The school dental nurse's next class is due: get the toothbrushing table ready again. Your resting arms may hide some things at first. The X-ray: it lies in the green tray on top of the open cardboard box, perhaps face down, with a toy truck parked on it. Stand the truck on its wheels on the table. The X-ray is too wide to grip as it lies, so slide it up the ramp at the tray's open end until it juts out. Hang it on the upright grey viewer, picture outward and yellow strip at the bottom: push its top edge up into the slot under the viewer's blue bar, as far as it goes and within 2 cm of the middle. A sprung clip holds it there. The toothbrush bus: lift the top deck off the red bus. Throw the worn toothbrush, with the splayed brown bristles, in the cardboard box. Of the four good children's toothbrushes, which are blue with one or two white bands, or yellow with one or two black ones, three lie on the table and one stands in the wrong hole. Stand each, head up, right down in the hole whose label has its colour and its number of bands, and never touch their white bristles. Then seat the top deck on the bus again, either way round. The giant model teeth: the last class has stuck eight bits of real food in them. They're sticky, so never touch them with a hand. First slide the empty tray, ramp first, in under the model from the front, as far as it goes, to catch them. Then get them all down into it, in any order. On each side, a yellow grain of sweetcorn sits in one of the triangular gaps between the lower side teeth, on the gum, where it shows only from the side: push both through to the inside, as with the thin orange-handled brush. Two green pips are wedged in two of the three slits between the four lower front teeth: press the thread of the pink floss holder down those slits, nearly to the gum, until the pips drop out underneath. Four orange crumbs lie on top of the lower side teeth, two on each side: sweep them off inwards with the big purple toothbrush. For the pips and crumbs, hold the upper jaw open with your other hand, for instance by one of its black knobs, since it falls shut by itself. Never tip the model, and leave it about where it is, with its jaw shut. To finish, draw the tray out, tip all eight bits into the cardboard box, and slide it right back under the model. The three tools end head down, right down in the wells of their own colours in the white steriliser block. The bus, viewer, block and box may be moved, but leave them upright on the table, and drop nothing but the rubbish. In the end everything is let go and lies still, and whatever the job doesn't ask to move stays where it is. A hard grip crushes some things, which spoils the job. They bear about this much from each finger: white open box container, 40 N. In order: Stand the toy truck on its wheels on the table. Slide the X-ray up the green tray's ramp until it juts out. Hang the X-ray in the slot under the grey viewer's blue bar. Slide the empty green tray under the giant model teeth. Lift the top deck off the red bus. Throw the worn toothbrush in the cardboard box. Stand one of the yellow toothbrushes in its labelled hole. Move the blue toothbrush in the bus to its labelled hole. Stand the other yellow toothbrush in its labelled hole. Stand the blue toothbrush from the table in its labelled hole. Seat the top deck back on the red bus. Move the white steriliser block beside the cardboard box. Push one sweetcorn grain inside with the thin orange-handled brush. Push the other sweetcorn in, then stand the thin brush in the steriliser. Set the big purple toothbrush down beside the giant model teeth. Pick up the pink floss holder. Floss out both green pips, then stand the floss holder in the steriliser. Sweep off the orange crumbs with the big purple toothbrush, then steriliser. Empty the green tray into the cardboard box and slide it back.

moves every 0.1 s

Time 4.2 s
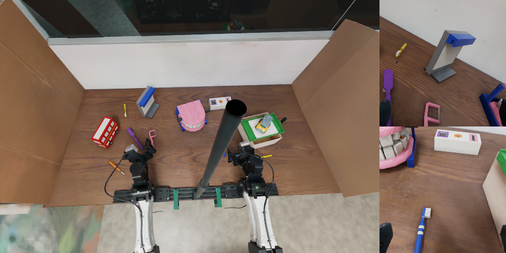C563 R563712328482541589598496521091 L435698329478511597587457524091

R505487503499503501500
R510474507498506501500
R518455514496511502500
R525438521497515503500
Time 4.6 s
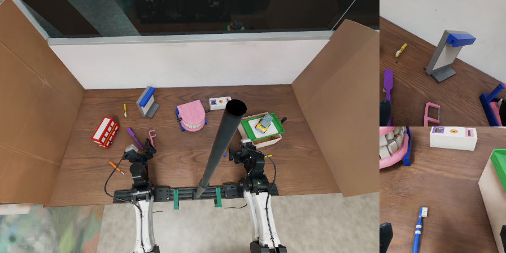C563 R565707330487548587599497517091 L435698329478511597587457524091

R533439528494521505500
R538446531492524507500
R545461530486529509500
R550470528482533510500
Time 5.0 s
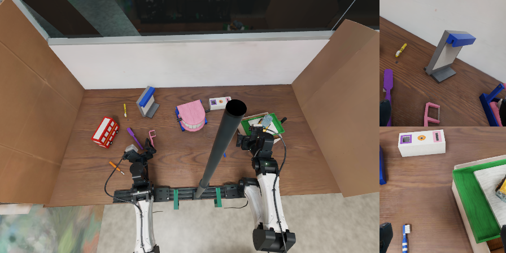C563 R576694339503562578600503494091 L435698329478511597587457524091

R552479523480537509500
R554483518480539508500
R556480520482539506500
R559474525484538504500
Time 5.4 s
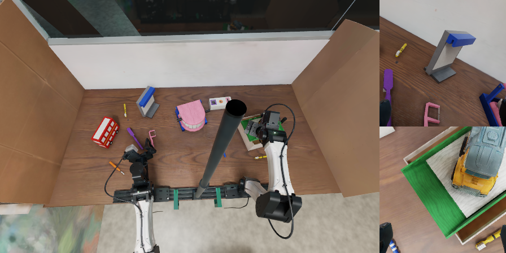C563 R591692345520585548591502459091 L435698329478511597587457524091

R549479529493529501500
R539488530500520499500
R526500520502512499500
R520504516503508498500
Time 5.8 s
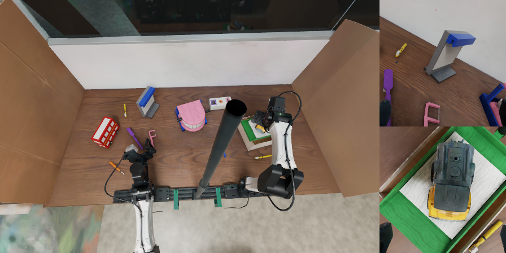C563 R600692353527588539582499443091 L435698329478511597587457524091

R514500510503505498500
R510499505502504499500
R508499502501504499500
R507499503501504499500
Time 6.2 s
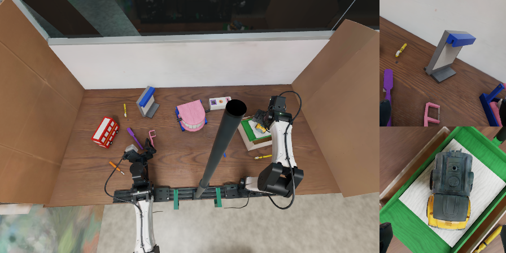C563 R601692354528587540582500442091 L435698329478511597587457524091

R507499503501504499500
R507499503501504499500
R506499502501503500500
R505497501
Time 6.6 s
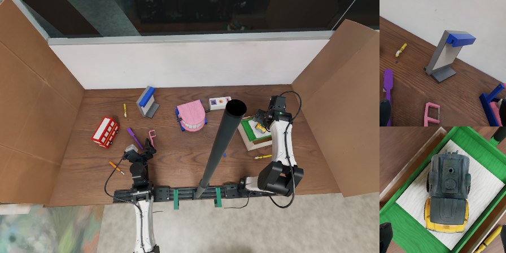C563 R603693354529587539580499440091 L435698329478511597587457524091

R503497501
R501497502
R500497502
R500497502
R500497502
R500498501
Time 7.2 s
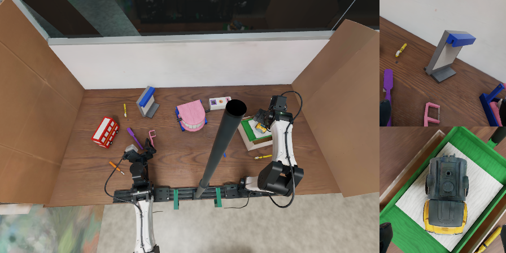C563 R603692355530587539580500440091 L435698329478511597587457524091

hold
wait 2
R505509505
R511518510
R512528511
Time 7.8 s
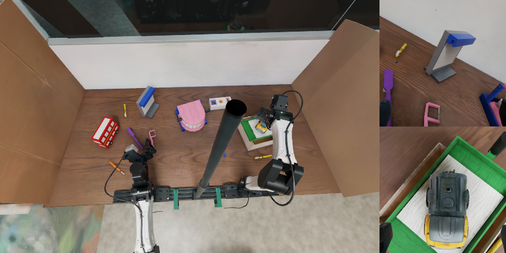C563 R606692359532585543579502438091 L435698329478511597587457524091

R509537507496498501500
R506543504494497502500
R505546504494497502500
R501536500494497502500
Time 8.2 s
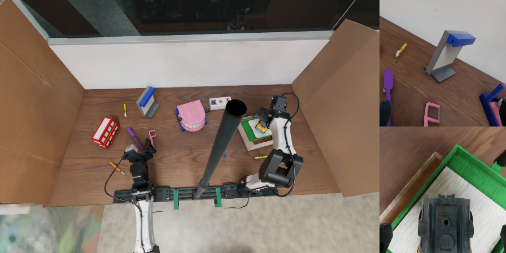C563 R611701364533584543578501438091 L435698329478511597587457524091

R496527494494497503500
R495516492496497503500
R495514493496497503500
R494514493496497503500
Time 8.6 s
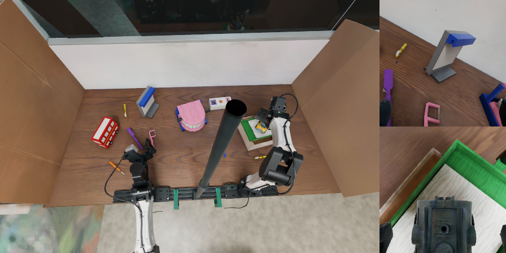C563 R611703364533585541578500438091 L435698329478511597587457524091

R493514493496497502500
R494512494497498502500
R496507497
R498502499
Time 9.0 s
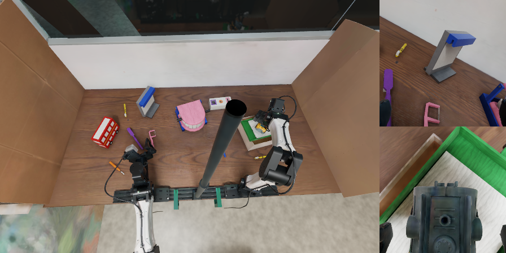C563 R610706362531587539579500439091 L435698329478511597587457524091

hold
hold
R500499500500500500460
R500499500500500500460
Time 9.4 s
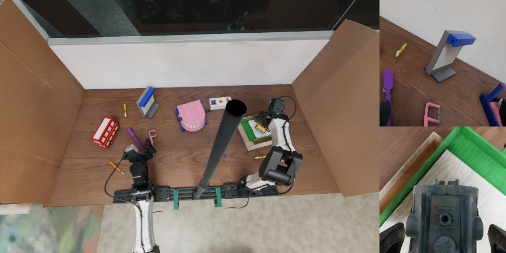C563 R610707362530587539580500440061 L435698329478511597587457524091

R500499501500500500460
R501499500500500500460
R501499500500500499460
R501499500500500499460
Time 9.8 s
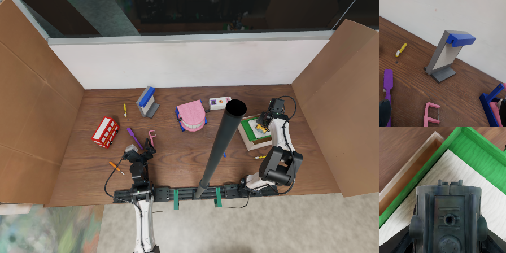C563 R609707362530587540580500440050 L435698329478511597587457524091

R501499500500500500460
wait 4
R501490500
R500481500
R501472501
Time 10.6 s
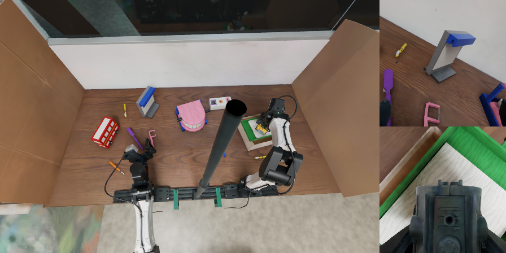C563 R609706360529589536580499440050 L435698329478511597587457524091

R502464506504501498490
R504464522507499501490
R504468534508498504490
R508476553508495505490
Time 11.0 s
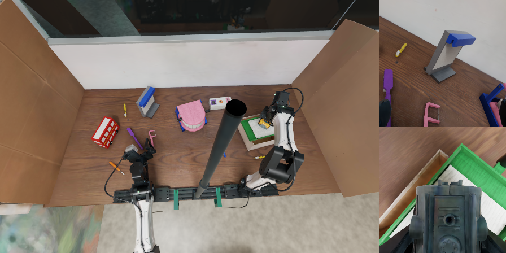C563 R610697366528587540580502441050 L435698329478511597587457524091

R511486563508493505490
R517489569507491501490
R520488568507490498490
R522490568507488493490
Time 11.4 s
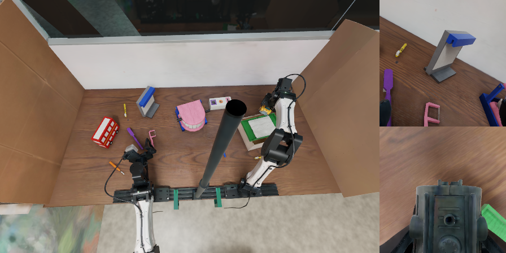C563 R616695388523585547585506447050 L435698329478511597587457524091

R522495567505486490490
R518511562502484489490
R514524559500483489490
R502540547498482493490
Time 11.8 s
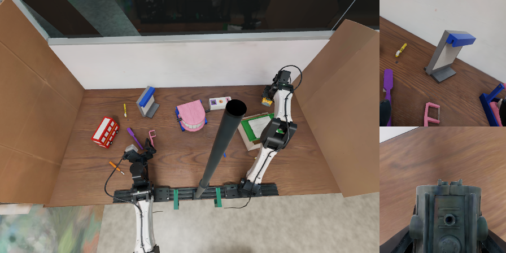C563 R623702408524583551591498459050 L435698329478511597587457524091

R493549539497482496490
R482553527496483501490
R475552522496483504490
R474543516498486505490
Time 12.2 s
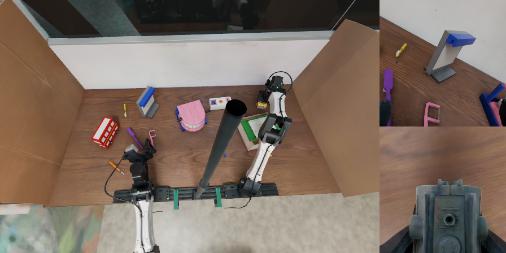C563 R622721414517586548596496472050 L435698329478511597587457524091

R476537513500489504490
R480532508500493503490
R484534504499495503490
R486527502498496503490
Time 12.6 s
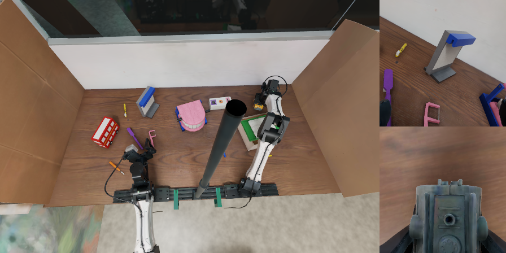C563 R619729416514586550597498477050 L435698329478511597587457524091

R486520502498497503490
R487512503499497502490
R487508503499497502490
R487508503499497502490
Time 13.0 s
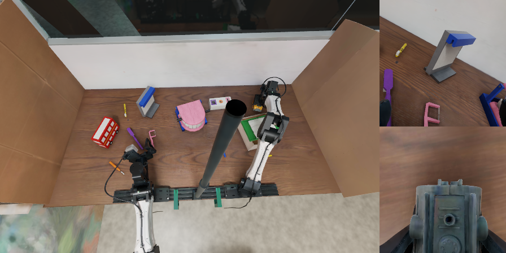C563 R619731416513586549597498478050 L435698329478511597587457524091

R487508503499497502490
R489508503
R492506501
R497504500
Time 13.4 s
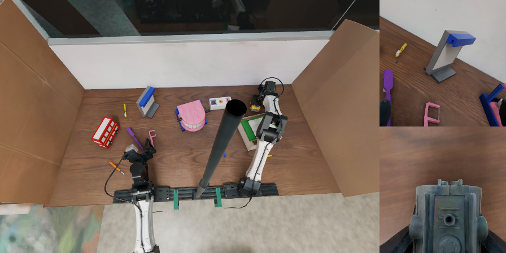C563 R616733416510587549598499480050 L435698329478511597587457524091

hold
hold
hold
R501500500500501500538
R501500500500501500538
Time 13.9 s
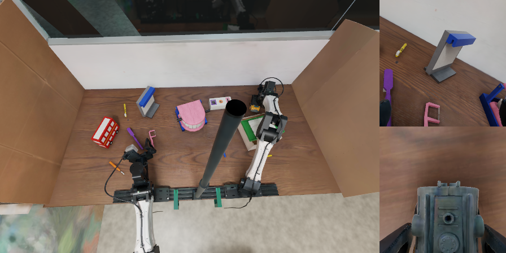C563 R616733416510587549598499480072 L435698329478511597587457524091

R501500500500501500530
hold
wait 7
R501488498
R502476497
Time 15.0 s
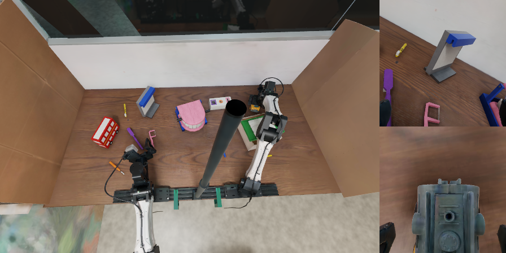C563 R615734415510588547598500480087 L435698329478511597587457524091

R502464498
R505449503504501498500
R506441506507501497500
R506439504507501497500
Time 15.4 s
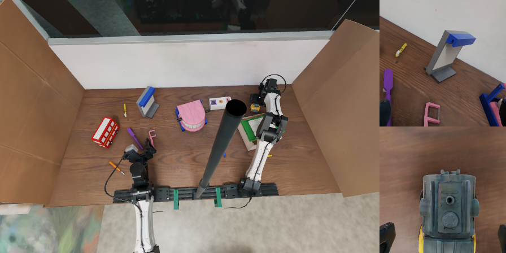C563 R615728413508590543598500480087 L435698329478511597587457524091

R510434494505500497500
R514428486505499496500
R520424474504497495500
R529421463503496494500
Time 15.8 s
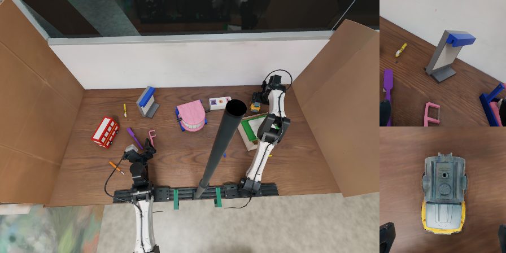C563 R616718406507593537598500481087 L435698329478511597587457524091

R532421456502494493500
R530424453501492492500
R526434450498487492500
R524443447495484491500
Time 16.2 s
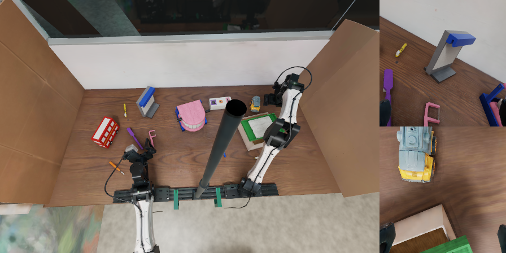C563 R625704389507596528599496487087 L435698329478511597587457524091

R521465445489478493500
R518483444483473495500
R512499449482472498460
R509513456482472501460
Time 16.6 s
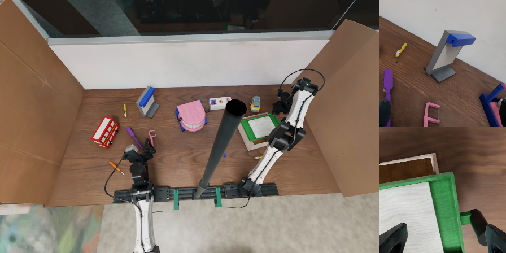C563 R628701372502599510599497510057 L435698329478511597587457524091

R506525471487479501460
R505532481491486501460
R504522489495492500464
R503504491498496499485
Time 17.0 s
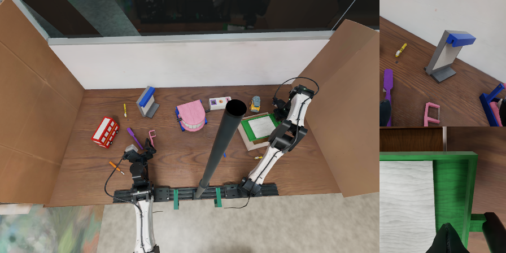C563 R629712367499600500597501523000 L435698329478511597587457524091

R505494493
R505493494
R504492494
R504491494
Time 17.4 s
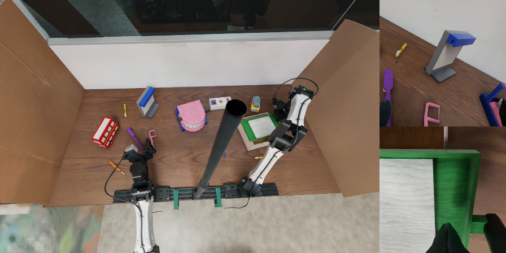C563 R629713366499600498597501524000 L435698329478511597587457524091

R504491495
R503490497
R502490499
R501493500
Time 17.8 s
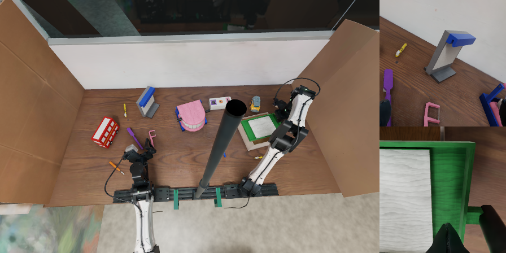C563 R630711365500600499597500524000 L435698329478511597587457524091

R500497500
hold
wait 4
R499505501
R499510502500499501500
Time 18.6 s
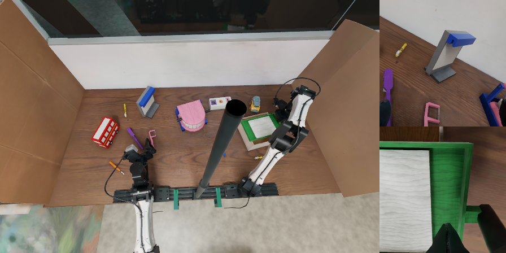C563 R630711366501600500597499525000 L435698329478511597587457524091

R498513501
R497514501
R498512500
R498509500
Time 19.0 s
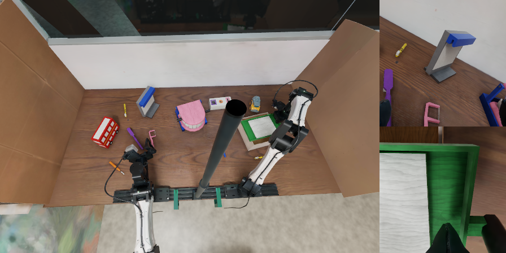C563 R630715366501600500597500525000 L435698329478511597587457524091

R498508500
R498508500
R496505500
R495503500
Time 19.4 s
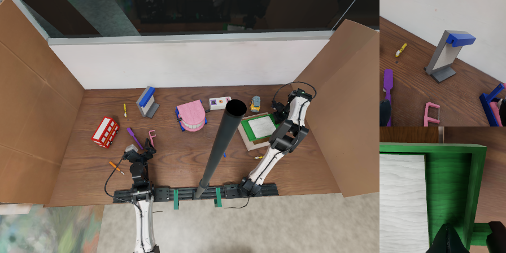C563 R630717365500600499597500525000 L435698329478511597587457524091

R490501499
R486500499
R479500498
R476500499
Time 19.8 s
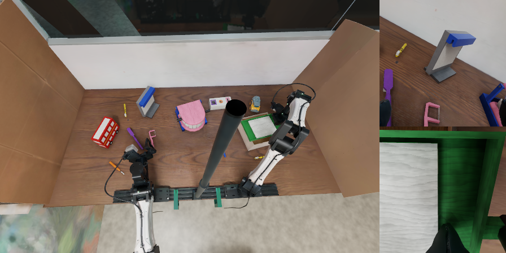C563 R628717363501600500597499525000 L435698329478511597587457524091

R471501499
R470502500
R470503499
R470504498
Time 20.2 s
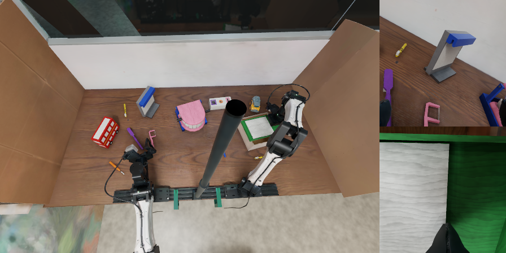C563 R621716362502600501597498526000 L435698329478511597587457524091

R470505498
R470505498
R470505498
R469505497
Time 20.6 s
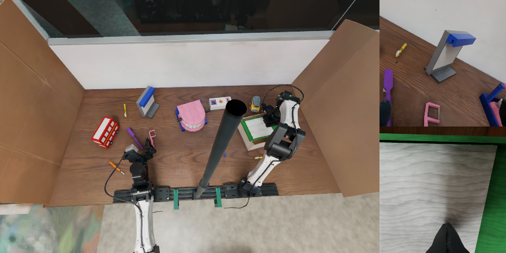C563 R613715360502600501597498526000 L435698329478511597587457524091

R469506497
R469506498
R478503499499501503500
R487501500498502503500
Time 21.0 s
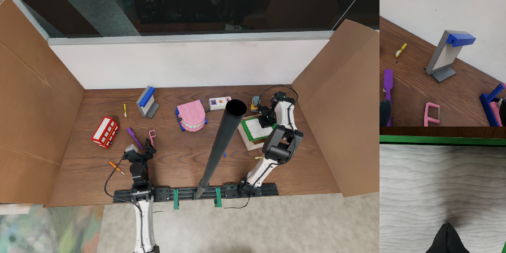C563 R608715359503600501597497526000 L435698329478511597587457524091

R494489501499502503500
R497477503
R502463510
R504457513503500500500
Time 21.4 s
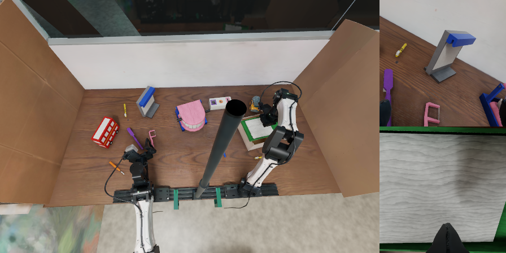C563 R607706357502600499597498526000 L435698329478511597587457524091

R503473512
R503493510
R501507506498500503500
R500509505498500503500
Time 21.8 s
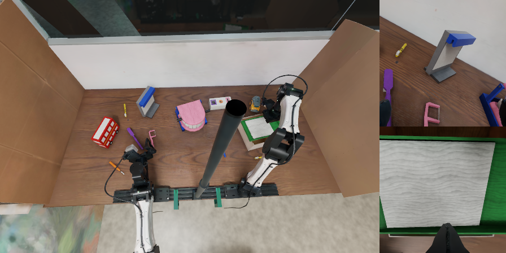C563 R608699358503600502597496525000 L435698329478511597587457524091

R500509506498500503500
R500509506498500503500
R499508505499500503500
R499505503
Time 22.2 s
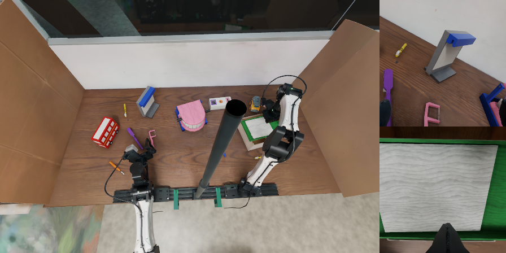C563 R608702359501600500597499525000 L435698329478511597587457524091

R499501502
hold
hold
hold
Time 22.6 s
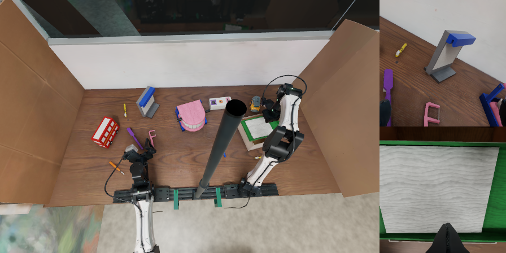C563 R607702360500600500597499525000 L435698329478511597587457524091

hold
R514501504
R528501508
R544506509
R551510508
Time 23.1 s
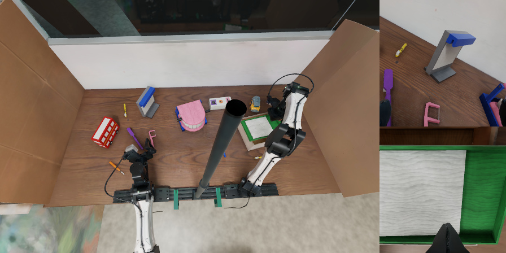C563 R618702363500600501597499523000 L435698329478511597587457524091

R535519505
R517527502
R502520501499497499500
R494514496497498501500
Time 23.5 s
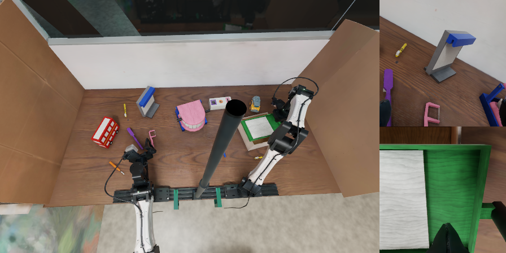C563 R626709365501600502597499524000 L435698329478511597587457524091

R494506496497498500500
R495504497
R495504497
R495504497
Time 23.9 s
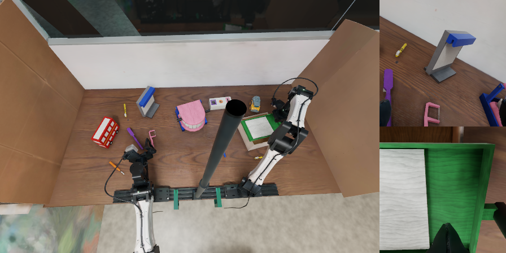C563 R625709364500600501597500524000 L435698329478511597587457524091

R496503497
R498501498
hold
R499498500
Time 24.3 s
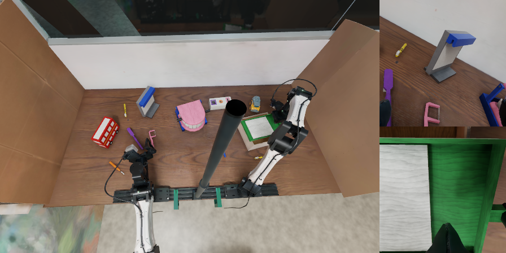C563 R625711363500600499597501524000 L435698329478511597587457524091

R499497501
R499497500
R500497500
R500497500
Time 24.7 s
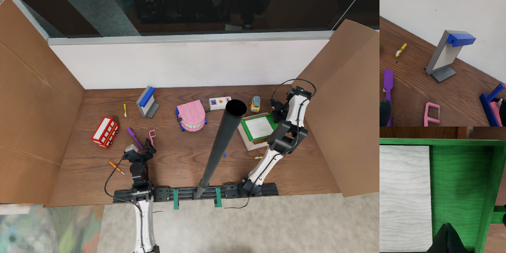C563 R625711364500600499597500525000 L435698329478511597587457524091

R500496500
R500496500
R500496500
R500497500
R500497500
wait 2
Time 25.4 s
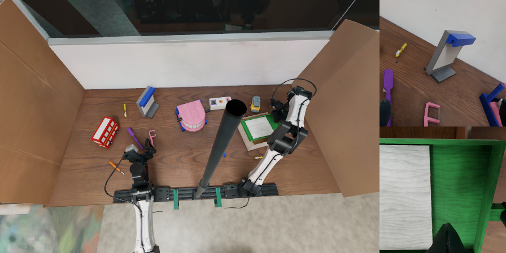C563 R625710364501600499597500525000 L435698329478511597587457524091

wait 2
R498505502
R496511503500499501500
R496514502
R496515500
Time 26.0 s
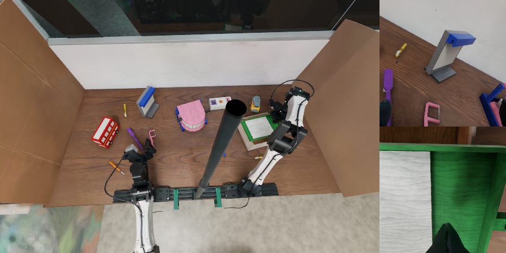C563 R624713364501600500597499526000 L435698329478511597587457524091

R498512500
R498510499
R499509500
R499509500
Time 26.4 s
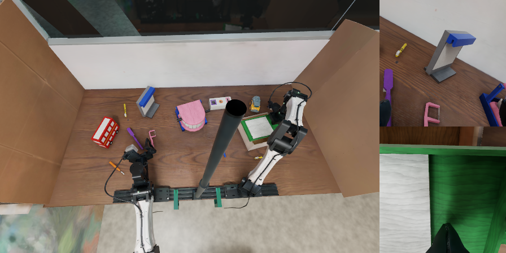C563 R624716364501600499597500526000 L435698329478511597587457524091

R497506499
R496504499
R490502498
R485502497
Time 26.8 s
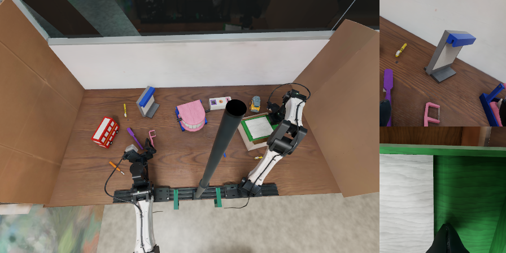C563 R623717364501600500596499527000 L435698329478511597587457524091

R479502495
R476502495
R475502494
R474502494500503501500
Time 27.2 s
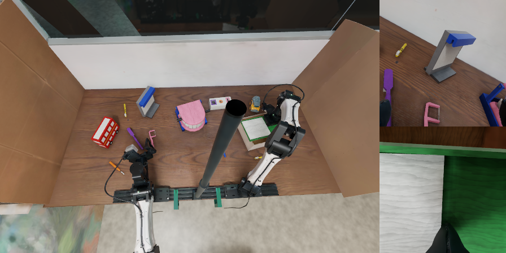C563 R615717362501600500596499529000 L435698329478511597587457524091

R475502494500503501500
R475502494500503501500
R475502494500504501500
R474503494499504502500
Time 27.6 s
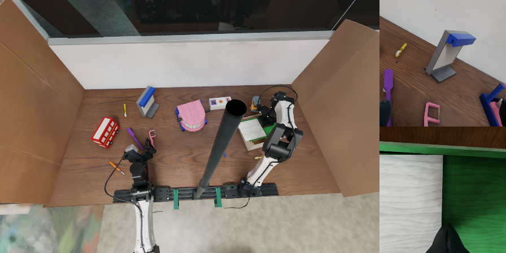C563 R607717360502600500596498529000 L435698329478511597587457524091

R485499496499504502500
R495496498499504501500
R502485499500504501500
R505473500500504501500
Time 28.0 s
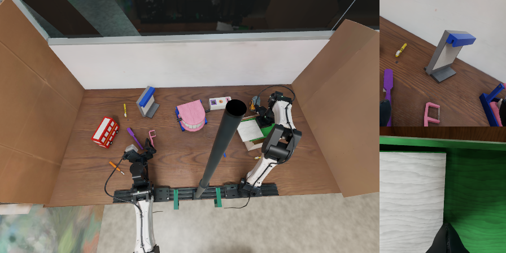C563 R604715358501600497596500528000 L435698329478511597587457524091

R509460506502503500500
R512454510504503499500
R511471508503503500500
R510490506502503500500
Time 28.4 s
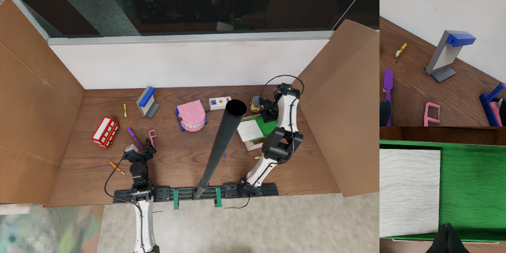C563 R605701359502600501596498528000 L435698329478511597587457524091

R508504502499503502500
R507505502499502502500
R507505502499502502500
R506505502499502502500
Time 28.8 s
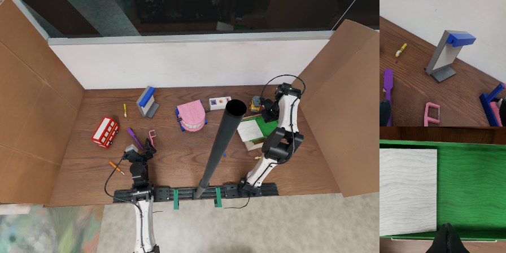C563 R606700359502600502596497527000 L435698329478511597587457524091

R504506502
R502506502
R500503502
hold
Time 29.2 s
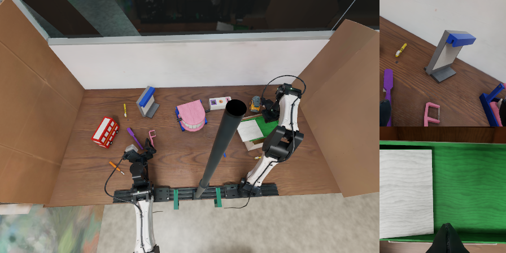C563 R607702360501600500597499526000 L435698329478511597587457524091

hold
hold
hold
hold
L511498504495506505500
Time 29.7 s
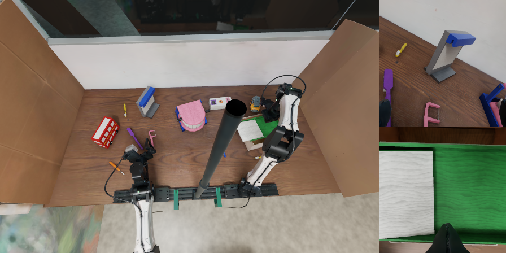C563 R607702360500600501597499526000 L435699329479512597587457524091

L522497509490513510500
L537492515487521519500
L547483520488528525500
L556484524491534529500
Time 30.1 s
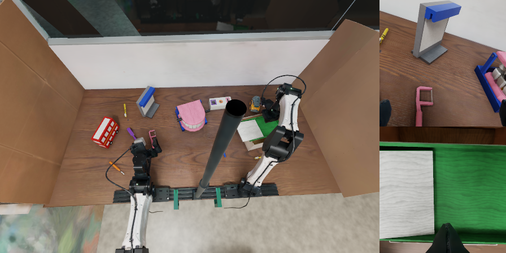C563 R607702360500600501597499526000 L446700335496528596596475511091

L560488525493537531500
L565494523498539532500
L568496522502540532500
L571500518507541532460
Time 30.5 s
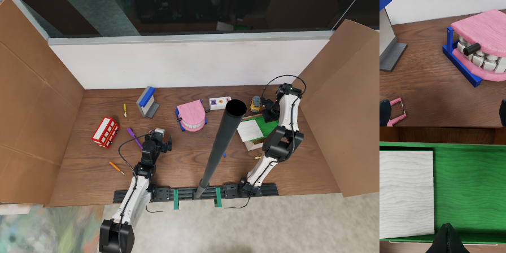C563 R607702360500600501597499526000 L466702343523540589596504473081

L572503516510541531460
L573507510514541530474
L573507506517541528492
L574508500522540527500
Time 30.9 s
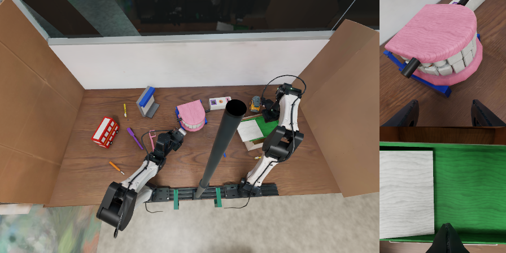C563 R607702360500600501597499526000 L489709348546543578571534439045

L573509497525540525500
L572511492528538524500
L571511489530537522500
L571511485534536520500
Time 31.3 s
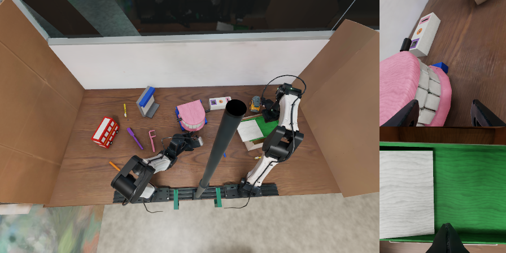C563 R607702360500600501597499526000 L512714346565537566533565431045

L570510484536534518500
L568513482538532517500
L568513481541530515500
L567516481543527513500
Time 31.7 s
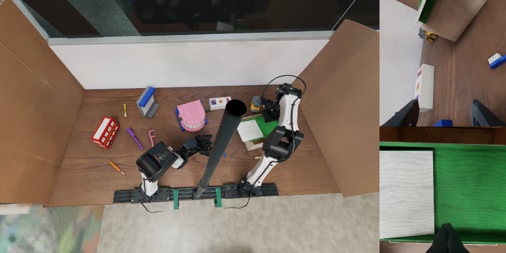C563 R607702360500600501597499526000 L534719342580525554502590456045

L567520481545525511500
L556514488536519509500
L545507494526513507500
L533492501517508502500
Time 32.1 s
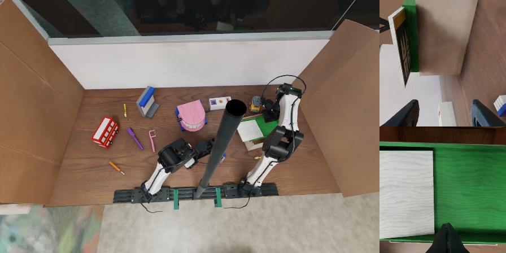C563 R607702360500600501597499526000 L551724340588516546487599490045

L528487504510505500500
L517494501504503501500
L511498498502502501500
L507500497
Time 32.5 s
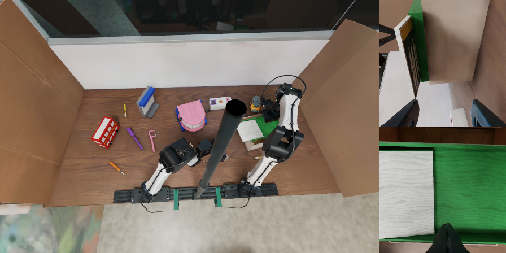C563 R607702360500600501597499526000 L555722341588514544486599495045

L506499498
L505499499
L505499499
L504499499
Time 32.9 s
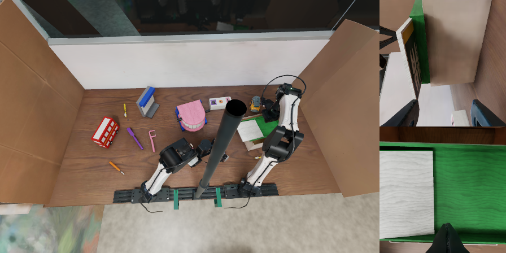C563 R607702360500600501597499526000 L556721341589514544486599496045

L503501499
L501502500
hold
hold
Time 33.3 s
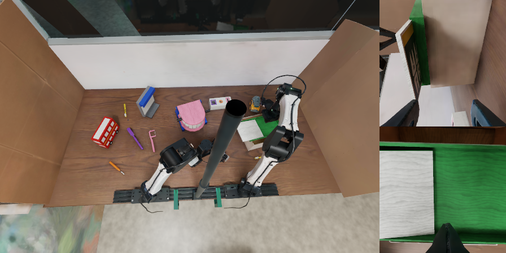C563 R607702360500600501597499526000 L557721341589514544486599496045

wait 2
R491499500500492494500 L495500504490500499500
R482497500500485489500 L490499508481499499500
R472496501502476480540 L483491509469498496500
R466491503504470473540 L477476513463496491500
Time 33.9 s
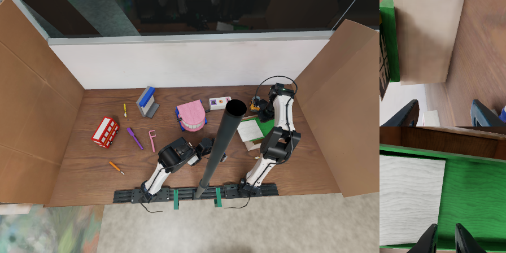C563 R601703362511599504591489540028 L553728342586530541480594473045

R466487507508470467527 L472463511459494487500
R470487511511472463505 L468466506455493486500
R470488514515477462500 L464470500453492487500
R469488516518480461500 L460474496451491487500
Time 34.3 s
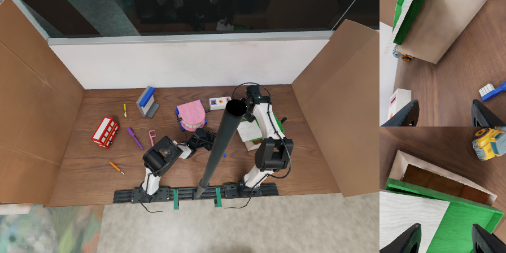C563 R587700371537587532564451559044 L543722345585539535493574433045

R465487513522486463500 L458473493451489486500
R461486509526489465500 L456472491452488485500
R461488498527494471500 L455471489452487485500
R463491488527497475500 L454471487452486484500
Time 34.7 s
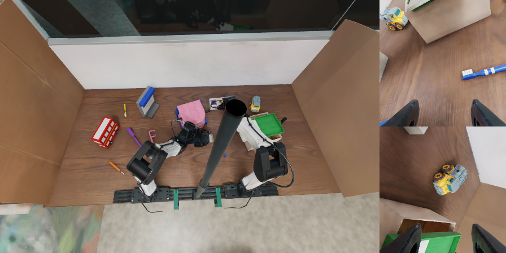C563 R570698379549557566537418543044 L528716345585545529513534407045

R469497476526500480500 L454470485453485483500
R473502468524501484500 L454471483454484483500
R483509458520501487500 L455471482454484482500
R488514453517501489500 L455470481455483481500
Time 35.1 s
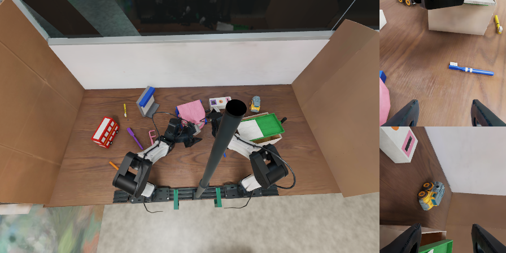C563 R558699373550528582527405515044 L512708342586544526535486407045

R498519447512500490500 L455469480456483480500
R503524443509499490500 L456469479456483479500
R513526440504497489500 L458467479457483478500
R519528438501496487500 L459467478458482477500
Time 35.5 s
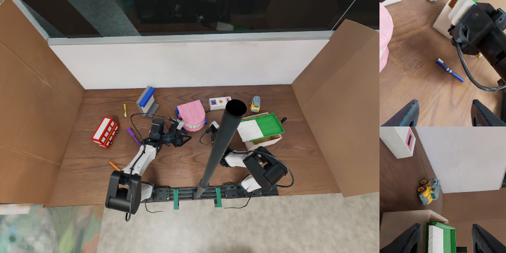C563 R558706357546512588523403501044 L497698338588539528547442433045

R523523457498497488500 L460466477459482475500
R523518477495498488500 L461465476460482474500
R519514496494499491500 L463465475460482473500
R516510506495499494500 L465463475462482471500
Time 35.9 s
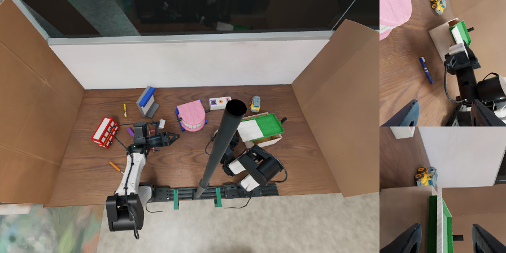C563 R565710351547508588515401501044 L483688333588530537540412475045

R508507505496497496500 L471463477468484472500
R502504501498497498500 L476465479471486474500
R498502499499497499500 L482471481476489477500
R500502497 L484472484481491480500
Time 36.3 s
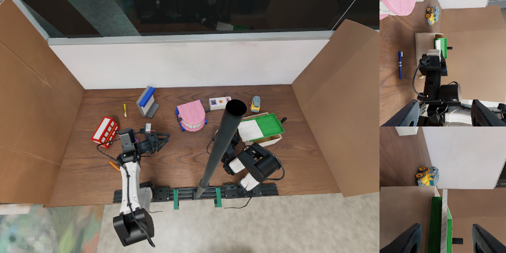C563 R566711352546509589513401504044 L474680328586520547518402509045

R501501497 L491477488489495486500
R501501497 L497483493496499491500
R501501496 L501488495500501495500
R502501496 L500490496502501497500
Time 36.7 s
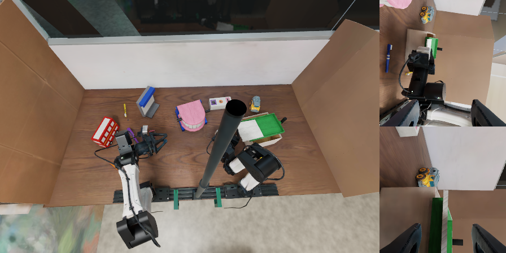C563 R565711352545510589512401505044 L472677326586517548509402518045

R502501497 L500491496503500498500
L500492496503500499500
L500494497
L500498498
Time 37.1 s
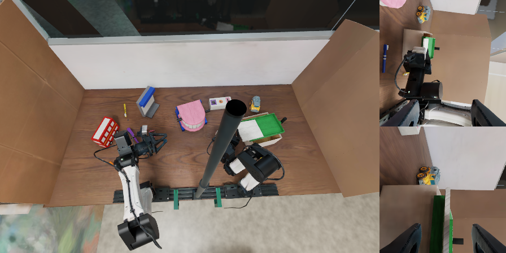C563 R566711352545510589512401505044 L472675325586515549509402515045

hold
hold
hold
R504499505501500501500
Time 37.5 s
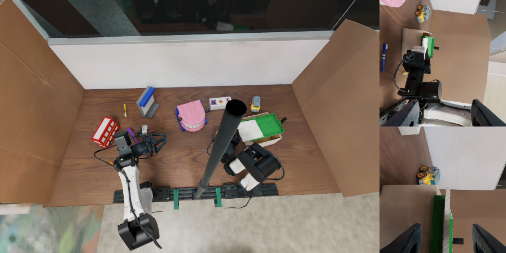C563 R566711352545510589512401504044 L472675325586515548508402516045

R507500511502499502500
R509502516
R506506519
R503505522498497499500
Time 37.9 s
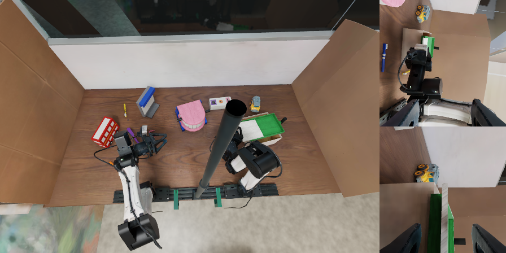C563 R571711355546509588514401503044 L472675325586515548508402516045

R502502525
R499501519
R497501513
R495500509
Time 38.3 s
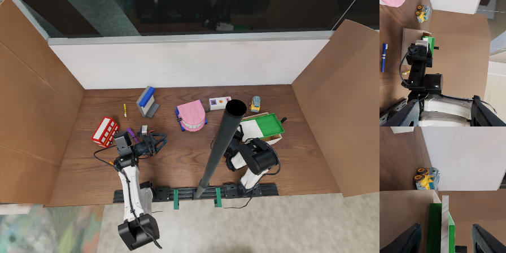C563 R571712358544510589515401504044 L472675325586515548508402516045

R496500508
R497500507
R497500507
R498501505
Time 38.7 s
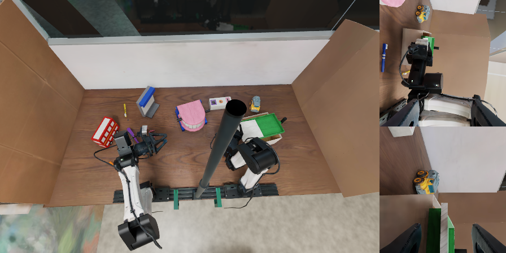C563 R571712360544509590515401503044 L472675325586515548508402516045

R499501503
hold
hold
hold
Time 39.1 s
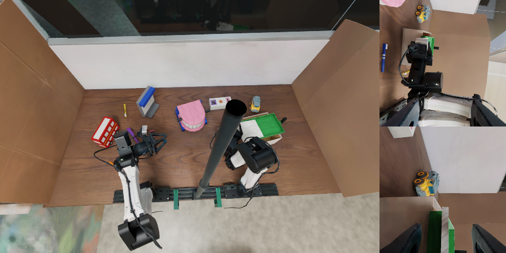C563 R570712360543509590514401503044 L472675325586515548508402516045

R500501500500501500460
R501500500500501500460
R501500500500501500480
hold
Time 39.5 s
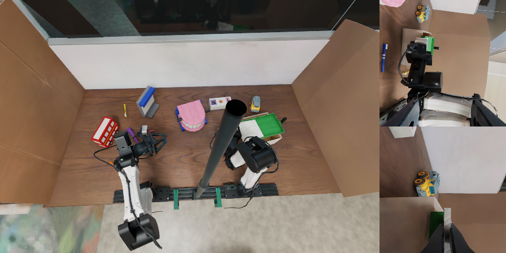C563 R570712360543510590514401504005 L472675325586515548508402516045

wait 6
R492487498501500494496 L509501505
R484476496503500489496 L519502509501501500500
R477465499507497490496 L527510509494500497489
R473460504510495494496 L527521510484498494489
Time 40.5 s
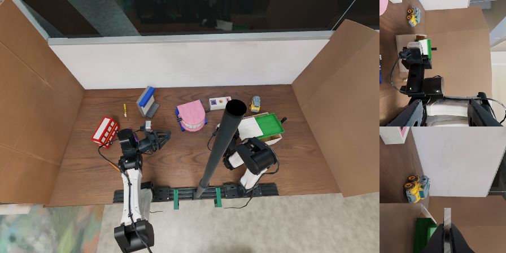C563 R566706361542503591508400500005 L478671328588511547513401500037

R466455515515489507496 L516522509482496495495
R458452523520482518496 L506519507485495496500
R452448526524476528496 L501517505489496498500
R447448525525471533496 L501515502492498499500
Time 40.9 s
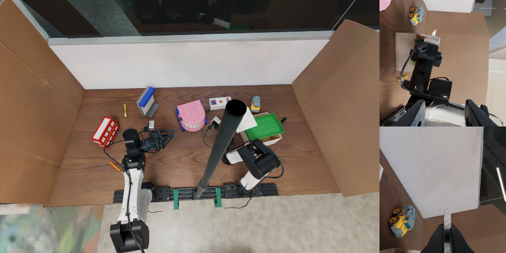C563 R555692368531491595525405483005 L481672330586513549509401510035

R448448521524468537496 L502515501494499499500
R450448518522466538496 L502514500494500499500
R452450513520464540496 L502512500495500499500
R454452510517462542496 L501506500
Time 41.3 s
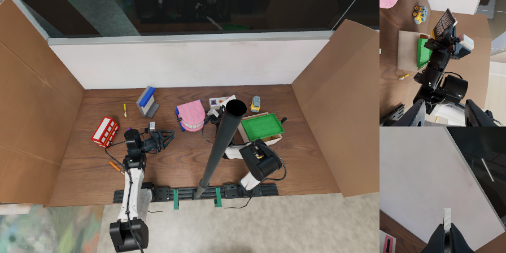C563 R542679375509479597563426478005 L481675330586514549508401515035

R457457506513461542496 L501503500
R461459504511461543496
R467463502507461544496
R470467501503460544496
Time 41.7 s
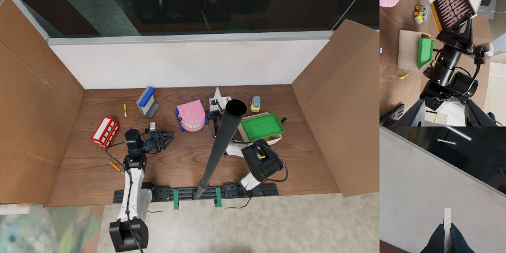C563 R532670378487471595591459500005 L481676330586515549508402516035

R472474499498460543496
R473476496495459542496
R474481494491459542496
R475484493488460541496
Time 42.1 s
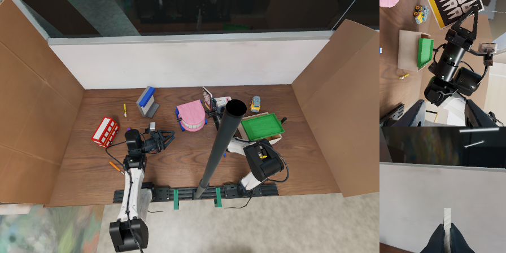C563 R526668379467470589594500535005 L481676330586515549508402515035

R476488492484460540496
R477492491481461538496
R477497490477461536496
R477500489475461535496
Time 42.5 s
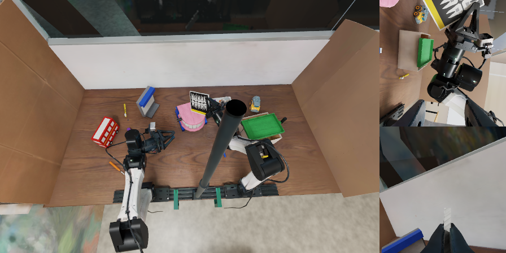C563 R521668378448473581570541558005 L481676330586514549508402515035

R477503487472462533496
R477508486469462530496
R476514484466462527496
R476517483464463525496
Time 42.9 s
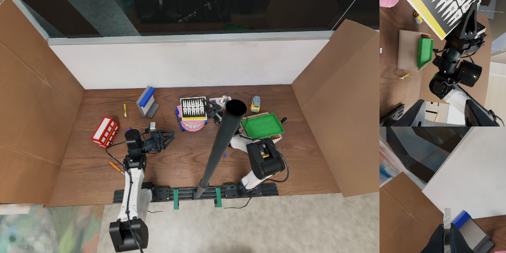C563 R516671375431478569533575557005 L481676330586514549508402515035

R476518479462463522496
R477518477461462520496
R477517472461462517496
R477517469461461514496
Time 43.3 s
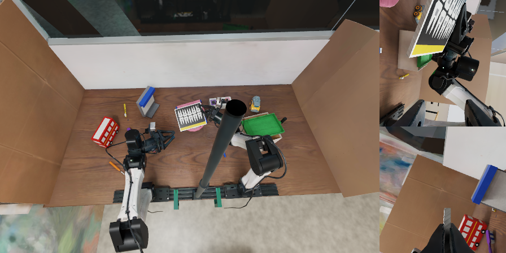C563 R510677369414486549501595530005 L481676330586514549508402515035

R479515467464464509496
R483513468468466506496
R487510471474471503496
R489509473478474501496
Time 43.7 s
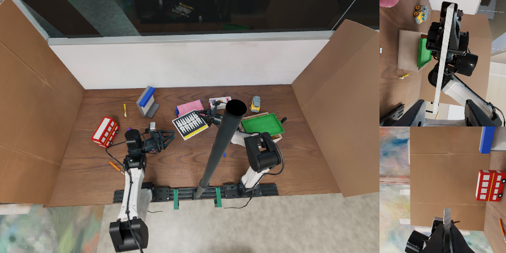C563 R505680361403491524491600498005 L481676330586514549508402515035

R493506480485482501496
R496504488491489500496
R498503493495494500496
R499501497497496500496
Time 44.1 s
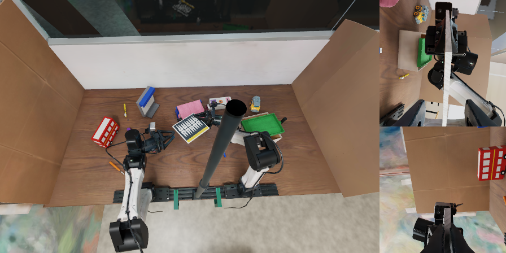C563 R504681358401493514491599488005 L481676330586514549508402515035

R500501498498497500496
hold
hold
hold
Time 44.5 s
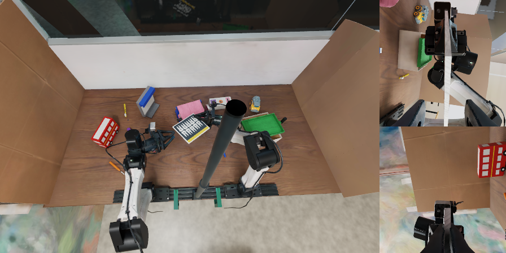C563 R504682357401493512491599485005 L481676330586514549508402515035

hold
hold
hold
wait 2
L509500504
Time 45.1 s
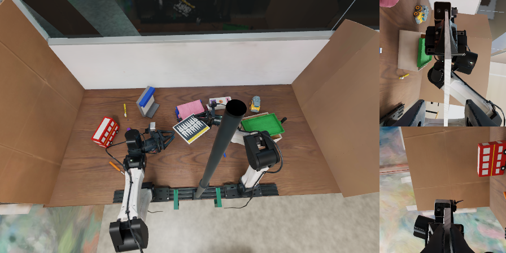C563 R504681357401493511492599486005 L482676330587514548508401514035

L518500508501501499500
L523503512
L522507516496497499500
L512507514495495499500
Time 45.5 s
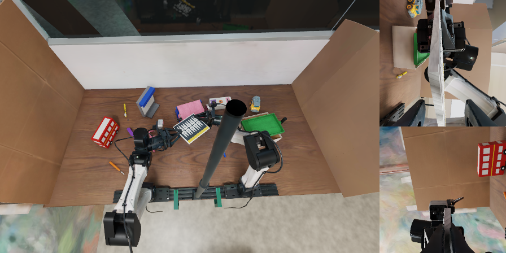C563 R504681357401493511492599486005 L490676332589512544509401510035

L502505511495494500500
L497502507496494500500
L498500505497496500500
L498500503498497500500
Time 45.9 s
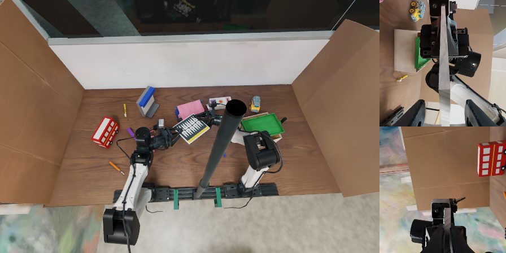C563 R504681357401493511492599486005 L490677334588513546509401512035

L499499503498497499500
L499499502
hold
hold
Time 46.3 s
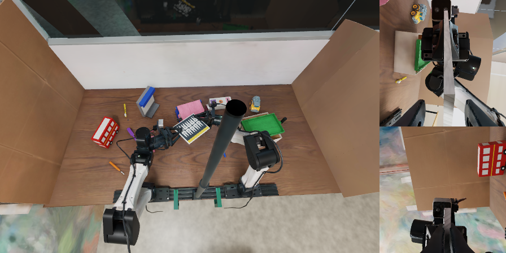C563 R504681357401493511492599486005 L490677335587514548508401515035

hold
hold
hold
L500499499501501500466
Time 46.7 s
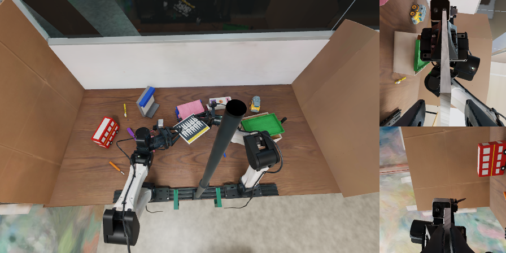C563 R504681357401493511492599486005 L490677335586513548507401514023

L500500499501501500466
L500500500500501500489
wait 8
L501499498
L501499498
L501499499
L501499499
L501499499
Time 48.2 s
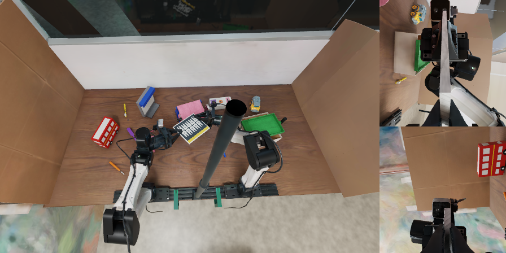C563 R504682357401493512492599486005 L490677335587514548508401514005

L501499499
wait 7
R499500500500500500522
R499500500500500500522
R499500500500500500515
L497499504501496501496
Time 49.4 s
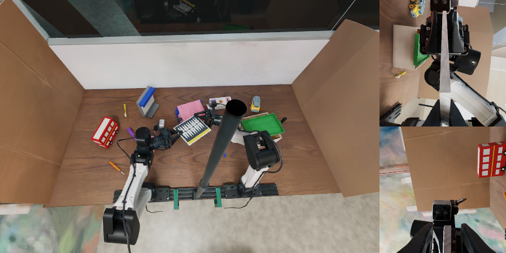C563 R504682357401493512491599486026 L491677333589513544507401515005

L497499505501496501496
L497499505501496501496
R509501498 L497499505501496501496
R519502496 L497498504501496501496
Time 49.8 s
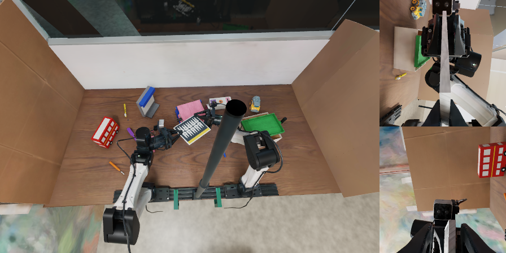C563 R505681358401492512491599488026 L490677334588514546507401515005

R528504494 L498498503502497501496
R532508491497498499500 L499497502
R531511487495497498500
R530513485494496498500
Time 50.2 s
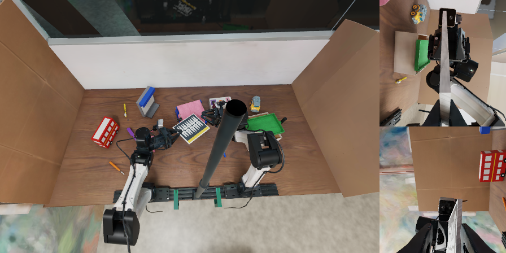C563 R515679359402491515490599492026 L490677335586514548508401515005

R519513485494496498500 L492504492509500505496
R510513488493496498500 L484508485517499509496
R503513489493496498500 L478507488530499515496
R502512491494497499500 L478510494536500520496
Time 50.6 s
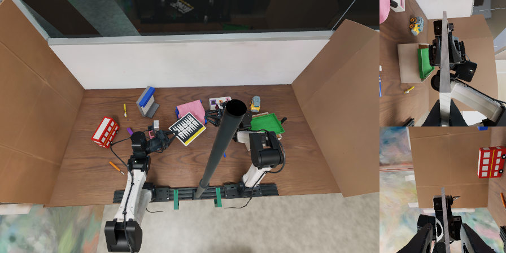C563 R518680357401492513490599491026 L484675333583512555517402495005

R502511492495498499500 L479506508539500524496
R503511493495498499500 L480501518542501526496
R502509495496499499500 L478497533543500528496
R501506497 L476492545544499529496
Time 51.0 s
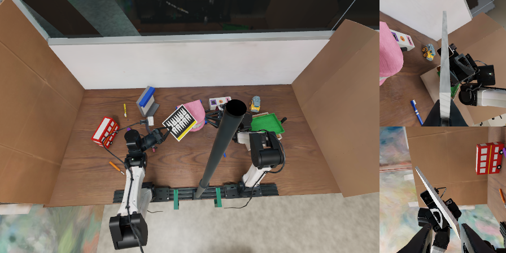C563 R519682356401493512491599487026 L476673341578509563543420458005

R500504498 L473496554541497530496
L471503558538495529496
L469514558533493528496
L467525559527491526496
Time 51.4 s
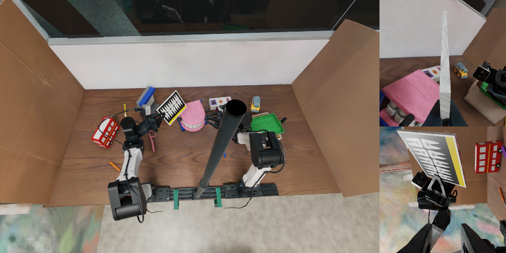C563 R519683355401493512491599486026 L466674360572506570564456438005

L465536555520489524496
L465542553517487522496
L465549546512486520496
L465556542508485518496
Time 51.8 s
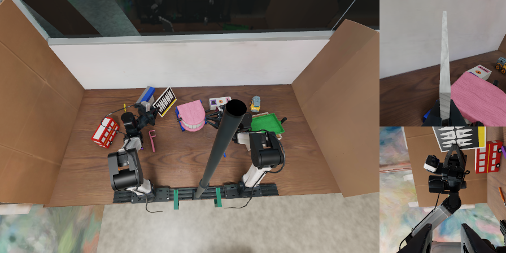C563 R519683355401493512491599486026 L456688377561509579579481441005

L465562534504484517496
L465566528502484516496
L466567520499484514496
L467568514497484512496
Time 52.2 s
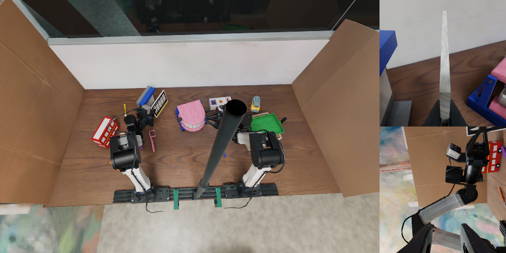C563 R519683355401493512492599486026 L446708385546515587589495454005

L466551512497488509496
L464537511497492506496
L473518508499496504496
L486509503
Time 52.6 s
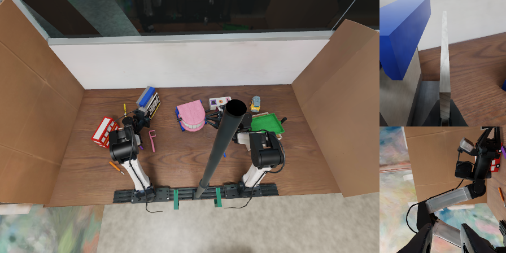C563 R519683355401493512492599486026 L436717389537519591593500462005

L498509498
L500510497
L500510497
L500510497
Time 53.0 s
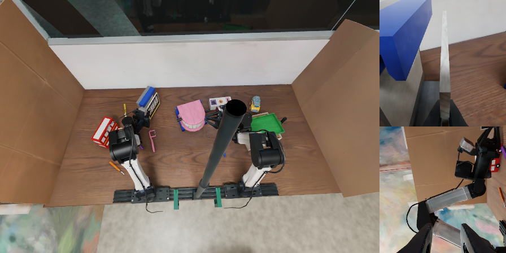C563 R519683355401493512492599486026 L436718389537519591593501462005

L500509497
L500506498
L501503498
L501502498
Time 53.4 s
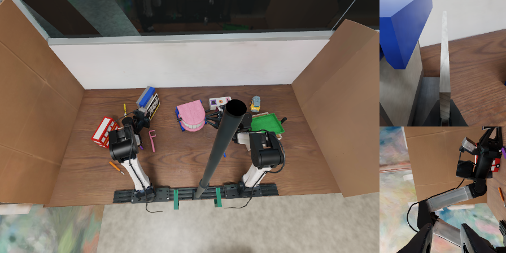C563 R519683355401493512492599486026 L436719389537521591593500462005

L501501498
L501501499
hold
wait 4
L494503505499501500496
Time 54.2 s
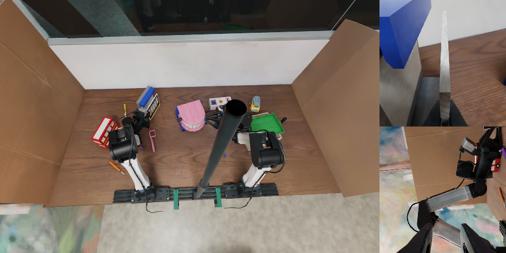C563 R519683355401493512492599486026 L436720389538521590592500461005

L488506511498501500496
L481502514
L479495515
L481492512503499503496
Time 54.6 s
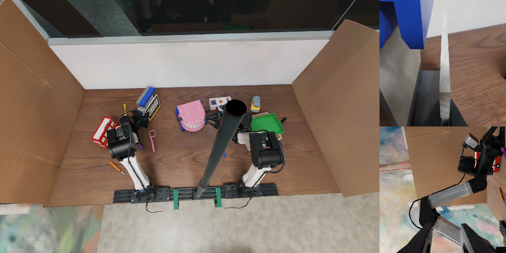C563 R519683355401493512492599486026 L433723390542524587590495458005

L483491510504498504496
L486491508504497504496
L488491508504496504496
L487491508504496504496
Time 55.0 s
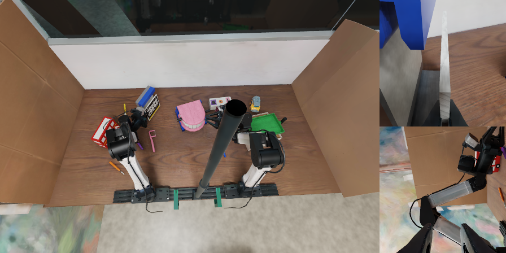C563 R519683355401493512491599486026 L433723391543524587590495457005

L487491508504496504496
L488492508504496504496
L489493507503496503496
L491494505502496503496
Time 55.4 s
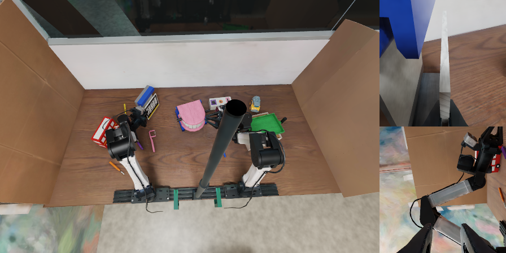C563 R519683355401493512491599486026 L430721392541523588591499458005

L493496503501496502496
L503500498
L512501496499504498496
L513501496499504497496
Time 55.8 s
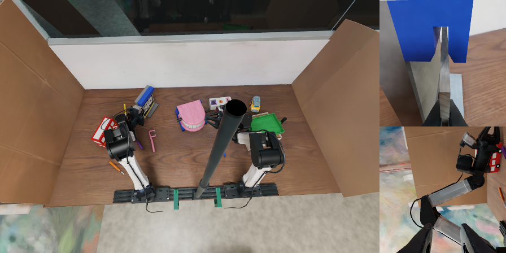C563 R519683355401493512491599486026 L426721394535523591593502464005

L511501496499504497496
L510501495499504498496
L510502495499503498496
L508502496499503498496
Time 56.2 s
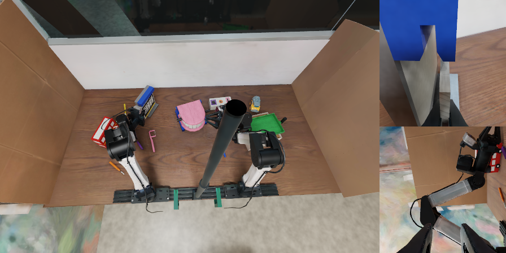C563 R519683355401493512491599486026 L427721393537523590592501462005

L505500498
L502498499
hold
hold
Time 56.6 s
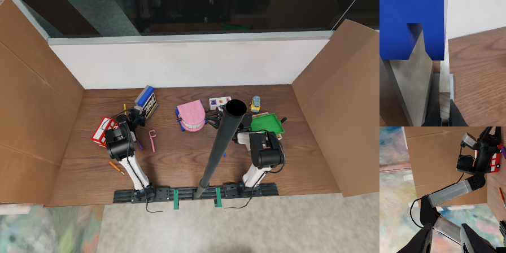C563 R519683355401493512491599486026 L428721393539523589592500460005

hold
L495496504500502500496
L491492507500505501496
L491491508501505501496
L492491507502503502496
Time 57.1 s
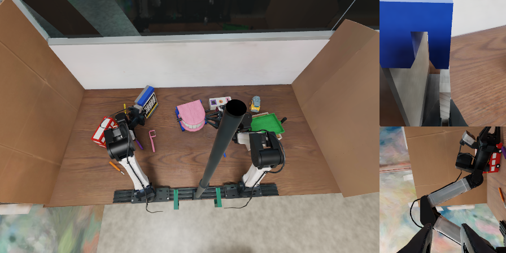C563 R519683355401493512491599486026 L429721393543524587590497457005

L493494505503501502496
L493495505502500503496
L492495505503500503496
L492494505503500503496
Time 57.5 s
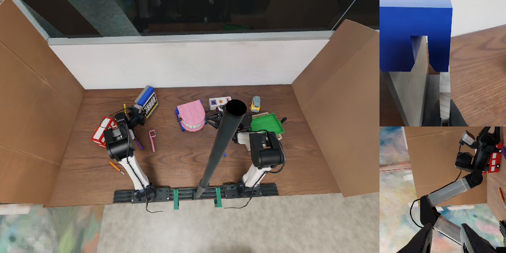C563 R519683355401493512491599486026 L429720394544524587590497456005

L493495504502500502496
L495498502
L498501501
hold
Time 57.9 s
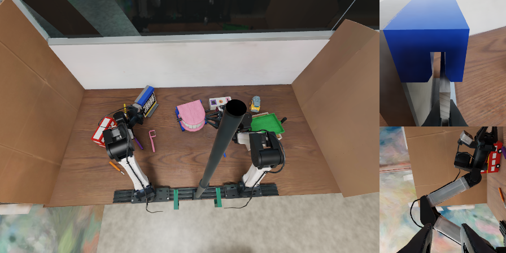C563 R519683355401493512491599486026 L427719394543523587590500456005

hold
L500502500
L500502500
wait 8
L498502499
L497503499500499499496
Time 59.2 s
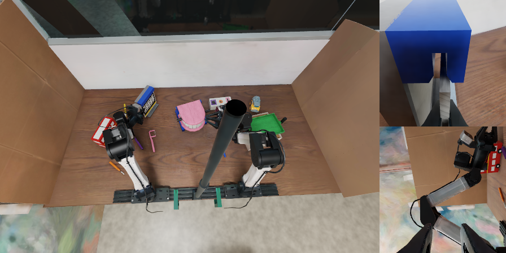C563 R519683355401493512491599486026 L427719395543523587590500456005

L497503499
L499504499
L500504499
L501503499
L501503499
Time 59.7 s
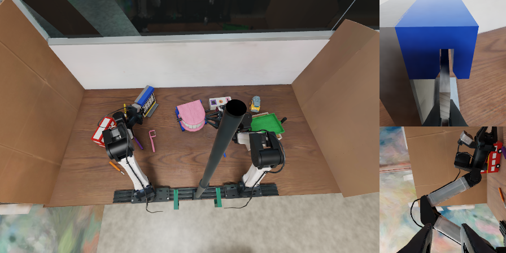C563 R519683355401493512491599486026 L426719394543523588590500456005

L501503499
L501504499
L501504499
L501503498
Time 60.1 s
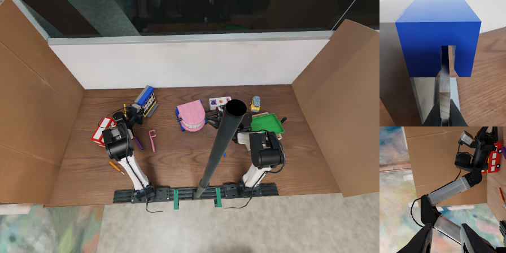C563 R519683355401493512491599486026 L426719395543522588590500456005

L501501498
L501501498
L501501498
L501501499
L501501499
L501501499
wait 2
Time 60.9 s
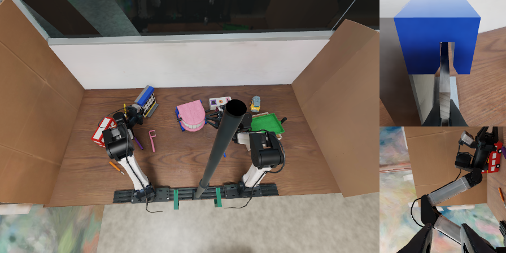C563 R519683355401493512491599486026 L426720394543523588590499456005

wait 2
L500497499
L500494499
L500491499
L500487500502500500496
L500482500503500501496
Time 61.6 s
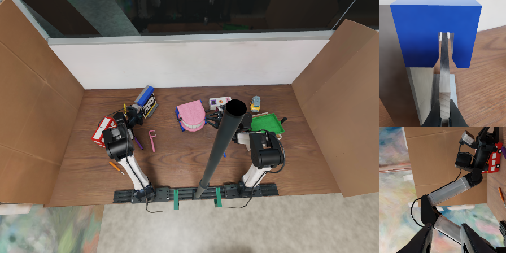C563 R519683355401493512491599486026 L426721394543524587590498456005

L500478500503501501496
L500474500504501501496
L500470501505501501496
L499474501505500501496
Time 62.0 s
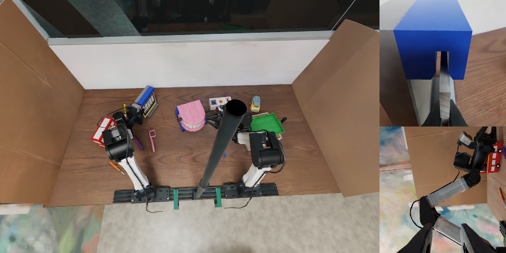C563 R519683355401493512491599486026 L427718394543523587590497456005

L499478501504500501496
L499481501504500501496
L499481501504500501496
L499481501504500501496
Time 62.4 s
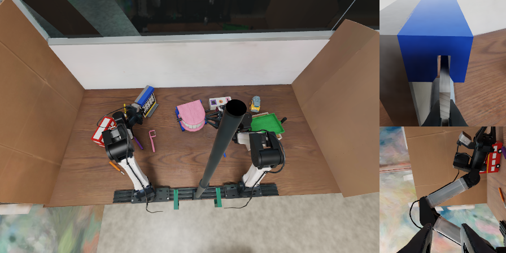C563 R519683355401493512491599486026 L426718394543523587590497456005

L499481501504500502496
L500483501504501502496
L501487501503501502496
L500487501503501502496
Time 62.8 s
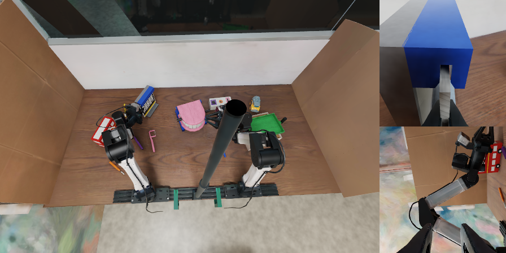C563 R519683355401493512491599486026 L426716394543523588590497457005

L500488501504501502496
L501494501
L501496501
L501496501
L501497501502501501514
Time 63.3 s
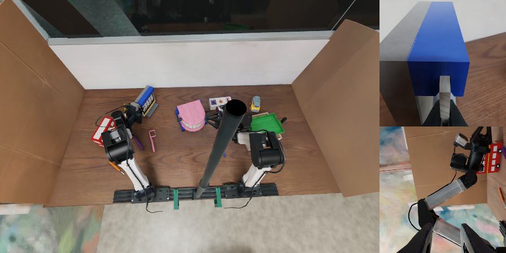C563 R519683355401493512491599486026 L426714394543522588590498457006

L501497501502501501511
L500499501501501500508
L499508501497499499500
L499508501497499499500
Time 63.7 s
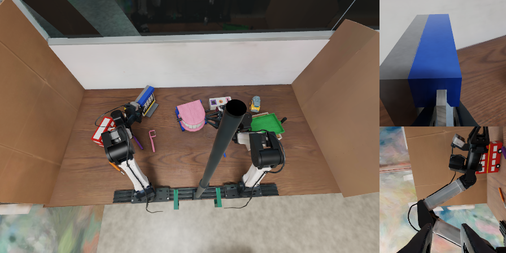C563 R519683355401493512491599486026 L427711394544519588589501455016

L499508501497499499500
R511498513493504500500 L498507495498499499510
R522496525487508500500 L497506488498499499510
R538490538483515500522 L493504478498499500511
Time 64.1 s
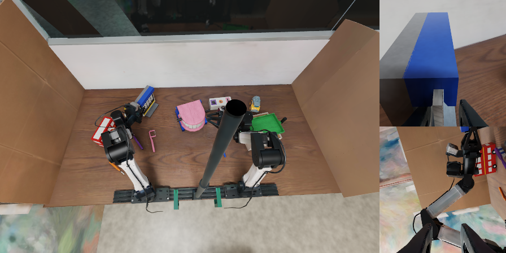C563 R523686360402497518491595469031 L426712392544519588589500455027

R547480547483519500522 L490502469498499500507
R555477548484521500511 L487499463498499500508
R559478547484522499500 L486500461497499499505
R563483542482523499500 L492504471497500498500
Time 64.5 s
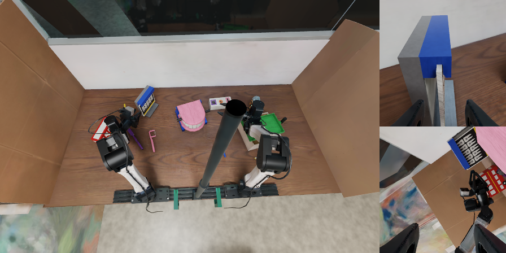C563 R542686375409508541480577440047 L422708383542519589590502456036

R565484539483523499500 L498508483497500498500
R568485533483524498500 L503512490496501498500
R571488529481524498500 L503513492496500498500
R574494522479524498500 L502513493496499498500
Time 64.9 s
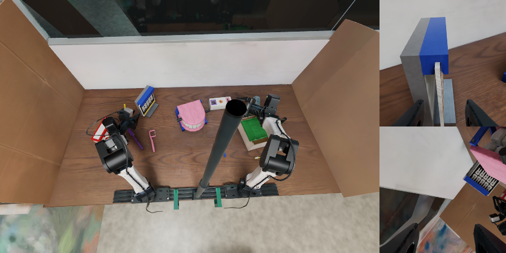C563 R564685384423525559460554426047 L422707381544518588589503455036

R576499519478524498500 L501512493496499498500
R577506511476523497500 L500509495496499498500
R577509505475523497500 L499506498
R577509497476522496500 L499503499
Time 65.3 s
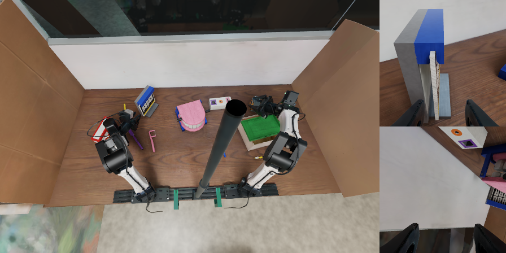C563 R588688384440547565439526425047 L422710380544520588589500455036

R577509492476521495500 L499502500
R576510485475519494500
R575511480475518493500
R574511475476516491500
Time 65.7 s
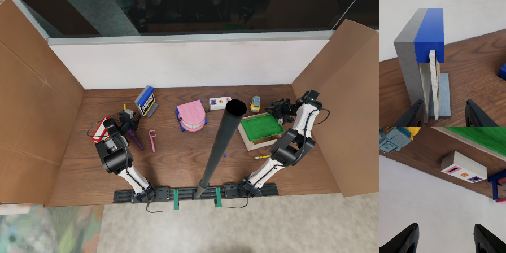C563 R611690377455569557424504435047 L422710379544520588589499455036

R573512471477515490500
R573512468478513487500
R572513465478511486500
R557518475483508487500
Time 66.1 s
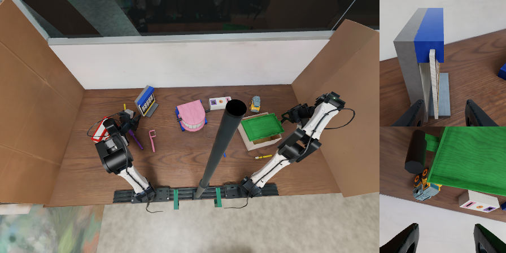C563 R634692366471585544415498448047 L422710379544521587589499455036

R542523486488505488500
R520526499493501493500
R507525508496499496500
R500522507497499500500
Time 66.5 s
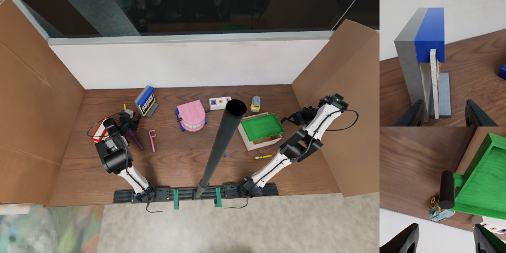C563 R641697364480590539413502451047 L422710379544521588590499456036

R497517504497499502500
R496511505
R496509506
R496509506
R496509506
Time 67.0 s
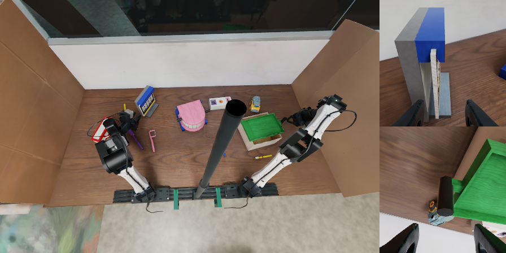C563 R641699364480591538413502451047 L422710379543521588590499456036

R497509505
R498508503
R499505502
hold
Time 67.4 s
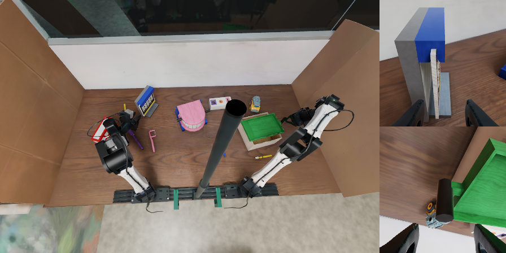C563 R641701365479591536414500450047 L422710379543521588590499456036

hold
hold
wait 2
R499509504
R497519508
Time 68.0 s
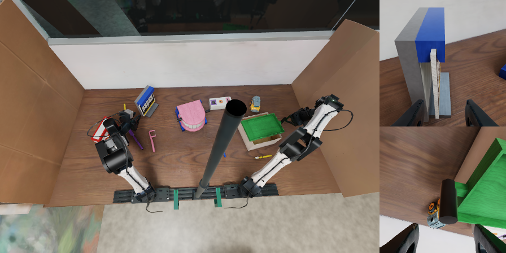C563 R641703366480591537414501450047 L422710379543521588590499456036

R493528509
R491527508
R493515504
R496504500
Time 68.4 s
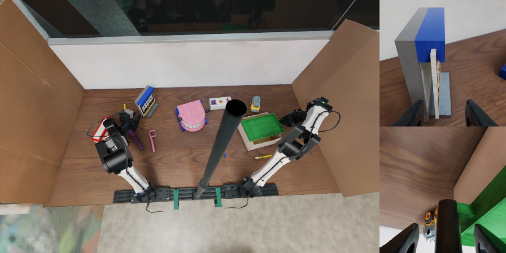C563 R639712369478591536414499449047 L422710379543521588590499456036

R499497498
R500496498
R500496498
R500496498
R500496498
R500496498
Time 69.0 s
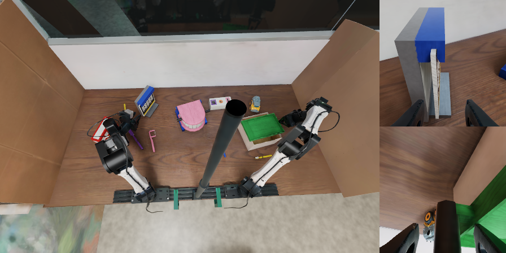C563 R638712369478591536414499450047 L422710379543521588590499456036

R500496498
R500496499
R500496499
R501496499
R501496499
R501496500
R501496501
R501496501
R501496501
R501496501
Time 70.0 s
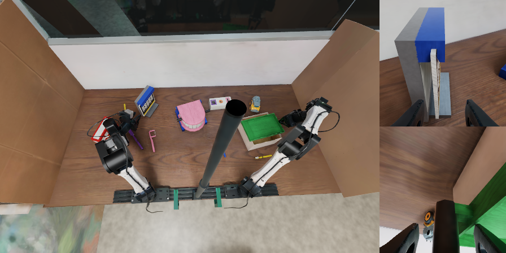C563 R638712369478591536414499450047 L422710379543521588590499456036

R501497501
R501498501
hold
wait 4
R501499501501499499460
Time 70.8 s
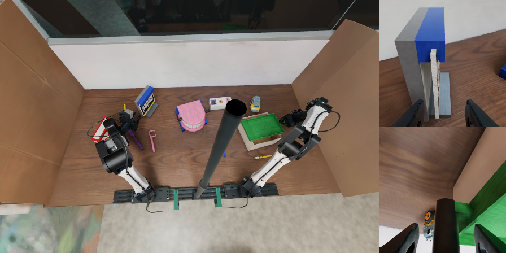C563 R638712369478591536414500450037 L422710379543521588590499456036

R501499501501499499460
R500499500500499500475
R500499500500499500482
R501499501501499499482
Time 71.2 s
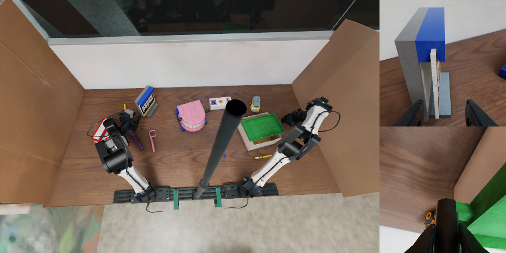C563 R639712369479591536414500450019 L422710379543521588590499456036

R500500501500500500482
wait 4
R500486500
R500473499
R487467505501493497490
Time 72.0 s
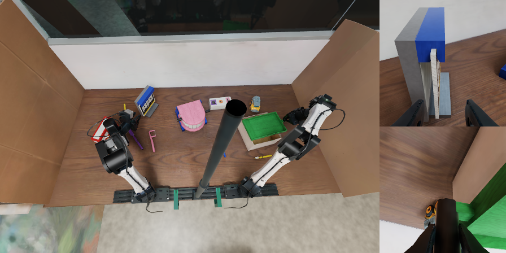C563 R638704368480591536414501449019 L422710379543521588590499456036

R474472510501486494490
R452480511498475490490
R437477514499467486490
R430474509500462484490
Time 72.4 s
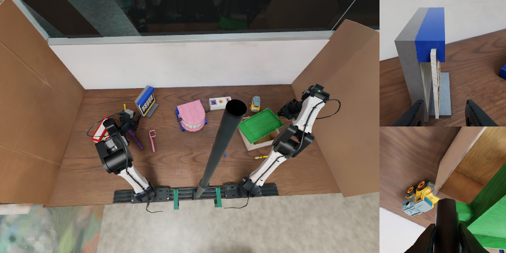C563 R624696373482593532430510429019 L422710379543521588590499456036

R428478500498461484490
R430488490496460484490
R432494486495459483490
R434497480494457483490
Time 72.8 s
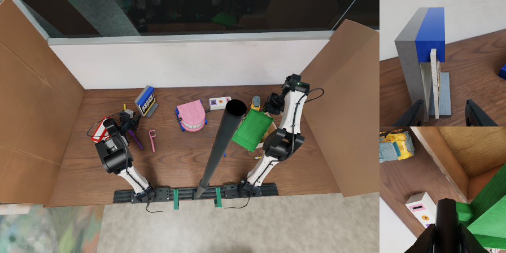C563 R598688372485596525470520407019 L422710379543521588590499456036

R435497476494455483490
R439500470494454482490
R443502467495453482490
R449505462494452482490
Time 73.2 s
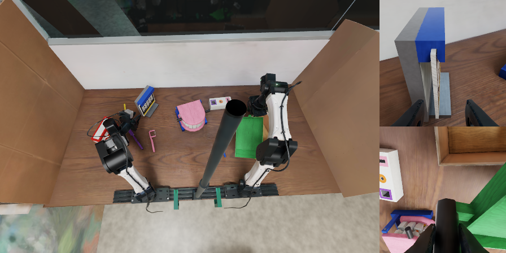C563 R576684363491598518522520404019 L422710379543521588590499456036

R454507460494452482490
R460511458493451482490
R464513458493451482490
R470516457492451481490
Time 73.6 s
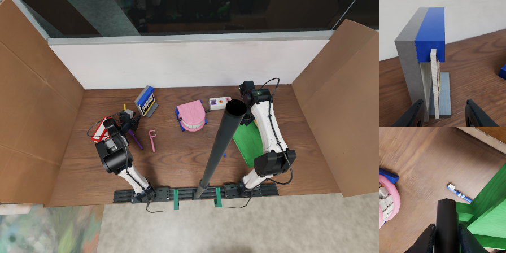C563 R559684349499599514569511428019 L422710379543521588590499456036

R474518458492451481490
R480520458492451481490
R484521459492451481490
R488523461492451481490
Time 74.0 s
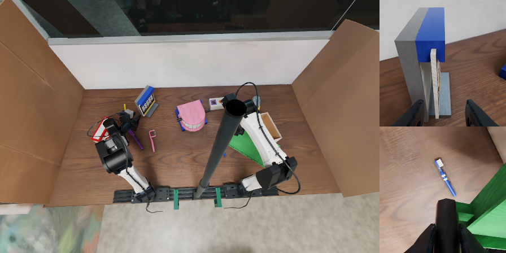C563 R549688335508599511596495473019 L422710379543521588590499456036

R490524463492451481490
R494526465492451481490
R496527466492450481490
R497528470492450482490
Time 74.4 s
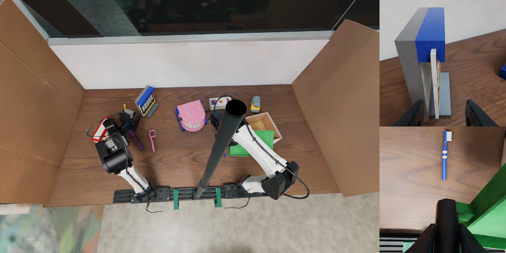C563 R545694322517598511595481525019 L422710379543521588590499456036

R498529473491450482490
R500531475491450481490
R501532476491450481490
R501532478491450481490
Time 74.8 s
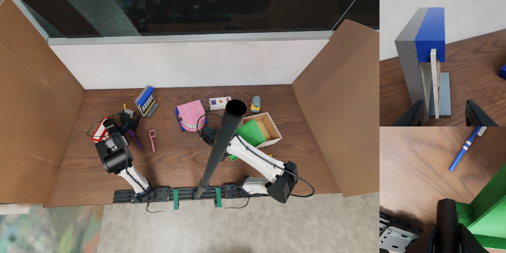C563 R542702313524596513566474570019 L422710379543521588590499456036

R501532479490450481490
R501534481490450481490
R501535482489450481490
R501536483488450481490
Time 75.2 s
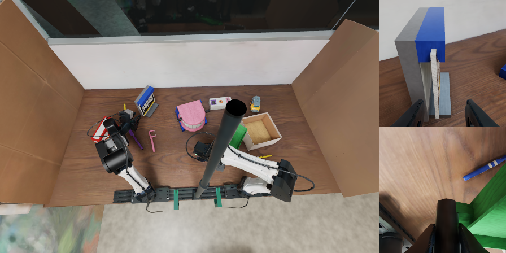C563 R539711306528594519518476595019 L422710379543521588590499456036

R500537484488450480490
R499541484487450480490
R498542485486449480490
R499541491488457482490
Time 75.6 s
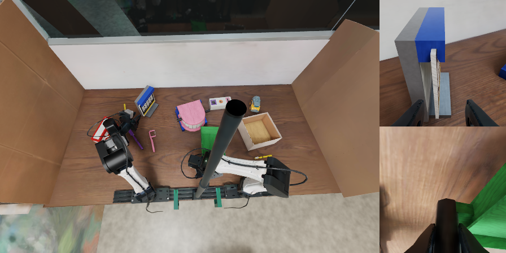C563 R534722301529593522467488594019 L422710379543521588590499456036

R500540497490464483490
R504538507493477486490
R507536514496487488490
R512526511498493490490
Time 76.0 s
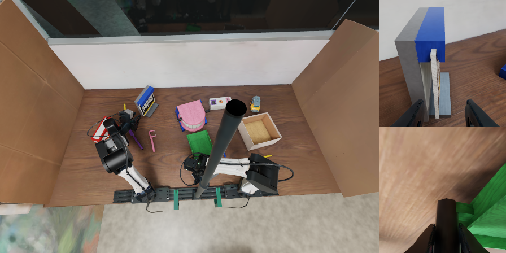C563 R530732303529593524445496584019 L422710379543521588590499456036

R516516506499497491490
R517510501500498492490
R515509501500499493490
R515509500500500493490
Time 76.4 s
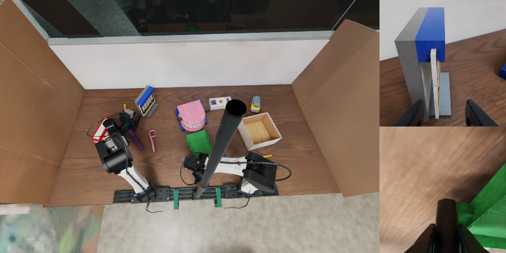C563 R530734304530592524443497582019 L422710379543521588590499456036

R515509500500500493490
R512508500500501495490
R507505501500501497490
R503502501
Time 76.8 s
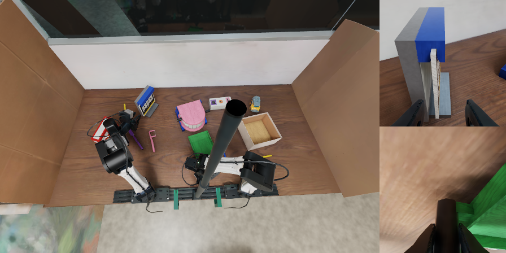C563 R534736304534591524443500582019 L422710379543521588590499456036

hold
hold
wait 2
R498500507
R495500514
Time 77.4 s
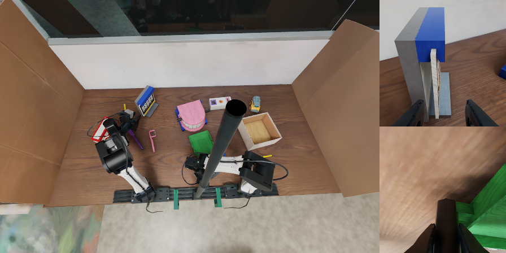C563 R534736305535591523444501583019 L422710379543521588590499456036

R491500520
R486497523
R483496524501497502490
R483495524501497502490
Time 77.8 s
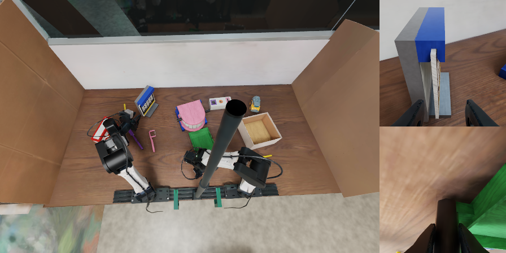C563 R533737311537590523445501584019 L422710379543521588590499456036

R485495518501497502490
R488495511500497502490
R490496506500498502490
R490496505500499503490
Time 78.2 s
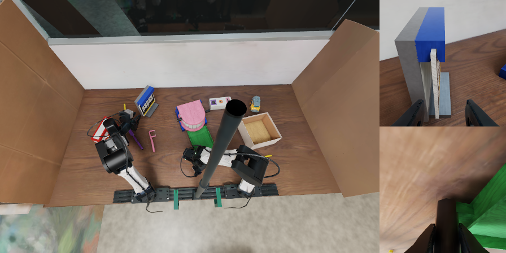C563 R532737314537590524444501583019 L422710379543521588590499456036

R491496504
R491496504
R492496503
R494498501
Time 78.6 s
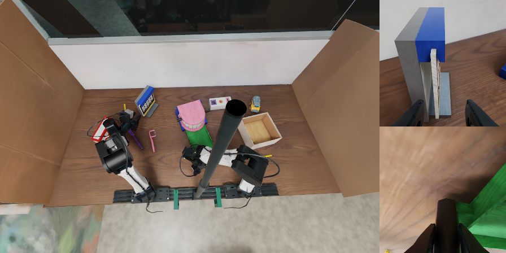C563 R530736315535590524443500582019 L422710379543521588590499456036

R497499500
hold
hold
hold
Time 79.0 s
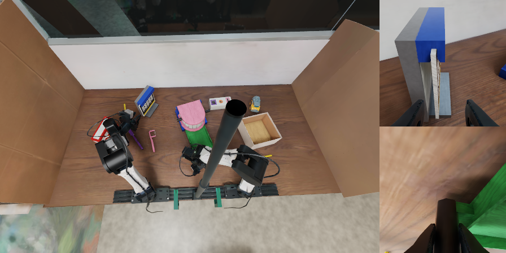C563 R529736315534591524443500582019 L422710379543521588590499456036

hold
hold
R501500501
R502500502
R502500501
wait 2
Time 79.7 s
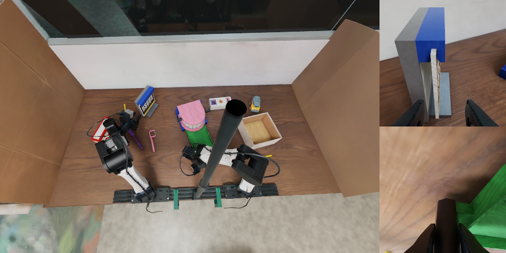C563 R530736315535591524444500583019 L422710379543521588590499456036

hold
R501500500
R501500501
R500500502
R499500504
R498500506
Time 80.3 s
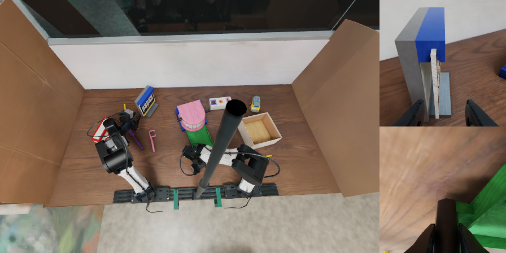C563 R530736316535591523443500582019 L422710379543521588590499456036

R497500508
R496500509
R496500509
R497500508
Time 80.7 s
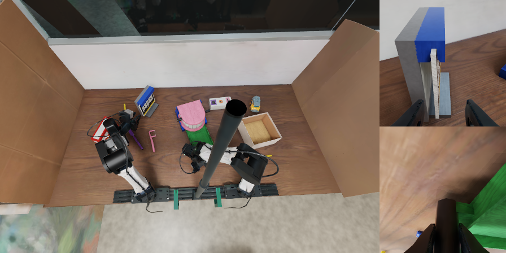C563 R529736318534591523444500583019 L422710379543521588590499456036

R497501509
R497501510
R497501510
R497500510
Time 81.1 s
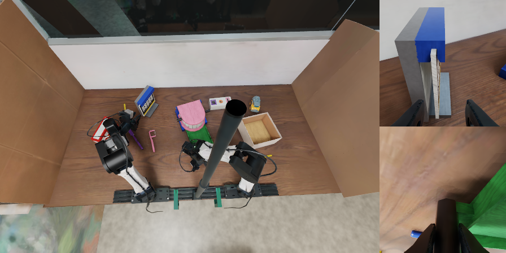C563 R528736320535591522444501583019 L422710379543521588590499456036

R496500510
R496500510
R497501510
R497501511
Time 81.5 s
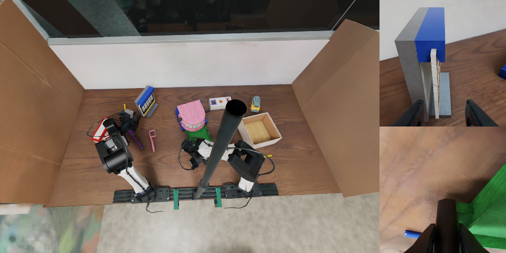C563 R527736322534591522444501583019 L422710379543521588590499456036

R497500510
R497500511
R497500511
R498500511
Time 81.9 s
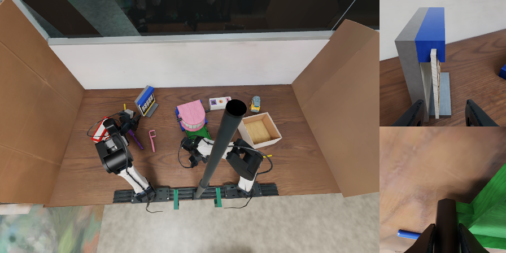C563 R526736325534591522444501583019 L422710379543521588590499456036

R498500511
R497500511
R497500511
R497500511502499498490
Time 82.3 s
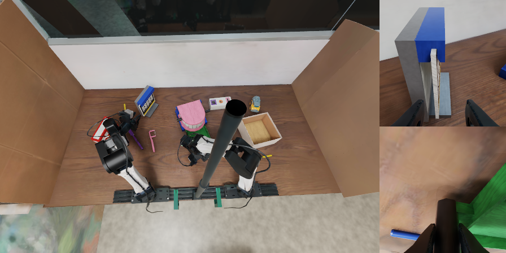C563 R525736327534592522444501583019 L422710379543521588590499456036

R498500512502499498490
R498500511502499498490
R498500512
R498500512
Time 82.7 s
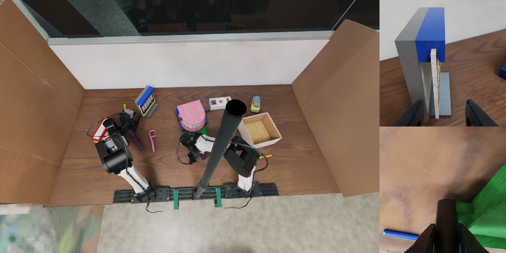C563 R524736330534591522444501583019 L422710379543521588590499456036

R498499511
R498499511
R497500512
R497500512
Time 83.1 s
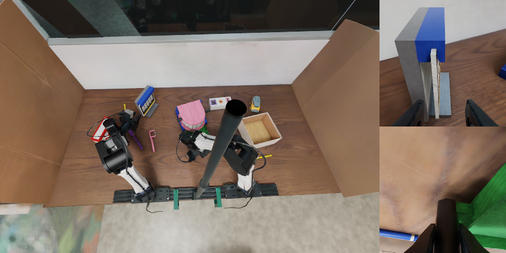C563 R523736332534591522444500583019 L422710379543521588590499456036

R497500511
R497499511
R497499511
R498499511
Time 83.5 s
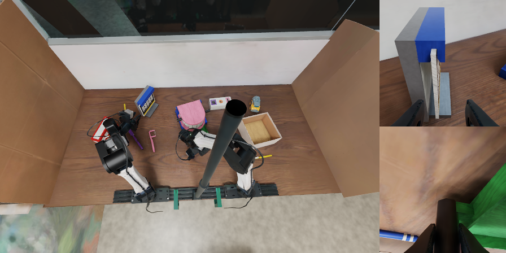C563 R522736335534591523445500583019 L422710379543521588590499456036

R498500510
R498500510
R497500510
R497500510
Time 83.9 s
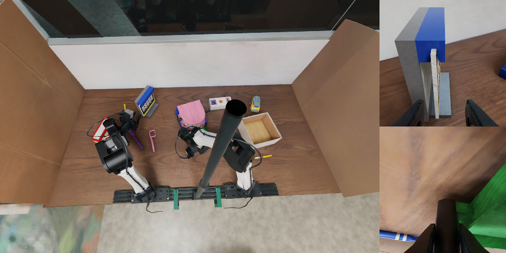C563 R521736338534591523445500583019 L422710379543521588590499456036

R498499510
R498499510
R497500510
R497500510
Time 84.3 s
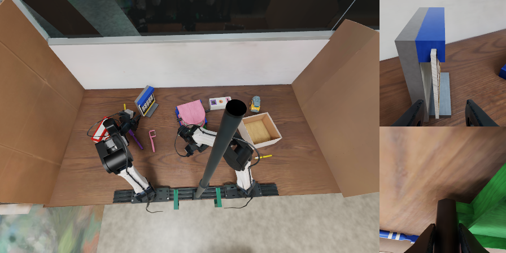C563 R521736340534591523445500583019 L422710379543521588590499456036

R497500510
R497500510
R497500509
R497500509
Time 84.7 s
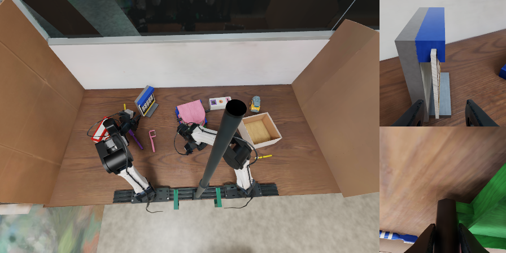C563 R520736343534591523445500583019 L422710379543521588590499456036

R497500510
R497500510
R497500510
R497500509
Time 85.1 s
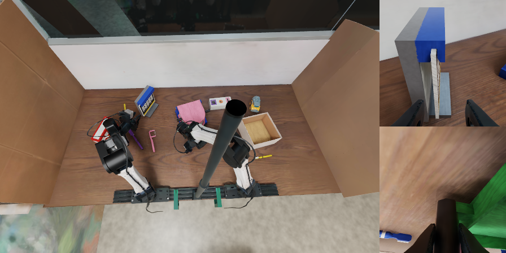C563 R519736345534591523444500583019 L422710379543521588590499456036

R497500509
R497500509
R496500510
R497500509
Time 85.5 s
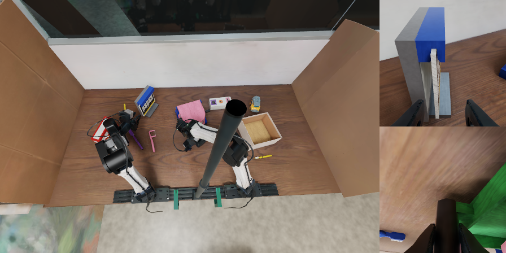C563 R518736348534591523444500583019 L422710379543521588590499456036

R496501510
R496501510
R496501509
R497500509
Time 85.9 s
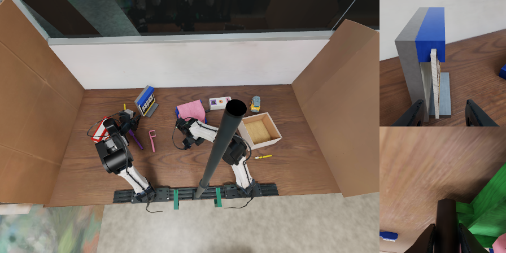C563 R517736350534591523444500583019 L422710379543521588590499456036

R497500509
R496501509
R497501506
R498501504
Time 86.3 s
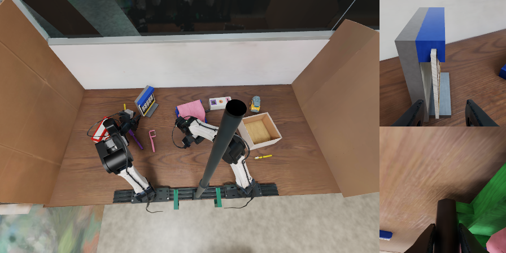C563 R517736352534591523444500583019 L422710379543521588590499456036

R498501502
R498501502
R498501502
R498501502
R498501502
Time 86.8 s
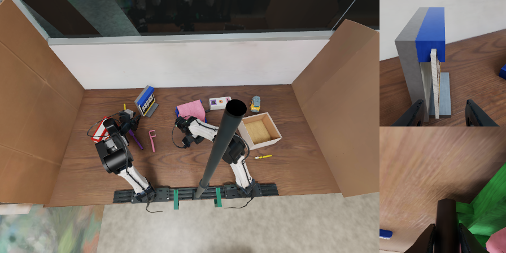C563 R517736352535591523444501583019 L422710379543521588590499456036

hold
hold
hold
hold
hold
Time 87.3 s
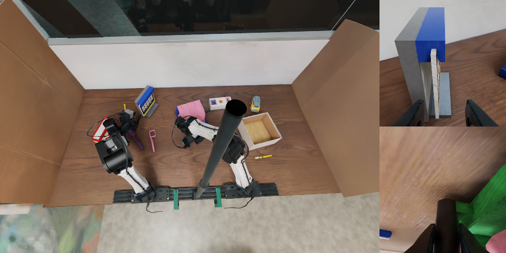C563 R517736352535591523444501583019 L422710379543521588590499456036

R499500501501500500525
R500499501501500500525
R500500500501500500520
R502502497
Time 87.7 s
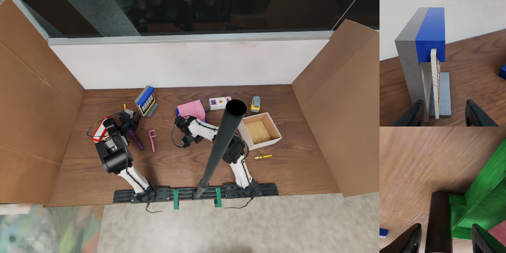C563 R516736354535590525444499583043 L422710379543521588590499456036

R502502496
R502502496
R499491493 L488492500499496502500
R495480491 L475484500497493504500
R491470492 L458469500496489510500
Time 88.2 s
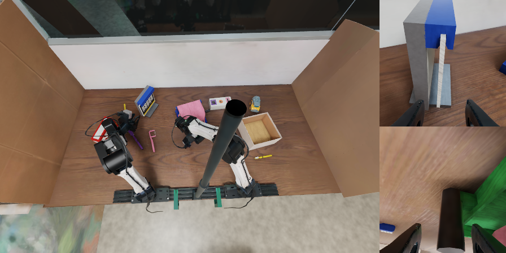C563 R517734352538590522443504582043 L418712378541528587591491460036

R484462496503500504500 L447451500498487517500
R483459496504501505500 L443443496499489523540
R485456495503501505500 L443448492497491526540
R487464498504501506500 L446461486493496527529
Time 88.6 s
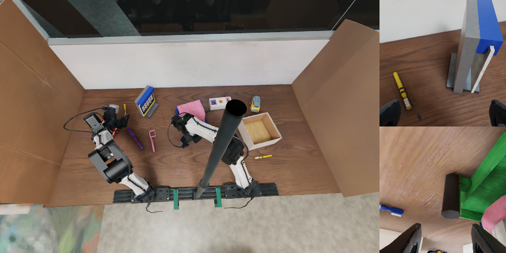C563 R514725350539590522443505582043 L401701375527544586596497471078

R490474500504501506500 L449470483491500528511
R494483499503502505500 L448480478489504526505
R495486498502501504500 L446493475485507522500
R495486499502501504500 L444507467481504513500
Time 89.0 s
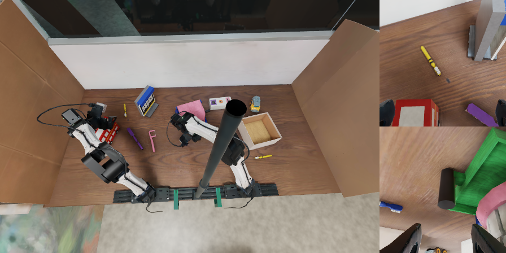C563 R513723350538590523443503582043 L386695365521564574595503470085

R495486499502501504500 L444513460480500507500
R495488499502501504500 L457514468485498505500
R496491499501501503500 L469515479491498504500
R497496498 L487519493495500503500
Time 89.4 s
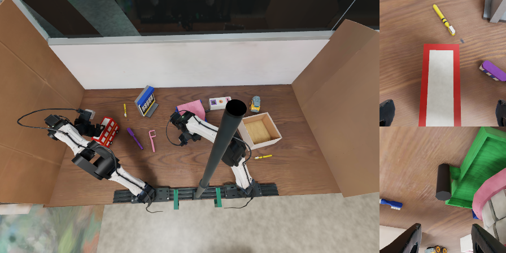C563 R512720350535590525443499582043 L373700355518575563596499473085

R499501499 L498522501497502502500
R500502499 L501516502
L505514500
L505512499
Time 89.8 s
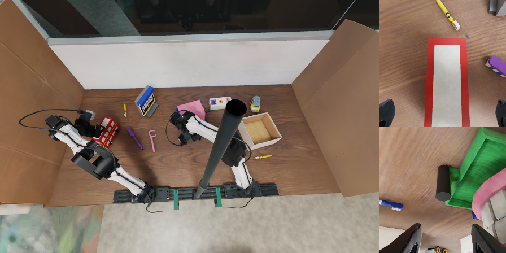C563 R512720350535591524444499583043 L371702355516576563596502473085

L505511499
L505511499
L505511499
L504508500
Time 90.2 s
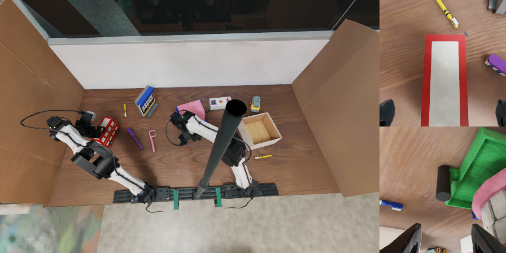C563 R512720350535591524444499583043 L372704354517577562596501473085

L503505501
L502502501
L502501501
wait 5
L500509502
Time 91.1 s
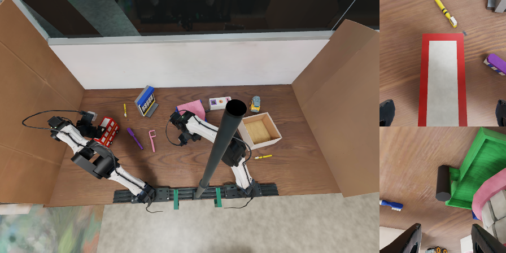C563 R512720350535591524444499583043 L372705355517577562596501472085

L500518505
L501525506
L502528505
L502528505
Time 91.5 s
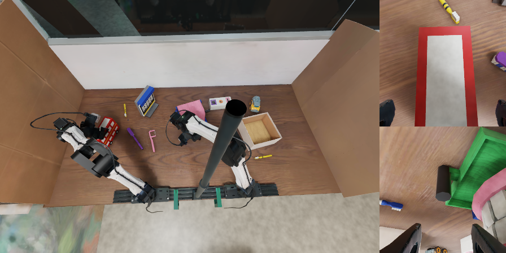C563 R512720350535591524444499583043 L372713357517577562596502471085

L502529505
L502519503499498497500
L502510500498498497500
hold
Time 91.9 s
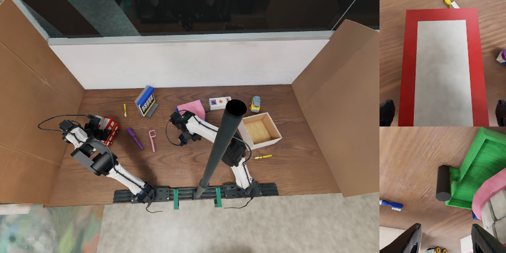C563 R512720350535591524444499583043 L373720358518577561596501470085

L499497500
L499497500
L499497500
L499497500
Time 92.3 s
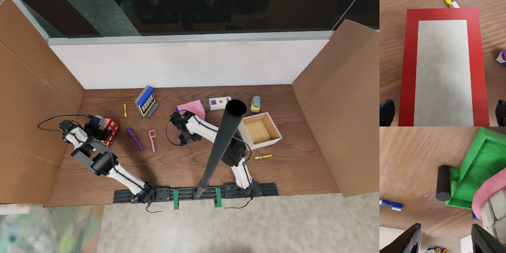C563 R512720350535591524444499583043 L373720358518577561596500471085

L499497500
L500497500
L499497500
L500497500
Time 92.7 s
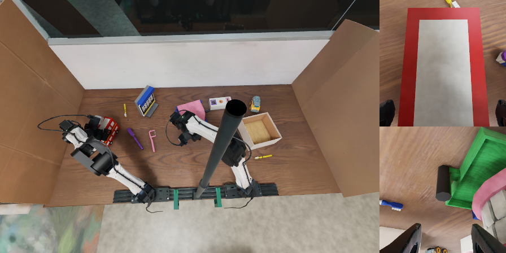C563 R512720350535591524444499583043 L373720358518577561596499472085

L499497501
L499497501
L499497501
L499497501
L499497501
L499497501
L499497501
L499497501
L499497501
L499498501
hold
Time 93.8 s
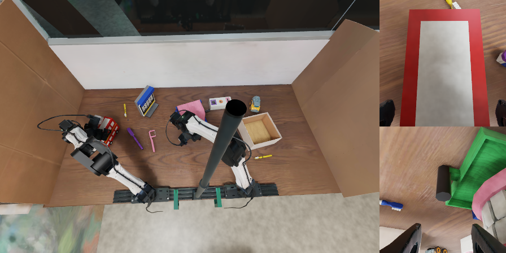C563 R512720350535591524444499583043 L373719358518577561596500472085

hold
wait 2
L500499500501500500460
L500499500501500500460
L500500500501500500460
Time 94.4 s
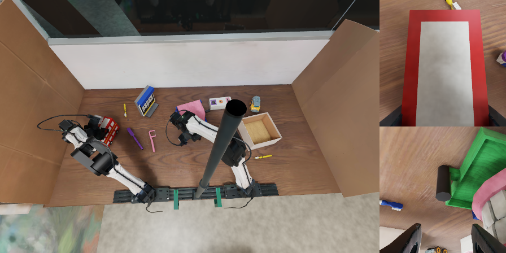C563 R512720350535591524444499583043 L372719358518577561596500472052

L500500500501500500460
L500500500500500500460
L500500500500500500460
L500500500
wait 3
L501486500
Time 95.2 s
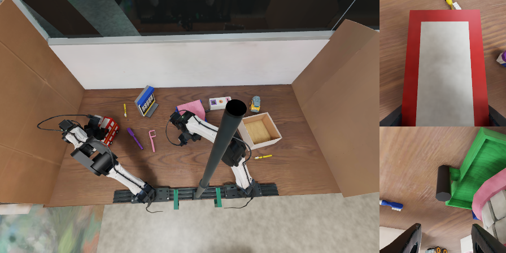C563 R512720350535591524444499583043 L373719358518577561596499472052

L501473499
L499459501
L498451502503500502490
L497446503504500504490
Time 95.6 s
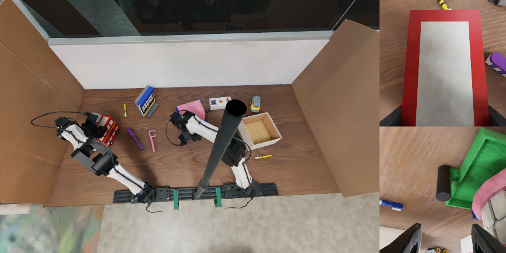C563 R512720350535591524444500583043 L373711357521578559596496472052

L498444503504500504490
L498444502504500504490
L498446502504500503490
L489454490505494502490
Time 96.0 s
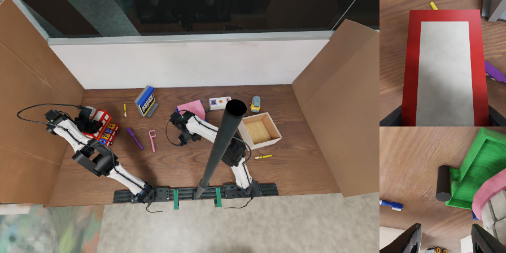C563 R512720350535591524444500583043 L373697357519578560596498472052

L480462479505488501490
L470476463505478497490
L461483451506471495490
L460497447505465495490
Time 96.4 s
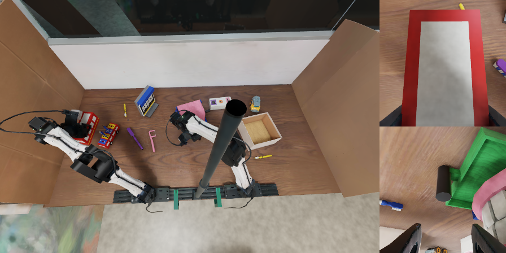C563 R512720350535591524444500583043 L361690346503575566600501495052

L462510448504463493490
L469526451501463493490
L473537450498463493490
L481544447496464494490
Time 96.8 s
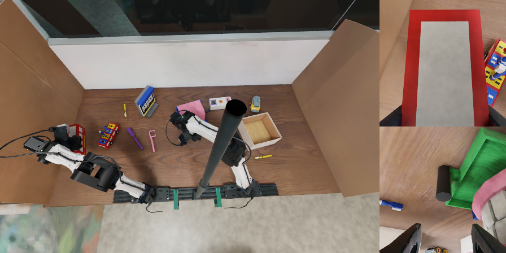C563 R512720350535591524444500583043 L350698331479573565595500531052

L487546445496465495490
L497545442496467496490
L503544440496469496490
L510542442497472496490
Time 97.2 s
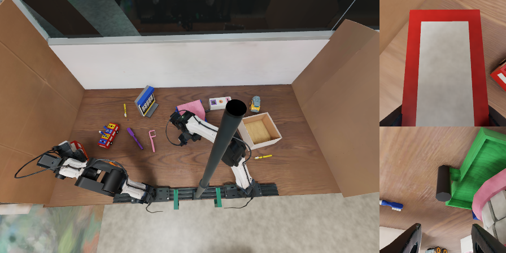C563 R512720350535591524444500583043 L350714314461575554581500559052

L513541444497474497490
L512536458498480498490
L509532471498486498490
L504527484498492499490
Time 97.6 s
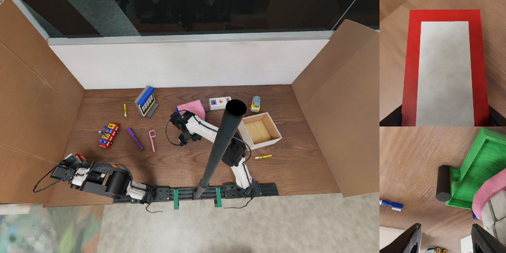C563 R512720350535591524444500583043 L353725303453576545569500572052

L502527489498495499490
L502522492498496498490
L504521492498497495490
L504516492498497496490
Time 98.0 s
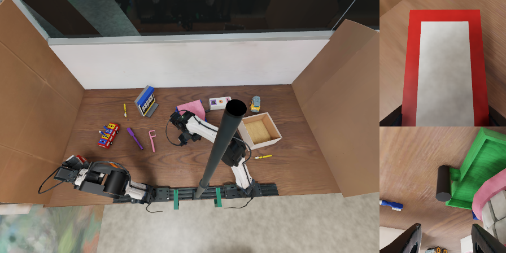C563 R512720350535591524444500583043 L353728302451575544568501573052

L502512493499497497490
L502512493499497497490
L503512493498497497490
L503511494498498497490
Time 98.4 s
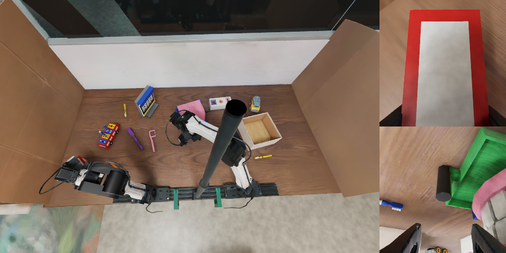C563 R512720350535591524444500583043 L354729302451576543567500574052

L501507496
L500503497
hold
hold
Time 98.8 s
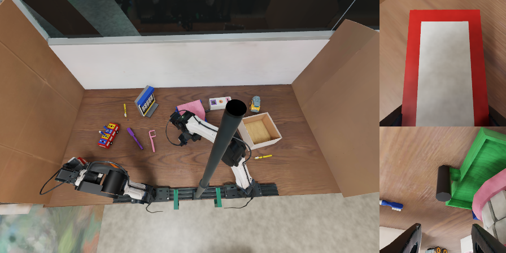C563 R512720350535591524444500583043 L354731301452577542566500575052

hold
hold
L501500500500500500533
L501500500500500500533
L501500500500500500526
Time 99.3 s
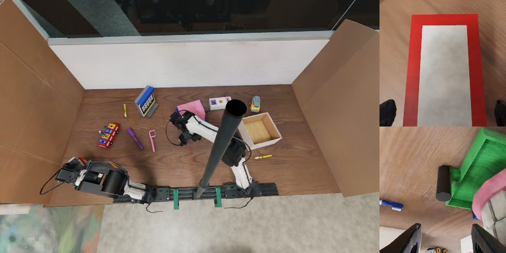C563 R512720350535591524444500583043 L354731301452577542566500575083

hold
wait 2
L501488500
L501476499
L500464499
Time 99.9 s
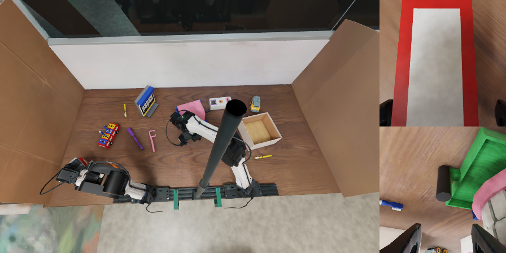C563 R512720350535591524444500583043 L357731300456580541566497575084

L492451500502500505500
L488447501502500507500
L490448501502500507500
L498453515501508507500
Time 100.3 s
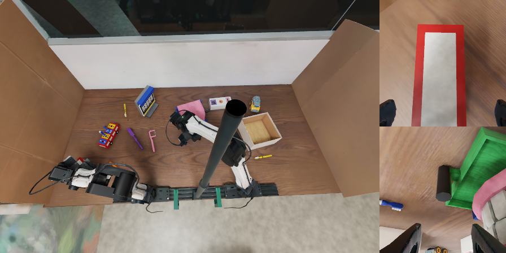C563 R512720350535591524444500583043 L357719299455579541565498576084

L505455529500516508500
L515459546498526511500
L524462561498535513500
L531463564498539514500
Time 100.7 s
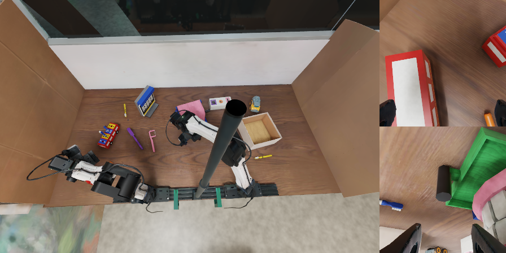C563 R512720350535591524444500583043 L363712312462579548581504558084

L535464562499540514500
L535464555500538514500
L534465549502535514500
L530468540503530513500
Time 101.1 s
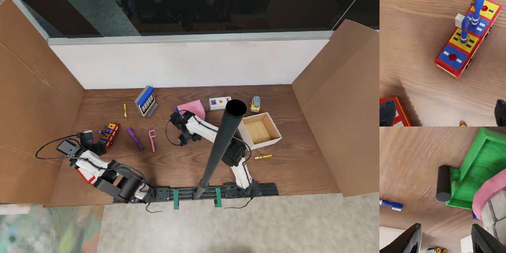C563 R512720350535591524444500583043 L374706328474578557596513526084

L528471534503526511500
L518475524503518509500
L509478516504511507500
L503480510504507505500
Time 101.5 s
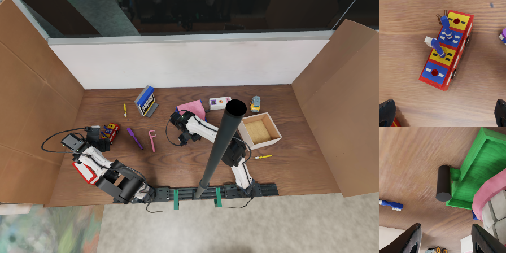C563 R512720350535591524444500583043 L379704333479577560598518511084

L502481509504505504500
L502481509504505504500
L502481509504505503500
L503484507503504503500
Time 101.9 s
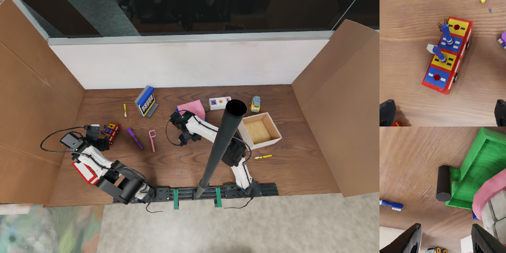C563 R512720350535591524444500583043 L379701334479575562598520509084

L503490505502503502500
L502496502
hold
hold
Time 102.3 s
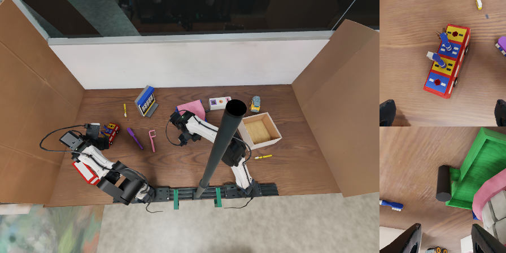C563 R512720350535591524444500583043 L379699335480574564598521507084

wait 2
L500506505496491499500
L500512510493483498500
L497518514490469499500
L491524512488458501500
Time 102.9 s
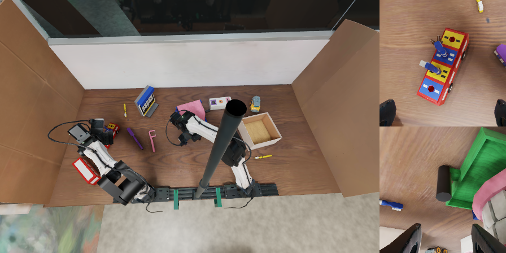C563 R512720350535591524444500583043 L383700342473577558596522515084

L487530508489449503500
L483534504490443506500
L481530503496441512500
L481524503502440518500
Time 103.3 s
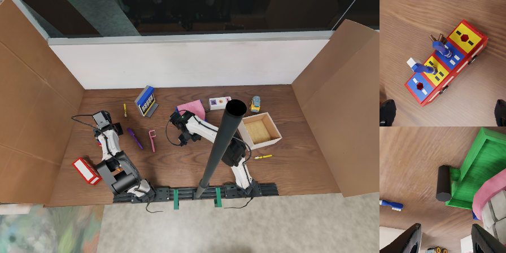C563 R512720350535591524444500583043 L384710349450580534581529551084

L484517504511443523460
L487512505517445526460
L494511505523450527470
L499510505528454529488
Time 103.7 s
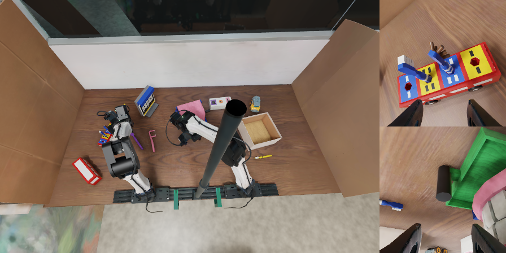C563 R512720350535591524444500583043 L385716357424563516545532584036

L505508505534460529494
L509506504539465528500
L499505497532472523500
L488507489523478518500
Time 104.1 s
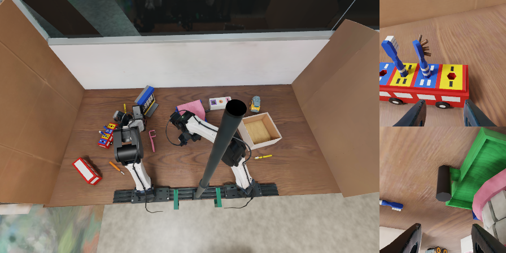C563 R512720350535591524444500583043 L390719365409539513516504599033

L478508485511484513500
L474511481502488509500
L478514478496491506500
L486515478493493504500
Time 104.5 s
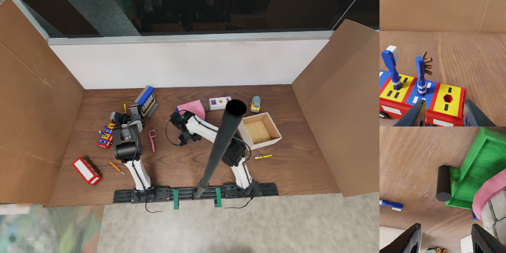C563 R512720350535591524444500583043 L384717366406532510508492599033

L493515480491494503500
L495515481492495503500
L495514482493495504500
L495514482493495504500
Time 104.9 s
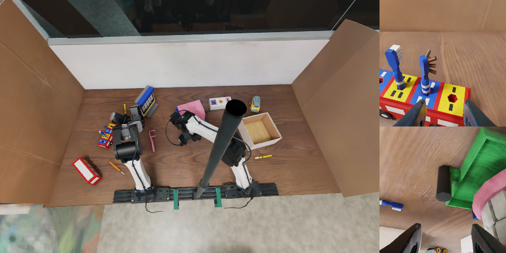C563 R512720350535591524444500583043 L384719364405531508507495600033

L495512484494495503500
L496506489496496502500
L497501494
L499500497
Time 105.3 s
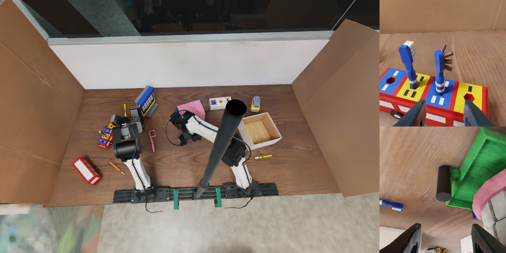C563 R512720350535591524444500583043 L383721361404529503503500600033

hold
hold
hold
L495504500
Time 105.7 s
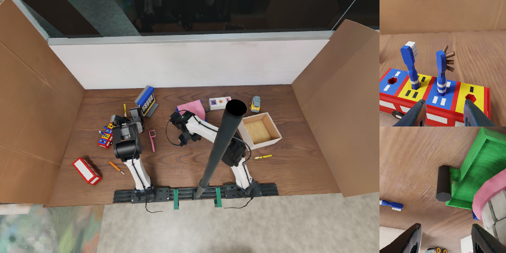C563 R512720350535591524444500583043 L383721360404529503503500600033

L489507499
L484509499
L483510500
L485510503498503498500
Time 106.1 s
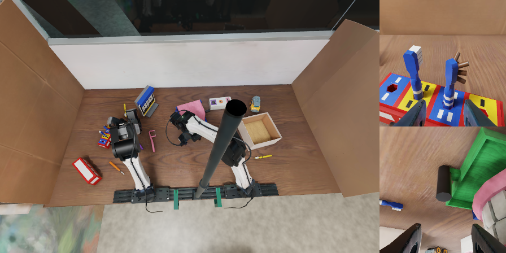C563 R512720350535591524444500583043 L377723359404528500500497600033

L486509505498503498500
L486509506498504498500
L486508507498504498500
L491505507498504498500
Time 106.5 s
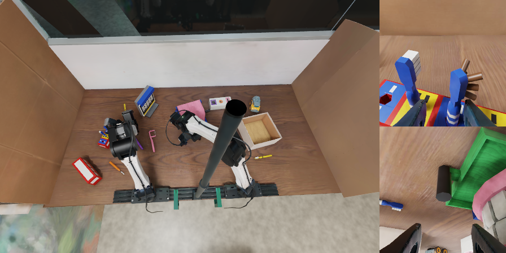C563 R512720350535591524444500583043 L372725358404528499499499600033

L496503507498504498500
L500500509500504498500
L500499509501504498500
L500499509501503499500
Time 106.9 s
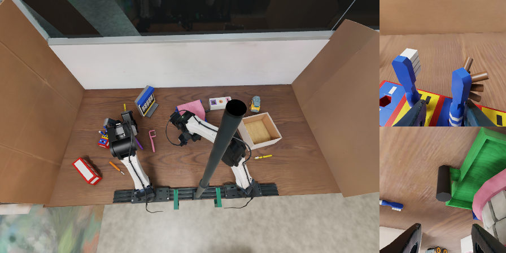C563 R512720350535591524444500583043 L372726358404529500500500600033

L500499509501503499500
L500498508501503499500
L500497507
L500497506
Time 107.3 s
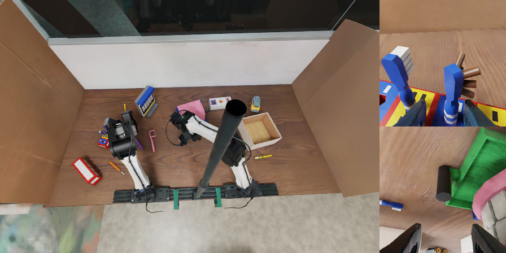C563 R512720350535591524444500583043 L372727359405530502502501600033

L500496504
L499496503
L500497502
L500498501
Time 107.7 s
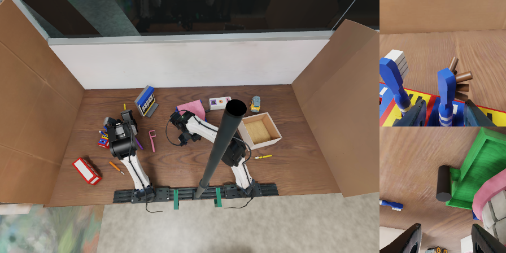C563 R512720350535591524444500583043 L372726360405530503503500600033

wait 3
L500497500
L500495500
L500495500
L500494500
L500495500
L500495500
L500495500
L500495500
L500495500
L500495500
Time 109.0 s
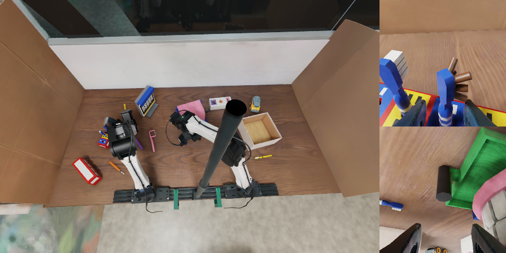C563 R512720350535591524444500583043 L372726360405530503503501600033

L500495500
L500495500
L500495500
L500496500
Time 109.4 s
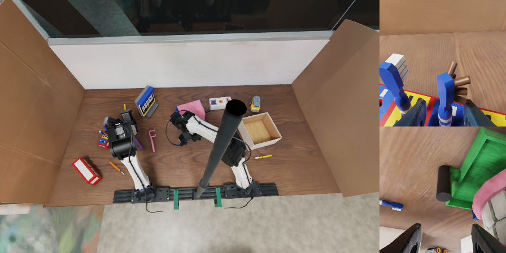C563 R512720350535591524444500583043 L372725360405530503503500600033

L500498500
hold
hold
L500500500501499500467
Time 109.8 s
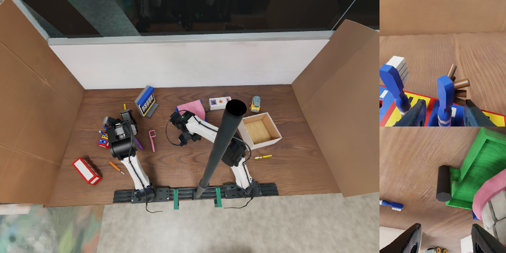C563 R512720350535591524444500583043 L372725360405530503503500600022

L500500500501500500467
L500499500501500501490
L500500500501500501492
L500500499500500500492
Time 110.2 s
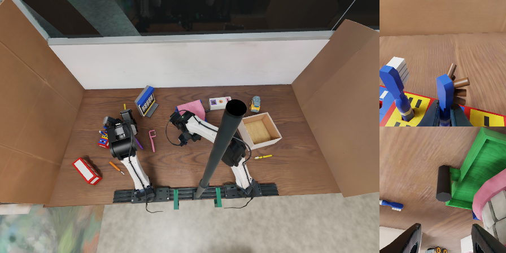C563 R512720350535591524444500583043 L371725360405530503503499600010

L501501499500500500492
hold
hold
hold
hold
hold
hold
L500501499
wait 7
L500496499
L501492499
L501488499
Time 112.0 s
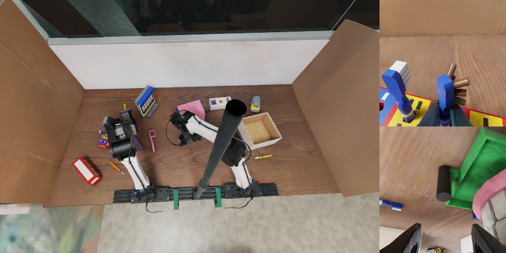C563 R512720350535591524444500583043 L371723360404529503503499600010

L500487499
L500487499
L500487500
L500486501
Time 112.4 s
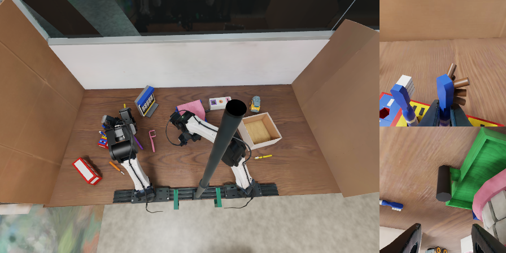C563 R512720350535591524444500583043 L372720359405530503503499600010

L499484502
L499482504
L498480505
L498479506503499501491
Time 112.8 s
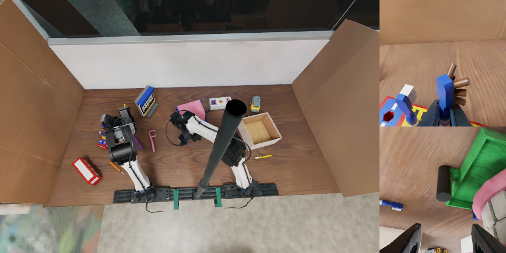C563 R512720350535591524444500583043 L372716359405531503503501600010

L498479506503499501491
L497483506503499502492
L497487506503499502492
L498490506
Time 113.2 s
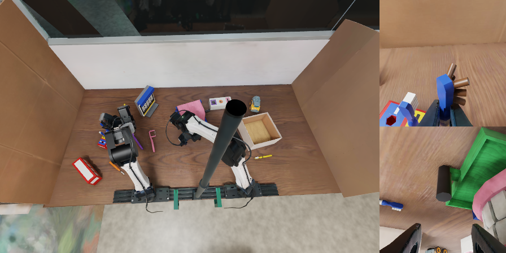C563 R512720350535591524444500583043 L372714359405530503503501600010

L498491506
L497491506
L497491506
L498493504
L499497502
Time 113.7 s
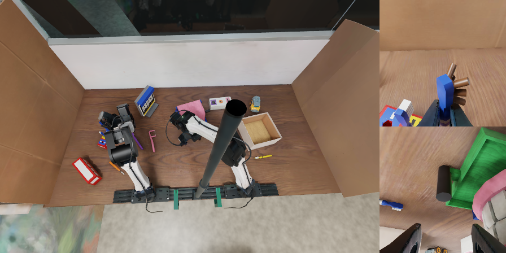C563 R512720350535591524444500583043 L371711360404529503503498600010

hold
hold
hold
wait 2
R515495500499507502500 L500494499
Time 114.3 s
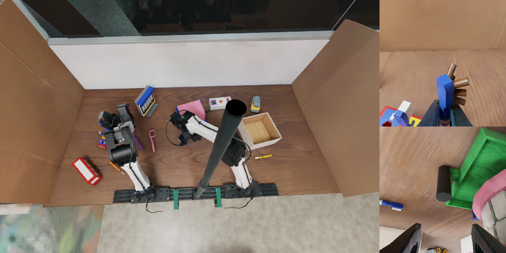C563 R512720350535591524444500583043 L371711360404529503502499600010

R530490499498514504500 L501487499499500499491
R548481496497524507500 L508472509502503500491
R558469496499532512500 L514457521507507501492
R560462493502537516500 L524449534511511501491
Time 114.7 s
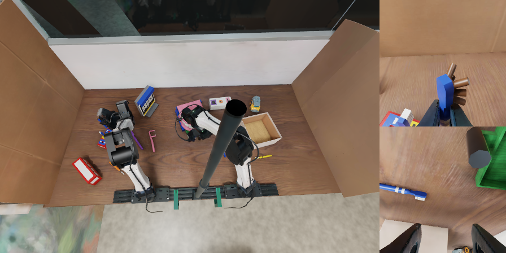C563 R529717350538592511464504593043 L373703363404529505504498600010

R559462488503540517500 L533449543512515501491
R558466483504543517500 L540454546511518500491
R556469480505544517500 L543458545508520499491
R554469478508546517500 L546460544507521499492
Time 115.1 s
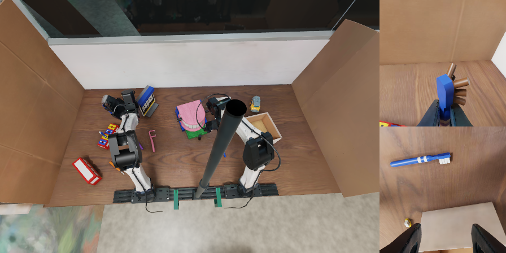C563 R552706346527596499507499600043 L385687377406525524521486597010

R552469476510548517500 L549459543507522499491
R548471474512548517500 L553461541506523499492
R545473473514548516500 L556463540504523499491
R540475473515548516500 L560466537503524499491
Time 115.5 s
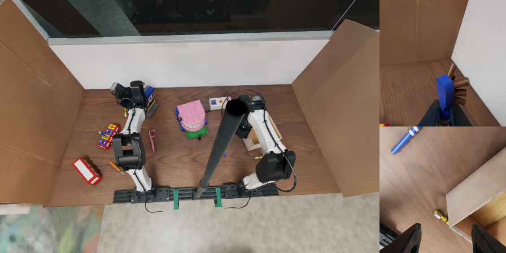C563 R571698339513599501556492583043 L401675391413522544540479589010

R538476474517547515500 L562467536503525499491
R534477475519547514500 L565471533502525500491
R531478475520546513500 L567472532502526500491
R529478478523545512500 L570476529500526501491
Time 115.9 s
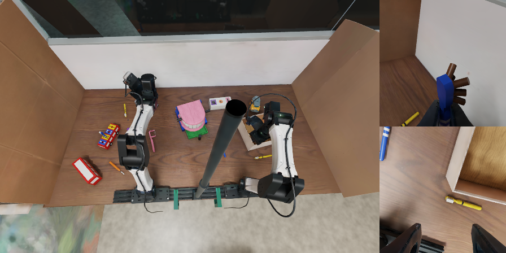C563 R586691329506599514589488543043 L420665401426520564559476577010

R528478478524545511500 L572480527499526501491
R526478479526544510500 L575486525499526502491
R524478479527543508500 L576491524498527502491
R520480482526538507500 L578499523496527504491
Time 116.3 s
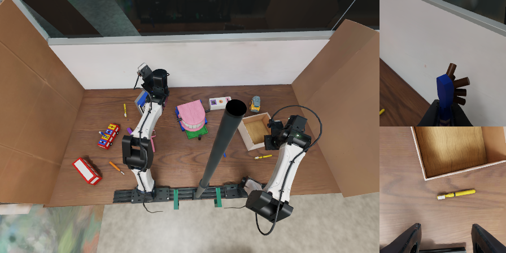C563 R598685321513593535599488494043 L443655407443517580576474560010

R517481484525534506500 L579504522495527504491
R513484488522528505500 L582511520494527505491
R510485490519523505500 L583515517494527506491
R504489496514514504500 L584516513494527506491
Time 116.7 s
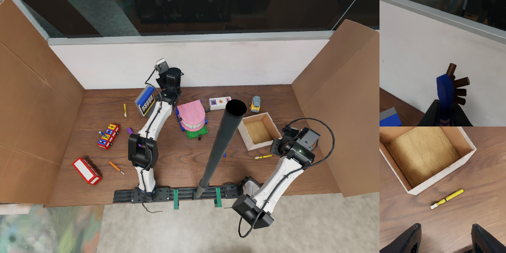C563 R604681316524585547593494463043 L466652412463516591589478540010

R499493501509507504500 L584517510494526506491
R497495503507503503500 L584518506495526506491
R497496503505502502500 L584520504495526506491
R498496503505502501500 L584523500495526507491
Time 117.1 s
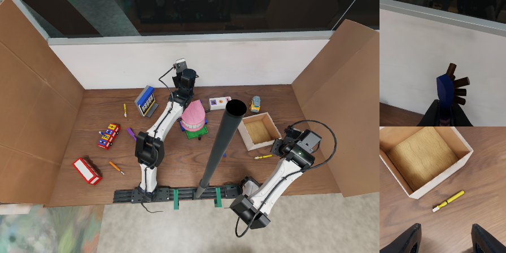C563 R604680316525584549591497460043 L491653412485517597597483518010

R498496503505502501500 L584525497495526507491
R498497502504501501500 L584527492496526507491
R498497501 L584528489496526507491
R499498500 L582530486496526507491
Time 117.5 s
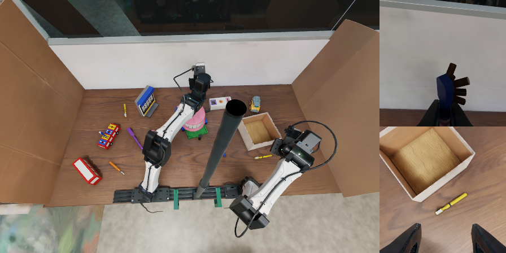C563 R603679316524582551591500459043 L515657409506520598599488496010

L582529484497526507491
L580531480497526507491
L580533477497526507491
L578534473497525507491
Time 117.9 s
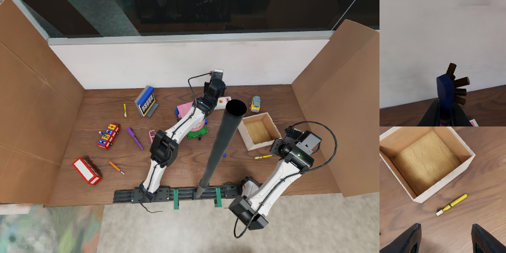C563 R603679316524582552591500458043 L538662403527522594596493474010

L577535470498525506491
L575536467498525506491
L574537465498525506491
L572537462498525505491
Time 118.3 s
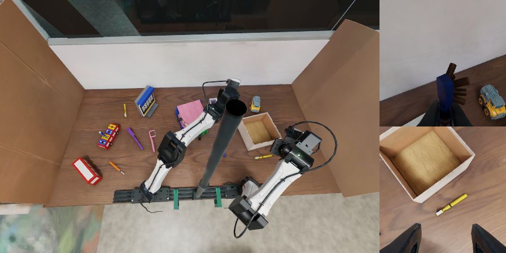C563 R603679316524582552591500458043 L559669393546525585589497454010

L570537459499525505492
L568538455499525504491
L566539453499524504491
L563540450499524503491
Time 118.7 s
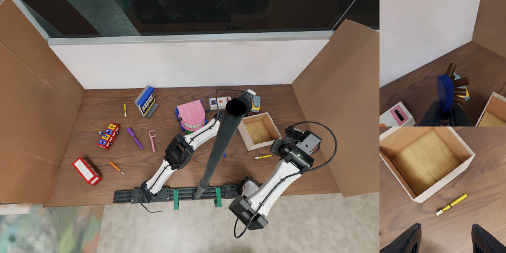C563 R603679316524582552591500458043 L579676380562527574577499436010

L561540448499524503491
L559540445499524502491
L557540443499524502492
L548544449499521501491
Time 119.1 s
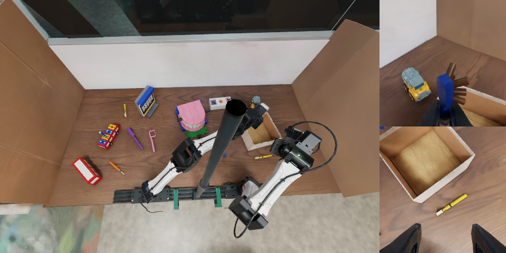C563 R603679316524582552591500458043 L596684364575527560562500422010

L540547455499519501491
L526552471498513502491
L515561483497509504492
L508565491497507506492
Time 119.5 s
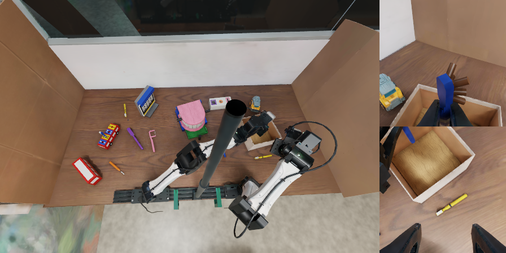C563 R603679316524582552591500458043 L604689357582522553554499416010

L505567493497506507491
L504555492497505506492
L503544492497505506491
L503535493497505505491
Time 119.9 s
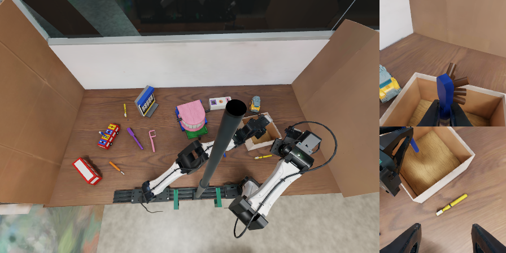C563 R603679316524582552591500458043 L604696357582524552554500416010

L503532493497505504491
L503532493497505504491
L503532493497504504491
L502530494498504504491
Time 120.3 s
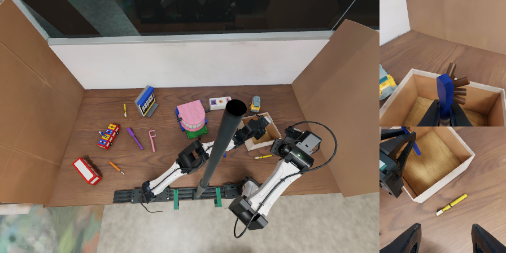C563 R603679316524582552591500458043 L605700356583526550552499415010

L501523496498503504492
L501510497
L501499499
L500496500
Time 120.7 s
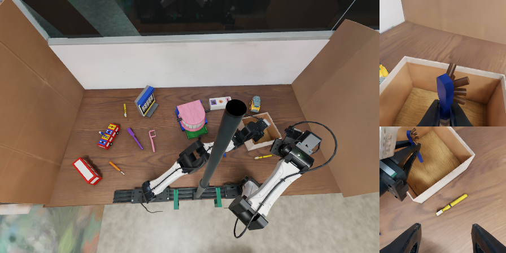C563 R603679316524582552591500458043 L605705355583529548550499413010

L500496500
L500496500
L500496500
L500495500
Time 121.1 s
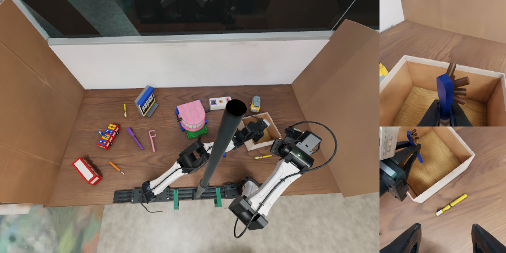C563 R603679316524582552591500458043 L605706355583530547550499413010

L500495501
L500495501
L500495500
L500495500
L500495501
L500495501
L500495501
L500495501
L500495500
L500495501
L500496500501499499540
L500495500501499499540
L500496500501500499527
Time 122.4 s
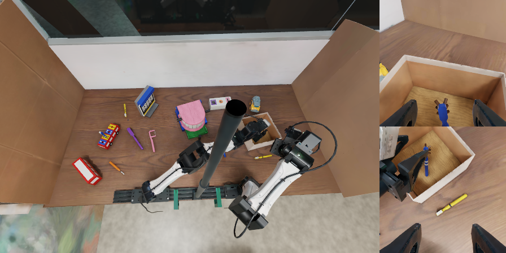C563 R603679316524582552591500458043 L605706355583530547550499413048

L501496500
L501496500
L500496500
L500496500
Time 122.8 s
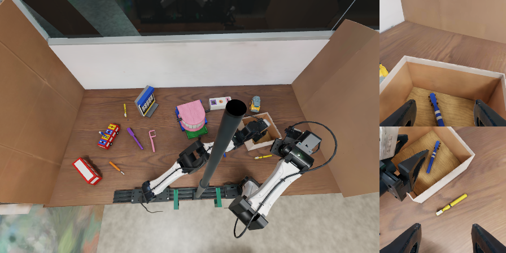C563 R603679316524582552591500458043 L605705355583529547550499413049

L500497500
L500498500
hold
L500498500
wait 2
R506510503496505507500 L496490498
R511519505493511515500 L493480496
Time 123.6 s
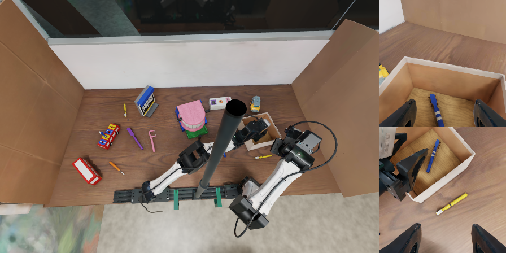C563 R604681317522584550590501457043 L605704355583529548550499413049

R519531508489519524508 L489472494
R522535508487526528508 L487470493
R525534508486532529500 L474482490494495503500
R527533508485536528500 L463496487488491505500
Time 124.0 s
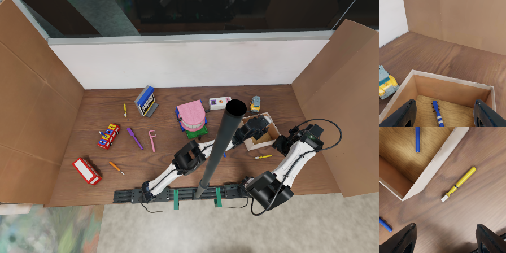C563 R611697319502596527574517435051 L600693352582529549551499414049

R528533508484539525500 L447508489481486506500
R529537508481540523500 L436511493478481504500
R530543507479540521500 L429510496477479501500
R532549507477540519500 L427508499478478499500
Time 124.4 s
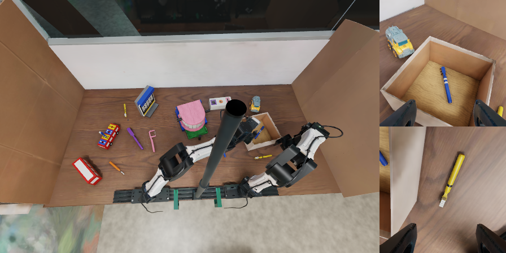C563 R619713322480598506540514409051 L581693346573542554564486424049

R525546506481532513500 L426507500479478497500
R519541506485525508500 L424508504480477495500
R511528506492515502500 L423508504482475492490
R508521507497509498500 L424509502482474490490
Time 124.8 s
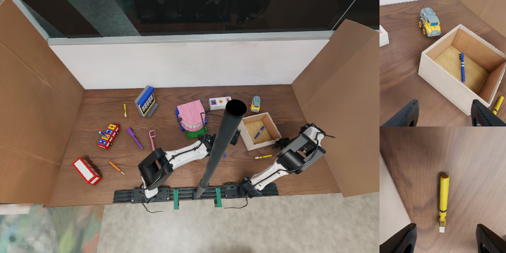C563 R624728323471595496518502402051 L558690344564546561576471442043

R504510504499505498500 L426508497483472486487
R498505500498503500500 L427507495485469483492
R497502499497502501500 L430507490487465478500
R498502500498502501500 L432507488490460475500
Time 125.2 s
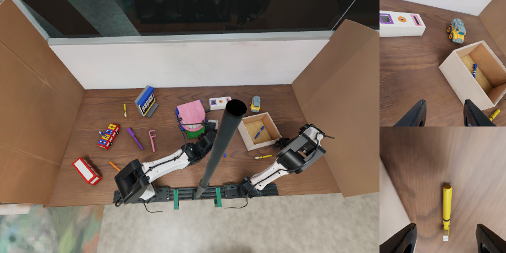C563 R625730324472596498516502401051 L535687339554542573581450469033

R498502500 L441509486492461475500
R498502500 L449511485495463477500
R498502500 L456511489498468480500
R498501500 L460511491499471483500
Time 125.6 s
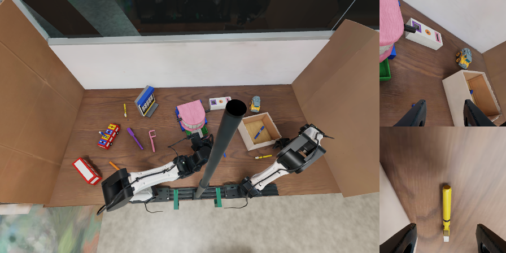C563 R625730324472596497514501401051 L523686332538532587571430494033

L470511497499479490500
L480511501499486495500
L487514503499491500500
L492516501498495502500
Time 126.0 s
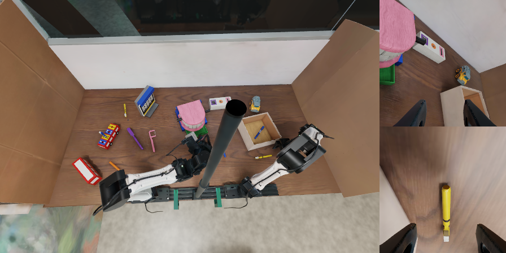C563 R625730323471596497514501401051 L518684332529527592565424502033

L494517500498497503500
L495517500498498503500
L496515500498498503500
L499510500499499503500
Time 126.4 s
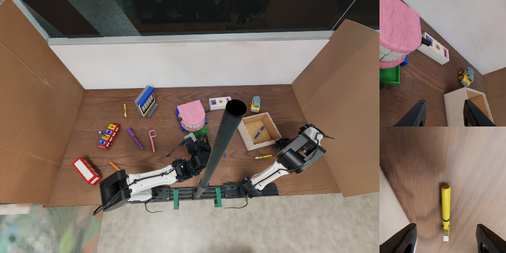C563 R625730323471596497514501401051 L517686332527528592565424504033

L500508500
L500506500
L500504500
hold
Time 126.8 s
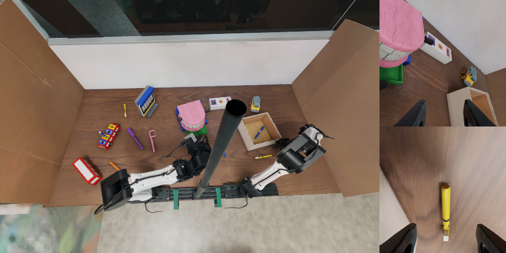C563 R625730323471596497514501401051 L517688332526529592566425505033

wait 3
R499509500500498500500
R497518500
R496524500499497500500
R494524500499497501500
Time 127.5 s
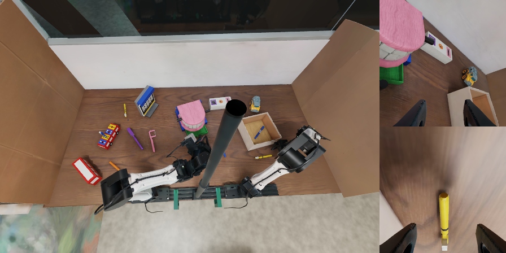C563 R624735323471596496514500401051 L517688332526529592566425505033

R495520501500497500500
R496517501
R497516501
R497516501
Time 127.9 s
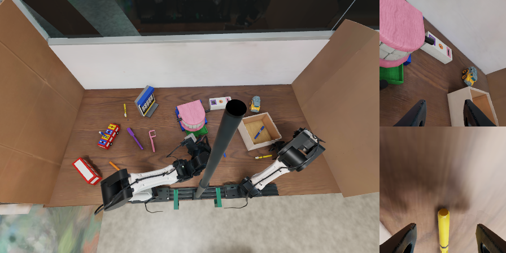C563 R623740323471596496515500401051 L517688332526529592566425505033

R497512501
R497506501
R498503502
R499502502
R499502502
R499502502
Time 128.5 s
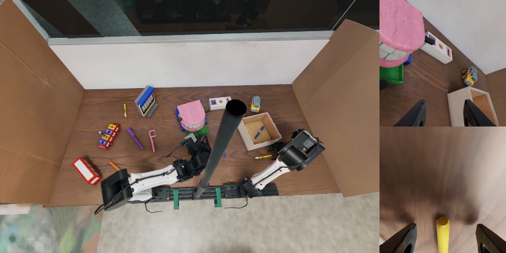C563 R623742323471596495515500401051 L517688332526529592566425505033

R499501502
R499501501
hold
hold
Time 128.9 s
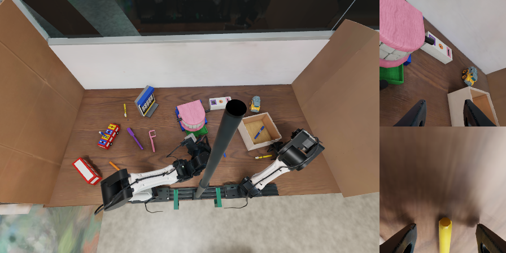C563 R622743323471596495516500401051 L517688332526529592566425505033

hold
R500500500500500500460
R500500500500500500460
R500500500500500500470
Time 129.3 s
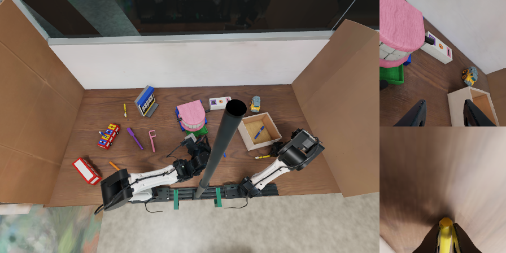C563 R622743323471596495516500401010 L517688332526529592566425505033

R500500500500500500488
R500500500500500500492
R500500500500500500492
R500500500500500500492
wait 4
R500486500 L503504514
R499472500 L507509529
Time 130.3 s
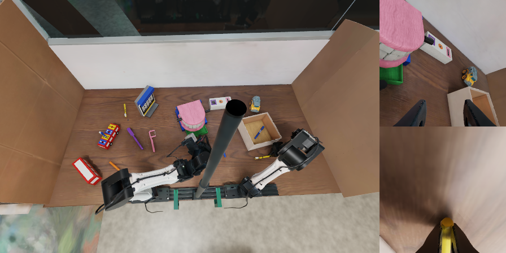C563 R621742322469595493516499401009 L517689334526529592566425505033

R492457498499502500492 L510512535
R490445501501505497492 L512511534
R479438503502510495492 L512501521499503498500
R468438504501515496492 L510492512500503497500
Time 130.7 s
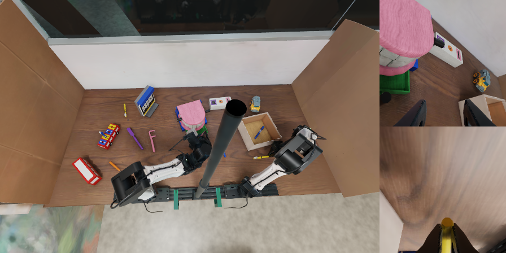C563 R613728319466593489515494401009 L518697342524532592570429507033

R457442512501518499492 L510483507501502495500
R450448519501521502492 L508482506502501495500
R447457533503522505492 L507484506502501495500
R447462544505522507492 L505486506502501495500
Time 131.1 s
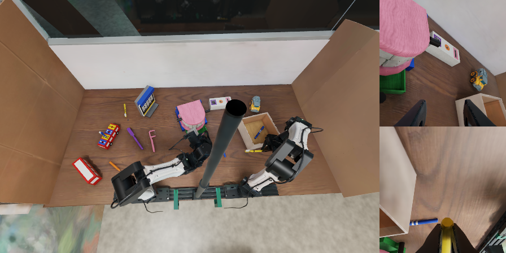C563 R597714323464593491503492400009 L519695343525531591568427506033

R446466552507520510492 L505488505501501496500
R444468555509519513492 L503492503
R441471553509517516492 L502495501
R438473552508515519492
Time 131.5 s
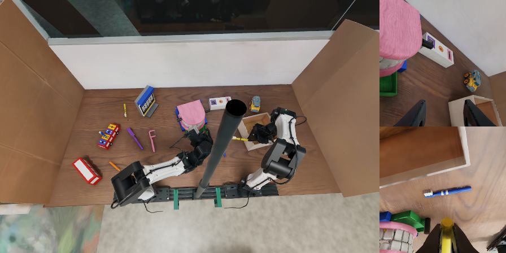C563 R578710338454589500494496400009 L520693344527530591566425505033

R433475546506512522492
R430478541504509525492
R426481532501506528492
R424482524498504530492
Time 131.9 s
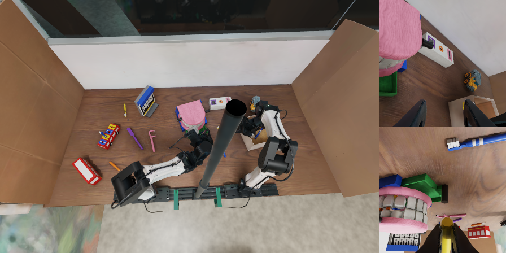C563 R556707349438578505492500400009 L520693344527530591566425505033

R427484512495502530492
R432487502492501529492
R444488496491500526492
R453487494491500523492
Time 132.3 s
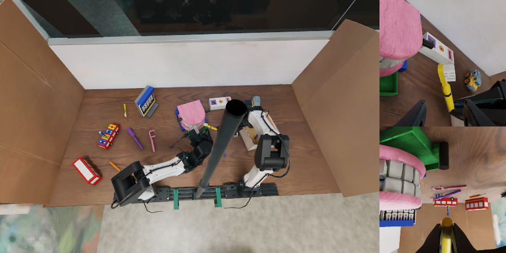C563 R536706350422562500496496400009 L520693344527530591567426505033

R470488495492501517492
R483488497494502512492
R493490499496502508492
R496491500497502506492
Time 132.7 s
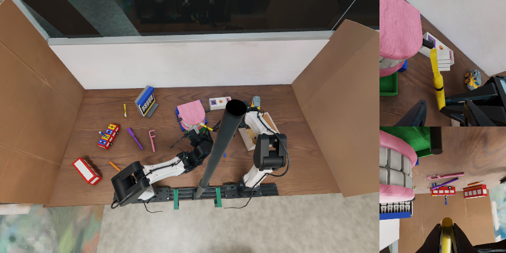C563 R531705349417556498497491400009 L520693344527530591567426505033

R496492500497502505492
R496493500498502505492
R497494500498501504492
R498495499499501503492
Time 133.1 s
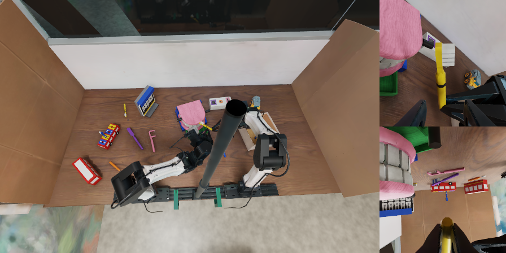C563 R530704349415553498496489401009 L520693344527530591567425505033

R499497500
hold
hold
hold
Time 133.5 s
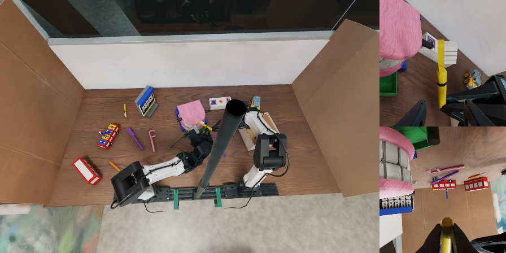C563 R530703349414552498495488401009 L520692344527530591566425505033

hold
L502503506
L503506512
L505509516500499500500
L508515516
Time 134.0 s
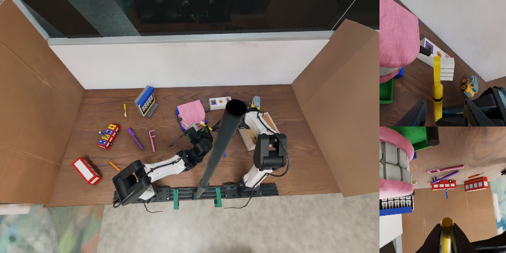C563 R530704349414552498495488401009 L520692348525528593564424506033

L510518518499501503500
L511517520499502503500
L509514513499502503500
L506512506499503503500
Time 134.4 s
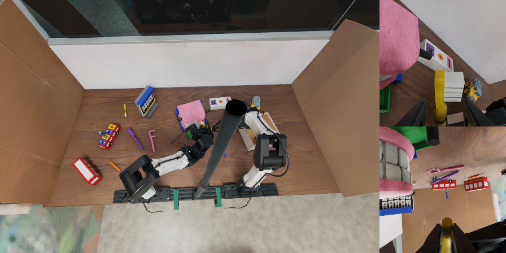C563 R530704349414552498495488401009 L521694353525529593565424506033

L505509501499502502500
L504509501
L504509501
L504510500
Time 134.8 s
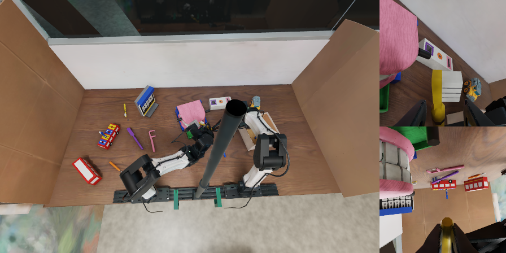C563 R530704349414552498495488401009 L522695353525529592565424506033

L503509500
L502505500
L501502499
hold
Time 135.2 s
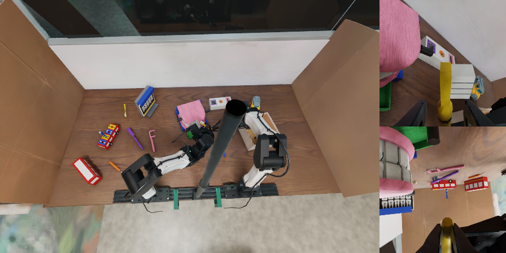C563 R530703349414552498495488401009 L522696353526530592566425506033

hold
L500501500500501500468
L500501500500501500468
L500502499500500500490
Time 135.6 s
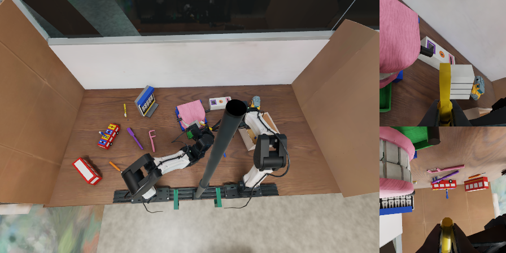C563 R530703349414552498495489401009 L522696353526530592567426505009

L500501499499500500492
L500501499499500499492
L500501499500500499492
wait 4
R500500500500500500517
R500500500500500500517
R500500500500500500514 L499502500
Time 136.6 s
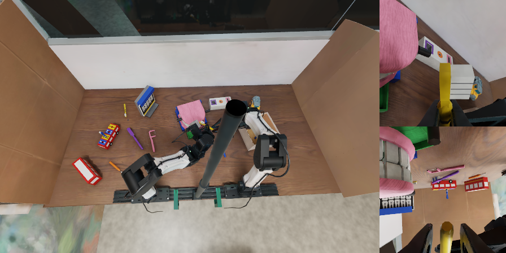C563 R530703349415552498495489401025 L523695353526529592565424505009

L498503500
L498503499
L499503499
R512493500 L498503500
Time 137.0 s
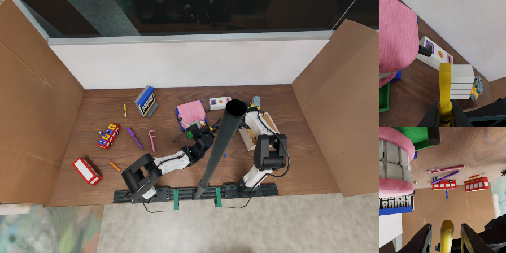C563 R530703348415552498495488401026 L522696353526529592565425505009

R525487500 L499502500
R522487505 L486499507500495503492
R513491512507499500500 L469496517501489505492
R504497510505499500500 L451492527503483507492
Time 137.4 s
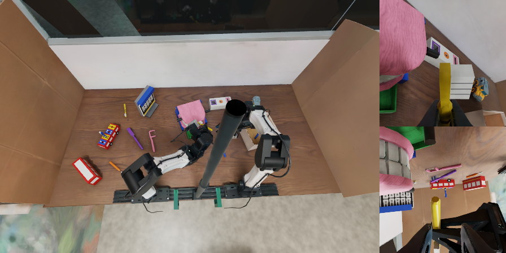C563 R535700347415552498495488401026 L519698356522532592567427509009

R503499508 L440485531504479508492
R503499508 L432482530504477511492
R503499508 L429480529505476511492
R503500507 L428479526504476512492
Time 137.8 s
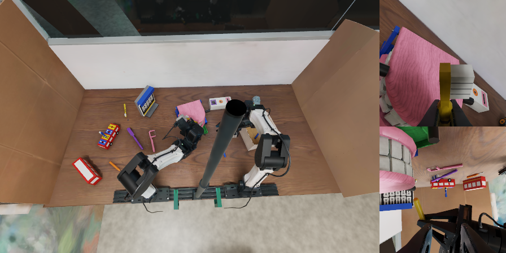C563 R535700349415552498496490401026 L498697365497533594571434525009

R502501504 L427482523503476513492
L426482520502476513492
L426481518501477514492
L426482515499477514492
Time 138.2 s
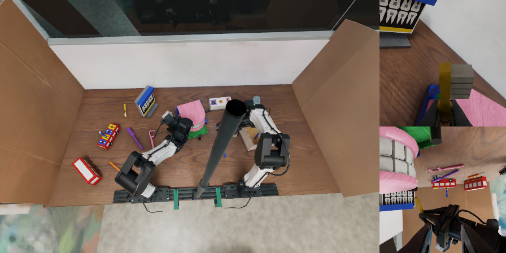C563 R536700349415552499495490401026 L473699370469535589571447546009

L427482513498478514492
L428482512497478513492
L428485511496478514492
L428490509494479514492
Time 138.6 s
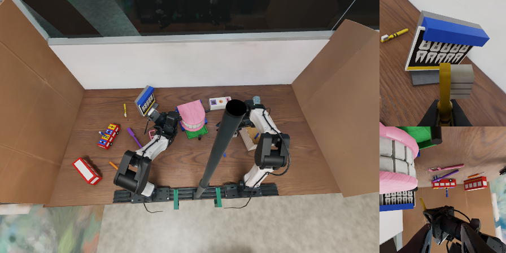C563 R536700349415552499495490401026 L449699372445535576564460565009

L429497507491480514492
L429500505489480513492
L430500505489481512492
L430500503489481511492
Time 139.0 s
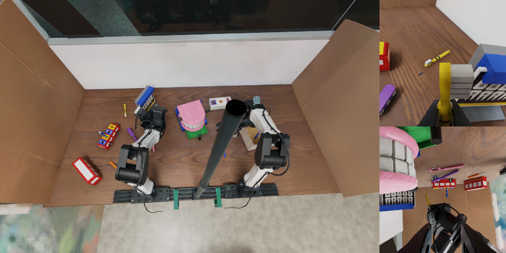C563 R536700349415552499495490401026 L425703372427538557552477582009

L429501502488482511492
L429501501489482510492
L429500500490482509492
L429498499492482509492
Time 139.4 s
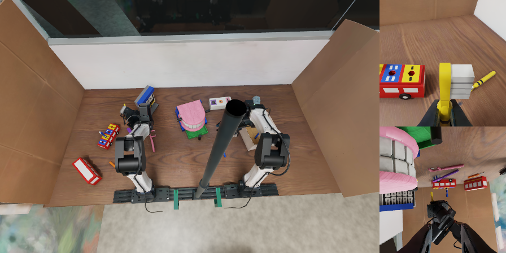C563 R536700349415552499495490401026 L402708371415539536535491593009

L429495498493482509492
L429491498496481510492
L430487497498481510492
L451497498499486509492
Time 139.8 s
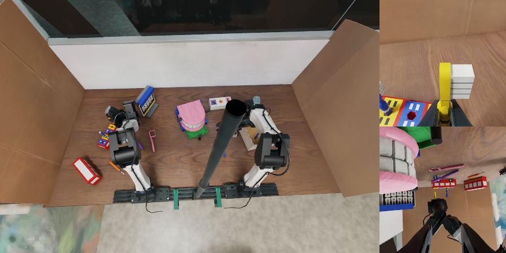C563 R536700349415552499495490401026 L379709369407534517517497599009

L472507499499491507492
L489507501498495504492
L495501501498497503492
L497492502500498503492
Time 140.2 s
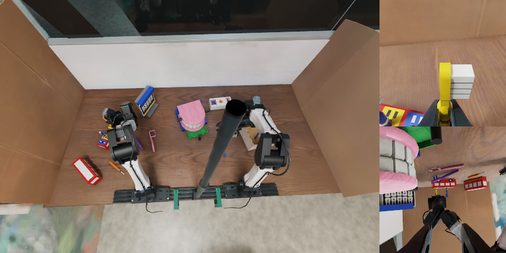C563 R536700349415552499495490401026 L375714368406532512513499599009

L497490502501498503492
L497490503501498503492
L497490503501498503492
L497491503501499503492
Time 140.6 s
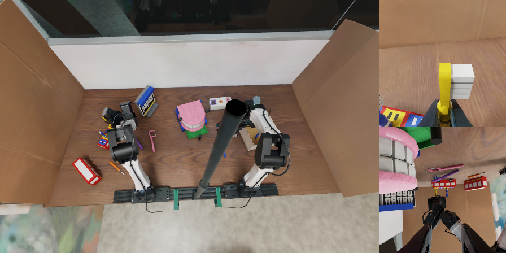C563 R536700349415552499495490401026 L375712368406531511512499599009

L498494502
L499498501
hold
hold
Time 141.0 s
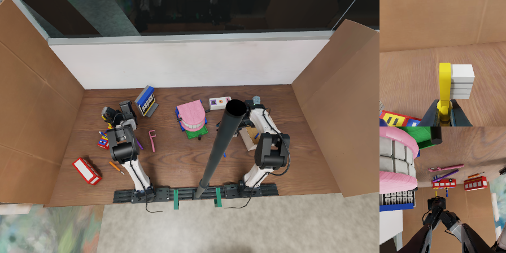C563 R536700349415552499495490401026 L374711368405529511511499599009

hold
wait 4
L501507499500502499492
L501514498500503499492
L502515497498503498492
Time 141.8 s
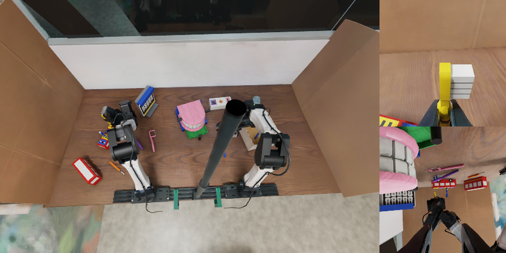C563 R536700349415552499495490401026 L374710370405527513512496599009

L502519494495503497492
L502516494495503497492
L502513494496502497492
L502512494496502498492
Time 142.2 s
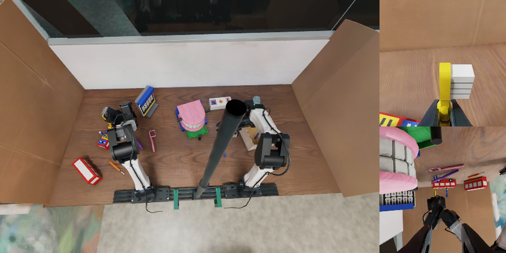C563 R536700349415552499495489401026 L374712369405528513513497599009

L501511494497502498492
L501509495498501498492
L500504498
hold
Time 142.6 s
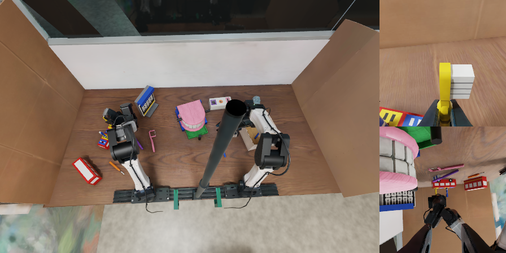C563 R536700349415552499495489401026 L375714368406530514514499599009

hold
hold
hold
L500501498
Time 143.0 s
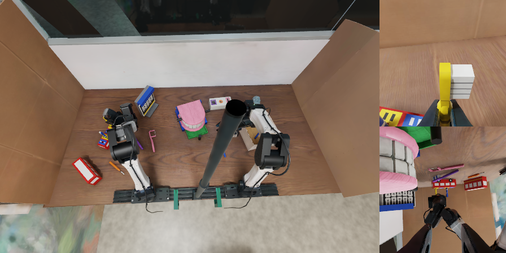C563 R536700349415552499495489401026 L375715368406530514515500599009

L500502497
L500502498
hold
L500498501
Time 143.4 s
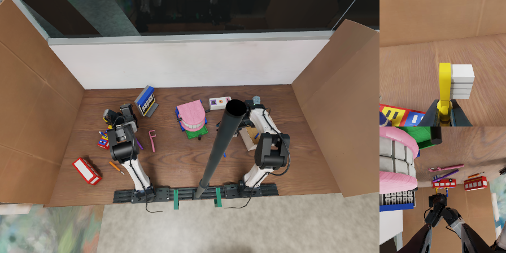C563 R536700349415552499495489401026 L375716367406531513514501599009

L500498501
L500498501
hold
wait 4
L500502500499501500492
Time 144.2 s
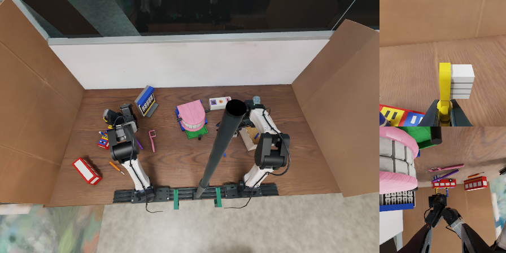C563 R536700349415552499495489401026 L375715368406530514514499599009

L500505500
L500508499497500499492
L500510499496500499492
L500510499496501499492
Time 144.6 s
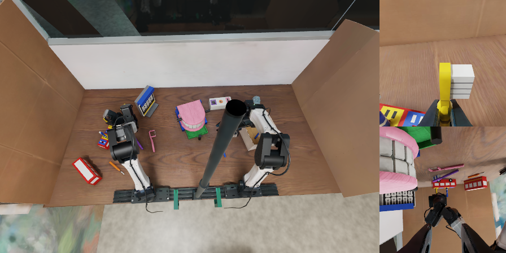C563 R536700349415552499495489401026 L375716367406531514514499599009

L500507500497501499492
L500506500497501500492
L500506500497501500492
L500506500497500499492
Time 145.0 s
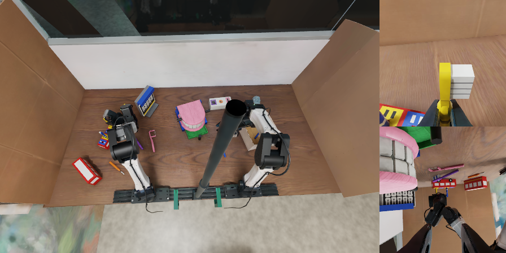C563 R536700349415552499495489401026 L375716367406530514514499599009

L500507499496500499492
L500505500
L499503500
hold
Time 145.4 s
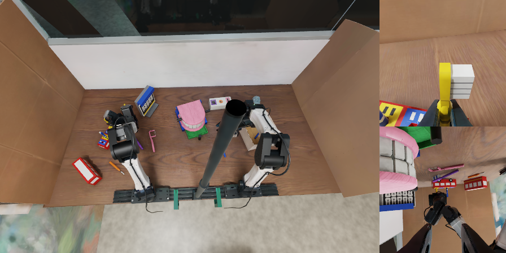C563 R536700349415552499495489401026 L375718367406532514515501599009

hold
L499498501
L499497501
L499497501
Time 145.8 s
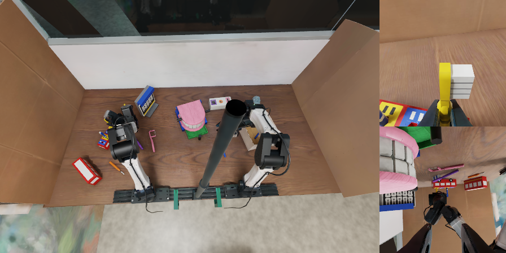C563 R536700349415552499495489401026 L375719367406532513515502599009

L499497501
L499497501
L499497501
L499497500
L500497500
L500497500
L500497500
L500497500
L500498500
L500498500
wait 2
L500500500502500501492
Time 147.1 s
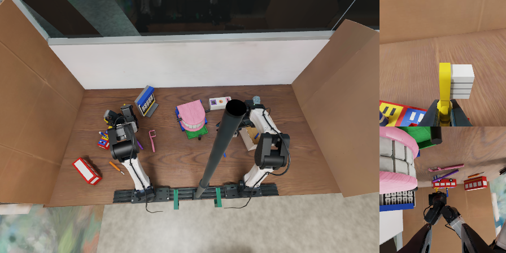C563 R536700349415552499495489401026 L375718367406532513514502599009

L500502501
L500504501
L501509500501501500492
L501513501
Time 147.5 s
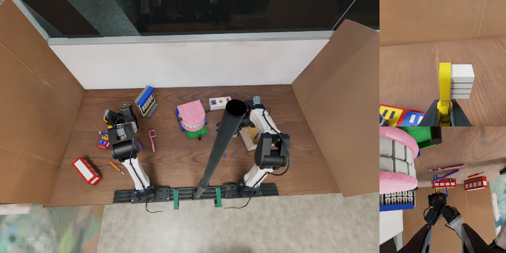C563 R536700349415552499495489401026 L374717368405529513513499599009

L502517500
L502517499498502498492
L503519499498503498492
L503519499498503498492
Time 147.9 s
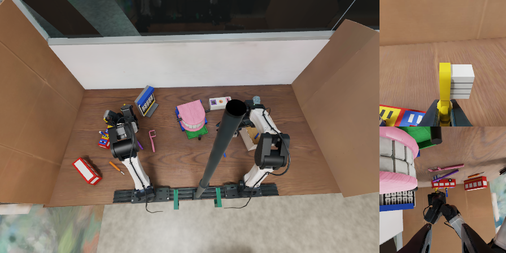C563 R536700349415552499495489401026 L373718368405527512512497599009

L503521498497503497492
L504523497496503497492
L504524497497503497492
L504523497497503497492
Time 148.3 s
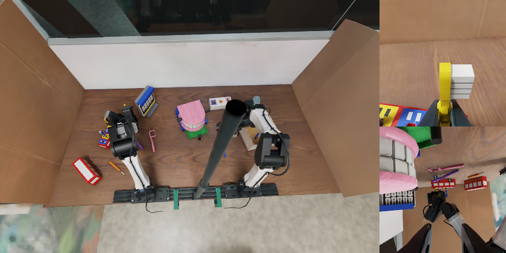C563 R536700349415552499495489401026 L373720368405527512512497599009

L504524497497503497492
L504524497497503497492
L504523497497503497492
L505522497496503496492
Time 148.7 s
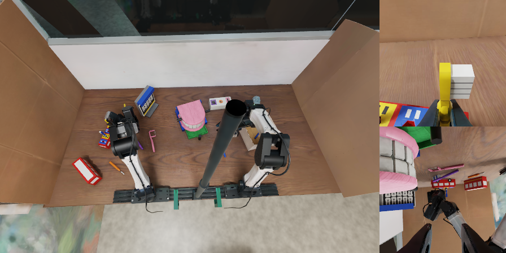C563 R536700349415552499495489401026 L373721369404526512512497599009

L505522497496503496492
L505521497496503496492
L505521497496503496492
L505521497496503496492
L505521497496503496492
L505521497497503496492
L504521497497503496492
L504519496496503496492
L504517496496503496492
L504515496497503496492
L504513496497503496492
L504511496497503496492
L504509496497503497492
L504507497497503497492
L504505497497503497492
L504503497497503497492
L504501497497503497492
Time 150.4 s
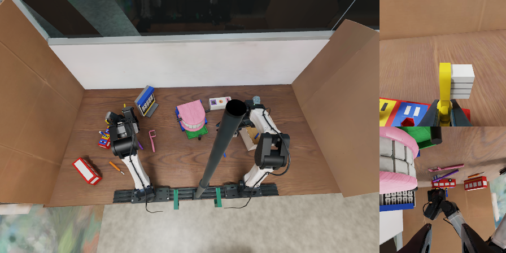C563 R536700349415552499495489401026 L374723368405529513513500599009

L503495497
L502491498
L502490497
L502489498
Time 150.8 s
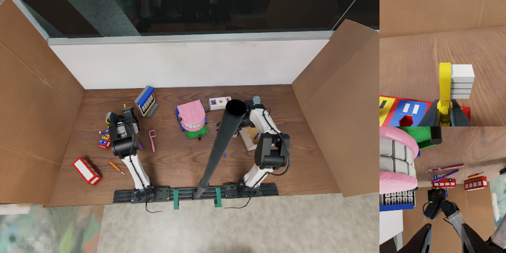C563 R536700349415552499495489401026 L374724368406530513514501599009

L501489498
L501489498
L501489498
L501489498
L501489498
L501489499
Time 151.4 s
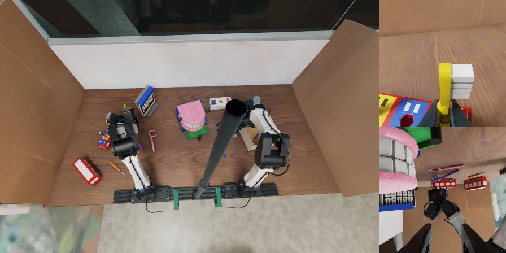C563 R536700349415552499495489401026 L375724367406532514515501599009

L500490500
L499490501
L499492501
L499494501
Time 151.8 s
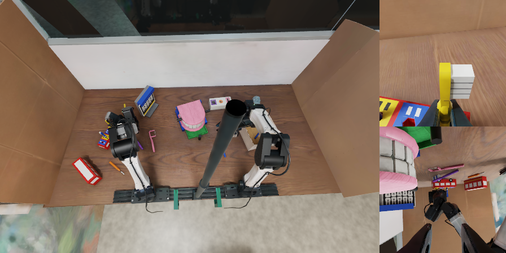C563 R536700349415552499495489401026 L375722367406531514515500599009

L499498501
L499502501
L500502501
L500502501
L500502501
L500502501
L500502501
L500502501
L500502501
L500502501
L500502501
L500502501
L500502501
L500505501
L500507501
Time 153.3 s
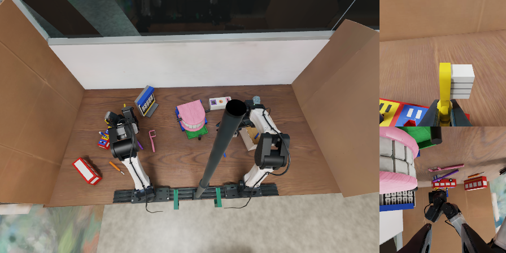C563 R536700349415552499495489401026 L374721367406530514514499599009

L500510501
L500512501
L501513501
L501513501
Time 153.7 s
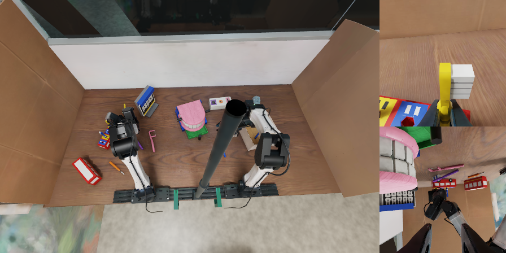C563 R536700349415552499495489401026 L374723367405529513514499599009

L501513501
L501513500
L501511500
L501508500
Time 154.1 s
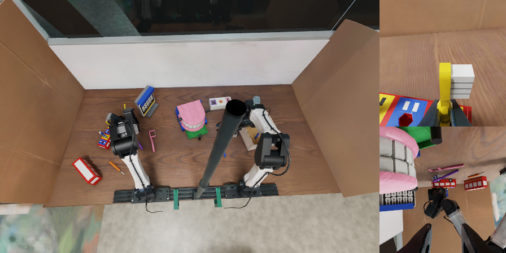C563 R536700349415552499495489401026 L374725368405529513514499599009

L502507500
L502507500
L502507500
L502507500
L501506500
L502505500
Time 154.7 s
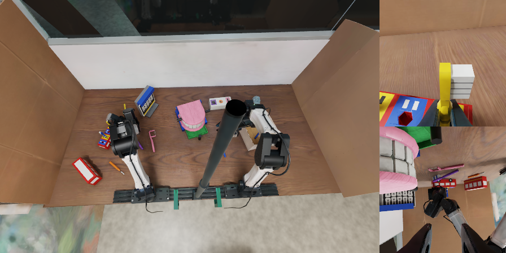C563 R536700349415552499495489401026 L374726368405529513514500599009

L501504500
L501504500
L501503500
L501502500
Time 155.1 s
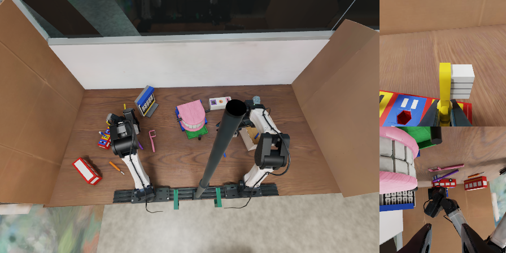C563 R536700349415552499495489401026 L374726368405530513514500599009

L501502500
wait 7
L500501499500500499514
L500501499500500500512
L500501499500500500509
L500500498
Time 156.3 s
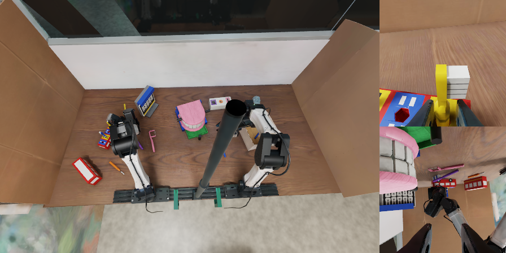C563 R536700349415552499495489401026 L374727368406531515515500599021

L499498498
L499498499
L511495498
L523492497
L530488494
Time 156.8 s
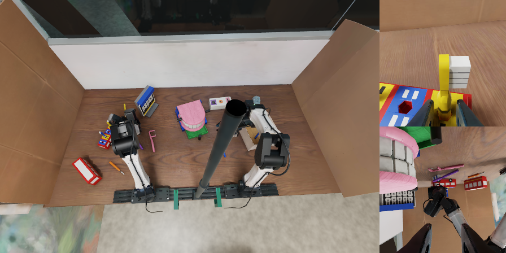C563 R536700349415552499495489401026 L378728367406531514515501599021

L535484494
L523479481503502498500
L510473469504503495500
L499467455504508493512
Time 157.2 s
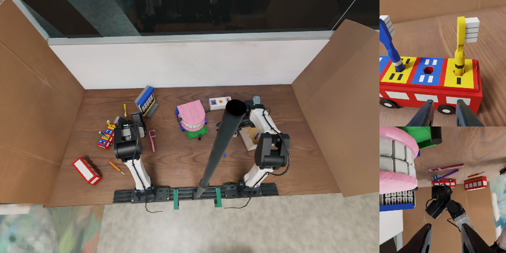C563 R536700349415552499495489401026 L387726359408536516519505598024

L493467449505512491512
L488481461502512493506
L487492481500512495500
L487501500498510497500
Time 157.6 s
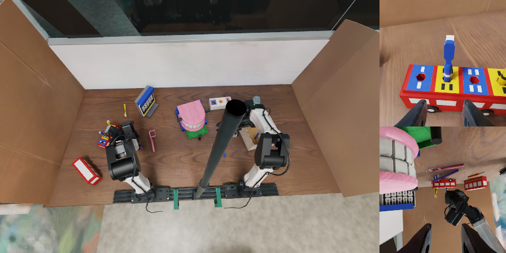C563 R536700349415552499495489401026 L383721346412541524526499597032

L486504506498508498500
L490498508500505500500
L494500506499504500500
L497496505
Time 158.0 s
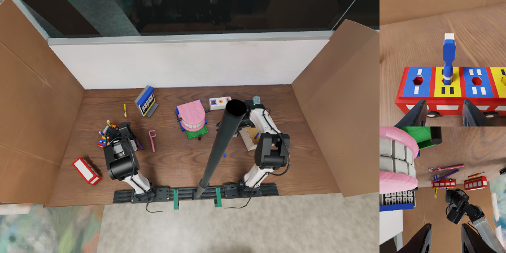C563 R536700349415552499495489401026 L380723347414543528530499595032

L497495504
L497495503
L496495502
L497495502
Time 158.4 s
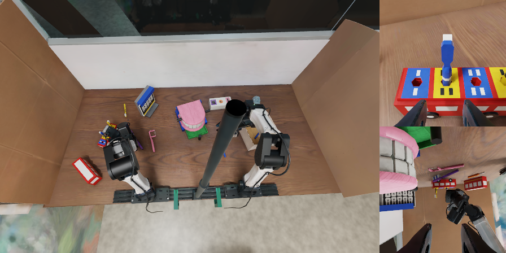C563 R536700349415552499495489401026 L380723347414543528531500595032

L498495502
L499495503
L499495503
L499495503
L499495502
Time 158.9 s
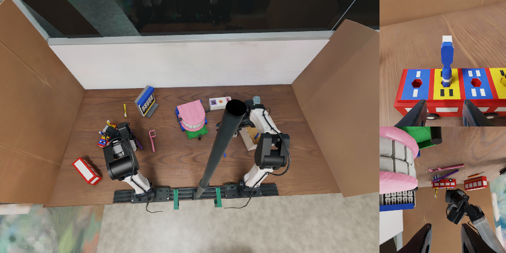C563 R536700349415552499495489401026 L380723347414543529532500595032

L499496502
L499497501
L499497501
L500498501
L500498500
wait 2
L493502503
L486506506
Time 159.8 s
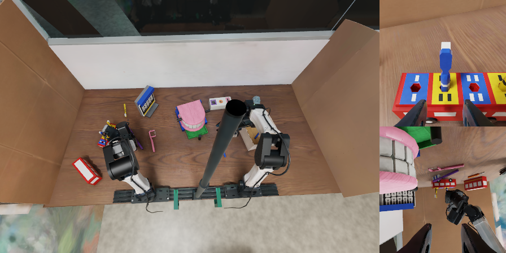C563 R536700349415552499495489401026 L378721348414541529531498595032

L482510508499499500500
L483519507496500499500
L484522506496501498500
L483520506496501498500
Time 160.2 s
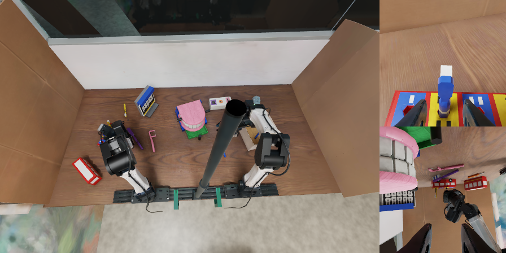C563 R536700349415552499495489401026 L371723350413540528530497595032

L490517504497501498500
L496513502497501499500
L501512501497501499500
L501512500497501499500
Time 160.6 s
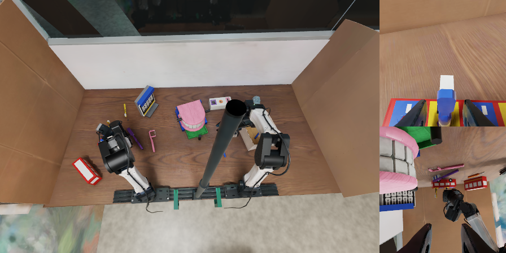C563 R536700349415552499495489401026 L369724351413540528530497595032

L501512500497501499500
L501512499497501498500
L501510499497501498500
L501506499
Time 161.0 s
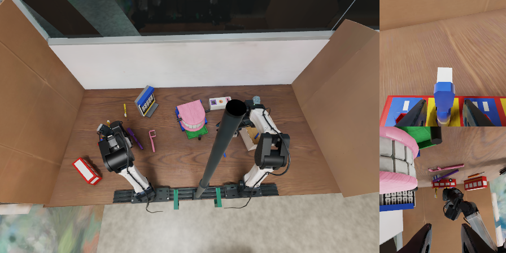C563 R536700349415552499495489401026 L369726351414542529531498595032

L501504499
L500503499
L500502499
hold
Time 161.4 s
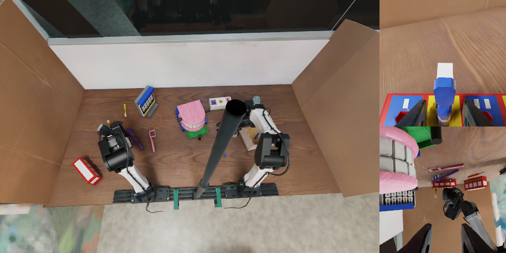C563 R536700349415552499495489401026 L370727351414543528531499595032

hold
hold
L500498500
L501495501
L500495501
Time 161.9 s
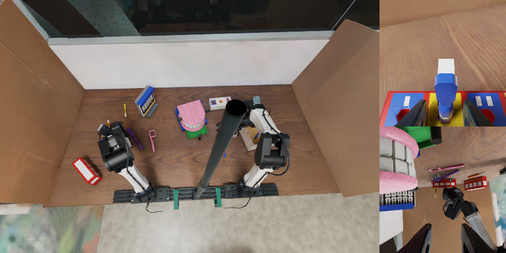C563 R536700349415552499495489401026 L370727351414544528531500595032

L500493502
L500493502
L500493501
L500493501
L500493501
L500494501
L500494501
L500494501
L500494501
L500495501
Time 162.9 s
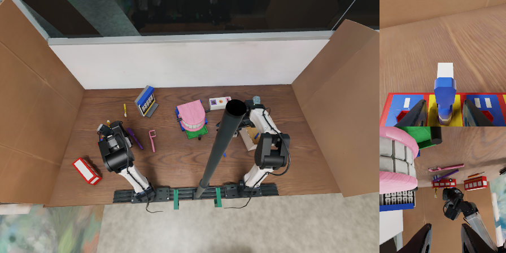C563 R536700349415552499495489401026 L370726351414543528531500595032

L500497501
hold
hold
hold
L500499500500500501468
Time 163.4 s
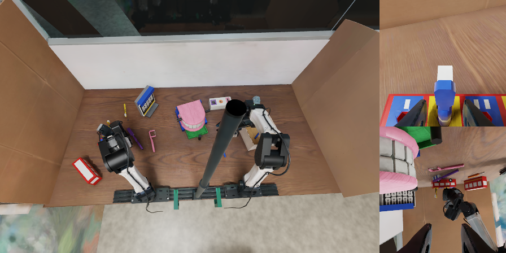C563 R536700349415552499495489401026 L370726351414543528531500595021

L500499500500500501468
L501500500500500501490
L500500500500500500492
L500500499500500500492
L500500500500500500492
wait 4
L500496499
L500491499
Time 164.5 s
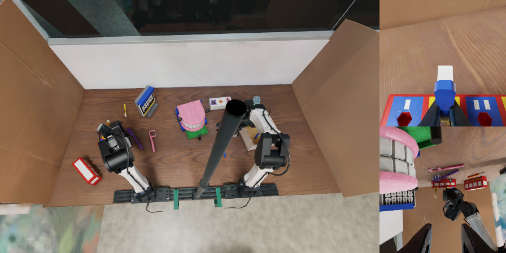C563 R536700349415552499495489401026 L370725351414543528531499595009

L500487500
L501485500
L500486501
L500486501
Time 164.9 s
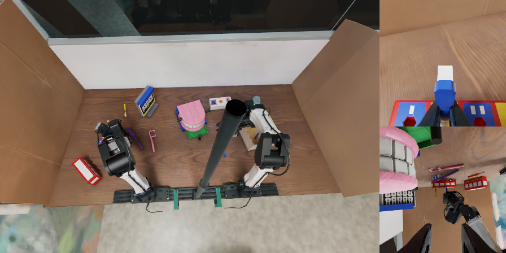C563 R536700349415552499495489401026 L370721351414542528531499595009

L500486502
L500486502
L499486502
L499485501
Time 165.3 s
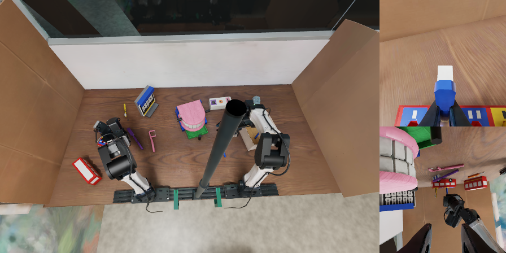C563 R536700349415552499495489401026 L370717351414543528531500595009

L499485502
L500484502
L499489502
L499494501
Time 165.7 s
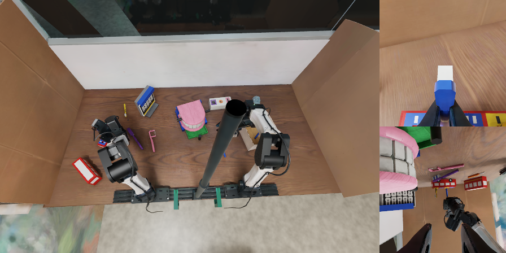C563 R536700349415552499495489401026 L369712351414542528531499595009

hold
hold
hold
L499494499
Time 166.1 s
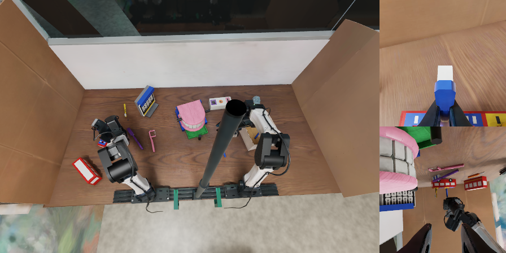C563 R536700349415552499495489401026 L370712351414543528531500595009

L498486498
L495479492500503500492
L492475487501507500492
L490483479500513500492
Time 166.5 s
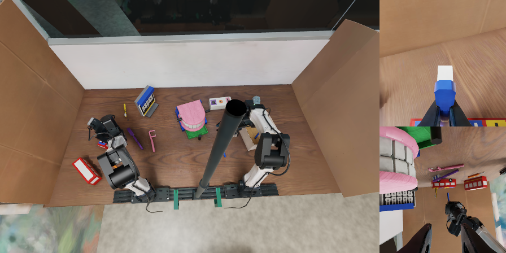C563 R536700349415552499495489401026 L367704348414541531533498594009

L493497474498518500492
L501521482495516499492
L506535495494513497492
L509534502494510496492
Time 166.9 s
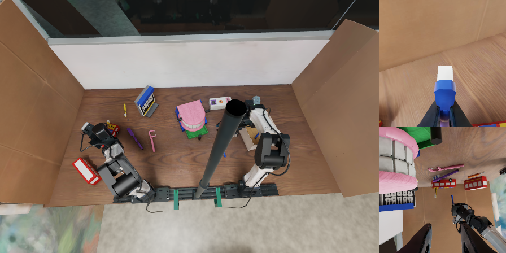C563 R536700349415552499495489401026 L365702343416537540542497591009

L507531500494506496492
L505527498494504496492
L504524497495503496492
L504524497495502496492
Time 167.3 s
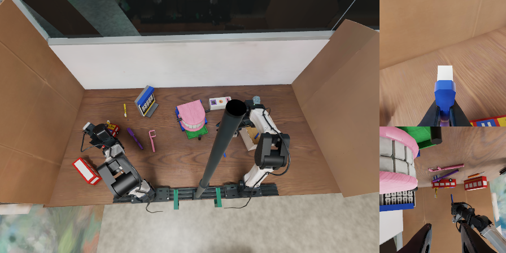C563 R536700349415552499495489401026 L366703343418538542545499589009

L503524496495502496492
L502520497496501496492
L501510498
L501504500
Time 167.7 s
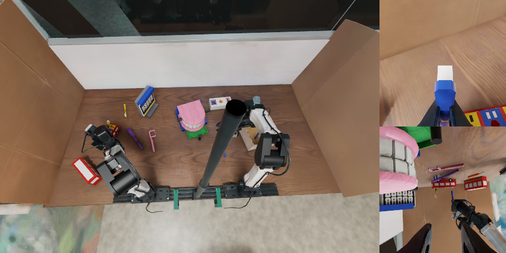C563 R536700349415552499495489401026 L367708343420542542546500589009

L501502499
L500502499
hold
hold
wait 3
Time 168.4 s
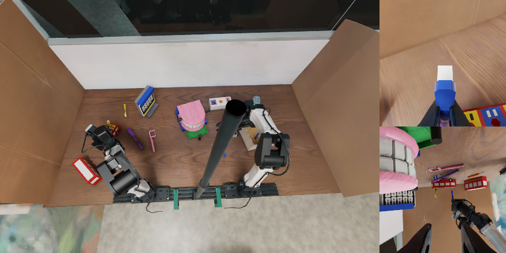C563 R536700349415552499495489401026 L367709342420543542546500589009

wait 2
L500503500
L500508501
L500511501
L500513500500501500492
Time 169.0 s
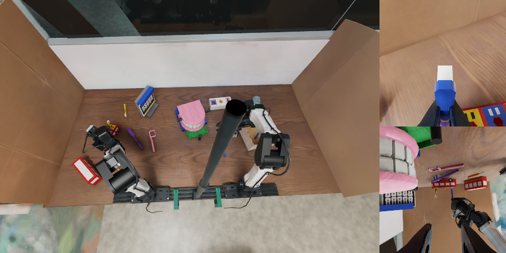C563 R536700349415552499495489401026 L367712342420543541546501589009

L501508500
L501503500
hold
L500498501
L500498501
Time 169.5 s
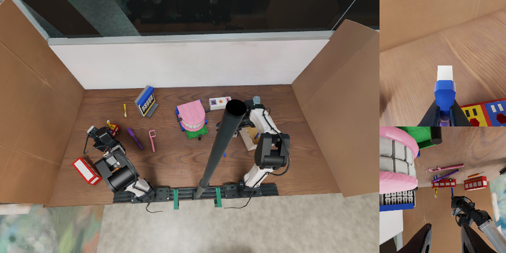C563 R536700349415552499495489401026 L367713342420544541546501589009

L500498501
hold
hold
hold
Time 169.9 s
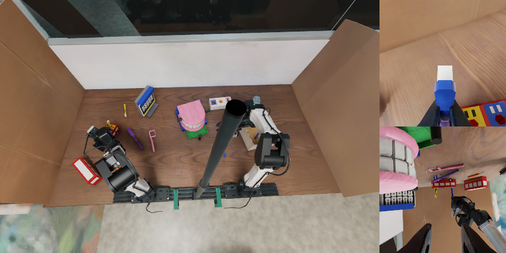C563 R536700349415552499495489401026 L367713342420543542547500588009

L500503500
L500506500499500499492
L501507499
L501508499498500498492
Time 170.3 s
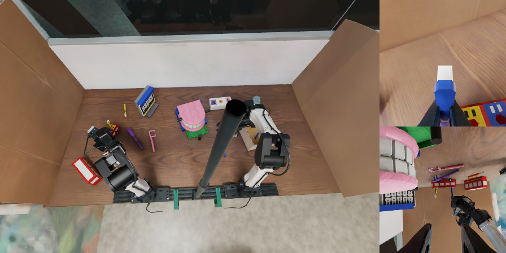C563 R536700349415552499495489401026 L367714343420543542547500588009

L501510499497500498492
L500509499497500498492
L500507499
L500504499
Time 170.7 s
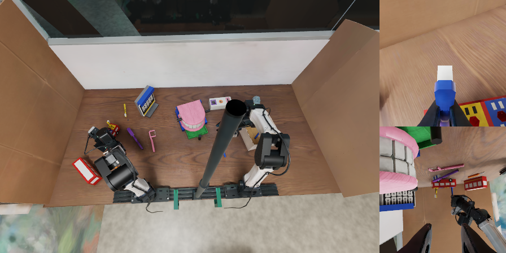C563 R536700349415552499495489401026 L367716342421545542547500588009

L500503499
L500503499
L500503499
L500503499
L500502500
hold
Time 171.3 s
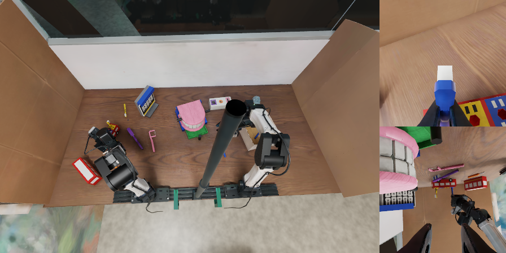C563 R536700349415552499495489401026 L367717342421546542547501588009

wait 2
L499498501
L499498501
L499498501
L499498501
L499498501
L499498501
L499498501
L499498501
L499497501
L499497501
L499498501
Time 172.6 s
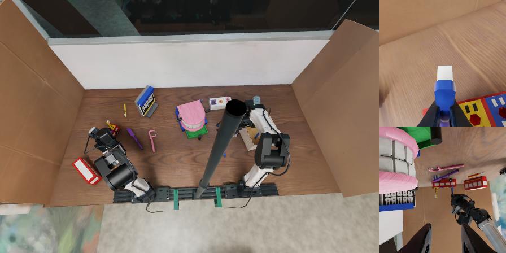C563 R536700349415552499495489401026 L367717342422547541547501588009

L499498500
L499498500
L499498500
L499498500
L499499501502500501492
L499501501502500502492
L500504501502500502492
L502508500502500501492
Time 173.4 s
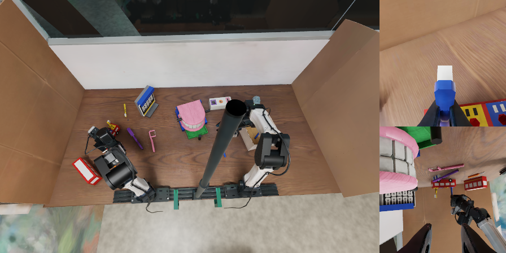C563 R536700349415552499495489401026 L366716343420543542547500588009

L504512498
L506516497
L507517496
L507519496499502497492
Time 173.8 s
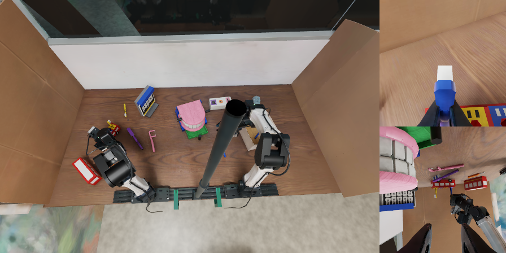C563 R536700349415552499495489401026 L365717344419540542546500589009

L508520496499502497492
L508520496498502497492
L508520496498501497492
L508520496498501497492
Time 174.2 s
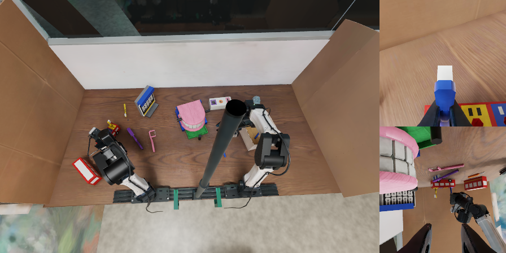C563 R536700349415552499495489401026 L365719344419540542546500589009

L508520496498502497492
L508520495498502497492
L508520495498502497492
L508519496498502497492
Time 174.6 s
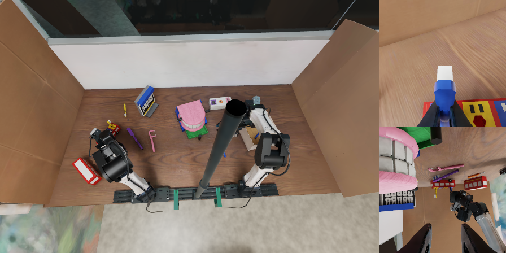C563 R536700349415552499495489401026 L365722344419540542546500589009

L508517495498501497492
L508514495498501497492
L508512495499502497492
L508512496499502497492
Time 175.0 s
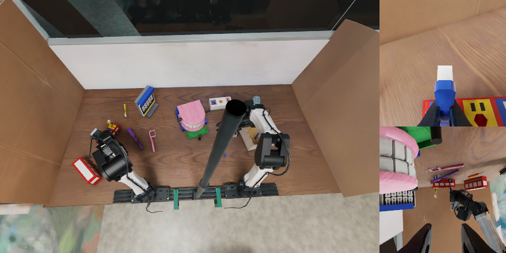C563 R536700349415552499495489401026 L365722344419540542546500589009

L508512496498502497492
L507511496498501497492
L506509497
L504506498
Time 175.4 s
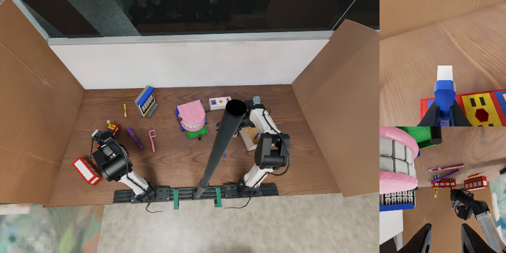C563 R536700349415552499495489401026 L366724343420542542547500588009

L502504499
L501502500
hold
hold
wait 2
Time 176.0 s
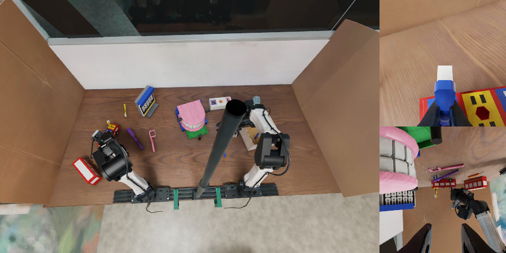C563 R536700349415552499495489401026 L367725342420543542547500588009

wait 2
L500500500500500500514
L500500500500500500512
L500500500500500500509
L499498501
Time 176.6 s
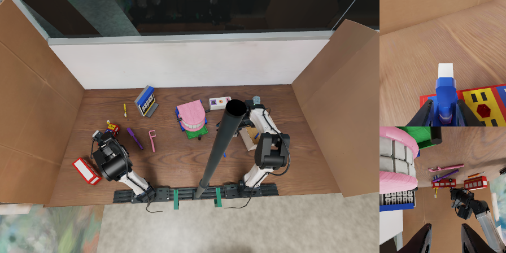C563 R536700349415552499495489401026 L367726342420543542547500588021

L499498501
L500498501
L509493497
L518489492
L525482488
L524472488504500503500
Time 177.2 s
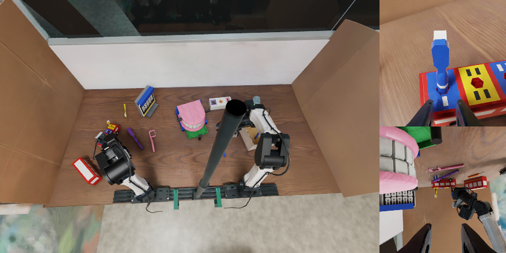C563 R536700349415552499495489401026 L374726339423547543549501587021

L530473499503505503500
L538480510501511501500
L543485533497519499517
L543487549495525497517
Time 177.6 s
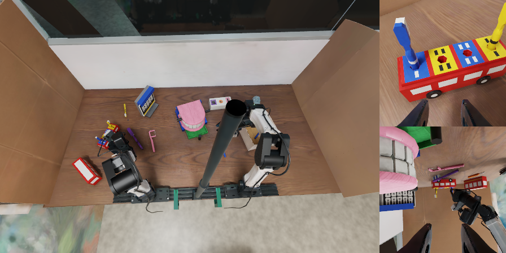C563 R536700349415552499495489401026 L387725343431552550560503580033

L535482567493529497523
L527474580494532497515
L519475584492532497507
L516478583490532496500
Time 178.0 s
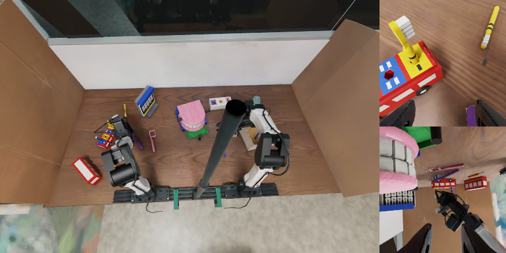C563 R536700349415552499495489401026 L394722365453566559581505559051

L508478580491530495500
L502477576493528495500
L496479569494525495500
L492483563495523495500
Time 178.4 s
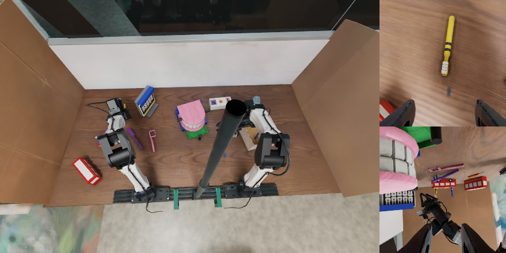C563 R536700349415552499495489401026 L394720387476579557593502536051

L486490556496518495500
L481496550496514496500
L485508542498507499500
L489516536501502502500
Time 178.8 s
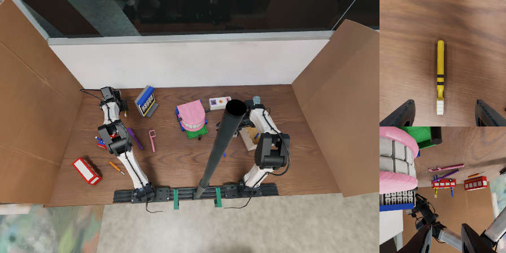C563 R536700349415552499495489401026 L389724401488584552597498526051

L495519524
L495517517
L496504514502500503500
L496494512503500503500
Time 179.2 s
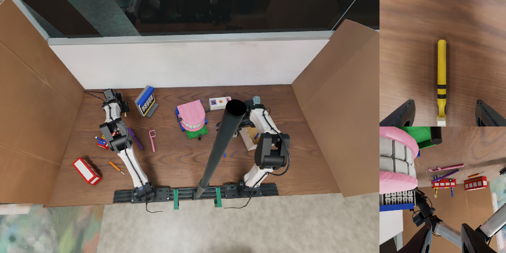C563 R536700349415552499495489401026 L388732404489585551597498525051

L497488511504500503500
L497489509503500503500
L497489509503500503500
L497489509503500503500
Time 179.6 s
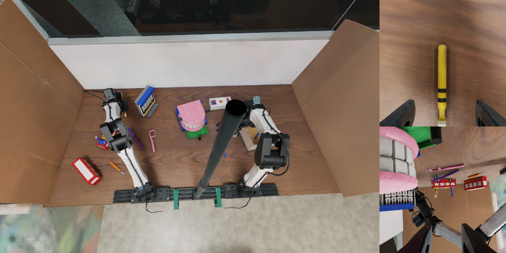C563 R536700349415552499495489401026 L388731405488585552597498525051

L498492507502500503500
L499497504
L499499502
hold
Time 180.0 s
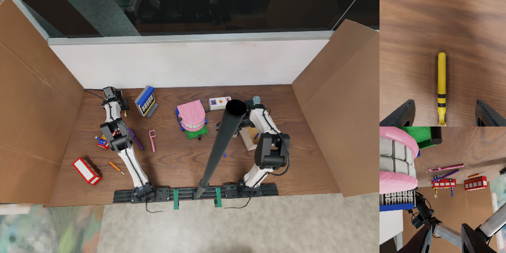C563 R536700349415552499495489401026 L388729406486584553597500525051

hold
hold
hold
hold
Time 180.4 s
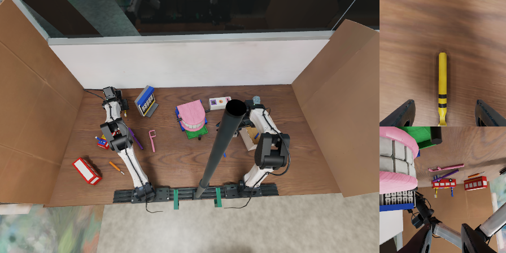C563 R536700349415552499495489401026 L387729406486584553597500525051

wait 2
L497510502
L493520504
L494527504
L495530503
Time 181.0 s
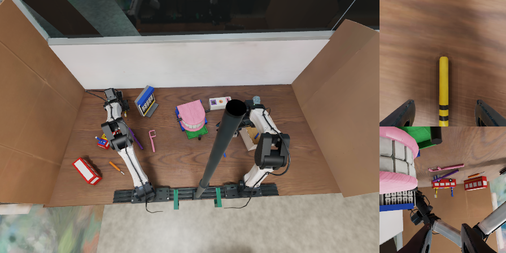C563 R536700349415552499495489401026 L386735408486584553597500525051

L498522503
L500514504
L500510504
L499511504
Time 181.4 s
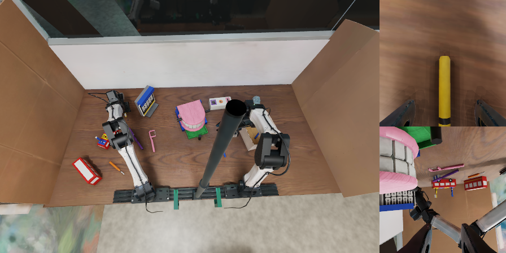C563 R536700349415552499495489401026 L386741410486584553597500525051

L499509502
L500506500
hold
hold
hold
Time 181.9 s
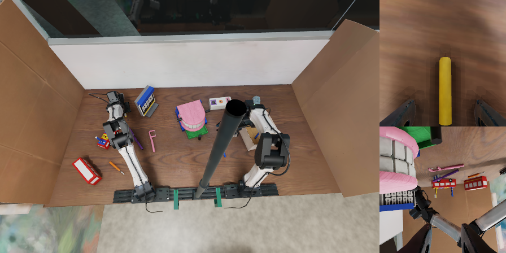C563 R536700349415552499495489401026 L386743410486584553597500525051

L500501499500500500460
L500501499500500500460
L500501499500500500470
L501502499499500499488
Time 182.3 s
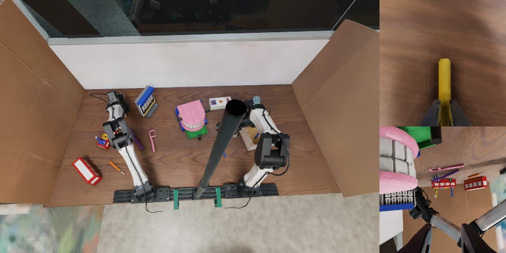C563 R536700349415552499495489401026 L386742410486583553597500525009

L501502499500500499492
L500501499500500500492
L500502498499500500492
L500502498
L501502498
L501502499
L501502499
L501502499
L501501499
L501501499
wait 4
L501487499
L500473498
L499456490500504500492
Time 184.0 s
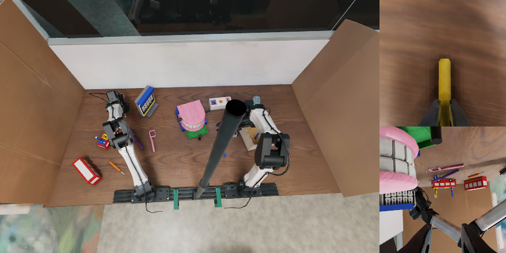C563 R536700349415552499495489401026 L386742408488586550597499525009

L498441482502508500492
L502428469503516500492
L505419460504522500492
L508422450504528500492
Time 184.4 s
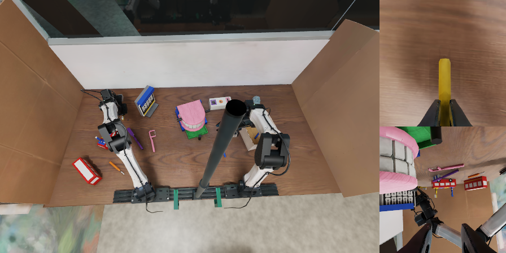C563 R536700349415552499495489401026 L390730395497590543599497512009

L514432447505533501492
L521450442504539501492
L524463439503543501492
L523478437505546501492
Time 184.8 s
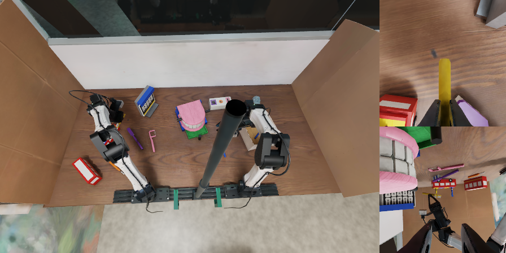C563 R536700349415552499495489401026 L396719373515593534597493478009

L520487437507547501492
L513501438510545499492
L508511441513543498492
L500522446517534498492
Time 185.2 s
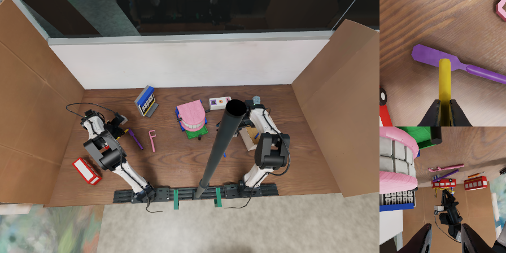C563 R536700349415552499495489401026 L400726351532592524580487442009

L494528450520526497492
L491526464521516499492
L490523476520509500492
L497520491515506500492
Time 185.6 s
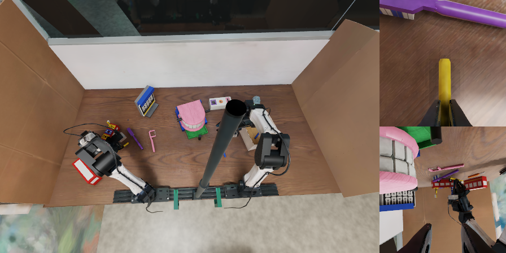C563 R536700349415552499495489401026 L397739337537588531571495430009

L501519499511504499492
L504512503508502498492
L505505501506501497492
L504501500504500497492
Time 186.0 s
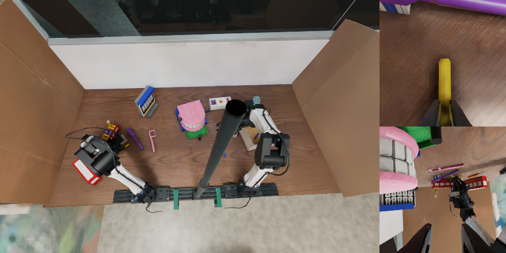C563 R536700349415552499495489401026 L397742337538586535569499427009

L503501499503500497492
L502501499503500498492
L501501500503499498492
L502501499
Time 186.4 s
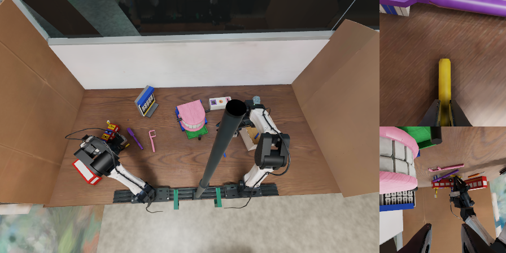C563 R536700349415552499495489401026 L397742337539585536569500427009

hold
hold
hold
hold
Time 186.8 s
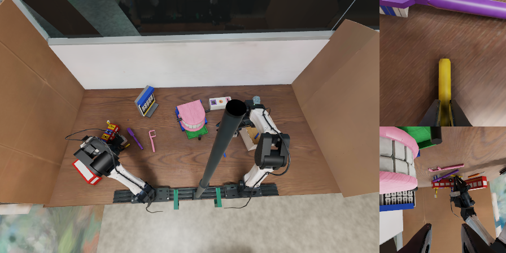C563 R536700349415552499495489401026 L398742337540584537569499428009

hold
L500500500500500501522
L500500500500500500522
L500499500500500500516
L498499501
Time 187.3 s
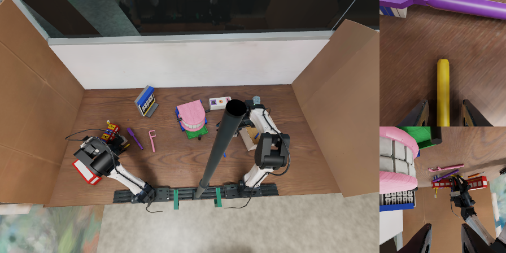C563 R536700349415552499495489401026 L398743337540584537569499428030

L498499501
L498499501
L497488500
L496477498
L493466499
L487457502503500505500
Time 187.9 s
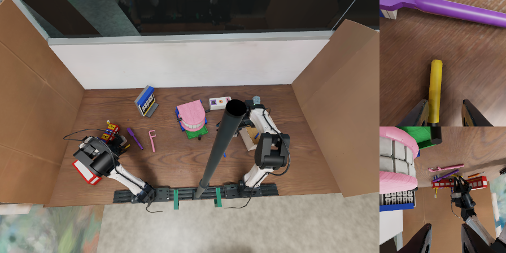C563 R536700349415552499495489401026 L400740334544583534569493428030

L490456503500493504500
L494460502495486502500
L501470498488474497500
L504476496482465493500
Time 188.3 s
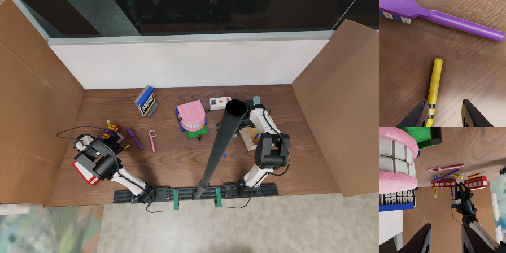C563 R536700349415552499495489401026 L399731333540585534578487439030

L507480494479459491500
L511483491477455488500
L511485492476454488500
L510484493476452488500
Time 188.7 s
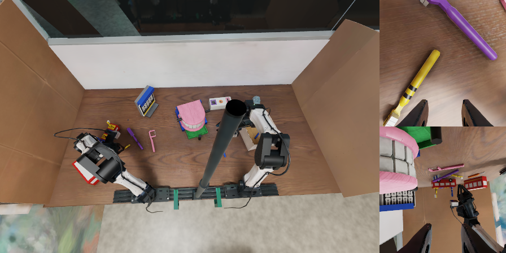C563 R536700349415552499495489401026 L401728331537588531593467481030

L507484494477451489516
L506485494478451489516
L504486495479450489514
L503486496479450489507
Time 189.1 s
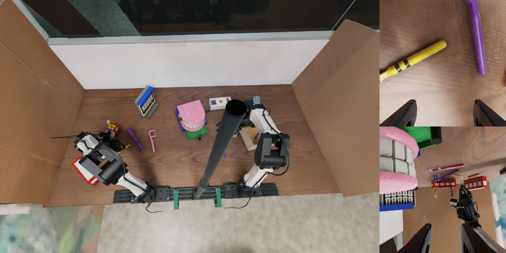C563 R536700349415552499495489401026 L401726329535589528584457532050

L502487497479450490500
L500487499480450491500
L497487501481449492500
L495487502482449492500
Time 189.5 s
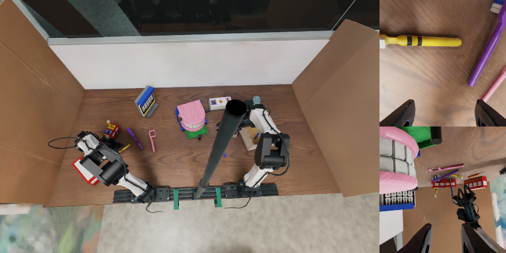C563 R536700349415552499495489401026 L402726328533591525552460575051

L492488504482448493500
L490488506483448494500
L488491508483448495500
L486494509484448495500
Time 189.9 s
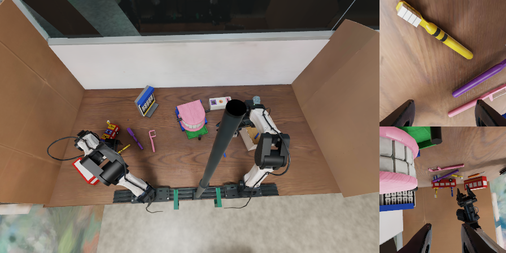C563 R536700349415552499495489401026 L400726328530592524505474596051

L485499510484448495500
L484503512484448495500
L485507511485452495500
L486508510486456496500
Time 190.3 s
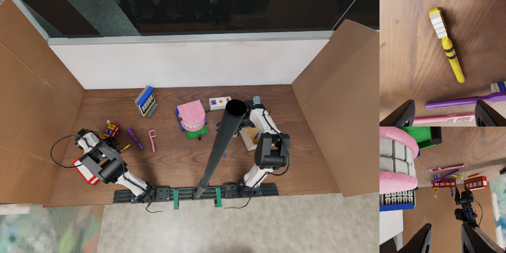C563 R536700349415552499495489401026 L397728330526594523458490590051

L487506509488462497500
L488505509490468498500
L491501508493478500500
L493497507496487502500
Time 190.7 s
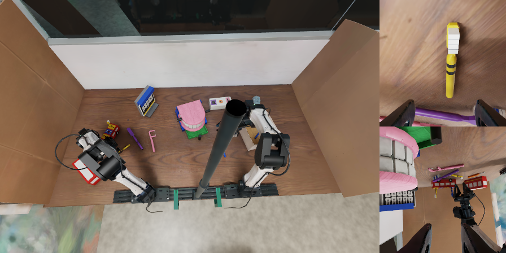C563 R536700349415552499495489401026 L395732331525595520434501575051

L494495506498493503500
L494494506499496503500
L494494506500498504500
L494494506500498504500
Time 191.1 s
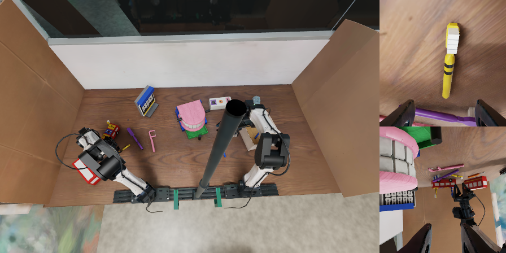C563 R536700349415552499495489401026 L395731332523595520431501573051

L496496504500499503500
L497496503
L498497502
L499498501
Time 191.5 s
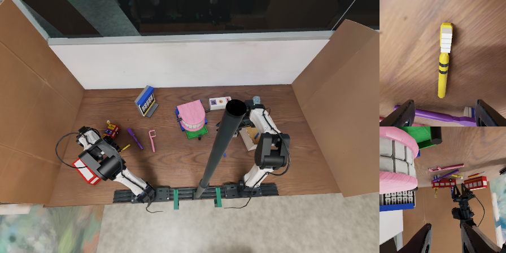C563 R536700349415552499495489401026 L394731333522596520431501572051

hold
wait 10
L501508500500502500500
L501517499500505500500
L504524498499505499500
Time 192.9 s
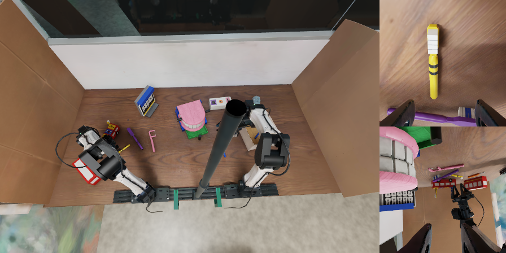C563 R536700349415552499495489401026 L392731335518596523432495573051

L508531494497505497500
L511534492495504495500
L512533491495503495500
L512531491495502495500
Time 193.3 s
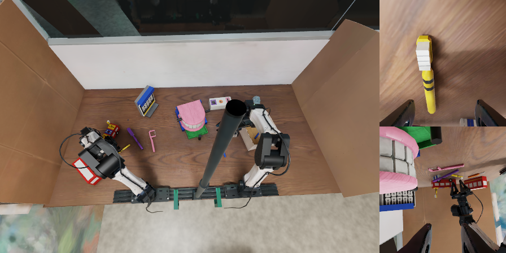C563 R536700349415552499495489401026 L392737335518596523434494575051

L512530492495501495500
L511525491495501495500
L511521490495501495500
L510517491496501496500
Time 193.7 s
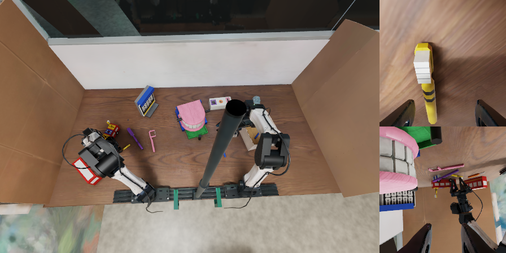C563 R536700349415552499495489401026 L392740335518596523435495575051

L509516491496501496500
L510515491495501495500
L509515491496501495500
L508513492496501496500
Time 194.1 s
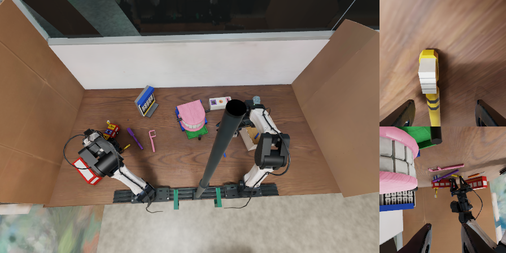C563 R536700349415552499495489401026 L393742334520596521435498576051

L505508494498500498500
L502503498
L502502498
L502502497
L502502498499500499460
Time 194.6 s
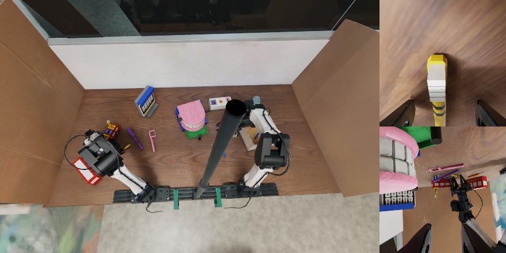C563 R536700349415552499495489401026 L394743334522596520435499576041

L502502498499500499460
L500502500500500500470
L500502499499500500488
L500501499499500500492
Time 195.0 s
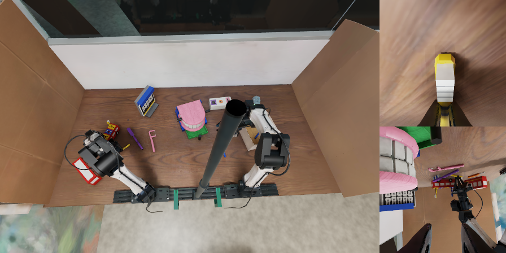C563 R536700349415552499495489401026 L394743334522595520435499576009

L500501499499500500492
L500502499499500500492
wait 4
L500487499
L500473499
L499465503506504506492
L492458514516509514492
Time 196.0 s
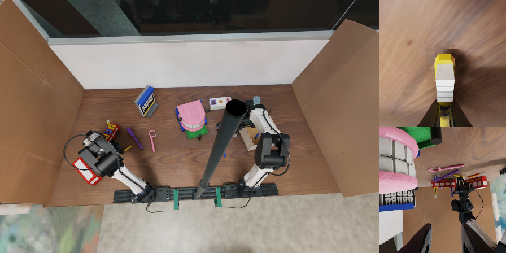C563 R536700349415552499495489401026 L397741331524596516436503577009

L493456518524517522492
L499462516527523526492
L501467514524527529492
L501468513521529530492
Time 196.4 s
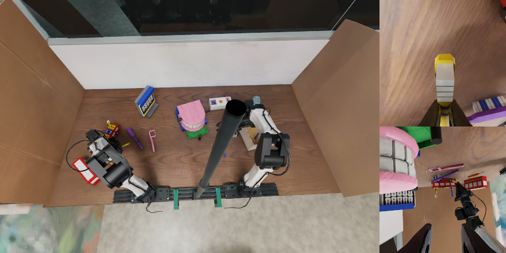C563 R536700349415552499495489401026 L396733335503593537458468585009

L495466516518529533492
L491464516516529536492
L485463517512527540492
L482462517510526542492
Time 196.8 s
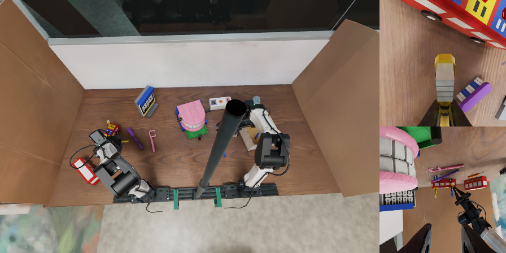C563 R536700349415552499495489401026 L393726341483583553499447584009

L478460519506523544492
L475460518503521545492
L471459518500517548492
L468459516499513549492
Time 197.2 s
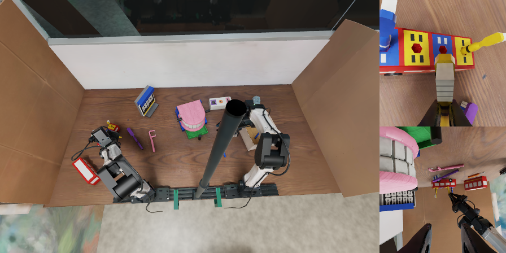C563 R536700349415552499495489401026 L384717348460568562540452578009

L467462513497509550492
L467466509495505549492
L470478502492500545492
L474487496491496542492
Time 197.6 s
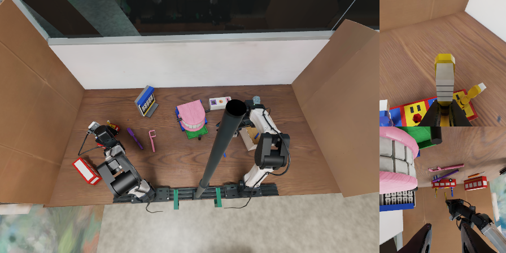C563 R536700349415552499495489401026 L374708353435540564562479576009

L482501493491495530492
L488513493492496519492
L493510495494498510492
L496500498497499506492
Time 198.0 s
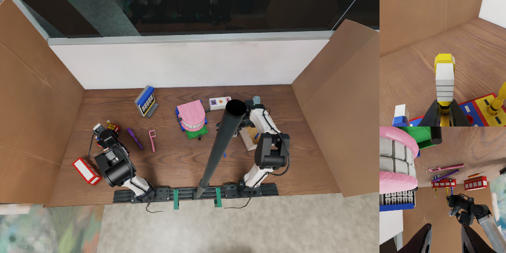C563 R536700349415552499495489401026 L371714350426533559562498579009

L498489501501500504492
L498485502503500504492
L498486503503500503492
L499487503503501503492
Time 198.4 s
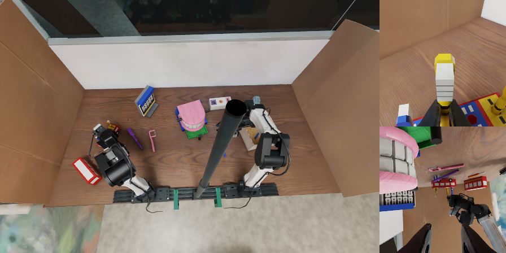C563 R536700349415552499495489401026 L371714350425532558561500579009

L499488503503501502492
L499489503502501502492
L499490502
L499490502
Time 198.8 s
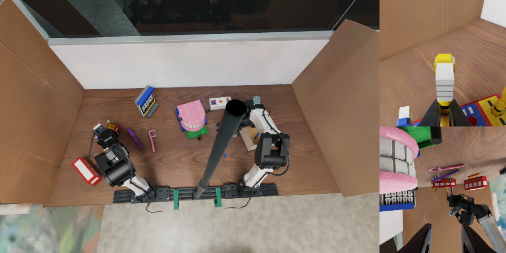C563 R536700349415552499495489401026 L371713350425531558561500579009

L499491502
L499493502
L499496502
L499497502
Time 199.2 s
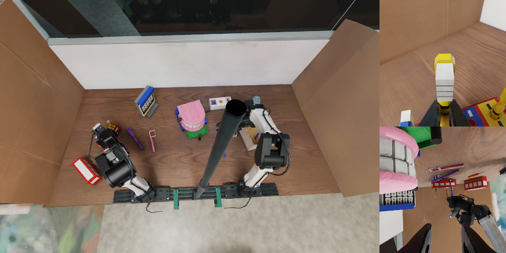C563 R536700349415552499495489401026 L371712350425530558561500579009

L499497502
L499498502
L500498501
hold
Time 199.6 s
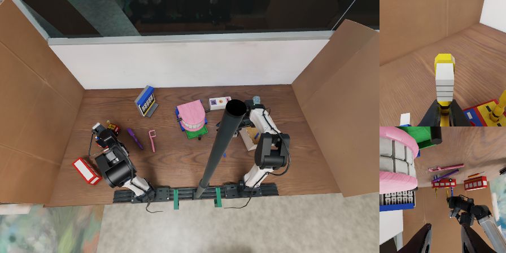C563 R536700349415552499495489401026 L370711350425530559561500579009

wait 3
L499507500
L498514500499502499492
L498515500
L500519499497501498492
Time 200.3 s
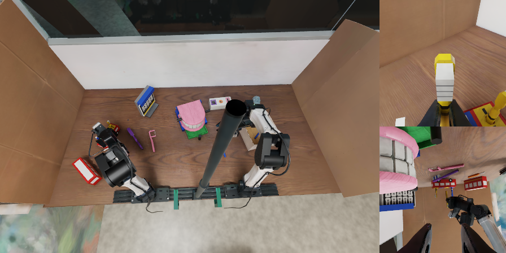C563 R536700349415552499495489401026 L371711352426528561563499578009

L499516498497500498492
L498514497
L498514497
L498514497
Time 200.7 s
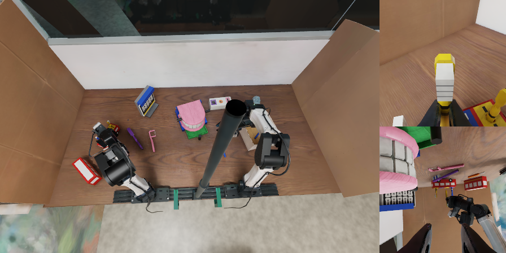C563 R536700349415552499495489401026 L371712352426529561563500577009

L499511497
L499506497
L500503498
L500503498
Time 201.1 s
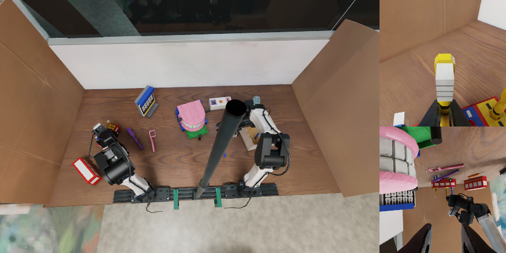C563 R536700349415552499495489401026 L370714351426530560563500578009

L501503499
L501503499
L501502499
L501502499
L501502499
L501502499
L501502499
L501502499
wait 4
L500503500
L500506499499500499492
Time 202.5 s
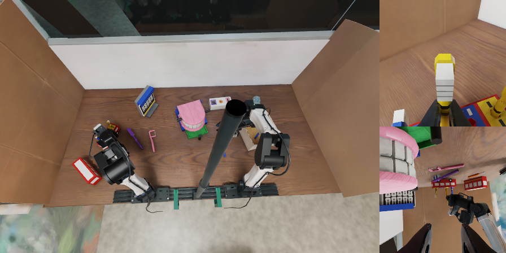C563 R536700349415552499495489401026 L370714351426531560563500578009

L501508499
L500508499
L500509500498500499492
L500508500
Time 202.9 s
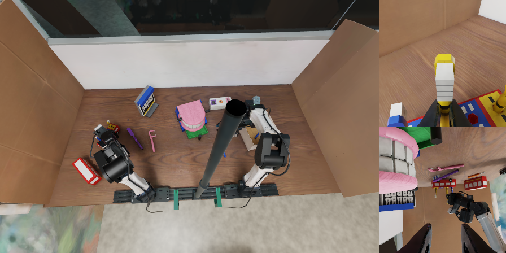C563 R536700349415552499495489401026 L370717351426532559563501578009

L500505500
L500503500
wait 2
L500503500
L500504500501500500492
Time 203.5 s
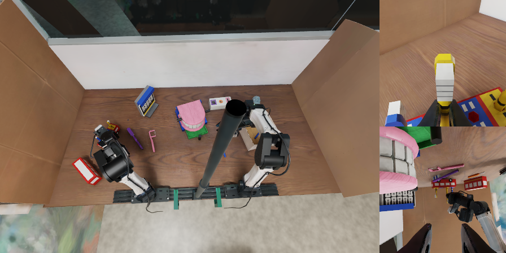C563 R536700349415552499495489401026 L370718351426532559563501578009

L500505500
L500505499502500501492
L500506499
L500508499
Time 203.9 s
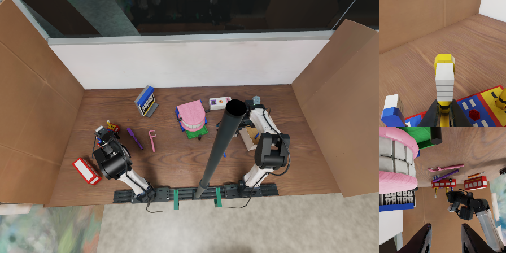C563 R536700349415552499495489401026 L370720351426531560563500578009

L500506500
L500506500
L500506500
L500507499
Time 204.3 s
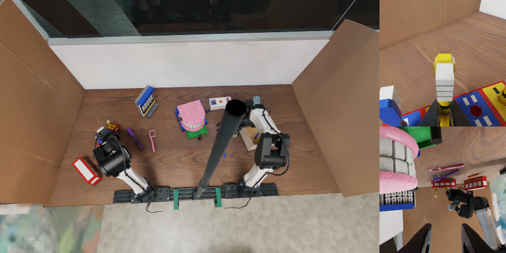C563 R536700349415552499495489401026 L370722351426531560563500578009

L500507499
L500507500
L500507500
L500507500
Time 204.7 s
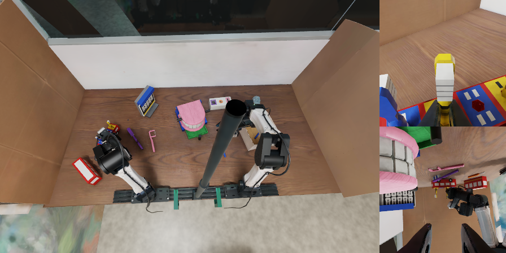C563 R536700349415552499495489401026 L370725351426531560563500578009

L500507500
L500506500
L500504499
L499501500
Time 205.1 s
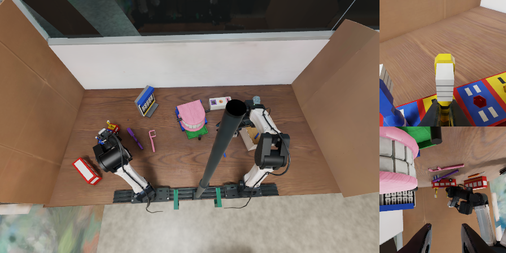C563 R536700349415552499495489401026 L370727351426531560563500578009

hold
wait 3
L500500500501500500514
L500499500501500500512
L500499500501500500509
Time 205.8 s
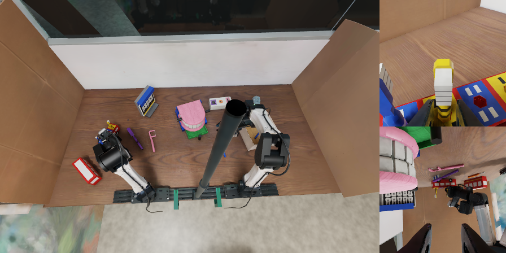C563 R536700349415552499495489401026 L370727351426530560563500578020

hold
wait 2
R499506494506493496500 L509497493
R497512487511487491500 L518494487
R498520479518479485500 L524489483
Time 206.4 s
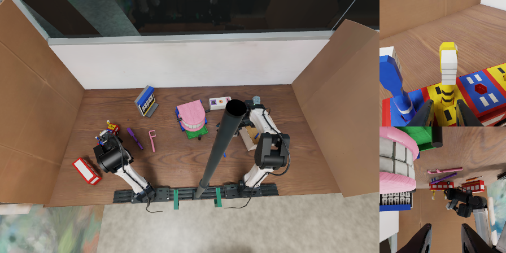C563 R536702348417555497500495400026 L373728347426532560563501577020

R499525473523473480500 L525485481
R503526470528467477507 L531481497503506500500
R507526471531464476507 L536478510505512499500
R512527473531461476522 L546478527507522496511
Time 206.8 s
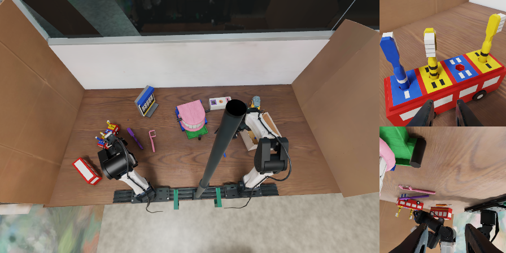C563 R536709339431571489531516406038 L383724346432532565569499572023

R515527474529460475519 L555479538508529493511
R518526477528458476509 L564478541509534491507
R520524478527457476500 L570476540509537491500
R523522480525456476500 L574473535510538491500
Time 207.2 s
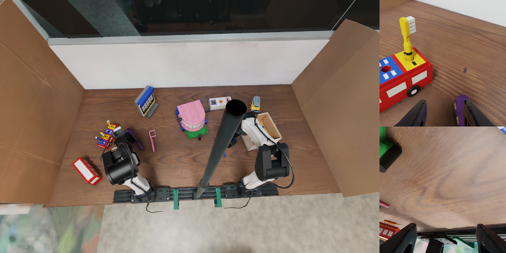C563 R539716332452587486569528433051 L401721356459533585588489547032

R525520482524455476500 L576472531509538490500
R527518485522454475500 L579470524509539490500
R529516486520453475500 L579467519509539490500
R530513488518453475500 L580464512509539490500
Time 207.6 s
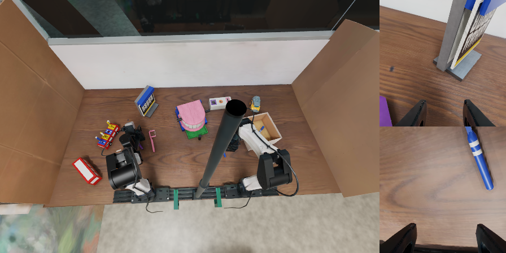C563 R545721326476596490594521475051 L424717363497531595597476511032

R531512490517453475500 L580463506508539490500
R526515495513462478500 L579461498508539490500
R522518497510470482500 L578459493508539490500
R516521498506481487500 L576459484507540489500
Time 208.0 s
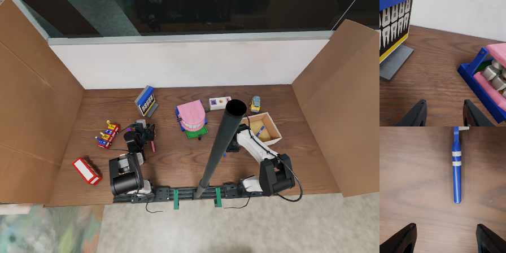C563 R551726325494600497599506511051 L447711362536526590590466474032

R512521498503489491500 L575459478506540489500
R508513498502494494500 L571459469506541489500
R505508498500496496500 L569459463506541490500
R504505498500497496500 L558462461505538491500
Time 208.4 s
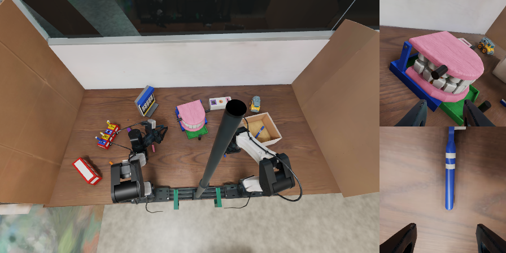C563 R553730325497600499599503517051 L468703354570518569569458441032

R504504498500497497500 L550464461504535492500
R504504498500497497500 L540467465504530493500
R503504498500497497500 L533469468504526494500
R503503499500498497500 L522476479504518496500
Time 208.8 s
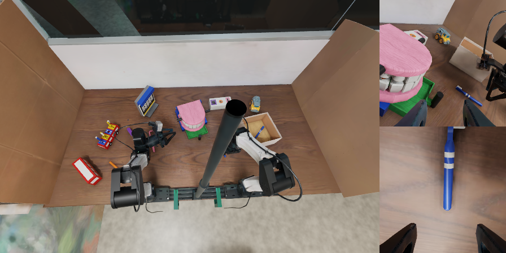C563 R553730325499600500598501519051 L479697344587511548547454425032

R502502499 L513481488503511497500
R501502499 L508484495503506498500
L506485498504504499500
L505486499504503500500
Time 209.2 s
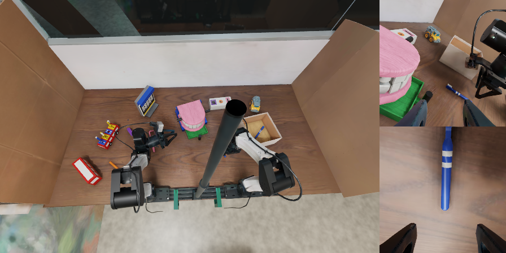C563 R554731324500600500598500520051 L481696342590510543542453423032

L505487500504503500500
L504488501504502500500
L502493501
L501496500
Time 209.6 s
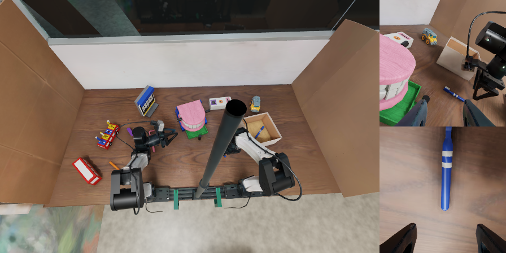C563 R554731324500600500598500520051 L482693342591509542541455421032

L500497500
hold
hold
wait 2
R500509500
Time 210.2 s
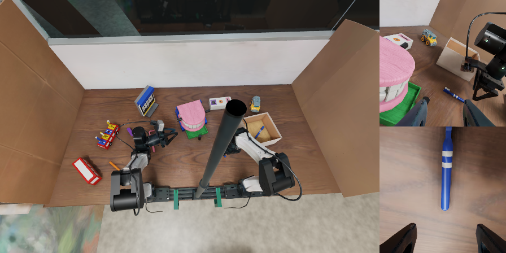C563 R554731325500600500598500520051 L482693342591508541541456420032

R499518500500501500500
R500522497
R501521496
R501517498
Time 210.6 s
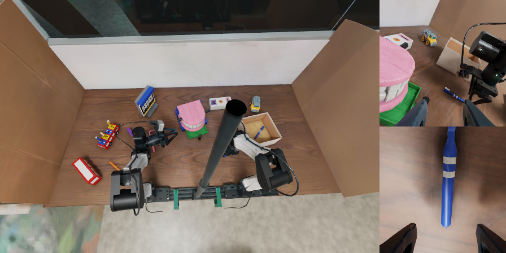C563 R553738325500600500598500520051 L482693342591508541541456420032

R500515498
R500514499
R500513499
R501509499
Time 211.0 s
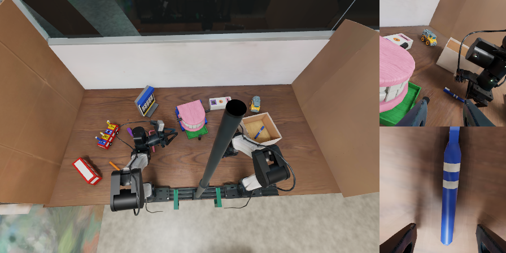C563 R553743324500600500598500520051 L482693342591508541541456420032

R501504498
hold
hold
R500500499500502500460
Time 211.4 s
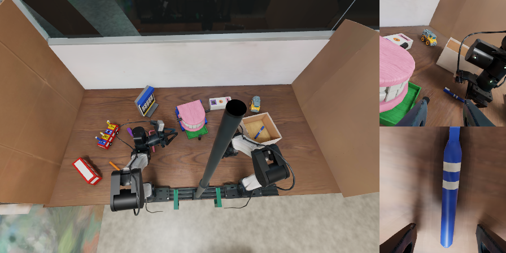C563 R553743324500600500598500520041 L482693342591508541541456420032

R500500500500502500460
R501500499499502500469
R501500500499502500488
R501500500500502500491
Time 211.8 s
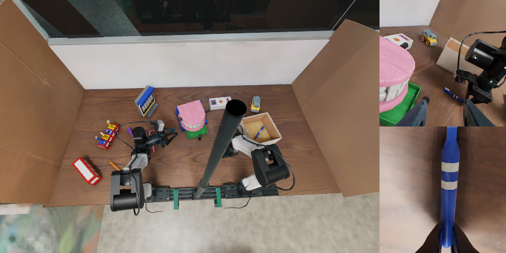C563 R553743324500600500598500520009 L482692342591508541541456420032

R501500500500502500492
R501500500499502500492
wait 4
R501486500 L504489503
R501472499 L507477506
R488462512505496506492 L511460507
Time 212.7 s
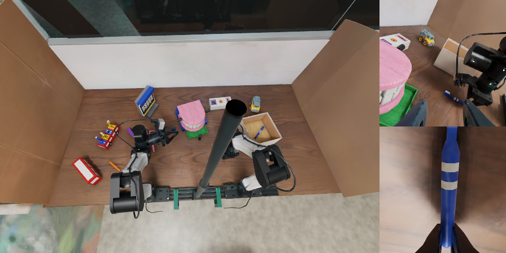C563 R554741321502600494598499519009 L484688342591509540539454420032

R473457532513492514492 L512450507
R457455545518484522492 L516460508
R445455544519476527492 L519474510502498500500
R439451541521471530492 L519493512499497500500
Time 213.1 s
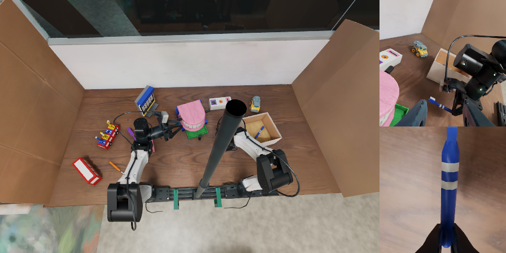C563 R544731332484598508594512532009 L490675343592507538537457417032

R436444540523468531492 L517503514497496500500
R437437535525466530492 L510506514497495500500
R437431531527464530492 L504505511498495500500
R440426524529463529492 L500503509499496500500
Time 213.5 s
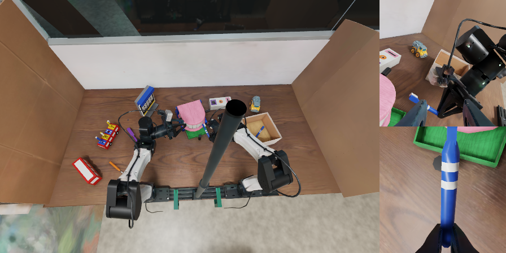C563 R527718343454587519574526561009 L493675345592508539538456419032

R442421519531463528492 L500503507
R448422512531465526492 L500503506
R454423507530467524492 L500503506
R463430501527471520492 L500503505
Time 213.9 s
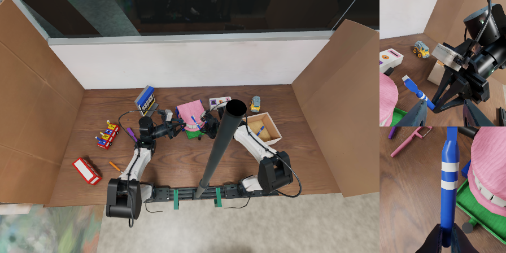C563 R513701348430568521546521586009 L493676346591508540539455420032

R468435499525475518492 L500501503
R478450497518482513492
R486461496512488509492
R491469496509492507492
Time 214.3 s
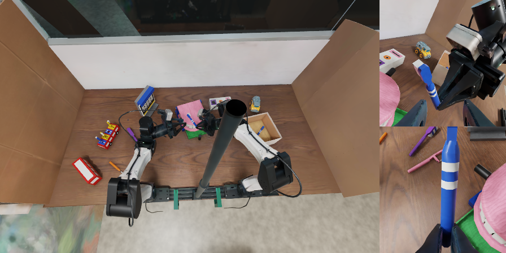C563 R508694348421559518532514594009 L493676347591508541540455420032

R492472497508494506492
R493474498507495505492
R494474498507495505492
R495477499506496504492
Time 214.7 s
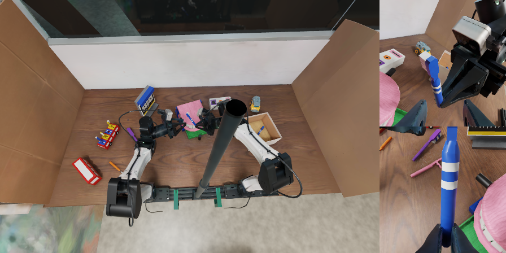C563 R507690348419556518529511595009 L493676347591508541540455420032

R497485498504498503492
R499494499
hold
R500502500
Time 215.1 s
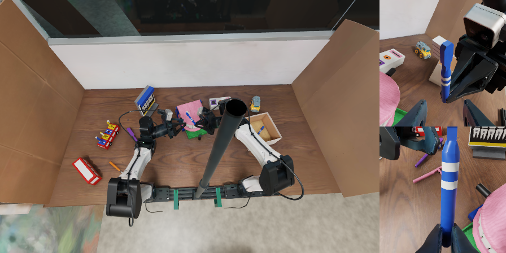C563 R506686348417553518527509596009 L493676347591508541540455420032

R500502501
R500502501
R500502501
R501502501
R501502501
R500502501
R501502501
R501502501
R501502501
R500502501
R500502501
R500502500
R501502500
R501502500
R500502500 L512500505
R501502500 L524500509501500501500
R501502500 L528501512
L525502514
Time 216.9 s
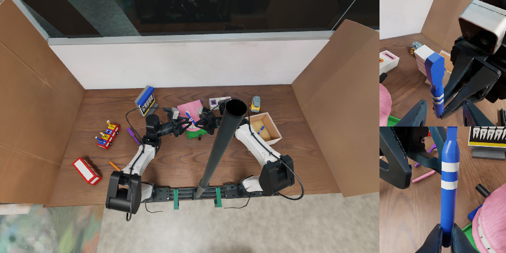C563 R506686348417553518527509596009 L501676349592508538538457418032

L513502511499497501500
L505502508499497500500
L499501504
L499501502
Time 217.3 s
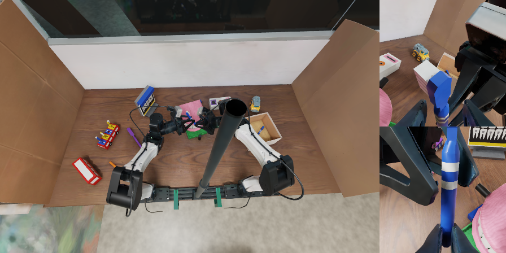C563 R506686348417553518527509596009 L503676351591508540540457419032

hold
hold
hold
L500501500499500500468
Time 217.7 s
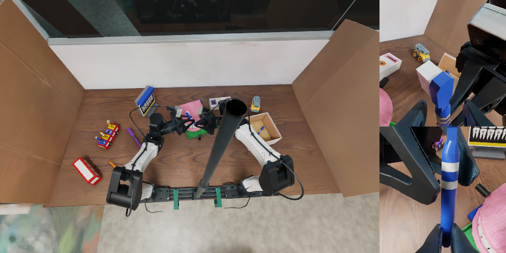C563 R506686348417553518527509596009 L503676351591508541540457419021

L500501500499500500468
L500501499499500500490
L500501499500500500492
L500501499500500500492
L500501499499500500492
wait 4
R500501500500500500518
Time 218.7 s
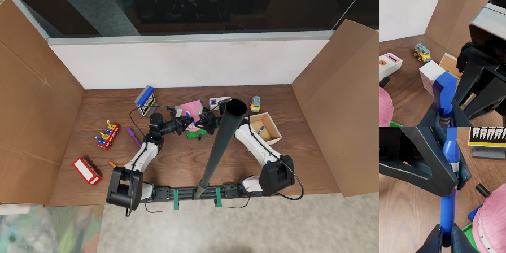C563 R506687348417553518527509596011 L503676351591509541541456420009

R500501500500500500518
R500501500500500500513
hold
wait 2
R511492499
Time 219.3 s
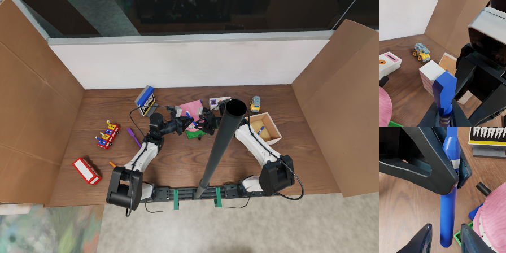C563 R506687347418554518527510596026 L503676351591509541540455420009

R523486496
R520483497 L486501509499493501492
R509477501507498503500 L473501518498487501492
R500476501508497504500 L455502527496478502492
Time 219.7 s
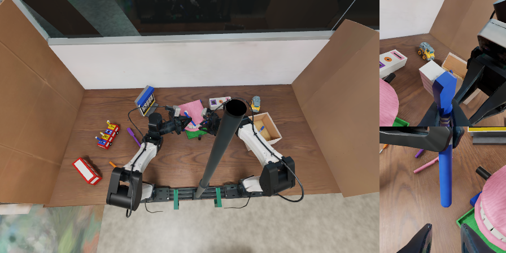C563 R512689346420557517530514594026 L499677354588511546546453424009

R499478501507497503500 L442503532495471502492
R499478501506497503500 L435507530494467503492
R499478501506498503500 L431513527492465503492
R500481501505498503500 L428521522490464504492
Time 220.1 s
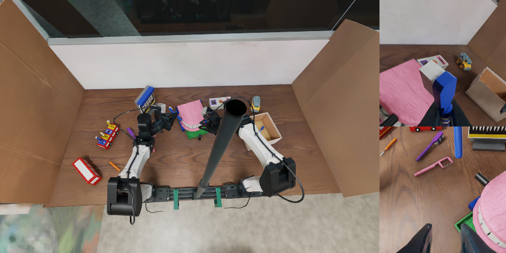C563 R512685347418555517528511595026 L480680362568519571569450448009

R500489500503499502500 L426525518490464505492
R500496500 L426528511490464506492
L426530506490464506492
L427532500489463507492
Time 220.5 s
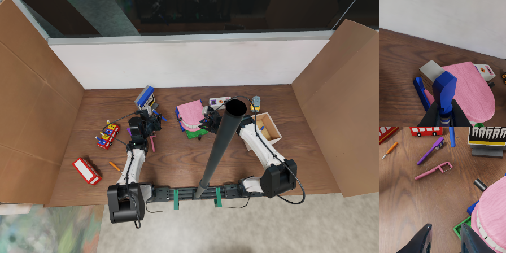C563 R512683347417553518527510596026 L458688364537532587585450482009

L426535496489463508492
L425535492488463510492
L424535489487462510492
L423532486487462512492
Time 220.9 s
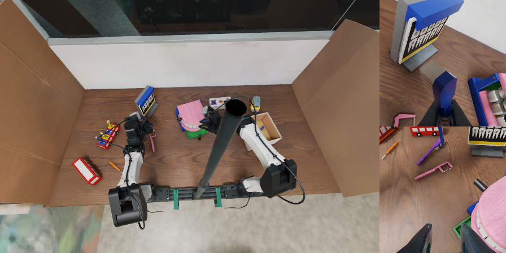C563 R512683347417553518527510596026 L437699361501546589589458520009

L422530484487461513492
L419527484486460514492
L417526483485459515492
L415513488488458516492
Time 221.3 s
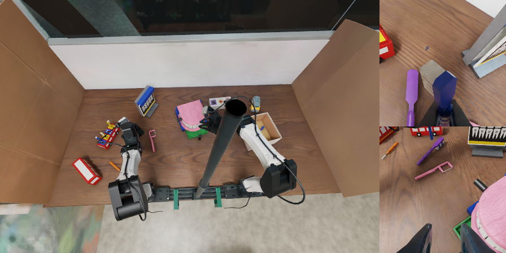C563 R512683347417553518527510596026 L415709356463558573578477558009

L413497495491457518492
L413488502495458519492
L414486504496458519492
L418488507498460518492
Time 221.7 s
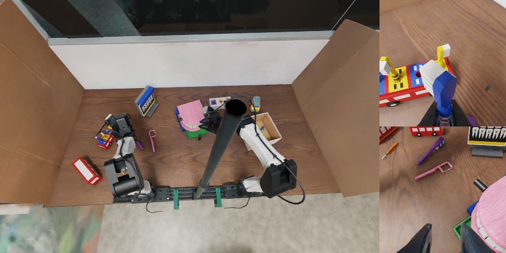C563 R512683347417553518527510596026 L390709358430554547553495585009

L422487509501461517492
L443499504502471513492
L463512498502480509492
L480512494501488505492
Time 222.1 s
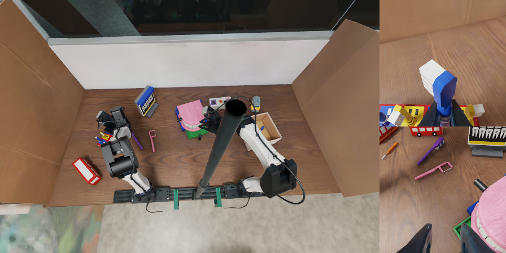C563 R512683347417553518527510596026 L375710361415545527530500595009

L487507495500493503492
L490500495501495503492
L491500496501495502492
L492502496500496501492
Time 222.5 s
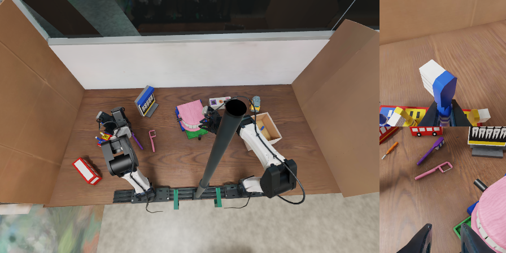C563 R512683347417553518527510596026 L374710360413543525528499596009

L492502496500496501492
L493502497500497501492
L496501499
L498499501
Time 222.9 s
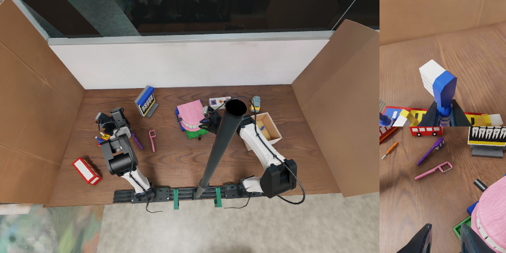C563 R512683347417553518527510596026 L372711359412543522525500597009

L499498501
L499498502
L499498502
hold
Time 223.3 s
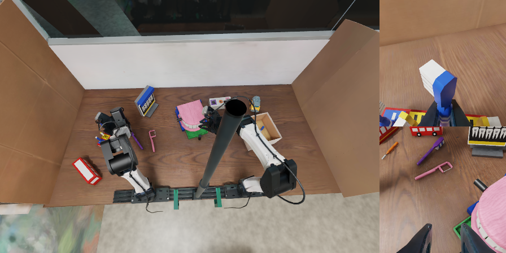C563 R512683347417553518527510596026 L372711359412542522525500597009

hold
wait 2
L500504500
L500509500499500499492
L500513500498499498492
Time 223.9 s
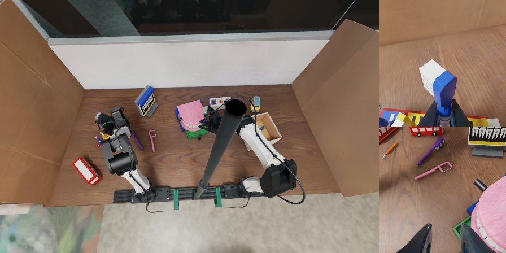C563 R512683347417553518527510596026 L372712360412542522524500597009

L500515500498499498492
L500510500
L500505499
hold
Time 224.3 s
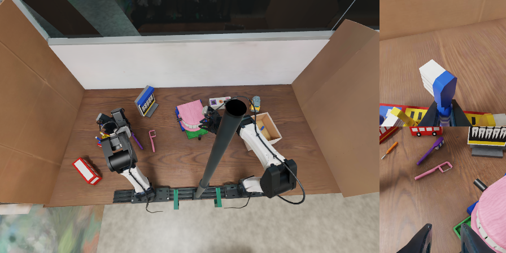C563 R512683347417553518527510596026 L372715360413544521524501597009

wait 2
L500503499
L500506499499500499492
L501507498
L501509498497500498492
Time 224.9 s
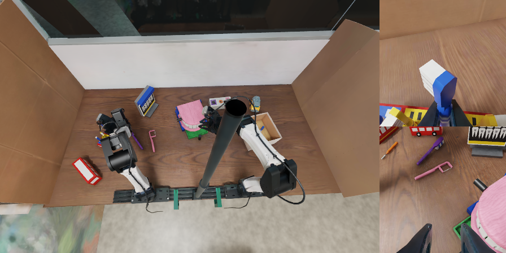C563 R512683347417553518527510596026 L371716360413544521523500597009

L501510498497500498492
L501510498497500499492
L501507499
L501505499
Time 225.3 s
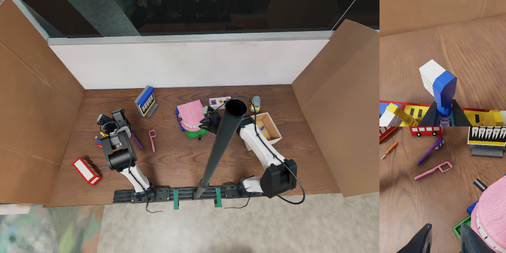C563 R512683347417553518527510596026 L371718360413545520523502597009

L501503499
L501503499
L501502499
L501502499
L501502499
L501502499
L501502499
L501502499
L501502499
L501502499
L501502499
L501502499
L501502499
L501502499
L501502499
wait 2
L501503499
L500504499501500500492
L500506499
L501506499503500501492
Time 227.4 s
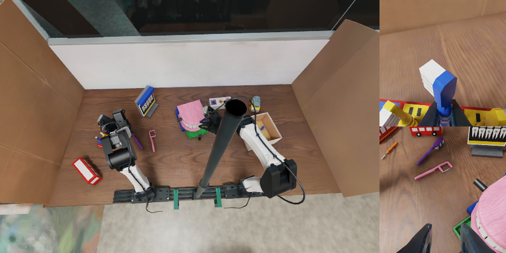C563 R512683347417553518527510596026 L371719359413545520523502597009

L501507499
L501508499
L500506499
L500506499
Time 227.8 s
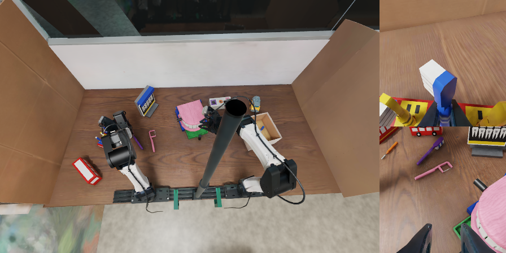C563 R512683347417553518527510596026 L371722359413544521523501597009

L501506500
L501507500
L501507500
L500507499
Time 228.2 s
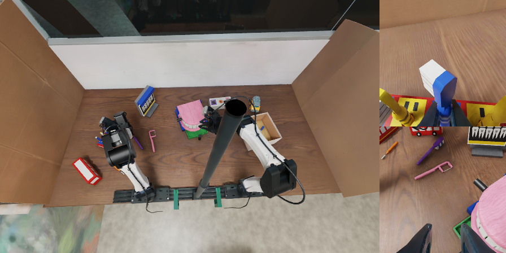C563 R512683347417554518527510596026 L371724359413544520523501597009

L500507499
L501507500
L501508500
L501507500
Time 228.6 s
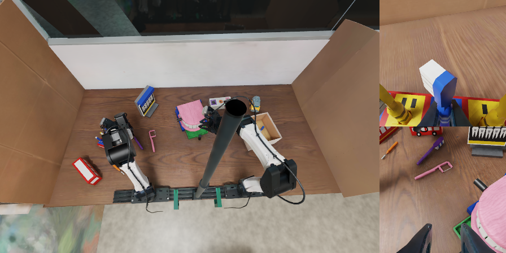C563 R512683347417554518527510596026 L371727359412544520523501597009

L500504499
hold
hold
hold
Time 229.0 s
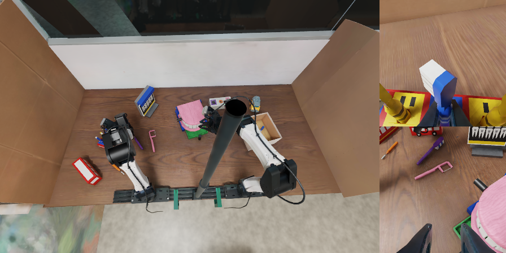C563 R512683347417554518527510596026 L371727359412544521523501597009

L501500500501501500514
L501500500501501500512
L501500500500501499509
hold
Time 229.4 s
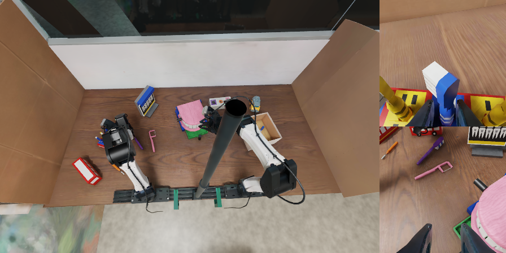C563 R512683347417554518527510596026 L372728359412544521523500597021

L500498502
L500498502
L511494500
L522488498
L529484494
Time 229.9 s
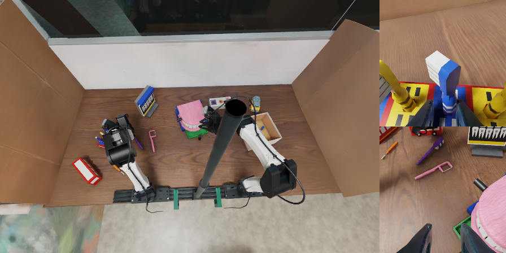C563 R512683347417554518527510596026 L375728358414546520524503597021

L532479494503500501500
L521472480500499501500
L511466466495498500500
L497463451487501496540
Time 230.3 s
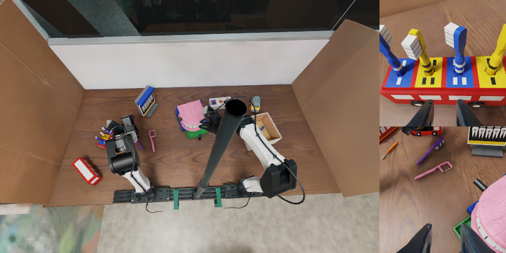C563 R512683347417554518527510596026 L383723350416551518527511596031

L488464444481505492540
L476473443478513484540
L473482449477522477526
L471487460486529474515
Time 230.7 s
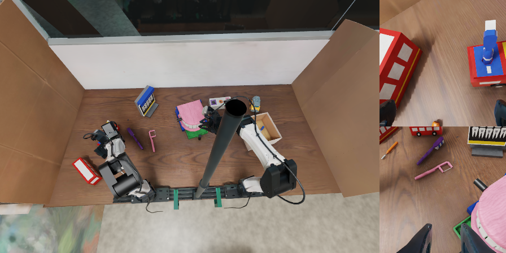C563 R512683347417554518527510596026 L376717325430571504535530589084

L469483475497533474500
L468478479508532481500
L467476480516531487500
L470478472521525495500
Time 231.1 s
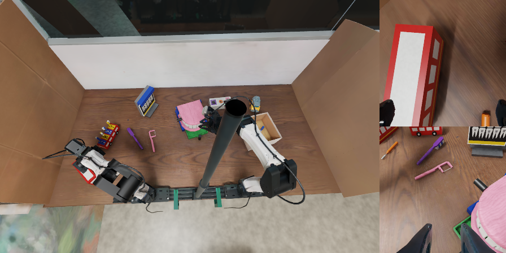C563 R512683347417554518527510596026 L364716308451586517556515582086

L471478467523520501500
L480487478520515505500
L488497489516512506500
L498509504510510503500
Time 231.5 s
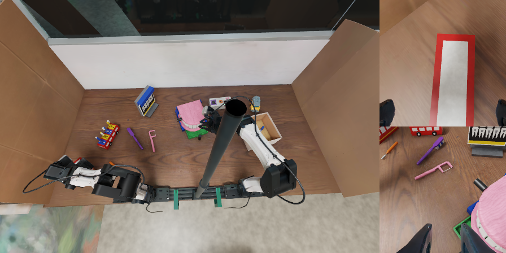C563 R512683347417554518527510596026 L356714296450579535561504579086

L503517511506509501500
L502513511504506500500
L503508508503504499500
L502502506503503500500
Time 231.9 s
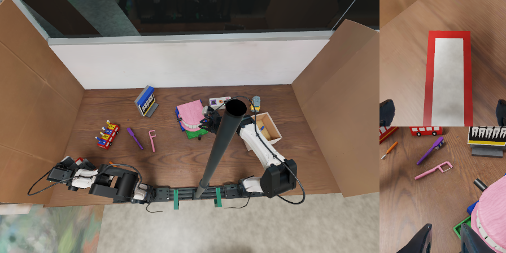C563 R512683347417554518527510596026 L356717298451578539564502577086

L501500505503503500500
L502500505502503500500
L502500505502503500500
L501500504
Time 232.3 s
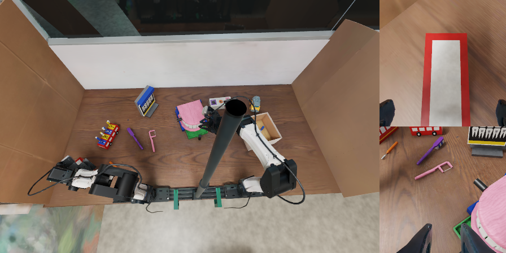C563 R512683347417554518527510596026 L356717298452577541565501576086

L501501503
hold
hold
hold
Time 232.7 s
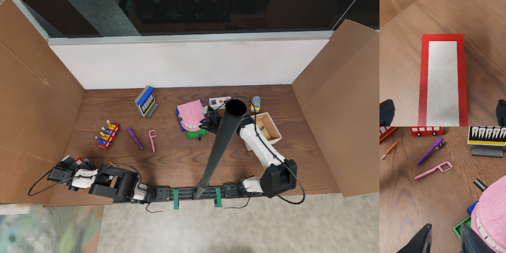C563 R512683347417554518527510596026 L356717299452577542566500575086

hold
L498509500
L496517501
L497525501
L498527501
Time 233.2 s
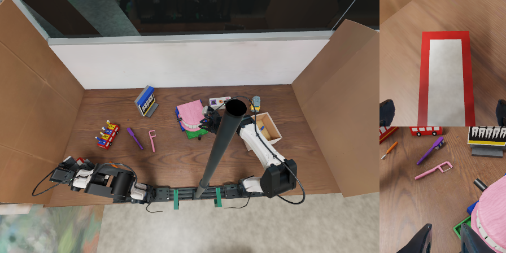C563 R512683347417554518527510596026 L354723299451576543566501575086

L498528502
L497529503
L499521502
L501511501
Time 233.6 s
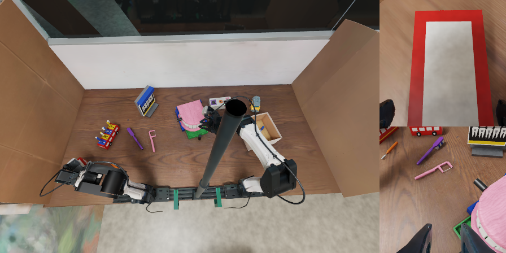C563 R512683347417554518527510596026 L354732300452577543566500575086

hold
L499499502
L499499502
hold
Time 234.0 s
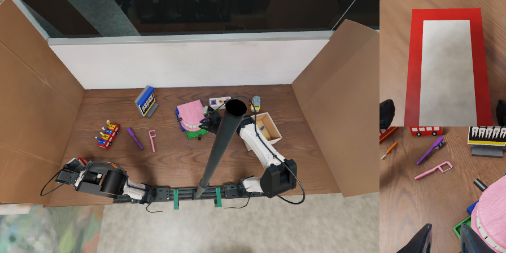C563 R512683347417554518527510596026 L354732300452577543567500574086

hold
hold
hold
L499499498
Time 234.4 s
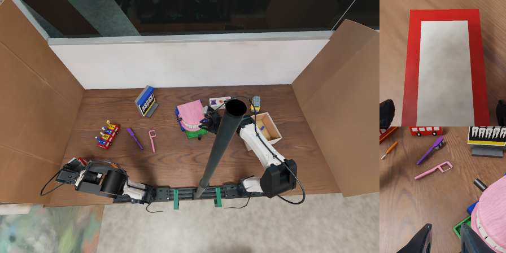C563 R512683347417554518527510596026 L354732300452577543566500575086

L499499499
hold
hold
L499499500500500500460
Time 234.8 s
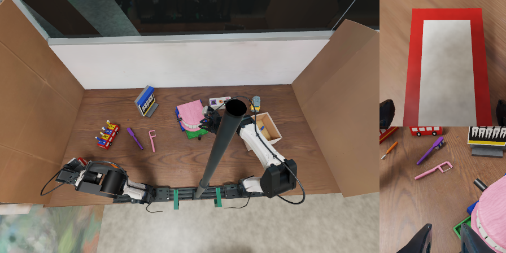C563 R512683347417554518527510596026 L354732300452577542566500575075

L499499500500500500460
L499499500500500500460
L499499500500500500460
L499499500500500500460
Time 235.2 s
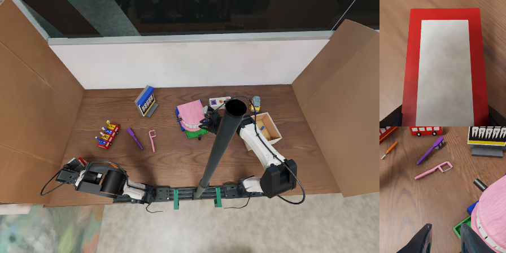C563 R512683347417554518527510596026 L354732300452577542566500575052

L499499500500500500460
hold
hold
hold
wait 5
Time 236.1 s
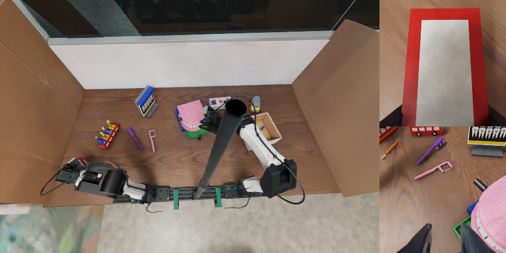C563 R512683347417554518527510596026 L354732300452577542566500575052

L499485500
L500471500
L492458508500505504490
L481447517500510510490
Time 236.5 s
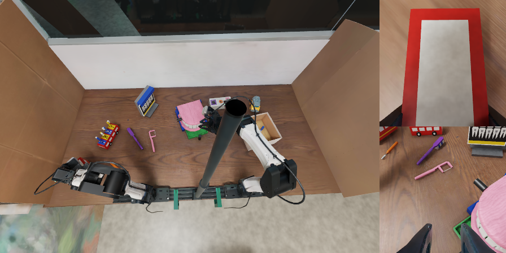C563 R512683347417554518527510596026 L354727300457581541566497575052

L471440534500519515490
L473441546499526517490
L482447556499532515490
L491456560499536512490
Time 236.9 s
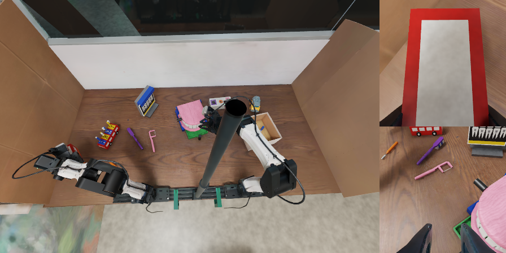C563 R512683347417554518527510596026 L346710313458577548581508557052

L503460562500538510490
L510459563502538510490
L521460563503539509490
L528463563504539507490
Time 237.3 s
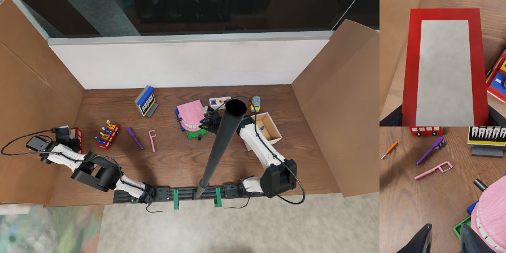C563 R512683347417554518527510596026 L349699332475577559596513524052

L537469560504539504490
L543474557505538502490
L550485550504536497490
L555493545503535493490
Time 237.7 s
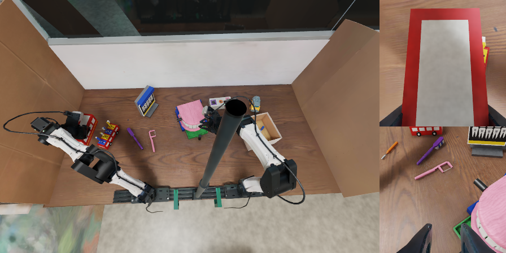C563 R512683347417554518527510596026 L363693348502579561599507488052

L542510532502526492490
L527522522503518494490
L513517511503510496490
L508508505503506497490
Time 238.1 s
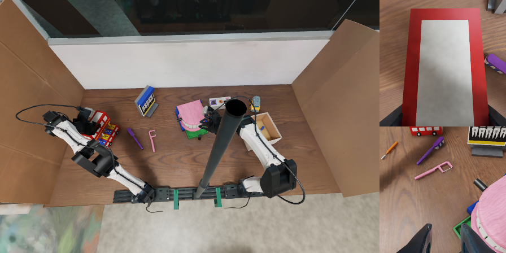C563 R512683347417554518527510596026 L371698355516580558596501471052

L506503503504504497490
L506502503504503497490
L506502503504503497490
L506502502504503497490
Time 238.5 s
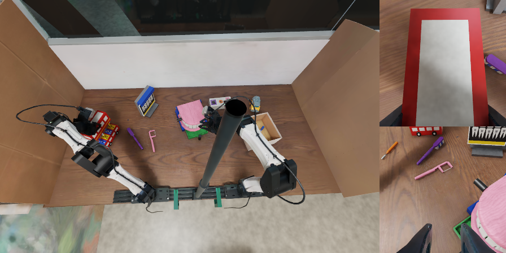C563 R512683347417554518527510596026 L372699355518579559595501470052

L505502502503502497490
L503501502502502498490
L502500501
hold
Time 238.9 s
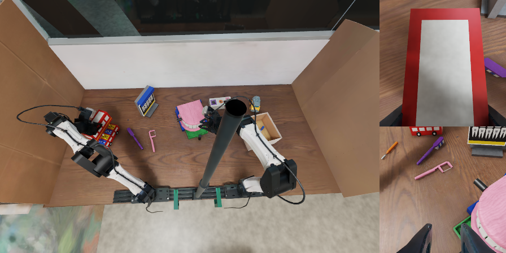C563 R512683347417554518527510596026 L373699356520577560595500468052

hold
hold
hold
L499511499499499500490
L499521499499498500490
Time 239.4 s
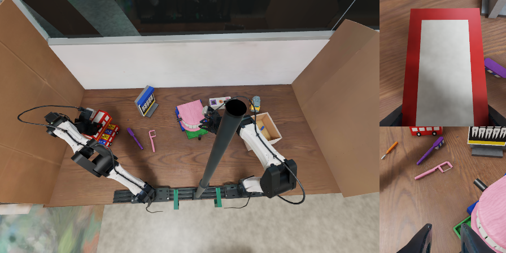C563 R512683347417554518527510596026 L372701356520577561595501468052

L500528498498497500490
L500527497498497499490
L500522494499496501490
L499520491501496504490
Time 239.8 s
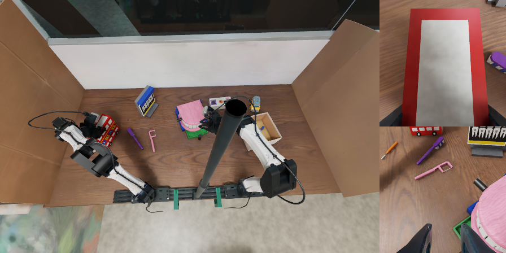C563 R512683347417554518527510596026 L373712356520577561595501468052

L502514489502496505490
L502503489503496507490
L498490491503496507490
L497491492501496504490
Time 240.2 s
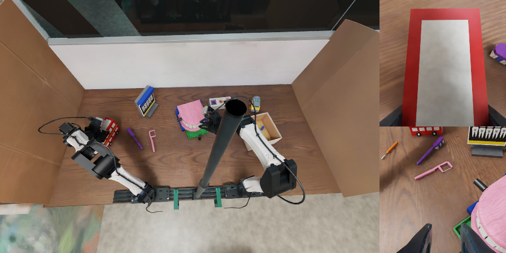C563 R512683347417554518527510596026 L375718355517575564595506468052

L496491494500496503490
L495492494500496503490
L495493494500496502490
L495494494500496502490
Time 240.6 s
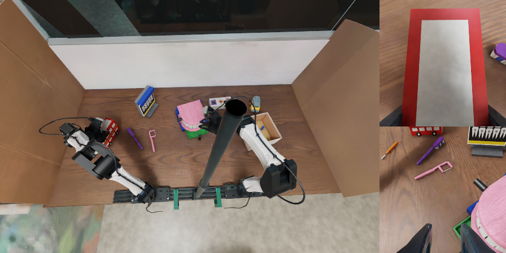C563 R512683347417554518527510596026 L375718355516575564595507468052

L495494494499496502490
L495495494499496502490
L495497495499497502490
L495498495499497501490
L495499495499497501490
L496501495499497501490
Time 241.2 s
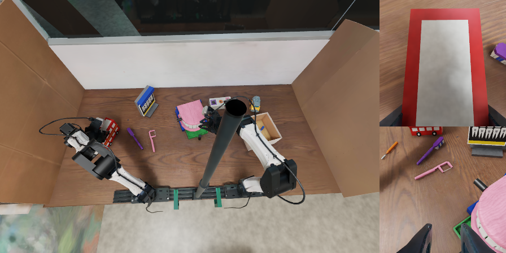C563 R512683347417554518527510596026 L375718355515575564595508469052

L496501495499497501490
L496501495499497501490
L497501495498497501490
L497501495498497500490
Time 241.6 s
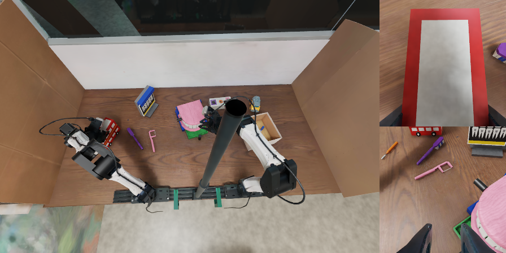C563 R512683347417554518527510596026 L374718355515575565595509469052

L498501494498497500490
L497501495498497500490
L498501495498497500490
L498501495498497500490
L498500495498497500490
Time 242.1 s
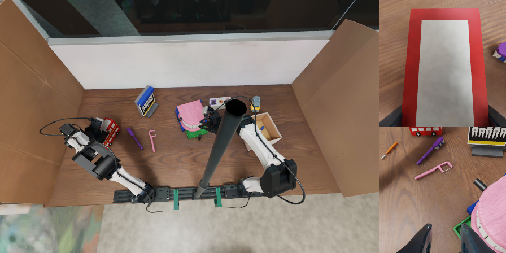C563 R512683347417554518527510596026 L374718354514575565595509469052

L498501496498497500490
L498500497
L498500498
L498500498
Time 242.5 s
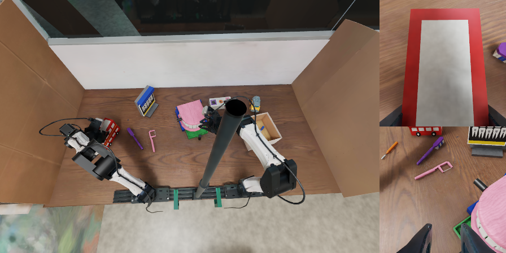C563 R512683347417554518527510596026 L374718354514575565595508471052

L498500498
L498500498
L499500499
hold
hold
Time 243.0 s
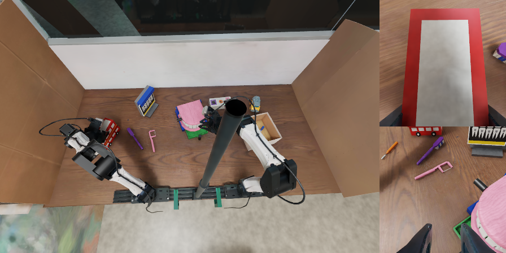C563 R512683347417554518527510596026 L374718354513575565596507472052

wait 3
L499500501
L499501503
L498501504
L498501505
L497501506
L497501507
L496502508499501500490
L496502509
L494503510499501499490
L496504511499502498490
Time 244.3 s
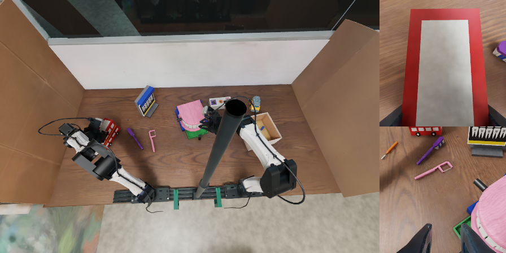C563 R512683347417554518527510596026 L374717353513576563596506472052

L496505512498502497490
L496506512498502496490
L496507512498502496490
L496507512499502497490
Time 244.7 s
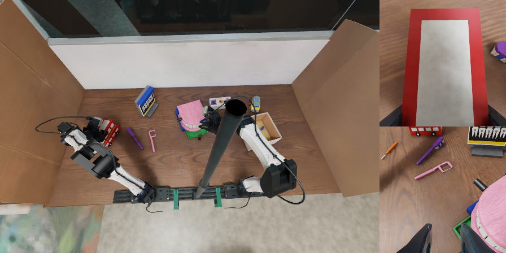C563 R512683347417554518527510596026 L373717354517578561596501472052

L497508511
L497507511
L498508511
L498508511
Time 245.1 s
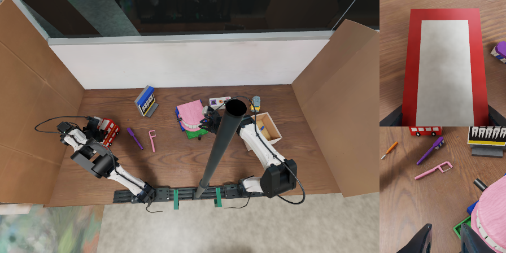C563 R512683347417554518527510596026 L373717354517578560596501472052

L498508511
L499507508
L499507507
L500506505
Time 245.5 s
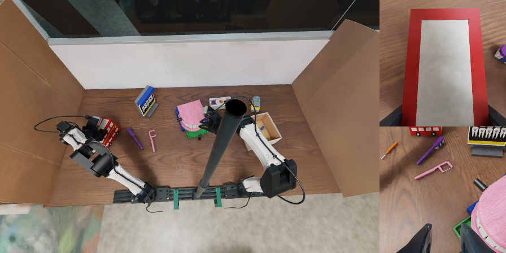C563 R512683347417554518527510596026 L372718355518577561596500472052

L501506503
L501506502
L500502501
L499498499
L500496497
L502495497500500501490
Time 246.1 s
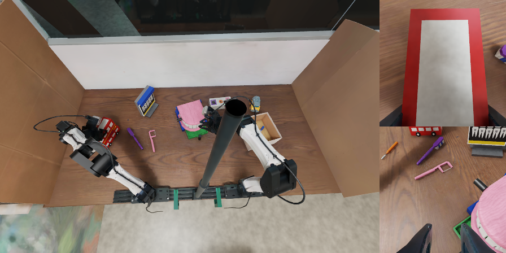C563 R512683347417554518527510596026 L371717356518577561596500472052

L503494497502500503490
L505494495503500503490
L506494493503500504490
L507493492503500504490
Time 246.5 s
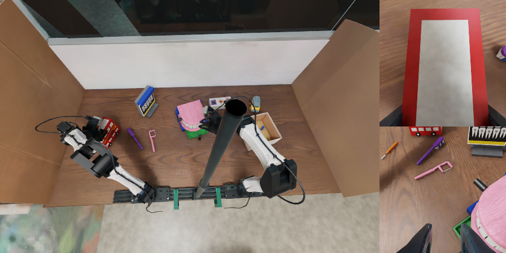C563 R512683347417554518527510596026 L372717355516576563596504472052

L507494492503500504490
L508494492503500503490
L507496493
L507498494
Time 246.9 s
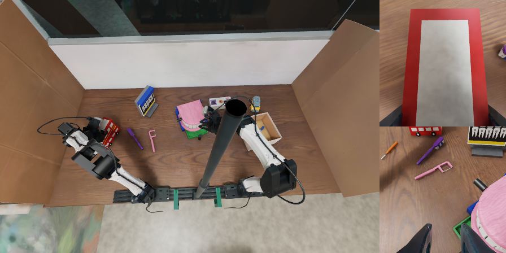C563 R512683347417554518527510596026 L372717355512576564596508472052

L507499494
L507500495
L507502495
L507503495
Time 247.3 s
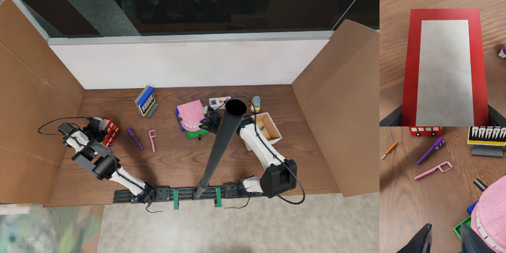C563 R512683347417554518527510596026 L372717355512576564596509472052

L507503495
L507503495
L507503495
L507503495
L507503495
L506503495
L507503495
L507503495
L506501495
L506499494
L507501495
L507504496
L507504496
L507504496
L507504496
L507504496
L507504496
L507504496
L507504496
L507504496
L507501495
L506499494
L507501495
L507504496
L507504496
L507504496
L508504496
L508504496
L508504496
L508504496
L507504495
L508504495
L507501495
L506499494
L507501495
L507504496
L508504496
L508504495
L508504496
L508504496
L508504496
L508504496
L508504496
L508504495
L507501495
L506499494
L507501495
L508504496
L508504496
L508504495
L508504495
L508504496
L508504496
L508504495
L508504496
L508504496
L507501495
L507499494
L507501495
L508504496
L508504496
L508504495
L508504495
L508504495
L508504496
L508504496
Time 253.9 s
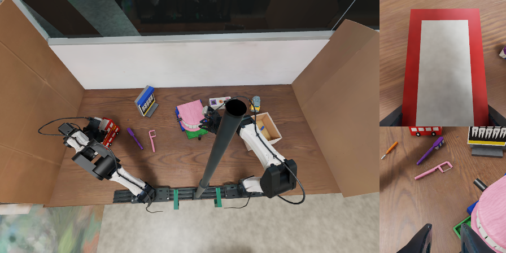C563 R512683347417554518527510596026 L372717355511575565596509473052

L508504495
L508504495
L507501495
L507499494
L507502495
L508504496
L508504496
L508504495
L508504495
L508504496
L508504495
L508504495
L508504495
L508504495
L507500495500503498490
L506495495500504498490
L505491496500505498490
L503487498501506498490
L501487500503505499490
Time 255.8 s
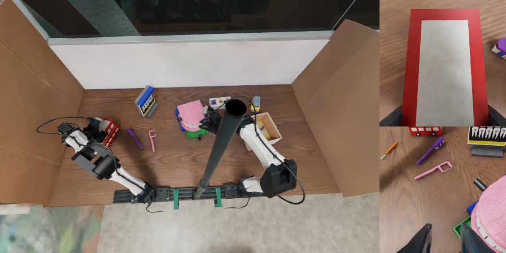C563 R512683347417554518527510596026 L373717353515578561595506469052

L500488502504504500490
L501489502505503500490
L501491501505502500490
L502492500505502499490
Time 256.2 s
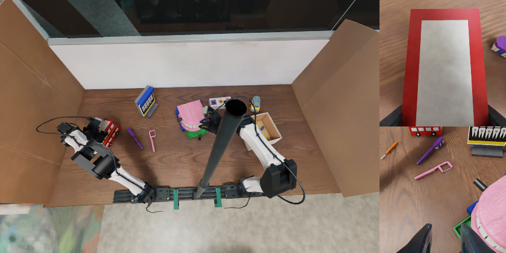C563 R512683347417554518527510596026 L373717353515578561594507468052

L503493500504502499490
L503493500504502498490
L503493500504501498490
L503493500504501498490
L503493500504501498490
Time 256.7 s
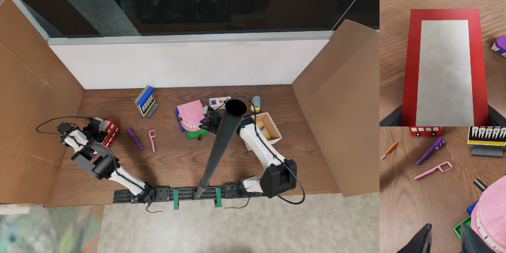C563 R512683347417554518527510596026 L373717353515578561594507467052

L503493500504501498490
L503494500504501498490
L503494500503501498490
L504495500
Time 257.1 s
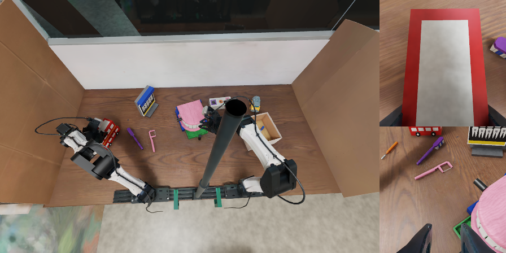C563 R512683347417554518527510596026 L373716353517576562594506467052

L503496501
L502496501
L502496501
L502497501
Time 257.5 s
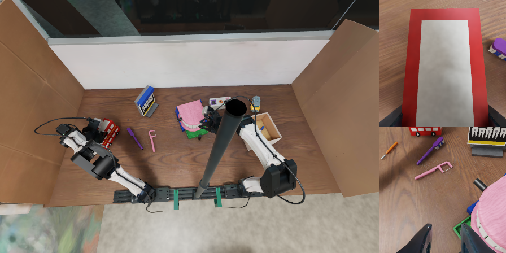C563 R512683347417554518527510596026 L374716352517576563594506467052

L502497501
L501497501
L501496501
L501496501
L500496501
L500496501
L500496501
L500496501
L500497501
L500498501
hold
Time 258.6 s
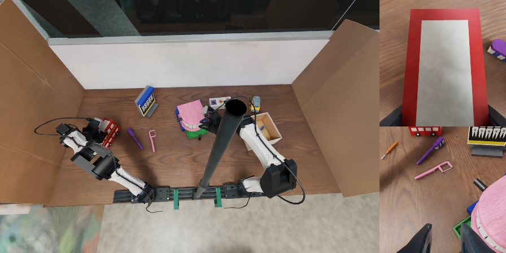C563 R512683347417554518527510596026 L374716352517576563594506467052

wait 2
L501501502501501501490
L503501503
L503502503
L502503502501501501490
L502504502
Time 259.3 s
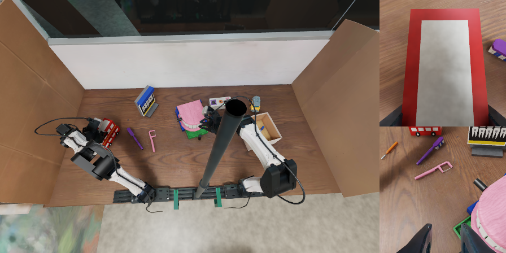C563 R512683347417554518527510596026 L374716353517575563594507467052

L503505502501502501490
L503505502
L503506502
L502506502
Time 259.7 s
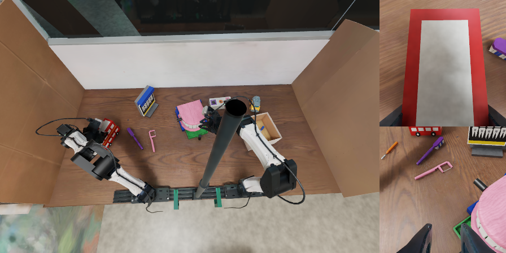C563 R512683347417554518527510596026 L374716353517575564594508466052

L502507502
L502506502
L503506502
L503505502
L503505502
L502505502
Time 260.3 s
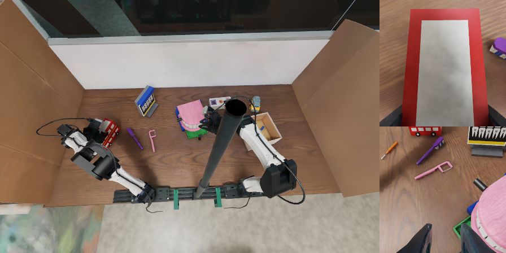C563 R512683347417554518527510596026 L374717353516575564594509466052

L502505502
L502505501
L502504501
L501504500
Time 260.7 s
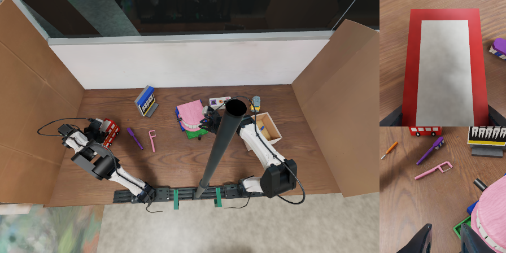C563 R512683347417554518527510596026 L374717353517575564593509465052

L500503500
L500503500
L500503500
L500502500
L500502500
L500502500
L500502500
L500502500
L500502500
L500502500
L500502500
L500502500
L500502500
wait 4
L499501501
L499501502
L498501503
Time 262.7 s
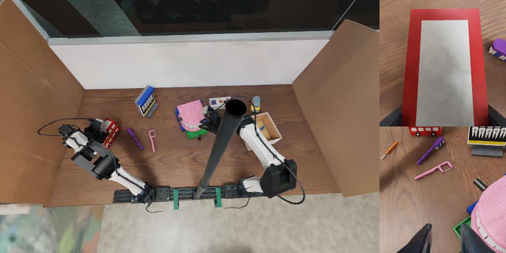C563 R512683347417554518527510596026 L375718353517575564593508465052

L497501504
L497501505
L497502506
L496502505
L496503505499499499490
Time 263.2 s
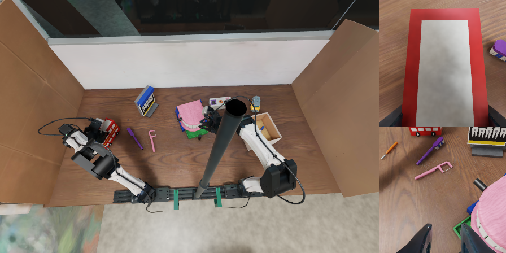C563 R512683347417554518527510596026 L374718354518575564593509465052

L496503505498499498490
L496503504497499497490
L496502504496499497490
L496502503496499497490
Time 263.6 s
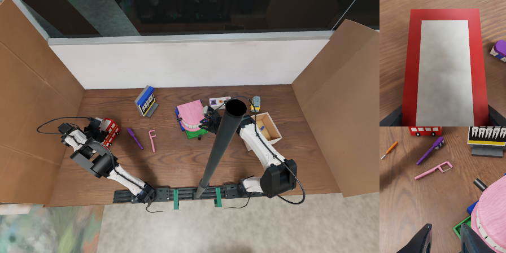C563 R512683347417554518527510596026 L374719355520575562593504465052

L496502503496499497490
L496502503496499497490
L497502503497499499490
L498501503
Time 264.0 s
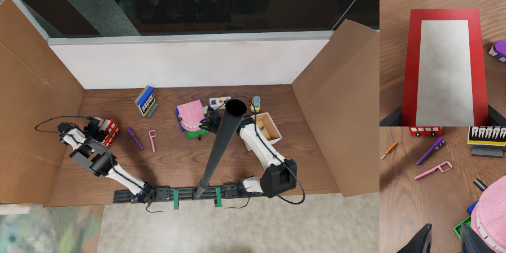C563 R512683347417554518527510596026 L373719355523576561594500465052

L498501502
L498501502
L498501502
L498501502
L498501501
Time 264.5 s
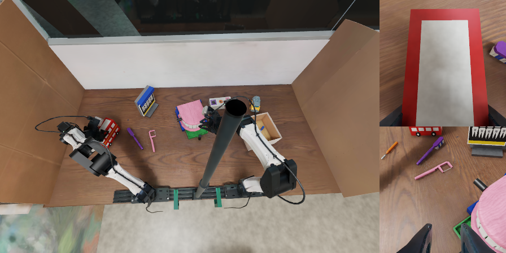C563 R512683347417554518527510596026 L373719356522576560594500465052

hold
hold
hold
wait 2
L499501500500500500535
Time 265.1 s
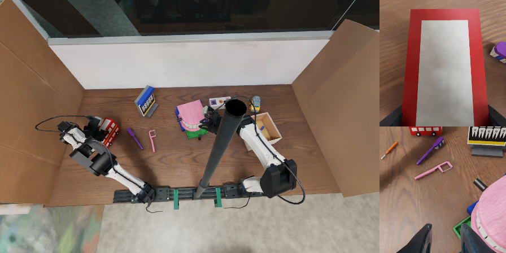C563 R512683347417554518527510596026 L373719356522577560594500465055

L499501499500500500535
L499501499500500500527
L499497499
L499496499
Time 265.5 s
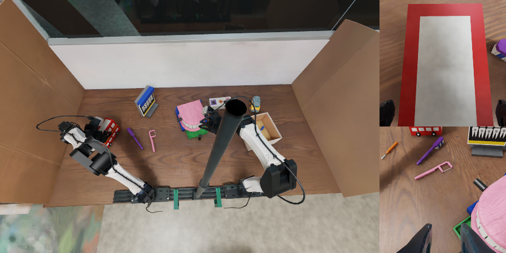C563 R512683347417554518527510596026 L373720356522578559594500465085

L499496500
R504505508493505501500 L498485498
R508509515486510502500 L497473496
R515519527476518502500 L497464497
R520524535469523503500 L496459497503500502500
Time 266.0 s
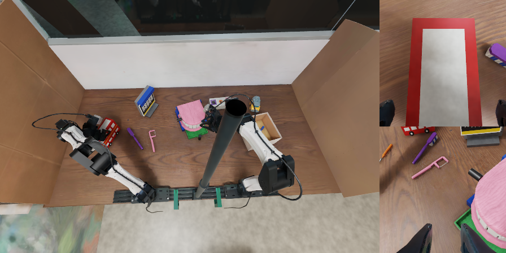C563 R514688351419556518537524590026 L373715356524578558594497465085

R526529540466527503500 L496457497503500503500
R531533543465530503500 L496454496504500503500
R534538543466531503500 L512454500508505501500
R537541542467531502500 L528456504513509498500
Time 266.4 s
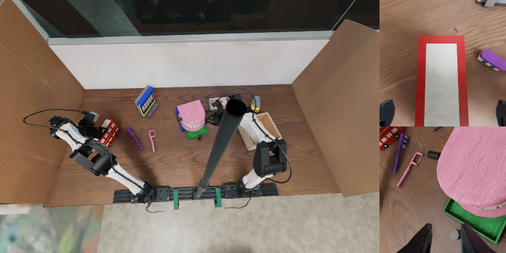C563 R524700364424562520559553561026 L374706355526577558593496464085

R538543540470530502500 L551465509517516495500
R539544540473530502500 L567473512519521492500
R539545538476528503500 L581487513517525490500
R540546539479527503500 L583495512515526489500
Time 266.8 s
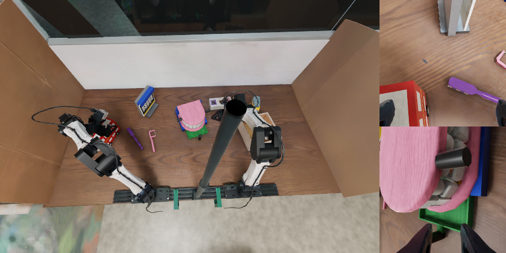C563 R536716375429567523571566524026 L393702359543567560584495445085

R536542536483524503500 L581499507514525490500
R532539533486521503500 L578500504514524491500
R526531528490516503500 L576503500514523491500
R523527525493513503500 L575506498513523490500
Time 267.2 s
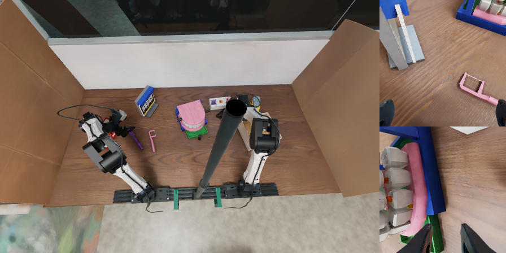C563 R545729384432569527571570500026 L417707362565556551566493425085

R515516518496509502500 L573511494512522490500
R508508511498506501500 L570515491512522489500
R504502508499503500500 L565525487510519488500
R503501507 L560534486510517487500
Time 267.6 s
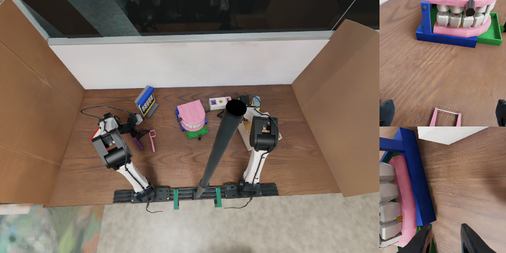C563 R547731387433568529570571495026 L439715361579546540546497411085

R503501506 L544544486508511485500
R503502505 L530545487506506484500
R503504503 L511538490506500485500
R502504502 L499530493506496486500
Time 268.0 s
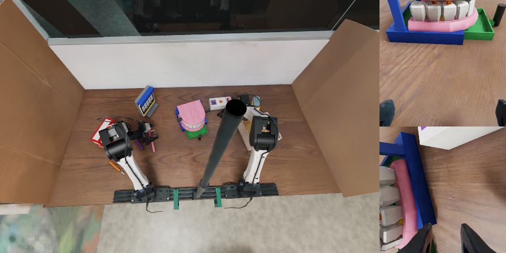C563 R547731388433568530570571494026 L448731359587534536539499408085

R502503501 L497515495504496490500
L498504495502496492500
L501497495501498494500
L502497495500498495500
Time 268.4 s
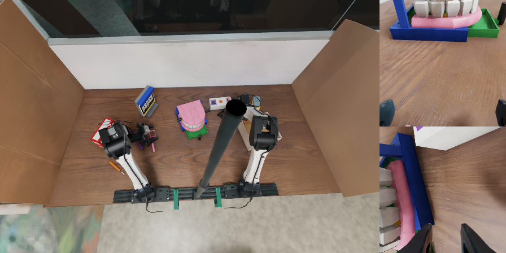C563 R548732388434569530570571494026 L447733360587530539541501409085

L501498495500498496500
L502498494499498496500
L501498496499499497500
L500497499
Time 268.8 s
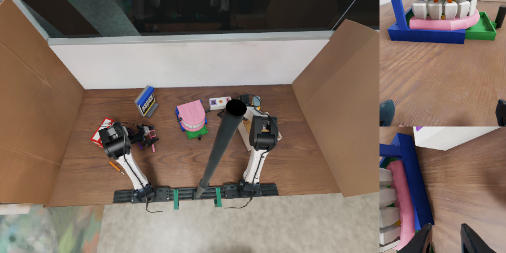C563 R548732388434569530570571494026 L447733358588527540542499409085

L499498500
hold
hold
hold
hold
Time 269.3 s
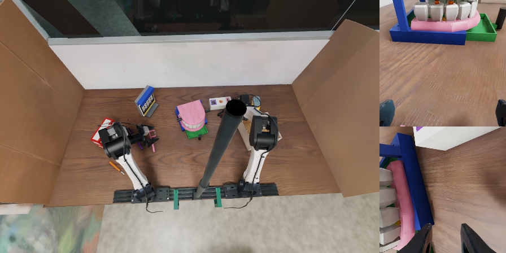C563 R548732388434569530570571494026 L447733358588527540542499409085

R497492512504499496500
R493485524508499493500
R491475540512499485500
R488472548514499479500
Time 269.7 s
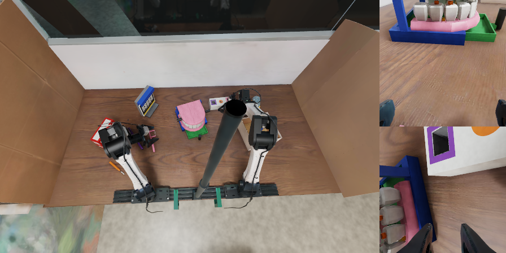C563 R548725398440571537576565499026 L447733358588527540542499409085

R487479545511500468500
R491489539507501459500
R489494535509500453500
R485494536514498451500
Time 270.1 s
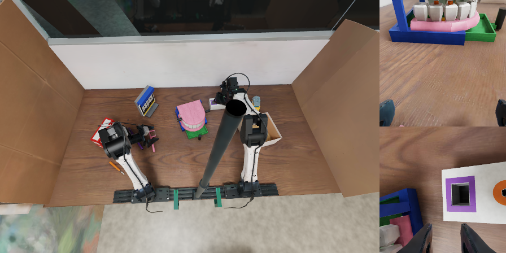C563 R541719411468584544594533506026 L447733358588527540542499409085

R486499529514497459500
R489505522512497468500
R499515513507499479500
R504520508504500487500
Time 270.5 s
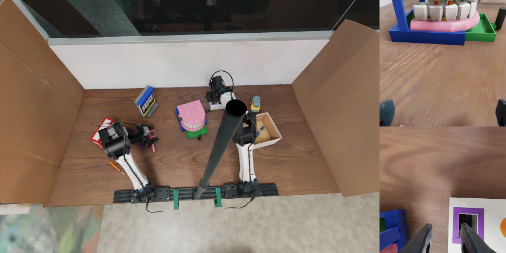C563 R536721417489584553599505513026 L447733358588527540542499409085

R505515503502500492500
R502511498500499495500
R500512494498499496500
R499512494498499497500
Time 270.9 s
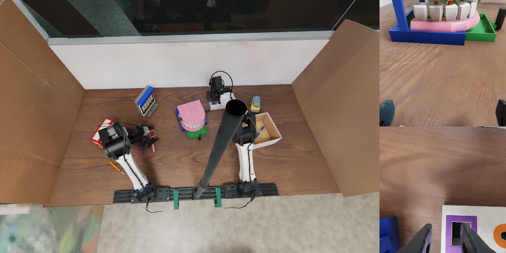C563 R537721419491583555599502512026 L447733358588527540542499409085

R499512494498499497500
R499512494498499497500
R499509495498499497500
R499504497
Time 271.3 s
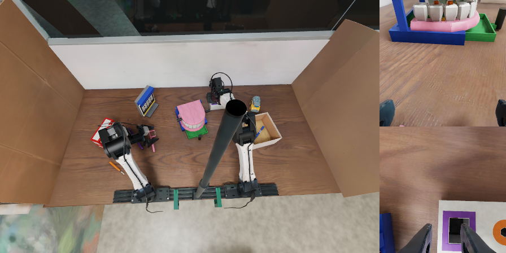C563 R538723418493584554599500512026 L447733358588527540542499409085

R499502499
R498502499
R497501499
R497501499
R498501499
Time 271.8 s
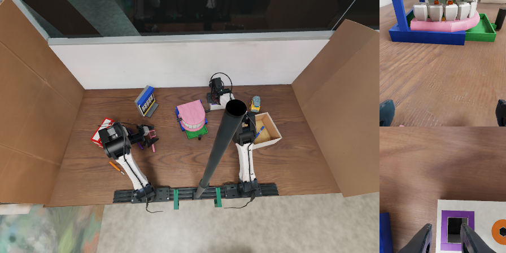C563 R538724418494584554599499512026 L447733358588527540542499409085

R498501499
hold
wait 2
R499508500
R499515500500501501500
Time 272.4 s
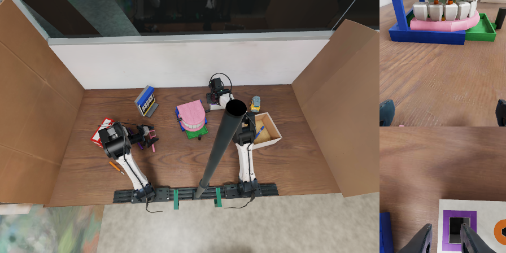C563 R537725418494584554599499513026 L447733358588527540542499409085

R499521499
R499524498
R499516499
R499507500
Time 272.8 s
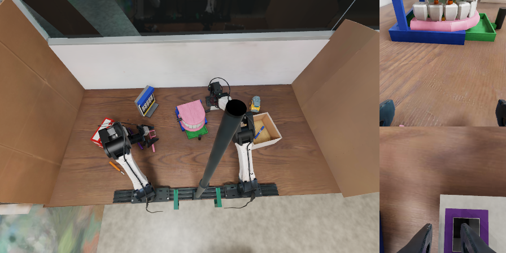C563 R537732417494584553599499513026 L447733358588527540542499409085

hold
R500496502
R500496502
R500496502
R500497501
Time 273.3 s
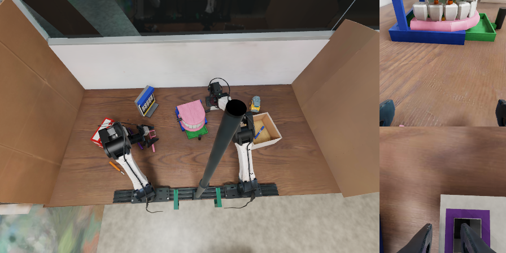C563 R537732417494584553599499513026 L447733358588527540542499409085

R500497501
R500497500
R500497500
R500498500
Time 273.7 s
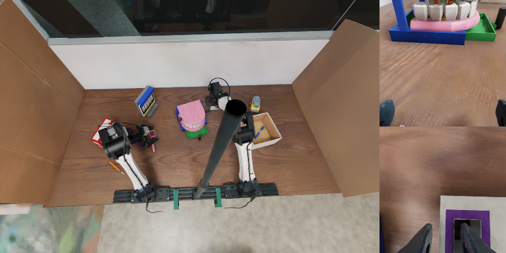C563 R537732417494584554599500512026 L447733358588527540542499409085

R500497500
R500498500
R500497500
R500498500
R500497501
R500497501
R500497501
R500497501
R500497501
R500497501
R500497501
R500497501
R500497501
R500497501
R501498501
R501499502501501500500
R501502502
R501506502
R501507500
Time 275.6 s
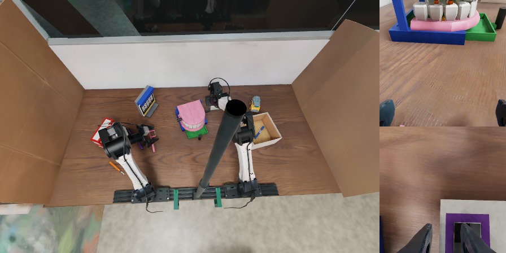C563 R537731418493583555599500512026 L447733358588527540542499409085

R501508498
R502509497
R502508497
R502509497
R502509497
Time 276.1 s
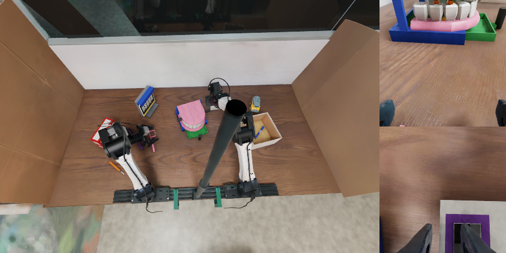C563 R537732418493583555599500512026 L447733358588527540542499409085

R501507498
R501506499
R501505499
R501505499
R500504499
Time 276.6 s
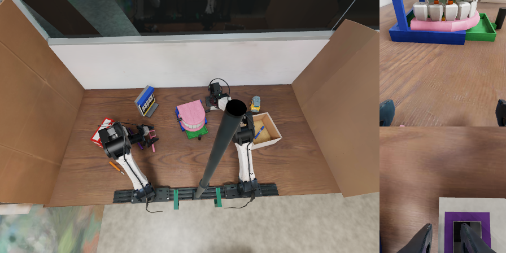C563 R537733418494583555599500511026 L447733358588527540542499409085

R500504500
R500503500
R500503500
R500503500
R500503500
R500503500
R500502500
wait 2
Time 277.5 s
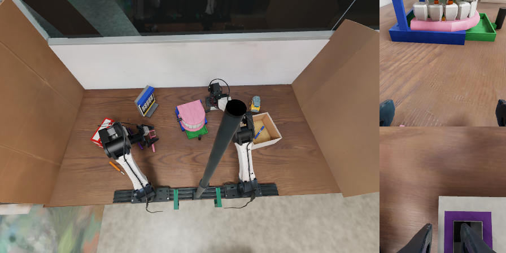C563 R537733417494584554599500511026 L447733358588527540542499409085

hold
R500499500500500500474
R500499500500500500474
R500499500500500500488
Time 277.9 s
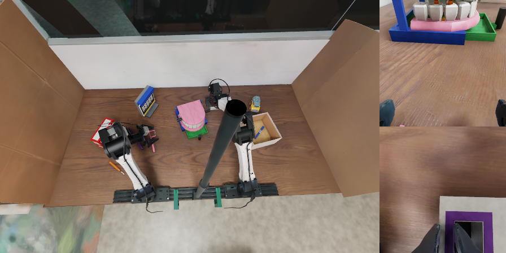C563 R537733418494584554599500511013 L447733358588527540542499409085

R500499500500500500488
R500499500500500500488
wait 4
R500484500
R501469500
R507449501504505502490
R512431506510511505490
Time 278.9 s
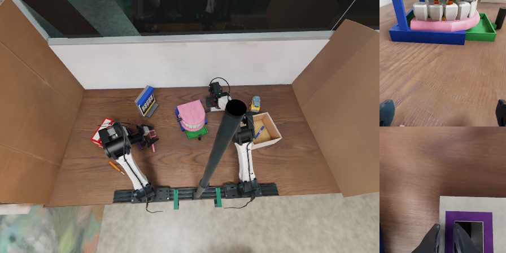C563 R538733414495587548600500509013 L447733358588527540542499409085

R513410502515521510490
R514389496519530515490
R512381484520539519490
R511386469518545522490
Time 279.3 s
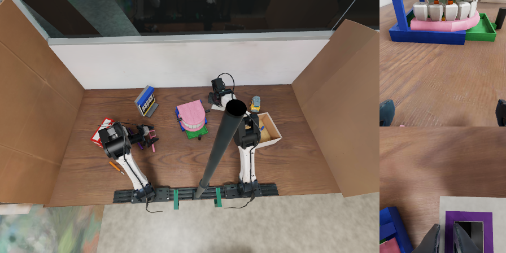C563 R541716409499585553597513481013 L447733358588527540542499409085

R509414452511548522490
R503443440506549522490
R505473435501548518490
R511489435500547514490
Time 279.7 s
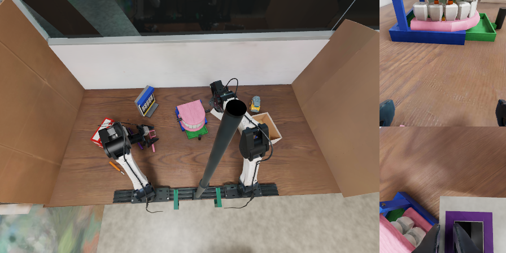C563 R541707388508589546575525439013 L447733358588527540542499409085

R521498440501543507490
R529502444501539501490
R536505449502533494490
R540509452502528490490
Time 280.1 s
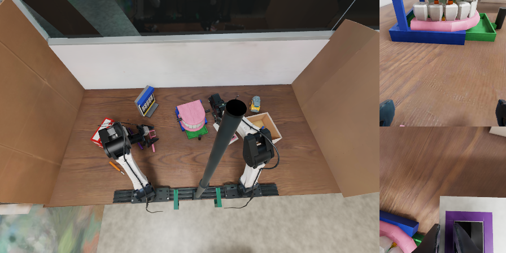C563 R549717368523592530548516414013 L447733358588527540542499409085

R546512454501522486490
R550513456500517484490
R551512460500512482490
R551511464499508481490
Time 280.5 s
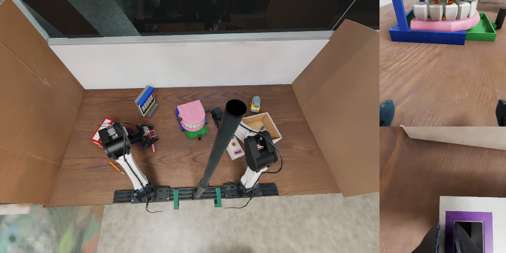C563 R561728351540590517535501407013 L447733358588527540542499409085

R541507478502506485490
R530505490504503489490
R519503499505501492490
R515504501505501493490
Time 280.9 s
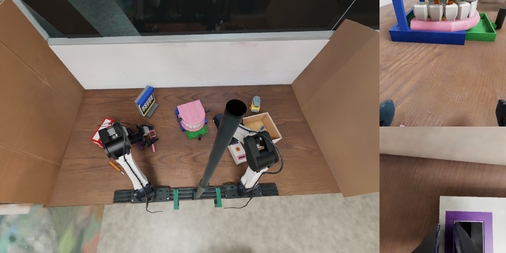C563 R568733348548586516532500405013 L447733358588527540542499409085

R513502499502500495490
R511502497501500496490
R509501497
R508501497
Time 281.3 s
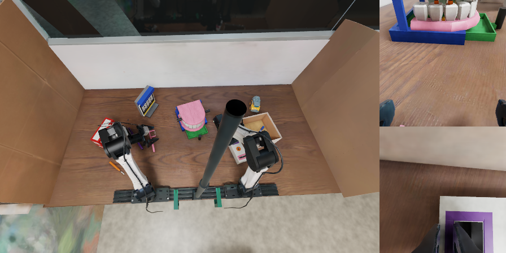C563 R569733348550585517532500405013 L447733358588527540542499409086

R508501497
R508501497
R507501497
R506501497
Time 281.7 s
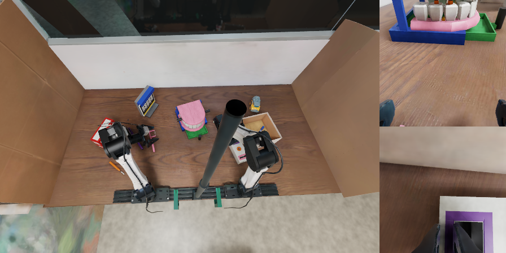C563 R570733348551584518533500405013 L447733358588527540542499409086

R505501497
R505501497
R505501497499501500514
R505501497499501500514
R504501497499501500512
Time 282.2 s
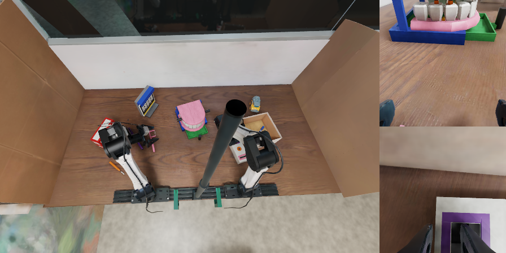C563 R571734348551584517532500405025 L447733358588527540542499409086

hold
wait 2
R500485500 L497492491493498505500
R500472500 L494485482486497511500
R499460504 L485480469475491514500
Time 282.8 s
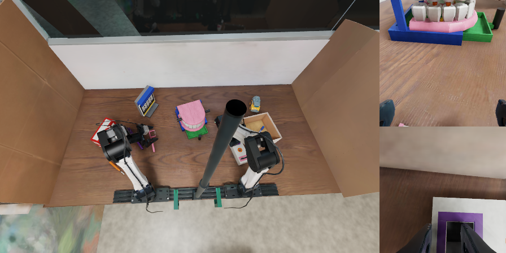C563 R572731345553584513532495405026 L446728356585534540543497410086

R496452511506500501500 L477484461466486514500
R495464513507500502500 L470495455459480511500
R495478513507500502500 L467502455456476508500
R496488509504500501500 L466507455455472503500
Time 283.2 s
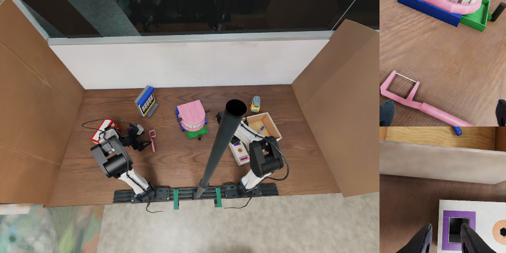C563 R572723346552584515532497405026 L437720344573556539562472426086

R497490508503500501500 L467508456455470500500
R497490508504500501500 L468509457456468498478
R496489509504500501500 L470508459457467497478
R497491507503500501500 L470507461458466496478
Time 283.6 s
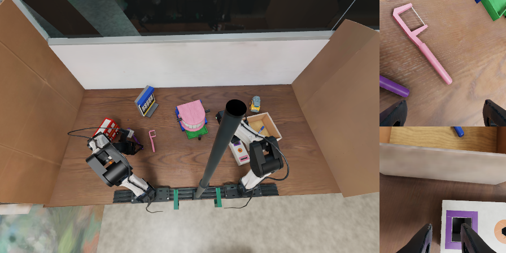C563 R571722347552584516532499405026 L427720331563569535578446468061

R498493505 L469506462459466496488
R499497502 L467506465460466497494
L464505467461466499500
L462507467461465502500
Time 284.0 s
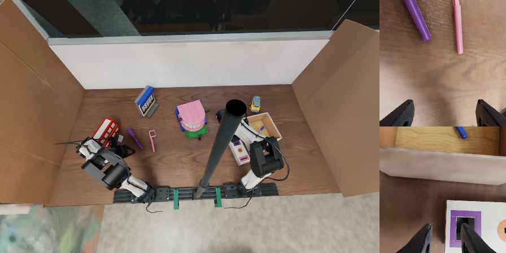C563 R571721348551584517532500405026 L417720320556578527577439518053

L461509467460465504500
L457511468460466509500
L453513470459467513500
L447514477462471521500
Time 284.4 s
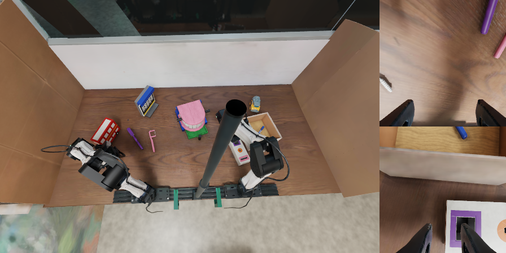C563 R571721348551584517532500405026 L404720312540590514569460561053

L442514483464474528500
L453518489472481525500
L466523491478487520500
L482528491484492510500
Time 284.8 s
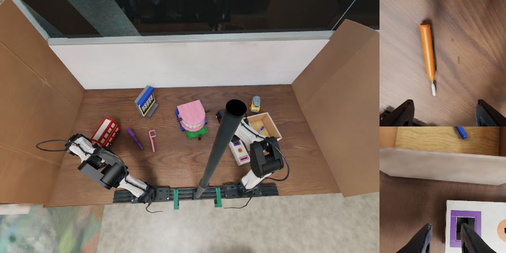C563 R571721348551584517532500405026 L390723311516599498562491578053

L492531490488495505500
L500526490491497500500
L504520490492498498500
L504515492493499498500
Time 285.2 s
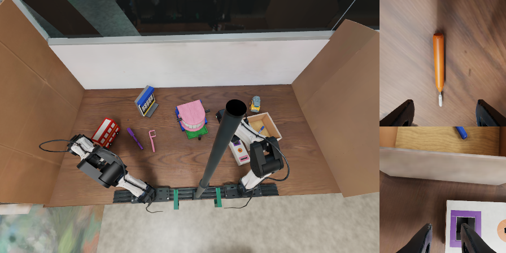C563 R571721348551584517532500405026 L389727310513599495559496580053

L504515493494499498500
L504514493494500498500
L504514493494500498500
L503512494495500499500
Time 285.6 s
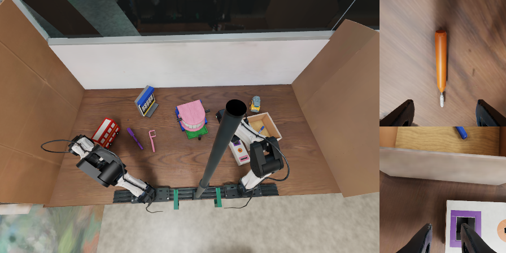C563 R571721348551584517532500405026 L389729309514599492559498581053

L502507497497500500500
L501503498
hold
hold
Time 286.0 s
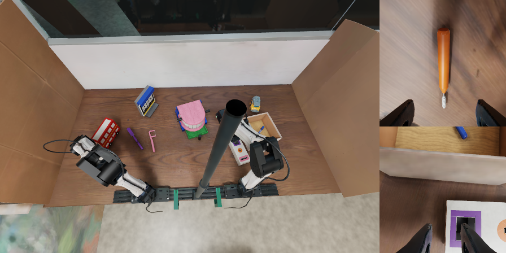C563 R571721348551584517532500405026 L390730308514598490559500581053

hold
hold
L500510499
L501520497500499500500
L503524495
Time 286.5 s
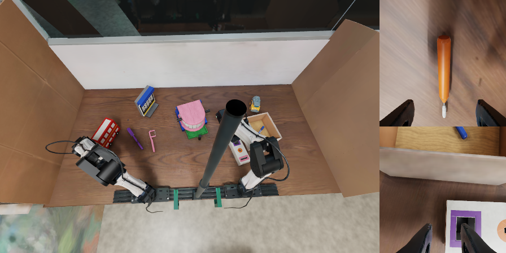C563 R571721348551584517532500405026 L390734308513599490559500581053

L504523494
L502518496
L501515497
L500514497
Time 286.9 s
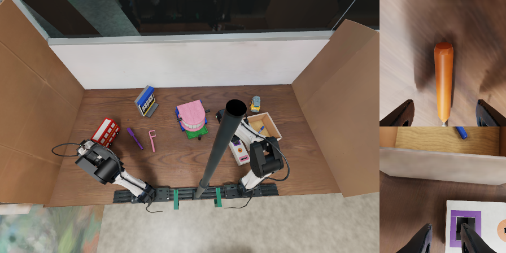C563 R571721348551584517532500405026 L390741307514599490559500581053

L500514497
L501509498
L501503498
L500503498
L500503497
L500503497
L501503498
L501503498
L500503498
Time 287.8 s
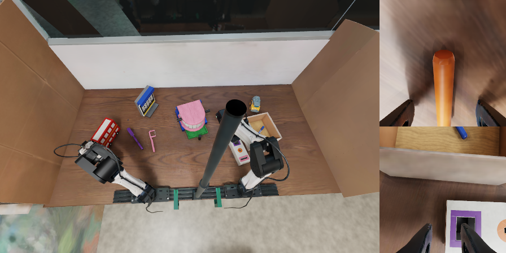C563 R571721348551584517532500405026 L390743307513599490559500581053

L500503497500499499460
L500503497500499499460
L501503497499500499469
L501503497499500499487
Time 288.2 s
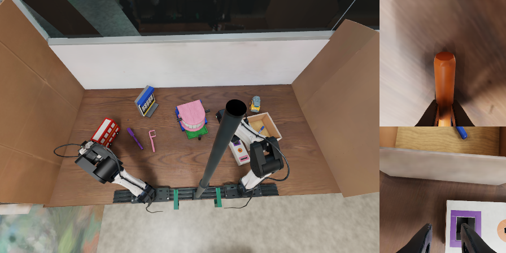C563 R571721348551584517532500405026 L390743308513599491559499581011

L501503497499500499490
L501503497499500499490
L501503496499500499490
L501503497
L501503497
L501503497
L501503497
L501503497
L501503497
L501503497
L501503497
L501489497
L501475497
L499471501499491500490
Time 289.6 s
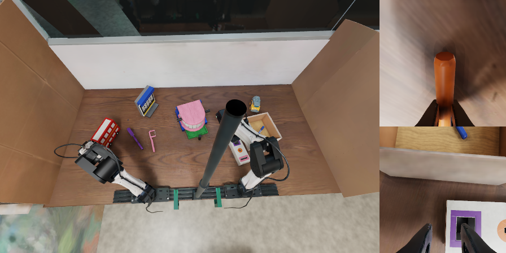C563 R571721348551584517532500405026 L394742305519597487558500581011

L489469510502483504490
L486474519503469506490
L489480523503460506490
L493484526503452505490
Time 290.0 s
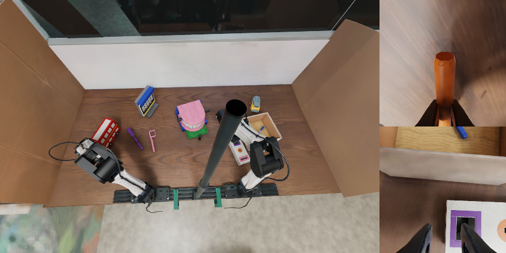C563 R571721348551584517532500405026 L392738307519598489535504594011

L497486528504448503490
L498486530504446503490
L499486534504446503490
L497486537505446503490
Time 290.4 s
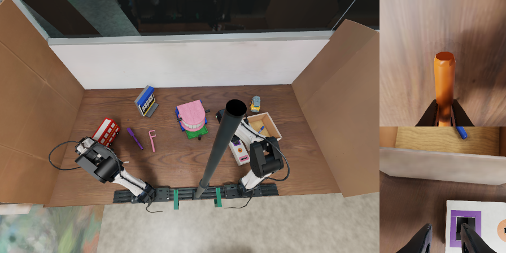C563 R571721348551584517532500405026 L393738313520598496485507599011

L496485537505445504490
L493485537506445503490
L492486537506445503490
L492491532506454502490
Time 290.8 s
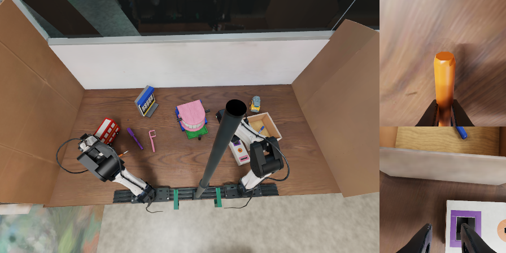C563 R571721348551584517532500405026 L391739321514599506438504578011

L493497526506463501490
L496506517505476500490
L501515510503486498490
L505512504501493497490
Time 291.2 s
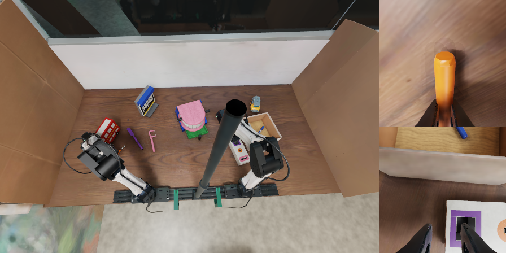C563 R571721348551584517532500405026 L388742326508599512421499561011

L506505504501497497490
L504499505502498498490
L504499505
L504499504
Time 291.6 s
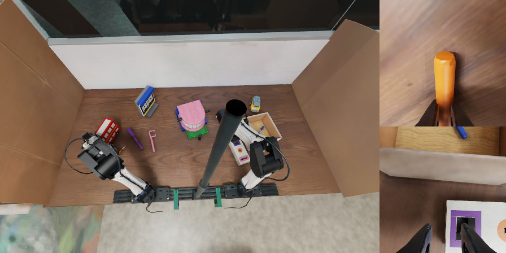C563 R571721348551584517532500405026 L388743326509599512419500559011

L504499504
L504499504
L503499503
L502498502
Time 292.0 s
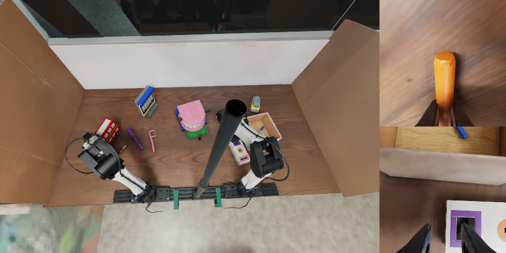C563 R571721348551584517532500405026 L389743327510599513419500559011

hold
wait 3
L500499501501500500520
L500499501501500500520
L500499500501501500515
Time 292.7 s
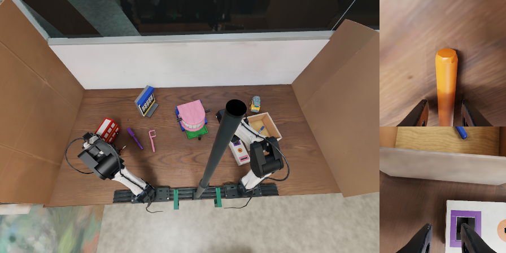C563 R571721348551584517532500405026 L390743327511598514419501559030

L498499500
L498499499
L498499499
L497487498
L496476497499500501500
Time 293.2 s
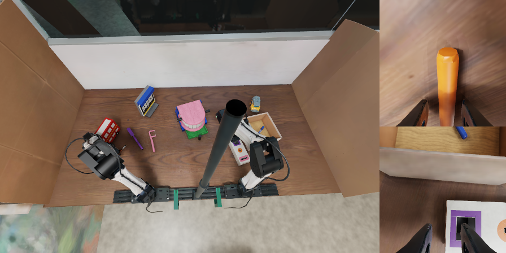C563 R571721348551584517532500405026 L391743326513598513419503559030

L494464498
L487455504503500505500
L487457503506509508500
L492464497506519508500
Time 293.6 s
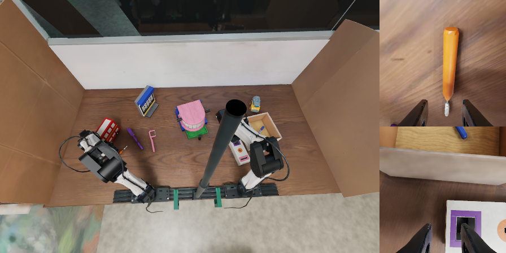C563 R571721348551584517532500405026 L392733326513598513422503562030

L498474490507532508500
L499480487509542509500
L503485485511548509500
L508489483511552507500
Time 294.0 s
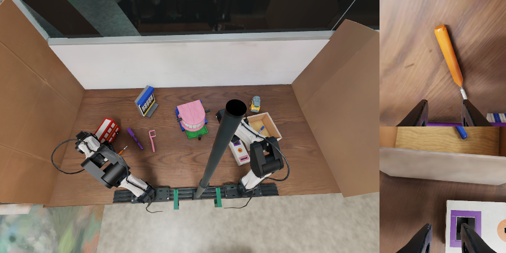C563 R571721348551584517532500405026 L393728322512598516451492587030

L509490485512553506505
L508489488514553506505
L507488492517553506516
L506488494520553506514
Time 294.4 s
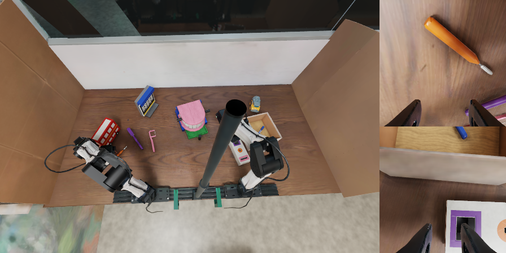C563 R571721348551584517532500405026 L395727318517596521498479598044

L505488497522553507511
L504488500524552508505
L502487503525551510500
L500488505526550512500
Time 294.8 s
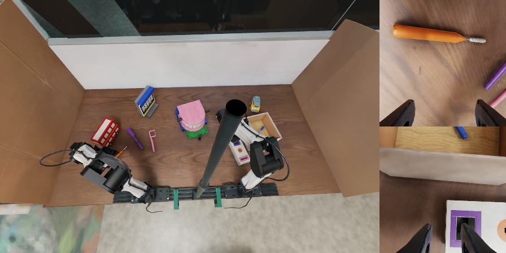C563 R571721348551584517532500405026 L397725317524592530545461580052

L497489507527550513500
L495490509528549514500
L492493511528548516500
L488495514528548518500
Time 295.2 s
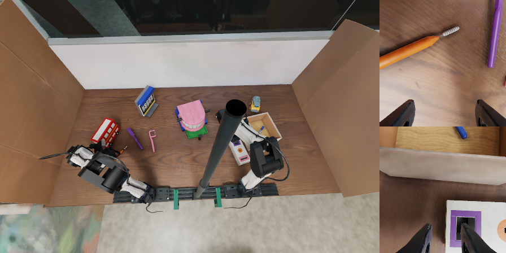C563 R571721348551584517532500405026 L397724319530587539579454540052

L486497515528547520500
L484500516527547522500
L485504517526547523500
L484507519525547524500
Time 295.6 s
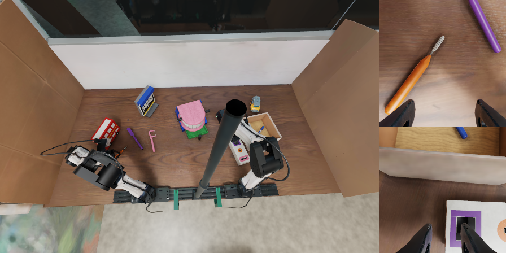C563 R571721348551584517532500405026 L394727322534583543594467490052

L486508518522543523500
L487508517520539521500
L489506516517533518500
L490505515514529516500
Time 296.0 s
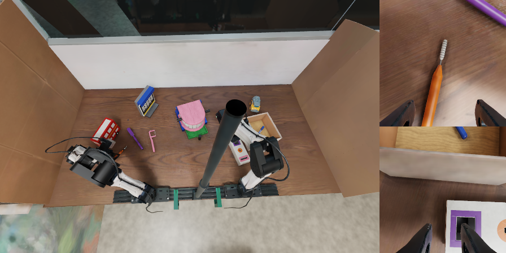C563 R571721348551584517532500405026 L392731325535583544588488453052

L492501512511520511500
L492498509508512507500
L493496508505506504500
L493496508504503503500
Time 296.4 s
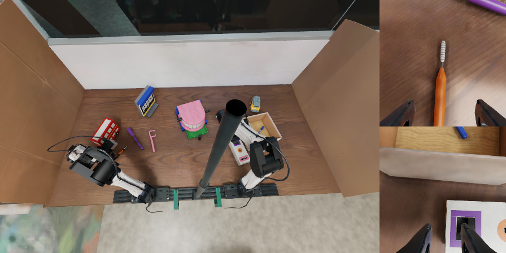C563 R571721348551584517532500405026 L391732326535583544582496442052

L493496507504502502500
L493496507503502502500
L495497506503501501500
L498498504
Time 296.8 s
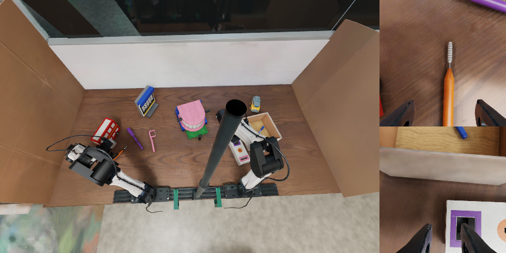C563 R571721348551584517532500405026 L390731327534583545581499441052

L500499502
hold
hold
hold
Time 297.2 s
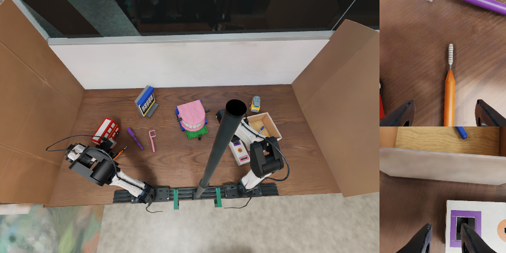C563 R571721348551584517532500405026 L390731327534582546581500441052

hold
L503508501500501500500
L507517502500503500500
L511522501499503499500
L516524498498503497500
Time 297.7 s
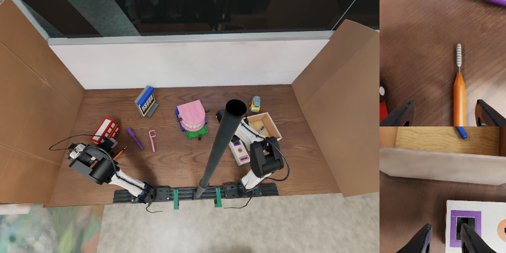C563 R571721348551584517532500405026 L389735330532582547579503439052

L515522496497501496500
L513520496497500496500
L512519496497500497500
L512519496497500497500
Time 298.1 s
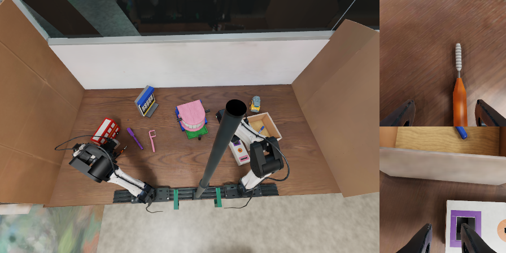C563 R571721348551584517532500405026 L390740331533582546578504437052

L511514495497499496500
L510510493497499496500
L509507493497498496500
L509506493497498496500
L509506493497498496500
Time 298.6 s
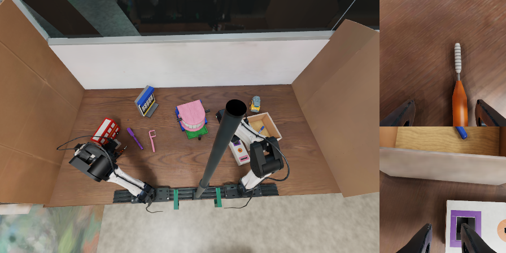C563 R571721348551584517532500405026 L391741331534582546577503437052

L509506493497498496500
L507504495498498497500
L504503497
L501501498
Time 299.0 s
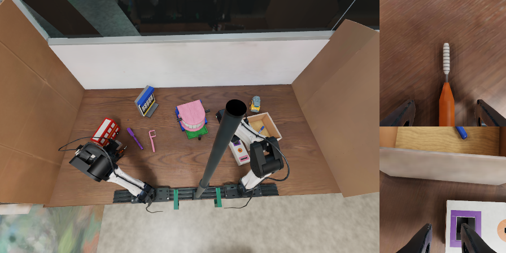C563 R571721348551584517532500405026 L393743330536582545578499438052

hold
hold
L500500499500500500460
L500500499500500500460
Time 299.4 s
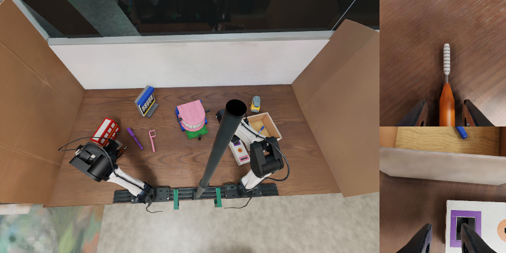C563 R571721348551584517532500405026 L393743330536582545579499438022

L500500499500501501469
L500500500500501501488
L500500500500501501490
L499500499500500501490
L499500499500500501490
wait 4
L500486499
L500472499
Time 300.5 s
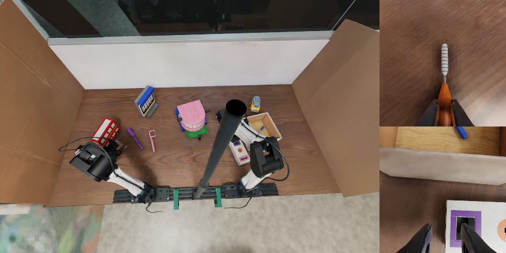C563 R571721348551584517532500405026 L394742329537582544579497438011

L509463506501504503490
L513456517505507508490
L527461529509513514490
L541468535511516515490
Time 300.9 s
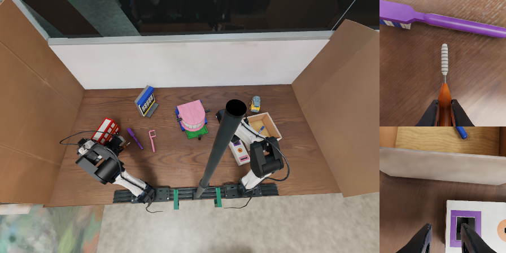C563 R571721348551584517532500405026 L402732334536582544571506430011

L550478538513518517490
L551485539516518519490
L549488541520517520490
L548489541522516520490
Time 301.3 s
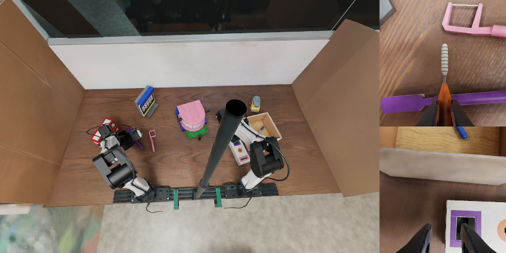C563 R571721348551584517532500405026 L419728351528579555546539420011

L547490540524513519490
L546490539525512518490
L545490533525509515490
L543490530524508513490
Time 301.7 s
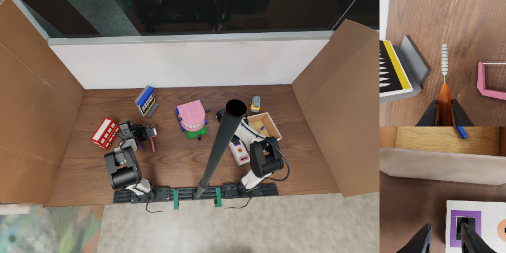C563 R571721348551584517532500405026 L435725366524562575519573434011

L543492522523506511490
L542496518521504509490
L542508509517503506490
L540513504516501505490
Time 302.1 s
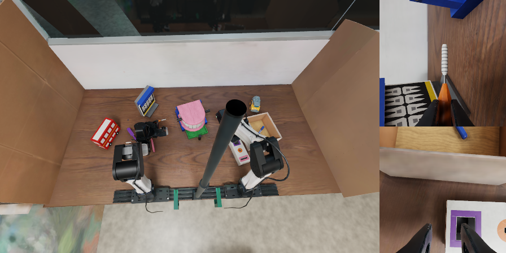C563 R571721348551584517532500405026 L452721373527538589503592460011

L538523496512500504490
L536531491508498504490
L531531493503496502490
L526526498500495502490
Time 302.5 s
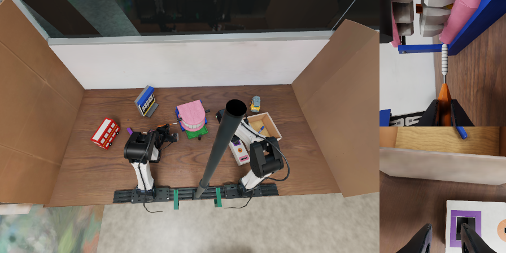C563 R571721348551584517532500405026 L468729370532529591496596471011

L512512503500494501490
L500503506500493500490
L495497508501493499490
L496496508502495498490
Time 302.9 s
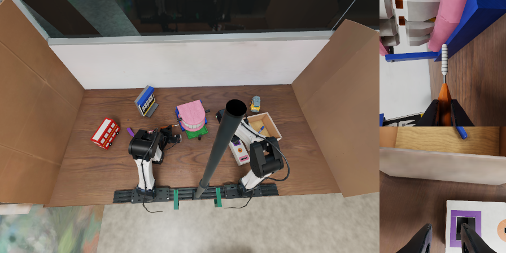C563 R571721348551584517532500405026 L470732370528530591495595470011

L498496507502496498490
L498497506501497498490
L499497506
L500497506
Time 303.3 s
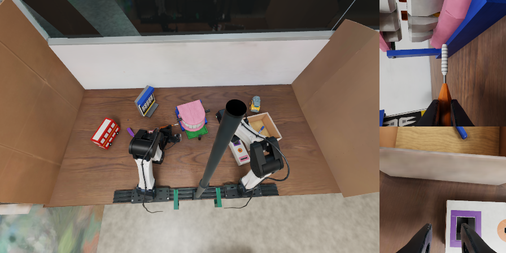C563 R571721348551584517532500405026 L469731371526529592497596471011

L500498504
hold
hold
hold
L505501501
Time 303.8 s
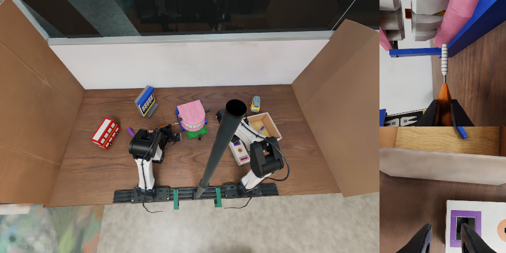C563 R571721348551584517532500405026 L469731372526528592498596471011

L509501503
L512501504500501501490
L511501505
L506500504
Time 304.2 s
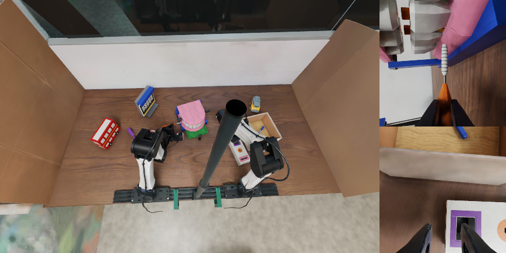C563 R571721348551584517532500405026 L473731373527529592497596471011

L502500502
hold
hold
hold
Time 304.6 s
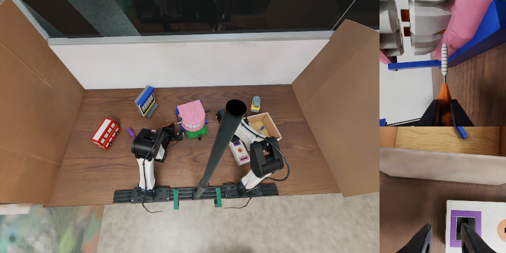C563 R571721348551584517532500405026 L473731373527529592497596471011

hold
L502499500
L504499500
L504498500
L502497501
L500498501
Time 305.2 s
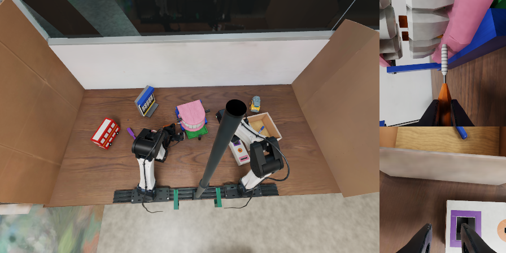C563 R571721348551584517532500405026 L474731373527529592497595471011

L500497501
L500497501
L500497500
L500497500
L500497500
L500497500
L500498500
L500498500
L500498500
L500498500
L500498500
L500498500
L500498500
L500498500
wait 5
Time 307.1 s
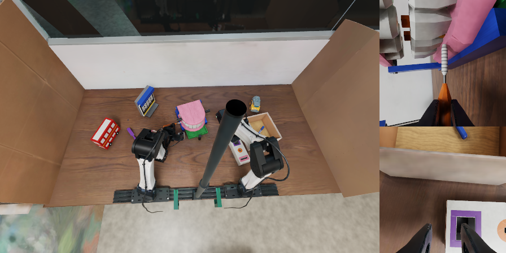C563 R571721348551584517532500405026 L474731373527529592497596471011

hold
hold
L500499500
L500498500
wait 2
L500503499
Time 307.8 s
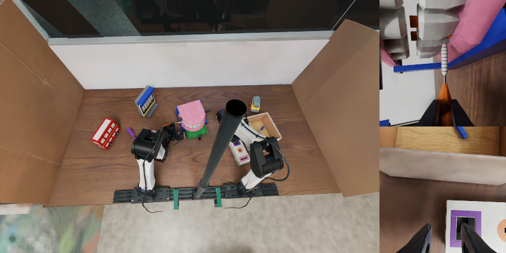C563 R571721348551584517532500405026 L474730374527528592497596472011

L500503499
L500502499
hold
hold
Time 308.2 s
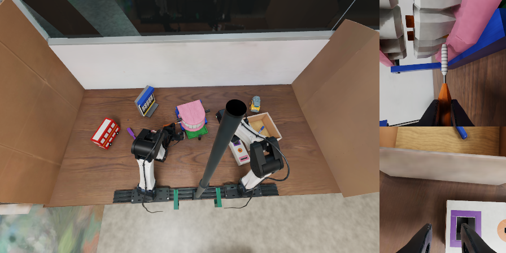C563 R571721348551584517532500405026 L474730373527529592497596471011

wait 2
L502501501
L505501501
L507501502
L507501503
L507500505
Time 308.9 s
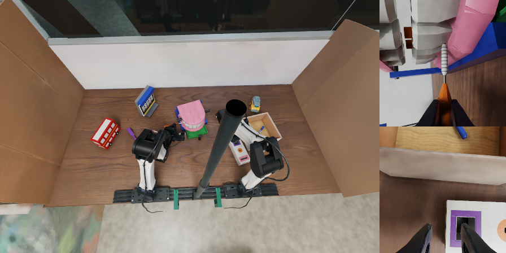C563 R571721348551584517532500405026 L476731373527530592496595470011

L507499507501499499490
L507499507
L509500506
L510502505
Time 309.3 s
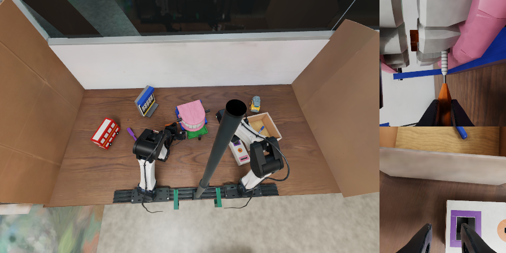C563 R571721348551584517532500405026 L477730374525528593497596472011

L510503504
L511503504
L513503505
L512502505
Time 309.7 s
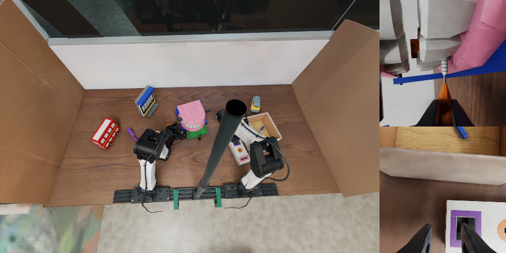C563 R571721348551584517532500405026 L479730375524529593497596471011

L510502504
L508502503
L507502503
L507502503
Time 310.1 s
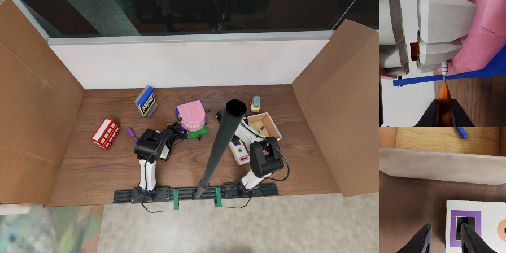C563 R571721348551584517532500405026 L479730375524529593497596471011

L507502503
L507502503
L504502502
L502501501
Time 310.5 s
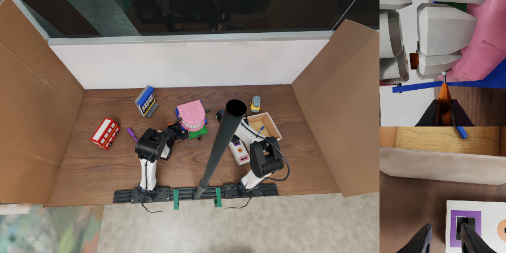C563 R571721348551584517532500405026 L481730376526529592497596471011

hold
hold
hold
L494501499
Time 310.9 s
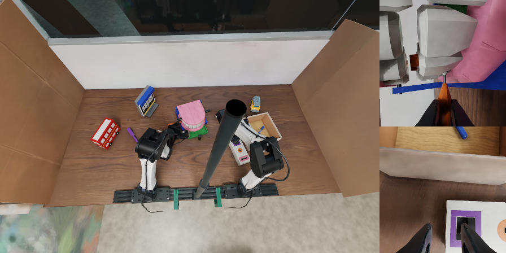C563 R571721348551584517532500405026 L481730376526528592497596471011

L489501498
L487502496
L484502495
L485504496
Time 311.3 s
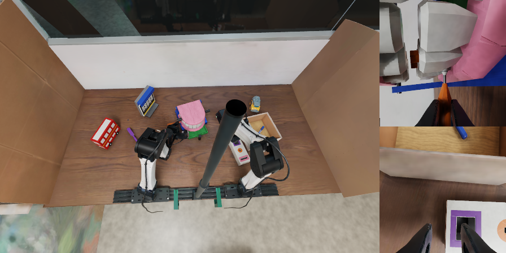C563 R571721348551584517532500405026 L480730376529528592498596472011

L484506496499498502490
L483507496499497503490
L481507496499496503490
L479508495499496504490
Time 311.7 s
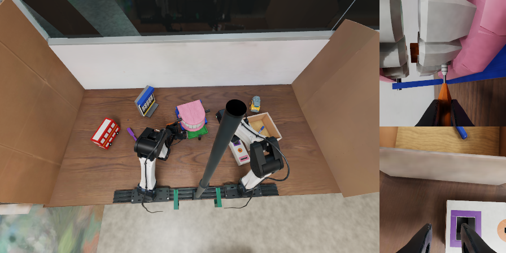C563 R571721348551584517532500405026 L479730375530527592499596472011

L478509495498496504490
L478509495498495504490
L482508495498496504490
L484508496498496503490
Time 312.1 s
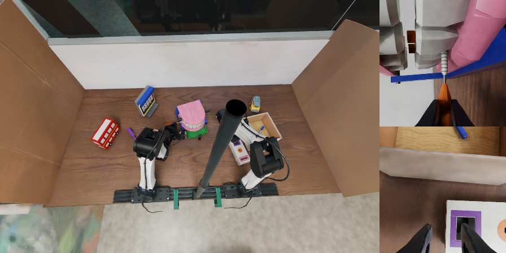C563 R571721348551584517532500405026 L477731375530527592498596472011

L485508496498496503490
L486508496498496503490
L486507496498495504490
L486507496498495504490
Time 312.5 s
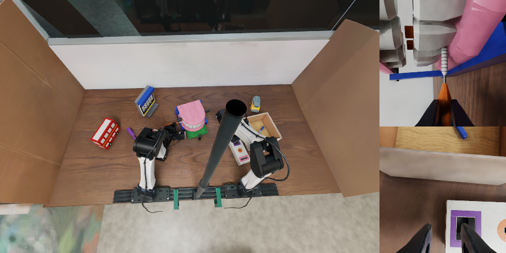C563 R571721348551584517532500405026 L476731375529527592498596472011

L489506496499496503490
L492505497499497503490
L494505498499498502490
L497505498
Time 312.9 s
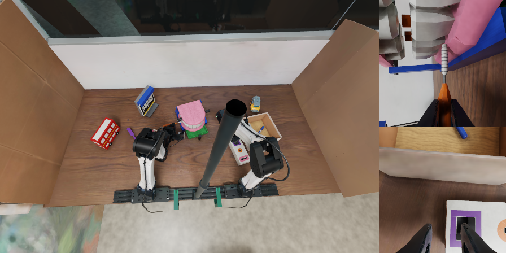C563 R571721348551584517532500405026 L474731374527527592498596472011

L498505498
L499504499
L502500501
L503499501
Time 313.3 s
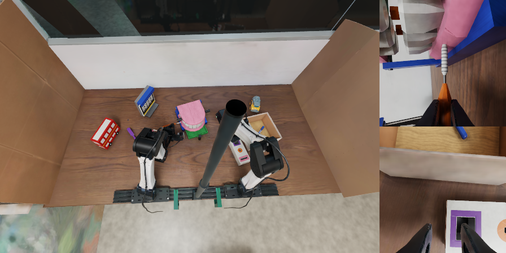C563 R571721348551584517532500405026 L473733374525529593497596471011

L503499501
L503499501
L502499501
L502499501
L502499501
L502499501
L502499501
L502499501
L502499501
L502499501
L502499501
L502499500
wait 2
L494497496
L486493492500502499490
L479492487495497491490
L476490483490492483490
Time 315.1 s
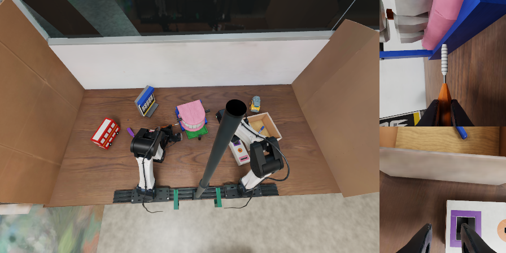C563 R571721348551584517532500405026 L469734371525533591501594465011

L481485487486486473490
L483484491483481467490
L486485496480478464490
L488484501479475463490
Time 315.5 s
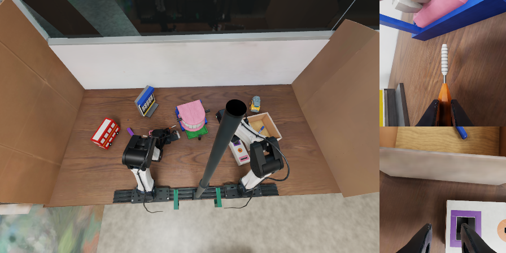C563 R571721348551584517532500405026 L465736366522551583534576445011

L494478507480473464490
L498472511482471465490
L500471509483468467490
L501473506482465469490
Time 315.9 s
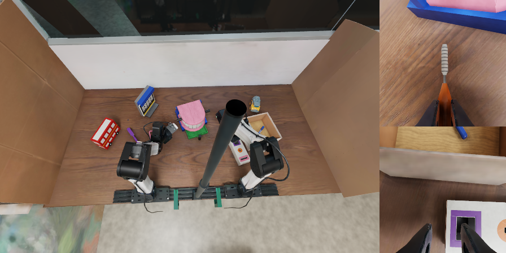C563 R571721348551584517532500405026 L465735365519568571570541442011

L502478501483462472490
L503480499485459475490
L501488496489455479490
L499494494492451482490
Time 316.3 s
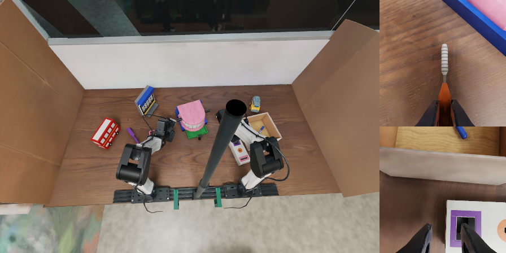C563 R571721348551584517532500405026 L468735361512580558594510467011

L497502496496456487490
L494508499499462491490
L492515502501474495490
L491521503502483499490
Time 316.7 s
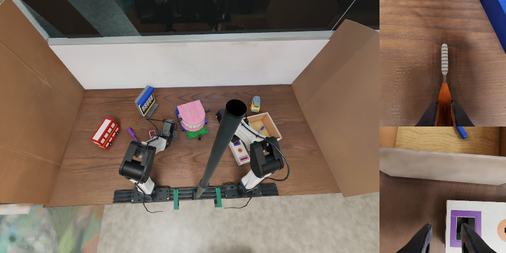C563 R571721348551584517532500405026 L469739361503582557600498498011

L491514502503490501490
L491510496501494503490
L492504495501496504490
L493502496501497504490
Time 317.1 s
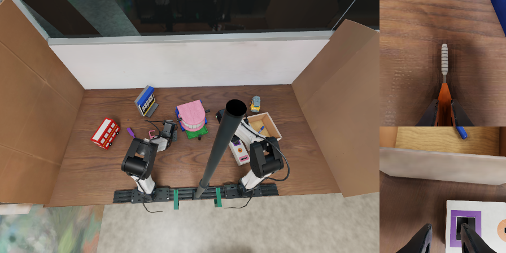C563 R571721348551584517532500405026 L468742361501582558600496504011

L493502496501498504490
L494501497501498504490
L496500498
L498499500
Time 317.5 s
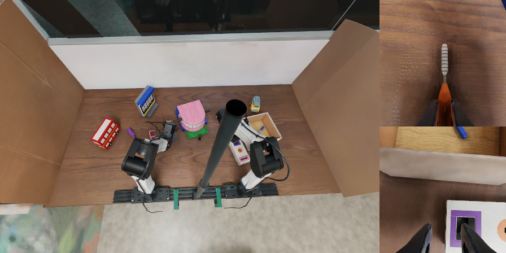C563 R571721348551584517532500405026 L467742360497581558600500505011

hold
hold
hold
hold
L500499499500501499520
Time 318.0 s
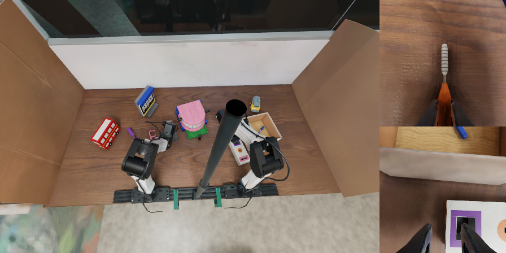C563 R571721348551584517532500405026 L467742360496581558600500506013

L500499499500501499520
L500499500500501499515
L501498501
L502498501
L502498501
R484499503500493501500 L502487499
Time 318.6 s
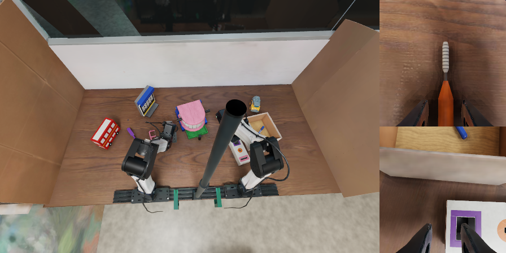C563 R571721348551584517532500405026 L467742360496582558600500506030

R469499506500487501500 L502476497
R450499509500480503500 L502466498
R439498511499475504500 L503461502503500499500
R431499510498473504526 L492455507503498499500
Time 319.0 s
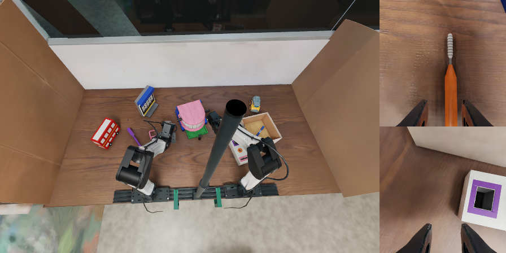C563 R556720349545585528550502414033 L465735355496584555600501505030

R428501508497471504526 L480449511504497499500
R427504503495470503512 L466443511504495499500
R427504501495470502500 L456442509504495499500
R426506498495469501500 L453442503503496499500
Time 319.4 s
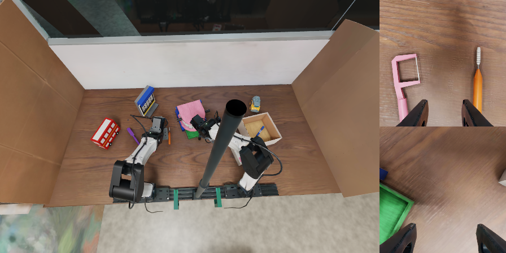C563 R533719349532587538575502434052 L453720354492584553599501513030

R426507497495469500500 L454442497503497499500
R426509496495469499500 L458442490504498499500
R426510497496469498500 L460442485505498500500
R426512500499469497500 L463444477505498500500
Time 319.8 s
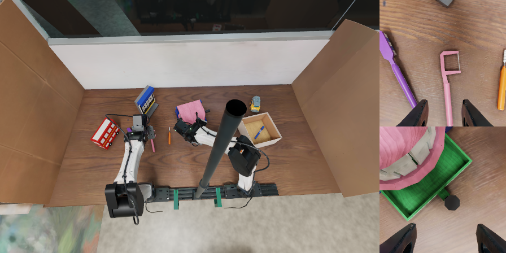C563 R509721348519588544592500461052 L437705346488585551598501521030

R427514502501469496500 L465445472504498500500
R429514507506471495500 L471447466504498500500
R430513511510473494500 L475448463505498500500
R432507515516477494500 L483453462505499501500
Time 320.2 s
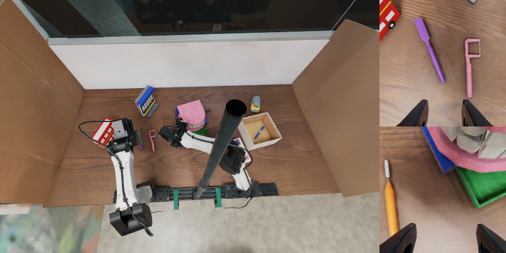C563 R484724349504584554599503489052 L427690331485585550596500529030

R433502517521480495500 L488458464505500501500
R452505515519486495500 L494466471505500501500
R470511513515491494500 L497471475504501501500
R490519514508496494500 L500480487503502501500
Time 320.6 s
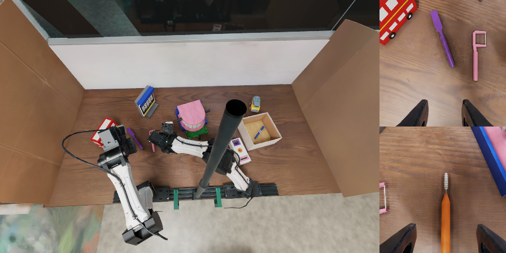C563 R467726353494573568600504504052 L425682319483584552595500532030

R498522515505498494500 L500485498503502501500
R500517510502499495500 L500490503502502500500
R502513506501500496500 L500492503
R502509505501500497500 L499492503
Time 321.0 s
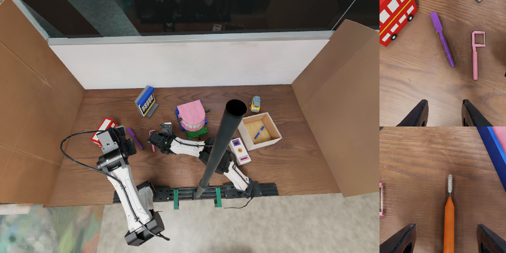C563 R466729354494571570600502506052 L425680318483583553595500530030

R502507505 L499492503
R502507505 L499494502
R502508505 L500497501
R502507504
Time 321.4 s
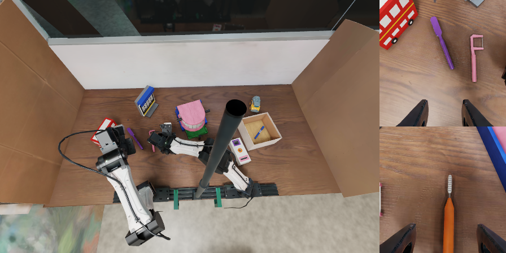C563 R466730354495571570600501507052 L425678319483582555595500530030

R502505503
R501500503
R500498503
R500499502
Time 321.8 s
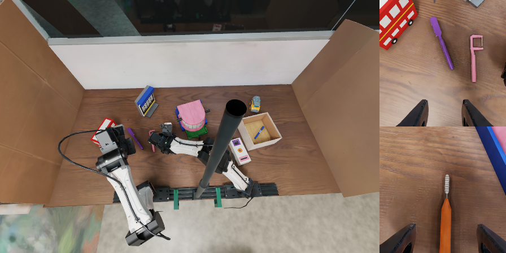C563 R467731355496571571600500506052 L425678319483582555595500530030

hold
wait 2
R499507503
R499515506500501500500
R501521507
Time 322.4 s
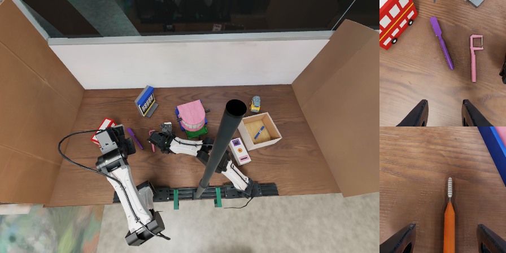C563 R466733357495570571600501506052 L425678319483582555595500530030

R503523506
R502519505
R502516504
R502516502
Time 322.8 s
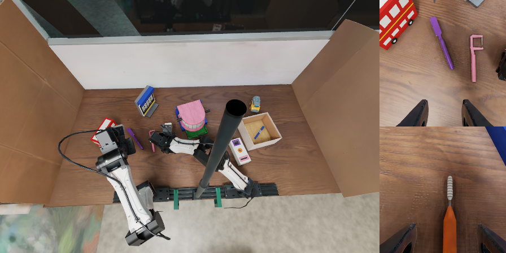C563 R466739359496570571600501505052 L425678319483582555595500530030

R502516502
R502512501
R502508499
R501504498
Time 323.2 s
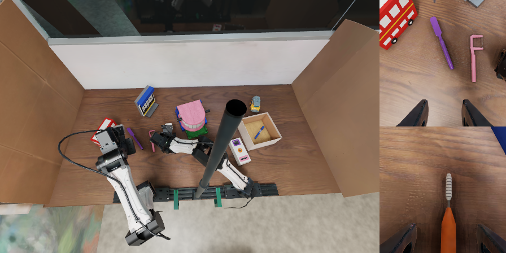C563 R466742360496570571600500505052 L425678319483582555595500530030

R501503498
R501503498
R501503498
R501503498
R501503498
R501503498
R501503498
R501503498
R501503498
R501503498
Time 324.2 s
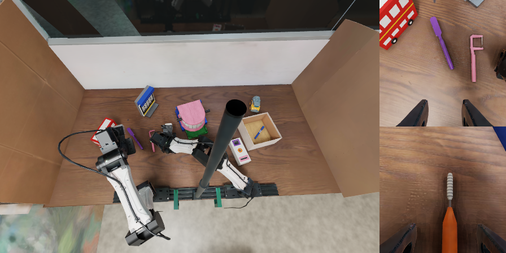C563 R466742360496570571600500505052 L425678319483582555595500530030

R502502499
R502502499
R502502499
hold
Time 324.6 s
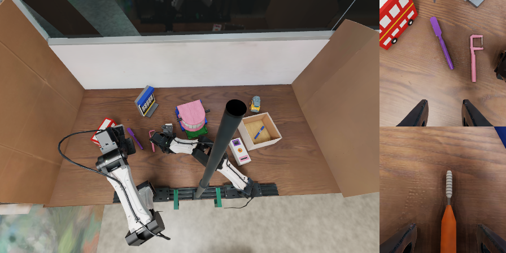C563 R467742359496571571600500506052 L425678319483582555595500530030

hold
hold
R500500500500501500460
R500500500500501500460
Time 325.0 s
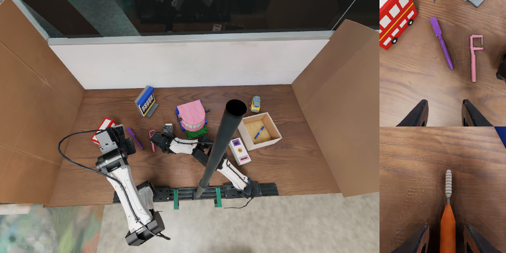C563 R467742359496571571600500506022 L425678319483582555595500530030

R500499500500501501469
R500500500500501500488
R500500500500501500489
R500499500500501501490
R500499500500501501490
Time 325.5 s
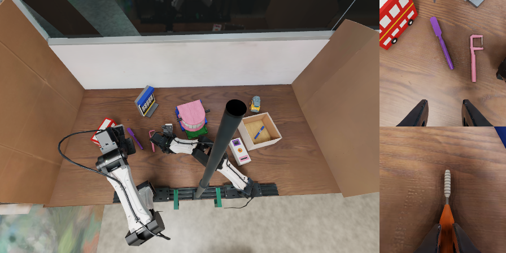C563 R467742359496571571600500505011 L425678319483582555595500530030

hold
hold
hold
hold
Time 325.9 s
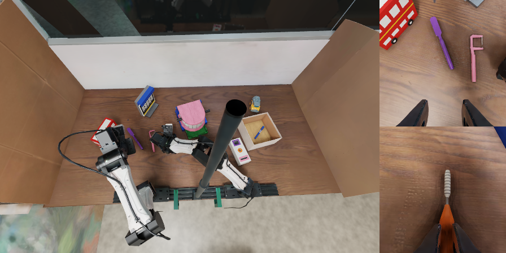C563 R467742359496571571600501505011 L425678319483582555595500530030

R500485500
R500471500
R489453498499493500490
R477435497499487502490
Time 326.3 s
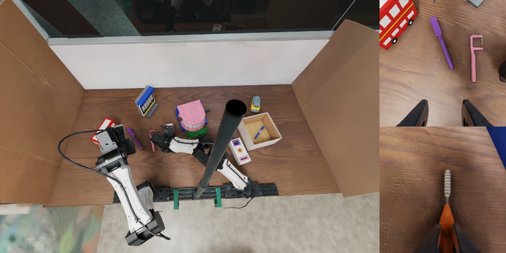C563 R469741357502574567600492506011 L425678319483582555595500530030

R468413505500477503490
R466397511499469504490
R482398524499465501490
R499406534500465499490
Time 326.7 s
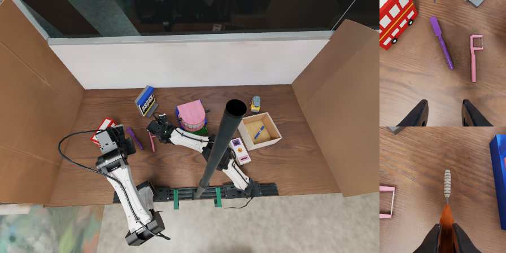C563 R464718362487578561595492530011 L425678319483582555595500530030

R519424541501467496490
R528436542502468495490
R535446540503470496490
R537450539504472497490
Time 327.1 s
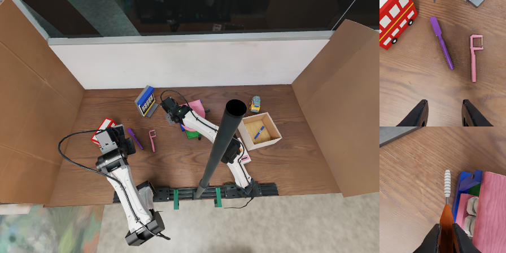C563 R478707378481582554585486551011 L425678319483582555595500530030

R542454536505474498490
R544456535506476498490
R547461531506477499490
R549463529506477499490
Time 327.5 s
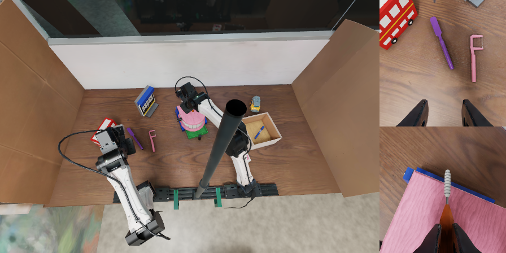C563 R498705392479585548575482563011 L425678319483582555595500530030

R551468525506477500490
R552471523507478500490
R553478518507477500490
R553483513506477500490
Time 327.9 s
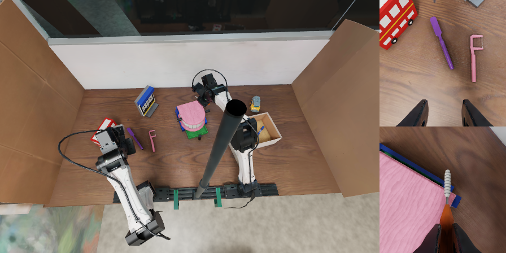C563 R520705402476586545566481573011 L425678319483582555595500530030

R553492505504476501490
R553501499503475501490
R549513489501473503490
R545520482500471505490
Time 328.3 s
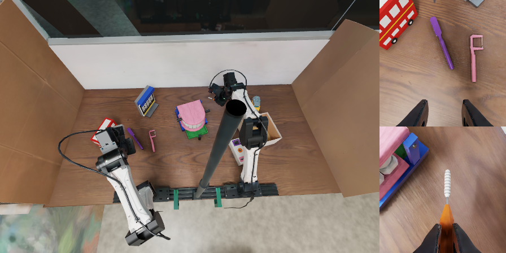C563 R543711403470588537554484583011 L425678319483582555595500530030

R530529470499468509490
R518535462499465512490
R495538452498464516490
R478536448498464519490
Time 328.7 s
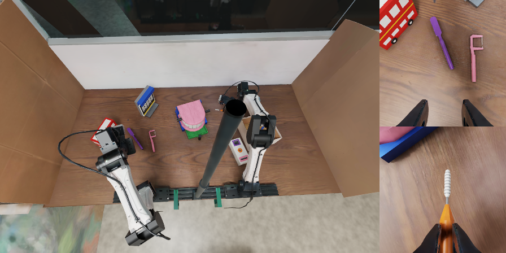C563 R554725391455587519531496595011 L425678319483582555595500530030

R462526457499470518490
R453516470501476515490
R463505484503485512490
R471499492503490509490
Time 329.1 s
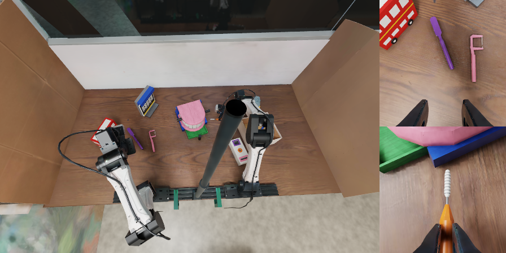C563 R547731381444583506513502599011 L425678319483582555595500530030

R481497496503493507490
R486497498503495506490
R487497498502495505490
R487497498502496505490
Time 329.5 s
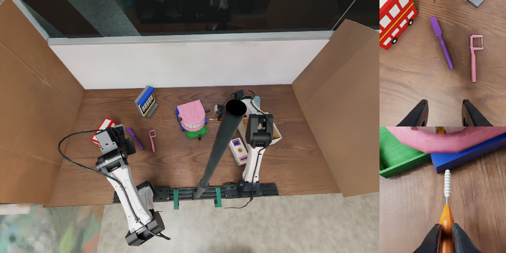C563 R545731381442581506511501599011 L425678319483582555595500530030

R489498498502496504490
R491499498501497503490
R496499499
hold
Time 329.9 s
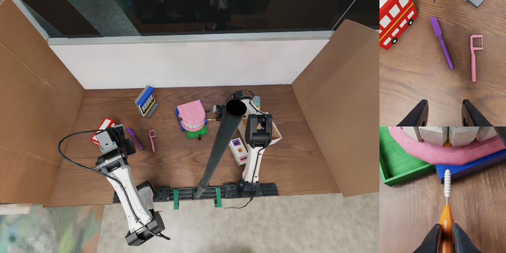C563 R543730380439579505508500600011 L425678319483582555595500530030

hold
hold
hold
R496501500
R492501501
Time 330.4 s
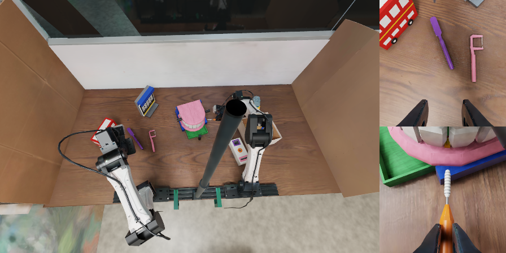C563 R542730381439579505507499600011 L425678319483582555595500530030

R488502500
R487502500499502500490
R492502499498503500490
R497500499497503500490
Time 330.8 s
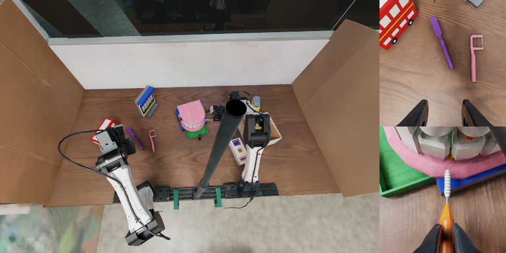C563 R538731380439579505506499600011 L425678319483582555595500530030

R501498500498503500490
R501498501
R501498501
R501498501
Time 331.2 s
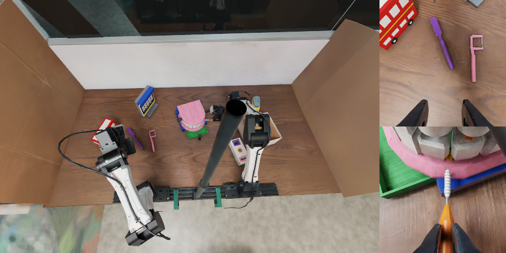C563 R538731380439579505507500600011 L425678319483582555595500530030

R501498500
R501498501
R501498501
R501498501
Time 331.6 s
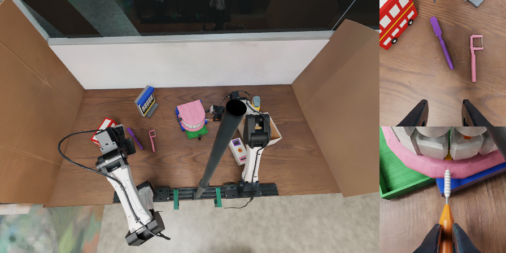C563 R538731380439579505509501600011 L425678319483582555595500530030

R501498500
R501498501
R501498501
R501498500
R501498501
R501498501
R500498501
R500498501
R500498501
R501498501
hold
hold
R500498501
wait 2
R498498501
R496497501
R497497501
R497497501
R497497501
R497497501
R497497501
R498497501
R499497501
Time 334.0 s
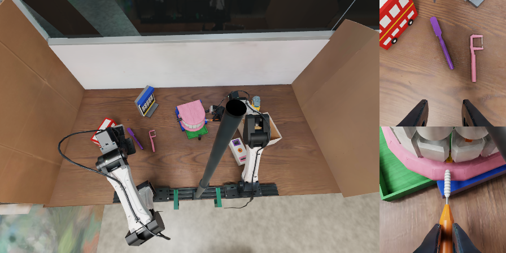C563 R537731380439579505509501600011 L425678319483582555595500530030

R500498502
R500498501
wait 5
R498500501
R495499502
R493499503
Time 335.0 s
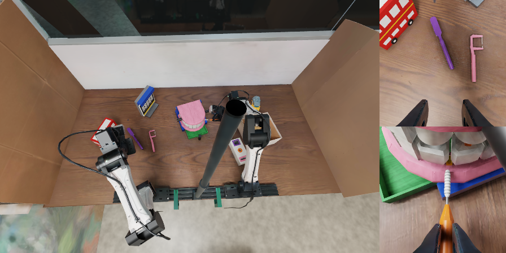C563 R537731380439579505508501600011 L425678319483582555595500530030

R492499503
R493500503
R493501503
R495501503
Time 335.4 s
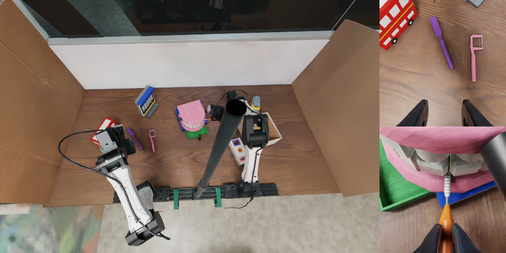C563 R534730381439579505508500600011 L425678319483582555595500530030

R494501503
R493502502
R494502502
R494502502
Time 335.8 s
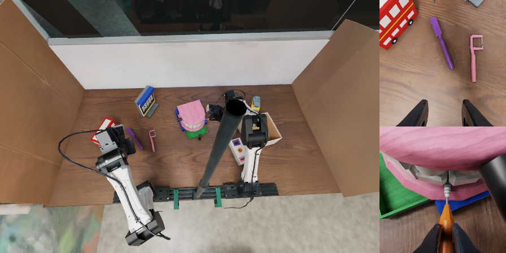C563 R532730381439579505508500600011 L425678319483582555595500530030

R493502502
R493502502
R495501502
R497501502
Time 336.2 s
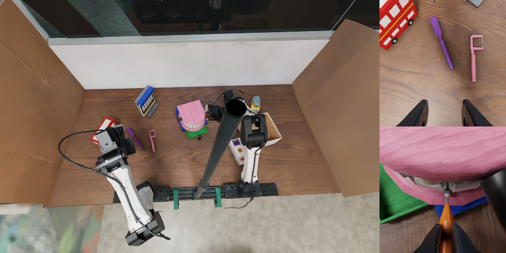C563 R531730381440579505509500600011 L425678319483582555595500530030

R498501502
R498501502
R498501502
R498501502
R498501502
R498501502
R498501502
R499501501
R499501502
R499501501
R500500500500500500490
R500500500
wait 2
R508500500
R516501499
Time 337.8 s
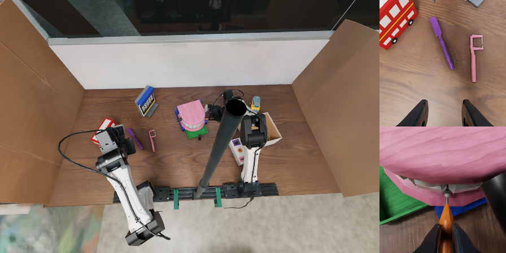C563 R530730381440580505509500600011 L425678319483582555595500530030

R522501499
R526502497
R532502497
R536502497500501501490
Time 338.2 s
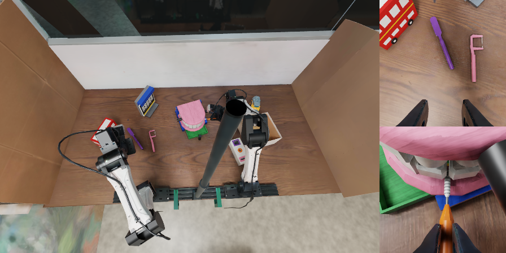C563 R535730381439579505508500600011 L425678319483582555595500530030

R533503496
R530504494
R521507491
R514508490
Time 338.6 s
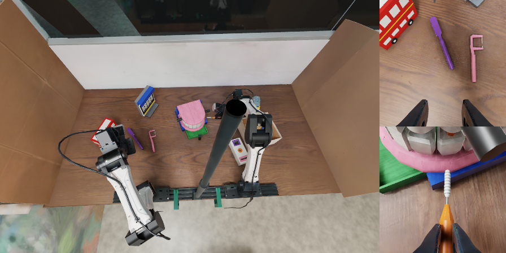C563 R541729383438578508510498599011 L425678319483582555595500530030

R509508490498498499490
R508508490497499499490
R509509490497499499490
R509509490497499498490
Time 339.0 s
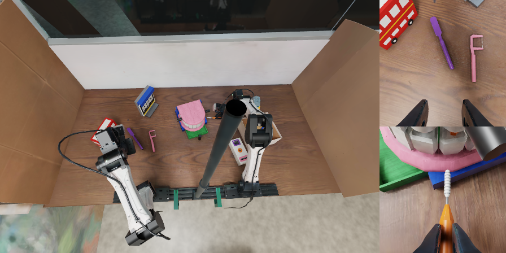C563 R542728383437578508509497600011 L425678319483582555595500530030

R508508491497500498490
R505508492497500499490
R503508492497500499490
R502507493
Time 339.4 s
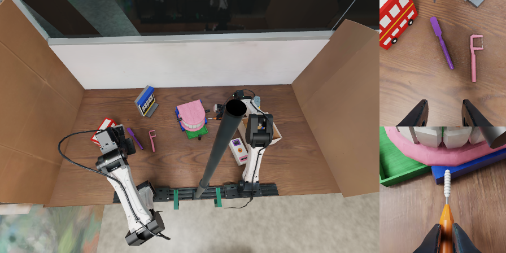C563 R543729381438578506508498600011 L425678319483582555595500530030

R502505496
R502503498
R501503499
R501502499
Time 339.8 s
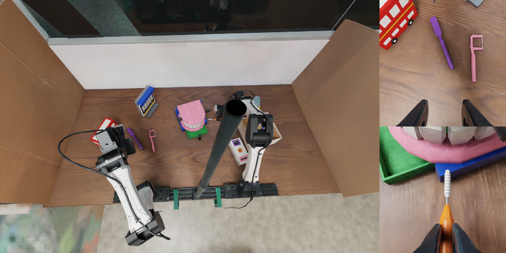C563 R544730381438578505508499600011 L425678319483582555595500530030

hold
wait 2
R493501501
R486501501
R481501500
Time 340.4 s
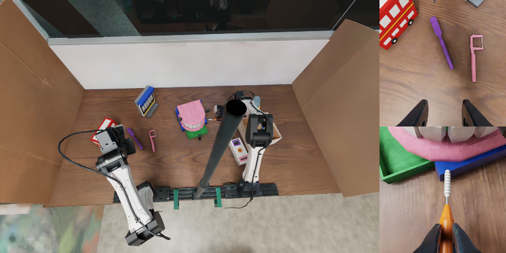C563 R543731381438579506509499600011 L425678319483582555595500530030

R479500500
R481499499
R487498499
R492498500
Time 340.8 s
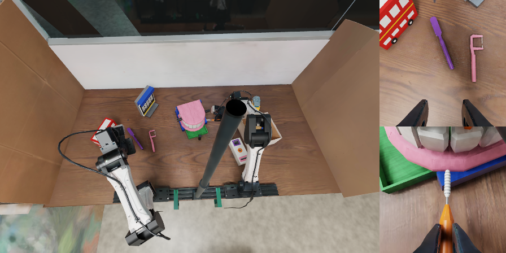C563 R540731380438579505509500600011 L425678319483582555595500530030

R493497501
R493497501
R493497501
R493497500
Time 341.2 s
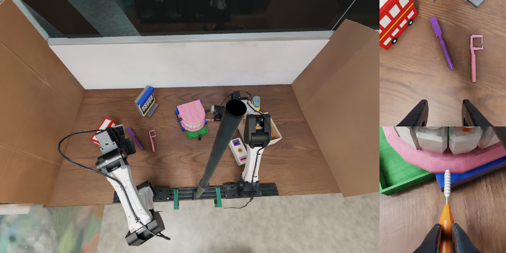C563 R539731380439579505509501600011 L425678319483582555595500530030

R495497500
R498498500
R500497501
R500497500
R500497501
R500497500
R500497501
R500497501
R500497501
R500497501
R500498501
R500497501
R500498501
R500498501
R500498501
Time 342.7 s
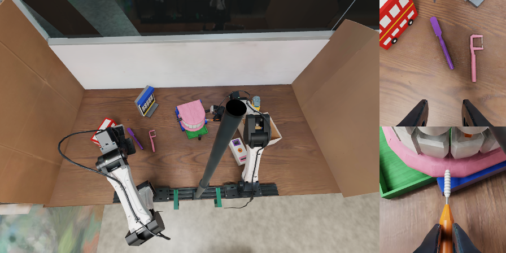C563 R538731380438579505509501600011 L425678319483582555595500530030

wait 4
R498499501501499499490
R496499501
R493499502
R492499502
R492499502
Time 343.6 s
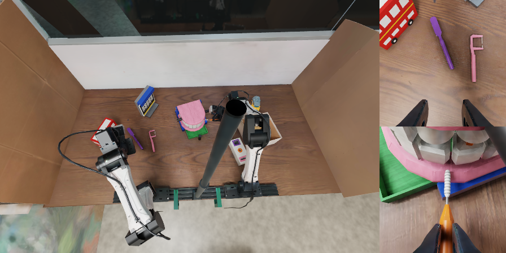C563 R537731380439579505508500600011 L425678319483582555595500530030

R492499503
R490499503
R490499503
R494500504
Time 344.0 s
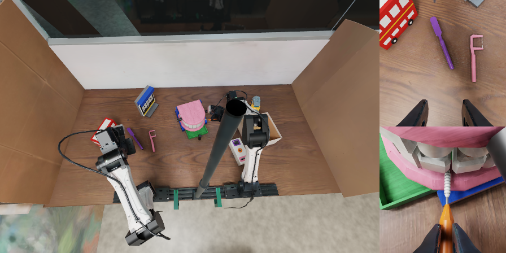C563 R534731380439579505508500600011 L425678319483582555595500530030

R492499503
R491499503
R491499503
R491499503
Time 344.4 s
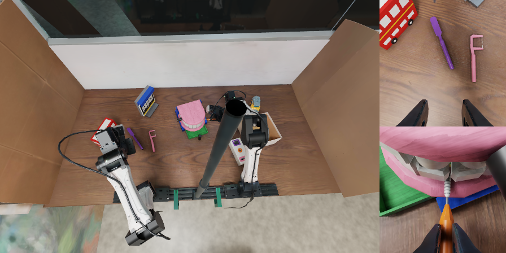C563 R533731381439579505508500600011 L425678319483582555595500530030

R490499503
R490499503
R493499503
R495499503
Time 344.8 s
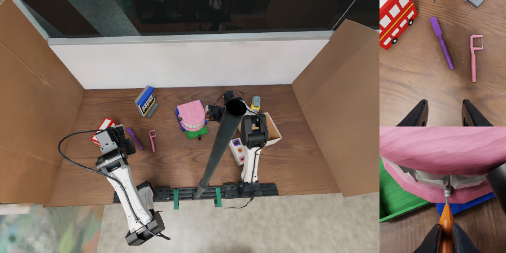C563 R531731381439579505508500600011 L425678319483582555595500530030

R496499503
R496499503
R496499503
R497500502
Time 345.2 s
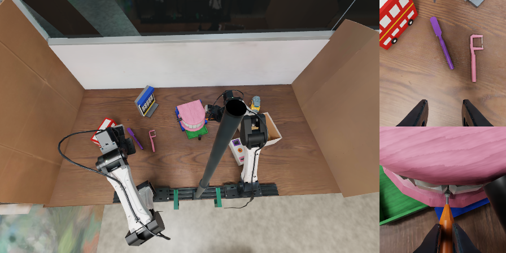C563 R530730381439579506508499600011 L425678319483582555595500530030

hold
R501502501
hold
R500502501
R500502501
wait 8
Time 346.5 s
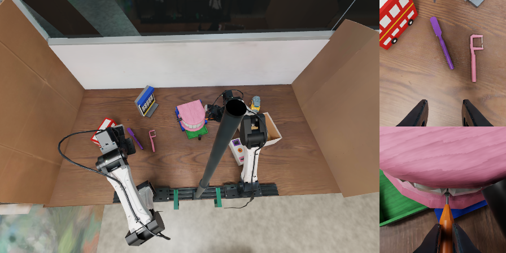C563 R530730381439579505508499600011 L425678319483582555595500530030

hold
R510501500
R520501499
R526501498
R532501498
R532501497
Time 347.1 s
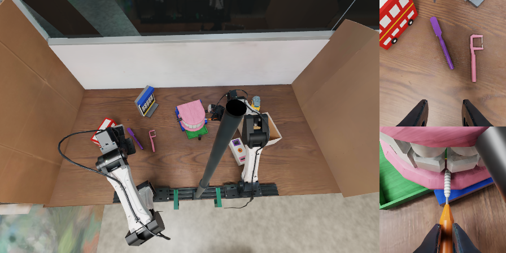C563 R536730382439579506510500600011 L425678319483582555595500530030

R529501496
R531496484497499494490
R533491473492500489490
R537483462489501479490
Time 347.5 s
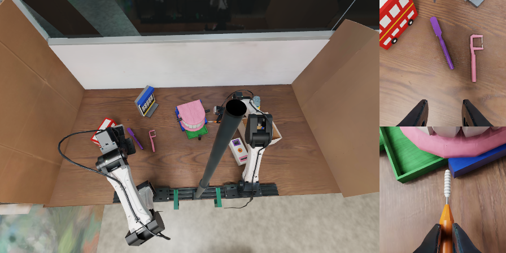C563 R545731375443582497511511599011 L425678319483582555595500530030

R540473457489501470490
R543464455491501462490
R544465453491502457490
R542470455493502452490
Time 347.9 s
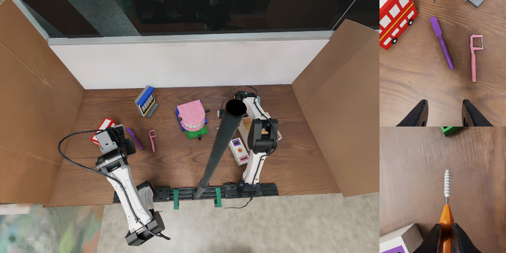C563 R556721361472595486518520596011 L425678319483582555595500530030

R540474456494502450490
R539476458497503448490
R541476459500503446490
R540476459504501446490
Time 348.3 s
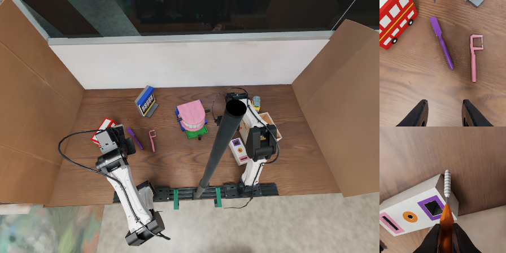C563 R562715350517597482525513596011 L425678319483582555595500530030

R539475459506498446490
R540481453502495451490
R540486449498492456490
R534499463499493468490
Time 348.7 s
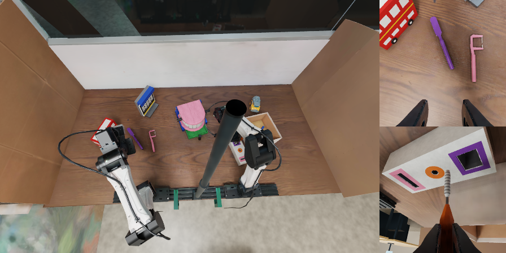C563 R570712334557580482523505597011 L425678319483582555595500530030

R525509480501494479490
R517506493503496487490
R513498494501496491490
R511495495500496492490
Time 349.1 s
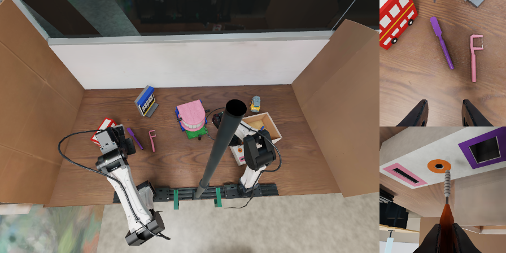C563 R573715332564575484523501597011 L425678319483582555595500530030

R510496495500496493490
R510496494500496494490
R509496494499496494490
R507495497500497495490
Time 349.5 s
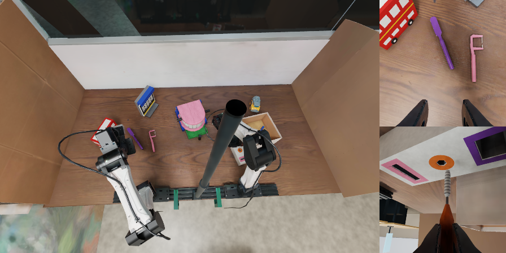C563 R574715331567573485521501598011 L425678319483582555595500530030

R505495499501498497490
R504496498
R502497498
hold
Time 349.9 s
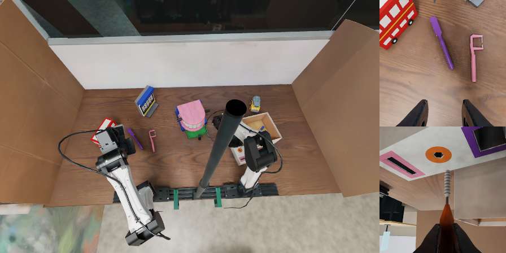C563 R575714331569571487519499598011 L425678319483582555595500530030

hold
hold
hold
R499505498
R499509497
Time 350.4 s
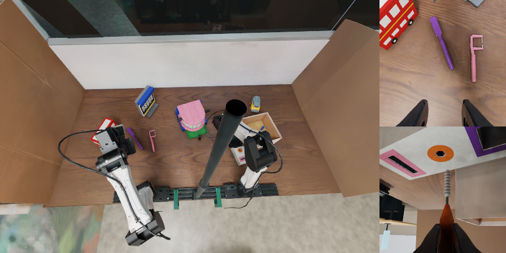C563 R575714330569571487519500598011 L425678319483582555595500530030

R499512496500502501490
R498513497
R497510498
R497507499
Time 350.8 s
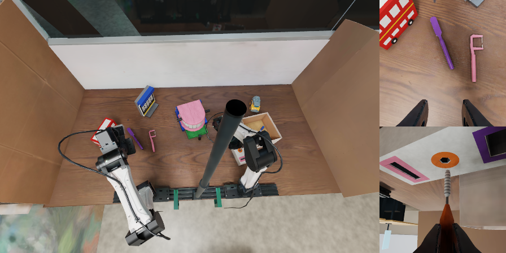C563 R576717329569571486520499598011 L425678319483582555595500530030

R497505500
R497505500
R497505500
R497504499
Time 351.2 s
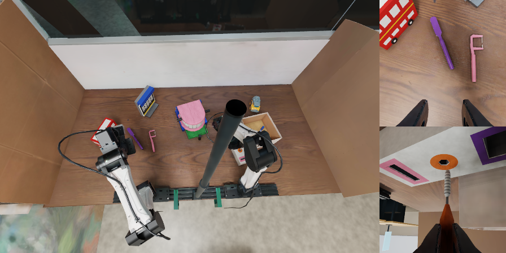C563 R575717329569571487520499598011 L425678319483582555595500530030

R498504499
R499503499
R499502500
hold
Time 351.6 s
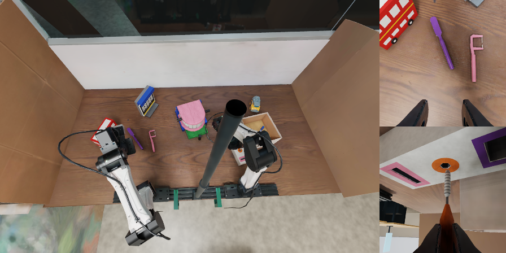C563 R575718329568572486521499598011 L425678319483582555595500530030

hold
hold
hold
hold
R500503500498500499490
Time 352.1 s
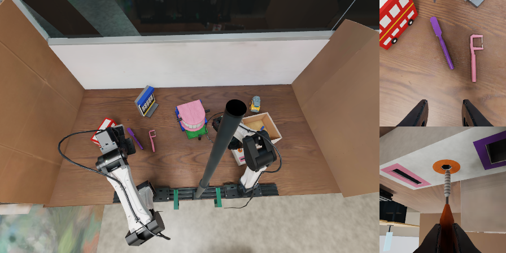C563 R575718329568572485521500598011 L425678319483582555595500530030

R501505499496500498490
R501506499496500498490
R501505499497500499490
R501505499496500499490
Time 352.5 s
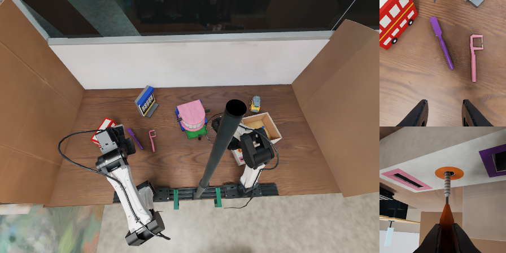C563 R575720329569570483521503598011 L425678319483582555595500530030

R501505499496500498490
R501504499497500499490
hold
hold
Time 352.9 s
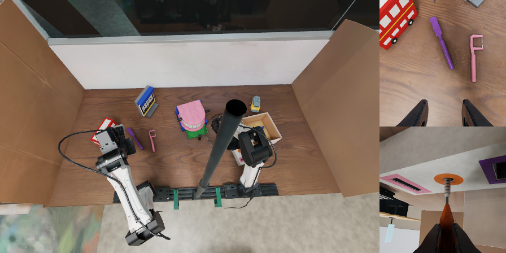C563 R575722329570569481521505598011 L425678319483582555595500530030

hold
R500501500501500500490
R500502501502500500490
R500504501504500500490
R501505500505500500490
R501506499504500500490
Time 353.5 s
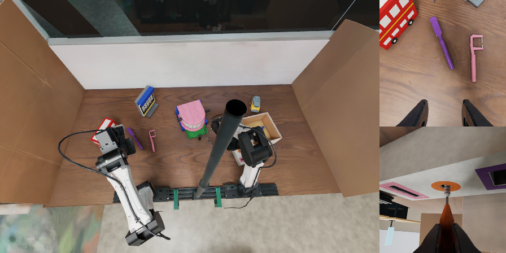C563 R575724329570570482522503598011 L425678319483582555595500530030

R501505500503500500490
R501503500
R501504500
R501506500
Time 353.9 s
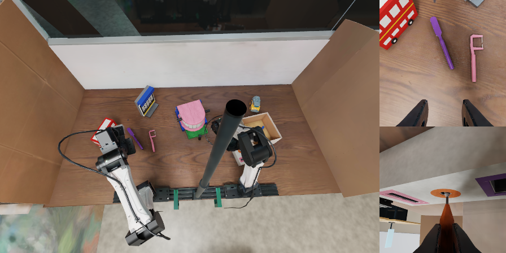C563 R575725329569570483522502598011 L425678319483582555595500530030

R501506500
R501507500
R501508501
R501508501
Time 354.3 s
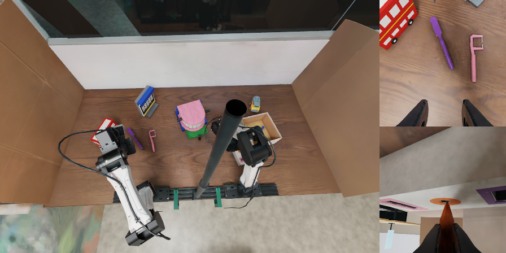C563 R575727329569570483522502598011 L425678319483582555595500530030

R501505500
R501503500
hold
hold
R501501500501499499515
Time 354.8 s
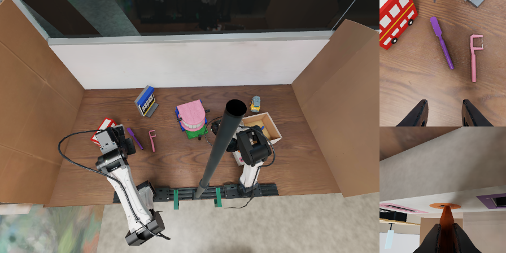C563 R575728329569570484522501598012 L425678319483582555595500530030

R501501501501499499515
R501500500501499499512
hold
hold
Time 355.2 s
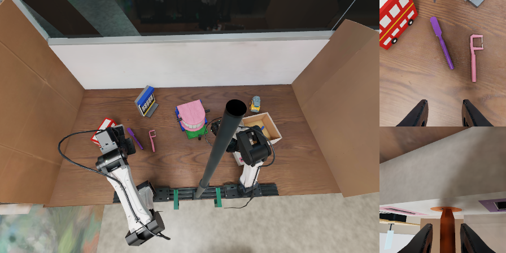C563 R575729329569570484522501598025 L425678319483582555595500530030

R501499501
R491488504 L496507511498498498500
R480478506 L492514521496495496500
R471471511 L487527534493491494521
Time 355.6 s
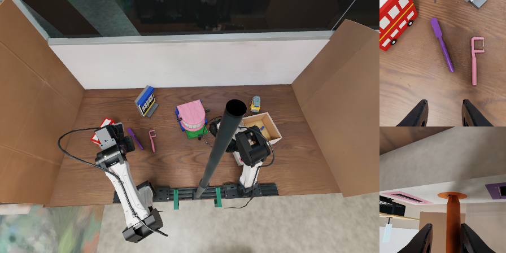C563 R573724328572568484519503598025 L423680323484583553595498532035

R466471515505502503500 L485536539490488493521
R476483510503504504500 L486545539488486492511
R485494506502504504500 L487551538488484493500
R493500502501504503500 L490554535489483494500
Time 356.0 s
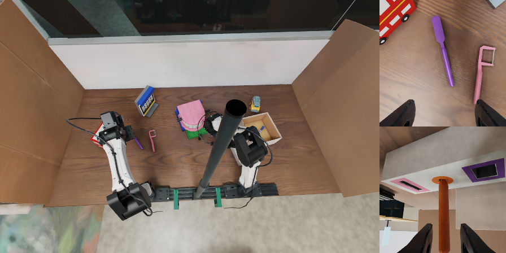C563 R566718331571569487519499598025 L417695338486590540590495543051

R495500501500503503500 L493558531488483495500
R495499501500502503500 L496564525487482496500
R495499501500502503500 L497566522487483497500
R496499501 L499559513489486498500
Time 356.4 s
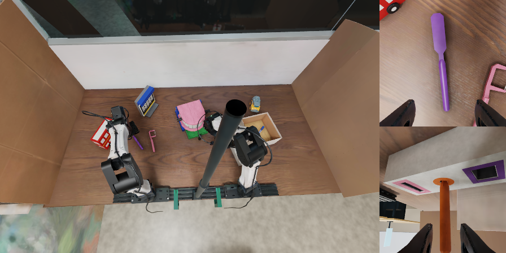C563 R566718331570570486520500598025 L415715349486595527583496556051

R497500501 L499550507492489499500
L498537501495492500500
L498531498497494501500
L500521496497496501500
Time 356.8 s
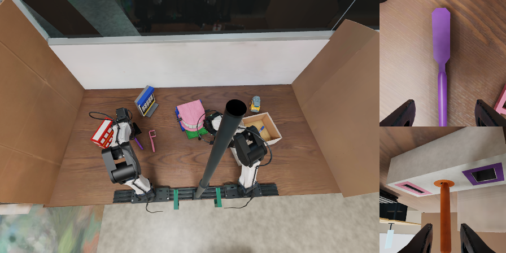C563 R565718331569571485521500598025 L414726351485596523579498562051

L501514494497498501500
L501508496
L502508496
L502507496
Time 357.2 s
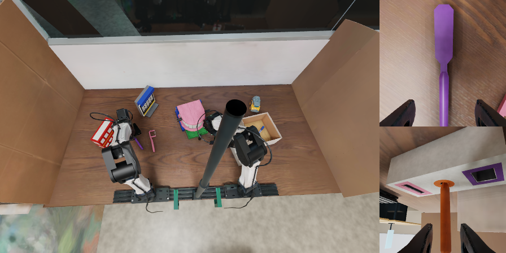C563 R565718331569571485521500598025 L414727351484596522578498562051

L502507496
L502506497
L501504498
L500502499
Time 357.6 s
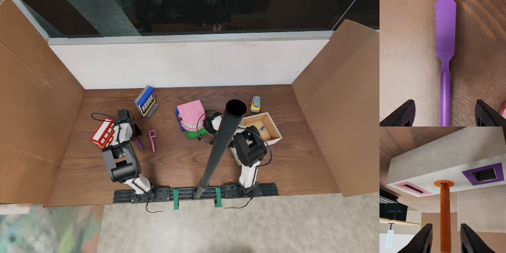C563 R565718331569571485521500598025 L414728350484596521578500563051

hold
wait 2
L500509502
L499518504
L499524503
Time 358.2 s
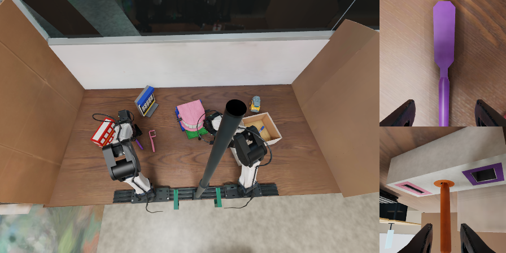C563 R565718331569571485521500598025 L413732351483596522578500563051

L500524500
L500518500
L500515500
L499514501
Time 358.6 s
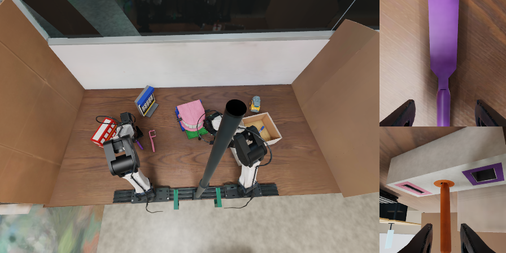C563 R565718331569571485521500598025 L413738352483596521578500563051

L499514500
L500510499
L500505498
hold
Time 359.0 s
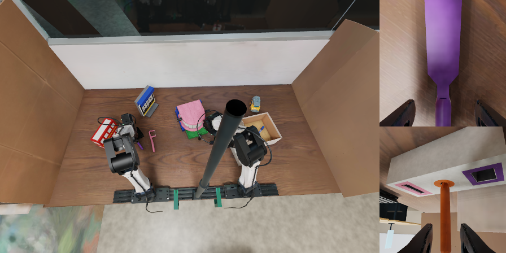C563 R565718331569571485521500598025 L413741352483596520578500563051

hold
hold
L500500500500500499460
L500500500500500499460
L500500500500500499470
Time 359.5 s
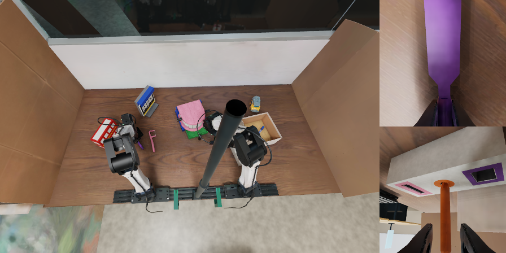C563 R565718331569571485521500598025 L413741352483596520578500563012

L500500500500500499488
L500500500500501499490
L500500500500501499490
L501500501500501499490
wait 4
L501485501
L501471501
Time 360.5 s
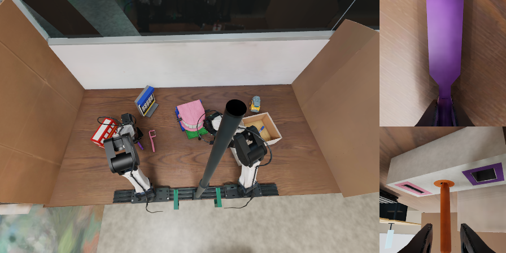C563 R565718331569571485521500598025 L414741350485597517578501563012

L514465506502505501490
L525460515506509503490
L544462519508514504490
L557467519508517504490
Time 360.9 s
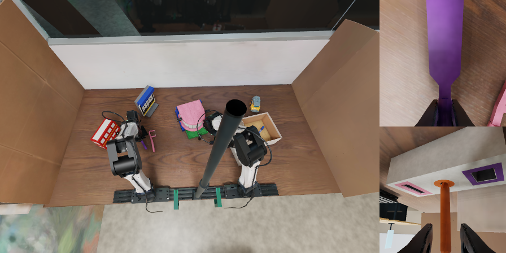C563 R565718331569571485521500598025 L425735351488598517585501552012

L563472512506517503490
L563475506505515502490
L561479507504508501490
L561483511504502501490
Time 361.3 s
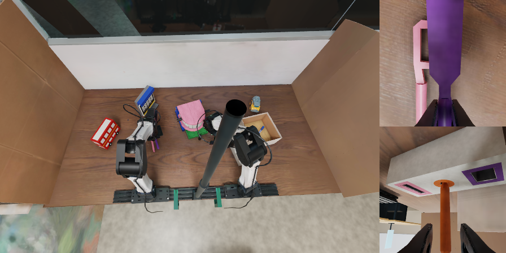C563 R565718331569571485521500598025 L448732352493598517594501533012

L561491515506495500490
L560502515507491500490
L545513510506489501490
L532514510507489501490
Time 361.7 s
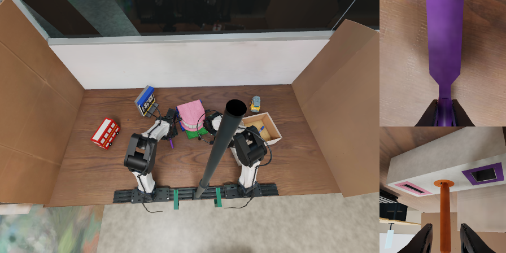C563 R565718331569571485521500598025 L469736354494598519595499533012

L514515511507490502490
L503517509505492502490
L496513504503494503490
L494507499501495503490
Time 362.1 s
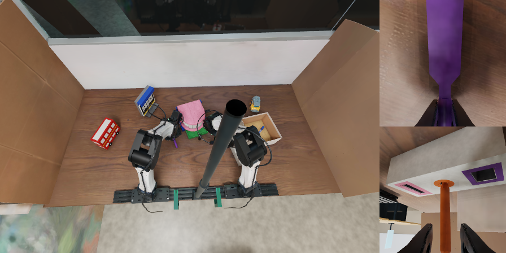C563 R565718331569571485521500598025 L472741357494597522593498537012

L495501500502496503490
L495500501502497503490
L495500501502497503490
L495500501502497503490
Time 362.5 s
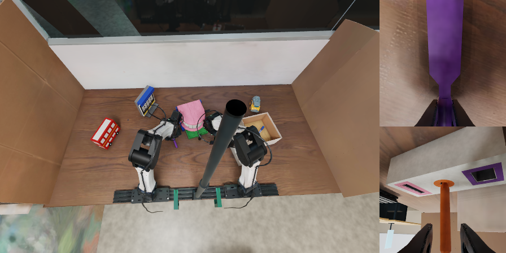C563 R565718331569571485521500598025 L471741357492597522592498539012

L496500500502498502490
L498500500
hold
hold
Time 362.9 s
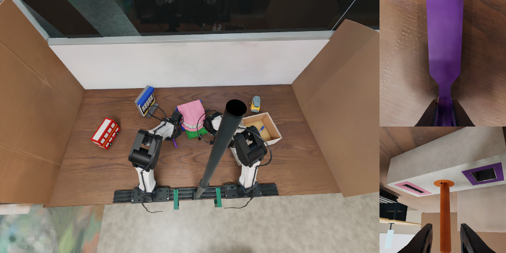C563 R565718331569571485521500598025 L471741357490597524592499540012

hold
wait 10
L500499499500500500519
L500499500500500500519
L501498500500500500515
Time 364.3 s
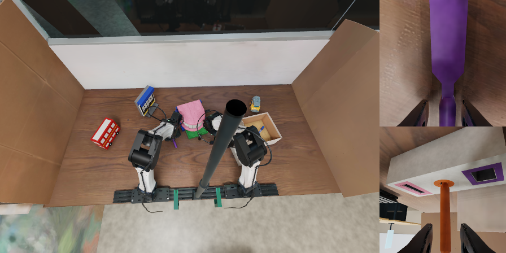C563 R565718331569571485521500598025 L470742356490597523592500540029

L501497502
L501497503
L502497503
R491496500502493505500 L502485502
R481492501505487511500 L502474501
R468485500509477518507 L504462505503500499500
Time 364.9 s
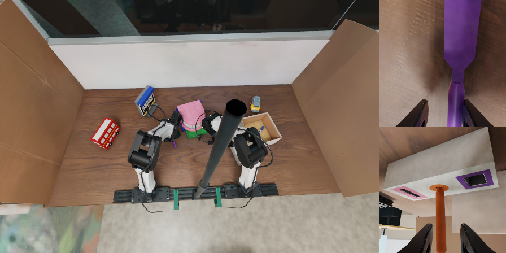C563 R561717333566575494514495599027 L469739354489597519592503540030

R461479495509470523507 L506456510505500498500
R457477489508465524500 L491464509500502501500
R456477486507461524500 L475475506494505504500
R457477482507459522500 L455486505485508502522
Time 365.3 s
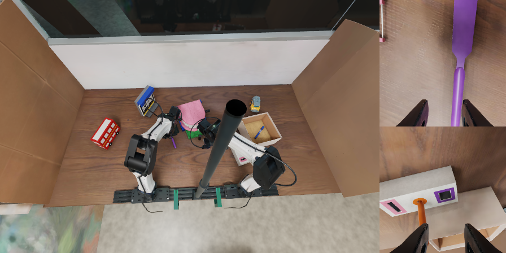C563 R547708333540587527483478596032 L465728353487598514592507539036

R457475480508458520500 L440492505479510499522
R459474477509457518500 L437495504477510490511
R460473474510456516500 L440497499477511483500
R463471471512456515500 L460504499485510482500
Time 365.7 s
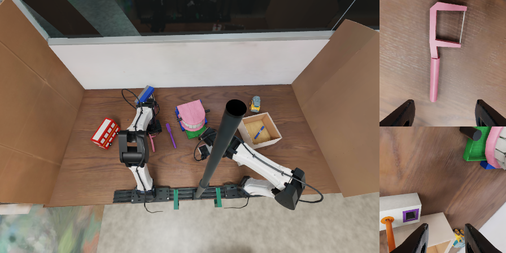C563 R533696327503586552453455576032 L442723350494599489593510536052

R465470469514456514500 L477511502493509484500
R471472468515460512500 L495520500496508489500
R475475468515463510500 L503524501497507493500
R481482472512469507500 L504521500498504495500
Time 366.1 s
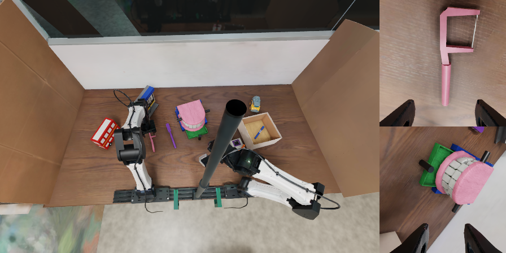C563 R524684319467571562440433544032 L439726351502599486595502530052

R484486475511473505500 L502518497497503497500
R489496482506481502500 L502514496496502497500
R493503488503488500500 L501512498497501497500
R495507492500493499500 L501512498497501497500
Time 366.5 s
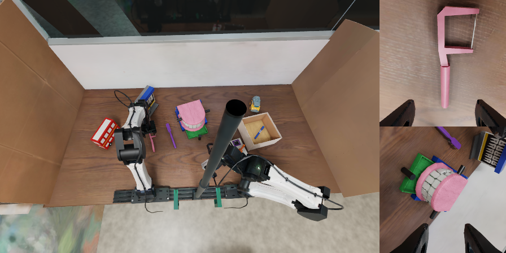C563 R522679315454564562437428529032 L439727350503599486596501529052

R496507493499494499500 L501512498497501498500
R497506494499495500500 L500510498497501498500
R497506494499495500500 L500506498
R497505495499496500500 L499503500
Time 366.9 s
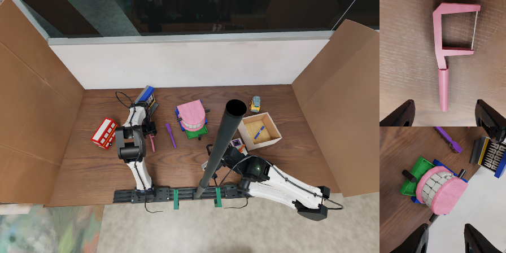C563 R521681314453565560436428527032 L439730350505598483596500528052

R498502497
R499501498
hold
hold
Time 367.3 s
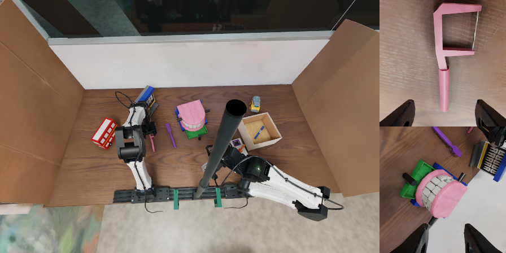C563 R521681314452565558435429526032 L439730350505598483596500528052

hold
hold
L500509500
L500518499500499500500
L500524496
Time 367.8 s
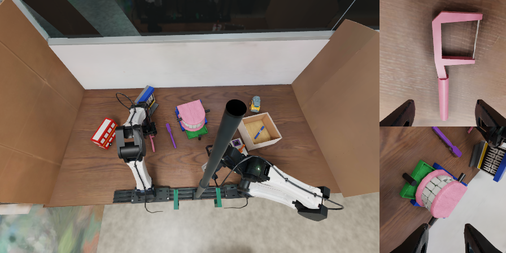C563 R521681314452565558435429526032 L439734350505599485596500528052

L501524494
L501519496
L502515496
L502513497
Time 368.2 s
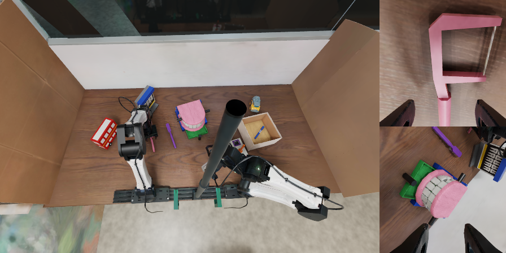C563 R521681314452565558435429526032 L439740350505599484596500528052

L502514497
L502509498
L502504497
L502501499
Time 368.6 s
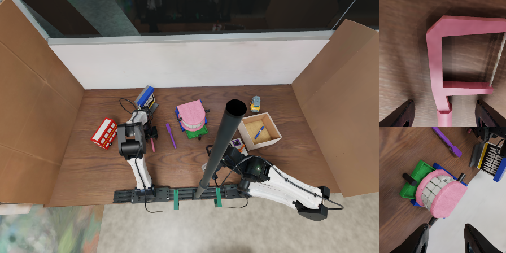C563 R521681314452565558435429526032 L439743349505598483596500528052

L502501499
L502501499
L502501499
L502501499
L502501499
L502501499500499501460
L502501499500499501460
L502501498499499501469
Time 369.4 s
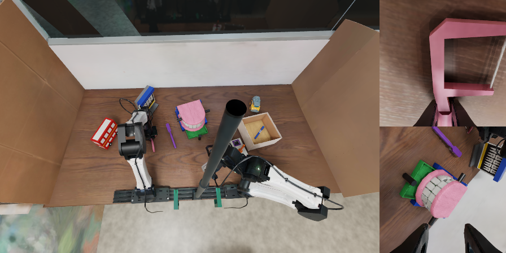C563 R521681314452565558435429526032 L439743350505599484596499528012

L501501497499499501488
L501501497499499501490
L500501497499499501490
L500501497499499501490
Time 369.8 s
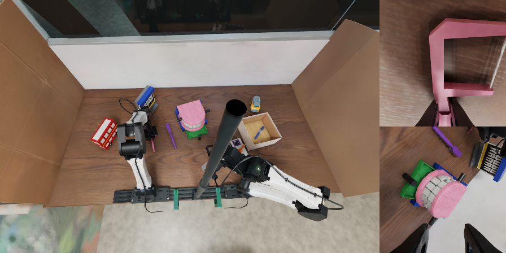C563 R521681314452565558435429526032 L439743350505599484596500529011

L500501497
L500501497
L499501497
L499501497
L499501497
L500501497
L500501497
L500501497
R493510510500501501500 L499487497
R486520521 L499473497
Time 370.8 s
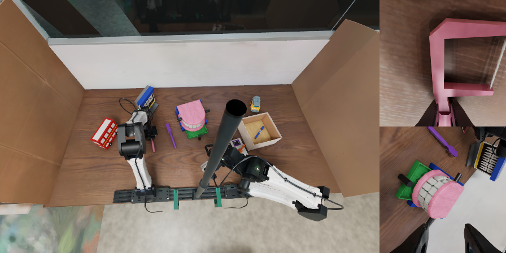C563 R519681315450562560438426525032 L440743348506598481596500530011

R490521517 L512464499501494497490
R497518507498499495500 L524458510506488495490
R499506501499498497500 L543456513508478490490
L560457511507471486490
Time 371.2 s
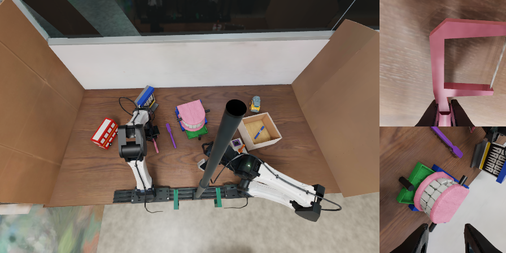C563 R517686318452565559436428527032 L447736346512597480591497541011

L568459503502466483490
L571459496497463481490
L570459488491462480490
L569458482487462479490
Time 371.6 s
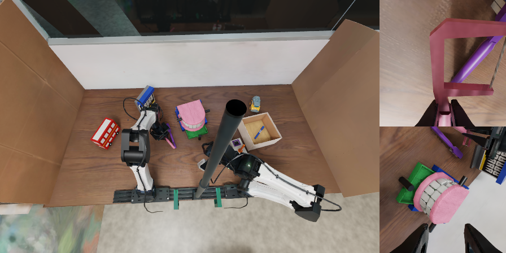C563 R517686318452565558435428526032 L467728345533593484571486569011

L567456478483464479490
L565453476480465479490
L563451473476467479490
L560449469472469479490
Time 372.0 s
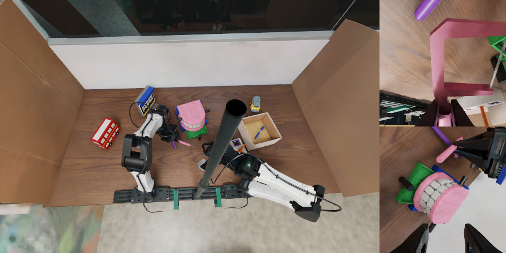C563 R517686318452565558435429526032 L486718337554582481543492590011

L553450469471473482490
L546452470472477484490
L537456473475481486490
L530460475477484488490
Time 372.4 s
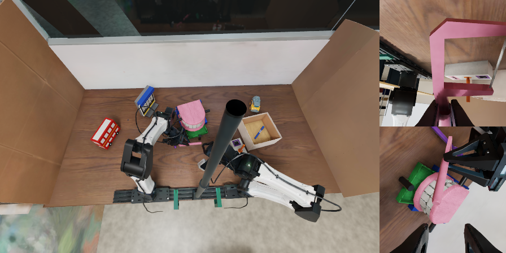C563 R517686318452565558435429526032 L500708329569568475523512597011

L520469484485489491490
L513476491492494493490
L507481496497497494490
L505484497500499495490
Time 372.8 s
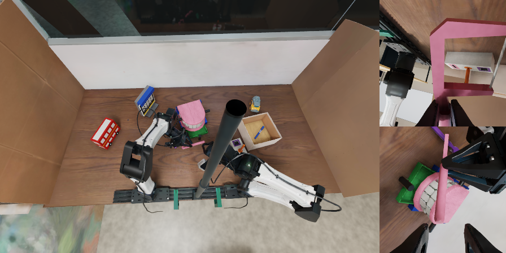C563 R517686318452565558435429526032 L503705327573562473516522596011

L505485497501499495490
L504485497501500496490
L504487498501500497490
L503491499
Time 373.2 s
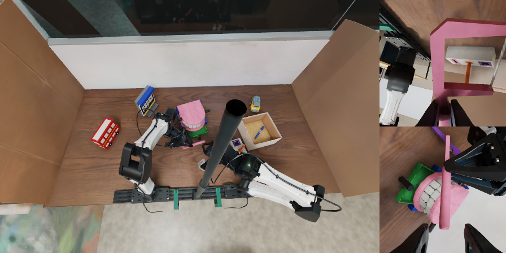C563 R517686318452565558435428526032 L503703326575560474516522596011

L502494500
L501496501
L501497502
L501498502
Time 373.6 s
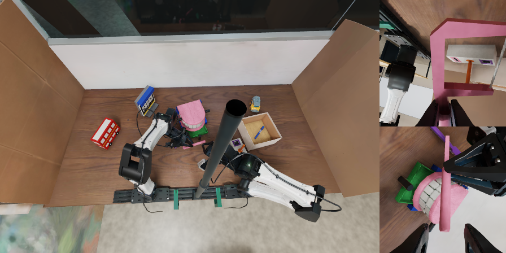C563 R517686318452565559435428526032 L504702326576560474517521596011

L500498502
L500499502
hold
hold
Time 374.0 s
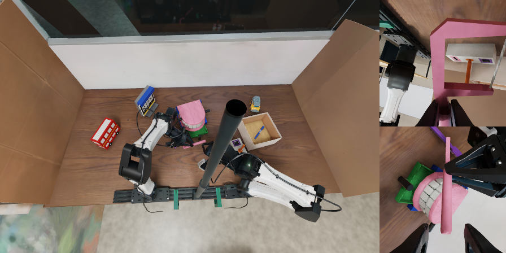C563 R517686318452565559435428526032 L504701326576560474517521596011

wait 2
R495507507500502500500
R489514514500503501500
R487522517
R491530515497501497500
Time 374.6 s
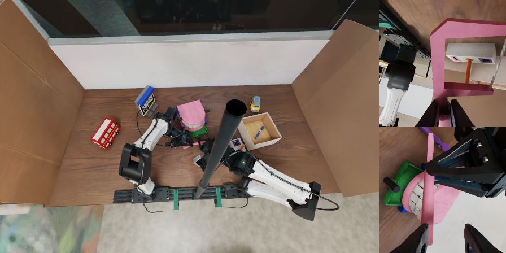C563 R512686323450561561439425526032 L504701326576560474517521596011

R493535512496500496500
R493536511497499495500
R500530508498501494500
R507526505499502493500 L502499497
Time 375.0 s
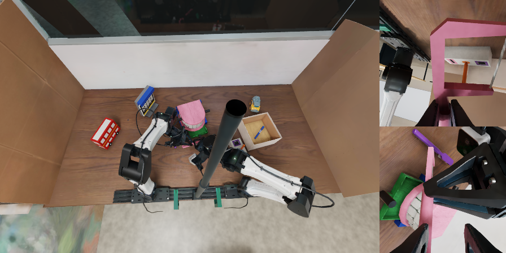C563 R506691325447563557439425526032 L503702327575562476515520597011

R511521505499503493500 L503498496499501497490
R512520504500503493500 L503498496499501497490
R512520504500504493500 L503498496499501497490
R512520504500504493500 L503498496
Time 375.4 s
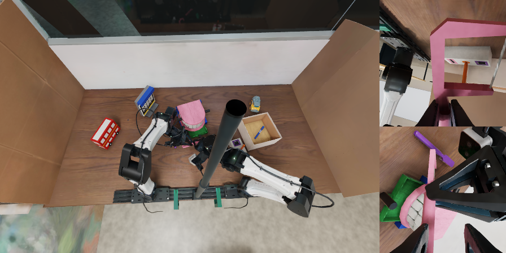C563 R506692325447563556439425526032 L503702327575562476515520597011

R512517505500504494500 L502498496
R512516505500504494500 L502499496
R511516505500504494500 L502499496
R511516505500504494500 L502499496
R511515505501504494468 L502499496
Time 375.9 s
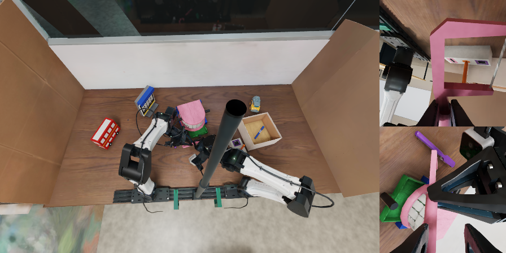C563 R507693325447564556438426526021 L503702327575561476515520597011

R511515505501504494468 L502499496
R510511506501504495490 L501500496
R510510505501504495500 L499502497
R510510504500504495500 L498502498
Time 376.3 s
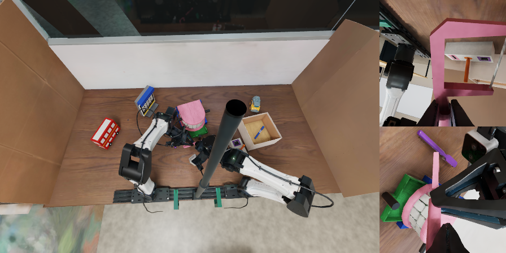C563 R507693325447564556438426526000 L504701327576559475516520597011

R510510504500504496500 L498502498
R510510504500504496500 L498502498
R510510504500504496500 L498502498
R510510504500504496500 L498502498
R510510504501504496500 L498502499
R510510504501504496500 L498502499
R510510504500504495500 L498501499
R510509504500505495500
R510509504500505496500
R508507500500504496500
R506505495500504496500
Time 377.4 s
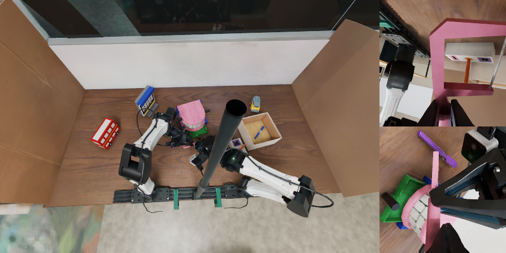C563 R507694325448564556438426526000 L504701327576560474516520597011

R504503491500504496500
R502500488500504497500
R500497486500503498500 L498500502
R498493485 L499499503
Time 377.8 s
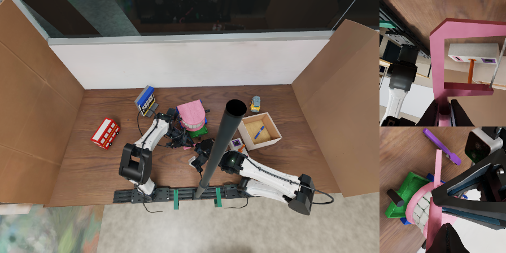C563 R507694323452565559435429526000 L505702325576559473518521596011

R499493485 L499499503
R499491486499501503500 L498500503
R497487486500500505500 L498501503
R497486484499499506500 L498503503
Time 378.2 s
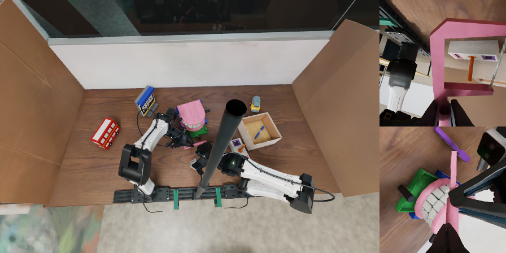C563 R510695321457567560433431529000 L505701325577558473518520596011

R497488486499498506514 L498503503
R496490489499498506508 L498503503
R495493493499498505515 L499503502
R494496495498497504509 L499503502
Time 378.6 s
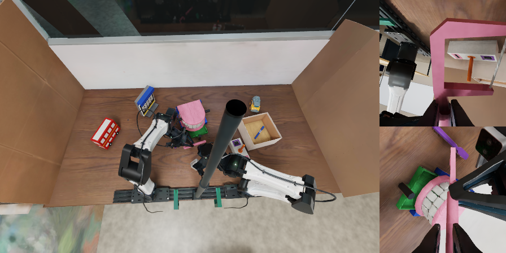C563 R511694320457566562434430529015 L504701325577558474518520596011

R494498497498497504519 L499503501
R493499498498496504513 L499502501
R493501499498495504519 L500502501
R493504499497495503513
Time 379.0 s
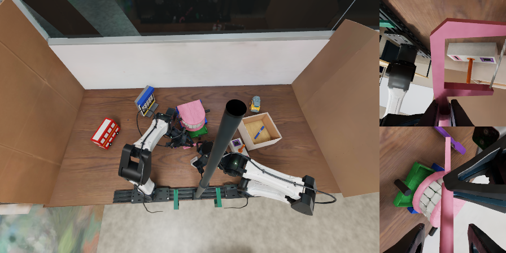C563 R511693323457564564437429529040 L504701325576559474517521596011

R492505495497494502506
R491504492497493502500
R491503490497493502500
R491502490497494502500
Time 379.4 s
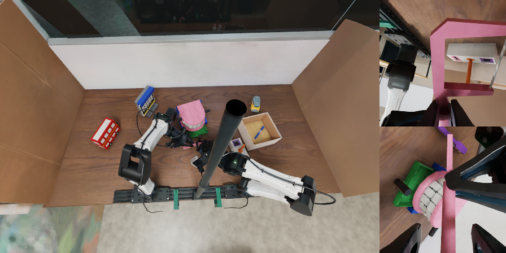C563 R511694324457564563436429529043 L504701326576560474517521596011

R491502491497494502500
R491502491497494502500
R492502491497495502500
R494501493498496502500
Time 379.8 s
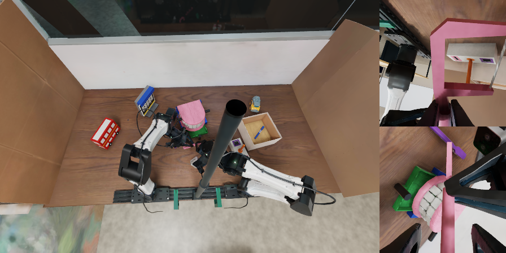C563 R510694323455565561436429529043 L504701326576560474517521596011

R496501496
R498500497
R499499498
R500498499
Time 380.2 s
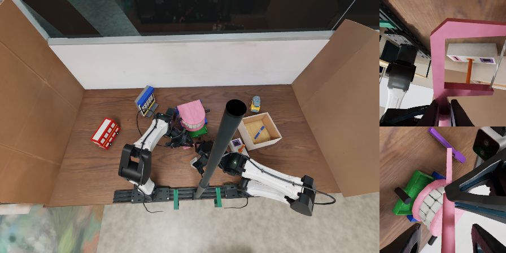C563 R510694322453566559436429529043 L504701326576560474517521596011

hold
hold
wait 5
R500501504
R501502507
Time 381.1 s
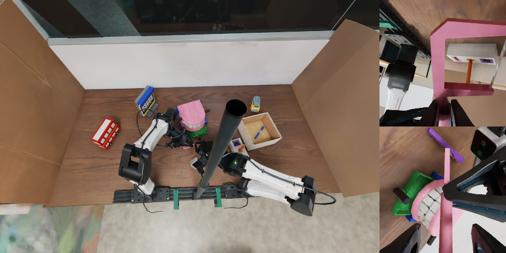C563 R509694322452565559437428528043 L504702326576560474517521596011

R501504509
R501507511
R502509512
R502509512
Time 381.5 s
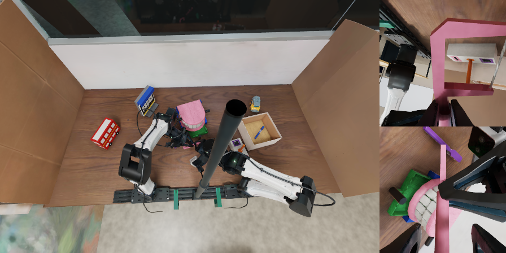C563 R509694324452564560437427527043 L504701326576560474517521596011

R502508509
R502506506
R502505504
R502504504
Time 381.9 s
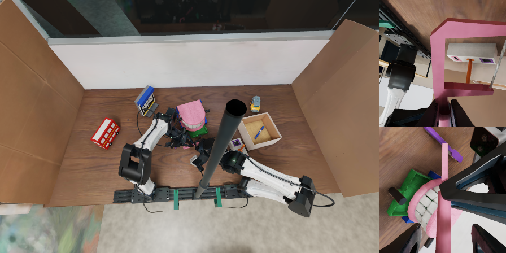C563 R509695325452564559437427527043 L504701326576560474517521596011

R502504504
R502504504
R501503503
R501502502
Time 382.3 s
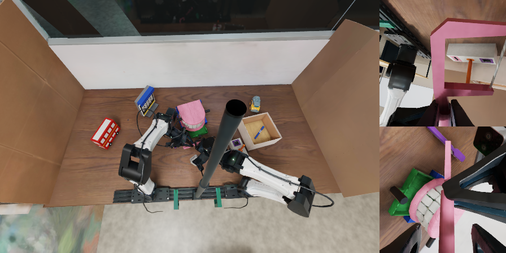C563 R509696326453565559436428528043 L504701326576560474517521596011

hold
hold
hold
hold
R500500500500500500460
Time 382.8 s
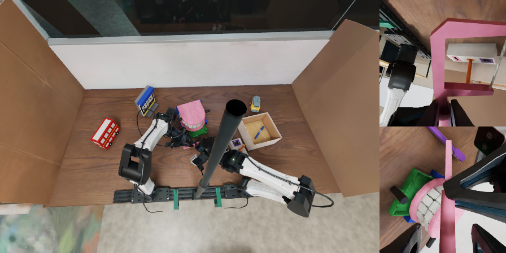C563 R509696326453565559436428528032 L504701326576560474517521596011

R500500500500500500460
R500500500500500500480
R500500500500500500490
R500500500500500500490
R500500500500500500490
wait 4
L500500500500500500516
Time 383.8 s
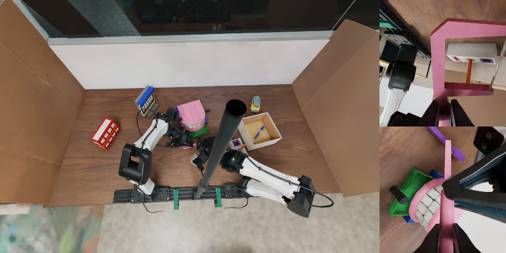C563 R509696326452565559436428528011 L504701326576560474517521596012

L500500500500500500516
L500500500500500500512
hold
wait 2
L492494503
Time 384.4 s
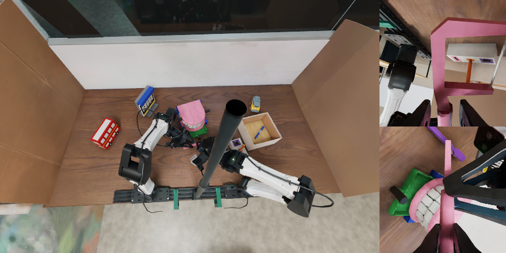C563 R509696326453565559436428528011 L504701326576560473517521596026

L483488507
L472488512508503495500
L464492515517507490500
L465498517529513484500
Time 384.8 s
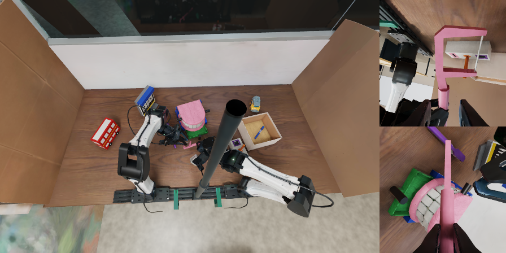C563 R509696326453565559436428528011 L494698329578558476517517597026

L469502520539517480500
L475504521546519479517
L479505520549519479517
L484506520551519481508
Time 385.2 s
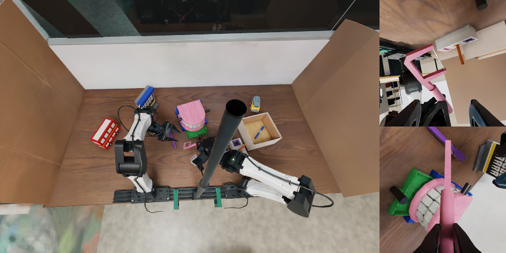C563 R509696326453565559436428528011 L485699337585551488531471591042

L486509520552518483500
L488510519552517486500
L488510518551516488500
L489510518551515490500
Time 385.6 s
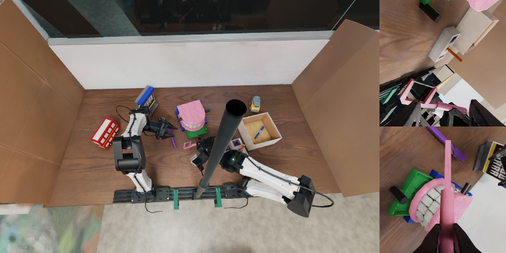C563 R509696326453565559436428528011 L481701345589545500537426557042

L489511518551514491500
L489511518551514492500
L490510517551513494500
L490510517552513496500
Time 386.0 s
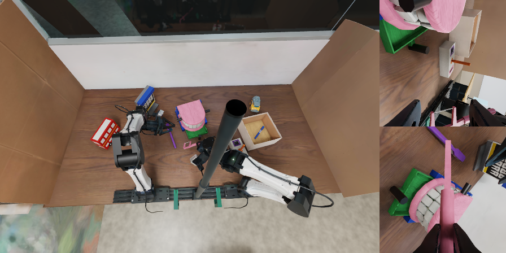C563 R509696326453565559436428528011 L477704354592538510538408506042

L490509516551512497500
L490510516551512498500
L490511516551512499500
L489511515552511501500
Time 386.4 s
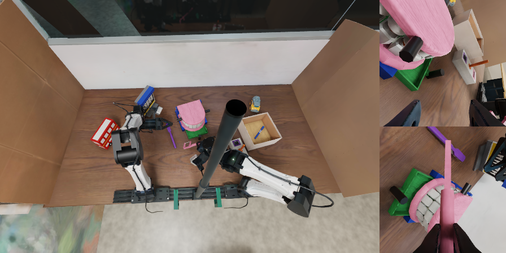C563 R509696326452565559436428528011 L473707361593532518537419454042

L488511517553511503500
L487512517552510505500
L487514517552510506500
L497512514541508505500
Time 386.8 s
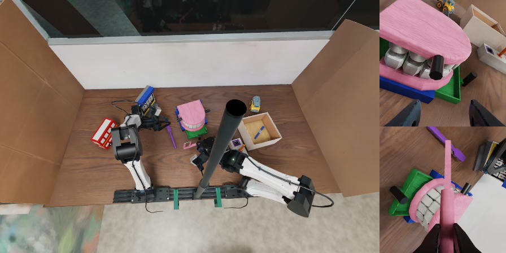C563 R509696326452565559436428528011 L469712368593528525535457417042

L508509510529507503500
L517507503514504501500
L522511496502503499500
L518510491495502498500
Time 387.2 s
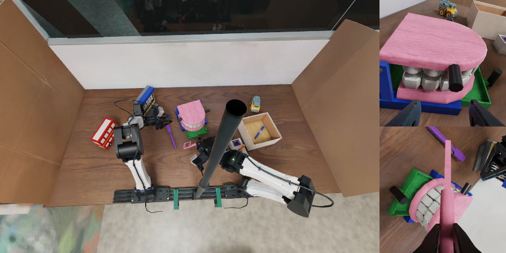C563 R509696326452565559436428528011 L472713373593526527533480408042

L509506491493500498500
L503505492495499498500
L502505493496500499500
L502503492496500499500
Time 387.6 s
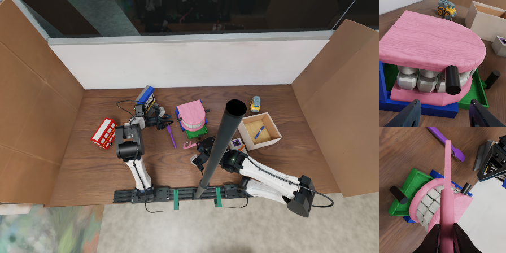C563 R509696326452565559436428528011 L473714372593526527533476409042

L502502493
L502502494
L501500497
L501498498
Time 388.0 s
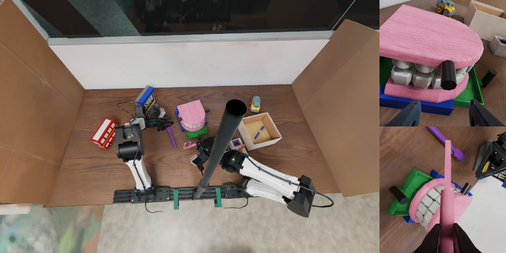C563 R509696326452565559436428528011 L474715371593526526533473409042

L501497499
L501497499
L501497500
L501497500
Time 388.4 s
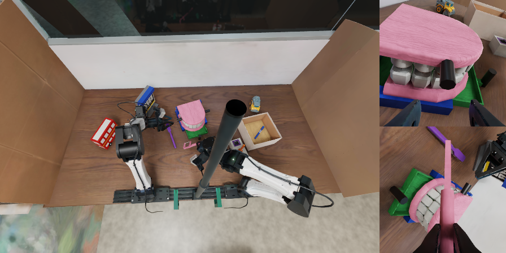C563 R509696326452565559436428528011 L474716371593526526533473409042

L500497500
L500497500
L500497500
L500497500
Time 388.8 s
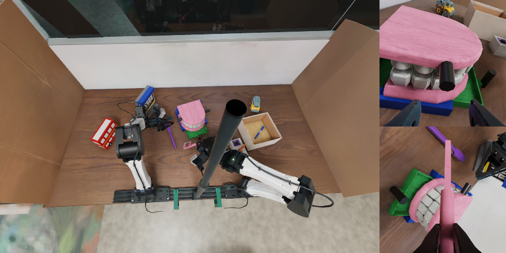C563 R509696326452565559436428528011 L474715371593526526532474409042

hold
hold
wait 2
L508502502
L515504503
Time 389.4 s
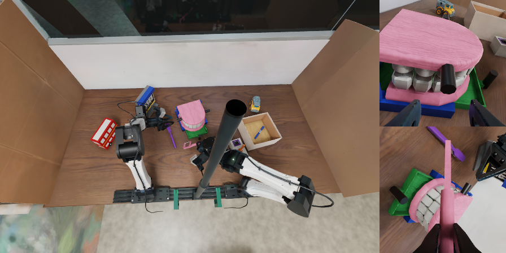C563 R509696326452565559436428528011 L475715372593525526532477408042

L521506503
L522507502494499500500
L521509504493498501500
L520511505493497501500
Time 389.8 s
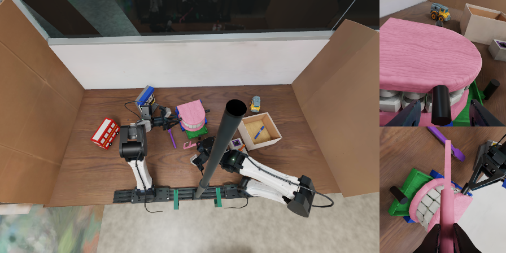C563 R509696326452565559436428528011 L483714372594522524529480406042

L512511505493496502500
L504513503491495502500
L498512504493495502500
L497511504495496502500
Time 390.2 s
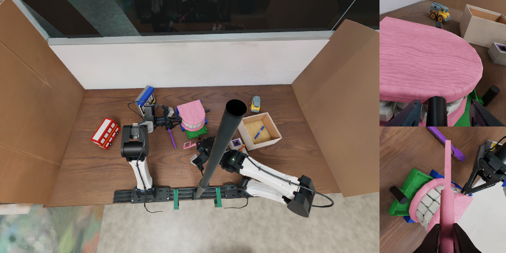C563 R509696326452565559436428528011 L486715373594523524530476408042

L498510504497497502500
L498510504498497502500
L498509503498498502500
L498509502498498502500
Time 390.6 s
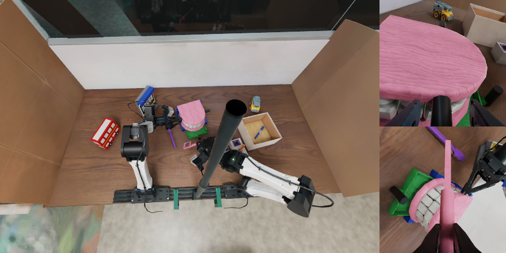C563 R509696326452565559436428528011 L486715373593524526532476408042

L499508501
L499507500
L500506500
L500504499
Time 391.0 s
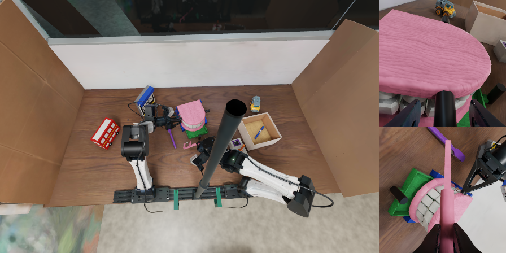C563 R509696326452565559436428528011 L485717374593526527533475409042

hold
hold
hold
L500499500500501499460
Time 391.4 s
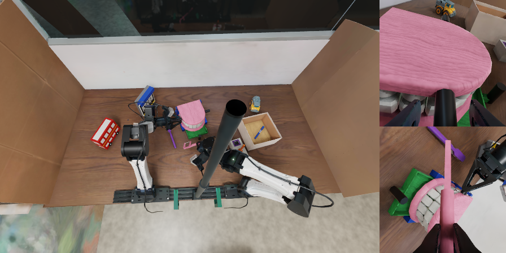C563 R509696326452565559436428528011 L485717374593526526533474409030

L500499500500501499460
L500499500500501499483
L500499500500500499484
L500499500500500499484
L500499500500501500484
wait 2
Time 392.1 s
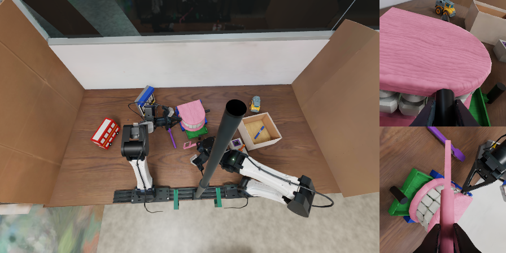C563 R509696326452565559436428528011 L485717374593526526533474409017

hold
hold
hold
hold
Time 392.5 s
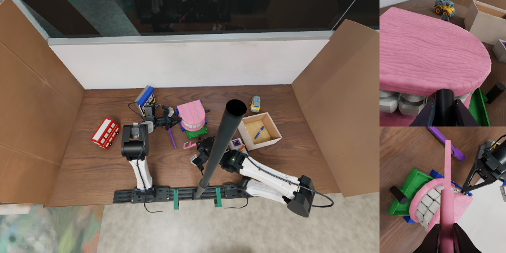C563 R509696326452565559436428528011 L485717374593526526533474409017

L499495501
L498491502501499499490
L498487503
L498484503
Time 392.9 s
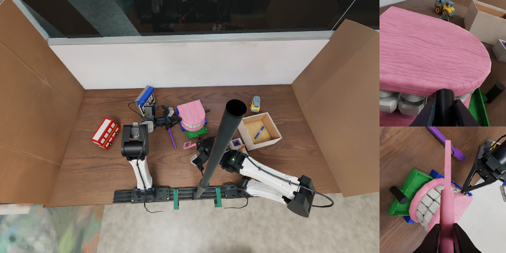C563 R509696326452565559436428528011 L485717374593526525532473409017

L499480504
L498476505
L498476505
L498477506504500499490
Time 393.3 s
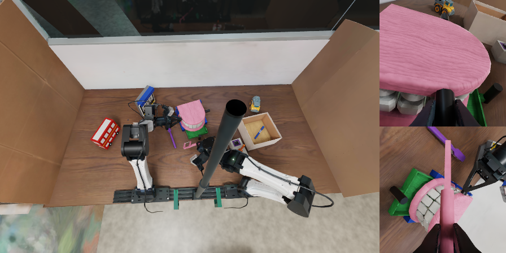C563 R509696326452565559436428528011 L485717373593527525532470410017

L498477505505500499490
L498478506506500499490
L498478505506500499490
L498478505506500499490
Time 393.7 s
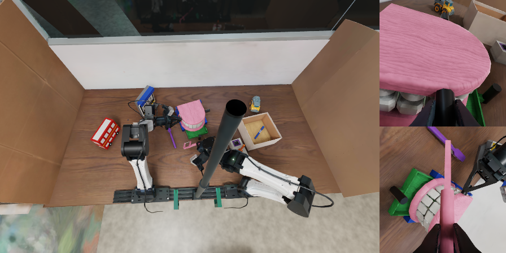C563 R509696326452565559436428528011 L485717373593527524532469411017

L499479505506500499490
L499480505506500500490
L499481505506500500490
L499485504505500499490
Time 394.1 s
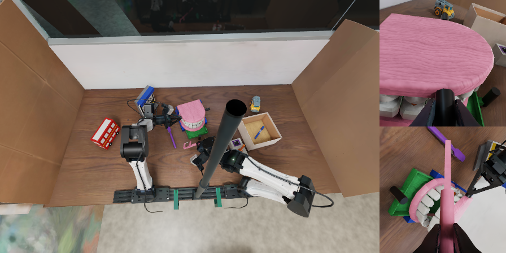C563 R509696326452565559436428528011 L485713374593527525533472410017

L500492502
hold
hold
hold
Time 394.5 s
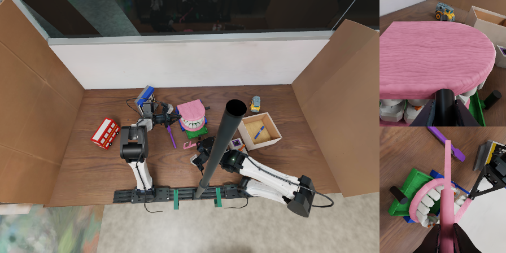C563 R509696326452565559436428528011 L485711375593526526533474409017

hold
L500498501
L499494504
L498489506
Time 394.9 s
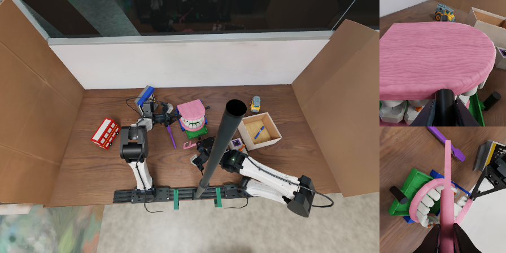C563 R509696326452565559436428528011 L485710376593525526532473409017

L498487508
L497487509
L497487510
L497488510
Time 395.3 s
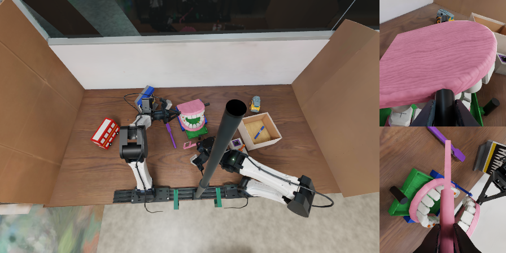C563 R509696326452565559436428528011 L484705379593525526533473409017

L497490510
L497493509
L498496509
L499498508
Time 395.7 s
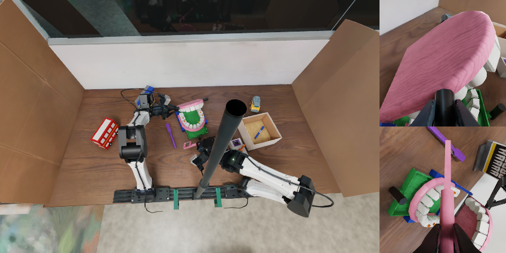C563 R509696326452565559436428528011 L482700383592526528535475409017

L499500508
L500500509498503499490
L499499510
L501501507
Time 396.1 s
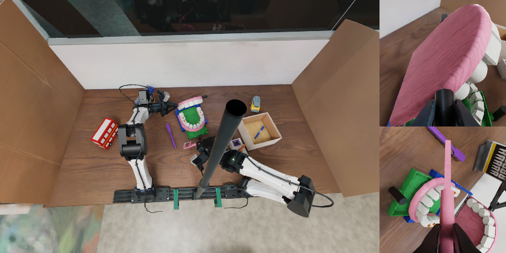C563 R509696326452565559436428528011 L480698386592527528535475410017

L502503502
L503505499
L503505498499502499490
L504505498499502499490
L504505498498502499490
L503505498498502499490
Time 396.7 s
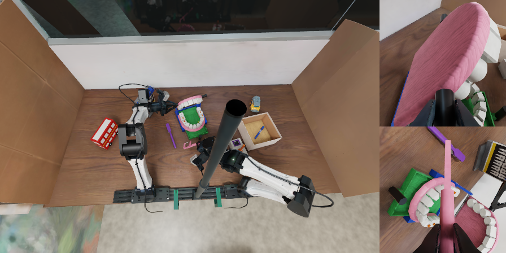C563 R509696326452565559436428528011 L480698387592526528535475410017

L503505499
L502504498
L502504498
L501504498
R501501504497507505490 L501504499
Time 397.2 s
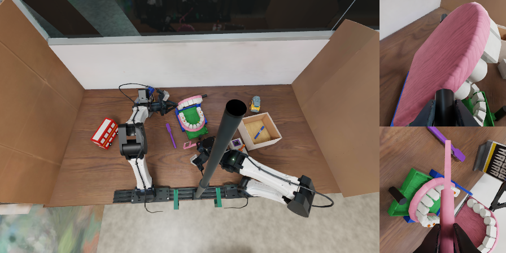C563 R509696326452565559437428528011 L480698387592526528534475409017

R501502508493514510490 L501504499
R503504514488523518490 L501504499
R504507517484530522490 L500504499
R505508519482534527490 L500504499
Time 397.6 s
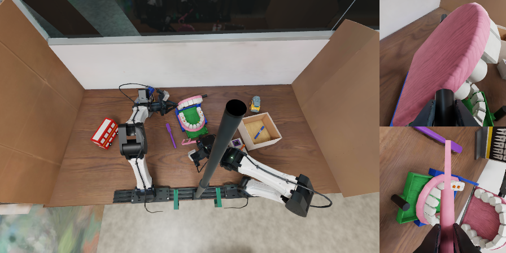C563 R509696330454564562457423548011 L480698387593526527534474409017

R506509519481537529490 L500504499
R508508520481539531490 L500504499
R510510520481540531490 L500503500
R511510521481540532490 L500503500
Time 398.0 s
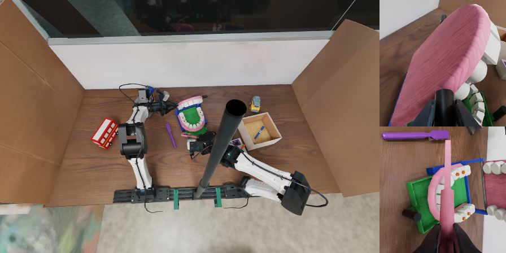C563 R510698336458563565502429570011 L480698387593525526533474409017

R511511521482540532490 L500503500
R511510520483540533490 L499503500
R511510520483540533490 L500503500
R513510520484540534490 L500503500
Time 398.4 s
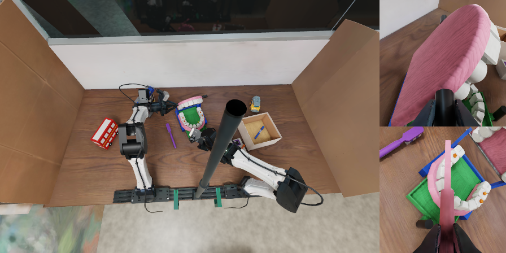C563 R512700342464563569550451571011 L480698387593525526533474409017

R513510521485540535490 L500503500
R513509520486540535490 L500503500
R514511519486540535490 L500503500
R512516515489533528490 L500503500
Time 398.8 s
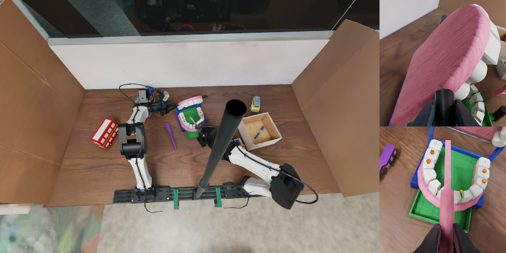C563 R514702348469561572585484550011 L480698387593525526533474409017

R510519512493526522490 L500503500
R509526506495517512490 L500503500
R509530502496510505490 L499503500
R508522501497506501490 L500503500
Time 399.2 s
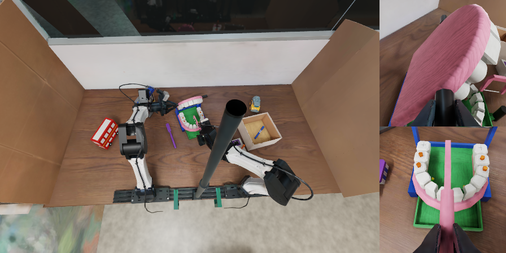C563 R515708350471561574593500537011 L480698387593525526533474409017

R507513500498504499490 L500503500
R506506501500503498490 L499503500
R505505501500503498490 L500503500
R505505501500503498490 L500502500
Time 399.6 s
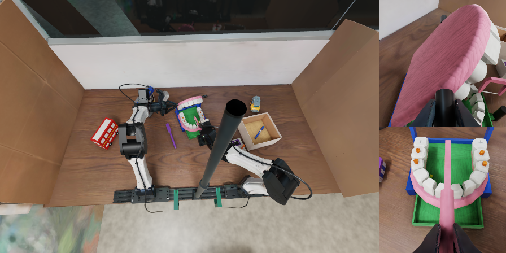C563 R515710351471561574593501536011 L480698387593525526533474409017

R505505501500503498490 L500503500
R504505501 L500502500
R503503500 L500503500
R502501500 L500502500
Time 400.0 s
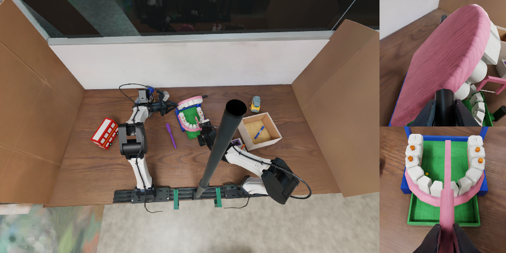C563 R517711351474562574594500534011 L480698387593525526533474409017

L499502500
L499502500
L500502500
L500502500
R497505498500499500490 L499502500
R494511497499498499490 L500502500
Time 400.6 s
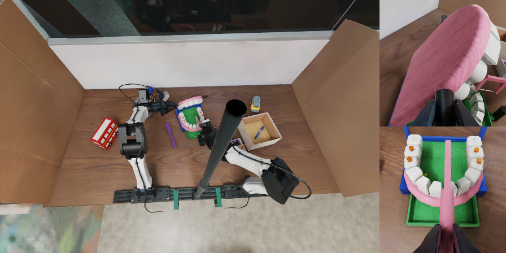C563 R517711351474561575594499533011 L480698387593525526533474409017

R495517497
R497521498 L499502500
R497515497 L499502500
R497508497 L499502500
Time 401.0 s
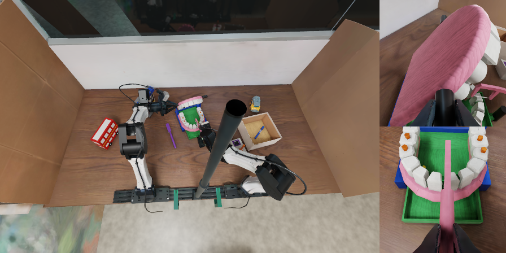C563 R517717351475563574594499533011 L480698387593525526533474409017

R497501498
R496499499
R496499499 L499502500
R496499499 L499502500
R496499499
R497499499
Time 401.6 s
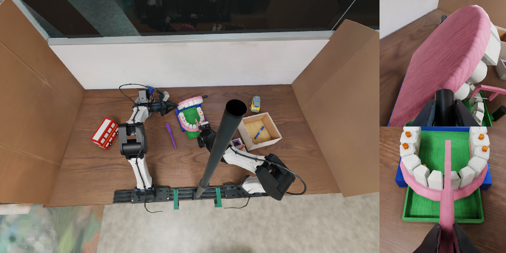C563 R517717351475563574594499534011 L480698387593525526533474409017

R498500499
hold
hold
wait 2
R499503500
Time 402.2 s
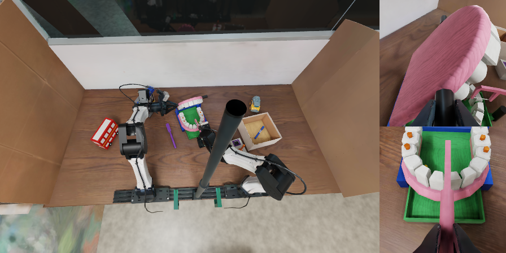C563 R516717351474562574594499534011 L480698387593525526532474409017

R500506500499500499490
R501508499 L499502501
R501509498498500498490
R501508498
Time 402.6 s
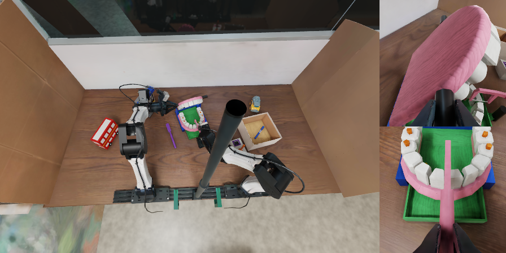C563 R516719351475563573594498534011 L480698387593525526532474409017

R502507499498500498490
R502505499
R502504499
R501505499
R501507499500500500490
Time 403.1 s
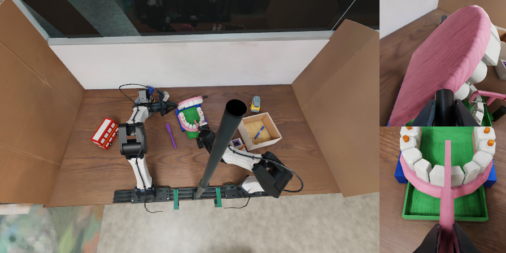C563 R516720351475564573594498534011 L480698387593525526532474409017

R499509499501501501490
R499511498502501502490
R499514497
R499516496
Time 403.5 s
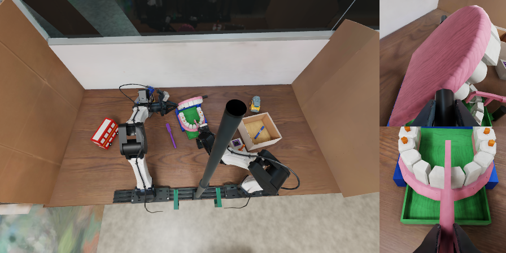C563 R515722351475560576594498533011 L480698387593525526532474409017

R500513496
R500508496
R500504497
R499503498
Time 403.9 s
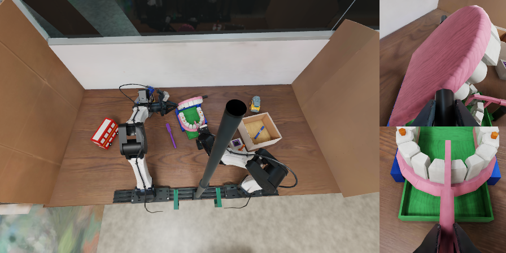C563 R516724351475561575594498533011 L480698387593525526532474409017

R499503498
R499503498
R499502498
R499502498
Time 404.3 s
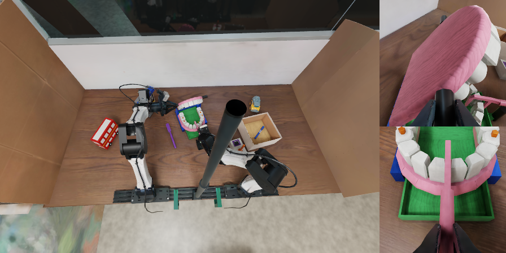C563 R516725351475561575595498533011 L480698387593525526532474409017

R499501498
hold
hold
hold
R501493500
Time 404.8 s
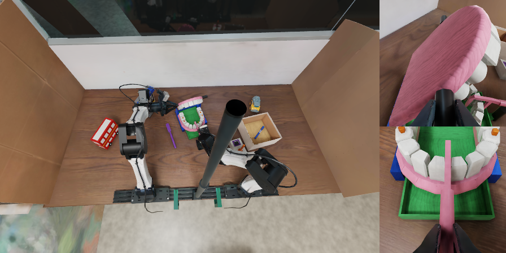C563 R516725350475562575595498533011 L480698387593525526532474409017

R502487501
R501478502
R499470505502500502490
R497464508504501503490
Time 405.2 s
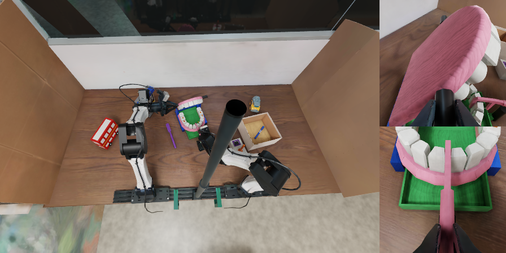C563 R517724348476566571594497534011 L480698386593525526532474409017

R497460509505501504490
R497465509506501504490
R497471510505501504490
R497477510505501503490
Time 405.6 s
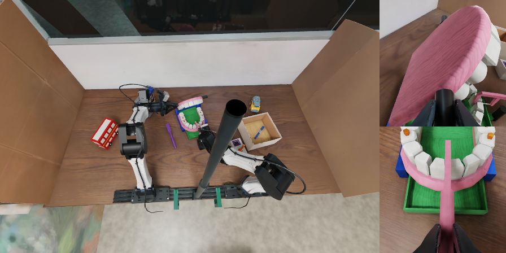C563 R517720348475565572594498534011 L480698386593525526532474409017

R497479510505501503490
R497479510505501503490
R497479510505501503490
R497481508504501502490
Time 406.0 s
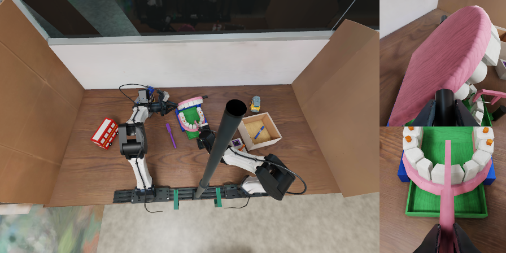C563 R516717349474563573594499534011 L480698386593525526532474409017

R498486506503500502490
R501496502
R503502500
R503503500
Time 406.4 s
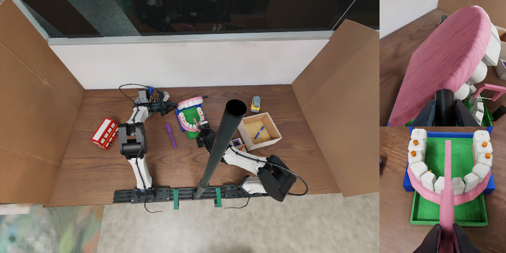C563 R515714350473561574594500534011 L480698386593525526532474409017

R503503500
R502503500
R502503500
R502503499
R501503499
R501502499
R501502499
R501502499
R501502499
R501502499
R501502499
R501502499
R501502499
R501502499
R511499505500492499490
R521495510500483499490
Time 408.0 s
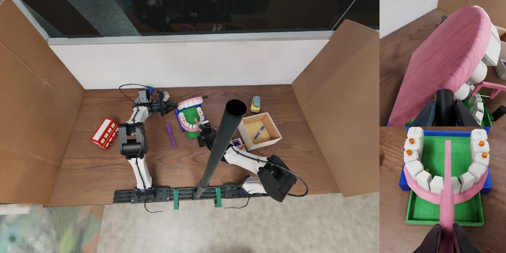C563 R518715352473562573594500535011 L480698386593525526532474409017

R526491512501474498490
R519488510502467499490
R506498503501468499490
R496503499502472500490
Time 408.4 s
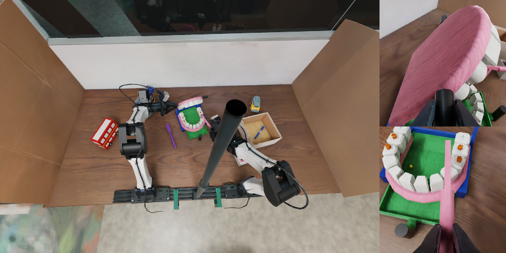C563 R530713357460563567585499553011 L480698386593525526532474409017

R488508497502479501490
R489516497501486501490
R491516496499492500490
R495514495498495500490
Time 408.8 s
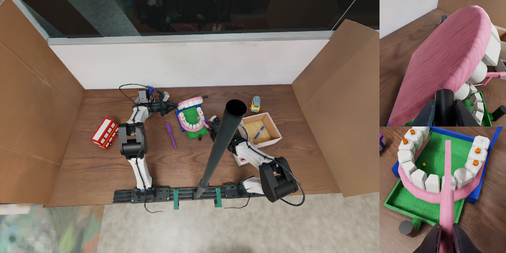C563 R528715357451561562578498563011 L480698386593525526532474409017

R496507497499497500490
R496506498
R497506498
R497506498
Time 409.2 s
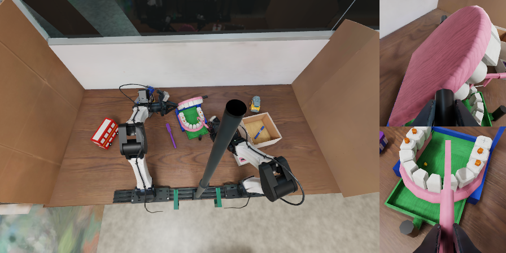C563 R527716357451561562577498564011 L480698386593525526532474409017

R498505498
R498503499
R498501499
hold
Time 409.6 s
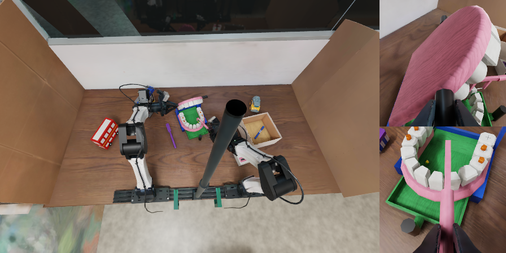C563 R527717357450562561576499564011 L480698386593525526532474409017

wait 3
R498501499
R496503498499499500490
R497503498
R498502498
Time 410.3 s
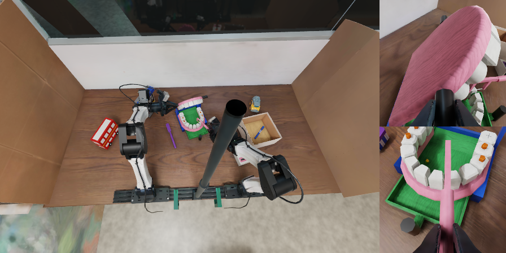C563 R527718357450562561576499564011 L480698386593525526532474409017

R498501499
R498500499
R498501499
R498500499
R498500499
R498500499
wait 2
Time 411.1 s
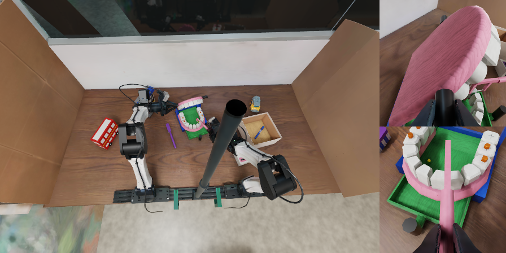C563 R526718356450562560576499565011 L480698386593525526532474409017

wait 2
R500503500
R500507500498500500490
R501509499
R500507499498500500490
R501506499
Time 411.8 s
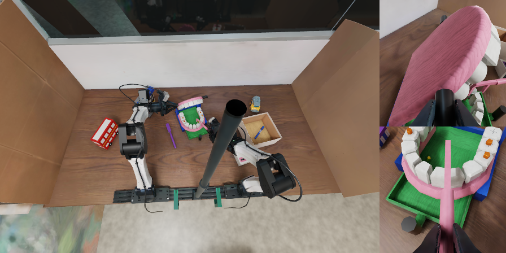C563 R526719356450563559576499565011 L480698386593525526532474409017

R501506499
R500507498
R500508498
R500510498500500501490
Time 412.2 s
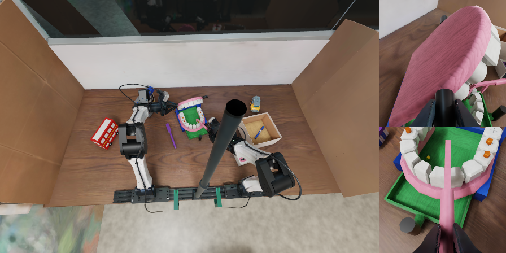C563 R526720357450563560576499565011 L480698386593525526532474409017

R500512497502500501490
R500514497
R500515497
R500511497
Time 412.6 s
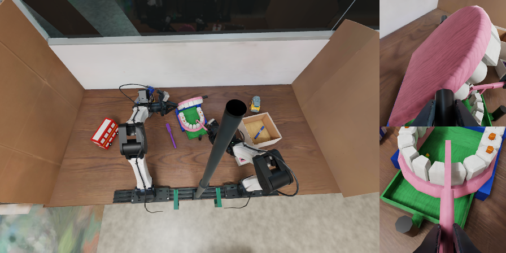C563 R526724357449561561576498565011 L480698386593525526532474409017

R500507497
R500503498
R500503498
R500502498
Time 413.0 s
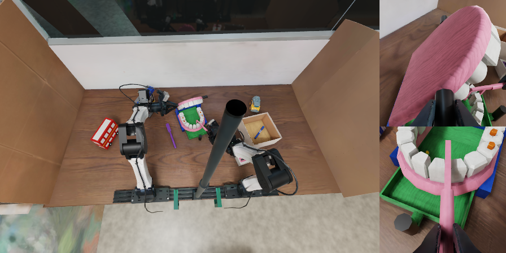C563 R526724357450561561576498565011 L480698386593525526532474409017

R499502498
R500502498
R499502498
R499502498
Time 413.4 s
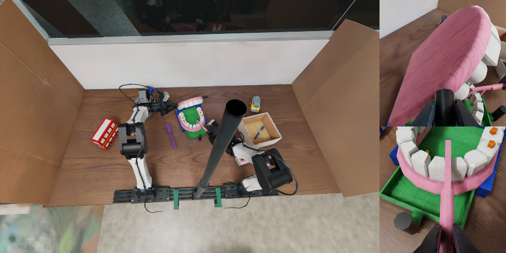C563 R527725356450561561576498565011 L480698386593525526532474409017

hold
hold
R500494500
R502487501499501500490
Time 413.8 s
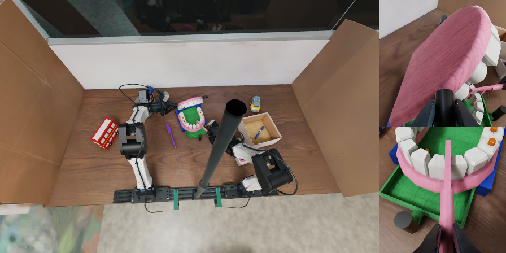C563 R527725356451563560577499564011 L480698386593525526532474409017

R501479502
R499470504502500502490
R497464507504499502490
R496460508506499503490
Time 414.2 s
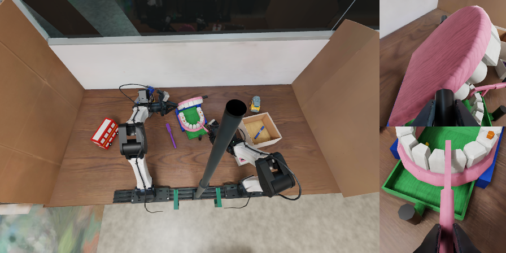C563 R528723354452566558577500563011 L480698386593525526532474409017

R496464508507499503490
R496471508506499503490
R496476508505499503490
R496477509505499503490
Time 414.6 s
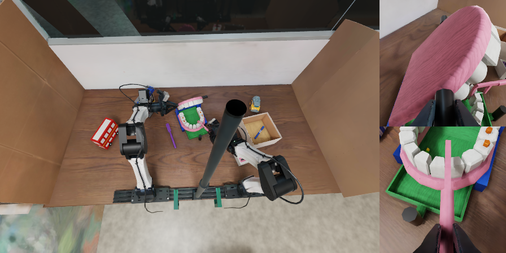C563 R528720354452566558577500563011 L480698386593525526532474409017

R496477509506499503490
R496478508506499503490
R497480508505499502490
R498485506504499502490
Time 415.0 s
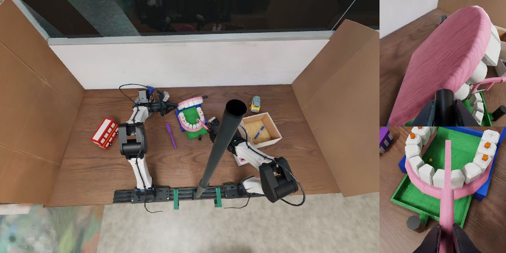C563 R526716355449562559576500565011 L480698386593525526532474409017

R501493505
R503500502
R504501502
R503501502
R503501502
R502501501
R502501501
R502501501
R502501501
R502501501
R502501501
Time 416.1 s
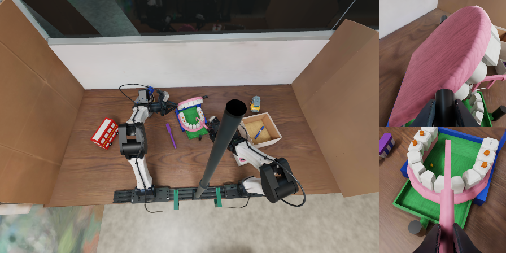C563 R526715356449561560576500565011 L480698386593525526532474409017

R501501500
hold
R506493490505499495490
R511484480510498491490
R522478465513495480490
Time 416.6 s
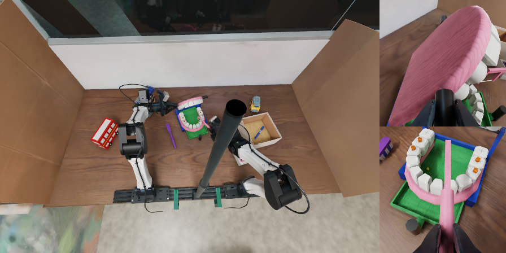C563 R529709353451559564576491565011 L480698386593525526532474409017

R530482454512492470490
R533491453504488462490
R534496457497486458490
R533494464490484457490
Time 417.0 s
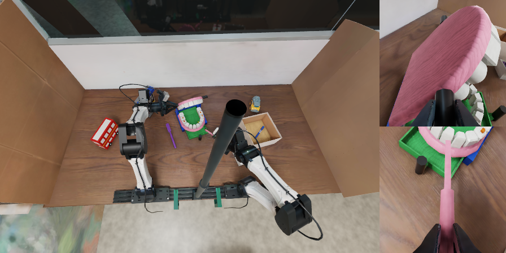C563 R541707335470577556559469575011 L480698386593525526532474409017

R532485469488482459490
R534483472486481460490
R536487472483480460490
R539489475482479459490
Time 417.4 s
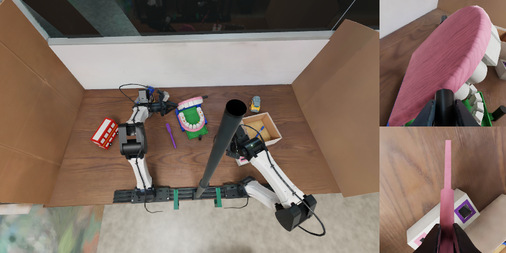C563 R553702322499594534528468590011 L480698386593525526532474409017

R540489478481478460490
R542488484482476459490
R543488488483475459490
R543490494485473459490
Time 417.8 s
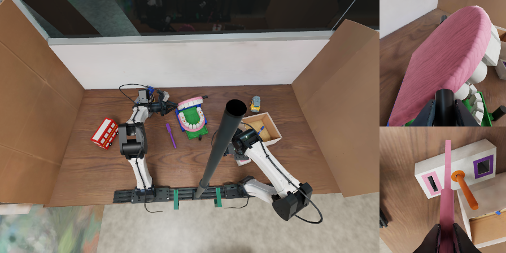C563 R566699316533593517495483599011 L480698386593525526532474409017

R543492498486473459490
R532504501490478469490
R523518500492485477490
R515518497493491485490
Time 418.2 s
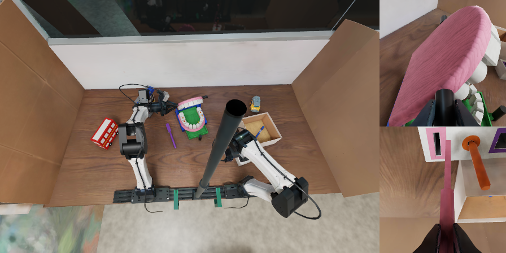C563 R574701316554582519474494596011 L480698386593525526532474409017

R509511496494494490490
R506505496495496493490
R504505496496497495490
R504506496496498495490
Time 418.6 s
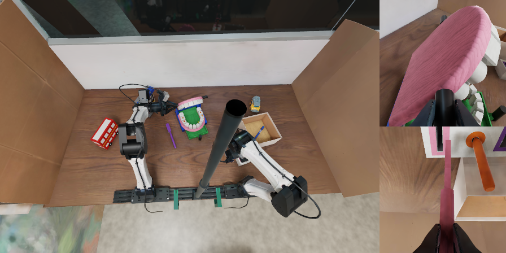C563 R575701316556580520471496596011 L480698386593525526532474409017

R503506495496498496490
R503504497497499497490
R501502498
hold
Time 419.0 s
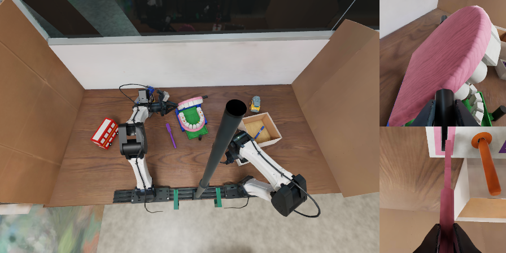C563 R576702316558579519470499595011 L480698386593525526532474409017

hold
hold
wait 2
R501508501500500497490
R501516501501500495490
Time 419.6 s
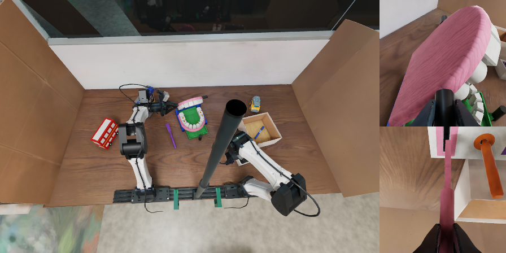C563 R576704316559578519469501595011 L480698386593525526532474409017

R501513501501501495490
R501505500502502497490
R501499501503502499490
hold
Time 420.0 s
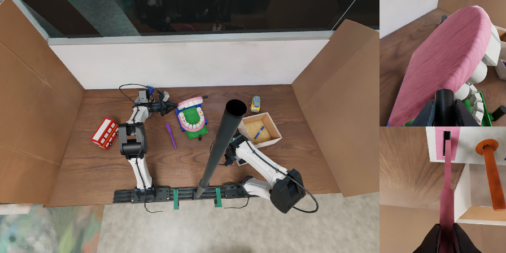C563 R576707316562576519469502595011 L480698386593525526532474409017

hold
hold
R500500501501501503490
R500501501500502506490
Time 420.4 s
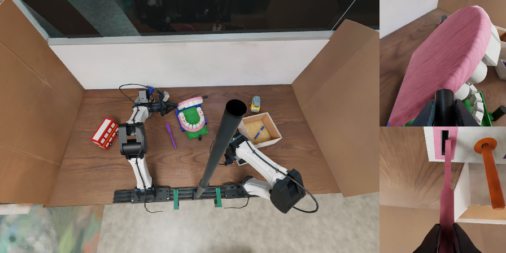C563 R576707316562576520469500595011 L480698386593525526532474409017

R500500500499501505490
R500500499498500504490
R499500499498500503490
R499500499498501503490
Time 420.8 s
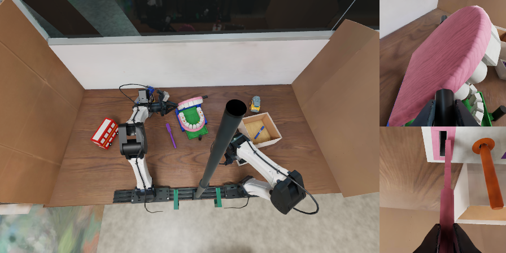C563 R576707316561577520470500595011 L480698386593525526532474409017

R498501499499500501490
R497501499501499498490
R498500500501499497490
hold
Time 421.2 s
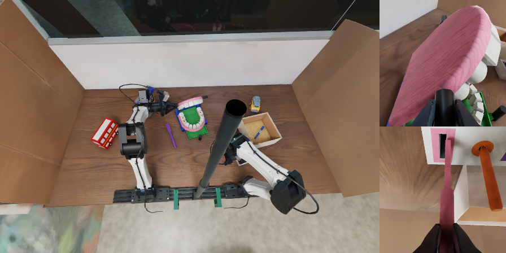C563 R575707316560577520470499595011 L480698386593525526532474409017

hold
hold
hold
R503500499500501498490
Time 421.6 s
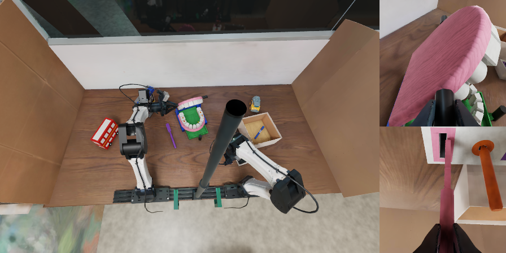C563 R576707316561576520470500595011 L480698386593525526532474409017

R503500499
hold
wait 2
R501500499499500502490
R500500499498500505490
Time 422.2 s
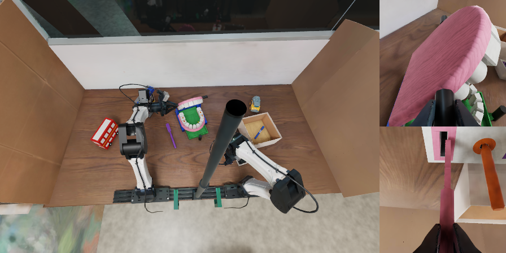C563 R576707316562576520470500595011 L480698386593525526532474409017

R500499499498499505490
R499500499499499505490
R497500500499499504490
R497500500499500504490
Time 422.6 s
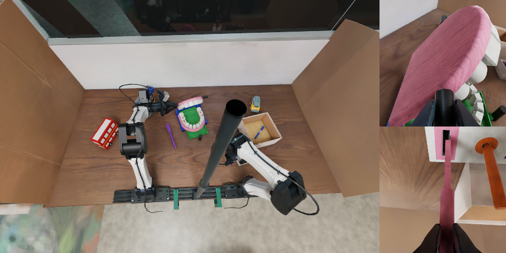C563 R576707316561577519469500595011 L480698386593525526532474409017

R497501500500500504490
R497501501500500503490
R497500501
hold
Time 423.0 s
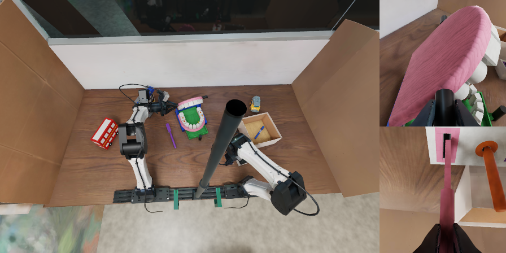C563 R576707315560578519469501595011 L480698386593525526532474409017

hold
R499499502
R500498502
R500498501
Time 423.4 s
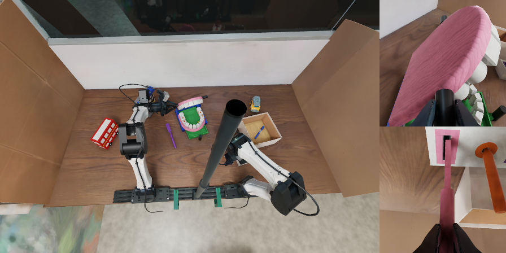C563 R576707315559579519469501595011 L480698386593525526532474409017

R500498501
hold
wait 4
R499502501498500499490
R500505501495500497490
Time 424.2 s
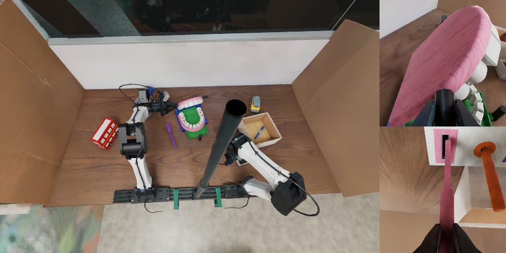C563 R576707316559579519469501595011 L480698386593525526532474409017

R500508501493500496490
R500510500491500495490
R500507500494500496490
R500505499496500498490
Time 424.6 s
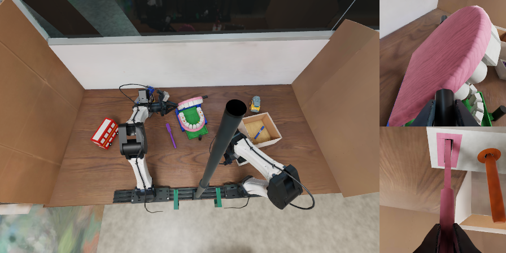C563 R575709316562577514469507595011 L480698386593525526532474409017

R501503498497500499490
R501503498
R501503498
R501503498
R501502498
R501502498
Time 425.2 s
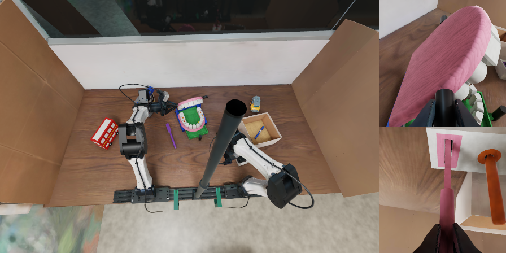C563 R575709316562577513470508595011 L480698386593525526532474409017

R501502498
R501501498
R501501498
R501501498
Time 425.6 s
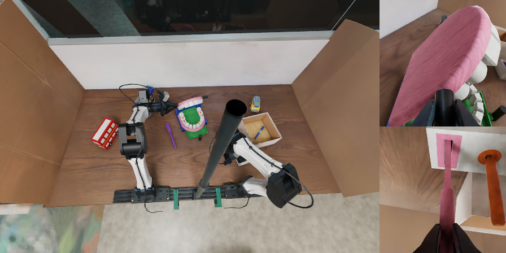C563 R576709316562577513469509595011 L480698386593525526532474409017

R501501498
R500501498
R500501498
R500501498
R500501498
R500501498
R500501498
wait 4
R501503499503500498490
R501504499506499496490
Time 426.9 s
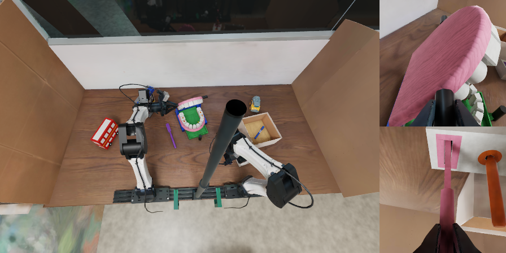C563 R576710316563577512470510595011 L480698386593525526532474409017

R502505499509500495490
R502503502512500495490
R502503504512500496490
R502503505511500497490
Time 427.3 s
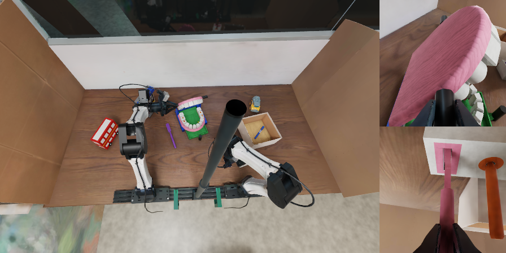C563 R576713314565574516470507595011 L480698386593525526532474409017

R502501506509500498490
R502501507508500498490
R502501508507499498490
R502501508507499498490
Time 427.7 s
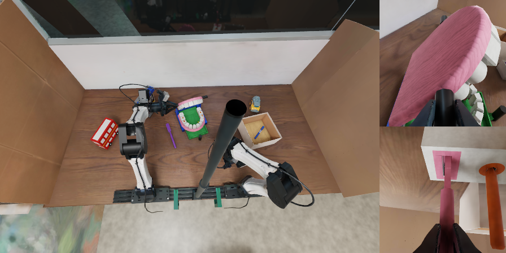C563 R576715313566574516471505595011 L480698386593525526532474409017

R501502508507499498490
R501503508506499498490
R501503508506499497490
R502502507506499497490
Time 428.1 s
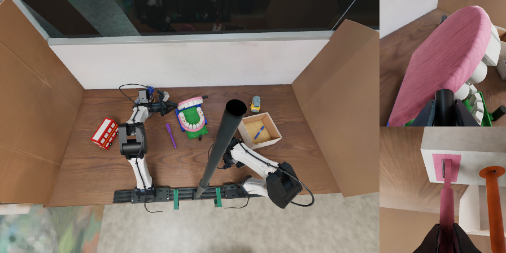C563 R576716313565574517470505595011 L480698386593525526532474409017

R502501507506499497490
R500500500500500500490
hold
R499501502
R499501502
R499500502501500500515
R498501502501499500515
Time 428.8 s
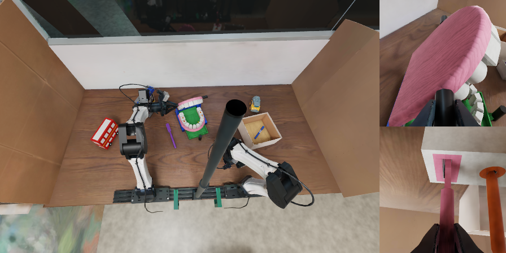C563 R576716313566574517470505595019 L480698386593525526532474409017

R498501502501499500512
R499500503
R499499504
R499499503
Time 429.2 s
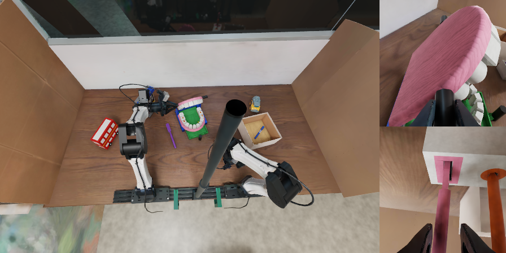C563 R576717313565574516470505595025 L480698386593525526532474409017

R492490501
R484481498
R476474499503501501500
R471472502506503504500
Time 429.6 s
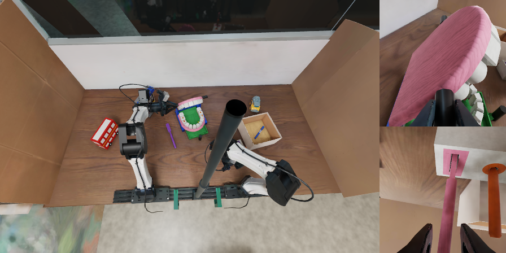C563 R573711311568572517467510594025 L480698386593525526532474409017

R464483510512507510500
R458495517518510514500
R451509527524515520524
R446517534527518524524
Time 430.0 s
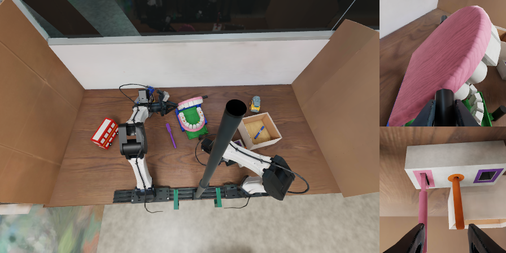C563 R559712317558577525474488596043 L480698386593525526532474409017

R443518536528520527514
R441516535527521528500
R439513534526521530500
R437511534525522532500
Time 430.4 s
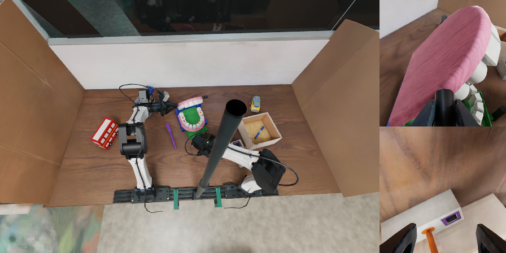C563 R540720328539583539500457590051 L480698386593525526532474409017

R436508533523522533500
R435507532521522535500
R433504531519522537500
R432502529517522538500
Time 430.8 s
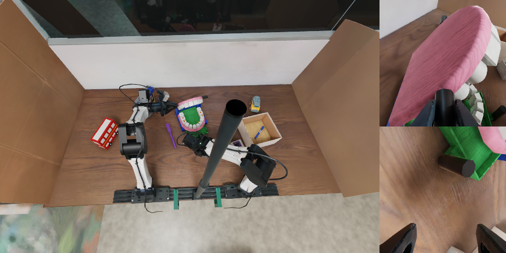C563 R519725339516583553535445576051 L480698386593525526532474409017

R430499527515522540500
R429497526514521542500
R429493523511521544500
R429491521509520545500
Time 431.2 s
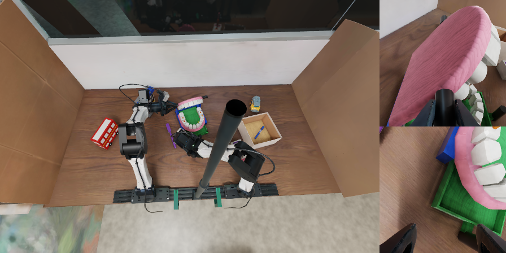C563 R496726347492576565570458558051 L480698386593525526532474409017

R429488517507519547500
R430487515505517548500
R448494513502513537500
R464502513499510526500
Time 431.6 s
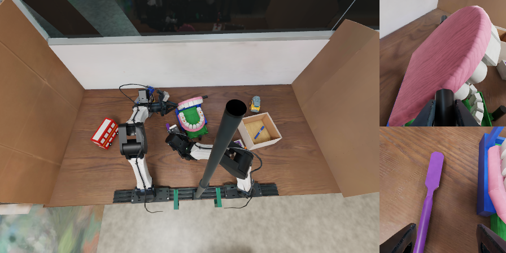C563 R477726351472563572589489544051 L480698386593525526532474409017

R478508513499507515500
R483509513499504510500
R488502511500503507500
R490495508500502506500
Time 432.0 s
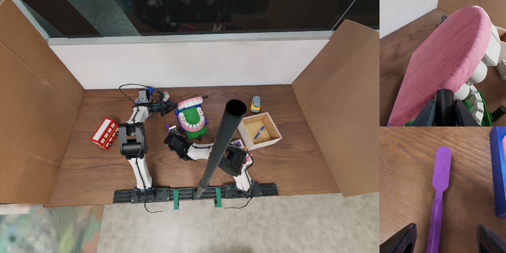C563 R474732352471563572591495541051 L480698386593525526532474409017

R490490507501501506500
R490489507502501506500
R491489507502501505500
R492490507501501504500
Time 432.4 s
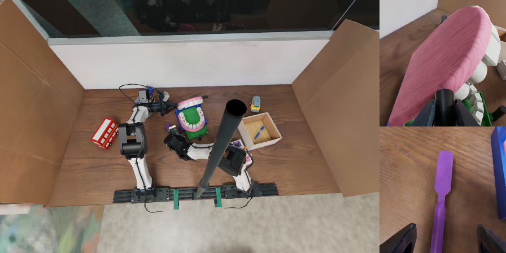C563 R473731352469562572591498541051 L480698386593525526532474409017

R493492506501501503500
R496496504
hold
R501501501
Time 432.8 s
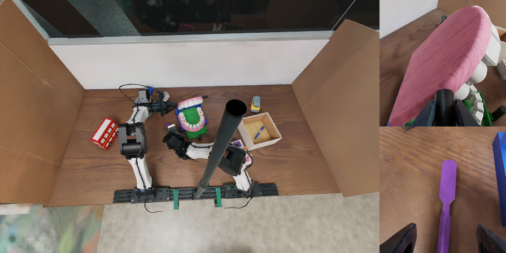C563 R472729353468561573591499541051 L480698386593525526532474409017

hold
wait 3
R499508503499502500500
R496517504499504500500
R498523507499506500500
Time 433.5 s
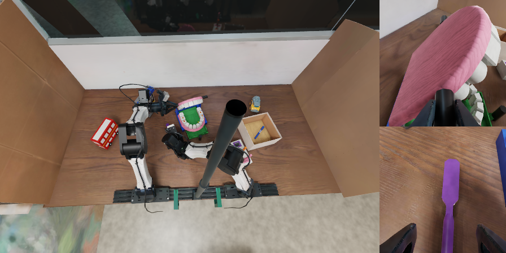C563 R470732354469562572592500539051 L480698386593525526532474409017

R501524508499506499500
R501517509501505500500
R500510509502504501500
R502509509502503500500
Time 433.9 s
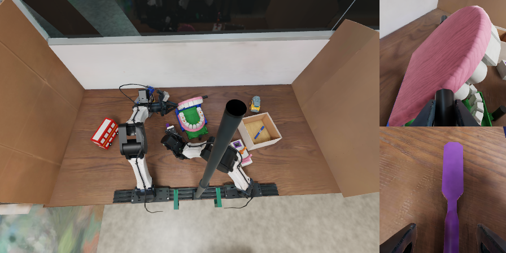C563 R469739356471563572593501537051 L480698386593525526532474409017

R502510508502503500500
R503506506
R504503504
R503499504
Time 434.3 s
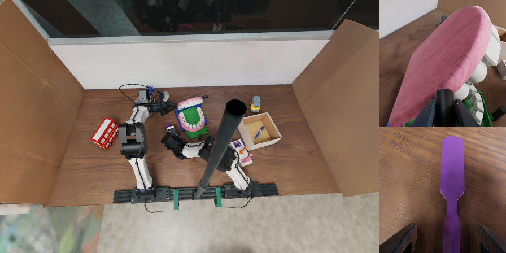C563 R469741357471563572593501536051 L480698386593525526532474409017

R503499504
R503499504
R504499503
R504500503
R503500502
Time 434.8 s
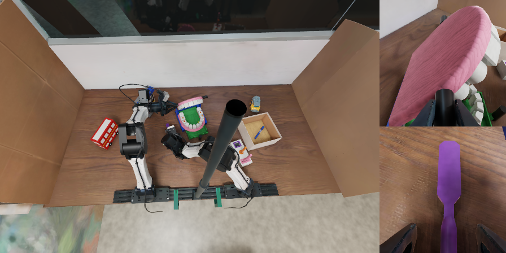C563 R469741357472562574594500535051 L480698386593525526532474409017

R502501501
hold
hold
hold
hold
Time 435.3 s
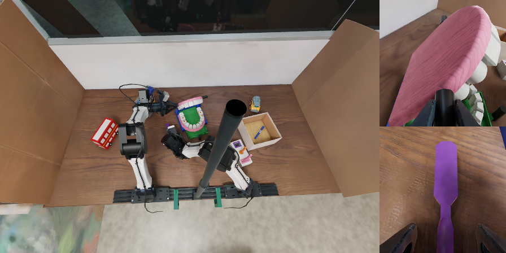C563 R470741358473561574594500534051 L480698386593525526532474409017

R500501499500499500460
R500501499500499500460
R501502498499499499469
R501502498499499499488
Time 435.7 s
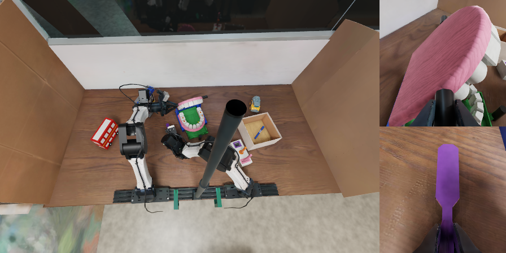C563 R469740358472561574594501534012 L480698386593525526532474409017

R501502498499499499489
R501502498499500499489
R501502498
R501502498
R501502498
R501502499
R501502499
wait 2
R500486499
R500473499
R505457489499497502490
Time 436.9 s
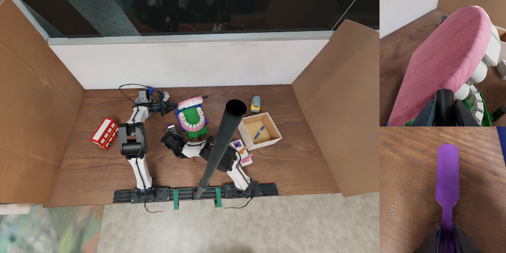C563 R472740357476565572594496534012 L480698386593525526532474409017

R506444481499495505490
R514434469498494507490
R520432460498493507490
R525443484499498502490
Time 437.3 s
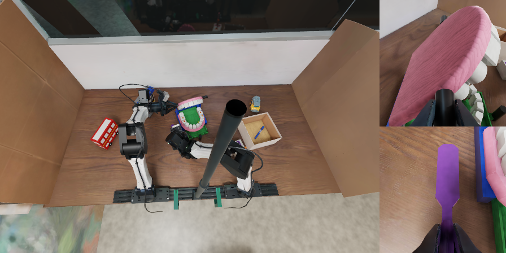C563 R481724348475569568593496538012 L480698386593525526532474409017

R525455509500502497490
R519465537500503500490
R514461560500504507490
R503473552502501510490
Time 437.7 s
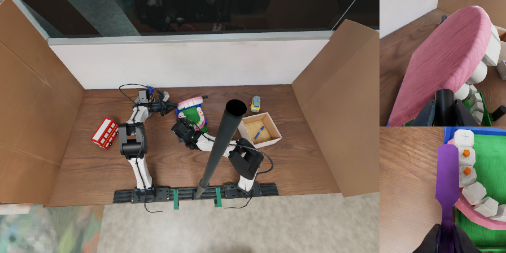C563 R491716359482573566595496531012 L480698386593525526532474409017

R495495532502498508490
R491508510500495503490
R490505502500495502490
R492496501502496502490
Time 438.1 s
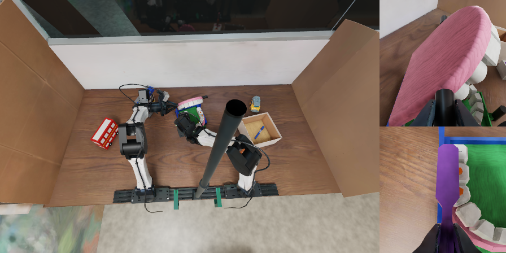C563 R491718364479573565595499531012 L480698386593525526532474409017

R493494502502497502490
R494494502502497502490
R494494502502498502490
R495494502502498502490
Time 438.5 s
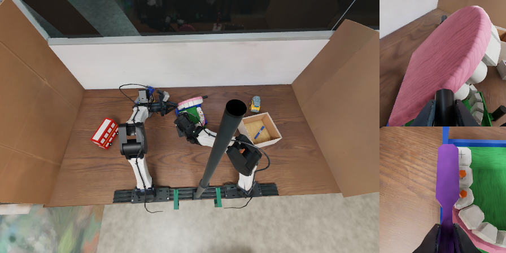C563 R490718364477572565594500533012 L480698386593525526532474409017

R497496501
R498497500
R499498500
R500498500
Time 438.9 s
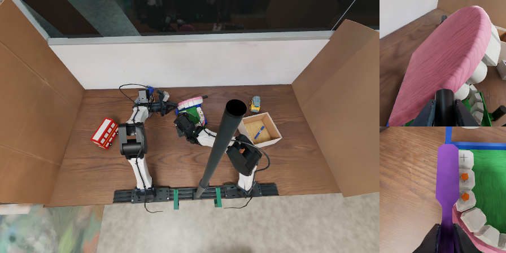C563 R489717364476572566594500534012 L480698386593525526532474409017

R500498500
R500498500
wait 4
R500503499
R499507497502500500490
R501512496
R504516495501501498490
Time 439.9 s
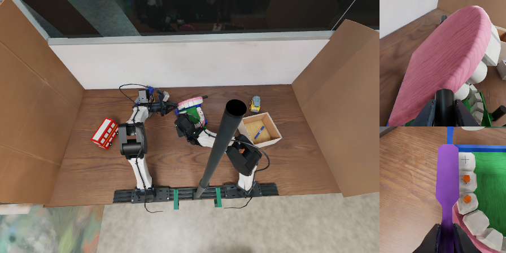C563 R489718364474570567594502534012 L480698386593525526532474409017

R504513497
R504510498
R503508498
R503507498
R503507498
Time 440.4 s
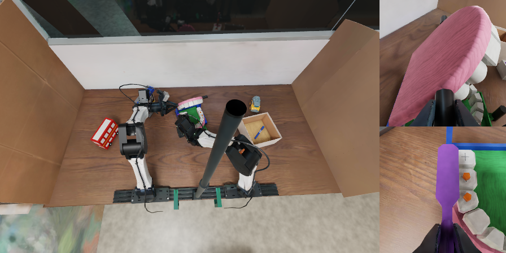C563 R489719364474569568594502534012 L480698386593525526532474409017

R503507498
R502507498
R501506498
R500506498
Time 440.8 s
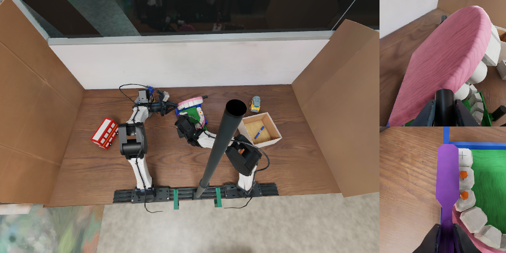C563 R489720364476569568594500533012 L480698386593525526532474409017

R500505499
R500504499
hold
hold
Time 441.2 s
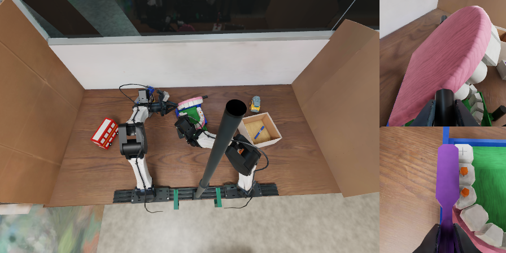C563 R490721364477570568594499533012 L480698386593525526532474409017

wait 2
R504501502
R508502504
R511502505
R512499506
R516498507
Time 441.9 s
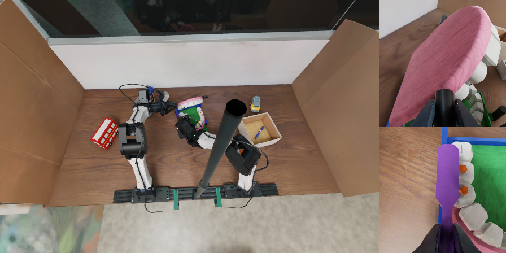C563 R490722364476569568594499534012 L480698386593525526532474409017

R519498507
R523498507
R527498508
R532496510500503499490
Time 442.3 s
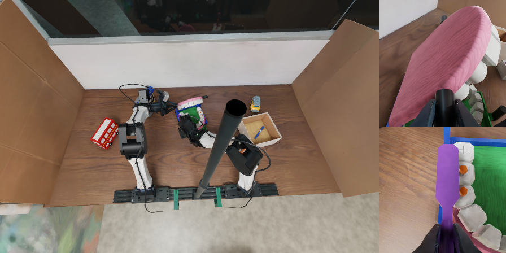C563 R492722364472569567593502537012 L480698386593525526532474409017

R537495512500504498490
R538489512500504498490
R531482508
R524472506
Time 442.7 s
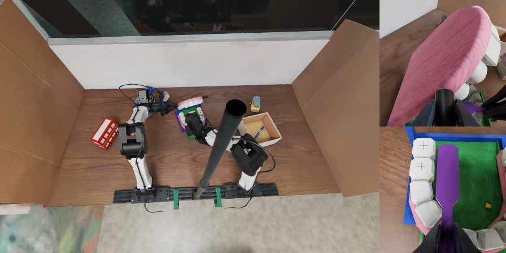C563 R502722367479572567595498532012 L480698386593525526532474409017

R518461506
R509462507503498504490
R501466508505498505490
R497472508504498505490
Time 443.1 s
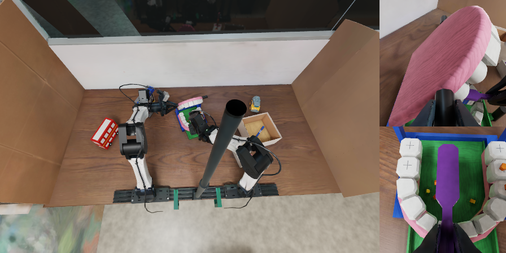C563 R506719367480573566595497532012 L480698386593525526532474409017

R497474508504499505490
R497474508504499505490
R497473509505499505490
R497476508504499505490
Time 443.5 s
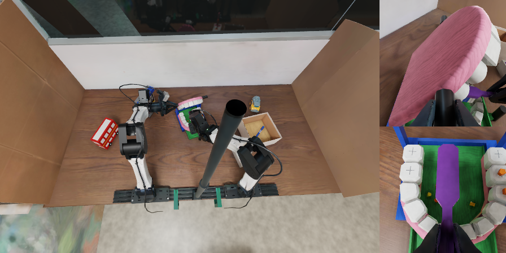C563 R506715368478571567595499533012 L480698386593525526532474409017

R498483506503499503490
R499493503
hold
hold
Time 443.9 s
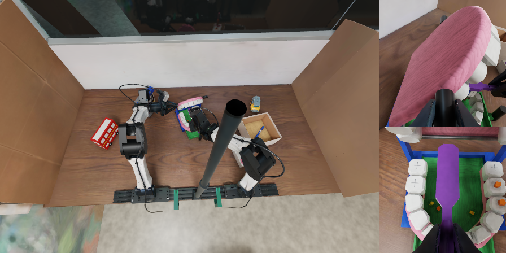C563 R505712369476569568594500534012 L480698386593525526532474409017

hold
R514501504
R528501509
R539502511
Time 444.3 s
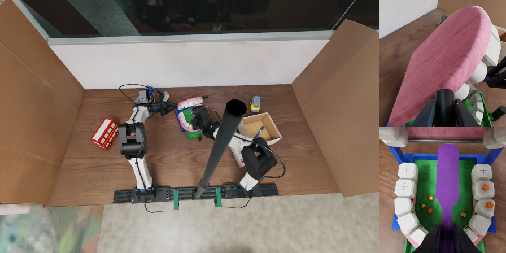C563 R511710373476569569595501532012 L480698386593525526532474409017

R541505508
R539510504498498498490
R538513503497497498490
R535518504498499498490
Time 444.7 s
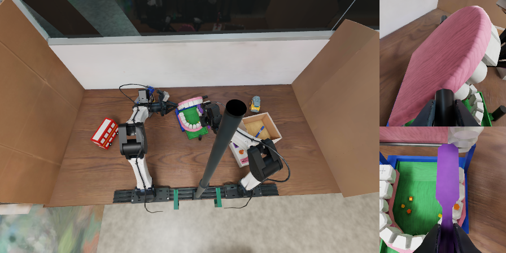C563 R522710377474569568594502534012 L480698386593525526532474409017

R534521505499502497490
R514526497
R500532492497497498490
R498531490496497498490
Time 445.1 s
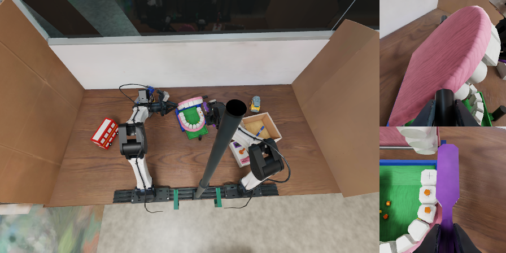C563 R528711380476566572595500532012 L480698386593525526532474409017

R499529490495498498490
R499528490494498498490
R499527490494498498490
R499526490494499498490
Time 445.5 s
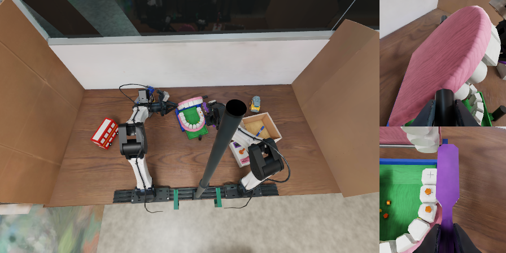C563 R528712380476566571595500532012 L480698386593525526532474409017

R500527491494499498490
R499522492495499498490
R498512495497499499490
R498503498
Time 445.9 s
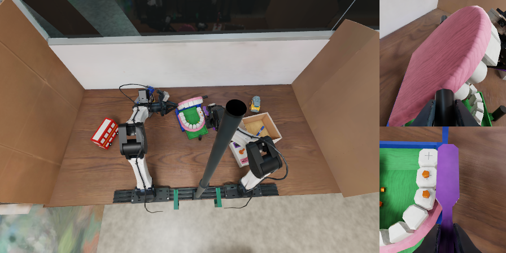C563 R529718378477570568595500533012 L480698386593525526532474409017

hold
hold
R498507500
R496513500
R496513499
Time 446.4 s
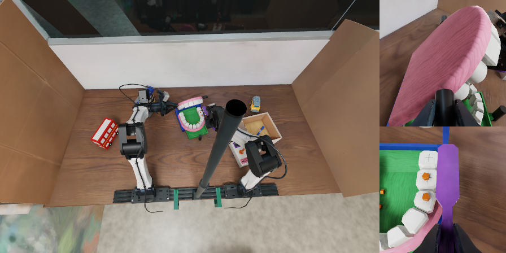C563 R528720378476569569594500533012 L480698386593525526532474409017

R497510498
R498502499
hold
hold
R495500498
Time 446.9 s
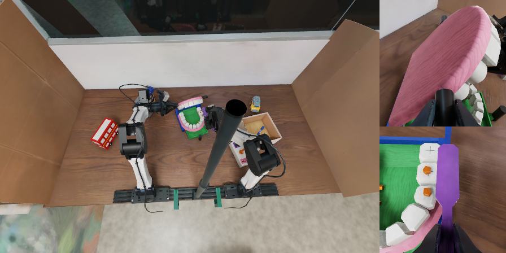C563 R528721378476570568594500533012 L480698386593525526532474409017

R492500497
R489500496
R489500497
R490500498
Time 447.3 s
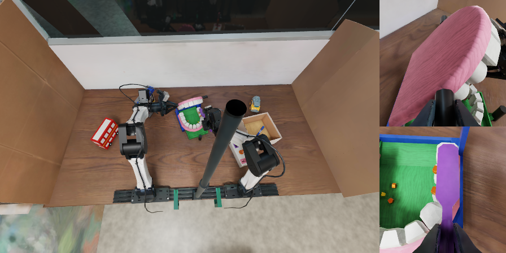C563 R523721376474570567593500536012 L480698386593525526532474409017

R491500498500503500490
R490499499500504500490
R489499499500504500490
R487496499500503500490
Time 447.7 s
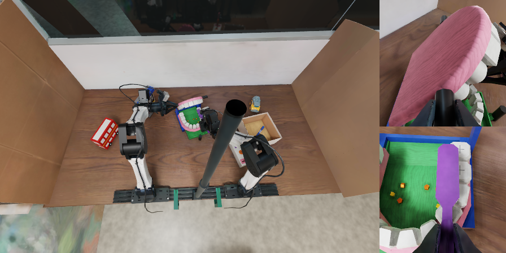C563 R520722374475569567593499536012 L480698386593525526532474409017

R484494498
R482488498
R482481499500503501490
R484468503502504502490
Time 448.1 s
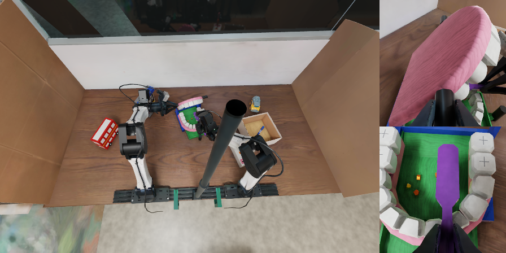C563 R514722370475573564593499537012 L480698386593525526532474409017

R485457507504505503490
R490461509506505503490
R495466510507504503490
R499472509506504503490
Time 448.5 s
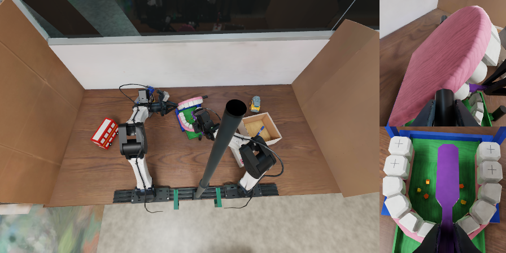C563 R511719369476574563593499537012 L480698386593525526532474409017

R500473509506504503490
R500472509506504503490
R499472509506503503490
R499476508506503503490
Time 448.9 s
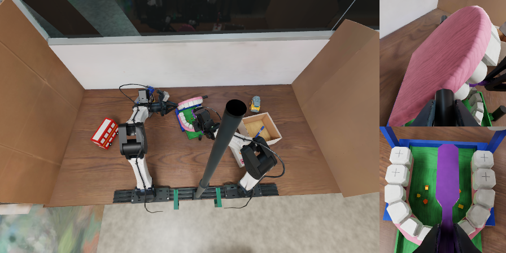C563 R511714371476571566594499535012 L480698386593525526532474409017

R499485505504502502490
R500496502
hold
hold
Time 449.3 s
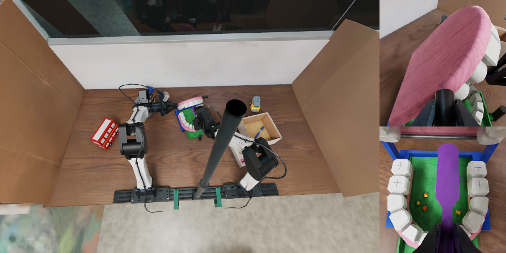C563 R511712372477570568594500533012 L480698386593525526532474409017

hold
R514499497499500495490
R529497493498501490490
R547493487497501481490
R560489485497500475490
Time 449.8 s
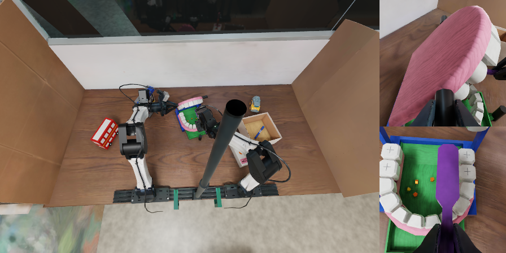C563 R518710368485575565594491533012 L480698386593525526532474409017

R569490482495498467490
R570492479493495462490
R562492481491490459490
R555488485490486457490
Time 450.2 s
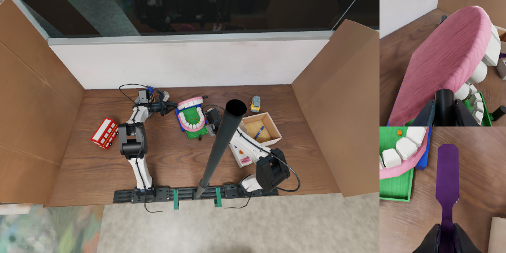C563 R538708359511582556582461541012 L480698386593525526532474409017

R545487489488482457490
R539487490485480457490
R533489493483478459490
R528494494480476460490
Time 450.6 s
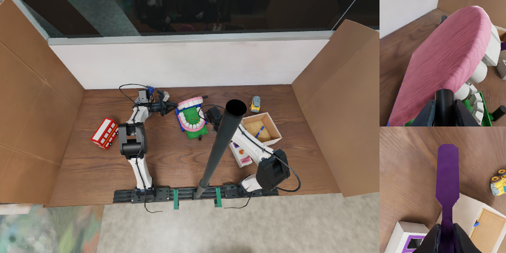C563 R549702355534580550552440561012 L480698386593525526532474409017

R526500493476475461490
R525502492473474462490
R525502490470474465490
R526503487467474466490
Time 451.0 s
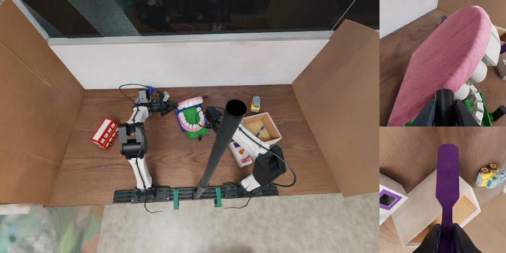C563 R556701352551576541513447584012 L480698386593525526532474409017

R529504482464474470490
R532506478462474473490
R533509474462477478490
R536512471462479481490
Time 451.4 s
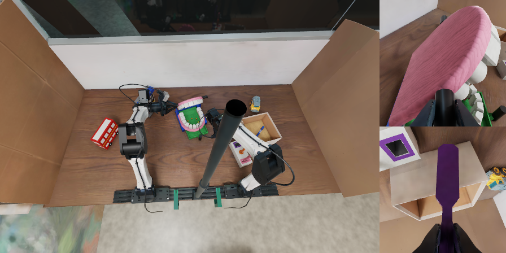C563 R564700346561574530482477596012 L480698386593525526532474409017

R528521476471485486490
R520528481480490490490
R514523487487495494490
R512515489490497495490
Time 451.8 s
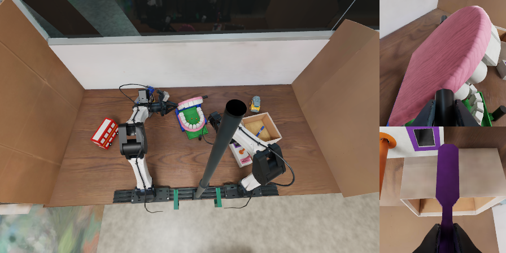C563 R568705343564573524471493596012 L480698386593525526532474409017

R511510491492499495490
R511510491493499496490
R511510491493500496490
R511510490493500496490
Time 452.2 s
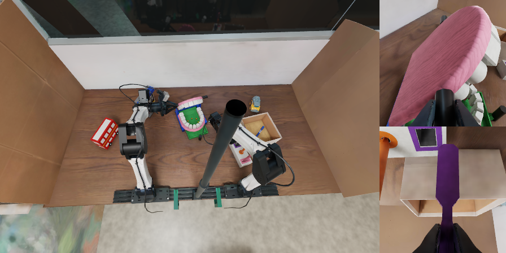C563 R569706342564573524471495595012 L480698386593525526532474409017

R508507493494500497490
R505505495496500498490
R503503497497500498490
R502503498
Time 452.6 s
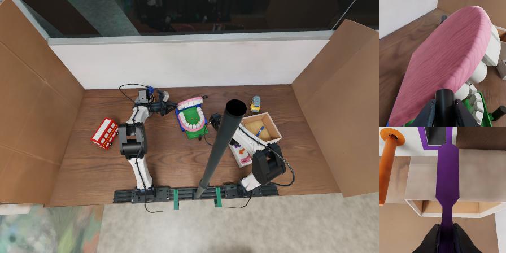C563 R570707341566572522470499595012 L480698386593525526532474409017

R501502499
R501502499
hold
hold
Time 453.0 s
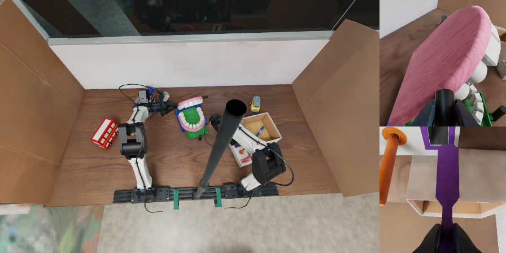C563 R570707341566572521470500596012 L480698386593525526532474409017

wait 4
R500504497500499500490
R500507494500497500490
R499509494501497501490
R498506497502497501490
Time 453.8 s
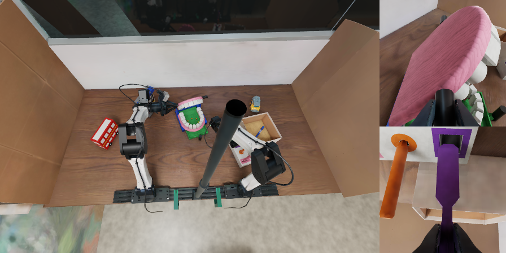C563 R572711338567571519470504595012 L480698386593525526532474409017

R497501500503498502490
R496499501504498502490
R495497502504498502490
R495496502504498502490
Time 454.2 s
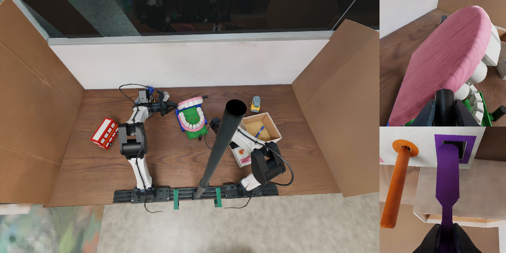C563 R572713338567571519469504595012 L480698386593525526532474409017

R496495503504498502490
R496495503504499502490
R496494503504498502490
R495494503504498502490
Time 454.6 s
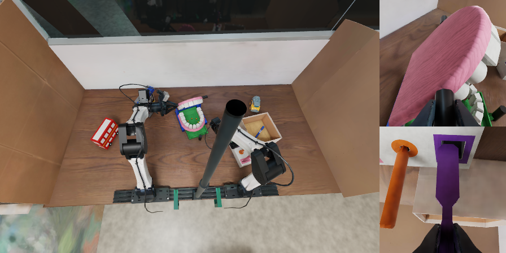C563 R572712338567572520469503595012 L480698386593525526532474409017

R496495502503499502490
R497497501
R497499501
R498499501
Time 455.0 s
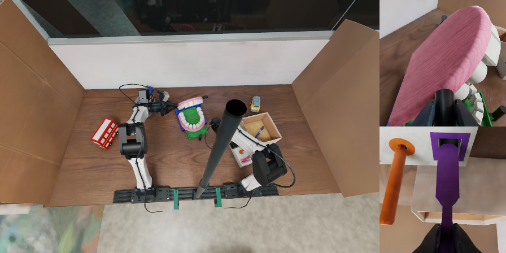C563 R572712338566572521469501595012 L480698386593525526532474409017

R498499501
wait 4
R499501501
R499503501
R499505501
R499507500
R500508498
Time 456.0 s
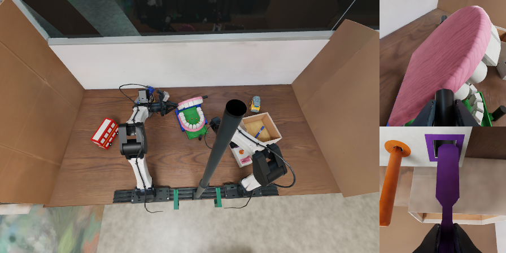C563 R571712339565572523468499595012 L480698386593525526532474409017

R501510497
R502513496
R502515495497500499490
R502514495497500499490
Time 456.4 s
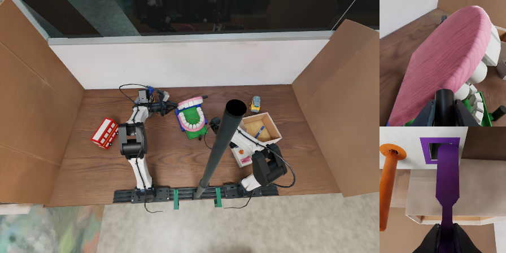C563 R571713339565572524468497595012 L480698386593525526532474409017

R502516494496500499490
R500500500500500500490
R500500500
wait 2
R500498500
R501496498498502501490
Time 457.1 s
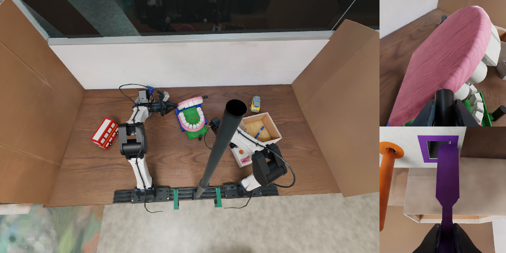C563 R571712340566571525467497594012 L480698386593525526532474409017

R501496498497502501490
R500497499497502502490
hold
hold
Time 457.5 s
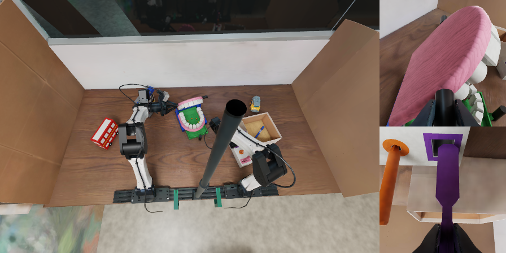C563 R571712339566572524467499594012 L480698386593525526532474409017

hold
hold
hold
hold
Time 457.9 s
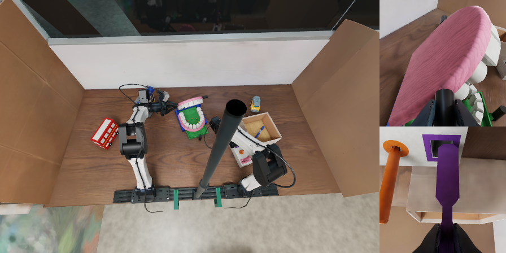C563 R570711339565573523467499595012 L480698386593525526532474409017

R501502499
R501502500
R501502500
hold
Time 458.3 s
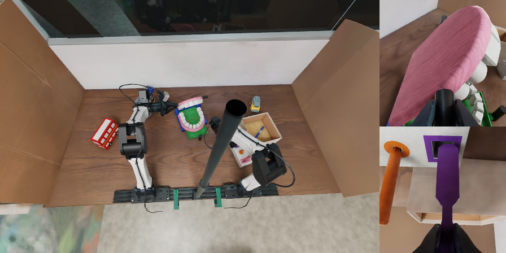C563 R570712339565573522468500595012 L480698386593525526532474409017

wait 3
R501503499499500499490
R501506499497500498490
R501506499497500498490
R501507499497500498490
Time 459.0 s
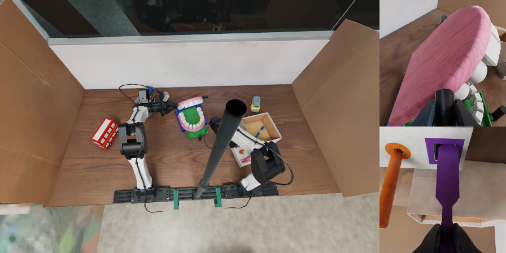C563 R570713339566572521468502595012 L480698386593525526532474409017

R501509498496500497490
R501510498496500497490
R501508498497500498490
R500503498
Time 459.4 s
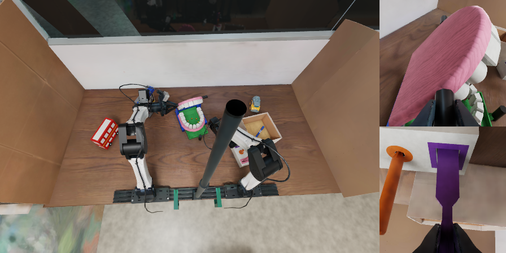C563 R571715339568571518468507594012 L480698386593525526532474409017

R500502498
R500502498
R500502498
R500502498
R500502498
R500502498
R500502498
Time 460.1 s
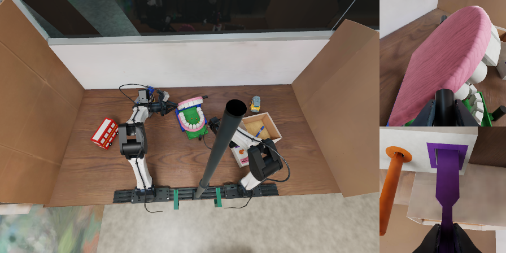C563 R571715339568571518468506595012 L480698386593525526532474409017

R501502498
hold
hold
hold
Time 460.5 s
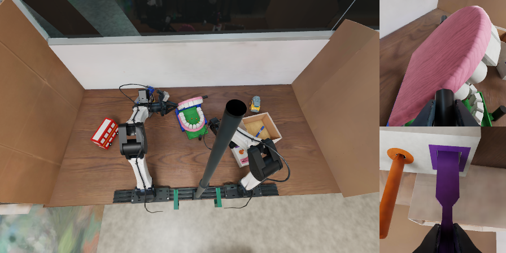C563 R571715339568571518468506595012 L480698386593525526532474409017

hold
R500501499501500501490
R501503499503500502490
R501503498504500502490
R501501498505500503490
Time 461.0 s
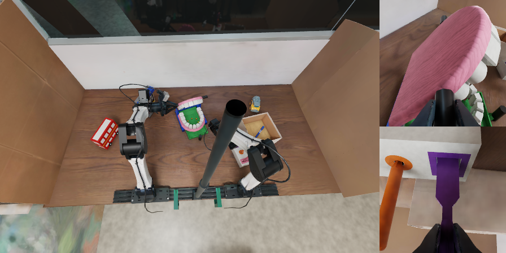C563 R571717338567572519468504595012 L480698386593525526532474409017

R501502498504500502490
R500504499503500502490
R500503500
R500503500
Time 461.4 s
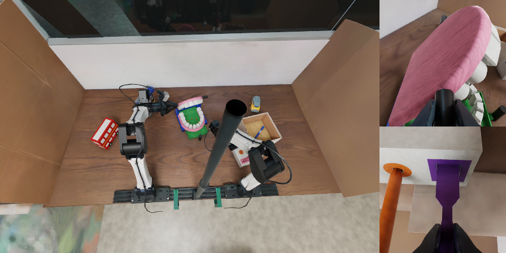C563 R571719338566572521468501595012 L480698386593525526532474409017

R500504500
R500504500
R500505500
R499506500
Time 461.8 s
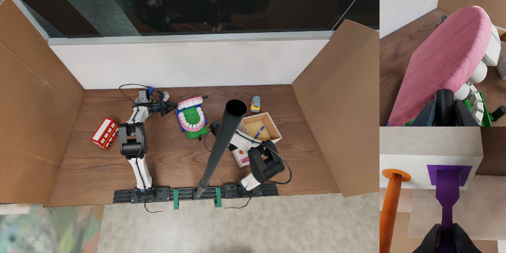C563 R571720338566572522468500595012 L480698386593525526532474409017

R500506500
R500505500
R500503500
R500503499
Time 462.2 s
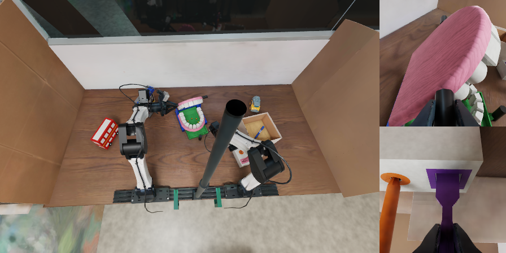C563 R571721338566572522468500595012 L480698386593525526532474409017

R500503500
R500503500
R500502500
hold
hold
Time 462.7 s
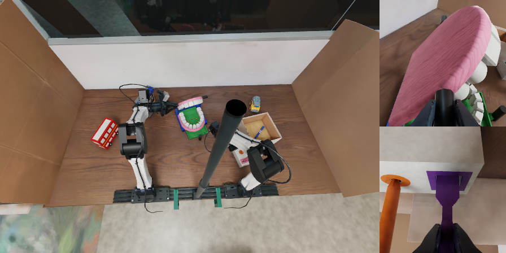C563 R571722338566572522468500595012 L480698386593525526532474409017

hold
R500500500500500500515
R500500500500500500515
R500500500500500500512
hold
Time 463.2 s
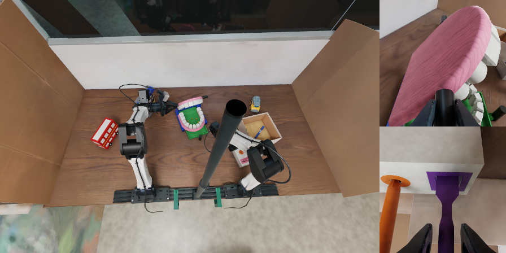C563 R571722338566572522468500595026 L480698386593525526532474409017

hold
hold
R491491498
R482483495
R475475497
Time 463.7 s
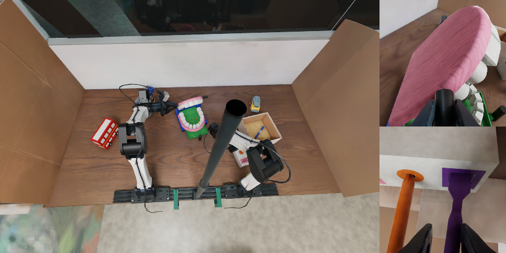C563 R570719335568571519468506594026 L480698386593525526532474409017

R469472502506500504500
R467486503506507513500
R466501502505513521500
R460517504503519532500
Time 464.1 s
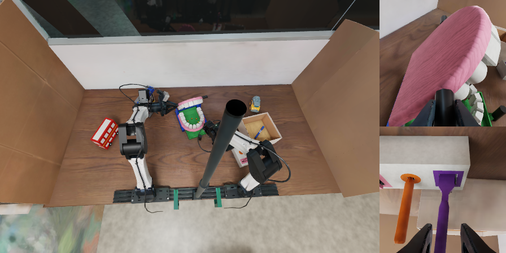C563 R561716335560578518472500596026 L480698386593525526532474409017

R454527506501521540500
R447527511500522547522
R445522513498522550522
R440512518497519552511
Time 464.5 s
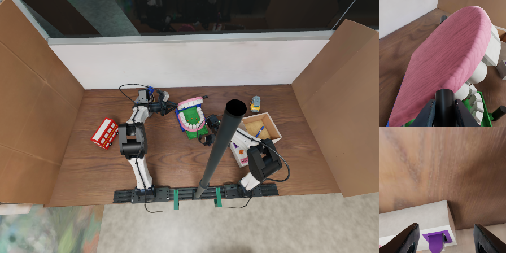C563 R548726339524597510495491599047 L480698386593525526532474409017

R437504521497516553500
R436491525498513554500
R437479528499511555500
R445481523499507546500
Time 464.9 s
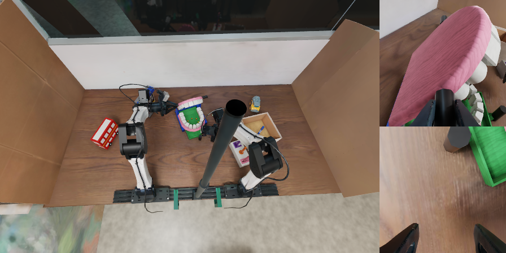C563 R533727348475596511514492599047 L480698386593525526532474409017

R452486518498504537500
R461497508497502524500
R470505501496501515500
R481505496495501509500
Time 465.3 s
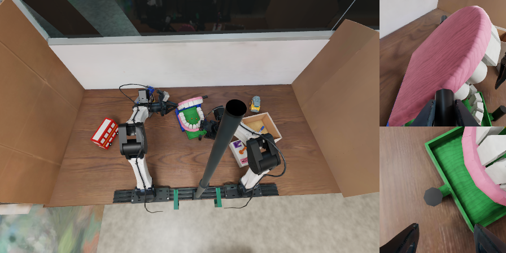C563 R523727353455588513518495598047 L480698386593525526532474409017

R489504493495501505500
R490500493496500504500
R491499495497499504500
R491498495498499504500
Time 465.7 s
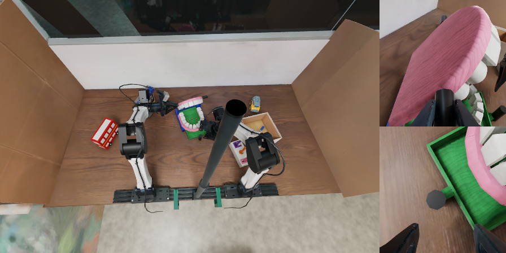C563 R522728352454588512519497598047 L480698386593525526532474409017

R491499495498499503500
R493499496498500503500
R496499497
hold
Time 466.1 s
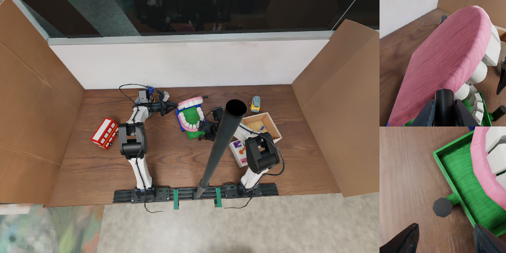C563 R520727351451587510519499598047 L480698386593525526532474409017

hold
hold
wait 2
R495509502
R489518502501499499500
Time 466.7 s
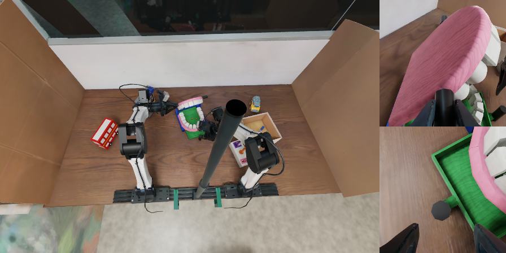C563 R519728352450586511519498598047 L480698386593525526532474409017

R485527500
R486532498498499497500
R493522499498500497500
R500512500499501497500
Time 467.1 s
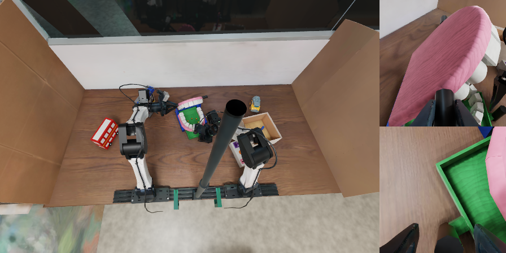C563 R514736351450586508516500599047 L480698386593525526532474409017

R503504502500502497500
R503502503
R503503502
R503502502
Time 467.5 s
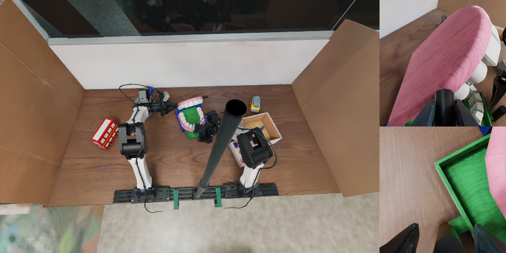C563 R514736351450586509517500598047 L480698386593525526532474409017

R502502502
R502502501
hold
hold
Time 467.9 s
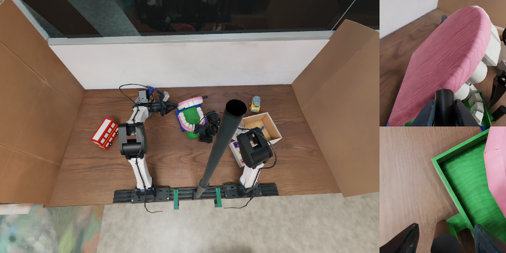C563 R515737352452587510518499598047 L480698386593525526532474409017

hold
R499499500500500501460
R499499500500499501460
R499499500500499501475
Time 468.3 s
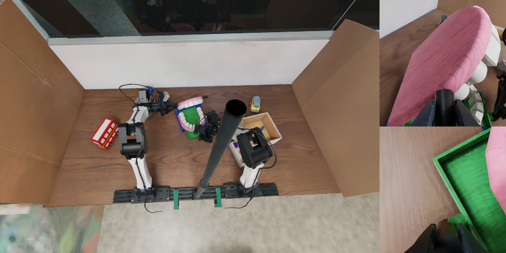C563 R515737351452587509518499598019 L480698386593525526532474409017

R499499501501500501482
R500499501501500501482
R500499501501500500482
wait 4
R500498500
R500496499
R501496496
R502495492
R504495486
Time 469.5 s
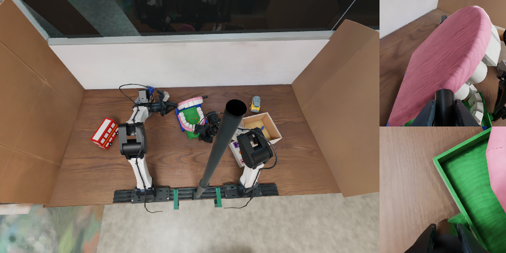C563 R515737351452587510518499598019 L480698386593525526532474409017

R506495481
R507495477
R508495475
R508496473
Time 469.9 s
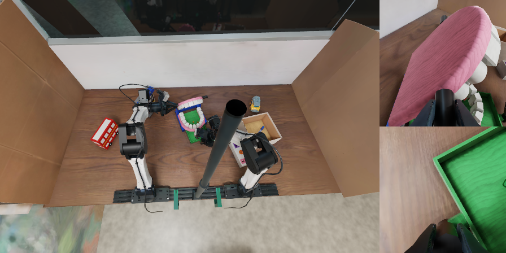C563 R518737343452587510518499598019 L480698386593525526532474409017

R508496472
R509496471
R509496471
R509496471
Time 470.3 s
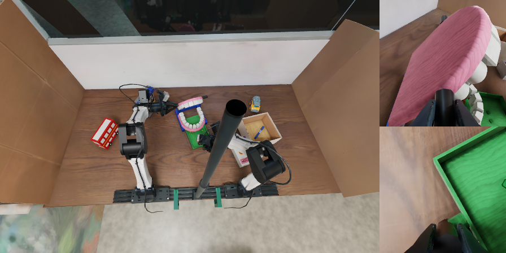C563 R521737334452587509518499598019 L480698386593525526532474409017

R509496472
R509496472
R508496472500500500490
R508496472
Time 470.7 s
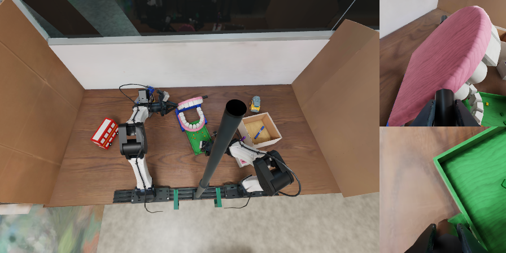C563 R525737324452587509518499598019 L480698386593525526532474409017

R508496471
R509496471
R508496471
R508496472
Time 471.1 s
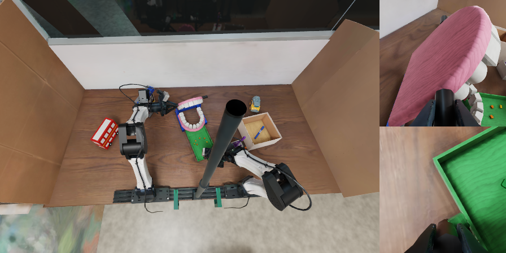C563 R528737314452587509517499599019 L480698386593525526532474409017

R508496473
R509497474
R509497474
R506497484
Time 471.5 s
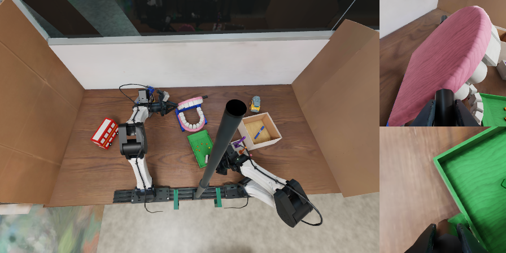C563 R531736305452587509516499599019 L480698386593525526532474409017

R502497494
R501498500
hold
hold
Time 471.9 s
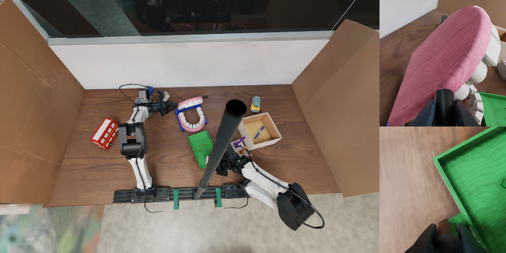C563 R532736304452587509517499598019 L480698386593525526532474409017

hold
hold
hold
hold
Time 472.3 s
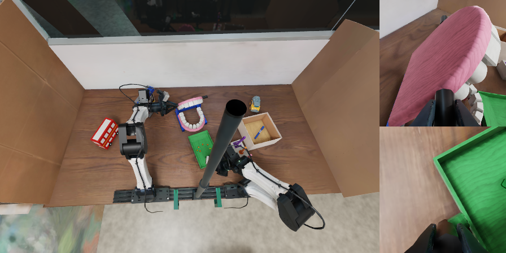C563 R532736304452587510518499598019 L480698386593525526532474409017

hold
hold
R499488500
R499476499
R497457500500503500490
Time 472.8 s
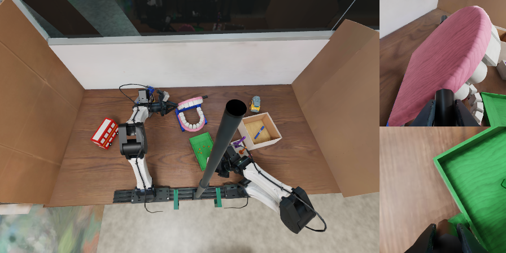C563 R534734300455589506518503598019 L480698386593525526532474409017

R495445502500506500490
R494434513501515499490
R496430520501523498490
R499431532501531497490
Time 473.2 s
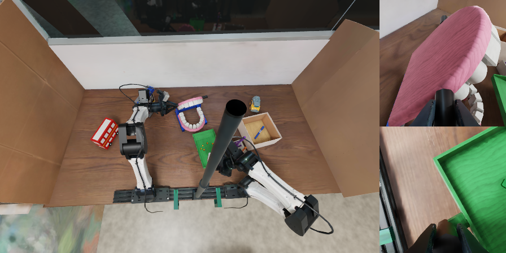C563 R533714301459591508530505595019 L480698386593525526532474409017

R501435540501537497490
R503442548501540497490
R505447552501542496490
R507451557502543497490
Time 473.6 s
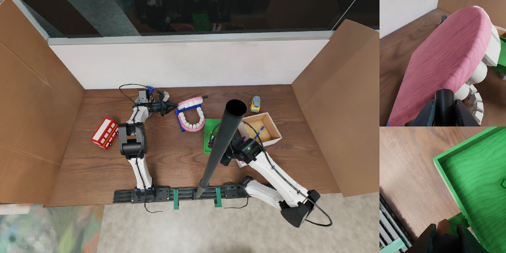C563 R532696313468593519561505579019 L480698386593525526532474409017

R510455563504545497490
R513461566505546498490
R515465568505546498490
R519472570505546498490
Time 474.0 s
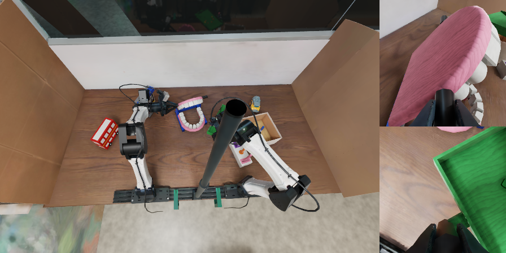C563 R533686332482593530589502546019 L480698386593525526532474409017

R521476571506546498490
R524483571507546498490
R527488571508546498490
R531495570508547498490
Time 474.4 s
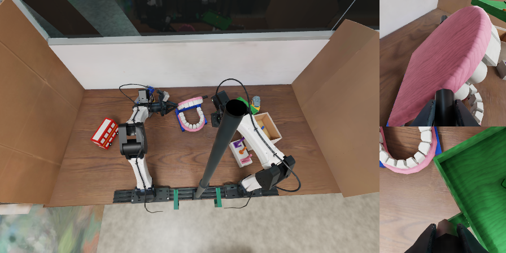C563 R536683353498593537600501505019 L480698386593525526532474409017

R533500569508546498490
R536508566509546497490
R537513564509546497490
R538522559509546496490
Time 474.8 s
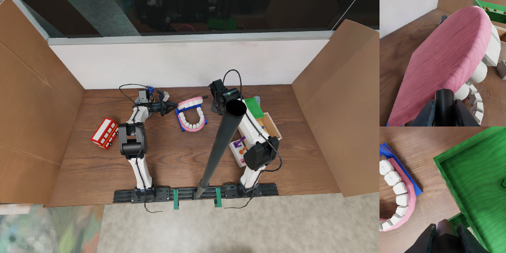C563 R542688372515591538593500463019 L480698386593525526532474409017

R539527555510546496490
R535532542509542495490
R531532533508538495490
R523528521507531495490
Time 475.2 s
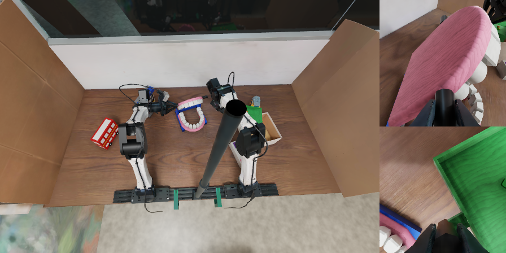C563 R548702383530590530572499431019 L480698386593525526532474409017

R518523514507526495490
R515511510507518495490
R514504508505511494490
R513501507503507494490
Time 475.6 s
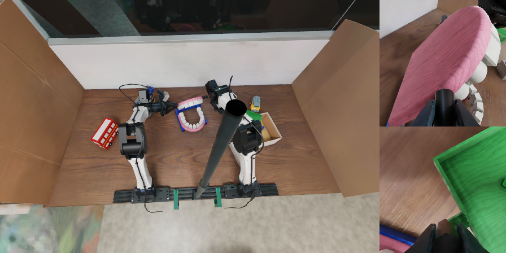C563 R549706384535589529561502420019 L480698386593525526532474409017

R512502506502504494490
R511502506502503494490
R511501506501502494490
R509501506501502495490
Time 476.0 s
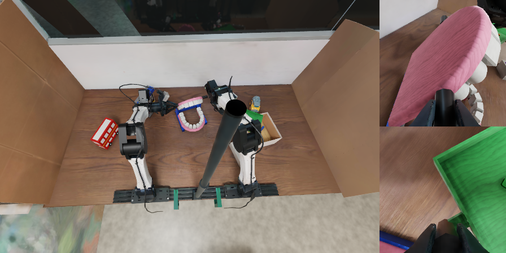C563 R551706385538588529559501419019 L480698386593525526532474409017

R507501505501501497490
R505497503
R504495503
R502496502
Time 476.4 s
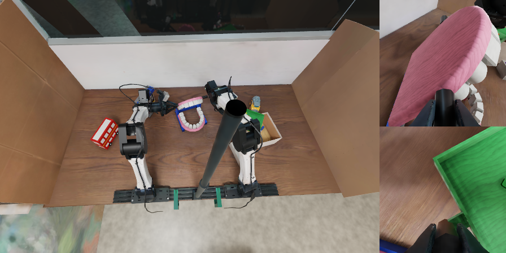C563 R552707386541587529558499419019 L480698386593525526532474409017

R501496502
R499497501
R499498500
hold
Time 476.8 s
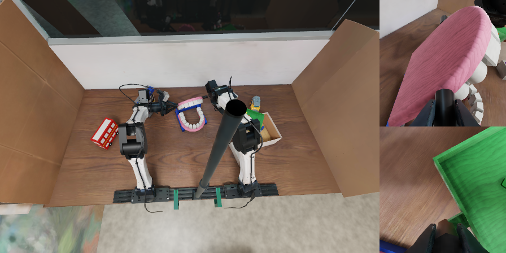C563 R552707386541587529558500419019 L480698386593525526532474409017

hold
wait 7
R503489498502500505490 L503502496
R507479497505501510490 L506503491500501500490
R511466493508501517490 L507506486
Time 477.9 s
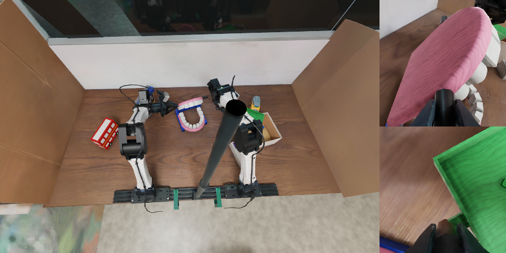C563 R554703387536588532557507418019 L481699385593525526532474409017

R512458489510500522490 L507508484
R513458486510498525490 L507509485
R512461484510496527490 L506508487
R514468482509495528490 L504505489
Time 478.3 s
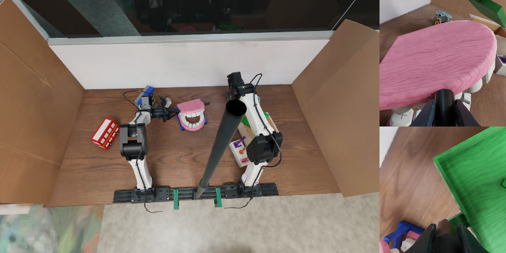C563 R563686384516588546550533420019 L483706379594524523529471409017

R514471481509494528490 L503501491503498501490
R515474480509493529490 L502499493503497501490
R516474480510492530490 L502497493503497501490
R517475479511491531490 L502496494503498501490
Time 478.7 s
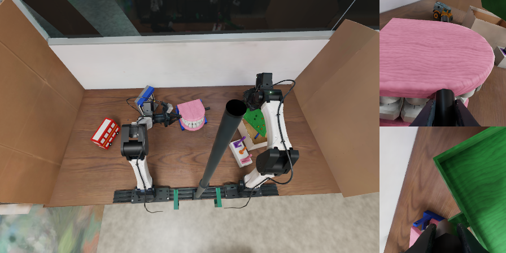C563 R576675378494582556536554424019 L485713376594525524530472409017

R518474479512491531490 L502496494
R514477480512490530490 L502496495503499500490
R510479482513489528490 L502498495
R504484485511488525490 L502498496
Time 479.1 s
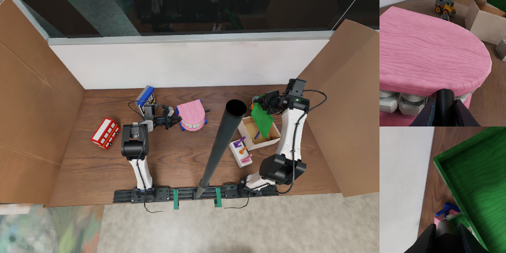C563 R589667372476571566521570432019 L485717374593527526532474409017

R501485487510489522490 L502499497
R492489493508490517490 L502498497
R487493498506491512490 L501498497
R483496500503492509490 L501498497
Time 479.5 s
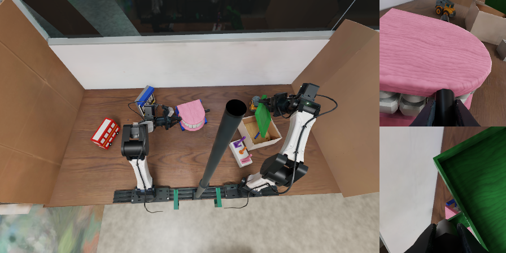C563 R591664369466564569515576437019 L485717374593526526532476409017

R486499500502493508490 L502498497
R488500500501494507490 L502498497
R489500501501495506490 L501498497
R491501501501496505490 L502498497
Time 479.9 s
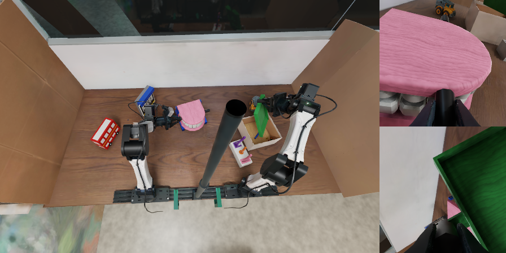C563 R589664369461562568515577438019 L485717374593526526532476409017

R494502501500497504490 L502498497
R496503501500498503490 L501498497
R498503501 L501498497
R500504501 L502498497
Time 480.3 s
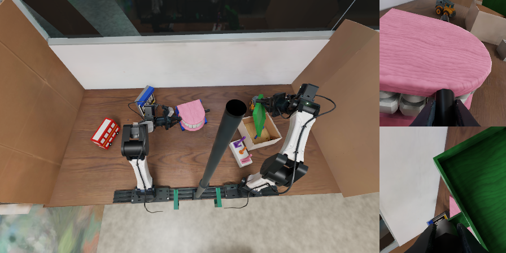C563 R588663369458560568514578439019 L485717374593526526532476409017

R501503501 L502498497
R501502502 L501498497
R501502501 L501498497
R501502501 L501498497
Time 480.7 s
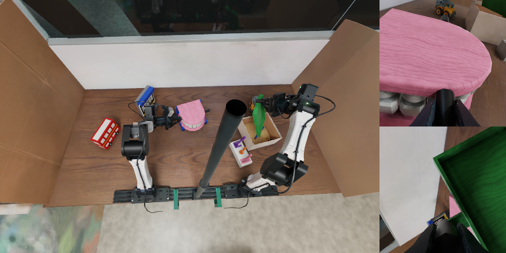C563 R588664369458560568513578439019 L485717374593526526533476409017

L501498497
L501498497
L501498497499500499520
L501499498499500499520
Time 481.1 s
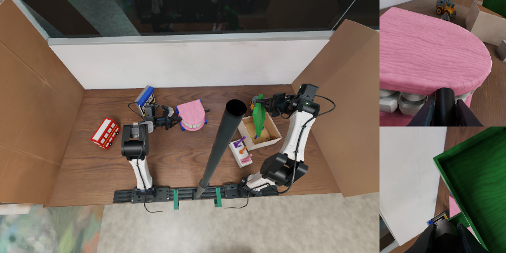C563 R588664369458560567513578439019 L485718374593527527534473410028

L501498498500501499516
L502491501503502498500
L502491501504503498500
L502491501503503498500
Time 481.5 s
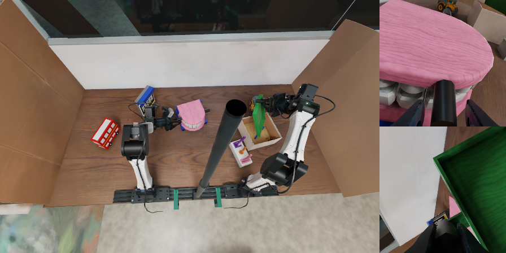C563 R588664369458560568513578439019 L485719373592527527535472411036

R486500507496500493490 L490488499503502498500
R472499514492500485490 L478486497503501499500
R455493514494497478490 L470483496506501499500
R450484510499495473490 L464478499511501500500
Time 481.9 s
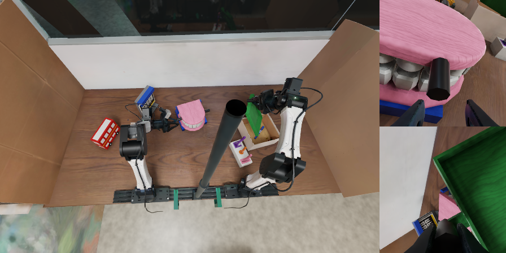C563 R575666373462570560529571436019 L480720370593529524534462414036

R451478490508488473490 L464466500510497506500
R453474473515481474490 L465457501508493512500
R455474456519474474490 L462447497503485521500
R454478447521468474490 L458444495498478528500
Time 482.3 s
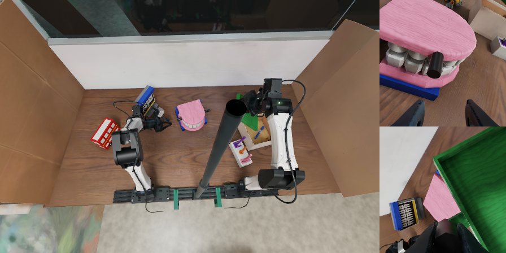C563 R557662364463571559558568454019 L470710365587539529545462419036

R456489443520464474490 L453448486493471530500
R460498442519462473490 L449455480489465530500
R466506440519461472490 L446464472487461528500
R470511439519459472490 L444469466487459525500
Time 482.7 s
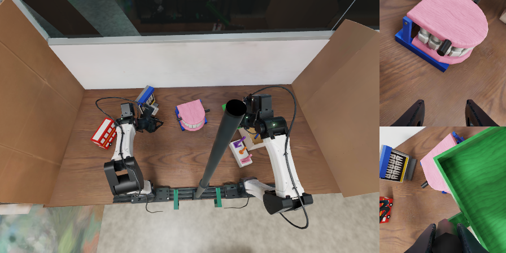C563 R542663344454570555582557496019 L458694356561565545575470441036

R477519438519458472490 L444473461489458523500
R482524440519457472490 L445475457490458521500
R487532444518456472490 L448477452492458519500
R491537447518455473490 L448479450495458518500
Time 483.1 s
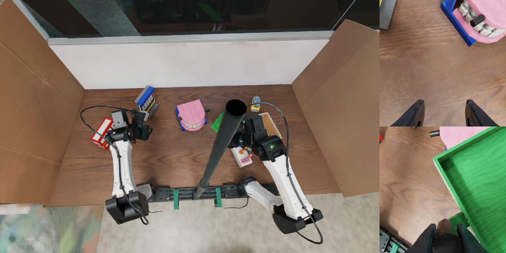C563 R535673323448574542584533544019 L446685340528579554596482477036

R494545453517455475490 L453481453497461516500
R496551456517455476490 L458485455498464514500
R497557463515457479490 L464491461498469512500
R498560470514458481490 L468493466499473510500
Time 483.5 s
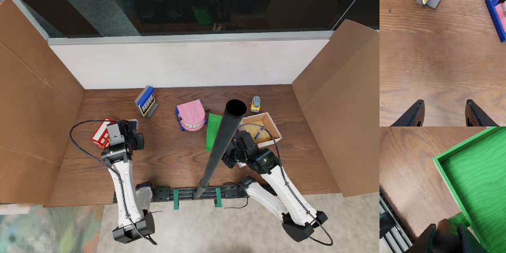C563 R533692308448581527558510580019 L437679326500582557600494507036

R499562477512464485490 L476496477499481507500
R498565481509467488490 L482499487499487505500
R500566483506474492490 L488501493498492503500
R500566484503478494490 L490502495498494503500
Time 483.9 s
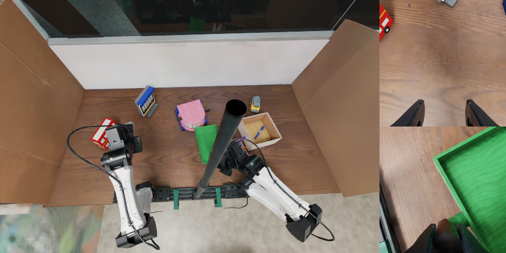C563 R533716302452586516532500595019 L434678322493582557599497516036

R500559489501484497490 L491501495499495502500
R498551494499488499490 L492501496499495502500
R496539503499493500490 L494501497499497502500
R495531510499496500490 L497501497
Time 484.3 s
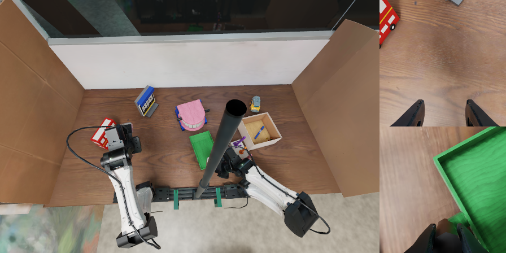C563 R532734302452587511521499598019 L433679321489582556598499520036

R496516509 L498501498
R499506503
hold
hold
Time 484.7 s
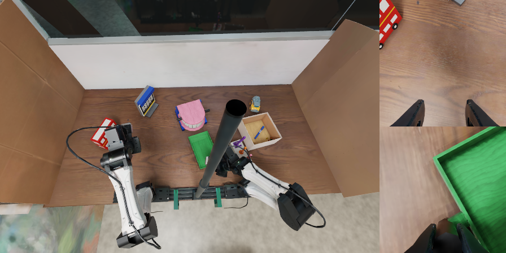C563 R531737303453588510520499598019 L432679321488582556598500521036

hold
hold
hold
hold
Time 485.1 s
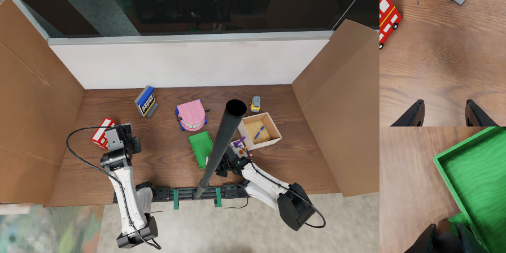C563 R531737303452587510519500598019 L432679321488582556598500521036

hold
hold
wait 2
R497499508
R494499517
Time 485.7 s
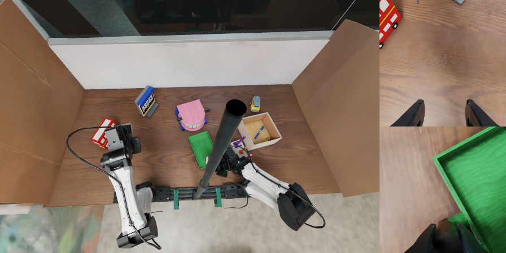C563 R531737304452587510519500598019 L432679321488582556598500521036

R491497525
R490497528
R491497529
R491497529502501500490
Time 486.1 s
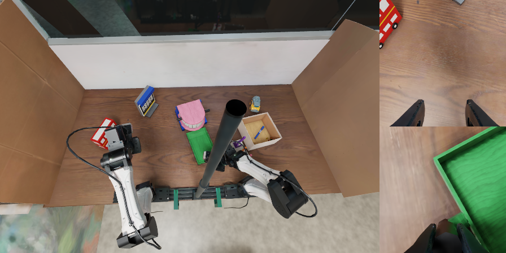C563 R528737311451587509519501598019 L432679321488582556598500521036

R494498521
R497499513
R499499509
R499499508
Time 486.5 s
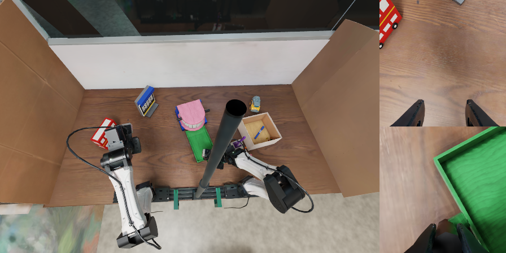C563 R527737313451587509519501598019 L432679321488582556598500521036

R499499508
R499499508
R499499506
R500499505
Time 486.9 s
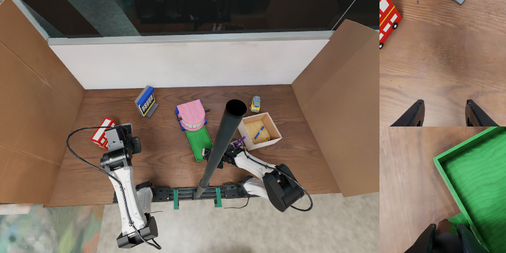C563 R527737314451587509519501598019 L432679321488582556598500521036

R500499504
R501499504
R501499503
R501499503
R501498502
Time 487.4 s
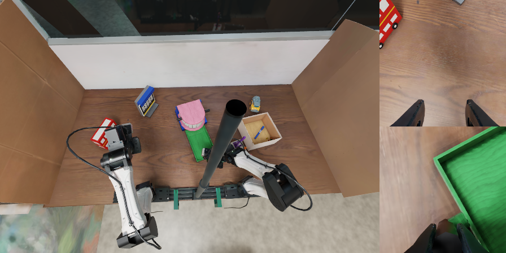C563 R527737315451587509519501598019 L432679321488582556598500521036

R500498502
R500498502
R500499501
hold
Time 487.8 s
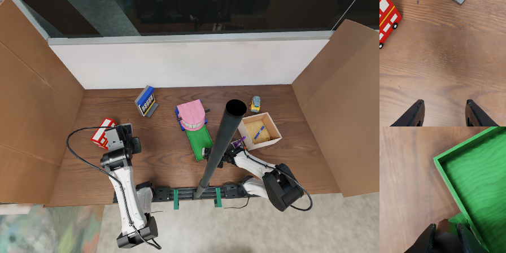C563 R527737315452587510520499598019 L432679321488582556598500521036

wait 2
R499499499
R498499499499499501490
R498499502
R497499505
R496499506
R495499507
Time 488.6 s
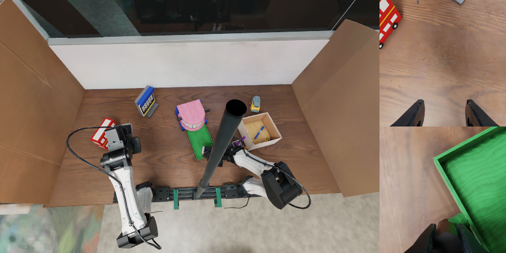C563 R527737317452587510521500598019 L432679321488582556598500521036

R496500505
R495500505
R495500505
R495500505
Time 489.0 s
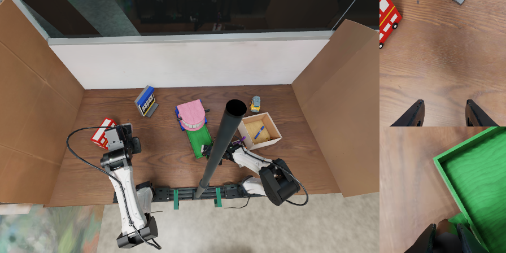C563 R526737319452587510520500598019 L432679321488582556598500521036

R495500505
R495500506
R495500507
R495500507
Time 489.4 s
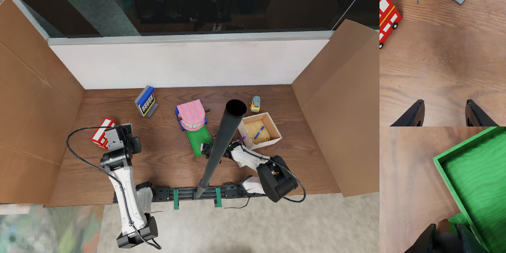C563 R525737322452587510520500598019 L432679321488582556598500521036

R495500507
R495500506
R495500506
R495500507
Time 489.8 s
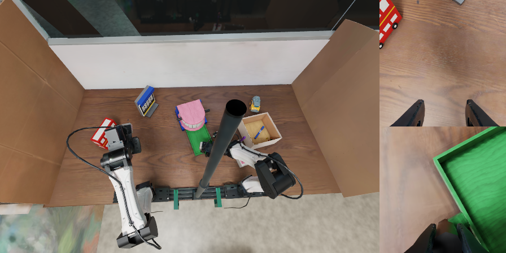C563 R524737324452587510520500598019 L432679321488582556598500521036

R495500507
R495500507
R495500506
R495500506
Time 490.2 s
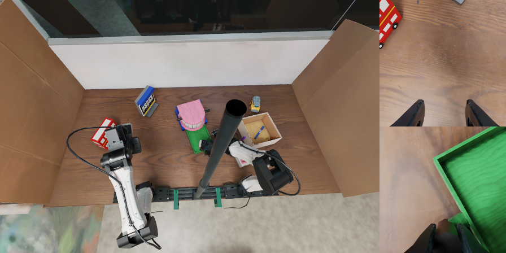C563 R523737327453587510520499598019 L432679321488582556598500521036

R495500506
R495500507
R495500506
R495500506
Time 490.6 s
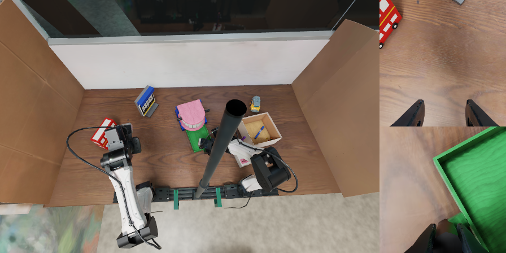C563 R523737329453587510520499598019 L432679321488582556598500521036

R495500507
R495500507
R495500506
R495500506
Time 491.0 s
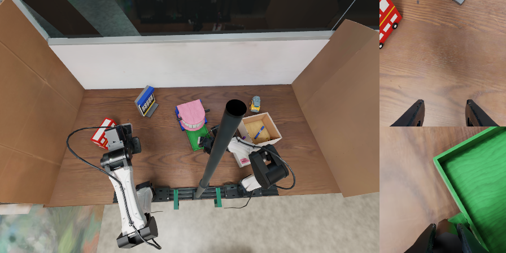C563 R522737332453587510520499598019 L432679321488582556598500521036

R495500506
R495500506
R495500507
R495500506
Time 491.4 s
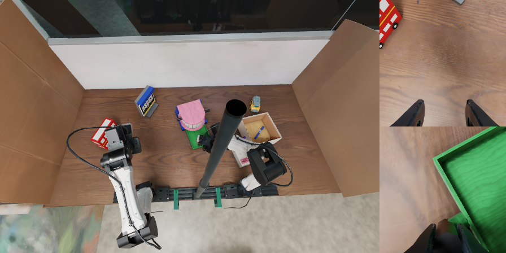C563 R521737334453587511520499598019 L432679321488582556598500521036

R495500506
R495501506
R495501505
R495501505
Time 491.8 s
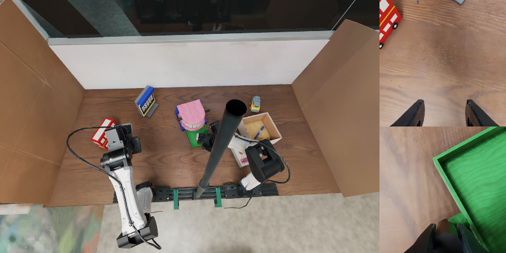C563 R520737337452587511520499598019 L432679321488582556598500521036

R495500505
R496500505
R496501505
R495501506
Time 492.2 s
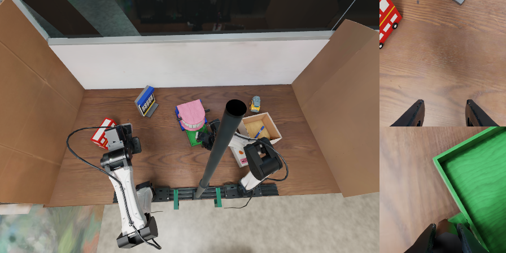C563 R519737340452587511520499598019 L432679321488582556598500521036

R495501505
R495501505
R495501505
R495501505
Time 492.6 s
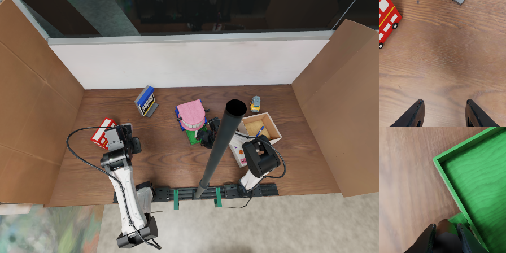C563 R518737342452587511520499598019 L432679321488582556598500521036

R496501505
R496501505
R495501505
R495501505
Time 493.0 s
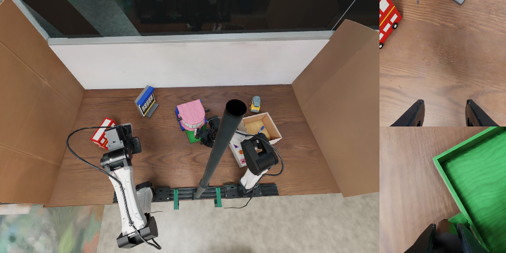C563 R517737345452587511520499598019 L432679321488582556598500521036

R495501506
R496501505
R495501505
R495501505
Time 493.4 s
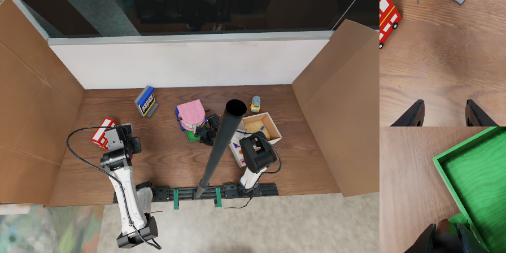C563 R516736347453587511520499598019 L432679321488582556598500521036

R495502505
R495502505
R496502505
R496501505
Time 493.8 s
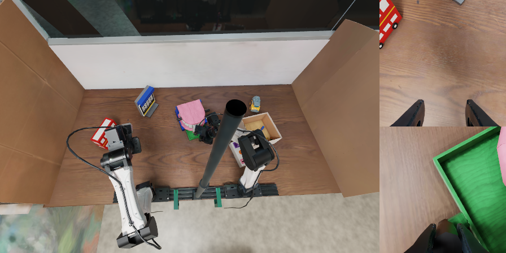C563 R515737350453587511520499598019 L432679321488582556598500521036

R495501505
R495502506
R495502505
R496502505
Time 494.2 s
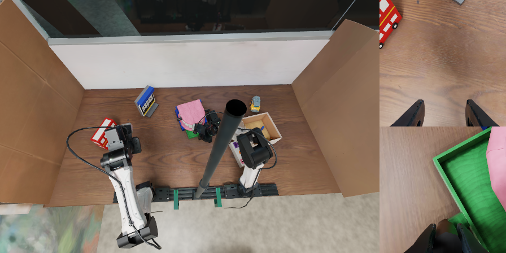C563 R514736352452587511520499598019 L432679321488582556598500521036

R495502505
R495502505499499502490
R496501504
R500500500500500500490
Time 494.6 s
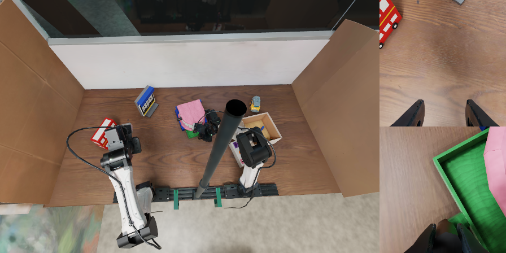C563 R514736353453588510520499598019 L432679321488582556598500521036

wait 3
R500500500500500500525
R500500500500500500525
R500500500500500500520
hold
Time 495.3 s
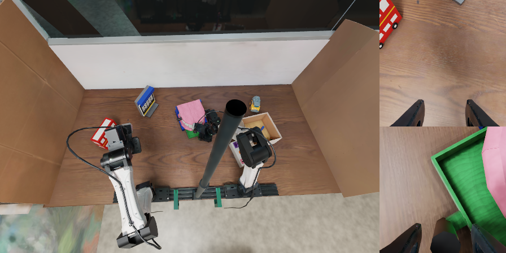C563 R515737353453588511520498598043 L432679321488582556598500521036

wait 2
R504486498
R509473496
R512460496
R510451499504499503500
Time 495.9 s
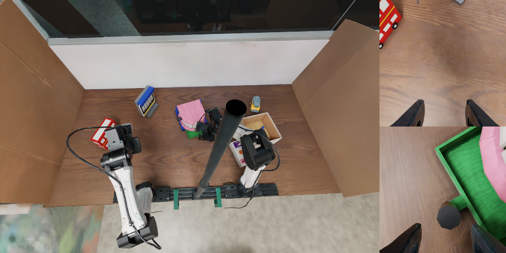C563 R519730352455589509522501598043 L432679321488582556598500521036

R519450505504506503500
R529454508503513502500
R544455510502523501500
R552455512501531500500
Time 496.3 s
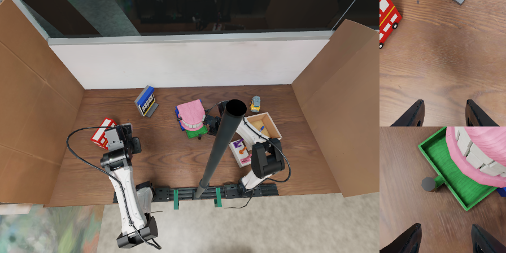C563 R530715355457588519537499593043 L432679321488582556598500521036

R559456509501537500500
R562457506501539500500
R564459497500541500500
R564459493501542501500
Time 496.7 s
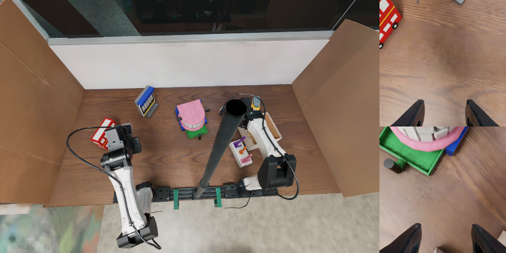C563 R551701357468588536571497571043 L432679321488582556598500521036

R562459486502543501500
R562460482503544502500
R560462475503544502500
R560463470504545503500
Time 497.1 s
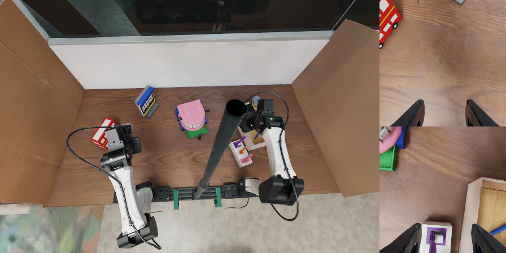C563 R572688351487586549595496532043 L432679321488582556598500521036

R552467466504542503500
R546470466505540503500
R536476469504534503500
R530482472503529502500
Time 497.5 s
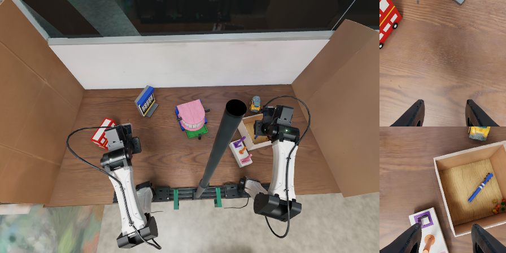C563 R586678341505583556600499493043 L432679321488582556598500521036

R518490482502519502500
R509496491501511501500
R503500496499506501500
R502501497499504500500
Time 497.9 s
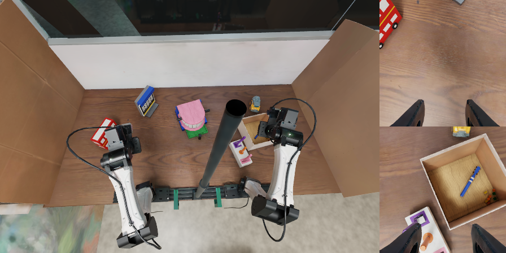C563 R589676339510582557598500482043 L432679321488582556598500521036

R502501497
R501500497
R500501498
hold
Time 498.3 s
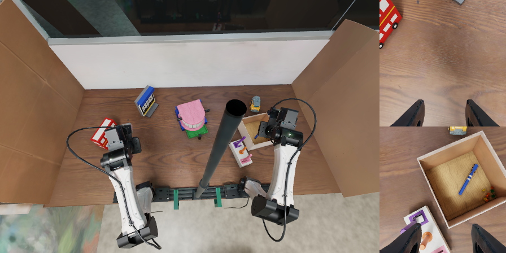C563 R590677338512582556598500480043 L432679321488582556598500521036

hold
hold
hold
hold
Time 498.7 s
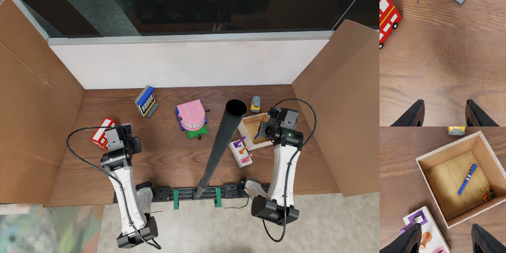C563 R590676338512582556598500479043 L432679321488582556598500521036

hold
hold
hold
hold
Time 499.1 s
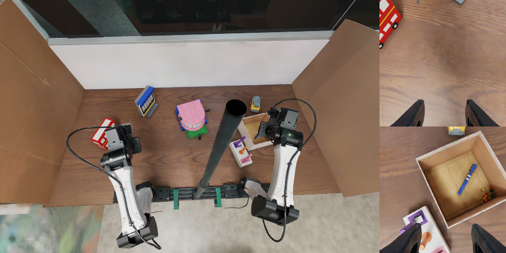C563 R590676338512582556598500479043 L432679321488582556598500521036

hold
hold
hold
hold
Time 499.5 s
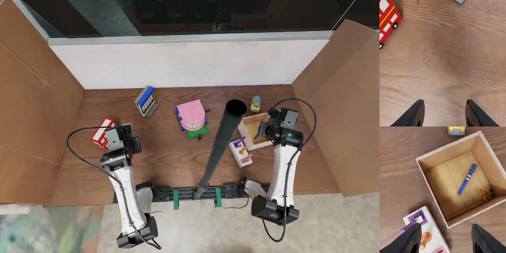C563 R590676338512582556598500479043 L432679321488582556598500521036

hold
hold
hold
hold
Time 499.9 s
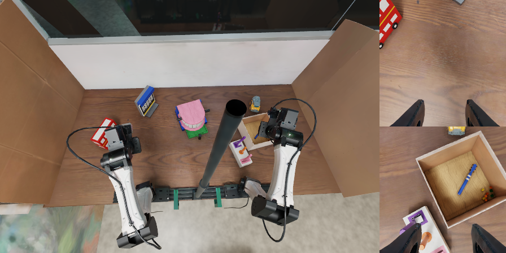C563 R590676338512582556598499479043 L432679321488582556598500521036

done
